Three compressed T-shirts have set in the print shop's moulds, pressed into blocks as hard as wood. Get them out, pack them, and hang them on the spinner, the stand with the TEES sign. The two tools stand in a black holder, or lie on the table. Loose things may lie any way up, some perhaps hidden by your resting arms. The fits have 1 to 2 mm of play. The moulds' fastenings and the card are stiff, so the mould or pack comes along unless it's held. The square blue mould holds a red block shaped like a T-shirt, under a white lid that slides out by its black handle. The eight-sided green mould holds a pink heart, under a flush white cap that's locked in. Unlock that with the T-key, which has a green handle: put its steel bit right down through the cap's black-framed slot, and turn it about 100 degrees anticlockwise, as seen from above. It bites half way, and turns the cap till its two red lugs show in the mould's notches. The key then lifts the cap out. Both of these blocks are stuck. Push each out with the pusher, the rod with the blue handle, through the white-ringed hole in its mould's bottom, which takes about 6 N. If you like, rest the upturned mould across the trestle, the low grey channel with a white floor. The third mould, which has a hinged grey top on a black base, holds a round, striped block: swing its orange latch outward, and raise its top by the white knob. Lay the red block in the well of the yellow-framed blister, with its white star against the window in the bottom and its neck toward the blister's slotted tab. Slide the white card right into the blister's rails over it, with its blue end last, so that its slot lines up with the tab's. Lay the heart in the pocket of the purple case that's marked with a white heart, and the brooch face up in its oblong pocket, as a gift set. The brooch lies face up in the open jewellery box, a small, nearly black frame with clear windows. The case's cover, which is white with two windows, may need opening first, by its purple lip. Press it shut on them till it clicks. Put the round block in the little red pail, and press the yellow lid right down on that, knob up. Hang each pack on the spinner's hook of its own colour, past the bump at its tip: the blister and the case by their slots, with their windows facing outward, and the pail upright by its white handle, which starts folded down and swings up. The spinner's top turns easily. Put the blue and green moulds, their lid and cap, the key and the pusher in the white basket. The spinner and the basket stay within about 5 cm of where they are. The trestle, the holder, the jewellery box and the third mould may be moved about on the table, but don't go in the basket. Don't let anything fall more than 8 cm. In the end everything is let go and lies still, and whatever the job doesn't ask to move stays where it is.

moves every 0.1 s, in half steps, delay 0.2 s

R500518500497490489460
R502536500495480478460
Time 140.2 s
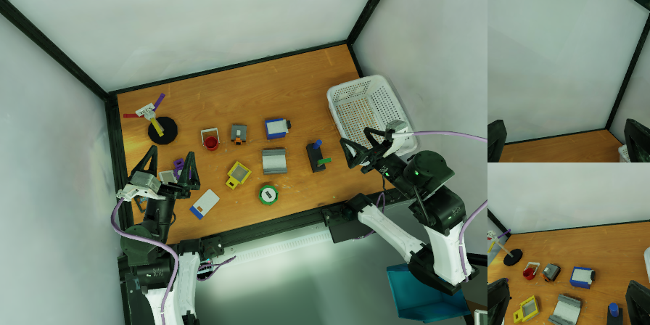C576 R573660308449532580585532541093 L460633292521483596594475476093

R500552500494468467462
R487560493491456461486
R475564485489446460492
R473564483489442460500
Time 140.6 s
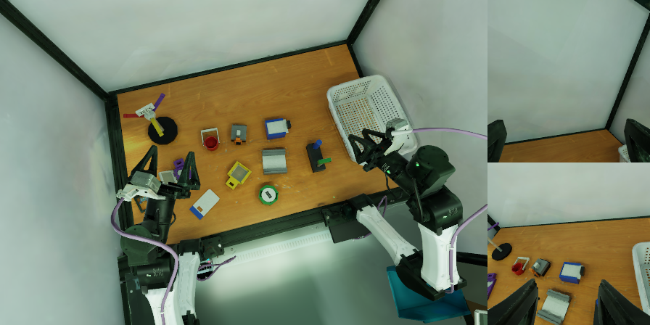C576 R576664310452538579588526540044 L460633292521483596594475476093

R480558481493444461500
R486552480495446462500
R487548478497446464500
R489544479497448464500
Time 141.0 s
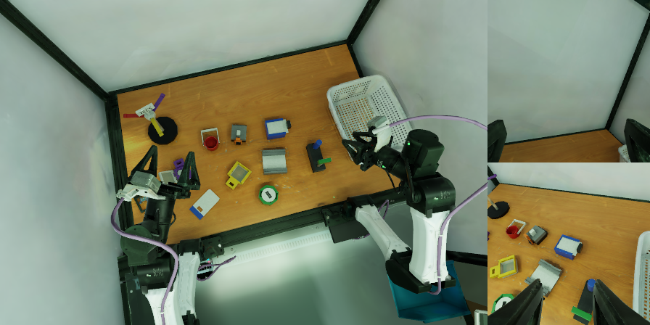C576 R575675311447555564582513556040 L460633292521483596594475476093

R490540481499448465500
R492538482499450465500
R494538482499450465500
R498540483499452465500
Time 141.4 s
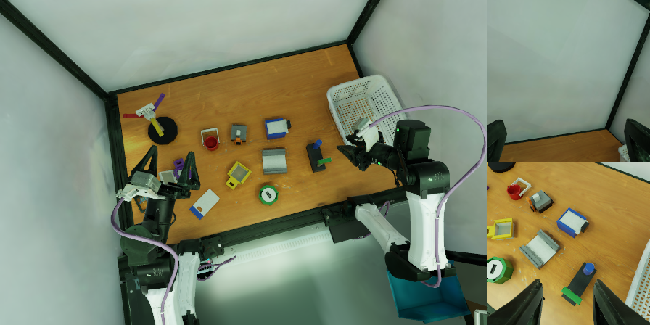C576 R574685310446570547567502574040 L460633292521483596594475476093

R500542484499454463500
R503542486500454461500
R507544487498456460500
R511546490496458460500
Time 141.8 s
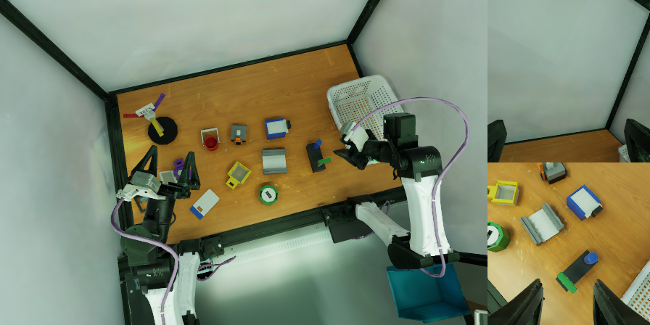C576 R573694310450581532550497587040 L460633292521483596594475476093

R511546488496458460500
R511548488496458460500
R513550489494458459500
R515552489494460459500
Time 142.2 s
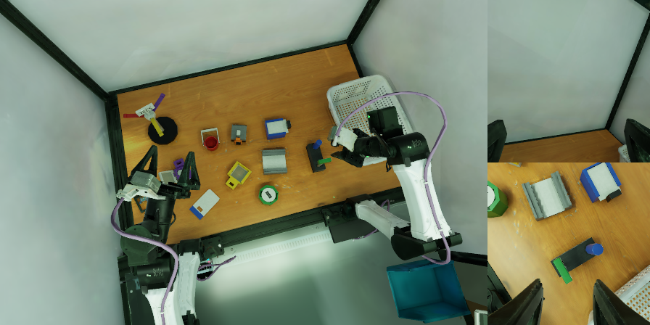C576 R573701310461590520531492595040 L460633292521483596594475476093

R516556487492460459500
R516560485490460458500
R518558486489462460500
R517550488491466463500
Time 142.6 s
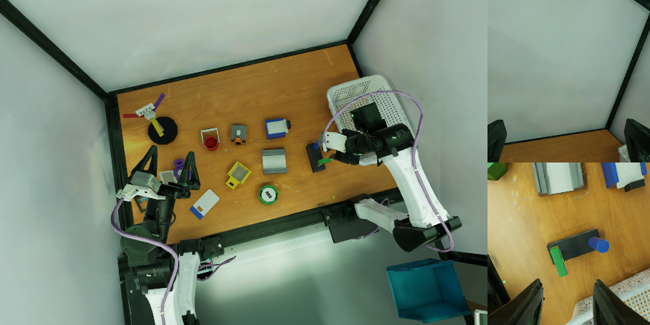C576 R573709310475596511511491599040 L460633292521483596594475476093

R517542488491470469500
R515526489493478478500
R515522489495482480500
R513520489494484482500
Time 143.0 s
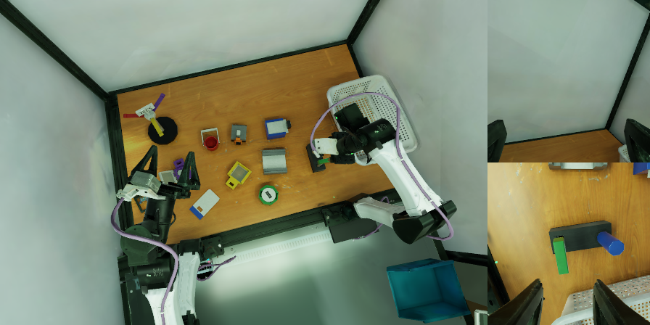C576 R574715310488599505496494600040 L460633292521483596594475476093

R512524486494482482500
R511526488492484482500
R511526488492484482500
R511520490494484484500
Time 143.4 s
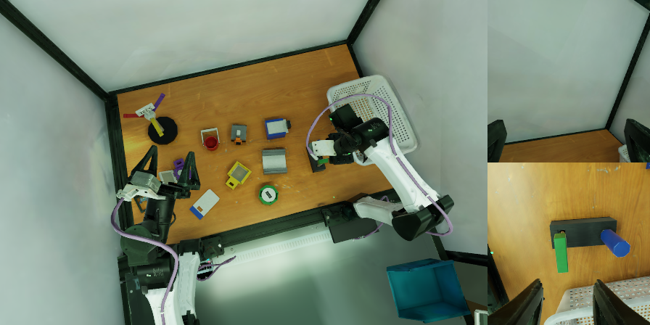C576 R574718310493600504490496599040 L460633292521483596594475476093

R511514490495488488500
R511508490496492491500
R509504488496494493500
R507504487495494495500
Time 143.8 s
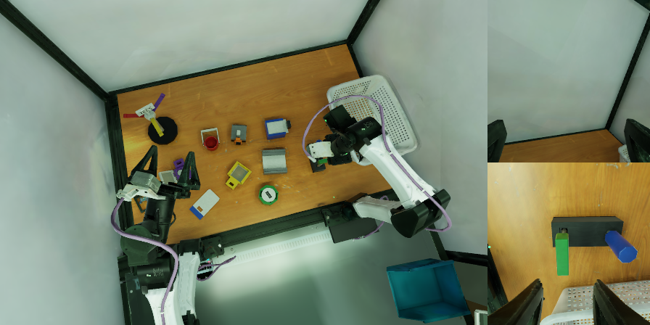C576 R574720310498600502485497599040 L460633292521483596594475476093

R507504487495494495500
R507504487495496495500
R507504487495498495500
R505502489
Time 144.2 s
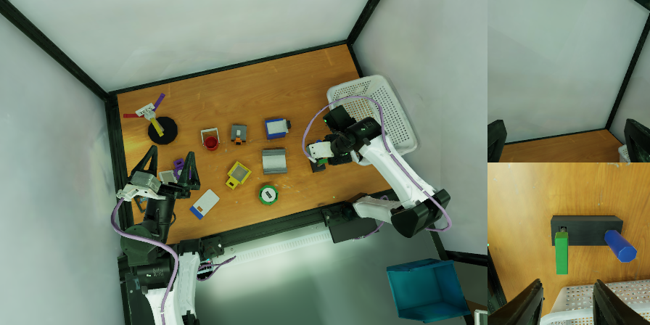C576 R575720310499600502483497598040 L460633292521483596594475476093

R504502493
R503500497
hold
hold
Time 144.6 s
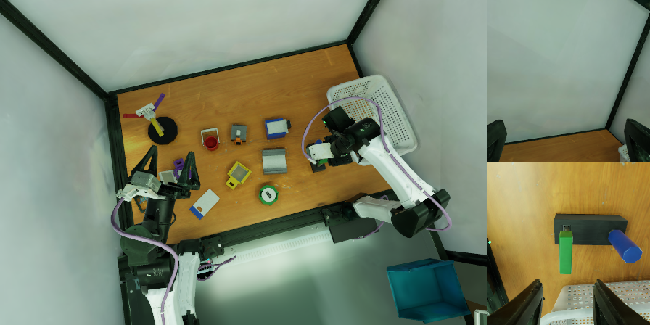C576 R575721309500600501482499598040 L460633292521483596594475476093

hold
hold
R502524500
R504544501
R506558501
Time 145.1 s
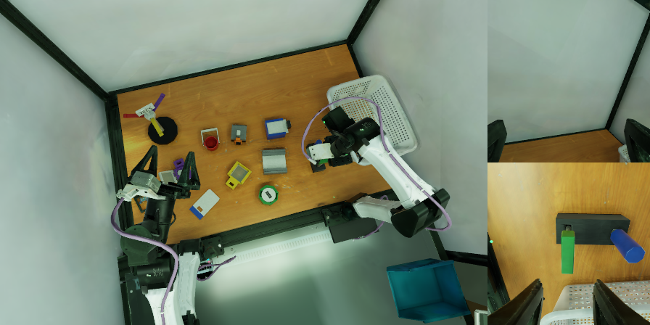C576 R575721308501600500482500598040 L460633292521483596594475476093

R499538512505502503500
R493528519509500506500
R493522521511500507500
R496528516509500506500
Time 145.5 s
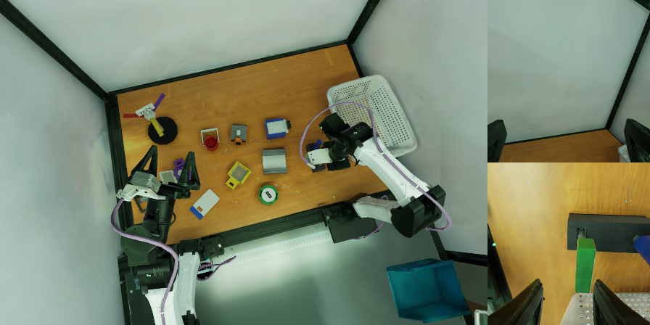C576 R577729306503600496482504598040 L460633292521483596594475476093

R496524516507502504500
R496518517507502506500
R494516517509502506500
R495516513507502504500
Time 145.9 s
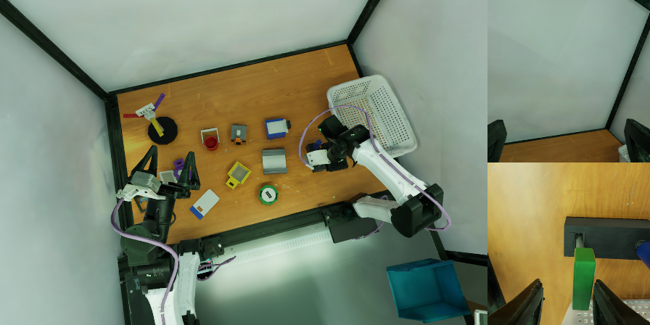C576 R577733306502600497482503598040 L460633292521483596594475476093

R497516512505500503500
R495512513505500503500
R495508513505500503500
R495506511
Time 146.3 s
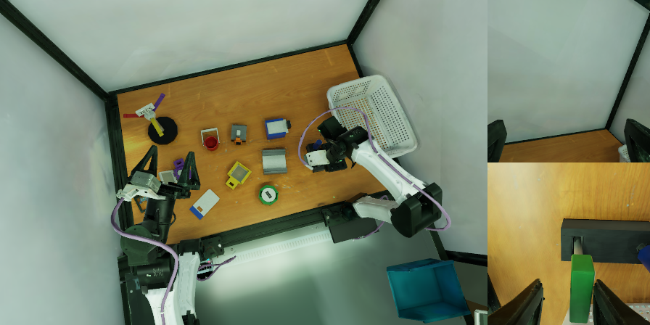C576 R577735307502600498482502598040 L460633292521483596594475476093

R495504511505500503482
R496502509503500503482
R498502508503500503489
R498500508
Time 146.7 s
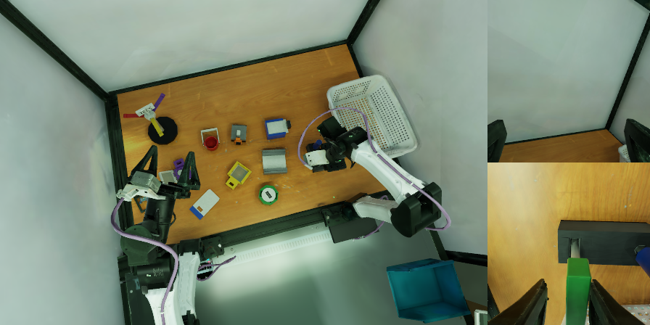C576 R576736307502600499482502598023 L460633292521483596594475476093

R498500508
R499500506
R499500504502502500477
R500500502500502500477
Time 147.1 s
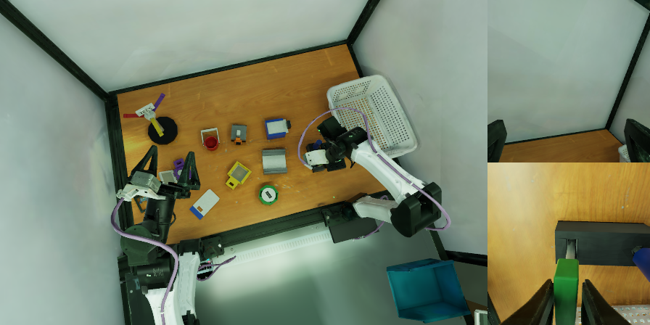C576 R576736308501600500482500598023 L460633292521483596594475476093

R502500500500502500487
R500500500500500500487
R500500500500500500487
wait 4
R500490500 L514526493498500501500
R500480500 L528552488495500503500
R500472500 L540574481495500505500
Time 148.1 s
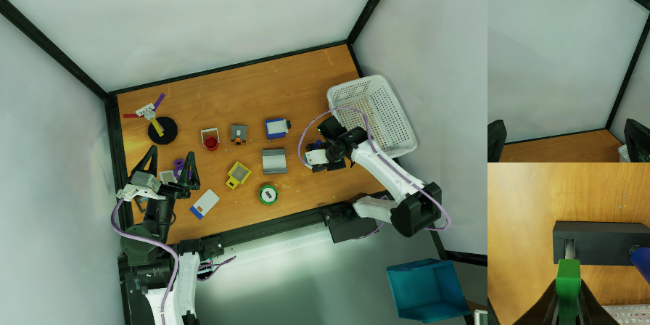C576 R576736308501600500482500598014 L460634292521483596594475475093

R500470502 L521552481499494506500
R499462504 L509548480500486506500
R499456504 L506550483500482506500
R499450504 L517566480498486508500
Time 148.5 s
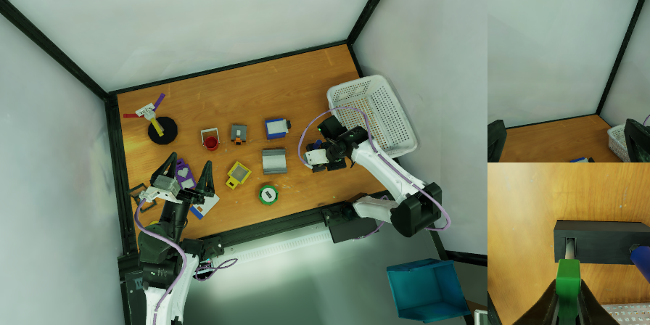C576 R576735308501600500482500598014 L468645290527489596593475471093

R499456504 L506544485502486507500
R500456502 L495538488505480505500
R500456500 L499540487505480503500
R498450501 L515552481503484503500
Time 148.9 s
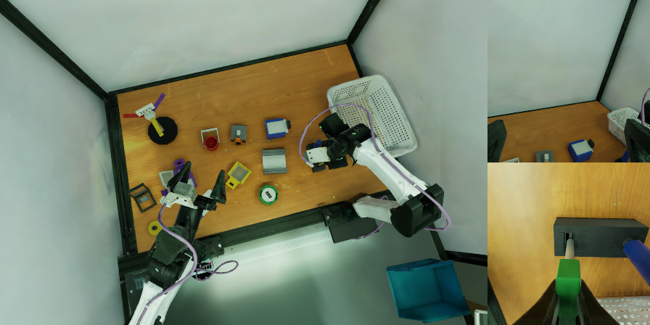C576 R576731308501600500482501598014 L474657288527495596594479472093

R500456502 L506536485504486501500
R500466500 L495534488504480499500
R500476498 L495536488504480499500
R500478500 L511552482502484499500
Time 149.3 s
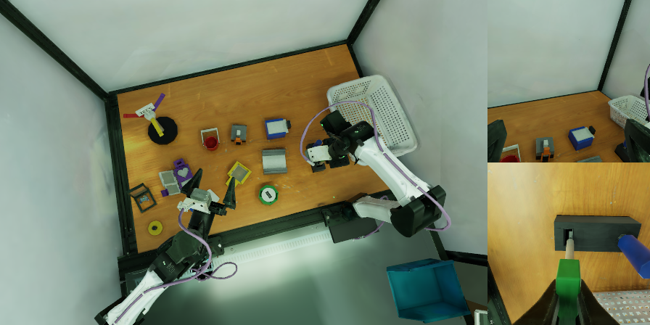C576 R576728309501600500482501598014 L480668285527498596595483473093

R498478501 L507538487502486499500
R498478501 L502538490500484498500
R497480503 L502538490501484496500
R500486502 L518556486499486498500
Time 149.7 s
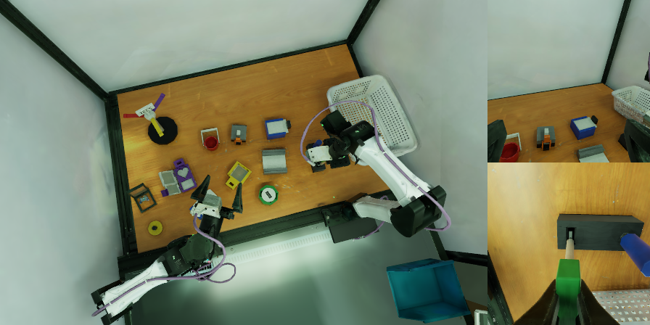C576 R576727308501600499482501598014 L485677282526500596595486474093

R500494500 L516548487498490500500
L516550492498488500500
L516550492497486497500
L526564486497490497500
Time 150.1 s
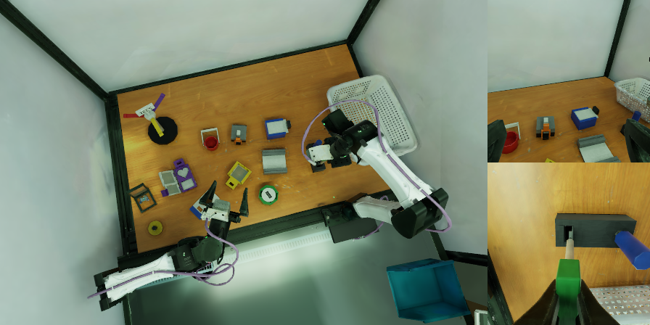C576 R576725309501600501482499598014 L490686280526502597596489475093

L521552489497490497500
L519552488497490495500
L519550488496490491500
L527562484496492493500
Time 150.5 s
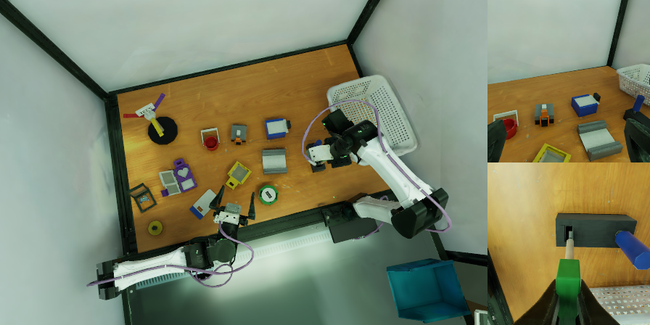C576 R576725308501600501482499598014 L495697278524506597597494476093

L520552486496492493500
L520552486496490493500
L522550487497490489500
L529562483496492491500
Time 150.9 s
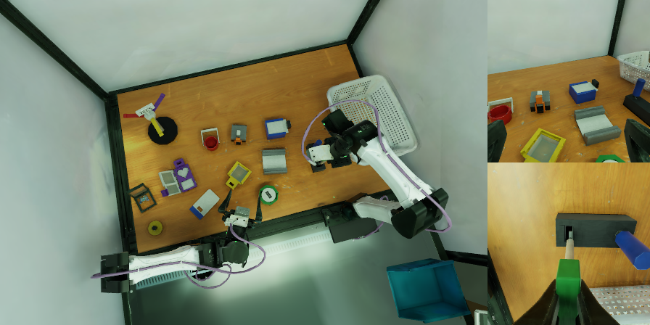C576 R576725308501600501482499598014 L501708275523510597597497477093

L520552486496492493500
L520552486496492491500
L520548486497490489500
L529560483496490491500
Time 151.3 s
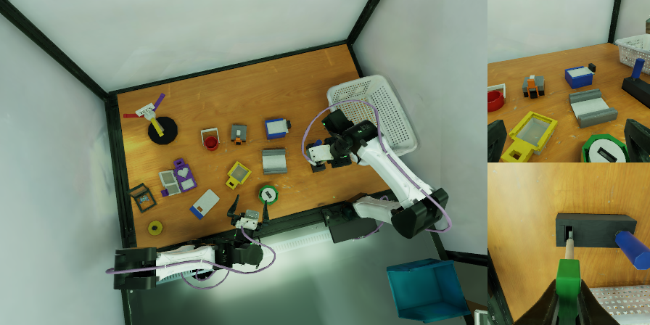C576 R576725308501600501482499598014 L507719273522514597597500477093

L524546485498492491500
L528538486497492487500
L532532487498490483500
L541542484499490487500
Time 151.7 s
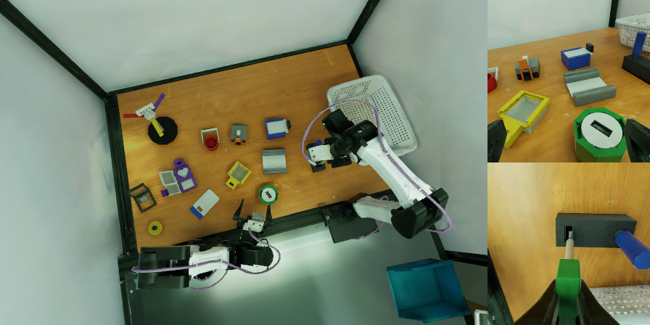C576 R576725308501600501482499598014 L510731270521518596597505478093

L531540485500492494500
L521532489501492494500
L516520492502492492500
L518520492503492495500
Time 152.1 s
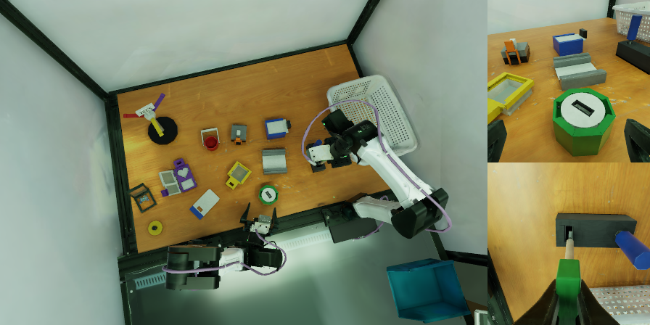C576 R576725308501600501482499598014 L516740268520522595598502479093

L516516492505492497500
L510510492505494497500
L508504494505494497500
L505500495507494498500
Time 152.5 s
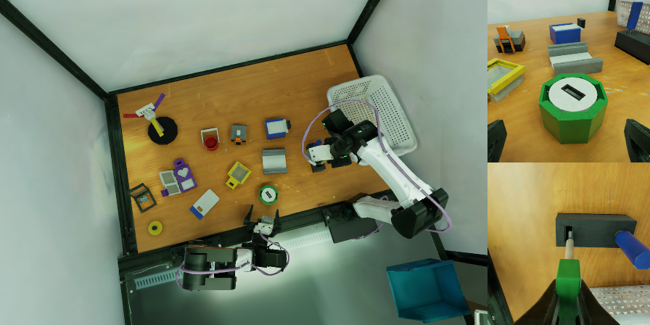C576 R576725308501600501482499598014 L519745267519523595598501480093

L507500496506496500500
L507500496506496500500
L507500496506496500500
L507496496506496500500
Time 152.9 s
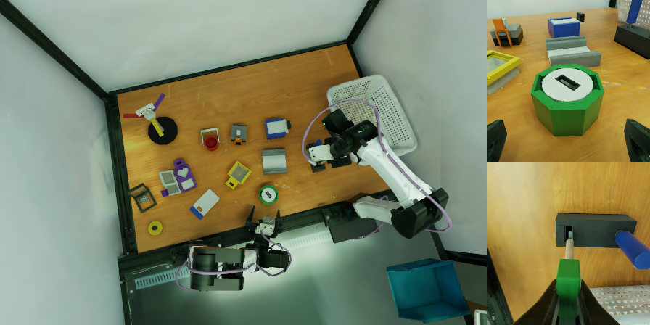C576 R576725308501600501482499598014 L521748266518524595598501481093

L505492497508496500500
L500488498508498500500
L500486500508498500500
L500484500508498500500
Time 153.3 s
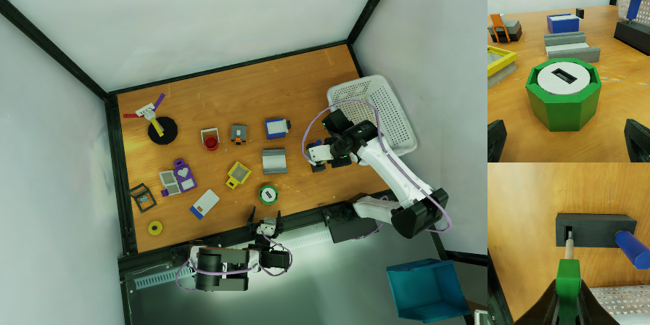C576 R576725308501600501482499598014 L522750265518525595598501481093

L498484500508498500500
L498484500508498500500
L498486500508498500500
L498490501
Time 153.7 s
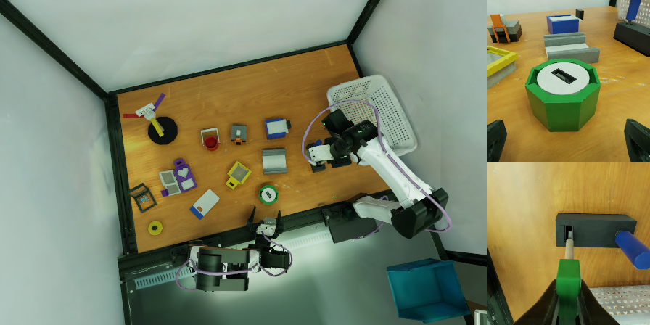C576 R576725308501600501482499598014 L522749265518524595598500481093

L500492502
L500496500
hold
hold
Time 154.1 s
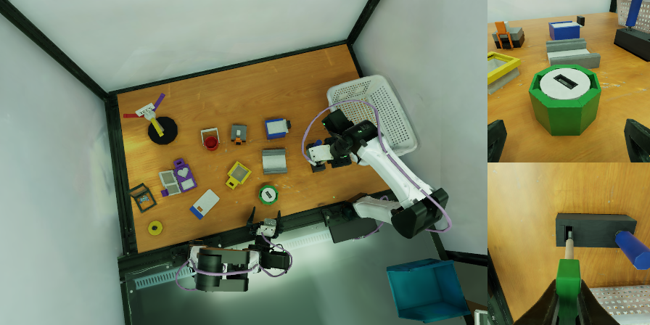C576 R576725308501600501482499598014 L521748265517521596598501482093

hold
L505506522
L506510541
L505514553499498498500
L501518544
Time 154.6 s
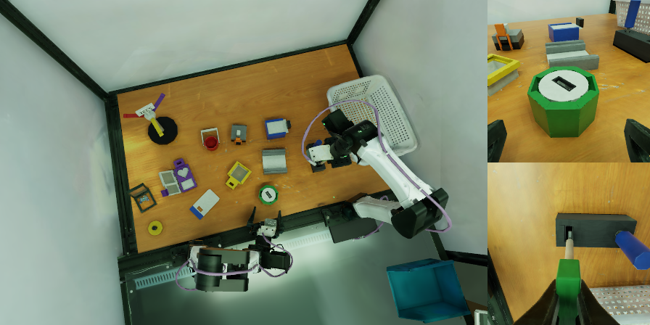C576 R576725308501600501482499598014 L522747266518519597598501482093

L513514532495506497500
L516512527493508494500
L512516528493508496500
L508518527492506498500
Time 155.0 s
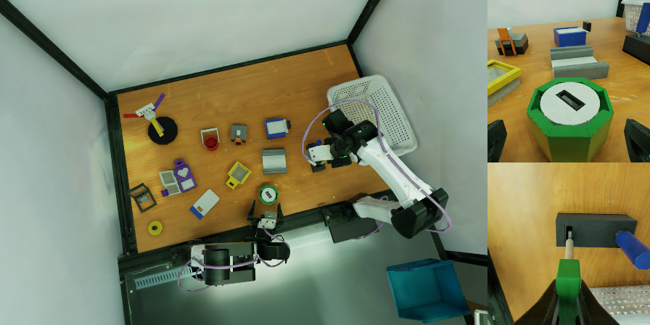C576 R576725308501600501482500598014 L522748273515518597599501485093

L507518522494508499500
L507516520494508499500
L506518518494508499500
L504516516494508499500
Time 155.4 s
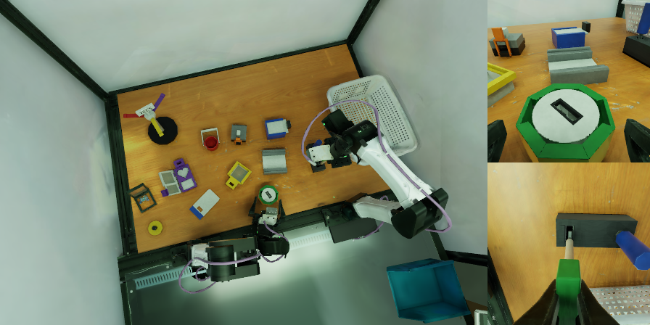C576 R576725308501600501482500598014 L523749276514518597599501485093

L505514514494508499500
L503514511494508499500
L502514509494508499500
L503514505494508499491
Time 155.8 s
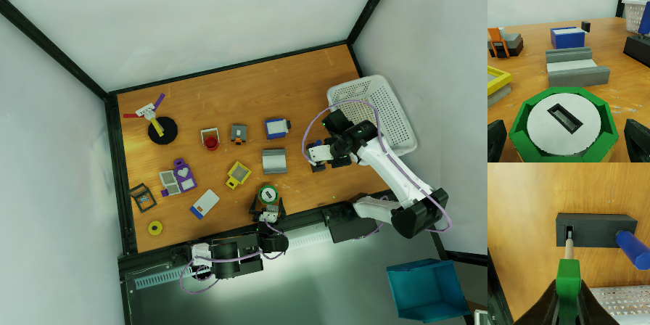C576 R576725308501600501482500598014 L524749278514518597599501485093

L501516502494508499491
L499516504494506499494
L499516504494506499500
L500512502494506500500
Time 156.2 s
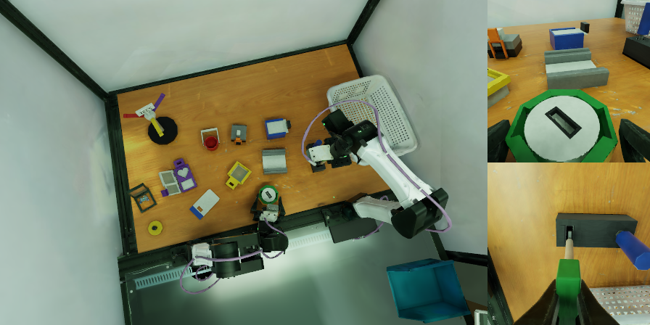C576 R576725308501600501482500598014 L524750278515518597599501484084

L502508500496504499500
L502502499496504499460
L502500500499502498460
L500498500499500498460
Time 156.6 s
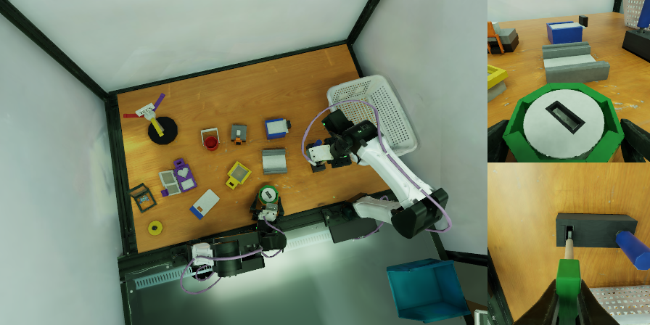C576 R576725308501600501482500598014 L524751279517521596598501482079

L500498500500500500460
L500500500500500500460
hold
hold
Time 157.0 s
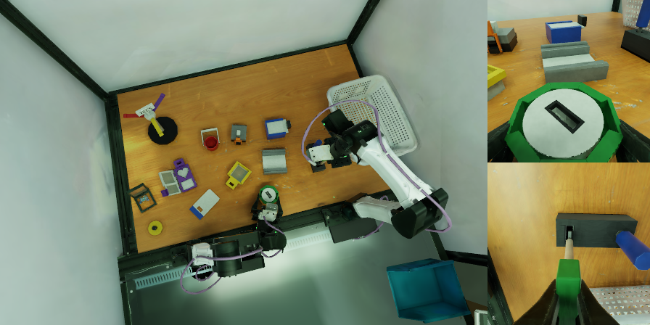C576 R576725308501600501482500598014 L524751279518521596598500482074

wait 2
R471468483500516500490
R444436467500532500490
R422426458500546502490
R416428458501558502490
R445456466498554501490
R447472464496558499490
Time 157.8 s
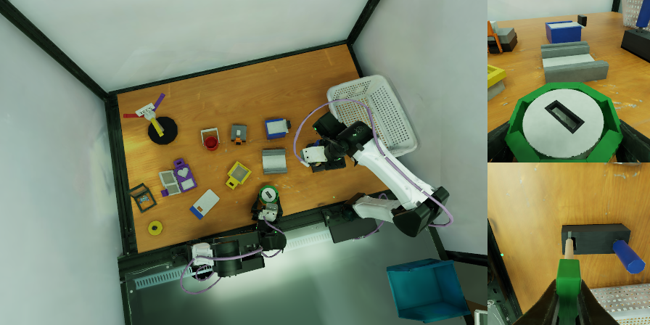C576 R566717304500600502492498600013 L524751279518521596598500482074

R439476464498562500490
R445476474501552502490
R435480471503552505490
R433484471503558505490
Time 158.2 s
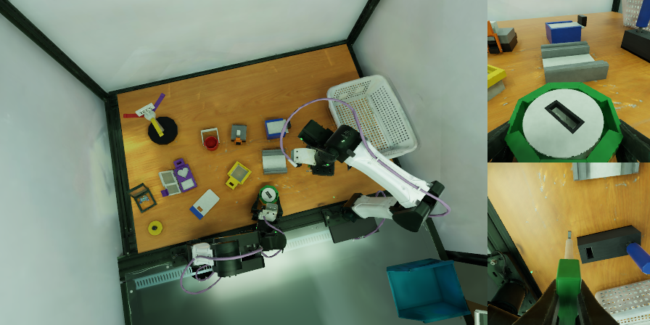C576 R558715298503600499513500599013 L524751279518521596598500482074

R442484477503548505490
R431486472503550505490
R427486471503558505490
R435484478504548507490
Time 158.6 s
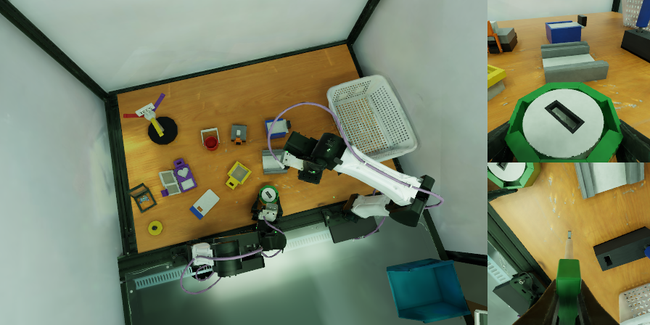C576 R551715293503600499530500595013 L524751279518521596598500482074

R429488470502550507490
R425490469502556507490
R434488475502546509490
R427490469502548509490
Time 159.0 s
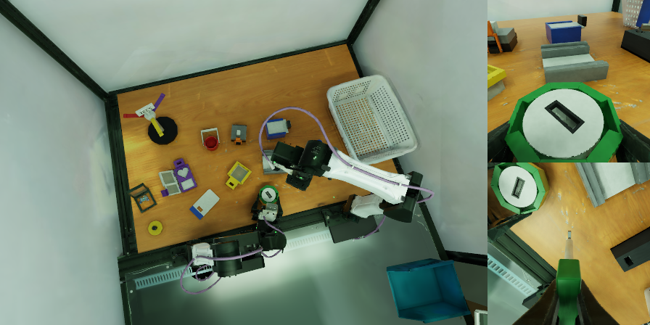C576 R543716289505600498548499587013 L524751279518521596598500482074

R431490470502550509490
R434486475502544509490
R435488473502540509490
R445488480502538509490
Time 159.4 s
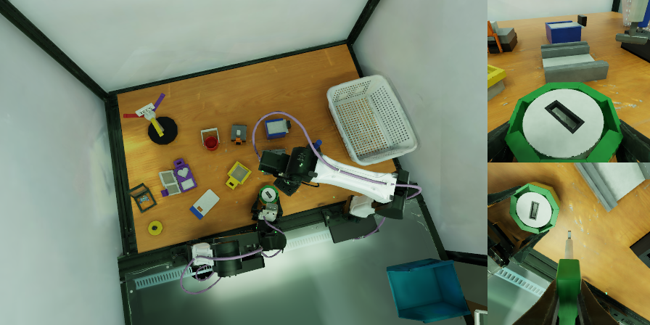C576 R535716285505600499565498576013 L524751279518521596598500482074

R447486481502536509490
R455486483502528509490
R464494487500522508490
R472498489500516508490
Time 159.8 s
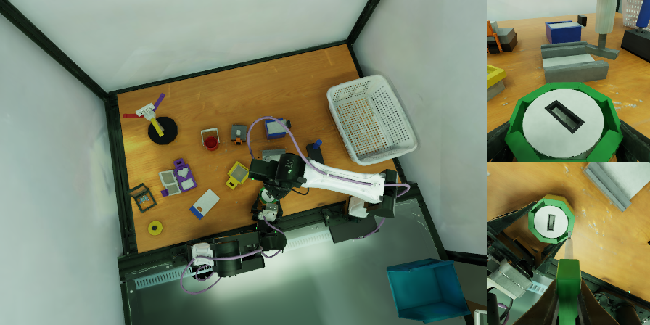C576 R528717281505600499576497565013 L524751279518521596598500482074

R473502491500514508490
R473506491500510508490
R474512489500510506490
R476516490500508506490
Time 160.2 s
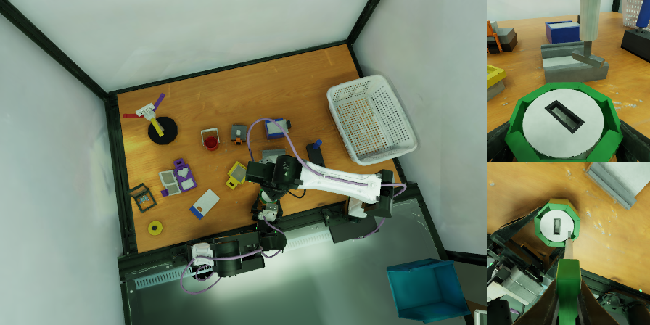C576 R526718281504600499580497560014 L524751279518521596598500482074

R480514489499508504490
R484510492499506504490
R485504492499504504490
R487502493
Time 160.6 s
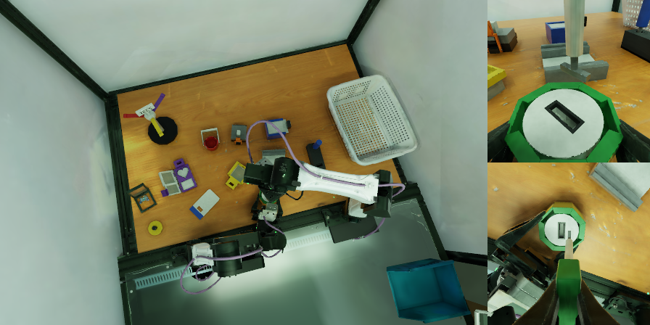C576 R525719280503600499581498559014 L524751279518521596598500482074

R489500493
R490500491
R491500494
R493500496
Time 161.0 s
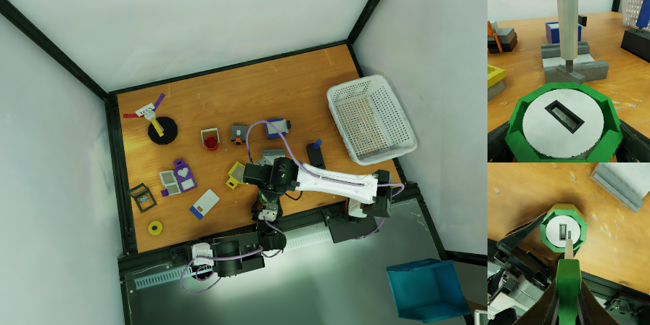C576 R524720280502600500582498558014 L524751279518521596598500482074

R496500499
hold
hold
hold
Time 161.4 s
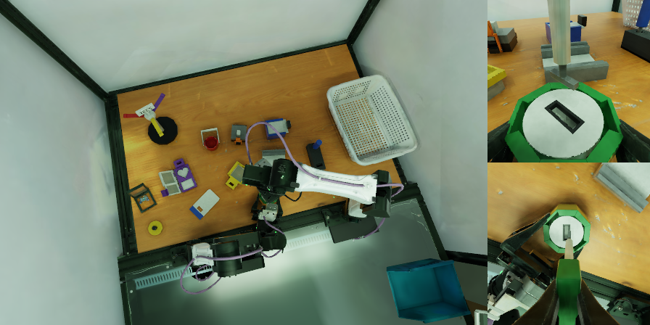C576 R523720280502600499582499557014 L524751279518521596598500482074

hold
R499506498
R497512495500502500490
R495518495
R498518493
R499520496
R499520496500502498490
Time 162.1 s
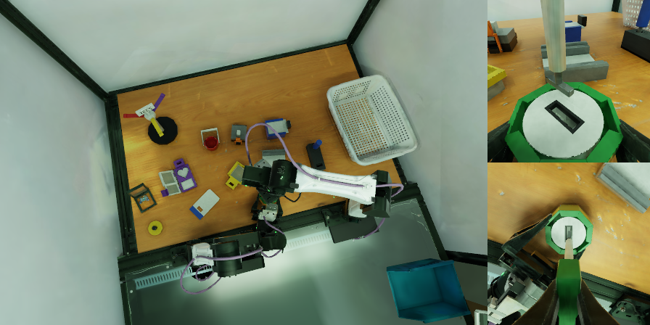C576 R523721279501600499582499557014 L524751279518521596598500482074

R499520498
R499514498
R500510500
R502506500
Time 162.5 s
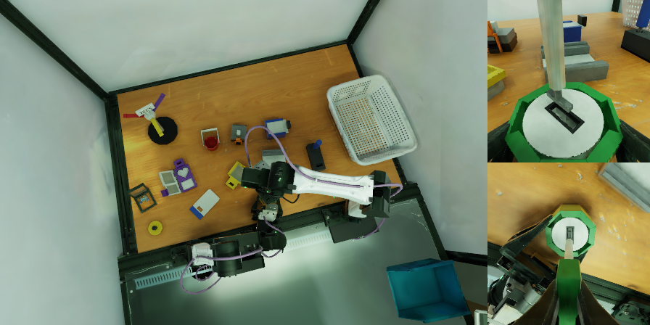C576 R522723279502600499583499556014 L524751279518521596598500482074

R504504499
R504504499
R504504499
R504502499
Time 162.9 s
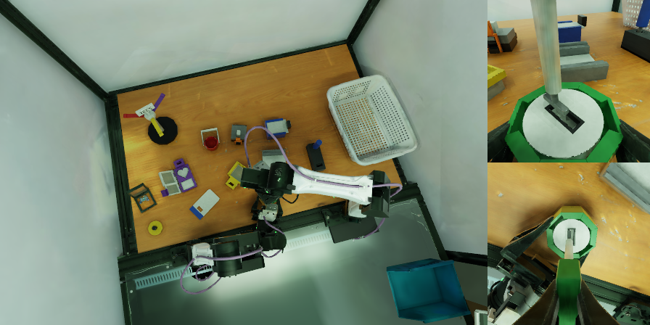C576 R522724279501600499583499556014 L524751279518521596598500482074

hold
hold
hold
hold
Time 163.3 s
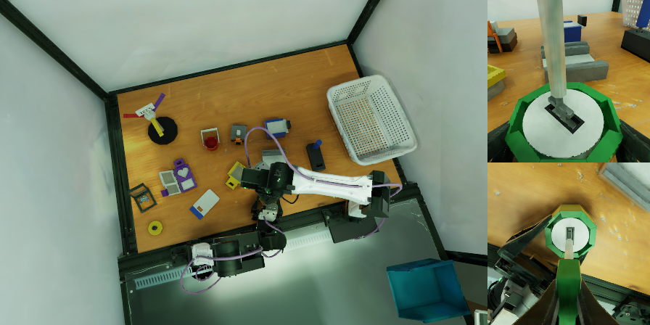C576 R523724278502600499583499556014 L524751279518521596598500482074

hold
R500502502
R500506502
R501510502502498500490
R501512504
R499508504
R497502503
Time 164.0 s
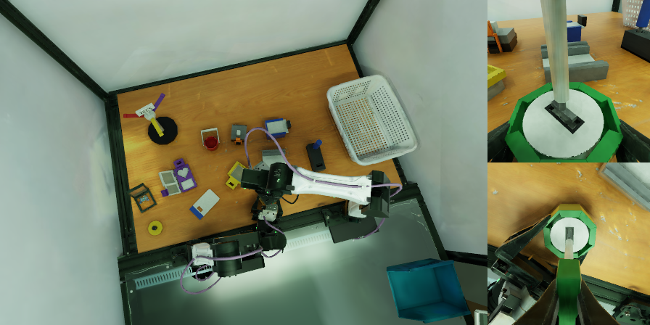C576 R523726278503600499583498556014 L524751279518521596598500482074

R497498503
R497498503
R499496504
R499496504
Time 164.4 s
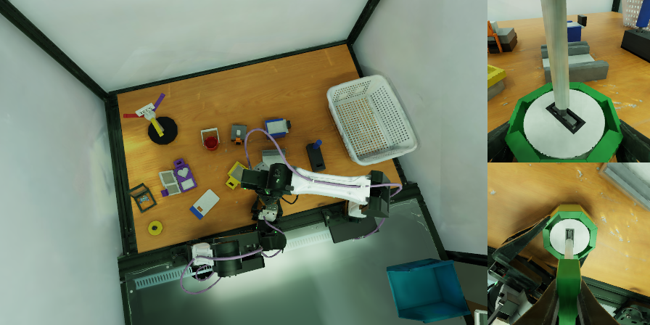C576 R523727278503600499583498556014 L524751279518521596598500482074

R499496504
R499496504
R499496504
R499496504
R499496504
R499496504
R500496502
hold
R500498502
hold
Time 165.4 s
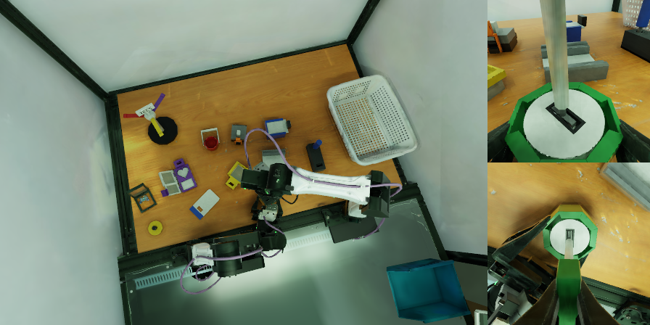C576 R523727279502600500582498557014 L524751279518521596598500482074

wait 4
R501502502
R501506504498502500490
R501510504
R501516502496504501490
R501514502
R502512500
R498504500498486501490
R499504498498470500490
R499504496498456500490
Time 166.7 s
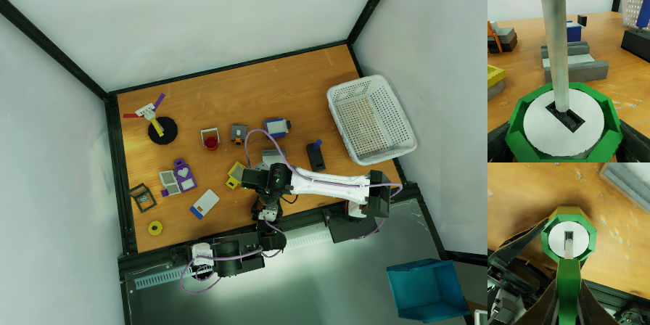C576 R523728279503600499582498557014 L524751279518521596598500482074

R499504496498448500490
R499502496498444500490
R499502496498442500490
R499502498498440500490
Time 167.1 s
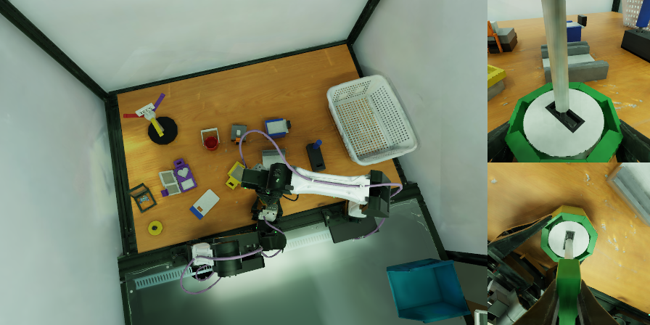C576 R523728279503600499571499570014 L524751279518521596598500482074

R500502498498440500490
R500504498498440500490
R500502498498440500490
R500502498498440500490
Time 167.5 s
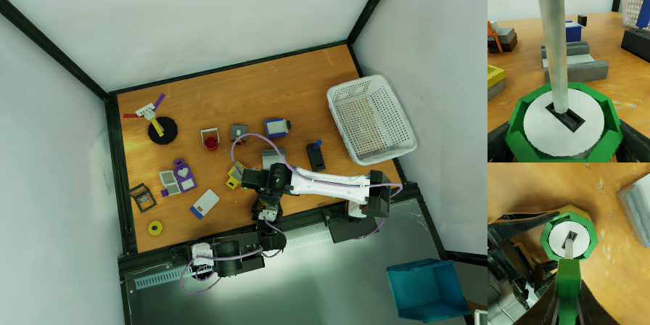C576 R523728279503600500547499589014 L524751279518521596598500482074

R500502498498440500490
R500502498498442500490
R500502498498442500490
R500502498499442498490
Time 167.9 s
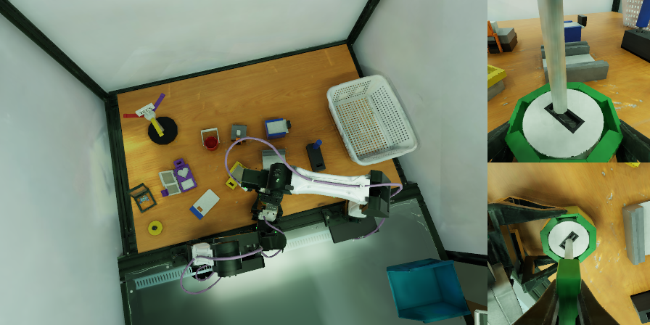C576 R523728279503600500521500598014 L524751279518521596598500482074

R500502498499440498490
R500502498499440498490
R500502500498440500490
R500502500498440500490
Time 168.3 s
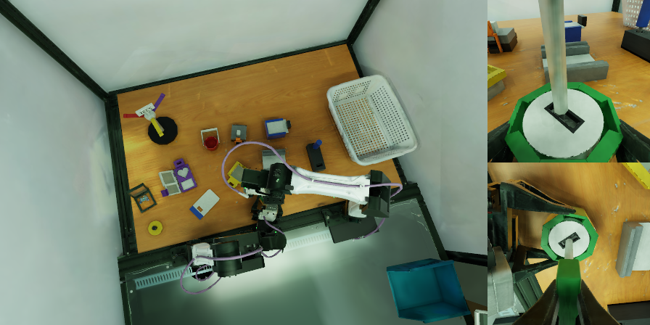C576 R523728279503600500494500600014 L524751279518521596598500482074

R498502500498440500490
R499502498498440500490
R499502498498440500490
R499502498498438500490
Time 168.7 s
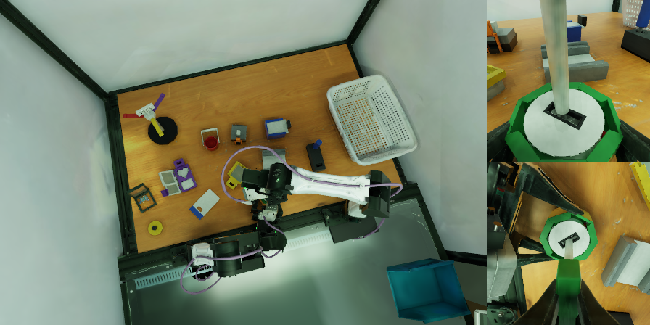C576 R523728279503600500470501596014 L524751279518521596598500482074

R499502498498440500490
R499502498498440500490
R499502498500440500490
R499502498498440500490
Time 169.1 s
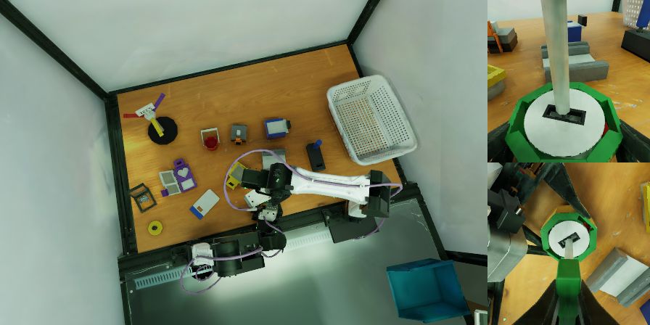C576 R523728279503600501446501584014 L524751279518521596598501482074

R499502498498440500490
R499502498498456500490
R499502498498470500490
R499496496498490500490
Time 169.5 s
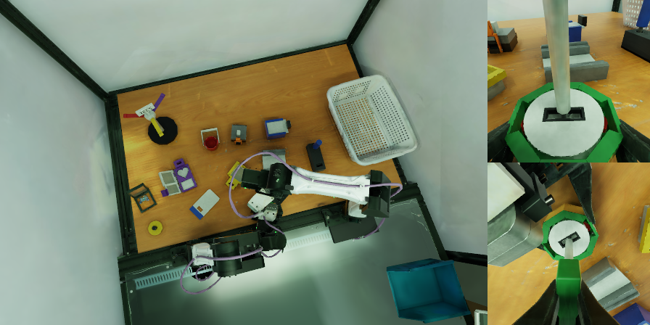C576 R523728279503600501423501564014 L524751279518521596598501482074

R499488496498502500490
R499474496498506500490
R499460496498508500490
R495446497500506502490
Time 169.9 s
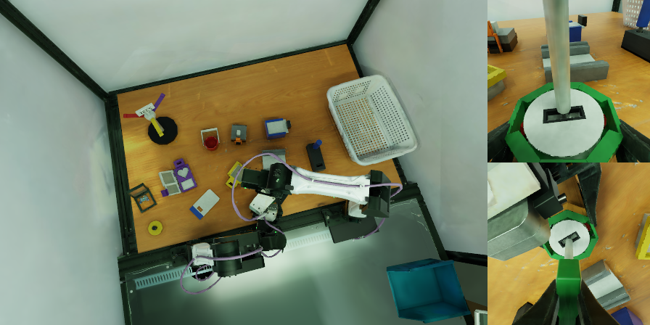C576 R523728279503600501421501561014 L524751279518521596598501482074

R497442495498506501490
R500460494498506500490
R504476493497506497490
R508490492495506495490
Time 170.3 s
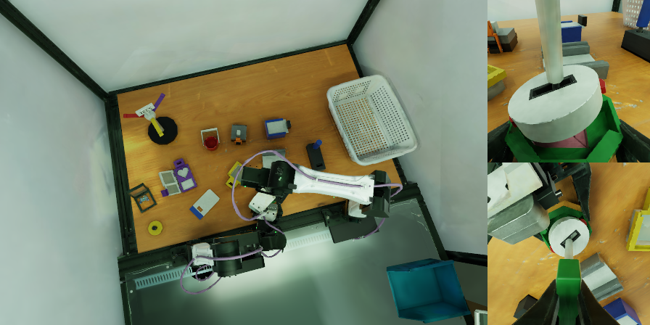C576 R521721280501600503421499561014 L524751279518521596598501482074

R506494491495506495490
R502494490497506497490
R500494492496506499490
R498496491
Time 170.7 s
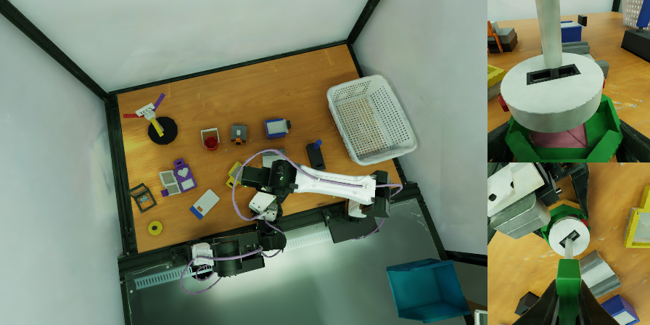C576 R522720280502600503421500562014 L524751279518521596598501482074

R500498494
R500502494
R499504496
R499504496
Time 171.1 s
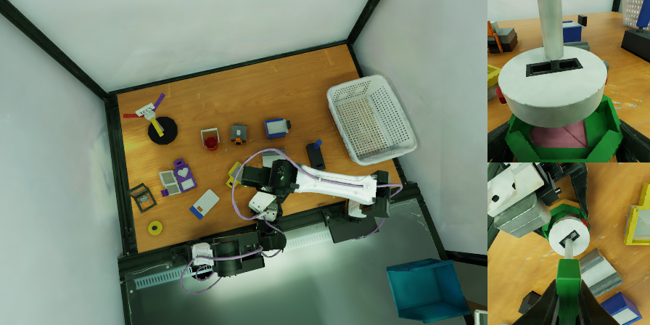C576 R522719280502600503423499563014 L524751279518521596598501482074

R499504498
R499504498
R499504498
R499504498
R499504498
R498504500
hold
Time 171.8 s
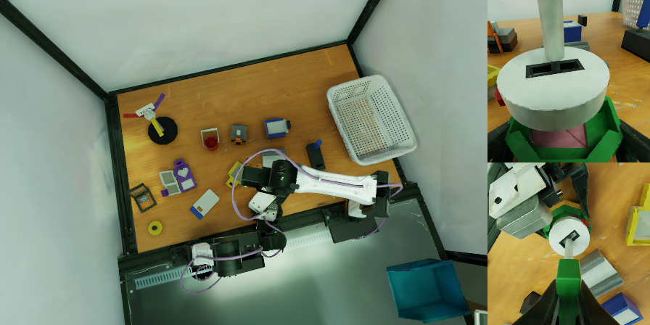C576 R522719279502600502423500563014 L524751279518521596598501482074

hold
hold
hold
hold
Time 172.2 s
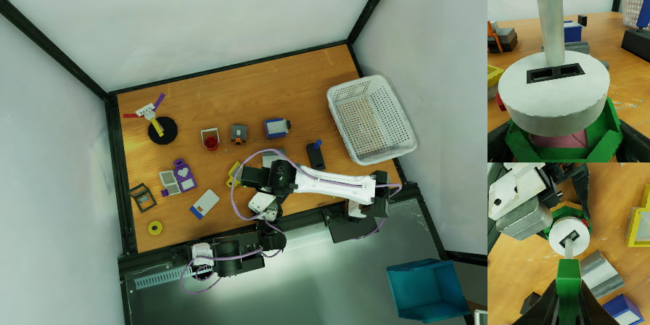C576 R522719279502600502423501563014 L524751279518521596598501482074

R526492513503508503490
R554486524507516504490
R580480534509524504490
R572476533511522507490
R573472539513524507490
R579478538513526505490
R595484542514530501490
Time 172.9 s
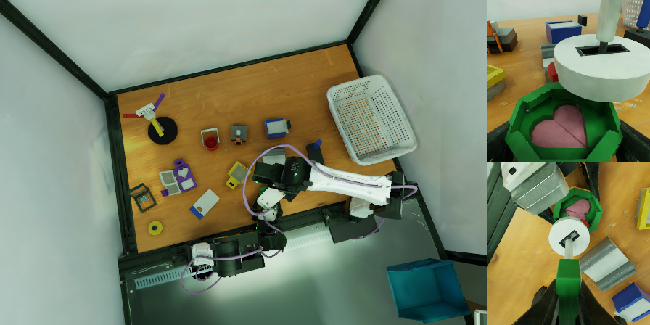C576 R531716282499600503428497569014 L524751279518521596598501482074

R577486538514524501490
R576482535516524502490
R580486536514524501490
R597488543515530500490
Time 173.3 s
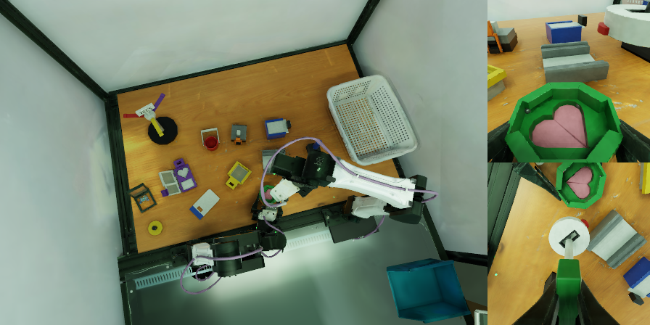C576 R541713286496600507436492577014 L524751279518521596598501482074

R580488534515524500490
R581486533515522500490 L500484502494500500490
R582488533515522498490 L501470502487500501490
R596490538513526497490 L501456502481500503490
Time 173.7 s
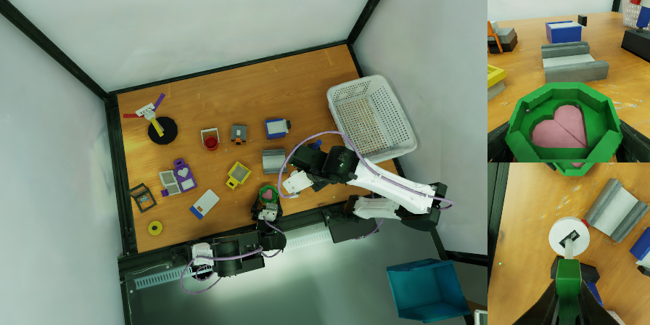C576 R551709291494599513446486583014 L524751279518521596598501482074

R581492533513520497490 L501460504485498500490
R580490528513518497490 L502468507481496501490
R581492529512516495490 L500482508478494505490
R594492536514522495490 L500482510472494505490
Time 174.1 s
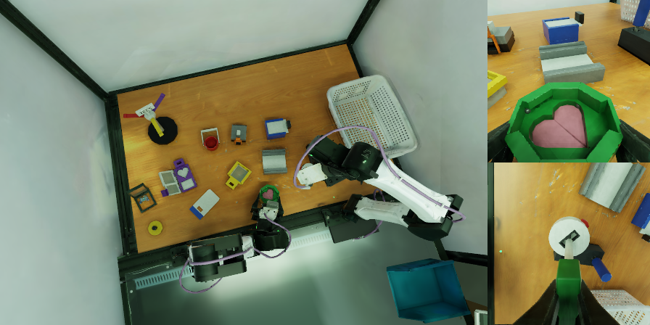C576 R561707295493598517458481589014 L524747278519530594598501479074

R578494528512516495490 L504474509480494499490
R577494523512512495490 L504472507478494499490
R578494526512512495490 L502476507475496502490
R591492533511518497490 L504472509470496503490
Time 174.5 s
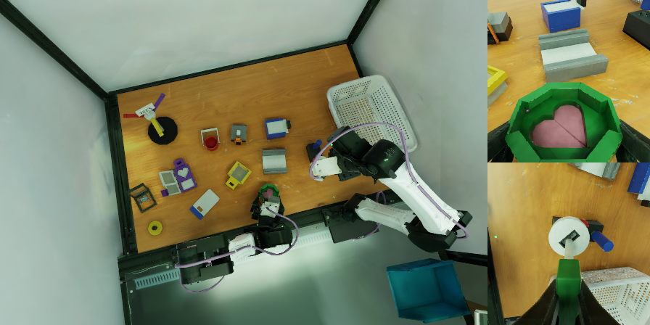C576 R573704300493597524470476592014 L524747279517544588598503480074

R570496524509512496490 L506468510480496497490
R565494520509508498490 L506466508480496497490
R564492524506508500490 L504470507477496500490
R579488532510516502490 L508464510473496501490
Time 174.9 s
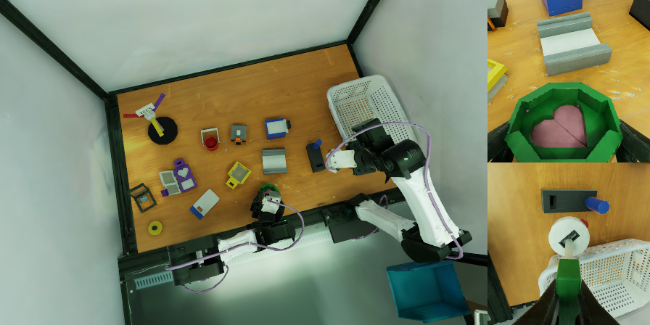C576 R585701304497596529482471594014 L523746279515556582598504479074

R560488525510510500490 L509460513481494495490
R552484530512506503490 L508460508481496495490
R555478536516506504490 L506464508478496499490
R573474547517514506490 L508462510473496500490
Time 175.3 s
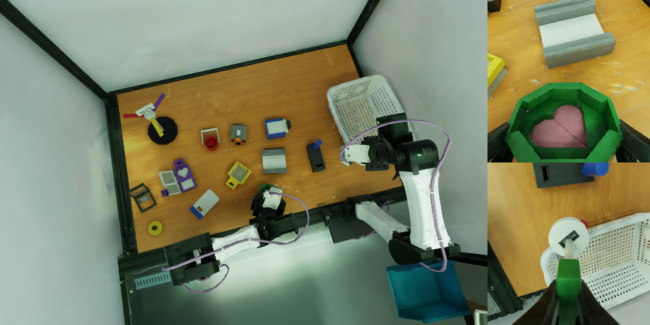C576 R596701307501596529493471596014 L523745279512568573598505480074

R555478545516508502490 L512458511483496496490
R552486548512508503490 L510464509480498497490
R555492553510510502490 L505468505477498500490
R572494559509520504490 L508464510473498501490
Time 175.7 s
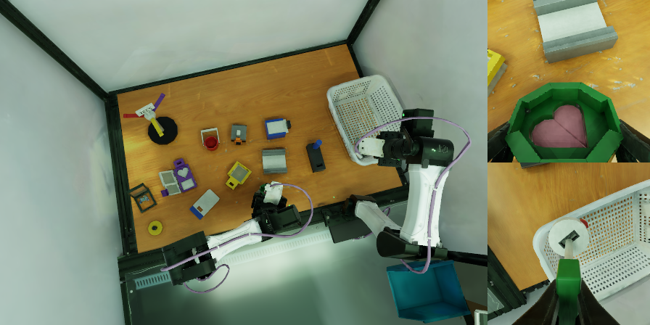C576 R606699310502595531505469595014 L523744280509577563598505480074

R574510566503526503490 L509462513468498502490
R565524568495526503490 L508470510463500507490
R548522557496520501490 L503484505467502508490
R534538554489522501490 L500488500462502511490
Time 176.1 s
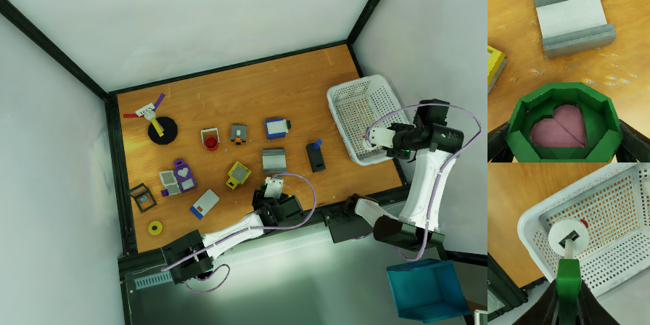C576 R617702318502596527518473595014 L524739281508587549598501482074

R525548549484526500490 L499488498458502510490
R521540540484524498490 L502484500467502508490
R518552542480524497490 L501484502465502508490
R517558539478526497490 L497486495461502509490
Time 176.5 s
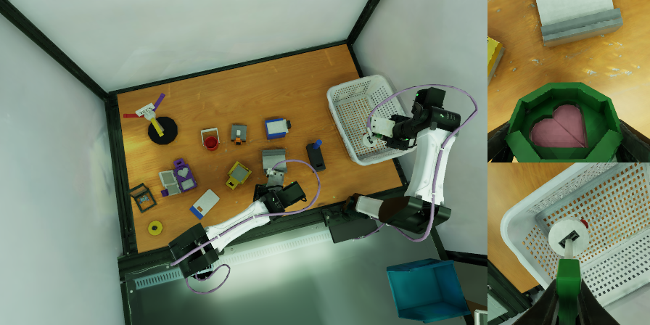C576 R620710324500599515527486595014 L524738282504595531599502483074

R516546533483522496490 L499488496465502508490
R516560527485520494490 L498490500463498507490
R516566520489516493490 L495492495459496506490
R513556516494512492490 L497490495464498505490
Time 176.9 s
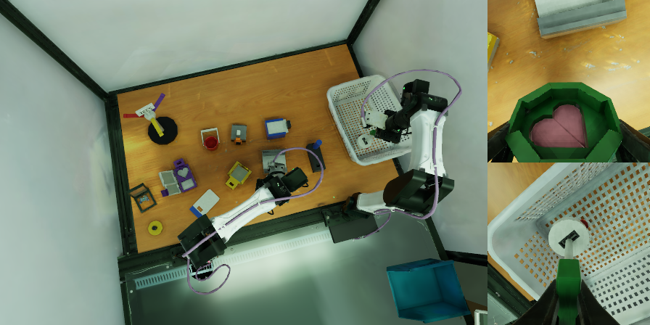C576 R620720329498600502535499594014 L524738282501599515599502484074

R511572505493508494490 L497498495462492503490
R510578500495506495490 L494502490458490504490
R509560496498506493490 L497512489456488503490
R509538498500504494490 L498520491458486502490
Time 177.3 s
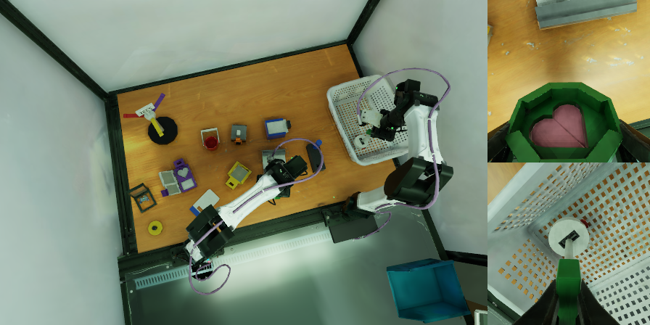C576 R621728331499600499538501592014 L525738283499600498599501489074

R510518502501504494490 L495530488468492502490
R509512498501502494490 L498528485479496501490
R506510493497502495490 L501524488488498499490
R507512489497502495490 L500516490492500498490
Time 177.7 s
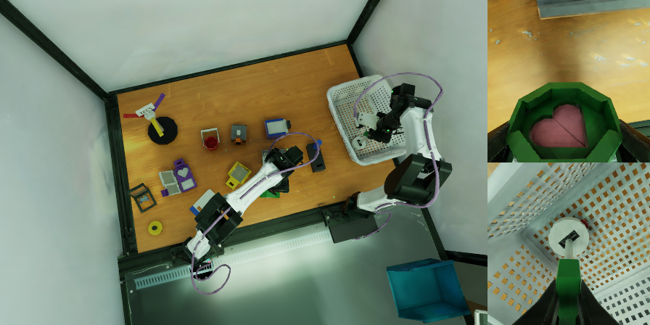C576 R621732332499600501539500592014 L524744284498598483600501495074

R504508491497502495490 L500520492494500500490
R504506493 L499522496
L499524496
L498524493494500500490
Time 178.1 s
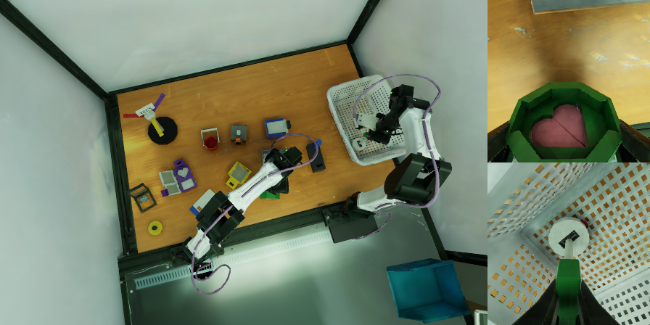C576 R622733331500600499540501592014 L525745283499598482600500495074

L498522493494500500490
L497522495
L497522495
L497520495
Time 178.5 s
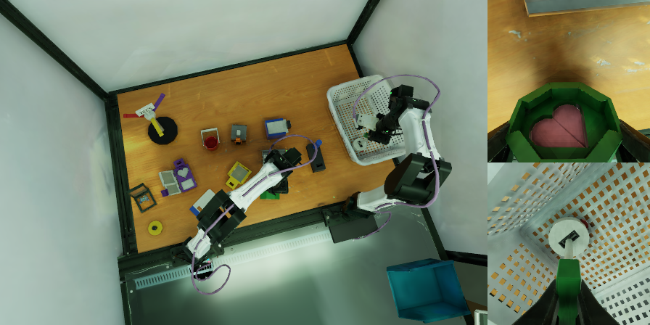C576 R622733331502600499540500592014 L525748283499598481600500495074

L497514495
L497508497
L495504495
L495504495
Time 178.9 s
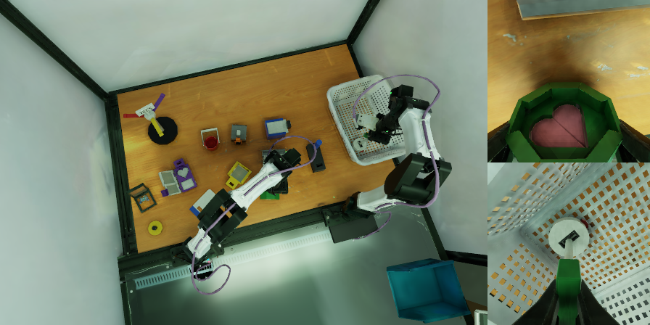C576 R622733331502600499540500592014 L525750283500598481600499495074

L495504495
L495504495
L495502495
L495502495
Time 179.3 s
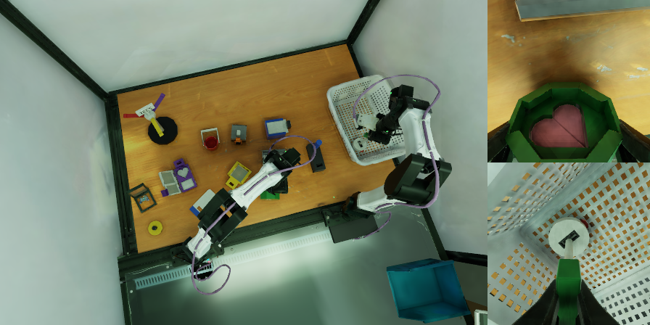C576 R622733331502600499540500592014 L525750283500598480600499496074

L495502495
L497502497
hold
hold
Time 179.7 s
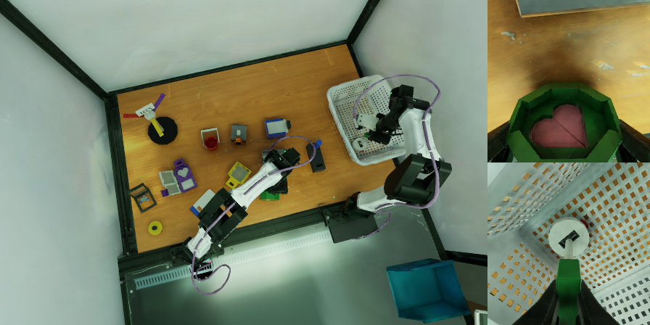C576 R622733331502600500540500592014 L525750282500598479600499496074

hold
R500500498500500500515 L498502500500500502519
R500500498500500500515 L498502500500500502519
R500500500500500500514 L498502500500500502518
L503498503
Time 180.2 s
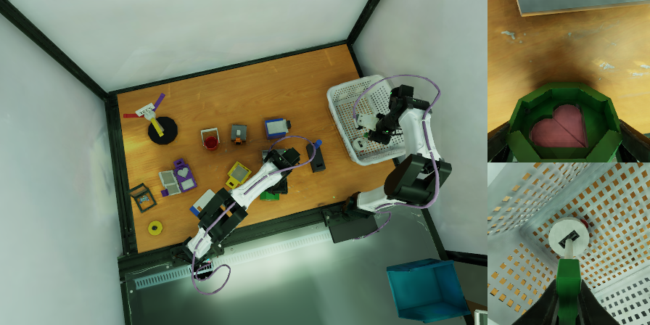C576 R622733331502600500540500592026 L524751282499598478600500496091

L506492508505500497500
L506492508505500497500
L506492508505500497500
L506492508505500497500
L506492508505500497500
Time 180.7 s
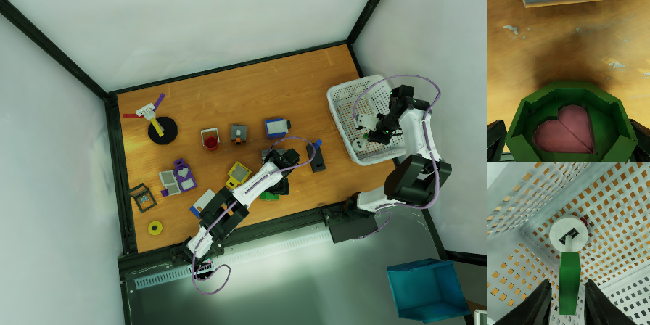C576 R622733331502600500540500592027 L523752281497597477600502495092

R500466498 L506458516505500495500
R500430498 L505424522505502495500
R501430502 L504422542511514490500
R503444503 L492436556515528489500
R500476494 L482468564517538488500
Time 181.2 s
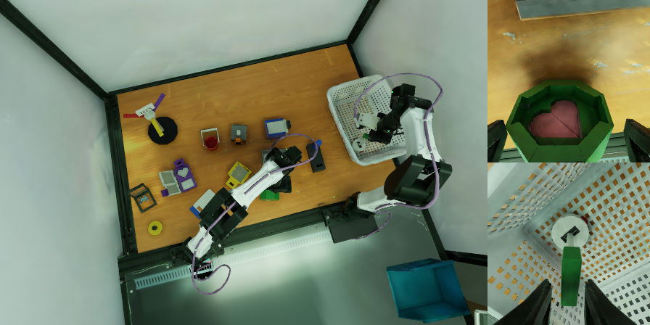C576 R622729331502600500540499592027 L526746284500598480600498495092

R498488491 L481486567522546487500
R500490498 L490494574525550484500
R502490500 L501496579528552480500
R503490505 L507496586531554477500
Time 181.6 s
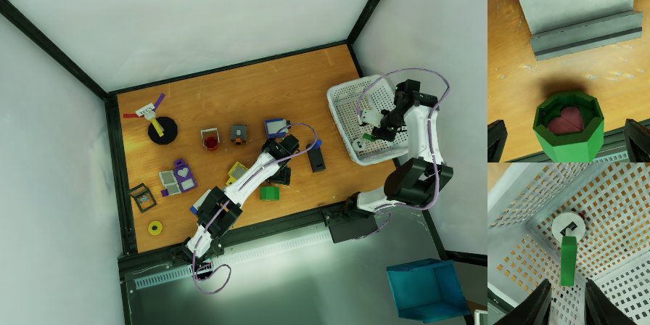C576 R622725331502600499540500592027 L524742293504599485598493480092

R503490505 L511496589533554475500
R503492505 L512498592533554475500
R501496502 L514500592533554475500
L514502592533554475500
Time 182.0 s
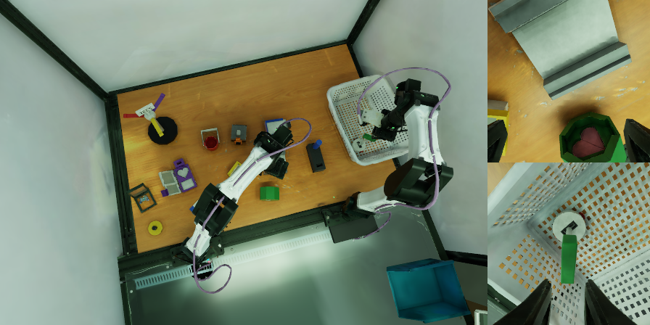C576 R622724331502600500540499592027 L523741305512599496588487455092

L518504591532554473500
L521510588530556472500
L524512586528556472500
L526510587528556472500
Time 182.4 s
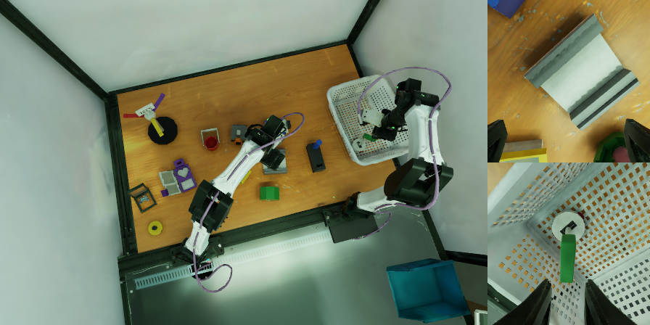C576 R622724331502600500540499592027 L522741317522597505574487434092

L526508587530558472500
L526504585530558470500
L525504582530558470500
L525504558522544477500
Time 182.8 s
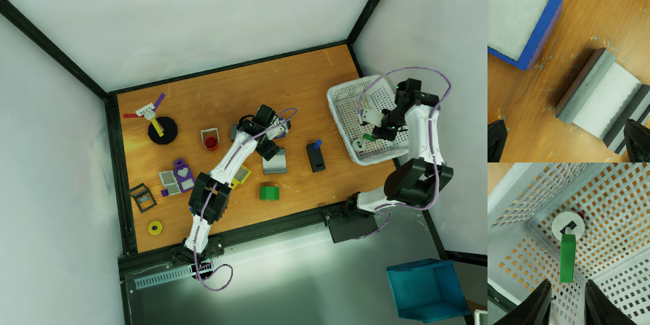C576 R622724331502600500540499592027 L523742329534594509555488417092

L524502551520540478500
L524502545517538480500
L523500547518538478500
L519506532513530483500
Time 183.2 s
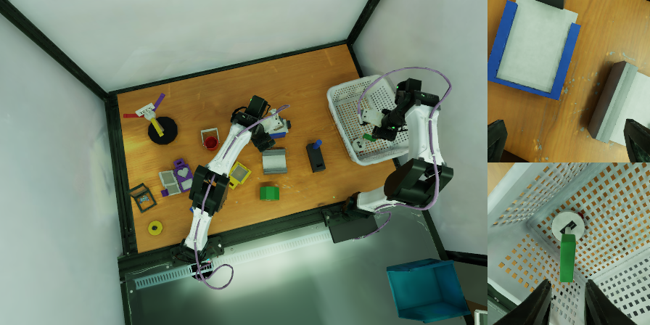C576 R622724331502600500540499592027 L524743338543590511538493408092

L511510523508524484500
L513506522508522485500
L517504523508522485500
L515504522506520485500
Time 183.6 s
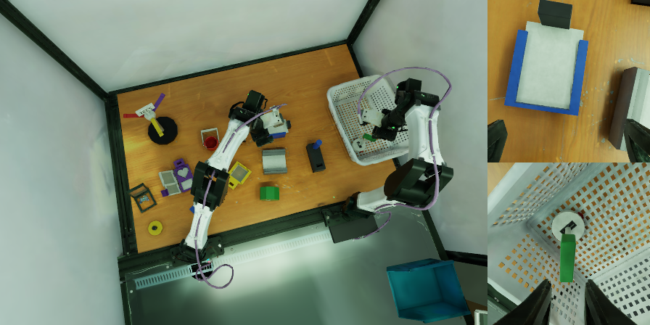C576 R622724331502600500540499592027 L524743343548587511528497404092

L510508517503518486500
L509510515503518486500
L509510515503518488500
L510508509501514488500
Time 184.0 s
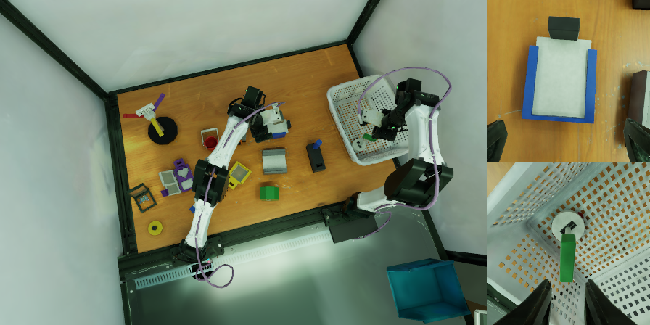C576 R622724331502600500540499592027 L525743347552584511520501402092

L512508503499510489500
L512508495496506491500
L511508497496506493500
L511508497498504493500
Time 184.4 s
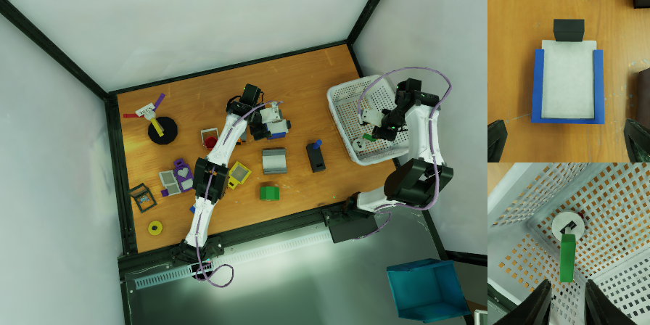C576 R622724331502600500540499592027 L525743349554583511516502401092

L511508499498504493500
L509508498498504493500
L507510498497502495500
L504508499
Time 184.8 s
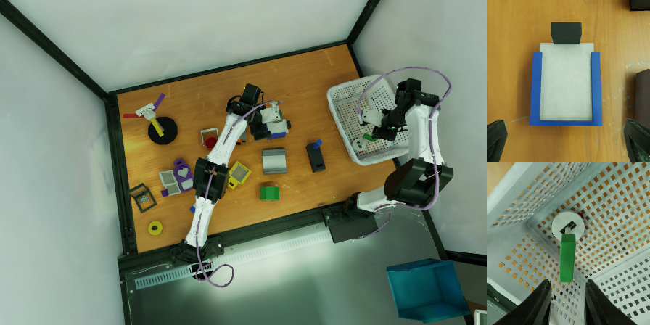C576 R622724331502600500540499592027 L526742348556583509515501401092

L501504502
hold
hold
hold
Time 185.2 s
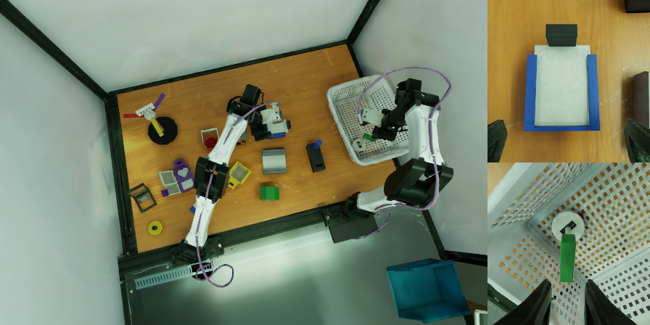C576 R622724331502600500540499592028 L527744348557582508514500401092

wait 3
L512518501
L522532501
L530542503500500502500
L524538502
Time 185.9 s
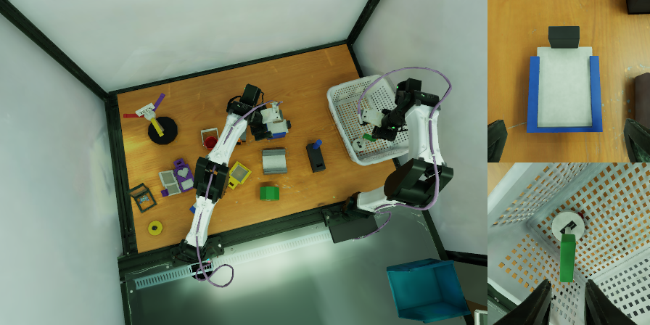C576 R622724331502600500540499592028 L527744349558581509514501401092

L529534499
L532522498
L533516500
L529516499
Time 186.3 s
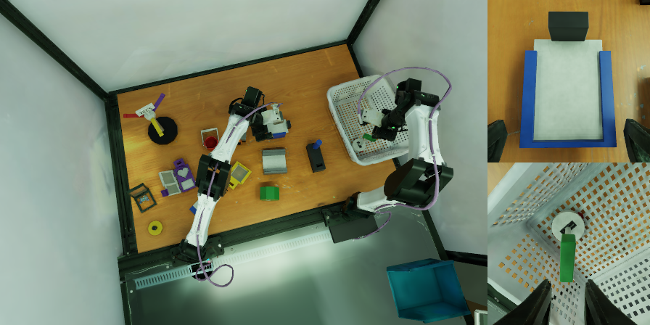C576 R622724331502600500540499592028 L528750349557582507514499401092

L527518500
L524516502
L522510503
L520508503
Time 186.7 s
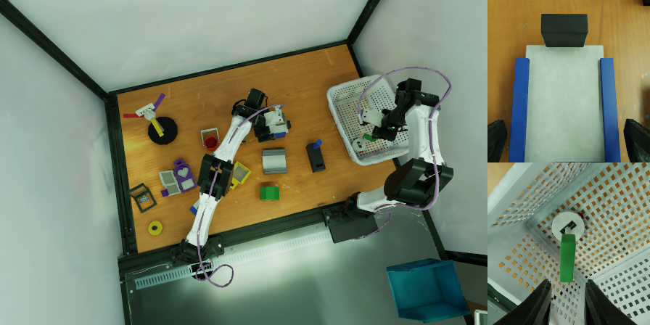C576 R622724331502600500540499592028 L531753349558581507514499401092

L522504503
L519498505
L517496504
L517492504505500503489
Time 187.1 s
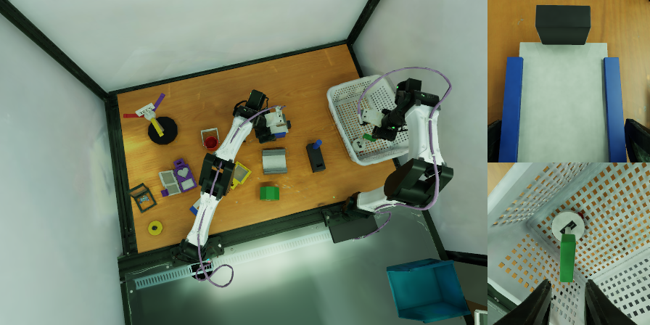C576 R622724331502600500540499592028 L532756349558582506514498401092

L515490506505500503489
L516490504505500503493
L514492501
L513494499
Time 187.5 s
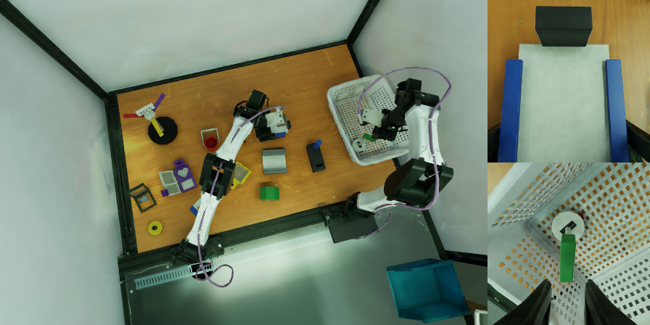C576 R622724331502600500540499592028 L532755350558581507514499401081

L508496500
L501496502501498502460
L494502500498498501460
L492506498498498501460
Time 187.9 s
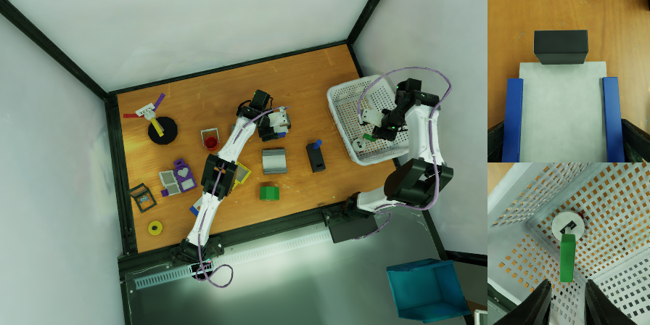C576 R622724331502600500540499592028 L535754350557582508513501401077

L492504498498498501460
L492504498498498501460
L492506498
L492504498
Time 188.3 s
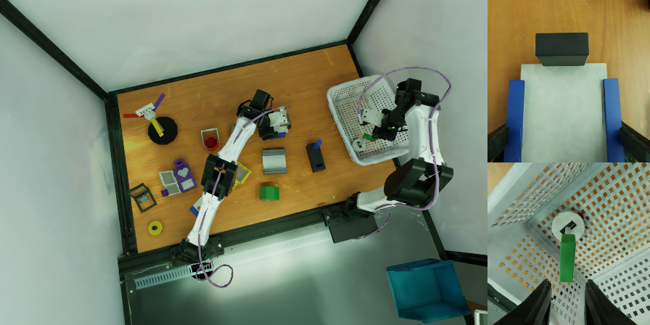C576 R622724331502600500540499592028 L535754350557582509514501401072

L494504499
L495504497
L497504497
L497504497
L497504497
L497504495
L497504495
R469498507501496513527 L488480499499502498490
R441496514502492525527 L477456502498502493490
R434496516503490528517 L475450502498504491490
R413496519503488536500 L457430508499508479490
R403500517502488542500 L443414513502512468490
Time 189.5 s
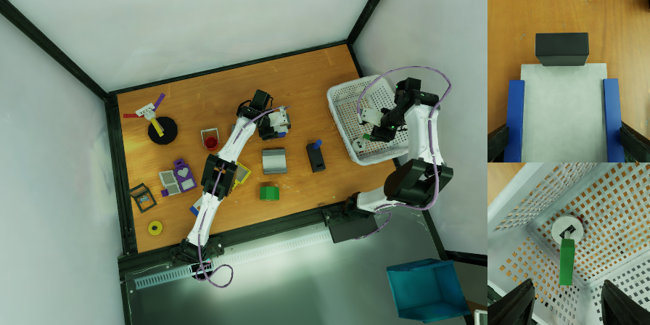C576 R619723332499600502538499592054 L534754350557582508514500401072

R414502515500490539500 L452412511504514466490
R407502516499490543500 L455400514510516461490
R402502519499490545500 L467388510513520456490
R411504517498490541500 L486384505515522456490
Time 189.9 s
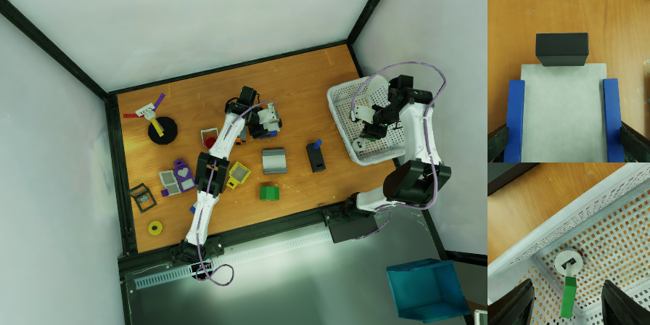C576 R608721335483598505531500595054 L522753351562578503515492402072

R404504519499490543500 L501392504519522457490
R402502523501490546500 L508402508521522456490
R412502521500492541500 L514408512524520461490
R405502524501490546500 L520412511523518465490
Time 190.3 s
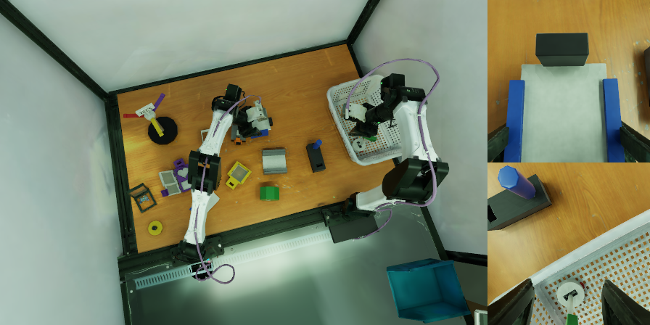C576 R597721337470595505526503597054 L516751351568573499512488402072

R400500529500490548500 L522418510522514470490
R409500527501492544500 L524422510519512472490
R402502529501490546500 L524424510519512474490
R399498532503492546500 L524424510519512474490
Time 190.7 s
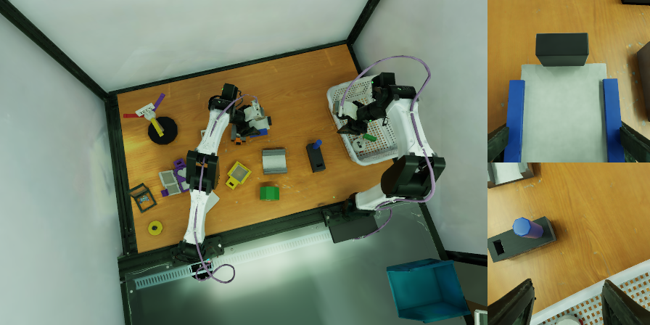C576 R586721339455589504519506598054 L516749351572570499509489401072

R404500530501492544500 L522426510518510476490
R400502531501492546500 L518432511516508479490
R397502532501490546500 L514442510515506483490
R403504531499492545500 L510450509511504488490
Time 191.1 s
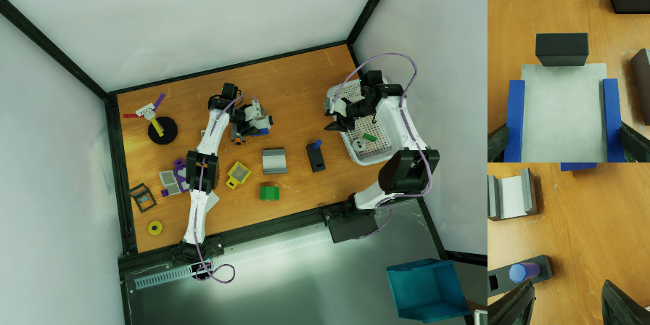C576 R574720343441581503512505599054 L517747351575566498505491401072

R399506532499490545500 L505464505506502491490
R399504534499490545500 L503480503
R401502535499490545500
R421500526499492537500 L499510496
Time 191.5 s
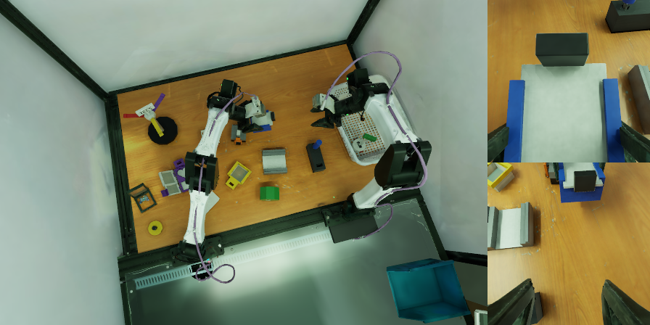C576 R562721347430571502507504600054 L519740353580560500502497400072

R432496526500494535500 L497512497
R442492525500496531500 L497512497
R443494523500494531500 L497512497
R446498517499494529500 L499512498
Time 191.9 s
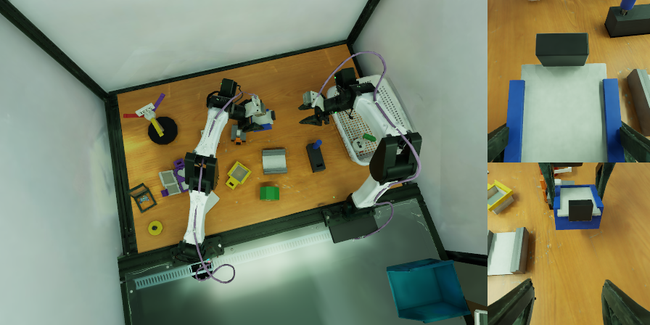C576 R552722351421562500502504600054 L519739353580560500502497400072

R453496515498494526500 L499512498
R458496512499494522500 L497512497
R463498509497494522500 L499512498
R463500509497494520500 L499510498
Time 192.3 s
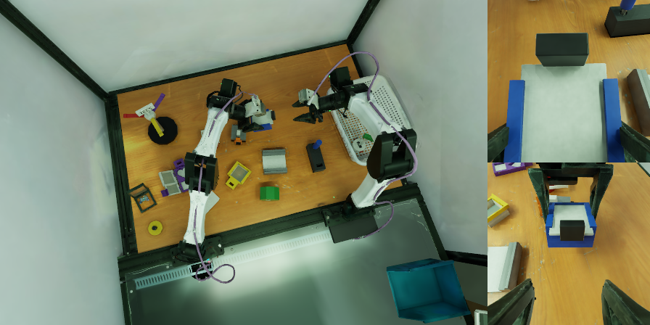C576 R546722353417555500501502600054 L519739353580560500502497400072

R465498510495494519500 L499510498
R467498508495494519500 L499510498
R472498505496496517500 L499510498
R479498503496496516500 L499510498
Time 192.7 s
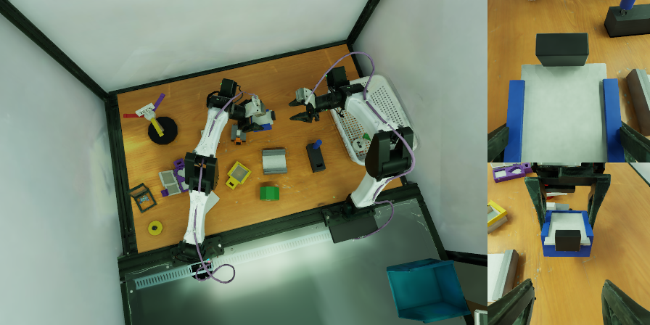C576 R543722355415552499499501600054 L519739353580560500502497400072

R482500500495496513500 L498508500
R484502496495496513500 L498506500
R484502496495496511500 L500504502
R484502496495494511500 L500504502
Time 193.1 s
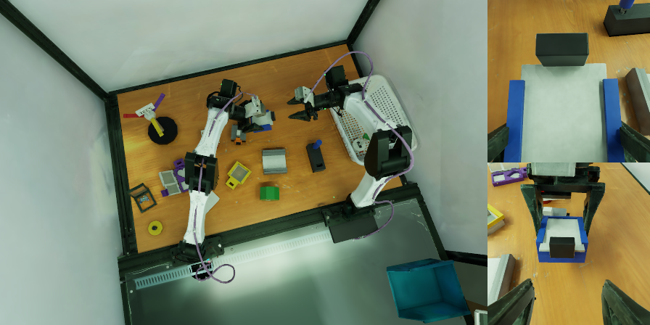C576 R542722356414551499500501600054 L519739352580560500502496400072

R487506493493496511500 L500504502
R491506494494496507500 L500504502
R495502497 L500504502
R499500496
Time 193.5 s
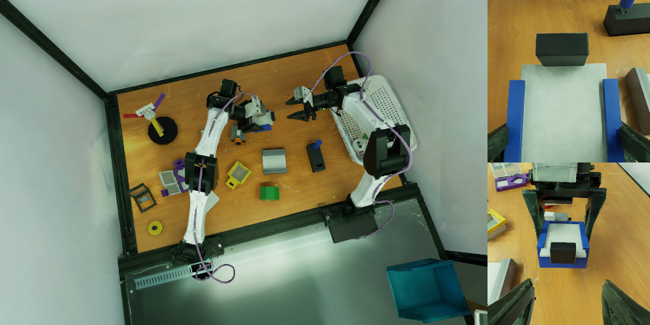C576 R540722356412548498498502600054 L519739352580560500502496400072

hold
R500504498
R502504499
R502504499
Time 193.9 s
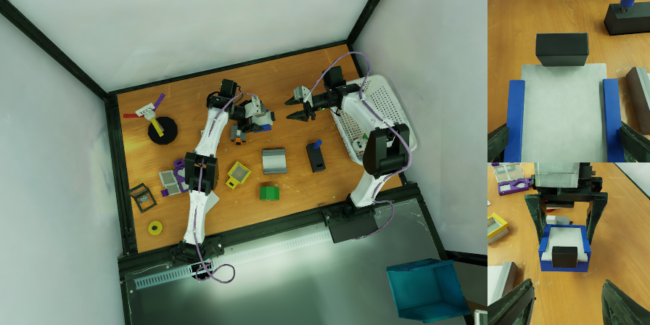C576 R540721355411546497497503600054 L519740353580560500503496400072

R502504499
R502504499
R502504499
R502504499
R502504499
R502504499
R502504499
R502504499 L500504498
L500504498
R502504499 L500504498
L500504498
L500504498
L500504498
L500504500
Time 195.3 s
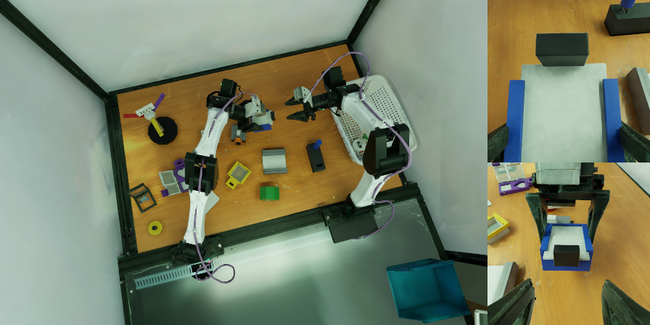C576 R540722355411546496497503600054 L519739353580560500503497400072

R480514499 L500504498
R462524497498498500500 L500504498
R449530498 L500504500
R456520503 L500504500
R465516510
R472510514
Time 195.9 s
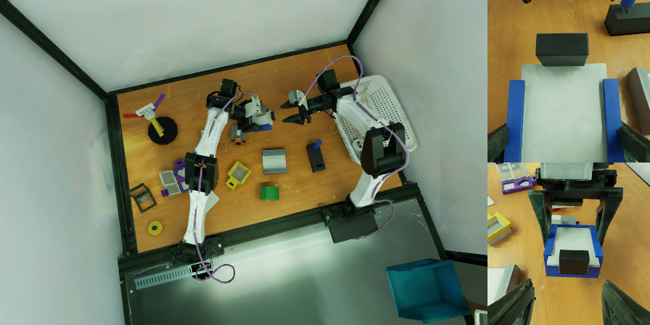C576 R534726352412546492494505600054 L519739353580560500503497400072

R471510516
R470510511
R475510510
R477508511
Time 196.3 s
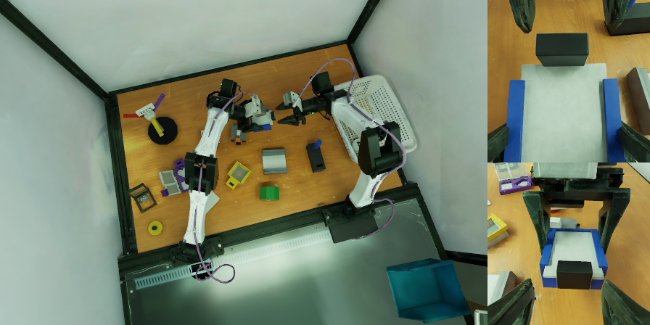C576 R530728353412546493494504600054 L519739353580560500503497400072

R479506511
R481506512
R481506510
R487506509
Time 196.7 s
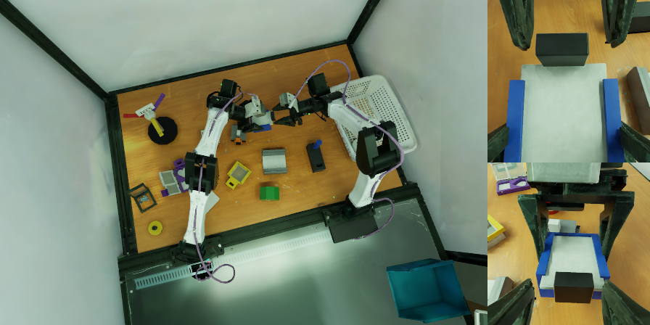C576 R528729353412546493495504600054 L519740353580560500503496400072

R490504508
R492502508500504500495
R494500509500504500495
R494500509500504500494
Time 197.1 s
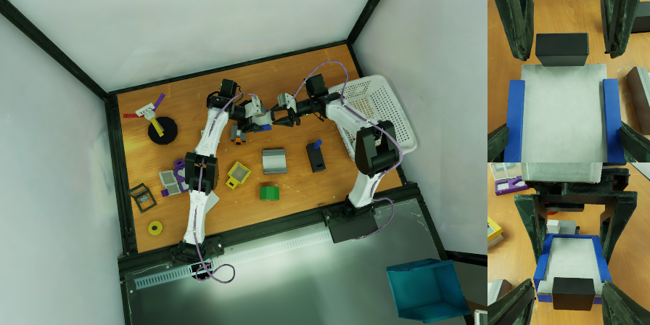C576 R527730353412546494495505600053 L519740353580560500503496400072

R494500509500502500494
R494500507500502500494
R495500505500502500494
R497496505502502500494
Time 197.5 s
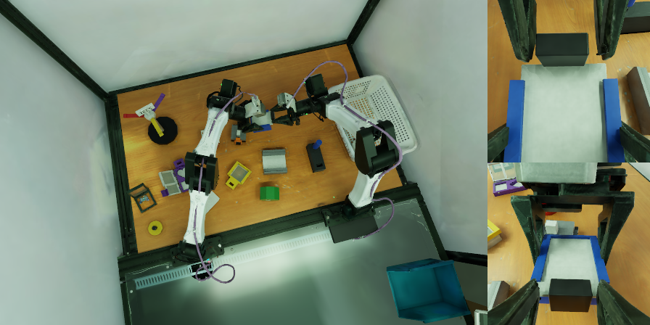C576 R527730353412546494496505600044 L519740353580560500503496400072

R499494504
R500494502
R502496500
R502496500
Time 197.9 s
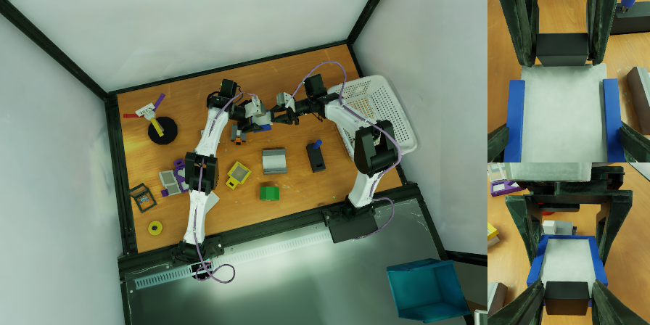C576 R526730354412546495497505600038 L519740353580560500503496400072

R500496500
R500496500502498500495
R500496500502498500495
R500496500502498500494
R500496500500500500494
R500496500500500500494
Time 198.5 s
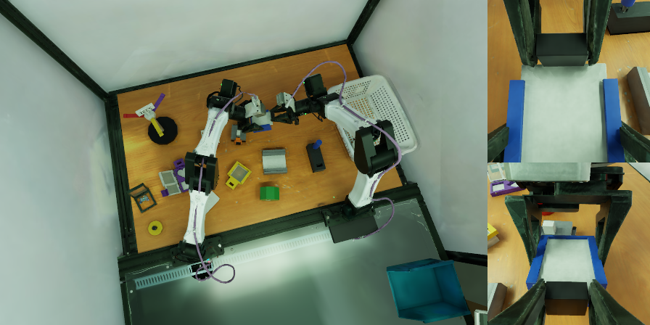C576 R526730354412546495497505600033 L519740353580560500503496400072

R502494500502500500494
R502496500502500500495
R501496502502500500495
R501496502502500500507
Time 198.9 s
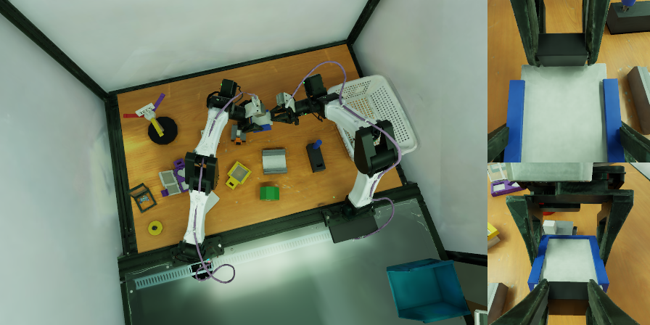C576 R526730354412547495497505600030 L519740353580561500503496400072

R502496500
R500496500
R500496500
R500496500
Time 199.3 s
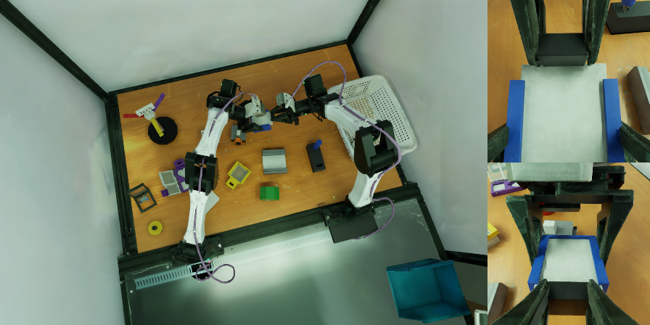C576 R526730354412547495497505600030 L519740353580560500503496400072

R500496500
R500496500
R500496500
R500496500
R500496500
R500496500
hold
R500496500
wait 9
L491506502499498504490
L483512502499496506490
L474518504498494510490
L466524506495492511490
R511496507500502500500 L467524506495492511490
R521494514502504500500 L467524506495492511490
R532492514 L467524506495492511490
R542488515500504498500 L467524506495492511490
R552484513 L467524506495492511490
R556482514 L470522505495492511490
R557482512 L472522503496492509490
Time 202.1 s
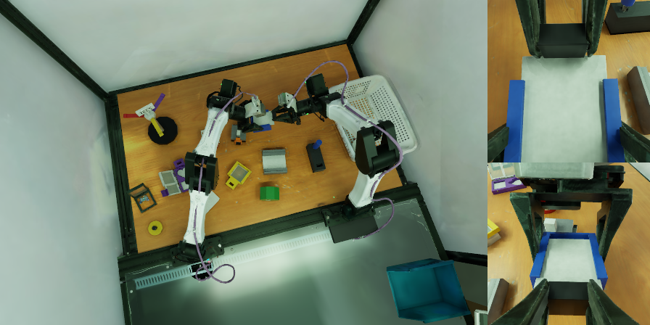C576 R529729354412547495497504600030 L518740353579561500503496400072

R555482510 L479518501496494509490
R554480507 L488514499496496507490
R553472509 L491506502499496506490
R548470508
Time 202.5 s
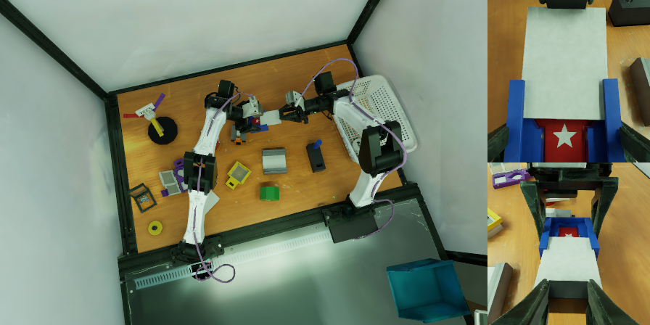C576 R537729355413549496498505600030 L515742353578563501505495400072

R542470504
R532472502 L511492499
R516482494494498507500 L526482494504506493490
R510490492492498506500 L529480493504508491490
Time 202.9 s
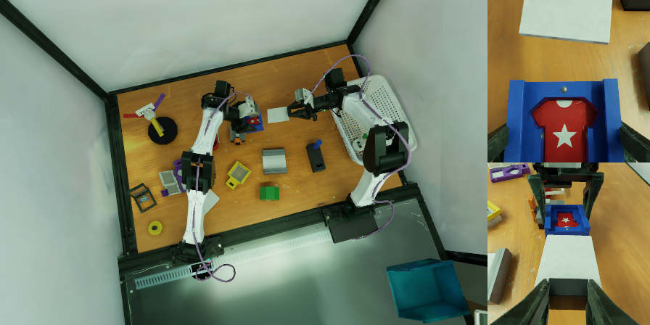C576 R544726357413550499499500600030 L510745355574567503510493401072

R510490492490498506500 L528480495504508491490
R514488495490500508500 L526480494504508491490
R517486498490500508500 L524480496504506491490
R515488498490500508500 L519482499504506493490
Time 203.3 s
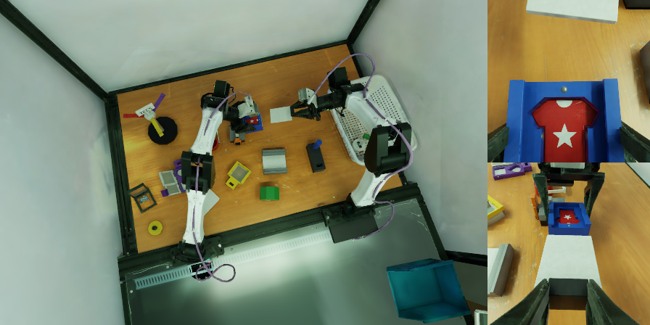C576 R546725356414551498498500600030 L511745354574567503510493401072

R509490496490500508500 L510484502504504493490
R501492496490500508500 L503486505505502495490
R499496496490500508500 L499492504
R497496497490500508500 L497498503
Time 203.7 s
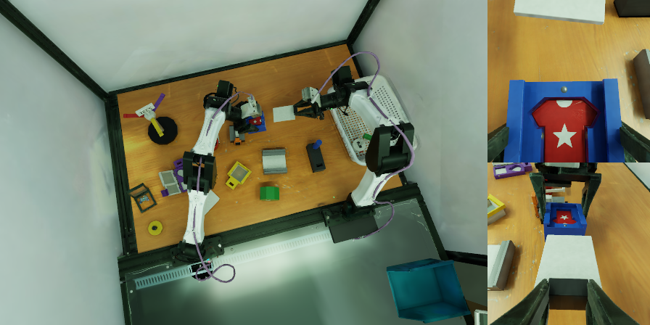C576 R548724356414551499498500600030 L514743353576565501507493400072

R497494497490500508500 L495500503
R497496497490502508500 L497500503
R499496498490502508500 L497500503
R500502500490502506500 L495500503
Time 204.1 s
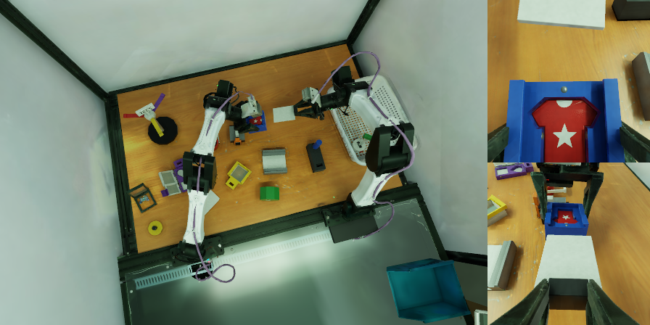C576 R548724356413550498498500600030 L514743353577564501507494400072

R500504500491502502500 L496500501
R500506500492502500500 L496502501
R500510500494502499500
R500512500
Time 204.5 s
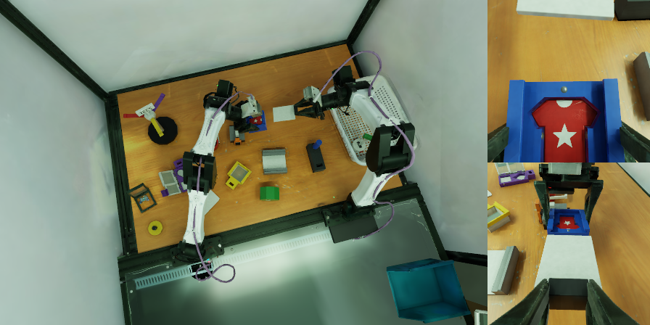C576 R548722356412547497498501600030 L514743354577564502506495400072

R500512500
R500512500
R500510500
R500508500
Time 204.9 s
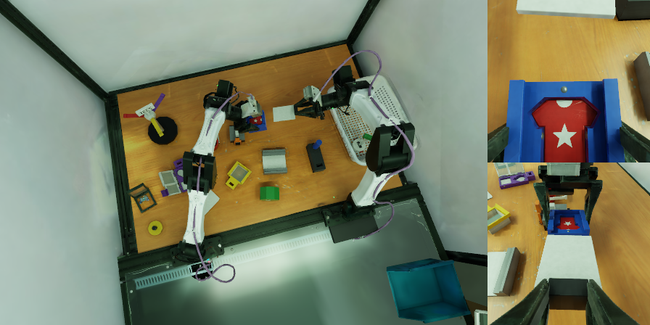C576 R548722356412547497499504600030 L514743354577564501506494400072

R500504500
hold
hold
hold
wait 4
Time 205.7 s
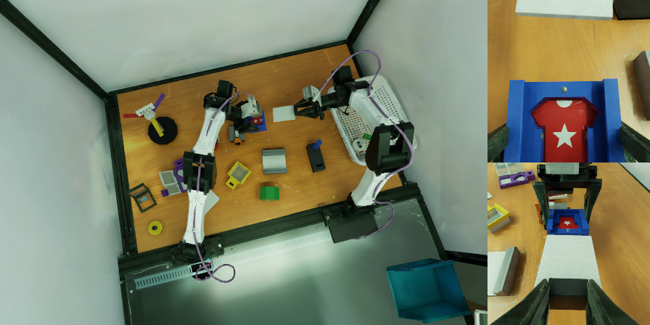C576 R548723356412547497499504600030 L514743354577564501506494400072

R500504498
R501492504497494505490
R501482513493486513490
R521464499495496511490 L513490497501502496490
R544444480498510510490 L529480493504506493490
R564428452499522504490 L540474489504508491490
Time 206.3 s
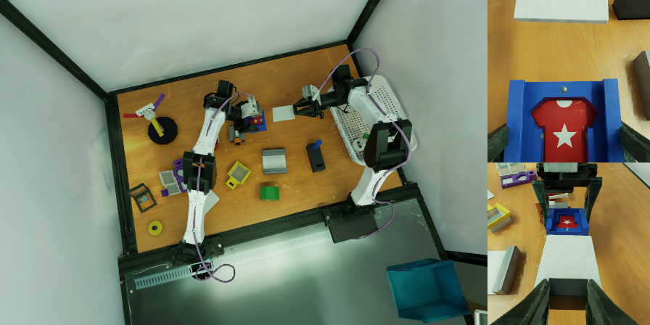C576 R548724358412547494496505600030 L514743354577564501506494400072

R567410447503528503490 L535474490504508491490
R564402452506530501490 L533474492504506491490
R562414458506530500490 L526476494502506492490
R565430461503530497490 L517478496504504493490
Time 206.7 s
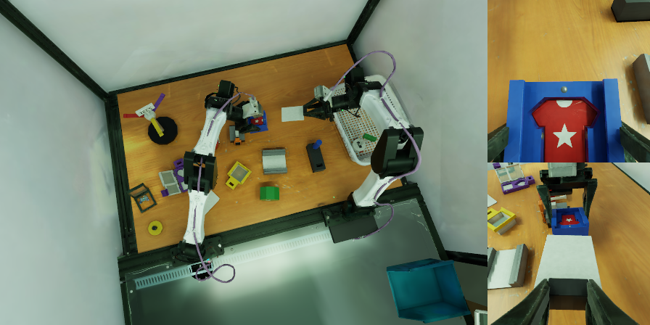C576 R557717353411546502506507600029 L516743353577564501505495400072

R567442461500532494490 L515478498502502492490
R570446458498532493490 L515478498501502494490
R573450454496534491490 L538488497501496504490
R577454455494536490490 L561498497502490515490
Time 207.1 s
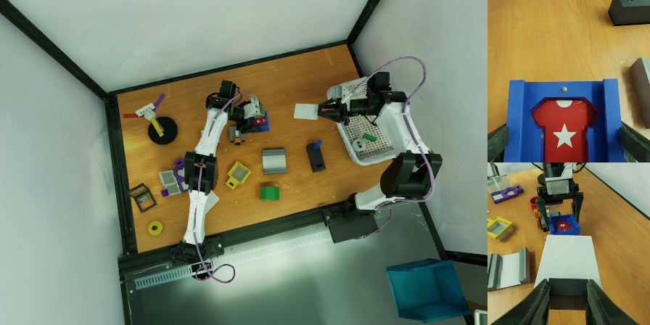C576 R567706348413545518521503598030 L517742353578563500504495400072

R570462458494534492490 L572508500502486523490
R575474463492538492490 L576520502502480532490
R580484468492540492490 L567532511501474537490
R568492476492534492490 L540532522502472533490
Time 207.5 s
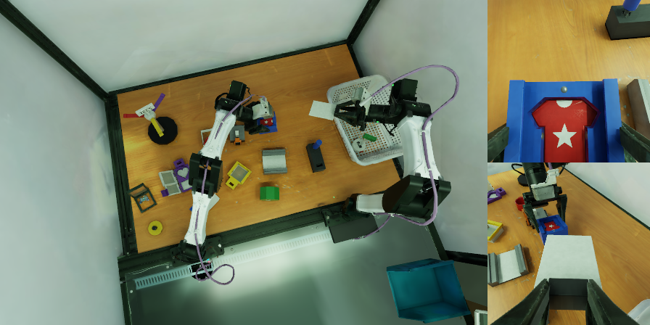C576 R580697343419548535540500591030 L529740349576566500504496400072

R572502485492536492490 L531532533504470534490
R576512494494538492490 L527546532502470533490
R565516498494532492490 L515558531500472531490
R567524513499534489490 L507586520495478530490
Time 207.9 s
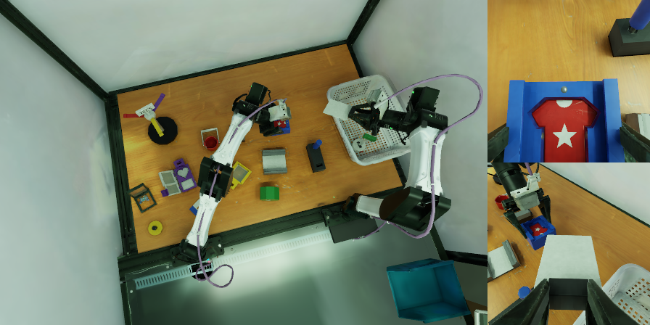C576 R590696341427550547555501584030 L538738349569572506510499401072

R566530525501532488490 L497610514489480528490
R569536530503534488490 L489612518490482524490
R574540541503534488490 L483604520493484521490
R572544549505534487490 L484592521498488518490
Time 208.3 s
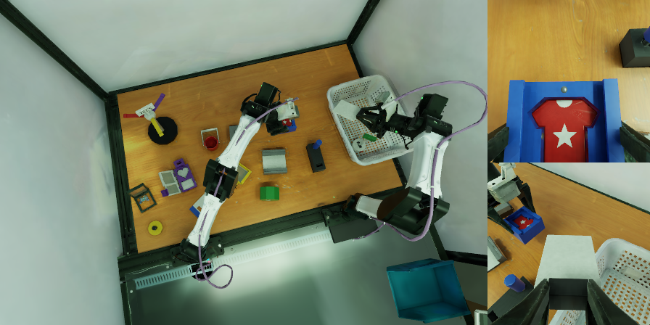C576 R601701342438553557569503573030 L543740350563577511517500401072

R571548555505534487490 L485590519498490516490
R574558560505534489490 L485592517499490514490
R577558563505536489490 L485592517499490514490
R579556565505536487490 L485588517499490514490
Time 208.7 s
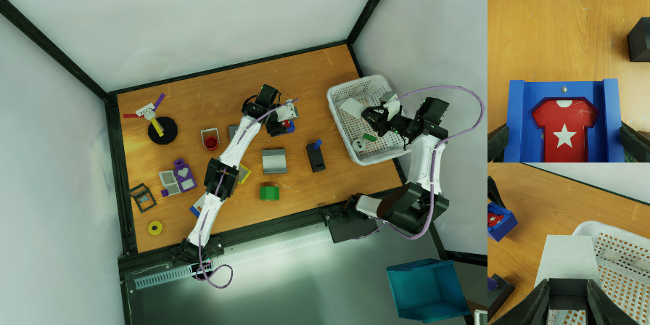C576 R608708347446555564577500564030 L542743350562578511518500402072

R580552566507536487490 L488570522501492513490
R580550566508536485490 L490562522503492511490
R583550564508536485490 L489562520501492513490
R579550563508536485490 L489562520501492513490
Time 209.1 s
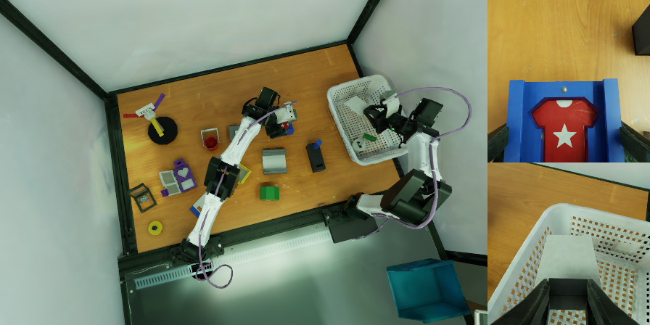C576 R617720356458557571586499551030 L542747350561578510518499402072

R579550565510536486490 L487564517501492513490
R571546561510534486490 L487564517501492513490
R560548550510528486490 L488560516499492512490
R548542539509522488490 L487552509497494512490
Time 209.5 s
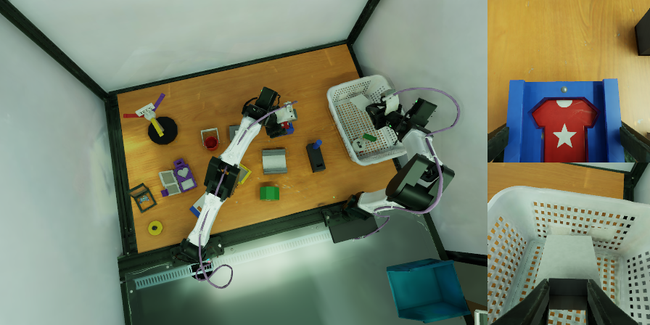C576 R625729362468559575591498541030 L542747351561578512519500402072

R540534529511516488490 L491534504496496507490
R533526525509514488490 L495508503
R526518521509510490490 L496502499
R520512517509508490490 L496502499
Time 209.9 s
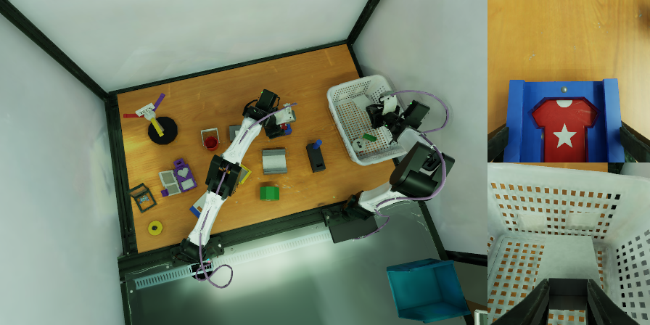C576 R630739366476559577594496533030 L541754352557581513521500402072

R519512513508508492490 L496502499
R516512510508506492490 L496502499
R516512508506506491490 L496502499
R516510510506506491490 L496502499
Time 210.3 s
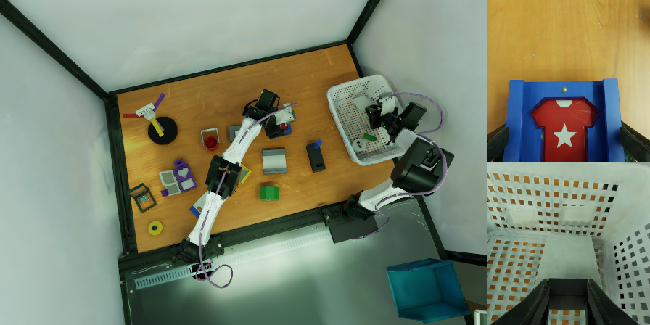C576 R631742367478558578595495531030 L541754352557581513521500402072

R514510510506506493490 L496502499
R514506510506506493490 L496502499
R515502508506506493490
R515496508506506493490 L496502499
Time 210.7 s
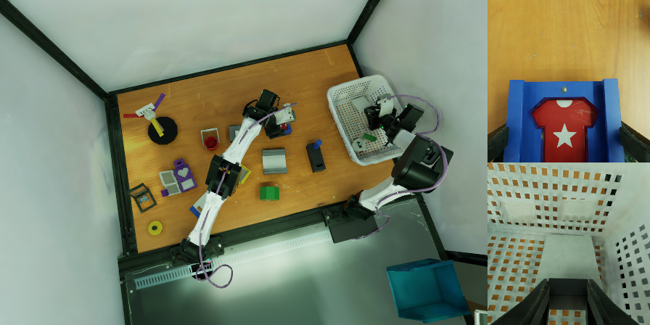C576 R631745367478558578595494531030 L541754352557581513521500402072

R515492508506506493490
R513494507504506493490
R511494507504506493490
R511496505503504495490
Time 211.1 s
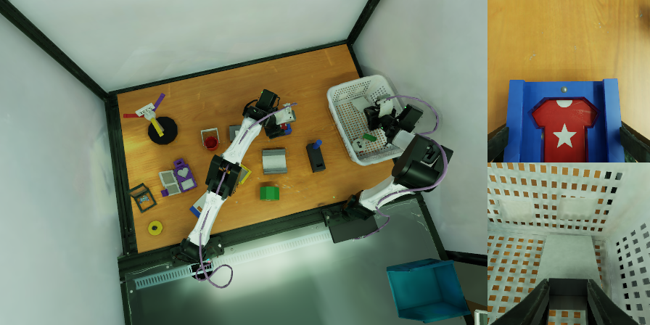C576 R631745368478558579595494531030 L541754352557581513521500402072

R510496502
R505496503
hold
hold
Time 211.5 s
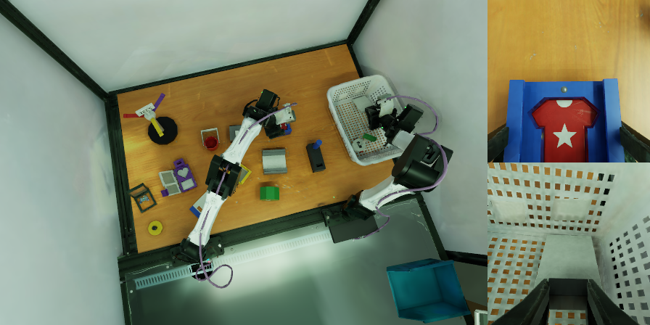C576 R633745368481557580595491529030 L541754352557581513521500402072

hold
hold
R500498500500500500516 L500502498500500502521
R500498500500500500516 L500502498500500502521
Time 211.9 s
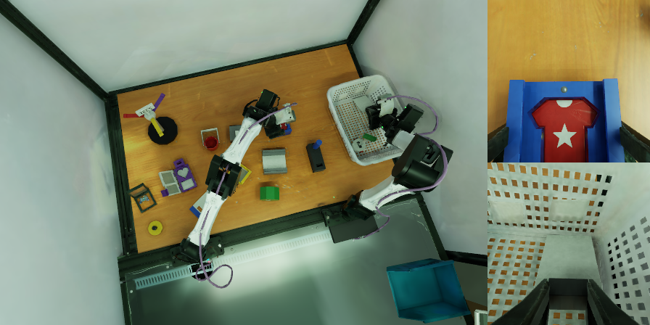C576 R633745368482557580595490529030 L541754352557581513521500402072

R500498500500500500513 L500502498500500502520
L504498501
L505494503
L507492504
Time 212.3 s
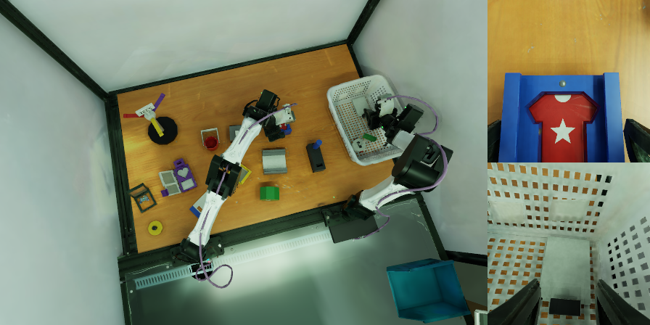C576 R633745368482557580595490529044 L540755352555583512522499402092

L505494503
L506496501
R502470490 L492484500
R506442483499500498500 L480470499
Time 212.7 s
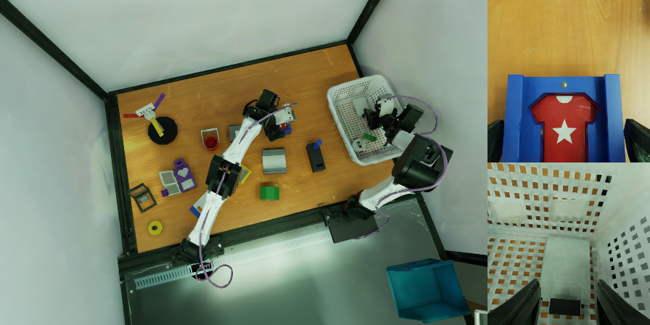C576 R633745368482557580595491529044 L540755352555582513522500402092

R505430479 L474464498
R504414468500494490500 L473454491
R502412457498490483500 L468442490
R497416446495486478500 L466424487
R495436455496486483500 L476416490506502493500
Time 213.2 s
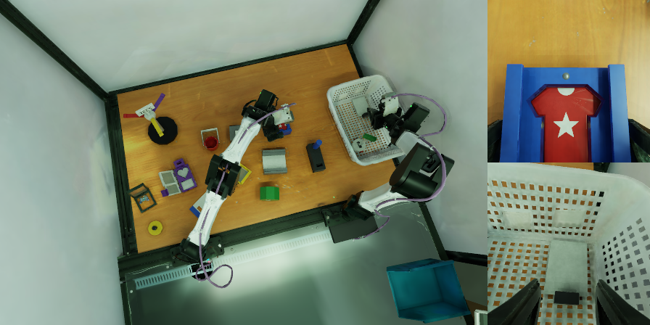C576 R633735364483558580595489529044 L537756352554583511523498403092

R483442452493482478500 L486422490506502493500
R474448446490478473500 L494436492506504493500
R469448443489478470500 L498452491503504495500
R461440441491474463500 L496458491503504495500
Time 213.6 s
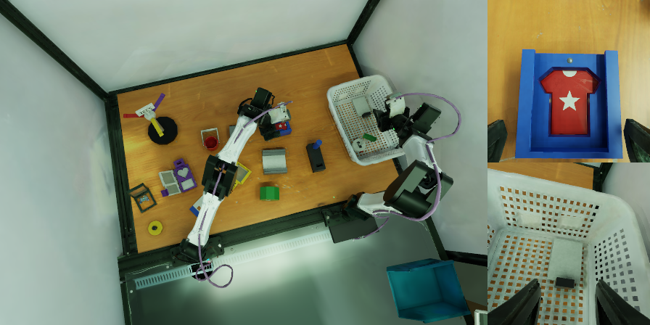C576 R631726357483561578592481535044 L535751352554583513524499403092

R453442439490472456500 L498458491503504495500
R460466453488476466500 L498460493503504495500
R454474451486476464500 L499464498505502495500
R452476451485476459500 L498478500
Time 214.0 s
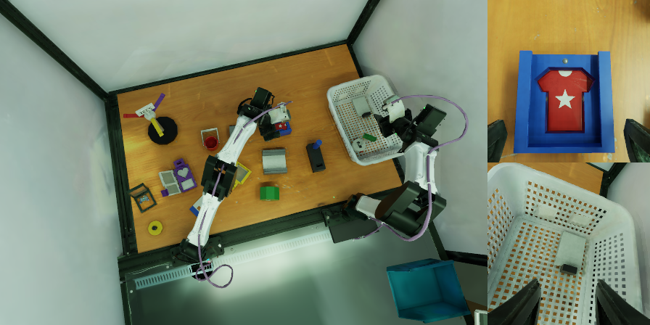C576 R626717350486564575585468543044 L534750351555583512523499403092

R442472444485472453500 L498496500
R436464441486470449500 L500508502
R442466442486472447500 L501514502
R444472443484474447500 L501514502
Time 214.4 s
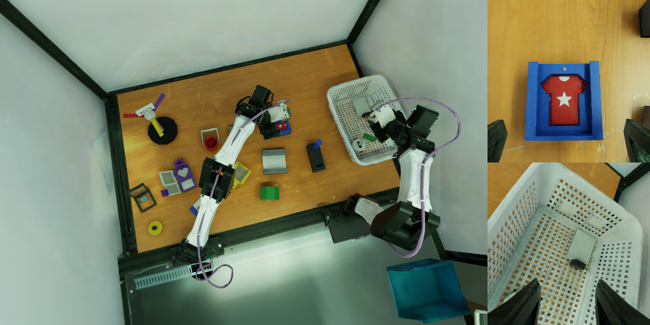C576 R616713343489570570569455556044 L534744350557581513522501402092

R447478441483474446500 L501512504
R451480442483476446500 L501510504
R454480443484478447500 L501510502
R458480446485478445500 L500512502
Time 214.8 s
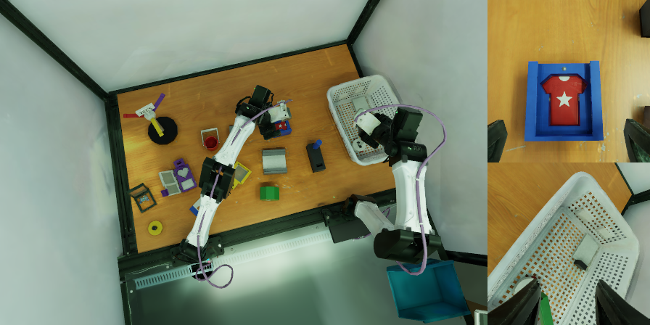C576 R603709336495576565547444568044 L534744350557581513522501402092

R460482447487480445500 L500510502
R465480450487482443500 L500512500
R469484451489484444500 L500512500
R474486454489486444500 L498512500
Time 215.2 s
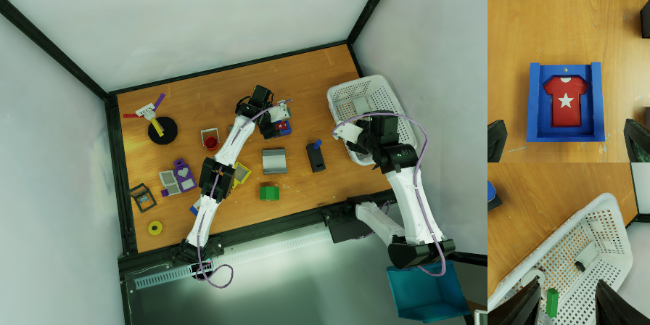C576 R591707328501579561520440578044 L534744351557581514522501402092

R479496462489488444500 L498510500
R482500465489488444500 L498512500
R485504469492488442500 L498510500
R486504474494486443500 L498510500
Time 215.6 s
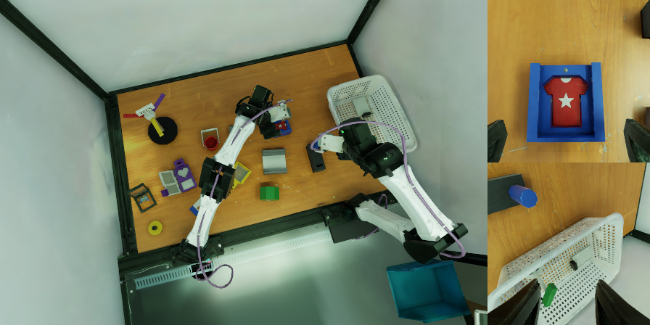C576 R581707322511581557494443582044 L534744351557581514522501402092

R489508479496486443500 L500506500
R490510483498484444500
R491518487498482444500
R489522493497480446500
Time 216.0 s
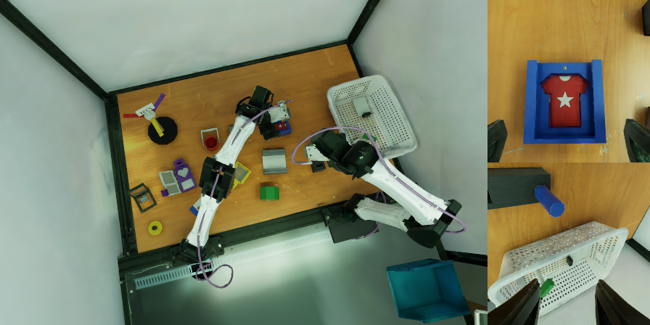C576 R575711318523580555470452583044 L534746351557581513522500402092

R492530500497478446500 L500496500
R495540503498476444500
R497552505496474441500
R499562506495470439500
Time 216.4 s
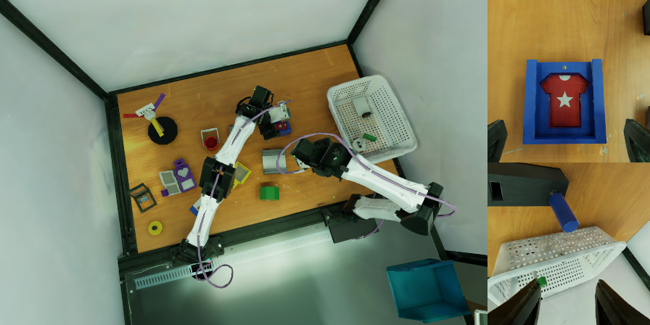C576 R570716317532577555455461580044 L534746351557581513522500402092

R498562510494470441500
R500550510497470448500
R500538510499474454500
R504520509501480463500
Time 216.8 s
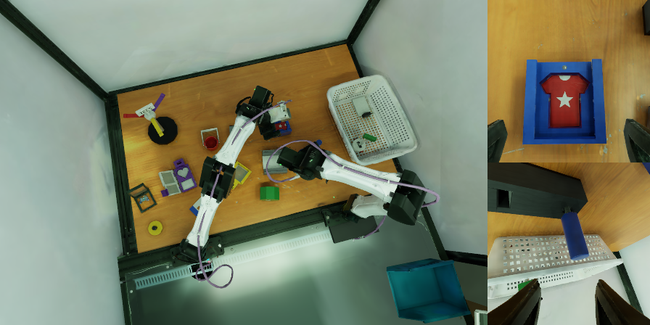C576 R567727317542571556438477575044 L534746351557581513522500402092

R506514508500482465500
R511512507500484467500
R511514505498484467500
R512514503498484467500
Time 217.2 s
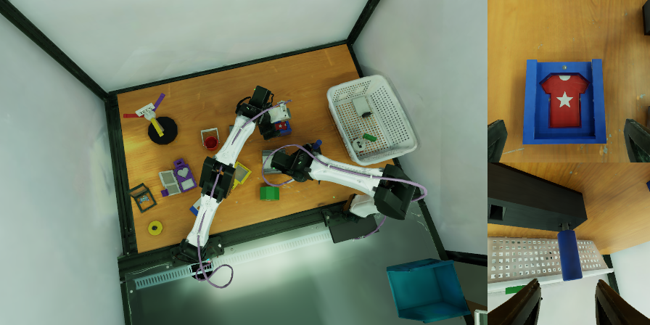C576 R565732318545567559431484571044 L534746351557581513522500402092

R512512503498484468500
R512512503500484469500
R514510503498484468500
R514508501499486471500
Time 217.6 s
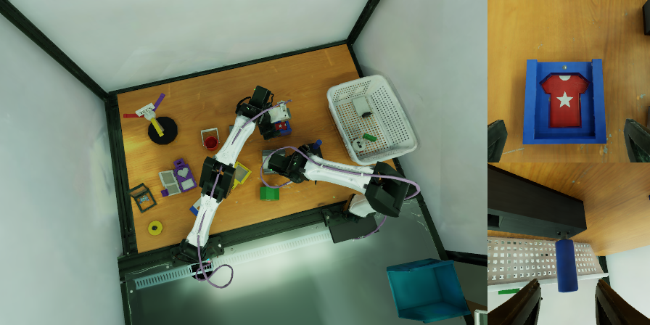C576 R564735319546565560427489567044 L534746351557581513522500402092

R516502502499488473500
R516496500500490475500
R518494500500492477500
R518492500500492477500
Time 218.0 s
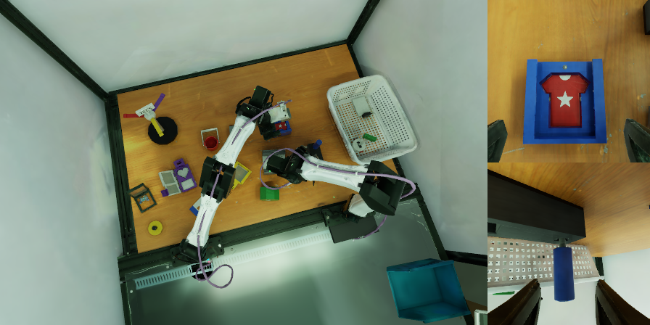C576 R563737319547564561425492566044 L534746351556582513522500402092

R518492500500492477500
R519494499499494479500
R516494496500496484500
R513496497499498489500
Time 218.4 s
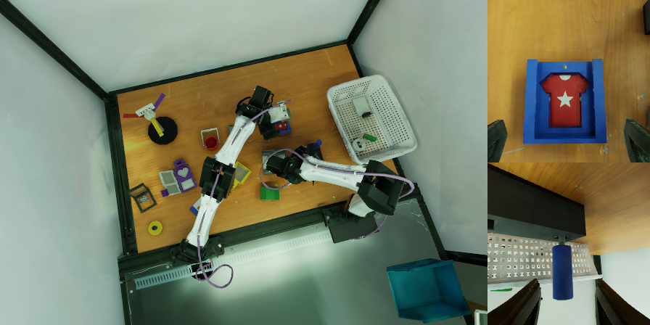C576 R564737319549561563423496564044 L534746351556582513522500402092

R507496498
hold
hold
hold
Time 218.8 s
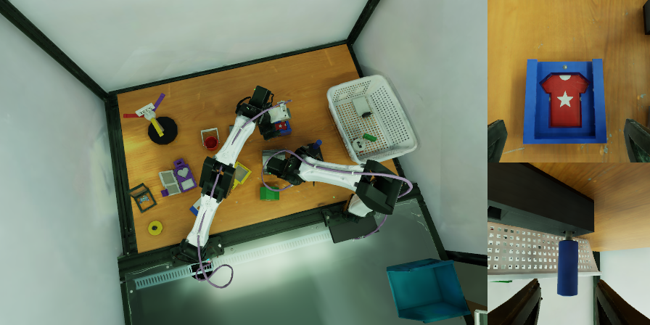C576 R565736319551559563422500563044 L534746351556582513522500402092

hold
hold
R508510508501492502500
R518518519501482502500
R524526529501476504500
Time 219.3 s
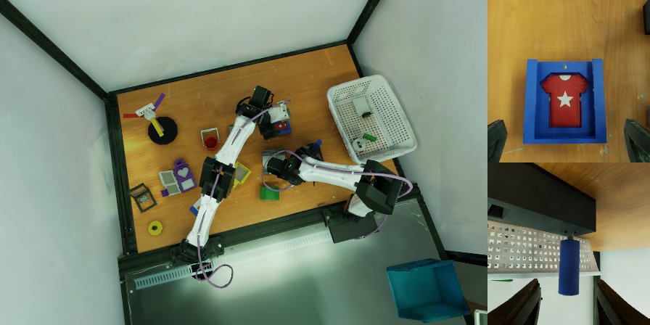C576 R566737319551558563422501562044 L534746351556582513522500402092

R513518540504476509500
R494508542507480512500
R485506542508484510500
R484506537508488510500
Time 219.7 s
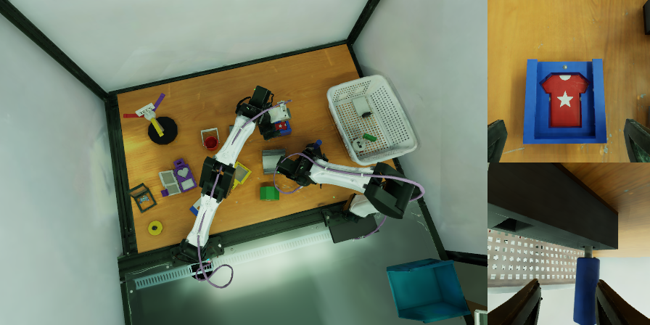C576 R573742321546559566416505555044 L534746351556582513522500402092

R489504534508494510500
R492502531508496510500
R491500529508496510500
R494500525508498510500
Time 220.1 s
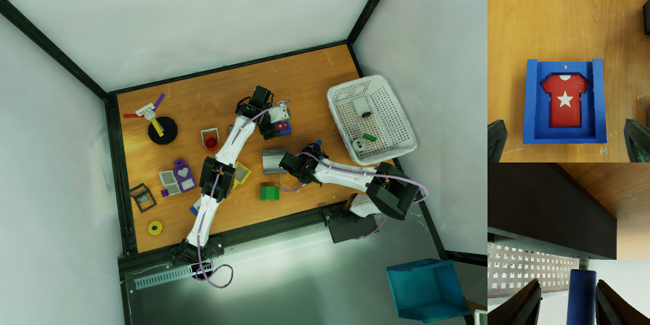C576 R573744323544560567414506551044 L534746351556582513522500402092

R494500523508498510500
R494500523508500510500
R491498520508500510500
R490494516506500510500
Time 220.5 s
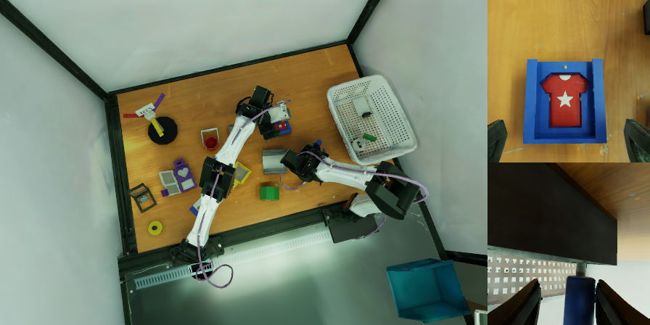C576 R574745325543559568414505550044 L534746351556582513522500402092

R489494512506500508487
R491494510506500508487
R491494510506500508491
R491494510506500508500
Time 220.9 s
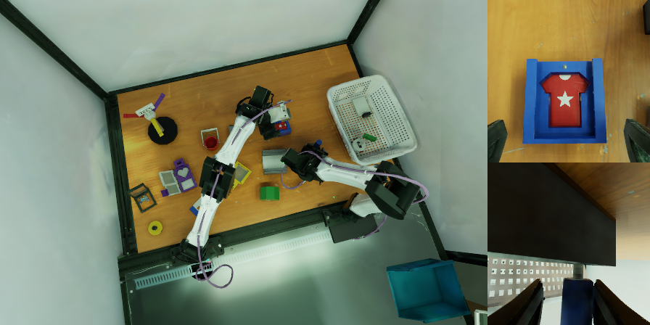C576 R574746326543559568414504550032 L534746351556582513522500402092

R494494509504500507500
R497496505503500505500
R499496504503500505468
R498496501501500502468
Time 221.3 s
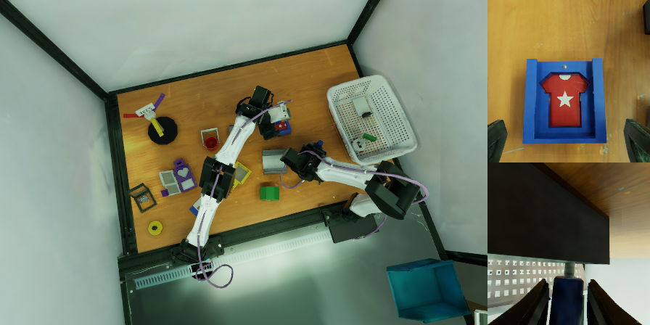C576 R573745327541559569413502550031 L534746351556582513522500402092

R500498500500500502479
R500500500500500500479
R500500500500500500479
hold
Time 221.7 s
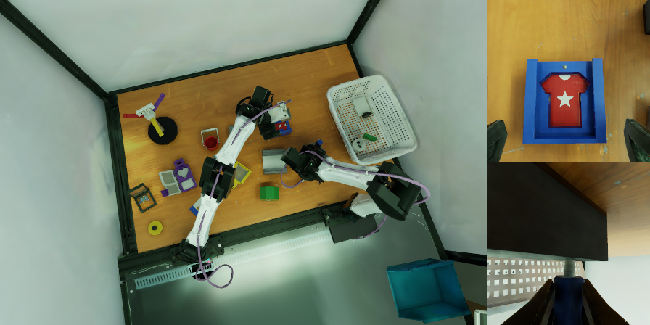C576 R573745328540559570413500550022 L534746351556582513522500402092

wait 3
R498482500
R498464500
R498448500
R496438501
R492438498499504504490
R492440492500508508490
R490448483501520519490
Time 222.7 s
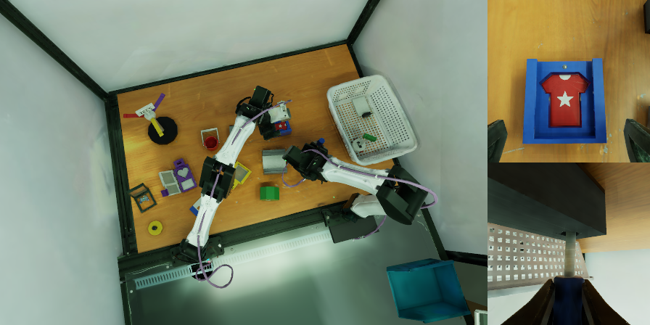C576 R573738328540559571413499550022 L534746351556582513522500402092

R489456477505530528490
R487466470505536536490
R486472466506540541490
R489482462506542543490
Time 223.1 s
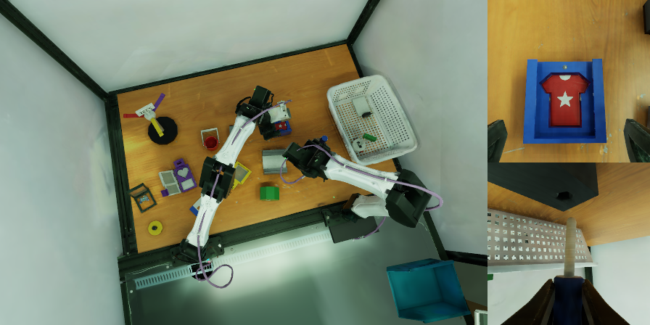C576 R572731327541559569418491557022 L534746351556582513522500402092

R487486462508544543490
R487494462508544543490
R486498464508544543490
R484504465505546545490
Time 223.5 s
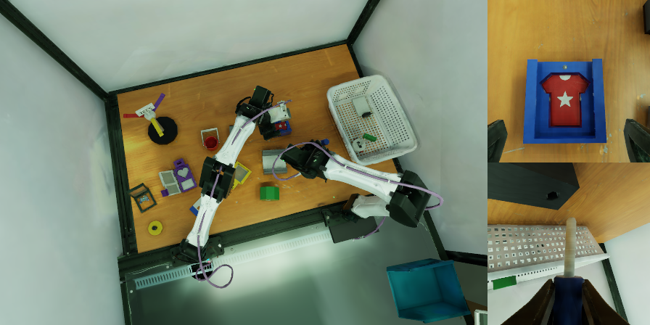C576 R570727323541563565432473569022 L534746351556582513522500402092

R484506465505546545490
R480508466507546545490
R480512466507546545490
R478512466507546545490
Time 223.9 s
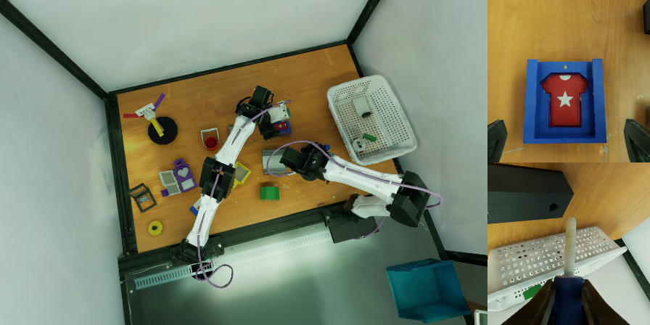C576 R569727319540569561456456579022 L534746351556582513522500402092

R478512466507546545490
R478514466507546545490
R478514466507546547490
R479514468505544545490
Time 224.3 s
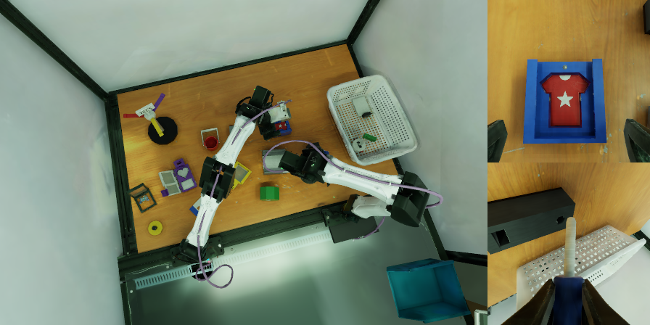C576 R567729315538573557480446582022 L534746351556582513522500402092

R481512468504542540490
R484510471503536536490
R486510472504534532490
R488512472503532530490
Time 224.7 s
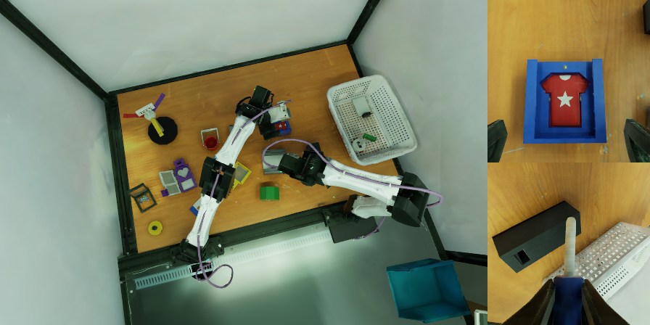C576 R565730312534577554502442581022 L534746351556582513522500402092

R491514471503530530490
R494514476500526523490
R497512481500518516490
R496508484497512512490
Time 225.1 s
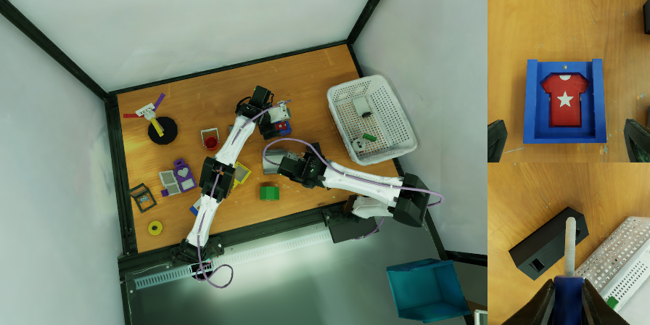C576 R564731310531579553520440578022 L534746351556582513522500402092

R498508485496508507490
R497508487497506505490
R497508487497504503490
R499508489
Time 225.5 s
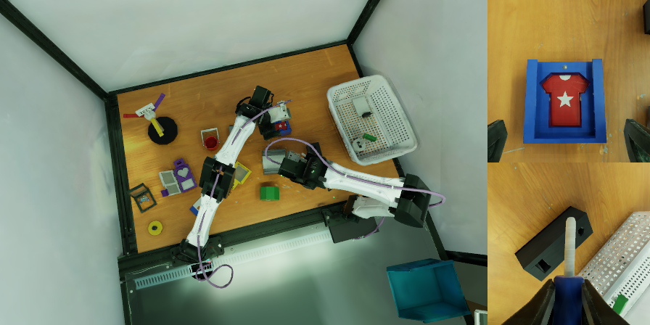C576 R564731309530580552526440576022 L534746351556582513522500402092

R500506492
R501504496
hold
hold
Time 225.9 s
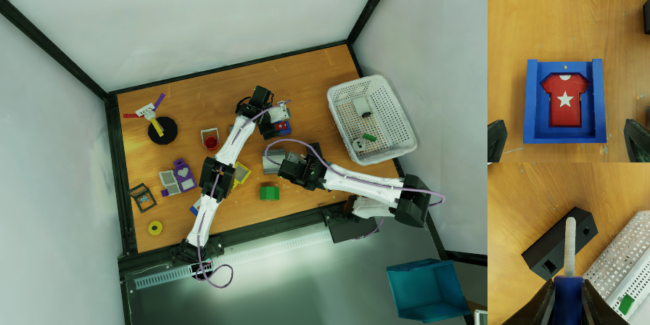C576 R563732308530581551529442576022 L534746351556582513522500402092

hold
R496506493501510511490
R493510486505522522490
R489514479509532531490
R487514476511538538490
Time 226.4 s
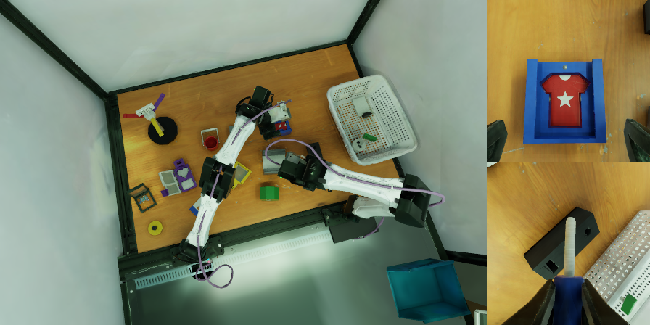C576 R563732307530581550531442575022 L534746351556582513522500402092

R483512477512542542490
R481512479513544547490
R481512479513544547490
R479514478513544547490
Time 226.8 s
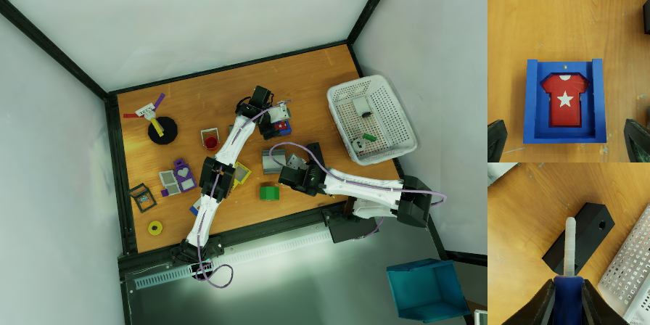C576 R562735302525583549553445565022 L534746351556582513522500402092

R481512479513544547490
R478512480513546547490
R478512480513546549490
R478512480513546549490
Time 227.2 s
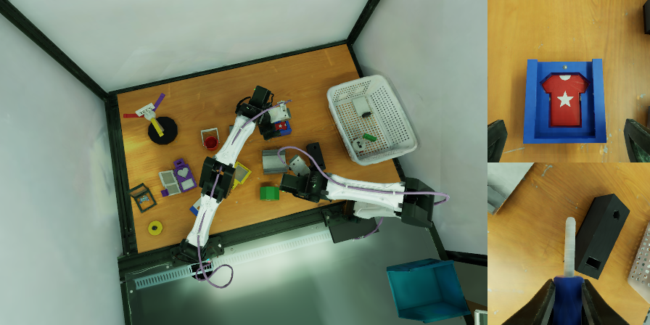C576 R561738299520584550571452552022 L534746351556582513522500402092

R480512481513546549490
R478510480513546547490
R478510480513546547490
R478510482513546547490
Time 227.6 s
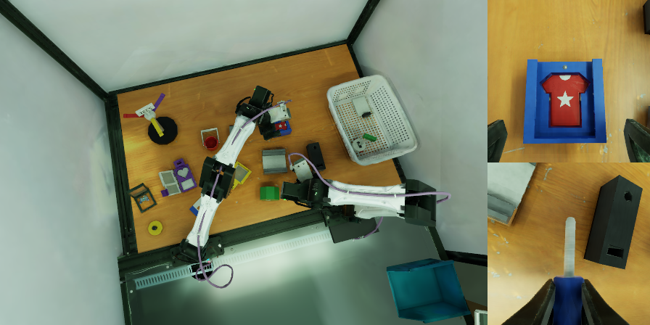C576 R559740295513585551587465534022 L534746351556582513522500402092

R481512485514546545490
R483512487514544545490
R484516492515540541490
R485522494516538537490
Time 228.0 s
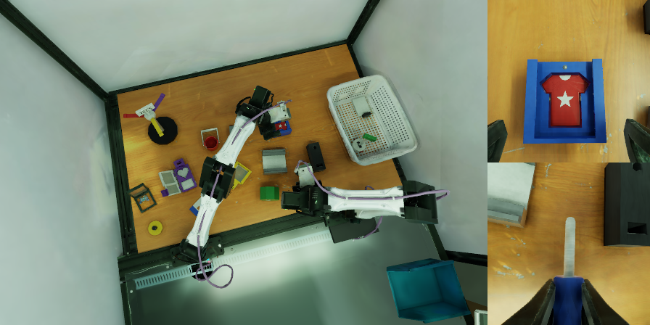C576 R557743290507585552597482515022 L534746351556582513522501402092

R487530503514528526490
R487534509514520518490
R490532514512512511490
R488516516512506509490
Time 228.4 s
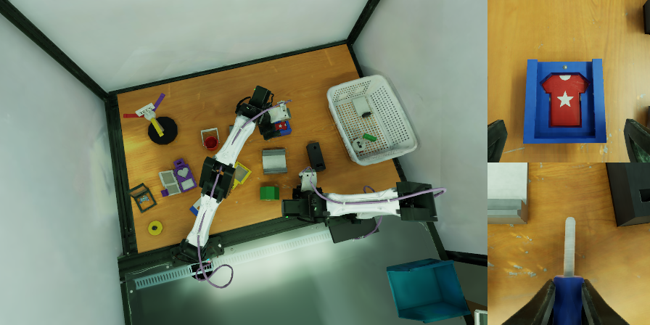C576 R556749287504584554600496499022 L534746351556582513522501402092

R488510516511502507490
R488510516511502505490
R494514515510500500490
R497512514510500500490
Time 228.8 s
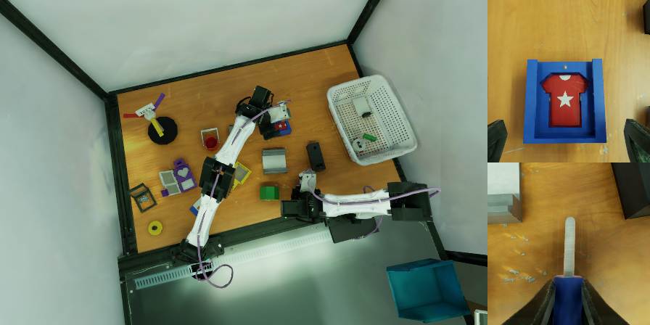C576 R556753287502584554600500496022 L534746351556582513522501402092

R497508514510500500490
R494508515510500500490
R496510516510500500490
R499508514510500500490
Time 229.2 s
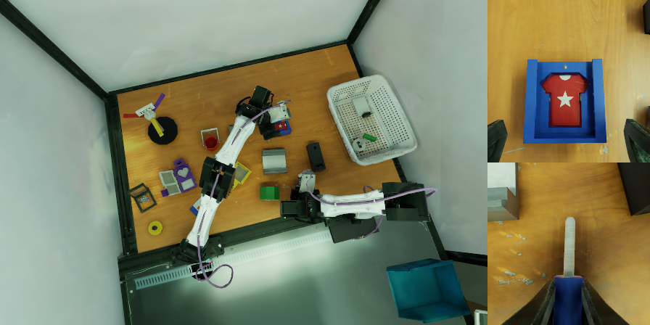C576 R555755287502584554600500495021 L534746351556582513522501402092

R499502514510500500490
R496496516510500500490
R496494516511500499490
R499494514511500499490
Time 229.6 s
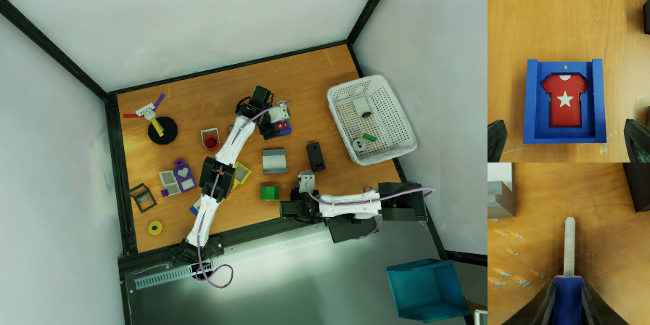C576 R555757287502584554600501495021 L534746351556582513522501402092

R499494514511500499490
R497494514508500500490
R498494510506500500490
R499496506
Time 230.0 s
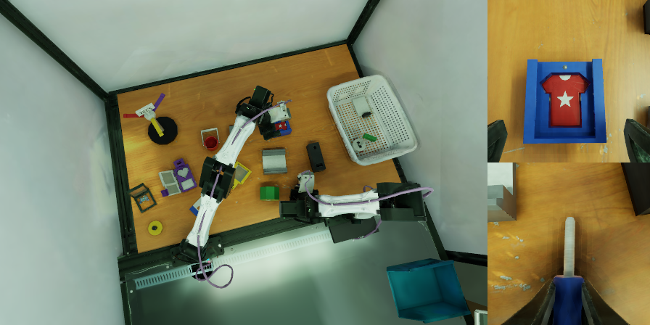C576 R556757288503583556600500495021 L534746351556582513522501402092

hold
hold
hold
hold
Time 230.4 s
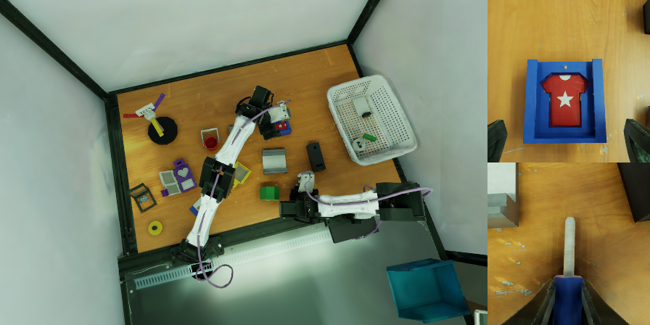C576 R555757289503581558600500495021 L534746351556582513522501402092

R496500499498500500523
R496500499498500500523
R496498499498500501521
R494498499
R494498499
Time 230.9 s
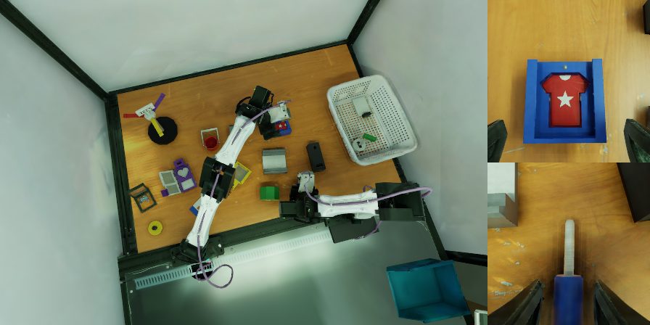C576 R556757289503581558600500495042 L534746351556582513522501402092

R494498499
R495498497
R495498497
R497498497
R497474481
R497452462
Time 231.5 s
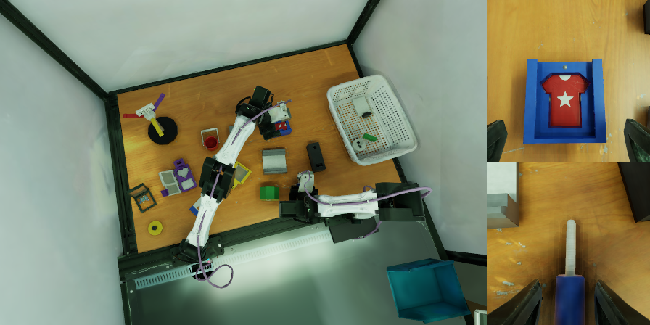C576 R555757289503581558600500495043 L534746351556582513522501402092

R500448461
R527446484495502497500
R559448513492506490500
R570450526491504487500
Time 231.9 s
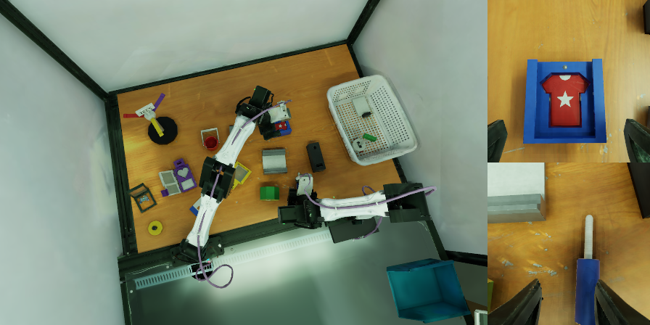C576 R551750285497581558600505499043 L534746351556582513522501402092

R569450536491500487500 L508490477500490498460
R568456540488494483500 L516482454503482495460
R569456546486492482500 L522468437508472494471
R565454545485490484500 L539444444517468490495
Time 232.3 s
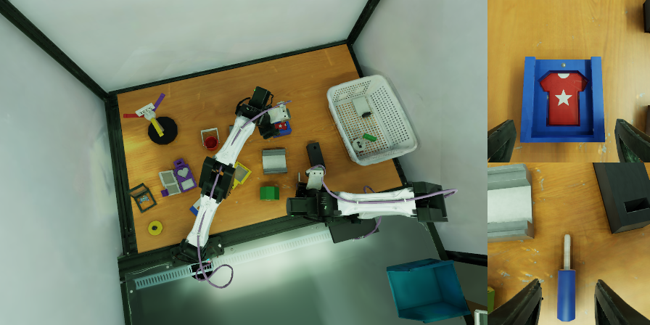C576 R558741290498583556600507494043 L533747349556582513524499403065

R559456544484486484500 L550440455522466487500
R556458541484482484500 L545448462520462486500
R537476524485482486500 L528468486515470489500
R534476521484480488500 L522474487513468489500
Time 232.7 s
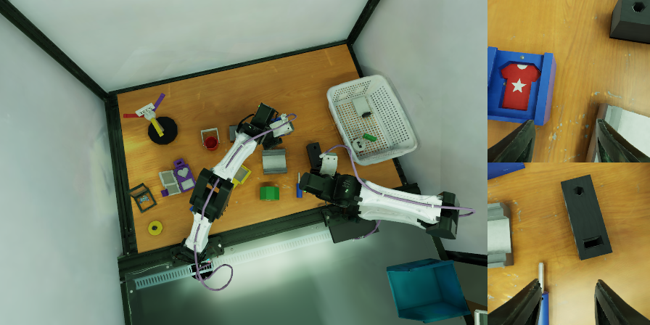C576 R570731301503585552599503490043 L537741333555580523537501407049

R533474525482480489500 L523474481513466489500
R542462539482484491500 L523474458513462491500
R526470527487486495500 L535462443515458489500
R504488507488480497500 L537454441518454486500
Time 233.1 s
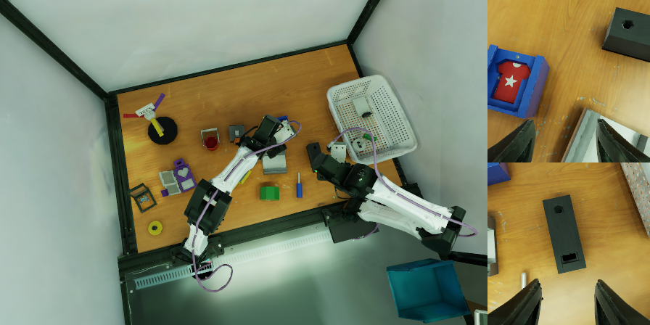C576 R576726305505587548600498492043 L537739328553579532548503412049

R490506491488480497500 L529462460518458486500
R488510489490486498500 L524476461516454485500
R489508493494492500500 L520486460516450485500
R489506495496494501500 L517494463513454489500
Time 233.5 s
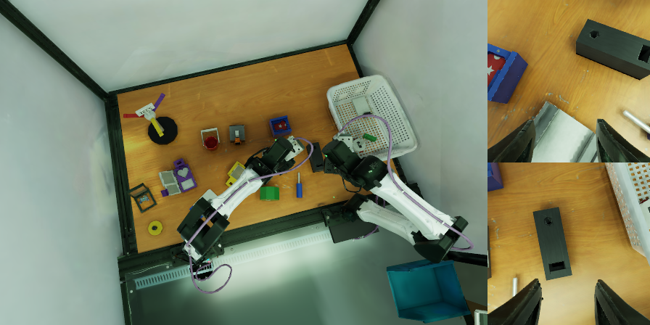C576 R580723308505589545600496497043 L543733315550574545562506422049

R492506498 L520494453514454487500
R494504499 L519494455516450485500
R496502499 L513498464516454487500
L515506456516452487500
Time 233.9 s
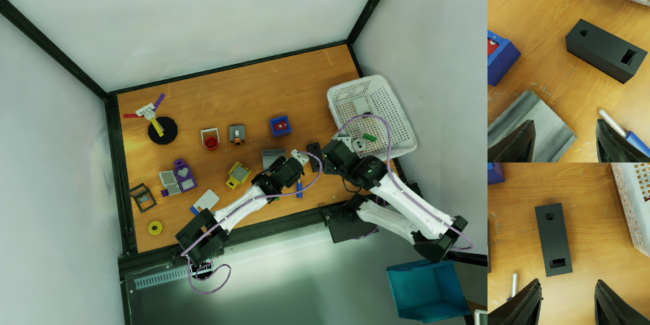C576 R579723308504590544600496499043 L546735304543571556575507434049

L513510456516450485500
L508514459516452487500
L510528451515452489500
L508538452515448491500
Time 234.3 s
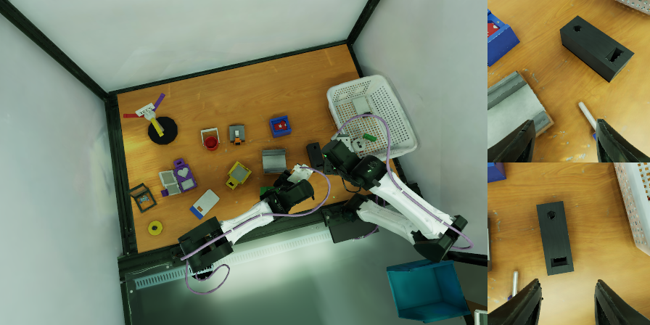C576 R579723308504590543600496499043 L549735293537566565584506447049

L503550455514450495500
L502562449511450497500
L504552451514450495500
L505540456516452494500
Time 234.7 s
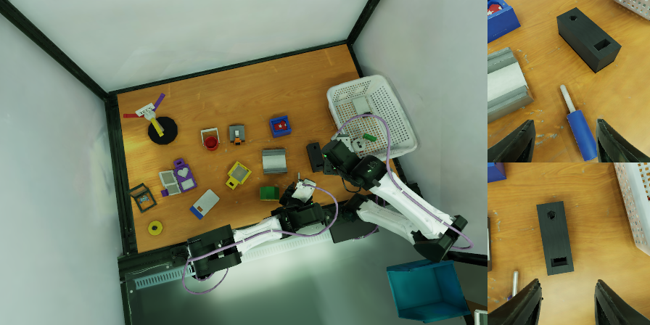C576 R579723308504590543600496499043 L552741283527563573592504462049

L501528471515462498500
L491528477515466500500
L487526484514468501500
L492526482516472504500
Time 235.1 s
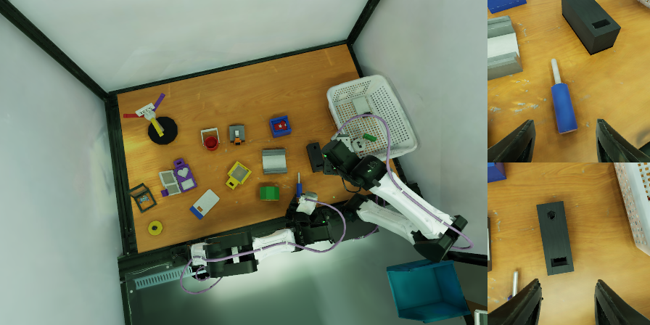C576 R579723308504590543600496499043 L554745276519560577597500477049

L495528478515476506500
L492526482515480508500
L491522487515482508500
L490520491514484510500
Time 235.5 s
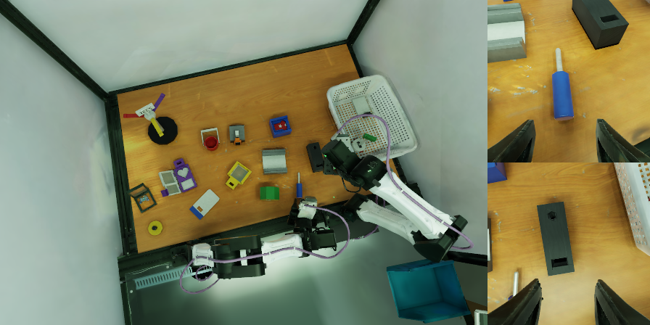C576 R579723308504590544600496499043 L555747272513559580599497486049

L492520492514486510500
L494520490514486510500
L492518492514490510500
L493516496516492512500
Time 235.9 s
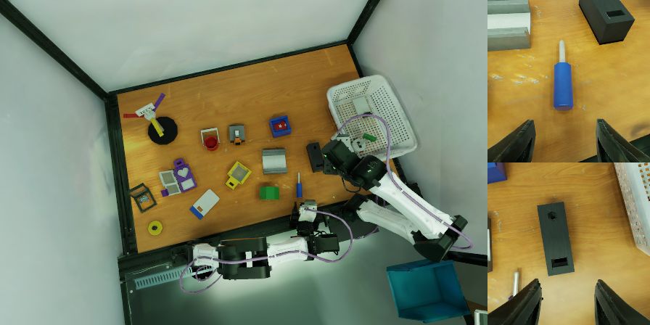C576 R579723308504590544600496499043 L555748270509559580600496492049

L489512501516494512500
L493512504516496512500
L495512505514498512500
L495512505514498512500
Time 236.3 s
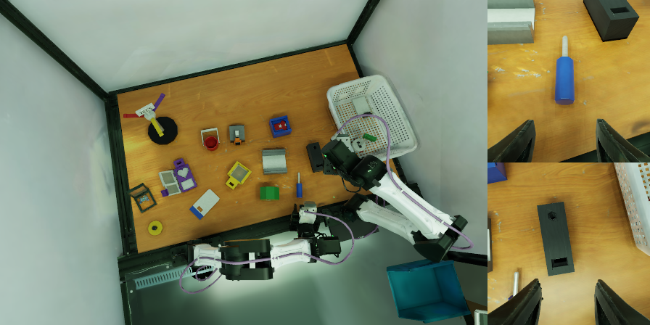C576 R579723308504590544600496499043 L555749269506559581600496495049

L495510503512500511500
L495504503511500507500
L500494502507500504500
L501492502
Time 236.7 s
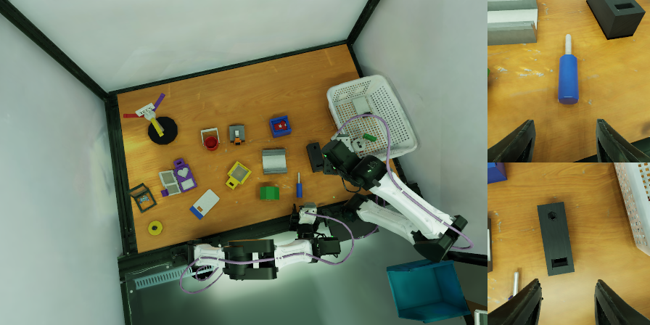C576 R579723308504590544600496499043 L554751269503556583600501496049

L501496502
hold
L498504500
L498504500
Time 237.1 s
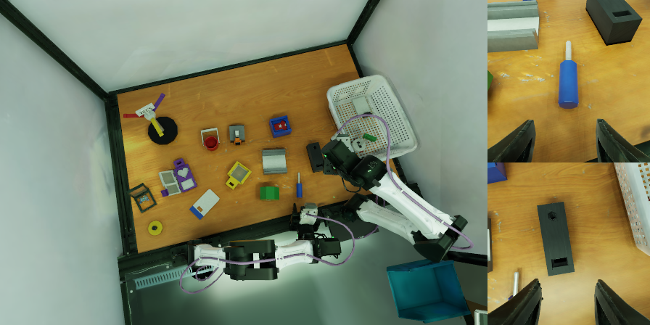C576 R579723308504590544600496499043 L555749269503553585600501496049

L498504500
L498504500
L498504500
L498504500
L498504500
L498504500
L498504500
L498504500
L498504500
L498504500
L498504500
L498504500
L501516521
L503526538
L506532549
L506526543
L509522537
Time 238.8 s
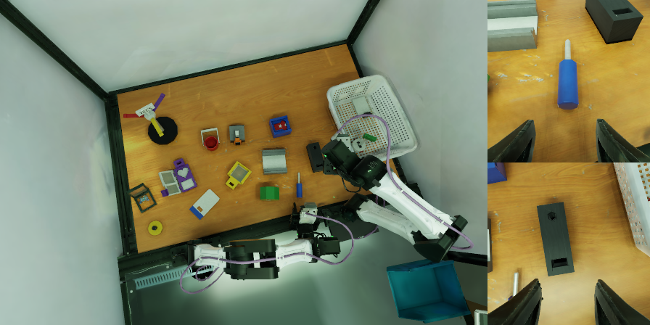C576 R579723308504590544600496499043 L554752272503553585600502496049

L512516528497502495500
L512516528497502495500
L510516525
L508514525
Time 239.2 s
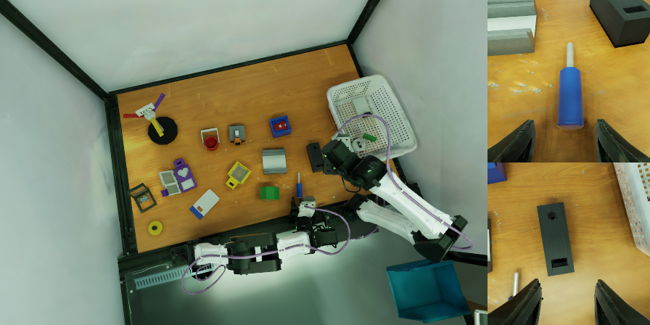C576 R579723308504590544600496499043 L555755277503553585600502496049

L507514522
L506512518
L506512518
L506510518
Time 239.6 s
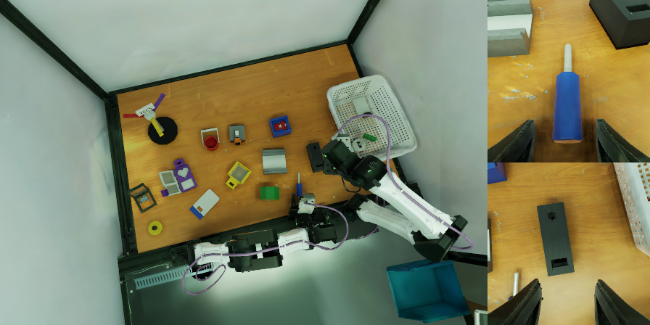C576 R579723308504590544600496499043 L555757279503553585600502496049

L504508516
L503506511
L504504507496502499483
L505504505496502499483
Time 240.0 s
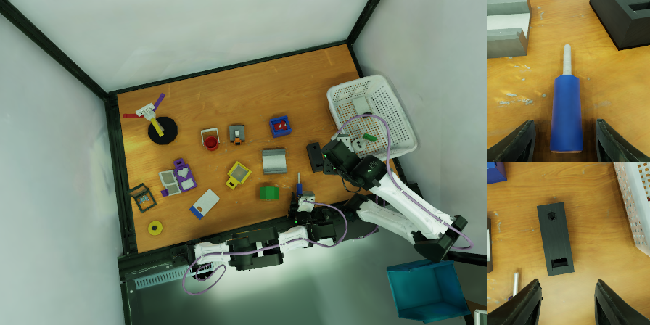C576 R579723308504590544600496499043 L555758281503553585600502496048

L505502505497502497489
L502502507
L501500504
hold
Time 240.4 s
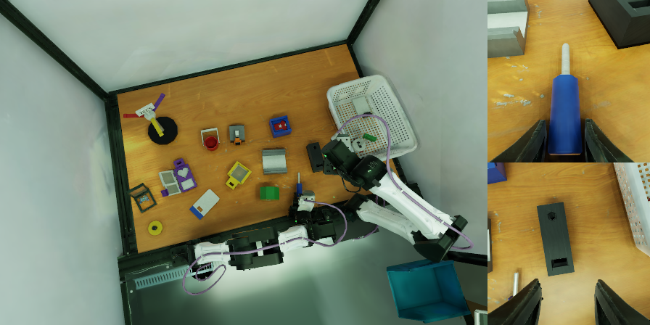C576 R579723308504590544600496499043 L556758281504554584600501495032

L500498500500500500469
L498498500500500500469
L499498498500500500479
L499500498500500500479
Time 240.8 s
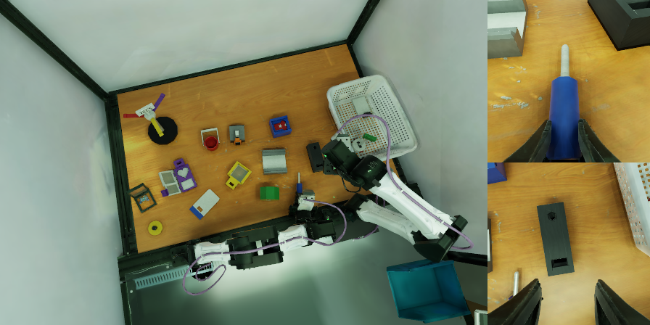C576 R579723308504590544600496499043 L556758282504554584600501495022

L499498498500500500479
L500498498
L498500500
L498500500
L498500500
L491470502498500501490
L484442504
L482434506
L472412512496498499490
L465400518497498497490
L453398521494498499490
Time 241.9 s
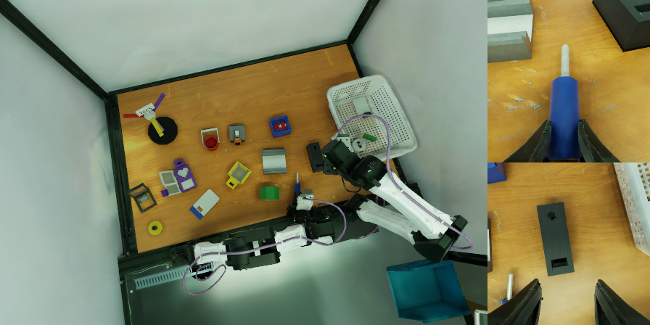C576 R579723308504590544600496499043 L553755282503556583600503495022

L465420518
L458430520496498501490
L448442520493498504490
L430442524490498506490
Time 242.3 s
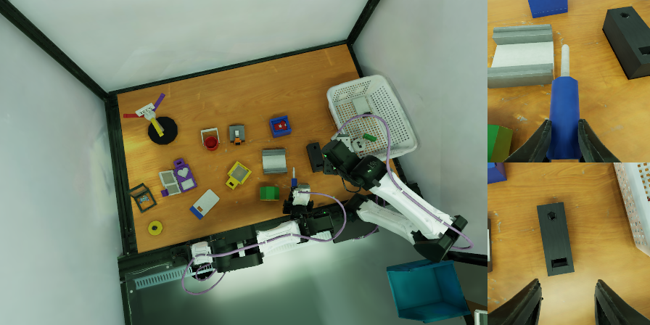C576 R579723308504590544600496499043 L547742285503559581600500496022

L447444522495498503490
L447446522494500500490
L443458523494502500490
L423468526489502503490
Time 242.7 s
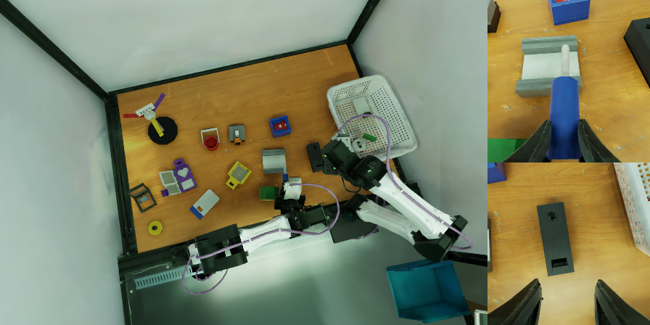C576 R579723308504590544600496499043 L538737288499563578600503499022

L443468523493500502490
L448468526494500499490
L447476524492502500490
L427484527489502501490
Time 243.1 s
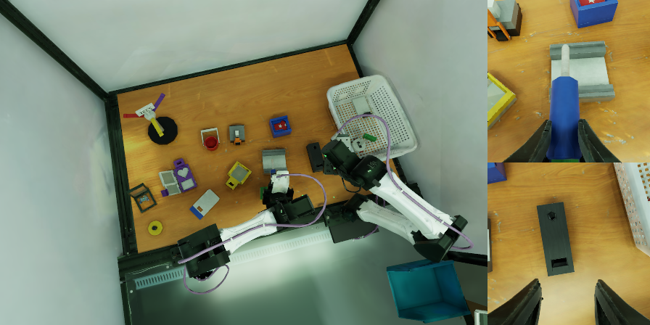C576 R579723308504590544600496499043 L527734292497567574600505500022

L446478528494500499490
L450476527495502497490
L452482527492504498490
L435490529490504500490
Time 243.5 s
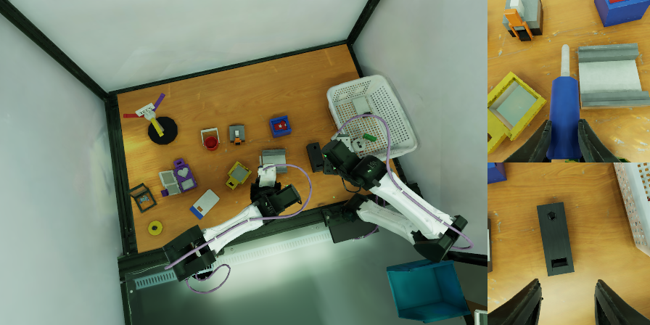C576 R579723308504590544600496499043 L515733296494572569600507502022

L450484529494502499490
L454484528495504497490
L453486530494504499490
L436494533492504500490
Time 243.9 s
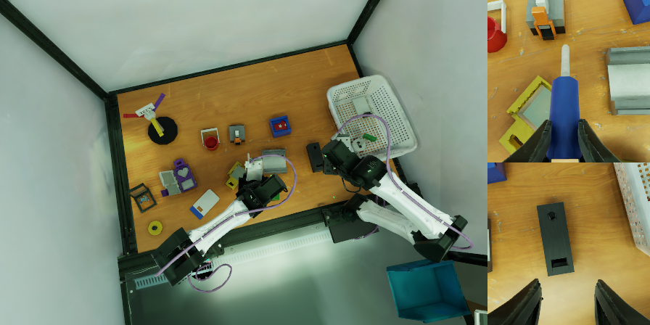C576 R579723308504590544600496499043 L504734299492576564600509503022

L451488529
R472502487500500500540 L456492528497504497490
R445502474501500502540 L457498531497506497490
R425504463501502502534 L444506535495504497490
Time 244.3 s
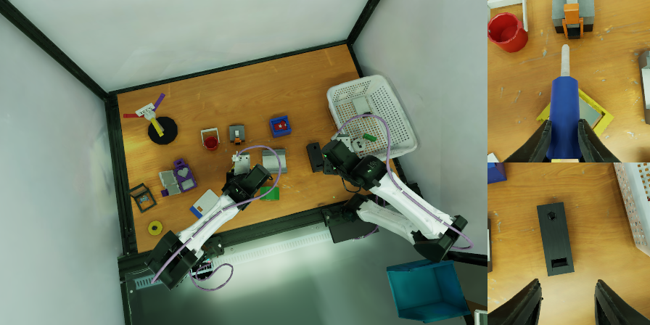C576 R578723308504590544600496499057 L493736302489580559599511504022

R447498474503508503511 L456500534
R450492479505516505506 L487488526503506495490
R441484479506516508500 L514478520508508494490
R426480473508514508500 L522476518510508492490
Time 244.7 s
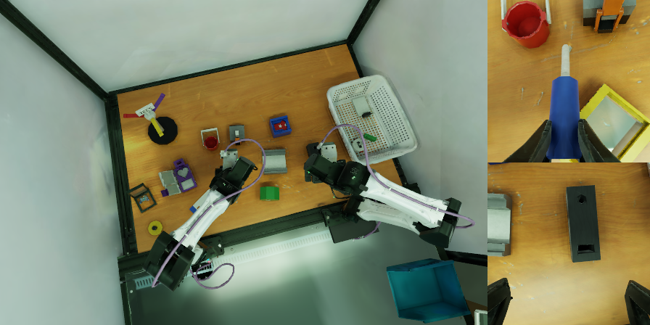C576 R568727301503590543600495504091 L483740305487584552599513505022

R443484480507512506500 L518474519510506492490
R448490479507514506500 L518474519512504493490
R446490476507516506500 L516474518512502493490
R430492468507512504500 L514476518512502495490
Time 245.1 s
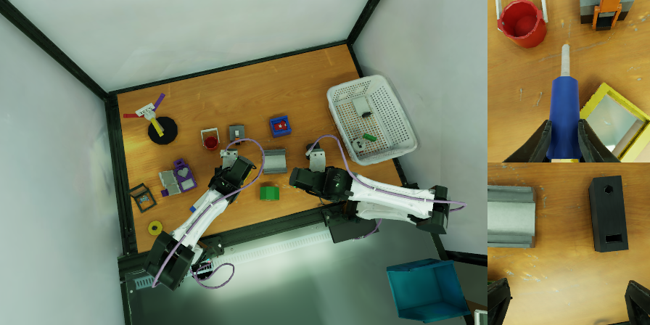C576 R558727296502589545600497503091 L484740305489585552599512502022

R444492478505510503500 L511480515509502496490
R448496477505512503500 L508486510
R447500474505512505500 L504490507
R431504464505510505500 L505492505
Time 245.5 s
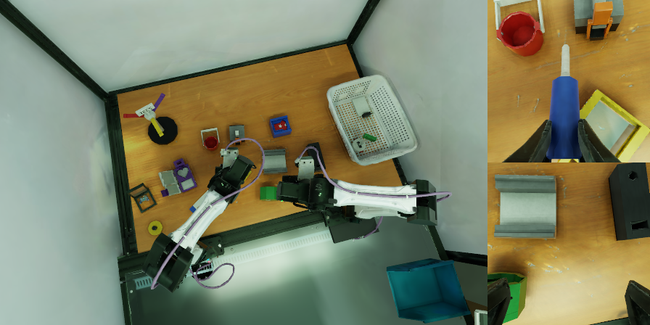C576 R549728291502589546600497502091 L485738306491583555600510502022

R447502472505506503500 L503494503
R449506473505508505500 L503494503
R446510470505508505500 L501496502
R434514461505506505500
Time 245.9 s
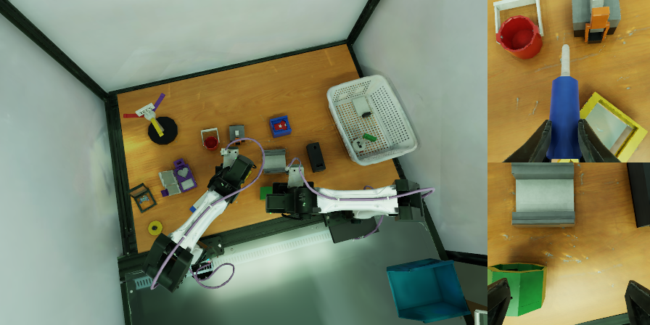C576 R540731285502588547600498499091 L486737307491582556600509502022

R446512468503506503500
R454508476503506505500
R461502482503506505500
R462504480503504505500
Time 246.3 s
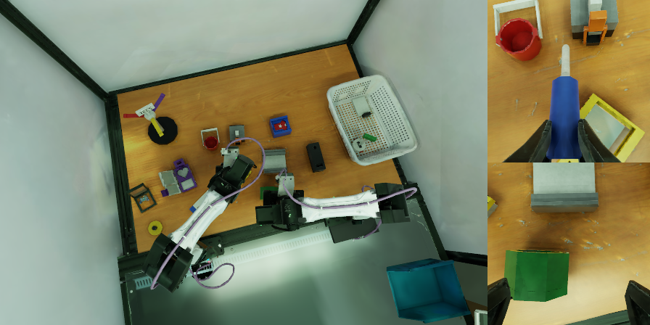C576 R532735279502588547600499498091 L486737307492582557600509502022

R464504481
R470502486
R473498491
R475498492
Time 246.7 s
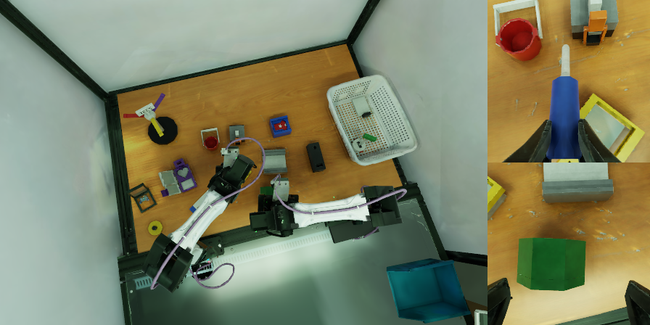C576 R528737276501588548600500498091 L486737307492582557600509502022

R478498490
R478498490
R477498492
R483496496
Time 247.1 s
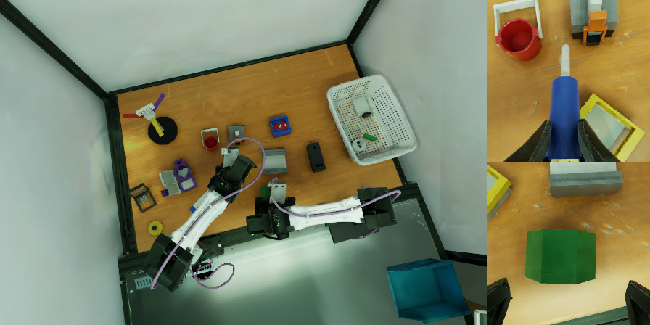C576 R526739274501588548600500497091 L486737307492582557600509502022

R486494499
R489492501
R491490502
R491490502
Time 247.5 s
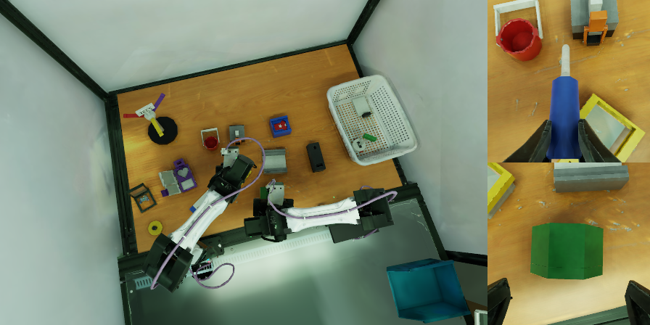C576 R524739273501588548600501497091 L486737307491582557600509502022

R491490502
R493492502
R501496502
R506500501
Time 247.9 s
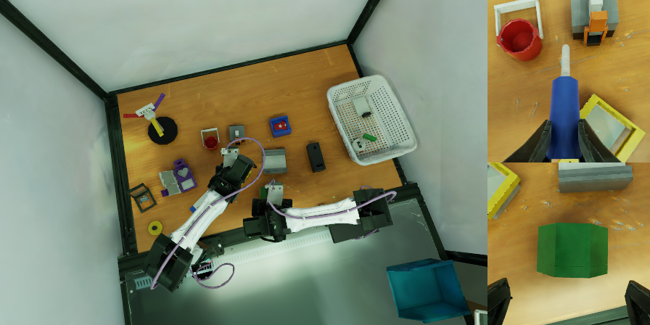C576 R522738273499588548600503497091 L486737307491582557600509502022

R508500502
R504500501
hold
hold
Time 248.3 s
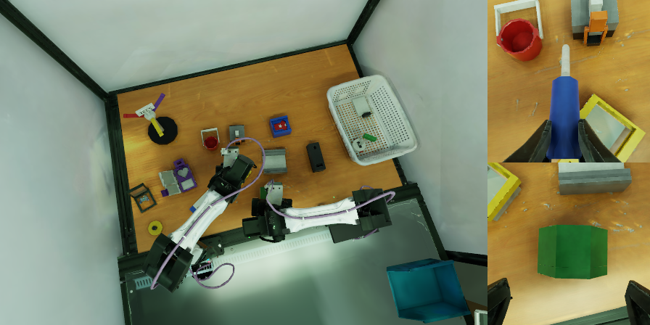C576 R523738273501587549600501496091 L486737307491582557600509502022

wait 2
R500510508500502500500
R502522515
R503532521
R504542524
R508548527
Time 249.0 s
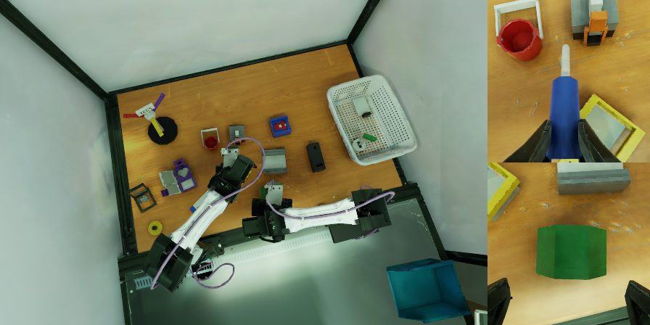C576 R523739273501587549600501496091 L486737307491582557600509502022

R508548527
R505538520
R503534519
R504530517
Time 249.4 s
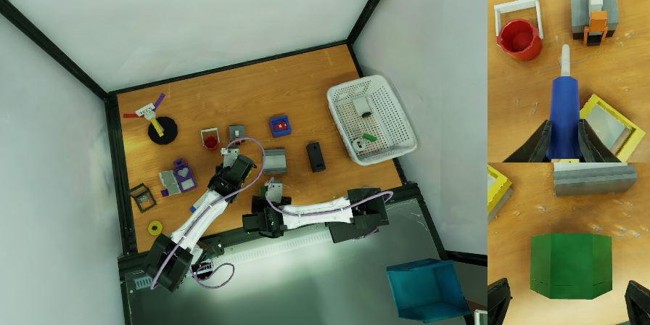C576 R523744276502587549600501495091 L486737307491582557600509502022

R508532518
R510530517
R510530517
R508528516
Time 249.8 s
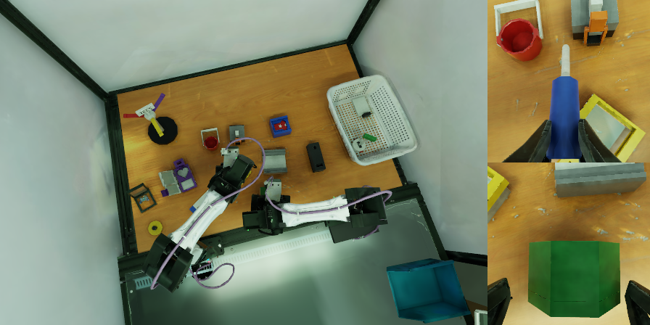C576 R523746278501587549600502495091 L486737307491582557600509502022

R508530518
R508526516
R509522513
R510516509
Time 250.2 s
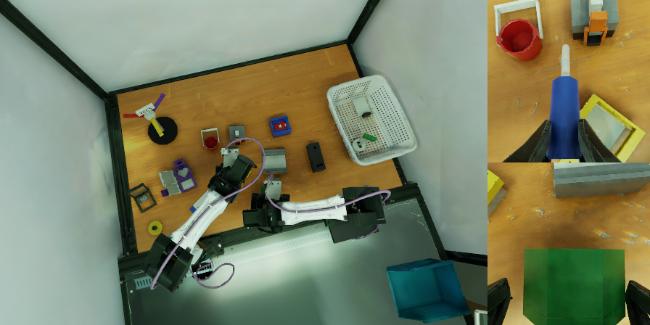C576 R523749279501587549600502495091 L486737307491582557600509502022

R512514509
R512514509501498494500
R512514509501498494487
R511512507501498496487
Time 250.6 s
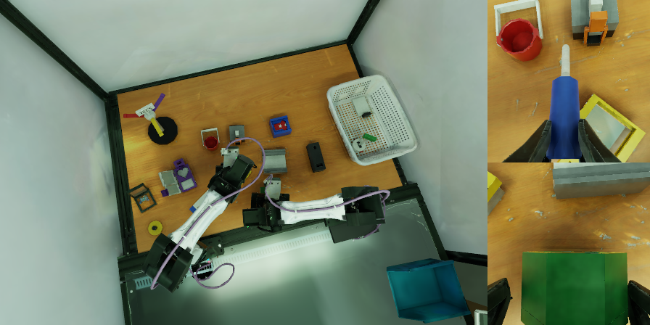C576 R523750279501587549600502495091 L486737307491582557600509502022

R507508504500498498492
hold
hold
R498496501
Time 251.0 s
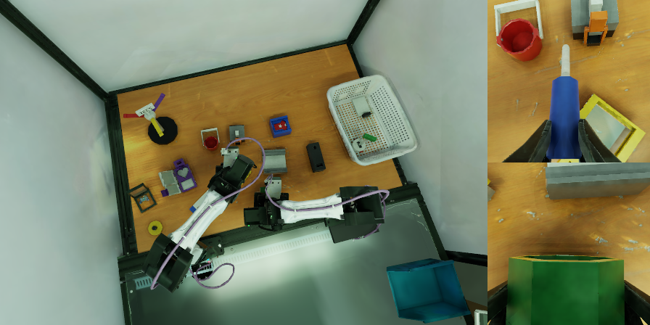C576 R525751280502587549600500496079 L486737307491582557600509502022

R498496500500500500460
R500496500500502500460
R498496500500502500460
R498496500500502500460
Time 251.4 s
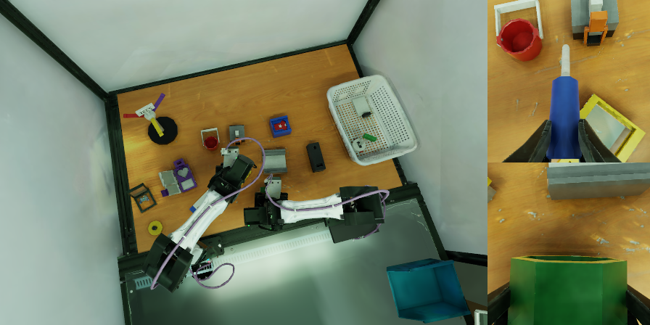C576 R524752280502587549600500496074 L486737307491582557600509502022

R498496500500502500460
hold
hold
R496496499
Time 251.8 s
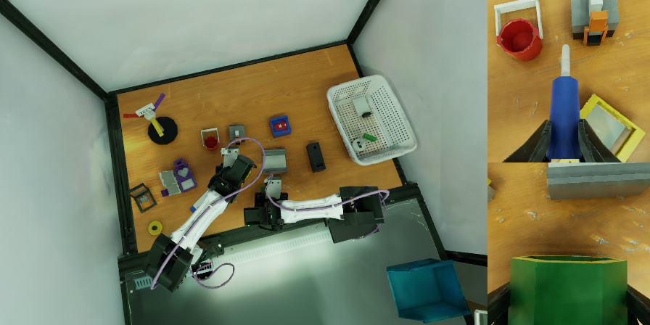C576 R525752280502587549600500496074 L486737307491582557600509502022

R496496499
R496496499
R496498499
R496498499
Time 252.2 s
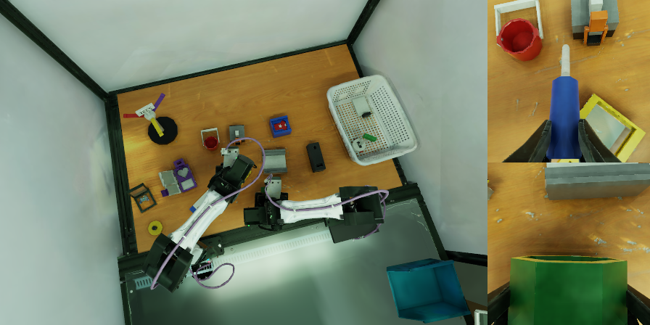C576 R525751280503587549600499496074 L486737307491582557600509502022

hold
hold
hold
hold
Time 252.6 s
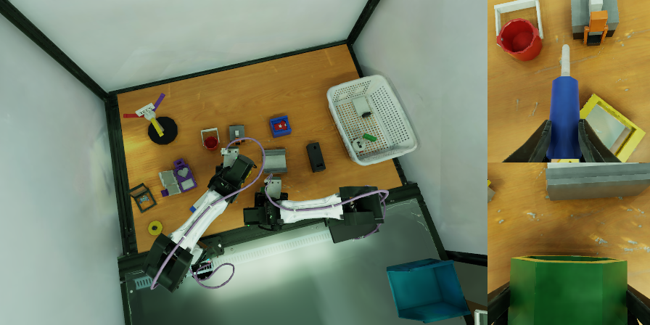C576 R524751280503587549600500496074 L486737307491582557600509502022

hold
R502482499495502505490 L471500507498490500490
R504464499487504509490 L442500516498478500490
R506456500485506511490 L434500518500476500490
R509454498477510519490 L418498525500472500490
R510460494469512523490 L416498524500470498490
R511474490470510521490 L424496522500474498490
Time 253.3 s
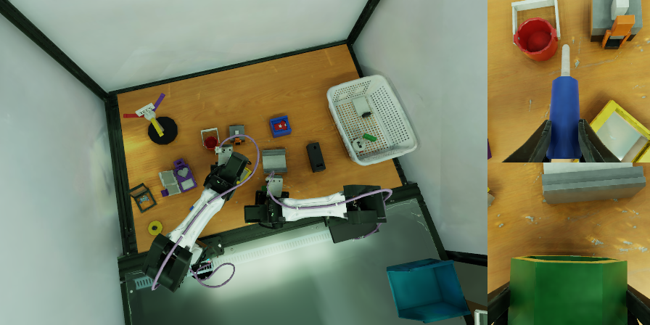C576 R525749281502588547600501493074 L480737309487582555599510509022

R519484488464512522490 L449496514500482498490
R525494484460512521490 L480496507502492499490
R527498482452514525490 L495496505
R519492482451516531490 L497496505
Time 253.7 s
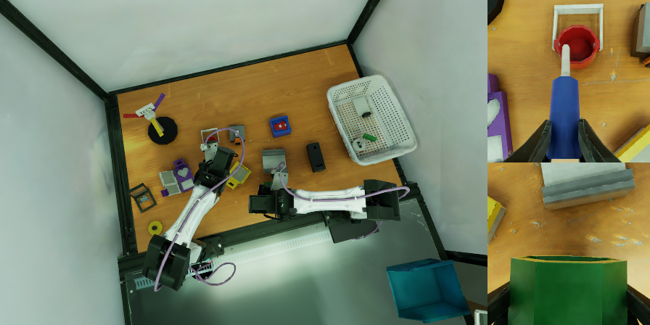C576 R526743282496593536598510485074 L469737312480582553597510521022

R514492479450516535490 L497496505
R508492475450514537490 L497496505
R506496475450514537490 L497496505
R504496474447514538490 L499496504
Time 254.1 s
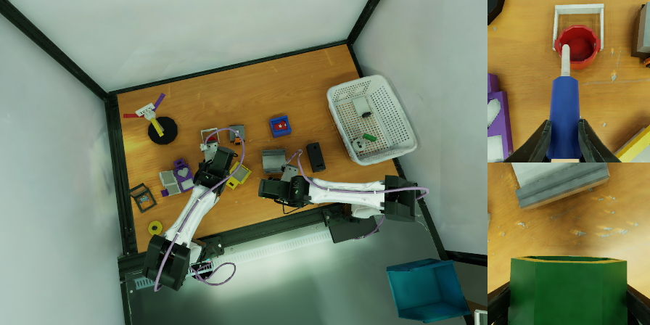C576 R532741283487598517593518469074 L469737312480583553597510522022

R499498473451510537490 L525484492494496492490
R495496472456508534490 L551474478487494486490
R489496470461506533490 L571464464480492483490
R484494471470502530490 L564484460477494484490
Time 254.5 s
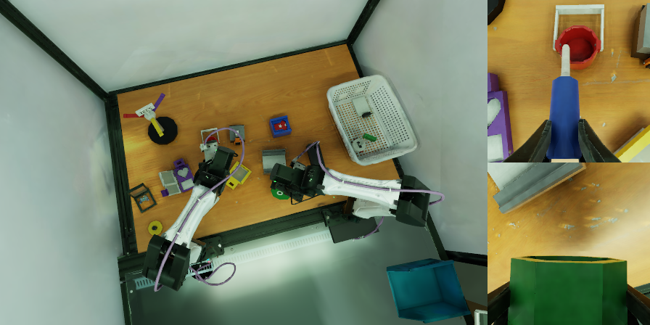C576 R536741284477597502587521456074 L470736312480583553597509523022

R487496476470502530490 L559500445468492486490
R489494477469504532490 L555506436461490484490
R493496480467506535490 L570496433459490482490
R489494479474502531490 L555498446467492485490
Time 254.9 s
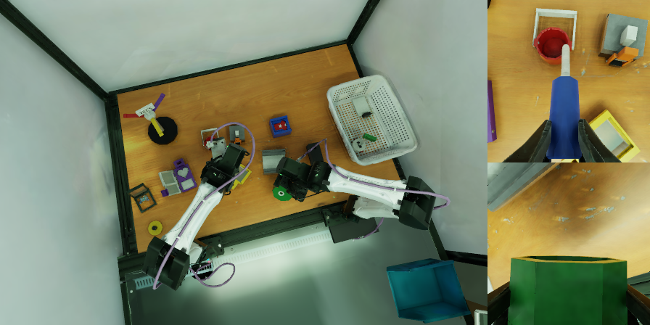C576 R537742283470595492583522449074 L479728310486586549597502525022

R485492476471502532490 L554498441467492485490
R483490477471502534490 L556500434462490486490
R489492479466506537490 L571490429459490483490
R487490478474502531490 L556496442467492485490
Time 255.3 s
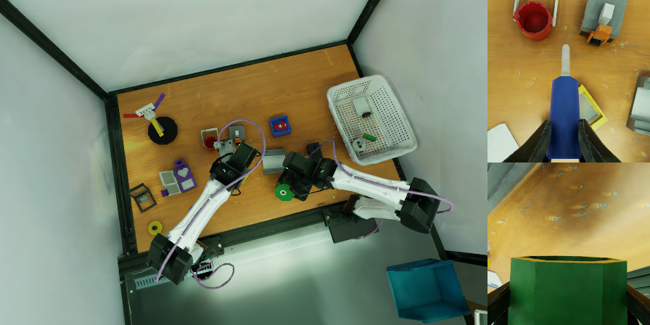C576 R538743283462591485578522441074 L489724305492591540596496529022

R485488476471500532490 L553498437464490487490
R483486477470502536490 L552500433460490486490
R489490479466506539490 L569490429459490483490
R493492478466506539490 L581488425457490481490
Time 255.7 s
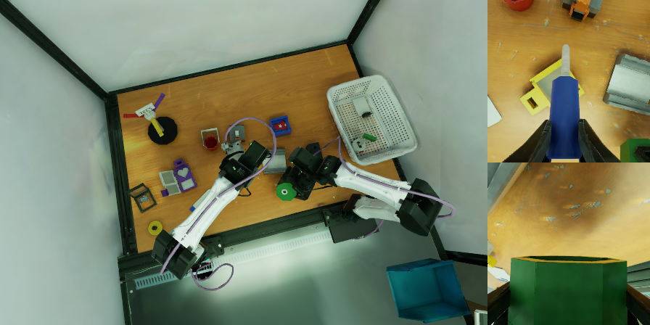C576 R540744283454586478572521434074 L499720299499596529594491534022

R488486474467504541490 L578488420455490483490
R484482475469502542490 L574492420455488483490
R483490477471500540490 L572494417453488482490
R483498477474500537490 L573496415451488482490
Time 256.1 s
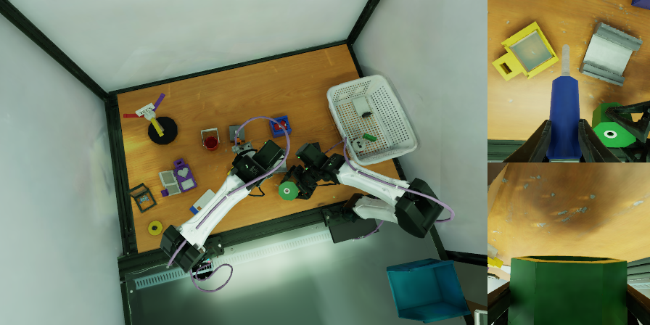C576 R542746283446579472564517426074 L512714293510598518591484539022

R483506477477498533490 L572498419453488482490
R483502477480496530490 L574502418453490482490
R481490479485494527490 L575508416453490482490
R480482481489494526490 L567508422456490485490
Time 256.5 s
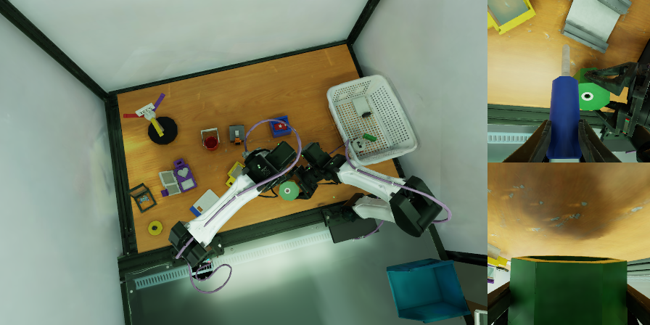C576 R543749282440573468560515422074 L523712286520598505587481546022

R483480479490492524490 L561508429460490486490
R485482478490494522490 L554508439464492487490
R487484476488494522490 L549508446468494488490
R487484478489494520490 L545508453472496489490
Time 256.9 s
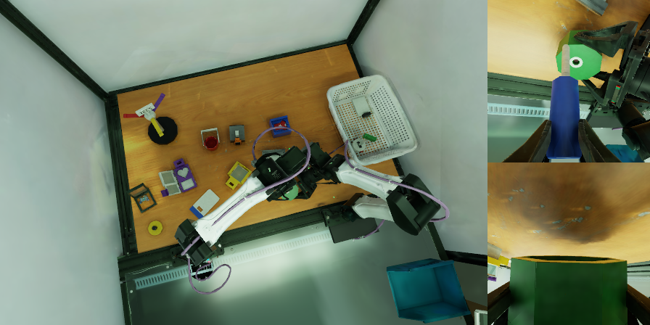C576 R542749283438571468560517422074 L532712278527596493583481552022

R488482483492494516490 L534508463477498492490
R488480489494496515490 L528514470481498495490
R492486492496496509490 L523520475482500498490
R496490493497498505490 L520526476482500498490
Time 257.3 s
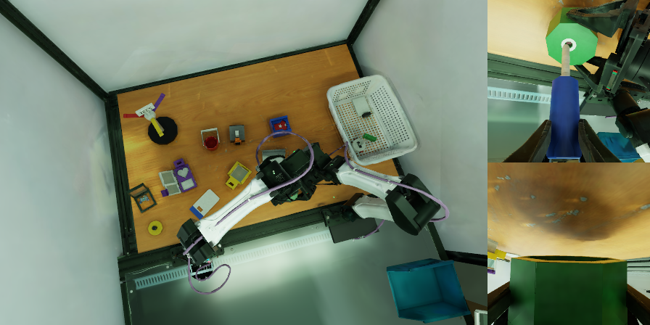C576 R541748281435567465560518422074 L536712275531594488581480556022

R499494496 L518532476482502498490
L517536473482502500490
L515540473482502500490
L511534472481502501490
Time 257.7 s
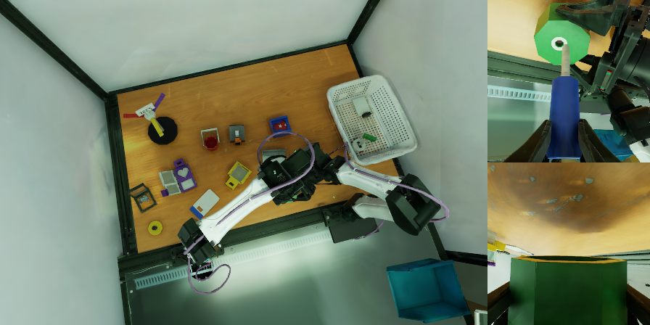C576 R540747280432564463560519422074 L538713275534593487579478557022

L509530471483504502490
L507526473483504502490
L505526472483504504490
L503526472483504504490
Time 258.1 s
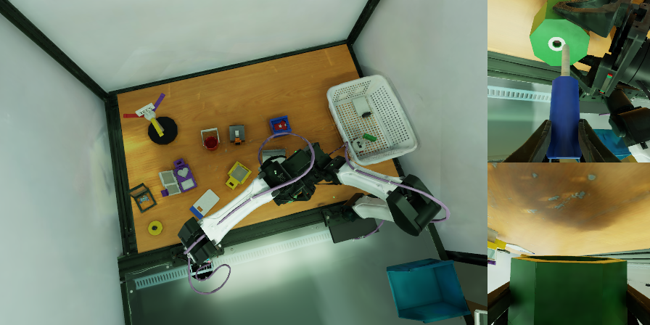C576 R540747280432564463560519422074 L539714275536593487579478558022

L503526472483504504490
L500524473484504504490
L501514480489502503490
L499504487
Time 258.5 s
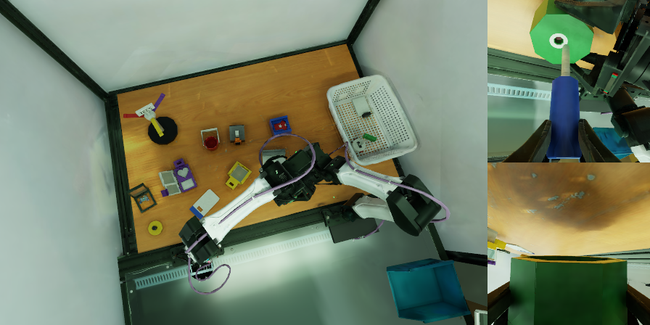C576 R540747280432564463560519422074 L540716274535592483579480558022

L495500495
L495498497
L494500499
L496498501
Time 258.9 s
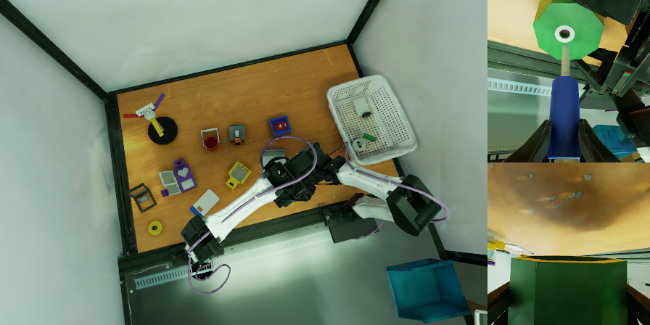C576 R540747280433564463560519422074 L540717272534592479580483558022

hold
hold
hold
hold
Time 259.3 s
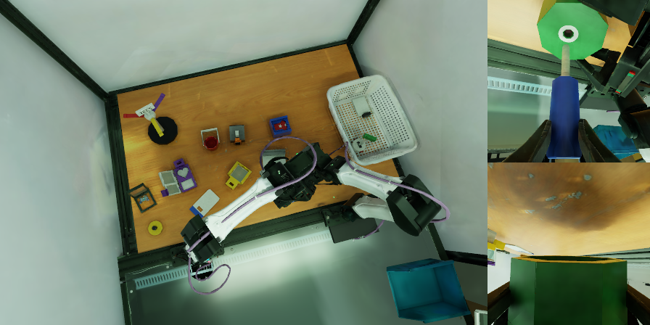C576 R540747280433564463560519422074 L540717271534592479580484558022

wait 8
L498502508502500499490
L495506511503500497490
L494508515503500495490
L495510513503502495490
L496510516504502493490
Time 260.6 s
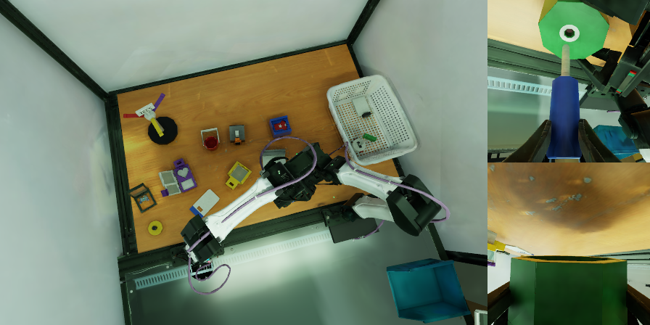C576 R540747280433564463560519422074 L540718271533592479580484558022

L500508515504504491490
L502504509504504491490
L502498507504504491490
L503494505504502493490
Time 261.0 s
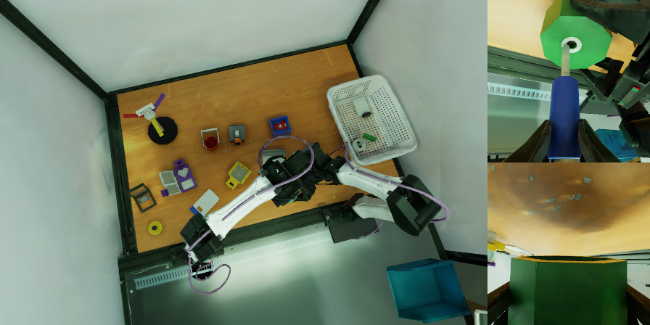C576 R540747280433565464560519422074 L539721273534592479580484558022

R498498500 L503494503504502493490
R496496499 L503492503504502493490
R496496499 L501492502504502493490
R497496497 L503492503502502492490
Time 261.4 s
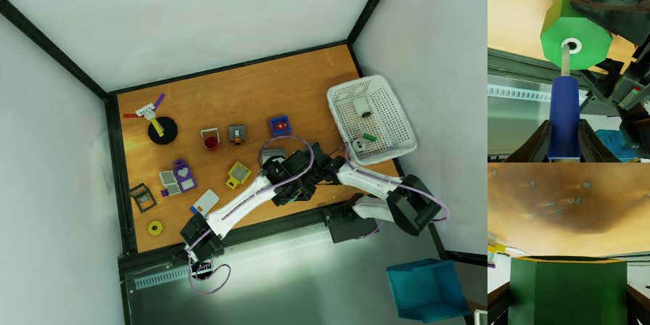C576 R540747280433565464560519422074 L539721273534592479580484558022

R498496500 L503494503501502494490
R498496500 L502494500
R498496500 L500496498
R496496499 L499496496
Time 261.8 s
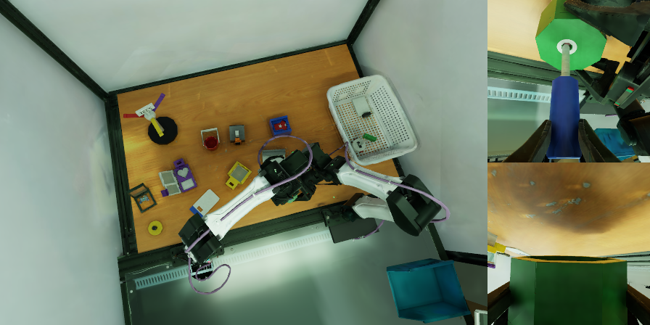C576 R540747280433565464560519422074 L539721274536591480580481557022

R498498500 L499498496
L499498498
hold
hold
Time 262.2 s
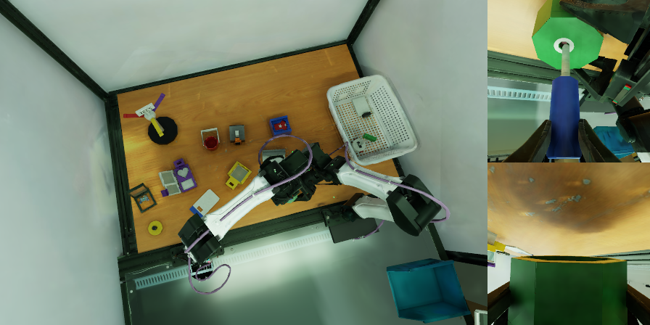C576 R540747280433565464560518422074 L539720274537591480580480557022

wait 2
L496504499
L498508500
L498512500
L498516500
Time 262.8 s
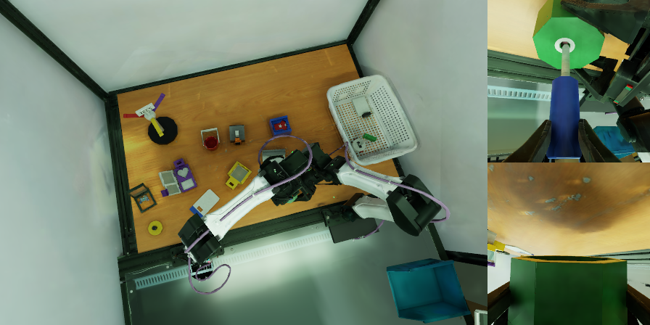C576 R540747280433564463560518422074 L539720273537591480580480557022

L500514502
L500508502
L500506502
L500506502
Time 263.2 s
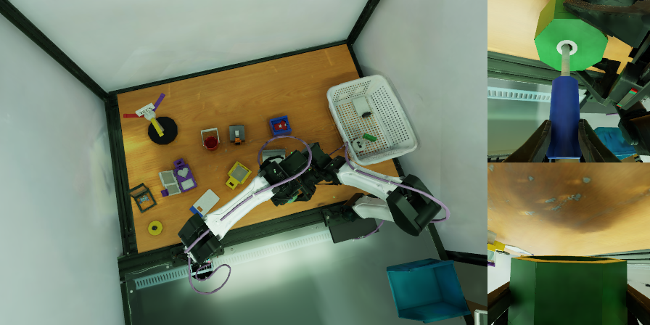C576 R540747280433564463560518422074 L539721273537591479580481557022

L498506501
L500506502
L500504500
L498502500
hold
L500510502
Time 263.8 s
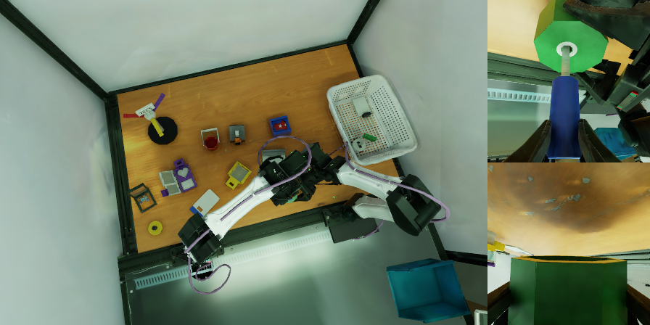C576 R540747280433564463560518422074 L539722273537591479580481557022

L500520506
L502528509
L501532511
L503538511
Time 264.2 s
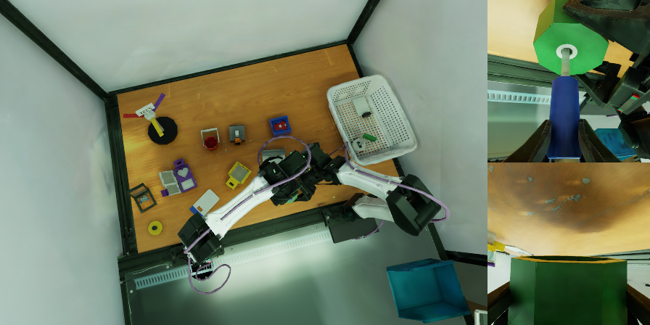C576 R540747280433565463560518422074 L539723274537590479580480557022

R498494500 L505544514
R496492499 L504552516
R494490499499498506490 L504558517
R492488498498498508490 L503562519500500506490
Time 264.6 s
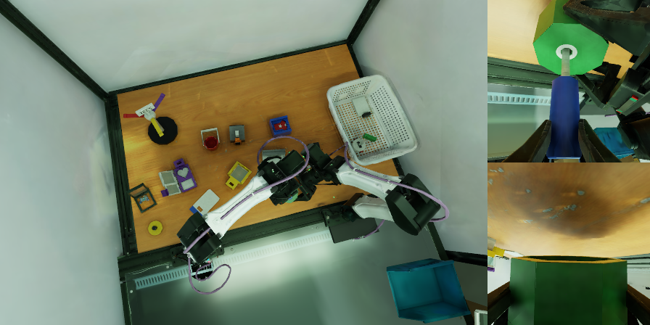C576 R541749280435567464560517422074 L539725274539590479579479557022

R488484497498498510490 L503564519502500507490
R488484497500496510490 L503566519502500509490
R488484497499496512490 L503570519501500511490
R488482499499498512490 L503574521501500511490
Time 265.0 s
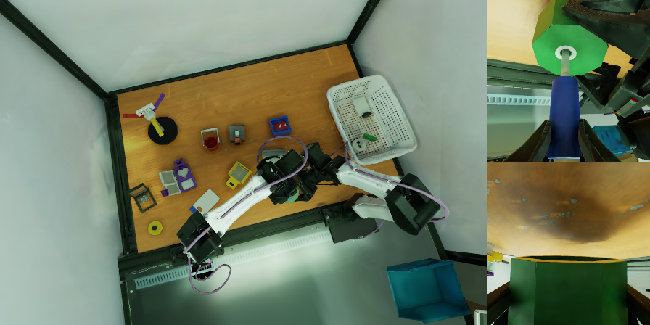C576 R542749281436568465560516422074 L540726275542588478579477557022

R486482499499496512490 L503580521501500513490
R490486500500498510490 L503576519501500513490
R501502504 L506556516502500509490
R505508505503502495490 L507546512502500507490
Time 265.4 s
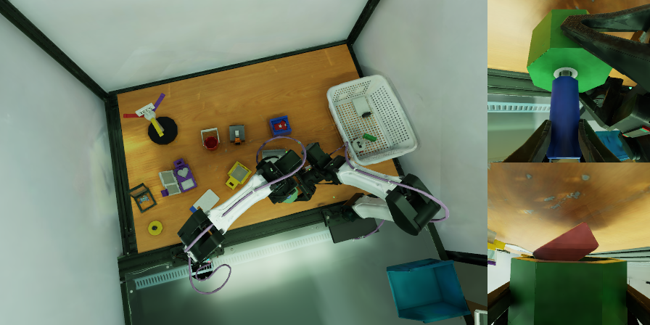C576 R540746280432562462560518422074 L539730276540589478579479558022

R505508505503502495490 L507546512502500507490
R505508505503502495490 L507546512502500507490
R503508505 L507544512502500507490
R503506505 L507544512502500507490
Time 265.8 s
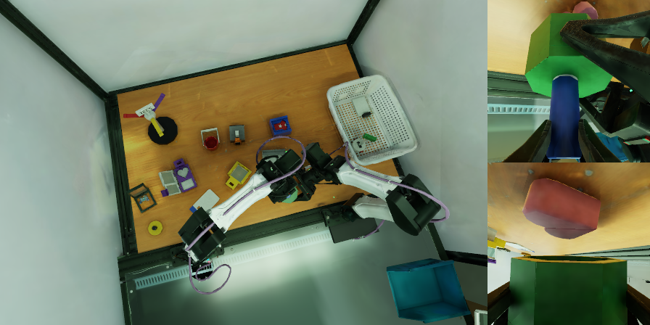C576 R540746280432563462560518422074 L539731276540589479578478558022

R503506503 L507544512502500509490
R503506503 L505544512502500509490
R503504503 L505518503502502509490
R503504503 L503494495502502509490
R501504502 L501468488502502507490
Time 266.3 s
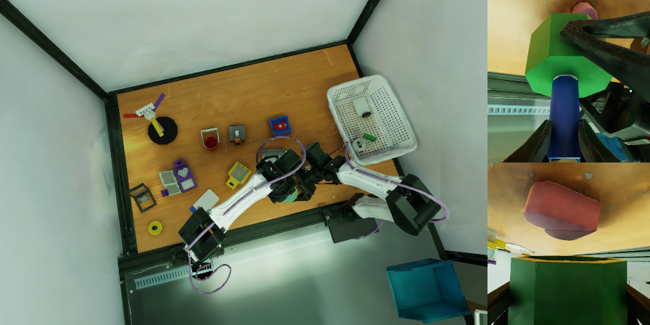C576 R540747280432563463560518422074 L539731276540589479578478558022

R502504500 L500444482500502506490
R507508498 L499422473
R509512496498500493490 L499402465
R509512496498500493490 L498414467
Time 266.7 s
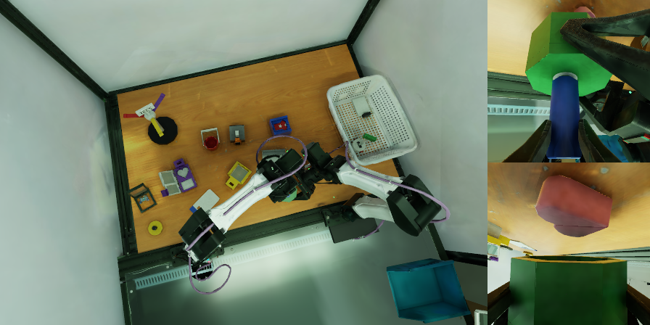C576 R539745281431562464559521422074 L539727276537591480579480557022

R509512496498500493490 L484410459
R509512496498500493490 L471408451
R509512496498500493490 L468416453
R507512496500500494490 L451434451
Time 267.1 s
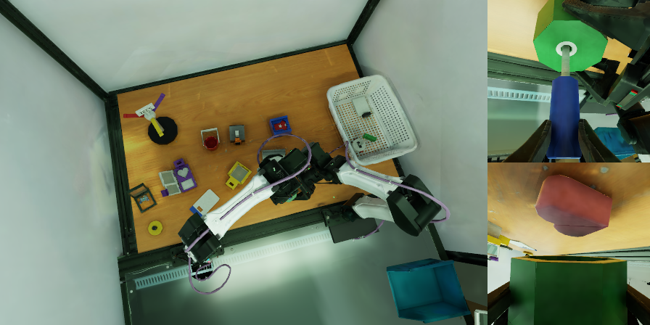C576 R539745281431562464560521422074 L537718273536591480580481557022

R507510496500500494490 L434458450
R507508498 L420478447498498501490
R506478500 L438486460
R504446499 L468486478
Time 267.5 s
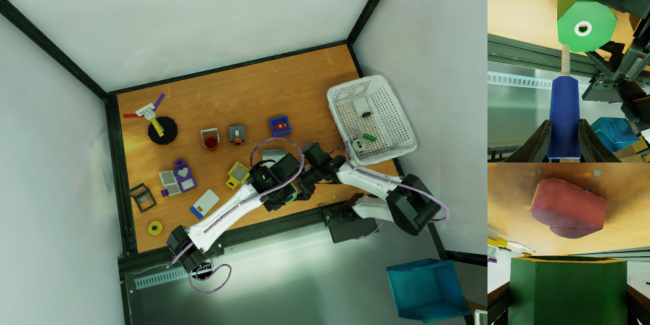C576 R540746281432563463560519422074 L529711266537591480580480557022

R502414500 L489492493
R498420501 L495498495
R508422500 L495498495
R518430494498500493490 L495498495
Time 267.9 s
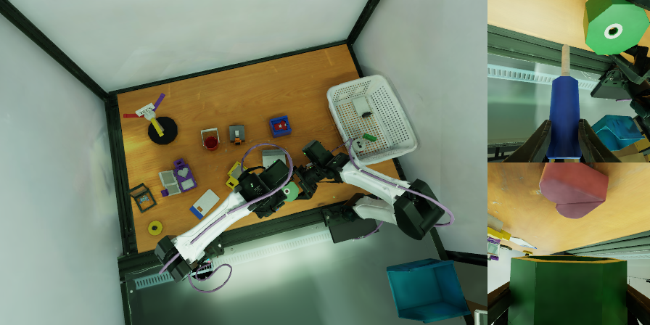C576 R539736282431564465560521423074 L525710264538591481579479557022

R521418497498500493490 L495498495
R516430500 L497498495
R534440513506498491490
R552454521510496486490
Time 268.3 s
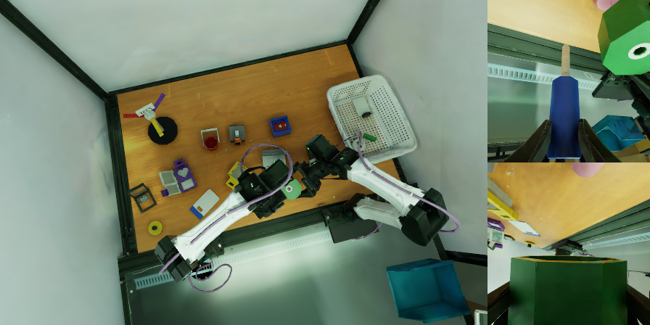C576 R540725282432565465560521423074 L525710264536591480580481557022

R565450535515494481490
R552464523512492484490 L504496501
R559480521511490482490 L504496501
R568494523512488478490 L504496501
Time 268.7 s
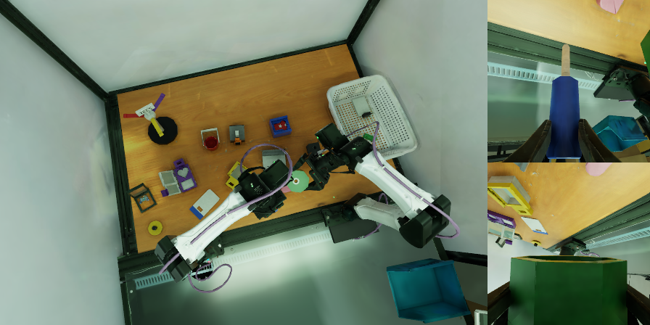C576 R546716289435570470561524424074 L524710263536591479580481557022

R579492538517488475490 L503498503
R564492533517490482490 L503498503
R565496529517486482490 L503498503
R571500530516486479490 L501498502
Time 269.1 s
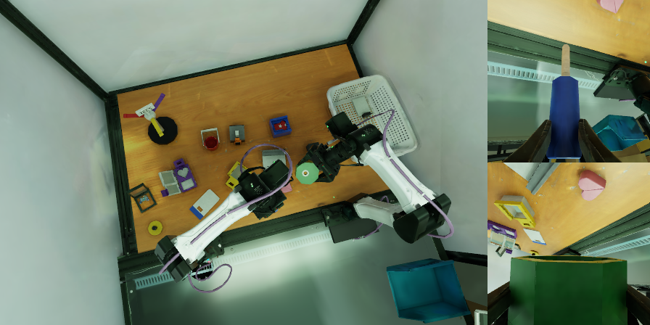C576 R555714296442577475565525428074 L524710263536591479580481557022

R580500545518486476490 L501498502
R565502537517488480490
R564502533517486480490
R570504532518486478490
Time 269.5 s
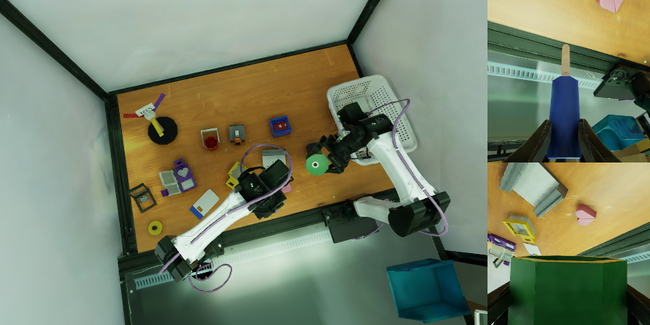C576 R563714302448583479569526432074 L525710263536591479580481557022

R581502547520488476490
R565504537517490480490
R565504537517488480490
R569504538518486478490
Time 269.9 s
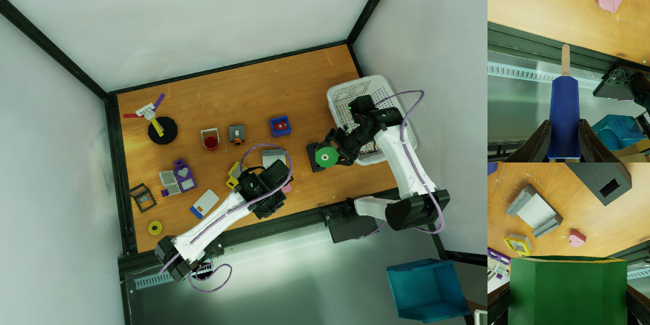C576 R574714311457589487574527438074 L525709263537591479580481557022

R578500552520488476490
R565502543518490478490
R565502543518488478490
R569502546520488476490
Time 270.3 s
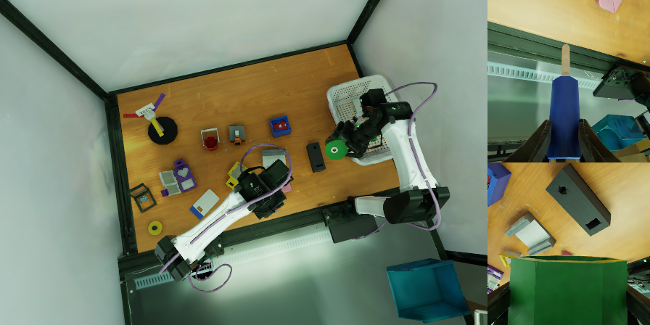C576 R583714317465593494578525443074 L525709264537591479580481557022

R580500559525488475490
R566500548520490478490
R565500551522490479490
R570500557524488477490
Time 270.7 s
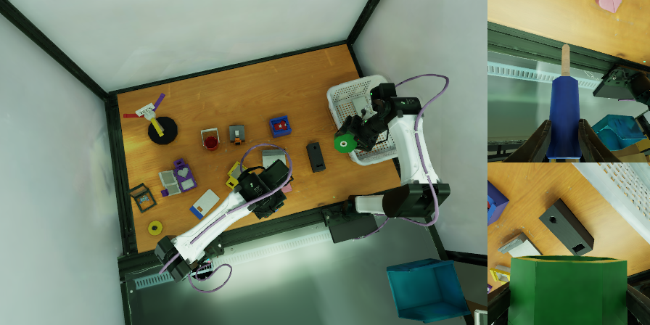C576 R592714323473596500582523448074 L525709264537591479580481557022

R582498568527490474490
R568498558524492477490
R567498560524490477490
R571498563527490476490
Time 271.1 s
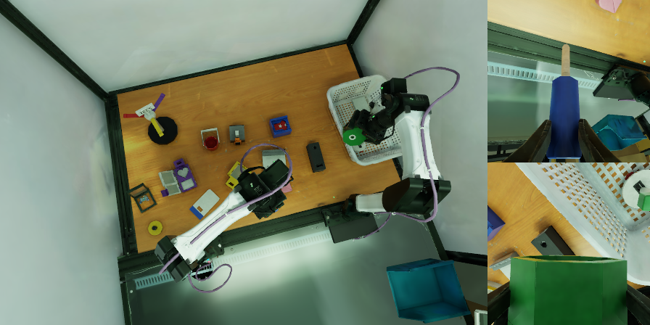C576 R601715331480598508586521453074 L525709264537591479580481557022

R583496572529490474490
R571496563525492475490
R572496566527492476490
R574500568529490474490
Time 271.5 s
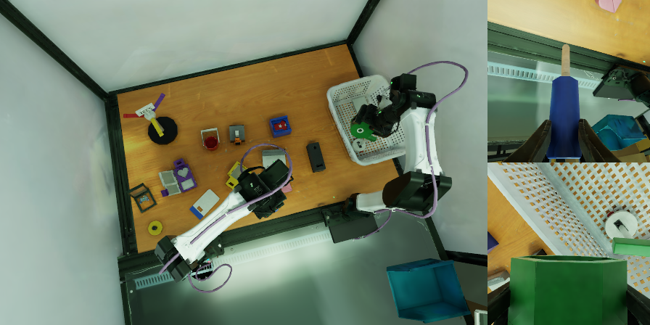C576 R610716338487598516589519458074 L525709264537591480580481557022

R584502577532492473490
R572500566527494476490
R568514565527494476490
R568526565527492476490
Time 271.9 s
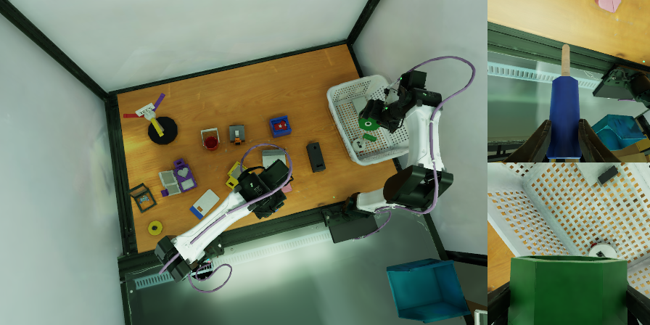C576 R618717345493597525592516464074 L525709264537591480580481557022

R576540568529492474490
R561538552520496478490
R544554540515498483490
R530564530514498487490
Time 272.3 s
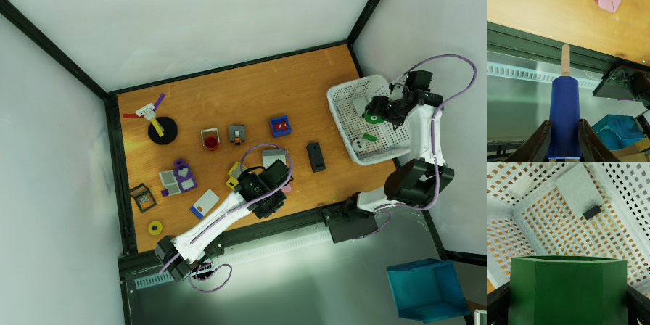C576 R626722352498594533594513468074 L525709264537591480580481557022

R523582522513500489490
R522566518511502490490
R521558524511502490490
R520546528513502489490
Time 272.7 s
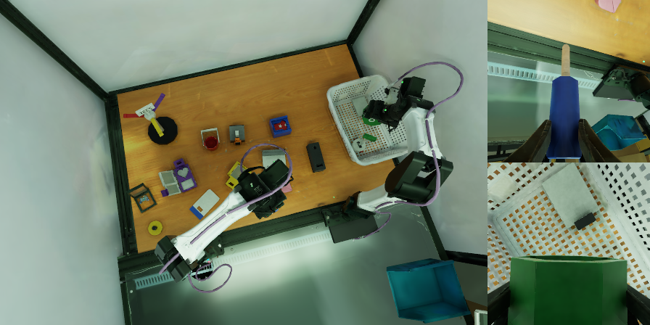C576 R627734352500594533595511470074 L525709264537591480580481557022

R519548523513502489490
R516552516509502490490
R515544514508502492490
R514532518510502492490
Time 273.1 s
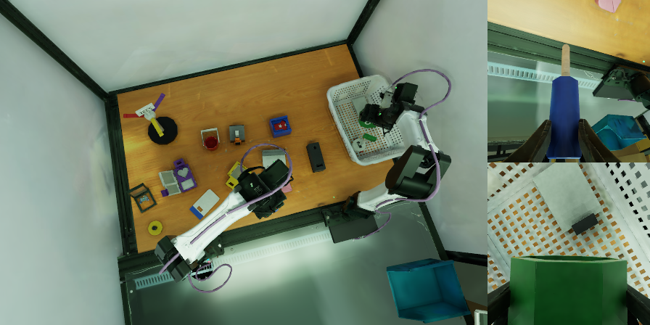C576 R627740354500594535595511471074 L525709264537591480580481557022

R513524516510502492490
R513522514508502492490
R512522511508502492490
R512522509506502491490
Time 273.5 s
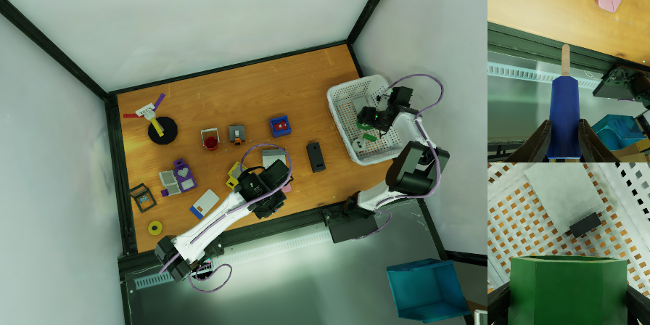C576 R628745355501593536595511471074 L525709264537591480580481557022

R511524507506502493490
R511518507506502493490
R511512507506502493490
R511508507506502493490
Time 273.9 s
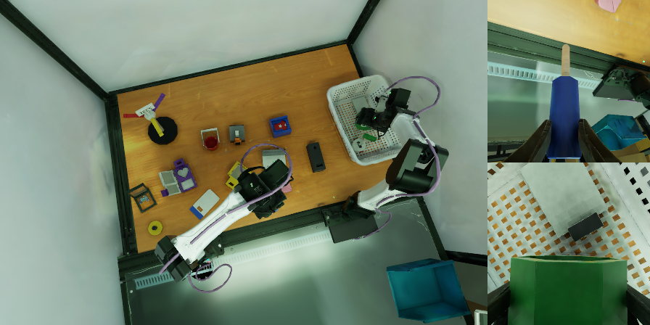C576 R628748355501593537595511471074 L525709264537591480580481557022

R511504507506502493490
R511506507506504493490
R509506504504504493490
R507504504503502495490
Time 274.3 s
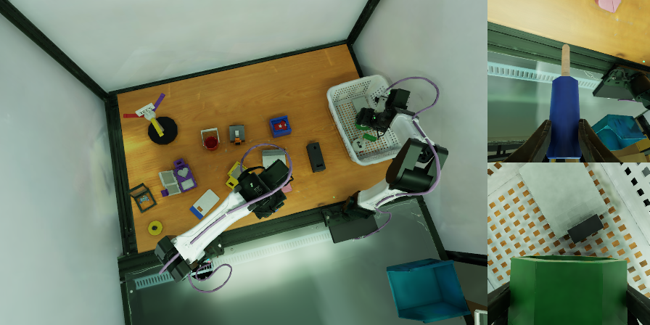C576 R628749355501593537595511471074 L525709264537591480580481557022

R507502504503502495490
R506500501
hold
hold
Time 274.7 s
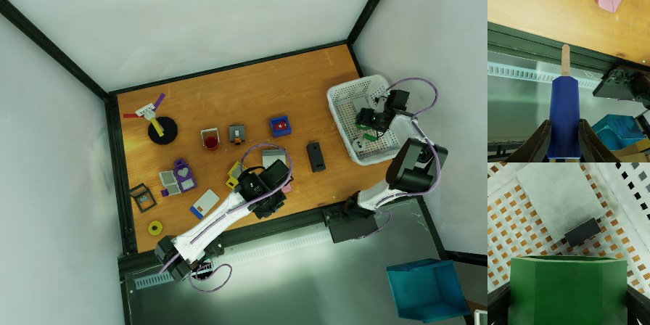C576 R629749356503592539595509471074 L525709264537591480580481557022

hold
hold
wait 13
R499500496498500501515
R499500498498500501515
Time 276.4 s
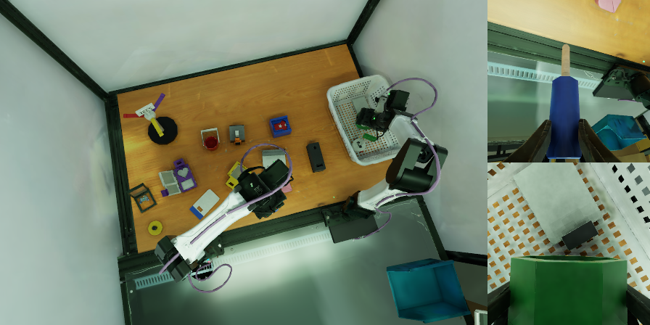C576 R629749356504592540595508471074 L525709264537591480580481557022

R499500498498500501514
hold
R500496506
R500496506
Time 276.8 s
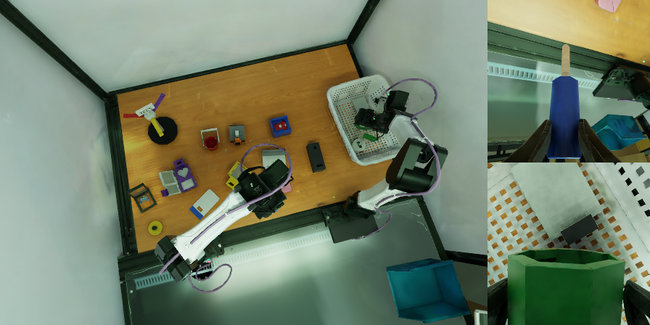C576 R629750355504593538595508470087 L525709264537591480580481557022

R502496509
R503462503
R504428499504502499500
R482398508499506504505
R461382517498510508505
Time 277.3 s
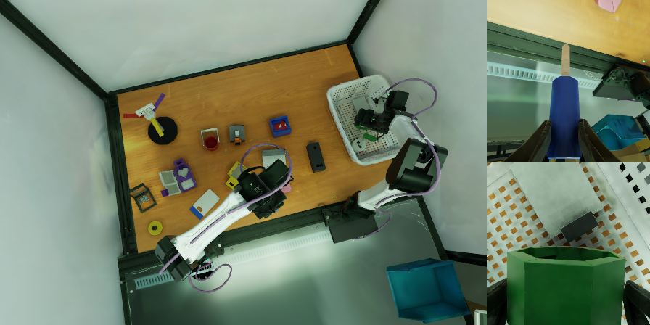C576 R629748354503593536595508470087 L525709264537591480580481557022

R438404524490516514500
R418438515479520517500
R412464505472524522500
R443490496473522516500
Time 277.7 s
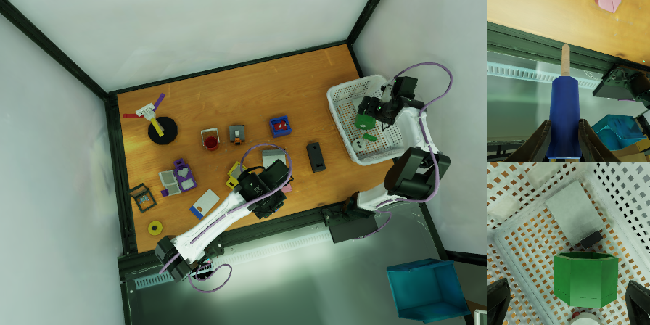C576 R622730360502592539594512467091 L525709264537591480580481557022

R446500495471524516500
R443498496471526517500
R428484509471526517500
R414480507472526520500
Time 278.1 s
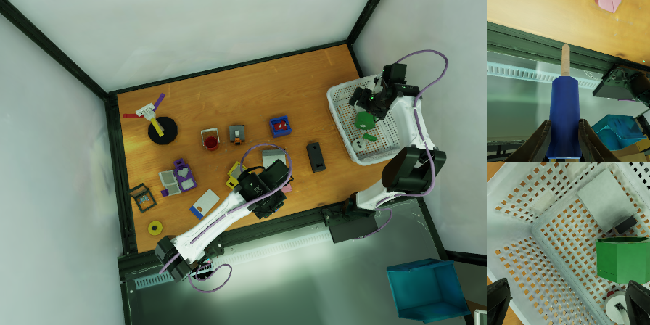C576 R613725361497595530589516457091 L525709264537591480580481557022

R409484492469528523500
R415494479467530523500
R416502465467530523500
R412508455467530525500
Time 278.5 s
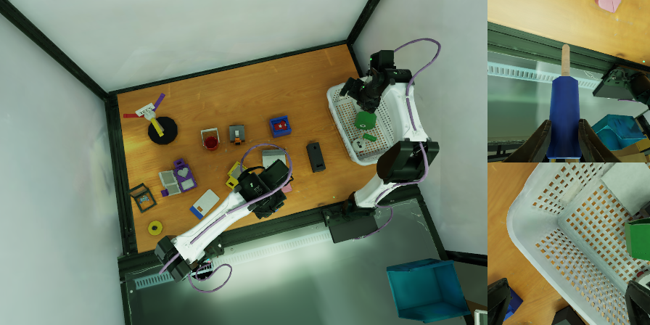C576 R601720364493597524584519449091 L525709264537591480580481557022

R409510450467528525500
R413512445469528523500
R416514442472528522500
R417518436474528522500
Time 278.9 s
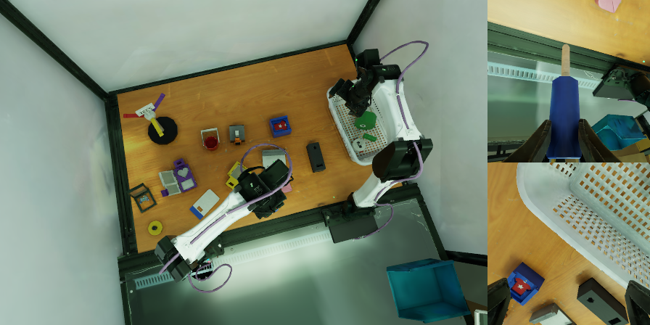C576 R588719358486598513574519436091 L525709264537591480580481557022

R442516444479520517500
R442514444481522518500
R437512447483522520500
R428518443480524522500
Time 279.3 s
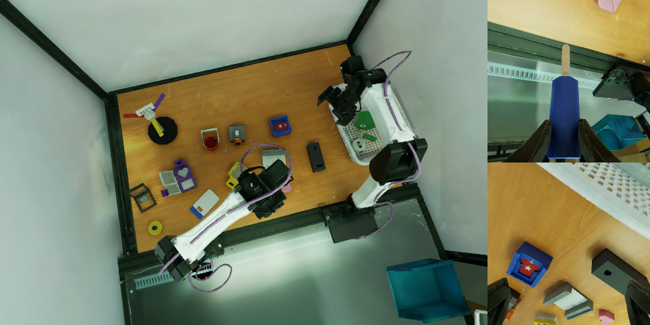C576 R578722350480598505566517427091 L525709264537591480580481557022

R413530451475526527500
R410536465474532531500
R431532479477528525500
R433542498475530527500
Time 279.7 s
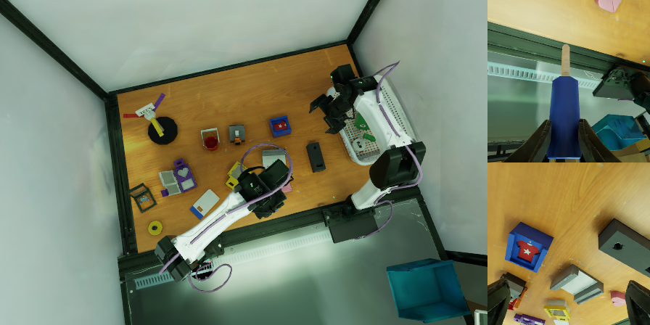C576 R568725343472596499557516419091 L525709264537591480580481557022

R432550516472532528500
R444550517474526522500
R448560526471524524500
R453554532473524524500
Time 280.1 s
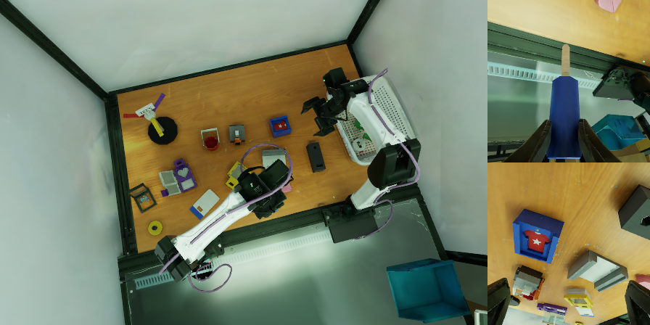C576 R560730344461592495543514411091 L525709264537591480580481557022

R453548538475524525500
R463534532483518520500
R464524530487516519500
R468516527487514517500
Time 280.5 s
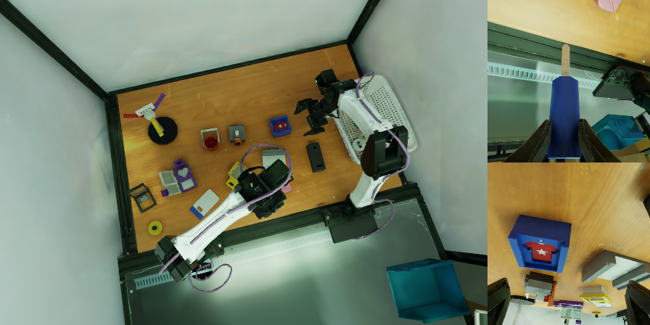C576 R555738348454588490534506406091 L525709264537591480580481557022

R468518527487512517500
R473522524486512515500
R477522519486510515500
R479518517486510513500
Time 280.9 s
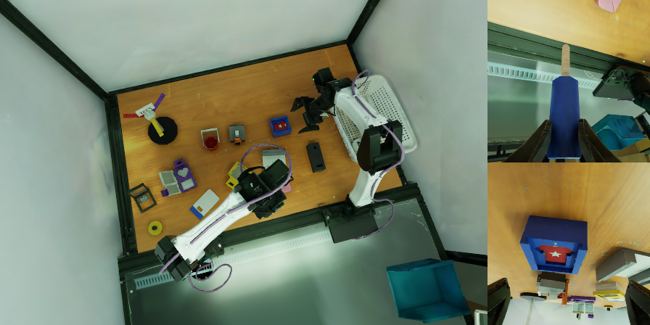C576 R552739351450586490529506404091 L525709264537591480580481557022

R479516517488508514500
R481518518488508514500
R484518515489508512500
R487514511489508510500
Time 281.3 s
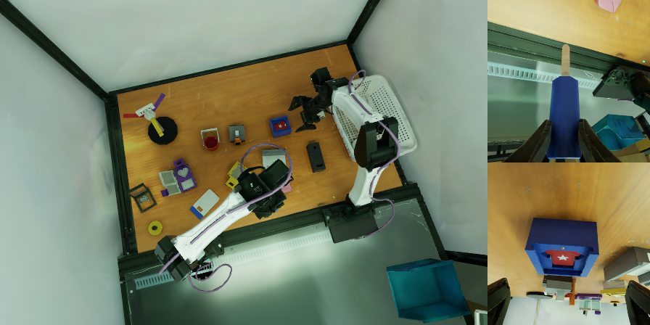C576 R550742353447584489525503403091 L525709264537591480580481557022

R489510510491506510500
R490506508494504509500
R492506506494502509500
R493506504494502507500
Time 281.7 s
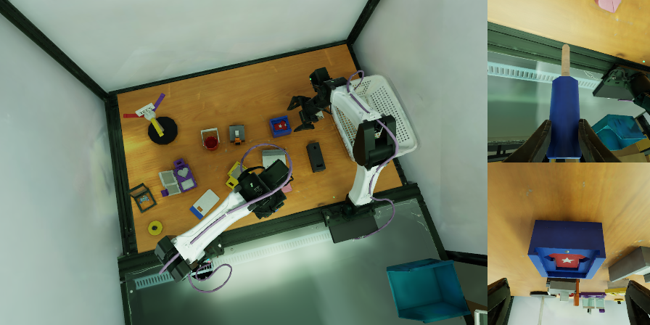C576 R549743354445583489523502403091 L525709264537591480580481557022

R493506504492502506500
R495508503492502506500
R496506499495502505500
R499502496
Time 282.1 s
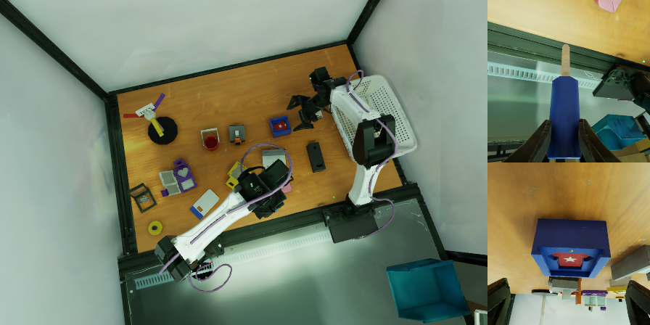C576 R548743355444582489522502403091 L525709264537591480580481557022

R500498494
R500500494
R501500496
R501500496
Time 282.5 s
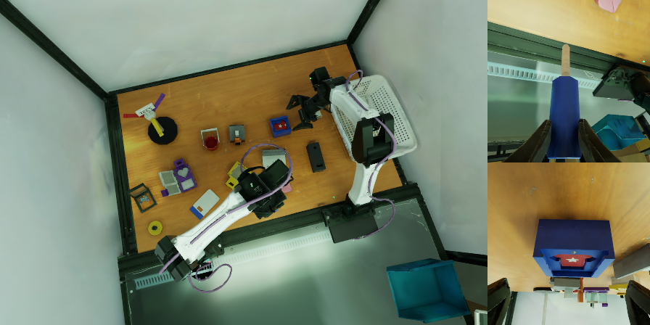C576 R548743355442581488522501402091 L525709264537591480580481557022

R501500496
R501500496
R501500496
R501500496
R501500496
R501500496
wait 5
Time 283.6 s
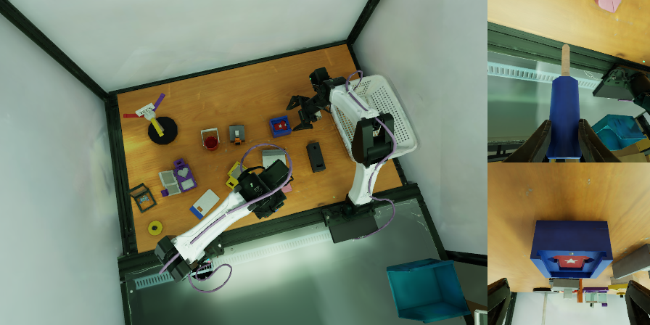C576 R548744354442581487521500402091 L525709264537591480580481557022

R492502498
R487506495
R485508494500498500500
R482506498
R477504500
R477506500
R478510499504498501500
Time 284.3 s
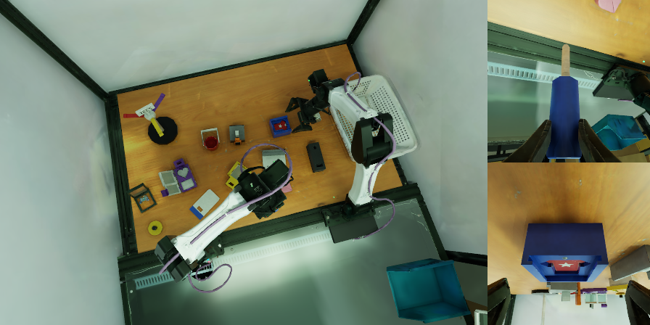C576 R547745353443581486522498402091 L525709264537591480580481557022

R484508500
R487506503
R492502506
R494500507
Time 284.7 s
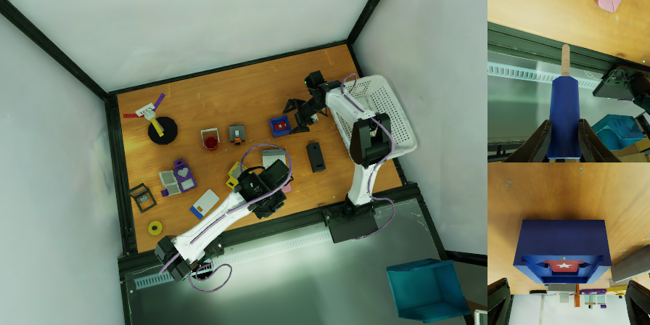C576 R545746352443581486522499403091 L525709264537591480580481557022

R495500505
R495502505
R495502503
R495502503
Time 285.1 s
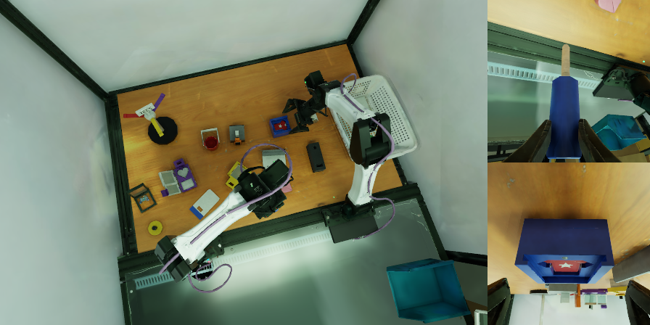C576 R545746352442581486522499402091 L525709264537591480580481557022

hold
hold
hold
hold
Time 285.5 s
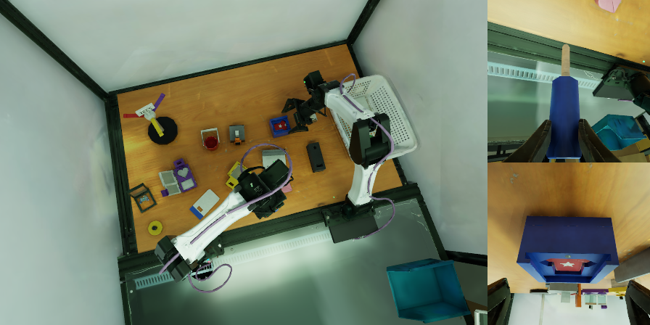C576 R544746353442581487522500403091 L525709264537591480580481557022

R492514498
R484524496
R484526496
R485530494
R488532497
R491536496
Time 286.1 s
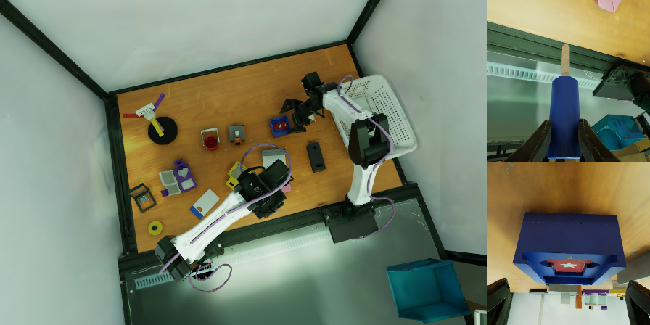C576 R541747352442580488523502403091 L525709264537591480580481557022

R491538496
R493536494494500499500
R495536495494500499500
R495536495
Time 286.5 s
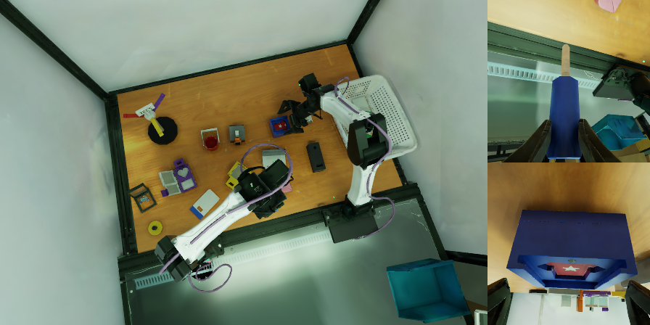C576 R539749352441580488523503403091 L525709264537591480580481557022

R493534494
R496532493
R498526493
R501524494
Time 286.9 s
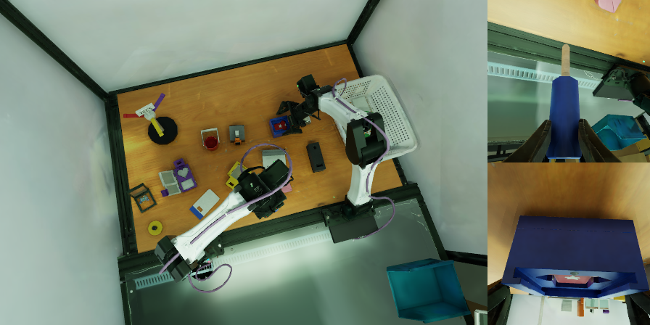C576 R538751352441580488523502403091 L525709264537591480580481557022

R503522495495500497500
R501522494495500497485
R503522495495500497485
R501520494495500497490
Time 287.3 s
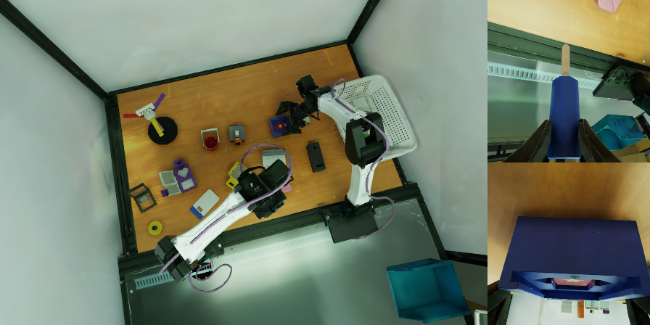C576 R538752352441580488523502403087 L525709264537591480580481557022

R503512497
R502504499
hold
R500500498500500500460
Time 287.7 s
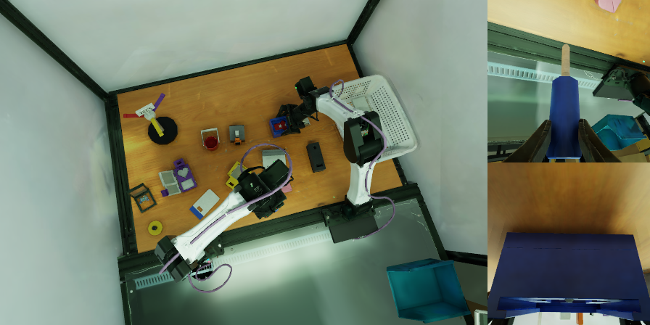C576 R538754352442580486523500403077 L525709264537591480580481557022

R500500498500500500460
R500500500500500500460
R500498500500500500460
R500498500500500500460
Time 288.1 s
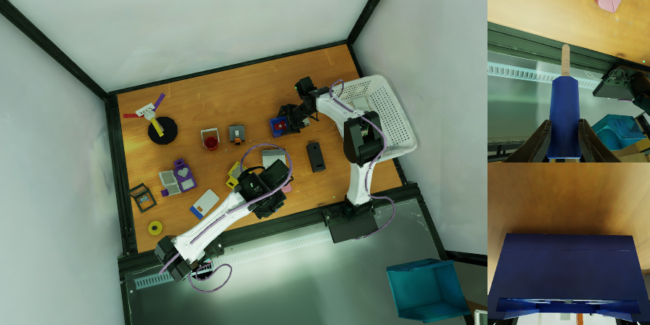C576 R538754352442580486523500403072 L525709264537591480580481557022

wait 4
R498478493505498497490 L474500514508504502490
R495456486507494496490 L446500528515508506490
R494440482510492494490 L427500535520510509490
R486426472519486490490 L411500535526514513490
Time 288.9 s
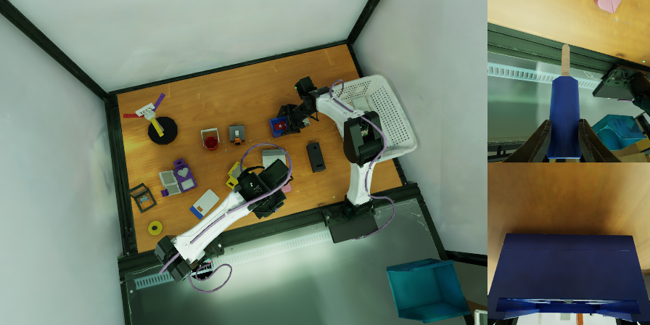C576 R538754352443581486523500403072 L523710266537591481580480557022

R482412467527482490490 L405494532530518512490
R479408468533480492490 L408496531530520514490
R477406467535478492490 L405498532530520514490
R479414468535476490490 L405500534529520516490
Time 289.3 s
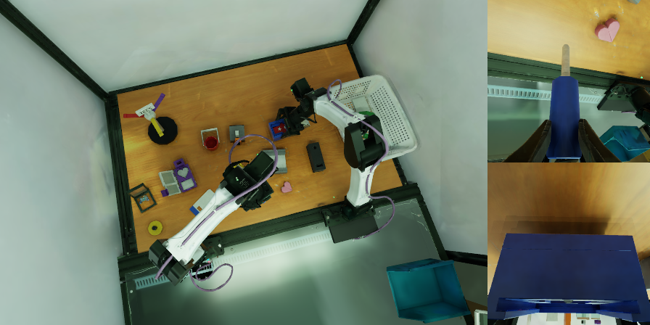C576 R536748345451586487530503405072 L511710272533594490583477551022

R485424469533476490490 L407502532527520515490
R486428466534476488490 L407500534529520517490
R486426466536476488490 L407498534529522517490
R487428468535476490490 L412498531529522517490
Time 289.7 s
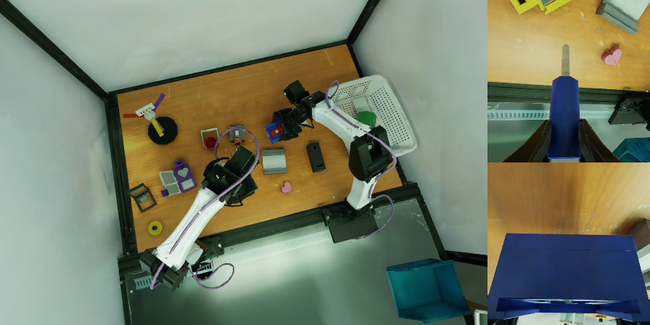C576 R533741340457590492539511409072 L501710278529596498586475545022

R485432467535476490490 L409498533529522517490
R487438468536476488490 L409498535531524518490
R491446471536476488490 L413498536529522516490
R489448462538474487490 L442498527524518512490
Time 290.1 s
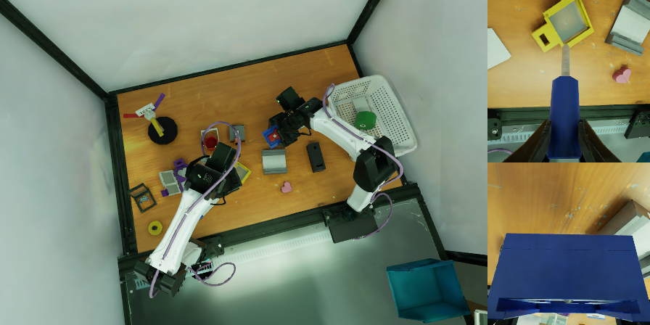C576 R530735333464593499550518415072 L488710283524597507590475536022

R488448458543470486490 L469496517518516509490
R485452453548468483490 L490496508513512507490
R483454452551466484490 L497496505509508504490
R484462455552468482490 L495496505507506504490
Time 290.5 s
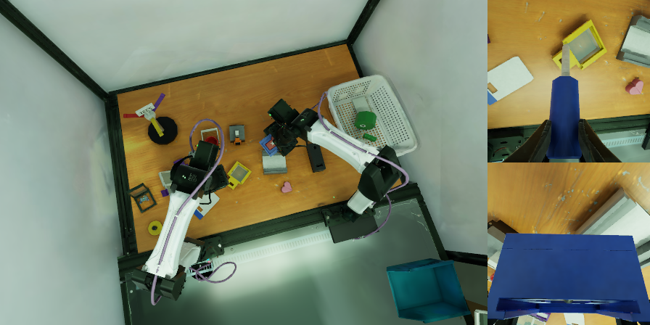C576 R526731323473596507565524428072 L479710287521597513593476529022

R485466461553470484490 L495496503507504504490
R482468467555470485490 L497496503507502504490
R479470468555470487490 L498496501
R477472469557470487490
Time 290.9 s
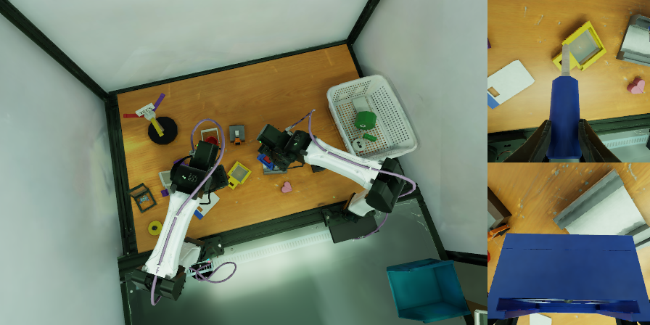C576 R524731312482597518579525443072 L479710287520597514594477526022

R477474469556472489490
R477476469558472490490
R477476469558472490490
R474478471558472490490
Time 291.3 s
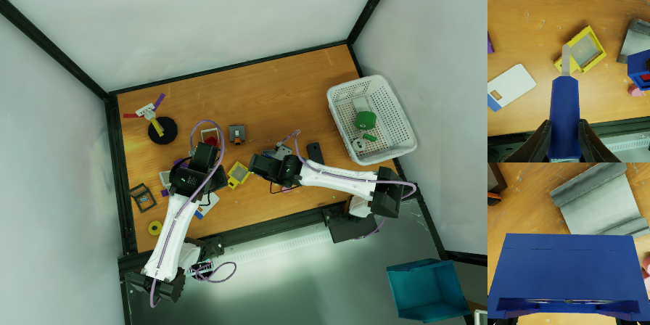C576 R522734299489593534591523467072 L478709287519597517594477526022

R474480471556474489490
R475488469557474487490
R475498467557474485490
R478502466555474485490
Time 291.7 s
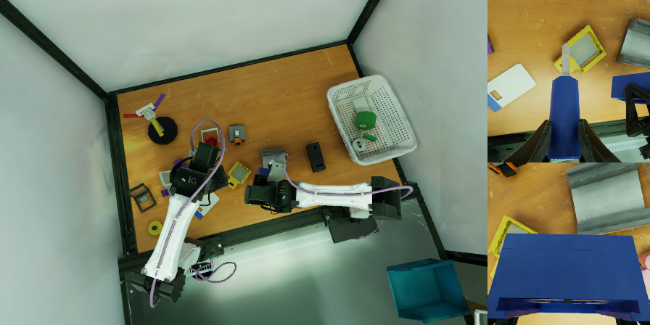C576 R518734288488586550597521489072 L478709287519597517594477525022

R478498466557476485490
R477492469556478489490
R477488469554478489490
R475490475551480494490
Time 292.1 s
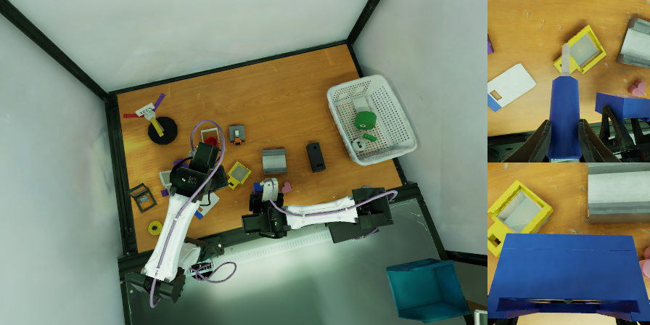C576 R516739279487578561599511507072 L478709287519597517594477525022

R472490481546482497490
R472478497536488503490
R473482510529494507490
R473482518524498512490
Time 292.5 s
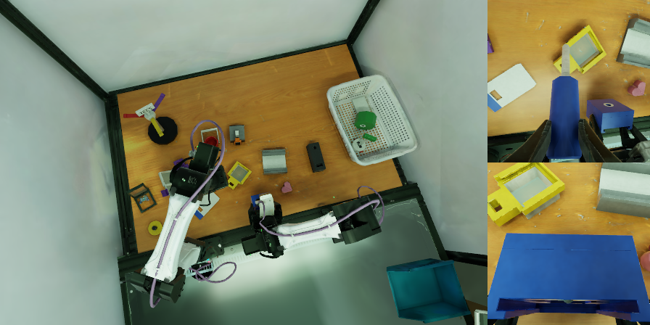C576 R515745271486569571598499520072 L478709287519597517594477525022

R473490518521500514490
R475488516519500513490
R479488517518500511490
R481486518518500511490
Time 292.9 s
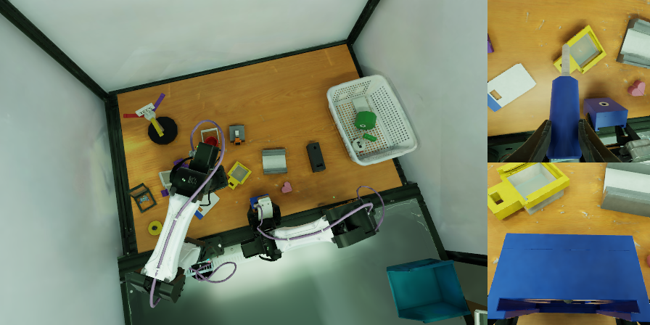C576 R514749270486566573598498521072 L478709287519597517594477526022

R483488518518500511490
R485488519518500509490
R489490520518498509490
R491492520519498507490
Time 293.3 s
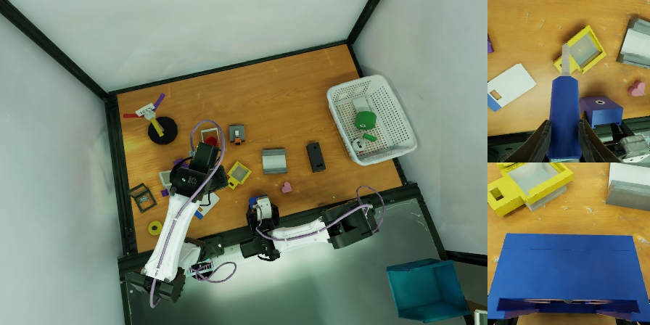C576 R513751270485566573598499521072 L478709287519597517594477526022

R491496518517498506490
R492496516514500503490
R492494515514500503490
R494494515512500503490
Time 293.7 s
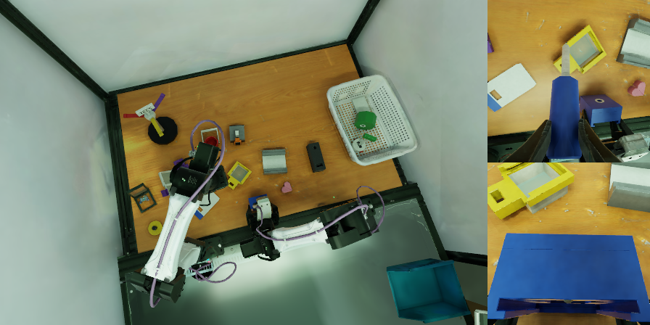C576 R513751271484564575598500521072 L478709287519597517594477526022

R495494513512500503490
R495494513510500502490
R495494513510500502490
R495494511510500502490
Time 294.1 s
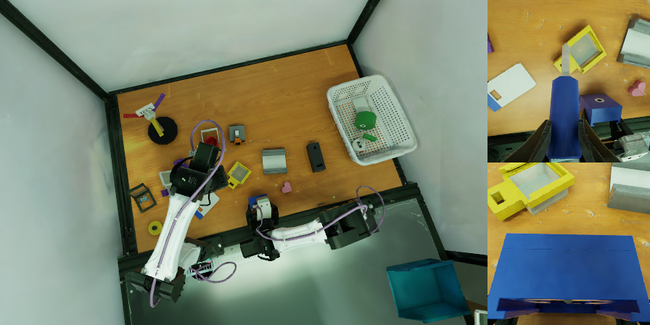C576 R513751271483563576598500521072 L478709287519597517594477526022

R496494509508500502490
R499494506
R499494506
R498494501
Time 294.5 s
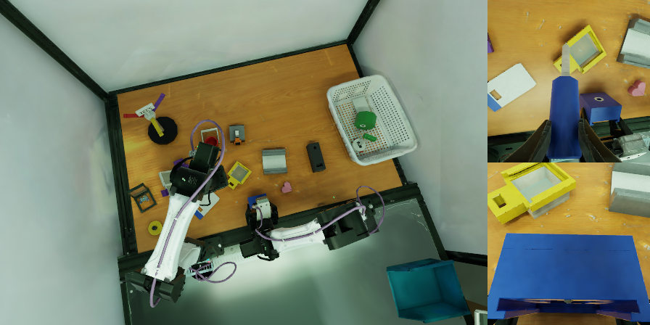C576 R512751272483561578598500522072 L478709287519597517594477526022

R498494501
R498494501
R500494502
R500494502
R500494502
R500494502
R500494500
R500496500
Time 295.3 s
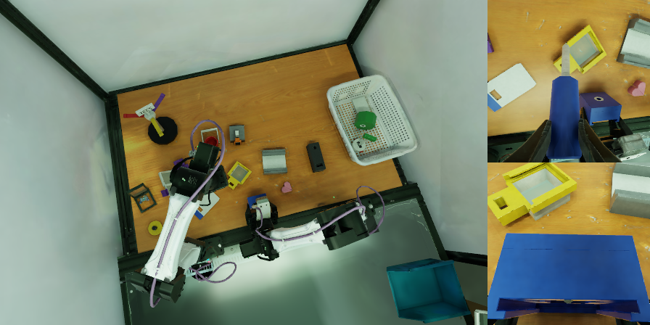C576 R512751272482560578598500522072 L478709287519597517594477526022

hold
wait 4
R500498500500500500521 L473500508500488500490
R500498500500500500521 L447500516500476500490
R500498500500500500520 L424500522500466500490
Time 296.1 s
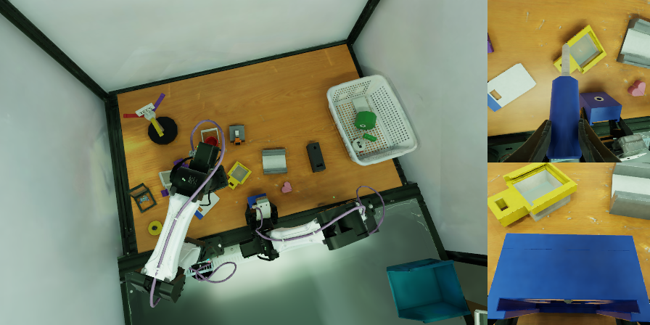C576 R512751272482560578598500522072 L478709287519597517594477526022

L413500526500462500490
R507486471494500499500 L440500516500474500490
R511468447494500499500 L469498509500486500490
R512462443492500500500 L491498504
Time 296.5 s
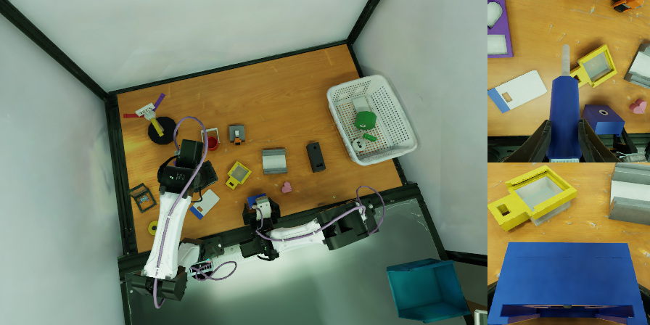C576 R512750273482557580598500522091 L467710291515597520587477543022

R506442452482500500500 L496498501
R510428476472504495500 L496498501
R511422490467506494500 L496496501
R504424499455504491500 L496496501
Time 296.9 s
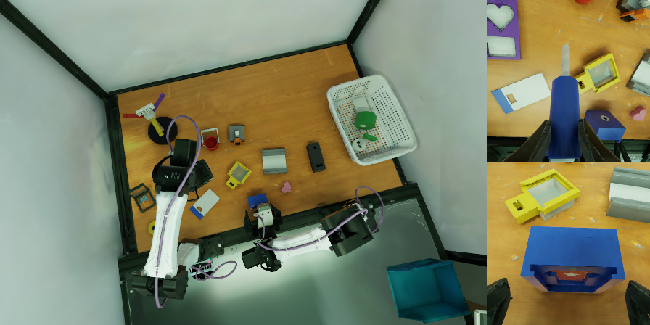C576 R513742266480559579597500524091 L466710291515597519587477544022

R507440504447500483500 L498496501
R507468506440496477500
R504486501436494476500
R503504495432490477500
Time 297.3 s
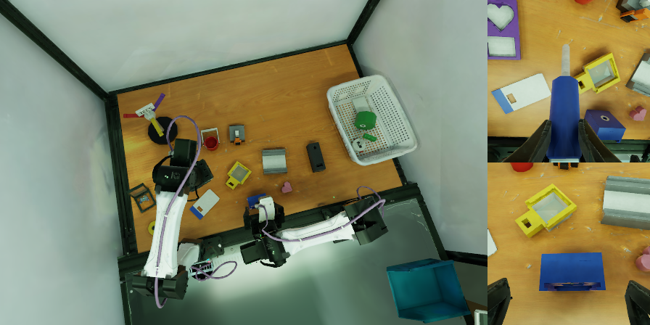C576 R512730269482570570598505519091 L466710291515597519587477544022

R499514487431488479500
R496518484428486482500
R490516481427486486500
R486516480427486488500
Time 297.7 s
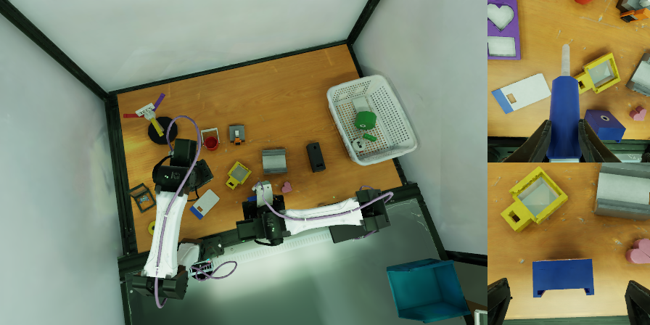C576 R514729274491586550599501516091 L466710291515597519587478544022

R485518478426486490500
R485524478426486490500
R485534476427486488500
R487532470441486489500
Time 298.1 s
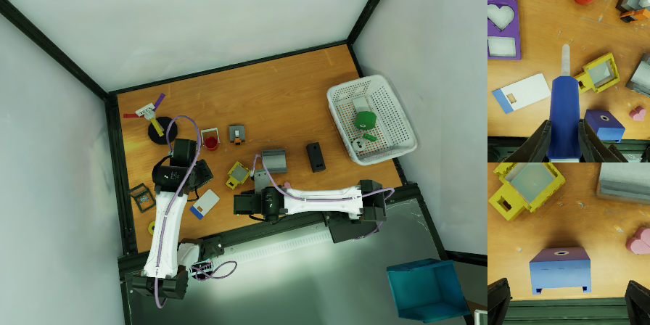C576 R513729277495597525599501516091 L466709291515597520587477544022

R485528469444486492500
R483520469448488495500
R482516473447490497500
R483518479447492497500
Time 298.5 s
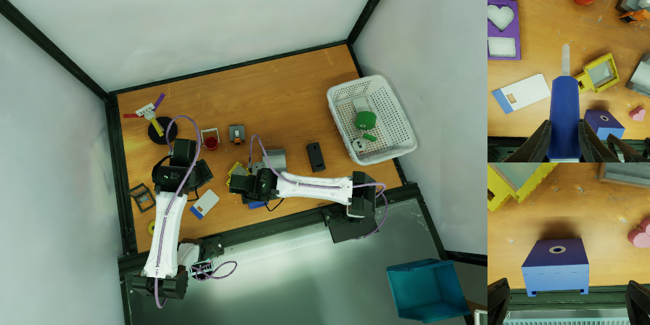C576 R514732279501600503598498517091 L466709291515597520587477544022

R486520482446492495500
R484518480445492497500
R484514475455492499500
R487508470465492501500
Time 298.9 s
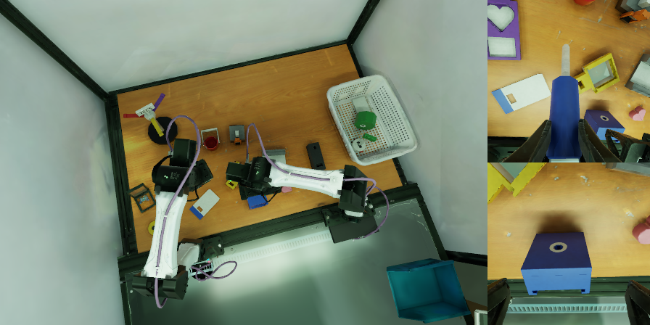C576 R513734281505599487598497519091 L466709291515597520587477544022

R488502466472494503500
R485500469478496505500
R482500473480496505500
R482502475480496505500
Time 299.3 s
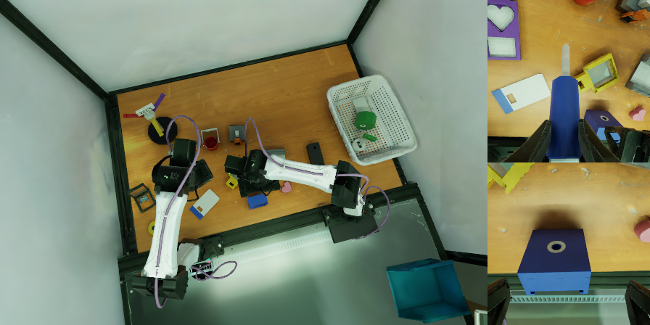C576 R513736281508597478598497520091 L466709291515597520587477544022

R485502478482498506500
R490504481485500502500
R494502484489500501500
R496500491493500502500
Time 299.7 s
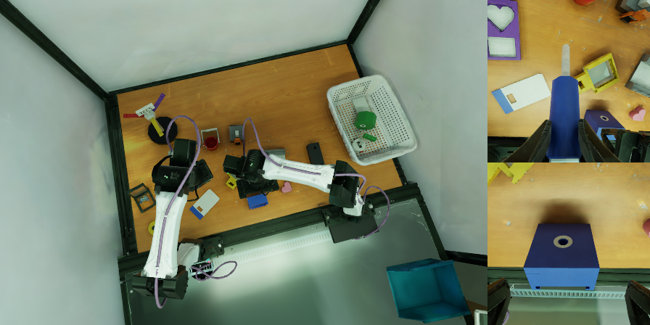C576 R512736279507596473598499522091 L466709291515597520587477544022

R497500495
hold
hold
hold
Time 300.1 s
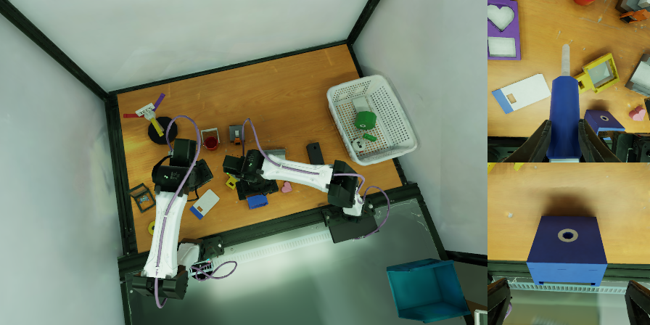C576 R511736277506595469598501522091 L466709291515597520587477544022

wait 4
R501510496
R501522488502498499500
R504532484
R506538483
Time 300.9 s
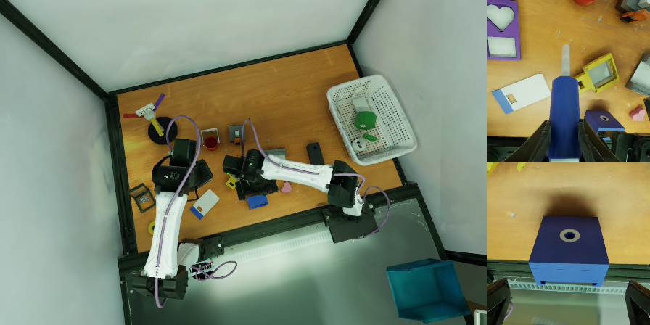C576 R511737277505595469598502522091 L466709291515597520587477544022

R507542481
R504542483
R503530488
R500526490
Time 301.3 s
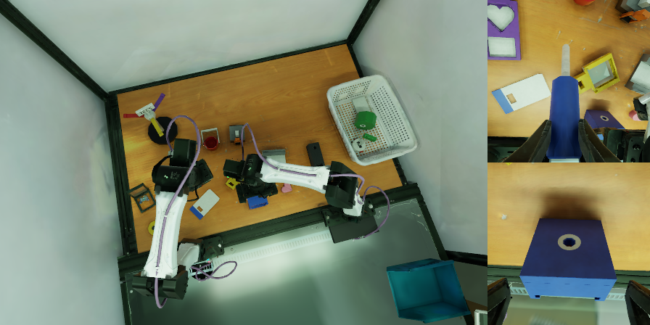C576 R512742275507595469597501524091 L466709291515597520587477544022

R502524490502502499500
R505526489
R507524489
R507524489
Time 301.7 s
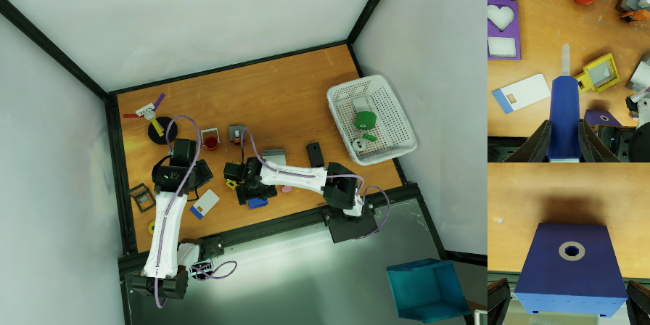C576 R511745274506595469597502524091 L466709291515597520587477544022

R507526489
R509528490
R506522491
R508520494
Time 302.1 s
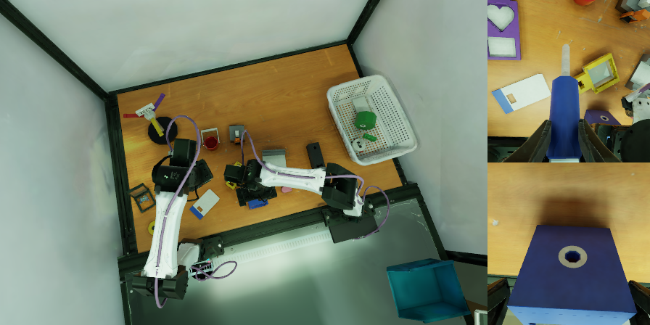C576 R511747273505595470597502524091 L466709291515597520587477544022

R508516494500502494500
R510514494500502494500
R510514492500502494500
R510514492500502494485
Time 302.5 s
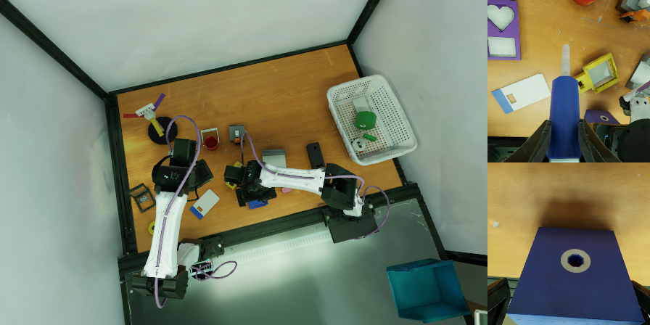C576 R511748273505595470597503524091 L466709291515597520587477544022

R510512494500502494485
R507510496500502494490
R504506499
R504504501
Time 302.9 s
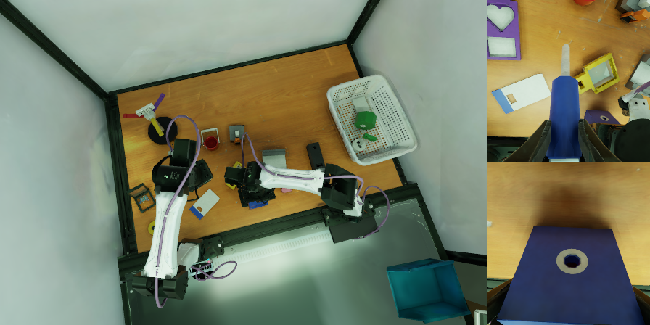C576 R512749272506595470597501524077 L466709291515597520587477544022

hold
R502498500500500500460
R502498500500500500460
R502498500500500500460
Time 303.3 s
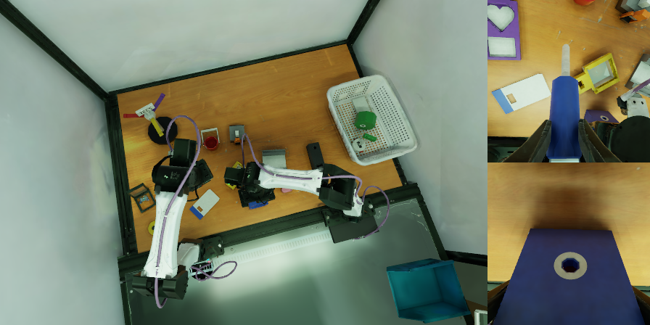C576 R512750272507595469597500523072 L466709291515597520587477544022

R502498500500500500460
R502498500500500500460
hold
hold
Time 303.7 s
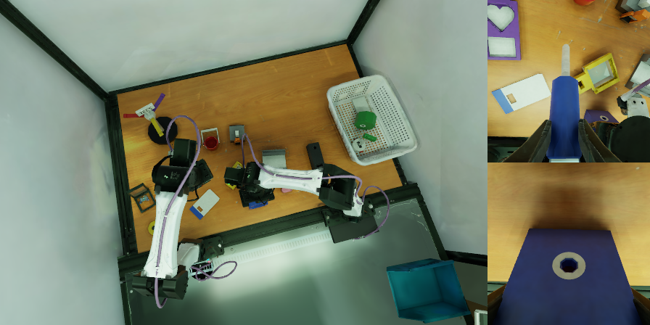C576 R512750272507595469597500523072 L466709291515597520587477544022

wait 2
R500476500509496504490
R498452500516494510490
R494448499529490517490
R488442499539488526490
R481448501546488532490
R469458509548488539490
R463468516550488539490
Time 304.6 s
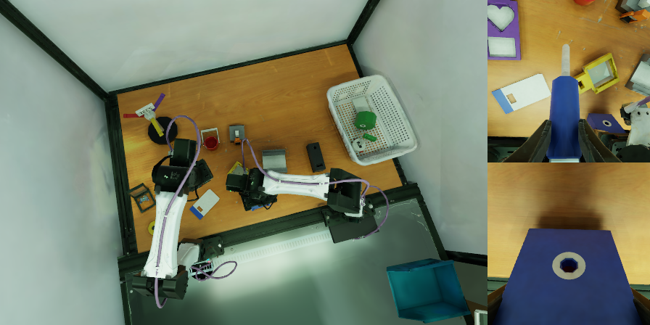C576 R514746270505598482595501530072 L466709291515597520587477544022

R458474518551488542490
R451472521553488544490
R448468520552488548490
R443466521553488550490
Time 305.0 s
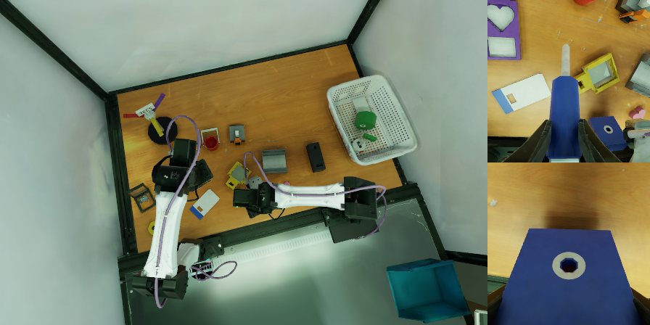C576 R515747268496600503592502539072 L466709291515597520587477544022

R441462522553488550490
R436462523555488553490
R435458523555488553490
R435456523557488553490
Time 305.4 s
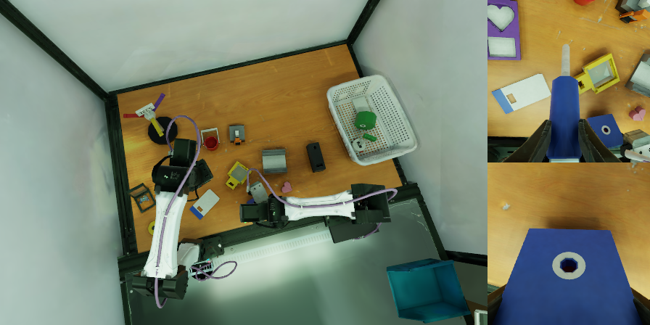C576 R514748268485597520588504547072 L466709291515597520587477544022

R435454523557486553490
R435454521557486553490 L522504485489494493490
R435454519556486555490 L546506472478486488490
R436452517554486555490 L564508460469478484490
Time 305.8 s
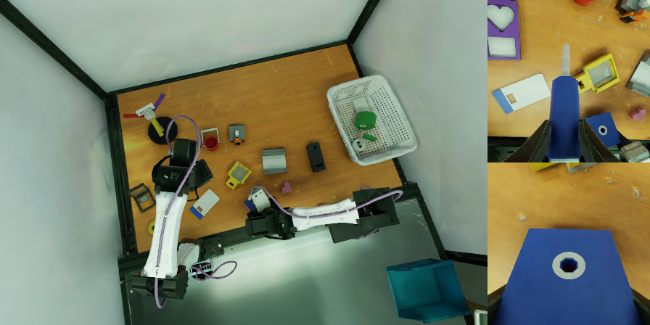C576 R512749268467585540582504557072 L466709291515597520586477545022

R437450513554486555490 L578510452462474480490
R437448511552488554490 L577508447460468480490
R438446509552488554490 L576508445458466479490
R440446510552490554490 L576506443456466479490
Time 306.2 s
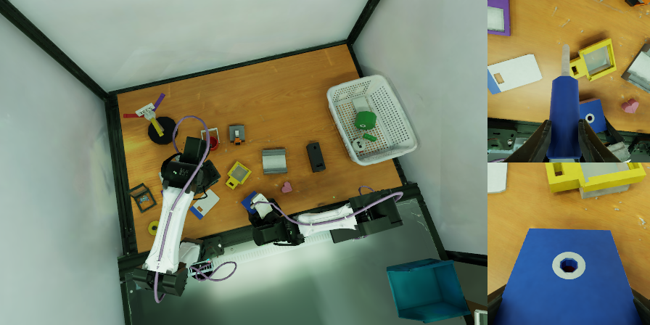C576 R510751269453572552576502565072 L473711288519598510581479554022

R442444510552492554490 L577506441456466479490
R447454507545494552490 L577504441454464478490
R451464506537498549490 L579504441454464478490
R460460504525500539490 L577506441454466478490
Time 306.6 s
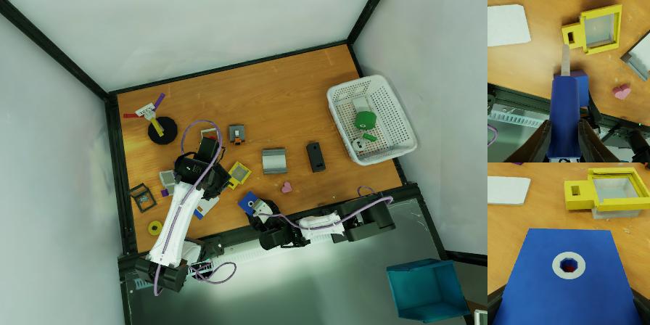C576 R506753269437550560568497574072 L485712281528596495569484570022

R468456504517502531490 L572508442455468481490
R477454502511502523490 L554510450463476484490
R479454503507504522490 L547512454466480487490
R479456503505506522490 L541514461470482488490
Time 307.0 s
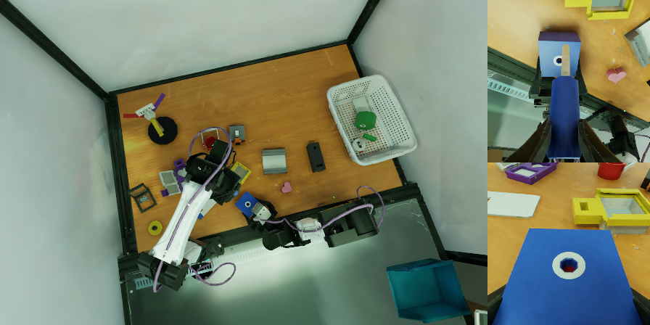C576 R504754269432540562566496575072 L493712276537592486559489580022

R481458503503508521490 L540514463472484489490
R483462504503508519490 L533520467475488492490
R483466502502506517490 L525522473479492493490
R484472498499504514490 L518524476483496494490
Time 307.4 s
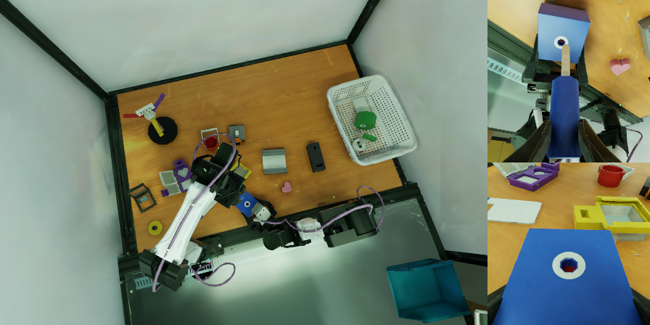C576 R503752270432536564567495574072 L499713273543588480550495586022

R484480496497502512490 L516526477484498496490
R487486495496500507490 L516526477486498497490
R491490496497500505490 L516526477486498497490
R497498497 L514522477486500497490
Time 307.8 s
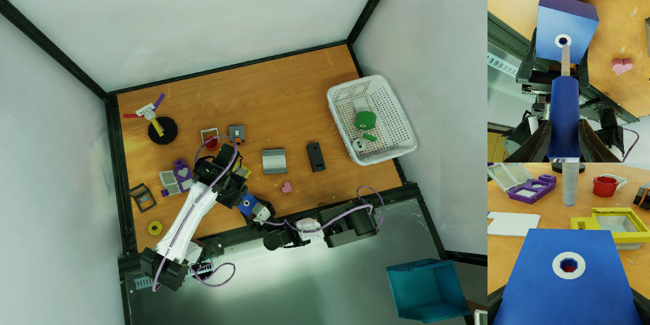C576 R502749270431532565568498573072 L500715272544587478548497588022

L512516478488500497490
L510510478490502498490
L508510477488502497490
L506510475488502497490
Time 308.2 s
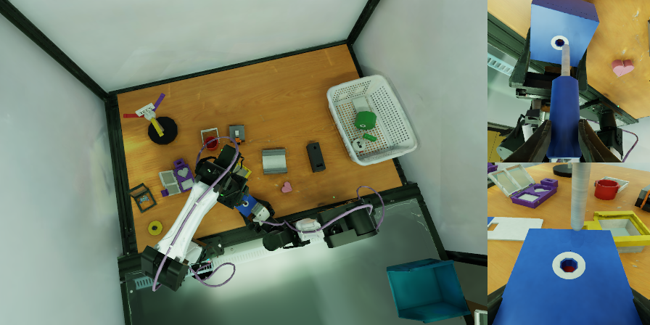C576 R501748270431531565568499573072 L501717272545587478547498588022

L506510475488502497490
L505508479490502498490
L505502487494500499490
L504500493
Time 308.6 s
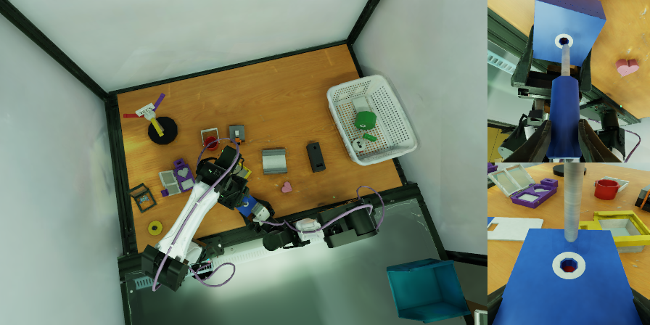C576 R501748270431531565568500573072 L501718270545586475548500588022

L501500496
hold
hold
hold
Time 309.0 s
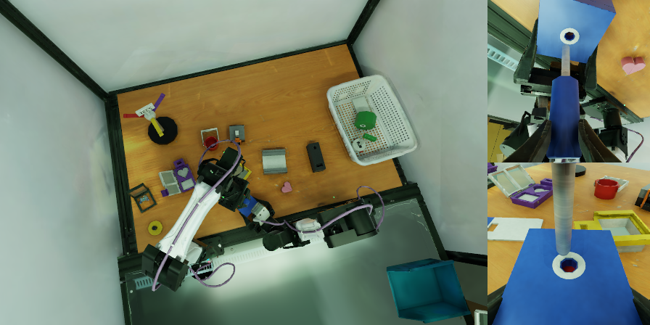C576 R501748270431531565568500573072 L502718269546585474547502588022

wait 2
L499504504502500499490
L499510506501498496490
L500514508501498494490
L500510508503498495490
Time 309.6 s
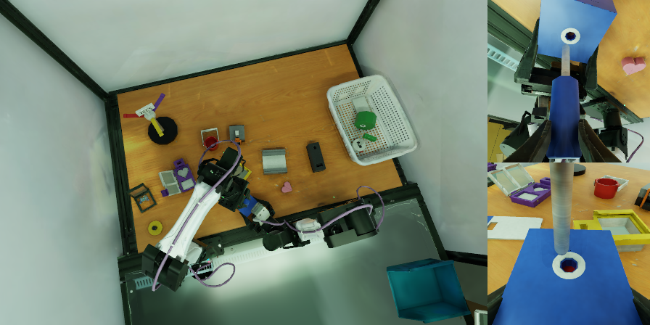C576 R501749270431532565568499573072 L502719269546585473547502588022

L502508509503500495490
L501510511505500495490
L500508508503500495490
L498504508
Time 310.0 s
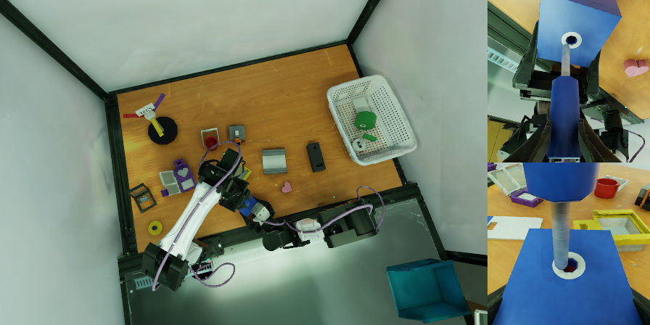C576 R501749270431532565568499573072 L502721269547584473547502588022

L498498508
L498498508
L498498508
L496498507
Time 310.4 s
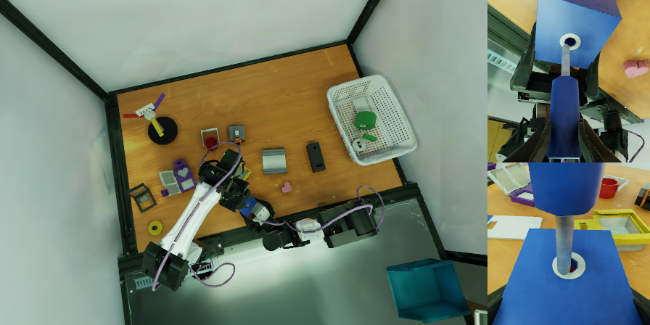C576 R501749270431532565568499573072 L502722269547584473547502588022

L497498505
L499498504
hold
hold
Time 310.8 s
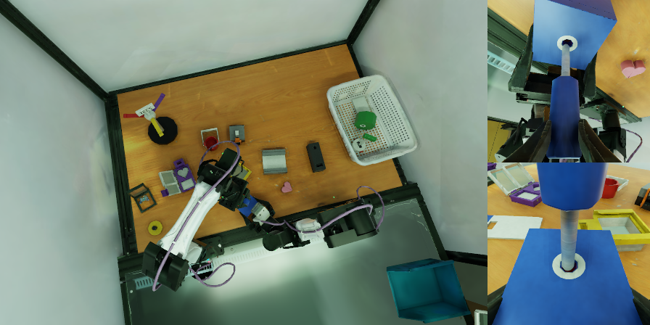C576 R501749270431532565568499573072 L502722270548584474547501588022

hold
L500502500
L500504498
L500508498
L500510498502500500490
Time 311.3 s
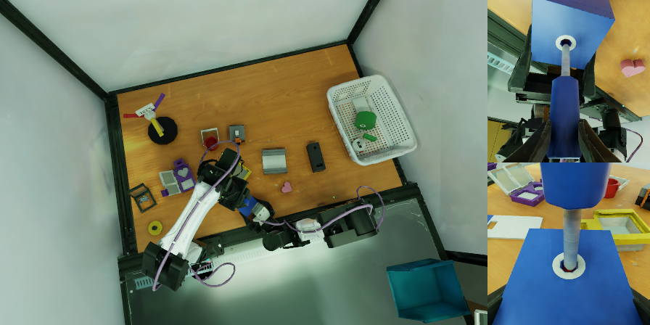C576 R501749270431532565568499573072 L502722270548583474547500588022

L502508499
R500496502 L502510499
R500496502 L502510500
R500494502 L501508502
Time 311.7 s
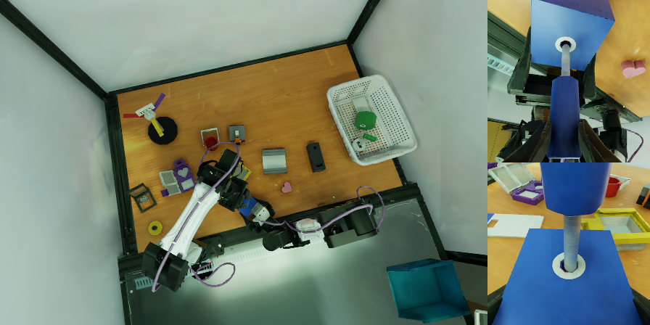C576 R501749269431533564568499573072 L502723270549583474547499588022

R500494502 L501506502
R500494502 L502504500
R500494502 L502504500
R500494502 L502504500
R500496502
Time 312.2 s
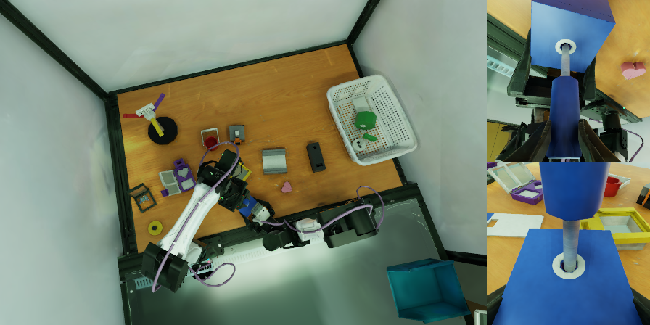C576 R501749269431533564568499573072 L502724270548584475547499588022

hold
hold
hold
hold
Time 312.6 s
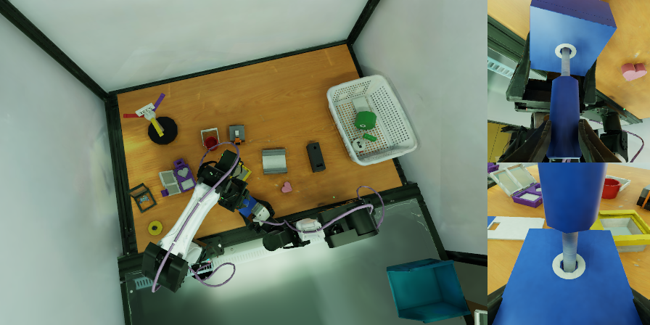C576 R501748269430532564568500573072 L502724270548584475547500588022

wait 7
L501508502
L501518504
L501528504
L501536504
R498496500 L499542504
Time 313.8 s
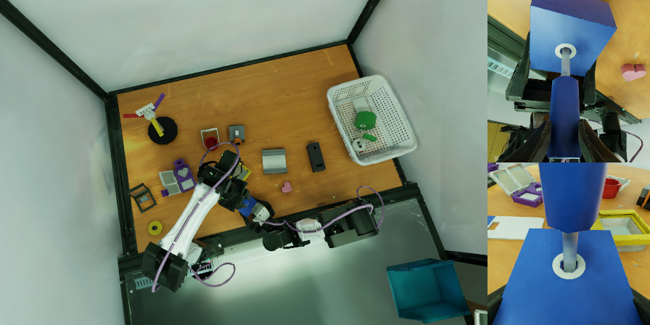C576 R501749269431532564568499573072 L502724270549584475547500588022

R494490499499500506490 L499544504498498501490
R492484498498500510490 L497548503
R488480497497500512490 L495552503
R484474496497500514490 L493548502497500505490
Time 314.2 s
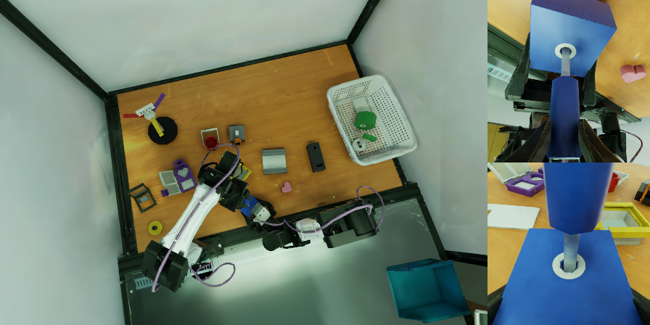C576 R503751270432535565568494573072 L503727270551583475547498588022

R483470496496500516490 L491550502496500507490
R480466497496502517490 L489550503496500507490
R480464497495502519490 L489554503496500507490
R478462497497502520490 L489558503496500509490
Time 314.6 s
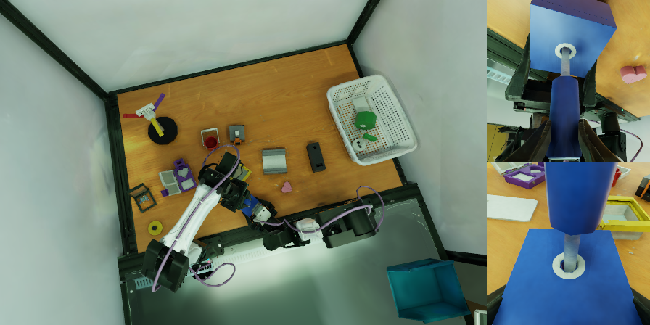C576 R504753270433537564567492574072 L503729270552582476546497588022

R478460497497502522490 L489560503496500509490
R484470498499502514490 L493550504496500507490
R492490498 L495534503
R493494496 L495534503
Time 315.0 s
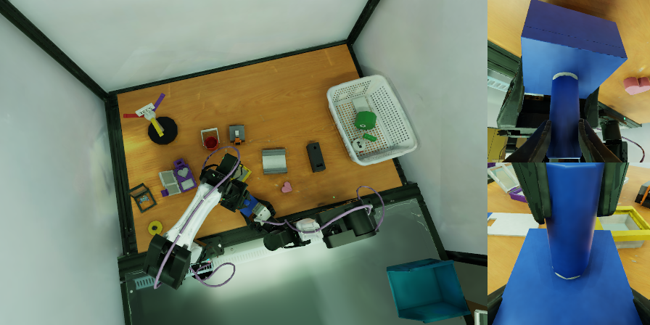C576 R502749270431531565568500573072 L503734270551582475546499589022

R493494496 L495534503
R493496496 L496534501
R493494496 L495534503
R493494496 L495534503
R493494496 L495534503
R493494494 L495534503
R493494494 L496534501
R493494496 L494510500
R493494496 L494488500
R493494496 L494464500
R493496496 L492442500
L494420500
R505516497500496492490 L498406500
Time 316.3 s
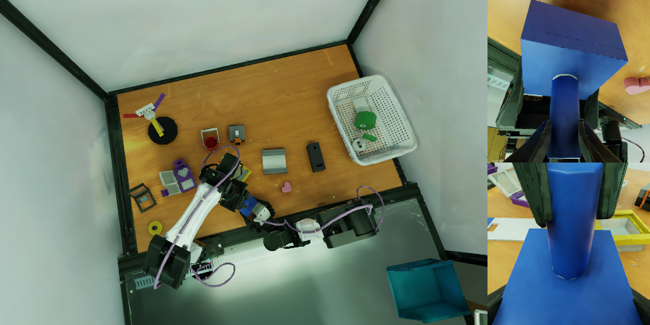C576 R501747270430529566569502572072 L502731270548584474546501589022

R509532496502494484490 L500392498
R514546495501492478490 L501384494500500492490
R514550495502492476490 L501406494500500492490
R535538515498494475490 L500438490500500494490
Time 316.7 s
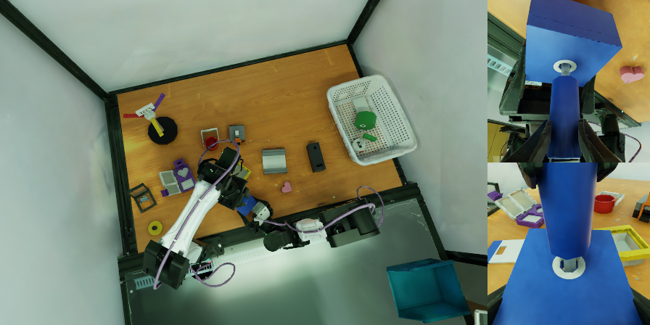C576 R499742270430525567570507571072 L501721271546585474546502589022

R557524535496500476490 L499466489
R582506558493508478490 L491486485494500500490
R579500557496510484490 L489490485493500502490
R580500559494512484490 L489490487
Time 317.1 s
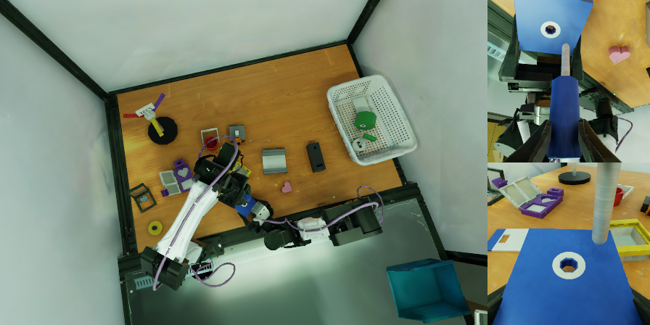C576 R502742271428531563567505574072 L503712272550583477546497589022

R585510556492512482490 L489490487
R597504566490514481490 L488494489
R581506555494514484490 L489496493
R579502555491514485490 L489502493
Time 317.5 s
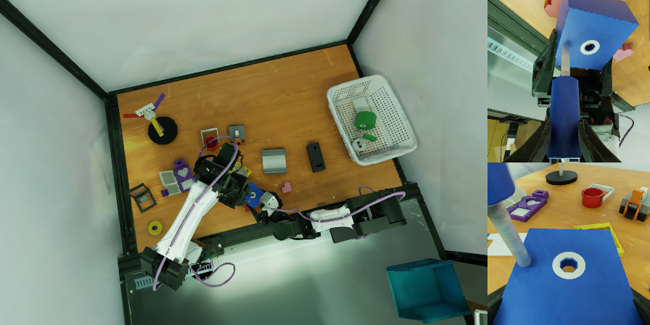C576 R510738278431536563569507572072 L503711271551582475546498589022

R582516551491512479490 L494502500
R598522560490512475490 L497500503
R587526549491512477490 L499502506
R586530544492510475490 L499500506
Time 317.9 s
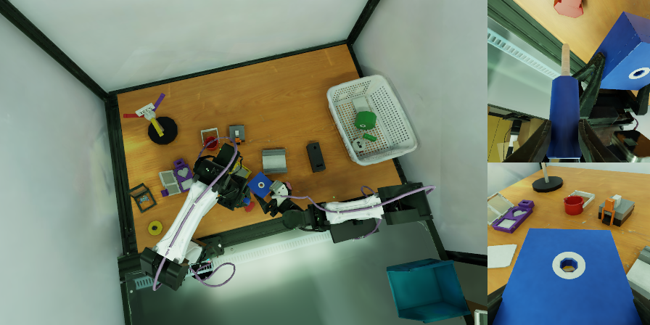C576 R516731285432536564572512569072 L502711269550582473546501589022

R586536542488508472490 L500500506
R598532553487510470490 L500500506
R584534544490508473490 L501500504
R580536536489506470490 L508506527512496495490
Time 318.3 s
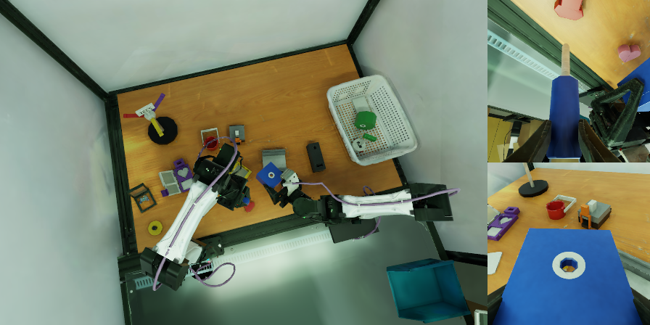C576 R527724294436540566576517563072 L502711269549583473547501588022

R578542534488502466490 L513512549518490492490
R586532542485504467490 L518518566523486489490
R570524534488504474490 L515520555518488492490
R561516528487502476490 L515526555516486492490
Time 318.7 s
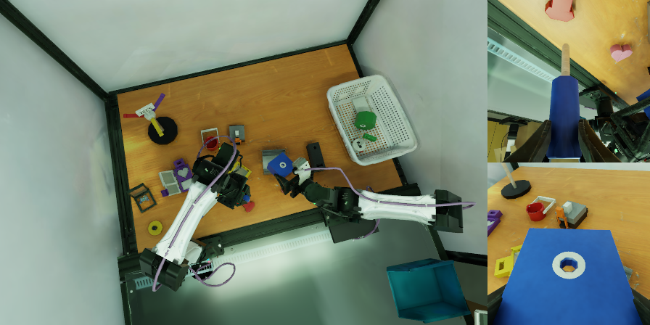C576 R538722302441545567579516559072 L503711274552583480545493589022

R557510529485500476490 L516528560519484490490
R567500537484502480490 L517532570521480489490
R556498533488502483490 L516526558516484492490
R551500525485498484490 L519522563519484490490
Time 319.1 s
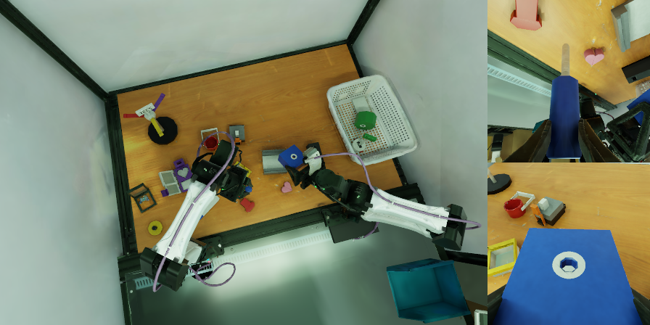C576 R546721308445551567582515556072 L504713281555583489540484590022

R551504525482496481490 L520522569521482489490
R560498533480498483490 L520530575524480487490
R549500527483500485490 L515526562519484490490
R542500523483494487490 L518522566521484489490
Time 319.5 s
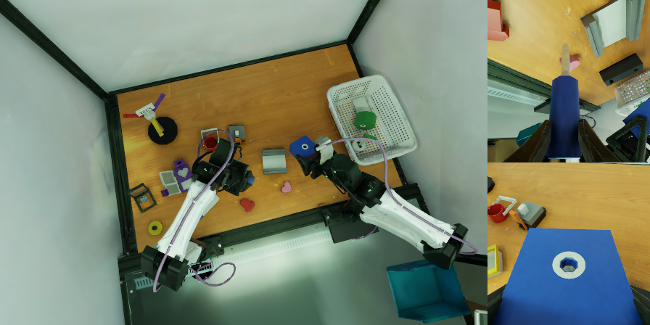C576 R555716315450555567585515551072 L507716289559580501534474590022

R542504523481492487490 L521522573522482487490
R553498534478496488490 L521530581524480487490
R543500527482498489490 L516528566519484490490
R536500521481494493490 L519528571519484488490
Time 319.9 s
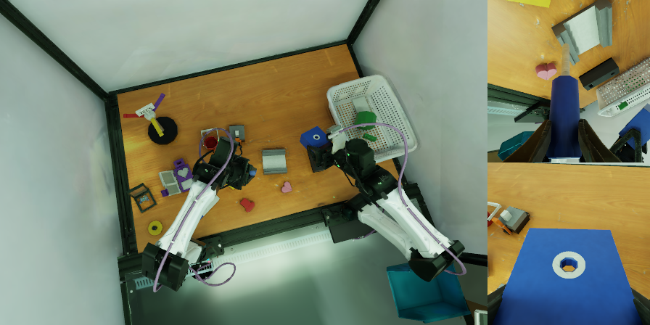C576 R566710323456559568588513545072 L509718298563576515525461589022

R538504522477494492490 L520530575521482489490
R552490532477496494490 L523536582524480487490
R541494527481498493490 L520532567519484490490
R537502524481496495490 L515522549515488491490
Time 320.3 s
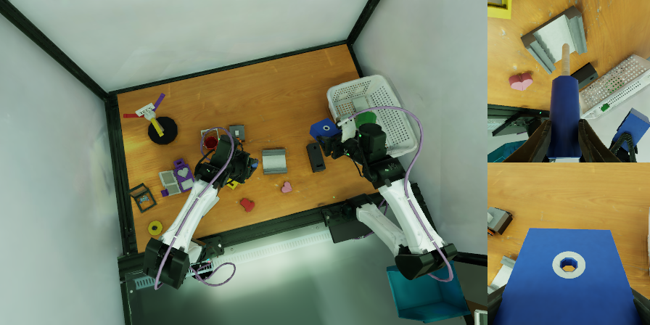C576 R573708328459564565589513543072 L511720305565572525519453586022

R540510522476496496490 L511512532510494494490
R553506534474498498490 L507512520505496495490
R545508528478500497490 L507516512
R539512526480496499490 L506518510
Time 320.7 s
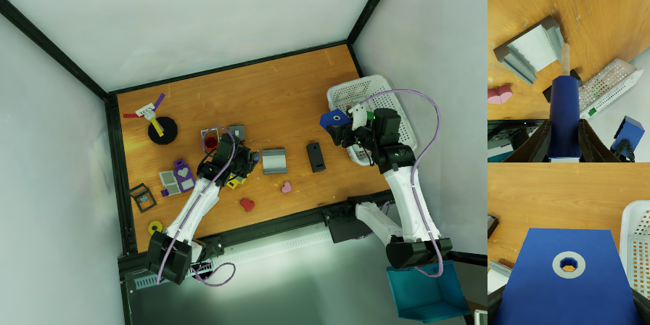C576 R583703337464569563592513538072 L512721311565568533513446583022

R539520524477496500490 L504518507
R552522538475500502490 L503514503
R544522530477502500490 L501506502
R539532526477500500490
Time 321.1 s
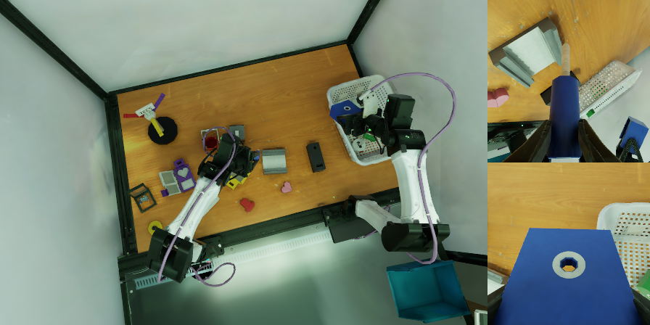C576 R590702343467572561593512536072 L513723312566568534512446584022

R537538526477498502490
R552546538477500502490
R543544527479502503490
R537552526481500503490
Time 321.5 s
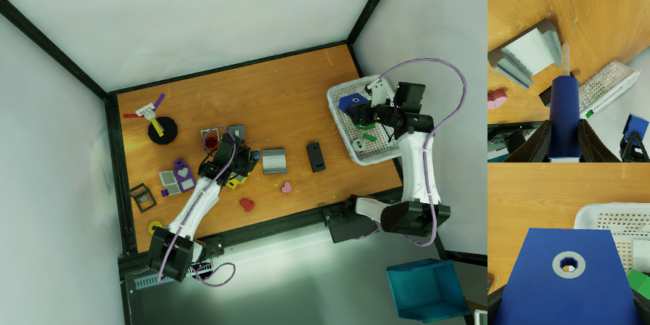C576 R598703350470576558594512533072 L513724312566567534511446583022

R533554525480500505490
R544560538481502503490
R536556528482502506490
R532562527483502504490
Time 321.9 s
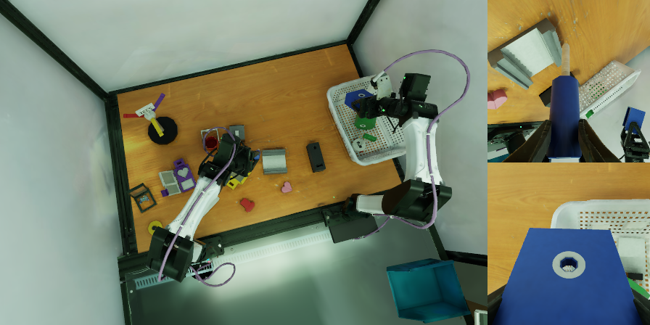C576 R607708358473580554595512529072 L513724312566567534511446583022

R534562529484502504490
R543566542487502503490
R537560532487502503490
R536564530487504503490
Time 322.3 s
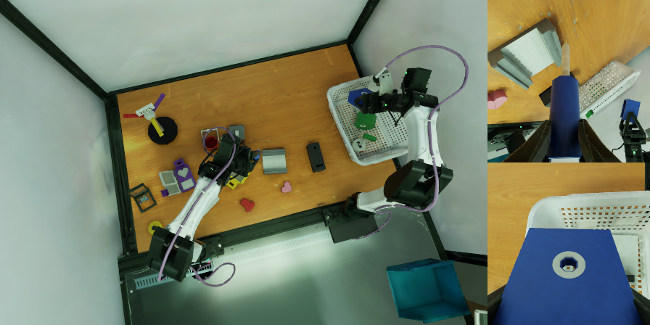C576 R613715364474582551595513527072 L513724312566567534511446583022

R536564530487504503490
R546570540487504501490
R536562528487504501490
R528572513487504501490
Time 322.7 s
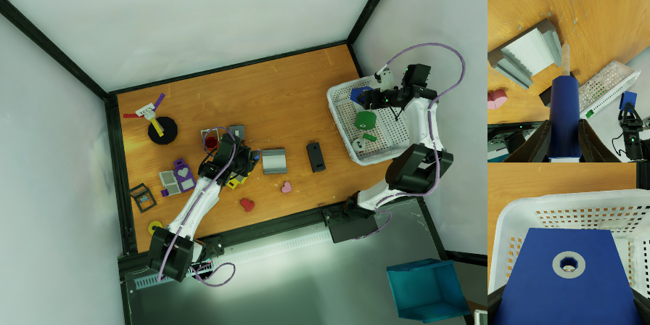C576 R618722369475584549596514525072 L513724312566567534511446583022

R516570502489502501490
R514572501489502501490
R513580497487502503490
R508584485483502504490
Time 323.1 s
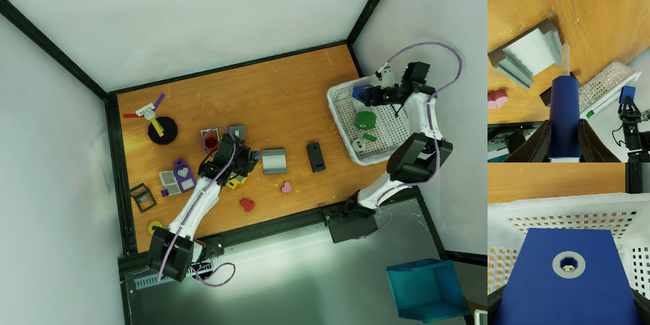C576 R623727375477583550596512524072 L513724312566567534512446584022

R503580478483502504490
R500574475483502504490
R499572473484502506490
R497572472484502506490
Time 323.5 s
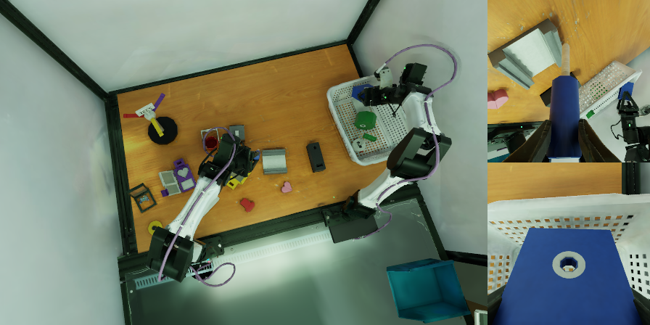C576 R624732377477584550596512524072 L513724312566567534512446584022

R497574470482502506490
R495572472482502506490
R497568472482502506490
R495562470482502506490
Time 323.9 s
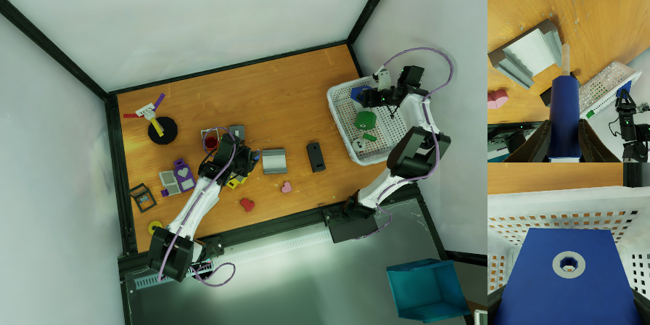C576 R624735377478583550596511524072 L513724312566567534512446584022

R495556470482502506490
R495554470482502506490
R494554467482502506490
R494554467482502506490
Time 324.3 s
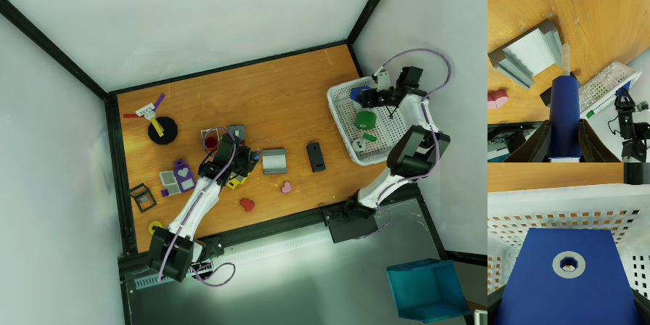C576 R624736377478583551596511524072 L513724312566567534512446584022

R493550469482502506490
R497532479486502505490
R499512487493502502490
R500500492
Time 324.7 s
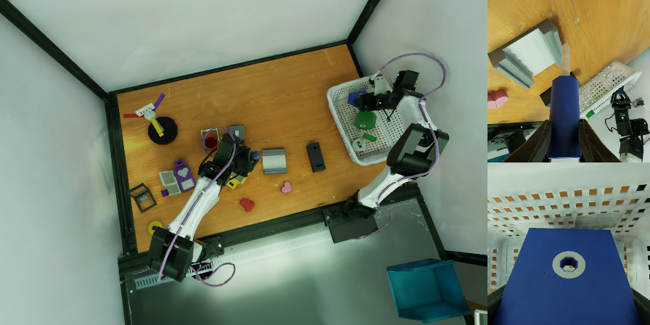C576 R624743374476586545596514523072 L513724312566567534512446584022

R500496494
R499496496
R499494498
R500494500
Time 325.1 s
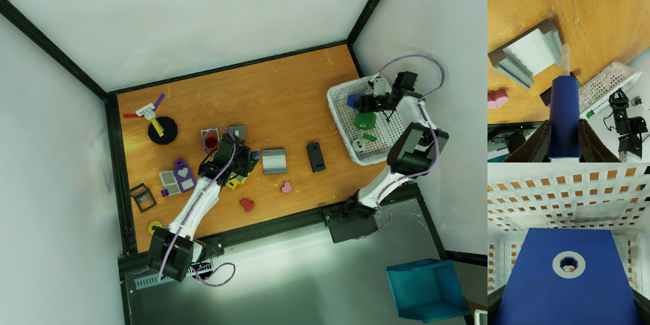C576 R624744374476586544596515523072 L513724312566567534512446584022

R500494500
R500494500
R500494500
R500494502
R500492502
R501492502
R501492502
R501492502
R500492502
R500492502
R500492502
R500496502
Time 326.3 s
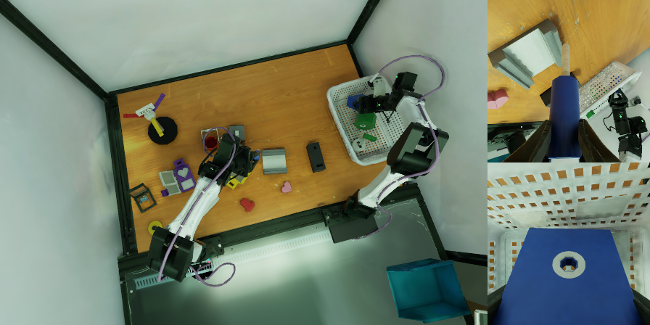C576 R624744373476587544596516523072 L513724312566567534512446584022

hold
hold
hold
R500502502500500500515
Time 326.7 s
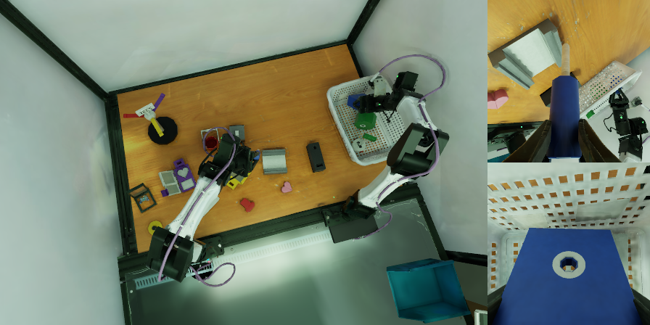C576 R624743373476586544596515523072 L513724312566567534512446584022

R500502502500500500515
R500502502500500500514
hold
hold
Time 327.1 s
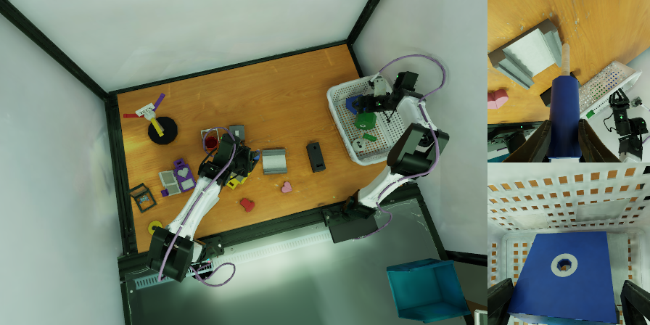C576 R624743373476586545596515522085 L513724312566567534512446584022

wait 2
R503468497
R506436491
R484410482493502504500
R462392472488504505500
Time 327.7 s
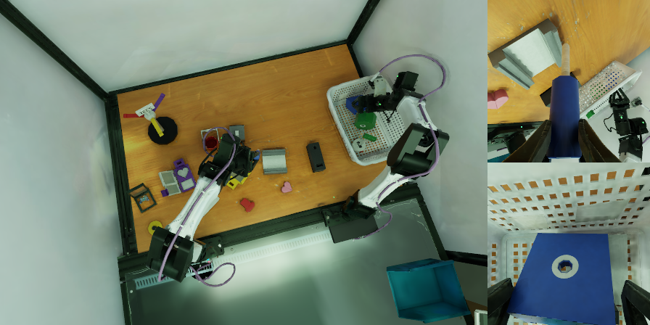C576 R624741373476587544596516522085 L513724312566567534512446584022

R434414459477508511500
R417446444467512515500
R406474439461514517500
R411486436457518516500
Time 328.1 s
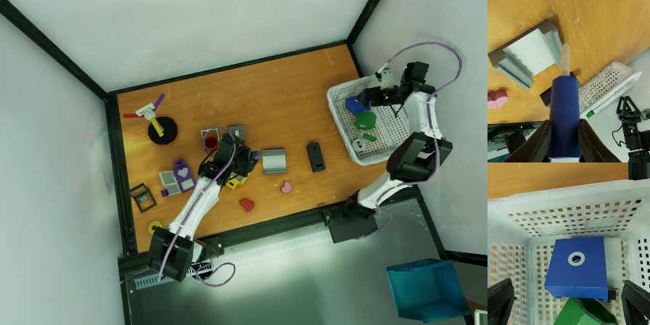C576 R618725371475586544596518519085 L513724312566567534512446584022

R418478440459520515500
R421468445462520513500
R421466445464520514460
R419468443462520513460
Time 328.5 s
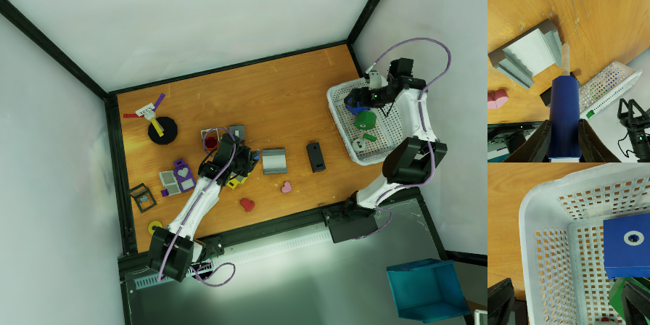C576 R604723364470590530595529510085 L513724312566567534512446584022

R418472440462520513463
R416476440460520513486
R416478440462520513492
R418478440462520513500
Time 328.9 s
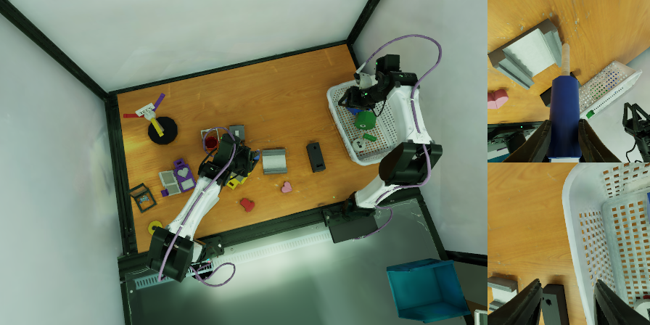C576 R593719359466592521594535499038 L513724312566567534512446584022

R416482440461520515500
R412482441461520517500
R411486443463520517500
R409490444463520517500
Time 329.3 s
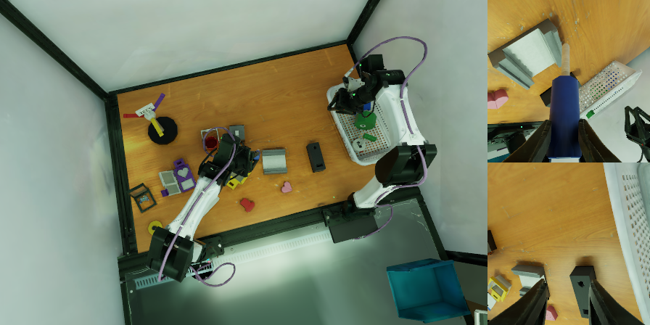C576 R579717352462592508591539485034 L513724312566567534512446584022

R409494444463520517500
R411498445463520517500
R411504443460520519500
R412514441458520518500
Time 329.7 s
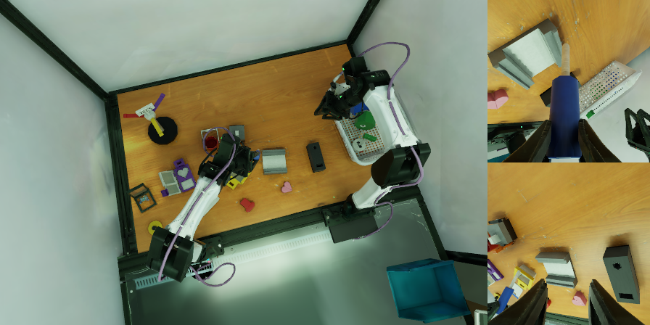C576 R565716346456590500587542473034 L513724312566567534512446584022

R414520441457518516500
R411524445459518516500
R410526449461518517500
R410534449459520516500
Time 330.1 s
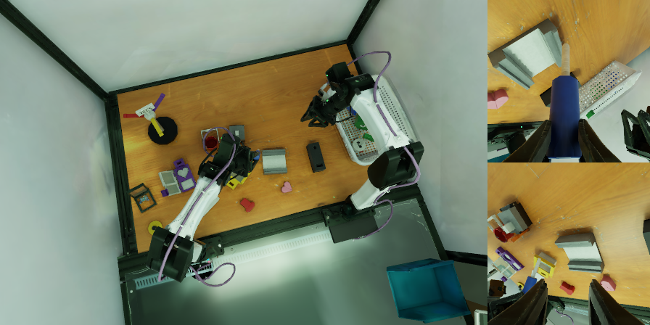C576 R553717339449586490581544460034 L513724312566567534512446584022

R410536449459520516500
R409534452459518516500
R414532456461518517500
R434526467468514513500
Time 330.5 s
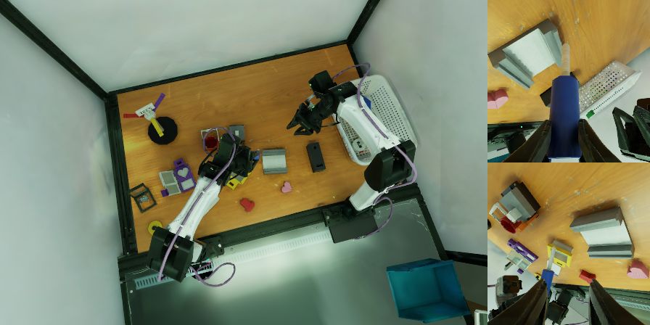C576 R540721332442580482574542448034 L513724312566567534512446584022

R443530471470512511500
R451528473471510509500
R453530472473508508500
R458532471474506506500
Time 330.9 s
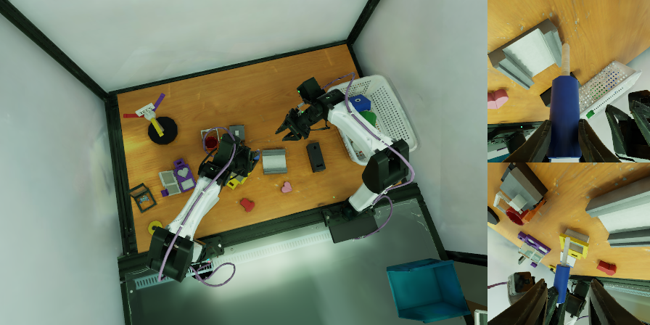C576 R532722329437575480569542441034 L513724312566567534512446584022

R465532475474506504500
R472530479477504502500
R476532480477504502500
R477534478477502500500
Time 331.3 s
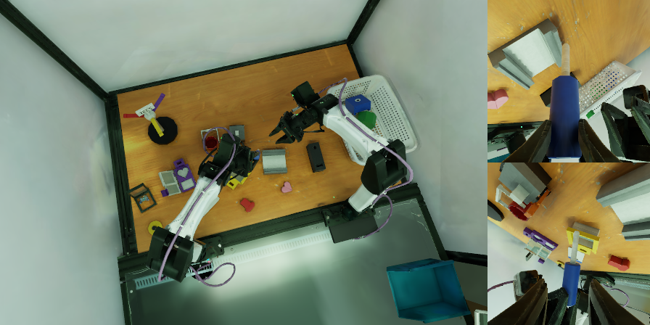C576 R526723327433571478565541436034 L513724312566567534512446584022

R478536474477502500500
R478536474479500501500
R485534478480500499500
R490530481482498500500
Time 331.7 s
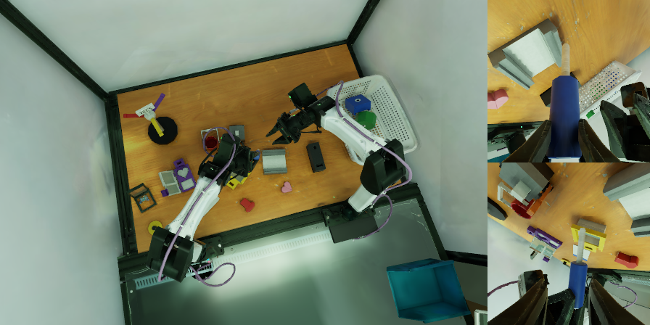C576 R523724326431569477562540433034 L513724312566567534512446584022

R494528484484498498500
R496528483484498498500
R496528483486498497500
R496530483486496497500
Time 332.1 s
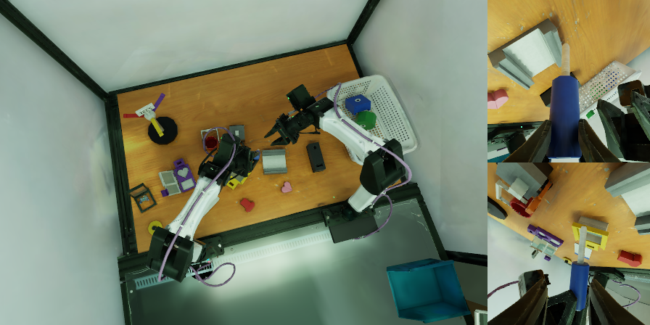C576 R522724326430568477561540432034 L513724312566567534512446584022

R498528483486496497500
R499520487490498498500
R502508490494498499500
R501498494
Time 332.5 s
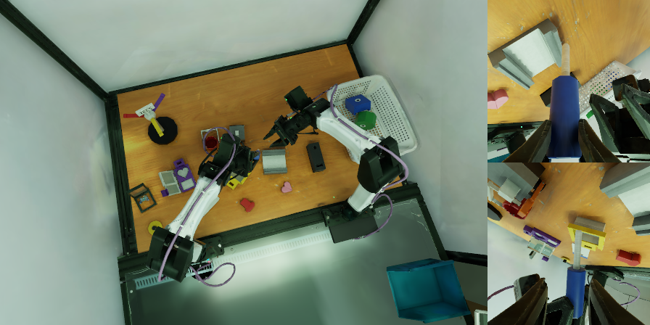C576 R521728324431567473562535430034 L513724312566567534512446584022

R501496496
R500496498
R500496500
R500496502
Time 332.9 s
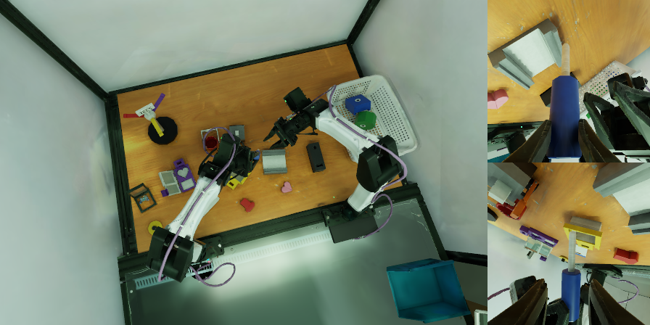C576 R522728324432567472563534430034 L513724312566567534512446584022

R500496502
R499494504
R499494504
R499496504
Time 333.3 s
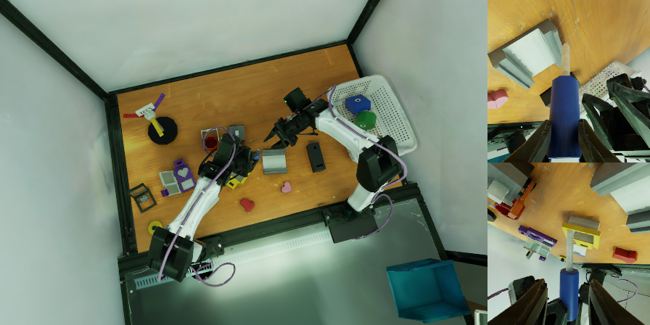C576 R522728323432567471563533430034 L513724312566567534512446584022

R499494504
R499494504
R499494504
R499494504
R499496504
R499496504
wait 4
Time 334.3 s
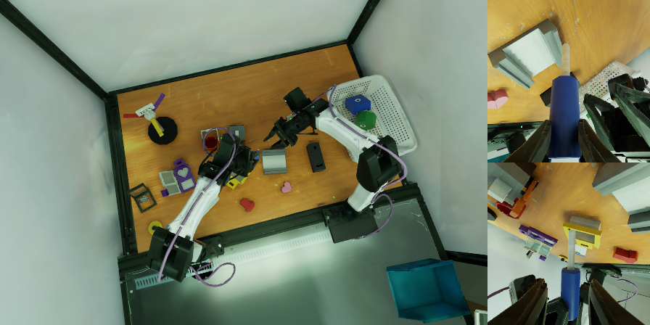C576 R522727324432567471563534430034 L513724312566567534512446584022

hold
R491508496
R485516492502502499500
R480520489
R481526487
R487530486499506496500
R492530490498508493500
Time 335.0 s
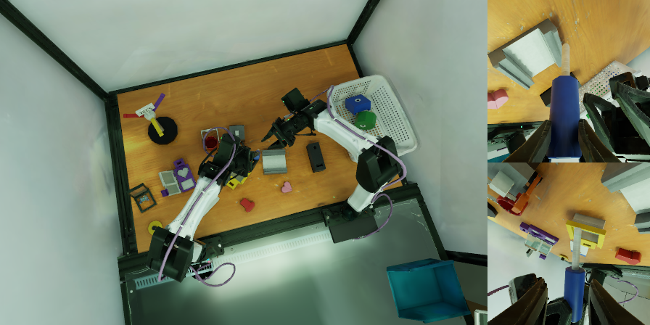C576 R518728322431566471564537432034 L513724312566567534512446584022

R494530492500510494500
R493528494500508492500
R496528493500508492500
R499520496500508494500
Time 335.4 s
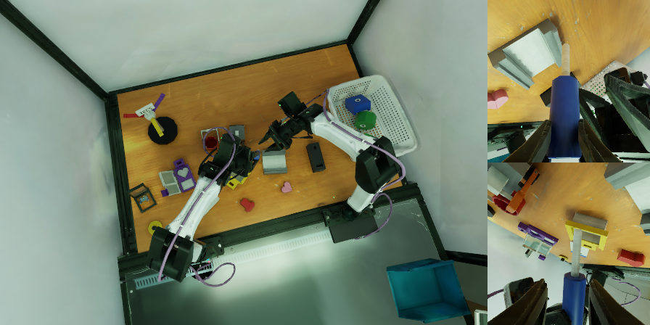C576 R517730321431567472563536431034 L513724312566567534512446584022

R502520499500508494500
R506518500500506494500
R507518498500506494500
R507516498500506494500
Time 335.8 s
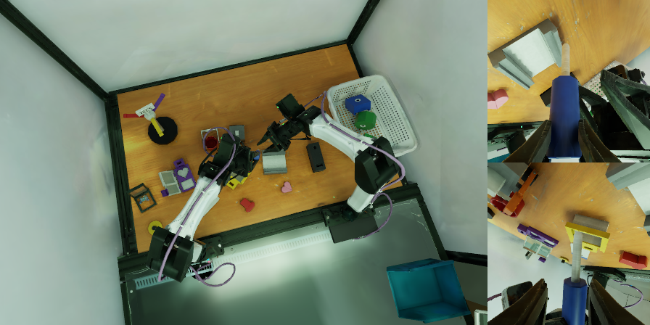C576 R515731321431567473562536431034 L513724312566567534512446584022

R507516498500506494500
R507514498500504494500
R502506499
hold
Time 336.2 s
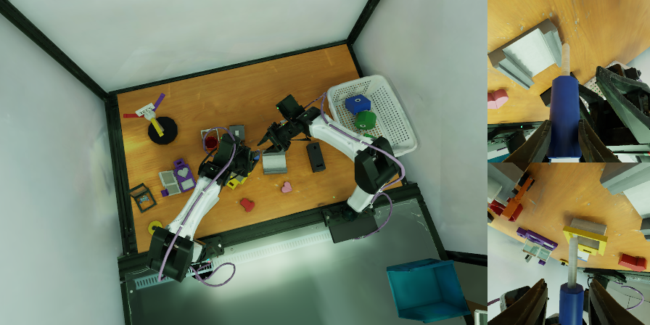C576 R516733320432568473562534429034 L513724312566567534512446584022

hold
hold
hold
hold
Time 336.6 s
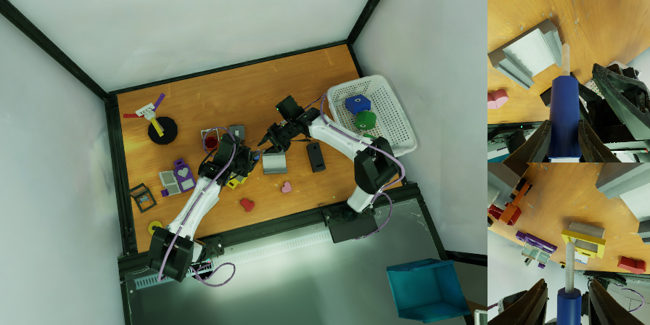C576 R516733321432569474562534429034 L513724312566567534512446584022

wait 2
R495506497
R489512495
R487512495
R487514495
R486516499
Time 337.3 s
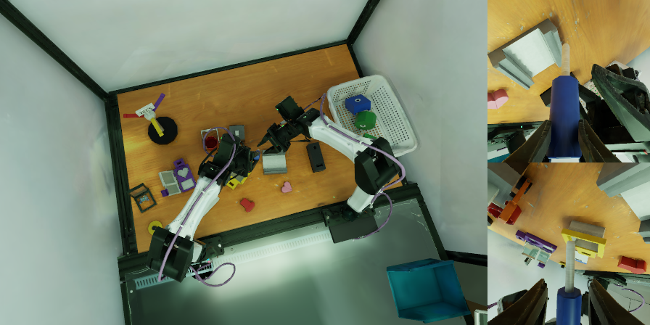C576 R516733320432569474562534430034 L513724312566567534512446584022

R486522499
R488520499
R490522500
R489524501
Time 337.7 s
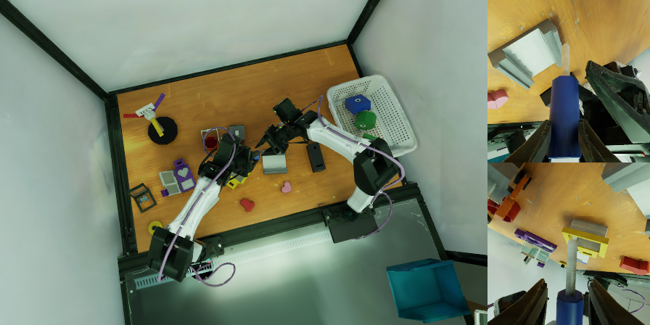C576 R514734319432568474562536430034 L513724312566567534512446584022

R491524502
R494524500
R498524501
R500524502
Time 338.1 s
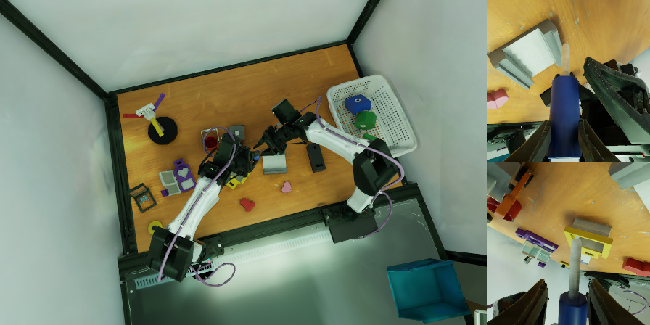C576 R512734319431568475562537430034 L513724312566567534512446584022

R500524502497502497479
R500524502497502497479
R500522502497502497486
R499518506497500497492
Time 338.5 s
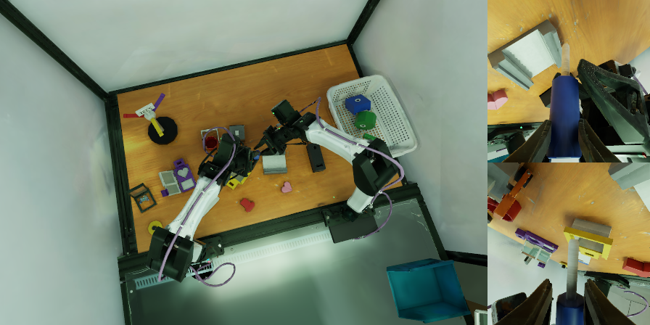C576 R512734318431568475562536430024 L512724312565568535511446584022

R500516506499502498492 L502498499
R503514505499502496492 L504496499
R505508505 L506490500
R505506505 L508490500
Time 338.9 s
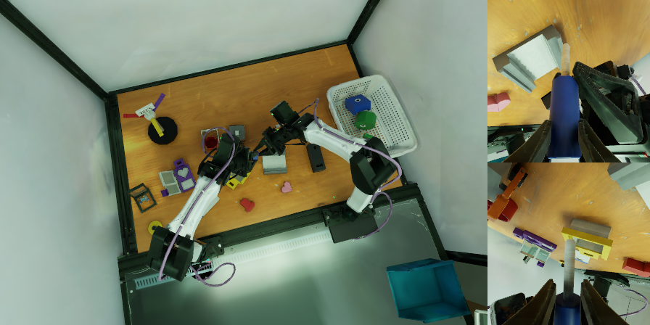C576 R511736318431567473562535430021 L511725312564569534511448585022

R505506505501502496480 L508490500
R503506503 L506490500
R503506503 L506490500
R503506503 L506490500
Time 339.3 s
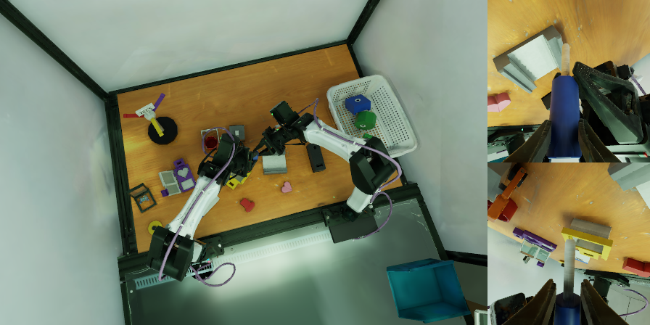C576 R511736318431567473562535430021 L511725312564569534511448585022

R503506503 L506490501
R503506503 L506490501
R503506503 L506490501
R503506503 L506492500
R503506503 L506492501
R503506503 L506492501
R503506503 L506492501
R501506502501500496520 L506492501
R501506502501500496520 L506492501
R501506502501500496518 L506492501
R499490498 L490510500497496505490
R495474495500498508500 L478526499489492512490
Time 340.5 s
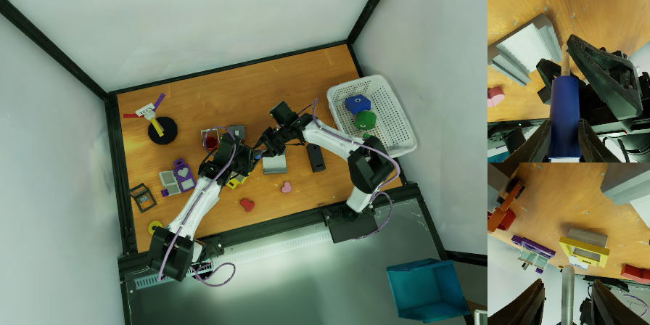C576 R512740319434571474562533429039 L515721313570563535511443581022

R495474495500498508500 L476532498489490512490
R495474495500498508500 L476530498489490512490
R516456504500498508500 L480528499489492510490
R536438513500500508500 L484524498492494508490
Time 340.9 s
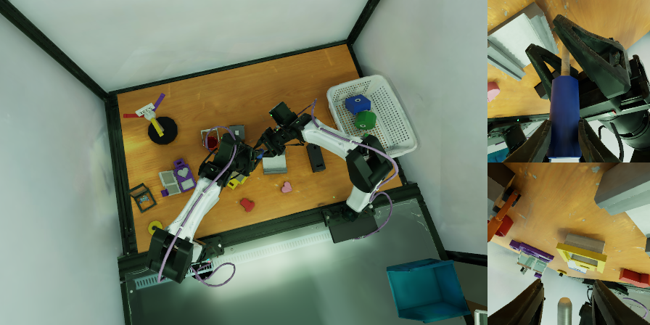C576 R512740319434571475562533429039 L515721312569563535511443581022

R553424519500500506500 L490518500492496506490
R559418527502498507500 L494512500495496503490
R540440514503494505500 L495508503
R521464497501492504500 L499504504
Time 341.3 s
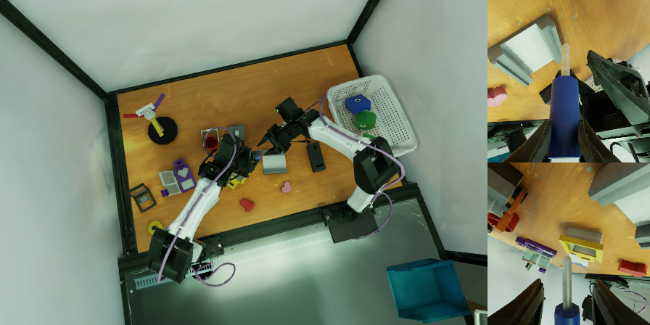C576 R519732323433570476560533427039 L513723312566567534512446583022

R508486485499490504500 L501504502
R501490488499492504500 L502504500
R498490493501494504500 L502500500
R497490495503494505500
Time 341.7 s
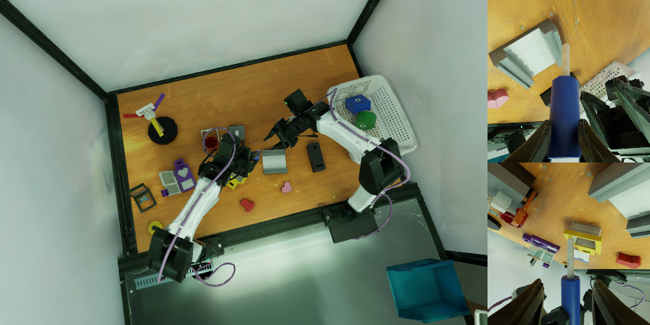C576 R522729324433570476560532427039 L513724312565568534511447584022

R497490497503496505500
R496490499503496505500
R496492501
R498492501
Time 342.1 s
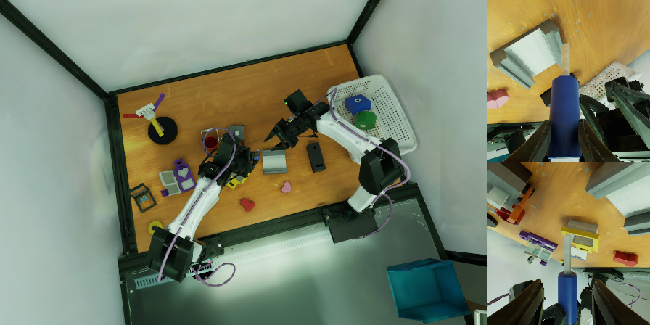C576 R522728323432569474561533428039 L513724312565568534511447584022

R498494501
hold
hold
hold
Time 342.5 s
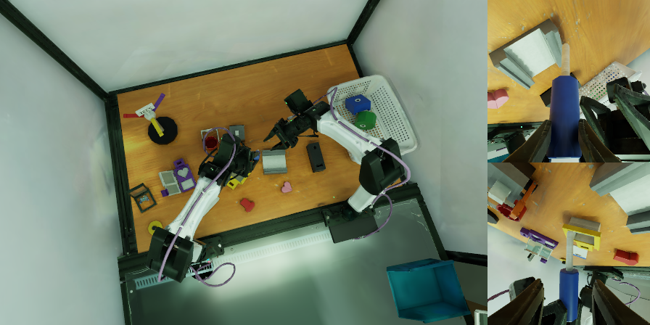C576 R522727323432568474561534429039 L513724312565568534511447584022

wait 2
R501506504492496508494 L502500499
R504510509484492516494 L503502497
R504510509484492516500 L503502497
R505524512479490517500 L503500497
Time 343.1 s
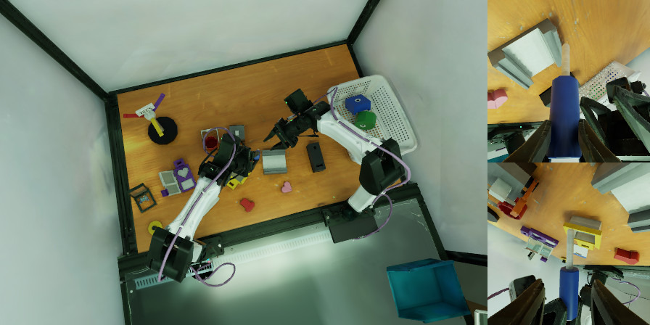C576 R521726322430566472562536430034 L513724312565567535511446584022

R507532506475488516500
R503530503475486516500
R505528503475486518500
R508526502472486522500
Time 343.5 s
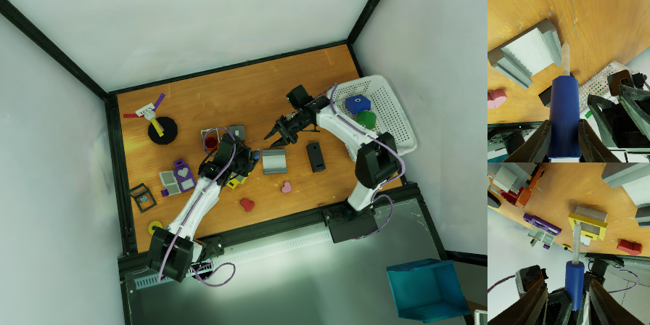C576 R522727325426557465561537430034 L513724312565567535511446584022

R508522500474488520500
R507522496480492514500
R507518489484494506500
R505512489487496503500
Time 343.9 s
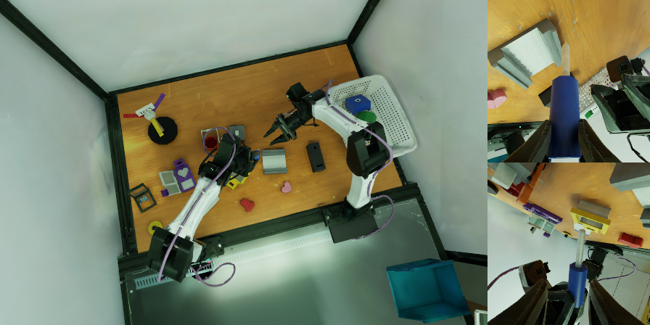C576 R522728327423548457562538431034 L513724312565567535511446584022

R504514493489498501500
R503520495488500499500
R505522495488500497500
R505518497492502498500
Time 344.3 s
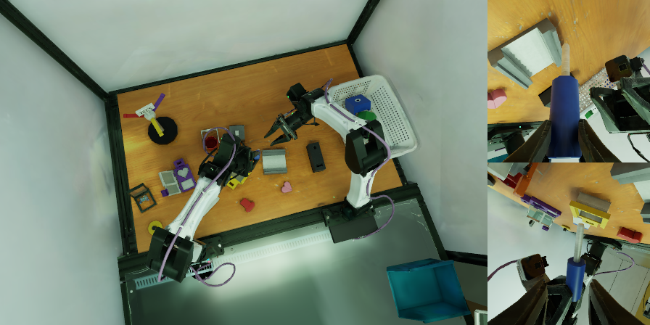C576 R522728326423545455562539432034 L513724312565567535511446584022

R504508499
hold
hold
hold
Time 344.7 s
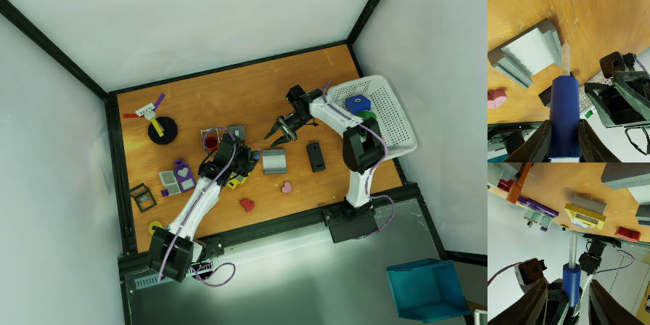C576 R522730326423543453563535430034 L513724312565567535511446584022

hold
hold
hold
hold
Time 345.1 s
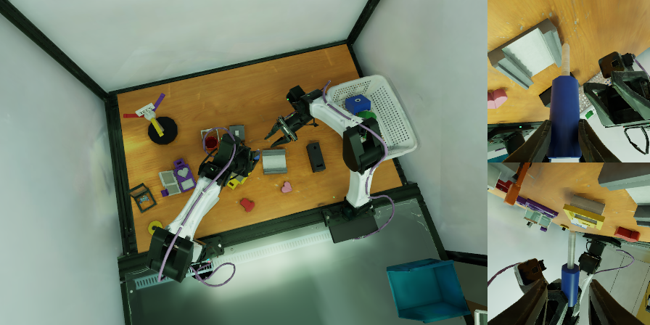C576 R523731326423543453563535430034 L513724312565567535511447584022

R500496500
hold
R500496500
R500494500
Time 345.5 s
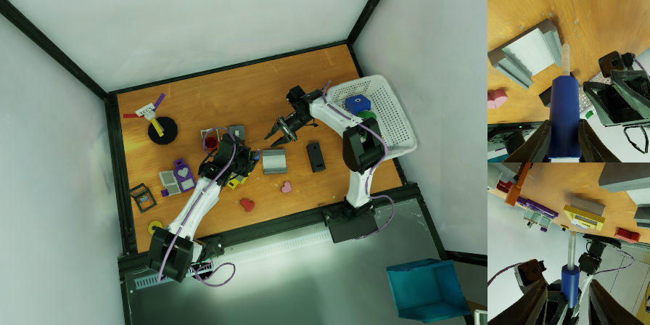C576 R523731326423543453562535430034 L513724312565567535511447584022

R500494500
R500494500
R500494500
R500496500
hold
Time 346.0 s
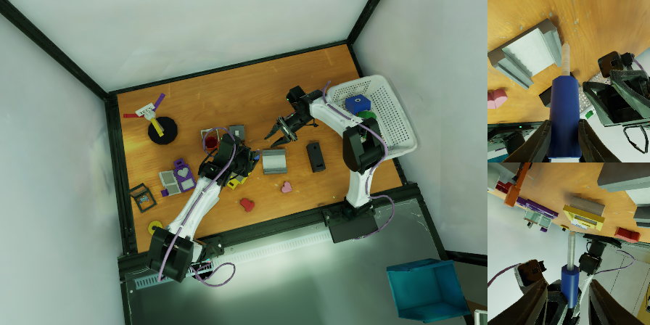C576 R523731326423543453562535430034 L513724312565567535511447584022

hold
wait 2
R488508491499500498500
R478512482
R473516477
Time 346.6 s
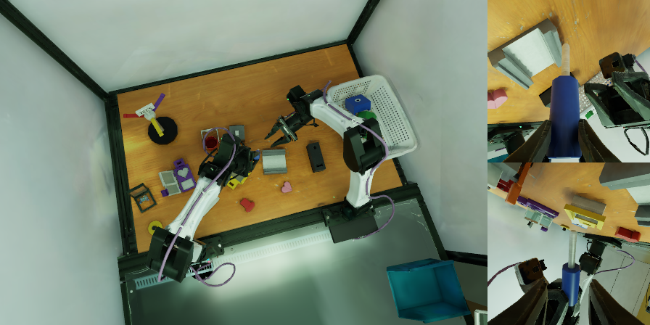C576 R523730326423543453562535430034 L513724312565567535511447584022

R472514479
R473512483
R476510490
R477510492
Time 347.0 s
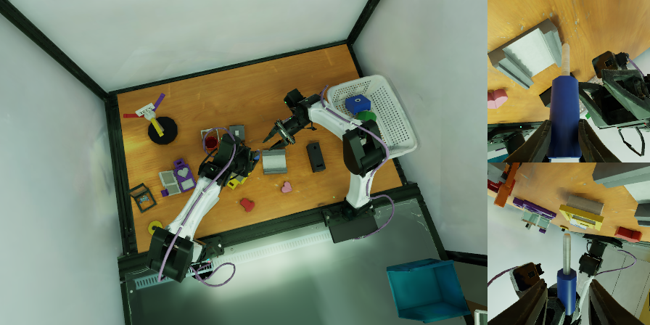C576 R520732323423544453562533429034 L513724312565567534511447584022

R478510490
R478510490
R478512488
R484508492
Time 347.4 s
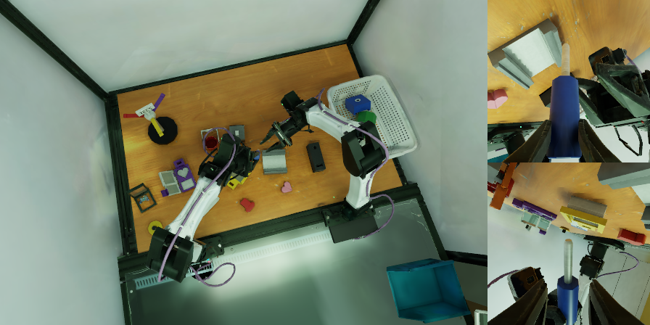C576 R518734321423544453562533429034 L513724312565567534511447584022

R489506495
R492502498
R494502499
R495502497
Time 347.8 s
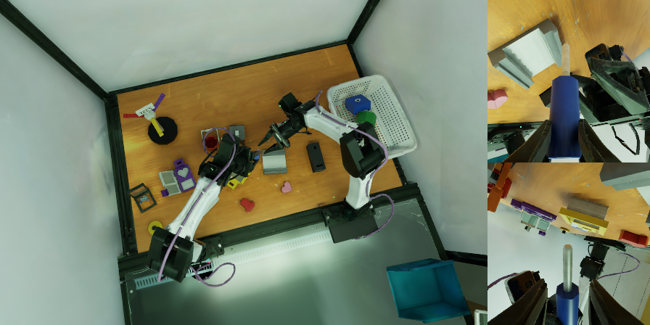C576 R516735321423544454562533428034 L513724312565567534511447584022

R495502497
R495502497
R497502497
hold
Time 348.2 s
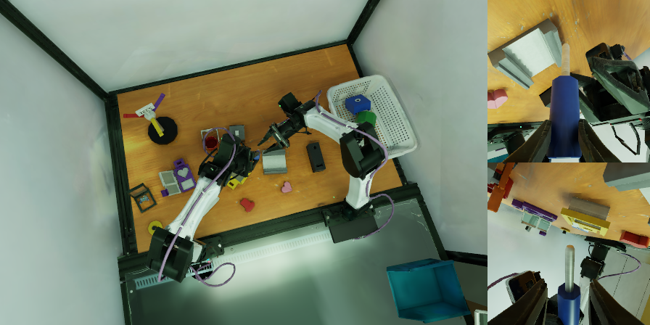C576 R516735321423543454562534429034 L513724312565567534511447584022

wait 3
R495504497
R491508494
R488510491
R485510492
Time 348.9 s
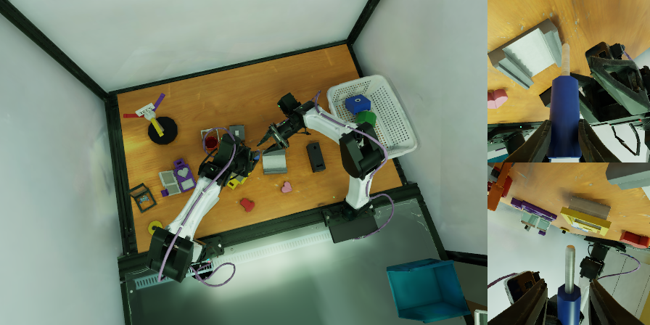C576 R515735320423543453562534429034 L513724312565567534511447584022

R486506497
R490504500
R492506500
R494504500
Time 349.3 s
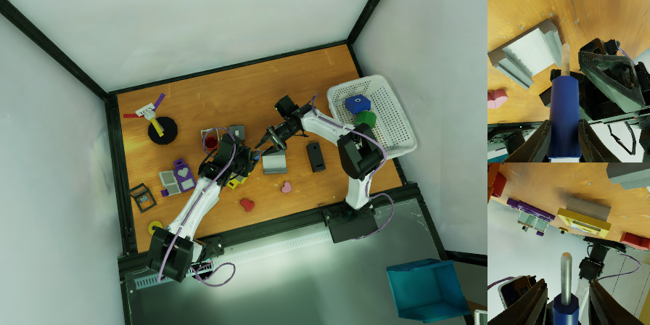C576 R513736318423543453562533429034 L513724312565567535511447584022

R496504501
hold
hold
R500502502501500496479
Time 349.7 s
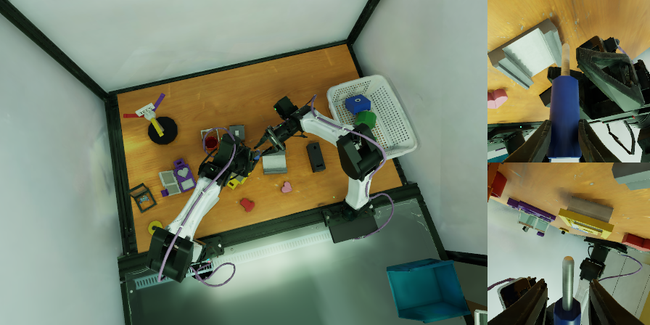C576 R512736318423543453562533429034 L513724312565567535511447584022

R501502502501500496479
R501502502501500496486
hold
hold
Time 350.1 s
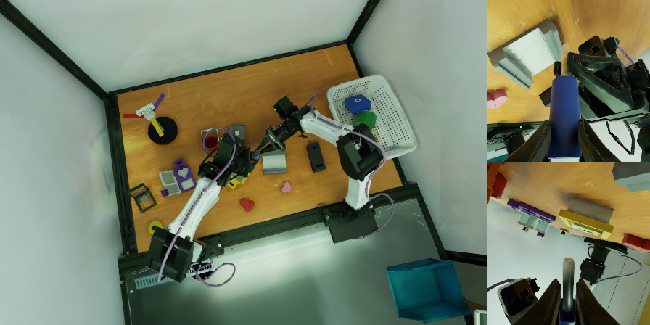C576 R512737318423544453562533429013 L513724312565567535511447584022

hold
R498498501500500500487
R497496503502500500487
R499498504502500500493
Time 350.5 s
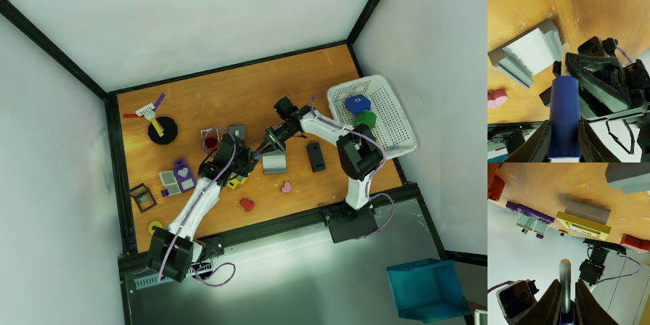C576 R513737318424544453562532429010 L513724312566567534511447584022

R499498504502500500494
R499498504500500500494
hold
hold
hold
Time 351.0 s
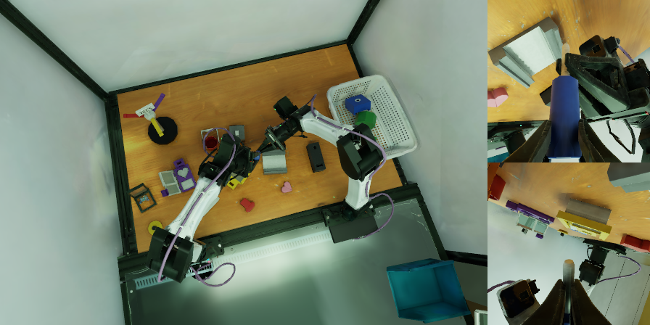C576 R513737318424545453563533429007 L513724312566567534511447584022

L500504502
L500504502
L500504502
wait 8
L500502500500502500522
L500502500500502500522
L500504500500502502520
R501502496
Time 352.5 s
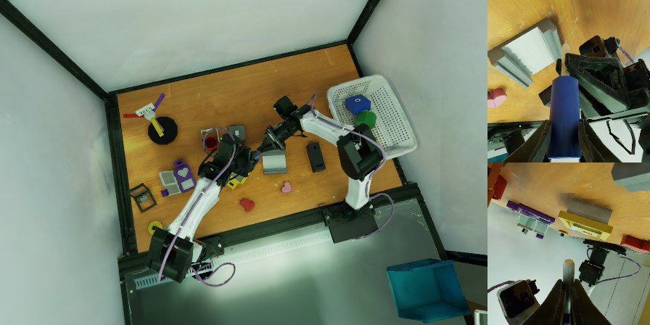C576 R512736319424545454563532429007 L513723312566567535510446584042

R501504496
R501504496
R501504496
R501504496
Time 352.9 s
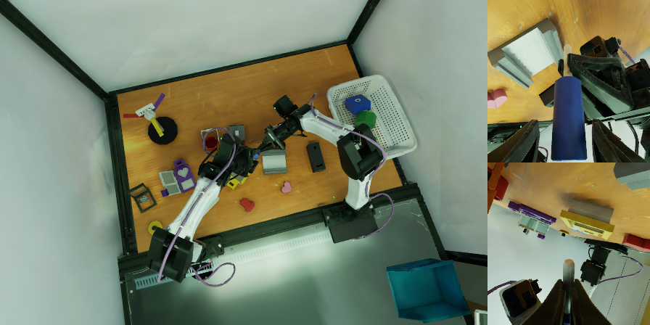C576 R512736319424545454562532429007 L513724312565567534511446584042

R501504496 L483484494
R501504496 L466468487500498500500
R501504496 L456452479
R501504496 L451432475
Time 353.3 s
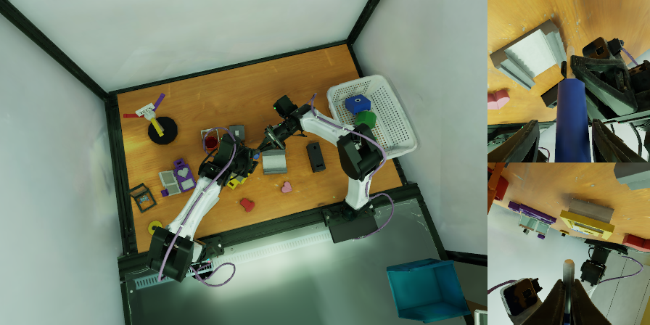C576 R512736319424545454562532429007 L511725311564569533512448585042

R530496503500508494494 L469436476505502495500
R559488511498516485494 L488450483504504493500
R575480513497522481494 L501468488501506494500
R588460520500528475494 L504476493501504494500
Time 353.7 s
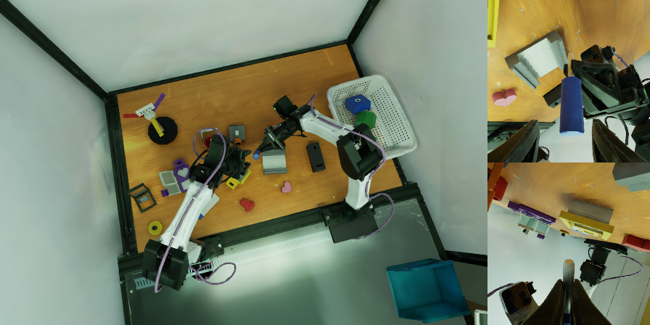C576 R513737318424545453562531428007 L505720310563569535511448584042

R592452519503530472494 L503474495503504495500
R586462511501526469494 L504472499504502493500
R591472508496528466494 L504486483501508504513
R595480507493530461494 L502502468498512516513
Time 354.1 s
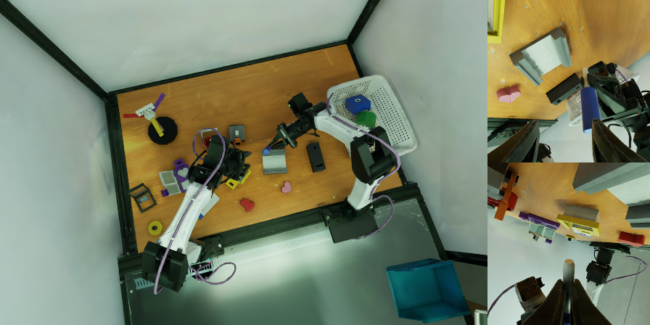C576 R524733322421549463555527421007 L505720308564570533512449585042

R592484504491528463494 L501516457497512522508
R596478503491530461494 L496530450493514529500
R600476502491530461494 L493540445491514535500
R595480501491528463494 L490540450491512535500
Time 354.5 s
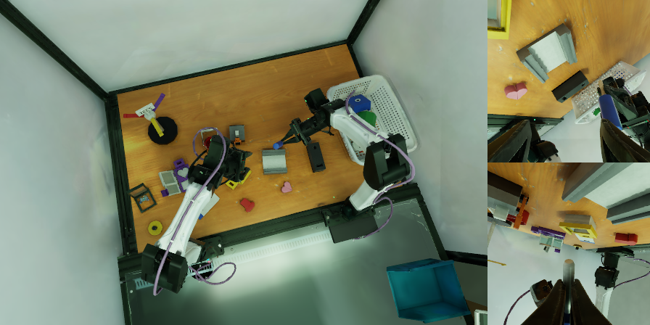C576 R536729325423557472547520414007 L505719305562572530518450585055

R598478502491530463494 L488540450493512537500
R600476502491530461494 L486542449492512539500
R592476502493528463494 L485540453493510537500
R597472506495528462494 L483542452492512539500
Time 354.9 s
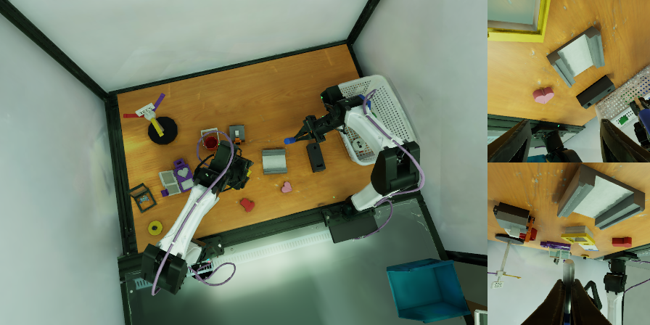C576 R550726327428566480535510407007 L505724297552583521532458585055

R599468508495530462494 L481546452492512541500
R593470507497528464494 L483544454492510539500
R597472506495530462494 L481548452490512541500
R600474502493530461494 L479554451489512543500
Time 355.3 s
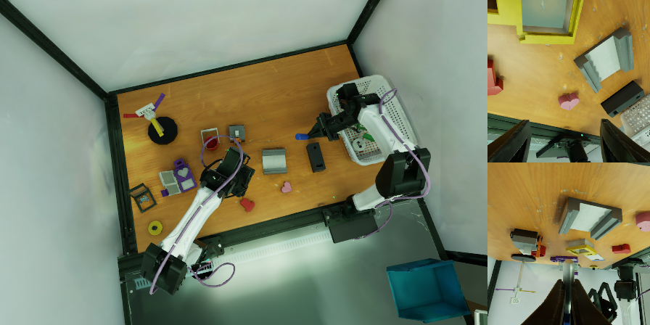C576 R561724329433573487525505403007 L505728291543589515542465584055

R594474503493528463494 L478552455487510542500
R600476504493528461494 L477554451489510545500
R605476501494530459494 L476554449489510545500
R595478499493528461494 L474548454489510543500
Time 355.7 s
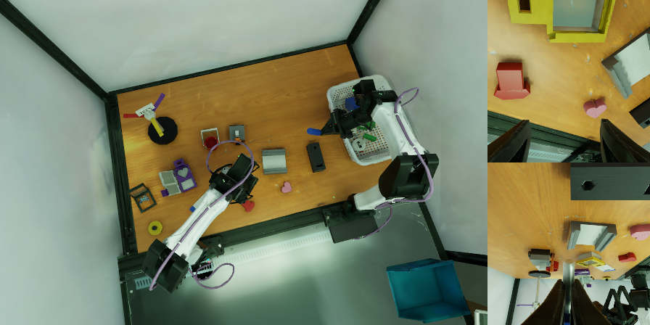C576 R573722332441580493512500401007 L504733284530595509553476581055

R601480499493530461494 L473552452489508545500
R605482500493530461494 L469554449488508547500
R598482498493528463494 L471548451491506543500
R603484499491530461494 L471536466494502533500
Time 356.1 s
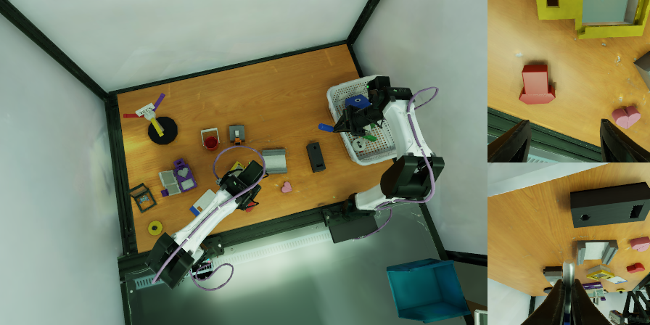C576 R585721334451587498499497400007 L504738277517599503562487577055

R605488500489532460494 L469526482496498526500
R598492498489530462494 L469522490497496522500
R605500500487532462494 L472520489497496520500
R607506500487532460494 L474520489498496518500
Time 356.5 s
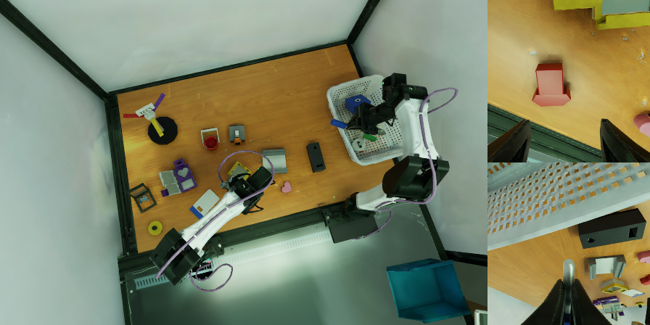C576 R597719336461592503486498401007 L504741274508600501566494575055

R599504500487530462494 L476518490498496518500
R605508501489532462494 L478516490498498516500
R608510504489534460494 L484514490497498512500
R604512505491532461494 L489508493499498506500
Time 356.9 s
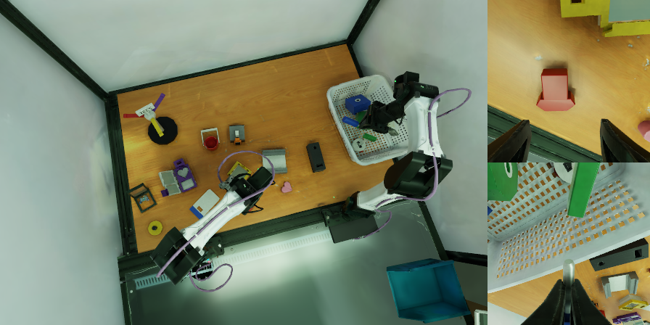C576 R610721337474596504472496404007 L502742273503600500565498576055

R603526507491530461494 L493506494
R600538511493528461494 L495504495
R597546510495528464494
R583558504494524467494
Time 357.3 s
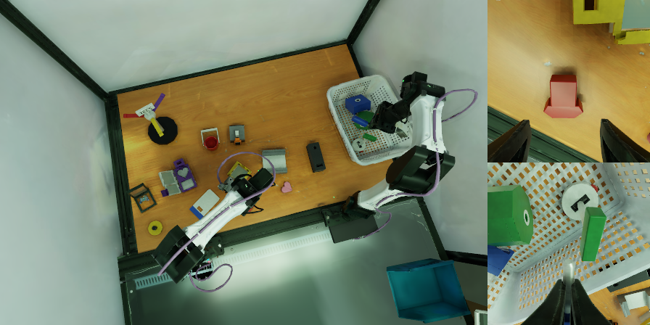C576 R621725338484599503460496409007 L500743273500600500564500577055

R565562496492520473494
R551556494492516475494
R543546494493512478494
R538536495495510480494
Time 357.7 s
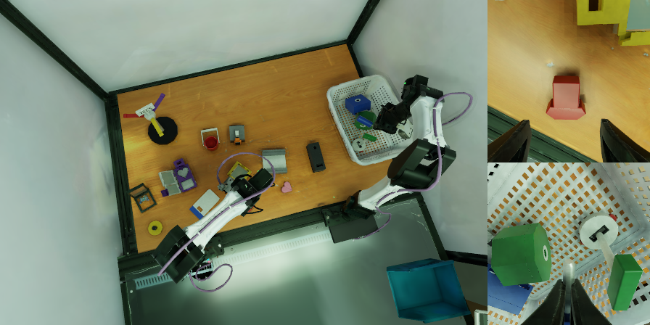C576 R628733340490599503453498412007 L500743272500600499564501577055

R533530492496510483494
R532526489494508482494
R530524487494508484494
R528522486494508484494
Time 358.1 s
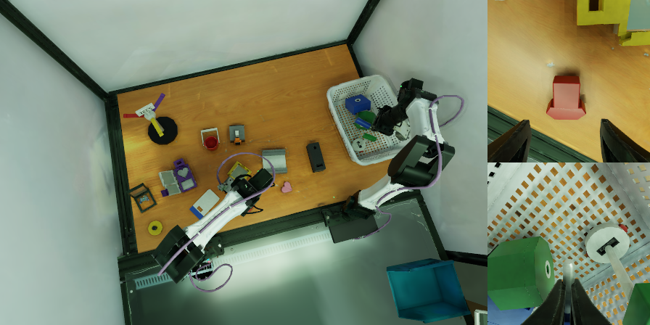C576 R629739341492600503452499412007 L500743272499600499564501577055

R526522486494508484494 L504498501
R527522484491508485494
R526516486491508485494
R526510486491508485494
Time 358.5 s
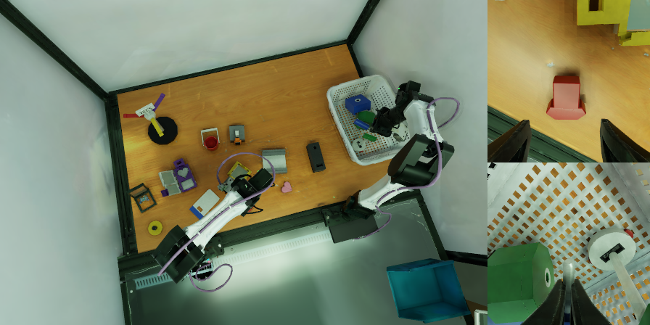C576 R629742341493600504452500412007 L500743272499600499564501577055

R527506484491508485494
R525504482491508485494
R525504482491508485494
R523504483491506485494
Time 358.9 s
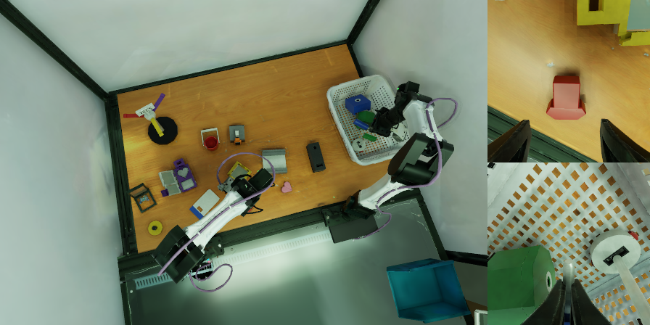C576 R630743341494600504451500413007 L500743272500600499564501577055

R520500486495504488494
R513498491496502493494
R508498494
R503498497
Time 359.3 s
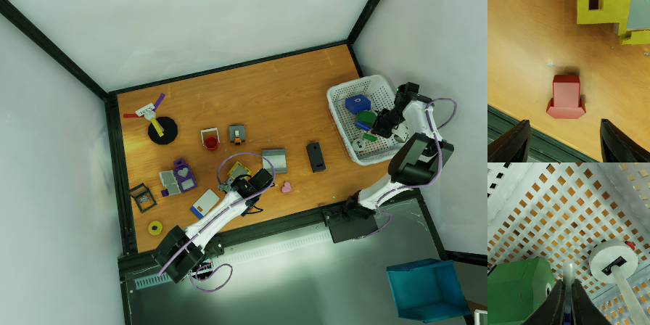C576 R632744340498600501449500414007 L500743272500600499564501577055

hold
R498498501
R497498503
R497498503
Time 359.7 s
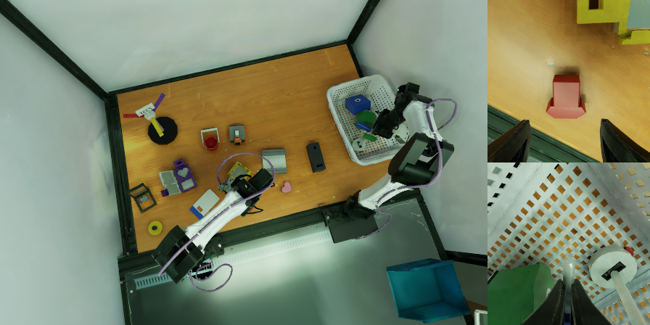C576 R633744339500600500449500414007 L500743272500600499564501577055

R497498503
R497498503
R497498503
R497498503
R497498503
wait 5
R500498502502500500515 L502528500501502502500
R500498502502500500515 L502556500505504503500
R500498502500500500513 L500580502505504503500
L497586505503502505500
L497570514
R504484501 L500546516
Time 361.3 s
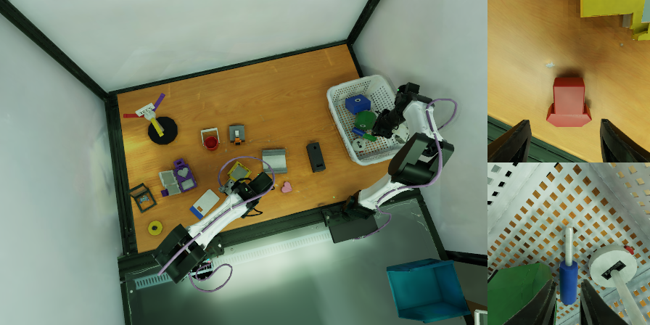C576 R633744339500600501449500414021 L500751270500600499566501575055

R504472501 L497528514
R502464500 L493522511
R500462500 L488522507500500506500
R500466494 L484522504500500508500
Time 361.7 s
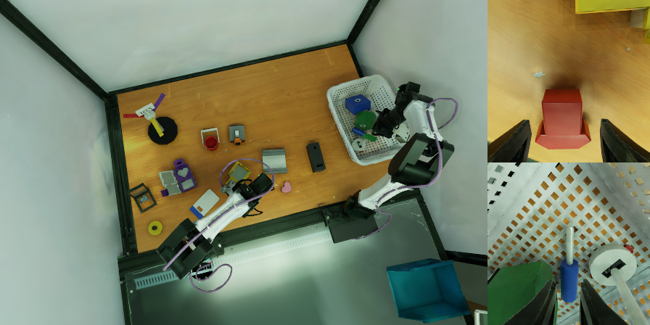C576 R633742340500600501449501414021 L502754272502600501566498575055

R498466493 L483522502500500510500
R500466494 L483522502500500510500
R499464496 L483522502498500510500
R501464496 L483522502498500510500
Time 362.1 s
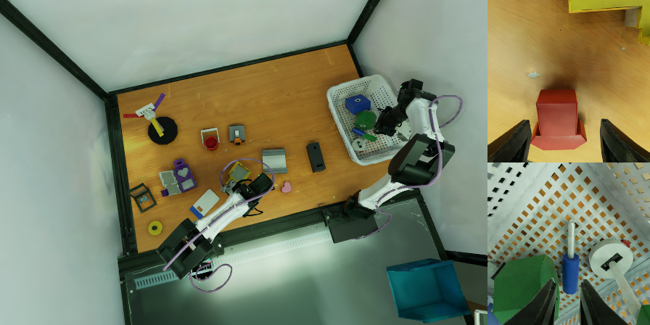C576 R633739340499600500449500414021 L502755272503600502566497575055

R499470496 L484520500498500508500
R499474496 L489512501
R499480496 L495504503501500502483
R501482496 L499498504502498500483
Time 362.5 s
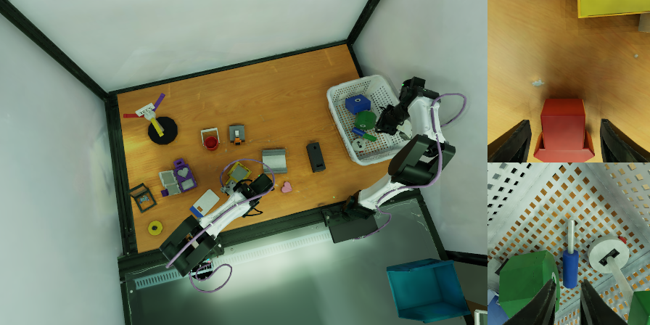C576 R633737340499600500449499414021 L501757272499600501566500575055

R500482498 L499498504500498500489
R502482499
R502484499
R502488500
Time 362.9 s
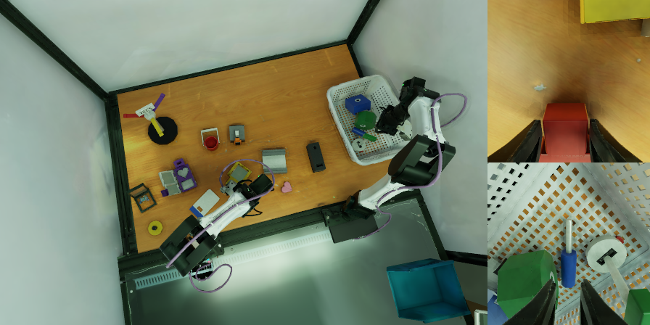C576 R633736339499600500449499414021 L500758272498600501566500575039

R502496499
L504498501
L504498501500500498462
L504498501500500498462
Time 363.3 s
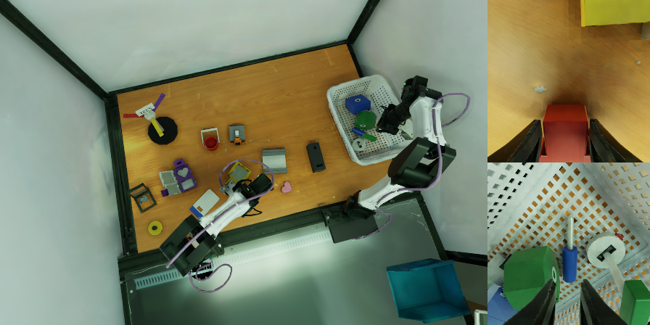C576 R633734340500600501449501414021 L500758272498600501566500575039

L504498501500500498472
L504498501500500498472
L504498501500500498472
L504498501
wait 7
L501474504500510500490
L498450508500518500490
L496444516500534500490
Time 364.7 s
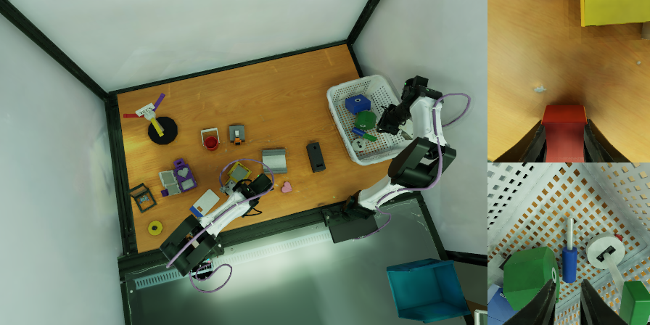C576 R633734339500600501449501414021 L500758273498600501566500575029

L487448517500546502490
L480460514497556503490
L480466514497560503490
L482466514497564503490
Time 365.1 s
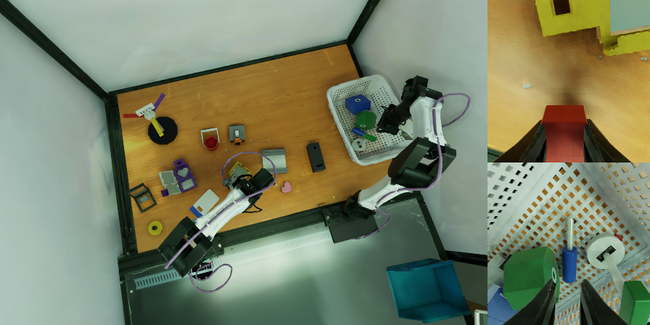C576 R633734339500600501449501414021 L501751276500600503575498566029

L484466515500564502490
L485466517500566502490
L485468517498566501490
L487466519498566501490
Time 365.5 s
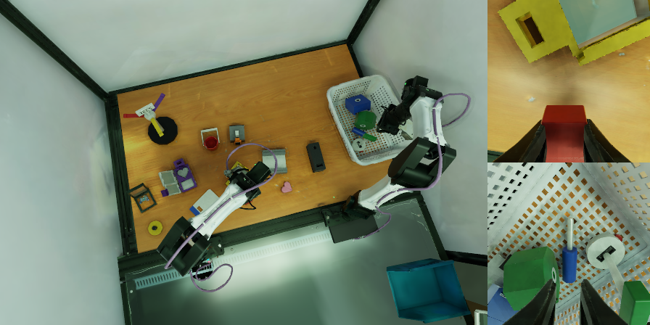C576 R633734339500600501449501414021 L500747280500600502590499543029

L487468519497566503490
L485474517497566503490
L485480517497566505490
L485486519495566505490
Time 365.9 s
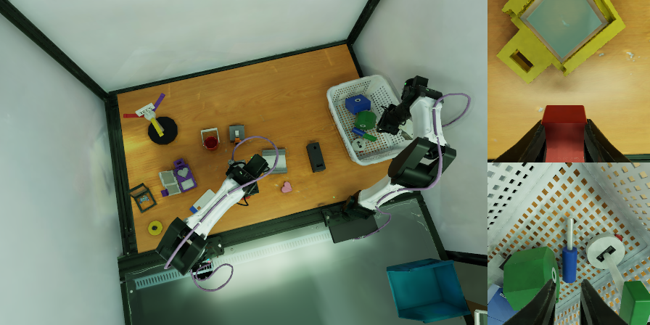C576 R633734339500600501449501414021 L499741285501600503599498513030

L486490521495566505490
L487492526495566505490
L489494528497566505490
L491502535497566505490
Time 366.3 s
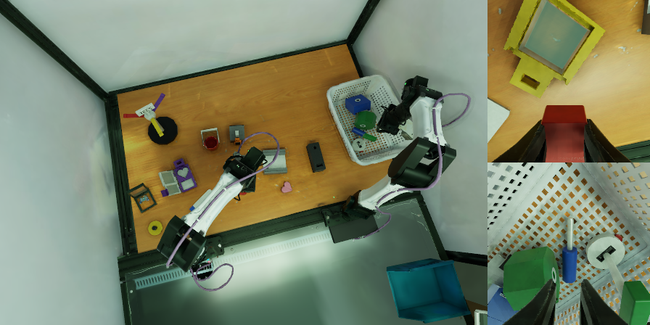C576 R633734339500600501449501414021 L497739289500600502599500485030

L493508537497562503490
L493510529495550503490
L494514525495540503490
L497512522498532501490
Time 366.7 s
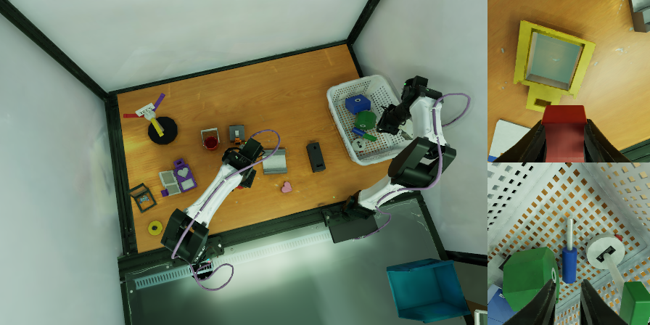C576 R633734339500600501449500414021 L495739295499600501591501459029

L499512520498528501490
L500512518498522500490
L500512518498520500490
L501510519500518500490
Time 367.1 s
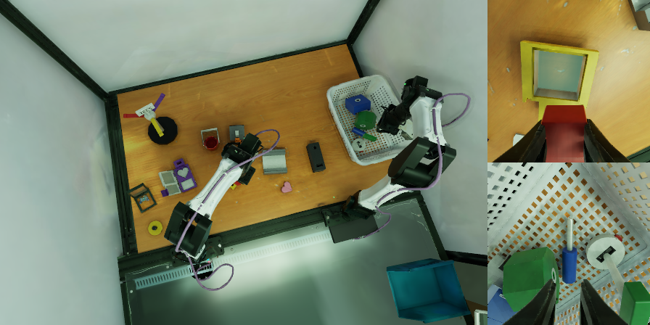C576 R633734339500600501449500414021 L495741298499600500585501448029

L501510521500518498490
L503510519500516498490
L502508515500512498490
L503506511500508498490
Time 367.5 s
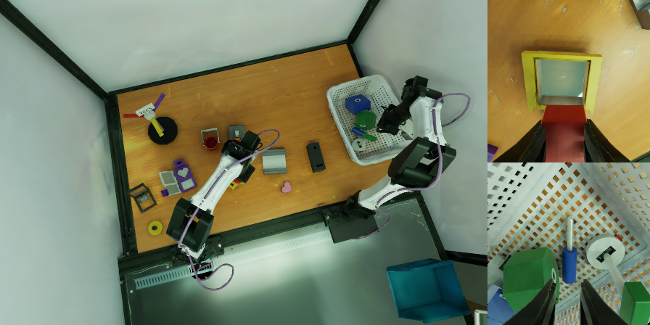C576 R633734339500600501449500414021 L495742299498600500582501442030

L504504507
L504502507
L504502507
L504502507
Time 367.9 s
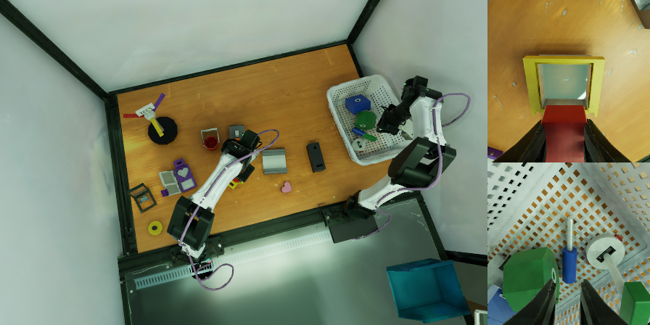C576 R633734339500600501449500414021 L494742300498600499580501440030

L503502505
hold
hold
hold
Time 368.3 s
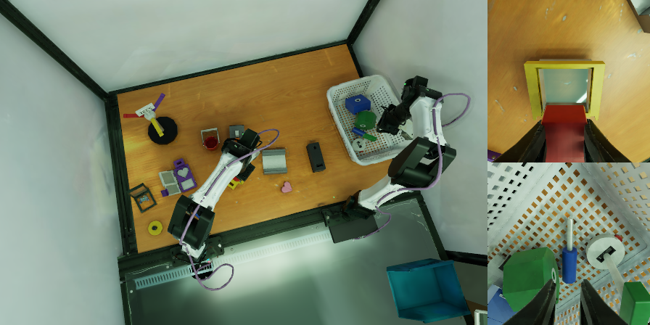C576 R633734339500600501449500414021 L495743301499600500579501439030

hold
L507508506
L514514512
L516518516
L516516512
L510514509
L509512506
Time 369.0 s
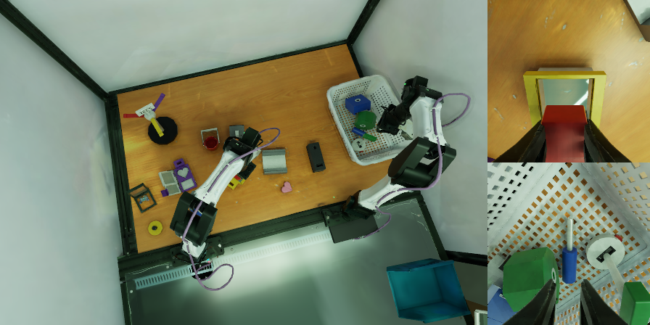C576 R633734339500600501449500414021 L496745303499600499579500439030

L507512506
L507514504
L506516501
L504514499
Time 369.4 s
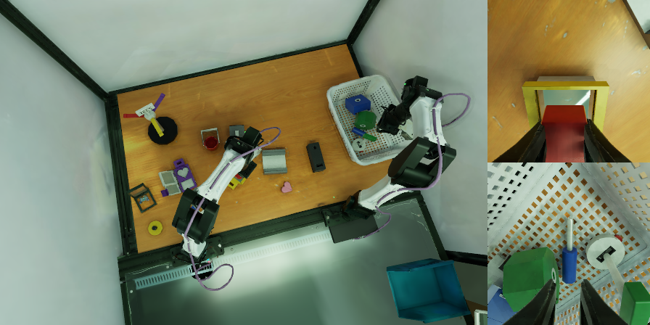C576 R633734339500600501449500414021 L497747304499600500579500439030

L503512497
L500510494
L498510491
L499510489
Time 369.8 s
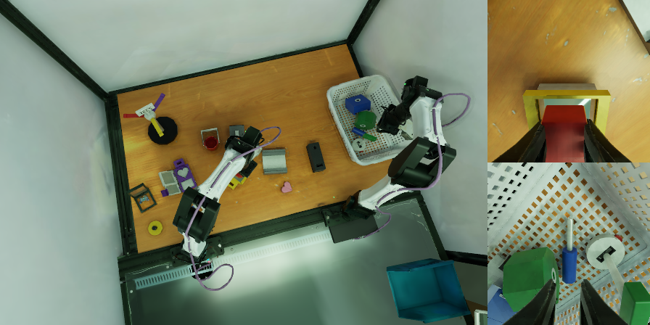C576 R633734339500600501449500414021 L498748306500600501579501439030

L499510489
L497510489
L497510489
L499508489
L500504494
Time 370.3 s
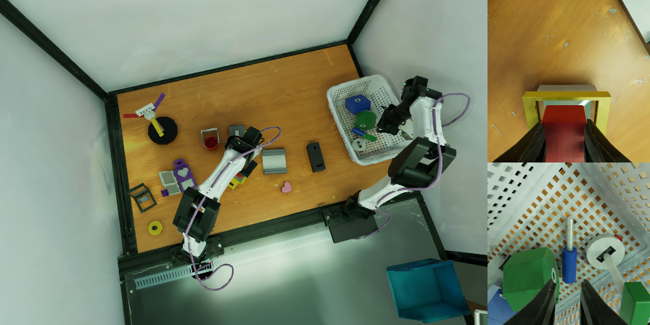C576 R633734339500600501449500414021 L498748305500600501579501439030

hold
hold
hold
hold
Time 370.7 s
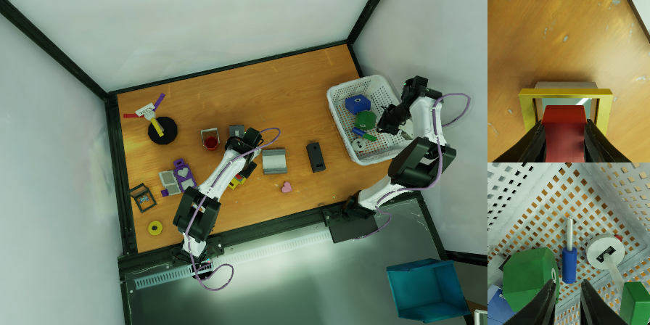C576 R633734339500600501449500414021 L497749305499600500580500440030

L502504500
L500510500
L500520502
L500526502
L499526504
L501522504
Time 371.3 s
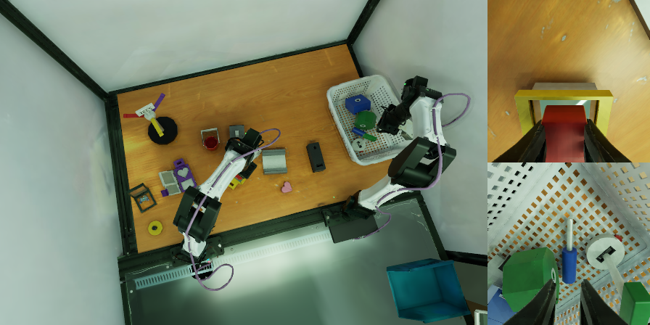C576 R633734339500600501449500414021 L497751304499600499580500439030

L500518506
L500518506
L500520506
L499518504
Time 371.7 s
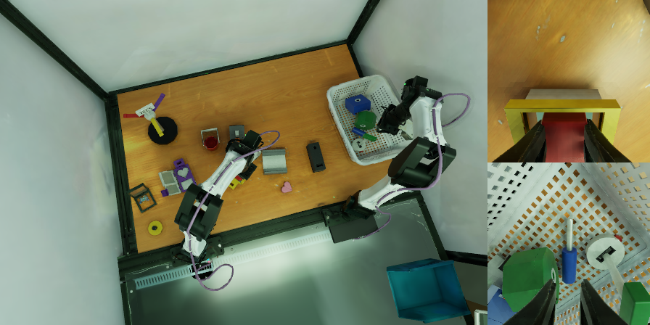C576 R633734339500600501449500414021 L497754304499600499580500439030

L499510506
L499504504
L499500506
L499500504
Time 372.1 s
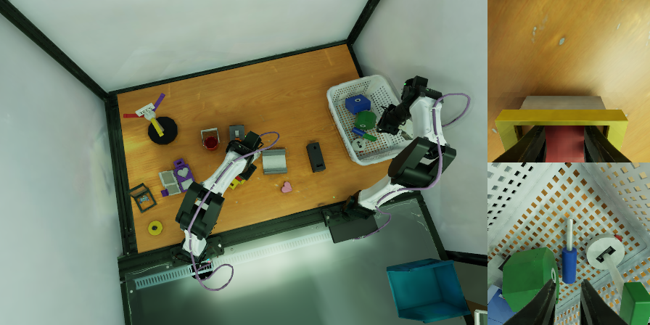C576 R633734339500600501449500414021 L497756304499600499580500439030

L499500504
L499500504
L499500504
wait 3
L500500502502500500514
L500500502502500500506
L500500502502500500505
hold
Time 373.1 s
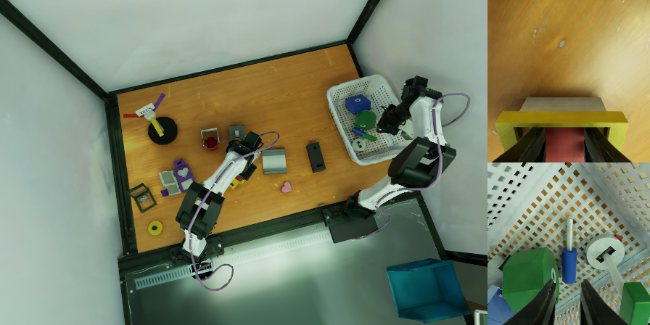C576 R633734339500600501449500414021 L497757304499600500580500439038

hold
L496500499
L497500497
L495468497
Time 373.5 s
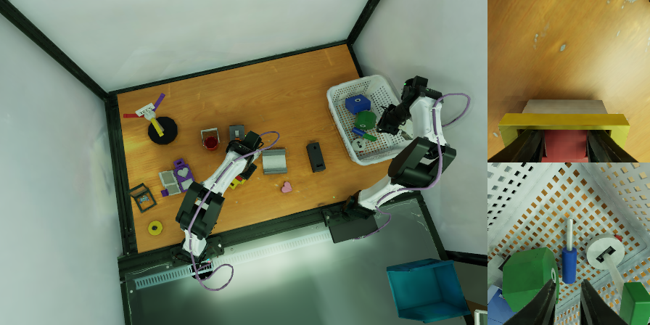C576 R633734339500600501449500414021 L498757305500600500580501439035

L493438494
L471430474500502500540
L456426460502504499540
L448432452505506497538
L434446442502508499538
L433460440500510498538
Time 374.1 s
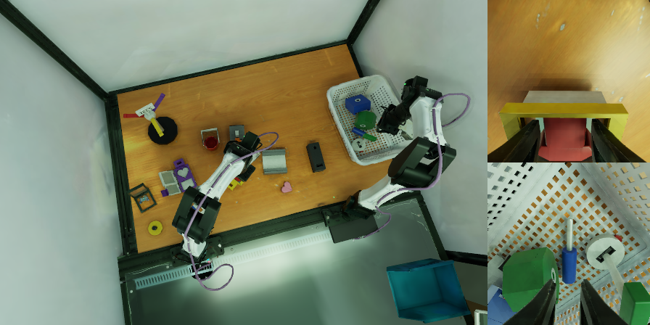C576 R633734339500600501449500414021 L493750300499600500579500439041

L435470440500510500538
L435472440502510500538
L435474440502510499538
L436478443502510499538
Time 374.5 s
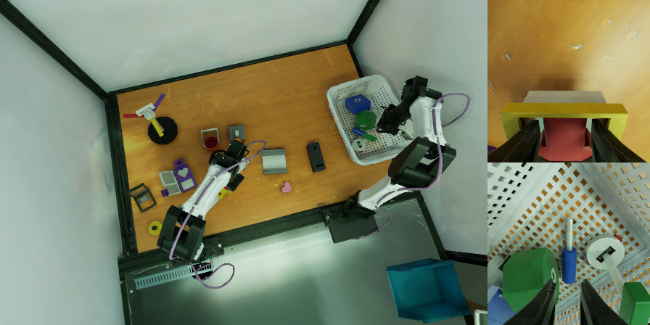C576 R633734339500600501449500414021 L484748292499600499578500437041

L432482442502510499538
L433486440502510500538
L436490441500510500538
L435492438500510500538
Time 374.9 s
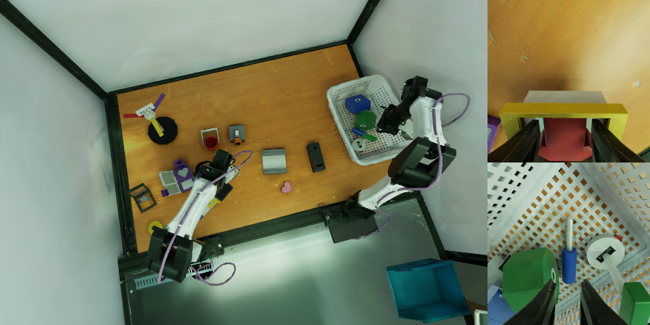C576 R633734339500600501449500414021 L472746282500600500576501435041

L436494441500510500538
L438496441500510500538
L457494456500510500538
L466494463500512500538
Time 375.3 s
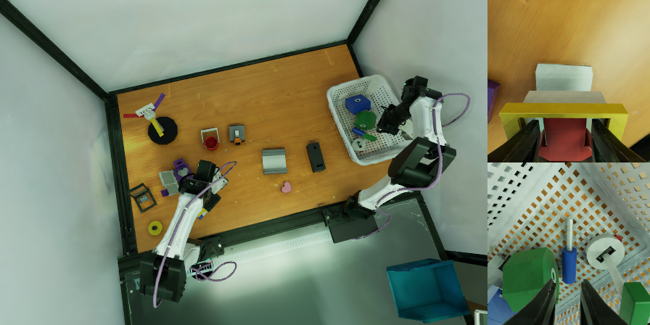C576 R633734339500600501449500414021 L463746275500600501576501435041

L471496466498510501538
L469498466498508501538
L475496469498506500538
L478496472498508500538
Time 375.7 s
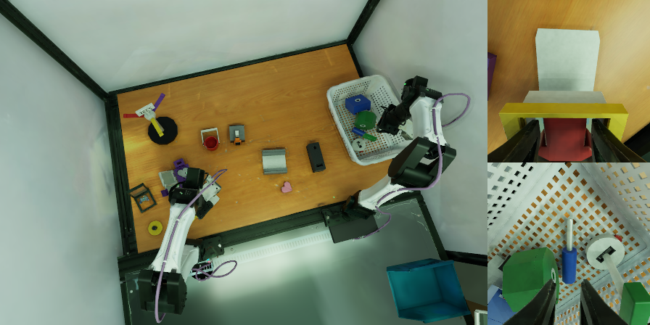C576 R633734339500600501449500414021 L457746269499600501574501433041

L482496475498506500538
L485498478498506500538
L487498478498506500538
L487496478498506500538
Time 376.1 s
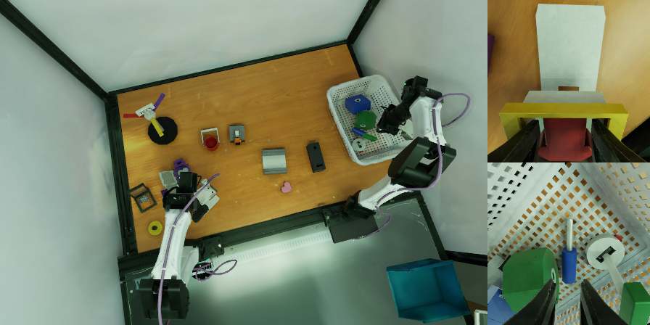C576 R633734339500600501449500414021 L454746267499600501573501432041

L488496481498504500538
L492496484498504500538
L497496487498504500538
L499496489498504500538
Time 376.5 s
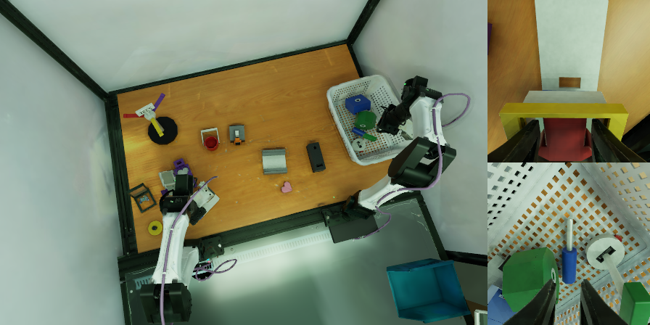C576 R633734339500600501449500414021 L452746265499600502573502431041

L500496490498502500538
L500496492498502500538
L500496492498500500538
L500496492498500500538
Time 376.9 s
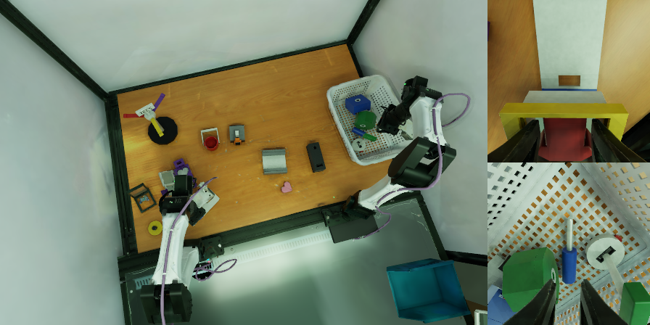C576 R633734339500600501449500414021 L452746265499600501572501430041

L500496494498500500538
L501498496500500500538
L500498500500500500538
L500498502500500500538
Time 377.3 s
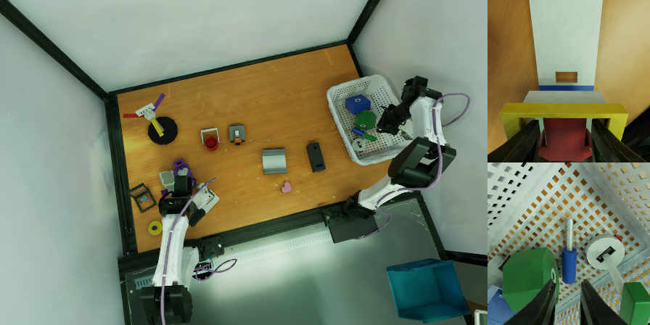C576 R633734339500600501449500414021 L452746263499600500572501430041

L500500502500500500538
L501500502500500500538
L500522502500500500538
L500542500500500500538
L499554498498500500538
L499552504500500500538
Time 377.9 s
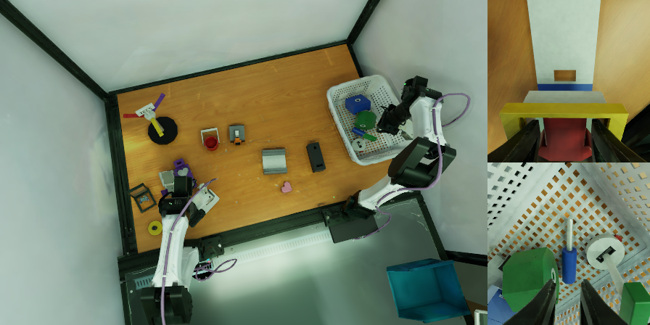C576 R633734339500600501449500414021 L452748262499600499572500430041

L499542514504500499538
L500534518506500500538
L500530516506500500538
L500526515504500499538
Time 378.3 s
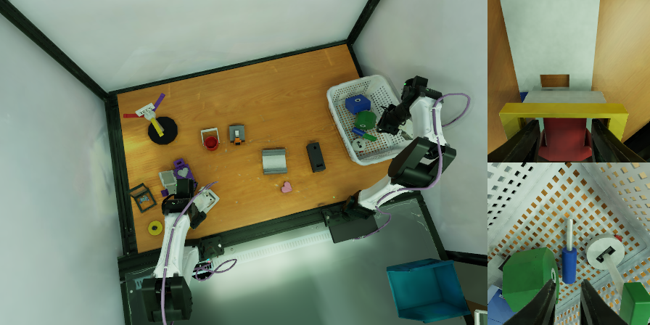C576 R633734339500600501449500414021 L451755261499600497572498430041

L501532513504500499538
L500534515506500500538
L500538515506500500538
L501540513506500500538
L500540510506500500538
L500538515506500500538
L500538515506500500538
L500538515506500500538
L500538515506500500538
L500538515506500500538
L500538515506500500538
L500538515506500500538
L500538515506500500538
L500538515506500500460
L500538515506500500460
L500534515506500500463
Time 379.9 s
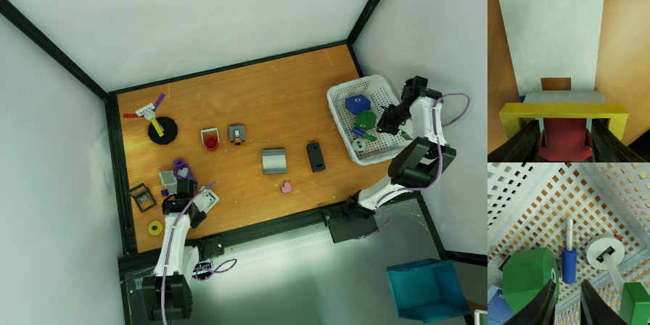C576 R633734339500600501449500414021 L451755261500600497572498430037

L500500500500500500471
L500500500500500500471
L500496502502500500471
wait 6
L500490531500500500540
L501480560500500502540
L501478570500500502540
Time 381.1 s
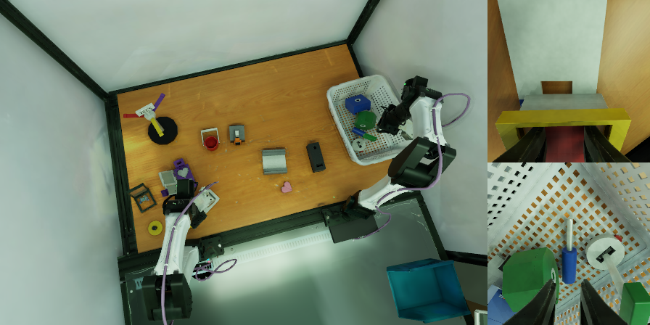C576 R633734339500600501449500414021 L451756261499600498572499430031

L504466567498500508540
L508456551494500515540
L508456518492500516540
L503468488488496516540
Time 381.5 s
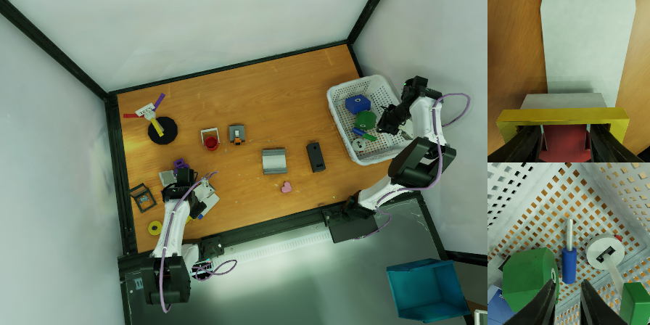C576 R633734339500600501449500414021 L452752271499600496571498430040

L498484458486494513540
L497488454487494511540
L499488463492496508540
L498490467494496509540
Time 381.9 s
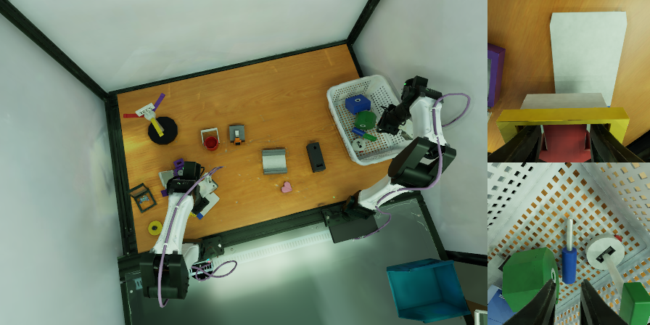C576 R633734339500600501449500414021 L453748272493600493570500429040

L498494467492498508540
L499496465492498508540
L499496465492498508540
L498498468492498508540
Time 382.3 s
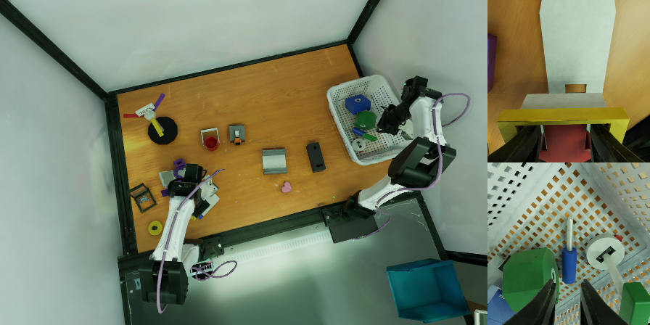C576 R633734339500600501449500414021 L453746269491599492571501429040

L496500476494498507540
L495502480495498505540
L496502484495498505540
L496502484495498505540
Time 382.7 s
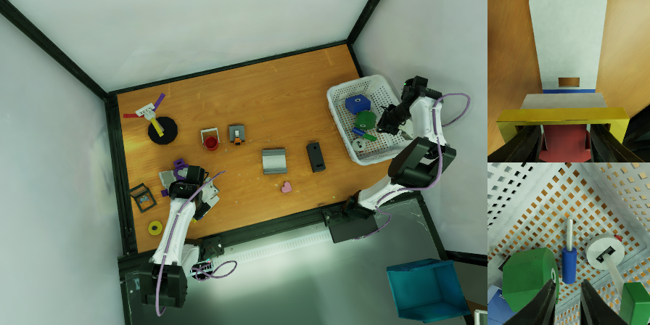C576 R633734339500600501449500414021 L454745267490599491571501429040

L496502484495498505540
L497502487495498505540
L499502489497500503540
L499500496500500502540
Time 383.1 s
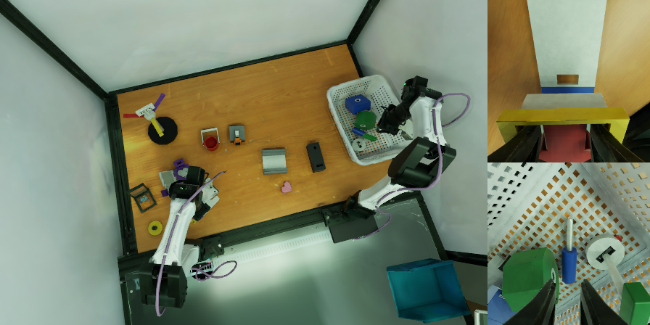C576 R633734339500600501449500414021 L453745266489599489571501430040

L499500498500500500540
L500500500500500500540
L500500502500500500540
L500500502500500500540
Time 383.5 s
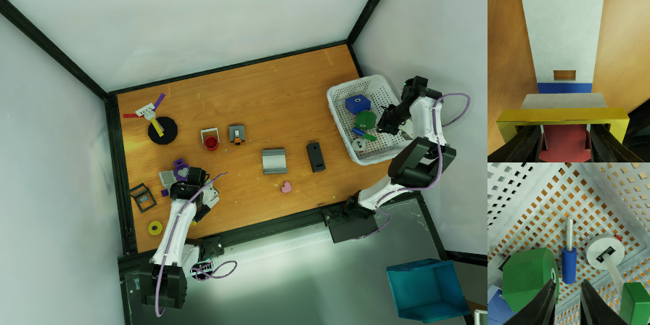C576 R633734339500600501449500414021 L453746265488599488571501430040

L488520491500498502540
L480536483500498502540
L474546479499498504540
L479532495503500503540
L487528511508502502540
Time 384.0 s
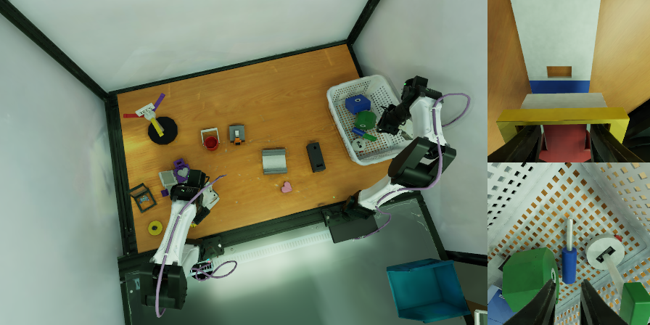C576 R633734339500600501449500414021 L451750260487598484573499431040

L490528516510504500540
L491530512508502500540
L491528510506502500540
L493524513506502500540
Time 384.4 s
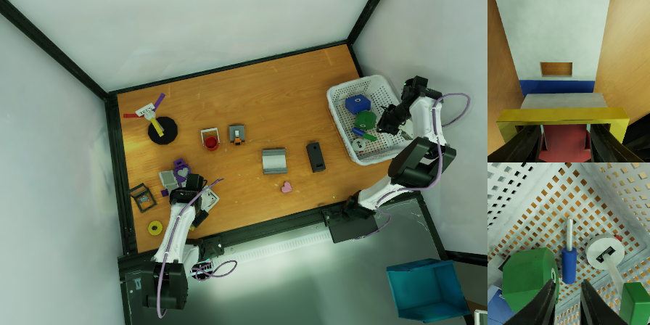C576 R633734339500600501449500414021 L450754259485598485573500431040

L493524513504502499540
L493526511504502499540
L492530508504502501540
L492534508504502501540
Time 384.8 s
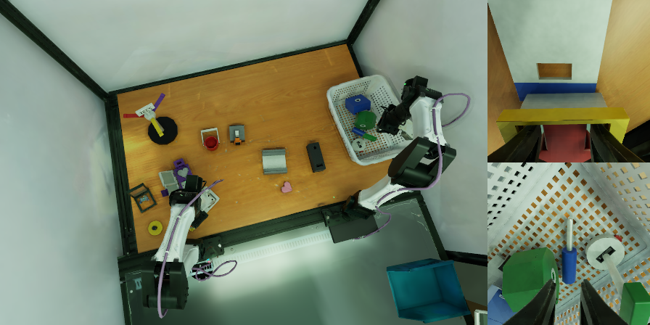C576 R633734339500600501449500414021 L449755259486598485572500431040

L494534509504500501540
L493534511504500501540
L493534511506500501540
L493532511506500501540
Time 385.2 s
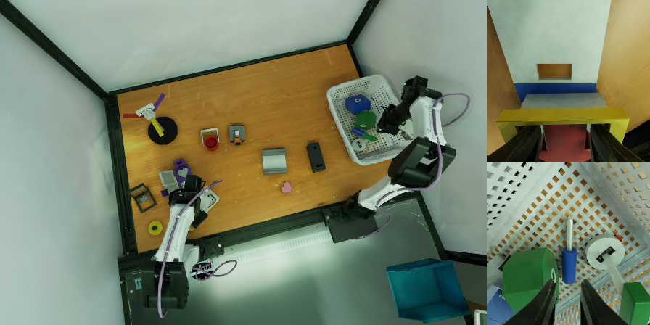C576 R633734339500600501449500414021 L449755259487598485572499430040

L495532513506500501540
L493534511506500501540
L493534511506500501540
L495532511506500501540
L493534511506500501540
L493534511506498501540
L493534511506498501460
L493534511506498501460
L495530511504500501465
L494522509502498500471
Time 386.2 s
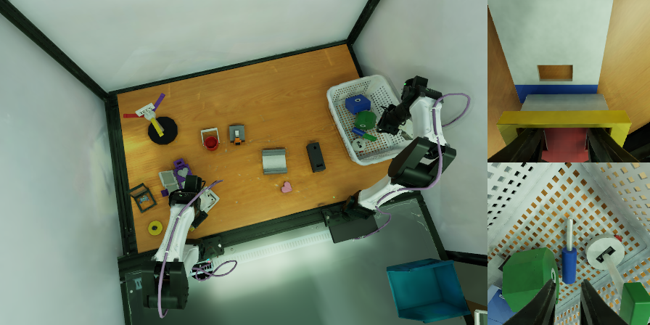C576 R633734339500600501449500414021 L449755259486598486571500430033

L494522507502498500472
L497520505502498500471
L497522505
L497522505
L497522505
L497522505
L497522505
L497522505
L497522505
L497522505
L497522505502500500540
L497522505502500500540
L497520505502498500540
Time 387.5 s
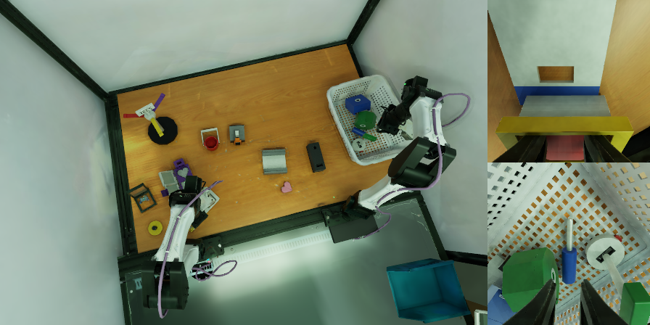C576 R633734339500600501449500414021 L449756259486598487571501430032

L497520505502498500540
L497520505502498500540
L497520505502498500540
L502492509502500500540
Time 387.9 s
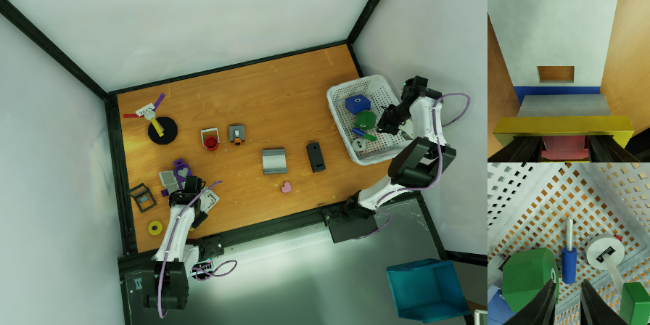C576 R633734339500600501449500414021 L449756259486598487571501430036

L507466512502500500540
L510440517502500500540
L513416524502500499540
L510432519504500499540
L505458505500498498540
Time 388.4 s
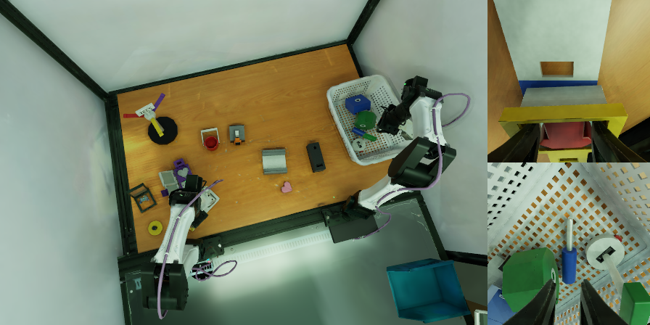C576 R633734339500600501449500414021 L450750261485598488571502430042

L504484493496498499540
L503492497496498499540
L503492505500500498540
L504492509502500499540
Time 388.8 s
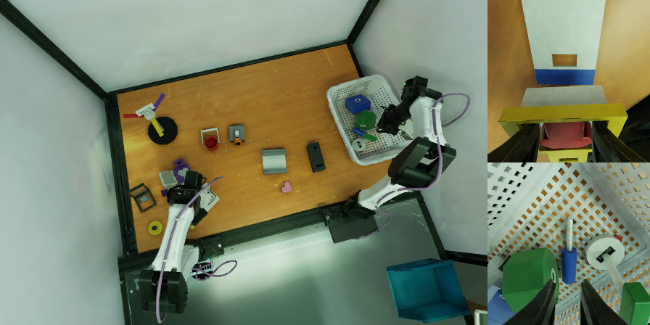C576 R633734339500600501449500414021 L450746261485598487572502430042

L504494509502500499540
L504494509502500499540
L504498507500500498540
L503500503500500498540
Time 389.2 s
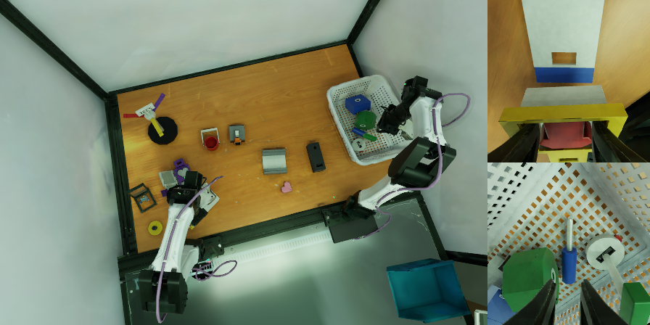C576 R633734339500600501449500414021 L450745261485598488572502430042

L502502500499500498540
L502502499498500500540
L502502500498500500540
L500502500500500500540
L500500500500500498540
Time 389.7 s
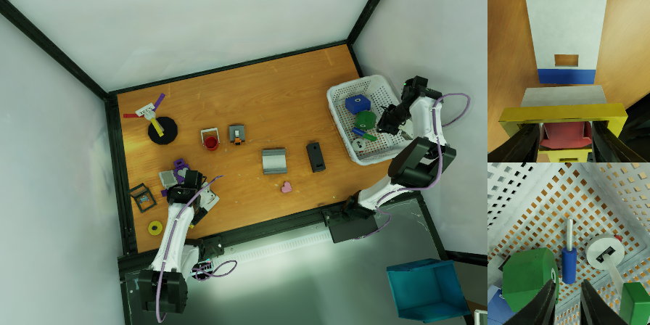C576 R633734339500600501449500414021 L450745262485598488572502430042

L500500500500500498540
L500500500500500498540
L500500500502500500540
L498500500502500500540
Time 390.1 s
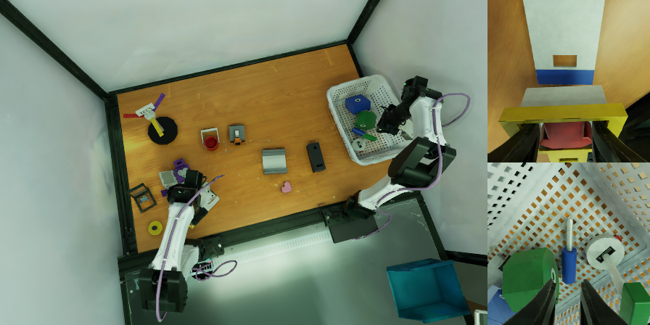C576 R633734339500600501449500414021 L451745262486598487572501430042

L498500501502500500540
L500500508505500495531
L501500513511500488531
L501500519516500485531
L505500514521502481531
L507504504522504477531
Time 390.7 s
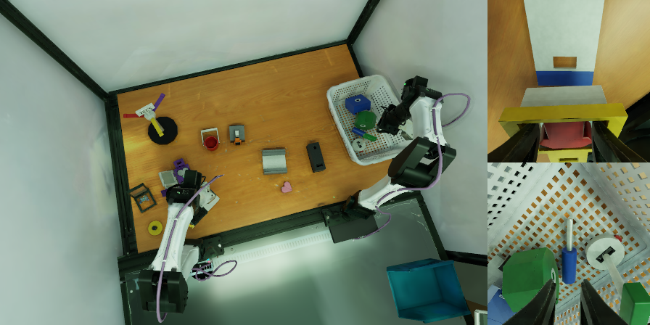C576 R633734339500600501449500414021 L450745263489599490573501431042

L509508496517506480531
L508512494510506486531
L509512496502506492531
L509514498499506496531
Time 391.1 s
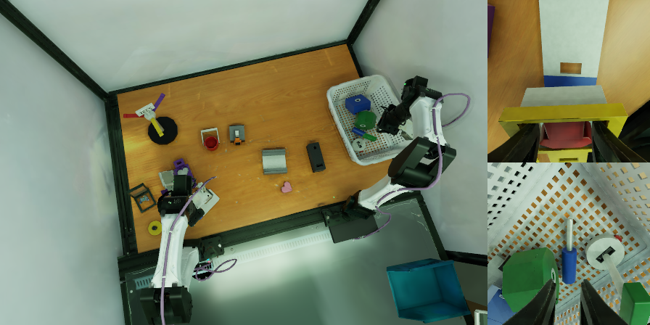C576 R633734339500600501449500414021 L450744263497600501573502432042

L504512499499504496531
L504512499499502498531
L504512499499502498531
L502508500499500498531
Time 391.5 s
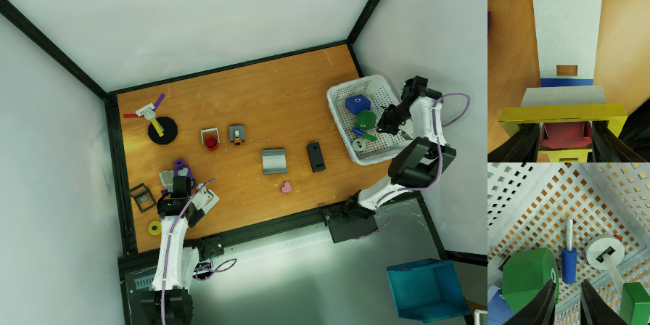C576 R633734339500600501449500414021 L451744263499600500572501431042

L502504500498500500531
L500502502500500500531
L500500500500500500531
L498498500500500500531
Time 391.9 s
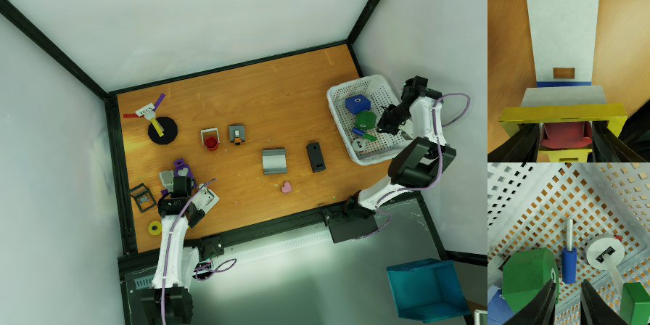C576 R633734339500600501449500414021 L451745263500600500572500430042

L500500498500500500531
L500500498500500500531
L497522497500500502531
L495542497501500502531
L495552497501500502531
L493546504503500503531
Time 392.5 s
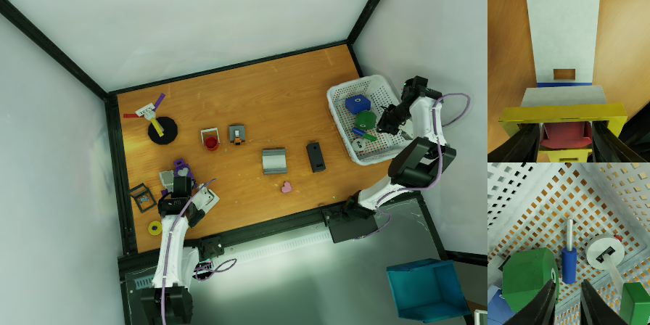C576 R633734339500600500449500414021 L451748262500600499572500430042

L493536513506500501531
L494530517506500501531
L493532513505500503531
L493534511503500503531
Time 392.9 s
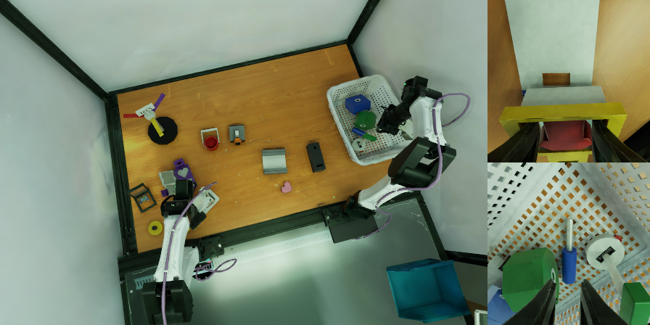C576 R633734339500600500449500414021 L451753261500600499572499430042

L492532508503500505531
L492536508503500505530
L492540508503500505530
L492540508503500505530
L492540506503500505530
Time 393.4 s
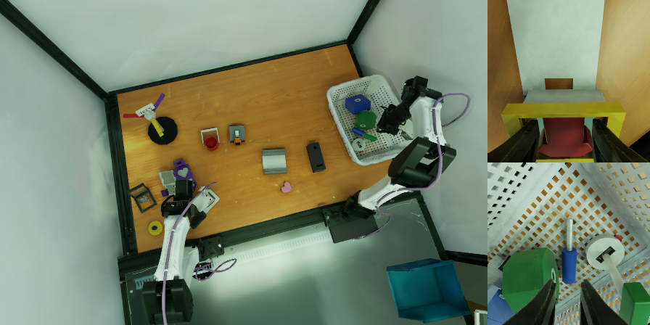C576 R633734339500600500449500414021 L452754262501600500572500430043

L492540506503500505530
L492540506503500505530
L492540506501500504530
L492540506501500504530
L500500500500500500530
L500500500500500500530
L501496502502500500530
L500500500500500500530
L502480500500500500530
L504462501500502500530
L525454523500498500530
L546450547502494500530
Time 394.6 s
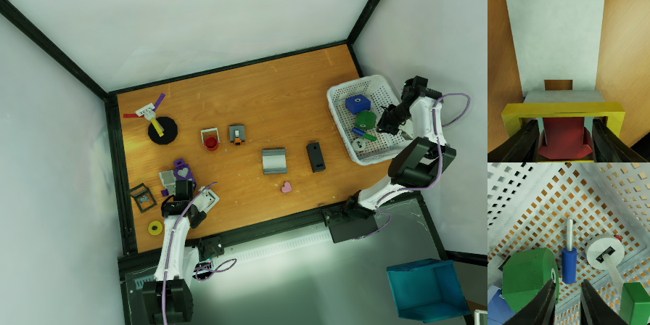C576 R633734339500600500449500414021 L452754261501600500572499430043

L561456561500492502530
L566468566498484501530
L564472567500478502530
L564472572501476502530
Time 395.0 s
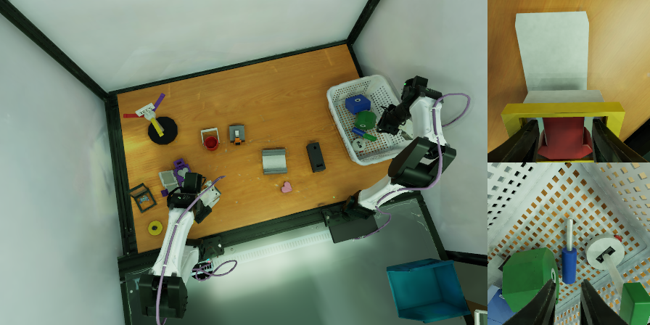C576 R633734339500600500449500414021 L460748269501600498570498428043

L546478555503480503530
L548482555503480503530
L552486556503482503530
L565486570503482503530
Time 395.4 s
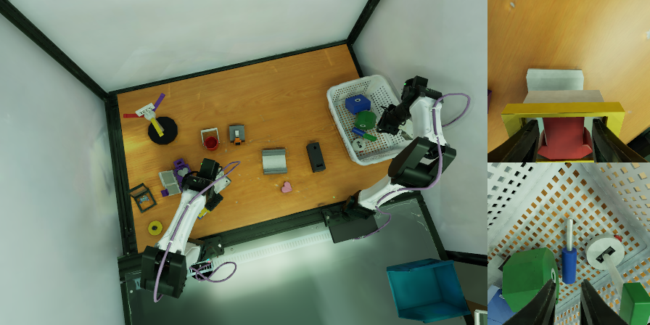C576 R633734339500600500449500414021 L468746277500600497575498433043

L549488558503486503530
L549492558503484503530
L551494560505484503530
L560494565503486503530
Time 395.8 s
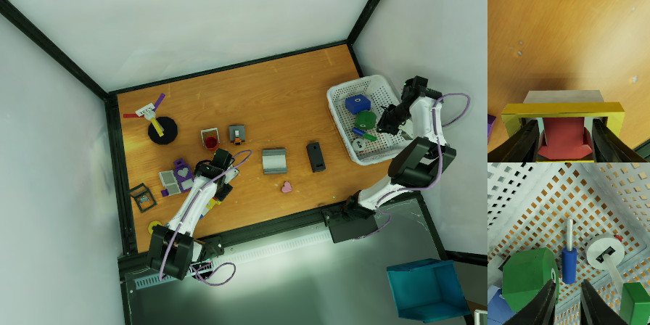C576 R633734339500600500449500414021 L476746285500600496578498437043

L562498565503486503530
L556498557503486503530
L546496549505488503530
L536504538505490503530
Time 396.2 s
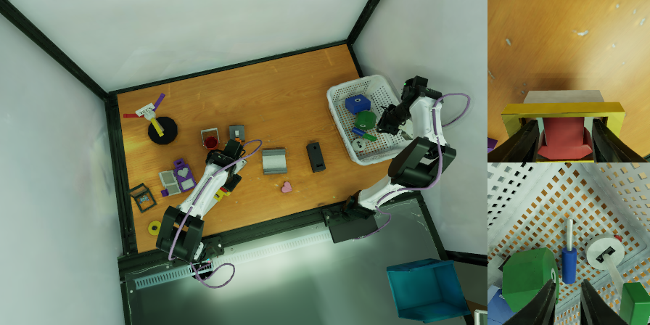C576 R633734339500600500449500414021 L484748293499600495580498440043

L526510529503492503530
L521512524503492503530
L516512520505494503530
L514508520508496502530
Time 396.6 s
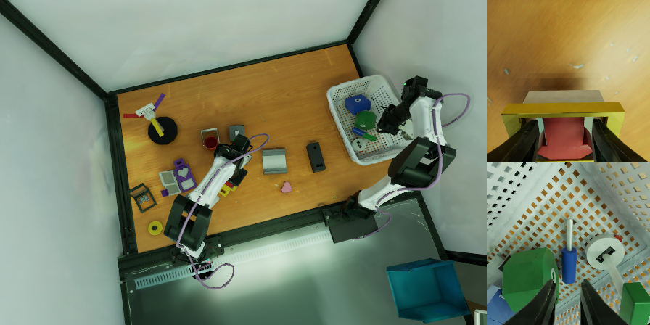C576 R633734339500600500449500414021 L488750297498600494582498443043

L512508517508498500530
L509506515506498501530
L506512510506498501530
L503516505503498503530
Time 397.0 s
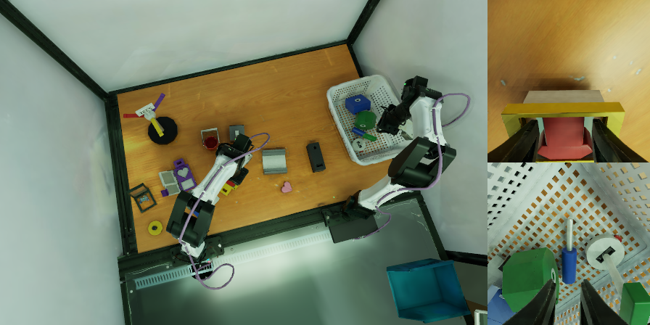C576 R633734339500600500449500414021 L490752299499600495583498444043

L503518505503498503530
L501514502501498502530
L501510502501498504530
L502506500501498504530
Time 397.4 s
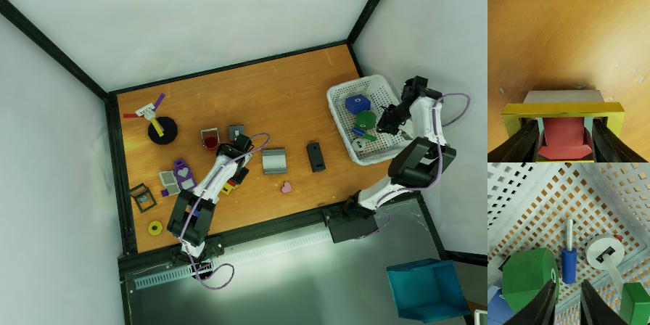C576 R633734339500600500449500414021 L490754299499600496583498444043

L500502500503498505530
L500502500501498504530
L500502500501498504530
L502502500501498502530
L502502500501500502530
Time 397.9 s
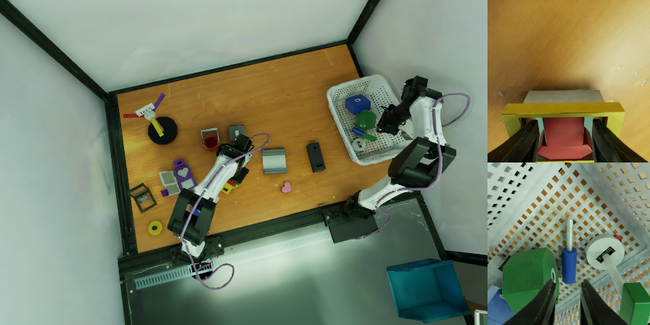C576 R633734339500600500449500414021 L490755299499600496583499445043

L502502500501500502530
L502502500501500502493
L502502500501500502493
L502502500500500500493
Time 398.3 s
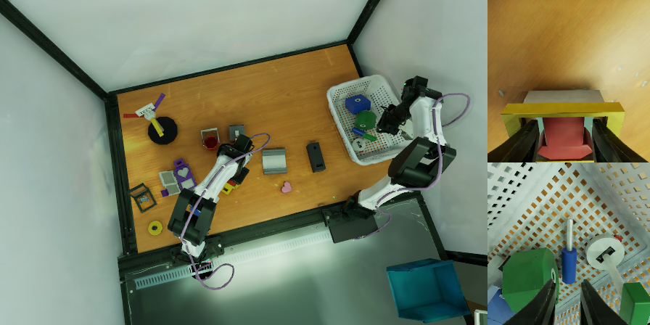C576 R633734339500600500449500414021 L490755299498600496584499445043

hold
hold
hold
L500500500
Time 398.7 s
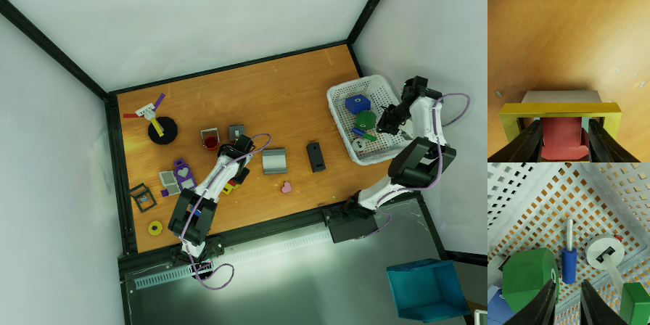C576 R633734339500600500449500414021 L490755299498600496584499445037

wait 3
L500474500
L500450498
L500426498
L501404502
L502418500
L499436496
L498458491
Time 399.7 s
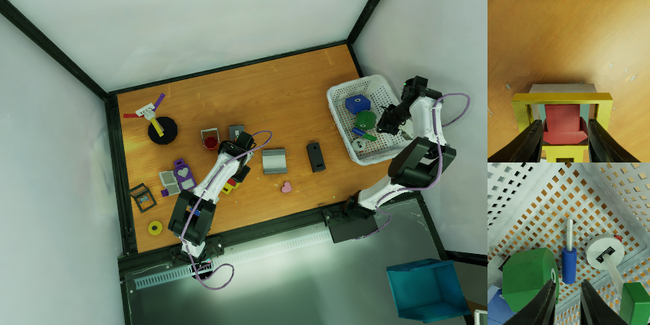C576 R633734339500600500449500414021 L491748300498600496584499445037

L498468493
L500470498
L502470500
L503472503505500497500
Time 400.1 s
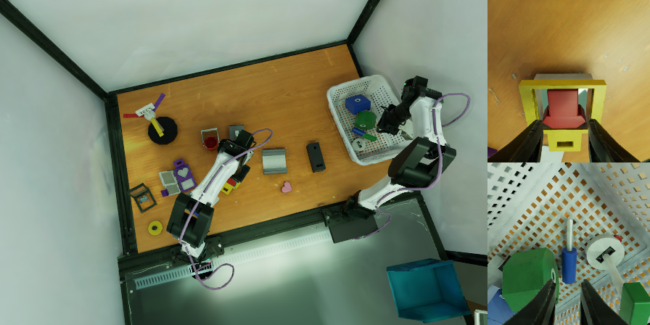C576 R633734339500600500449500414021 L490746299497600494584499445037

L505478505505500497500
L503488503
hold
L500504498
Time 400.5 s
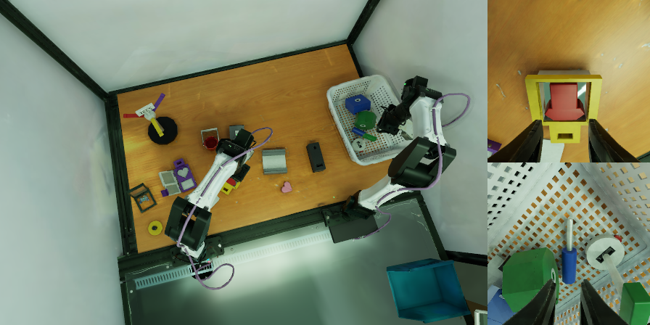C576 R633734339500600500449500414021 L490742300498600497584500445037

hold
L500504500
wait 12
L476506480500504500537
L454508460500506500537
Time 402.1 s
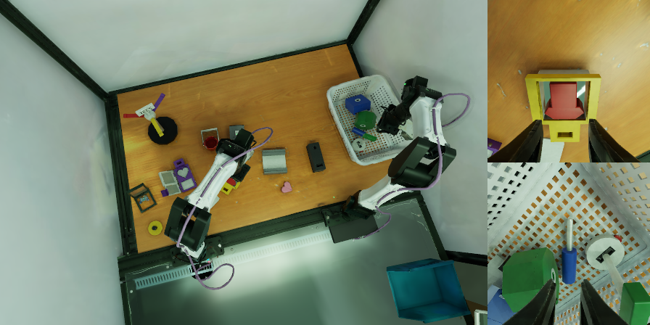C576 R633734339500600500449500414021 L490742299498600497584500445037

L436508445502508500523
L431496448507510498500
L429492453509512496500
L435498457509512496500
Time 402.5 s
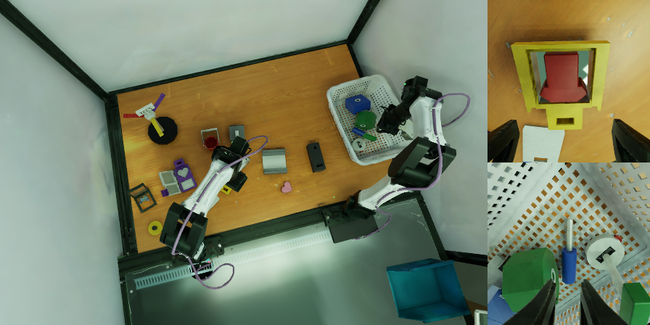C576 R633734339500600500449500414021 L484745291497600493583499444073

L434502452507514498500
L432506450506516500500
L434504450506516500500
L432506450506516500500
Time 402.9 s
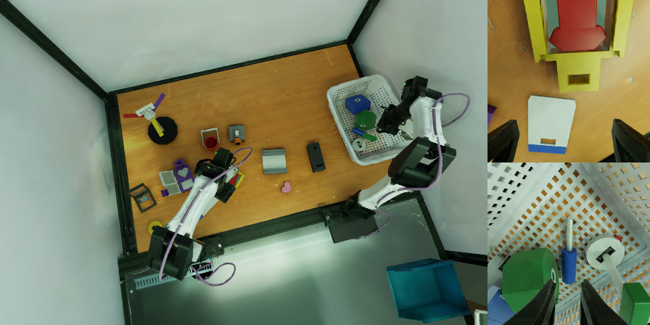C576 R633734339500600500449500414021 L473744281499600496580499441073

L432506450506516500500
L434508450504516501500
L453506464502516500500
L461506467500516502500
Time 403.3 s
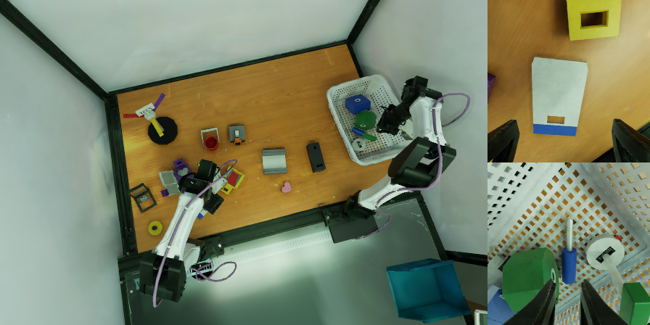C576 R633734339500600500449500414021 L463745273500600499578500438073

L465508468498514501500
L464508464498512501500
L468506469498510501500
L474504473498510501500
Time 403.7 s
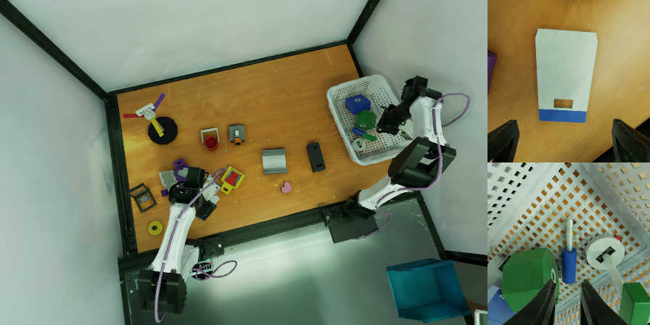C576 R633734339500600500449500414021 L457745269500600501576501435073

L477506476496508501500
L480508474496508501500
L481506477498508501500
L483506477498508501500
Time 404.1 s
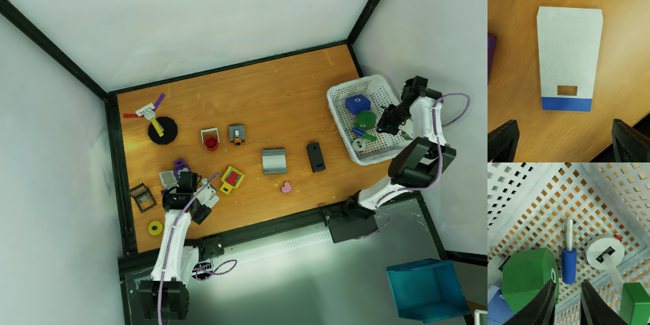C576 R633734339500600500449500414021 L454745267500600502574501433073

L484506480498506501500
L488506483496504501500
L491506485496504501500
L495506488
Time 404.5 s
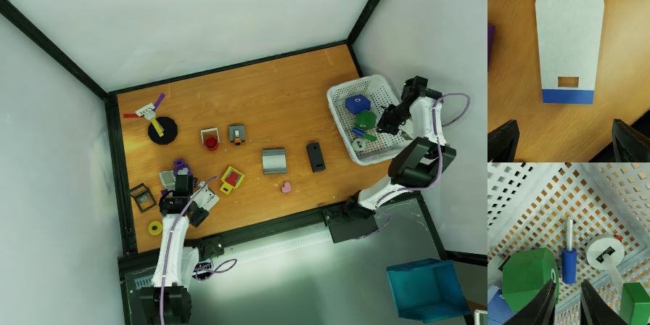C576 R633734339500600500449500414021 L452745265500600502573502431073

L494506490
L494506490
L494506490
L496504491
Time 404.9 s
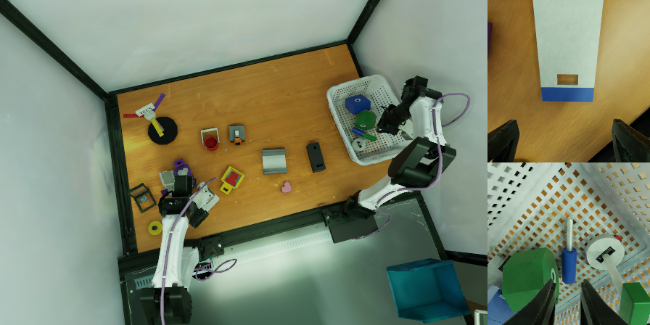C576 R633734339500600500449500414021 L452745264500600502572501431073

L497502495
hold
hold
hold
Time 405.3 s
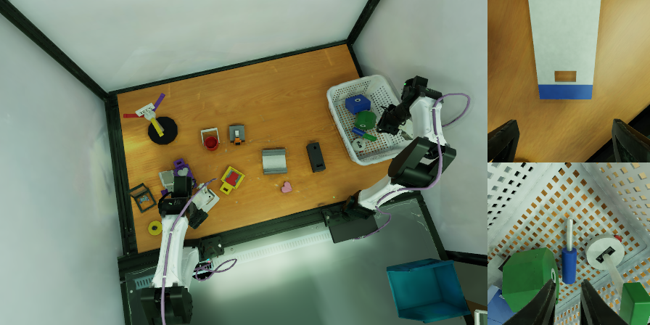C576 R633734339500600500449500414021 L452746263500600501572501430073

hold
L500524500
L498542500498500500500
L498552500
L498548510
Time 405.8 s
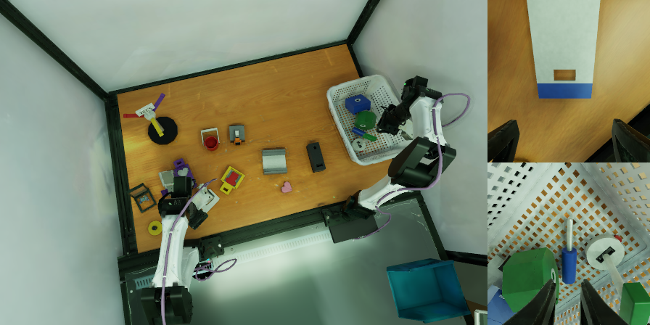C576 R633734339500600500449500414021 L451747262500600499571500430073

L498540518
L499534520506500500500
L499528520506500500500
L500524518
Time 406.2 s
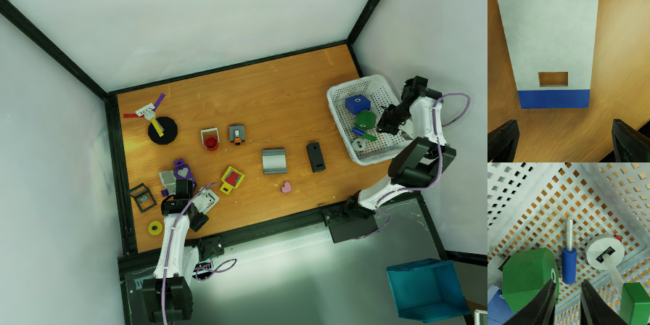C576 R633734339500600500449500414021 L451754260500600496572497430073

L500520516
L499518514
L499518514
L500516510
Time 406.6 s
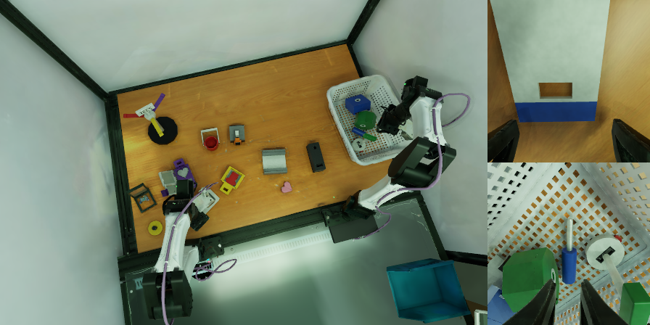C576 R633734339500600500449500414021 L451758261500600497571498430073

L500512506502500500500
L500508506
L500504506
L502504509
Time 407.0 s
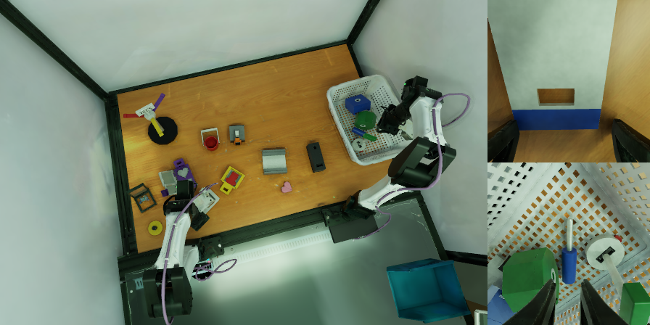C576 R633734339500600500449500414021 L451760261500600497572498430073

L502504509
L502504507
L500504506
L500504508
L500504506
L500504506502500500460
L500504506502500500460
L501504504500500500460
L501504502500500498460
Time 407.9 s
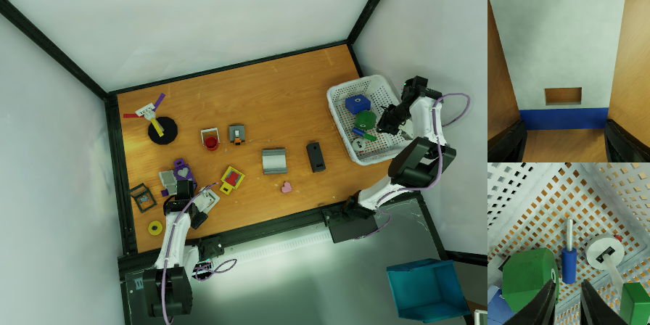C576 R633734339500600500449500414021 L451760262499600498572499430061

L501504502500500498460
L501502504
L503504503
L503504503
L503504503
L503504503
L503504503
L503504503
L503504505
R486484480506496501500 L503490505
R473466458510488502500 L504474507
R462450439516482504500 L504462507
R468448453516484504500 L503460511
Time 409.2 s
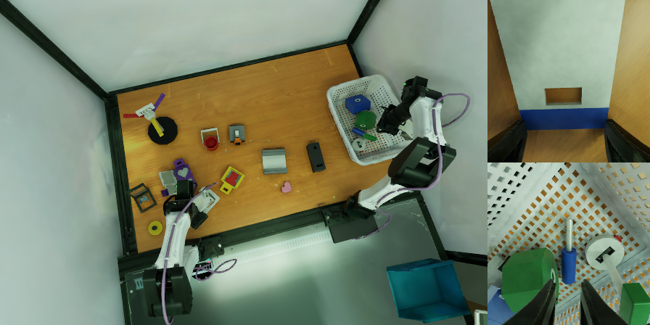C576 R632734337499600500450500414021 L451760262499600498572499430061

R465448452515482506500 L503468511
R462458445511480507500 L503478505
R453460431510476509500 L503482503
R462464445508480508500 L503482505
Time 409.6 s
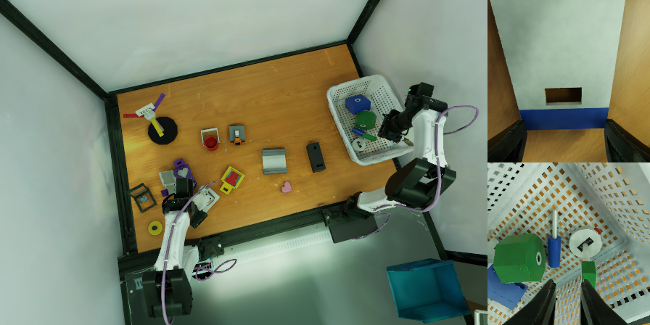C576 R629726331500600509455508411021 L450757262499600498572499430061

R455462448510478509500 L502482507
R445470447508474510500 L502484509
R433472438507470512500 L502490507
R443476449506476510500 L503496503
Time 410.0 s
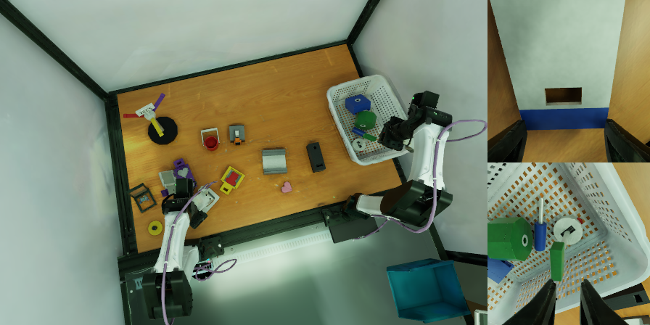C576 R624720323498599515462513408021 L450756262499600498572499430061

R433480454503472511500
R419492459499468514500
R405496458498464516500
R426498465499472514500
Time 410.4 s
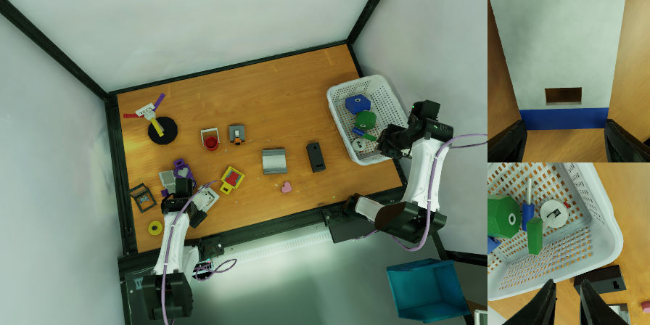C576 R615715316493598518473516405021 L450755263499600498572499430061

R425500469499474514540
R420508474495474513540
R402514473492468515540
R423510479495478513533
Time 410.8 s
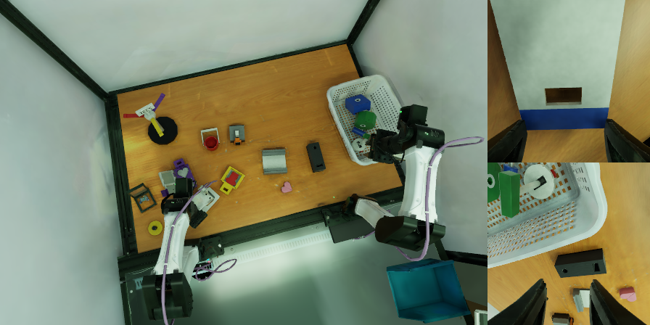C576 R604714312486598517487515402059 L451755263500600499572499430061

R426514483493484513526
R422518489493484513511
R408526489490478514500
R427520496493484513500
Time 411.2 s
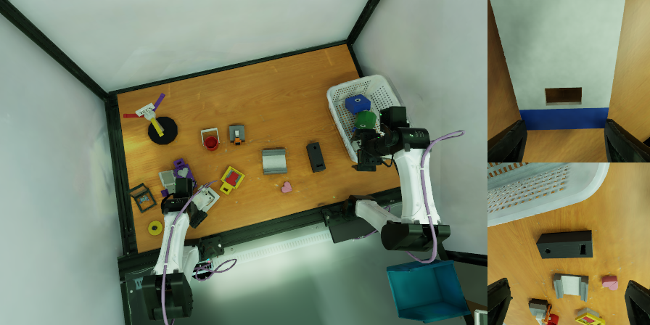C576 R594715309481597513500513401091 L451755263500600499572499430061

R429522503493488513500
R422524505491486512500
R406530503490480514500
R425524502491484512500
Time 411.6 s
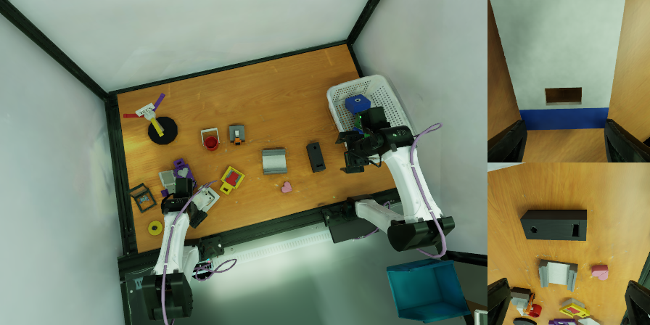C576 R582718308476597506513509401091 L451755263500600499571499430061

R427524504493486513500
R421522503493486513500
R405528501490480514500
R421522501490484514500
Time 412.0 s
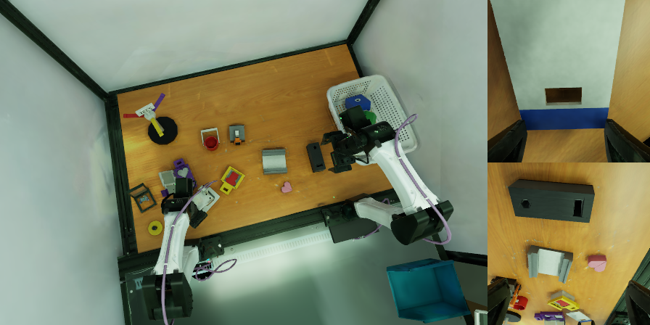C576 R572721308473596500522506403091 L451755263500600499571499430061

R422518505492484515500
R416514506494484515500
R400516504494478517500
R414506505496482516500
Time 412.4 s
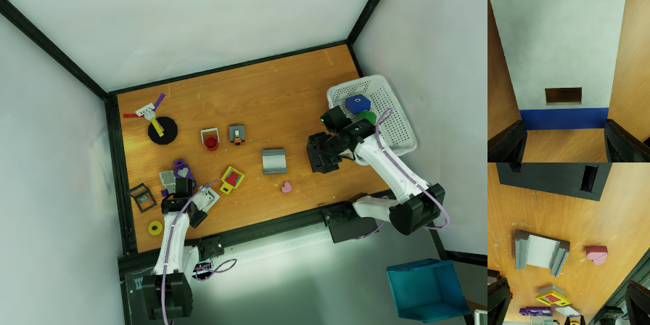C576 R561727308471595491533501406091 L451755263500600499571499430061

R415504512496484517500
R411502511496482517500
R395508507493476519500
R413506503494480517500
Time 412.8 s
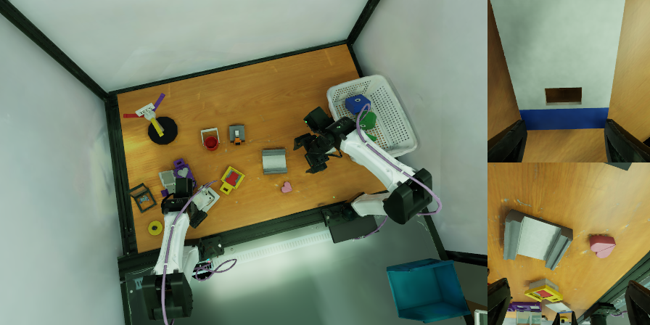C576 R552730308469594485542499409091 L451755263500600499571499430061

R413506503494480517500
R411504502494478517500
R395508500493472519500
R414506497494476517500
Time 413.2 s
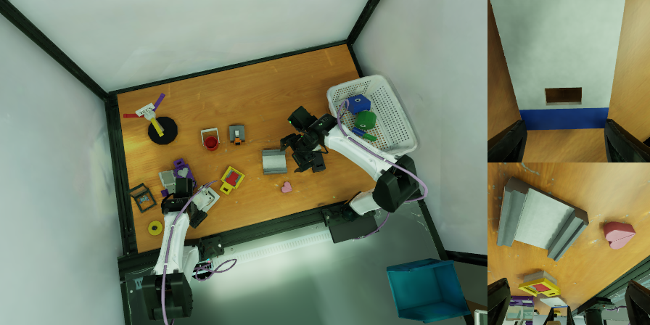C576 R539733309468592478551497414091 L451755263500600499571499430061

R417506496494476517500
R414504497493474519500
R398508497491468518500
R418508492492474516500
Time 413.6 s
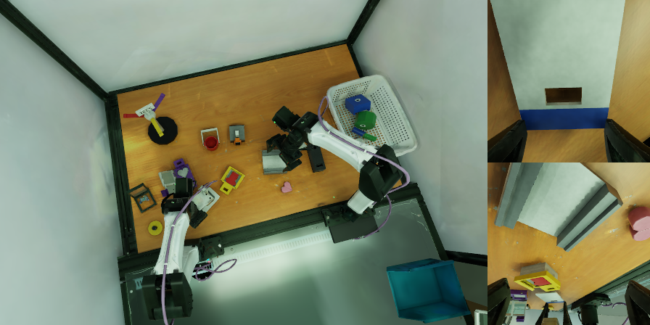C576 R529736309467590472559497420091 L451755263500600498571499430061

R420508488490474514500
R419506486490474516500
R407504491489470518500
R423508485488474514500
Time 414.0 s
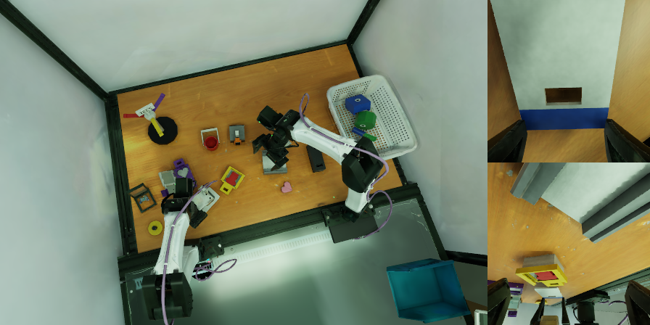C576 R517739310467588467568498427091 L451755263500600498571499430061

R439506481487476511500
R452502480487480509500
R451498482489480510500
R456500479489482510500
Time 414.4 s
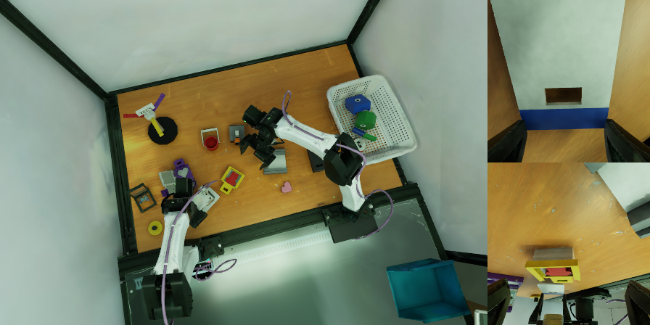C576 R505742311467586461577500436091 L451755263500600498571499430061

R463500476490484508500
R468498478490486508500
R472496481490488508500
R471496483490488508500
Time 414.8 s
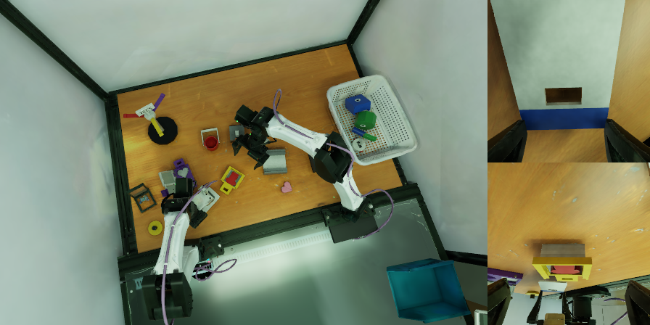C576 R500744311468585458580501441091 L451755263500600498571499430061

R473496483490488506500
R472498481490488506500
R479496478490490506500
R487494478491492504500
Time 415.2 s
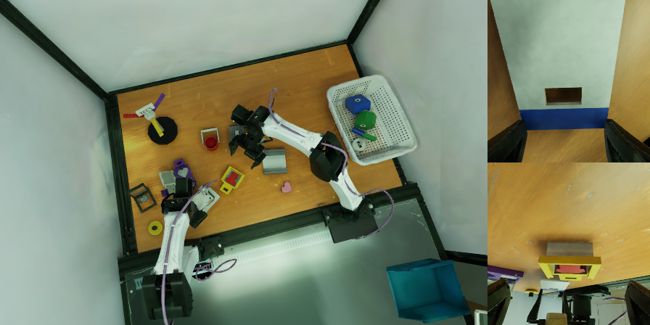C576 R497744312468584456582502443091 L451755263500600498571499430061

R491492479491494504500
R490492483493496504500
R490494483492496506500
R489494485492496506500
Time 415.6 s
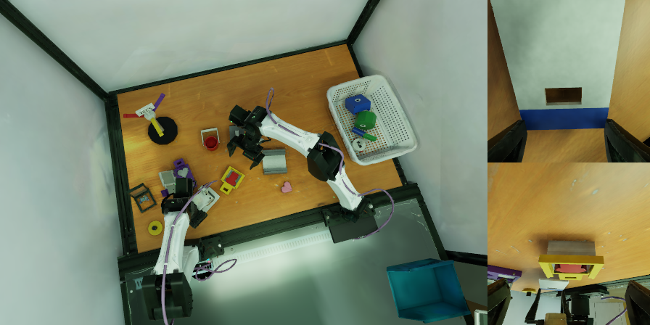C576 R497744311469584455583501444091 L451755263500600498571499430061

R491496485493496504500
R492498490495496503500
R496498493
hold
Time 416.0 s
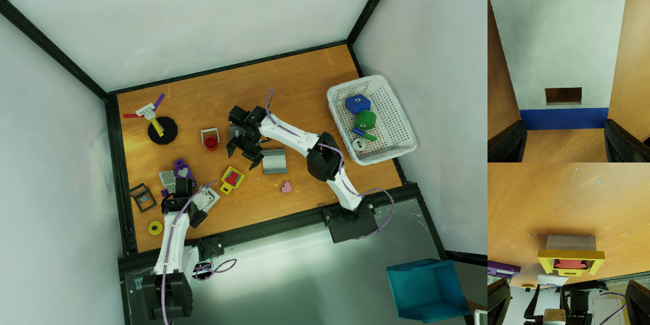C576 R496744309468582452584501445091 L451755263500600498571499430061

hold
hold
hold
hold
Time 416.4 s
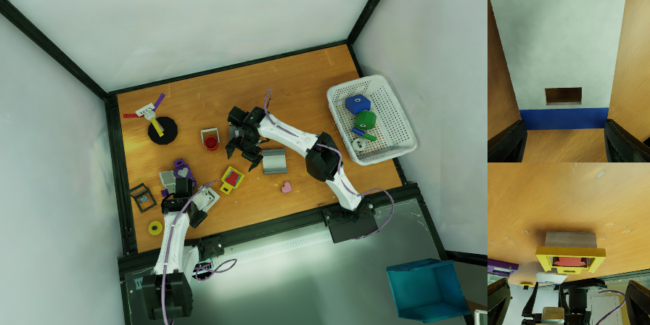C576 R495744308468581451584501446091 L451755263500600498571499430061

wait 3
R497508495
R494516490498502500500
R491524485
R490528481
R492530482
R492526484
R493526486496504499500
R493526486494504499500
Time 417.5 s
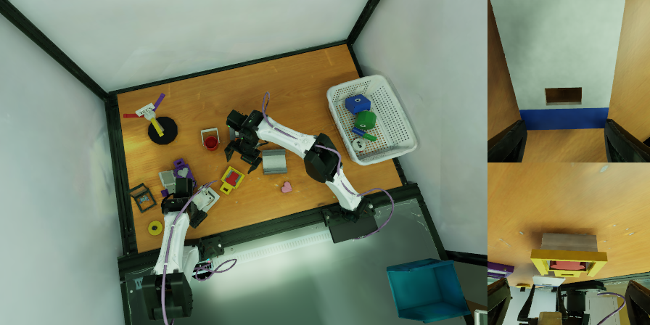C576 R494746306469581450585501448091 L451755263500600498571499430061

R495524486494504499500
R497520489495504497500
R500522490495504497500
R500520492495504495500
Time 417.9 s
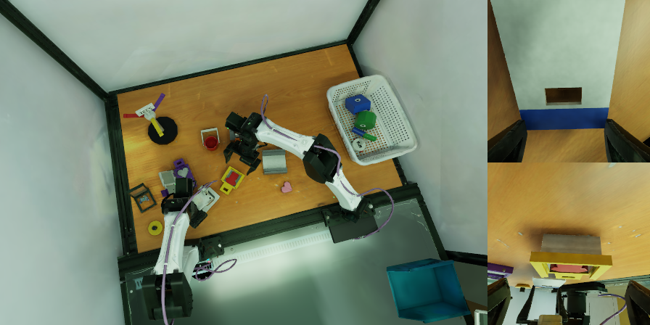C576 R493747305468581450585502448091 L451755263500600498571499430061

R502520492495504495500
R502520492495504495500
R502518492495504495500
R501518494495504497500
R503514495
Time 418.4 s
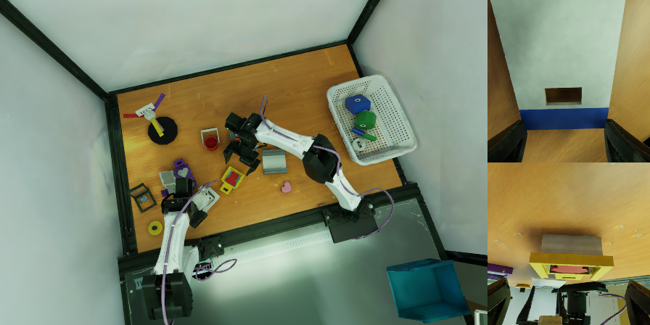C576 R493748305468580450585501447091 L451755263500600498571499430061

R500508498
hold
R498496501
R500496502
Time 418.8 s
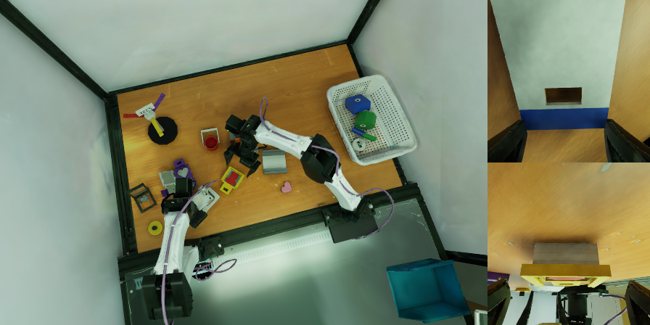C576 R493750304468580449584499446091 L451755263500600498571499430061

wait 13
R495506497
R492512492
R494514490
R495518486
R496520483
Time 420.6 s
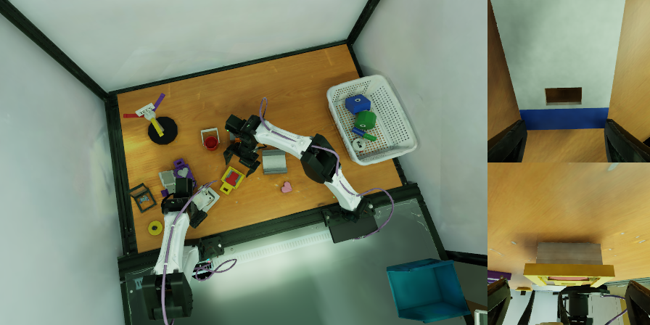C576 R492750304468580449584500446091 L451755263500600498571499430061

R494520482
R494518484
R496518484
R496520484
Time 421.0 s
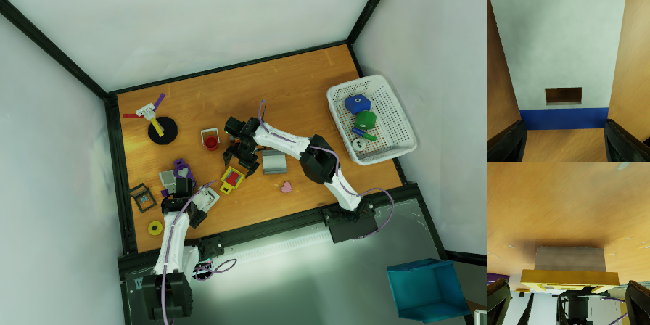C576 R492752303467580449585501447091 L451755263500600498571499430061

R497518487
R499516489
R500514490
R502514492
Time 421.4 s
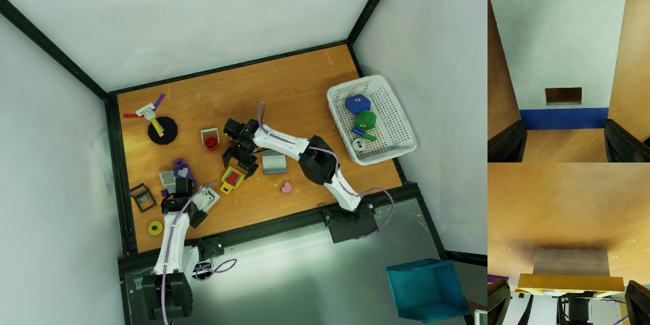C576 R491753302467580450585501447091 L451755263500600498571499430061

R502514490497500495487
R502514490497500495487
R502514490497500495492
R504512493
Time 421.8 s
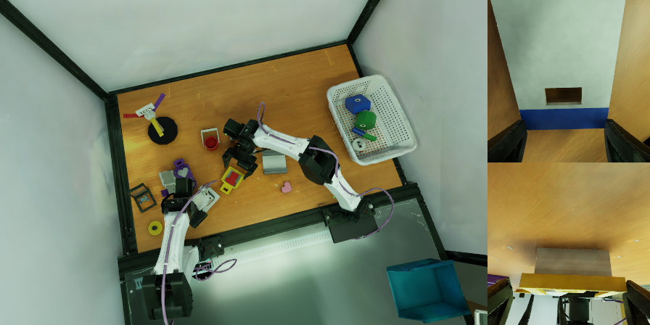C576 R490753302467580450584501446079 L451755263500600498571499430061

R503508495
R502504499
R502500500500500500460
R500500502502500500460
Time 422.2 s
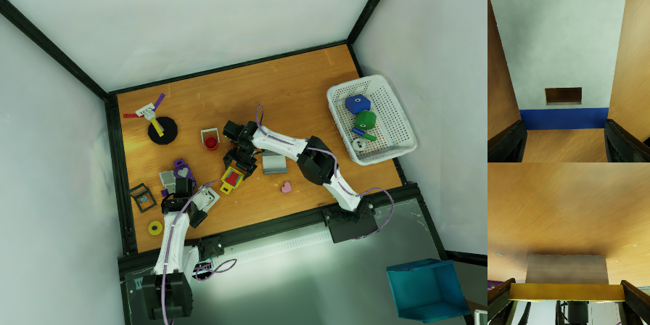C576 R491755301468580449584499446079 L451755263500600498571499430061

R501500502502500500460
R500498502502500500460
R501500502502500500460
hold
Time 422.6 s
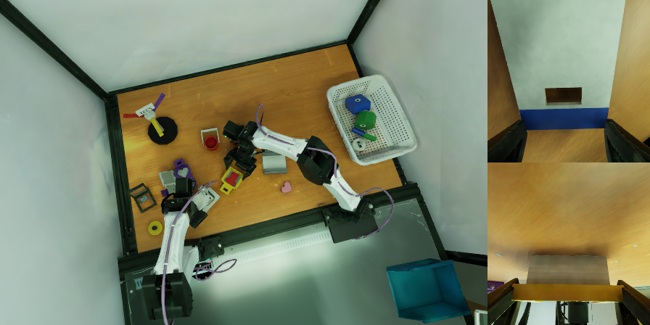C576 R491755301468580449584499446074 L451755263500600498571499430061

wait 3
L527470499500490502490
L554438497495482505490
L565442498495476505490
L551464494495470505490
L530494481490466506490
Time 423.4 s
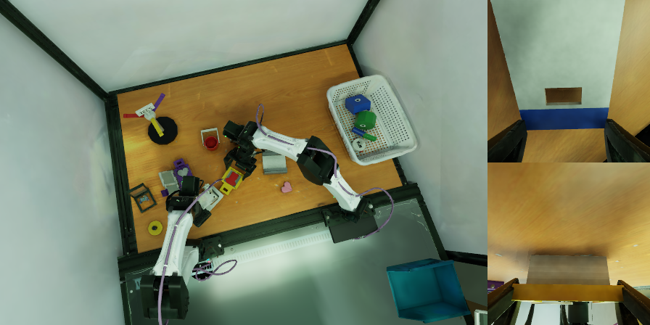C576 R491755301468579448584499446074 L459748265499600500571500429061

L519506480488470507490
L517504490492476506490
L516502496497480505490
L515498500499484504490
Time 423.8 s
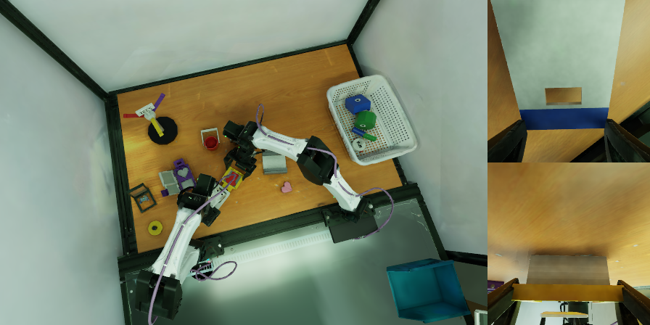C576 R491755301468579448584499446074 L463748263498600495578498437061

L514498501499486504490
L514500503499488504490
L510500502500490502490
L504500501500492502490
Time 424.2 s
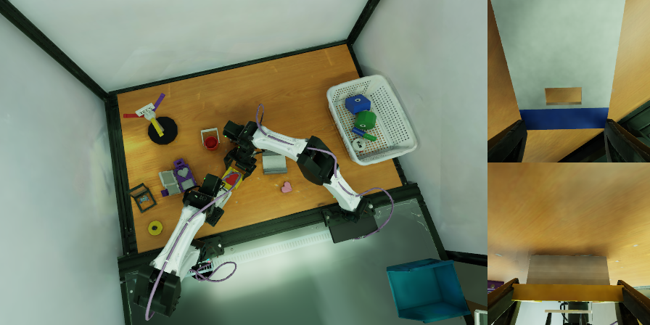C576 R491755301468579448584499446074 L466748262497600493582499443061

L501498504502494500490
L499498504
L499498504
L499498504
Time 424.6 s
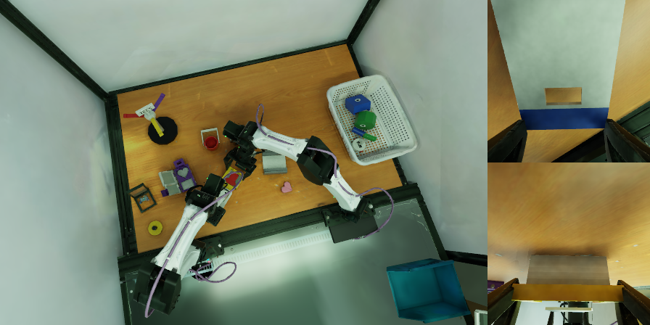C576 R491755301468579448584499446074 L467748262496600492583499445061

L499498504
L499498504
hold
hold
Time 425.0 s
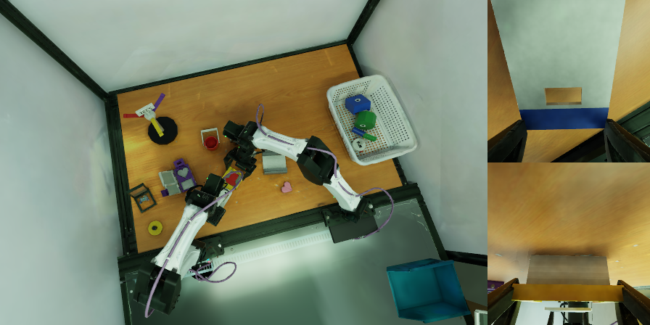C576 R491755301468579448584499446074 L467748262497600493584499445061

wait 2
L505506512500500500508
L512510519
L512510517
L514512520
L514510518
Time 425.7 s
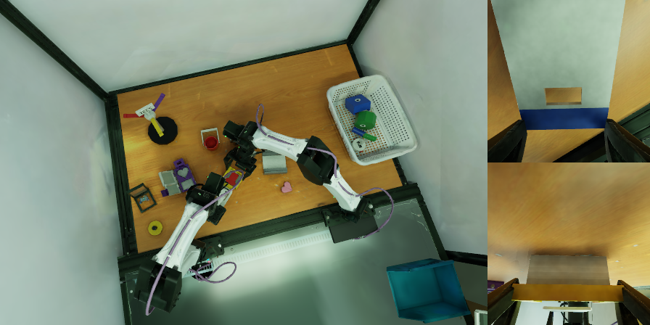C576 R491755301468579448584499446074 L467749263496600492584499446062

L514512520502502499500
L512512517
L511512515
L511512515
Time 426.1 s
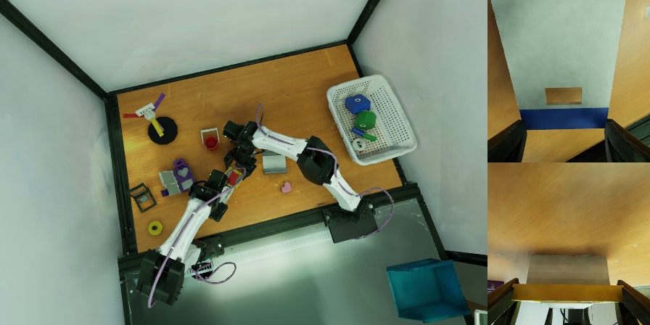C576 R491755301468579448584499446074 L469751266496600492584499446062

L513514514
L510510511
L507508506
L504506501
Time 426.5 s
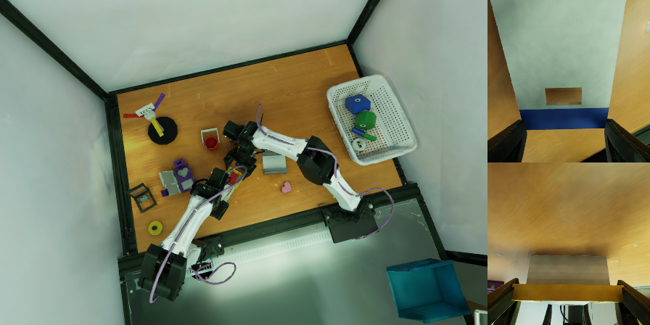C576 R491755301468579448584499446074 L470752268496600492584499445062

L502504499
L502504499
L502504499
L502504499
L502504499
L501504496
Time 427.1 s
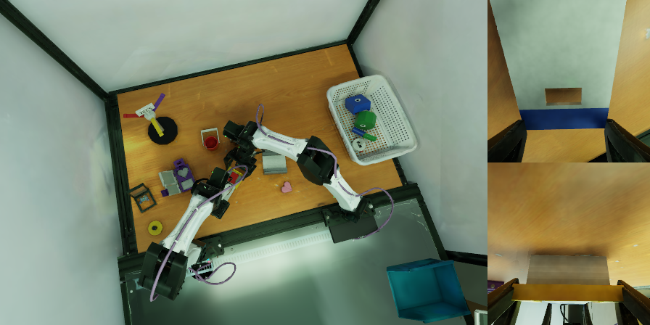C576 R491755301468579448584499446074 L471752269497600493584499445062

L499504496
L499502496
L499502496
L499502496
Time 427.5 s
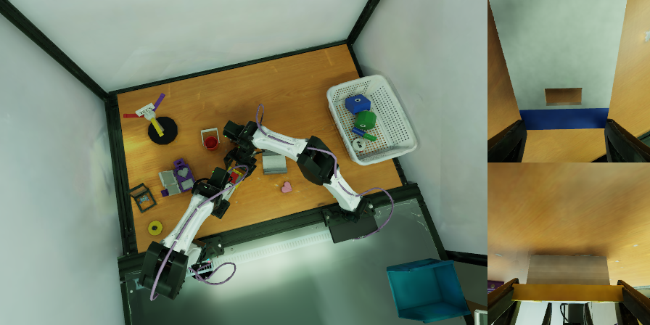C576 R491755301468579448584499446074 L471752269497600493583499445062

L499502496
L499502496
L499502496
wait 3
L502502507502500499500
L509502515
L509502515
L512500519505500497500
L513496524507500496500
L516494527509500496500
L519494532510500494500
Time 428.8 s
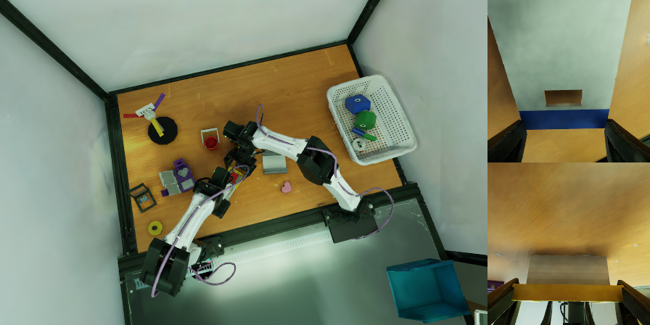C576 R491755301468579448584499446074 L471753269496600492583499445062

L521494538510500494500
L524494543513500491500
L526494544513500491500
L524494543515500489500
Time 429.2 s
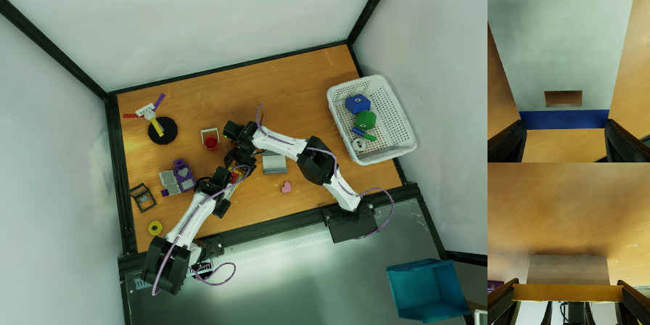C576 R491755301468579448584499446074 L471754269494599490583499445062

L526494544517500490500
L526494544517500490500
L525494541517500490500
L525494541517500488500
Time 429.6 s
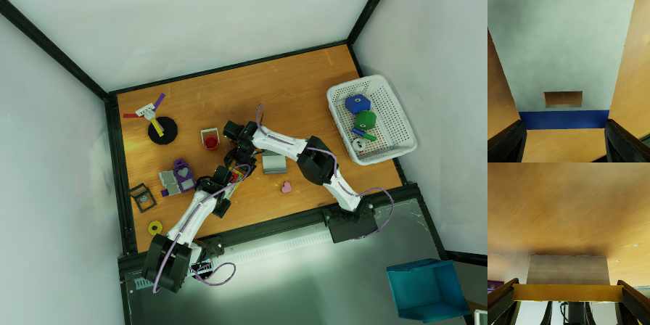C576 R491755301468579448584499446074 L471754269494599490583500445062

L525494541517500488500
L525494541517500488500
L525494541517500490500
L518494535517498490500
L514494528515498489500
L509496521515498489500
L505496514515498489500
L500496506515498489500
L496496501515498489500
L494492492510498492500
L489488487505500495500
L486486482
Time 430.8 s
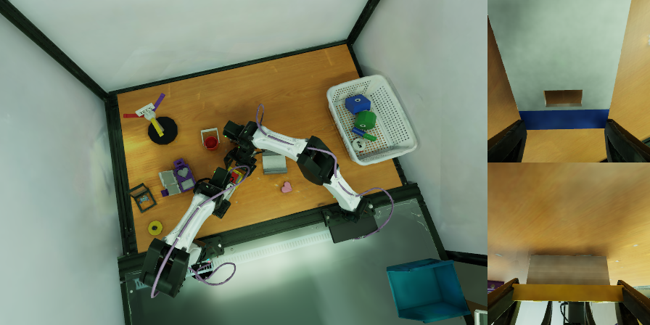C576 R491755301468579448584499446074 L471753269496600495583500445062

L486488480
L479486470496500501500
L473482458491500502500
L473486460491500504500
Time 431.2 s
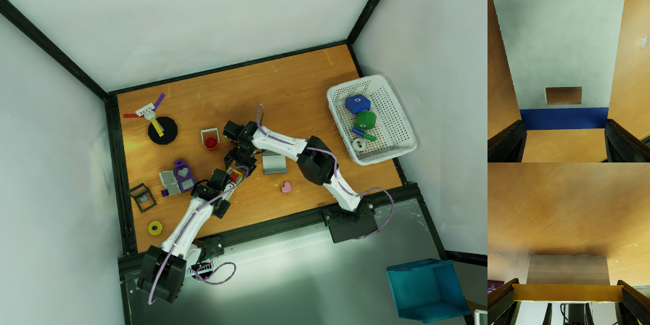C576 R491755300468579448584499446074 L471752270498600498583500445062

R501500504 L473490460491500504500
R503500505 L476496463488500505500
R503500505 L476498465488500505500
R503500505 L478500466488500505500
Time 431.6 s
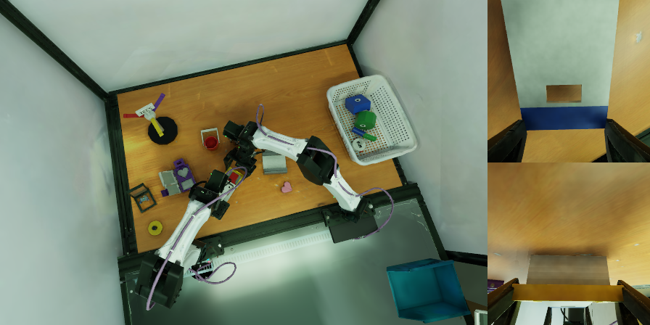C576 R491755300468579448584499446074 L471750269499600499583500445062

R501500504 L478500466488500505500
R501498504 L479500468490498506500
R501498502 L484502473490500506500
L489504479493500504500
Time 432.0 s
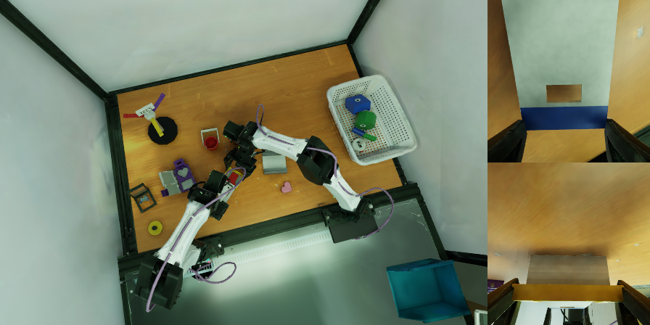C576 R491755300468579448584499446074 L470749268499600498583500445062

L493504488495500503500
L494504490
L496502493
L497502495
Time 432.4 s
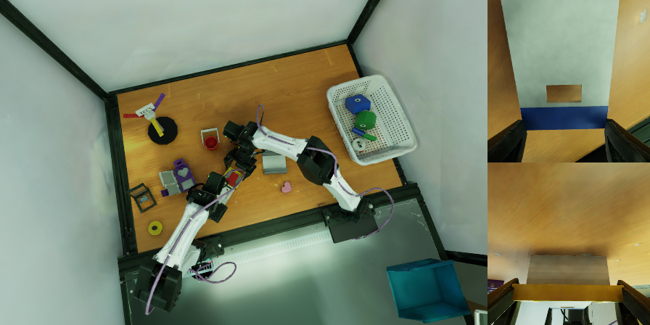C576 R491755300468579448584499446074 L469750266498600496583499445062

L497502497
hold
hold
L505506505502500499500
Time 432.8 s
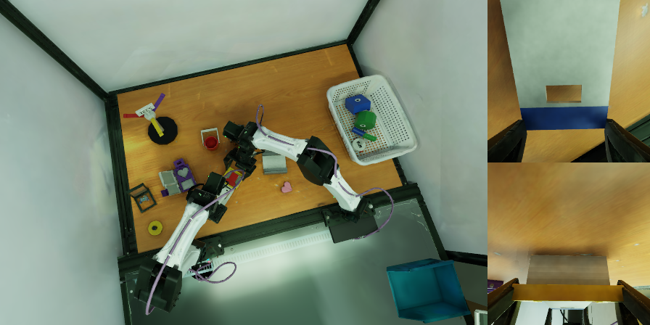C576 R491755300468579448584499446074 L468750265498600496583499445062

L510508511505500497500
L513510516507500498500
L516510518507500496500
L515512522509498496500
L516514525507498496500
L518516527509498496500
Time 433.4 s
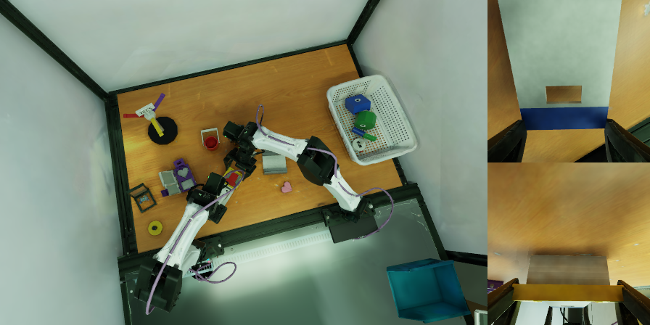C576 R491755300468579448584499446074 L468751265498600495583499445062

L518512527509498496500
L516508525509498496500
L516502525509498496500
L516502525509498496500
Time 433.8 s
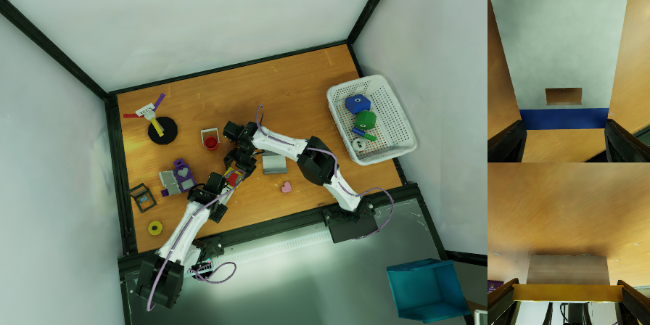C576 R491755300468579448584499446074 L469753265498600495583499445062

L516500525511498497500
L516500525512498495500
L515500522509500496500
L509498515507500498500
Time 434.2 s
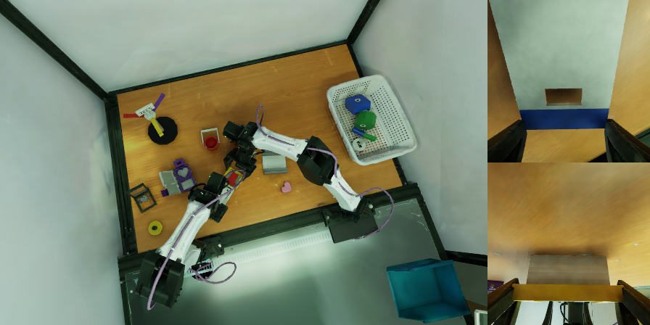C576 R491755300468579448584499446074 L470753266498600496584499445062

L506498510
L504496507
L502496507
L502496507
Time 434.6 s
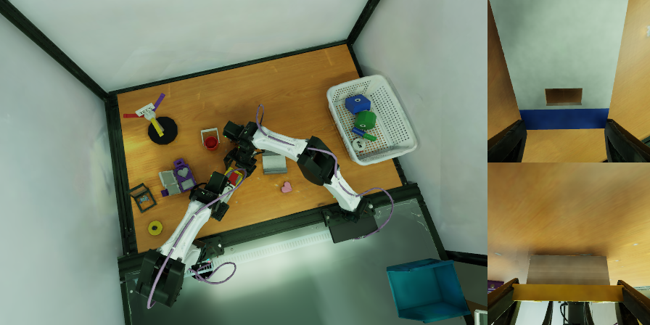C576 R491755300468580449584499446074 L470753267499600498584500445062

L502496507
L502496507
L503496505
L503496505
L503496505
L503496505
L503496505
L501496504
L501496504
L501496504
L501496504
L501498504
L501498504
L501498504
L507498512503500497500
L513498522
L512498519
L514502520503500497500
L511508515
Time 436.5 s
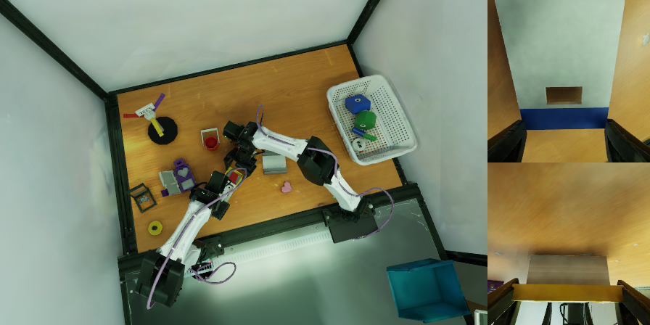C576 R491755300468580449584499446074 L471752270500600501584501445062

L511508515500500498500
L514508518
L514508518502500499500
L514508520
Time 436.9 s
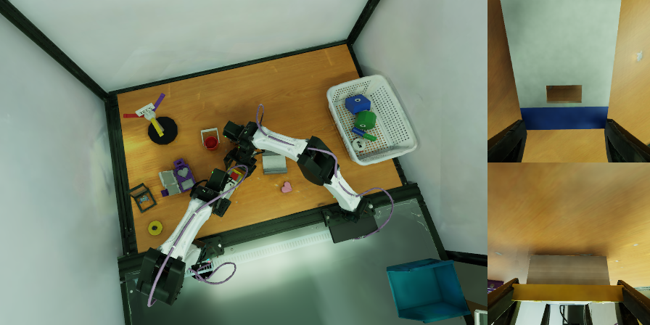C576 R491755300468580449585500447074 L473752272501600502584500445062

L514508520503500497500
L514508520
L512508517
L512508517
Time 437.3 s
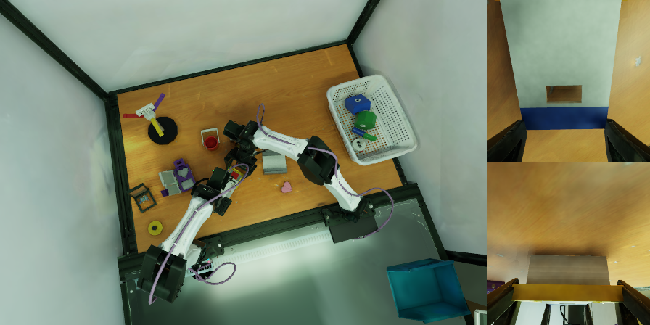C576 R491755301468580449584499446074 L473752273501600502584500445062

L512508517
L512508517
L512506517
L512502517505500497500
L511500515507500496500
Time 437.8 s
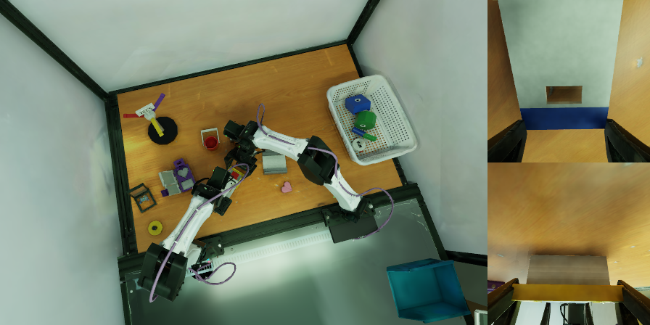C576 R491755301468580449584499446074 L473753273501600501584500445062

L511498515507500496500
L509498515507500496500
L505498505
hold
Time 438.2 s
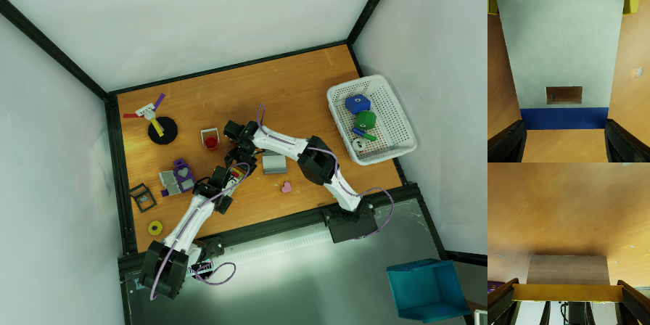C576 R491755301468580449584499446074 L474753275502600504583500445062

L498498493
L496498493
L498498493
L498498493
L498498493
L498498493
L498500493
L498500493
L498500493
L498500493
L498500493
L498500493
L497500495
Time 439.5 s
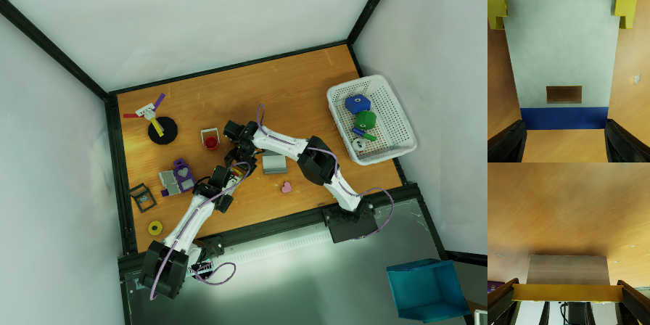C576 R491755301468580449584499446074 L475753276503600505583500445062

L499500496
hold
hold
R501500504
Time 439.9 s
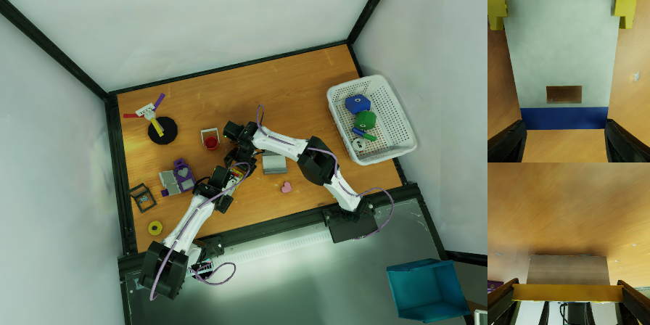C576 R491755301468580449584499446074 L475753275503600504583500445062

L492502492498498501500
L487502484
L483504477
L479504470
R503502505 L476508463
R504502507 L473512460493500504500
R504502509 L470510455490500506500
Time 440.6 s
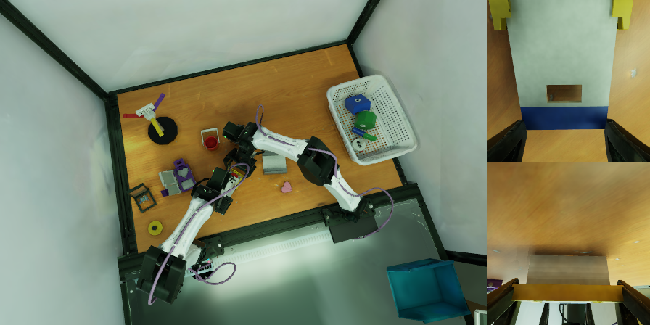C576 R490754300468579448585500447074 L475752274504600506584500446062

R505504512 L467508451485500509500
R506504510 L466506448483502510500
R506506510 L459502440481502512500
R507508512505502495490 L455498433478502513500
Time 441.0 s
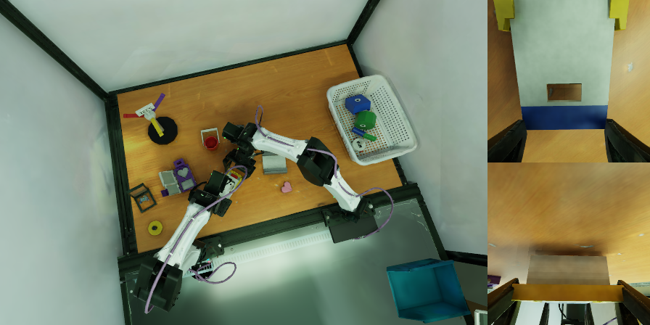C576 R490754298467578447585500447074 L474750273506599509584500446062

R507508512506502493490 L456502435478502513500
R511512513506502491490 L460508438478502515500
R515516516509502490490 L463514441476502515500
R516520516509502490490 L465518442476502515500
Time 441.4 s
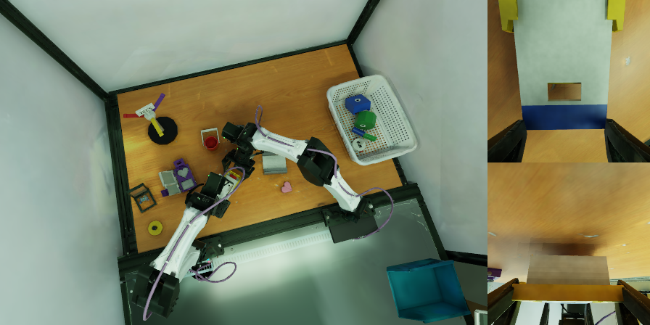C576 R489752298465576445585500447074 L473748272507599511584501446062

R516520518509502490490 L465518442476502515500
R514518518508502492490 L465518442476502515500
R514518518508502492490 L465518442476502515500
R514518518508502492490 L467518444474502514500
R514518520508502492490 L468516445474500514500
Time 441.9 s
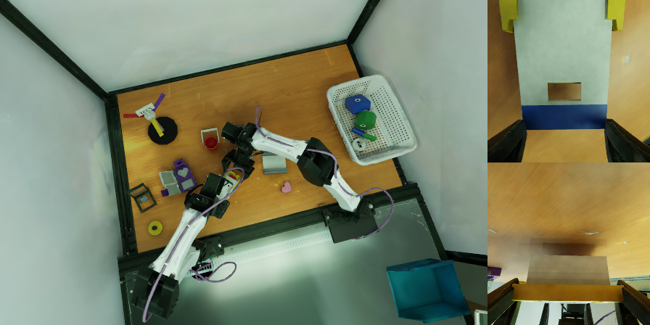C576 R488752297466576445585501448074 L473748272507599512584501446062

R514518520508502492490 L470516445474500514500
R514518520508502492490 L470516445474500514500
R514518520508502492490 L470516445474500514500
R514518520508502492490 L474508448476500515500
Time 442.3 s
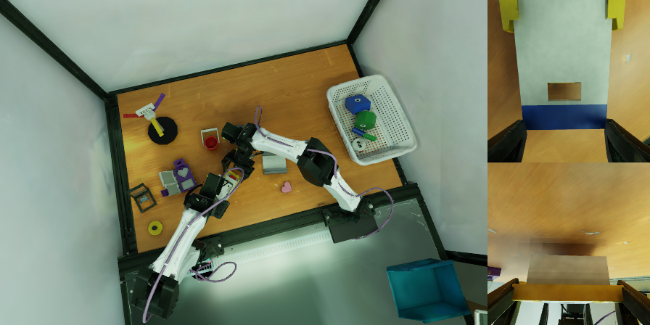C576 R488752297466576445585501448074 L472748272507599512584501445062

R514518520508502492490 L479498453478500513500
R514518520508502492490 L480504456478500513500
R514518520508502492490 L479508460478498513500
R514518520508502492490 L479510462478498513500
R514518520508502492490 L479510462478498513500
R514518520508502492490 L479510462478498513500
R514518520508502492490 L479510460478500513500
R514518520508502492490 L479510460478500513500
R514518520508502492490 L479510460478498513500
R514518520508502492490 L479508460478498513500
R514518518508502492490 L479508460480498514500
R512516517508502494490 L479506460483498512500
R512516517508502494490 L479506460483498510500
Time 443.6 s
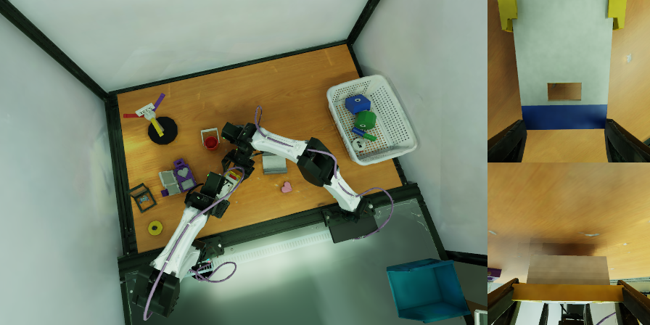C576 R488752297466577445585501448074 L473748272506599510584500445062

R512516517508502494490 L479506460483500510500
R512516517506502493490 L479506460483500510500
R514516518506502493490 L481508462488500507500
R512516517506502493490 L483510463492500506500
R512516517508502494490 L483510463492500506500
R512516517508502494490 L483510463492500506500
R512516517506504493490 L484510465492500506500
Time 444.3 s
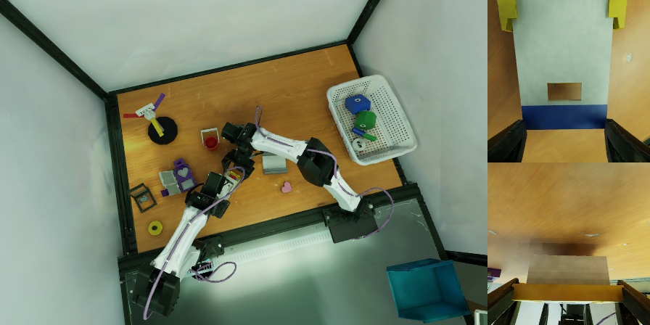C576 R488752297466577445585501448074 L473748272506599510584501445062

R514516518506504493490 L484510467490500506500
R514516518506504493490 L484512467490500506500
R514516518506504491490 L484512467490500506500
R516516518506504491490 L484512467490500506500
R516516518506504491490 L484510467490500506500
R514516518506504493490 L489510477493500504500
R514516518506504493490 L495510486495500503500
R514516518506504493490 L500510494498500501500
R516516518506504491490 L502508500500500502500
R516516516506504491490 L505508503502500500500
R515514516504502493490 L503506503
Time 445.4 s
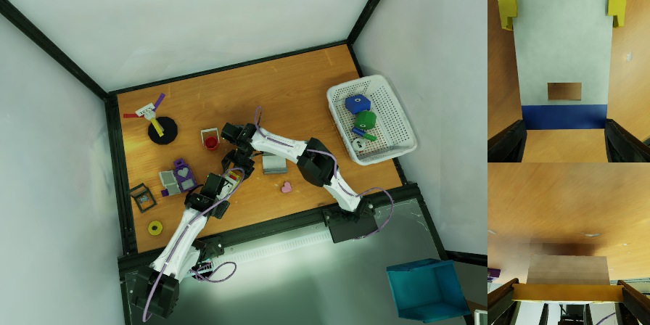C576 R488753297466577446585501448074 L473748272506599511584501446062

R513514514504502493490 L507504506
R512512511504504493490 L508504510504500499500
R509512513503504495490 L511502513505500497500
R508512510503504495490 L511500515505500497500
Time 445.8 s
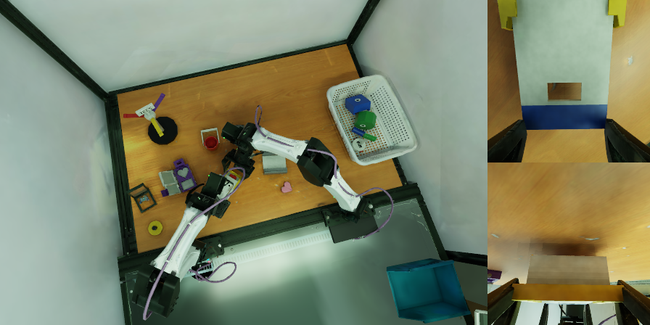C576 R489753298467578447585501448074 L473749273506599511584501446062

R509510506501502494490 L509500513505500497500
R507510504501502494490 L510498511505500497500
R508510502 L508496508505500497500
R505508503 L508496508505498497500
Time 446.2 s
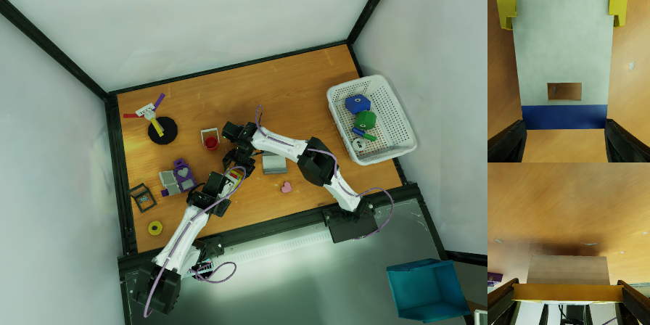C576 R489753299467579448585501448074 L473750274506599512584501446062

R505508503 L508496508505500497500
R505508503 L508496508505500497500
R503508503 L506496508
R503508503 L506496508
R503508503 L511500515510500494500
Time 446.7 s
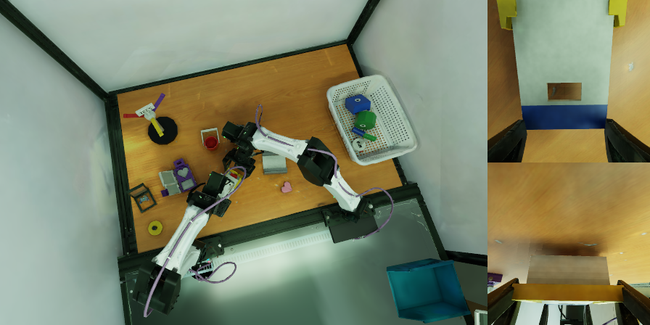C576 R489753299467579448586501448074 L474750274506599512584501446062

R503508503 L515504522515500491500
R503508503 L518506527517500488500
R502508500 L520506534520500486500
R501506496 L524502537519500488500
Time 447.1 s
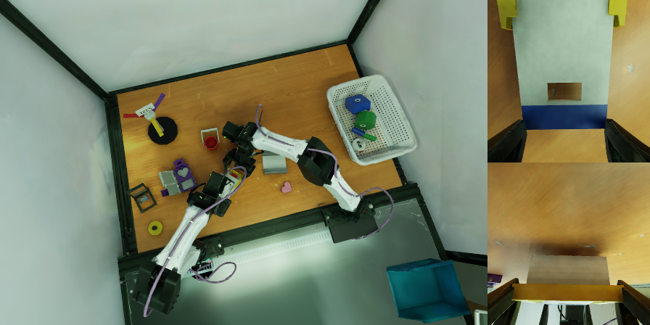C576 R490754300468580449586501448074 L474751274507599513584501446062

R500502494494504499490 L525496541517500490500
R498502491494504499490 L530494547515500491500
R497502487492504498490 L532494551513500491500
R494500484492504500490 L533490556512500493500
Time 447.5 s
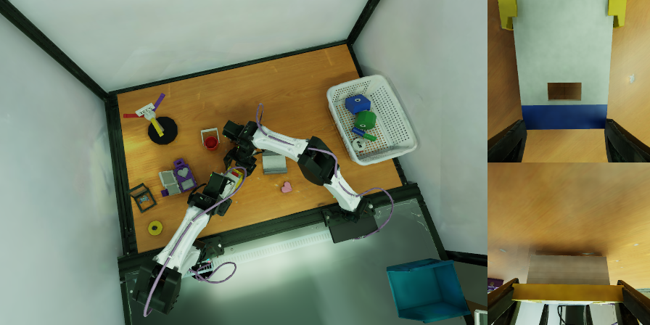C576 R491754302469581450586501448074 L475752276508598516584502446062

R490498481491502502490 L534486560515500491500
R489498479491500502490 L536482563517502490500
R487498476493498504490 L539480567521502489500
R487498476493498504490 L540478572524504487500
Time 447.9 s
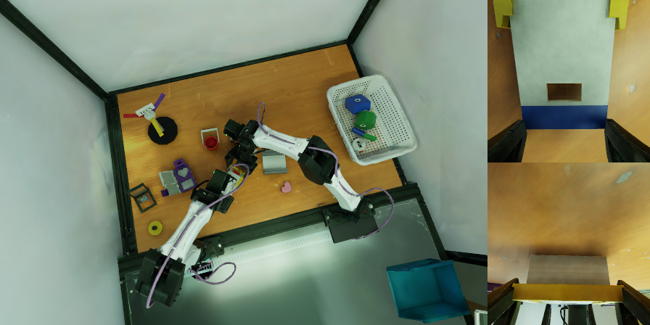C576 R492755303469582451584499446074 L476753277507599513585501447062

R486498474493496504490 L543476575529504484500
R486498474493496504490 L546472580532504481500
R486498474493496504490 L547468584533504482500
R486498474493496504490 L548468582533504482500
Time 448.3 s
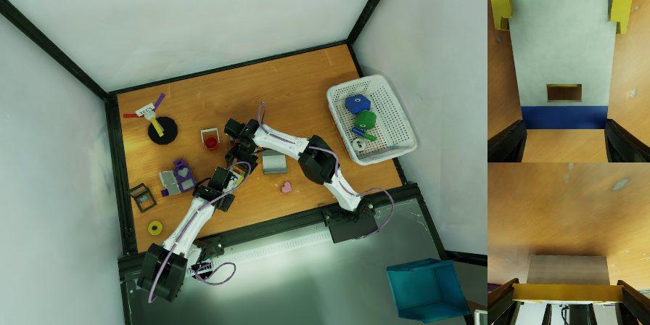C576 R492755303469582451584499445074 L477753278505599511585501447062

R486498474493496504490 L550466587536504480500
R486498474493496504490 L552464589536504478500
R486498474493496504490 L553464592538504479500
R486498474493496504490 L554462596539504477500
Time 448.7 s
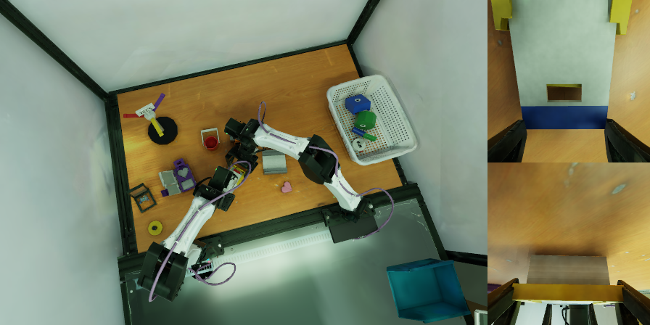C576 R492755304469582452584499445074 L477753279505599511585501448062

R486498474493496504490 L558460599541504475500
R484498471493496504490 L558458599541506475500
R484498471493496504490 L558458599541506475500
R485498469493496504490 L556458597541506475500
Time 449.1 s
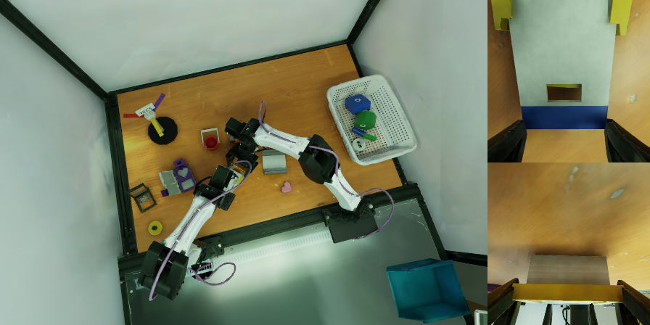C576 R493755304469582452583499445074 L477753279505599512585502448062

R485498469493496504490 L556458597541506475500
R485498469493496504490 L556458597541506475500
R485498469493496504490 L556458597541506475500
R484498467491496504490 L557458595541506475500
R484498467491496504490 L555458594541506475500
R484498467491496504490 L555458592541506475500
R482498467490496506490 L548464588541506475500
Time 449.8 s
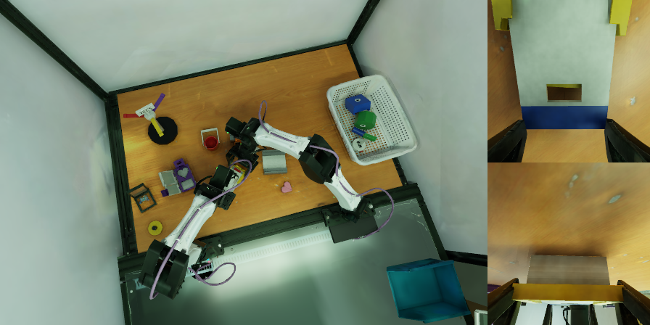C576 R493755305469582452583499445074 L478753280505599512585502448062

R482498467490496506490 L541468582541506475500
R482498467490496506490 L537474575539506475500
R482498465490496506490 L532478570539508477500
R482498465490496506490 L528484561537508476500
R482498465490494506490 L524488551534508478500
R482498465490494506490 L518492542530508479500
R482498465490494506490 L514496534526508480500
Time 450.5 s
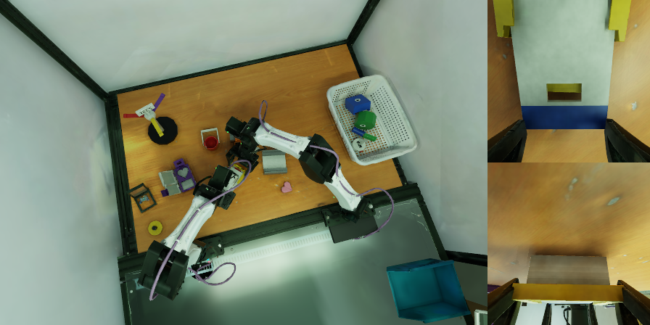C576 R493755305469582452583499444074 L478753281507599515584502446062

R482498465490494506490 L521496540523508481500
R482498465490494506490 L530496547520508484500
R482498465490494506490 L534494554520506486500
R482498465490494506490 L538494561520506486500
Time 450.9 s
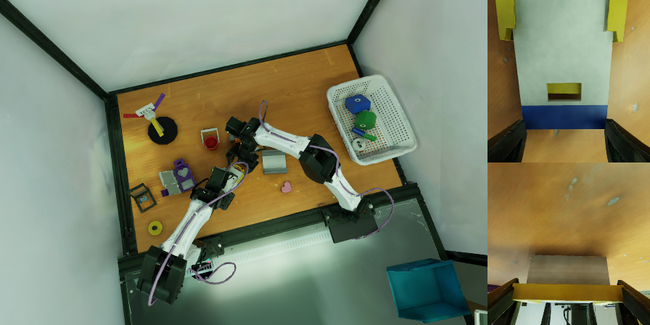C576 R493755305469582452583499444074 L478754281511598518584501445062

R482498465490494506490 L541490568522504485500
R482498465490494506490 L541488568525504484500
R482498465490494506490 L539484567527504484500
R482498465490494506490 L541480568529504483500
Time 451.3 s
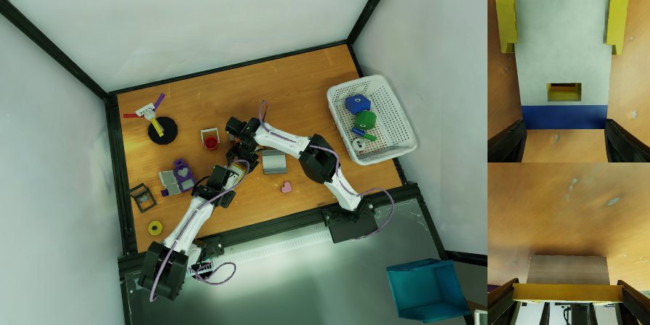C576 R493755305469582452583499444074 L479754283511598518583501445062

R482498465490494506490 L544476573530504481500
R483498463490494506490 L547474578532504479500
R483498463490494506490 L549470584534504478500
R481498462490494506490 L552466587539504477500
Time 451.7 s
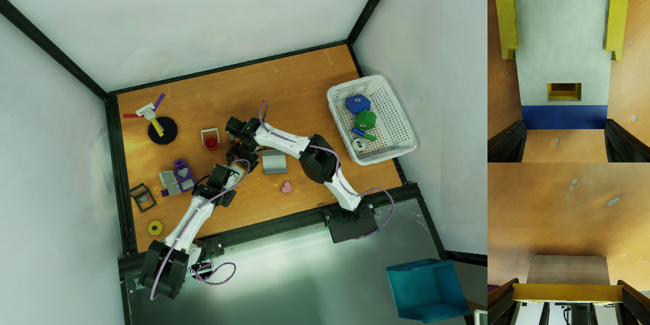C576 R493755305469582453583499444074 L479754284511598518583501445062

R481498462490494506490 L555462592541504475500
R481498460490494506490 L558458597543504476500
R481498460490494506490 L558458597543506476500
R479498460488494505490 L559456601544506474500
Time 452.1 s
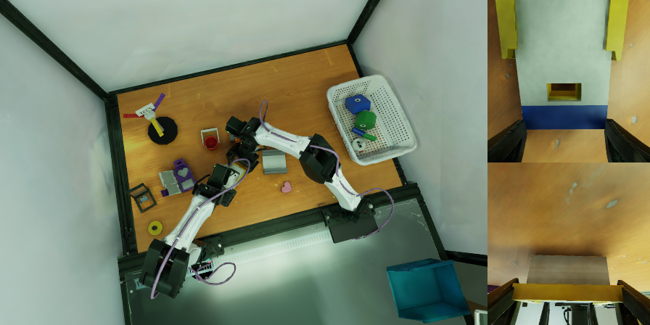C576 R493755306469583453583499444074 L479754284511598518583501445062

R478498457488494507490 L561452604546506472500
R478498457488494507490 L563450604546504472500
R478500457488494507490 L564448609549504471500
R478500455488494507490 L566444614549504469500
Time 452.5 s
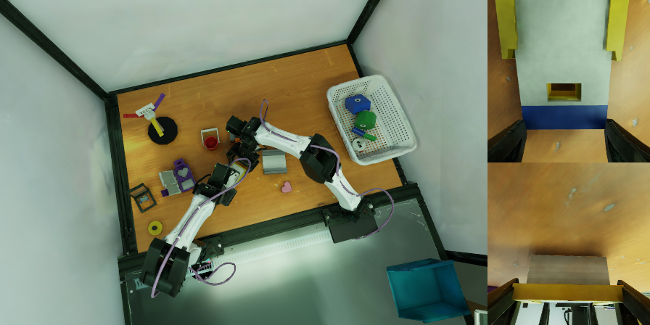C576 R494755306469583454583500444074 L480754285511598518583501444062

R476500455488492507490 L568444614551506469500
R476500455488492507490 L567442612551506469500
R475500452488492507490 L567442612551506469500
R475500452486492507490 L565442609549504469500
R475500452486492507490 L565442609549504469500
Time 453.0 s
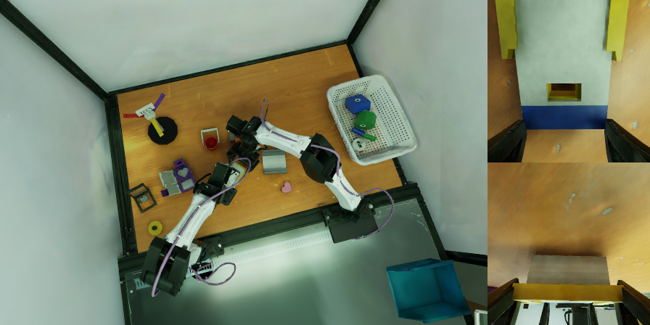C576 R494754307469583454582500443074 L480754285511598519583501444062

R475500452485492509490 L565442609549504469500
R475500452486492507490 L565442609551504469500
R475500451485492509490 L565444609551506469500
R475500452485492509490 L565444609549504469500
R475500451485492509490 L568438614551504469504
R475500452485492509490 L568438614551504469500
R475500451485492509490 L568440614551504469500
R473500450485492509490 L568440614551504469500
R473500450485492509490 L571436619553504468500
R474500448485492509490 L571434619553504468500
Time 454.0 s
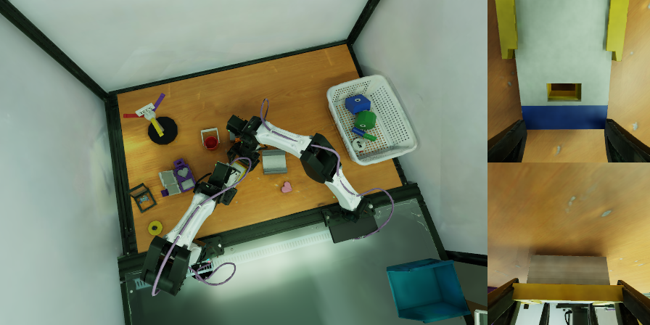C576 R494754307469583454582500443074 L480754286511598519583501444062

R474500448485492509490 L570436616553504468500
R472500448485492509490 L570436616551504468500
R472500448485492509490 L570436616551504468500
R472500448485492509490 L570434616553504468500
R472500448485492509490 L570436615553504468500
R472500448485492509490 L570436615553504468500
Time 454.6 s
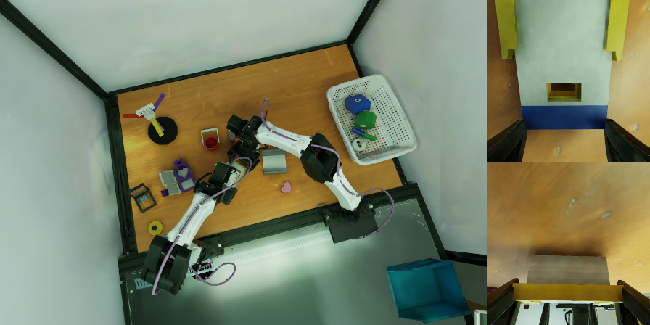C576 R494754307469584455582500443074 L480754286511598519583501444062

R472498446485492509490 L568436614553504468500
R472500446485492509490 L570436615553504468500
R472500446485492509490 L568436614551504468500
R472500448485492509490 L568436614551504468500
R472500446485492509490 L568436614553504468500
R472500446485492509490 L568436614553504468500
R472500446485492509490 L500500500500500500500
R472500446485492509490
R472500446485492509490
R472500448485492509490 L503498505
R472500448485492509490 L505500505
R472500448485492509490 L505500505
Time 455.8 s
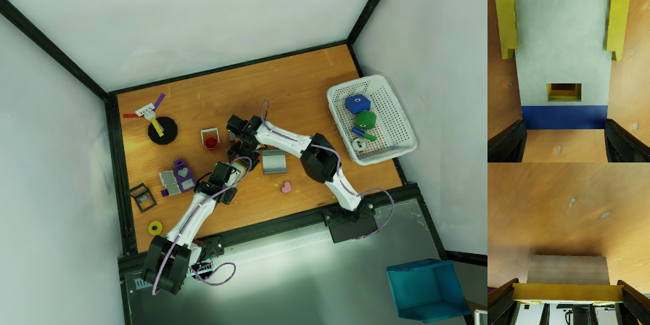C576 R494754307469584455582499443074 L480754286511598518583501444062

R472500448485492509490 L508496510505500497490
R472500448485492509490 L512492517507500496490
R472500448485492509490 L515488522510500494490
R472500448485492509490 L518484527512502493490
R472500448485492509490 L522480534515502491490
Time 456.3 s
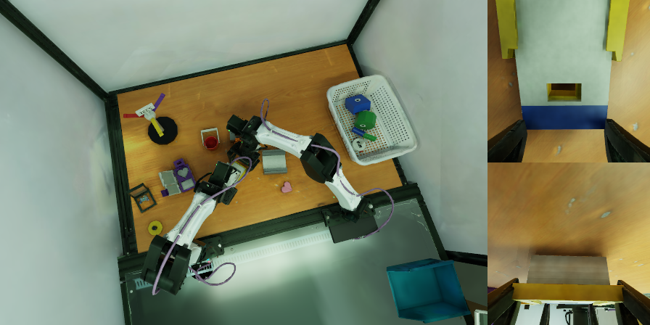C576 R494755307469584455582499443074 L480754286510598518583502444061

R472500448485492509490 L525476539515502489490
R472500448485492509490 L530474545517502488490
R472500448485492509490 L533470549520502486490
R472500448485492509490 L535466556524502485490
R472500448485492509490 L540462562527502484490
R472500448485492509490 L543460566529502483490
R472500448485492509490 L546456573532502481490
R472500448485492509490 L548452578532502479490
R472500448485492509490 L553448583534502478490
R472498448485492509490 L556444590537504476490
R472498446485492509490 L559442595541504475490
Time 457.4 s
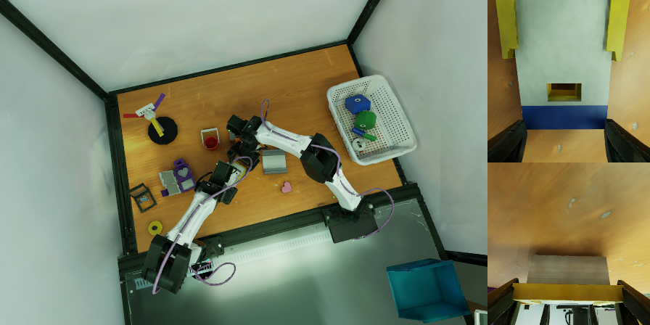C576 R494755307469584455582500443074 L480753286510598517583502444061

R472498446485492509490 L562438600544504474490
R472498446485492509490 L566434605546504472490
R472498446485492509490 L569430610549504471490
R472498446485492509490 L569430610549504471490
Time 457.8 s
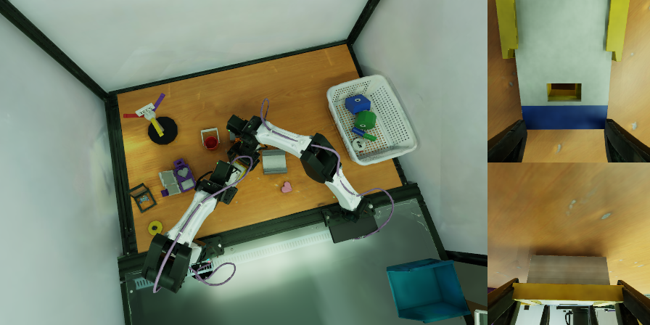C576 R494755307469584455582500443074 L480753286509598517583502444061

R472498446484492508490 L567430610549504469490
R470498445484492508490 L567430610549504469490
R471498443484492508490 L568430608549504469490
R471498443484492508490 L568430608549504469490
R471498443484492508490 L567430610549504469490
R471498443484492508490 L568430608549504469490
R471498443484492508490 L568430608549504469490
R471498443484492508490 L568430608549504469490
R470498445484492508490 L568430608549504469490
R471498443484492508490 L568430608549504469490
R471498443484492508490 L568430608549504469490
R470498445484492508490 L568430608549504469490
R471498443484492508490 L500500500500500500490
R471498443484492508490
R470498445484492508490
R471498443484492508490 L503498503
R479498462488494507490 L503498503
R487498478493498504490 L503498503
R494500492495500503490 L503498505
R500500506500502500490 L503498505
L503498503
L503498503
L503498503
L503498503
L503498503502500499517
L501498502502500499517
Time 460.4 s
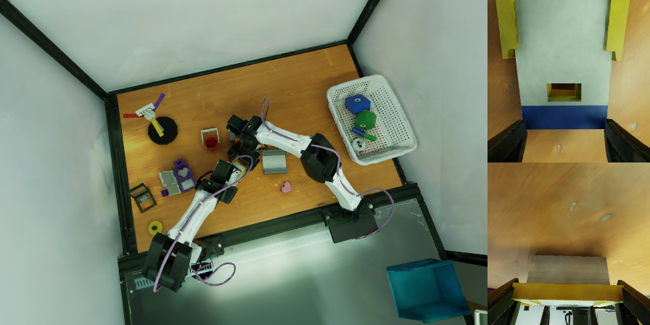C576 R494755308469584455582500443074 L480753286509598516583502445061

L501498502500500498514
L492502498
L487504493
L487506493
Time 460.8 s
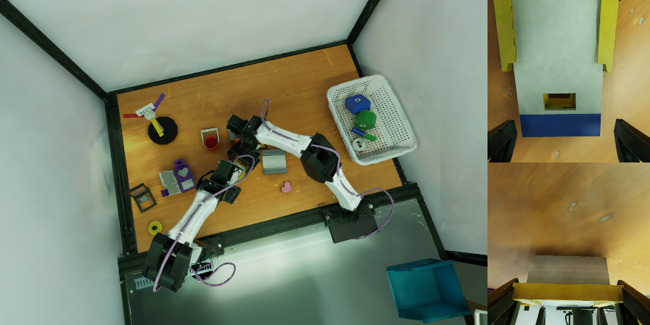C576 R494755308469584455582500443074 L483752288511598519582501443077

L490506491
L490506491
L490482489
L490462489
L494446492
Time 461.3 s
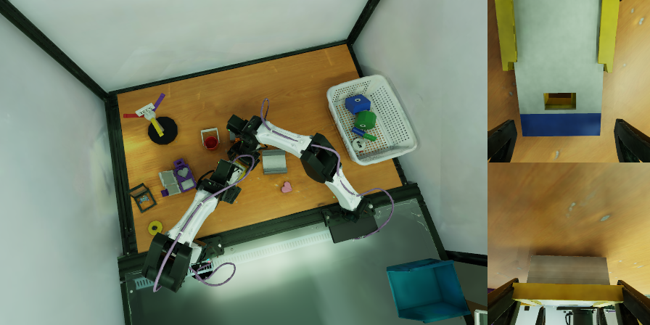C576 R494755308469584455582500443074 L482752287511598518583501444077

L497454497
L496462493
L493474486
L495472488
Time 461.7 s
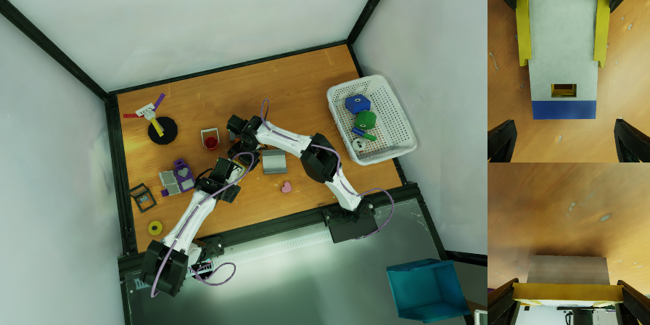C576 R494755308469584455582500443074 L482746288511598519583501444077

L496470493
L497472495
L497476495
L497478495
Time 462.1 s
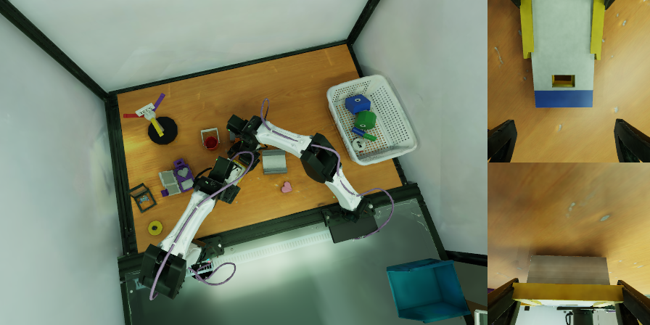C576 R494755308469584455582500443074 L481742287510598517583501444077

L499476498
L499480498
L499486498
L499492498
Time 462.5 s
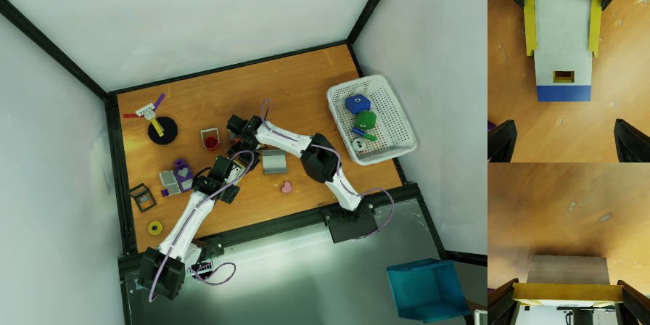C576 R494755308469584455582499443074 L481739286510598517583501444077

L499494498
L500494500
L500494500
L500494502
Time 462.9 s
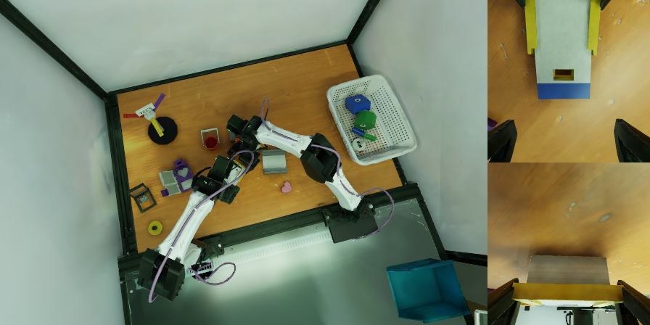C576 R494755308469584455582499443074 L481739286510598516583501444077

L500496502
hold
hold
hold
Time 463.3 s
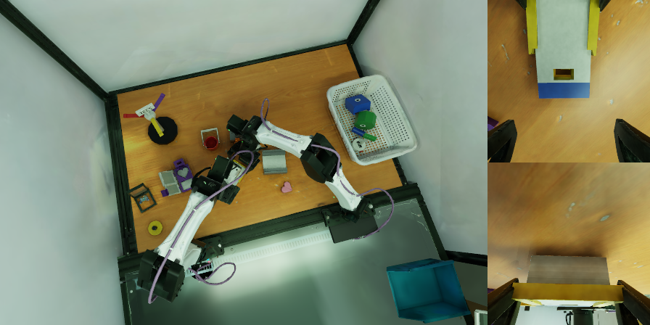C576 R494755308469584455582499443074 L481738286510598517583501444077

R497462497501498502490 L488474474505496497500
R497426497 L474448446509490496500
R497380497504498509490 L462426420514484493500
R494338492502498517490 L454424402510482494500
R484346475494496525490 L462468420498484500500
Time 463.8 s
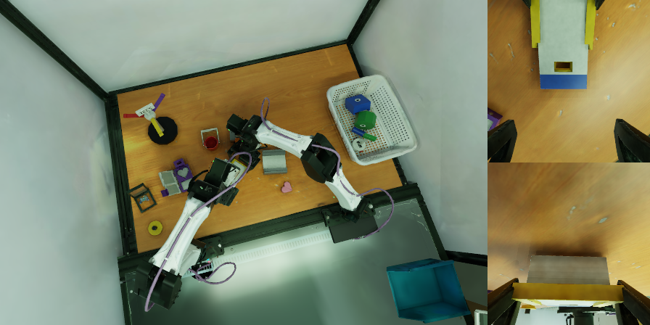C576 R496754311474588461581499442074 L479729283514596526584502446077

R470360462490492531490 L474506446486490505500
R467360452490486539490 L486526474484494508500
R469356451493480544490 L492528490485496509500
R465368450491480543490 L495524495490498506500
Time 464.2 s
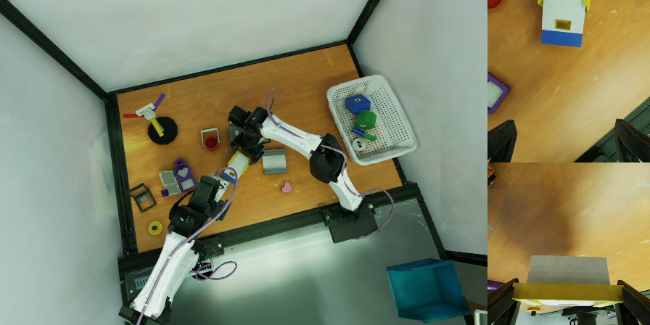C576 R499743314474591467580501440074 L475721273516594530587501451077

R463364451494478548490 L497520497493498504500
R465368452499470553490 L497516497495498505500
R468372453506460559490 L497516497495498505500
R473380452511454563490 L499512498
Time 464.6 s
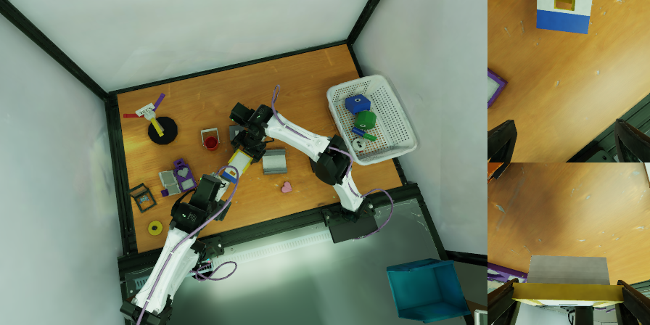C576 R499735314470591470581507442074 L475723273514595527588500452077

R475390451515448565490 L500506498
R470400453518446568490
R464406456522444569490
R461410457524444570490
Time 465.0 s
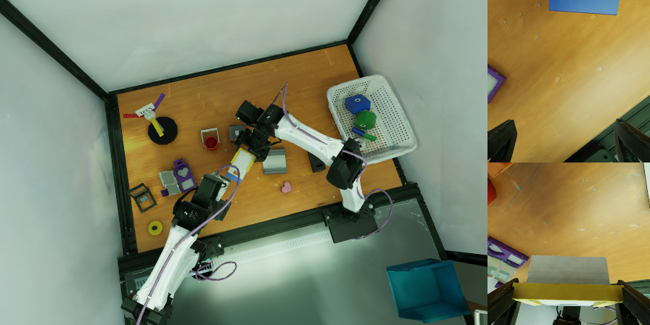C576 R502729313465590474586520454074 L474725273513596525588501453077

R459408459526442570490
R459408459528442569490
R458408461530440569490
R459408459530440569490
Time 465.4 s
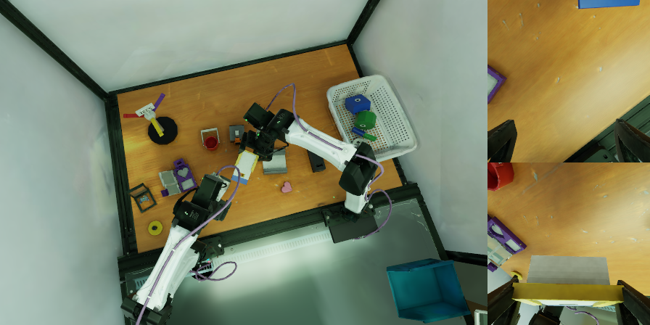C576 R504726313456588481589539475074 L475725273512596525588501452077

R459408459532438570490
R459410459532438568490
R457410458534438568490
R457410456536436569490
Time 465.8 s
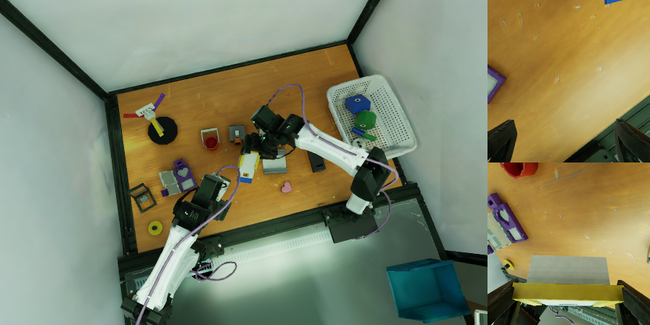C576 R505725313450585486586550494074 L475725273512596525588501452077

R457410456536436569490
R455406456538434569490
R455404456538434569490
R456404454541432568490
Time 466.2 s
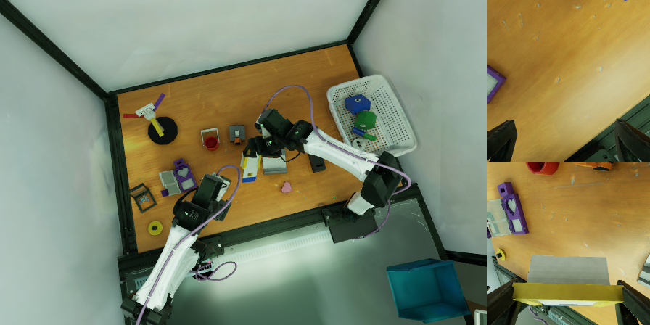C576 R507725313442581492580558517074 L475725273512596525588501452077

R458404452543432568490
R458406452545432567490
R459406451545432567490
R458406452548430566490
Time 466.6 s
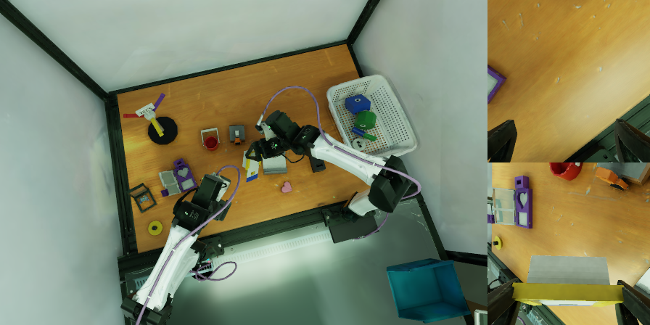C576 R508724313434575496567562542074 L475725273512596525588501452077

R460404453549430566490
R463402451549430566490
R463402450551430566490
R464400448552428565490
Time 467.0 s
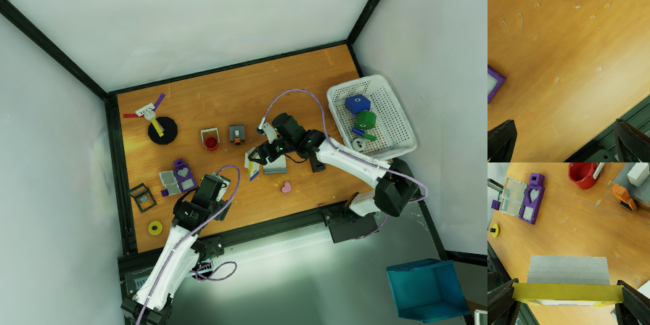C576 R509724314428569498554559560074 L475725273512596525588501452077

R464402448554428565490
R464402448543436558490
R464404448530444553490
R462404447521452547490
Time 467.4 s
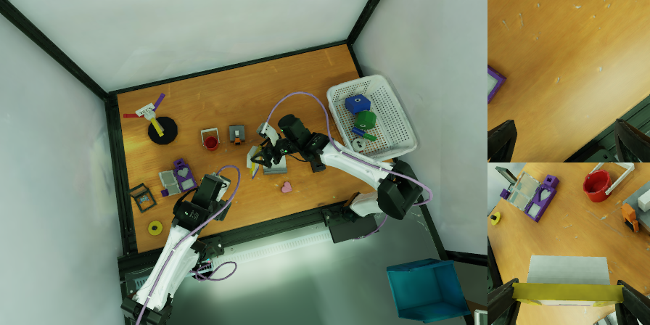C576 R510724314422562499538550577074 L475725273512596525588501452077

R462406445516456545490
R467410444512458542490
R467412442511458540490
R468416445507460537490
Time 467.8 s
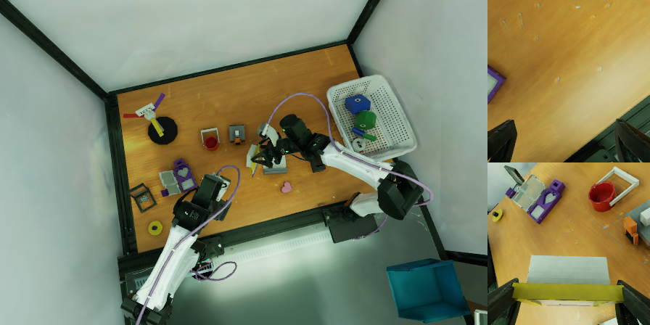C576 R509722314419559499532546583074 L475725273512596525588501452077

R473434450502464532490
R478454455496470524490
R484470459492474516490
R488478464491480512490
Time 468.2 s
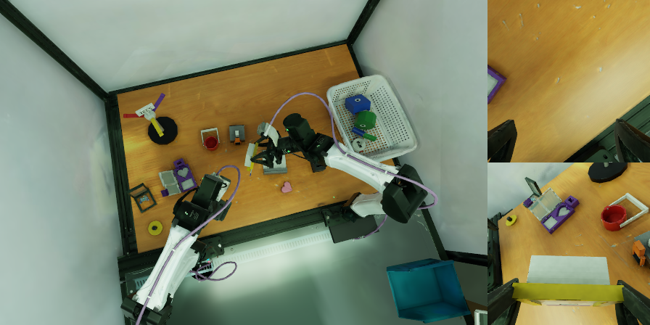C576 R507714312413549496519542589074 L475725273513596525588501452077

R493484471490484508490
R497488481491488504490
R497492487493492502490
R500496494496496501490
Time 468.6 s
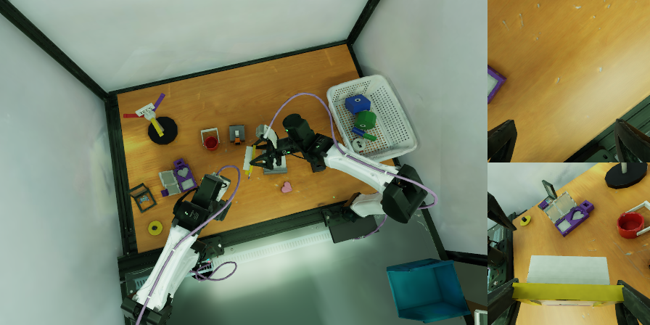C576 R505713309412546489512544589074 L475725273513596525588501452077

hold
R502508500
R501508502
R501508502
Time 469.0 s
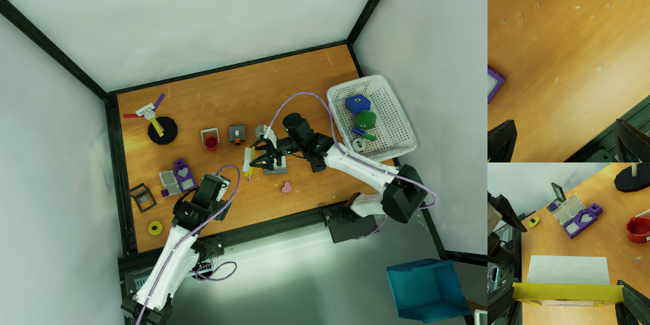C576 R505711308411543486508545589074 L475725273513596525588501452077

R501508502
R501506504
R501504504
R501504504
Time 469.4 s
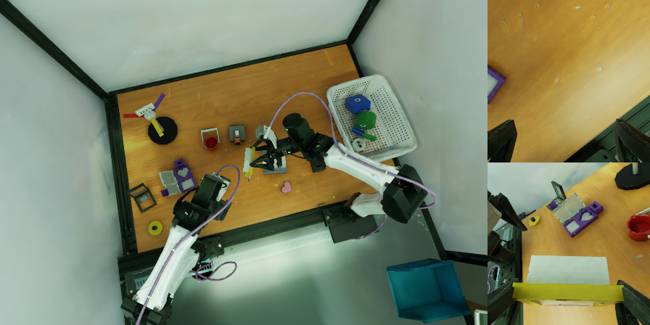C576 R505711308411544486508546588074 L475725273513596525588501452077

R499504504
R499504504
R503504505513498505490 L504496509503490486508
R507502504528492511490 L510492517507480473508
R510500502541488517490 L516488525510472461506
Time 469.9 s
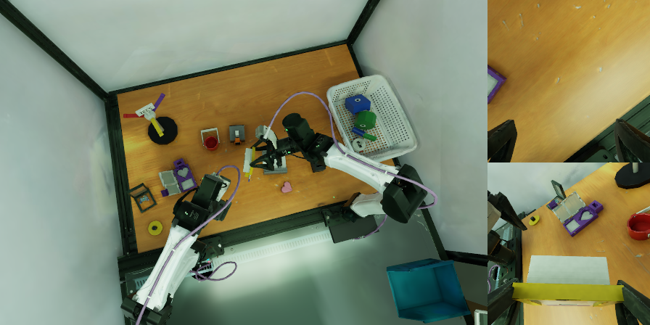C576 R505711308411544485508546588074 L475725273513596525588501452078

R513504497551486519490 L522484528509468455500
R516504494555486520490 L529482532510470451500
R517494496560486523490 L533482533509470447500
R516484500564486526490 L534482535508472444500
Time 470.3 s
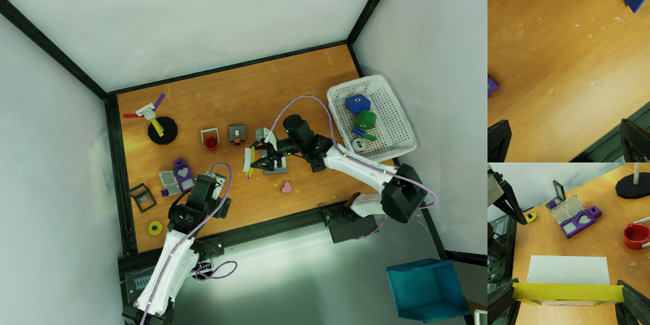C576 R505713307410542486502534594074 L476724275523592532592490463085

R516482502565486529490 L536478536508472442500
R518484502565486527490 L538474538508476442500
R517486498564486526490 L540470539509476440500
R517484496564486526490 L539468541507480438500
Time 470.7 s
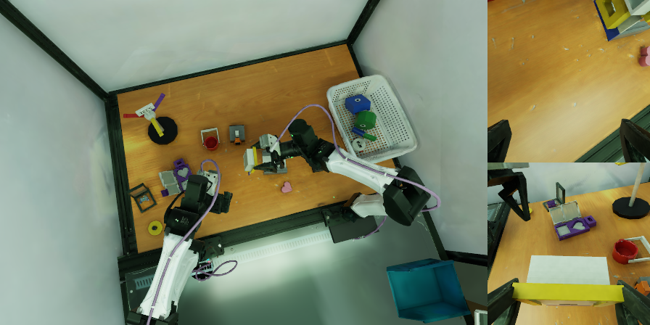C576 R507713307407536490492506599074 L480723280539583540592467477085

R518482494565486527490 L539466541507480438500
R518482494565486527490 L539464543508484436500
R518482492565486527490 L539460543508486436500
R518480492565486527490 L538456545508490434500
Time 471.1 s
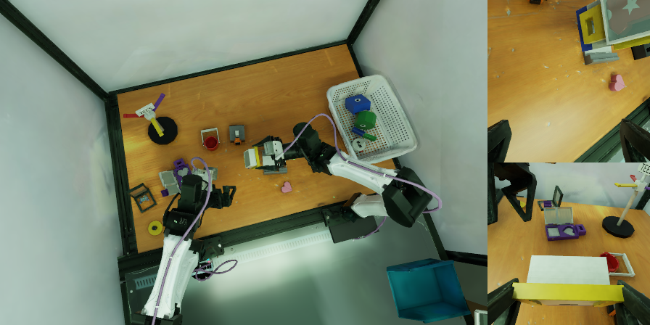C576 R508713308405531493487483598074 L483722284552572545584448486085

R518482492565486527490 L540452545508492434500
R518480492565486527490 L540450547508496434500
R519482490565486527490 L542452548508500434500
R519486490566488525490 L539450549506504434500
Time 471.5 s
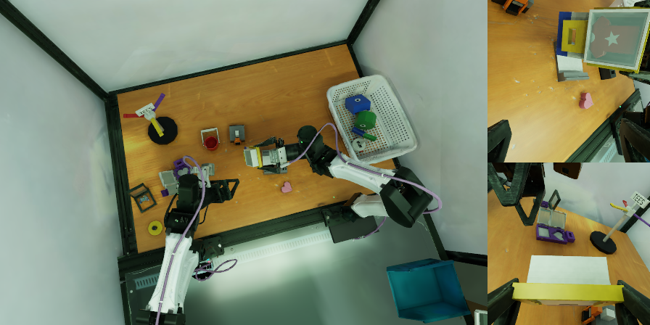C576 R510713307403524494484457589074 L488720289566556550568427492085

R519492490564488524490 L539446549508508434500
R521496491563490522490 L541438549508514436500
R520500493561490521490 L542434548511518439500
R516504492546494516490 L531438533514516454500
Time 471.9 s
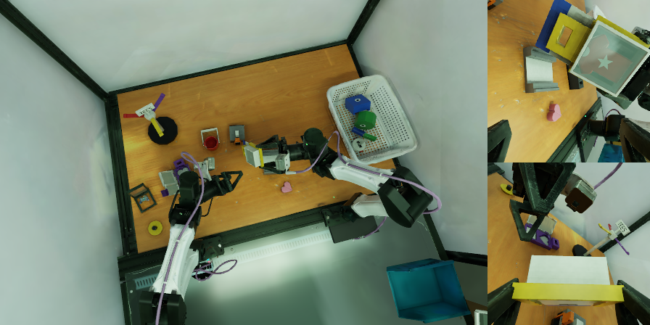C576 R511710307401515494485432572074 L493719295579536550544411495085

R515504491542494515490 L529440526514518460500
R515506491536496513490 L524442520513518466500
R516508492534496511490 L523450522510518469500
R516510494529498509490 L520460519509516473500
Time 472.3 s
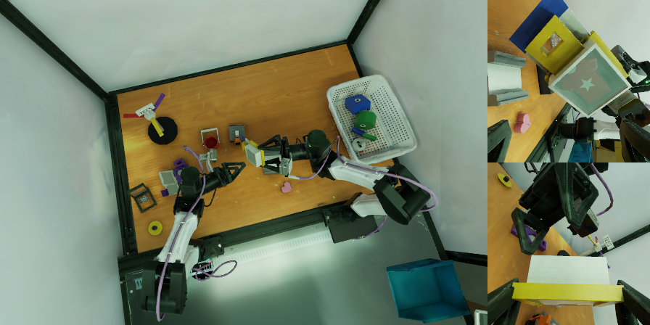C576 R512709306401508492489416554074 L498714301588516546522403493085

R516510494521500507490 L516456512511514480500
R516510494529500509490 L511456507514510485500
R520514495538498512490 L508460502515508491500
R520514495548498514490 L506466501514506495500
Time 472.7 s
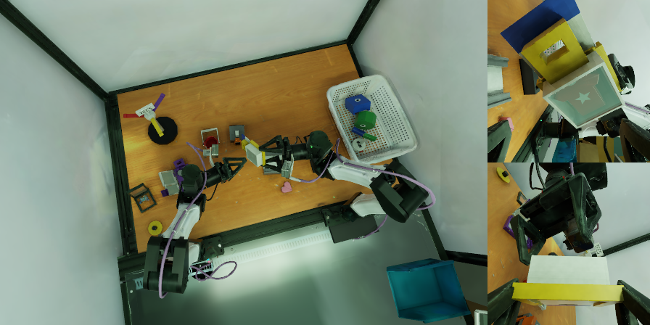C576 R513709306401505491492410543074 L500713304591508542511401495085

R522512493554498516490 L506476501509506496500
R523508491557498518490 L505480503507506498500
R523504489561498519490 L503482503507504498500
R523504491561500519490 L503488505
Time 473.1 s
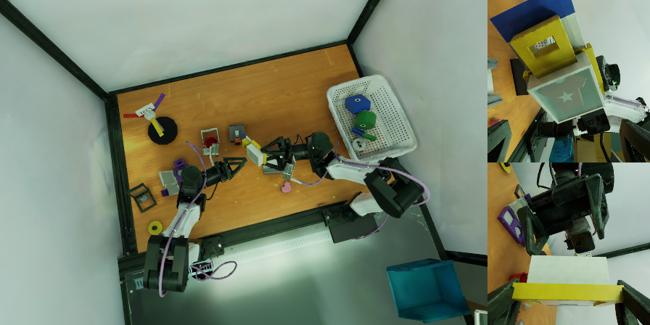C576 R514710306401501489497403523074 L501711304591505540509401491085

R523504491561500519490 L501494502
R519504490546502516490
R516504492531504510490
R514506493515504506490
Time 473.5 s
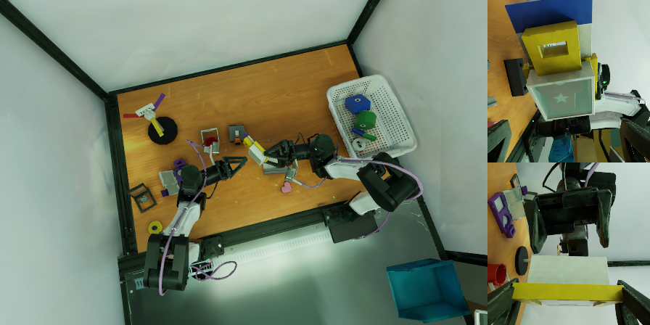C576 R516710306401496486504400500074 L501709304592503539508401489085

R512506495508504502490
R511510497504506501490
R511512499500506500490
R510510500500506500490
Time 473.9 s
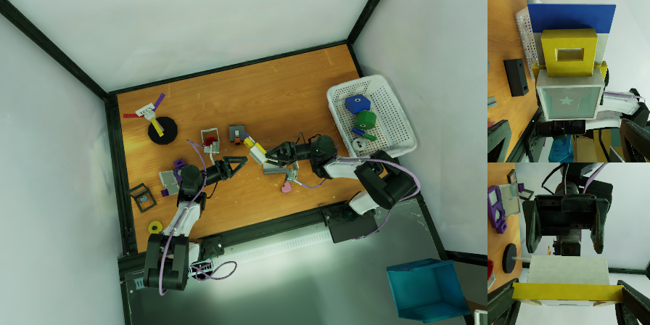C576 R516709305401494484508401490074 L501709304592503539508401488085

R505504503
R502502507
R500500506
R499500504
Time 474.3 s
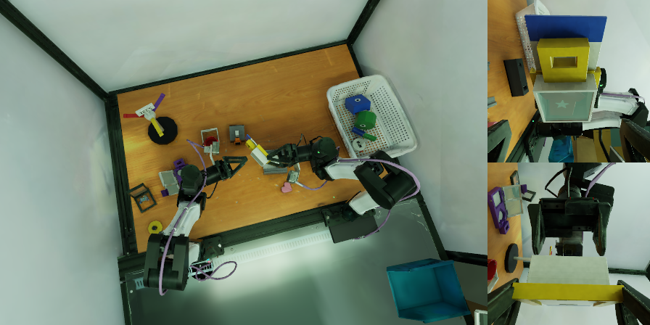C576 R518710304401494485508401489074 L501709304592503539508401488085

R499502504
hold
hold
hold
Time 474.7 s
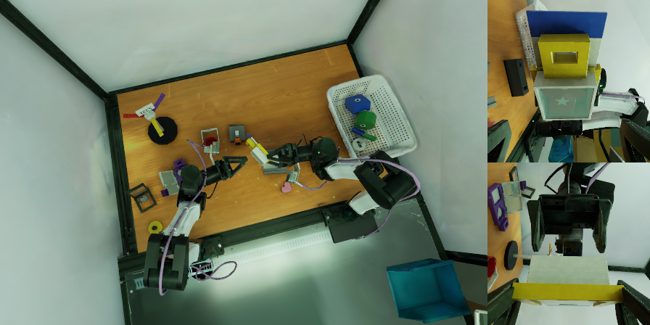C576 R518710305401493487508401489074 L501709304592503539508401488085

hold
L507502506
L514500510
L517500513500500498500
L515498514
L513498516503496497500
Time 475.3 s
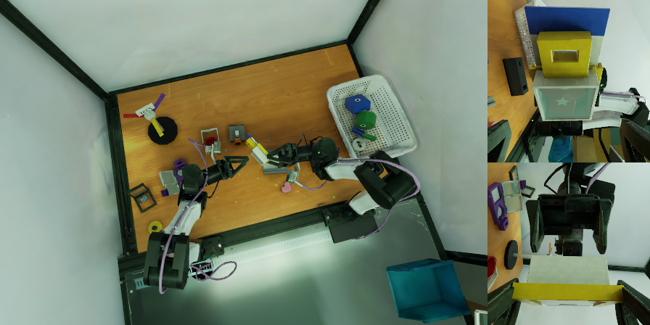C576 R518710305401494487508401489074 L503709304593503538508401489085

L513492516505494495500
L513488516507494496500
L509486513507494496500
L503484511507496496500
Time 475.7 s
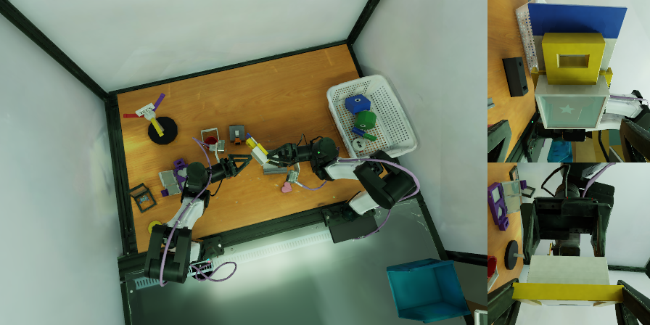C576 R518710305401494487508401489074 L505711306593504538508401490085

L498486508507496498500
L497488505507496498500
L497490503505496497500
L497490503505498497500
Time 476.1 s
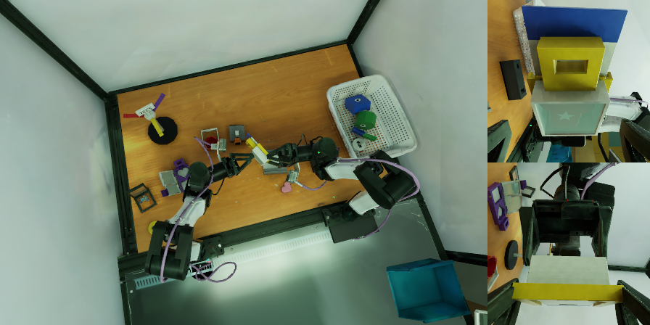C576 R518710305401494487508401489074 L506710307592502539507401490085

L498492501
L498496501
hold
hold
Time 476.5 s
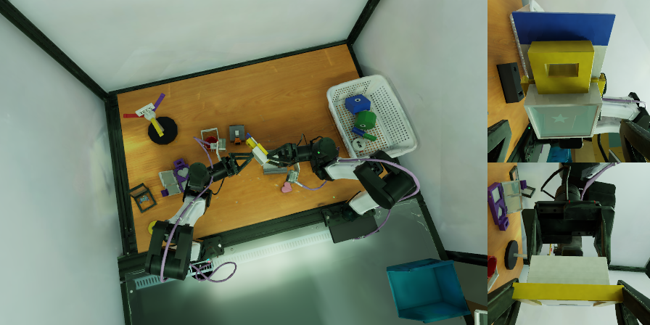C576 R518710305401494487508401489074 L506709307592501539506401487085

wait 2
L509502504
L516502508
L518500509
L520498509
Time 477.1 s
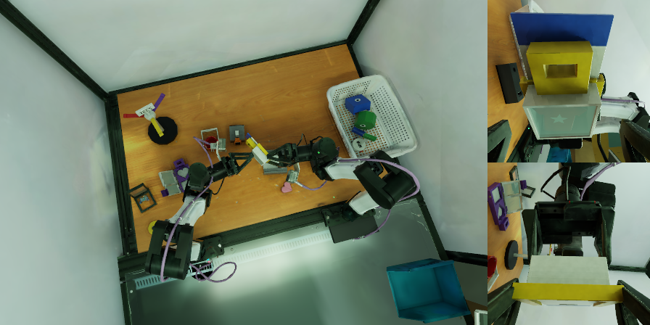C576 R518710305401494487508401489074 L506709307592500539506401488085

L519496507
L520496509
L519496507
L518494509
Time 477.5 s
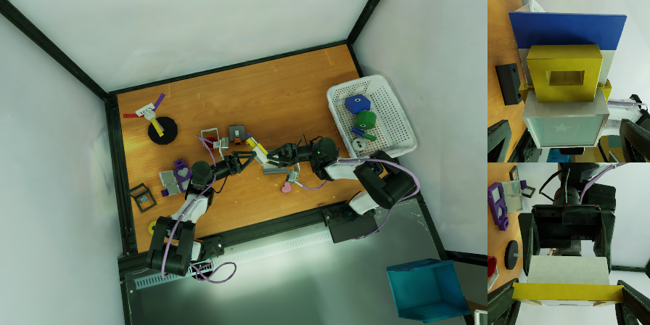C576 R518710305401494487508401489074 L509709309592501539506401488085

L518496509
L515496506
L512498503
L506498501
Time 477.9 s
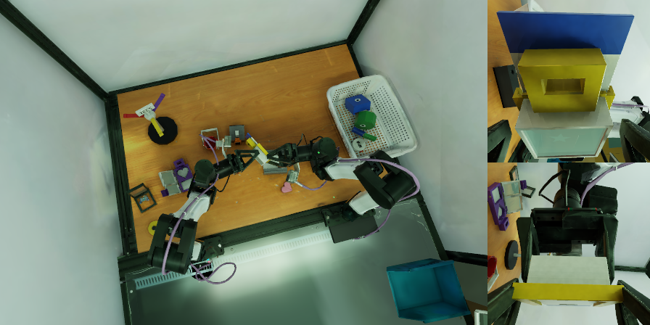C576 R518710305401494487508401489074 L511709310592501539506401488085

L506496501
L506496501502500500479
L504496501502500500479
L504498499502500500486
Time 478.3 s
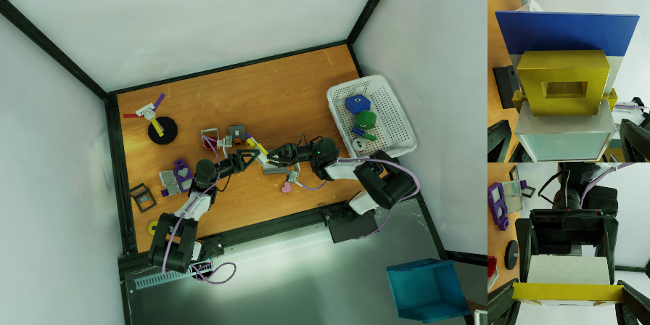C576 R518710305401494487508401489074 L512709310592501540506401488078

hold
hold
hold
L500500500500500500460
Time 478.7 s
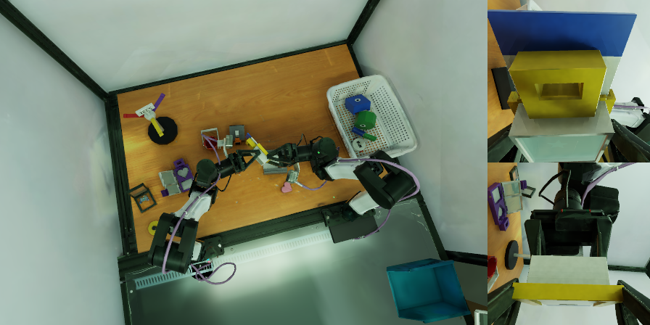C576 R518710305401494487508401489074 L512709310592501540506401488064

L500500500500500500460
L500498500502500500460
L500500500502500500460
L500500500502500500460
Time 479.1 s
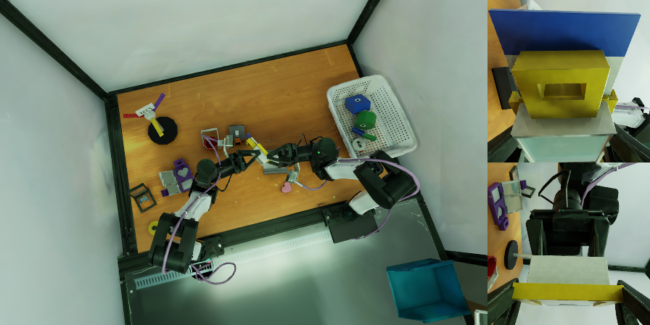C576 R518710305401494487508401489074 L512709310592501540506401488059

hold
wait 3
R500500500498500500519
R500500500498500500519
R500500500498500500518
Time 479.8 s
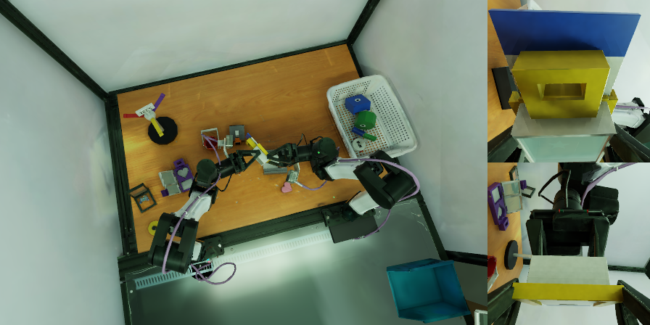C576 R518710305401494487508401489074 L512709310592501540506401488059

hold
L500496500
L498496500
L500496500
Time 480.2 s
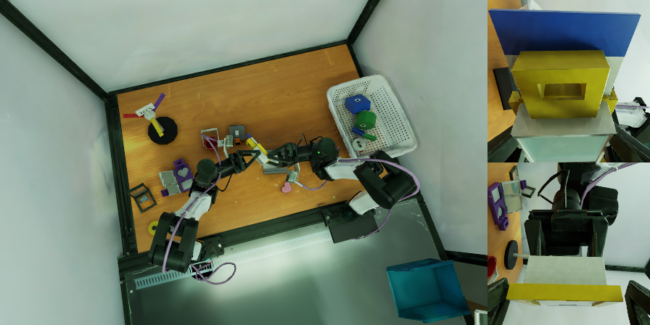C576 R518710305401494487508401489091 L512710310592501540507401487059

L500496500
L498496500
R528502503 L500496500
R556504508 L500496498
R554504507 L480500507501490513490
R536496497 L459504515502478523490
R510486486507494504500 L441506520503470536490
R504486484507494504500 L430506524508466541490
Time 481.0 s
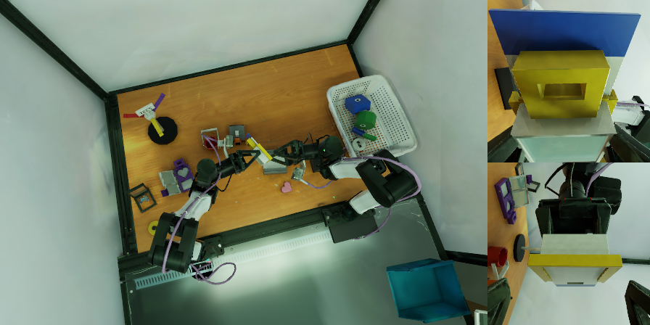C576 R524712308401495491506400492091 L512710310591503541509401488059

R503490488506496501500 L427516529505464547490
R502490490506498501500 L429530528502464548490
R502494492 L430534526500464549490
R501500496 L426532523502464550490
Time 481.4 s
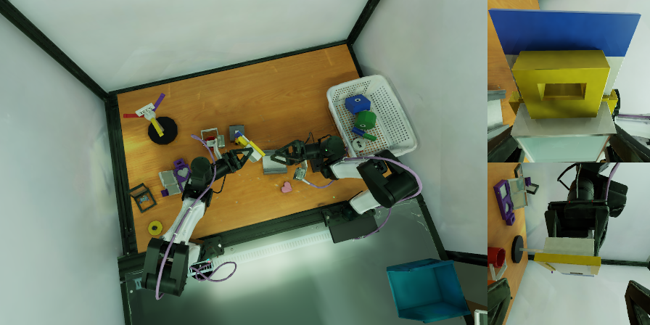C576 R525711307401494488507401490091 L503709314581518556530406487059

R500506498 L424524524504464550490
R498504500 L422516524506464549490
R498504500 L424514524506464549490
R498504500 L426510523506464549490
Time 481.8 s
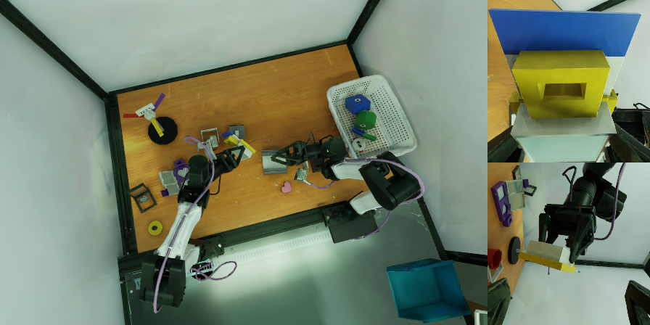C576 R525710306401494487508401489091 L494714316565534568552415493059

L426508523506464549490
L424504522508464549490
L422500524511464548490
L424498522511466548490
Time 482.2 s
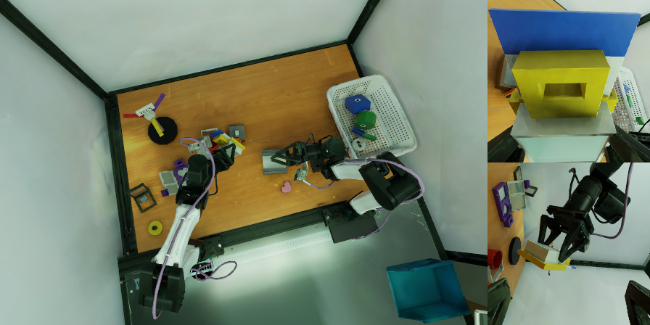C576 R525711306401494487507401489091 L485717319546544577568427501059

L426494523511466548490
L428492523511466548490
L428490525511466548490
L426494525511464548490
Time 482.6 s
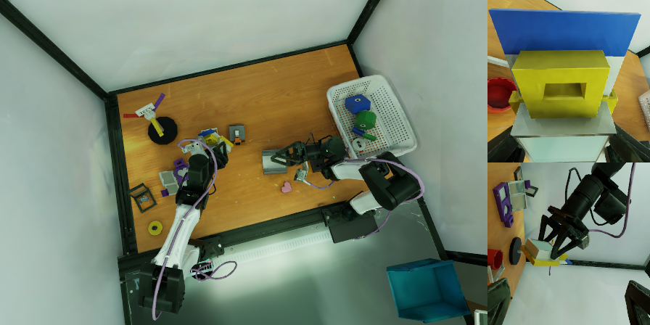C576 R525711306401494487507401489091 L474720322520550584583445513059

L425498527508464549490
L425498527510464550490
L425494529513464549490
L425488529515462549490
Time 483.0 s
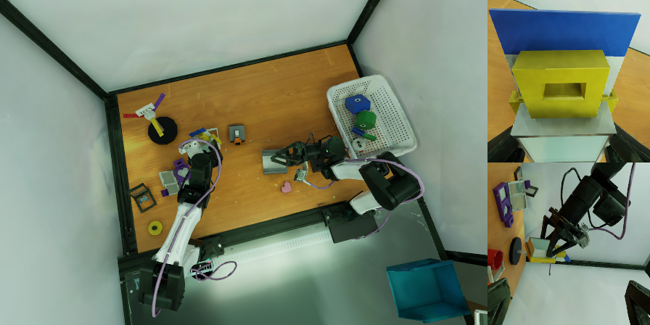C576 R525711306401494487507401489091 L465722324496551586590465525059

L428488525514464545490
L433488520513466540490
L440488516512470534490
L452486511510476527490
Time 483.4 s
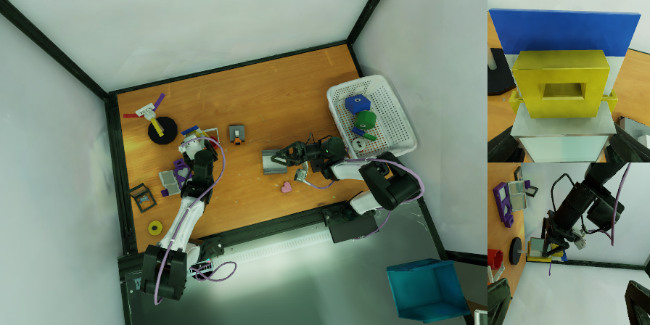C576 R525711306401494487507401489091 L456723328474545585591483537059

L459488508509480523490
L462492505507482520490
L464496505505482520490
L462500503504482517490
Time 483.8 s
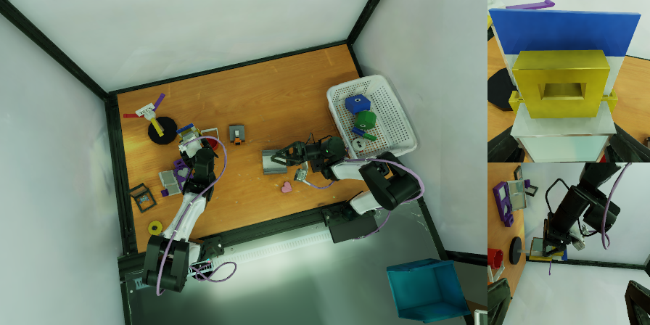C576 R525711306401494488507401489091 L451722330463538585590491543059

L463502501504482517490
L463500501504482517490
L469500499502484515490
L474502496501488511490
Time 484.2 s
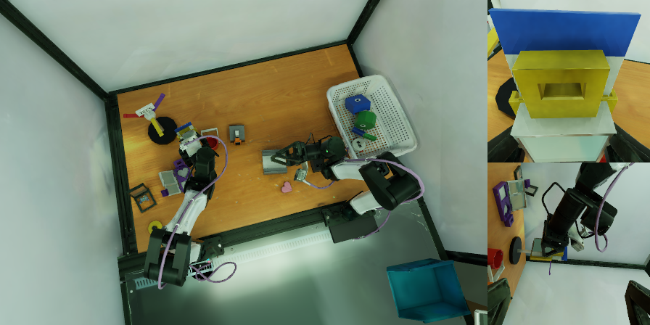C576 R525711306401494488507401489091 L449722331456534583588497547059

L479502495500490506490
L481502495501492504490
L483504494499492504490
L483504494499494504490
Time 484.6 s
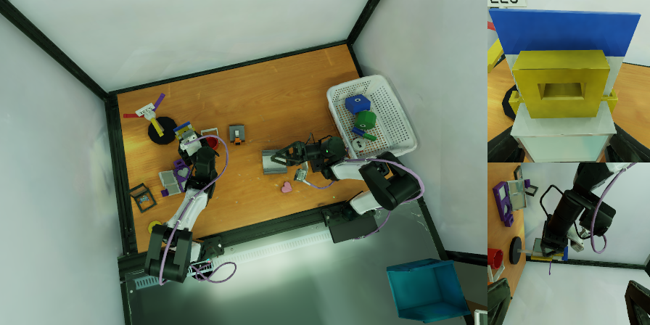C576 R525711306401494488507401489091 L448722331454532583587499549059

L485506494499494504490
L487506495
L491508496
L497508497
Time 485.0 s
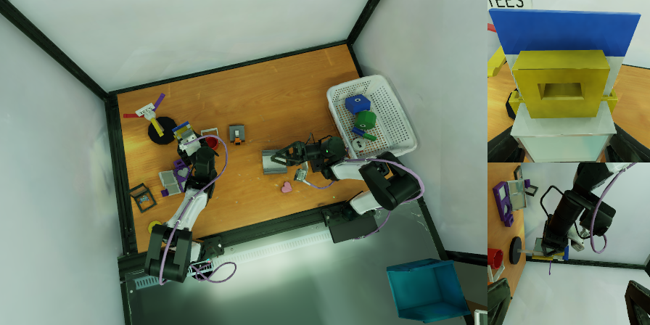C576 R525711306401494488507401489091 L447721331452531582586500551059

L500504498
hold
hold
hold
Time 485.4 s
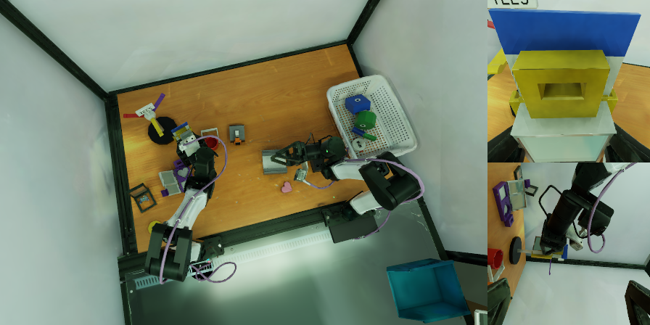C576 R525711306401494488507401489091 L446722331450531581585501552059

hold
L483508494
L463518484500502498490
L447526481503504497490
L445522482505508497490
L474500496509512496490
L483488502512514495490
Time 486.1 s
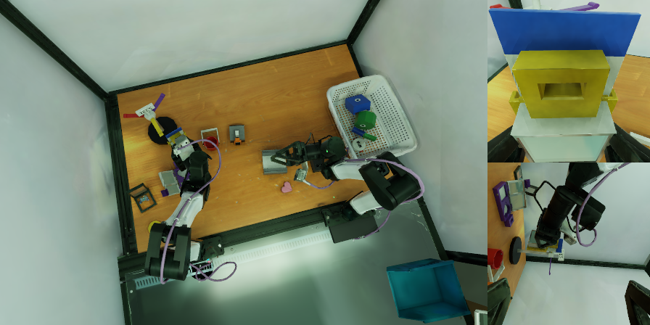C576 R525711306401494488507401489091 L436729326447534578583503555059

L488484505514514495490
L485488502512514495490
L481488503511512497490
L489484512511512497490
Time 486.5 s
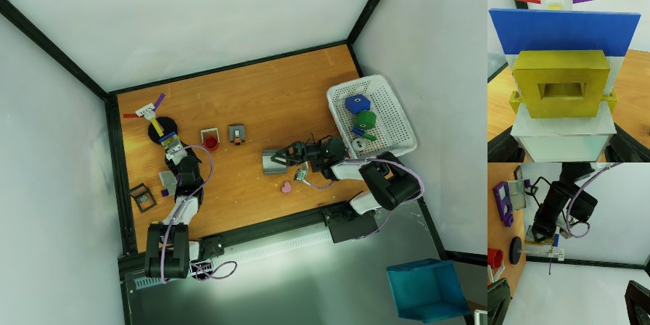C576 R525711306401494488507401489091 L431732324449534579584502554059

L494480517511512497490
L502482517509512498490
L503486519507510498490
L504488524504510499490
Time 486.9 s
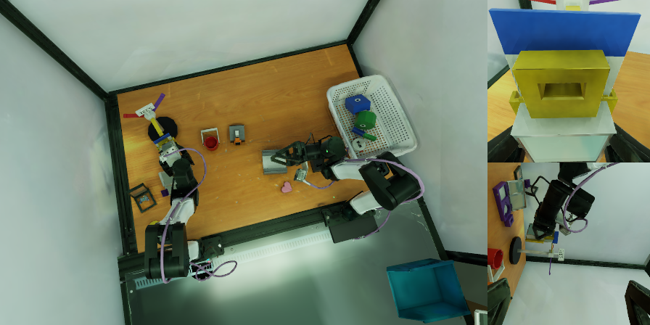C576 R525711306401494488507401489091 L428731324450533580585499553059

L501488527504508499490
L500484531504508499490
L503476530509508498490
L505470530511508499490
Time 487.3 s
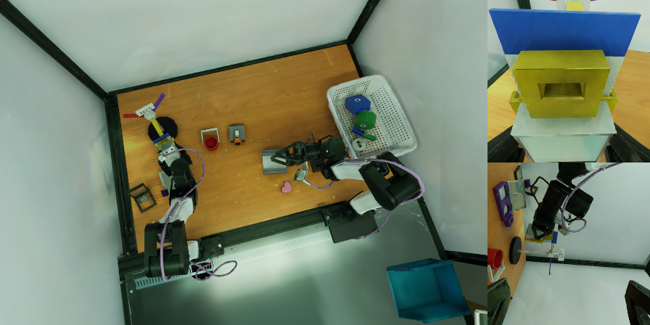C576 R525711306401494488507401489091 L427733324451534580585500552059

L506472526509508498490
L506472524509508498490
L506472524509506498490
L507474522509506498490
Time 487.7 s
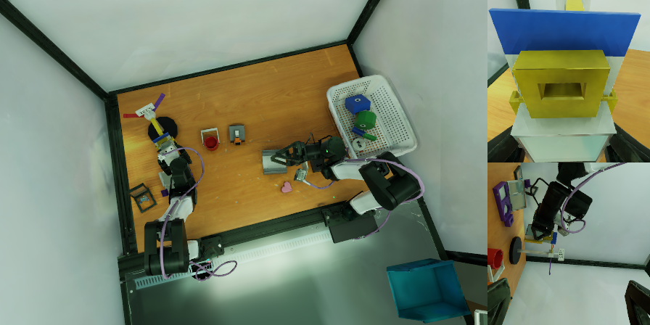C576 R525711306401494488507401489091 L427733325451534580585500552059

L505478520509506498490
L505488512504504499490
L503496505
hold
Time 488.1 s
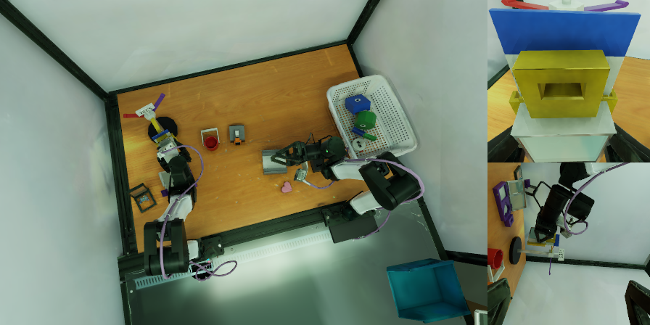C576 R525711306401494488507401489091 L427730328453532583587498550059

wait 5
L497498503
L496498507
L493498511
L491500512
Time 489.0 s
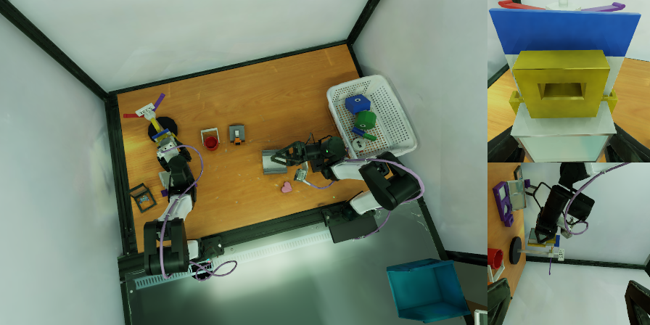C576 R525711306401494488507401489091 L428730329454531583587497549059

L492500508
L495502503
hold
hold
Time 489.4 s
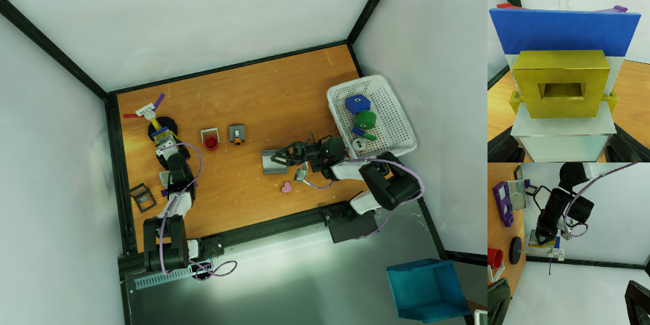C576 R525711306401494488507401489091 L426729330453531583587497550059

hold
L497502503
L494500509
L493500511
L492500515
L492502515
L493502513
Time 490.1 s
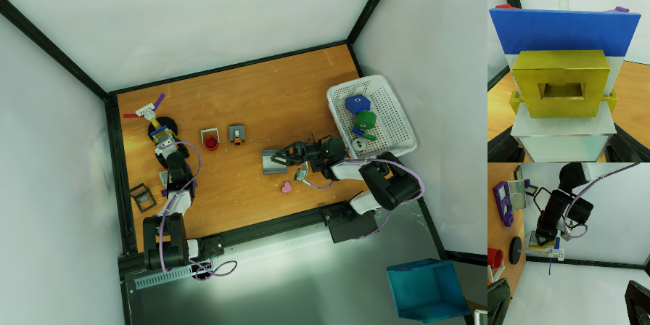C576 R525711306401494488507401489091 L426729331453531583587497550059

L493502513
L493500513
L493500511
L493500513
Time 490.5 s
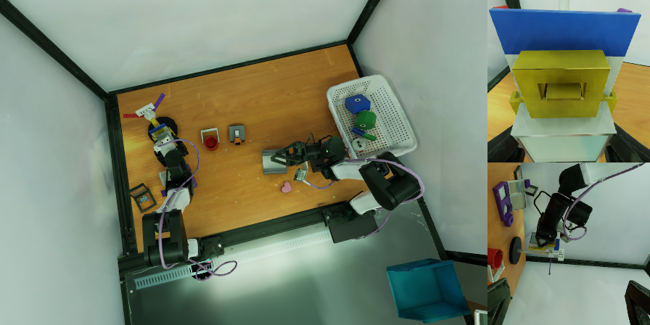C576 R525711306401494488507401489091 L424729334453531583587497550059

L493502513
L493502513
L493504513
L493502513
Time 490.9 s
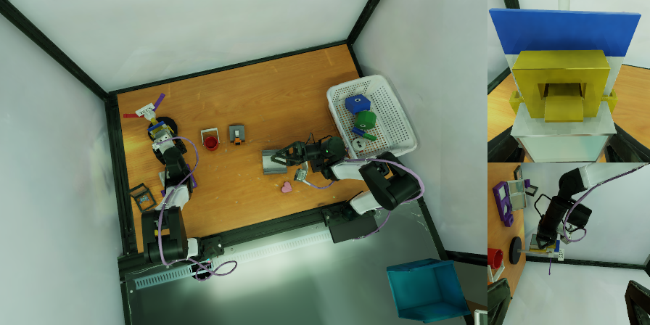C576 R525711306401494488507401489091 L423729336453531583587497550059

L493502513
L496502507
L500504502
L500506500
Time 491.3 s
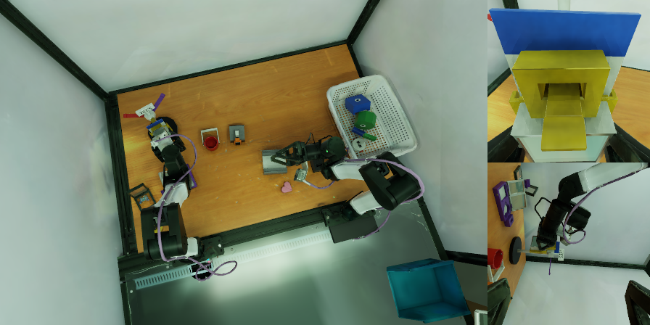C576 R525711306401494488507401489091 L422729338453530583587497550059

L500506500
L500506500
L500504498
hold
hold
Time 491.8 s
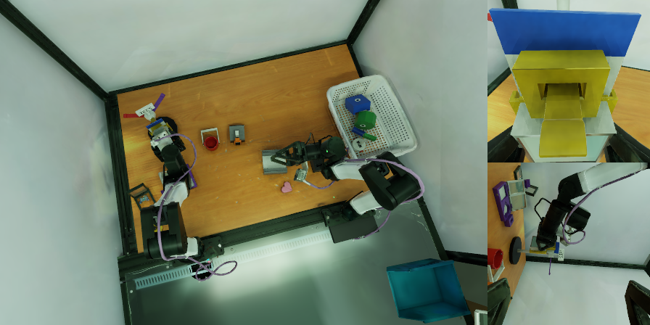C576 R525711306401494488507401489091 L422729338454531583587497550059

L500506498
L500510498
L500510500
L500510498
L500506498500500500518
L500504498500500500518
L500504498500500500517
L500506498
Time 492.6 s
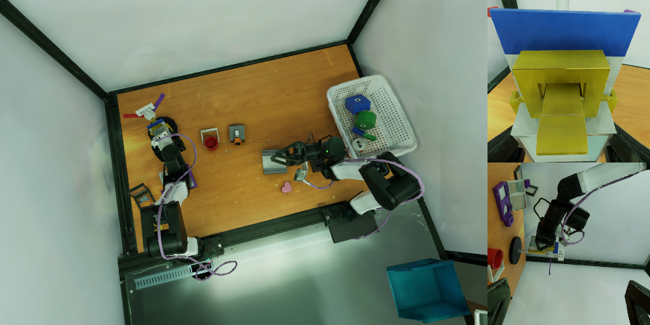C576 R525711306401494488507401489091 L422730338454531583587497550067

L501510496
L501510496
L511506482
L519500472
L526498463496502499500
L519494464
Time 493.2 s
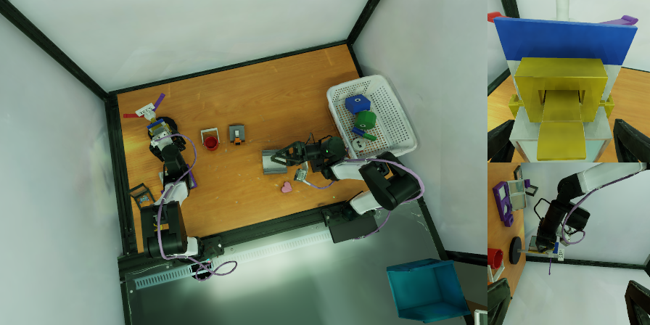C576 R525711306401494488507401489091 L422730338454530583587497550076

L521490466
L518496468
L521506464494500499500
L519508466494498499500
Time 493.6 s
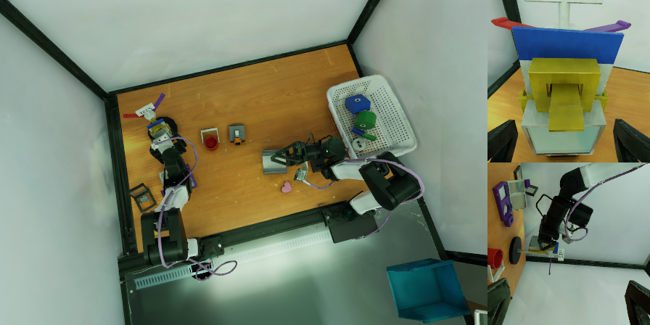C576 R525711306401494488507401489091 L423727335454529584587497549076

L518504468
L517504467494498499500
L517506467494498499500
L511508472494498499500
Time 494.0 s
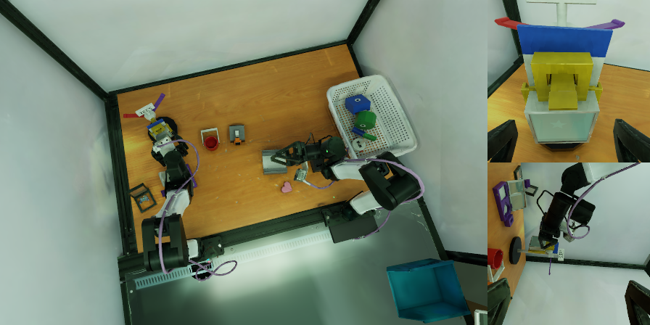C576 R525711306401494488507401489091 L425726332455529584588497548076

L510512478494498499500
L509514480494498499500
L509514482494498499500
L509514482494498499500
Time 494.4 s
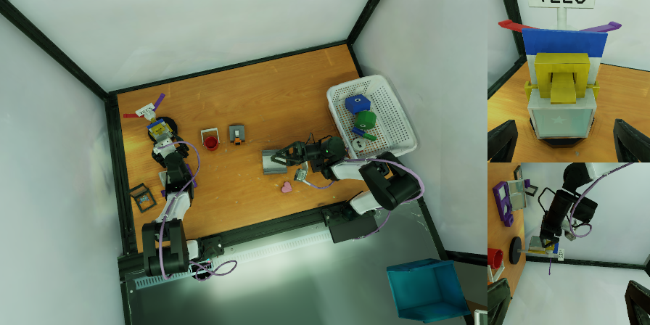C576 R525711306401494488507401489091 L426725331455529584588497548076

L509512482494498499500
L506510485
L502506490
L499502496
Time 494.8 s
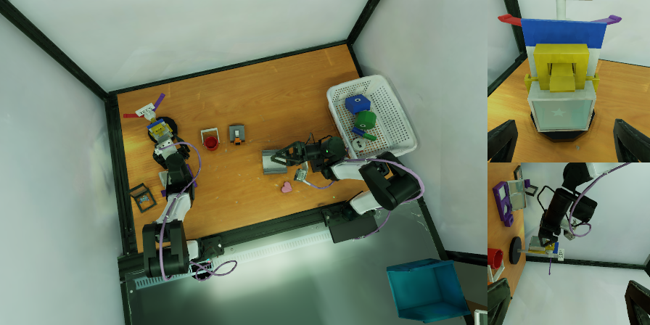C576 R525711306401494488507401489091 L427726330454530584588498548076

L500504498
hold
hold
hold
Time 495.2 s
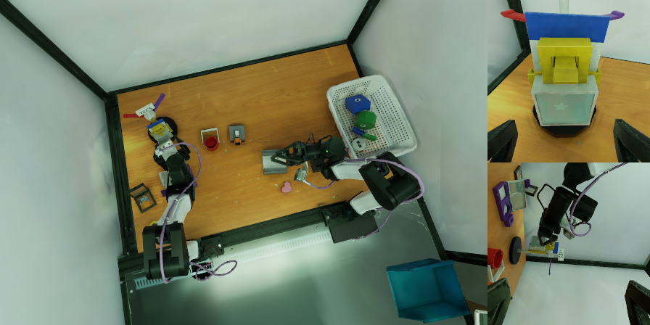C576 R525711306401494488507401489091 L427727329454532583587498549076

hold
L531502500496506499512
L560506499492510498512
L581508496488514497508
L586512495484514496500
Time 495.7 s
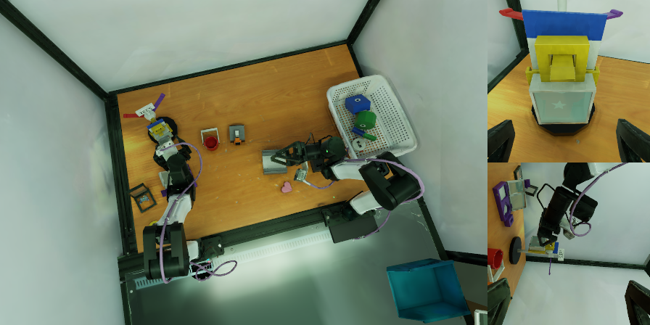C576 R525711306401494488507401489091 L431727329456533584588498547087

L581514491483512496500
L578516495482510498500
L579510497484510496500
L580500503486510497500
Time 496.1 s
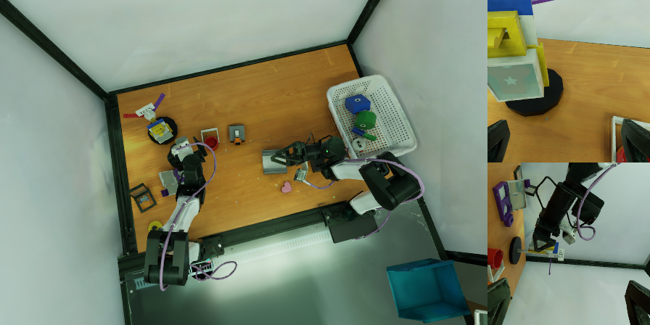C576 R525711306401494488507401489091 L446730327466540585593500537088

L578498503486510497500
L579498505486510497500
L581504504484510496500
L580508503484510498500
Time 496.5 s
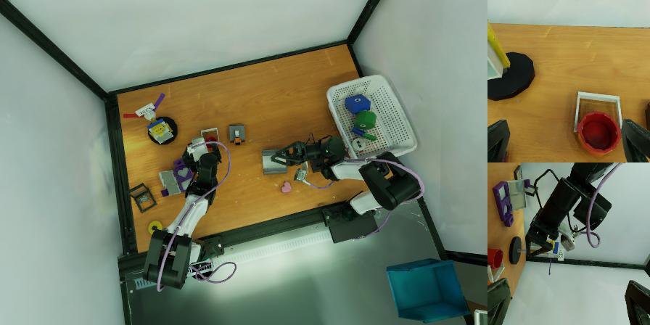C576 R525711306401494488507401489091 L459731327473546585595501530088

L581518506482510500500
L581530506478512499500
L579532507477512500500
L577536513480512499500
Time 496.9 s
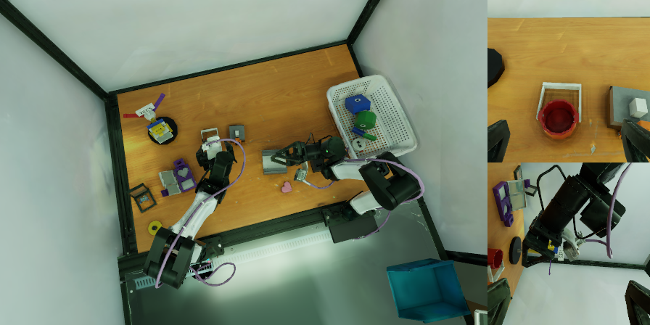C576 R525711306401494488507401489091 L474732327482552583598500520088

L578540519480514499500
L573544522480514499500
L553536519484512498500
L538534522486510497500
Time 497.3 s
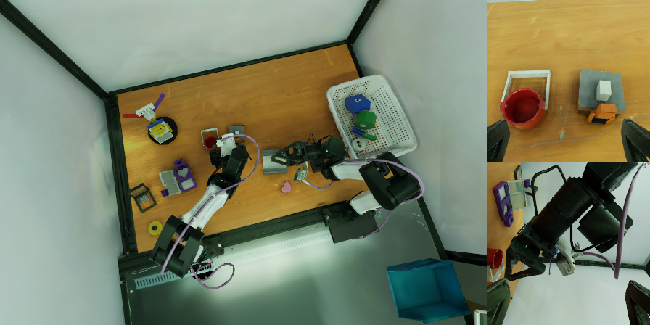C576 R525711306401494488507401489091 L485735328487558580599502515088

L526534527488508497500
L525534533490508498500
L521534532490508498500
L516528529493508496500
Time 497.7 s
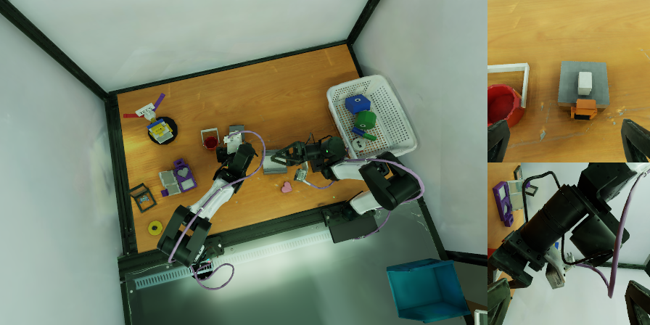C576 R525711306401494488507401489091 L490740330491563577599502510088

L514520528495506497500
L511514532497506497500
L510512533
L508514533499506498500
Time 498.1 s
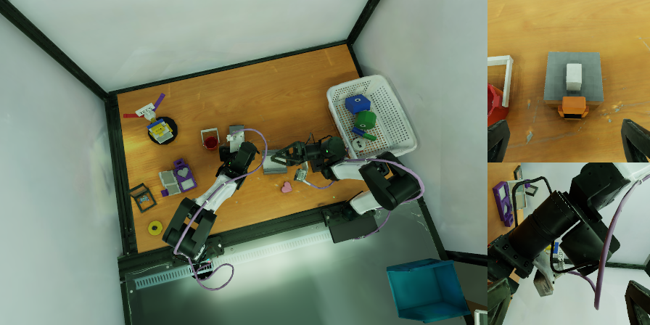C576 R525711306401494488507401489091 L493745331494567574600502507088

L509514531
L507508529
L506502526
L504498524
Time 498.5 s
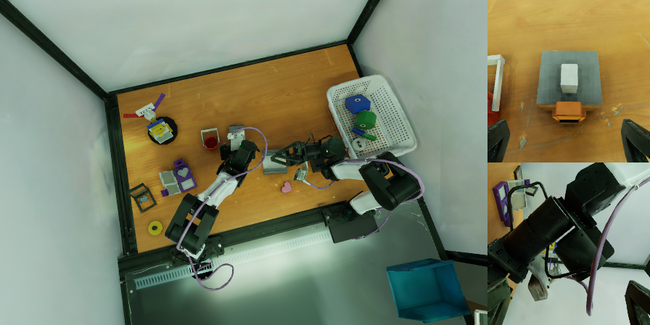C576 R525711306401494488507401489091 L493747332494568573600501506088

L502498523
L502498523
L501500519
L501500511
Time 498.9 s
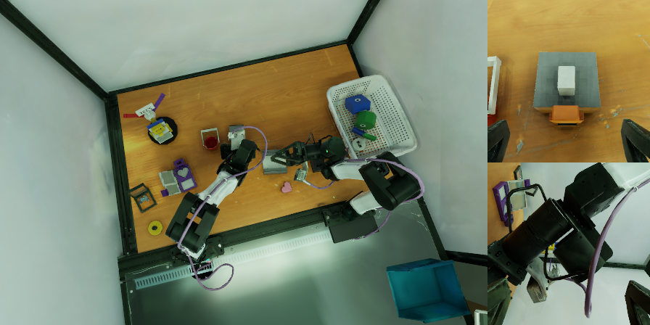C576 R525711306401494488507401489091 L494747334495568573600501506088

L503502503
hold
hold
hold
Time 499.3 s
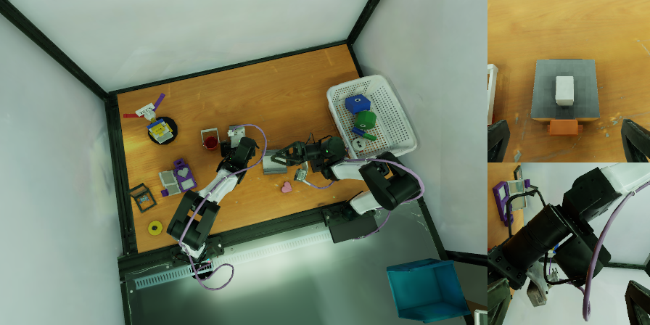C576 R525711306401494488507401489091 L494747336496567574600501505088

hold
L498514516
L497524530498500500500
L497532538
L496522526
L501514521
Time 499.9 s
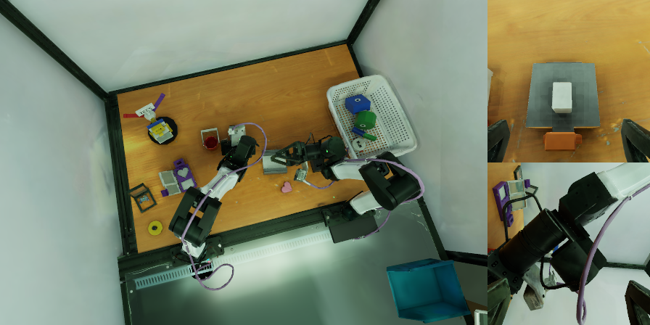C576 R525711306401494488507401489091 L494749338496568573600501505088

L503508519
L503510521
L500514518
L499514514
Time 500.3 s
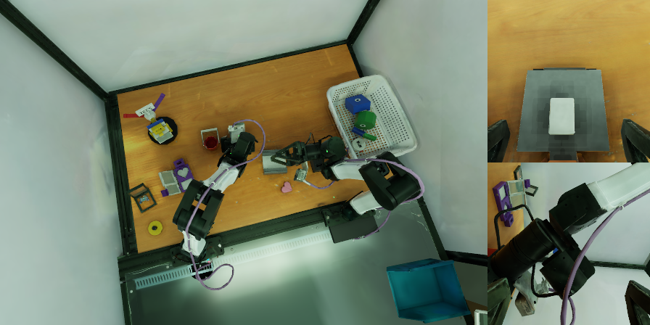C576 R525711306401494488507401489091 L494753342496568573600500505088

L500512515
L501506513
L499506512
L498506510
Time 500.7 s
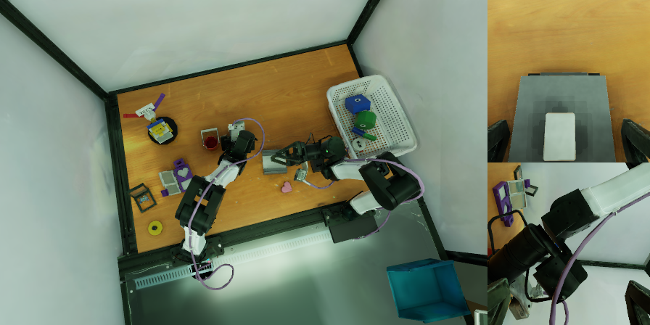C576 R525711306401494488507401489091 L494755344496568573600501505088

L498504508
L499502506
L500500502500500498483
L500500502500500498483
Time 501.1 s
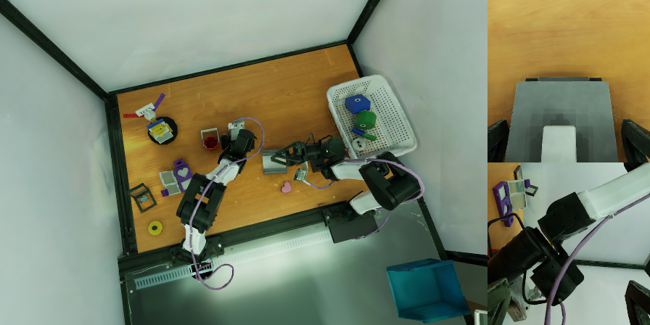C576 R525711306401494488507401489091 L494756345496568573600500505088

L500500500500500498489
hold
hold
hold
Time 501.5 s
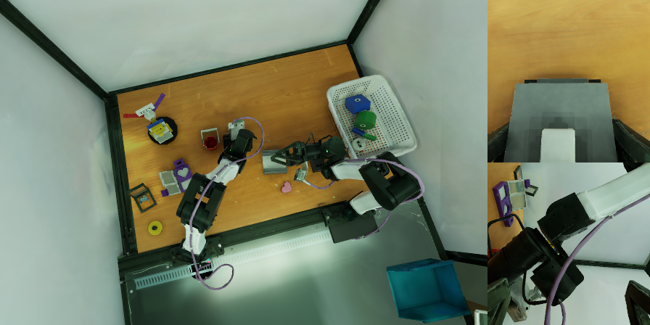C576 R525711306401494488507401489091 L494756346497568573600500504071

L498502500500500500460
L496502499498500500460
L499502498498500500460
L499502498498500500460
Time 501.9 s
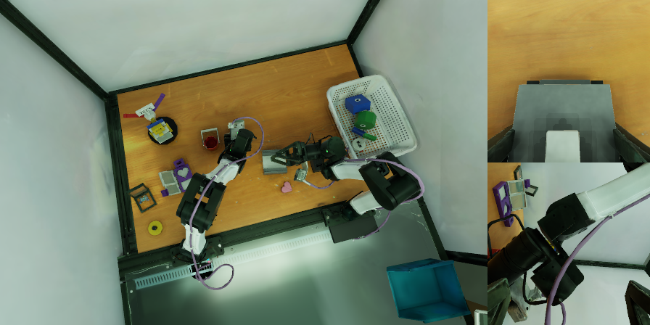C576 R525711306401494488507401489091 L494756346497568574600499504062

L499502498500500500460
hold
hold
hold
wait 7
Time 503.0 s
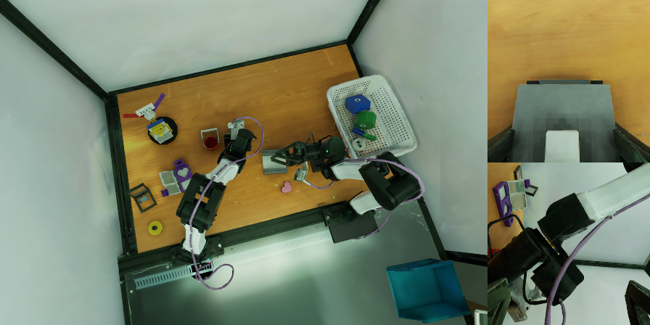C576 R525711306401494488507401489091 L494756346498568574600499504062

L499502498
L499502498
L499502498
L499502498
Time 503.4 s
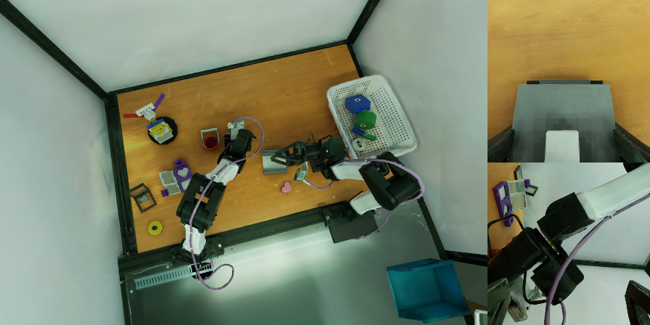C576 R525711306401494488507401489091 L494756346498567574600499504062

L499502498
L499502498
L499502498
L499502498
hold
hold
L499502498
L499502498
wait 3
L500480485498508501490
L498456475498516501490
L499454454500532502490
L504450443502546500490
L514446446508554500490
L522442452513560497490
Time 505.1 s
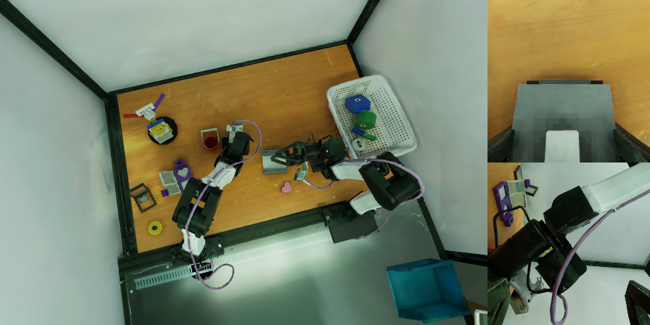C576 R525711306401494488507401489091 L491755338503572570600501495062

L529438458516562496490
L532434463518562494490
L532434471520558493490
L533438477521554491490
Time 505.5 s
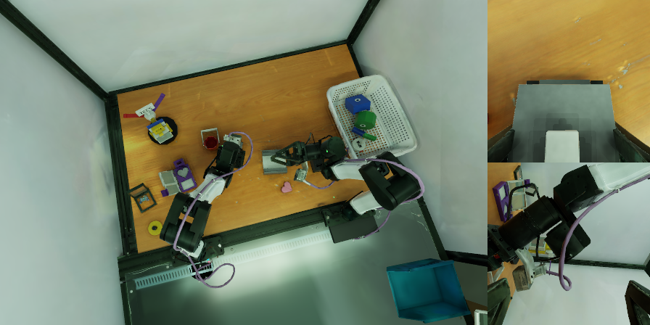C576 R525711306401494488507401489091 L490755326519575564595501470062

L532458489520542493490
L531476501518532492490
L528482511518522492490
L527480523521516491490
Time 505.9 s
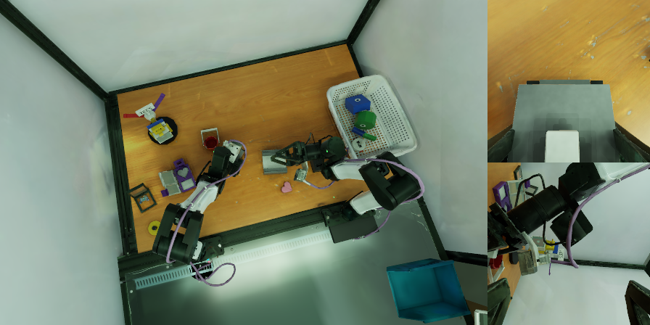C576 R525711306401494488507401489091 L490754320531574559589500454062

L523482531521510491490
L523484533521508491490
L519486530516506492490
L518492525514506493490
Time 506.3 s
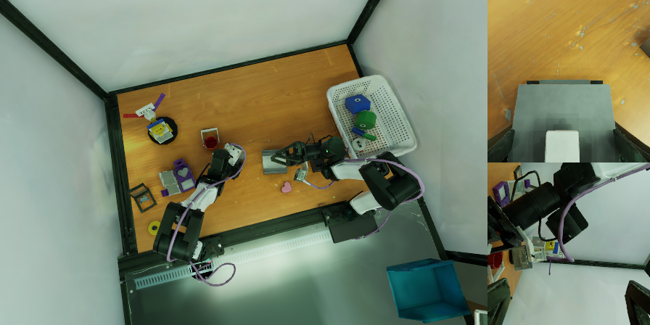C576 R525711306401494488507401489091 L492755319535573559586500449062

L516496520512504495490
L514502518512504495490
L513502516509504496490
L511502513507504498490
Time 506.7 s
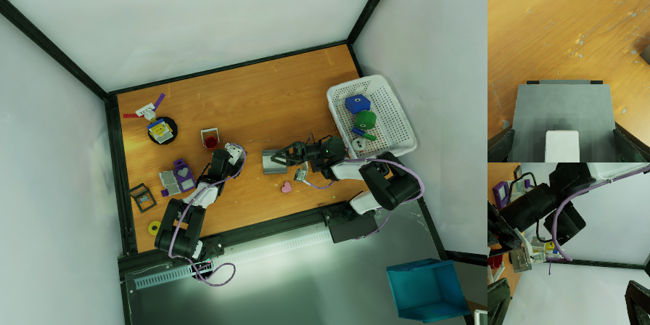C576 R525711306401494488507401489091 L493756321537570561585500448062

L510500511
L508500508
L508500508
L508500508
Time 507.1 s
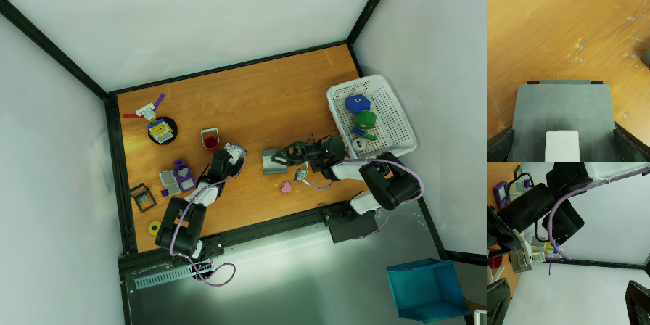C576 R525711306401494488507401489091 L493756322538568562585500448062

L507500506
L505500505
L503500503
L503500503
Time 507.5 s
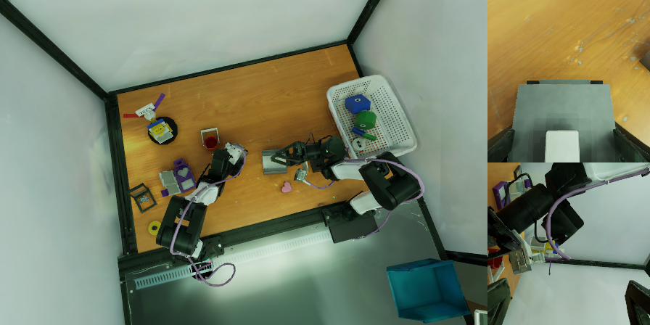C576 R525711306401494488507401489091 L494756322539567563585500447062

hold
hold
L500500502500500500522
L500500502500500500522
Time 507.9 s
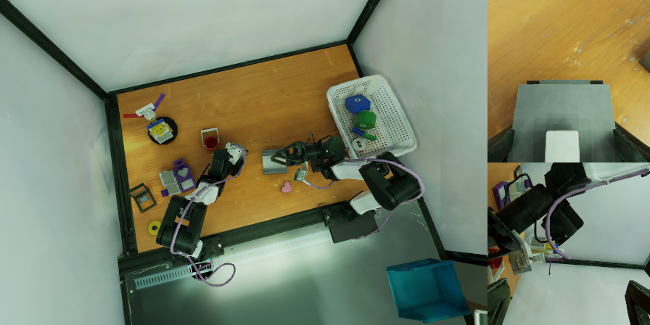C576 R525711306401494488507401489091 L494756322539567563585500447062

L500500502500500500521
L501492504
L502486507
L502486507
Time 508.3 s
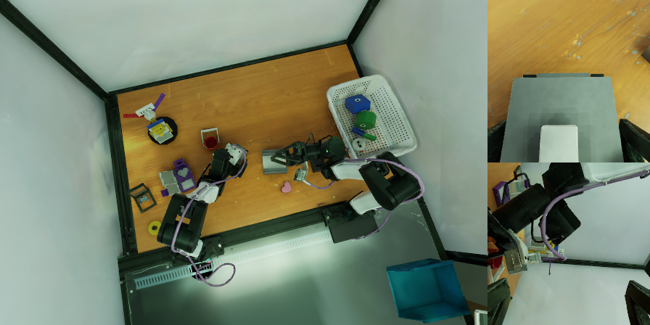C576 R525711306401494488507401489091 L494758322539569562584500446083

L488462483
L473440460
L462416439502498499500
L453412424
L467428434486488499500
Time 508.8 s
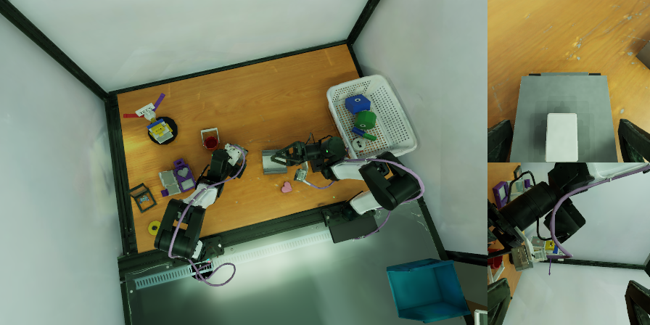C576 R525711306401494488507401489091 L492752320539567563585501447083

L479450443472476497500
L491474461458464496500
L495476478456454493500
L495484486459448492500
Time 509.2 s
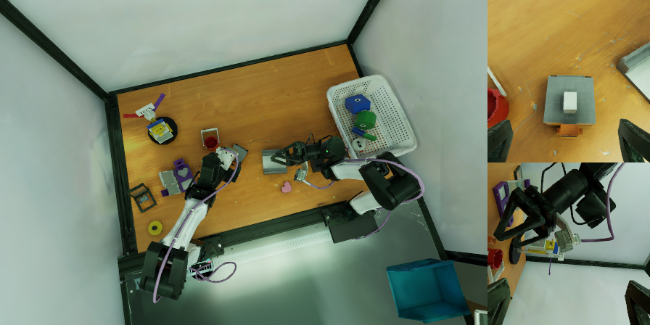C576 R525711306401494488507401489091 L487737313537566565587499451083

L489494487458444494500
L486508488458442494460
L488516491458442496460
L488518491460442496460
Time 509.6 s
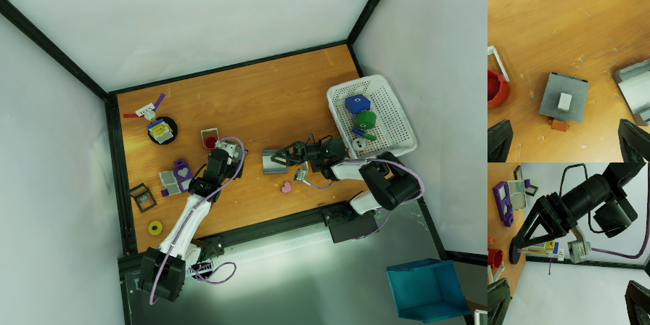C576 R525711306401494488507401489091 L489730314526576560596488474069

L490516491462442497460
L490516491462442495462
L490516491462442495483
L490518489462442497500
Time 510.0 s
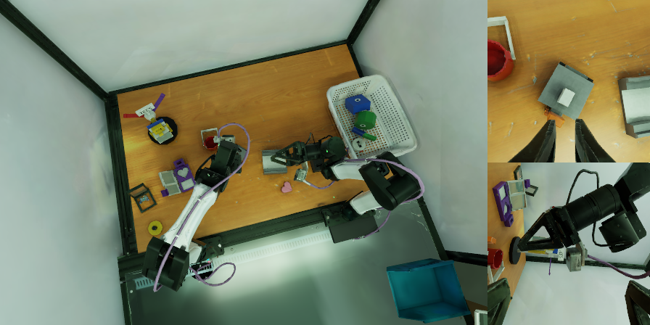C576 R525711306401494488507401489091 L489731315515585551598482500000

L492518490464442497500
L491518487463442499500
L487520486463442499500
L487520486463442499500
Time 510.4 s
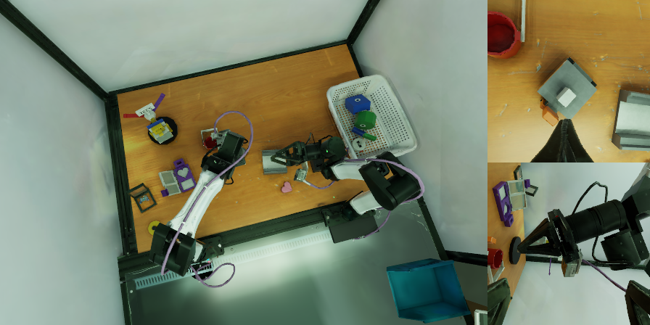C576 R525711306401494488507401489092 L490731316509591541595480523000

L487520484463442499500
L487520484461442499500
L488518483461442499500
L488518481459442498500
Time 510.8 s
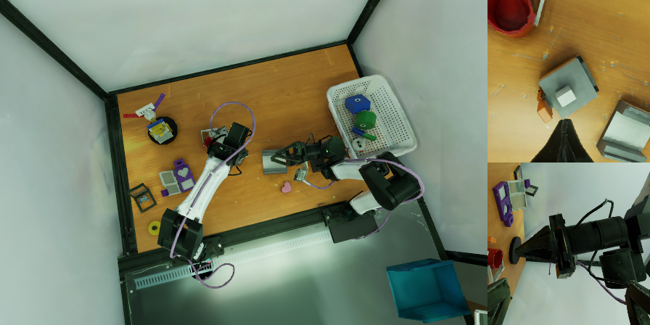C576 R525711306401494488507401489092 L490732318502596528584483551000

L489518477458442496500
L487518476458442496500
L488518474458442496500
L488514472465458500500
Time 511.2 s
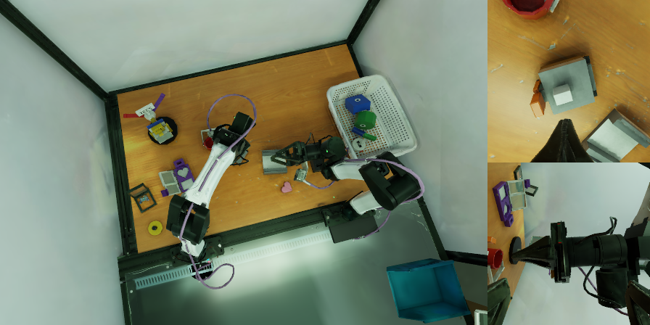C576 R525711306401494488507401489092 L491733320501599514569489572000

L489512470473472501500
L487510468481484503500
L486506472484490504500
L487506478489492503500
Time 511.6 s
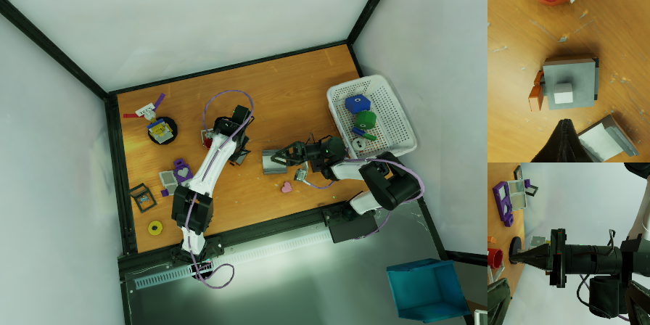C576 R525711306401494488507401489092 L492734320502600505558494582000

L488506481489492503500
L489506485491494504500
L492506490493496502500
L495506495
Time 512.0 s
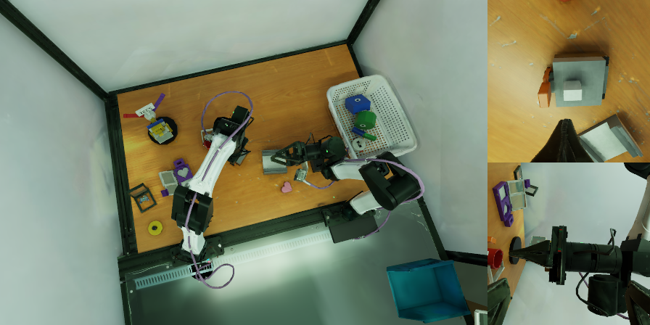C576 R525711306401494488507401489092 L490735317501600501555498584000

L498504500
hold
hold
hold
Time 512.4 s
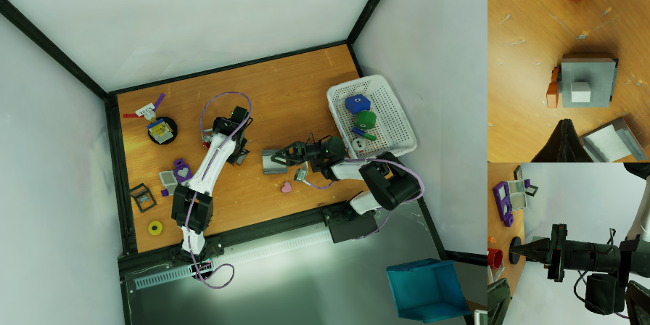C576 R525711306401494488507401489092 L490735316500600499554500584000

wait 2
L500520500
L500536500502500499500
L500538498
L500540498
L501532504
L501526504
L501526502
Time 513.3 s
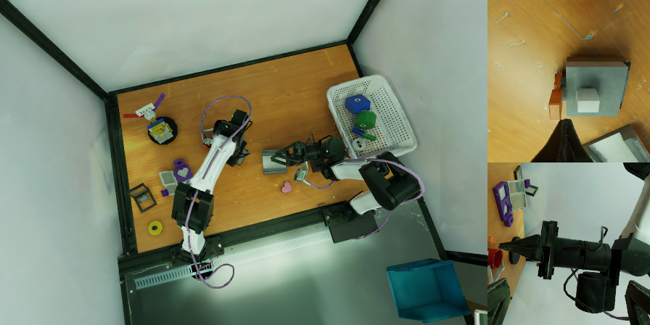C576 R525711306401494488507401489092 L490740316500600498554501584000

L501526502
L500528500
L499530498
L499530498
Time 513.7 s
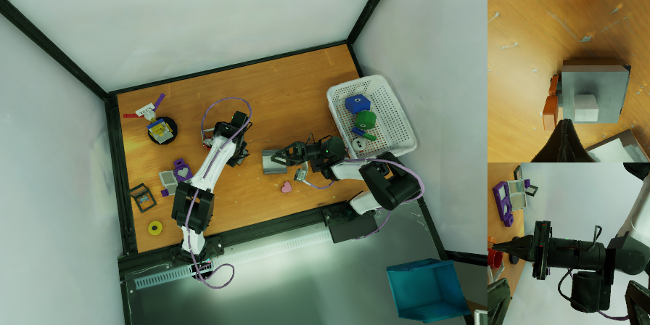C576 R525711306401494488507401489092 L490743316501600500554500584000

L499530498
L499528498
L499522498
L499516498
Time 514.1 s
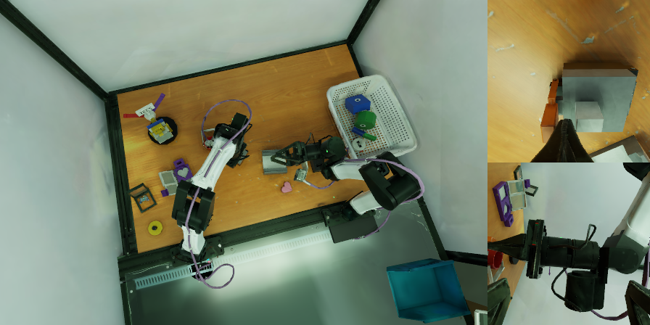C576 R525711306401494488507401489092 L490746316501600500554500584000

L499512498
L499512498
L499510498
L497506495
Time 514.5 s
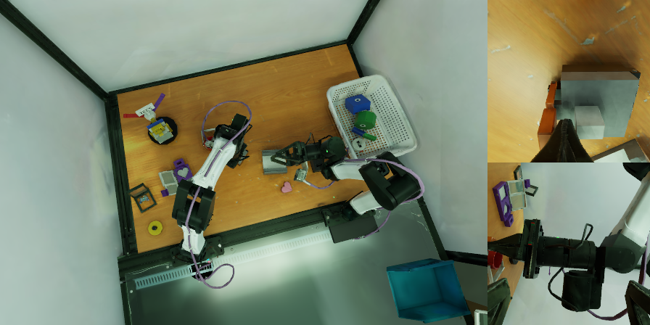C576 R525711306401494488507401489092 L490747316501600500554499584000

L497504495
L497502495
hold
hold
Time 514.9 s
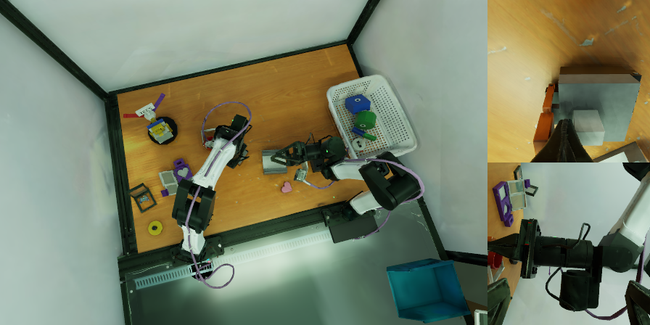C576 R525711306401494488507401489092 L490748316501600501554499584000

L498498493498498500514
L494500490498498500512
L493500488498498500521
L494496490502500499511
L496494491502500499517
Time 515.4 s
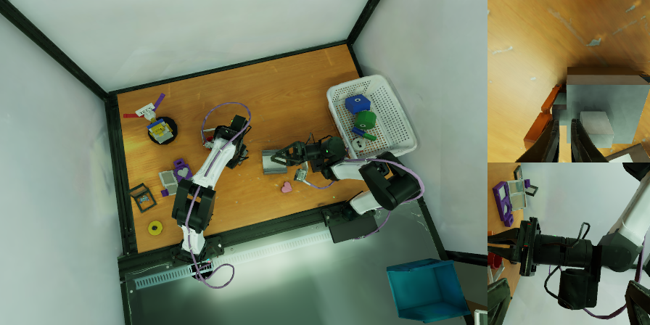C576 R525711306401494488507401489092 L489749315501600499553501585015

L497490495505500497510
L499486498507500498512
L500486500507500498506
L502486500507500498500
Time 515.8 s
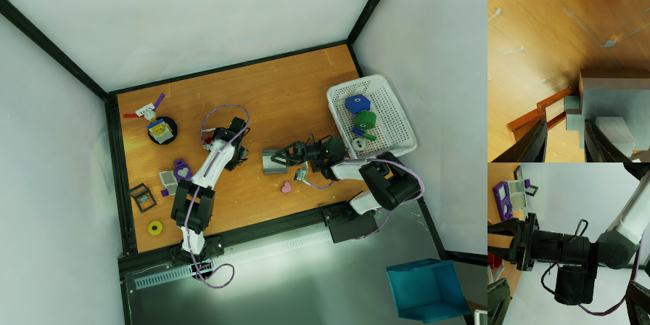C576 R525711306401494488507401489092 L488750313500600497553503585032

L503486505507500498500
L501486502507500498486
L502486500507502498486
L501464502507502498491
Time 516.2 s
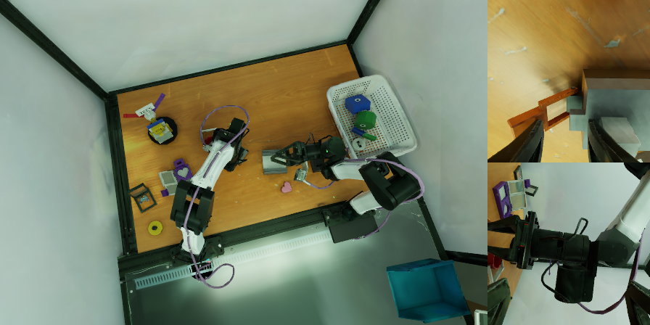C576 R525711306401494488507401489092 L487750312500600497553502585032

L500442500
L500422500
L501404504507500498500
L504414509509500496500
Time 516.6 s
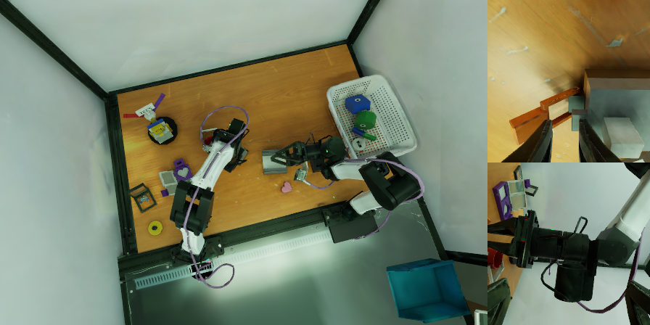C576 R525711306401494488507401489092 L487749312500600497553503585023

L503436505507500498500
L500458500
L502470500
L502470507507500498500
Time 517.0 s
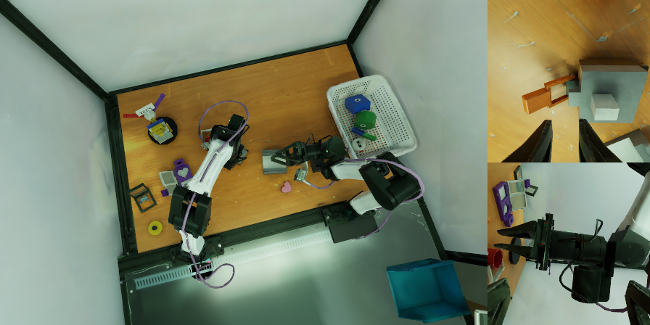C576 R525711306401494488507401489092 L487742312501600498553502585023

L504470509509500498500
L504472509509502496500
L504476507507502498500
L503484505
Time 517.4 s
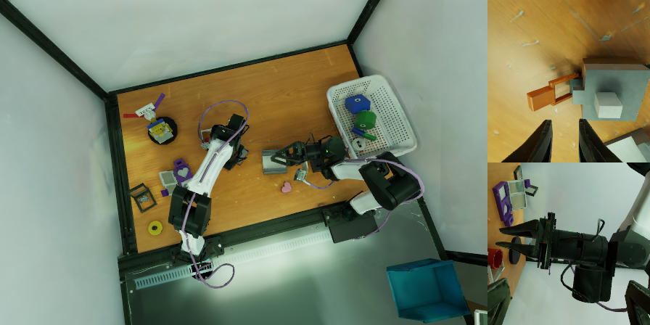C576 R525711306401494488507401489092 L487741312500600497553502585023

L501496502
L500504500
L499506498
L499506498
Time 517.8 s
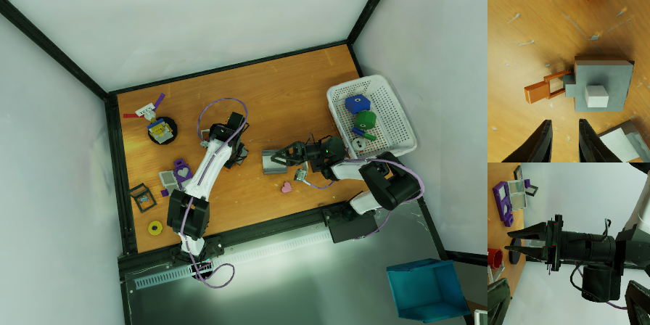C576 R525711306401494488507401489092 L488737313502600501553498585023

L499506498
L500506498
L500506498
L499506498
L498506500
L499506498
L500506498
L500506498
L499506498
L498506500
L498506500
L500504500
R496504501490504500460 L472506487500492500500
R489508501482510498460 L445506474500484500500
R484512504472514497460 L420502464500476500500
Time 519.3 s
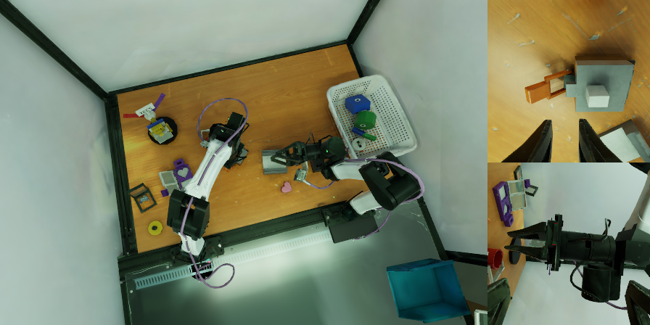C576 R525711306401494488507401489078 L487738313501600500553499585023

R488514505474514496482 L438480483507480498500
R489516510470518495489 L443470490513480497500
R490518514468520494500 L441476487513480497500
R486520513465522493500 L427486471509476498500
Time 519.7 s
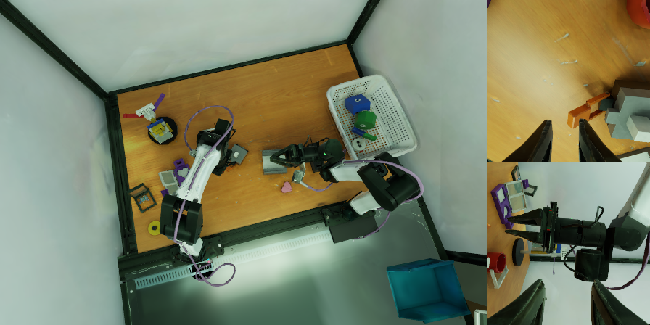C576 R523711305401494491506400496037 L476740306500600495545504589023

R491516512470520495500 L441486481507480498500
R490516514464524495500 L468482498509488498500
R488518516458528494500 L494486507509496498500
R484520516452532492500 L502490507506500500500
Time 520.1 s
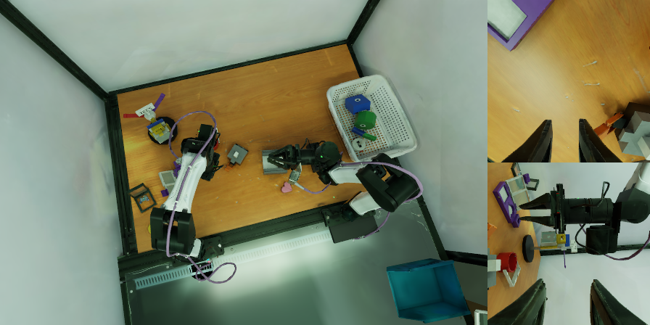C576 R520714306400497500503401510036 L466739302501600497534503594023

R483522520449534491500 L502490507506500500500
R483524525446538493500 L502490507506500500500
R485528525444538492500 L502490507506500500500
R485530525444538492500 L503490505
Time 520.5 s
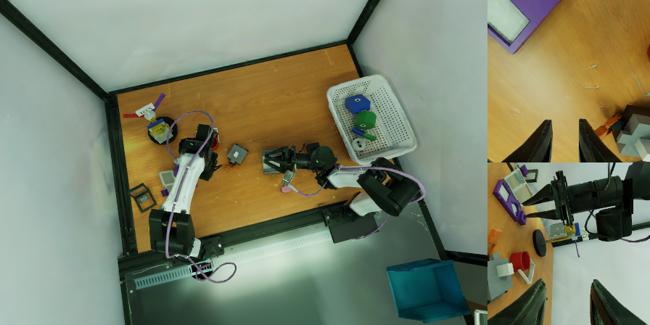C576 R517716307401501510502404526036 L466739302501600497534502594023

R485526525444540492500 L501492502
R485522527446540493500 L502496500
R483516529448540493500
R479508534450540496500
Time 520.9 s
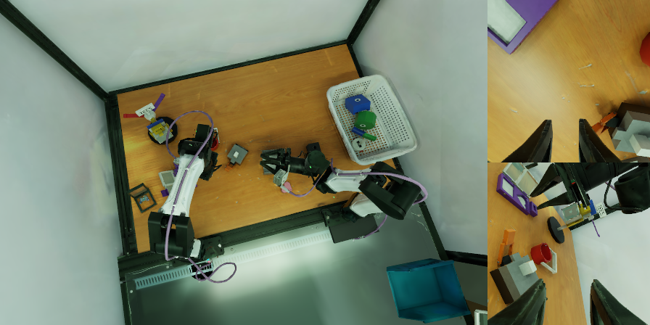C576 R514723307404513525502415552036 L466738303501600500534499594023

R477506533449540498500
R478508530449540498500
R479510526449538498500
R479510526449538498500
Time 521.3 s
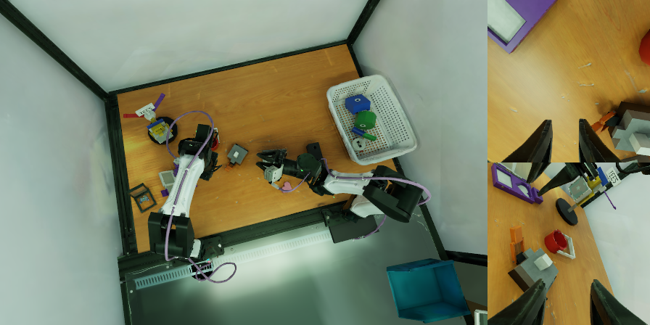C576 R510726310410525535508429570036 L466738303501600500534499594023

R480508524449538498500
R480510524450538496500
R479514519450538496500
R481522520448538493500
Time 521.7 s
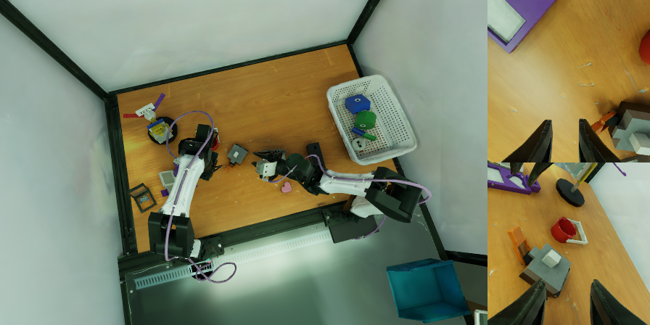C576 R507729312416536541516444581036 L466738303501600500534499594023

R481528518448538493500
R482532516447538491500
R482530514448536493500
R483526512450534494500
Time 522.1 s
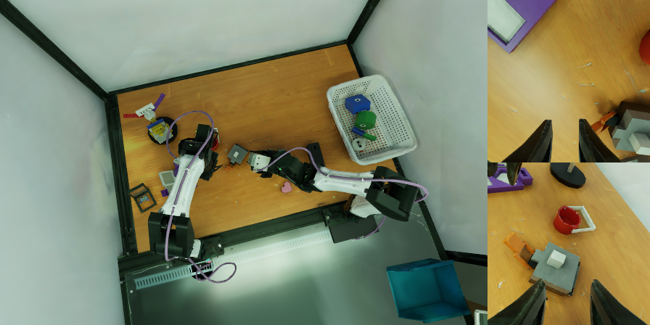C576 R504731314424548544528463589036 L466738303501600500534499594023

R485524509456532493500
R488522507462528495500
R488518507466526496500
R489516510468524496500
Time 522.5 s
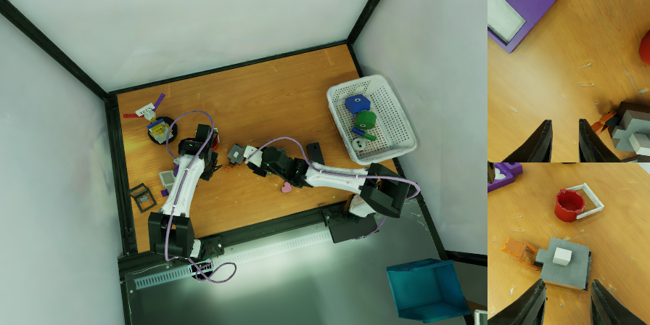C576 R501735315433561542540481590036 L466738303501600500534499594023

R487512511470524497500
R489506512474520498500
R494504509482516500500
R496500507489510501500
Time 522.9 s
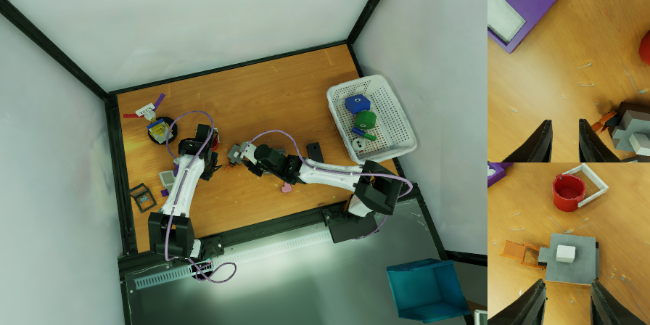C576 R499738316439569539548493587036 L466738303501600500534499594023

R495498505493506502500
R492494506
R490492508
R490492506
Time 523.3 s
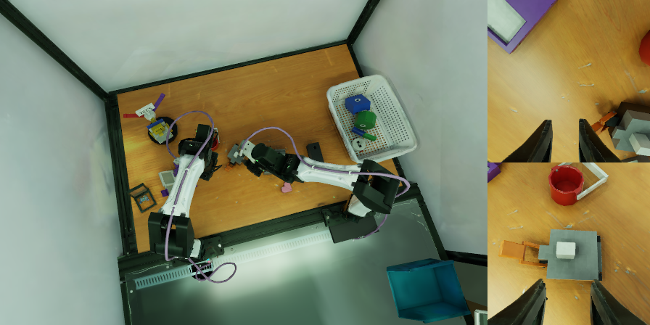C576 R500739316442572538552497585036 L466738303501600500534499594023

R493492504
R495496503
R498496501
R498498501
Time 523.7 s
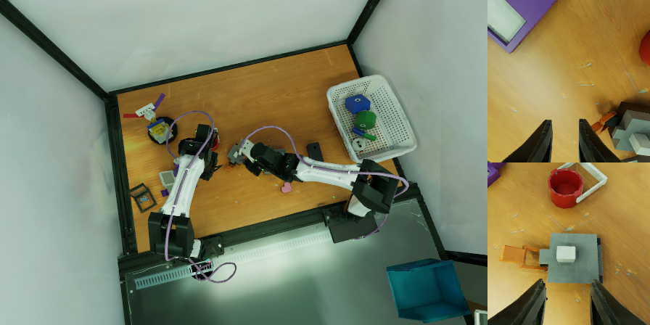C576 R499738316442572538553498585036 L466738303501600500534499594023

R500498502
hold
R485514509
R474528512501500502500
R467538516
R476526513
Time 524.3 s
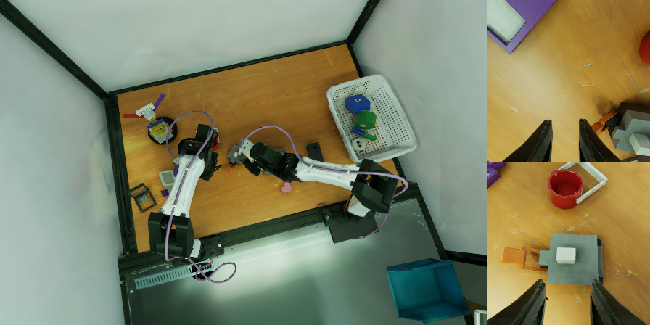C576 R497740317442572538553498585036 L466738303501600500534499594023

R476510513502500507500
R474498514502500509500
R471498516502500509500
R478506515502500507500
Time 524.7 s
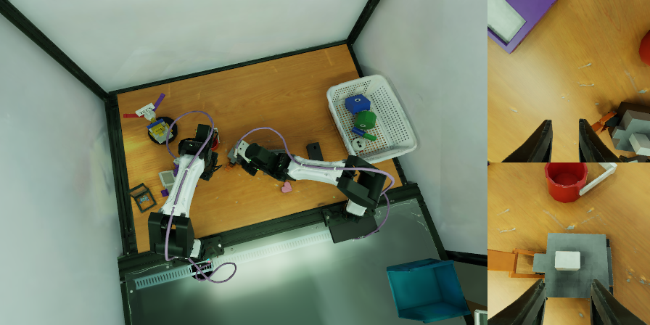C576 R495745318443573537553498585036 L466738303501600500534499594023

R483510512
R485508511
R485502511
R485500511
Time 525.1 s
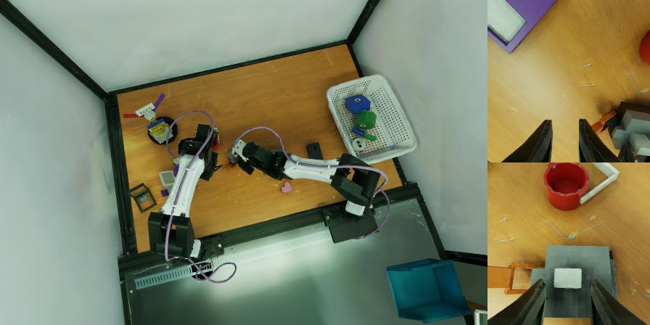C576 R492748319442573537553499585036 L466738303501600500534499594023

R485500509
R488498507
R491498504
R493494504501500504493
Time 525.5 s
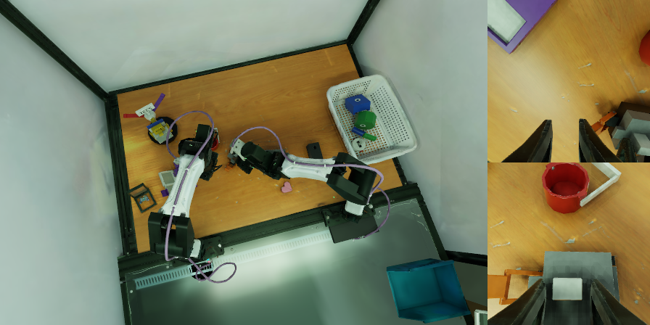C576 R491749320442572538553499585036 L466738303501600500534499594023

R495494503501500504493
R495494503501500504495
R495496503
R495496503
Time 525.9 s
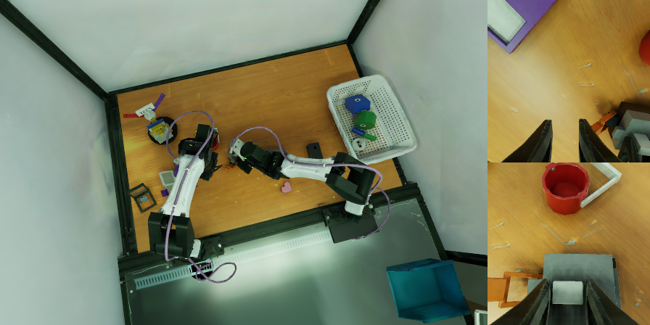C576 R491748320441572538553499585029 L466738303501600500534499594023

hold
R500500500500500500471
R500502500500500500471
R502502500500500500481
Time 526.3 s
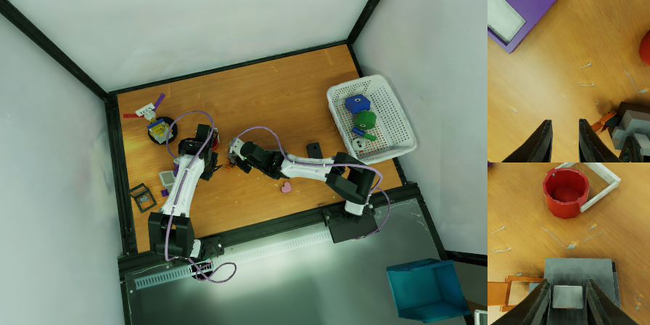C576 R490748321440571538553499585020 L466738303501600500534499594023

R502502500500500500481
R502502500500500498481
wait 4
R503494503486500507490
R506486508473498516490
R508480510461498523490
R512476509452498527490
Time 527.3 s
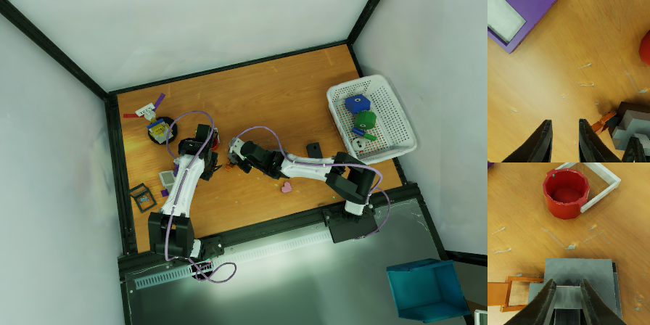C576 R490748322439570536553503585020 L466738303501600500534499594023

R514476503450498529490
R513474497448496528490
R512474495450496529490
R510474492449494531490
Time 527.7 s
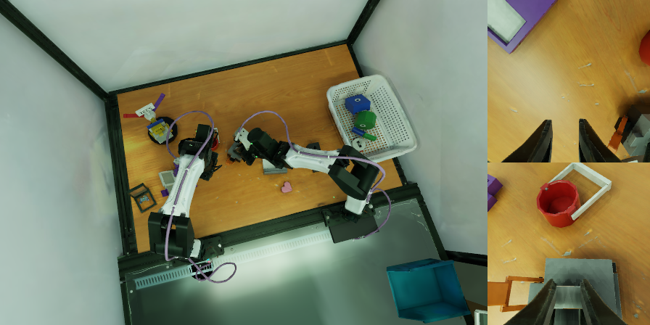C576 R491746326431568524552525581020 L466738303501600500534499594023

R510476494449494531490
R509480496447494532490
R507484498449494532490
R503484495448492534490
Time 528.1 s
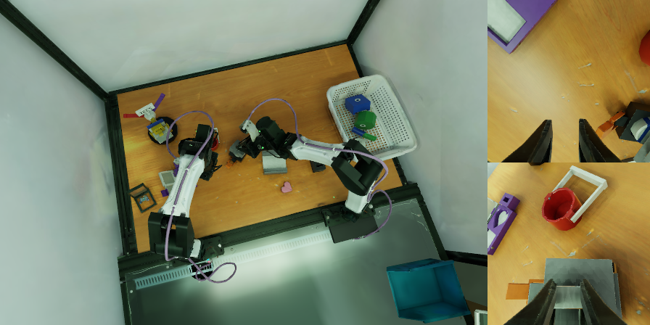C576 R495743329421561508548552571020 L466738303501600500534499594023

R503486495448492534490
R503488495448492534490
R506490493448492534490
R506492493449490532490
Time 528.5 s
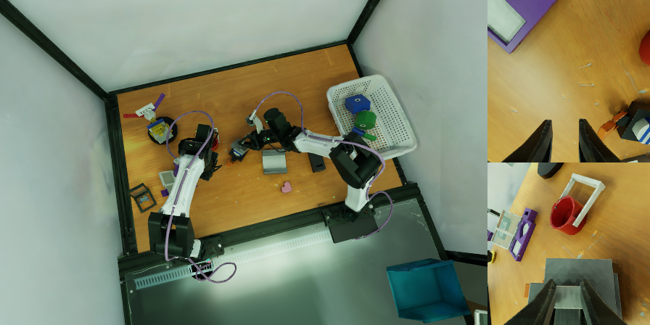C576 R496742332412548496538574556020 L466738303501600500534499594023

R508494492451490531490
R509496490453490530490
R507496487458490527490
R508498485461492523490
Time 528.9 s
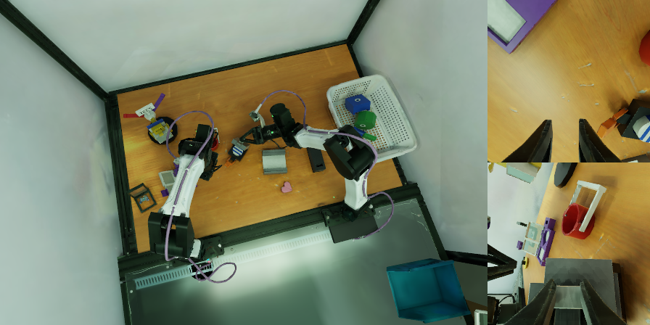C576 R497742335406532488526589538020 L466738303501600500534499594023

R508498484466492522490
R511498482466492520490
R513500483468490521490
R512500484468490521490
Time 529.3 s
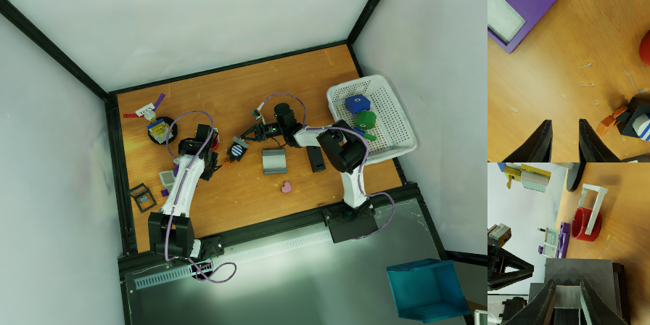C576 R497743337403519484515596523020 L466738303501600500534499594023

R511498480476490515490
R508496477484490508490
R504496476491492504490
R504494476495492503490
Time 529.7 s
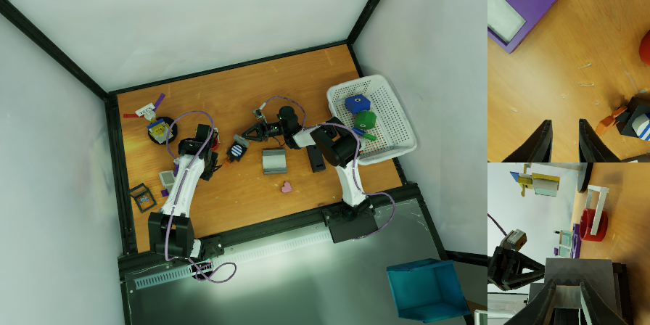C576 R498743338402509482507599511020 L466738303501600500534499594023

R503498478498492501490
R503500478498494501490
R505502481498494500515
R503500486498496500515
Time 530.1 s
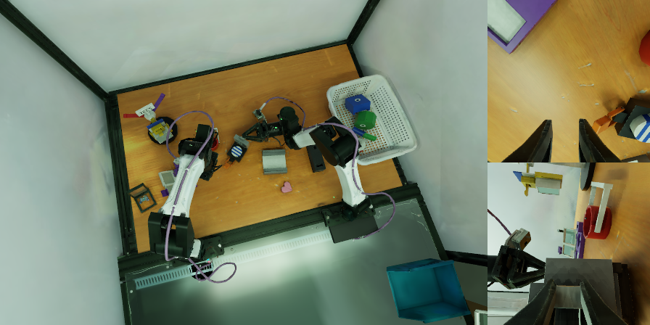C576 R499743337402508481506599510020 L466738303501600500534499594023

R501498494500498500514
hold
hold
hold
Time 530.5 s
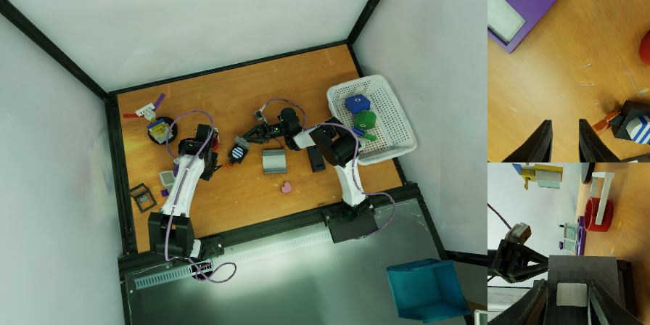C576 R499743335403507478505599509033 L466738303501600500534499594023

R511498505
R521498507
R527496509
R526490511
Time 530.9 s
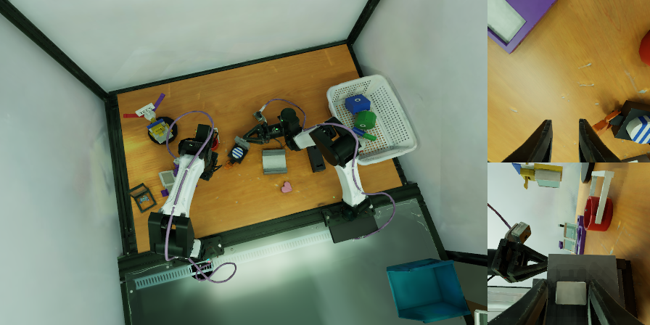C576 R500743335403508478506599509033 L466738303501600500534499594023

R524484512
R521482507
R519480507506498501500
R519480507506498501500
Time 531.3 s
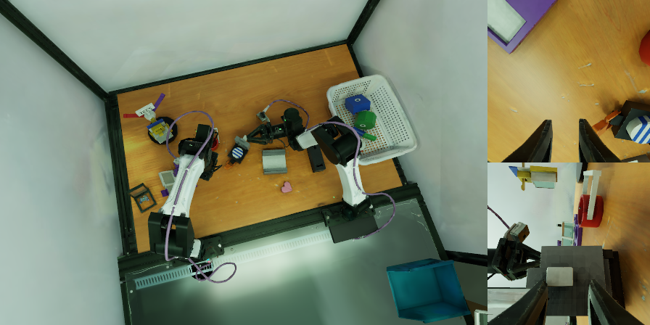C576 R503745336403508479507600506033 L466738303501600500534499594023

R515480506508498502500
R511482505506498501500
R506486501506498501500
R503486503
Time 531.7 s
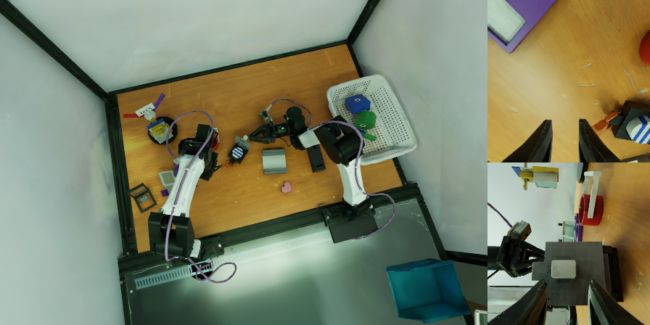C576 R506744336403508478507600506033 L466738303501600500534499594023

R503486503
R503486505
R501486504
R501490502
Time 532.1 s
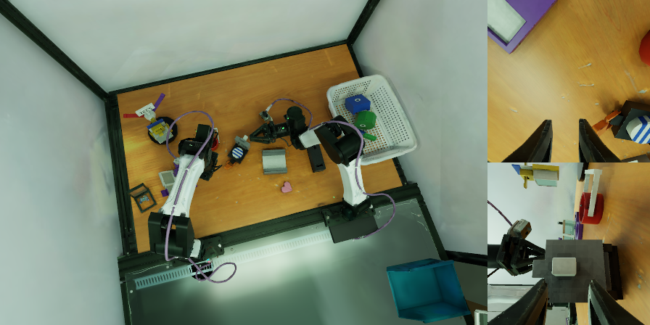C576 R506744336403508478507600507033 L466738303501600500534499594023

R500496502
hold
hold
hold
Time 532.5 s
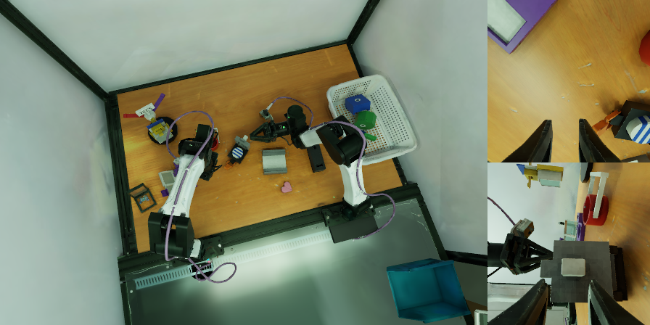C576 R506742336403508478506599509033 L466738303501600500534499594023

hold
L511502507505516503540
L522502512511530507540
L531504518515544508533
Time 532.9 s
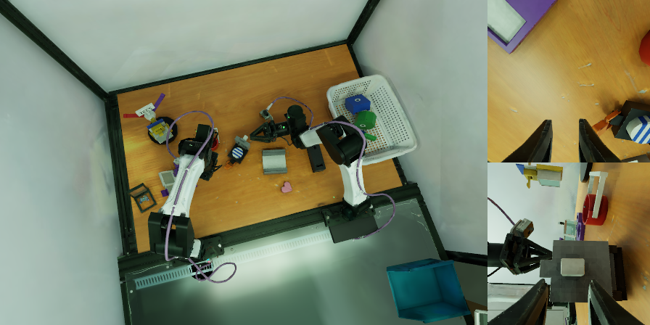C576 R506742336403508478506599509033 L466738303501600500534499594030

L530504520518550511508
L525502523520552511505
L522500526524554512500
L524498529526554513500
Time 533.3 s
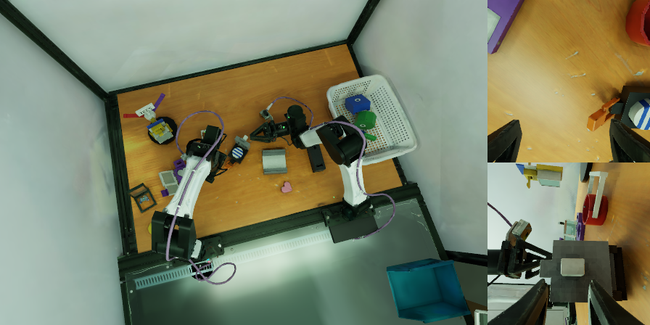C576 R506742336403508478506599509033 L472739304498600505553496584069

L525494531526556511500
L527488533528556511500
L526482535531556510500
L526480535531556510500
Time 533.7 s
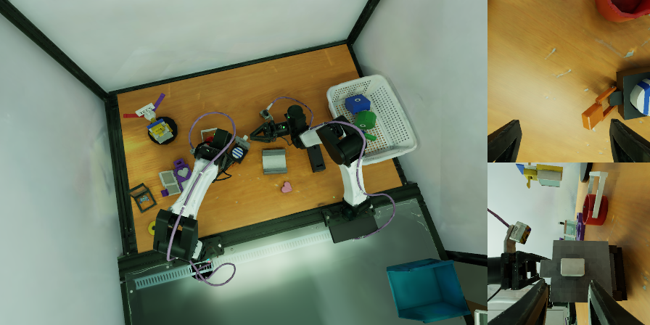C576 R506742336403508478506599509033 L475741306496599511571495570070

L528478536532556510500
L530476538533556508500
L530478538533556508500
L532476539533556508500
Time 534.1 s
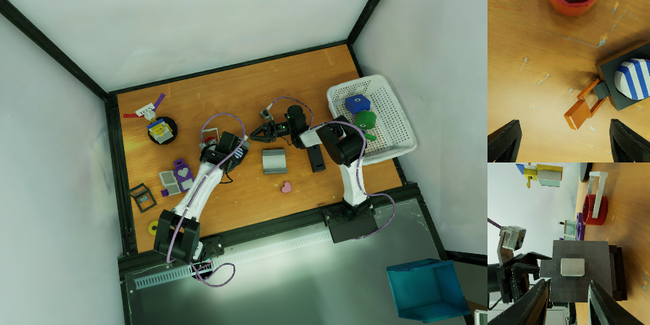C576 R506742336403508478506599509033 L480743308496598521587493549070

L531476541533556508500
L535474540535556509500
L535472540535556507500
L526470535530542505500
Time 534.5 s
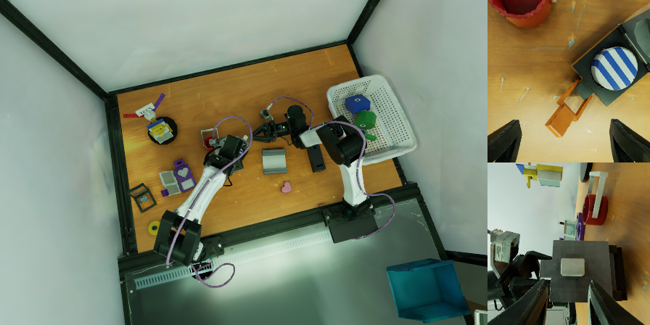C576 R506742336403508478506599509033 L485744311499595530598494521070

L526468537530538503500
L524468535528536503500
L525470531526536502500
L520470526523528500500
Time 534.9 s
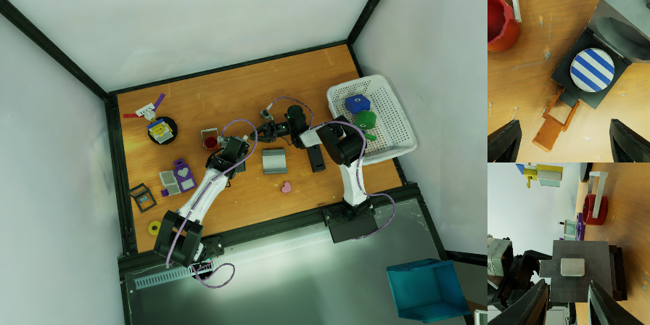C576 R506742336403508478506599509033 L487744313502593536600496503070

L520468526523526500500
L524470527523528500500
L527470525523530500500
L527470525523530498500
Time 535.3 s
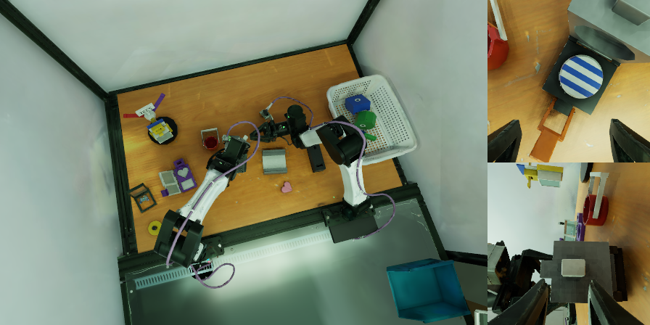C576 R506742337403508478506599509033 L489744315504592540600499490070

L523472522519522497500
L518472517516516494500
L516470516515510491500
L517472515515508491500
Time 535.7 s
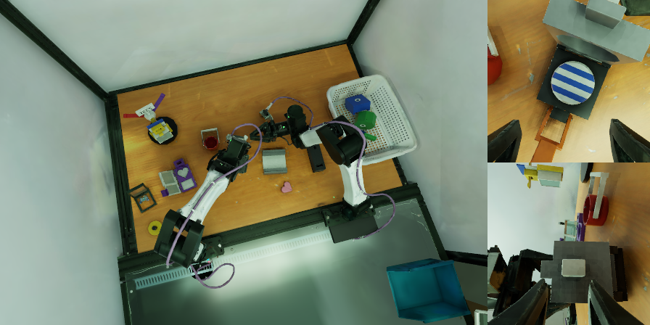C576 R506742337403508478506599509033 L491744316507590543598503479070

L515472514513506491500
L513472514513506491500
L514472512512504493500
L510478509510504494500
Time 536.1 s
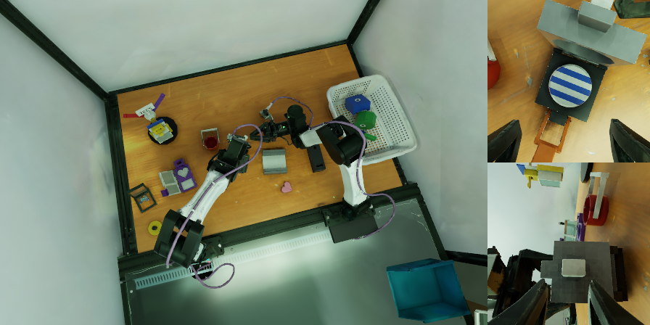C576 R506742337403508478506599509033 L491744317509589544597502477070

L505488505
hold
L499506498
L499506498
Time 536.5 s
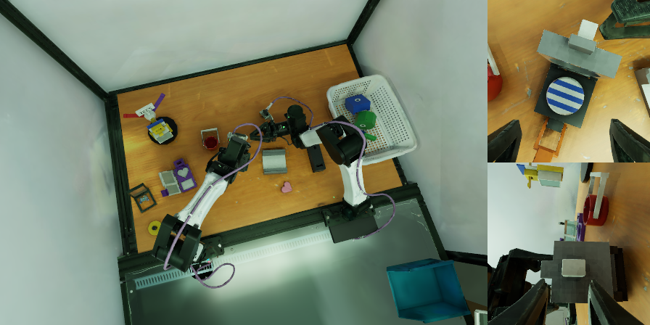C576 R506742337403508478506599509033 L493740318512586549597500476070

L499506498
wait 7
L500522510500498498500
L497536520
L498548526501496494500
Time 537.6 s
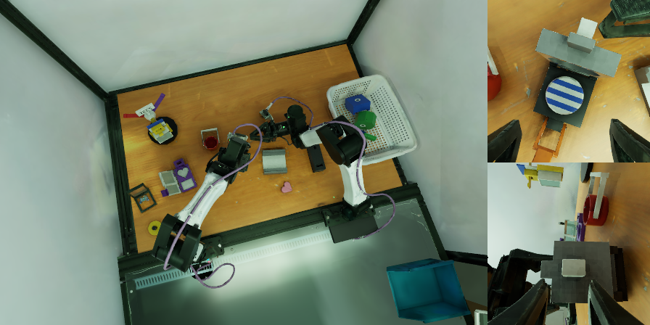C576 R506742337403508478506599509033 L493740318512586549597500475070

L496540524
L498530524
L498520526505496497500
L497520528
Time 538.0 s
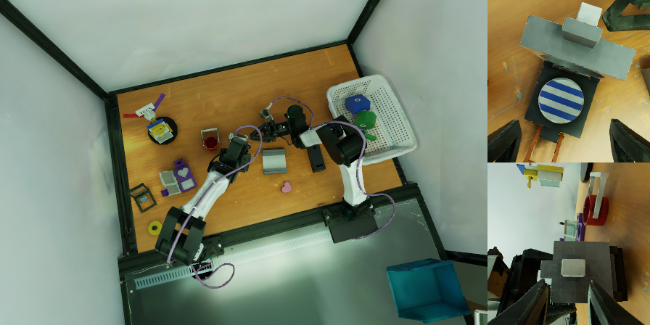C576 R506742337403508478506599509033 L494747319513587548597499475070

L496524524
L495524521
L493522521
L491516518
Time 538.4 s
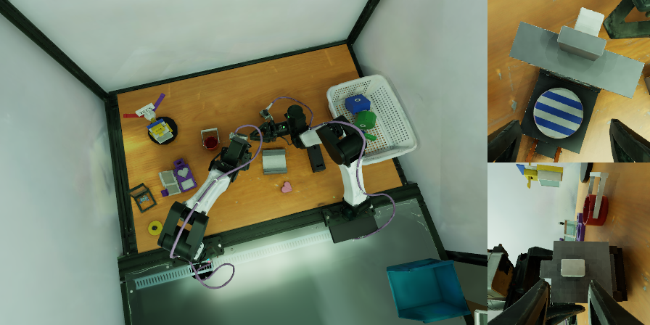C576 R506742337403508478506599509033 L495749322514586549597499475070

L491516518
L491514518
L492512516
L490510514
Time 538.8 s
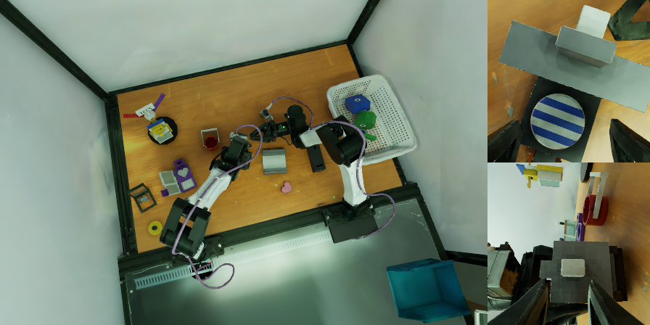C576 R506742337403508478506599509033 L495751323514586550597499475070

L491506512500498500483
L491504512500498500483
L491504512500498500489
L491504512
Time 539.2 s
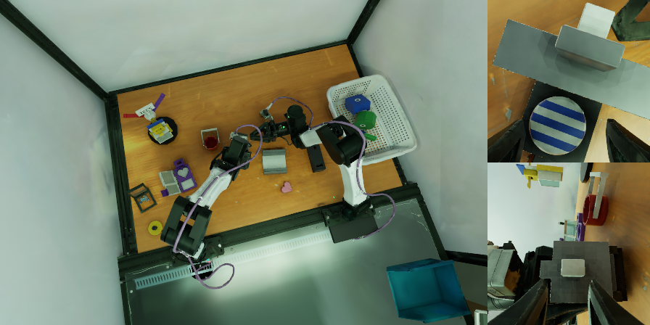C576 R506742337403508478506599509033 L495752323514586549597499476053

L493502511
L498498510
L502494507502500499460
L504492507504500499460
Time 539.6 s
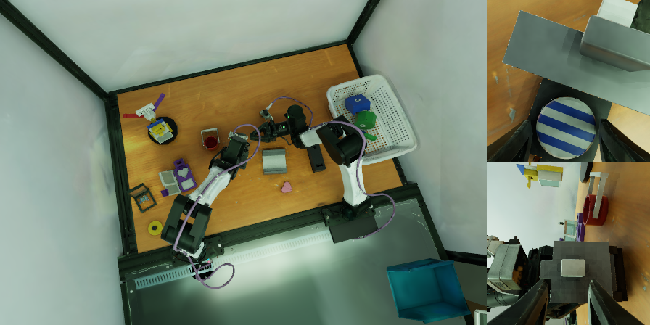C576 R506742337403508478506599509033 L493753324513587549597499477053

L502494507502500499460
L502492507502500499460
L502494507502500499460
L503494505
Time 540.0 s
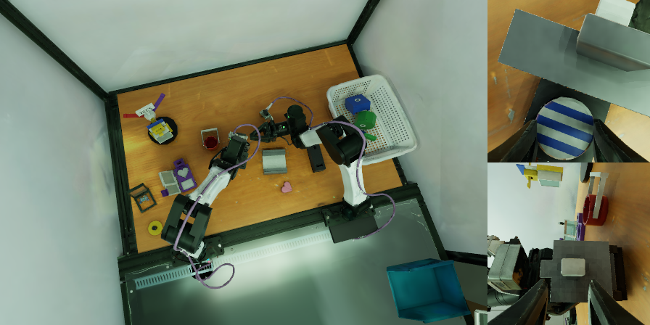C576 R506742337403508478506599509033 L494753324513586549597498476043

L501496504
L501496502
L501496502
L501498502
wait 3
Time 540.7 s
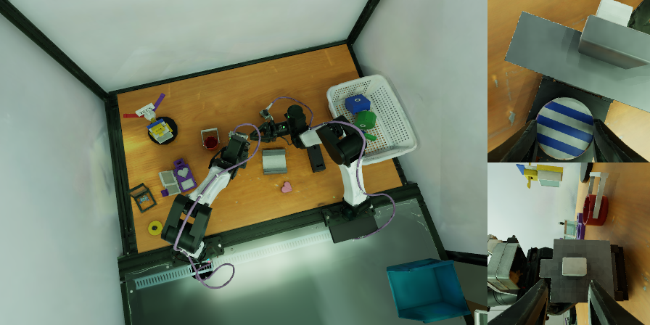C576 R506742337403508478506599509033 L494753324514586549597498476043

hold
L499484498
L499468498
L492452490
L485440478
L454446478498498501490
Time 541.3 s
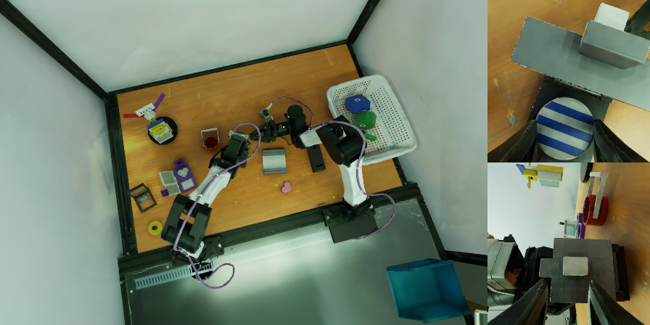C576 R506742337403508478506599509033 L494751326514585550597498476043

L427456486497496503490
L424474491495496505490
L418490492492498506490
L426494490492500506490
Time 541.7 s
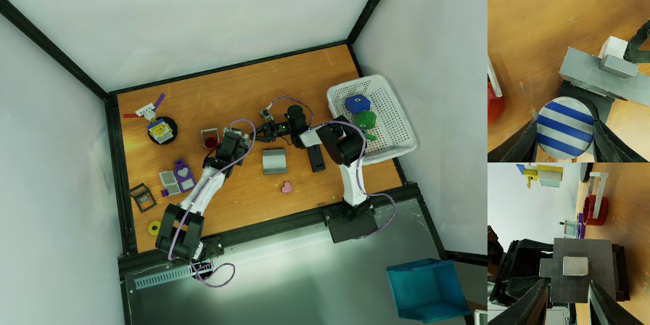C576 R506742337403508478506599509033 L488744326513584552598498479043

L430490493493502504490
L449486491495502503490
L461484490496504501490
L469482490498506501490
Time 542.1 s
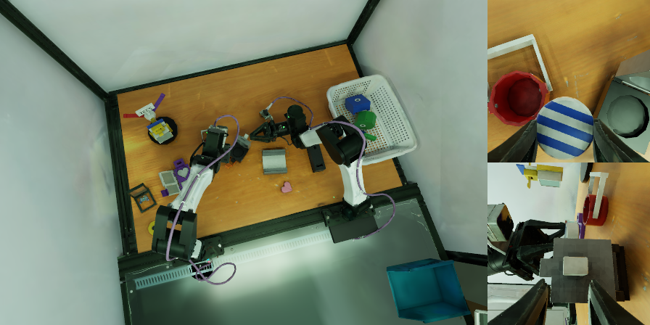C576 R506742337403508478506599509033 L474745328508586550599500483043

L471482491
L469484490498502501490
L476484490
L482484489
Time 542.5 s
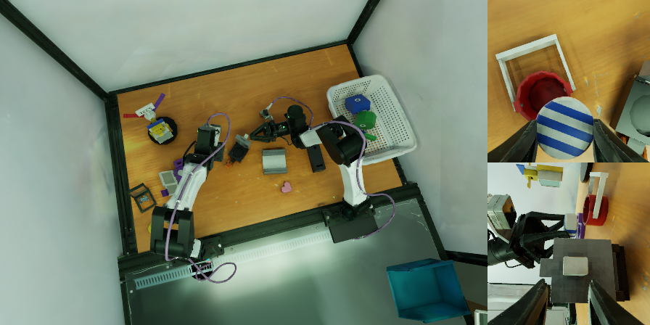C576 R506742337403508478506599509033 L470744329508586550598501482043

L484486490
L482486489
L483488487
L487488486
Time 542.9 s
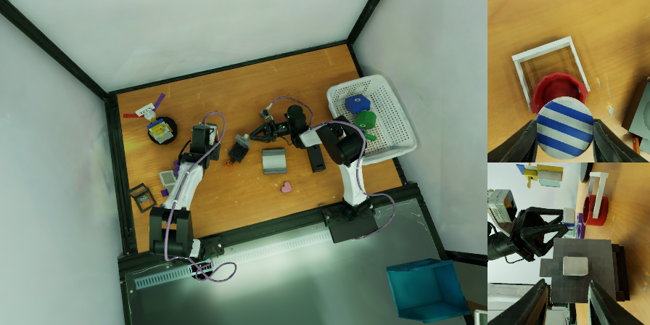C576 R506742337403508478506599509033 L467743330508586550599501483043

L496490484
L500490485
L502490484
L502490484
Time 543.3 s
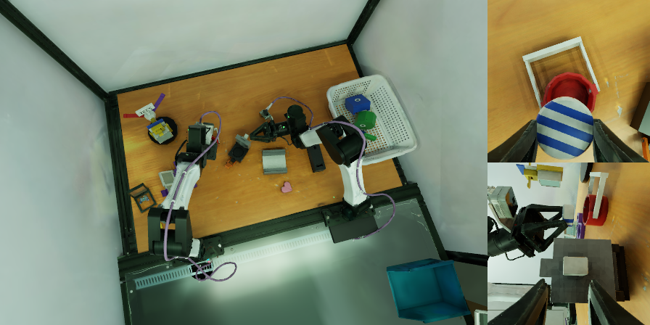C576 R506742337403508478506599509033 L464743330508586550598501483043

L502490484
L501490486
L501490486
L500490490
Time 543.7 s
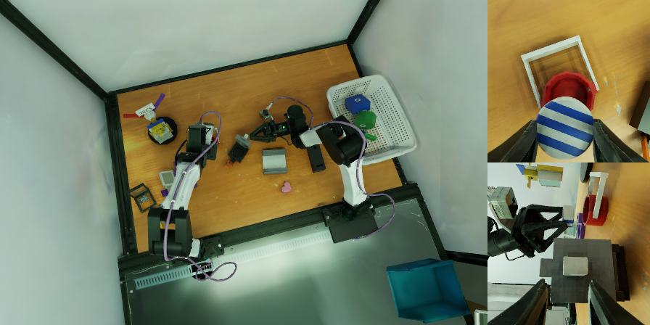C576 R506742337403508478506599509033 L464743329508587549598501482043

L500494494
hold
L500504500
L500506500
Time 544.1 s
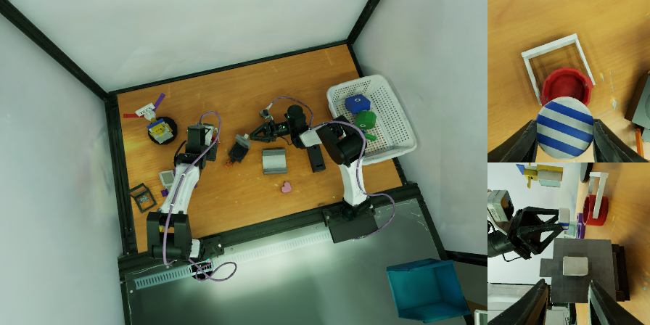C576 R506742337403508478506599509033 L465741328509587549598501481043

L500504500
L500504502
L500504502
L500504502
L500504500
L500504500
L500504500
hold
L500504500
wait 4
L502512515
L506518526502500499490
L508520535
L508512533
L509502531507500496490
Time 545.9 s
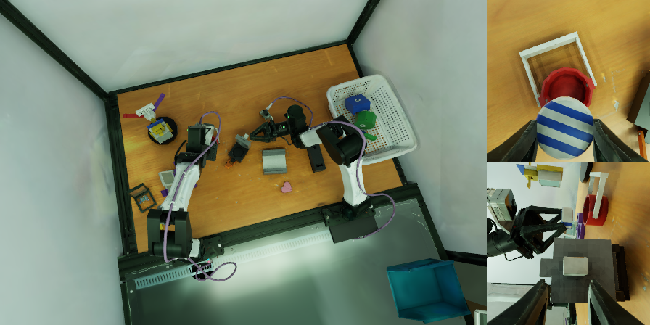C576 R506742337403508478506599509033 L465744329509587548598500481043

L507498529509500496490
L508502527507500496490
L507506522505500497490
L506508516
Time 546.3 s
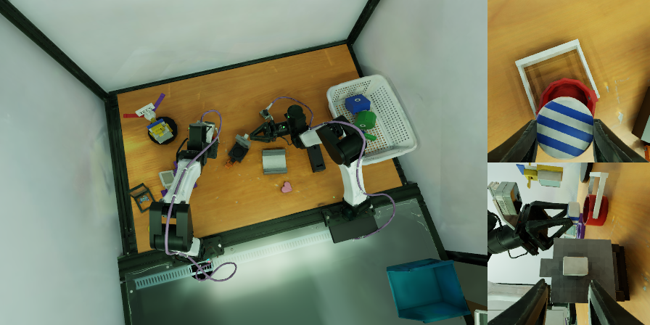C576 R506742337403508478506599509033 L465746333509586550598500481043

L505508514
L505508512
L504508509
L505508505
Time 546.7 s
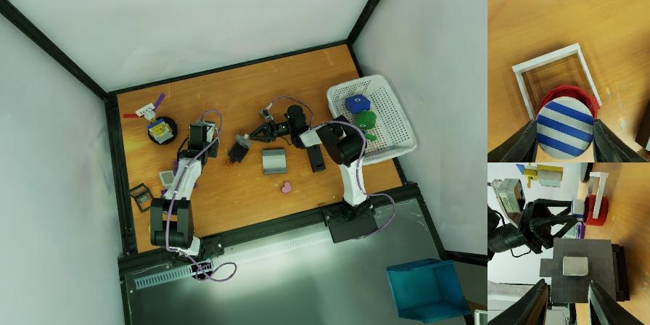C576 R506742337403508478506599509033 L465747334510586551598500481043

L504506501
L504506499
L504506499
L504506499
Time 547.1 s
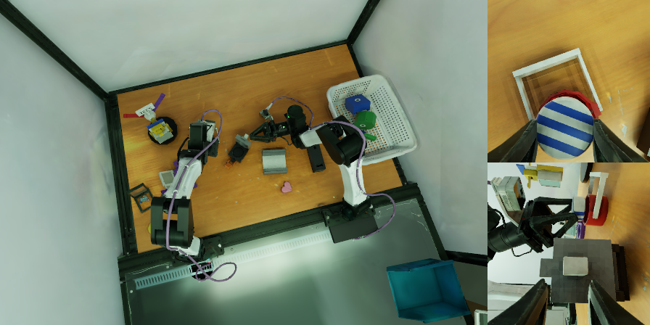C576 R506742337403508478506599509033 L465747335510585551598500481043

L504506499
L502506499
L500504498
hold
hold
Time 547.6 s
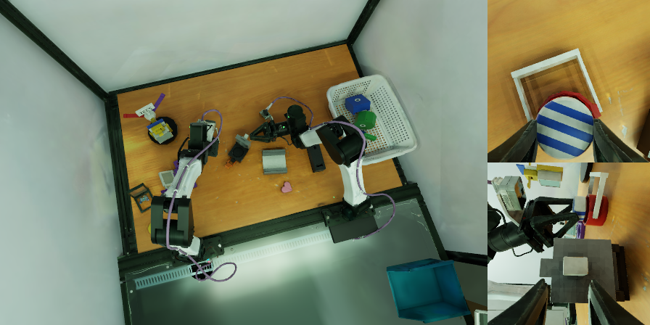C576 R506742337403508478506599509033 L466748335510585551598500481043

hold
L500506498
L500512498
L500518498
L499524496
L499524496
L499516498
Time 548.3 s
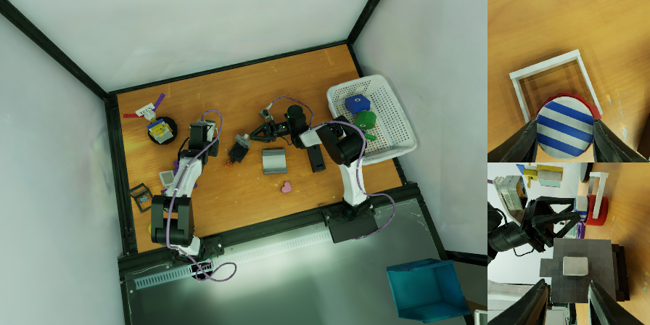C576 R506742337403508478506599509033 L466749335510585551598499481043

L500508500
L500504498
L499504496
L499506496
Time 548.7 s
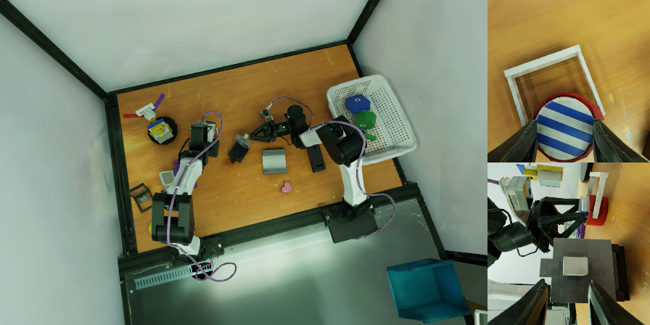C576 R506742337403508478506599509033 L466751335510585551598499481043

L499506496
L499504496
L499504496
L499504496
L499504496
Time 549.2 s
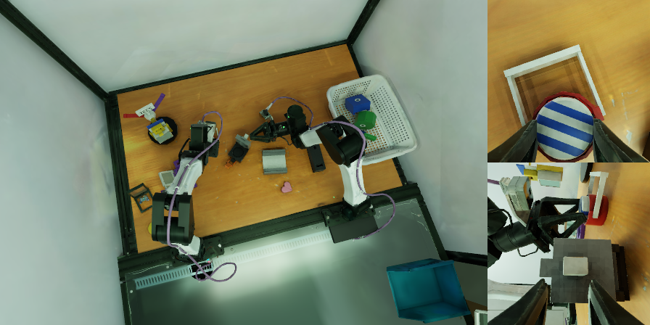C576 R506742337403508478506599509033 L466751335510585552598499481043

L499504496
L499504496
L499504496
L499504496
L499504496
L499504496
L499504496
L499504496
L499504496
L499504496
L499504496498500500514
L499504496498500500508
L501504496498500500508
L500504494
L500504494
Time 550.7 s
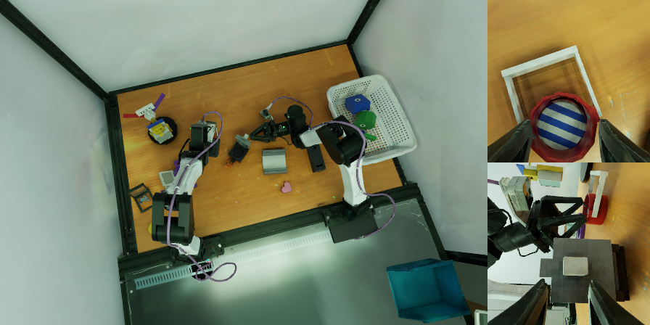C576 R506742337403508478506599509033 L466751336511585552598499481051

L500504494
L497504495
L495472486
L493438480
L477434453491498502500
L463428441491498504500
L451426440495498503500
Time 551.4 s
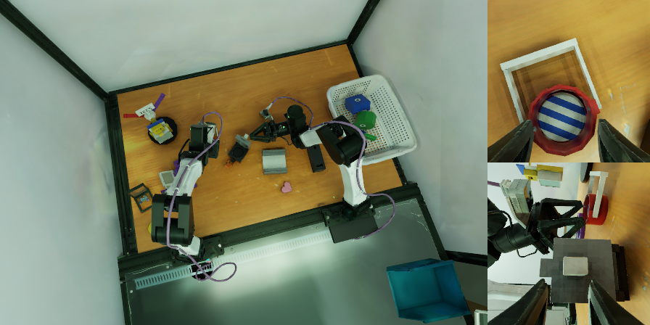C576 R506742337403508478506599509033 L465750331510588547598498481051

L448438435495500503500
L450452428491504504500
L454458427489506503500
L473464452495508503500
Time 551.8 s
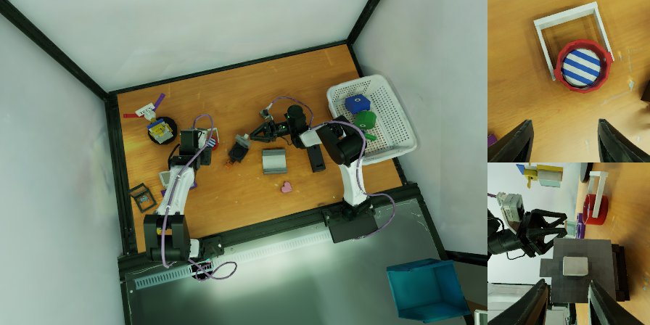C576 R506742337403508478506599509033 L457743320507591541599499486051

L473464452498508501500
L470464447498508501500
L458460436495506503500
L468460457
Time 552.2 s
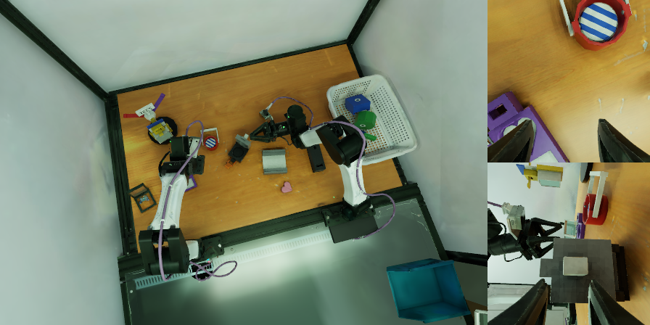C576 R506742337403508478506599509033 L451742310506594533599499485051

L470460455498506501491
L468466449495508503491
L459466434491506502494
L469466451497506503500
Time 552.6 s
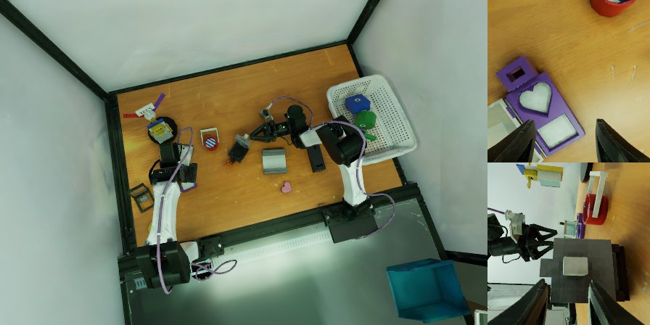C576 R506742337403508478506599509033 L445739301505596528599499486043

L472468448497508503500
L469472443495510503500
L459472432491508502500
L467472451495508503500
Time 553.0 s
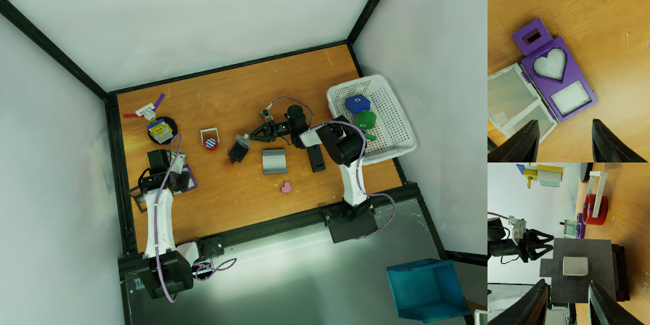C576 R506742337403508478506599509033 L440737293504597523599499487042

L471476450495510503500
L468476445495510503500
L457476434495508505500
L466478448497508505500
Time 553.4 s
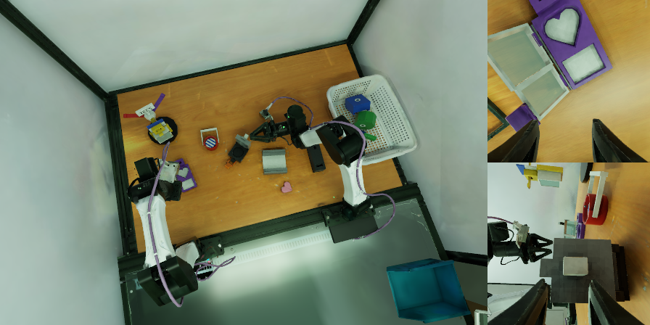C576 R506742337403508478506599509033 L433736282504599515599498488042

L470486447495510505500
L465492442492512506500
L454496429490510506500
L462492445494508507500
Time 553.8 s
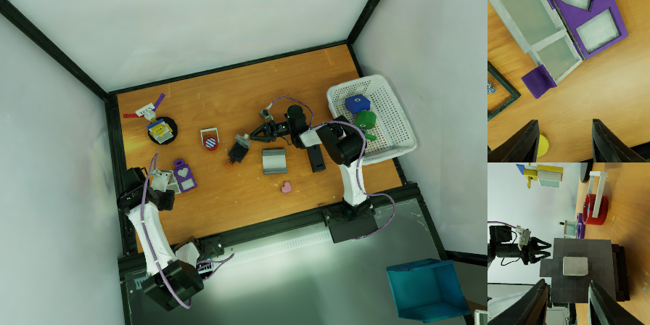C576 R506742337403508478506599509033 L428735273504599511599497489042

L464498448496512509500
L462506445494512509500
L456512437494512509500
L458506452496510509500
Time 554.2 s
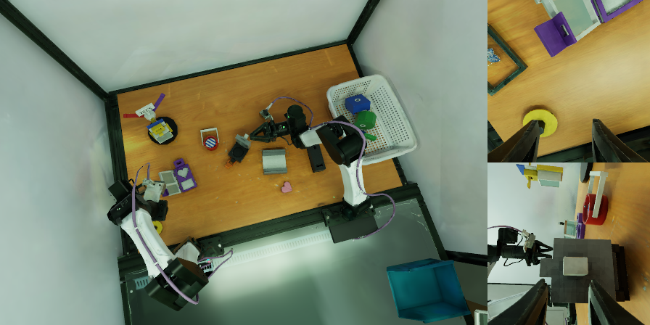C576 R506742337403508478506599509033 L423737263504600506599496489042

L464506462498512510500
L466504471498514510500
L466506473500510510500
L465504477500510510500
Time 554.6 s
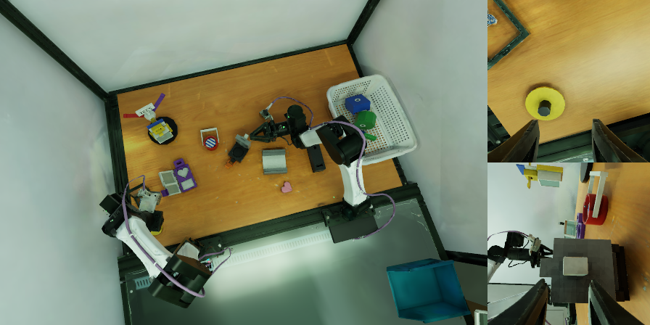C576 R506742337403508478506599509033 L419740255505600501599496489042

L469504484500510510500
L470502488500508510500
L474502489500508508500
L474502489500506508500
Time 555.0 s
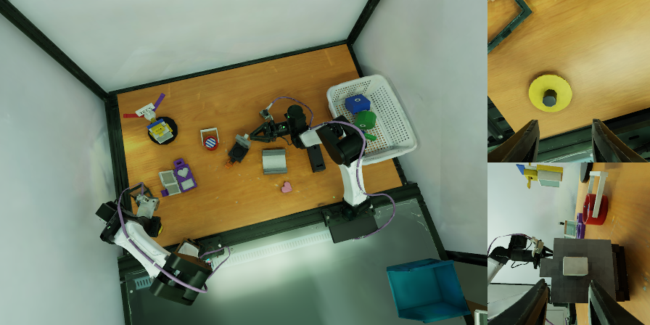C576 R506742337403508478506599509033 L416741251503600500599497488042

L474502489498506508500
L474502489498506508500
L477500494500506508500
L480496497500506506500
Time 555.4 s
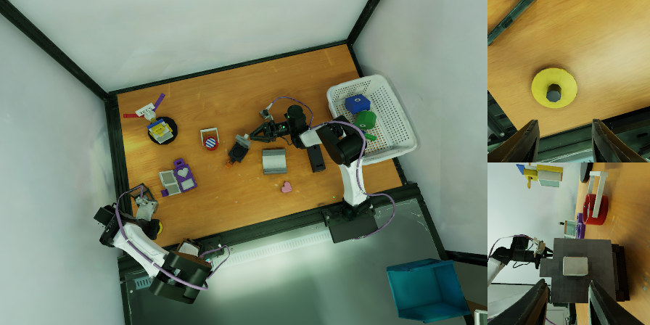C576 R506742337403508478506599509033 L414743249503600499599497487042

L483494502500504506500
L485492502500504506500
L484492504500504506500
L484492504502504507500
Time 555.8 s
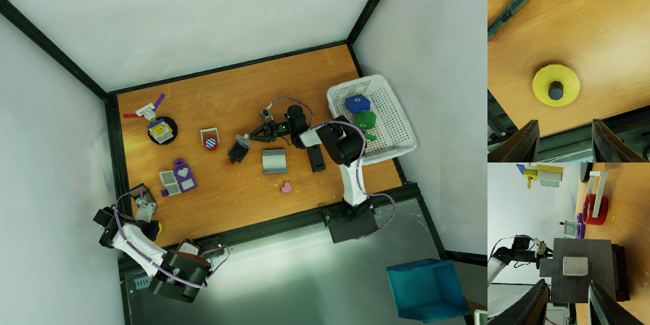C576 R506742337403508478506599509033 L414743248503600499599497487042

L484492504502504507500
L487492503502502507500
L489492503
L491492504
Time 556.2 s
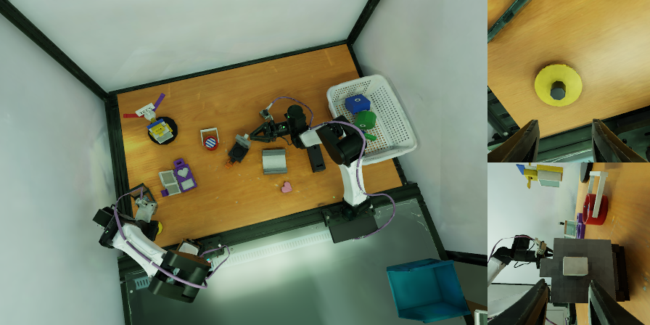C576 R506742337403508478506599509033 L413743248502600499599498485042

L493492502
L493492502
L496494501
L498496501
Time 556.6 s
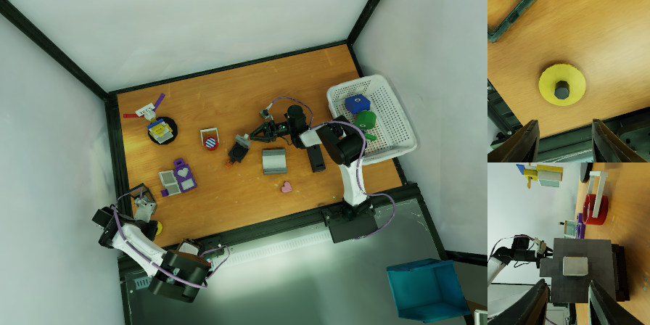C576 R506742337403508478506599509033 L412743248500600499599500485042

hold
hold
hold
hold
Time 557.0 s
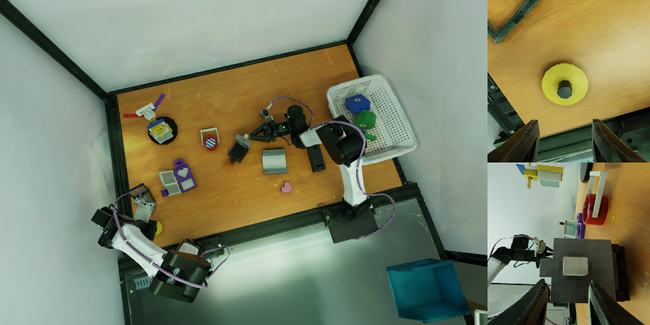C576 R506742337403508478506599509033 L412742248500600500599500485042

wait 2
L501522502499504498500
L501540504499508498500
L500554506499510498500
L508552502497510495500
L510550500496508493500
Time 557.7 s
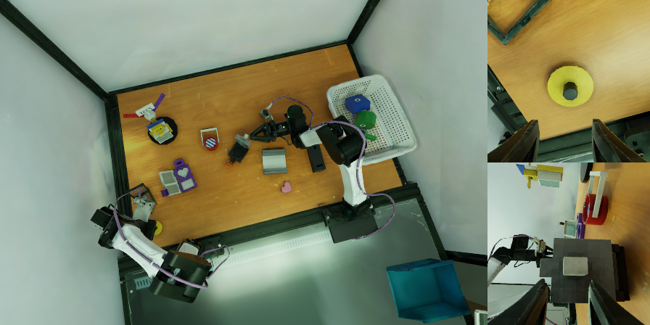C576 R506742337403508478506599509033 L411744249498600501599502484042

L508544500497506495500
L511546499497504495500
L515544498496504493500
L513540497497504495500
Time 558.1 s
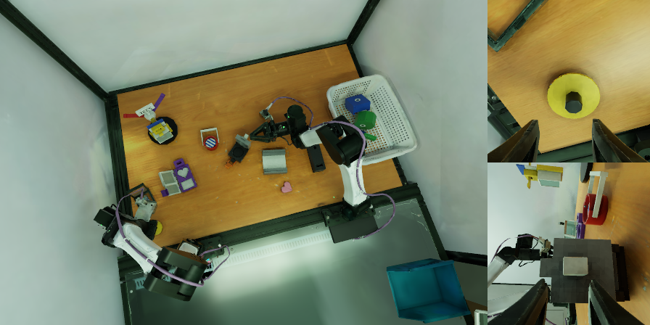C576 R506742337403508478506599509033 L410749249498600500598502483042

L513538499497504495500
L515536498496504493500
L515534498496504493500
L516532496496504493500
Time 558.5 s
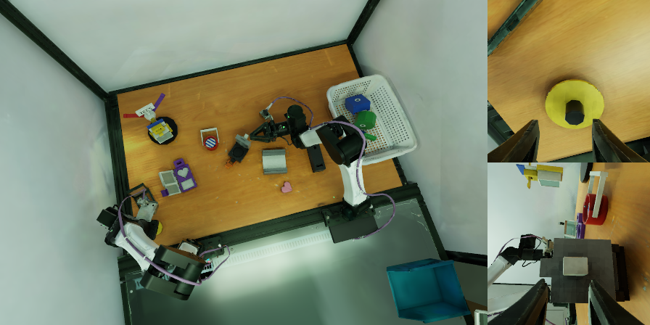C576 R506742337403508478506599509033 L410752250497600501598503482042

L517528496496504493500
L520524495496504493500
L520522495496504493482
L520522495496504493482
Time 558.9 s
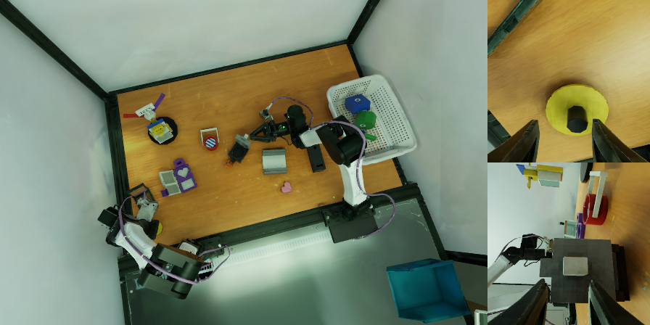C576 R506742337403508478506599509033 L409754250497600501598503482042

L522520493496504493489
L520520495496504493500
L518516494496504493500
L511510497497502495500
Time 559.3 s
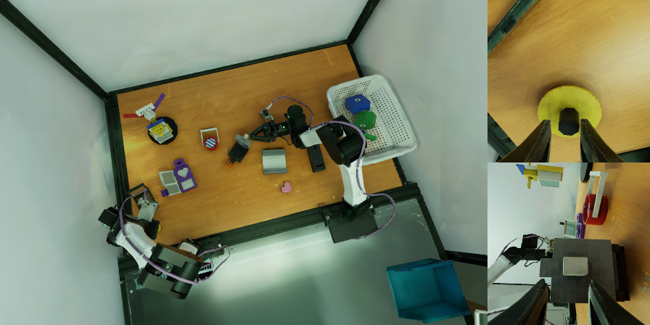C576 R506742337403508478506599509033 L410755249498600500598502482025

L504504499499500498475
L502502499499500498475
L502500500500500498486
L502502499500500498486
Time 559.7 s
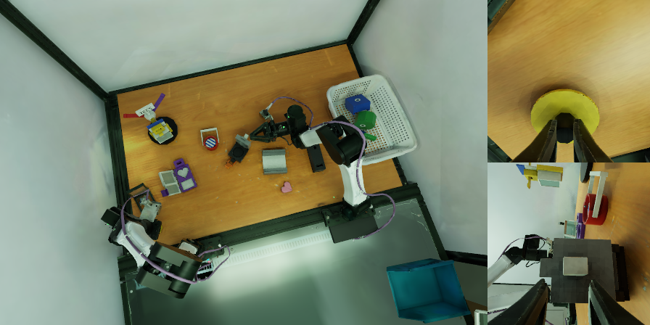C576 R506742337403508478506599509033 L411756249500600499598500481015

L502500500500500498486
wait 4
L517476513
L533450525
L555444543
L561442552503494503490
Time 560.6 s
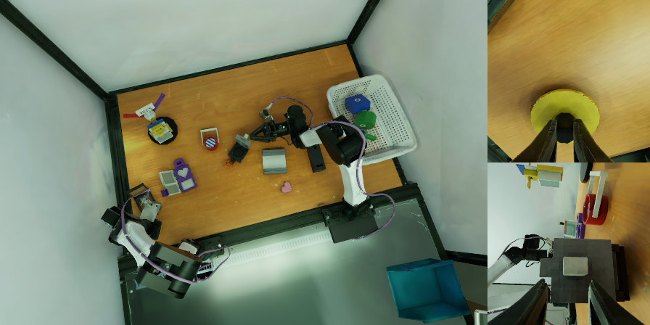C576 R506742337403508478506599509033 L413756250500600498598499479015

L566450556503488503490
L550464539502484500490
L549466541504482501490
L550464546505482503490
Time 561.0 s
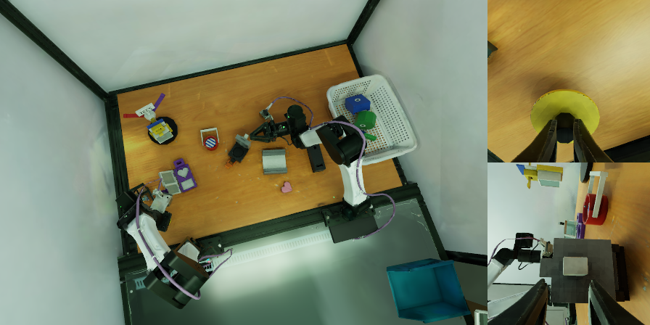C576 R506742337403508478506599509033 L423750257501600498596499473015

L562460559507486504490
L546462549507484504490
L543462550507480504490
L547464553508480502490
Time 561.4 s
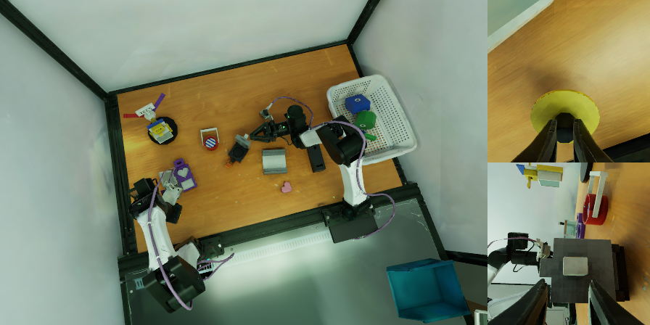C576 R506742337403508478506599509033 L434747265501600497596498472015

L560462566506484501490
L545470552506484501490
L542472556504482501490
L543472560506482501490
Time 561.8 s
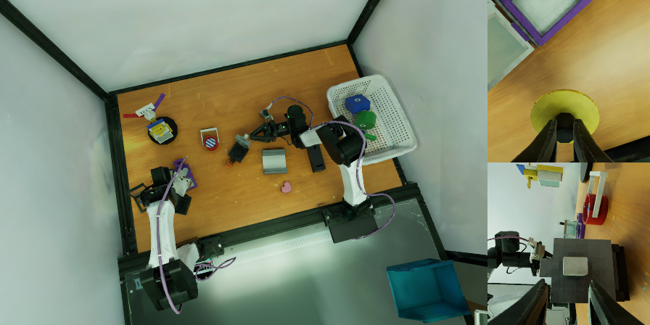C576 R506742337403508478506599509033 L441744271500600498596499473015

L553468575506486501490
L540472564508488502490
L535474566508486500490
L533476574508486500490
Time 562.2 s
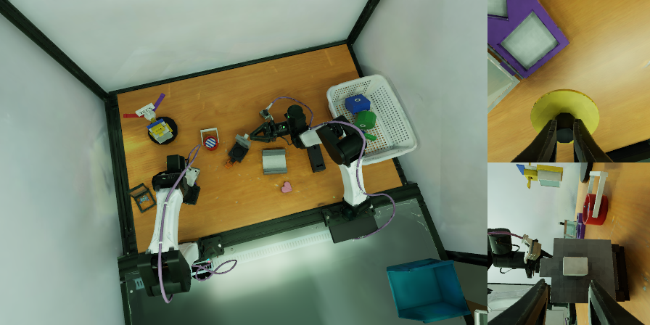C576 R506742337403508478506599509033 L450742280500600496597499475015

L539474590508488500490
L533476574508490500490
L529478573508490500490
L526478579508490500490
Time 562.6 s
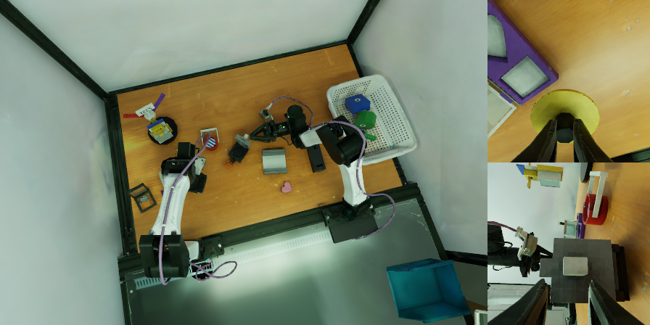C576 R506742337403508478506599509033 L454741289499600496597500477015

L530476596508492500490
L524480576506492500490
L521482573506492500490
L518480575506492500490
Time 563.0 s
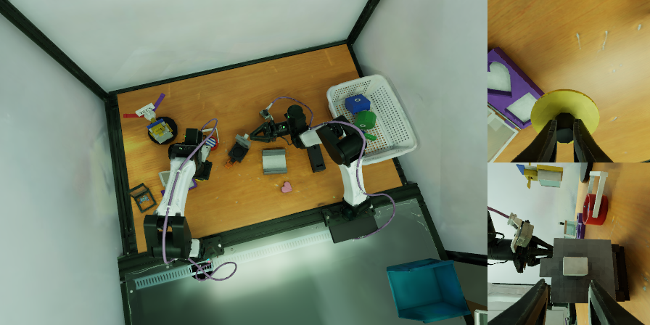C576 R506742337403508478506599509033 L458741301499600497598500478015

L519478587506494500490
L518482575506494500490
L515482562506496500490
L513480549504496501490
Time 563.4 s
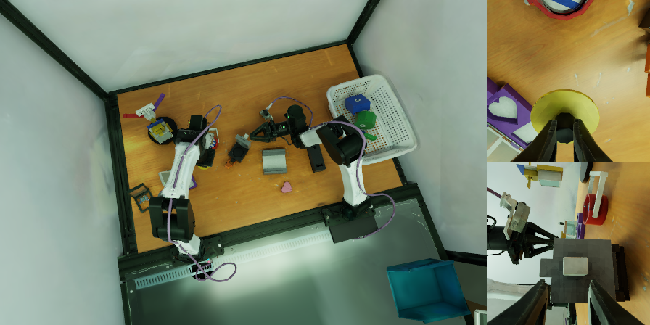C576 R506742337403508478506599509033 L461741314499600498598500479015

L513478549504496499490
L512480544504496499490
L510482535504494501490
L509482529504494501490
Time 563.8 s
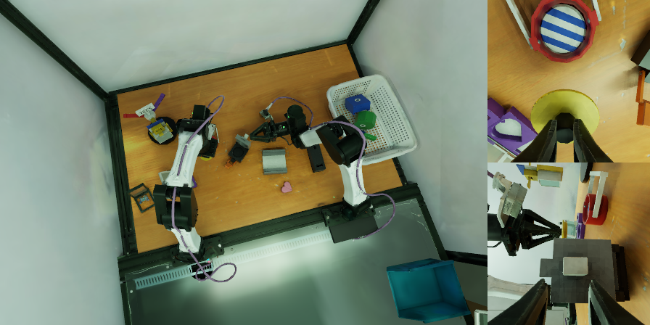C576 R506742337403508478506599509033 L463741320499600499598500479015

L510480527504496499490
L508480525504496499490
L506480524504496499490
L506482526504496499490
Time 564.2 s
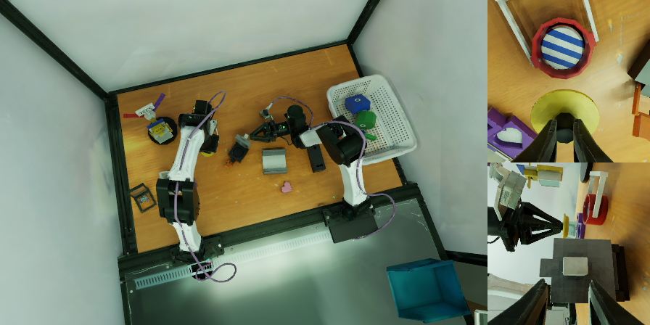C576 R506742337403508478506599509033 L464741324499600498598500479015

L505482520504496499490
L504482516504496499490
L504482509504496499490
L504480509506496500490
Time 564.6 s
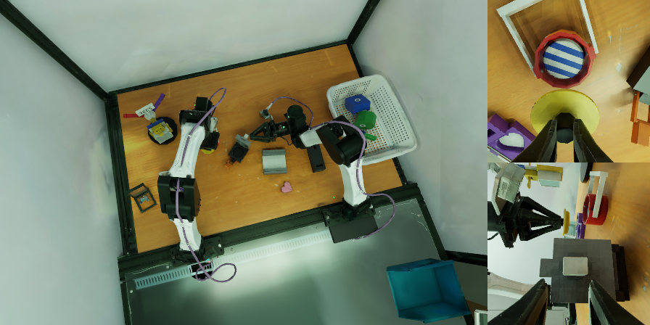C576 R506742337403508478506599509034 L464741326499600498598500479015

L505480512506496500490
L505480512506496500490
L504482509506496500490
L503488505
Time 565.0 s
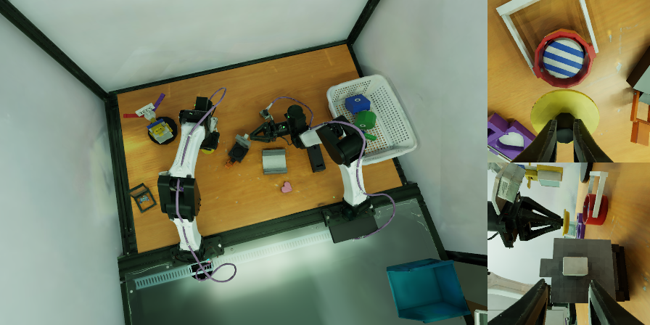C576 R506742337403508478506599509034 L464740327499600498598500480015

L500494500
L500494500
L500494500
L500494500
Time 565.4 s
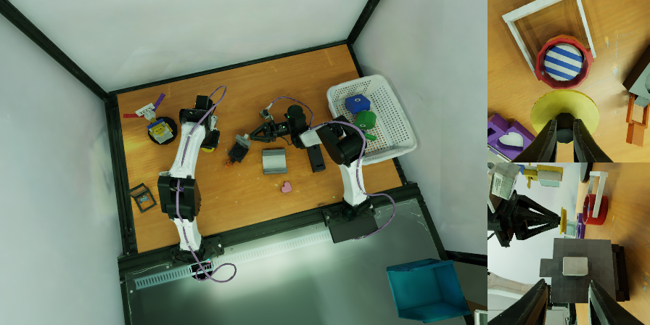C576 R506742337403508478506599509034 L465739328499600499598500481015

L500494500
L500494500
L500494500
L500494500
L500494500
L500494500
L498494500
L498496500
L500496500
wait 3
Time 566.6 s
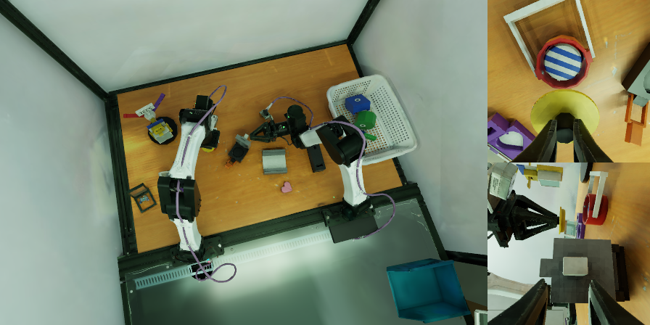C576 R506742337403508478506599509034 L465739328500600500598501481015

hold
L499514514
L500524527496500501490
L499526529
L500536533
L498550524492498500490
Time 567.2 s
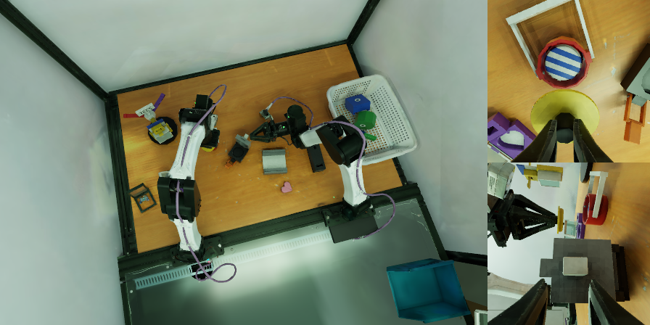C576 R506742337403508478506599509034 L465737330500600502598501481015

L496550524492498500490
L497542522492498500490
L495540519494498500490
L494540515494498500490
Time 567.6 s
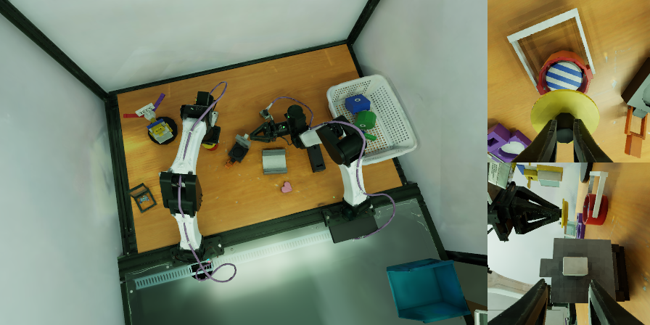C576 R506742337403508478506599509034 L465740332500600500598501481015

L495542511494498500490
L494546509494498500490
L493548511494498500490
L495548511
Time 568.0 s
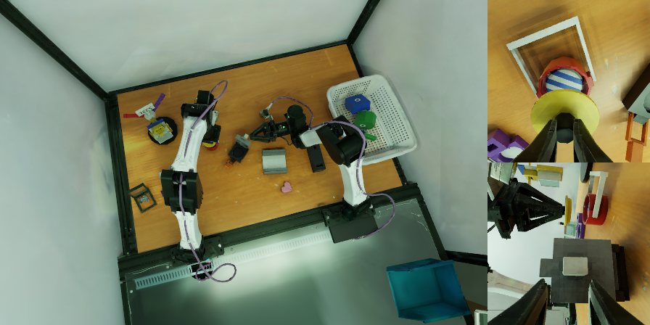C576 R506742337403508478506599509034 L466741333499600500598500481015

L494546509494498500490
L494544507494498500490
L495540505494498500490
L495540505494498500490
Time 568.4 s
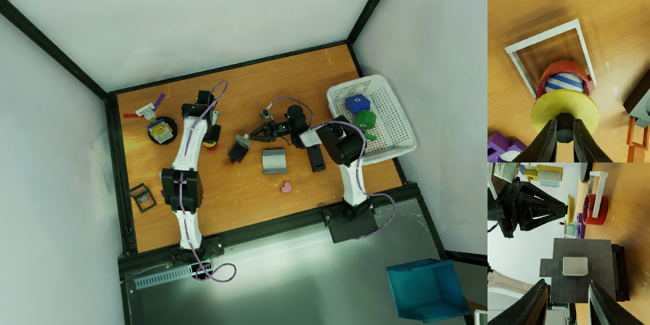C576 R506742337403508478506599509034 L466742334500600500598501481015

L493540504494498500490
L493536504
L495524503
L498508501
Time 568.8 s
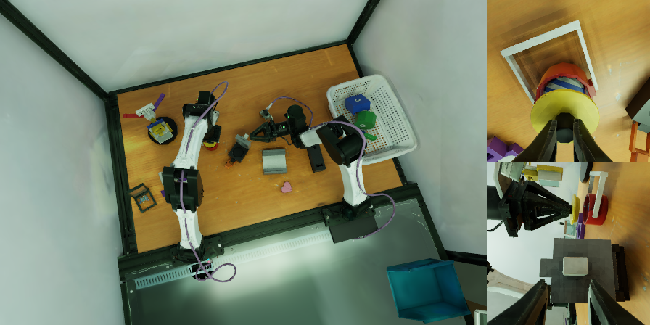C576 R506742337403508478506599509034 L466745334499600499598500481015

hold
L499496498
L499496498
L499496498
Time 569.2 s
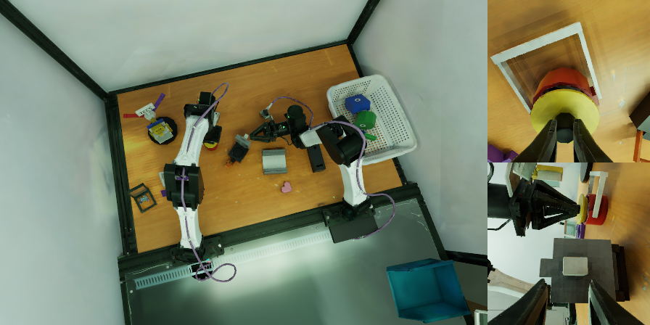C576 R506742337403508478506599509034 L466748335499600497598500481015

L499498498
L499496498
hold
L500496500
L500496500
L500496500
L500496500
L500496500
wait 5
L500500500
L500506500
L500512498
L500516498
L500512500
L500512500500500500490
L500516498498500501490
L501522496
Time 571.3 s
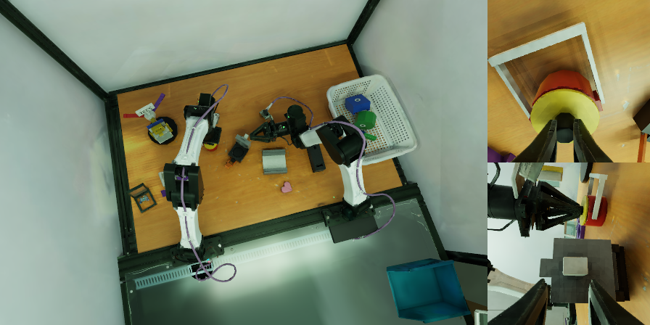C576 R506742337403508478506599509034 L465749334499600497598500482015

L499524496496500501490
L499524496
L499520496
L499520496
L499520496
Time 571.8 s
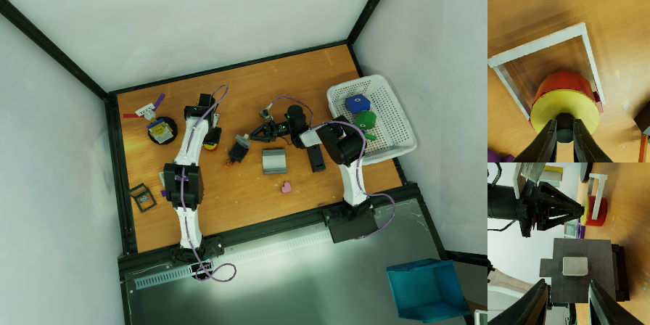C576 R506742337403508478506599509034 L465750334499600497598500482015

L501520496
L499518496
L499518496
L499518496
L501518496496500501514
L499518496496500501514
L499518496496500501513
L500512500
L501508502
L500508502
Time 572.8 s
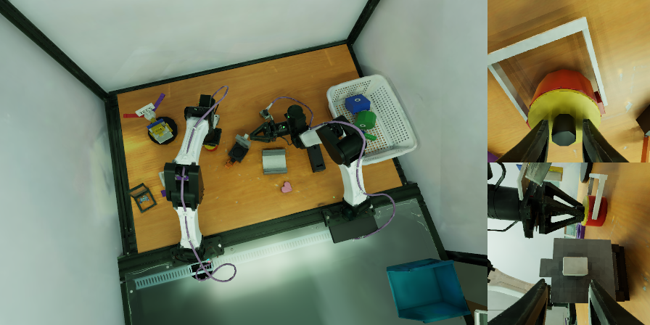C576 R506742337403508478506599509034 L465751333499600496598500482028

L500516498496500501500
L499522496
L500528492494500500500
L499532489491500502500
L499538487489500501500
L498542483487500501500
L498544483487500501500
L498544483487500501500
L498544483487500501500
L498544483487500501500
L498544483487500501500
L498544483487500501500
L498544483487500501500
L498544483487500501500
L498544483487500501500
L499530489491500502500
L500516494496500501500
L500502500498500500500
L503488505502500500500
L503488505
L503490505
L499458504
L497426503
L474396496511506497500
L453378488520512495500
L429372470525520492500
L418354465533526490500
L417352469538530489500
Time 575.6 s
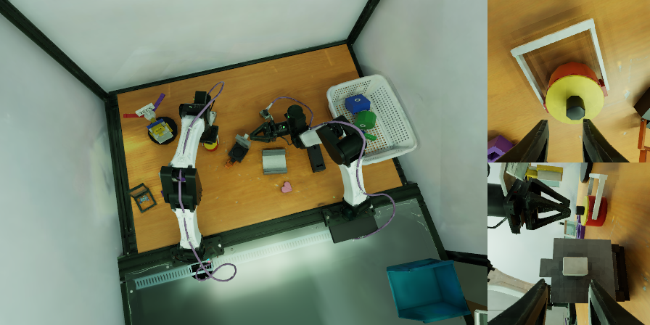C576 R506742337403508478506599509034 L461743333500600498598500481028

L421362470540534489500
L417382477538538489472
L415398479535540490472
L418416490531538491486
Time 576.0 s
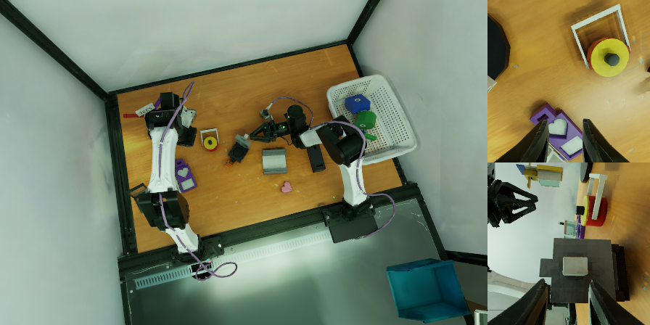C576 R506742337403508478506599509034 L445725329505599514597499474021

L426428500529536493500
L442430510531532493500
L468440513526528494500
L476458513520524495500
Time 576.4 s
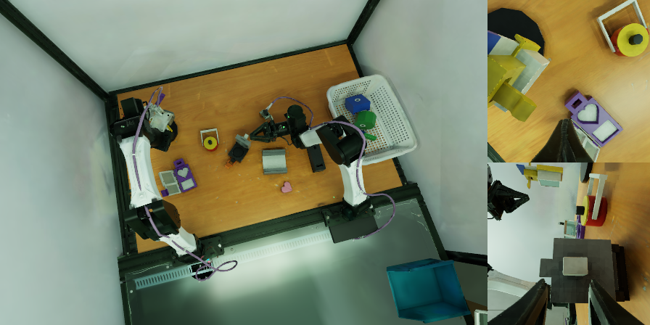C576 R506742337403508478506599509034 L429717326511596524593498464000

L482468514516522496500
L477470517516520496500
L478472515514516495500
L481472512514514495500
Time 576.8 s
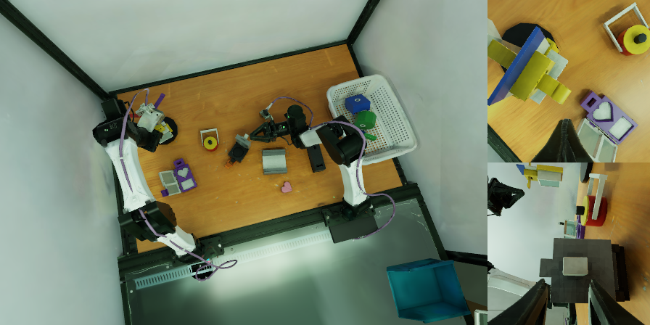C576 R506742337403508478506599509034 L423713327515594530590499457000

L489470512513512497500
L493470511513512497500
L493470513513512497500
L491470512513512497500
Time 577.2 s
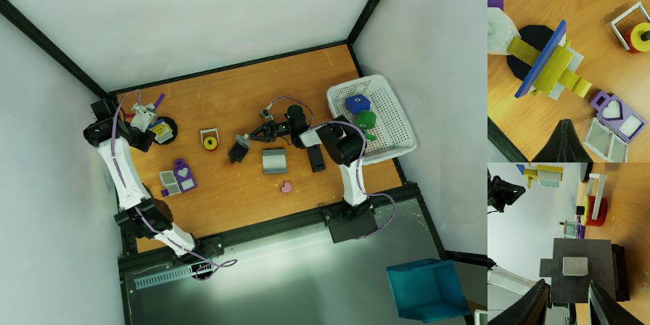C576 R506742337403508478506599509034 L418713327517593531589499454000

L491474512511510497500
L500474510509508498500
L504474509509508498500
L508474508509508498500
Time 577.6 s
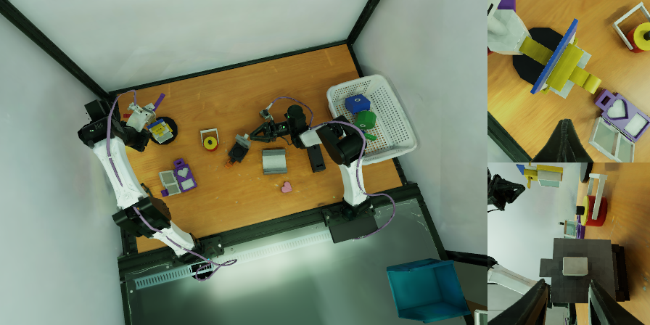C576 R506742337403508478506599509034 L415712328519593533588499453000

L508474508509508498500
L508476508509506498500
L508476508509506498500
L506480508509504498500
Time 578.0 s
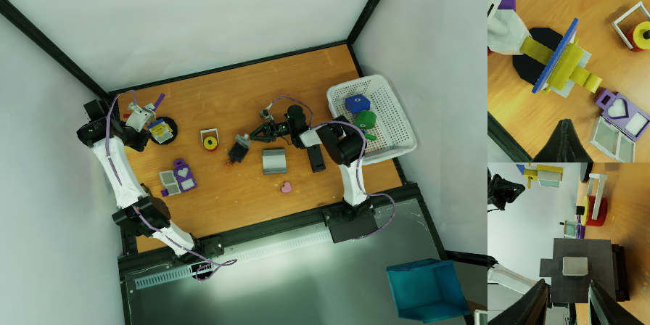C576 R506742337403508478506599509034 L416712328519593533588499452000

L505484505506504500500
L503490503
L502494500
hold
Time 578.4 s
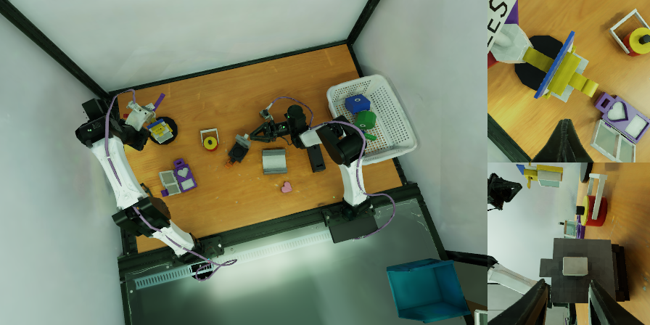C576 R506742337403508478506599509034 L416710329521591535587500450000

hold
hold
L500528500
L498556500500498498500
L506568501
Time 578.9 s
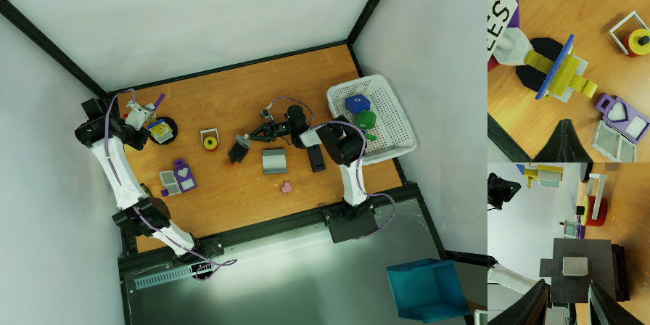C576 R506742337403508478506599509034 L416709329521591536586500449000

L510554509506500501500
L519514521513500505500
L532488527515500508500
L549474535515498506500
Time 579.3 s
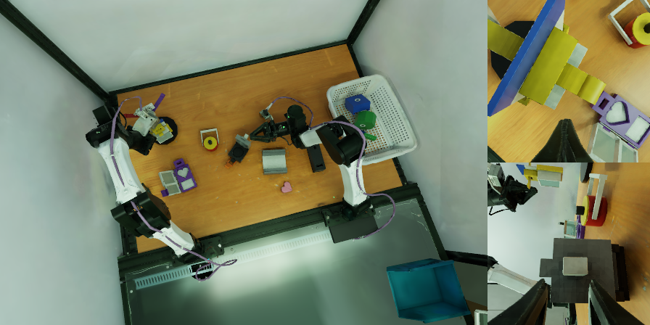C576 R506742337403508478506599509034 L418723328524592530586494450000

L563476538511498505500
L558482539507496504500
L549488541505494503500
L539490543503492505500
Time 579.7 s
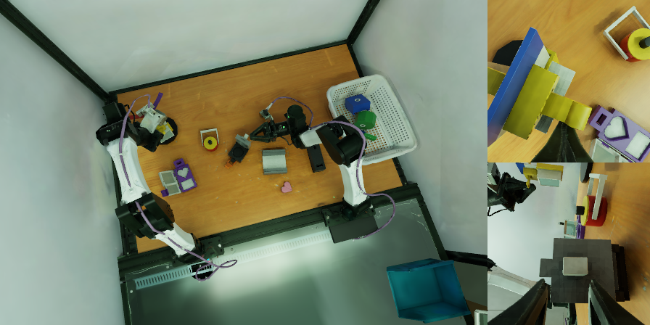C576 R506742337403508478506599509034 L426721333524591534585497447000

L530490547503492505500
L523492549503492505500
L519502548501492504500
L516512541497492503500
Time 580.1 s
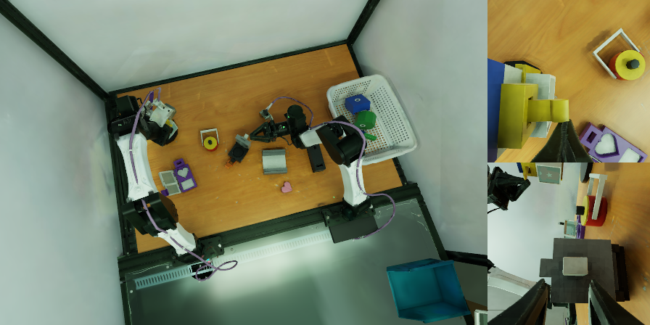C576 R506742337403508478506599509034 L432719337524590536585498447000

L515512539497494505500
L514508536499494506500
L512508534499494506500
L511508530497494505500
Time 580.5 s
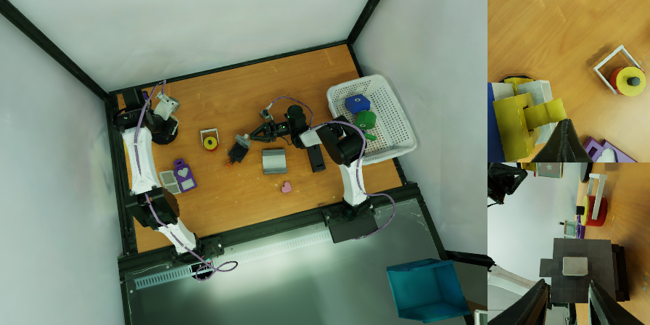C576 R506742337403508478506599509034 L435719343524590537585499448000

L509508531497494503500
L507510529495494503500
L506512524495496503500
L507512522495496505500
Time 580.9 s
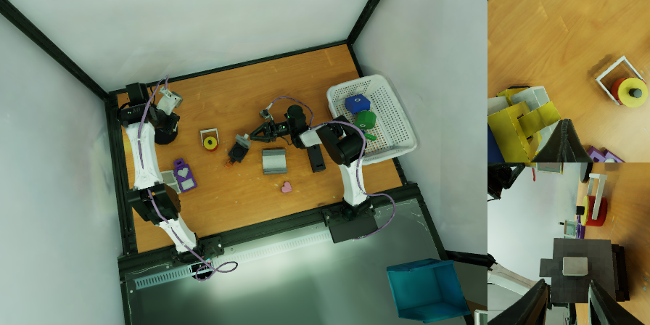C576 R506742337403508478506599509034 L437718347524590538585499448000

L507512520495496505500
L507510520497496505500
L505510520497496505500
L503512519497494505500
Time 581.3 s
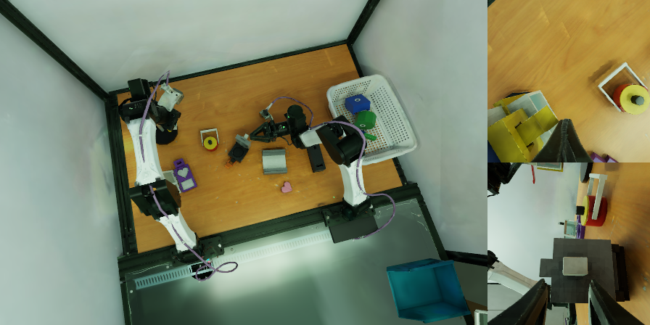C576 R506742337403508478506599509034 L438719350524590537585499448000

L503512521495494505500
L502512517495494505500
L500512510495496505500
L499514504495496505500
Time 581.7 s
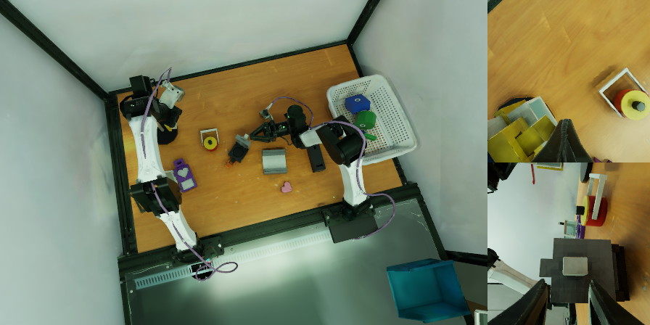C576 R506742337403508478506599509034 L439718353524589538586499448000

L500512502497496505500
L499512504497496505500
L499512506497496505500
L499510504497496503500
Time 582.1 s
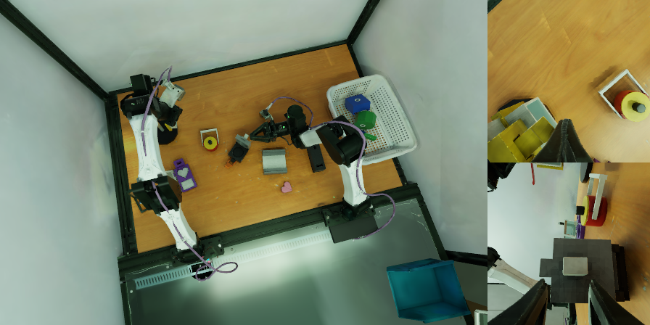C576 R506742337403508478506599509034 L439719353523590537586499448000

L501508504
L499504504
hold
hold
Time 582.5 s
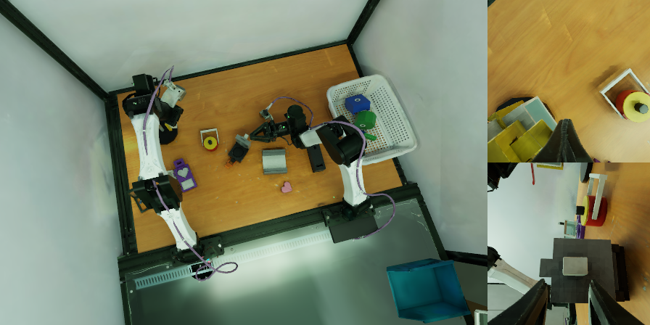C576 R506742337403508478506599509034 L439720353522591536586499450000

hold
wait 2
L494472490
L489444479
L515442465498508508500
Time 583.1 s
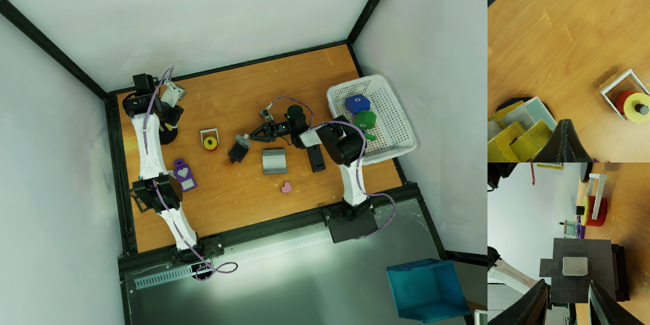C576 R506742337403508478506599509034 L439720354521591536587499450000

L542454449490516514500
L545482445486516515500
L565492440487524519500
L567496438492526523500
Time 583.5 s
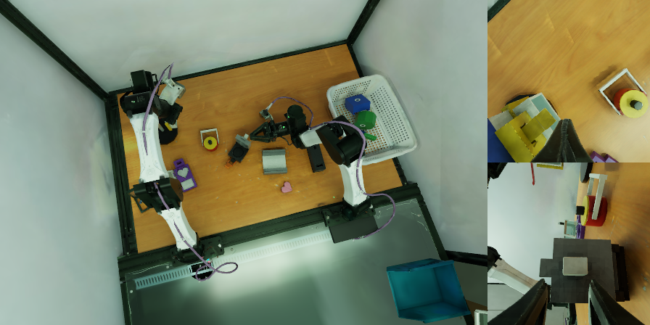C576 R506742337403508478506599509034 L442715352519592533585502447000

L554496439495524521500
L549508454497522522500
L539522468495520519500
L533544469489520520500
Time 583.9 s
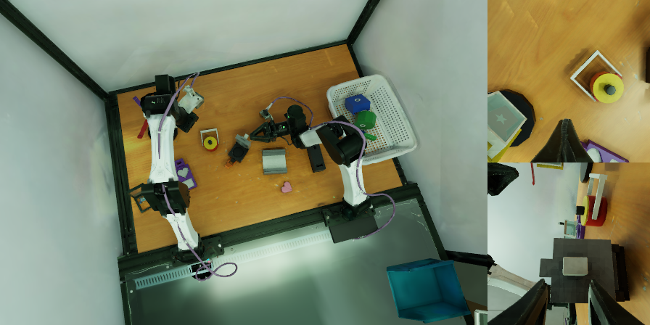C576 R506742337403508478506599509034 L452718344515596524579503438000

L533558469485518517540
L530564470484518516540
L528568472482516514540
L517554480485512511528
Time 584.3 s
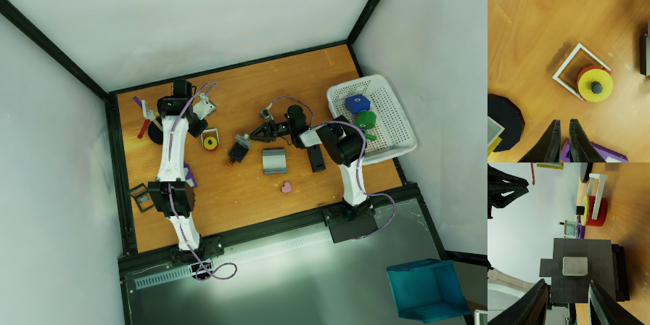C576 R506742337403508478506599509034 L459727340508598516572505431039

L515558481485512511523
L511556480484510508510
L512554478484510508500
L512548478484510506500
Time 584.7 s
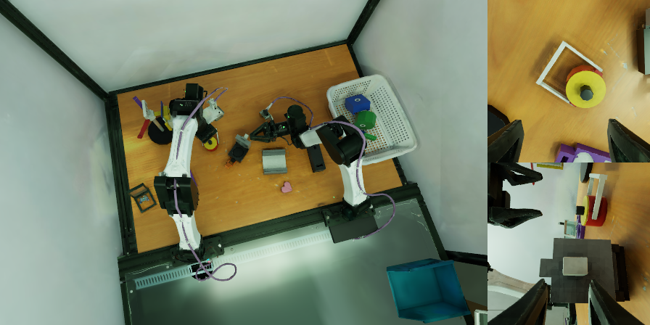C576 R506742337403508478506599509034 L462733338504599510569505427066

L510542478486510507500
L506536477486508505500
L506534477488508505500
L506534477488508505500
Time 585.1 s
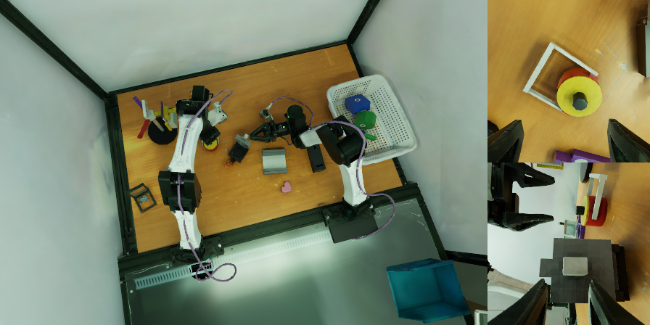C576 R506742337403508478506599509034 L465738338502600506567503426066

L506534477486508505500
L505532479486508505500
L503528480489506503500
L500518482491506502500
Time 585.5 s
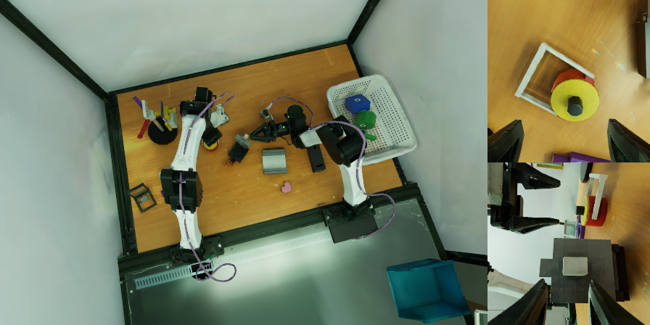C576 R506742337403508478506599509034 L466740337501600504566502425066

L499510481493504502500
L499510481493504502500
L499510481493504502500
L499510481494504500500
L500506484494504500500
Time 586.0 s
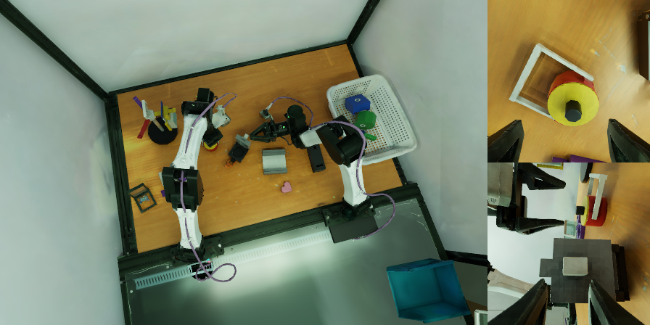C576 R506742337403508478506599509034 L466742337500600502565502424066

L499502489
L499496496
L501496496
L501496496
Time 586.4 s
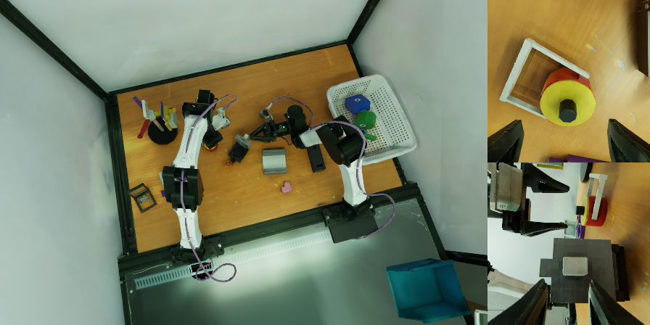C576 R506742337403508478506599509034 L466744335500600500564500423066

L501496496
L500496498
L500496500
L500496498
L500496500
L500496500
L500496500
L500496500
L500496500
L500496500
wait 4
L498508500
L496516499
L495522497
L495518503
L496514509
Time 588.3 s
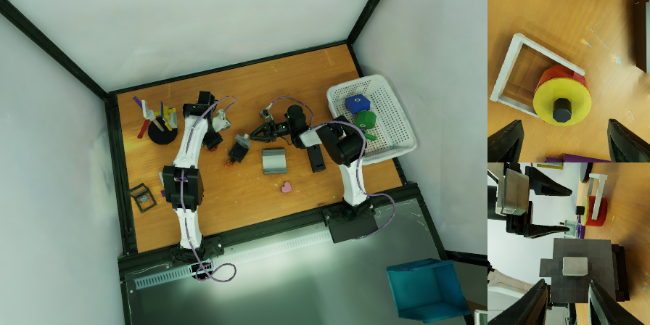C576 R506742337403508478506599509034 L465746333499600496564498423066

L495510513506500500500
L493512513506500500500
L493510511
L494510509
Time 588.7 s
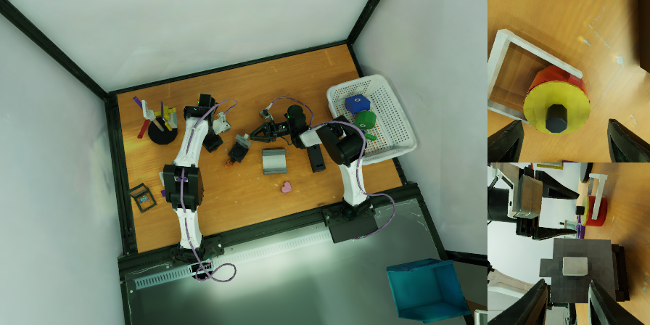C576 R506742337403508478506599509034 L465749332499600496564498423066

L494504509
L493500511
L493498511
L494498509
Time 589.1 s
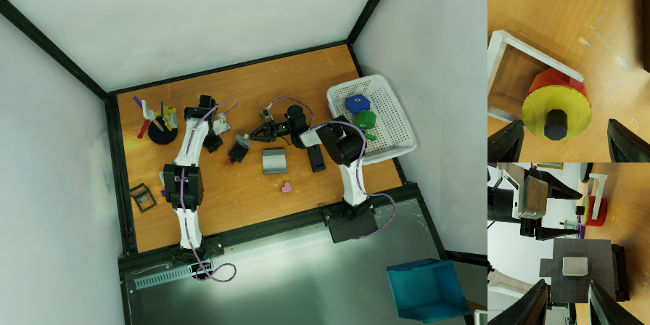C576 R506742337403508478506599509034 L465750332499600497564498423066

L494498509
L494498509
L495498505
L497498503
hold
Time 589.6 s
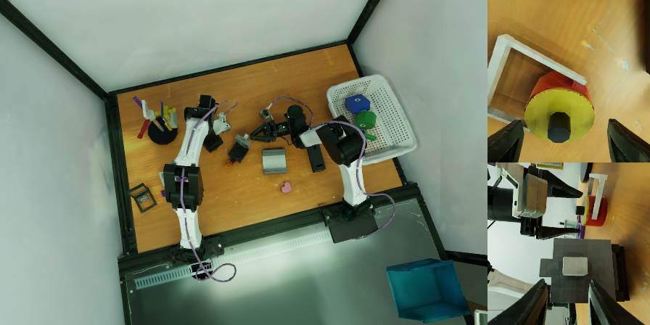C576 R506742337403508478506599509034 L466750333499600498563499422066

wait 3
L498510500
L498520500
L498520500
L500522502
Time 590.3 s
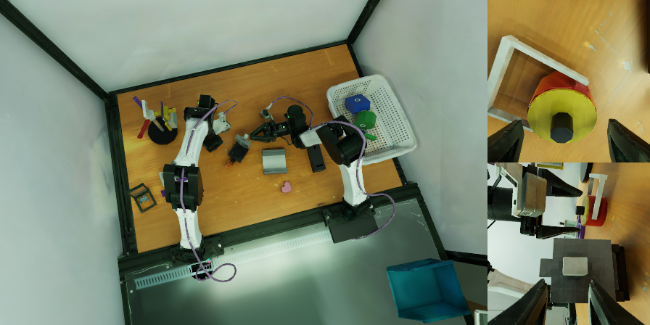C576 R506742337403508478506599509034 L465750333499600499563499422066

L501522504
L501524502
L500524500
L500526500
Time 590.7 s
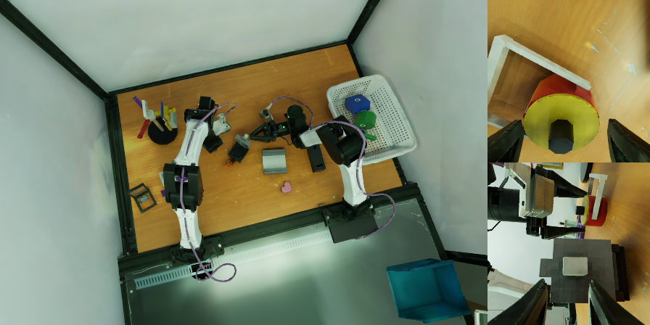C576 R506742337403508478506599509034 L465753333500600499563500423066

L500526500
L500524502
L500520500
L500516500
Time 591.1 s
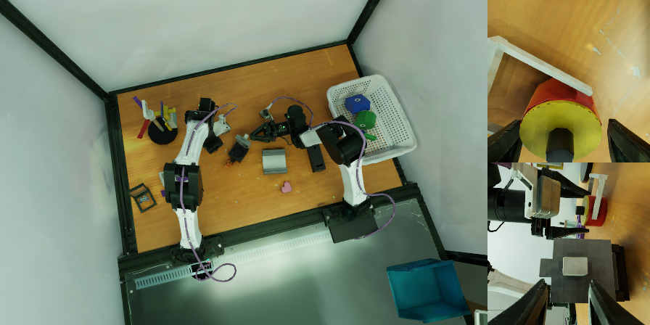C576 R506742337403508478506599509034 L465754333500600500563500423066

L500518498
L500516498496500501494
L500516498496500501494
L501516496
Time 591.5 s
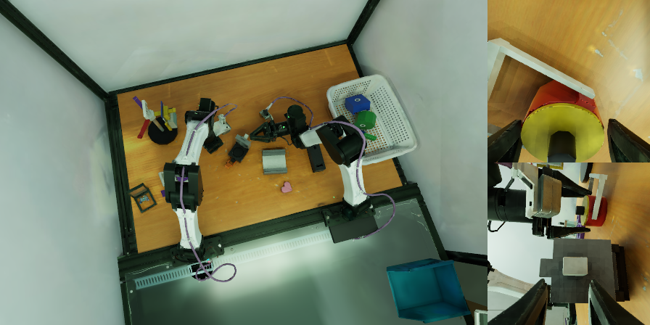C576 R506742337403508478506599509034 L465755334500600500563500423065

L501516496
L501516496
L500516498
L500514498496500501460
L500510498498500500460
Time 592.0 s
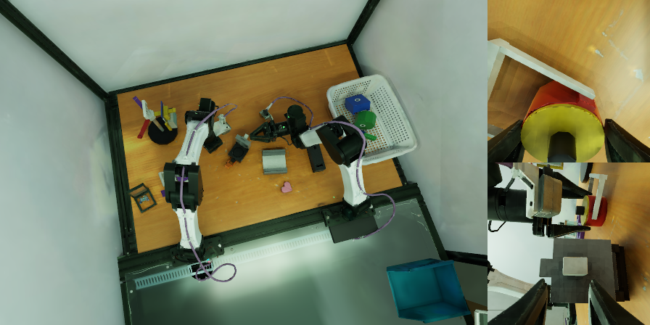C576 R506742337403508478506599509034 L465755333500600500563500423061

L500504500498500500460
L500504498498500500460
L500504500498500500460
hold
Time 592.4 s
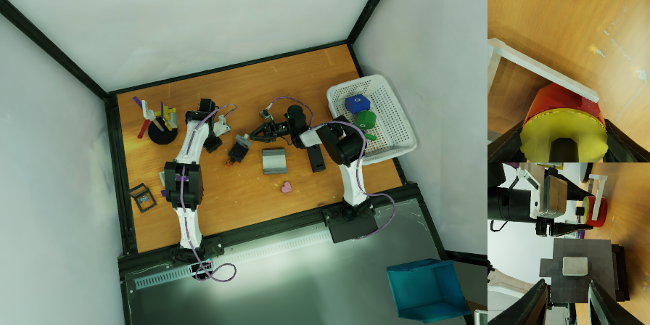C576 R506742337403508478506599509034 L465756333499600499563500423055

hold
hold
hold
hold
L501478478
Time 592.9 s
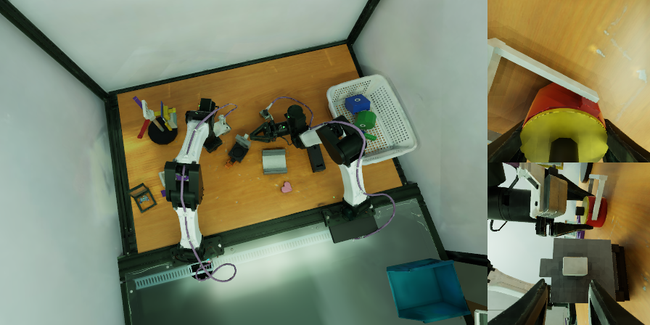C576 R506742337403508478506599509034 L465756333499600499563500423055

L502452457
L501448428
L499442405
L495436396
L499436430511498499490
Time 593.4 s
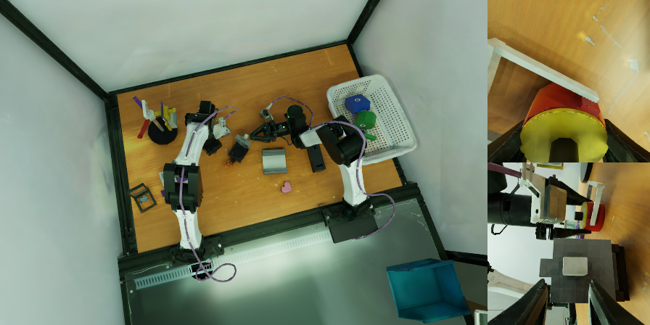C576 R506742337403508478506599509034 L464756325499600495563497423055

L506436442515498498490
L511442441517498498490
L514452421515496498490
L516454438513496497490
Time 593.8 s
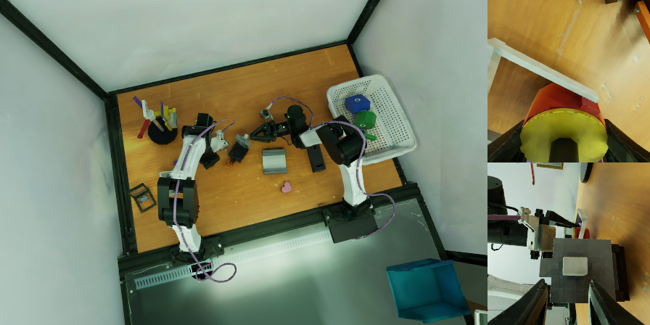C576 R506742337403508478506599509034 L463752314499600493563496423055

L521458441515496498490
L525466440515496498490
L530476421513496499490
L526472436511496499490
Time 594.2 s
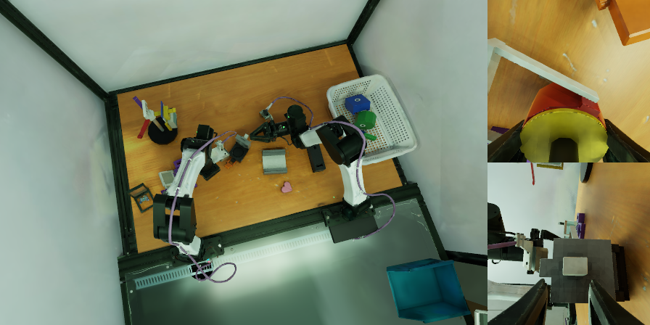C576 R506742337403508478506599509034 L464750302498600495564497423055

L529474443513494497490
L530482439513492497490
L534492420511492497490
L540492415511492497490
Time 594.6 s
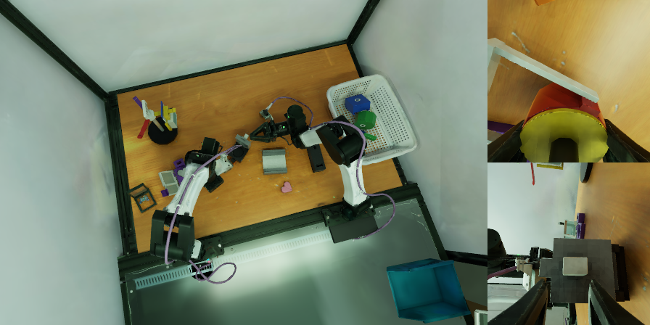C576 R506742337403508478506599509034 L468750290498600495564497423055

L537490427513492497490
L532490446511490497490
L525496457511490497490
L520500468512490495490
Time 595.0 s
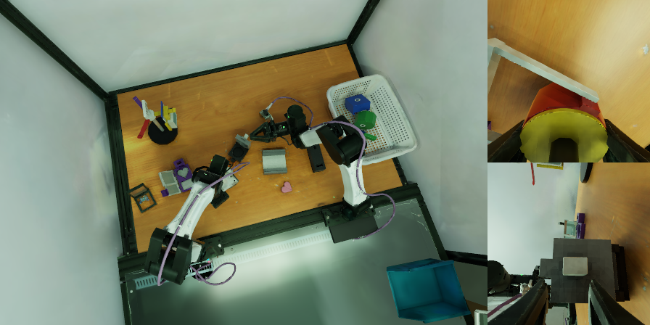C576 R506742337403508478506599509034 L473750276497600495564498423055

L518502469509492496490
L515504483510492494490
L511506499512494495490
L507508504512494495490
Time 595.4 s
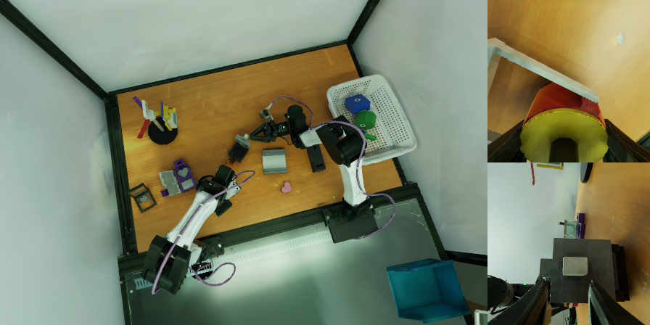C576 R506742337403508478506599509034 L474752271497600495566498424055

L507504506510496494490
L509504506510496494490
L507508506509496496490
L505512503507496496490
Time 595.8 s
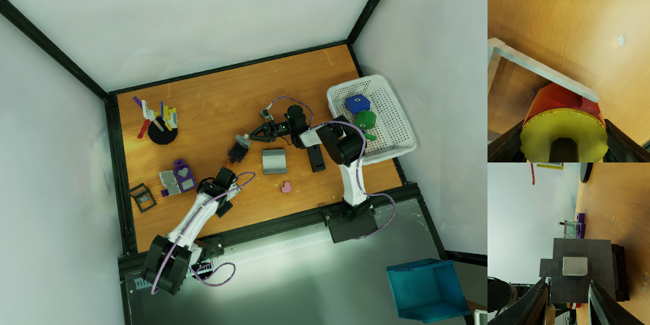C576 R506742337403508478506599509034 L475755271498600497567499425055

L506508501507498498490
L505502503505498497490
L505502503505498497490
L506502501505498497490
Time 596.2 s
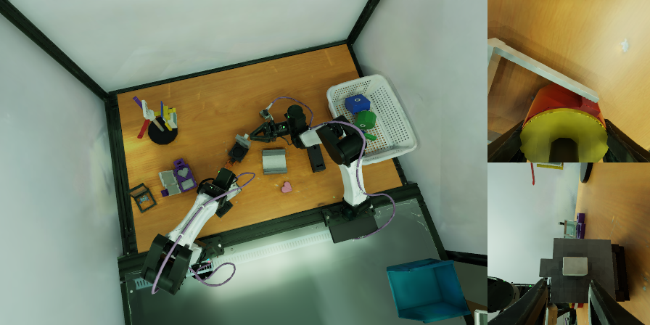C576 R506742337403508478506599509034 L475756271498600497567499426055

L505502503505498497490
L505502503505498497490
L505502503507498498490
L505502503507498498490
L505502503505498497490
L506502501505498497490
L506502501505498497490
L505502503505498497490
L505502503505498497490
L506502501505498497490
L505502503505498497515
L505502503505498497515
L505502503505500497514
L504498501
L502496499
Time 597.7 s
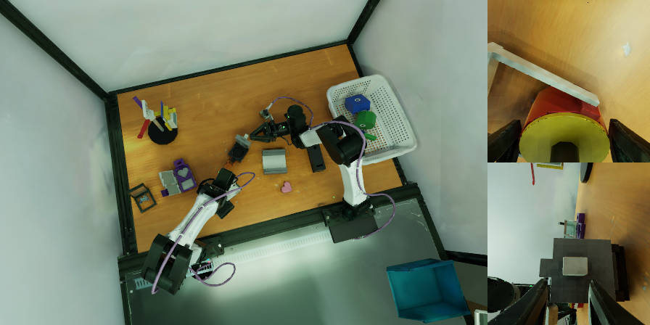C576 R506742337403508478506599509034 L475756271498600498568500426068

L501496496
L499460498
L499426498500498500500
L497418512496484501500
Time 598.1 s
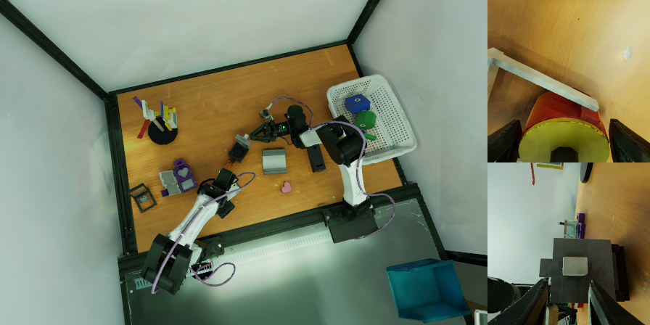C576 R506742337403508478506599509034 L475757272499600499568500426068

L496424524489468503500
L489456526478456507500
L484480523469450509500
L484492521467448508522
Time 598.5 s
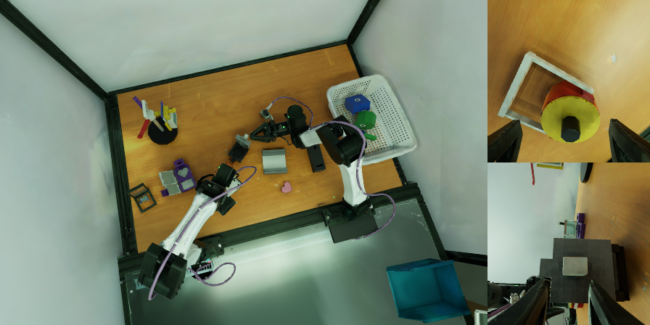C576 R506742337403508478506599509034 L477746275500600501572501431068

L488492522469446507522
L492488525474446506514
L492486525474444504500
L490486522472444505500
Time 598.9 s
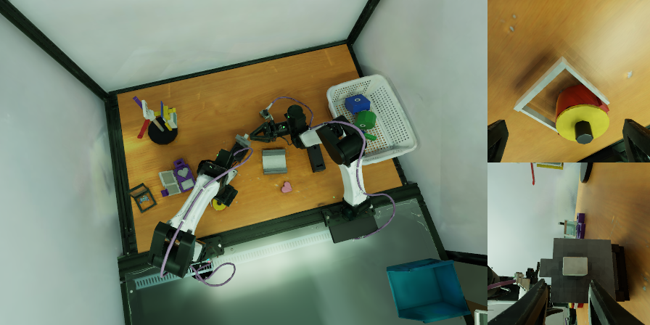C576 R506742337403508478506599509034 L475746281496599486588497453090

L490488522472444505500
L489488520470444505500
L490488516472446505500
L490486506477460502500
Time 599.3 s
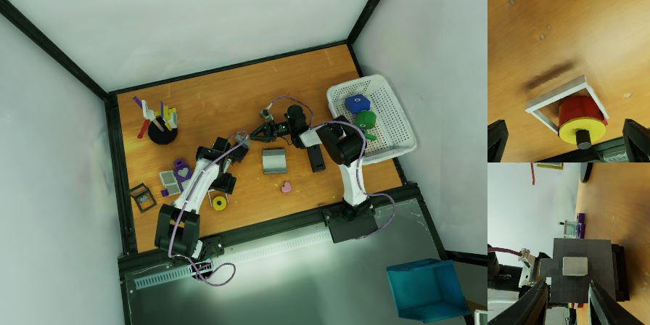C576 R506742337403508478506599509034 L474746287498597476597496477090

L491486502477462502500
L492486500477464502500
L491488502477462502500
L491490504477462502500
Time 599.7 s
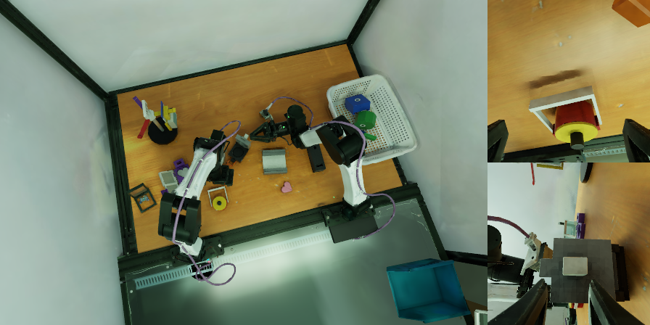C576 R506742337403508478506599509034 L473745290502595468600497496090

L489488501477460502500
L491486504477462502500
L492488500481472501500
L496488493484482500500
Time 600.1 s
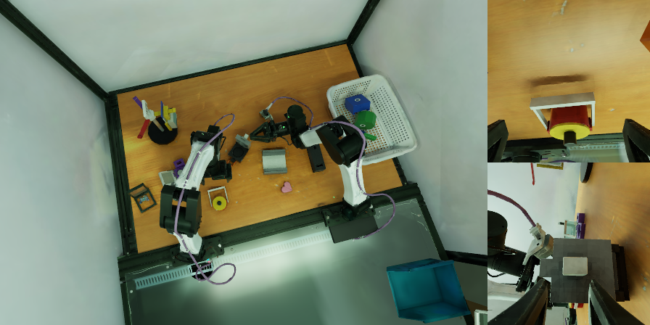C576 R506742337403508478506599509034 L472745292506593463599499513090

L497488489488490499500
L497488489488492499500
L496488493490494500500
L496490493490494498500
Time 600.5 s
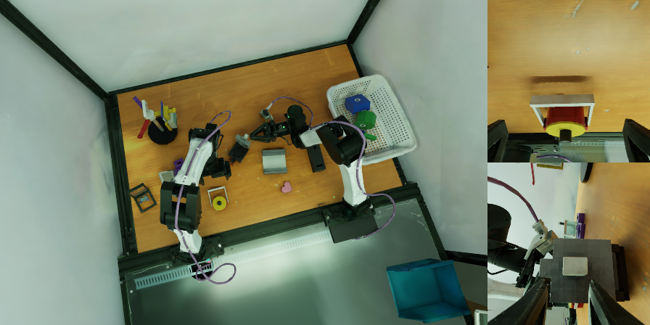C576 R506742337403508478506599509034 L472745292507592461598500519090

L497492495492496498500
L498496493494498499500
L499498496
hold
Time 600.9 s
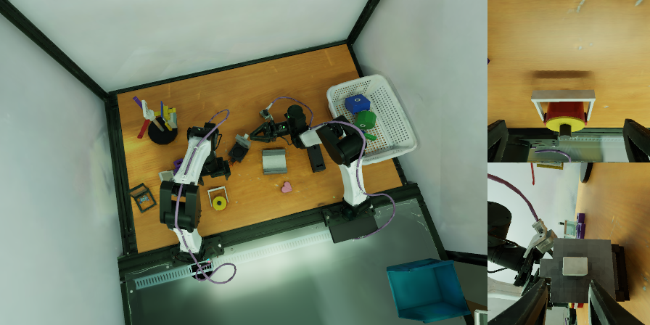C576 R506742337403508478506599509034 L471744292509590458598500521090

hold
hold
hold
L502520492502498499500
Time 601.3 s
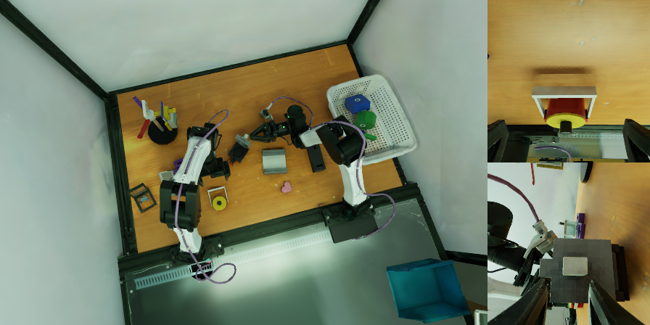C576 R506742337403508478506599509034 L471743291509590457598501521090

L504536484505496497500
L505550479505494495500
L504538484507494496500
L507528498511496497500
L507520504513498497500
L507520498511498499500
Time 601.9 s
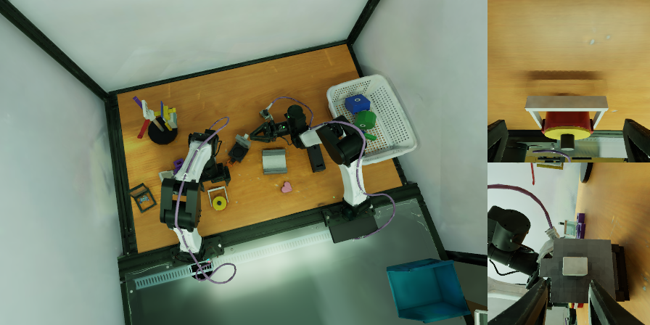C576 R506742337403508478506599509034 L472750287511588454597500523090

L508518494511500499500
L507516496511500499500
L507516496511500499500
L508510500511500499500
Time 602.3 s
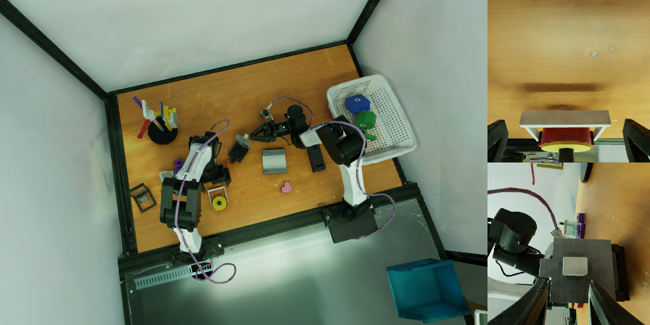C576 R506742337403508478506599509034 L472753286511589455597500523090

L509508498511500499500
L509508498509500498500
L509504496509500498500
L509500498509500498500
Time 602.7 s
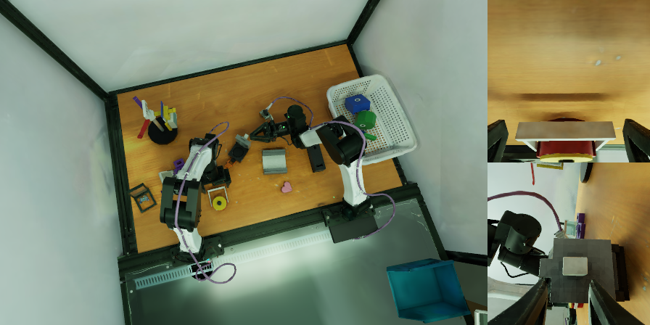C576 R506742337403508478506599509034 L472756286512589456597499524090

L508498500508500500489
L506496500508502500489
L506496500506502500493
L507496498506502500500
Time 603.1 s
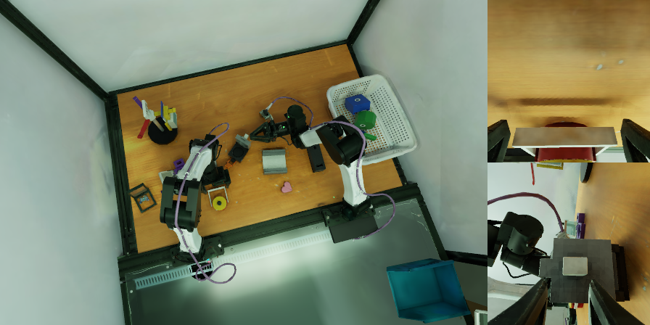C576 R506742337403508478506599509034 L472757286512589457597499525084

L506494500506502500500
L504494499
L501496502504500499460
L500502500502500500460
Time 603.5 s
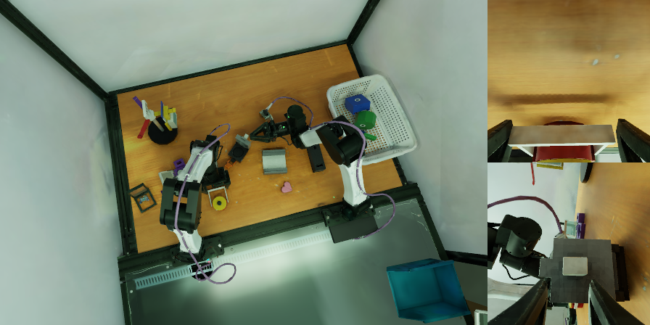C576 R506742337403508478506599509034 L473756285512590458597498524080

L498504500500500500460
L498504500498500500460
L500504500500500500460
hold
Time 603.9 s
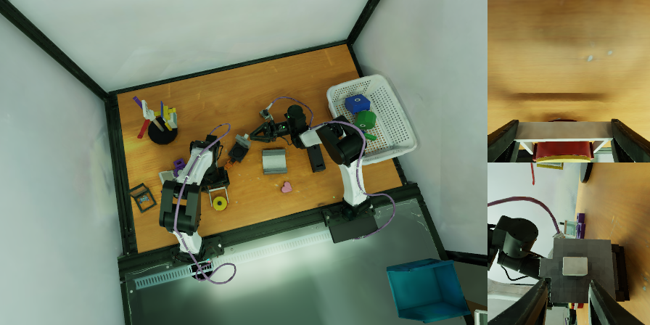C576 R506742337403508478506599509034 L473756285512591460597498524070

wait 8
L498494501515500506490
L496484501531500510490
L496478501544500515490
L495470511553502517490
L496468517555500518490
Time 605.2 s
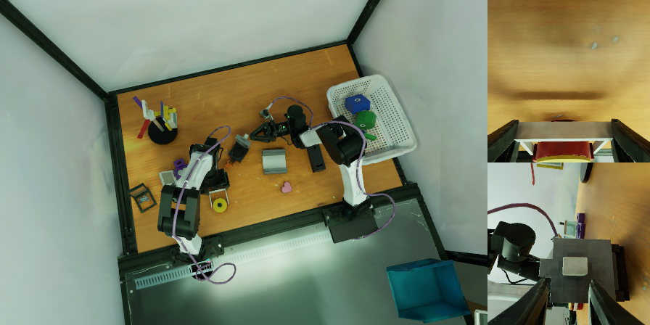C576 R506742337403508478506599509034 L473755283511593465597497524070

L494468515555496518490
L493468513555494518490
L493468513555494518490
L493468511555494518490
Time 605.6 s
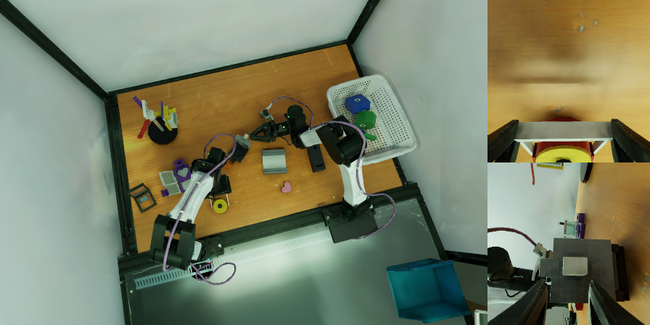C576 R506742337403508478506599509034 L474751282505599490598497521070

L493468513555492518490
L493468513558492517490
L491468512558490517490
L491470510560490517490
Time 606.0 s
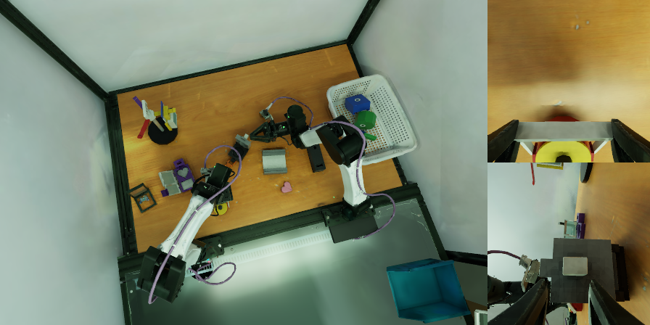C576 R506742337403508478506599509034 L474747280498598518598498519070

L492470508560488517490
L492472506560486517490
L490474506558486517490
L491478504558484515490
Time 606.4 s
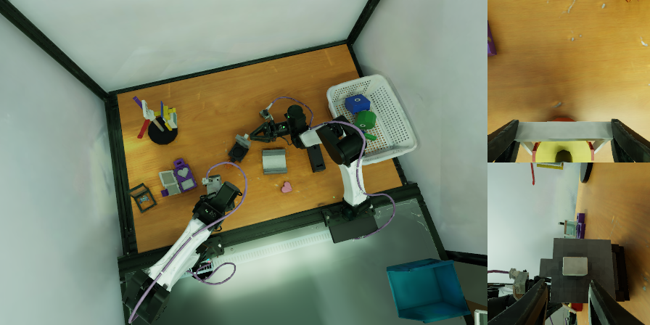C576 R506742337403508478506599509034 L475744277493590544598499517070

L489478501559484513490
L490480500561482513490
L486482497561482513490
L486484497559482513490
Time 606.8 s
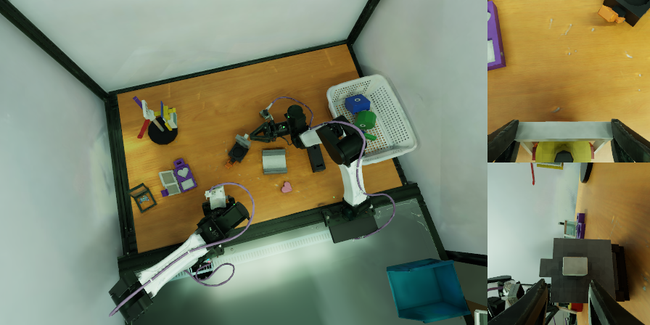C576 R506742337403508478506599509034 L476742275489575566599499516070

L484486498553482511490
L482486498547484510490
L481488495543486511490
L480490491541488510490
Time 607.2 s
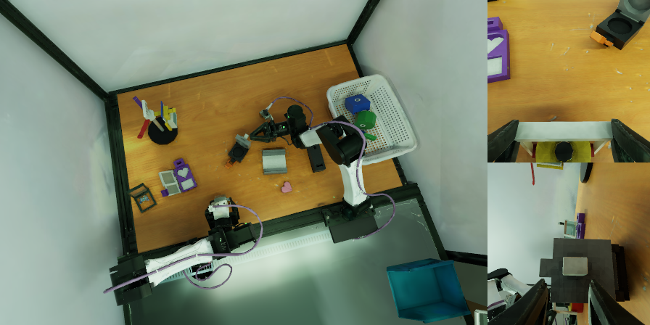C576 R506742337403508478506599509034 L478741274485556582598498519070

L482490489540490512490
L481490493529492509490
L480490497516492508490
L480492499505492505490
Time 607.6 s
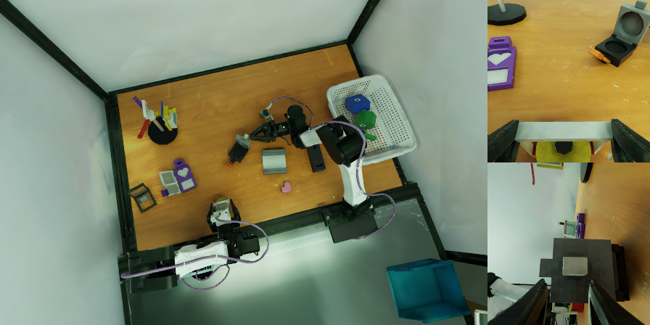C576 R506742337403508478506599509034 L478740272482540590598497521070

L482494500500494508490
L485494500500496510490
L485494500499498512490
L489494501499500512490
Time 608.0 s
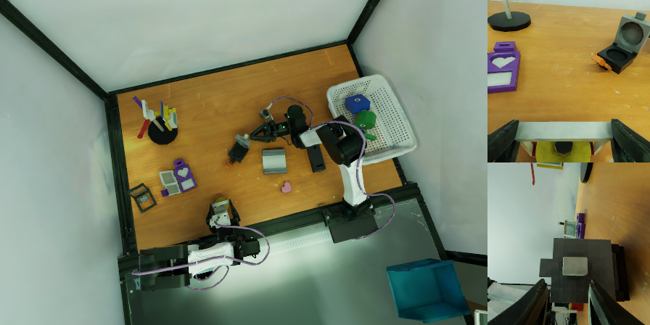C576 R506742337403508478506599509034 L477740272481536591597494523070

L493494502500500510490
L497494503502500507490
L500494502
L501496502
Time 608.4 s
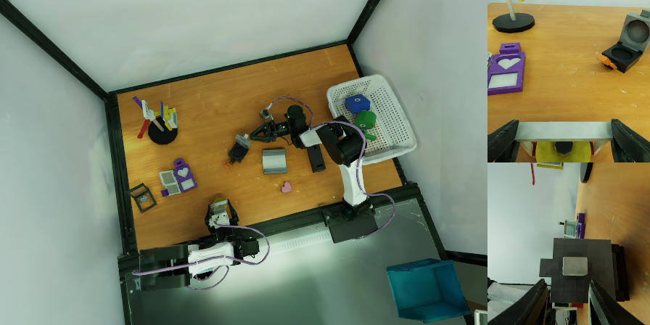C576 R506742337403508478506599509034 L475740272479537591597498524070

L503496503
L504496501
L504496501
L504496501
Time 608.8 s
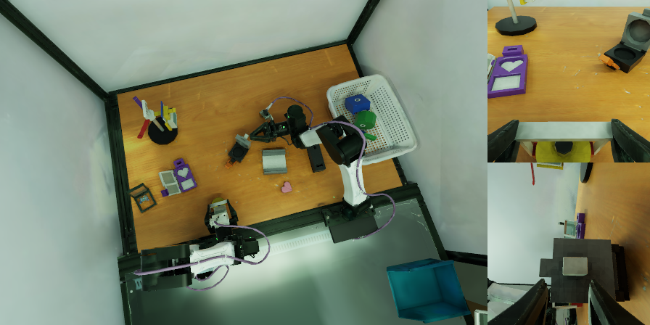C576 R506742337403508478506599509034 L475740272477536591597500524070

L506496501
L506496501
L506496501
L506496501
L506498501
L506498501
L506498501
L506498501
L504498501
L504498501
hold
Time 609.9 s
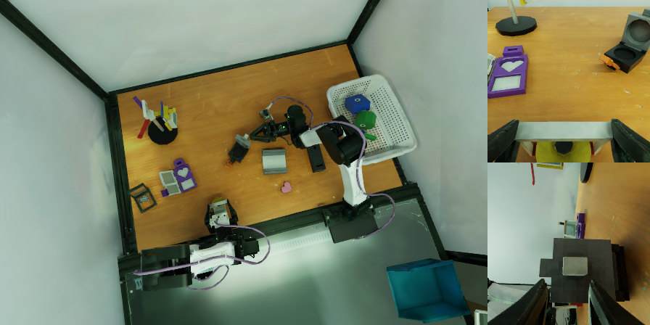C576 R506742337403508478506599509034 L475740272477536591597500524070

hold
hold
hold
hold
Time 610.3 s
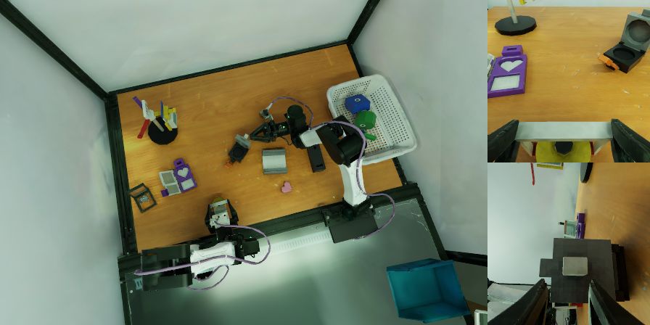C576 R506742337403508478506599509034 L475740272478536591597500524070

L492476506493494502490
L485452511486488505490
L473452518473480508490
L459466516459478515490
L447492514445480521490
L448504510436484523490
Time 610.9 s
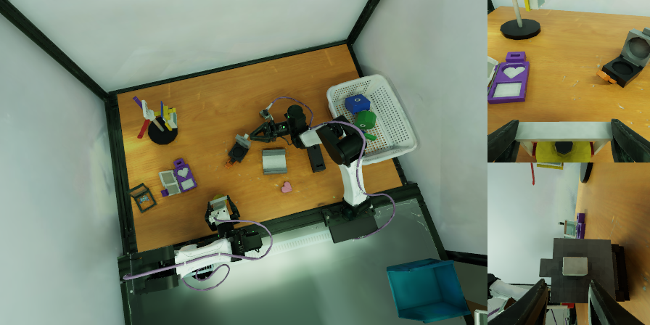C576 R506742337403508478506599509034 L475732275472539588595496532070

L457506508433488514490
L463504509433492506490
L467504508433496498490
L469504509433500489490
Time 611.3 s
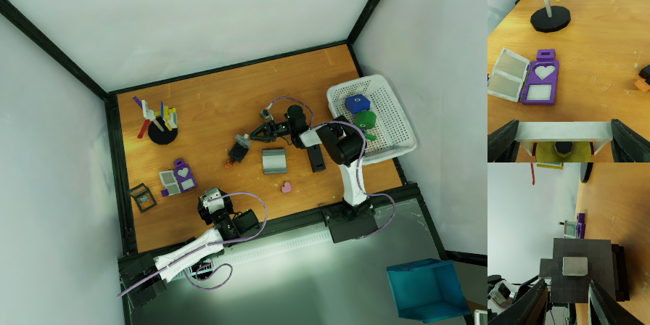C576 R506742337403508478506599509034 L465729280454556569587514547070

L470502511433506481490
L474500514435510473490
L477498517438516466490
L483500518442522459490
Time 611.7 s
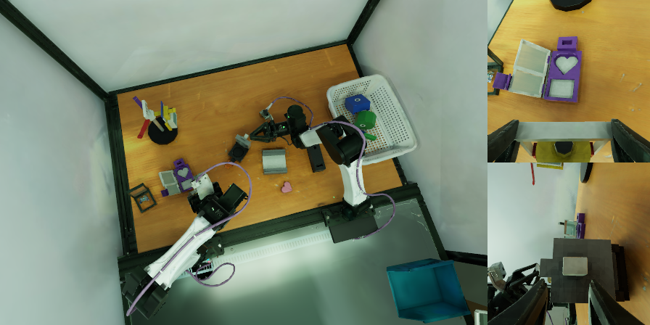C576 R506742337403508478506599509034 L455727284451574546583524551070

L486500523451528451490
L489498526458532444490
L492492533472538437490
L495486538484544434490
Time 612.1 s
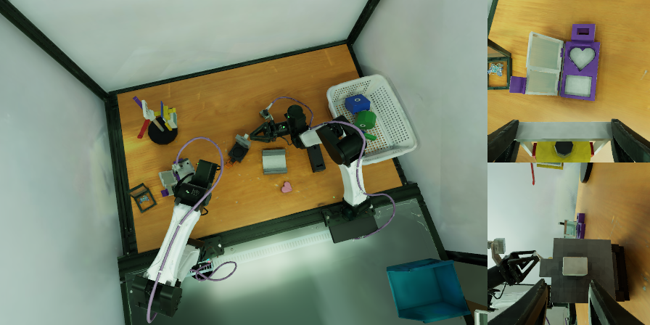C576 R506742337403508478506599509034 L446724288463589526586522547070

L498484543499548432490
L499478547511550433490
L503474552526552438490
L502470556537554441490
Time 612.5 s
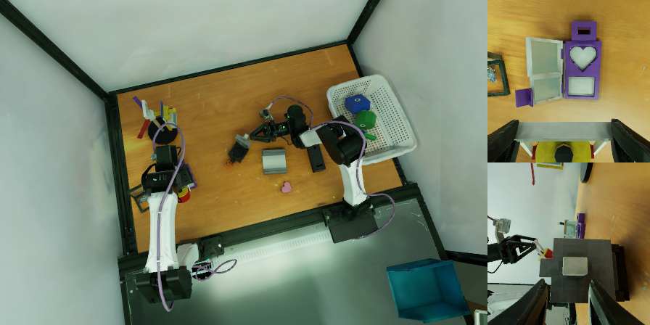C576 R506742337403508478506599509034 L437723292489597519592503539070

L503464561548552450490
L502458566557550454490
L500454572565548465490
L498448576573546471490
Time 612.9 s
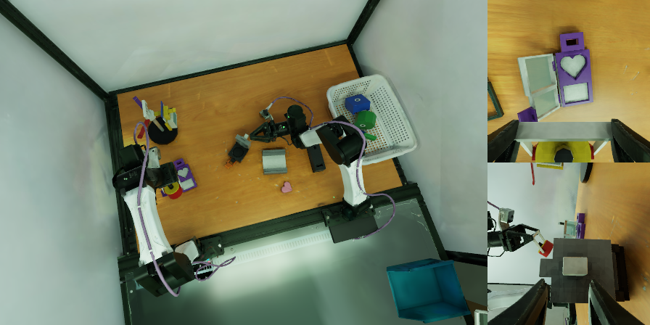C576 R506742337403508478506599509034 L430722296511595528595481525070

L495444577578544478490
L491442576580542485490
L492444574581540491490
L493446570581538496490
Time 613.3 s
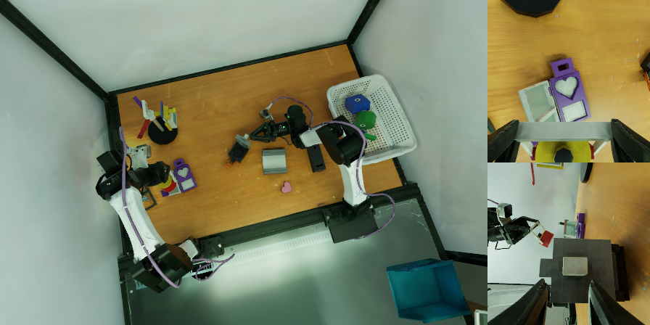C576 R506742337403508478506599509034 L425719301522587544595471509070

L494450566580536501490
L493450562579534505490
L501450552567530502490
L502448550565528506490
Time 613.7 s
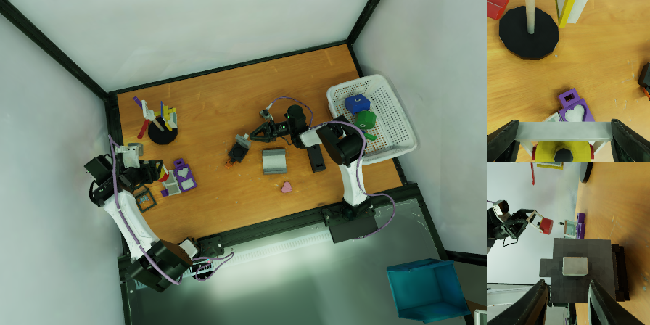C576 R506742337403508478506599509034 L419717307525573564596475491070

L505448545560528507490
L506450541558526506490
L510454533550524504490
L511452532548524506490
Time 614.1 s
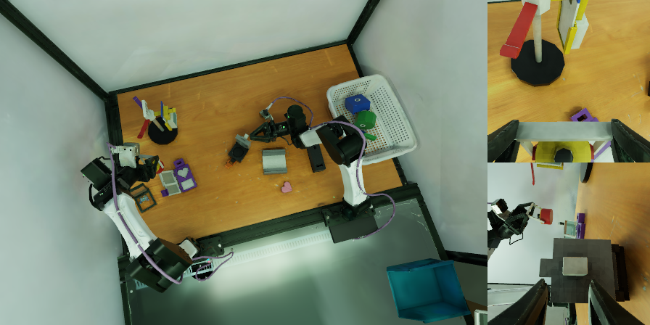C576 R506742337403508478506599509034 L416715311524564573597482483070

L511454530546524505490
L512454528546524507490
L510456525546524507490
L513458524546524507490
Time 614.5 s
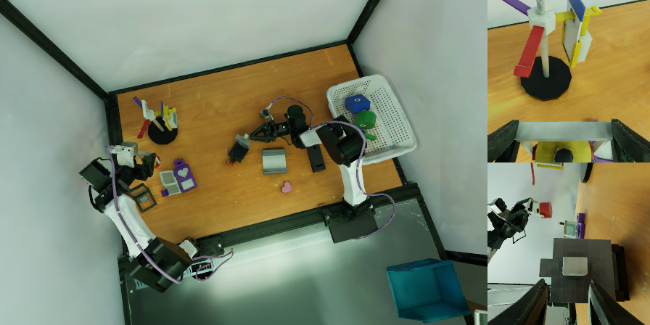C576 R506742337403508478506599509034 L413713314523557579597491479070

L516460520540524504490
L521462516535522500490
L526462513529522499490
L528464511528522497490
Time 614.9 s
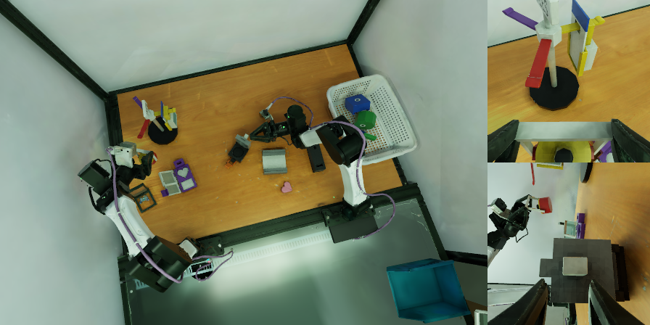C576 R506742337403508478506599509034 L411713316521552583597496477070

L529466509526520496490
L529466509526520496490
L527468507524520496490
L525466506519518497490
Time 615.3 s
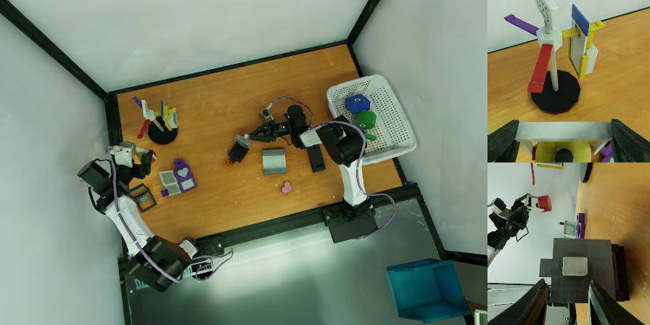C576 R506742337403508478506599509034 L411712316522549584597498475070

L522468503517516496490
L520476503514512495490
L516482500509510496490
L513488499505506495490
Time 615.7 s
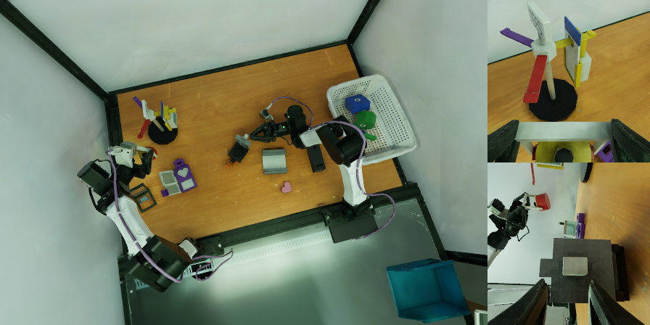C576 R506742337403508478506599509034 L413710317527544586596500470070

L509494498
L505496497
hold
hold
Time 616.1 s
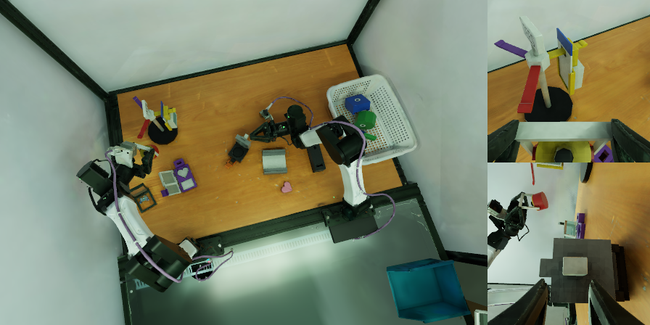C576 R506742337403508478506599509034 L414708317530540586595499467070

hold
L485510509
L473518518496500499490
L463524526
L457528532497502497490
L461522532
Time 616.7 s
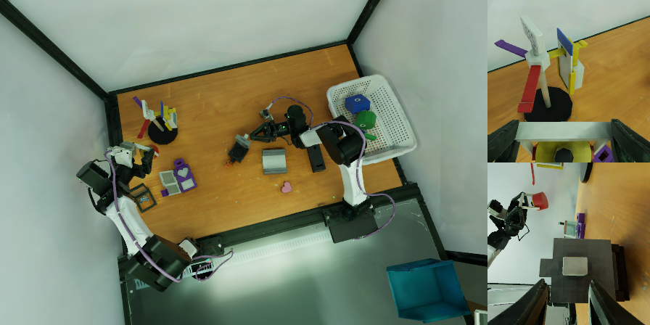C576 R506742337403508478506599509034 L413709318530541586595498468070

L473510524
L476504521
L478502521
L476504523
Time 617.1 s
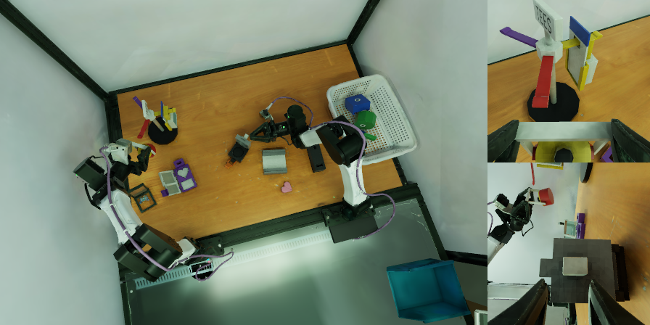C576 R506742337403508478506599509034 L409713321531542585595495468070

L474508522
L474506522501502502490
L474504522
L478502521
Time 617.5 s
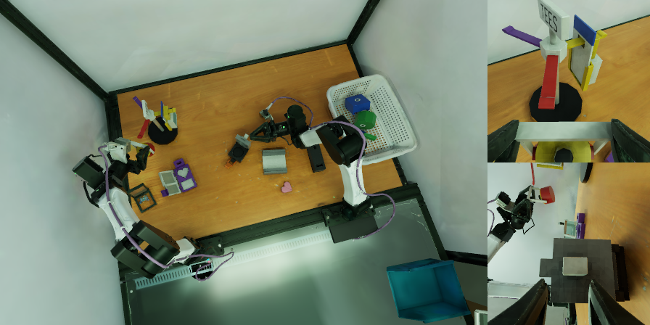C576 R506742337403508478506599509034 L407715322532542585594495468070

L484502515
L489502512
L489500512
L489500512
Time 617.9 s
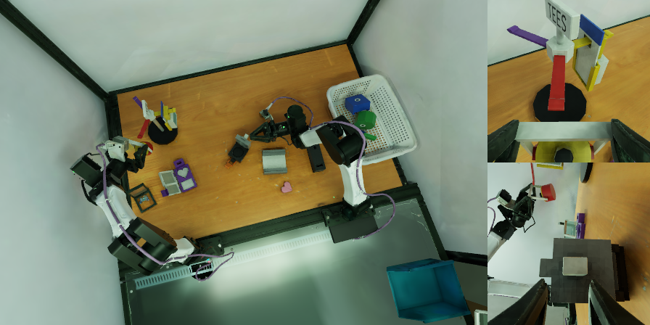C576 R506742337403508478506599509034 L406715323531542585594495468070

L489500512
L491502510
L495502505
hold
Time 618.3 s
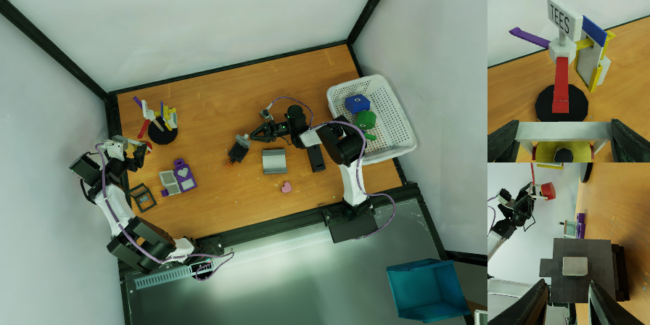C576 R506742337403508478506599509034 L405715324532542585594496467070

hold
hold
hold
hold
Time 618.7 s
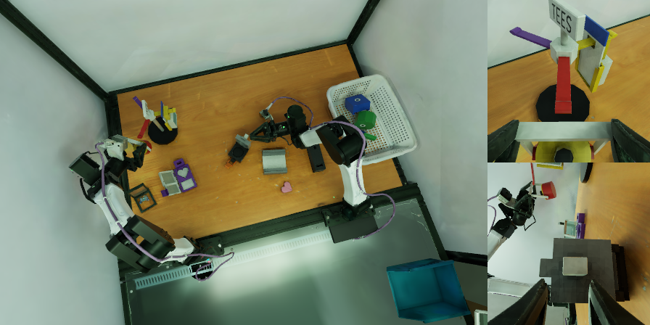C576 R506742337403508478506599509034 L404715325532542585594496467070

hold
L506500510
L510500517500502500490
L513500522
L512502526
L516502529
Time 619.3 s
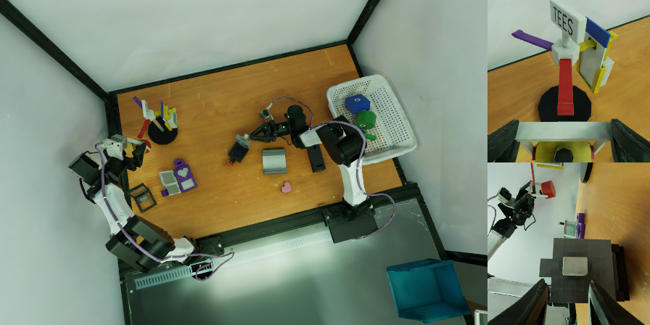C576 R506742337403508478506599509034 L404715325531541586594498466070

L516502529
L514502528
L512504528
L509504529
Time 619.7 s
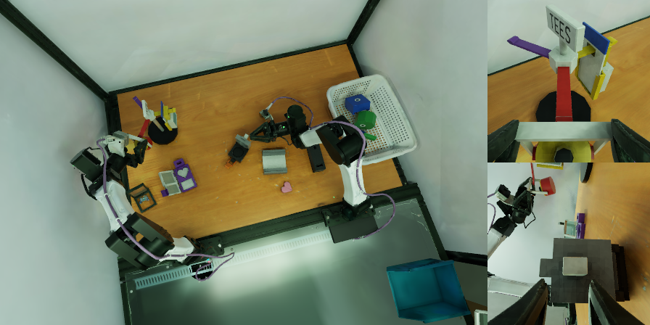C576 R506742337403508478506599509034 L406714329534540585593497464070

L507506529496494499490
L505506530496494501490
L505506530496494501490
L502508523496494501490
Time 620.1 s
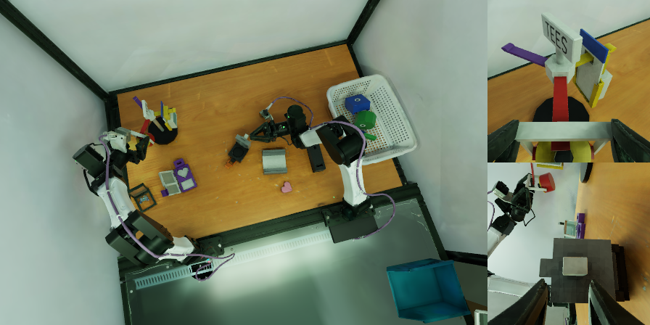C576 R506742337403508478506599509034 L408714332535539585593497464070

L503506521496494501490
L503506521494494500490
L503506521494494500490
L506506524494494500490
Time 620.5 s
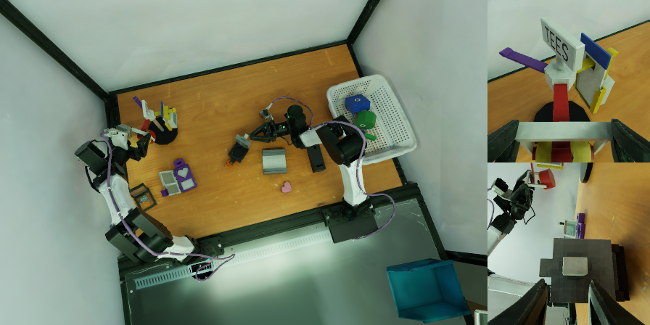C576 R506742337403508478506599509034 L408714334535539585593497463070

L507508522494494500490
L505508522495492503490
L502508517495492503490
L499506512495492503490
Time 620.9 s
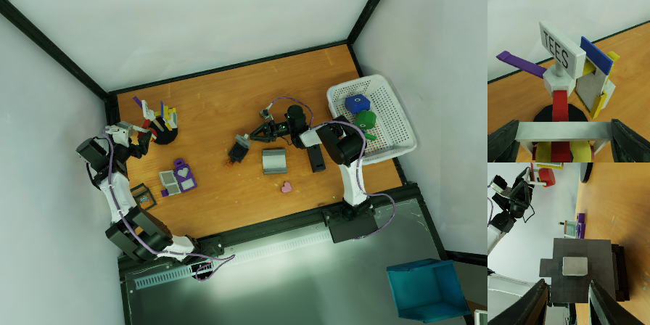C576 R506742337403508478506599509034 L409714336535539585593496463070

L498508510496494501490
L498508508496494501490
L500508508496494501490
L500506506496494501490
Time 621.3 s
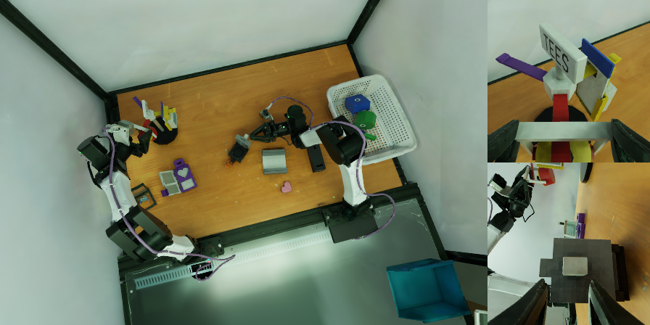C576 R506742337403508478506599509034 L409714337535539585593496464070

L501504504
L500504502
hold
hold
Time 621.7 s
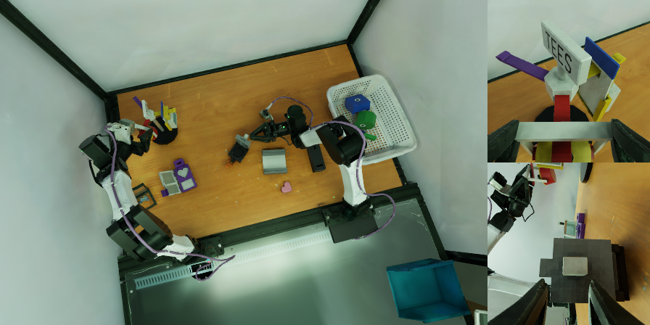C576 R506742337403508478506599509034 L409715338533541585594496466070

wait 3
L500508498
L502516499
L502524499
L503532497
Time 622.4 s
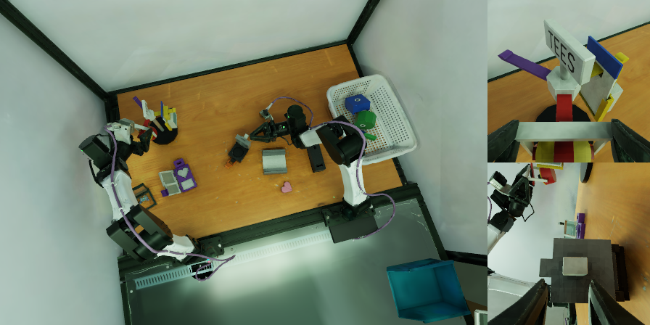C576 R506742337403508478506599509034 L409715338532541585594497467070

L503534495
L503528495
L503520495
L503516495
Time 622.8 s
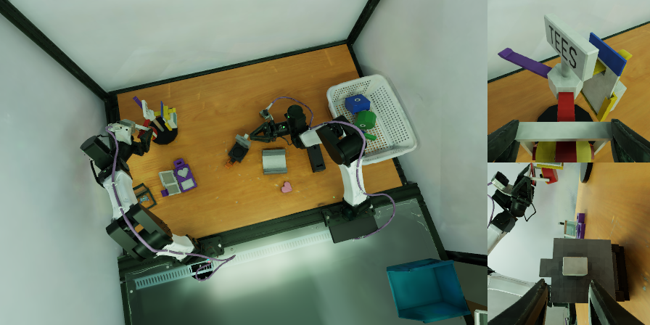C576 R506742337403508478506599509034 L409716339532541586594497467070

L503516495498502500518
L505516495497502497518
L503516495497502497517
L505516495
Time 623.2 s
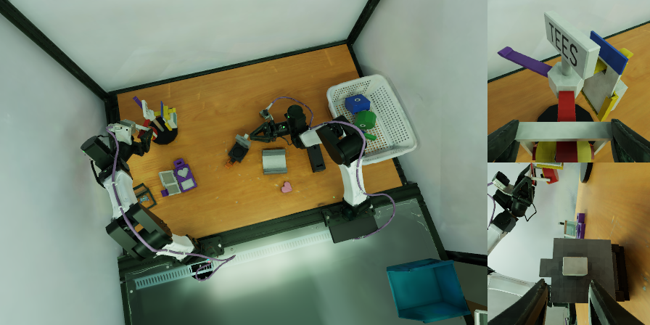C576 R506742337403508478506599509034 L408717339531540586594498467086

L505516495
L503512495
L495500480
L489492468
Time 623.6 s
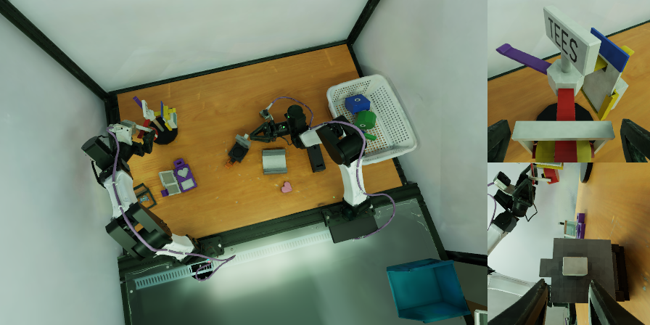C576 R506742337403508478506599509034 L409718339532541586594497467086

L487486462498500500500
L486482464
L492476467
L497468470
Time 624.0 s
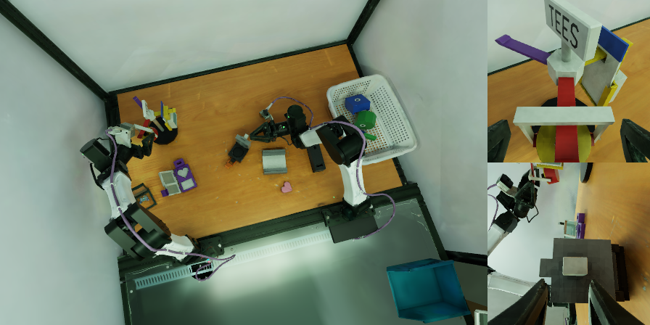C576 R506742337403508478506599509034 L407720335532542585594495466086

L499462471
L499460471
L499460471
L499462473
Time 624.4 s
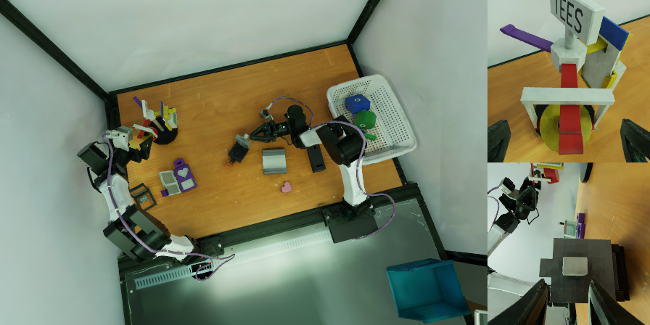C576 R506742337403508478506599509034 L406720333533543584594495466086

L499464473
L501466480
L502466484
L505466489
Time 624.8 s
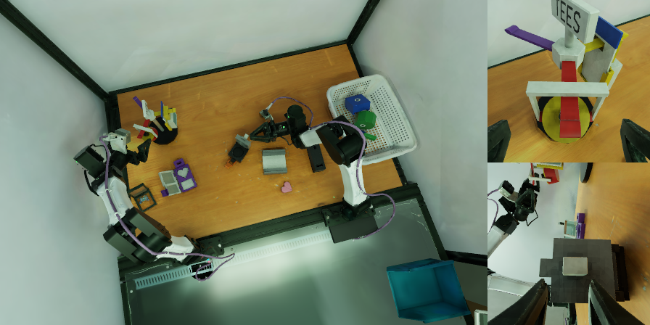C576 R506742337403508478506599509034 L405718330533543584594495466086

L503466488
L502466490
L502466490506500501500
L502468492505500503500
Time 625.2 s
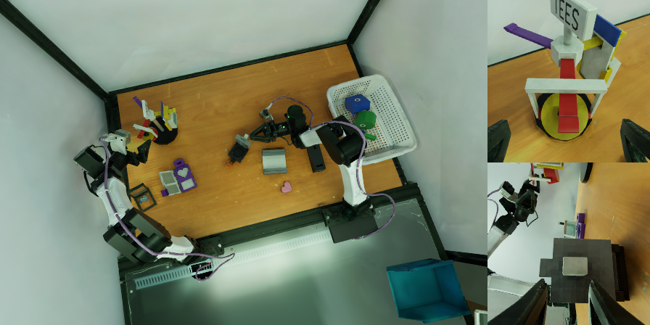C576 R506742337403508478506599509034 L405718330533543584594494466086

L501478496
L500494498
hold
L498504501
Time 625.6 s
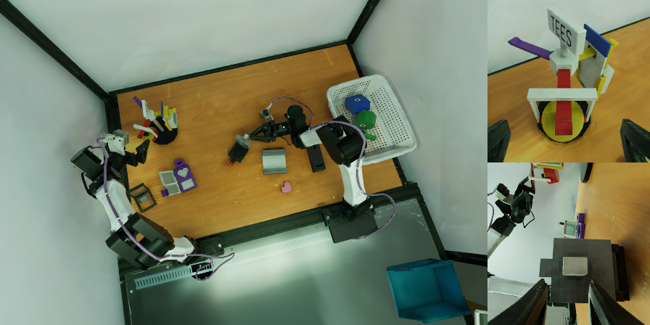C576 R506742337403508478506599509034 L406714329532541585594497466086

L498504501
L498504501
L498504501
L497504503
L498504501
L498504501
L498502501
L498502501
L498502501
L498502501
L498502501
L498502501
L498502501
L498502501
R515488516500506500500 L522488495493494496487
R527476532500510500500 L548472489487488495487
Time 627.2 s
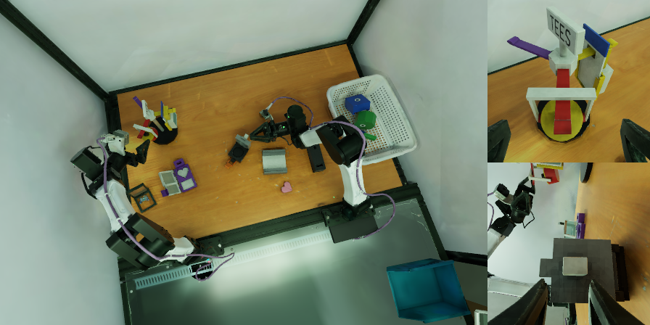C576 R506742337403508478506599509034 L406714328533541585594496466086

R538466547500514500500 L570456483481482493491
R536462544500512500500 L573454481483484494500
R522466551502512500500 L578456476479480493500
R510474560501510502500 L573472473474476489500
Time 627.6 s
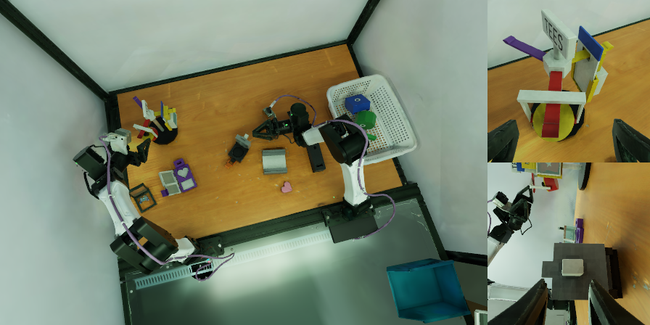C576 R511741342402508484507599508034 L412708328530544585595495469074

R502484575501510502500 L581486467467472483500
R500488566502510500500 L563492470470476486500
R499510568496512499500 L564500467470472486500
R498530567491512496500 L566510465468468486500
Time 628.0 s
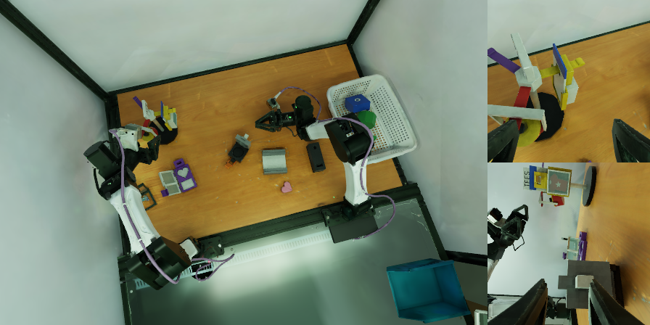C576 R512736349401507487505599512034 L422702326526549583596491475074

R492534581491512496500 L580512462466466487500
R492532591490514498500 L587514458466466487500
R493528593492516498500 L581522456466462487500
R494528591492516498500 L575534457464460487500
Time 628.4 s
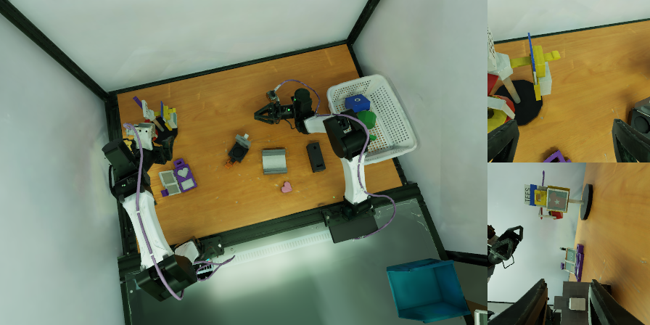C576 R511738359401506491505599512034 L434700323522558578597483485074

R497526563490512498500 L571546456462460488500
R500520539491510496500 L568548457464458489500
R503516519491506496500 L565548456465458491500
R501512513492506498500 L538536464474464496500
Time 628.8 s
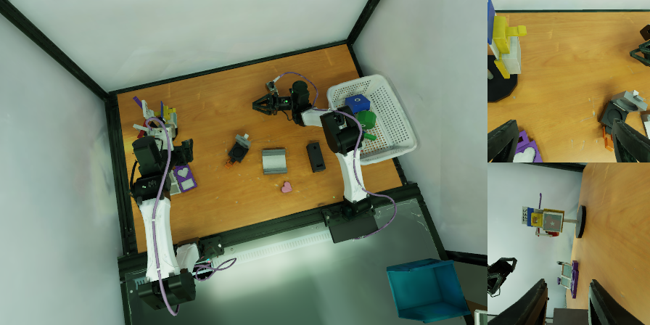C576 R509740370400506496506599511034 L450702319518568571597477497074

R501508513496504499500 L535536466476464496500
R501506513 L537536466476462496500
R501506511 L559542463474462496500
R502506509 L547536470478468497500
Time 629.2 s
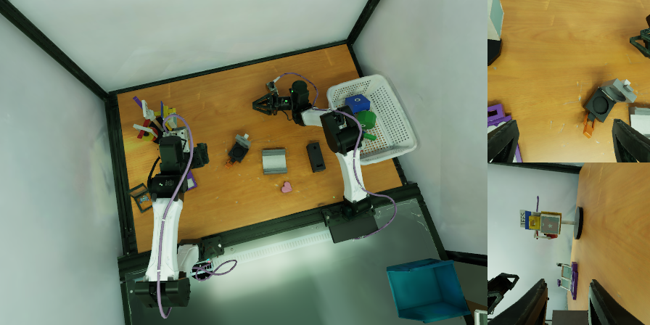C576 R509741371400507497507599509034 L460707315514577563596473511074

R503506505 L540540473478466497500
R501502502 L539540475478464499500
L556540473476464498500
L547528479482470500500
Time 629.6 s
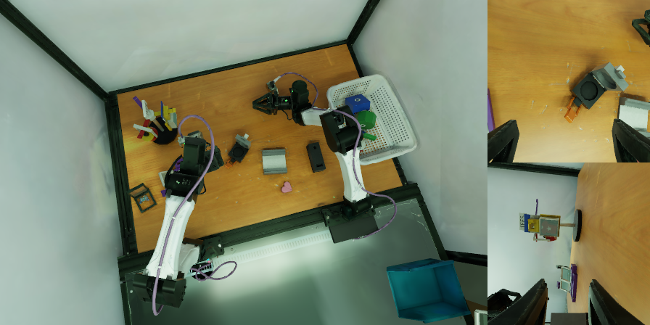C576 R510742372400507498507599508034 L471713310511584553593472525074

L542522482484466498500
L542522480484464498500
L560526476480464499500
L544522480484470500500
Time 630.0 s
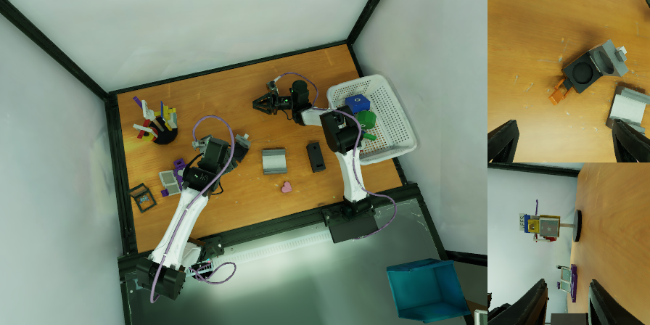C576 R510742372400507498507599508034 L482718307509589544589473536074

L542524480483468502500
L543524476484466500500
L560526474482466500500
L547522479485472502500
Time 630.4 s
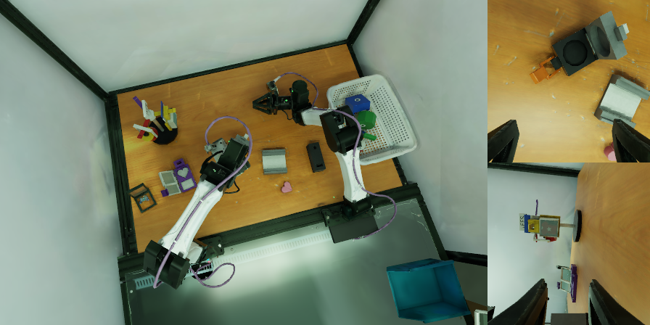C576 R510742372400507498507599508034 L492723304508593535584475548074

L545524476483472502500
L548524475482470500500
L563528470478470499500
L550526471482476500500
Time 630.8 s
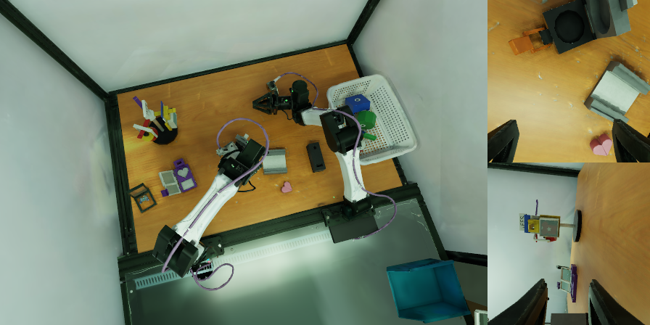C576 R510742372400507498507599508034 L502727302507596527578478558074

L551526468480474499500
L554526466480474499500
L568526466476472496500
L555524468482478500500
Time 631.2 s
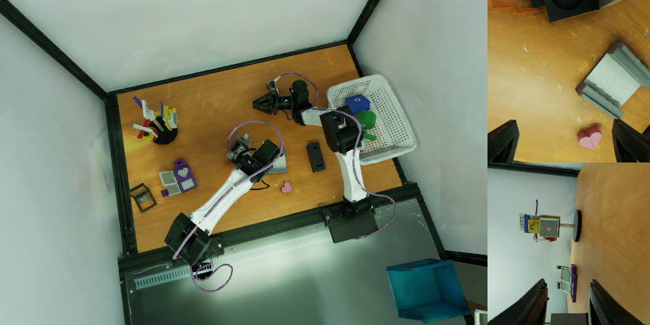C576 R510742372400507498507599508034 L512731299508598517572482567074

L552528464477476500500
L555526462477474500500
L565528463476474498500
L552526464479478501500
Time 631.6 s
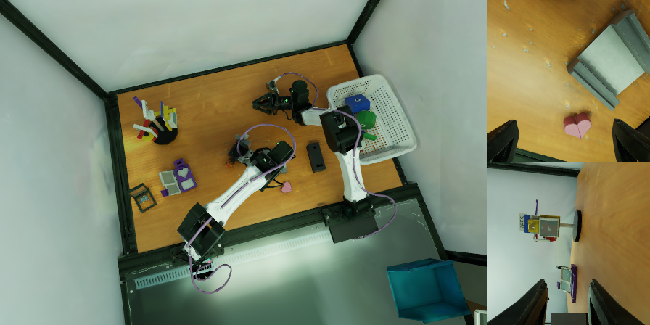C576 R510742372400507498507599508034 L523735296511599508565487575074

L542524465481480503500
L533516469483480502500
L532514473485482502500
L526514471486486505500
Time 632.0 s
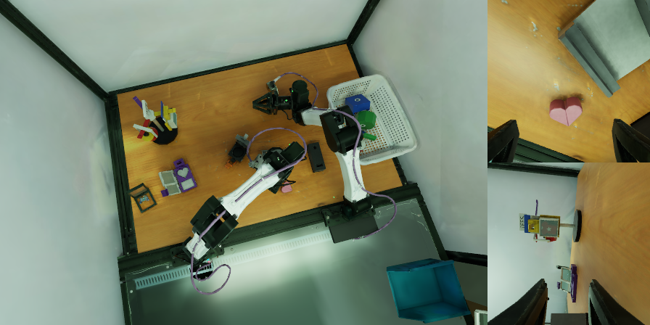C576 R510742372400507498507599508034 L533740294513599501558492581074

L521514472488488505500
L515512475490490506500
L510510476490490506500
L510508478492492506500
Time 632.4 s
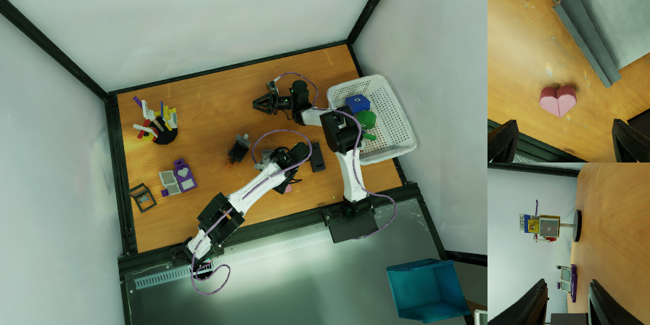C576 R510742372400507498507599508034 L537741292516599497554494584074

L510508478492492506500
L508510477492494508500
L503508478494494509500
L499506481494496509500
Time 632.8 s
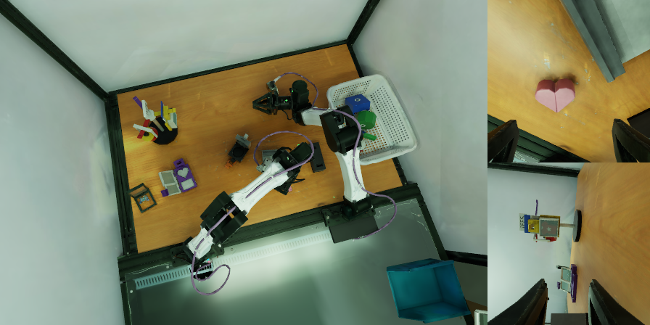C576 R510742372400507498507599508034 L540742291517598494551496586074

L493504480496496509500
L492502482498498510500
L490502483498498510500
L490502483498498510500
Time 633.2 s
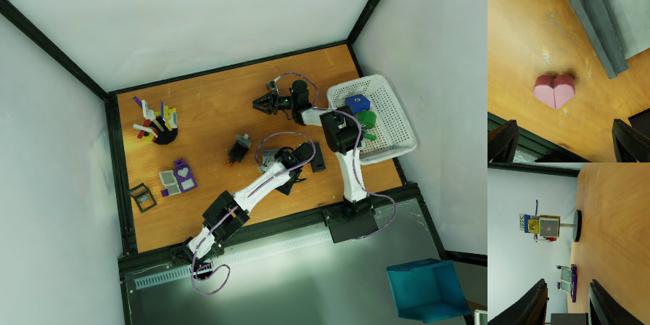C576 R510742372400507498507599508034 L542743291517598493550497587074

L491502485498498508500
L492502492500498506500
L494502499
L493502502
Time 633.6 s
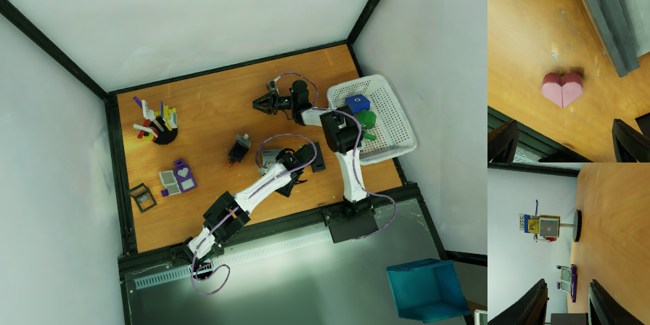C576 R510742372400507498507599508034 L541743288515598491549500587074

L495502503
hold
hold
hold
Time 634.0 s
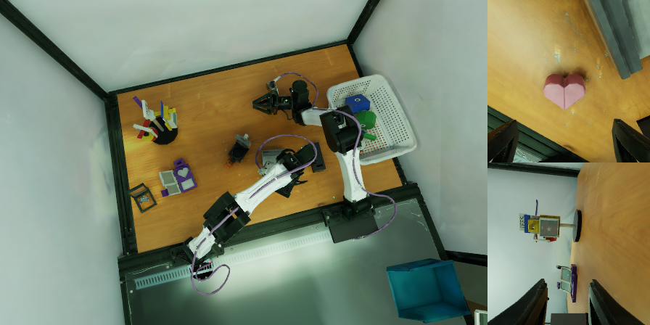C576 R510742372400507498507599508034 L541743289514599492549500587074

hold
hold
L502522499
L505540497
L505552495
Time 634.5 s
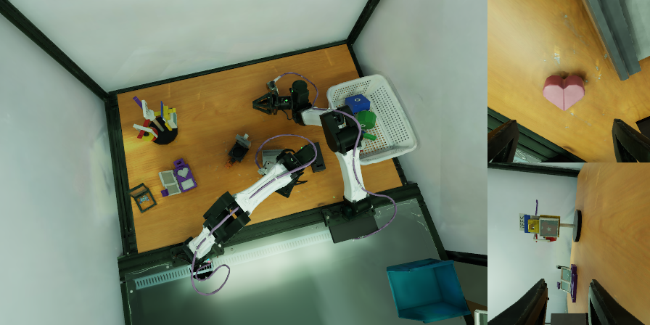C576 R510742372400507498507599508034 L540744289513599492549501587074

L510540500
L514538503
L513534505
L512536503
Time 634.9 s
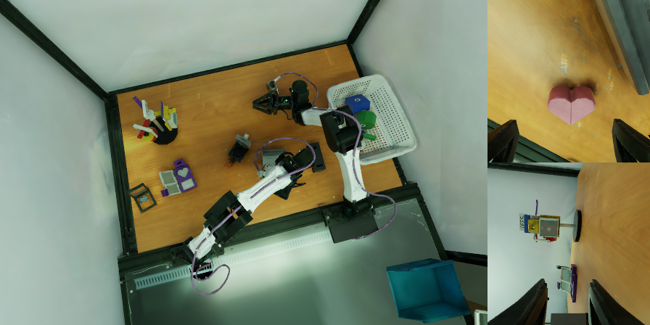C576 R510742372400507498507599508034 L540749287512599491549502587074

L508536500
L508534500
L508530500
L508526500
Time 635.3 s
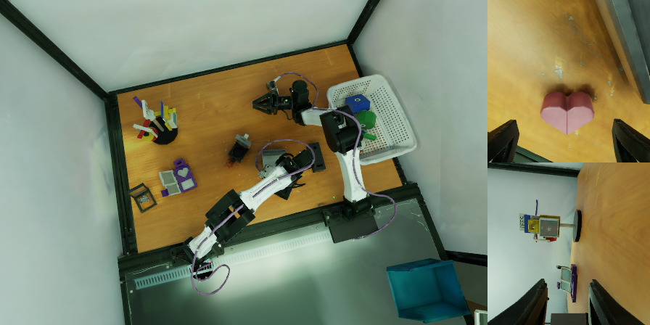C576 R510742372400507498507599508034 L541752288513599492549501587074

L506524500
L504526499
L504522501
L504518501
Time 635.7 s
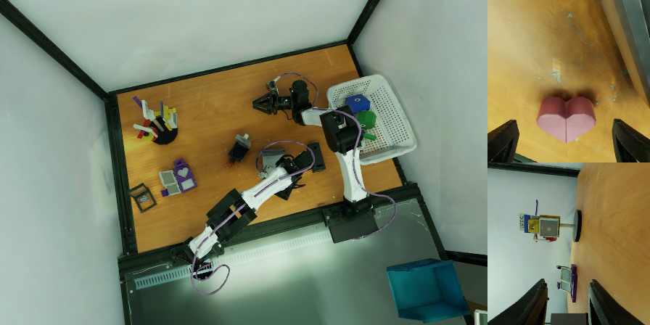C576 R510742372400507498507599508034 L541755287514599492549500587074

L504514501500500500483
L502512500500500500483
L502512500500500500490
L502510499
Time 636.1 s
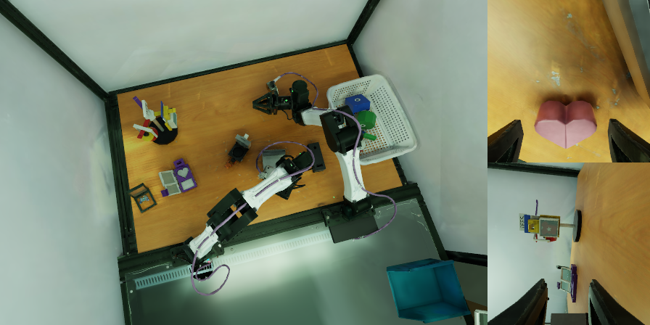C576 R510742372400507498507599508034 L542756288514599492549500587057

L500508498
L500504500
L500500500500500500460
L500500502500500500460
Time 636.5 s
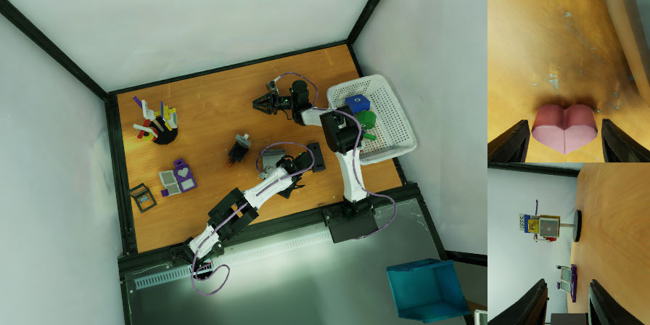C576 R510742372400507498507599508034 L542757287513599492549501587057

L500500502500500500460
L500498500500500500460
L500498500500500500460
hold
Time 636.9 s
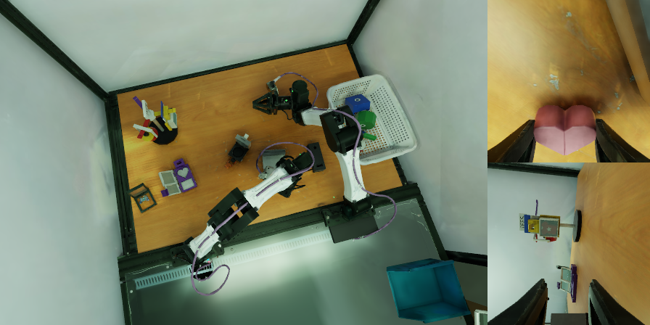C576 R510742372400507498507599508034 L542757287513599492549500587047

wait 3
L481476503500502500490
L462452505500504500490
L435446506500508500490
L410440504500512498490
L397438507501514496490
L399438508503518495490
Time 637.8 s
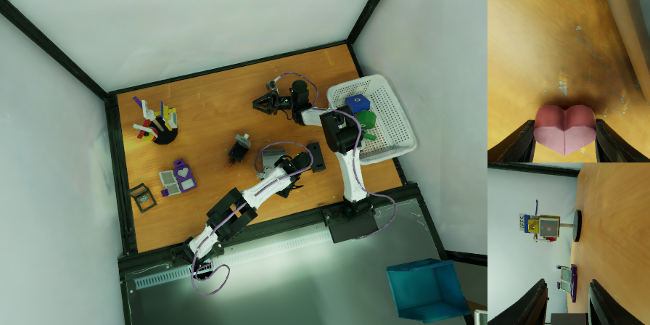C576 R510742372400507498507599508034 L536756287511599490551503586047

L406446505504520493490
L407454501503522495490
L405458501501524494490
L404460503501524494490
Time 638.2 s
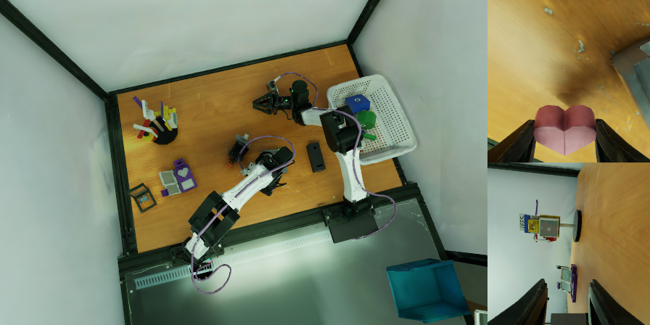C576 R510742372400507498507599508034 L521750288511599490555502584047

L407460501501524494490
L405466501501526494490
L405468501503526495490
L405472501503528495490
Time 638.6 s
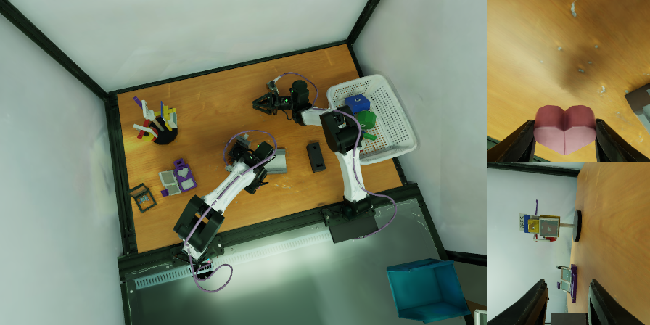C576 R510742372400507498507599508034 L506747290510599489561502579047

L404476503501528496490
L406478505501530496490
L404482505501530496490
L402484502503530497490
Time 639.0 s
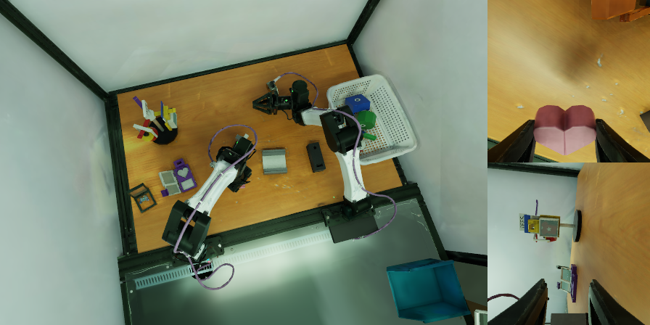C576 R510742372400507498507599508034 L492746292510599488567502574047

L402484502503530497490
L404484505505532497490
L403488509504532499490
L402492506504534499490
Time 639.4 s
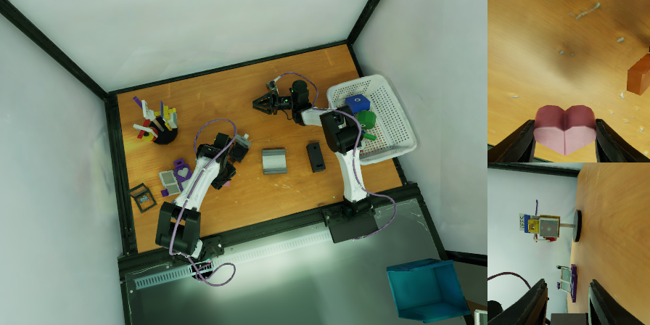C576 R510742372400507498507599508034 L477746294510599486574502568047

L402494506502534499490
L403496507502534500490
L403498507502534500490
L411500509500532500490
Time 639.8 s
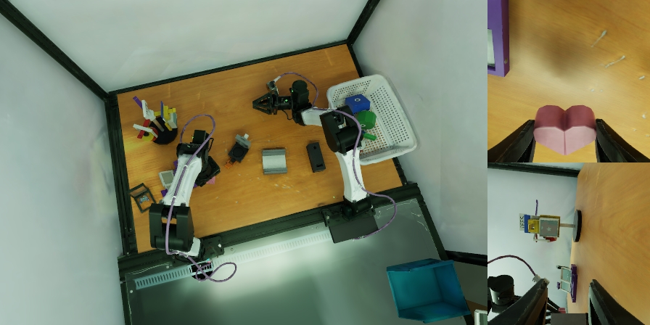C576 R510742372400507498507599508034 L464746296509599487579501561047

L434498510500526500490
L445494513502524500490
L453492513502522499490
L453490513502520499490
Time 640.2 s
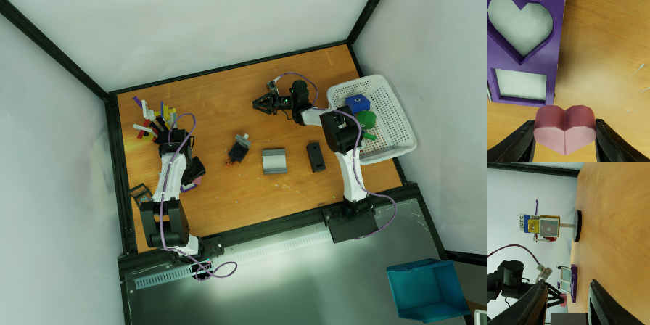C576 R510742372400507498507599508034 L451748297508599485585501553047

L454492511502516499490
L461492509502514500490
L469490507502512500490
L473490510502510500490
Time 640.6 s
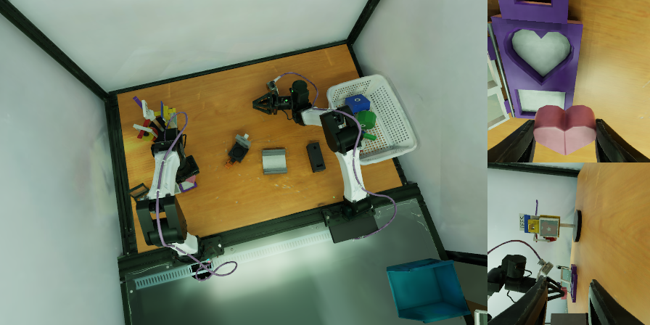C576 R510742372400507498507599508034 L446748298507599485589501546047

L473490510502508499490
L471492509502508499490
L473490508502508500490
L480490507502506500490
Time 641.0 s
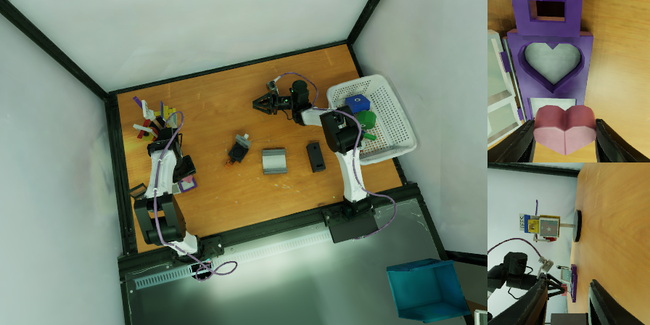C576 R510742372400507498507599508034 L442749299507599485590501543047

L486488507
L491490504
L491490504
L491490504
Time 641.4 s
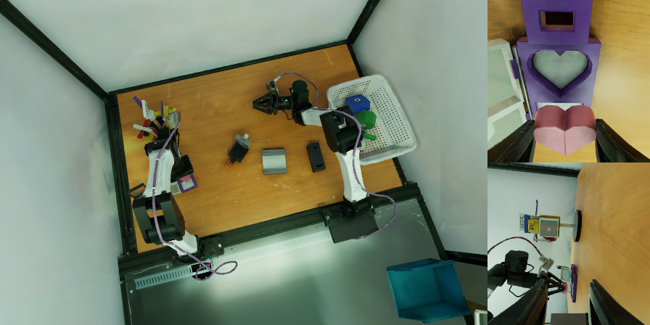C576 R510742372400507498507599508034 L441749299506599485591501541047

L491490504
L491490504
L495494503
L498496500
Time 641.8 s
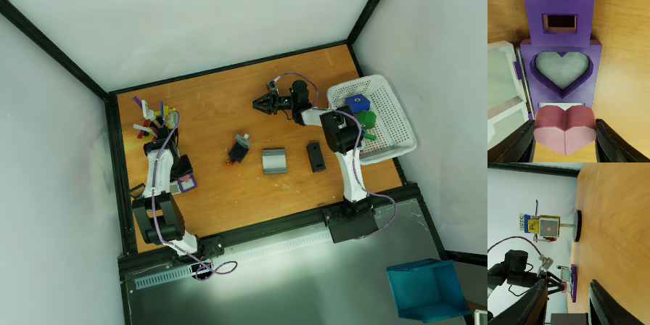C576 R510742372400507498507599508034 L440748299506599485591501541047

hold
hold
hold
hold
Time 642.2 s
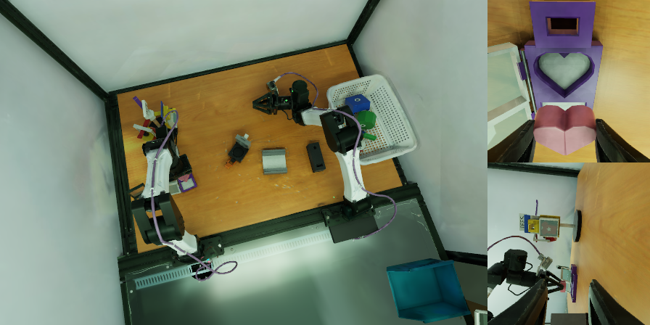C576 R510742372400507498507599508034 L440748299506599485591500540047

L494508515497500497490
L489514526493500496490
L487516528493500496490
L490518522491500496490
L495512513491500496490
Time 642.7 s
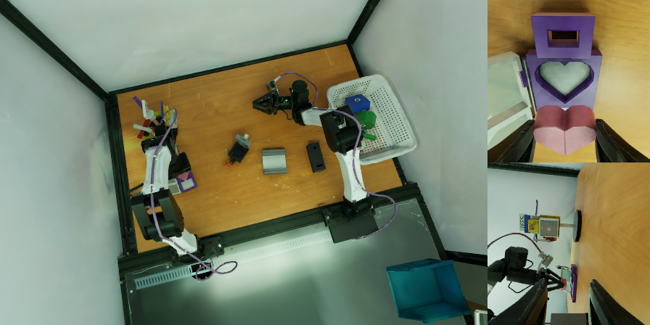C576 R510742372400507498507599508034 L438749303507598484591501541047

L494508515493500494490
L498506510495500495490
L500510502495500495490
L502512500495500497490
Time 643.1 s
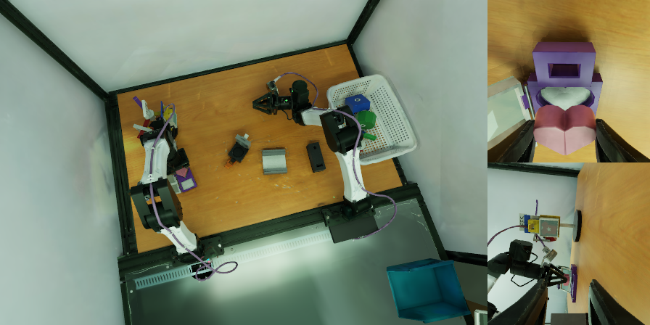C576 R510742372400507498507599508034 L436751306508598480591501541047

L504512501
L504514501
L506516500
L506514501
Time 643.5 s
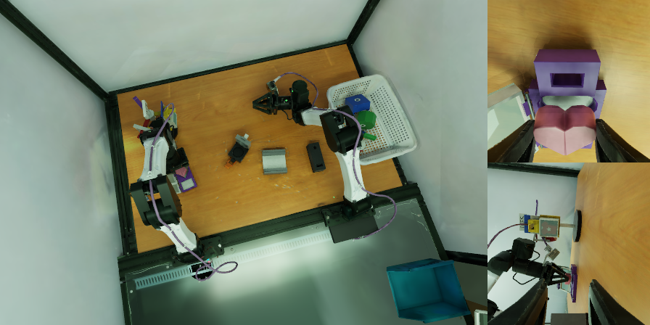C576 R510742372400507498507599508034 L436752306508597478591501540047

L506512501
L506512501
L506510501
L504510501
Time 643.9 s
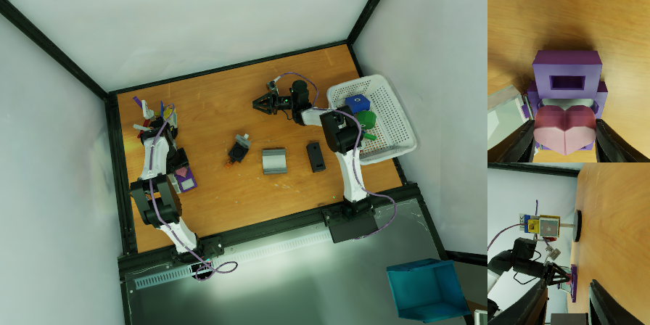C576 R510742372400507498507599508034 L436753306508597478591501540047

L504510501
L504508499
L504506499
L505506497
L505504495
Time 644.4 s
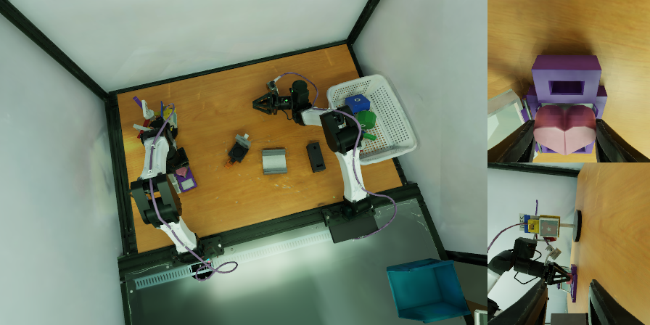C576 R510742372400507498507599508034 L436753307508597479591501540047

L503504495
L503502497
hold
hold
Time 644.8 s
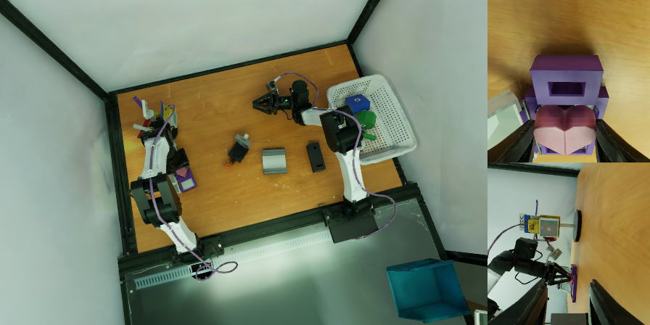C576 R510742372400507498507599508034 L436754306508597478591501540047

hold
L500504500
L500508500
L500514500
L500518500
L500516500
L500510502
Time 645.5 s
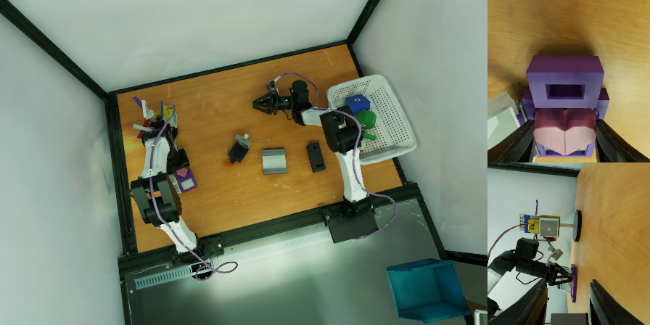C576 R510742372400507498507599508034 L436756306509597478591501541047

L500506502
L500506502
L500506502
L498506501
L498506501
L498506501
L500506502
L500506502
L500488500
L500472500
L500456500
L500440502
L500442502
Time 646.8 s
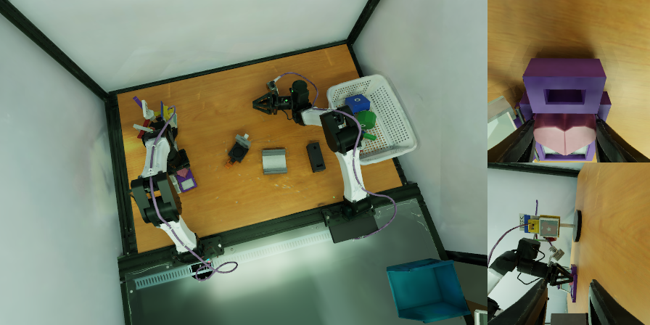C576 R510742372400507498507599508034 L436756306509597478591501541047

L498448501
L498458500
L498460501
L499462506506500501490
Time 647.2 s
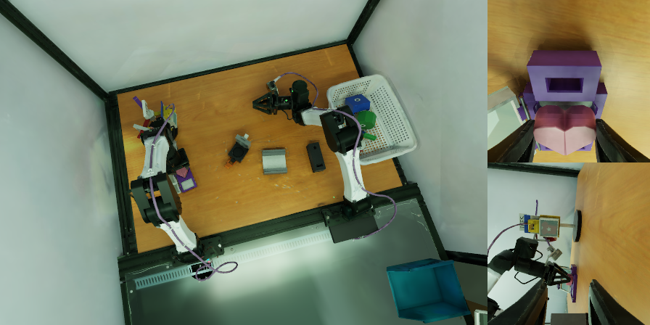C576 R510742372400507498507599508034 L436754305510597476591501541047

L498462508508500502490
L496464507508500502490
L497470505508500502490
L499482504
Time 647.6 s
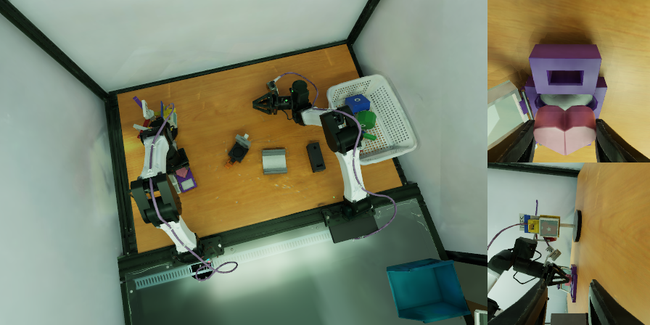C576 R510742372400507498507599508034 L436751305509597477591501541047

hold
L500508500
L500508500
L500508500
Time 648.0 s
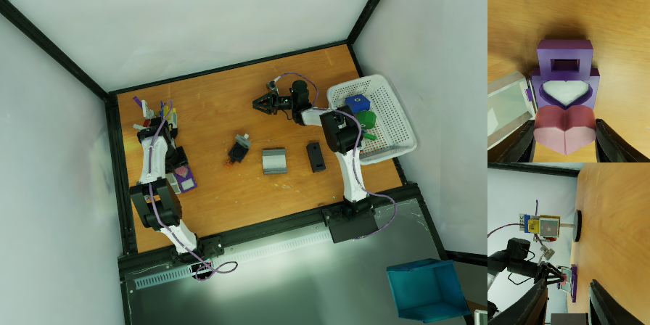C576 R510742372400507498507599508034 L436748306509597479591500541047

L500508500
L500508500
L500508500
L500508500
L500508500
L500508500
L500508500
L500506500
L500506498
L501506496
L500504498
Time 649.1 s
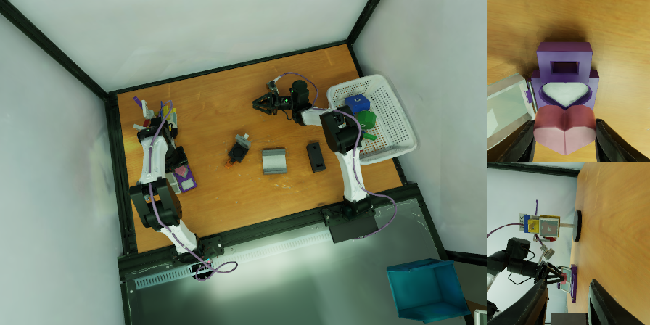C576 R510742372400507498507599508034 L436748306509597479591500541047

hold
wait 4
L502506499506500501490
L502510499513500505490
L502514500517500506490
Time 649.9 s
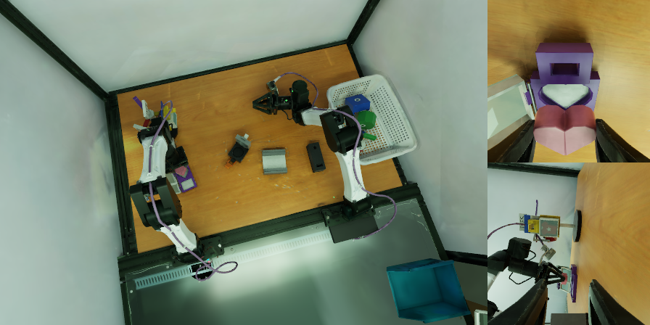C576 R510742372400507498507599508034 L436749306509597479591500541047

L500504510522500510490
L496492524525500508490
L496490526521500507490
L498492524515500506490
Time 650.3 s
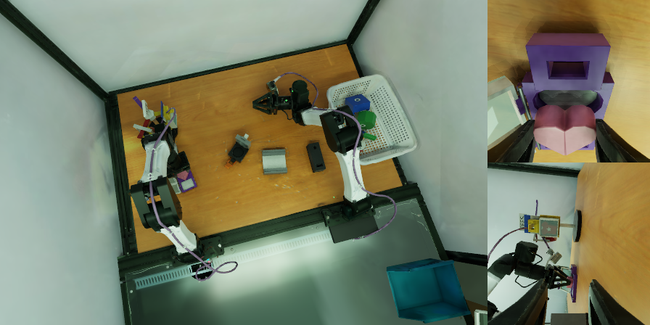C576 R510742372400507498507599508034 L437754303509597479591500541047

L500492518513500505490
L500492518513500505490
L500492518513502505490
L500492518511502505490
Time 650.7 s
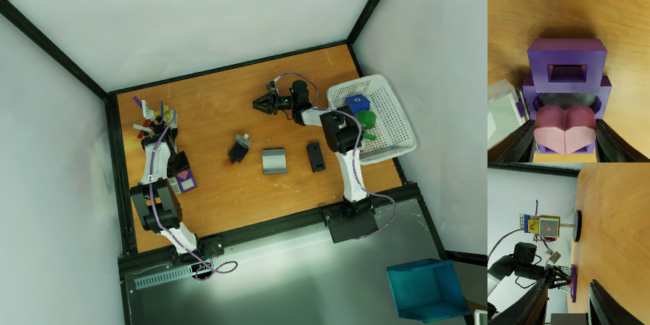C576 R510742372400507498507599508034 L437754304508598482591500541047

L500492518511502505490
L500492518511502505490
L498492516511502505490
L498492516509500504490
L498492508505500503490
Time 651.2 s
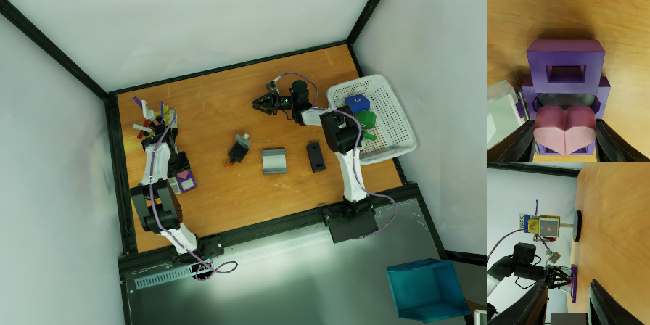C576 R510742372400507498507599508034 L437754305507599485592500540047

L499490498
L500490494
L500492494
L500494492
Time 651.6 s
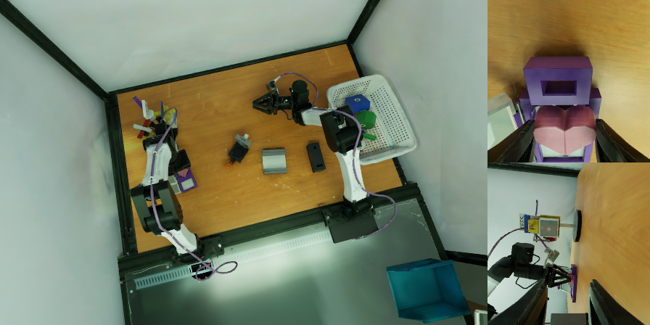C576 R510742372400507498507599508034 L437754307506599489592499540047

L500498492
L500498492
L501498496
hold
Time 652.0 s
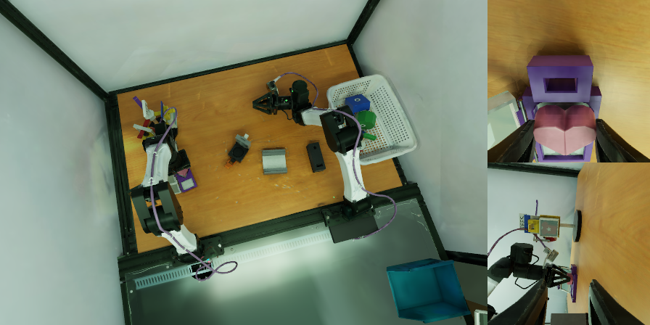C576 R510742372400507498507599508034 L437753306505599488592500540047

hold
hold
L499498504
L499498504
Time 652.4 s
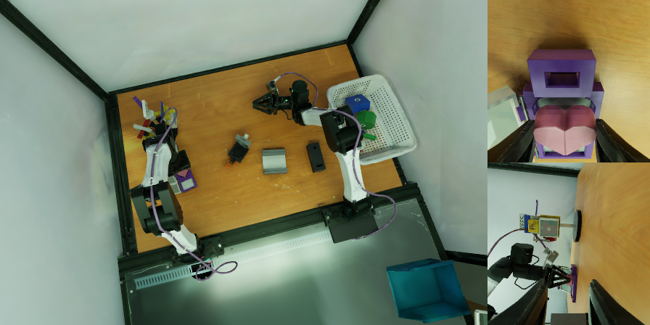C576 R510742372400507498507599508034 L437753306505599487592500540047

L499498504
L499498504
L499498504
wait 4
L500506500
L500510500
L500516502
L500522502
L500524500
L500524498
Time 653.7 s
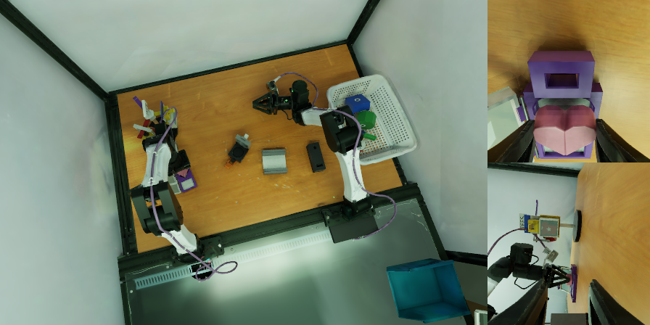C576 R510742372400507498507599508034 L437753306505599488592500540047

L501522494
L502522492
L502522490
L502520490
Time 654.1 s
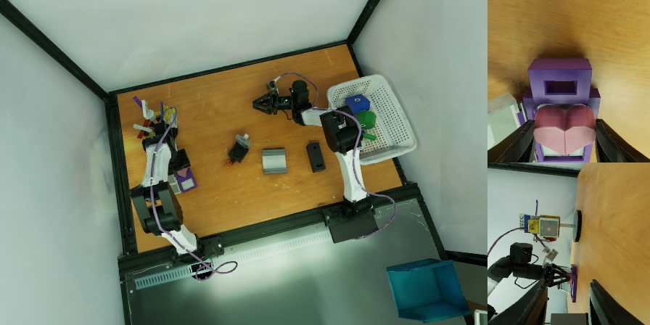C576 R510742372400507498507599508034 L436753307505599490592500540047

L502518492
L501514496
L501510496
L500506498
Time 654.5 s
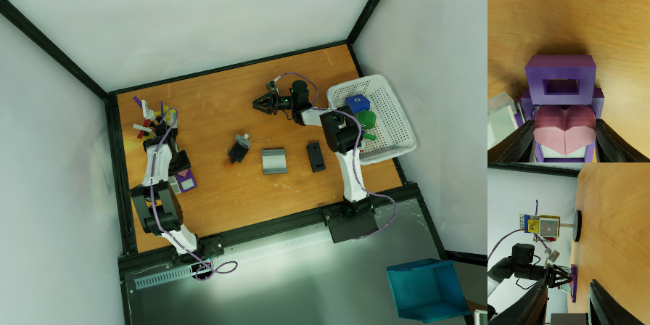C576 R510742372400507498507599508034 L437755306505599488592500540047

hold
hold
hold
L500498500500500498514
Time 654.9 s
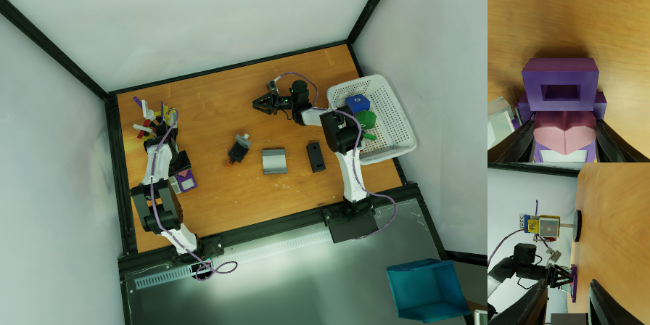C576 R510742372400507498507599508034 L437756306505599488592500540047

L500498500500500498510
L500498500500500498509
hold
hold
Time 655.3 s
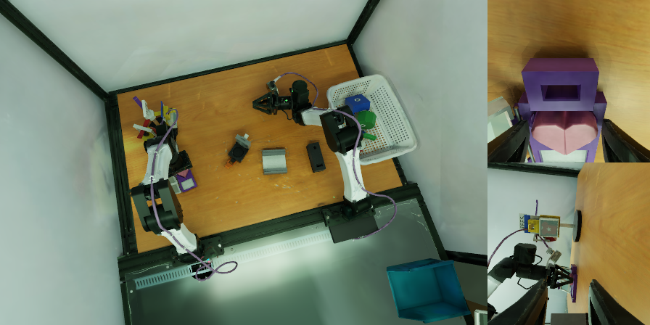C576 R510742372400507498507599508034 L437756306505599488592500540057

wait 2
L494466499
L490432498502498500500
L468402478511498505500
L444382459522498510500
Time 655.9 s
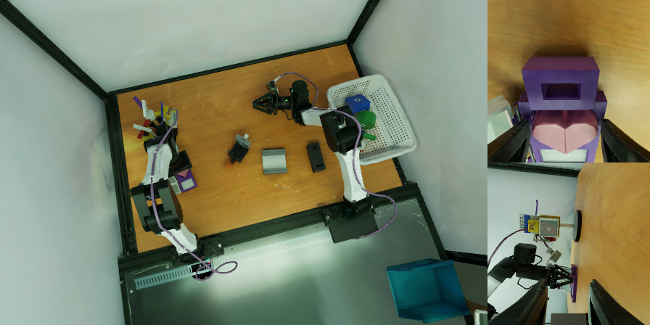C576 R510742372400507498507599508034 L437755306506599486592500540056

L420376433531496516500
L412384416532498518500
L416426415528502519500
L422462425524504518500
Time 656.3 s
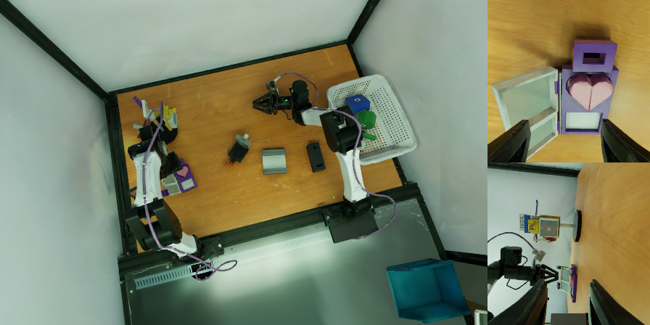C576 R510742372400507498507599508034 L427738299502600501589498545056

L428486433522506518500
L429506447524508518485
L428516459530508520485
L432522468530508520491
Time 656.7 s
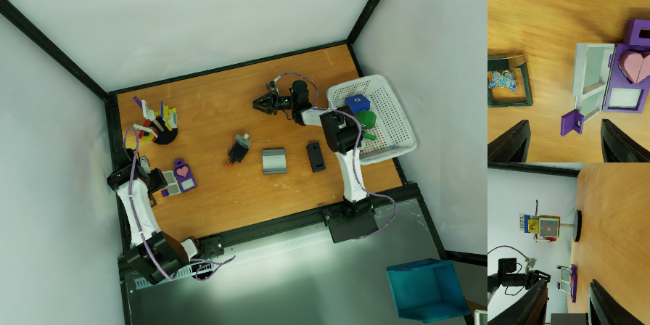C576 R510742372400507498507599508034 L417735286497600508588499547053

L447514489529510517500
L452510500527510517500
L457506506527510517500
L462508503525508515500
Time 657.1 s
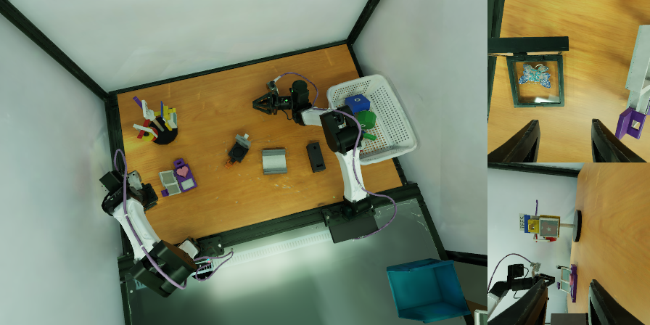C576 R510742372400507498507599508034 L408740277491598516588500548041

L463504501521506514500
L467498506521508516500
L473496510519508513500
L475496508517506513500
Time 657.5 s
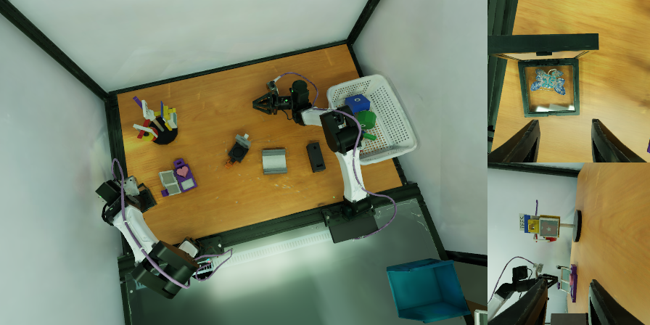C576 R510742372400507498507599508034 L405744275490597521588499547041

L477494509516504512500
L478494507516504512500
L478496505516504512500
L480492507514504510500
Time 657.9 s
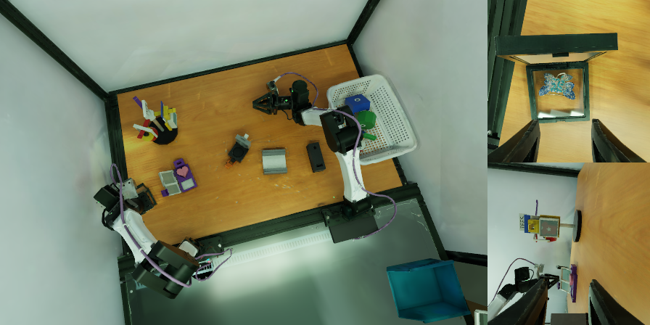C576 R510742372400507498507599508034 L402746274488596525589499546041

L483488510512504509500
L486484515512504509500
L488484514510504509500
L488484514510502509500
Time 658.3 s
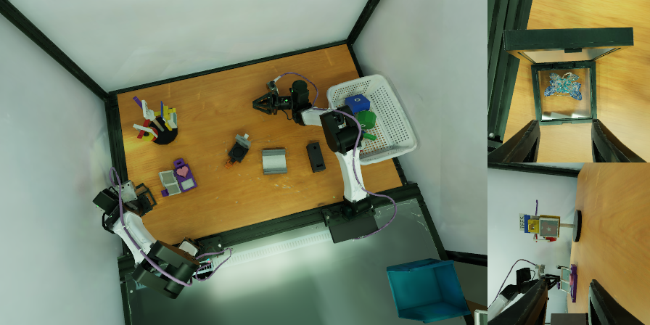C576 R510742372400507498507599508034 L401747273487596526589499546041

L491484512510502509500
L491486512509502506500
L494490507507500506500
L497498503
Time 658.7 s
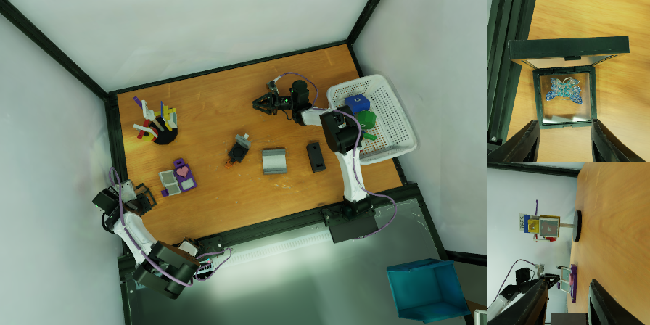C576 R510742372400507498507599508034 L400745274485594529589500545041

hold
hold
hold
hold
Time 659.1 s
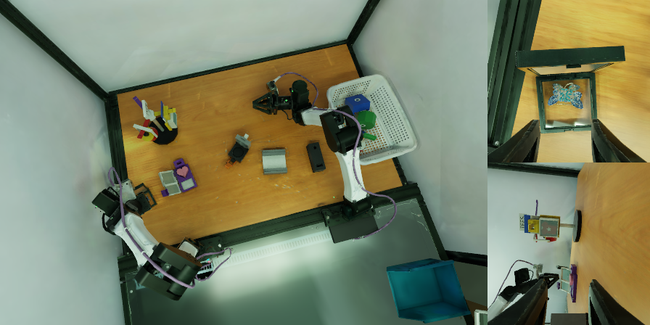C576 R510742372400507498507599508034 L400745275483594531589501545041

L501516504499504498500
L500528508499508498500
L499538512499510498500
L499538512499510498500
L499534512499508498500
L497526512498506500500
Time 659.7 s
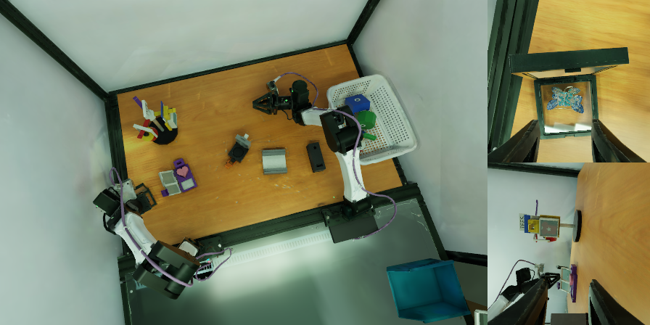C576 R510742372400507498507599508034 L400748275485594531590500543041

L497526512
L500528510
L502530509
L501530511
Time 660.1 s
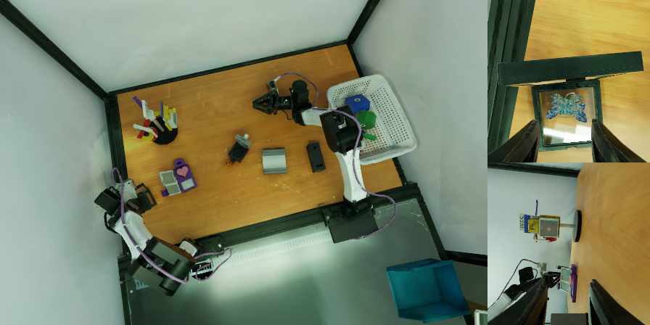C576 R510742372400507498507599508034 L399750276484593532591501542041

L504524509
L504518507
L505514505
L505512503
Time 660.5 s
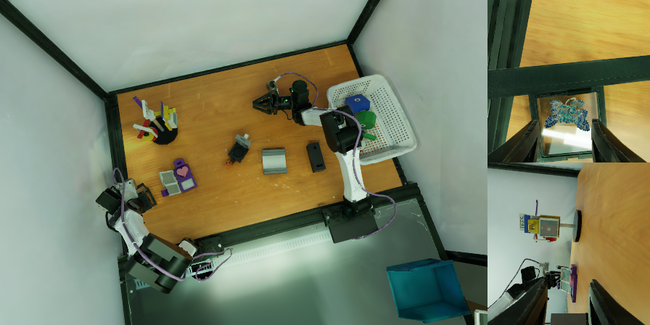C576 R510742372400507498507599508034 L398753277484593532591501542041

L507512504
L508514502
L506512501
L504508501
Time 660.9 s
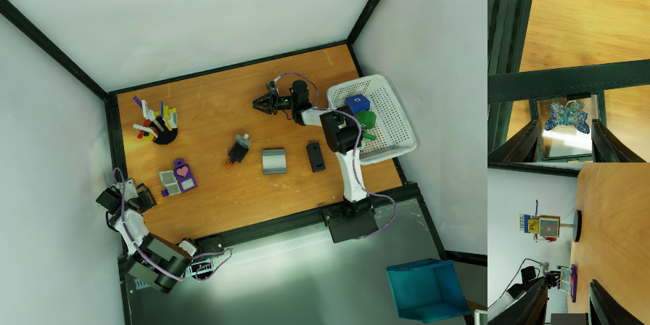C576 R510742372400507498507599508034 L398753278484593532591501542041

hold
hold
hold
hold
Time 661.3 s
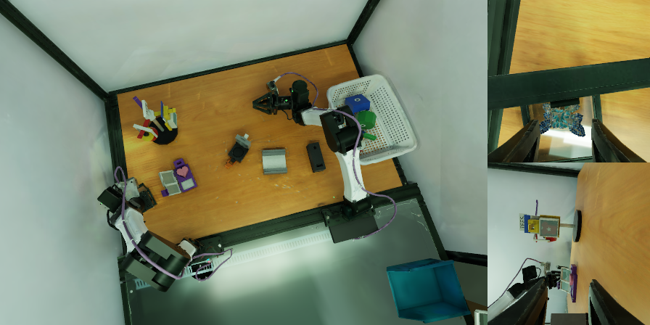C576 R510742372400507498507599508034 L399754278486594532591500540041

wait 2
L498508501
L497516503
L497520505
L497522505
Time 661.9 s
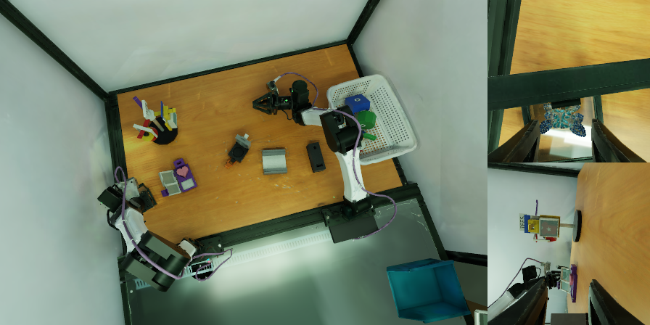C576 R510742372400507498507599508034 L399755278486594531591501541041

L496518507
L502518500499500498500
L507516496497500495500
L508512492
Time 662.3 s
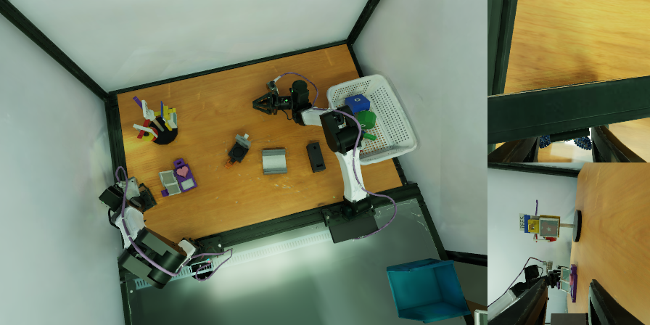C576 R510742372400507498507599508034 L398758279486594531592501540041

L508512492
L508512492
L508512492
L508512492
L508512492
L508512492
L508512492
L508512492
L508512492497498495460
L508512492497498495460
L510512492497498495462
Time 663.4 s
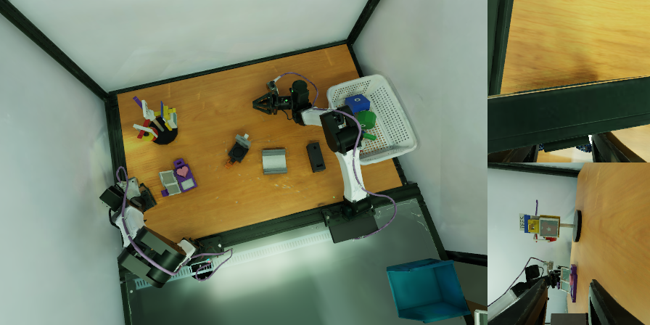C576 R510742372400507498507599508034 L398758279486594531592501540039

L510512492497498495462
L508512492497498495462
L508512492497498495490
L508512492497498495490
L510512492497500495490
L508512492497500495490
L508512492497500495490
L510512492497500495490
L510512492497500495490
L510512492497500495490
L506494493
L503476497499500498490
L506452500500500498490
L510428502
L523384508503498503490
L529348517507498506490
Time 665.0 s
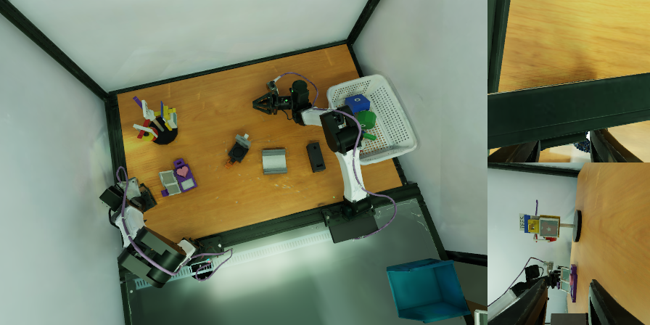C576 R510742372400507498507599508034 L400757277488595529592499540039

L557338518507496506490
L580348512502494500490
L598396504497492495490
L600434496496490493490
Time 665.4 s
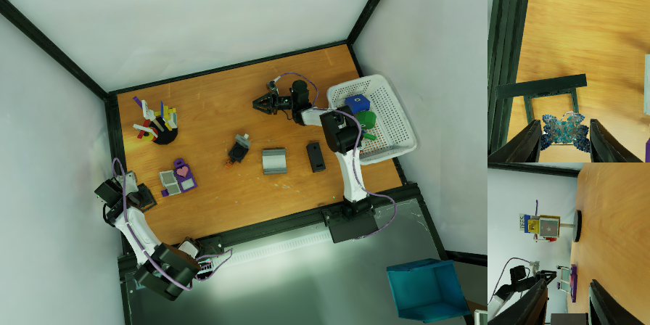C576 R510742372400507498507599508034 L406736283484593534592502538039

L594458495495488495490
L565468494497486497490
L561482497500486500490
L562492499502484500490
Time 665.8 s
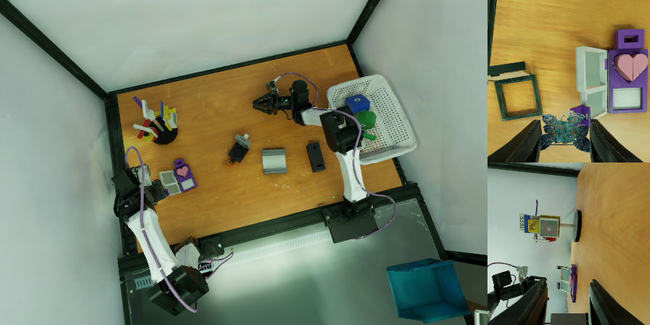C576 R510742372400507498507599508034 L422729284488594532593500537039

L577502505504486501490
L559500502504486501490
L545516503504484501490
L534532504505482503490
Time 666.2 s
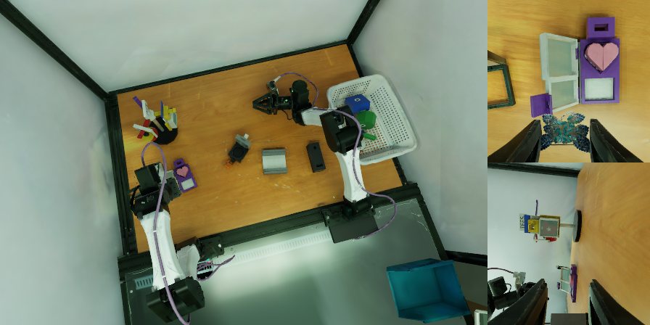C576 R510742372400507498507599508034 L434731285488595530593500537039

L539546508505486503490
L532532514509488504490
L517522521513488505490
L506520524513488505490
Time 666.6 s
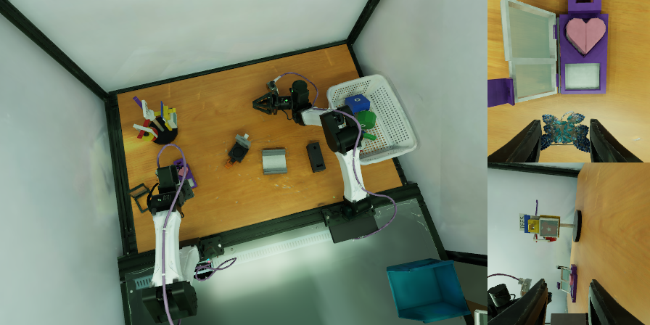C576 R510742372400507498507599508034 L442739283488596526592501540039

L505524520511490505490
L505522520509492504490
L503516519509494504490
L501508519512494503490
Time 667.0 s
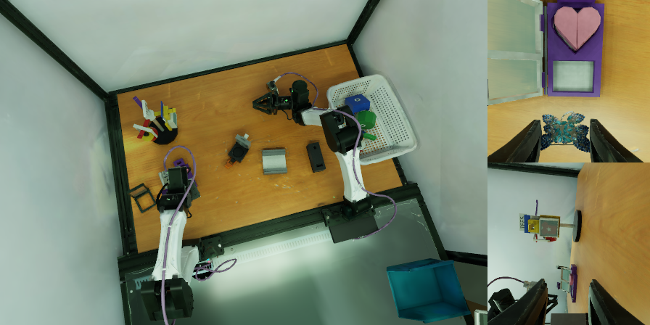C576 R510742372400507498507599508034 L444745284486595527591501543039

L500506518510494502490
L500504516509496504490
L502504517507496504490
L502506515507496504490
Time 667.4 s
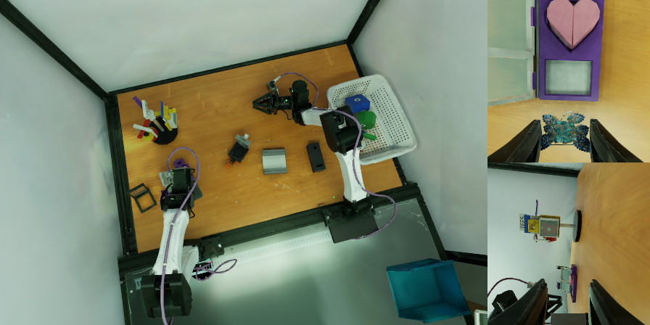C576 R510742372400507498507599508034 L445747285486595528590500544039

L499502512507496504490
L497496512507496504490
L495492511507498504490
L493488513507498504490
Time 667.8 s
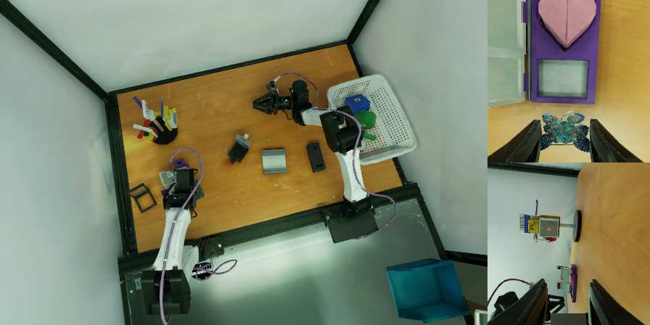C576 R510742372400507498507599508034 L446750285486595528590500544039

L493490511505498503490
L494490509505498503490
L494490509505498503490
L496490507
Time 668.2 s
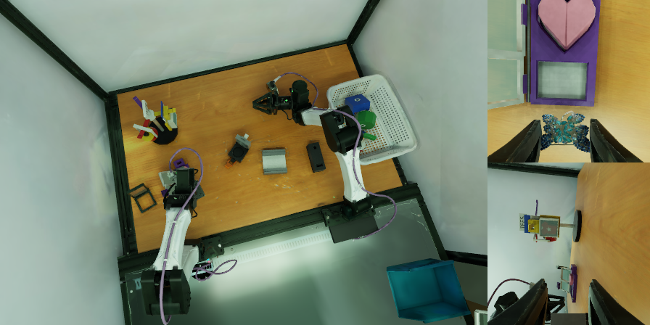C576 R510742372400507498507599508034 L446750286485594529590500544039

L497492505
L499492506
L501492504
L501494504
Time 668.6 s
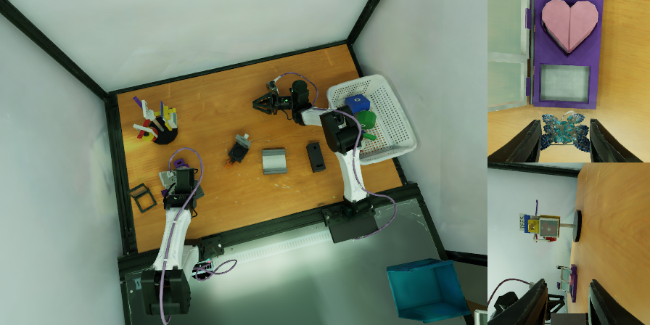C576 R510742372400507498507599508034 L445750286484594530589501545039

L501494504
L501496504
L501498502
L501498502
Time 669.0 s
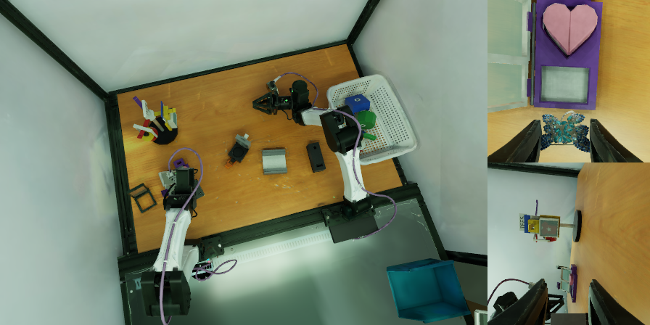C576 R510742372400507498507599508034 L445749286484594531589501545039

L501498502
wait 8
L490504516
L483510527500502498490
L481512528
L481518526
L488516524497506495490
L490514522497506495490
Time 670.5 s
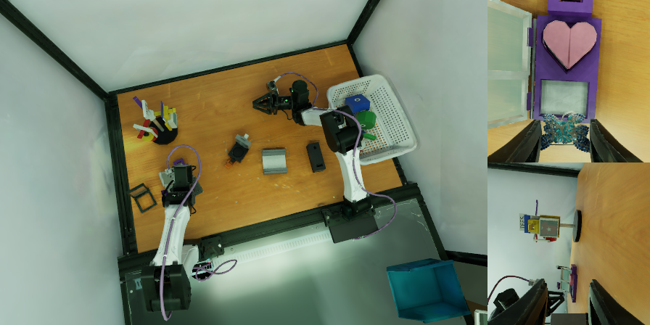C576 R510742372400507498507599508034 L443750290483593532589500546039

L494512517497506495490
L495516511499506496490
L497520505497506495490
L497520503497504495490
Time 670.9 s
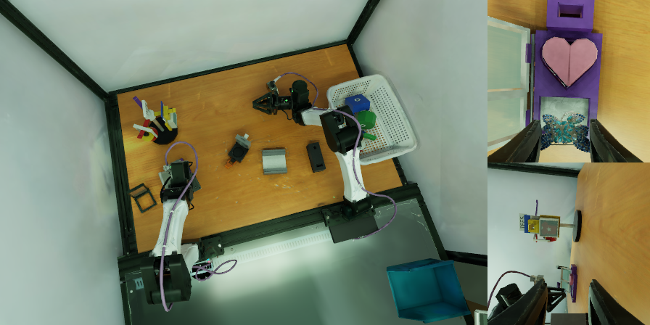C576 R510742372400507498507599508034 L442750293484593532589500545039

L499526498495504497490
L501528496497504497490
L500526494495504497490
L500526490495504497490
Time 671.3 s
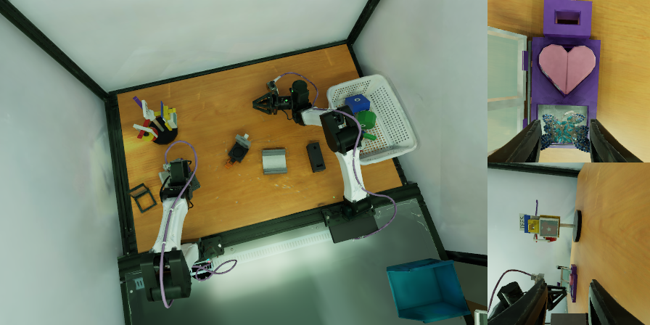C576 R510742372400507498507599508034 L442751295485593533590499544039

L502526484493504496490
L500526482493502496490
L501526480491502496490
L501526478491502496490
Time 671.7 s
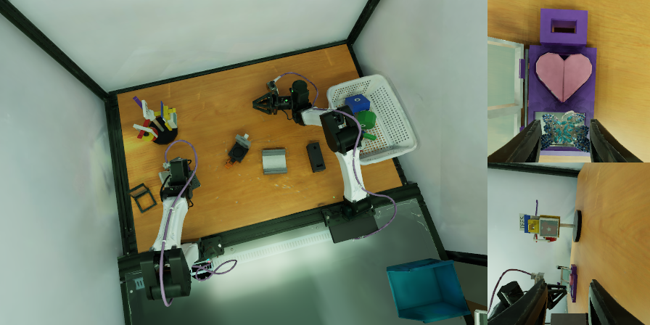C576 R510742372400507498507599508034 L442751296485592535590498544039

L501524480491502496490
L502518484492502498490
L502508492
hold
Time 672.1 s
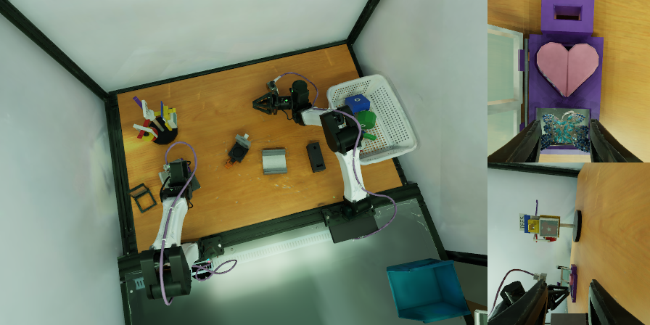C576 R510742372400507498507599508034 L442754294486594532590498544039

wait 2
L500504498
L500508498
L500508498
L500508502
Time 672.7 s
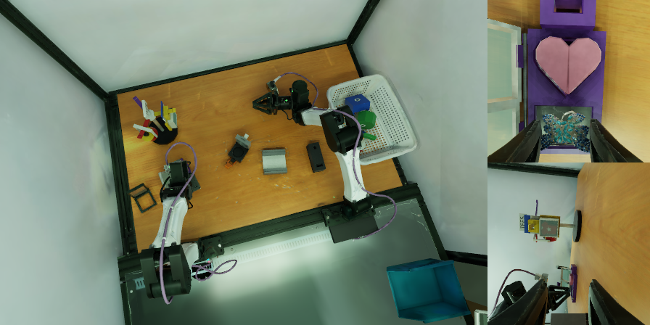C576 R510742372400507498507599508034 L442755294487594531590498543039

L501504504
L500500506
L501500504
L499500504
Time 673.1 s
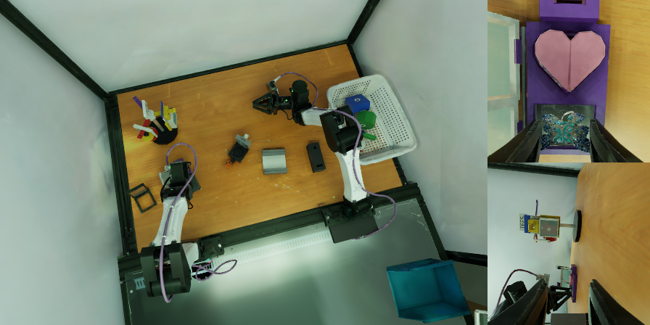C576 R510742372400507498507599508034 L442756293487594530590499543039

L499500504
hold
hold
hold
hold
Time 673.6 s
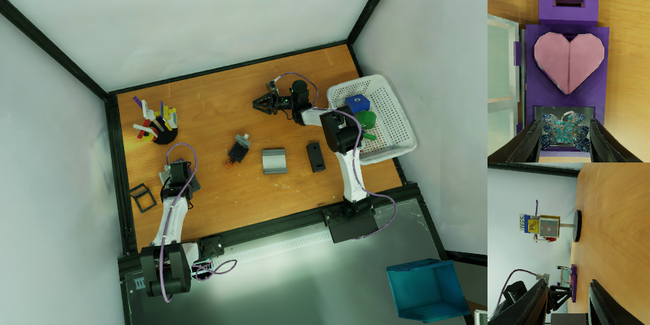C576 R510742372400507498507599508034 L442756294487594531590498543039

hold
L498500500500500500514
L498500500500500500507
L498500500500500500507
hold
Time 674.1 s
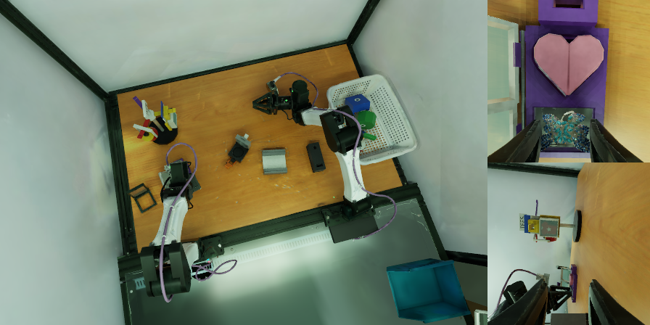C576 R510742372400507498507599508034 L442756294487594531590498543044

hold
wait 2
L499464496
L498428491500504500500
L481392477502520500500
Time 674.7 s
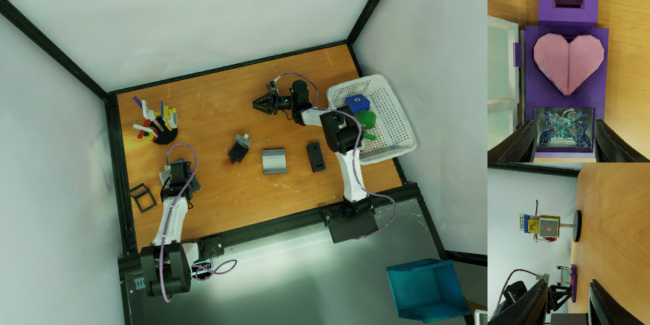C576 R510742372400507498507599508034 L442756294487594531590498543046

L464366472506536501500
L456382460502550500500
L467412452494560500500
L484446457490570500514
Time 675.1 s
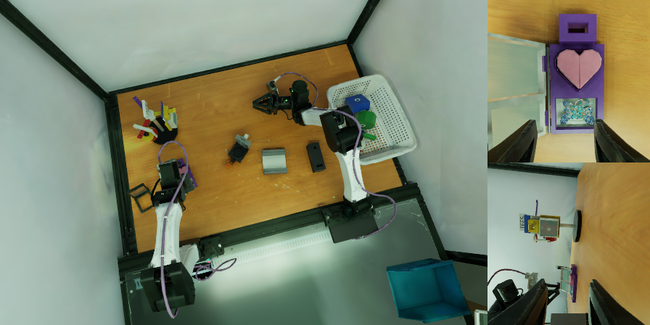C576 R510742372400507498507599508034 L435739292487592537593499537046

L493460463492574498514
L496466474497574497509
L496468483500574498500
L497474489503574497500
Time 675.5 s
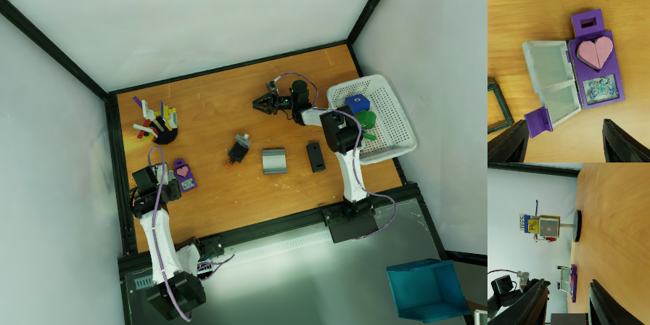C576 R510742372400507498507599508034 L429733285496594534599500511059

L497480489503574497500
L498482491503572497500
L498484493505572497500
L499484496505572495500
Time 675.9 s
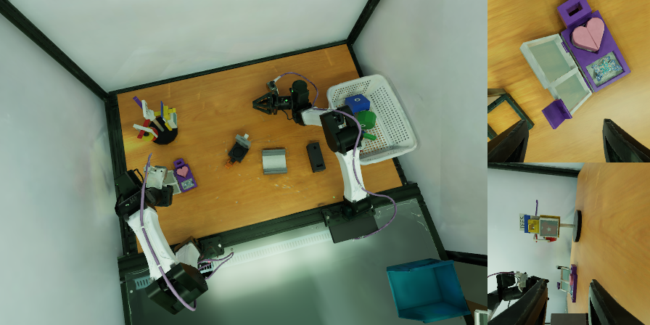C576 R510742372400507498507599508034 L425733283506594532598500481059

L497484495507570496500
L499484496507570496500
L500486494507570496500
L500486494506568493500
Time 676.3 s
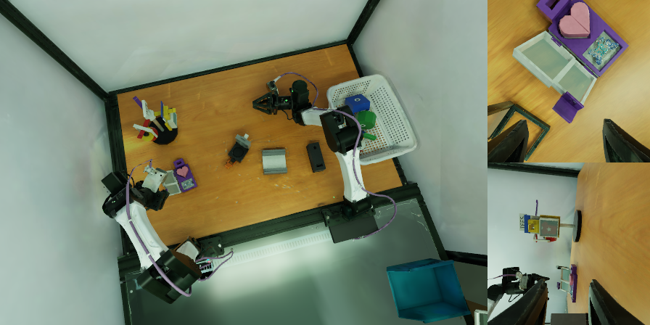C576 R510742372400507498507599508034 L422733282516595529588500453059

L498486493506568493500
L505484495506550493500
L508484494506546491500
L510484492504544491500
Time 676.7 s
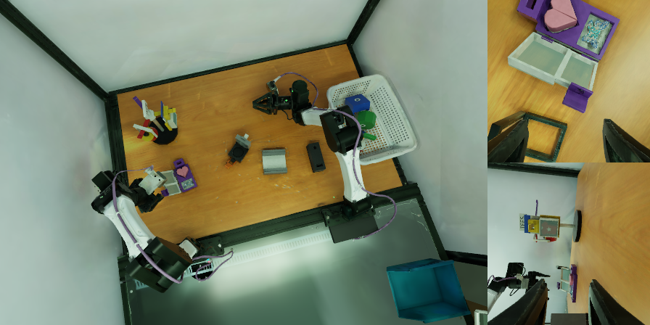C576 R510742372400507498507599508034 L418734281523595523571501429059

L506484493504540491500
L504486493502542490500
L503486488502544490500
L502484490502540492500
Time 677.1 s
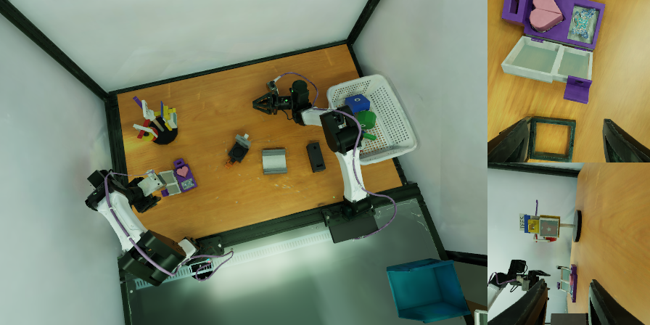C576 R510742372400507498507599508034 L417734281526594520558501418059

L507484489500528492500
L513484489500518492500
L515482489498510491500
L513484491498504493500
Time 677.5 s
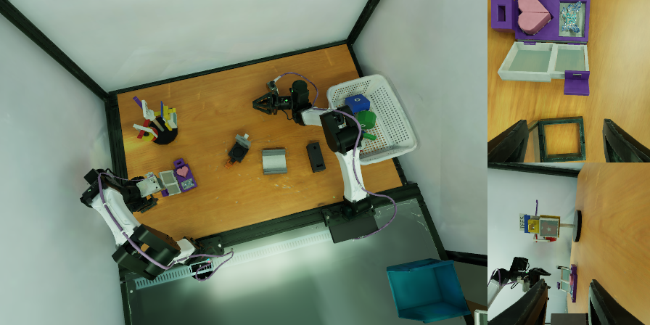C576 R510742372400507498507599508034 L416734281530594517543502410059

L513484491498502493500
L510484492498500493500
L510486492498500493500
L510490494498500493500
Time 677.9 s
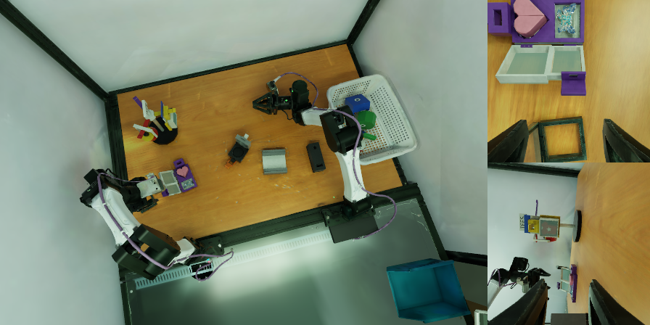C576 R510742372400507498507599508034 L416734280531594516541502409059

L509496496
L507498498
hold
hold
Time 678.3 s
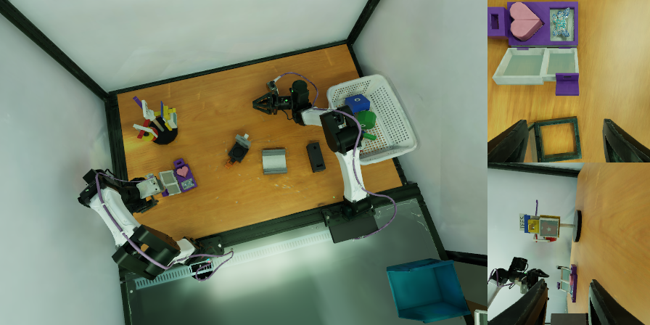C576 R510742372400507498507599508034 L417732279533593514540500408059

L499500506
L499500504
hold
hold
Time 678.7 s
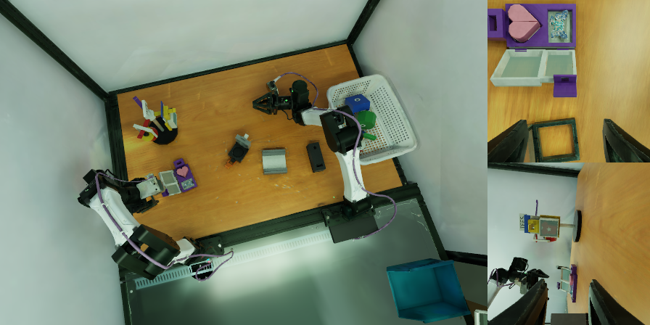C576 R510742372400507498507599508034 L417732279534593514540499409059

hold
L507520506
L515536508
L520550509500502502500
L519542507
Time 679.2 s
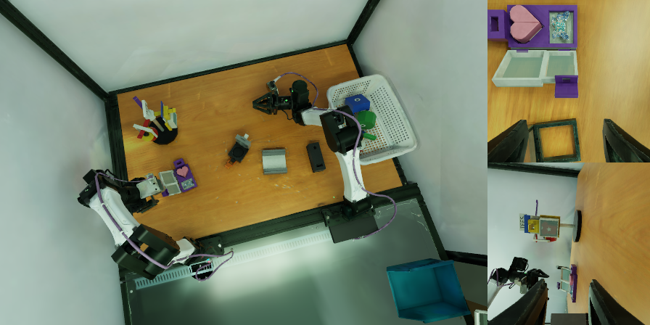C576 R510742372400507498507599508034 L417733280534593515541500409059

L516536510
L512532509
L515536506
L517534504
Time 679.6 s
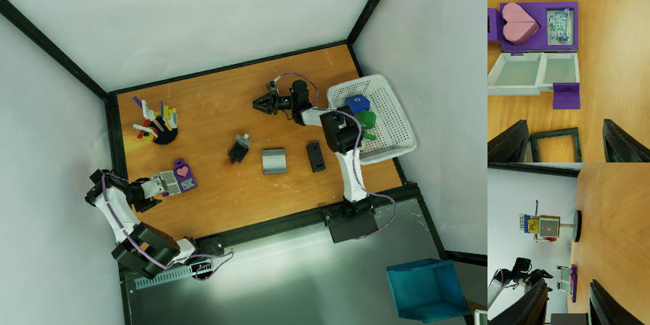C576 R510742372400507498507599508034 L419738280534593515540501408059

L515530506
L515530506
L513526505
L514526503
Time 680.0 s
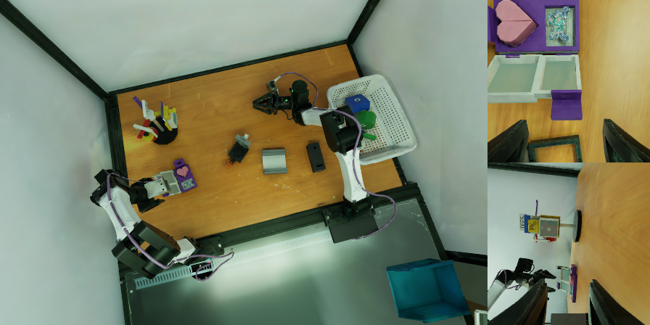C576 R510742372400507498507599508034 L420741281533593515539501408059

L514524501
L514522501
L515518500
L513514499497498497495
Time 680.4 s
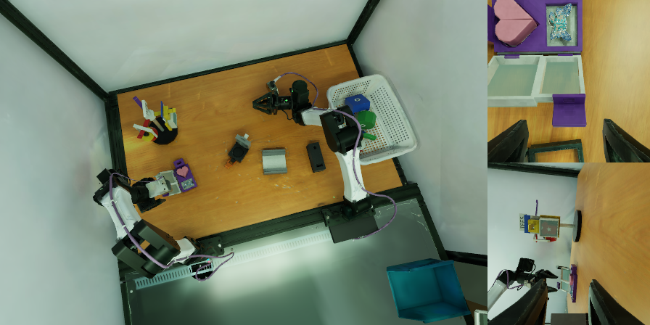C576 R510742372400507498507599508034 L421743281533593515540501408059

L513514499497498497495
L513512497497498497495
L513512497497500497495
L513510497497500497495
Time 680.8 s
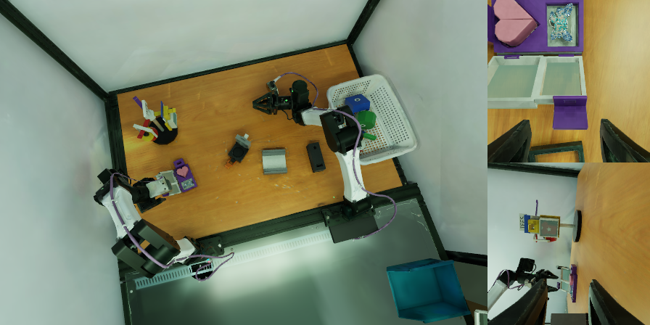C576 R510742372400507498507599508034 L421744282533593516540501408054

L508506500498500500495
L504504501498500500495
L500502500500500500495
L498500500500500500495
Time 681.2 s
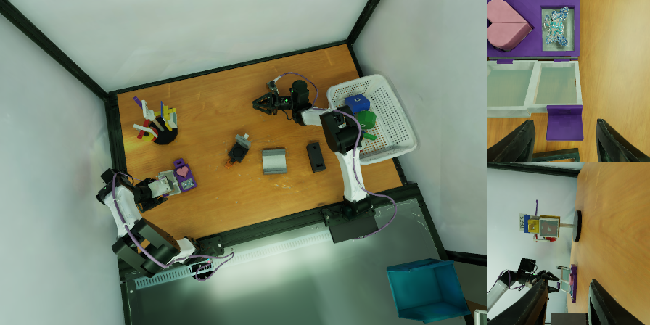C576 R510742372400507498507599508034 L422745281534593514540499408047

L498500500500500500495
L498498500500500500495
L498498500500500500495
L498498500500500500495
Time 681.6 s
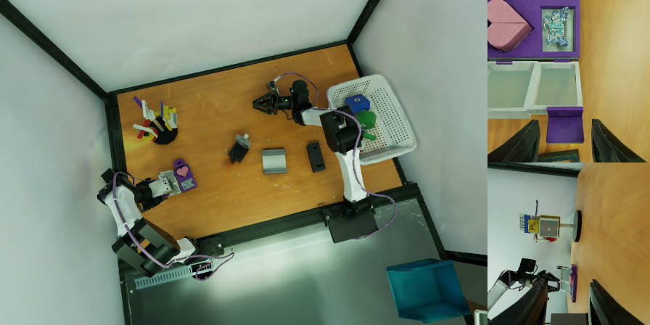C576 R510742372400507498507599508034 L422745281534593514540499408040

hold
hold
hold
hold
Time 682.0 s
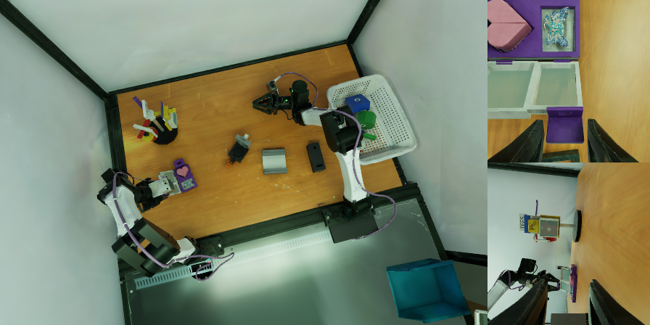C576 R510742372400507498507599508034 L422745281534593514540499408035

hold
L500498500500500500495
L500498500500500500495
L500498500500500500495
L500498500500500500495
L500498500500500500495
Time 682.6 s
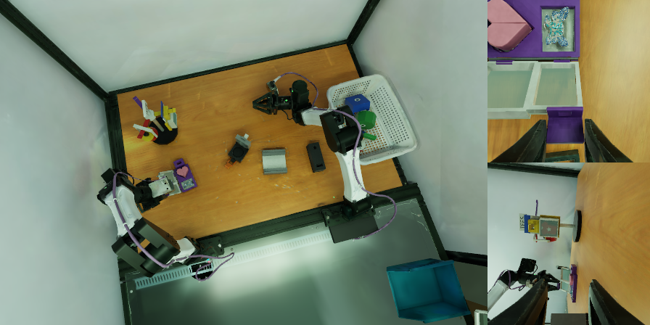C576 R510742372400507498507599508034 L422745281534593514540499408031

L500498500500500500495
L500498500500500500495
L500498500500500500495
L500498500500500500495
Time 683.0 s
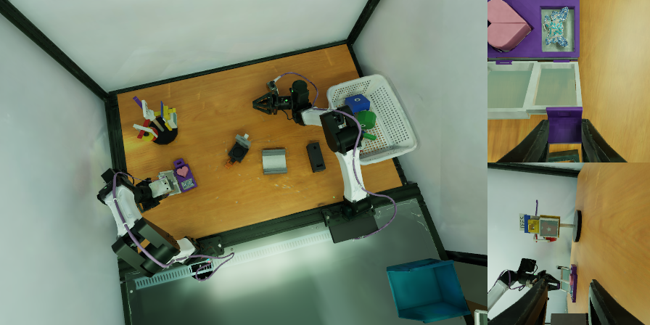C576 R510742372400507498507599508034 L423745281534593514540499408026

L500498500500500500508
hold
hold
hold
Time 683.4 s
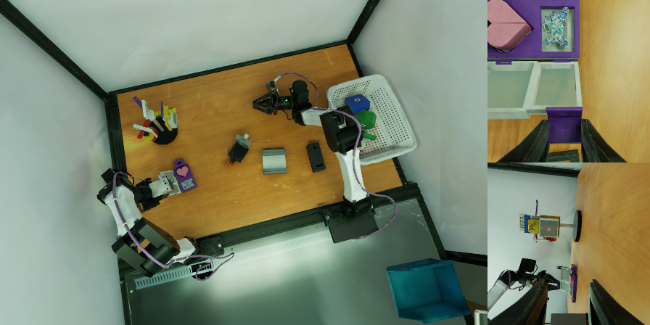C576 R510742372400507498507599508034 L423745281534593514540499408026

L507492504494500515500
L515484508488500530500
L520476509481500545500
L518474509478498554500
L511476505479494559500
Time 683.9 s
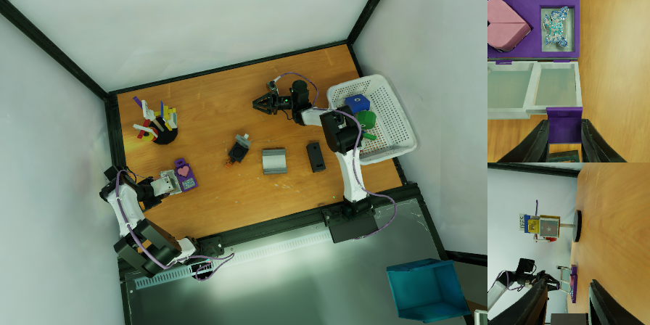C576 R510742372400507498507599508034 L426744283528596509537498407026

L505478503479490561500
L503480503478488563500
L503480505478488563500
L503484503480488563500
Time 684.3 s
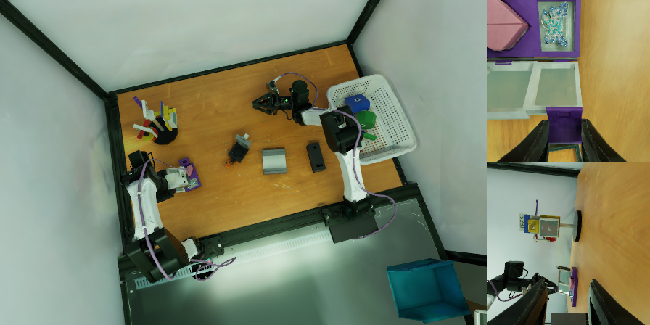C576 R510742372400507498507599508034 L431741285503600498535497406026

L503486505480488563500
L502492507480488565500
L502494509480490565500
L502500507480490565500
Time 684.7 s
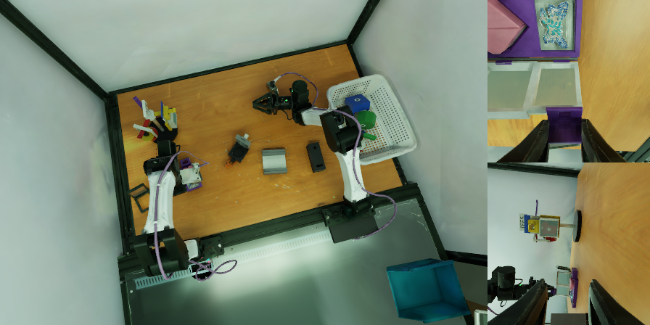C576 R510742372400507498507599508034 L436739286479597488536496407026

L502506507480492565500
L504512507482492564500
L508516510483494560500
L519528513488494547500
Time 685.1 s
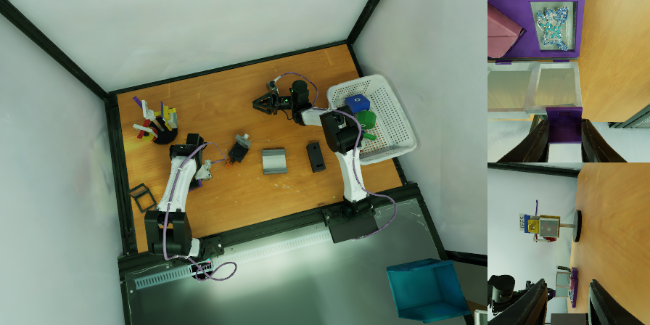C576 R510742372400507498507599508034 L441738289454586477537496407027

L529536517494494532500
L531540518500496518500
L523538516504496507500
L517536513508496502500
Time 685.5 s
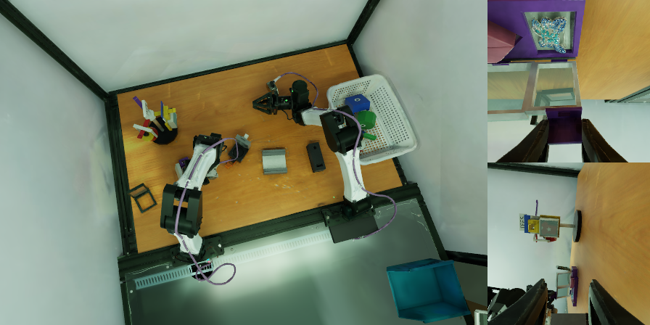C576 R510742372400507498507599508034 L444739290437572471539496408027

L514536512509498498500
L514536512509498496500
L512536511507498496500
L512536511507498496500
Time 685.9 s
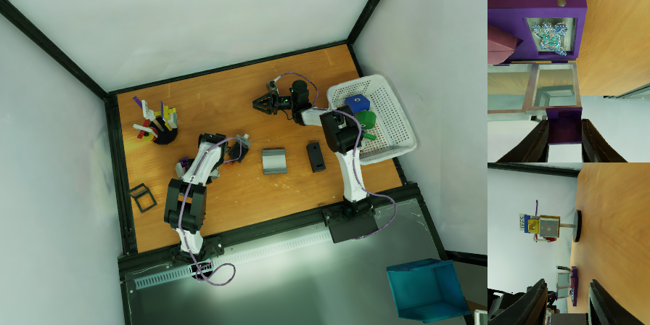C576 R510742372400507498507599508034 L445739290436571470539497408027

L512536511507498496518
L512536511507498496518
L508530510507500498512
L499514504
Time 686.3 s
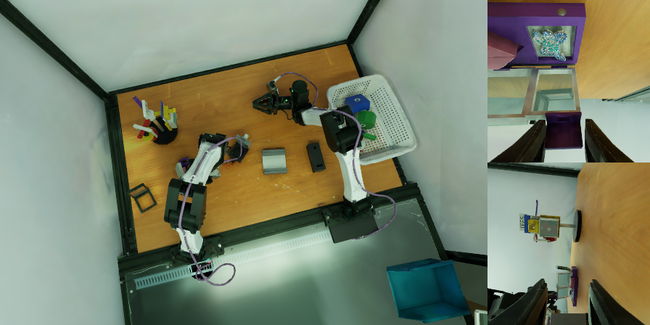C576 R510742372400507498507599508034 L446741291438573470540497409038

hold
L496494499
L503472503502504500500
L511452507503502497500
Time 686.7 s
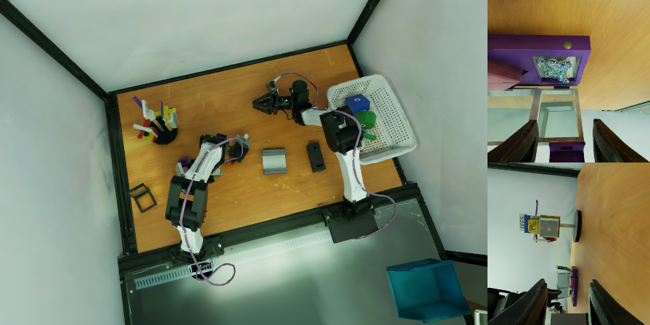C576 R510742372400507498507599508034 L447745292440574471541498409044

L507454506509502482500
L502458507517500467500
L498470501522500454500
L496484501523500448500
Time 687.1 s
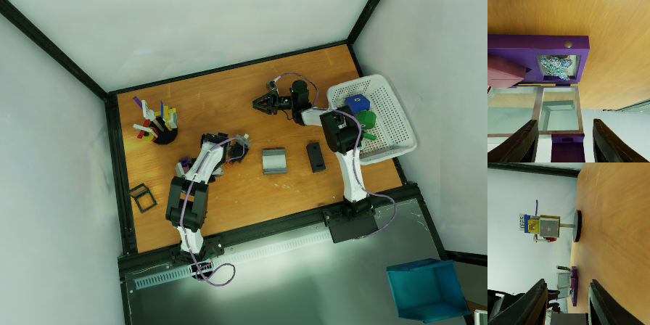C576 R510742372400507498507599508034 L449743293441576473540499408044

L497496503524502446500
L504504509524504444500
L507506514527506443500
L508502518529506441500
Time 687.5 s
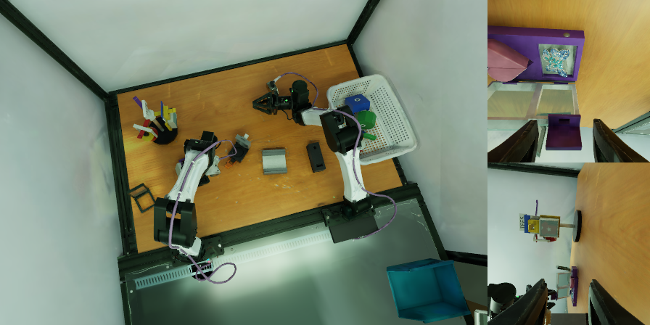C576 R510742372400507498507599508034 L447741291463591481543499410044

L507500520531508442500
L509500521531508442500
L512500519525510457500
L512500519517510471500
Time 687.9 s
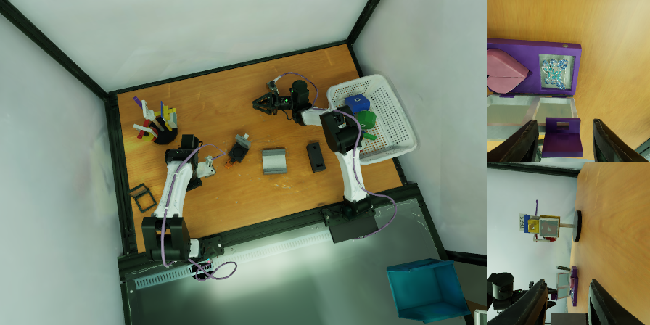C576 R510742372400507498507599508034 L446742291484598490544498410044

L510500517512508484500
L505500514509506490500
L503498511508504494500
L500496510508502494500
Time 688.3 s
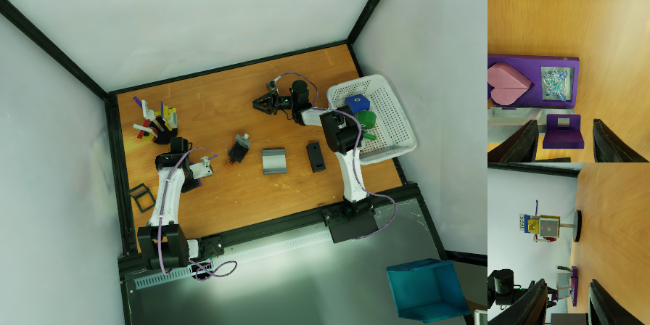C576 R510742372400507498507599508034 L447742291497600496542497409044

L500496508505502495500
L499494506
L499494504
L500494502
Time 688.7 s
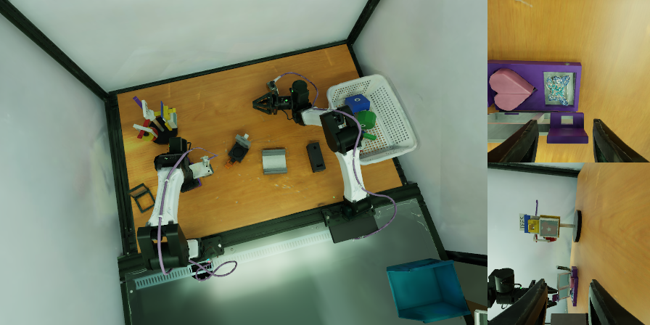C576 R510742372400507498507599508034 L448743292500600497540498408044

L500494502
L500494502
L500496502
hold
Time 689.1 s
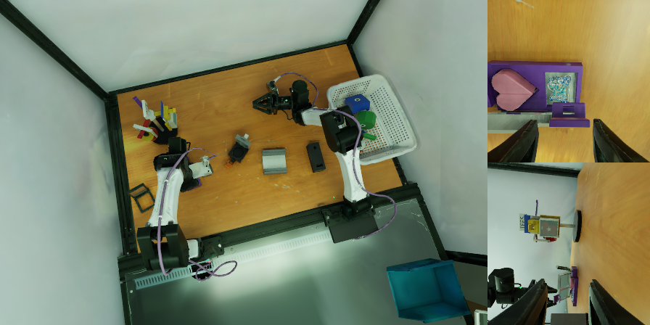C576 R510742372400507498507599508034 L448742292500600498540498408044

hold
hold
L507500504501502502460
L517504506500504506460
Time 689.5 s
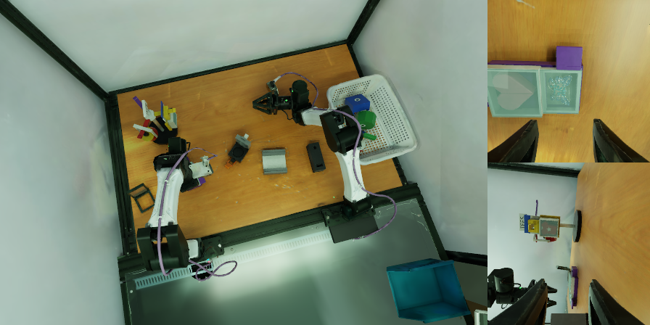C576 R510742372400507498507599508034 L448742292500600498540498408044

L523508508500506508474
L527510509500506510500
L520522509500504510500
L513534507498500510500
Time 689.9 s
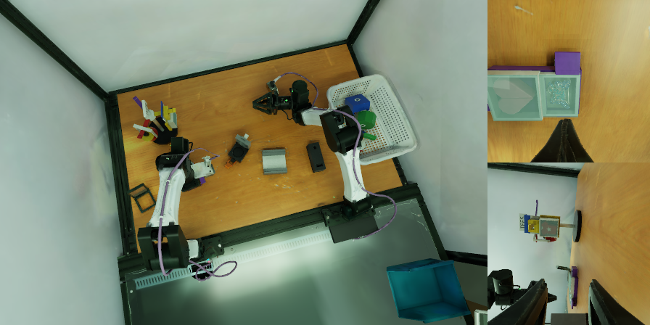C576 R510742372400507498507599508034 L450742293499600499537499407000

L505552505498498510500
L500568498494498509500
L499568496494498507500
L498558500494498507500
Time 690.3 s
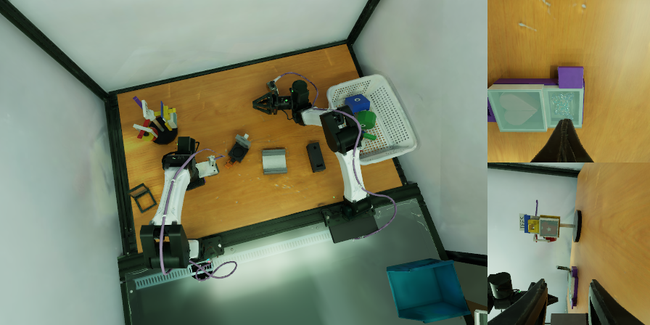C576 R510742372400507498507599508034 L452746294497600500536501407000

L500548502499498506500
L500544502497498505500
L500546490493498504500
L500546484489500503500
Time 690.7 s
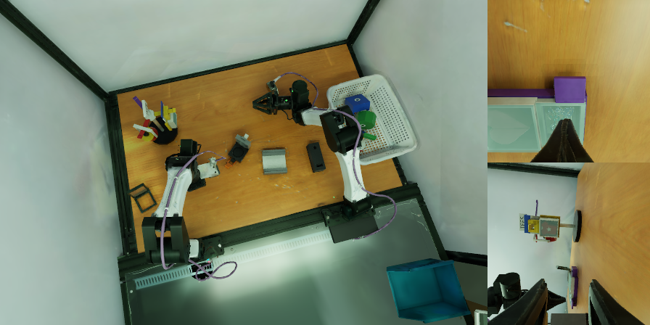C576 R510742372400507498507599508034 L452751294497600500537501407000

L501542480486500505500
L500538477486500505500
L500536477486500505500
L500538473484500504500
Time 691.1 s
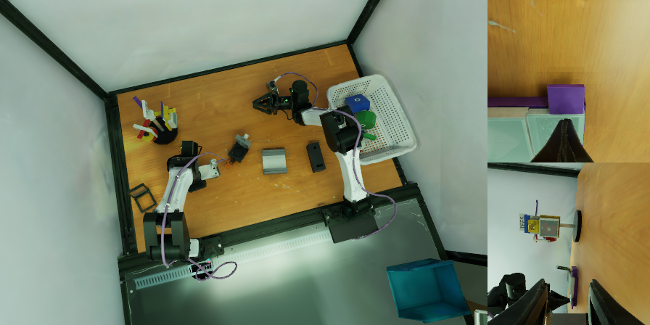C576 R510742372400507498507599508034 L452754294497600499537500407000

L501542469483500504500
L500546467483500504500
L500546467483500504500
L500546467483500504500
L500544467483500504500
L500544467483500504500
L500544467483500504500
L500544467483500504500
L500546467483500504500
L500546467483500504500
L499526481488500505500
L497506497497498505500
L486468507499494504500
L477432517503490503500
L449404539509476498500
L425394551515464491500
L411398552514456487500
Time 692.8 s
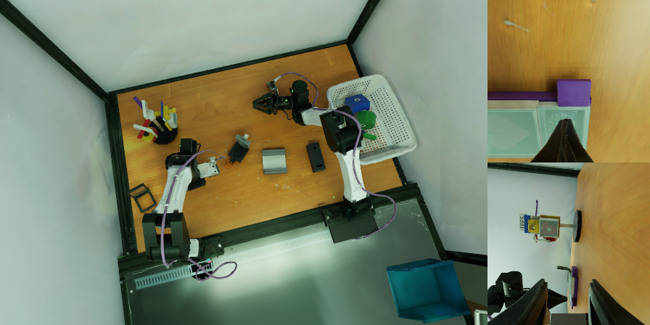C576 R510742372400507498507599508034 L451749296497600501538502408000

L414408548511454482500
L424416549509456480500
L427426552506456475500
L429434552507454473500
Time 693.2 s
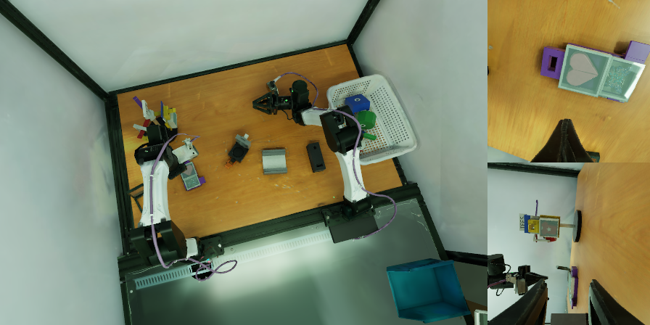C576 R510742372400507498507599508034 L433728309500599516561513421000

L429434554507454471500
L430438557509452471500
L430440559510452469500
L437458554507454471500
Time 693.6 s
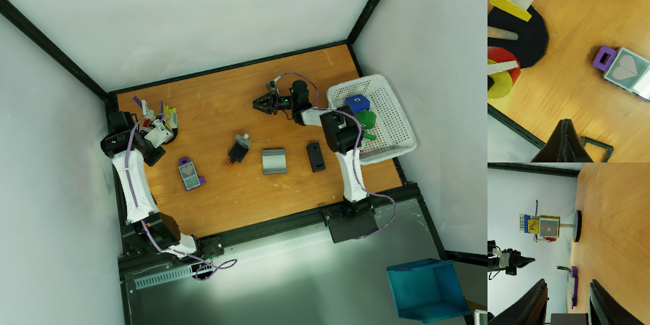C576 R510742372400507498507599508034 L420716317504597524576513436000

L447476548505460472500
L462492538502466474500
L481504526500476477500
L483514525501478480500
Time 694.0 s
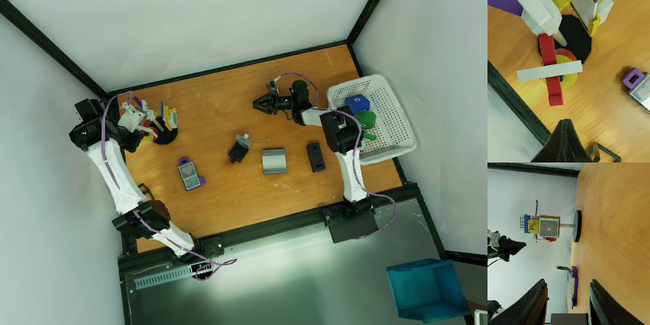C576 R510742372400507498507599508034 L407706328506594535590510457000

L484520523502480482500
L479522528504482484500
L476522529503484488500
L477520533504486491500
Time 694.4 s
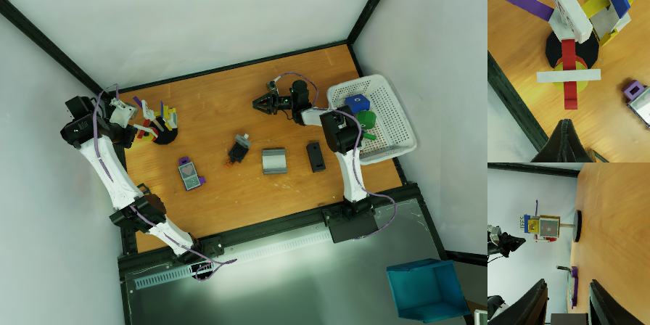C576 R510742372400507498507599508034 L404706329509593536594505465000

L482520531504488491500
L483518529504488491500
L480516530506488493500
L478516532506488493500
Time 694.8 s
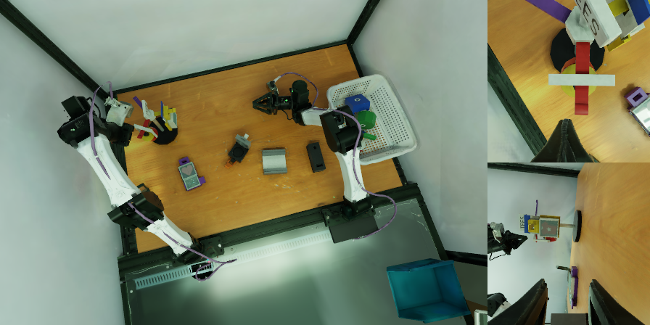C576 R510742372400507498507599508034 L402707331509592537595503470000

L483518529506490493500
L487516526503494495500
L490516522503496495500
L493514521
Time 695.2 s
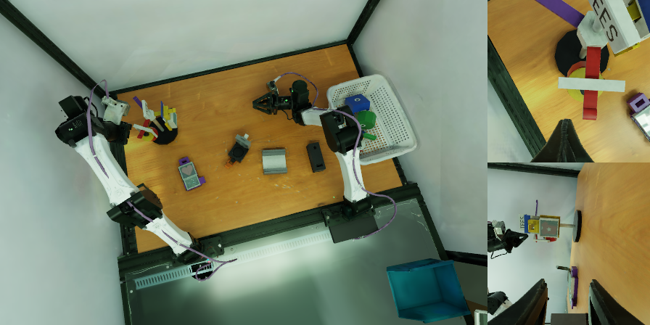C576 R510742372400507498507599508034 L400707332509592539596502473000

L496516517
L496518516
L494516515
L495510511
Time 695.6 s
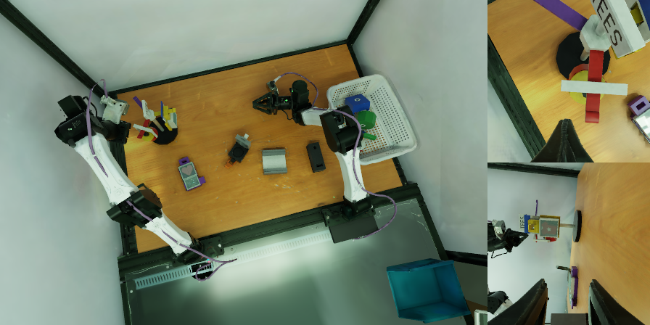C576 R510742372400507498507599508034 L399707333510591540597501474000

L498502508
L499496504
L500494502
L500496500
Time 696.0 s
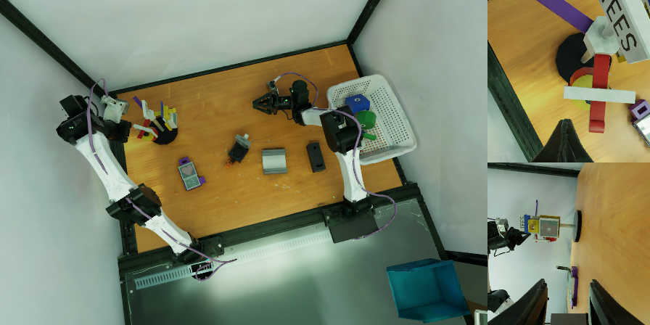C576 R510742372400507498507599508034 L399710335511591540597499475000

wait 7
L500526498
L498556500502498500500
L507568496
L511548499509498504500
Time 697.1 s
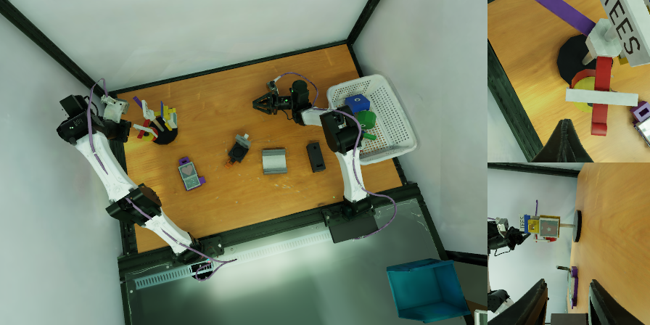C576 R510742372400507498507599508034 L399714335512592538597498475000

L518504500515500508500
L530476497516500510500
L545464493515500508500
L563470487511500507500
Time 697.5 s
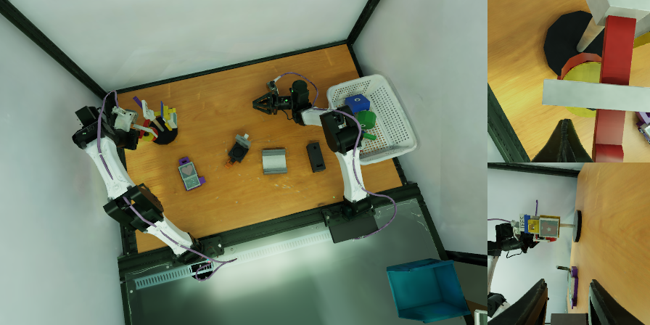C576 R510742372400507498507599508034 L401724332513592537597496476000

L579480491507502504500
L582486494
L580490501
L575492506
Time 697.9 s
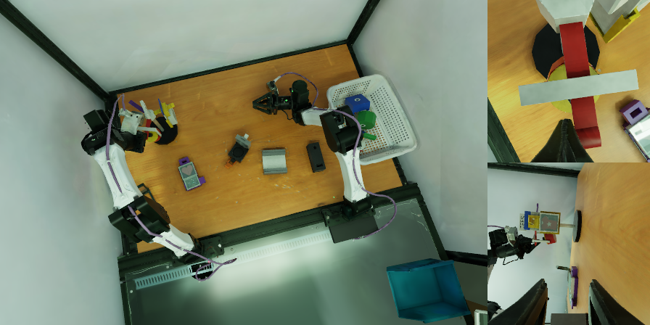C576 R510742372400507498507599508034 L411721330513590541597498475000

L570492516501496504500
L568492523501496504500
L560492532501494504500
L555494534500494506500
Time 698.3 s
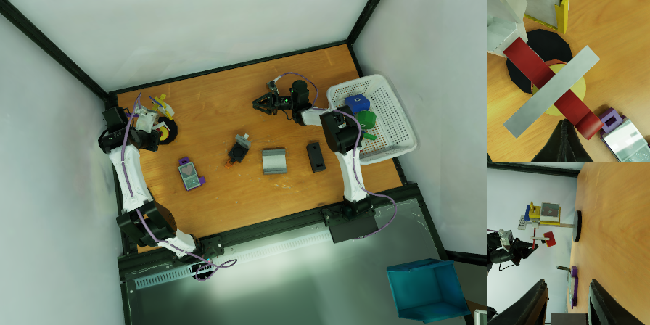C576 R510742372400507498507599508034 L421721332513590541597497474000

L546494540500494506500
L535492548500494506500
L523494555500494506500
L517506554499494504500
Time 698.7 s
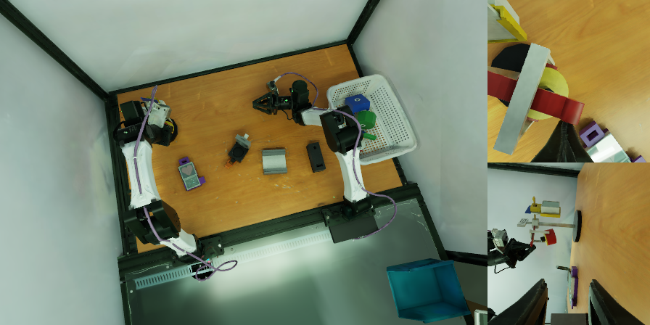C576 R510742372400507498507599508034 L431719337513590542597498474000

L516514543495496503500
L516516535495496505500
L515510533495498505500
L515510531495498505500
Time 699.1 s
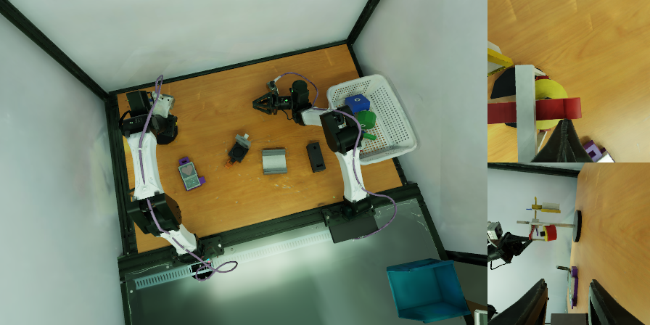C576 R510742372400507498507599508034 L433718345512589544597499475000

L514510528495498505500
L512512526493498504500
L512514519493498504500
L510514517493498504500
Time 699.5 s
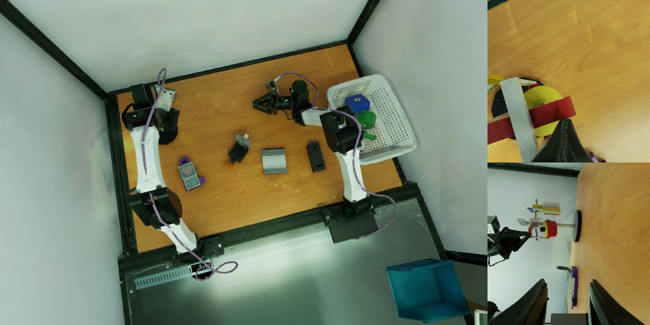C576 R510742372400507498507599508034 L435718350512589545597499476000

L511516515493498504500
L509514515493498504500
L508514516493500504500
L508516516493500504500
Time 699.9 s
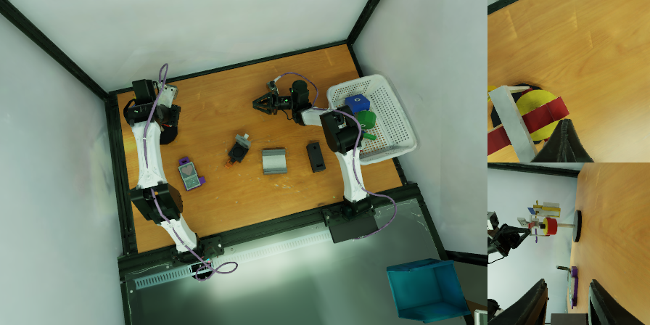C576 R510742372400507498507599508034 L436718354512589545597499476000

L508516516493500504500
L509516515493498504500
L508516508493498504500
L508516502493498504500
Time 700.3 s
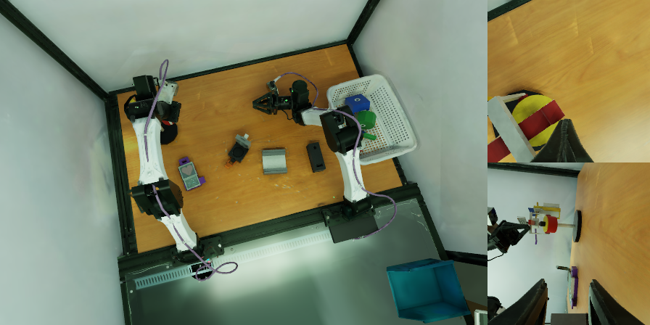C576 R510742372400507498507599508034 L436718357512589545597499476000

L506516500493500504500
L504516499495500505500
L506514500495500505500
L506516500495500505500
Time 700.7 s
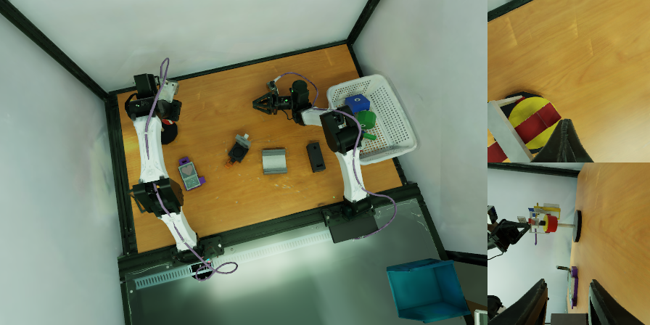C576 R510742372400507498507599508034 L437718357512589544597499476000

L504514499495500505500
L502512499
L499508498
hold
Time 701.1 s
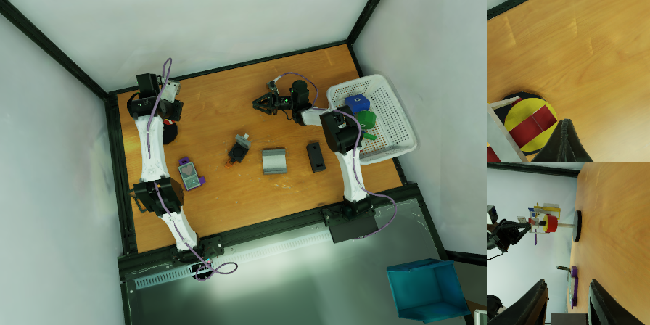C576 R510742372400507498507599508034 L438720357511590542597500476000

L498496500
L500496500
L500496500
L500496500
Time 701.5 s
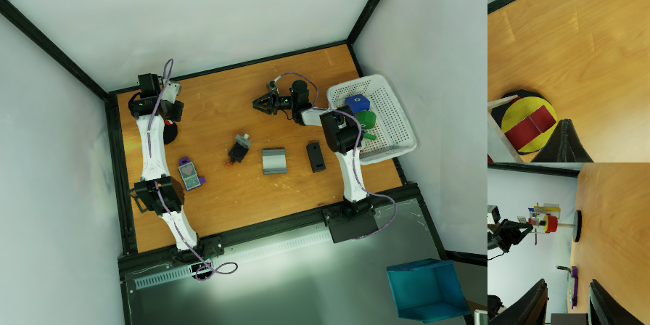C576 R510742372400507498507599508034 L437720357510590542597501476000

L500496500
L500496500
L500496500
L500496500
L500496500
hold
L500496500
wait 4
L497470489
L493444480500498500500
L497434454494492499500
L503436429488488499500
L508460419482486498500
L505466404478482499500
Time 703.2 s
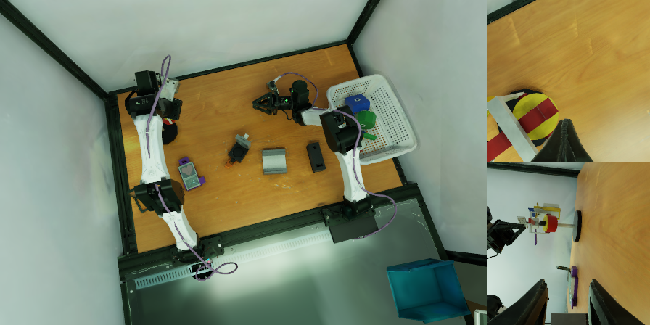C576 R510742372400507498507599508034 L438713354510591541597500478000

L505476396476478498500
L505488396471476499500
L506510394469474499540
L507526397467470500540
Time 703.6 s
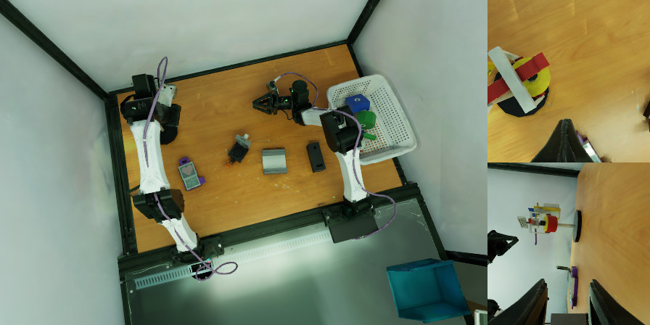C576 R510742372400507498507599508034 L438708342508594534599497487000

L508534411469476500540
L507542421471476501540
L505550429473474501540
L504554433475476502531
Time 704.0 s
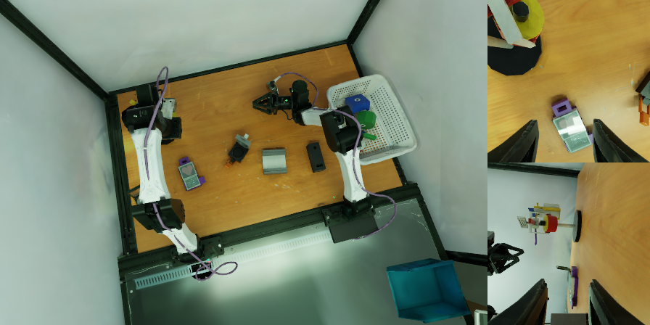C576 R510742372400507498507599508034 L440712330506597522600494499061

L502558441477476502512
L503562447479476503505
L502564451481476503500
L501570449479476503500
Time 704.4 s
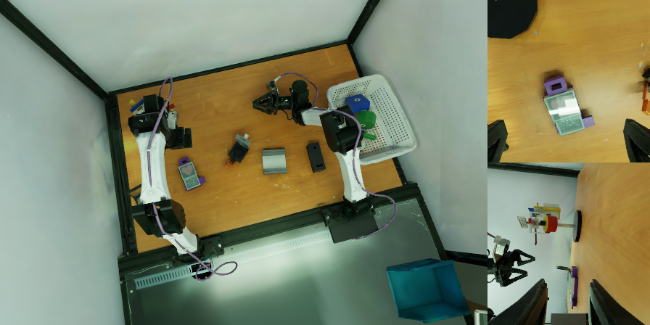C576 R510742372400507498507599508034 L441721321505600508599494511091

L500570452481476503500
L499568454481476503500
L496548466487482503500
L497540470489484503500
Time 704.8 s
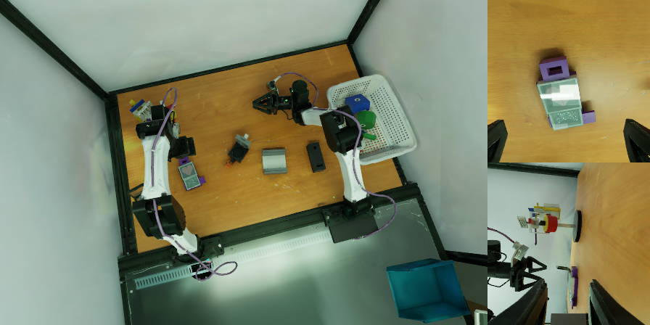C576 R510742372400507498507599508034 L441733313506600496597495523091

L497536472489486503500
L496540468487486503500
L496536468487488503500
L495534472489490503500
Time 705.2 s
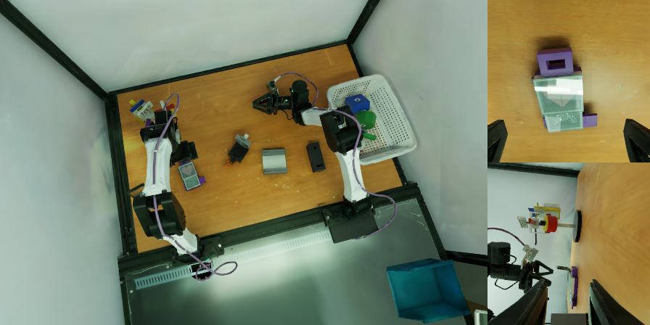C576 R510742372400507498507599508034 L442738311506600492595496530091

L495530472489492503500
L494530474489494503500
L494528474487494503500
L493528471487494503500
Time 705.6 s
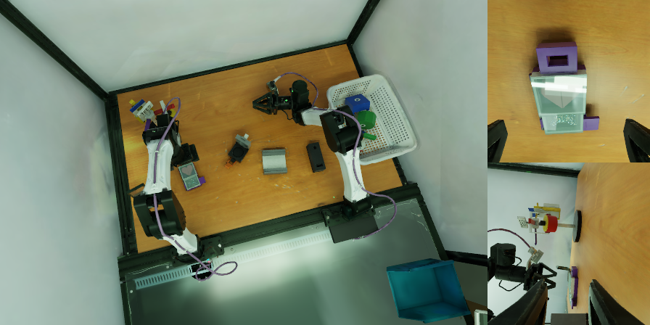C576 R510742372400507498507599508034 L442741309507599491594497534091

L493528471487494503500
L493528471487496503500
L494522476487498503500
L493520478489498503500
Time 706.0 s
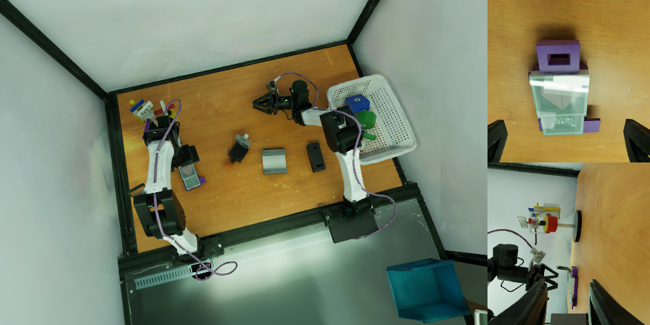C576 R510742372400507498507599508034 L442743308507599490593497536091

L493518478489498503500
L493518478487498503500
L494518476487498503500
L495518478489500501500
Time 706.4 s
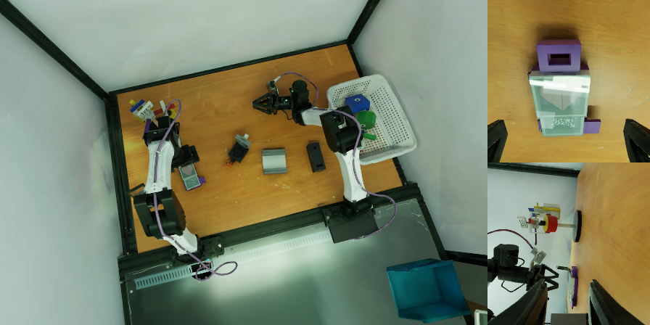C576 R510742372400507498507599508034 L442743308507599490593498537091

L496516483491500502500
L499510489494500500500
L499502498
hold
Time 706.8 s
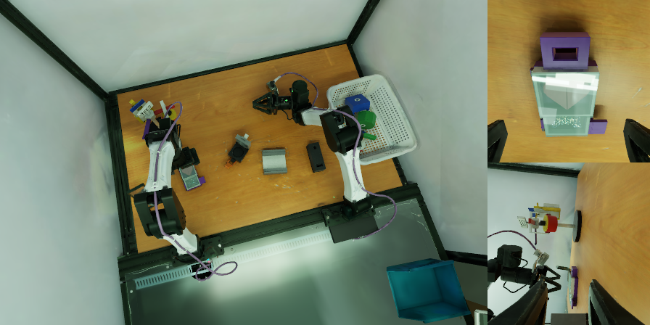C576 R510742372400507498507599508034 L442745306505599486593500537091

hold
hold
hold
hold
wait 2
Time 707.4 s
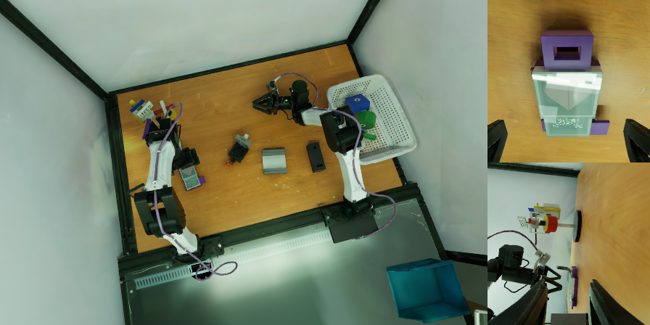C576 R510742372400507498507599508034 L442746305505599485593501537091

hold
L499498504
L499498504
L499498504
L499498504
L499498504
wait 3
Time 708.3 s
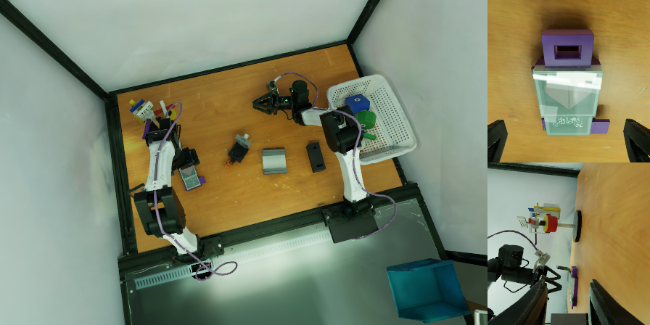C576 R510742372400507498507599508034 L442745306505599485593501537091

hold
L503522497
L504538493500500498500
L504552491
L505544489
L506542493
L505540495
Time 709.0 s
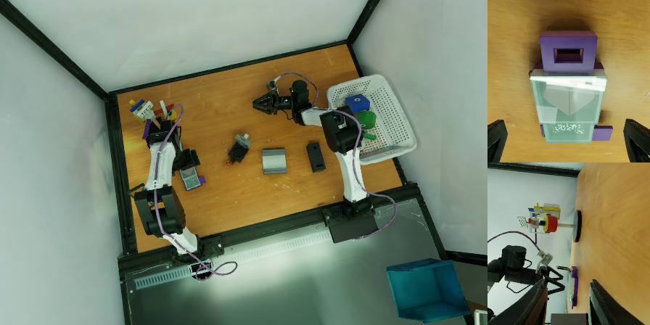C576 R510742372400507498507599508034 L442749305505599485593501537091

L508542492
L509540490
L508536492
L508534492
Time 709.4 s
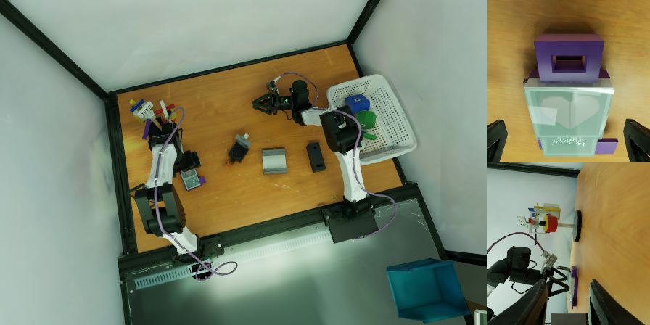C576 R510742372400507498507599508034 L442753305505599486593500537091

L508530492
L509530490
L509528490
L509524490
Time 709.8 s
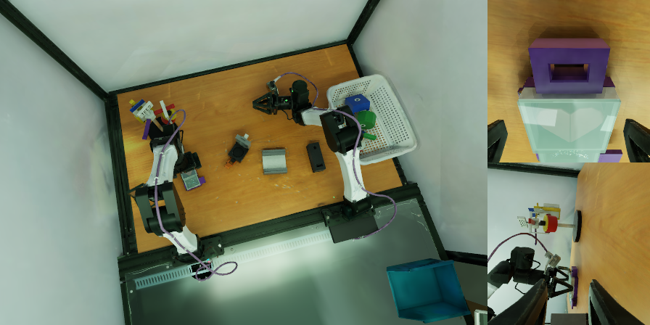C576 R510742372400507498507599508034 L442755305505599486593500537091

L509520490
L507518489497500497483
L507516487497500497483
L507516487497500497490
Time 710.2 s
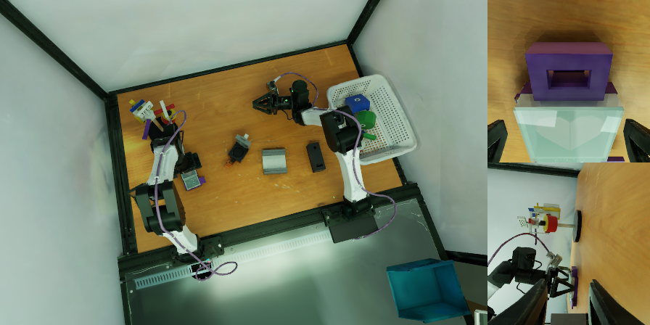C576 R510742372400507498507599508034 L442757305505599487593500537085

L509514490
L507508496
L504504499
L504500501500500498460
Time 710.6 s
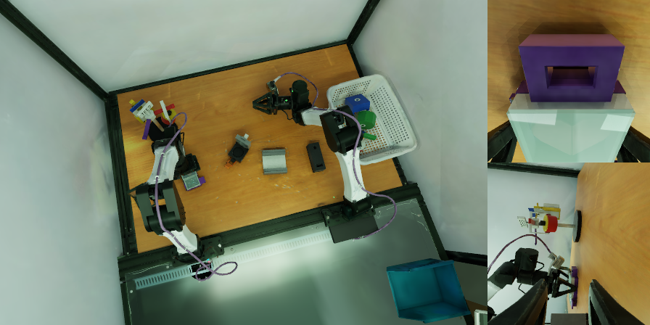C576 R510742372400507498507599508034 L442758303506599485593500537075

L502500500500500500460
L500498500500500500460
L500498500500500500460
L500498500500500500460
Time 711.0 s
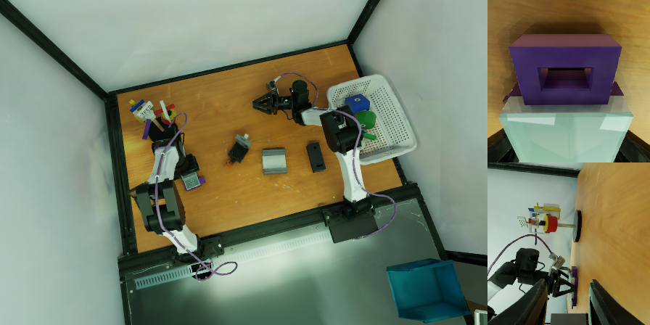C576 R510742372400507498507599508034 L442759303506599485593499537065

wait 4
L495474503508502502490
L488448505518504502490
L483440510532508504490
L480432516548512508490
L475434525558514508490
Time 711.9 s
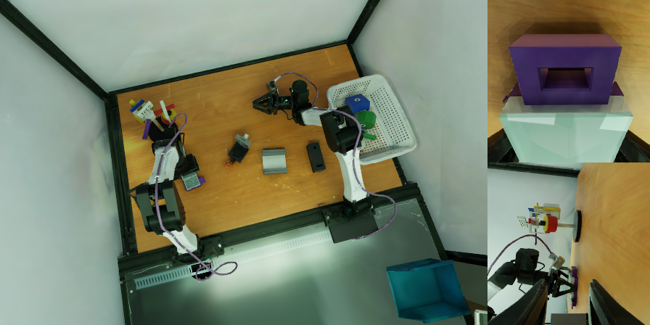C576 R510742372400507498507599508034 L442757303506599488593499536065

L471440534564516510490
L471446542565516510490
L469448548567518511490
L470444552569520511490
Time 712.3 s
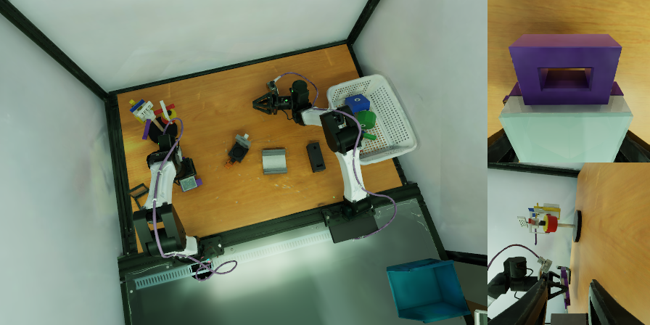C576 R510742372400507498507599508034 L440751302503600509595494531065

L471440557571520512490
L470436561573520514490
L472432561575520515490
L472426563577520515490
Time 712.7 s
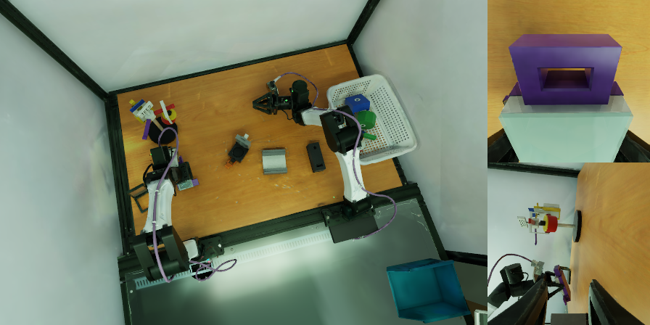C576 R510742372400507498507599508034 L437748303502595532597489524065

L469422565579522516490
L469416566581522516490
L471412567582522518490
L473408565583522521490
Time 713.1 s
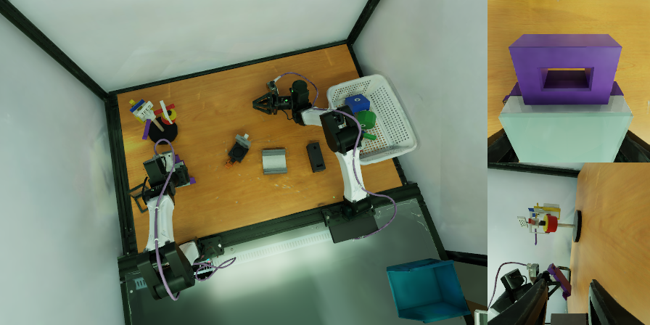C576 R510742372400507498507599508034 L434745305503584554598486516065

L473400565585522521490
L471394565587524522490
L470388563589524524490
L472384561588524526490
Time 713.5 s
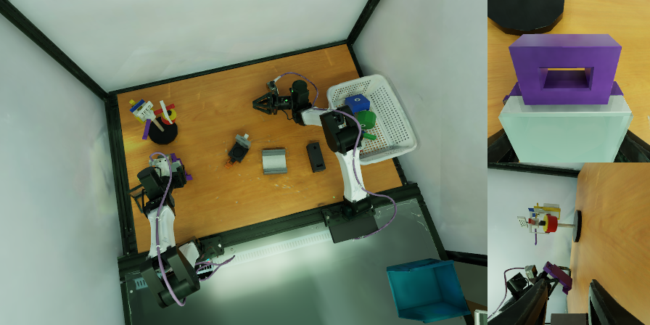C576 R510742372400507498507599508034 L432743307505570571598485509065

L476386556588524526490
L479388552586524528490
L478388546586524528490
L484390537574518527490
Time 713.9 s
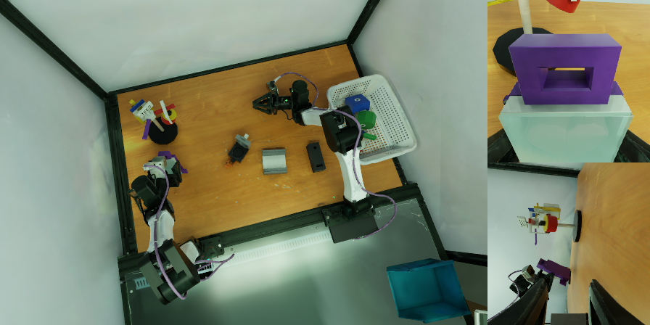C576 R510742372400507498507599508034 L428738312507548587599486499065

L491394529560514525490
L497402520546512524490
L498414516536508521490
L497430512529506517490
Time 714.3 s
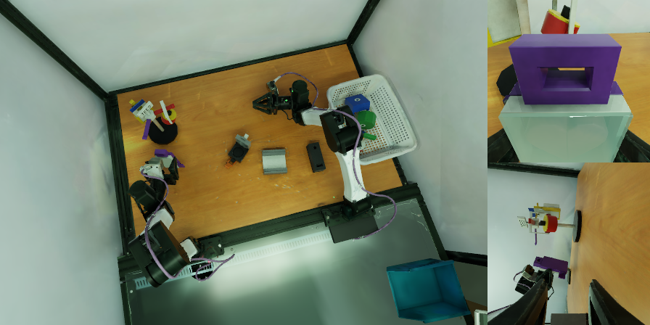C576 R510742372400507498507599508034 L426733316511528595599491491065

L493436511527504517490
L494440509525504515490
L494448509521502514490
L494458507516500510490
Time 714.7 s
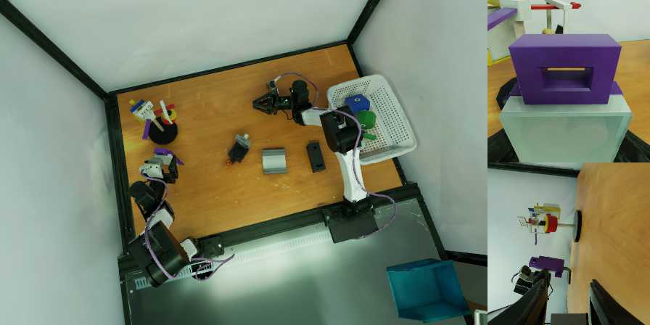C576 R510742372400507498507599508034 L426730316513523596599494488065

L496470507512500509490
L497482505507500506490
L497492503
L497500503
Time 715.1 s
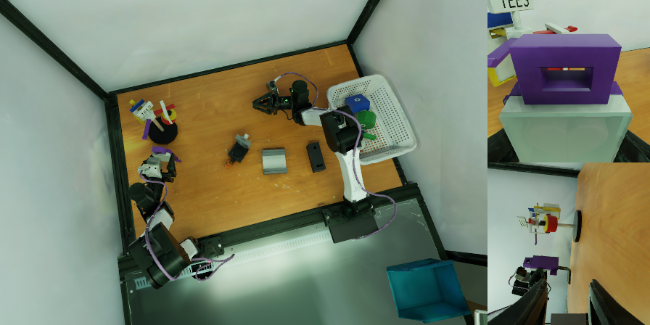C576 R510742372400507498507599508034 L426725317513517598599499487065

L497502503
L497502503
L498502501
L498504501
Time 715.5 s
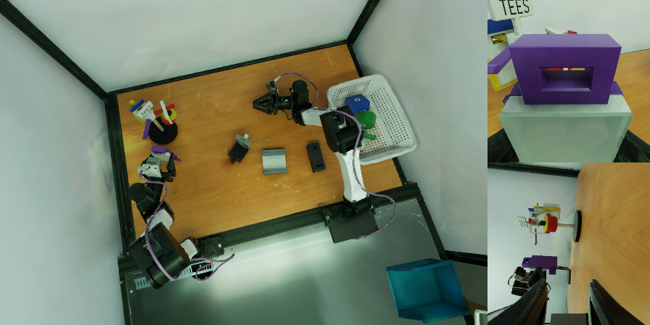C576 R510742372400507498507599508034 L426724317513516598599500487065

L498506500
L498506500
L498508500
L498506500
L500506500
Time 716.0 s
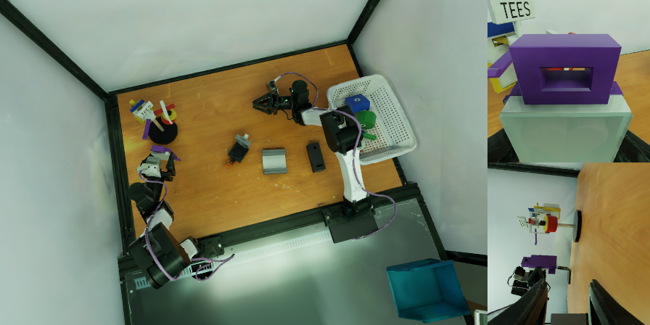C576 R510742372400507498507599508034 L426724317513516598599500487065

L500504500
hold
hold
hold
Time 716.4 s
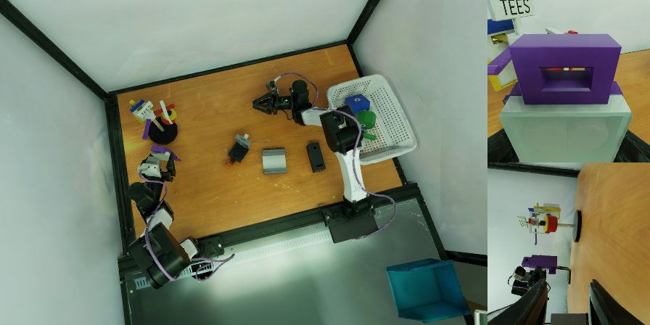C576 R510742372400507498507599508034 L426724317513516598599500487065

hold
L478510505
L458518510
L441526514
L439526514
L450518512505506505490
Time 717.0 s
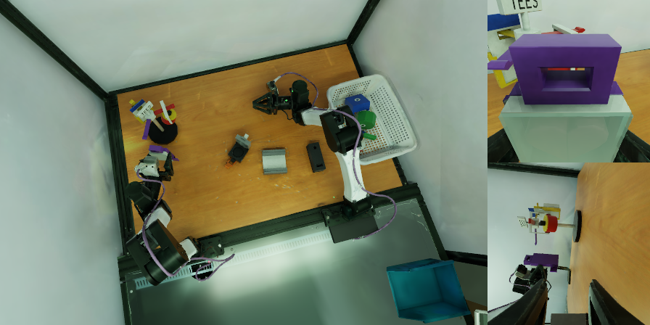C576 R510742372400507498507599508034 L422727318511518598599498489065

L460508513507508506490
L473504510509510506490
L483502512507510506490
L490502514505510503490
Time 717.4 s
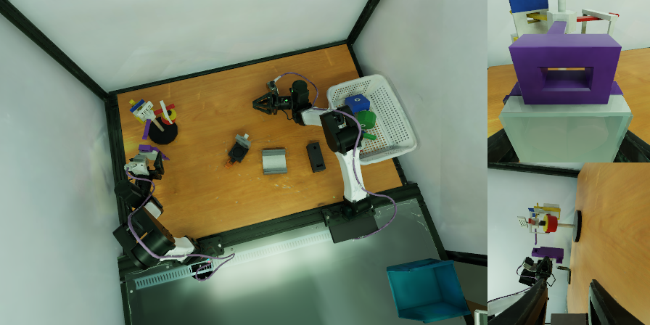C576 R510742372400507498507599508034 L411731321509518598600498491065

L494500515505508503490
L500498515503508503490
L507500514503506503490
L513498516502506500490
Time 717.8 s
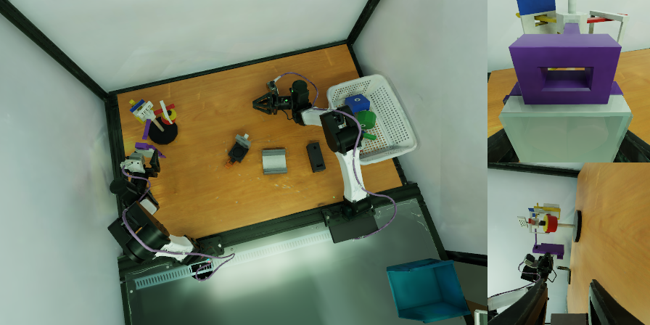C576 R510742372400507498507599508034 L408731323510517598599499490065

L515500516502506500490
L515502516502506500490
L516506512
L511506507
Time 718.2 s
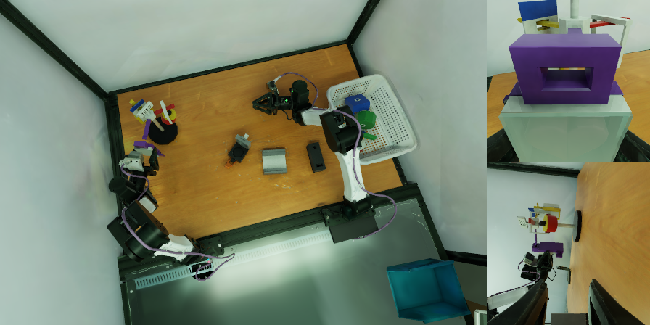C576 R510742372400507498507599508034 L408730324511516598599500489065

L509504504
L509502504
L509502504
L507502504
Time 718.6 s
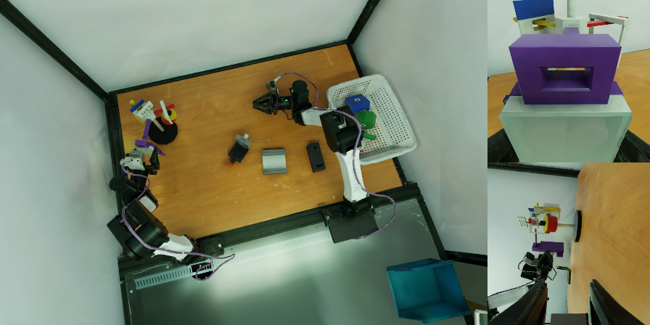C576 R510742372400507498507599508034 L408731325512516598599500488065

L505502503
hold
hold
hold
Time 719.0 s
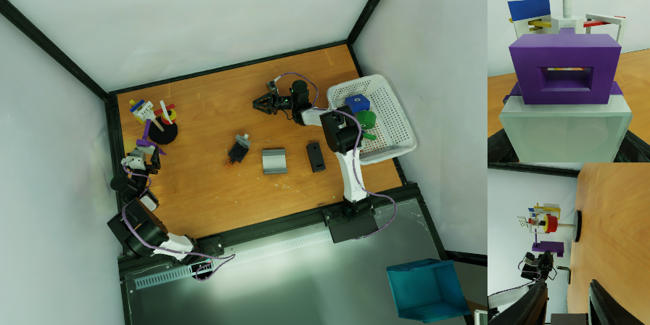C576 R510742372400507498507599508034 L409731326513516598599501487065

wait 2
L501502504
L502502509
L501502513
L500500515
L497496512
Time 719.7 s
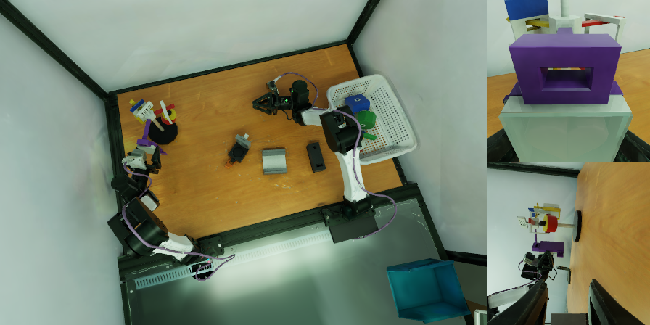C576 R510742372400507498507599508034 L410731326514516598599500486065

L496496507
L495496503
L495498503
L496498501
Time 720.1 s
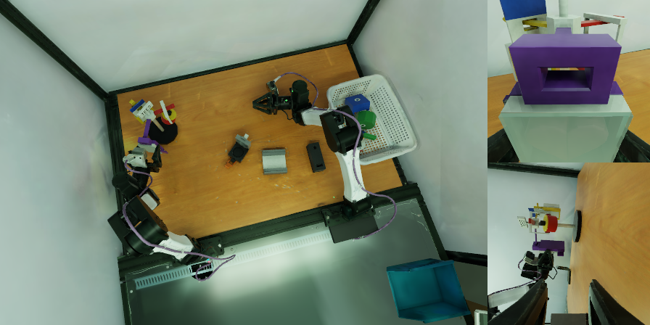C576 R510742372400507498507599508034 L410731328513516598599500486065

L496498501
L496496501
L496498501
hold
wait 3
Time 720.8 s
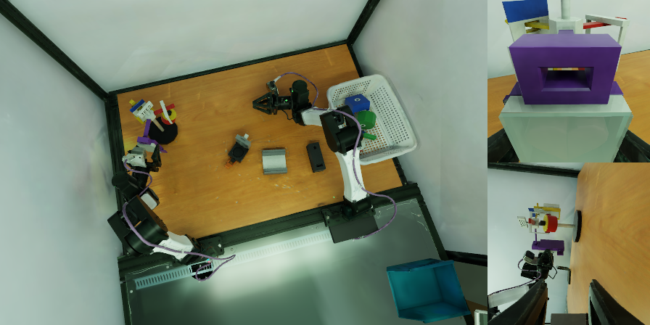C576 R510742372400507498507599508034 L410731328513515598599501487065

L501500504
L501500511
L502500515
L503500519
L505502520
L506502518
L506502518
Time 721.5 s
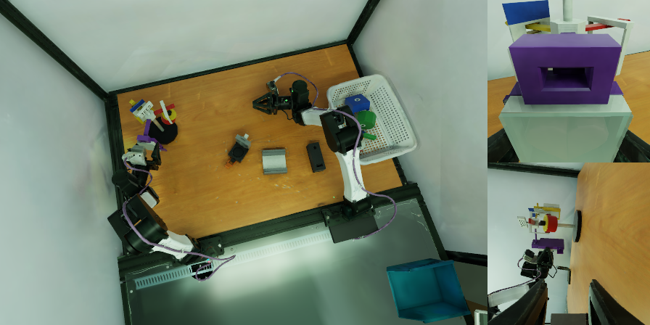C576 R510742372400507498507599508034 L410731330513515598599501487065

L506502518
L506502518
L506502518
L506502518
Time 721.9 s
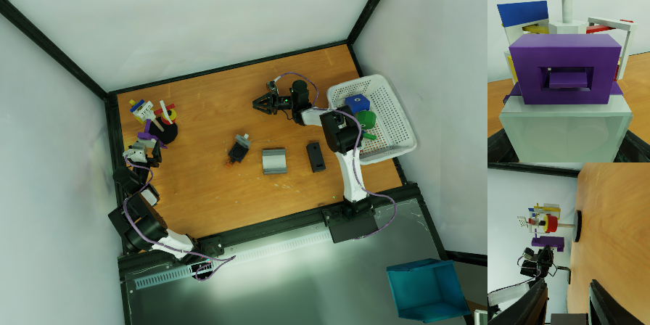C576 R510742372400507498507599508034 L410731333513515598599501487065

L504502517
L503502519
L505502520
L506502518
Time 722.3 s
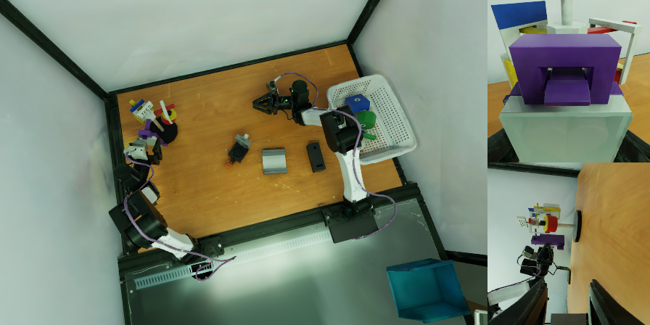C576 R510742372400507498507599508034 L410731335513515598599501487065

L505502512
L504502507
L503502503
L503502503
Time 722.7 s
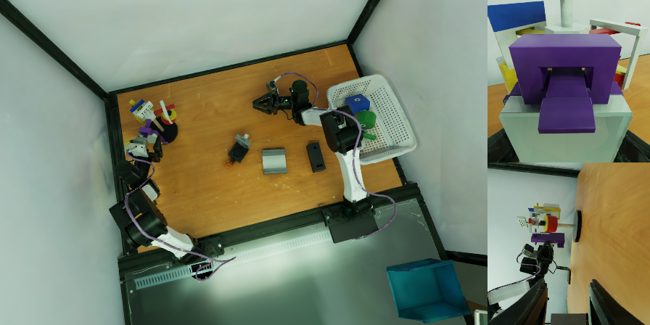C576 R510742372400507498507599508034 L411731337513515598599501487065

L503502503
L503502503
L503502503
L504502501
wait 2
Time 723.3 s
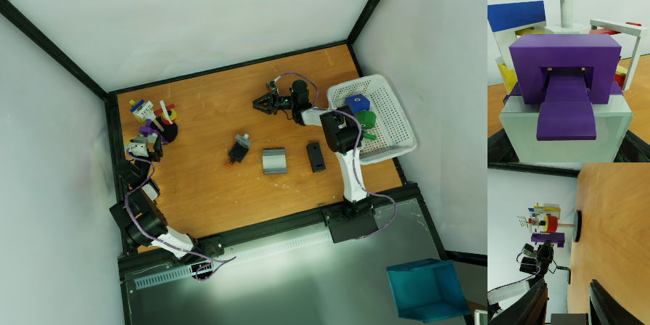C576 R510742372400507498507599508034 L411731338513516598599501487065

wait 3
L500504500
L498508500
L498508500
L500508500
L500502500502500500518
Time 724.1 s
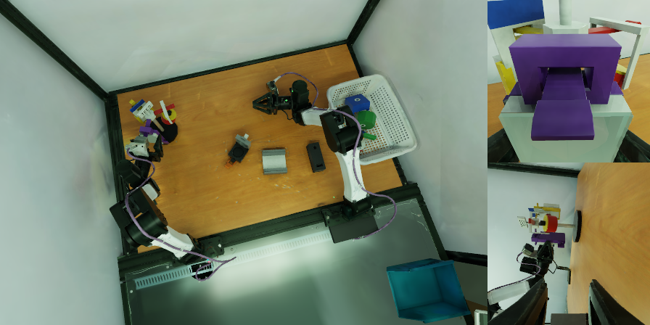C576 R510742372400507498507599508034 L411732338513516598599500487065

L498500500502500500518
L498500500502500500517
L500504498
L501510496
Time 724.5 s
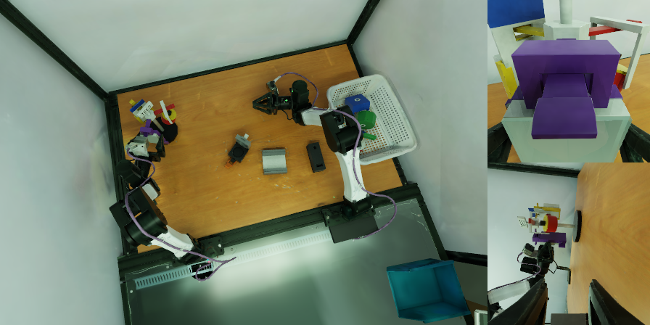C576 R510742372400507498507599508034 L411731338513515598599501487082

L501512496
L497510479
L495508464
L493506455
L496502458
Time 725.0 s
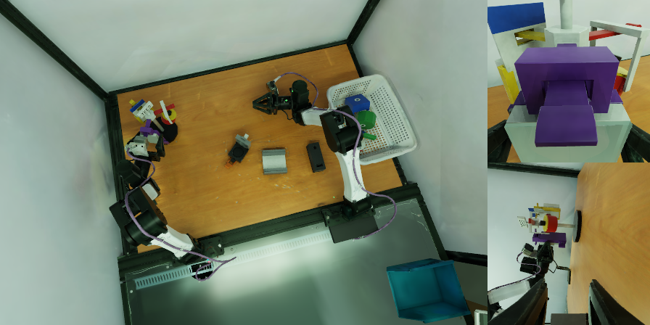C576 R510742372400507498507599508034 L411731338513515598599501487082

L497488462
L502480466
L504478466
L502480466
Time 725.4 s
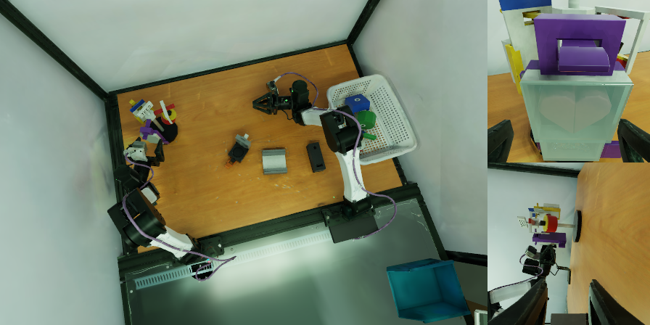C576 R510742372400507498507599508034 L410733333512517598599498488082

L504484468
L504484468
L503486470
L506486475
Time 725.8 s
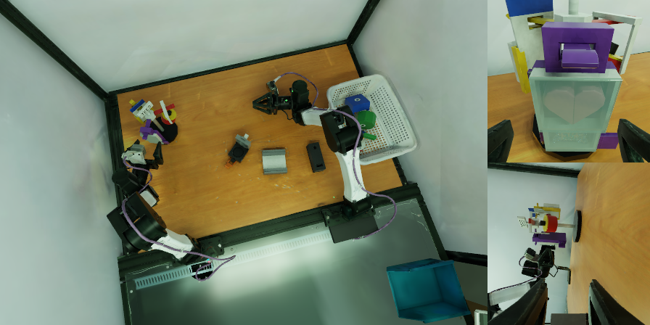C576 R510742372400507498507599508034 L409732330512516598599498488082

L507488479
L508490484
L506492485
L506490485
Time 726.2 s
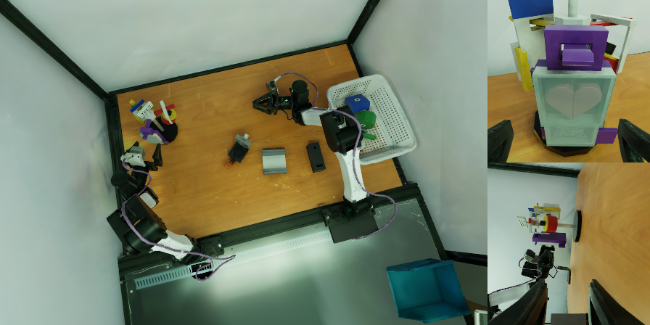C576 R510742372400507498507599508034 L409732329513516598599498487082

L503492488
L502496492
L503504497
L502510499
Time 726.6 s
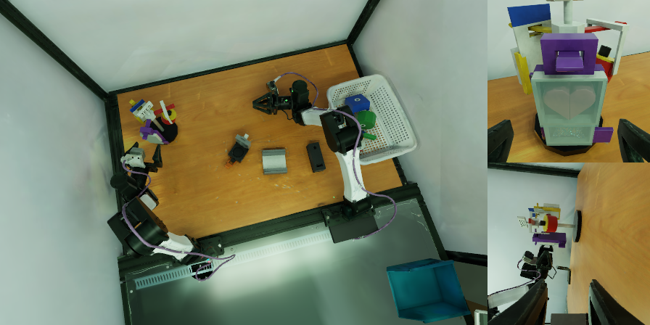C576 R510742372400507498507599508034 L409730327513514598599501487082

L500508498
hold
hold
hold
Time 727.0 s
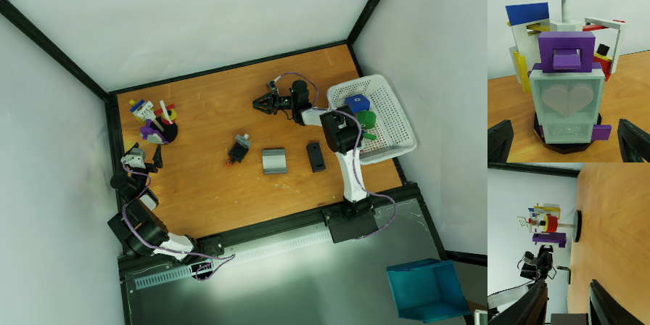C576 R510742372400507498507599508034 L410730327514515598599500486082

hold
L524504496499484504494
L548504491500470510494
L563502487502456515500
L563480495509450523500
L539470501514440526500
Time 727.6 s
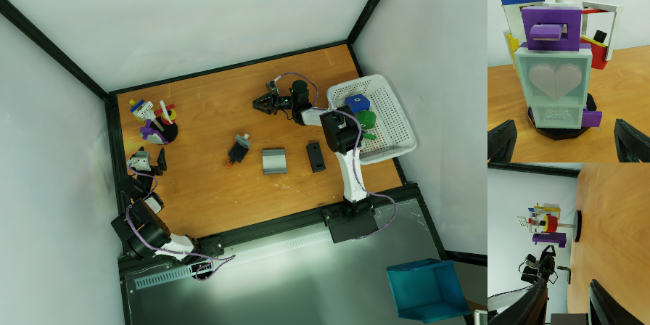C576 R510742372400507498507599508034 L415734324508520598600500492077

L522470501515432524500
L512468509515428522500
L507468514516426520500
L498470526517424521500
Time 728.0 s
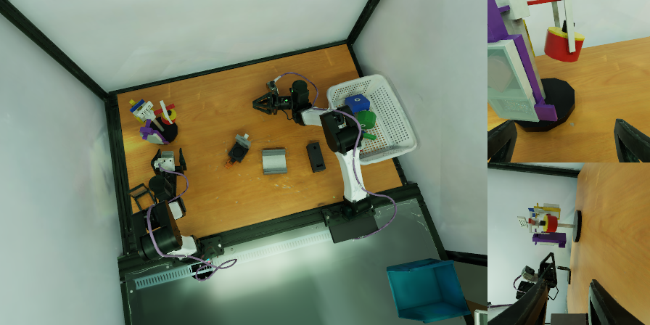C576 R510742372400507498507599508034 L430736324490522597599512508077

L492480533514424518500
L485482552514424518500
L483476560516424518500
L482476564516428518500
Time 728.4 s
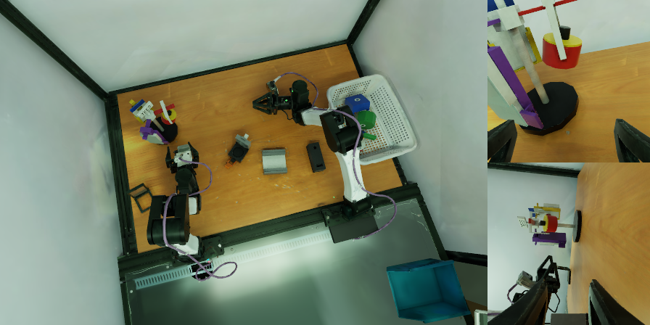C576 R510742372400507498507599508034 L437736330461517590591524535077

L484486554510436517500
L486490540507444514500
L487494519504458509500
L492500515502466507500
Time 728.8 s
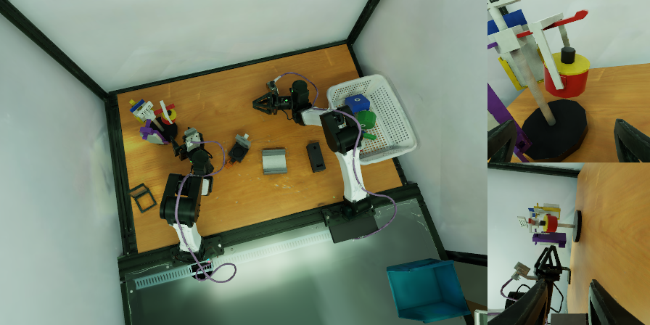C576 R510742372400507498507599508034 L436733342437506578576529559077

L499506514500472506500
L503510521499476506500
L509510521499480506500
L508510516499482506500
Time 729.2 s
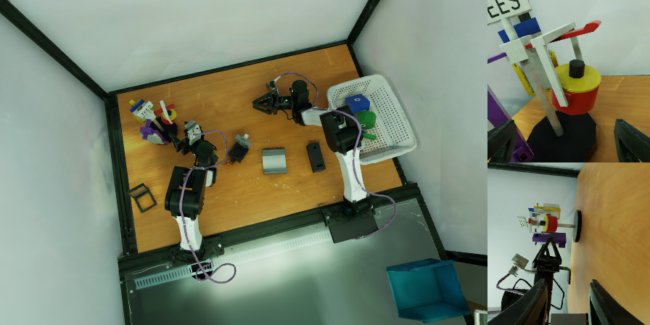C576 R510742372400507498507599508034 L435732345429503570567530568077

L509510515499482506500
L511510515499482504500
L511508515499484504500
L512506511501486502500
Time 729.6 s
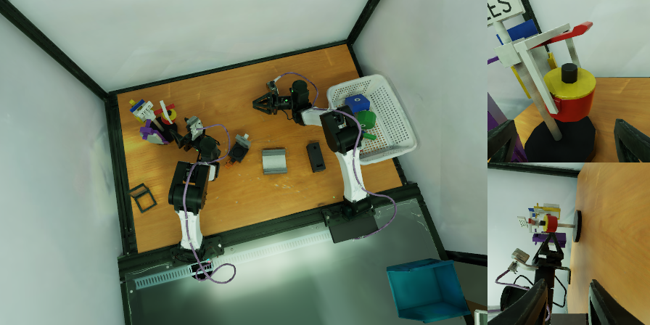C576 R510742372400507498507599508034 L435733348423501564561532572077

L509510506500490502500
L508512502500492500500
L508510500
L510508500
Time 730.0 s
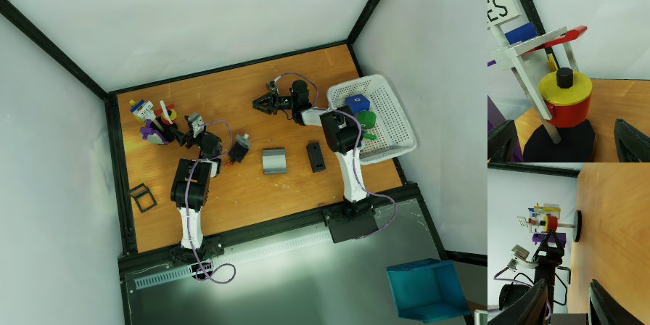C576 R510742372400507498507599508034 L435733350421500561558533574077

L510508502
L510508502
L506506501
hold
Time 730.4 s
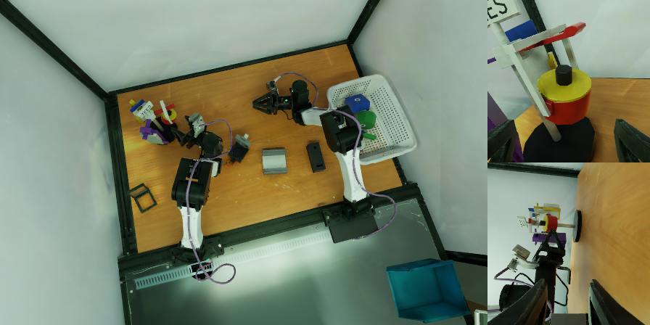C576 R510742372400507498507599508034 L436733350420500560557533575077

hold
hold
hold
hold
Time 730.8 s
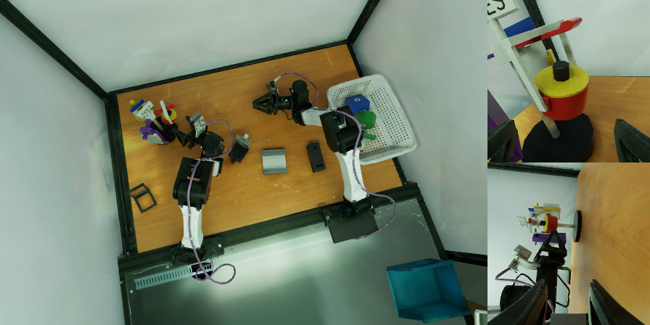C576 R510742372400507498507599508034 L436734350420500559556533576077

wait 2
L484498506
L470498513500498500500
L458496520
L452498525500496500500
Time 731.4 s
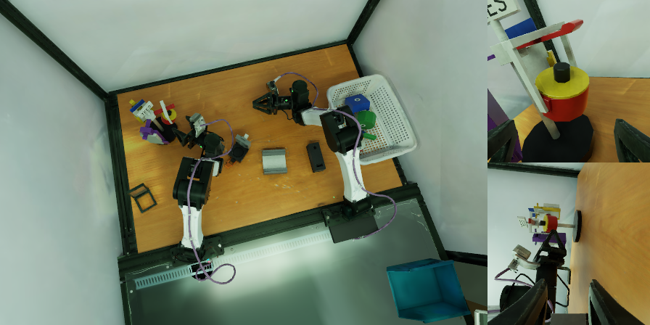C576 R510742372400507498507599508034 L436733350419500559556532576077

L462506519
L471510517494500500500
L477514517493502502500
L480510514493504502500
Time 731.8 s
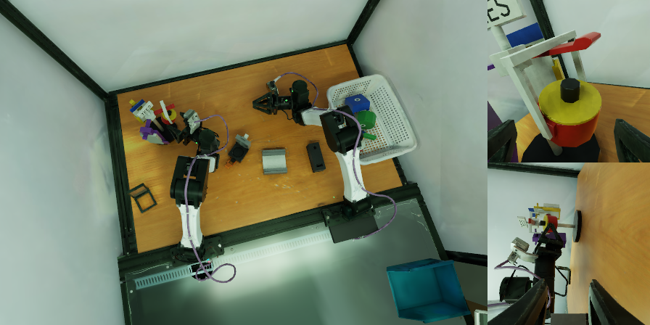C576 R510742372400507498507599508034 L431732353417498556553530579077

L478510515494504500500
L474508512494502500500
L476506515494502500500
L475506516
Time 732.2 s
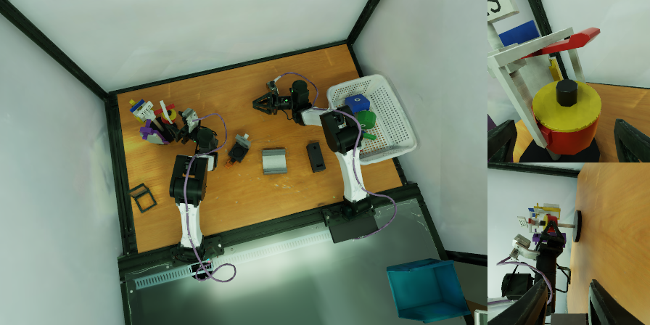C576 R510742372400507498507599508034 L429732354418499557554530579077

L478510515494504500500
L476512515494504500500
L481512512494504500500
L485510509494502500500
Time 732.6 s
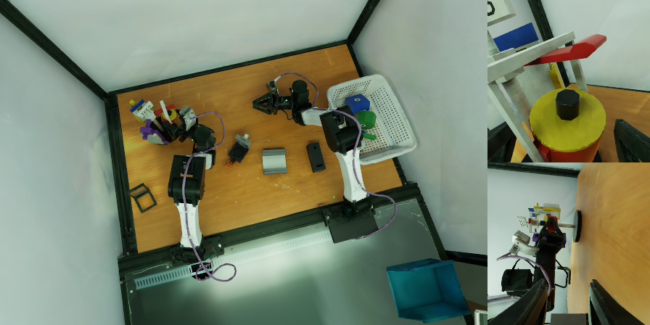C576 R510742372400507498507599508034 L427732356418498557554530579077

L490510508
L492510506
L491510504496502501495
L491510504496502501495
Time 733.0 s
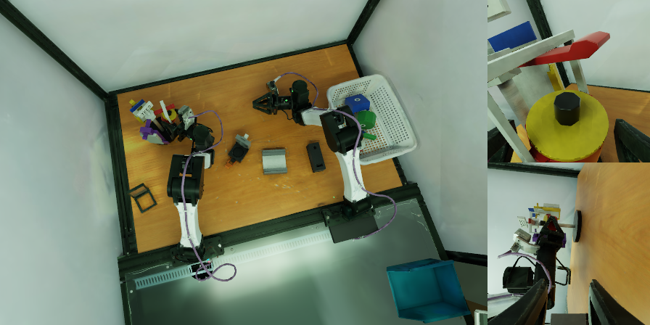C576 R510742372400507498507599508034 L426732357418498557554531579077

L491508502496502501494
L493506502496502501494
L496502501498502500494
L500500500498500500494
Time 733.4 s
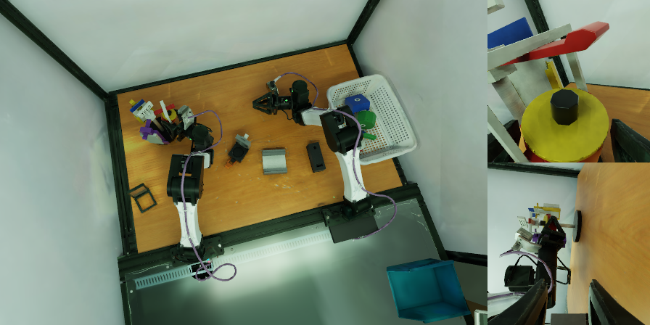C576 R510742372400507498507599508034 L425733357418499557554532578068

L502498499500500500495
hold
L500496498
L500496498
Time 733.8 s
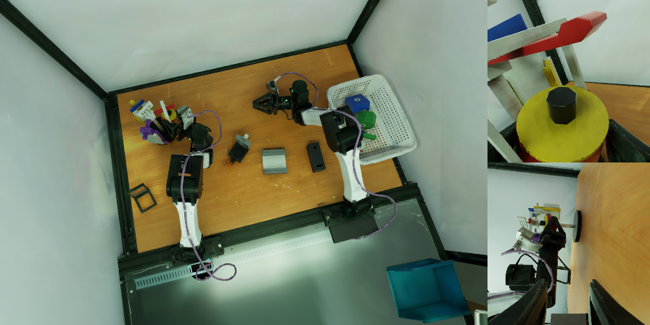C576 R510742372400507498507599508034 L425734357418500558555533577062

L500496498
L500496498502500499495
L500496498502500500495
L500496498502500500494
L500496498502500500494
L500496498502500500494
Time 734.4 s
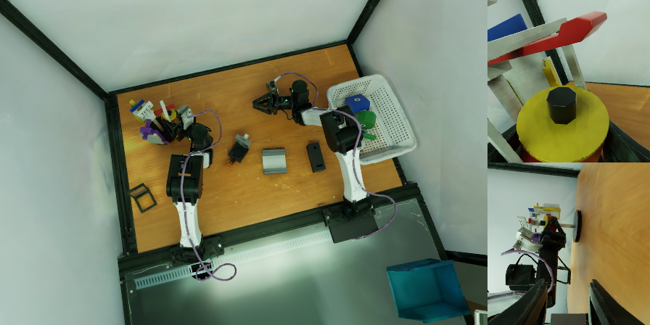C576 R510742372400507498507599508034 L425734357418500558555533577056

L500498498502500500495
L499496498502500500495
L499496498502500500507
hold
hold
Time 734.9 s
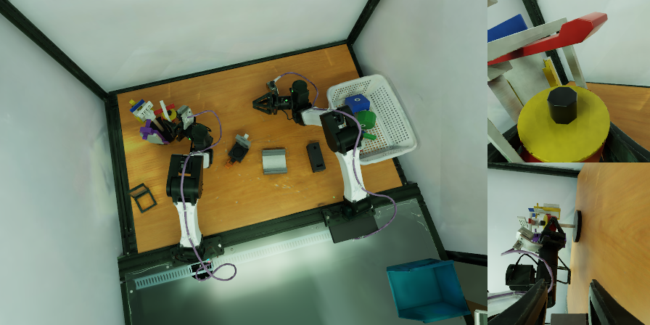C576 R510742372400507498507599508034 L425734357418500558555533577056

hold
hold
hold
hold
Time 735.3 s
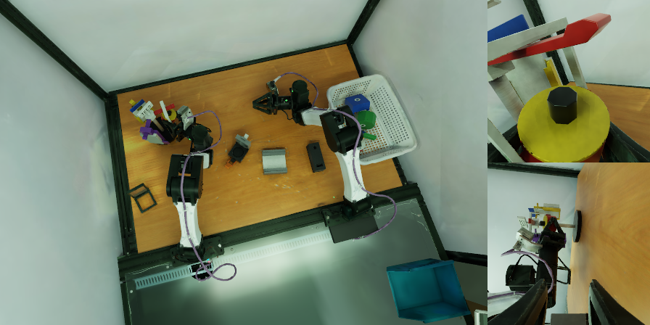C576 R510742372400507498507599508034 L425733357418499558555532577056

L504502501502500492500
L504502501506500483500
L503504503508500475500
L500502502509500471500
L500502500508500469500
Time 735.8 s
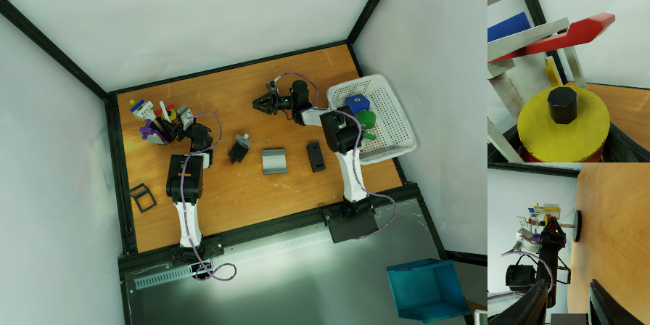C576 R510742372400507498507599508034 L425734357418501558556527578056

L500502500508500469500
L502502500508500467500
L502502500508500467500
L502502500510500468500
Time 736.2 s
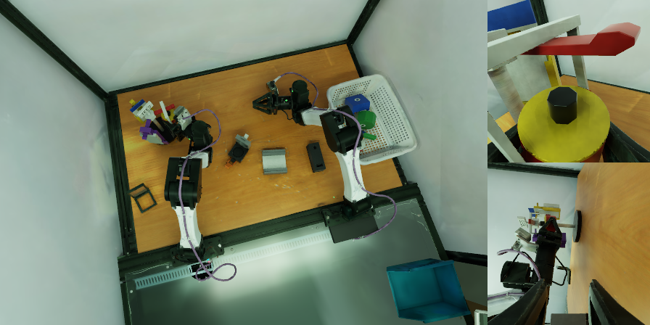C576 R510742372400507498507599508034 L425734357419508558559517579056

L501502502510500468500
L500502502506500475500
L500502502502500484500
L500502502498500491500
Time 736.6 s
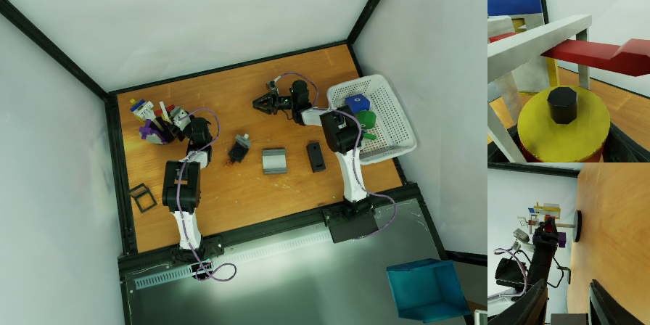C576 R510742372400507498507599508034 L426734357421516560561502579056

L500500502495500495500
L500500502495500495500
L500500502493500496500
L500502502493500496500
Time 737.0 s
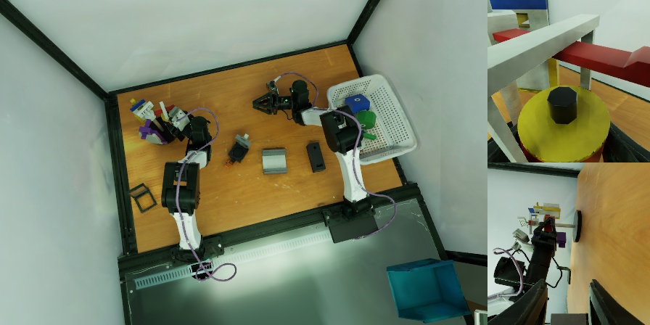C576 R510742372400507498507599508034 L426734357422517560560499580056

L500502500
L498500500
hold
hold
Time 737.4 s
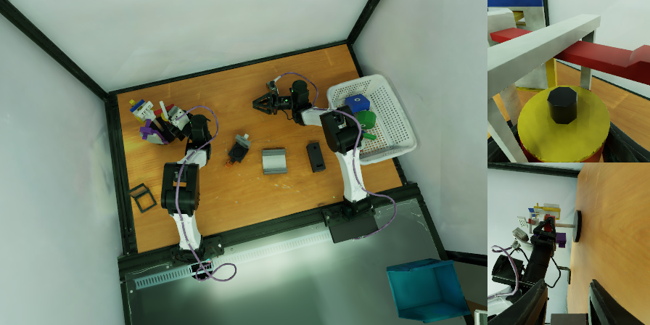C576 R510742372400507498507599508034 L426734357422520559560499580056

hold
hold
L500498500501500502490
hold
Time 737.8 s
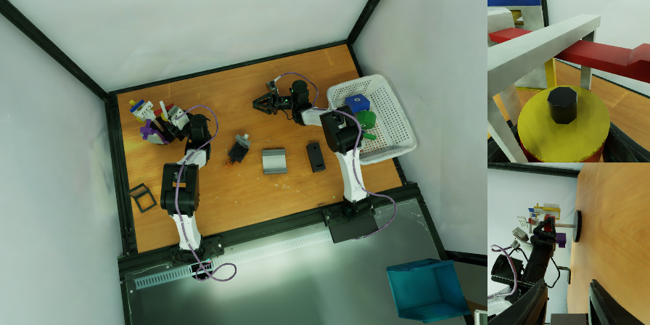C576 R510742372400507498507599508034 L426734357422520560561500579056

L500498500501500502523
L500498500502500500523
L500498500502500500518
hold
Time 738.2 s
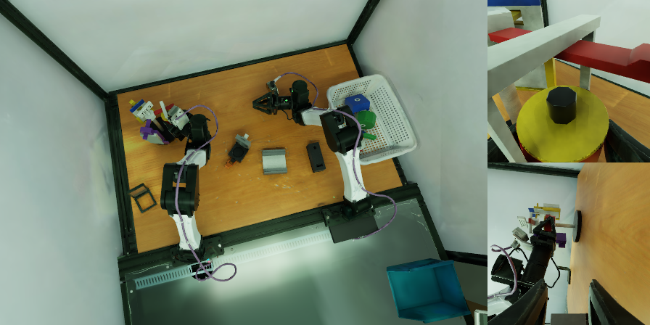C576 R510742372400507498507599508034 L426734358422521560561500579077

hold
hold
L510496492
L524494487
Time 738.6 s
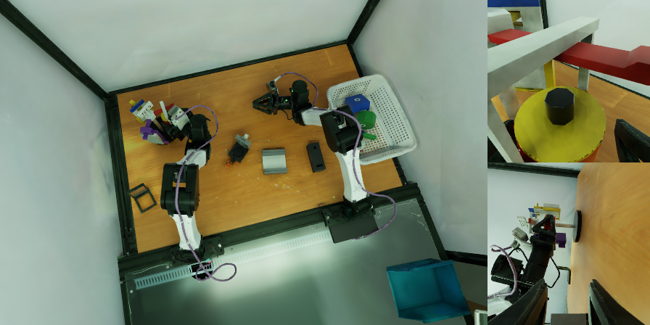C576 R510742372400507498507599508034 L426734358423520560561499579077

L530492479
L534488471
L541480467
L542478465
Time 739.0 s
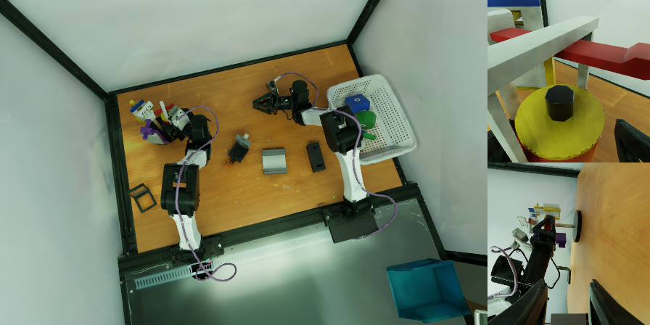C576 R510742372400507498507599508034 L427734357423520560561500579077

L543480461
L539486458
L535490459
L525496467
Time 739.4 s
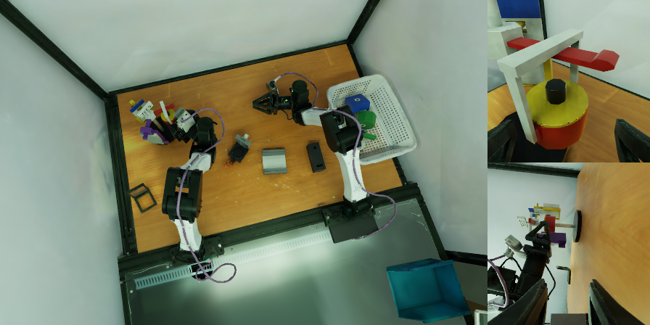C576 R510742372400507498507599508034 L433730354423519561562499578077

L520498470496496501500
L517500471496496501500
L519500472496496501500
L521496472
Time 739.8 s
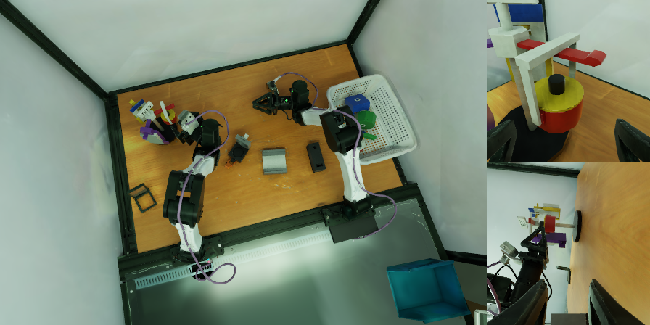C576 R510742372400507498507599508034 L436729351423519561562499578077

L521494474
L519496472
L515498475
L512502476
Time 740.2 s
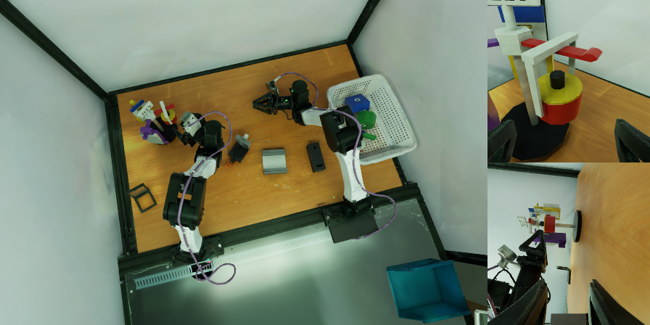C576 R510742372400507498507599508034 L439728350423519561562499578077

L507504479
L507504481
L506504483
L506502483
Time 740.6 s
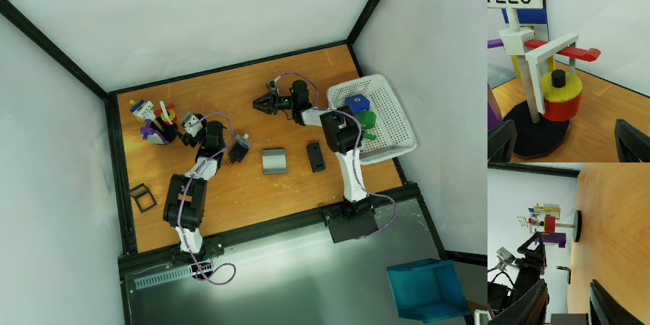C576 R510742372400507498507599508034 L440727349423519561562499578077

L505502487
L502502490
L499502496
hold
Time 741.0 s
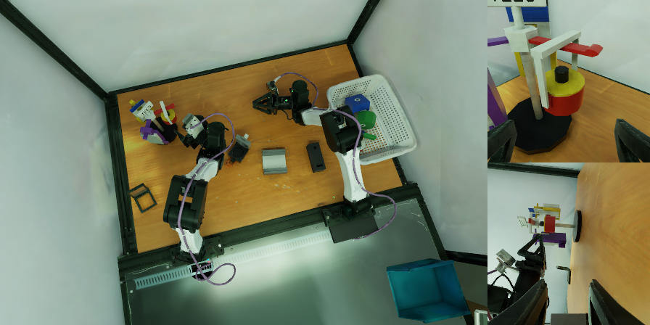C576 R510742372400507498507599508034 L440727347423519560561500579077

hold
hold
hold
hold
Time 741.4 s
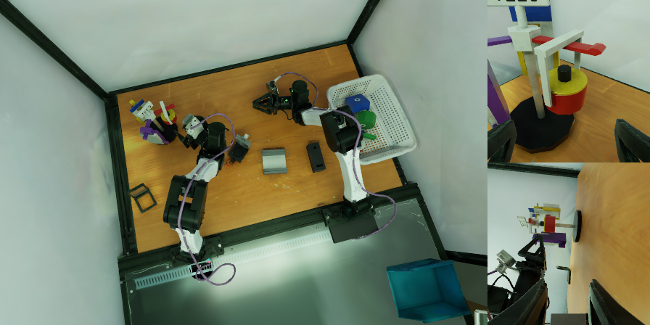C576 R510742372400507498507599508034 L440727346422519560561500579077

hold
hold
hold
hold
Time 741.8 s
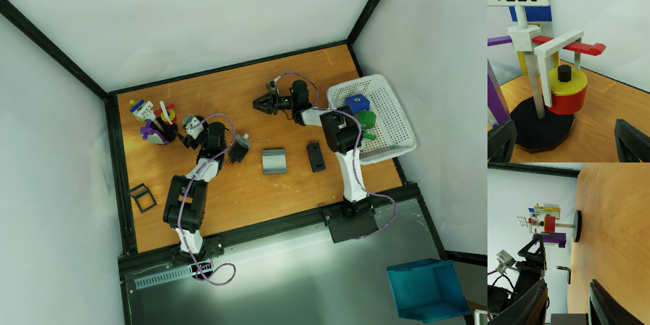C576 R510742372400507498507599508034 L440727346422519560561500579077

hold
hold
hold
hold
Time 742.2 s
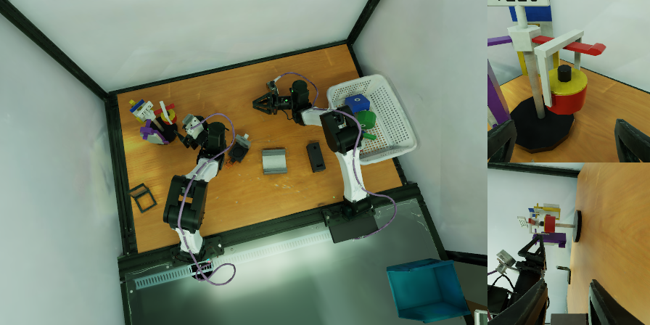C576 R510742372400507498507599508034 L440727346422519560561500579077

hold
hold
hold
hold
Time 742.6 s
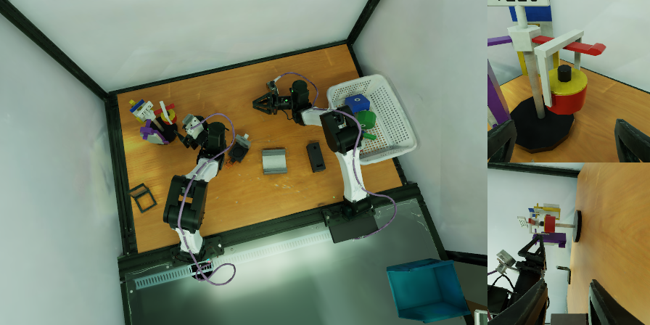C576 R510742372400507498507599508034 L440727346422519560561500579077

done
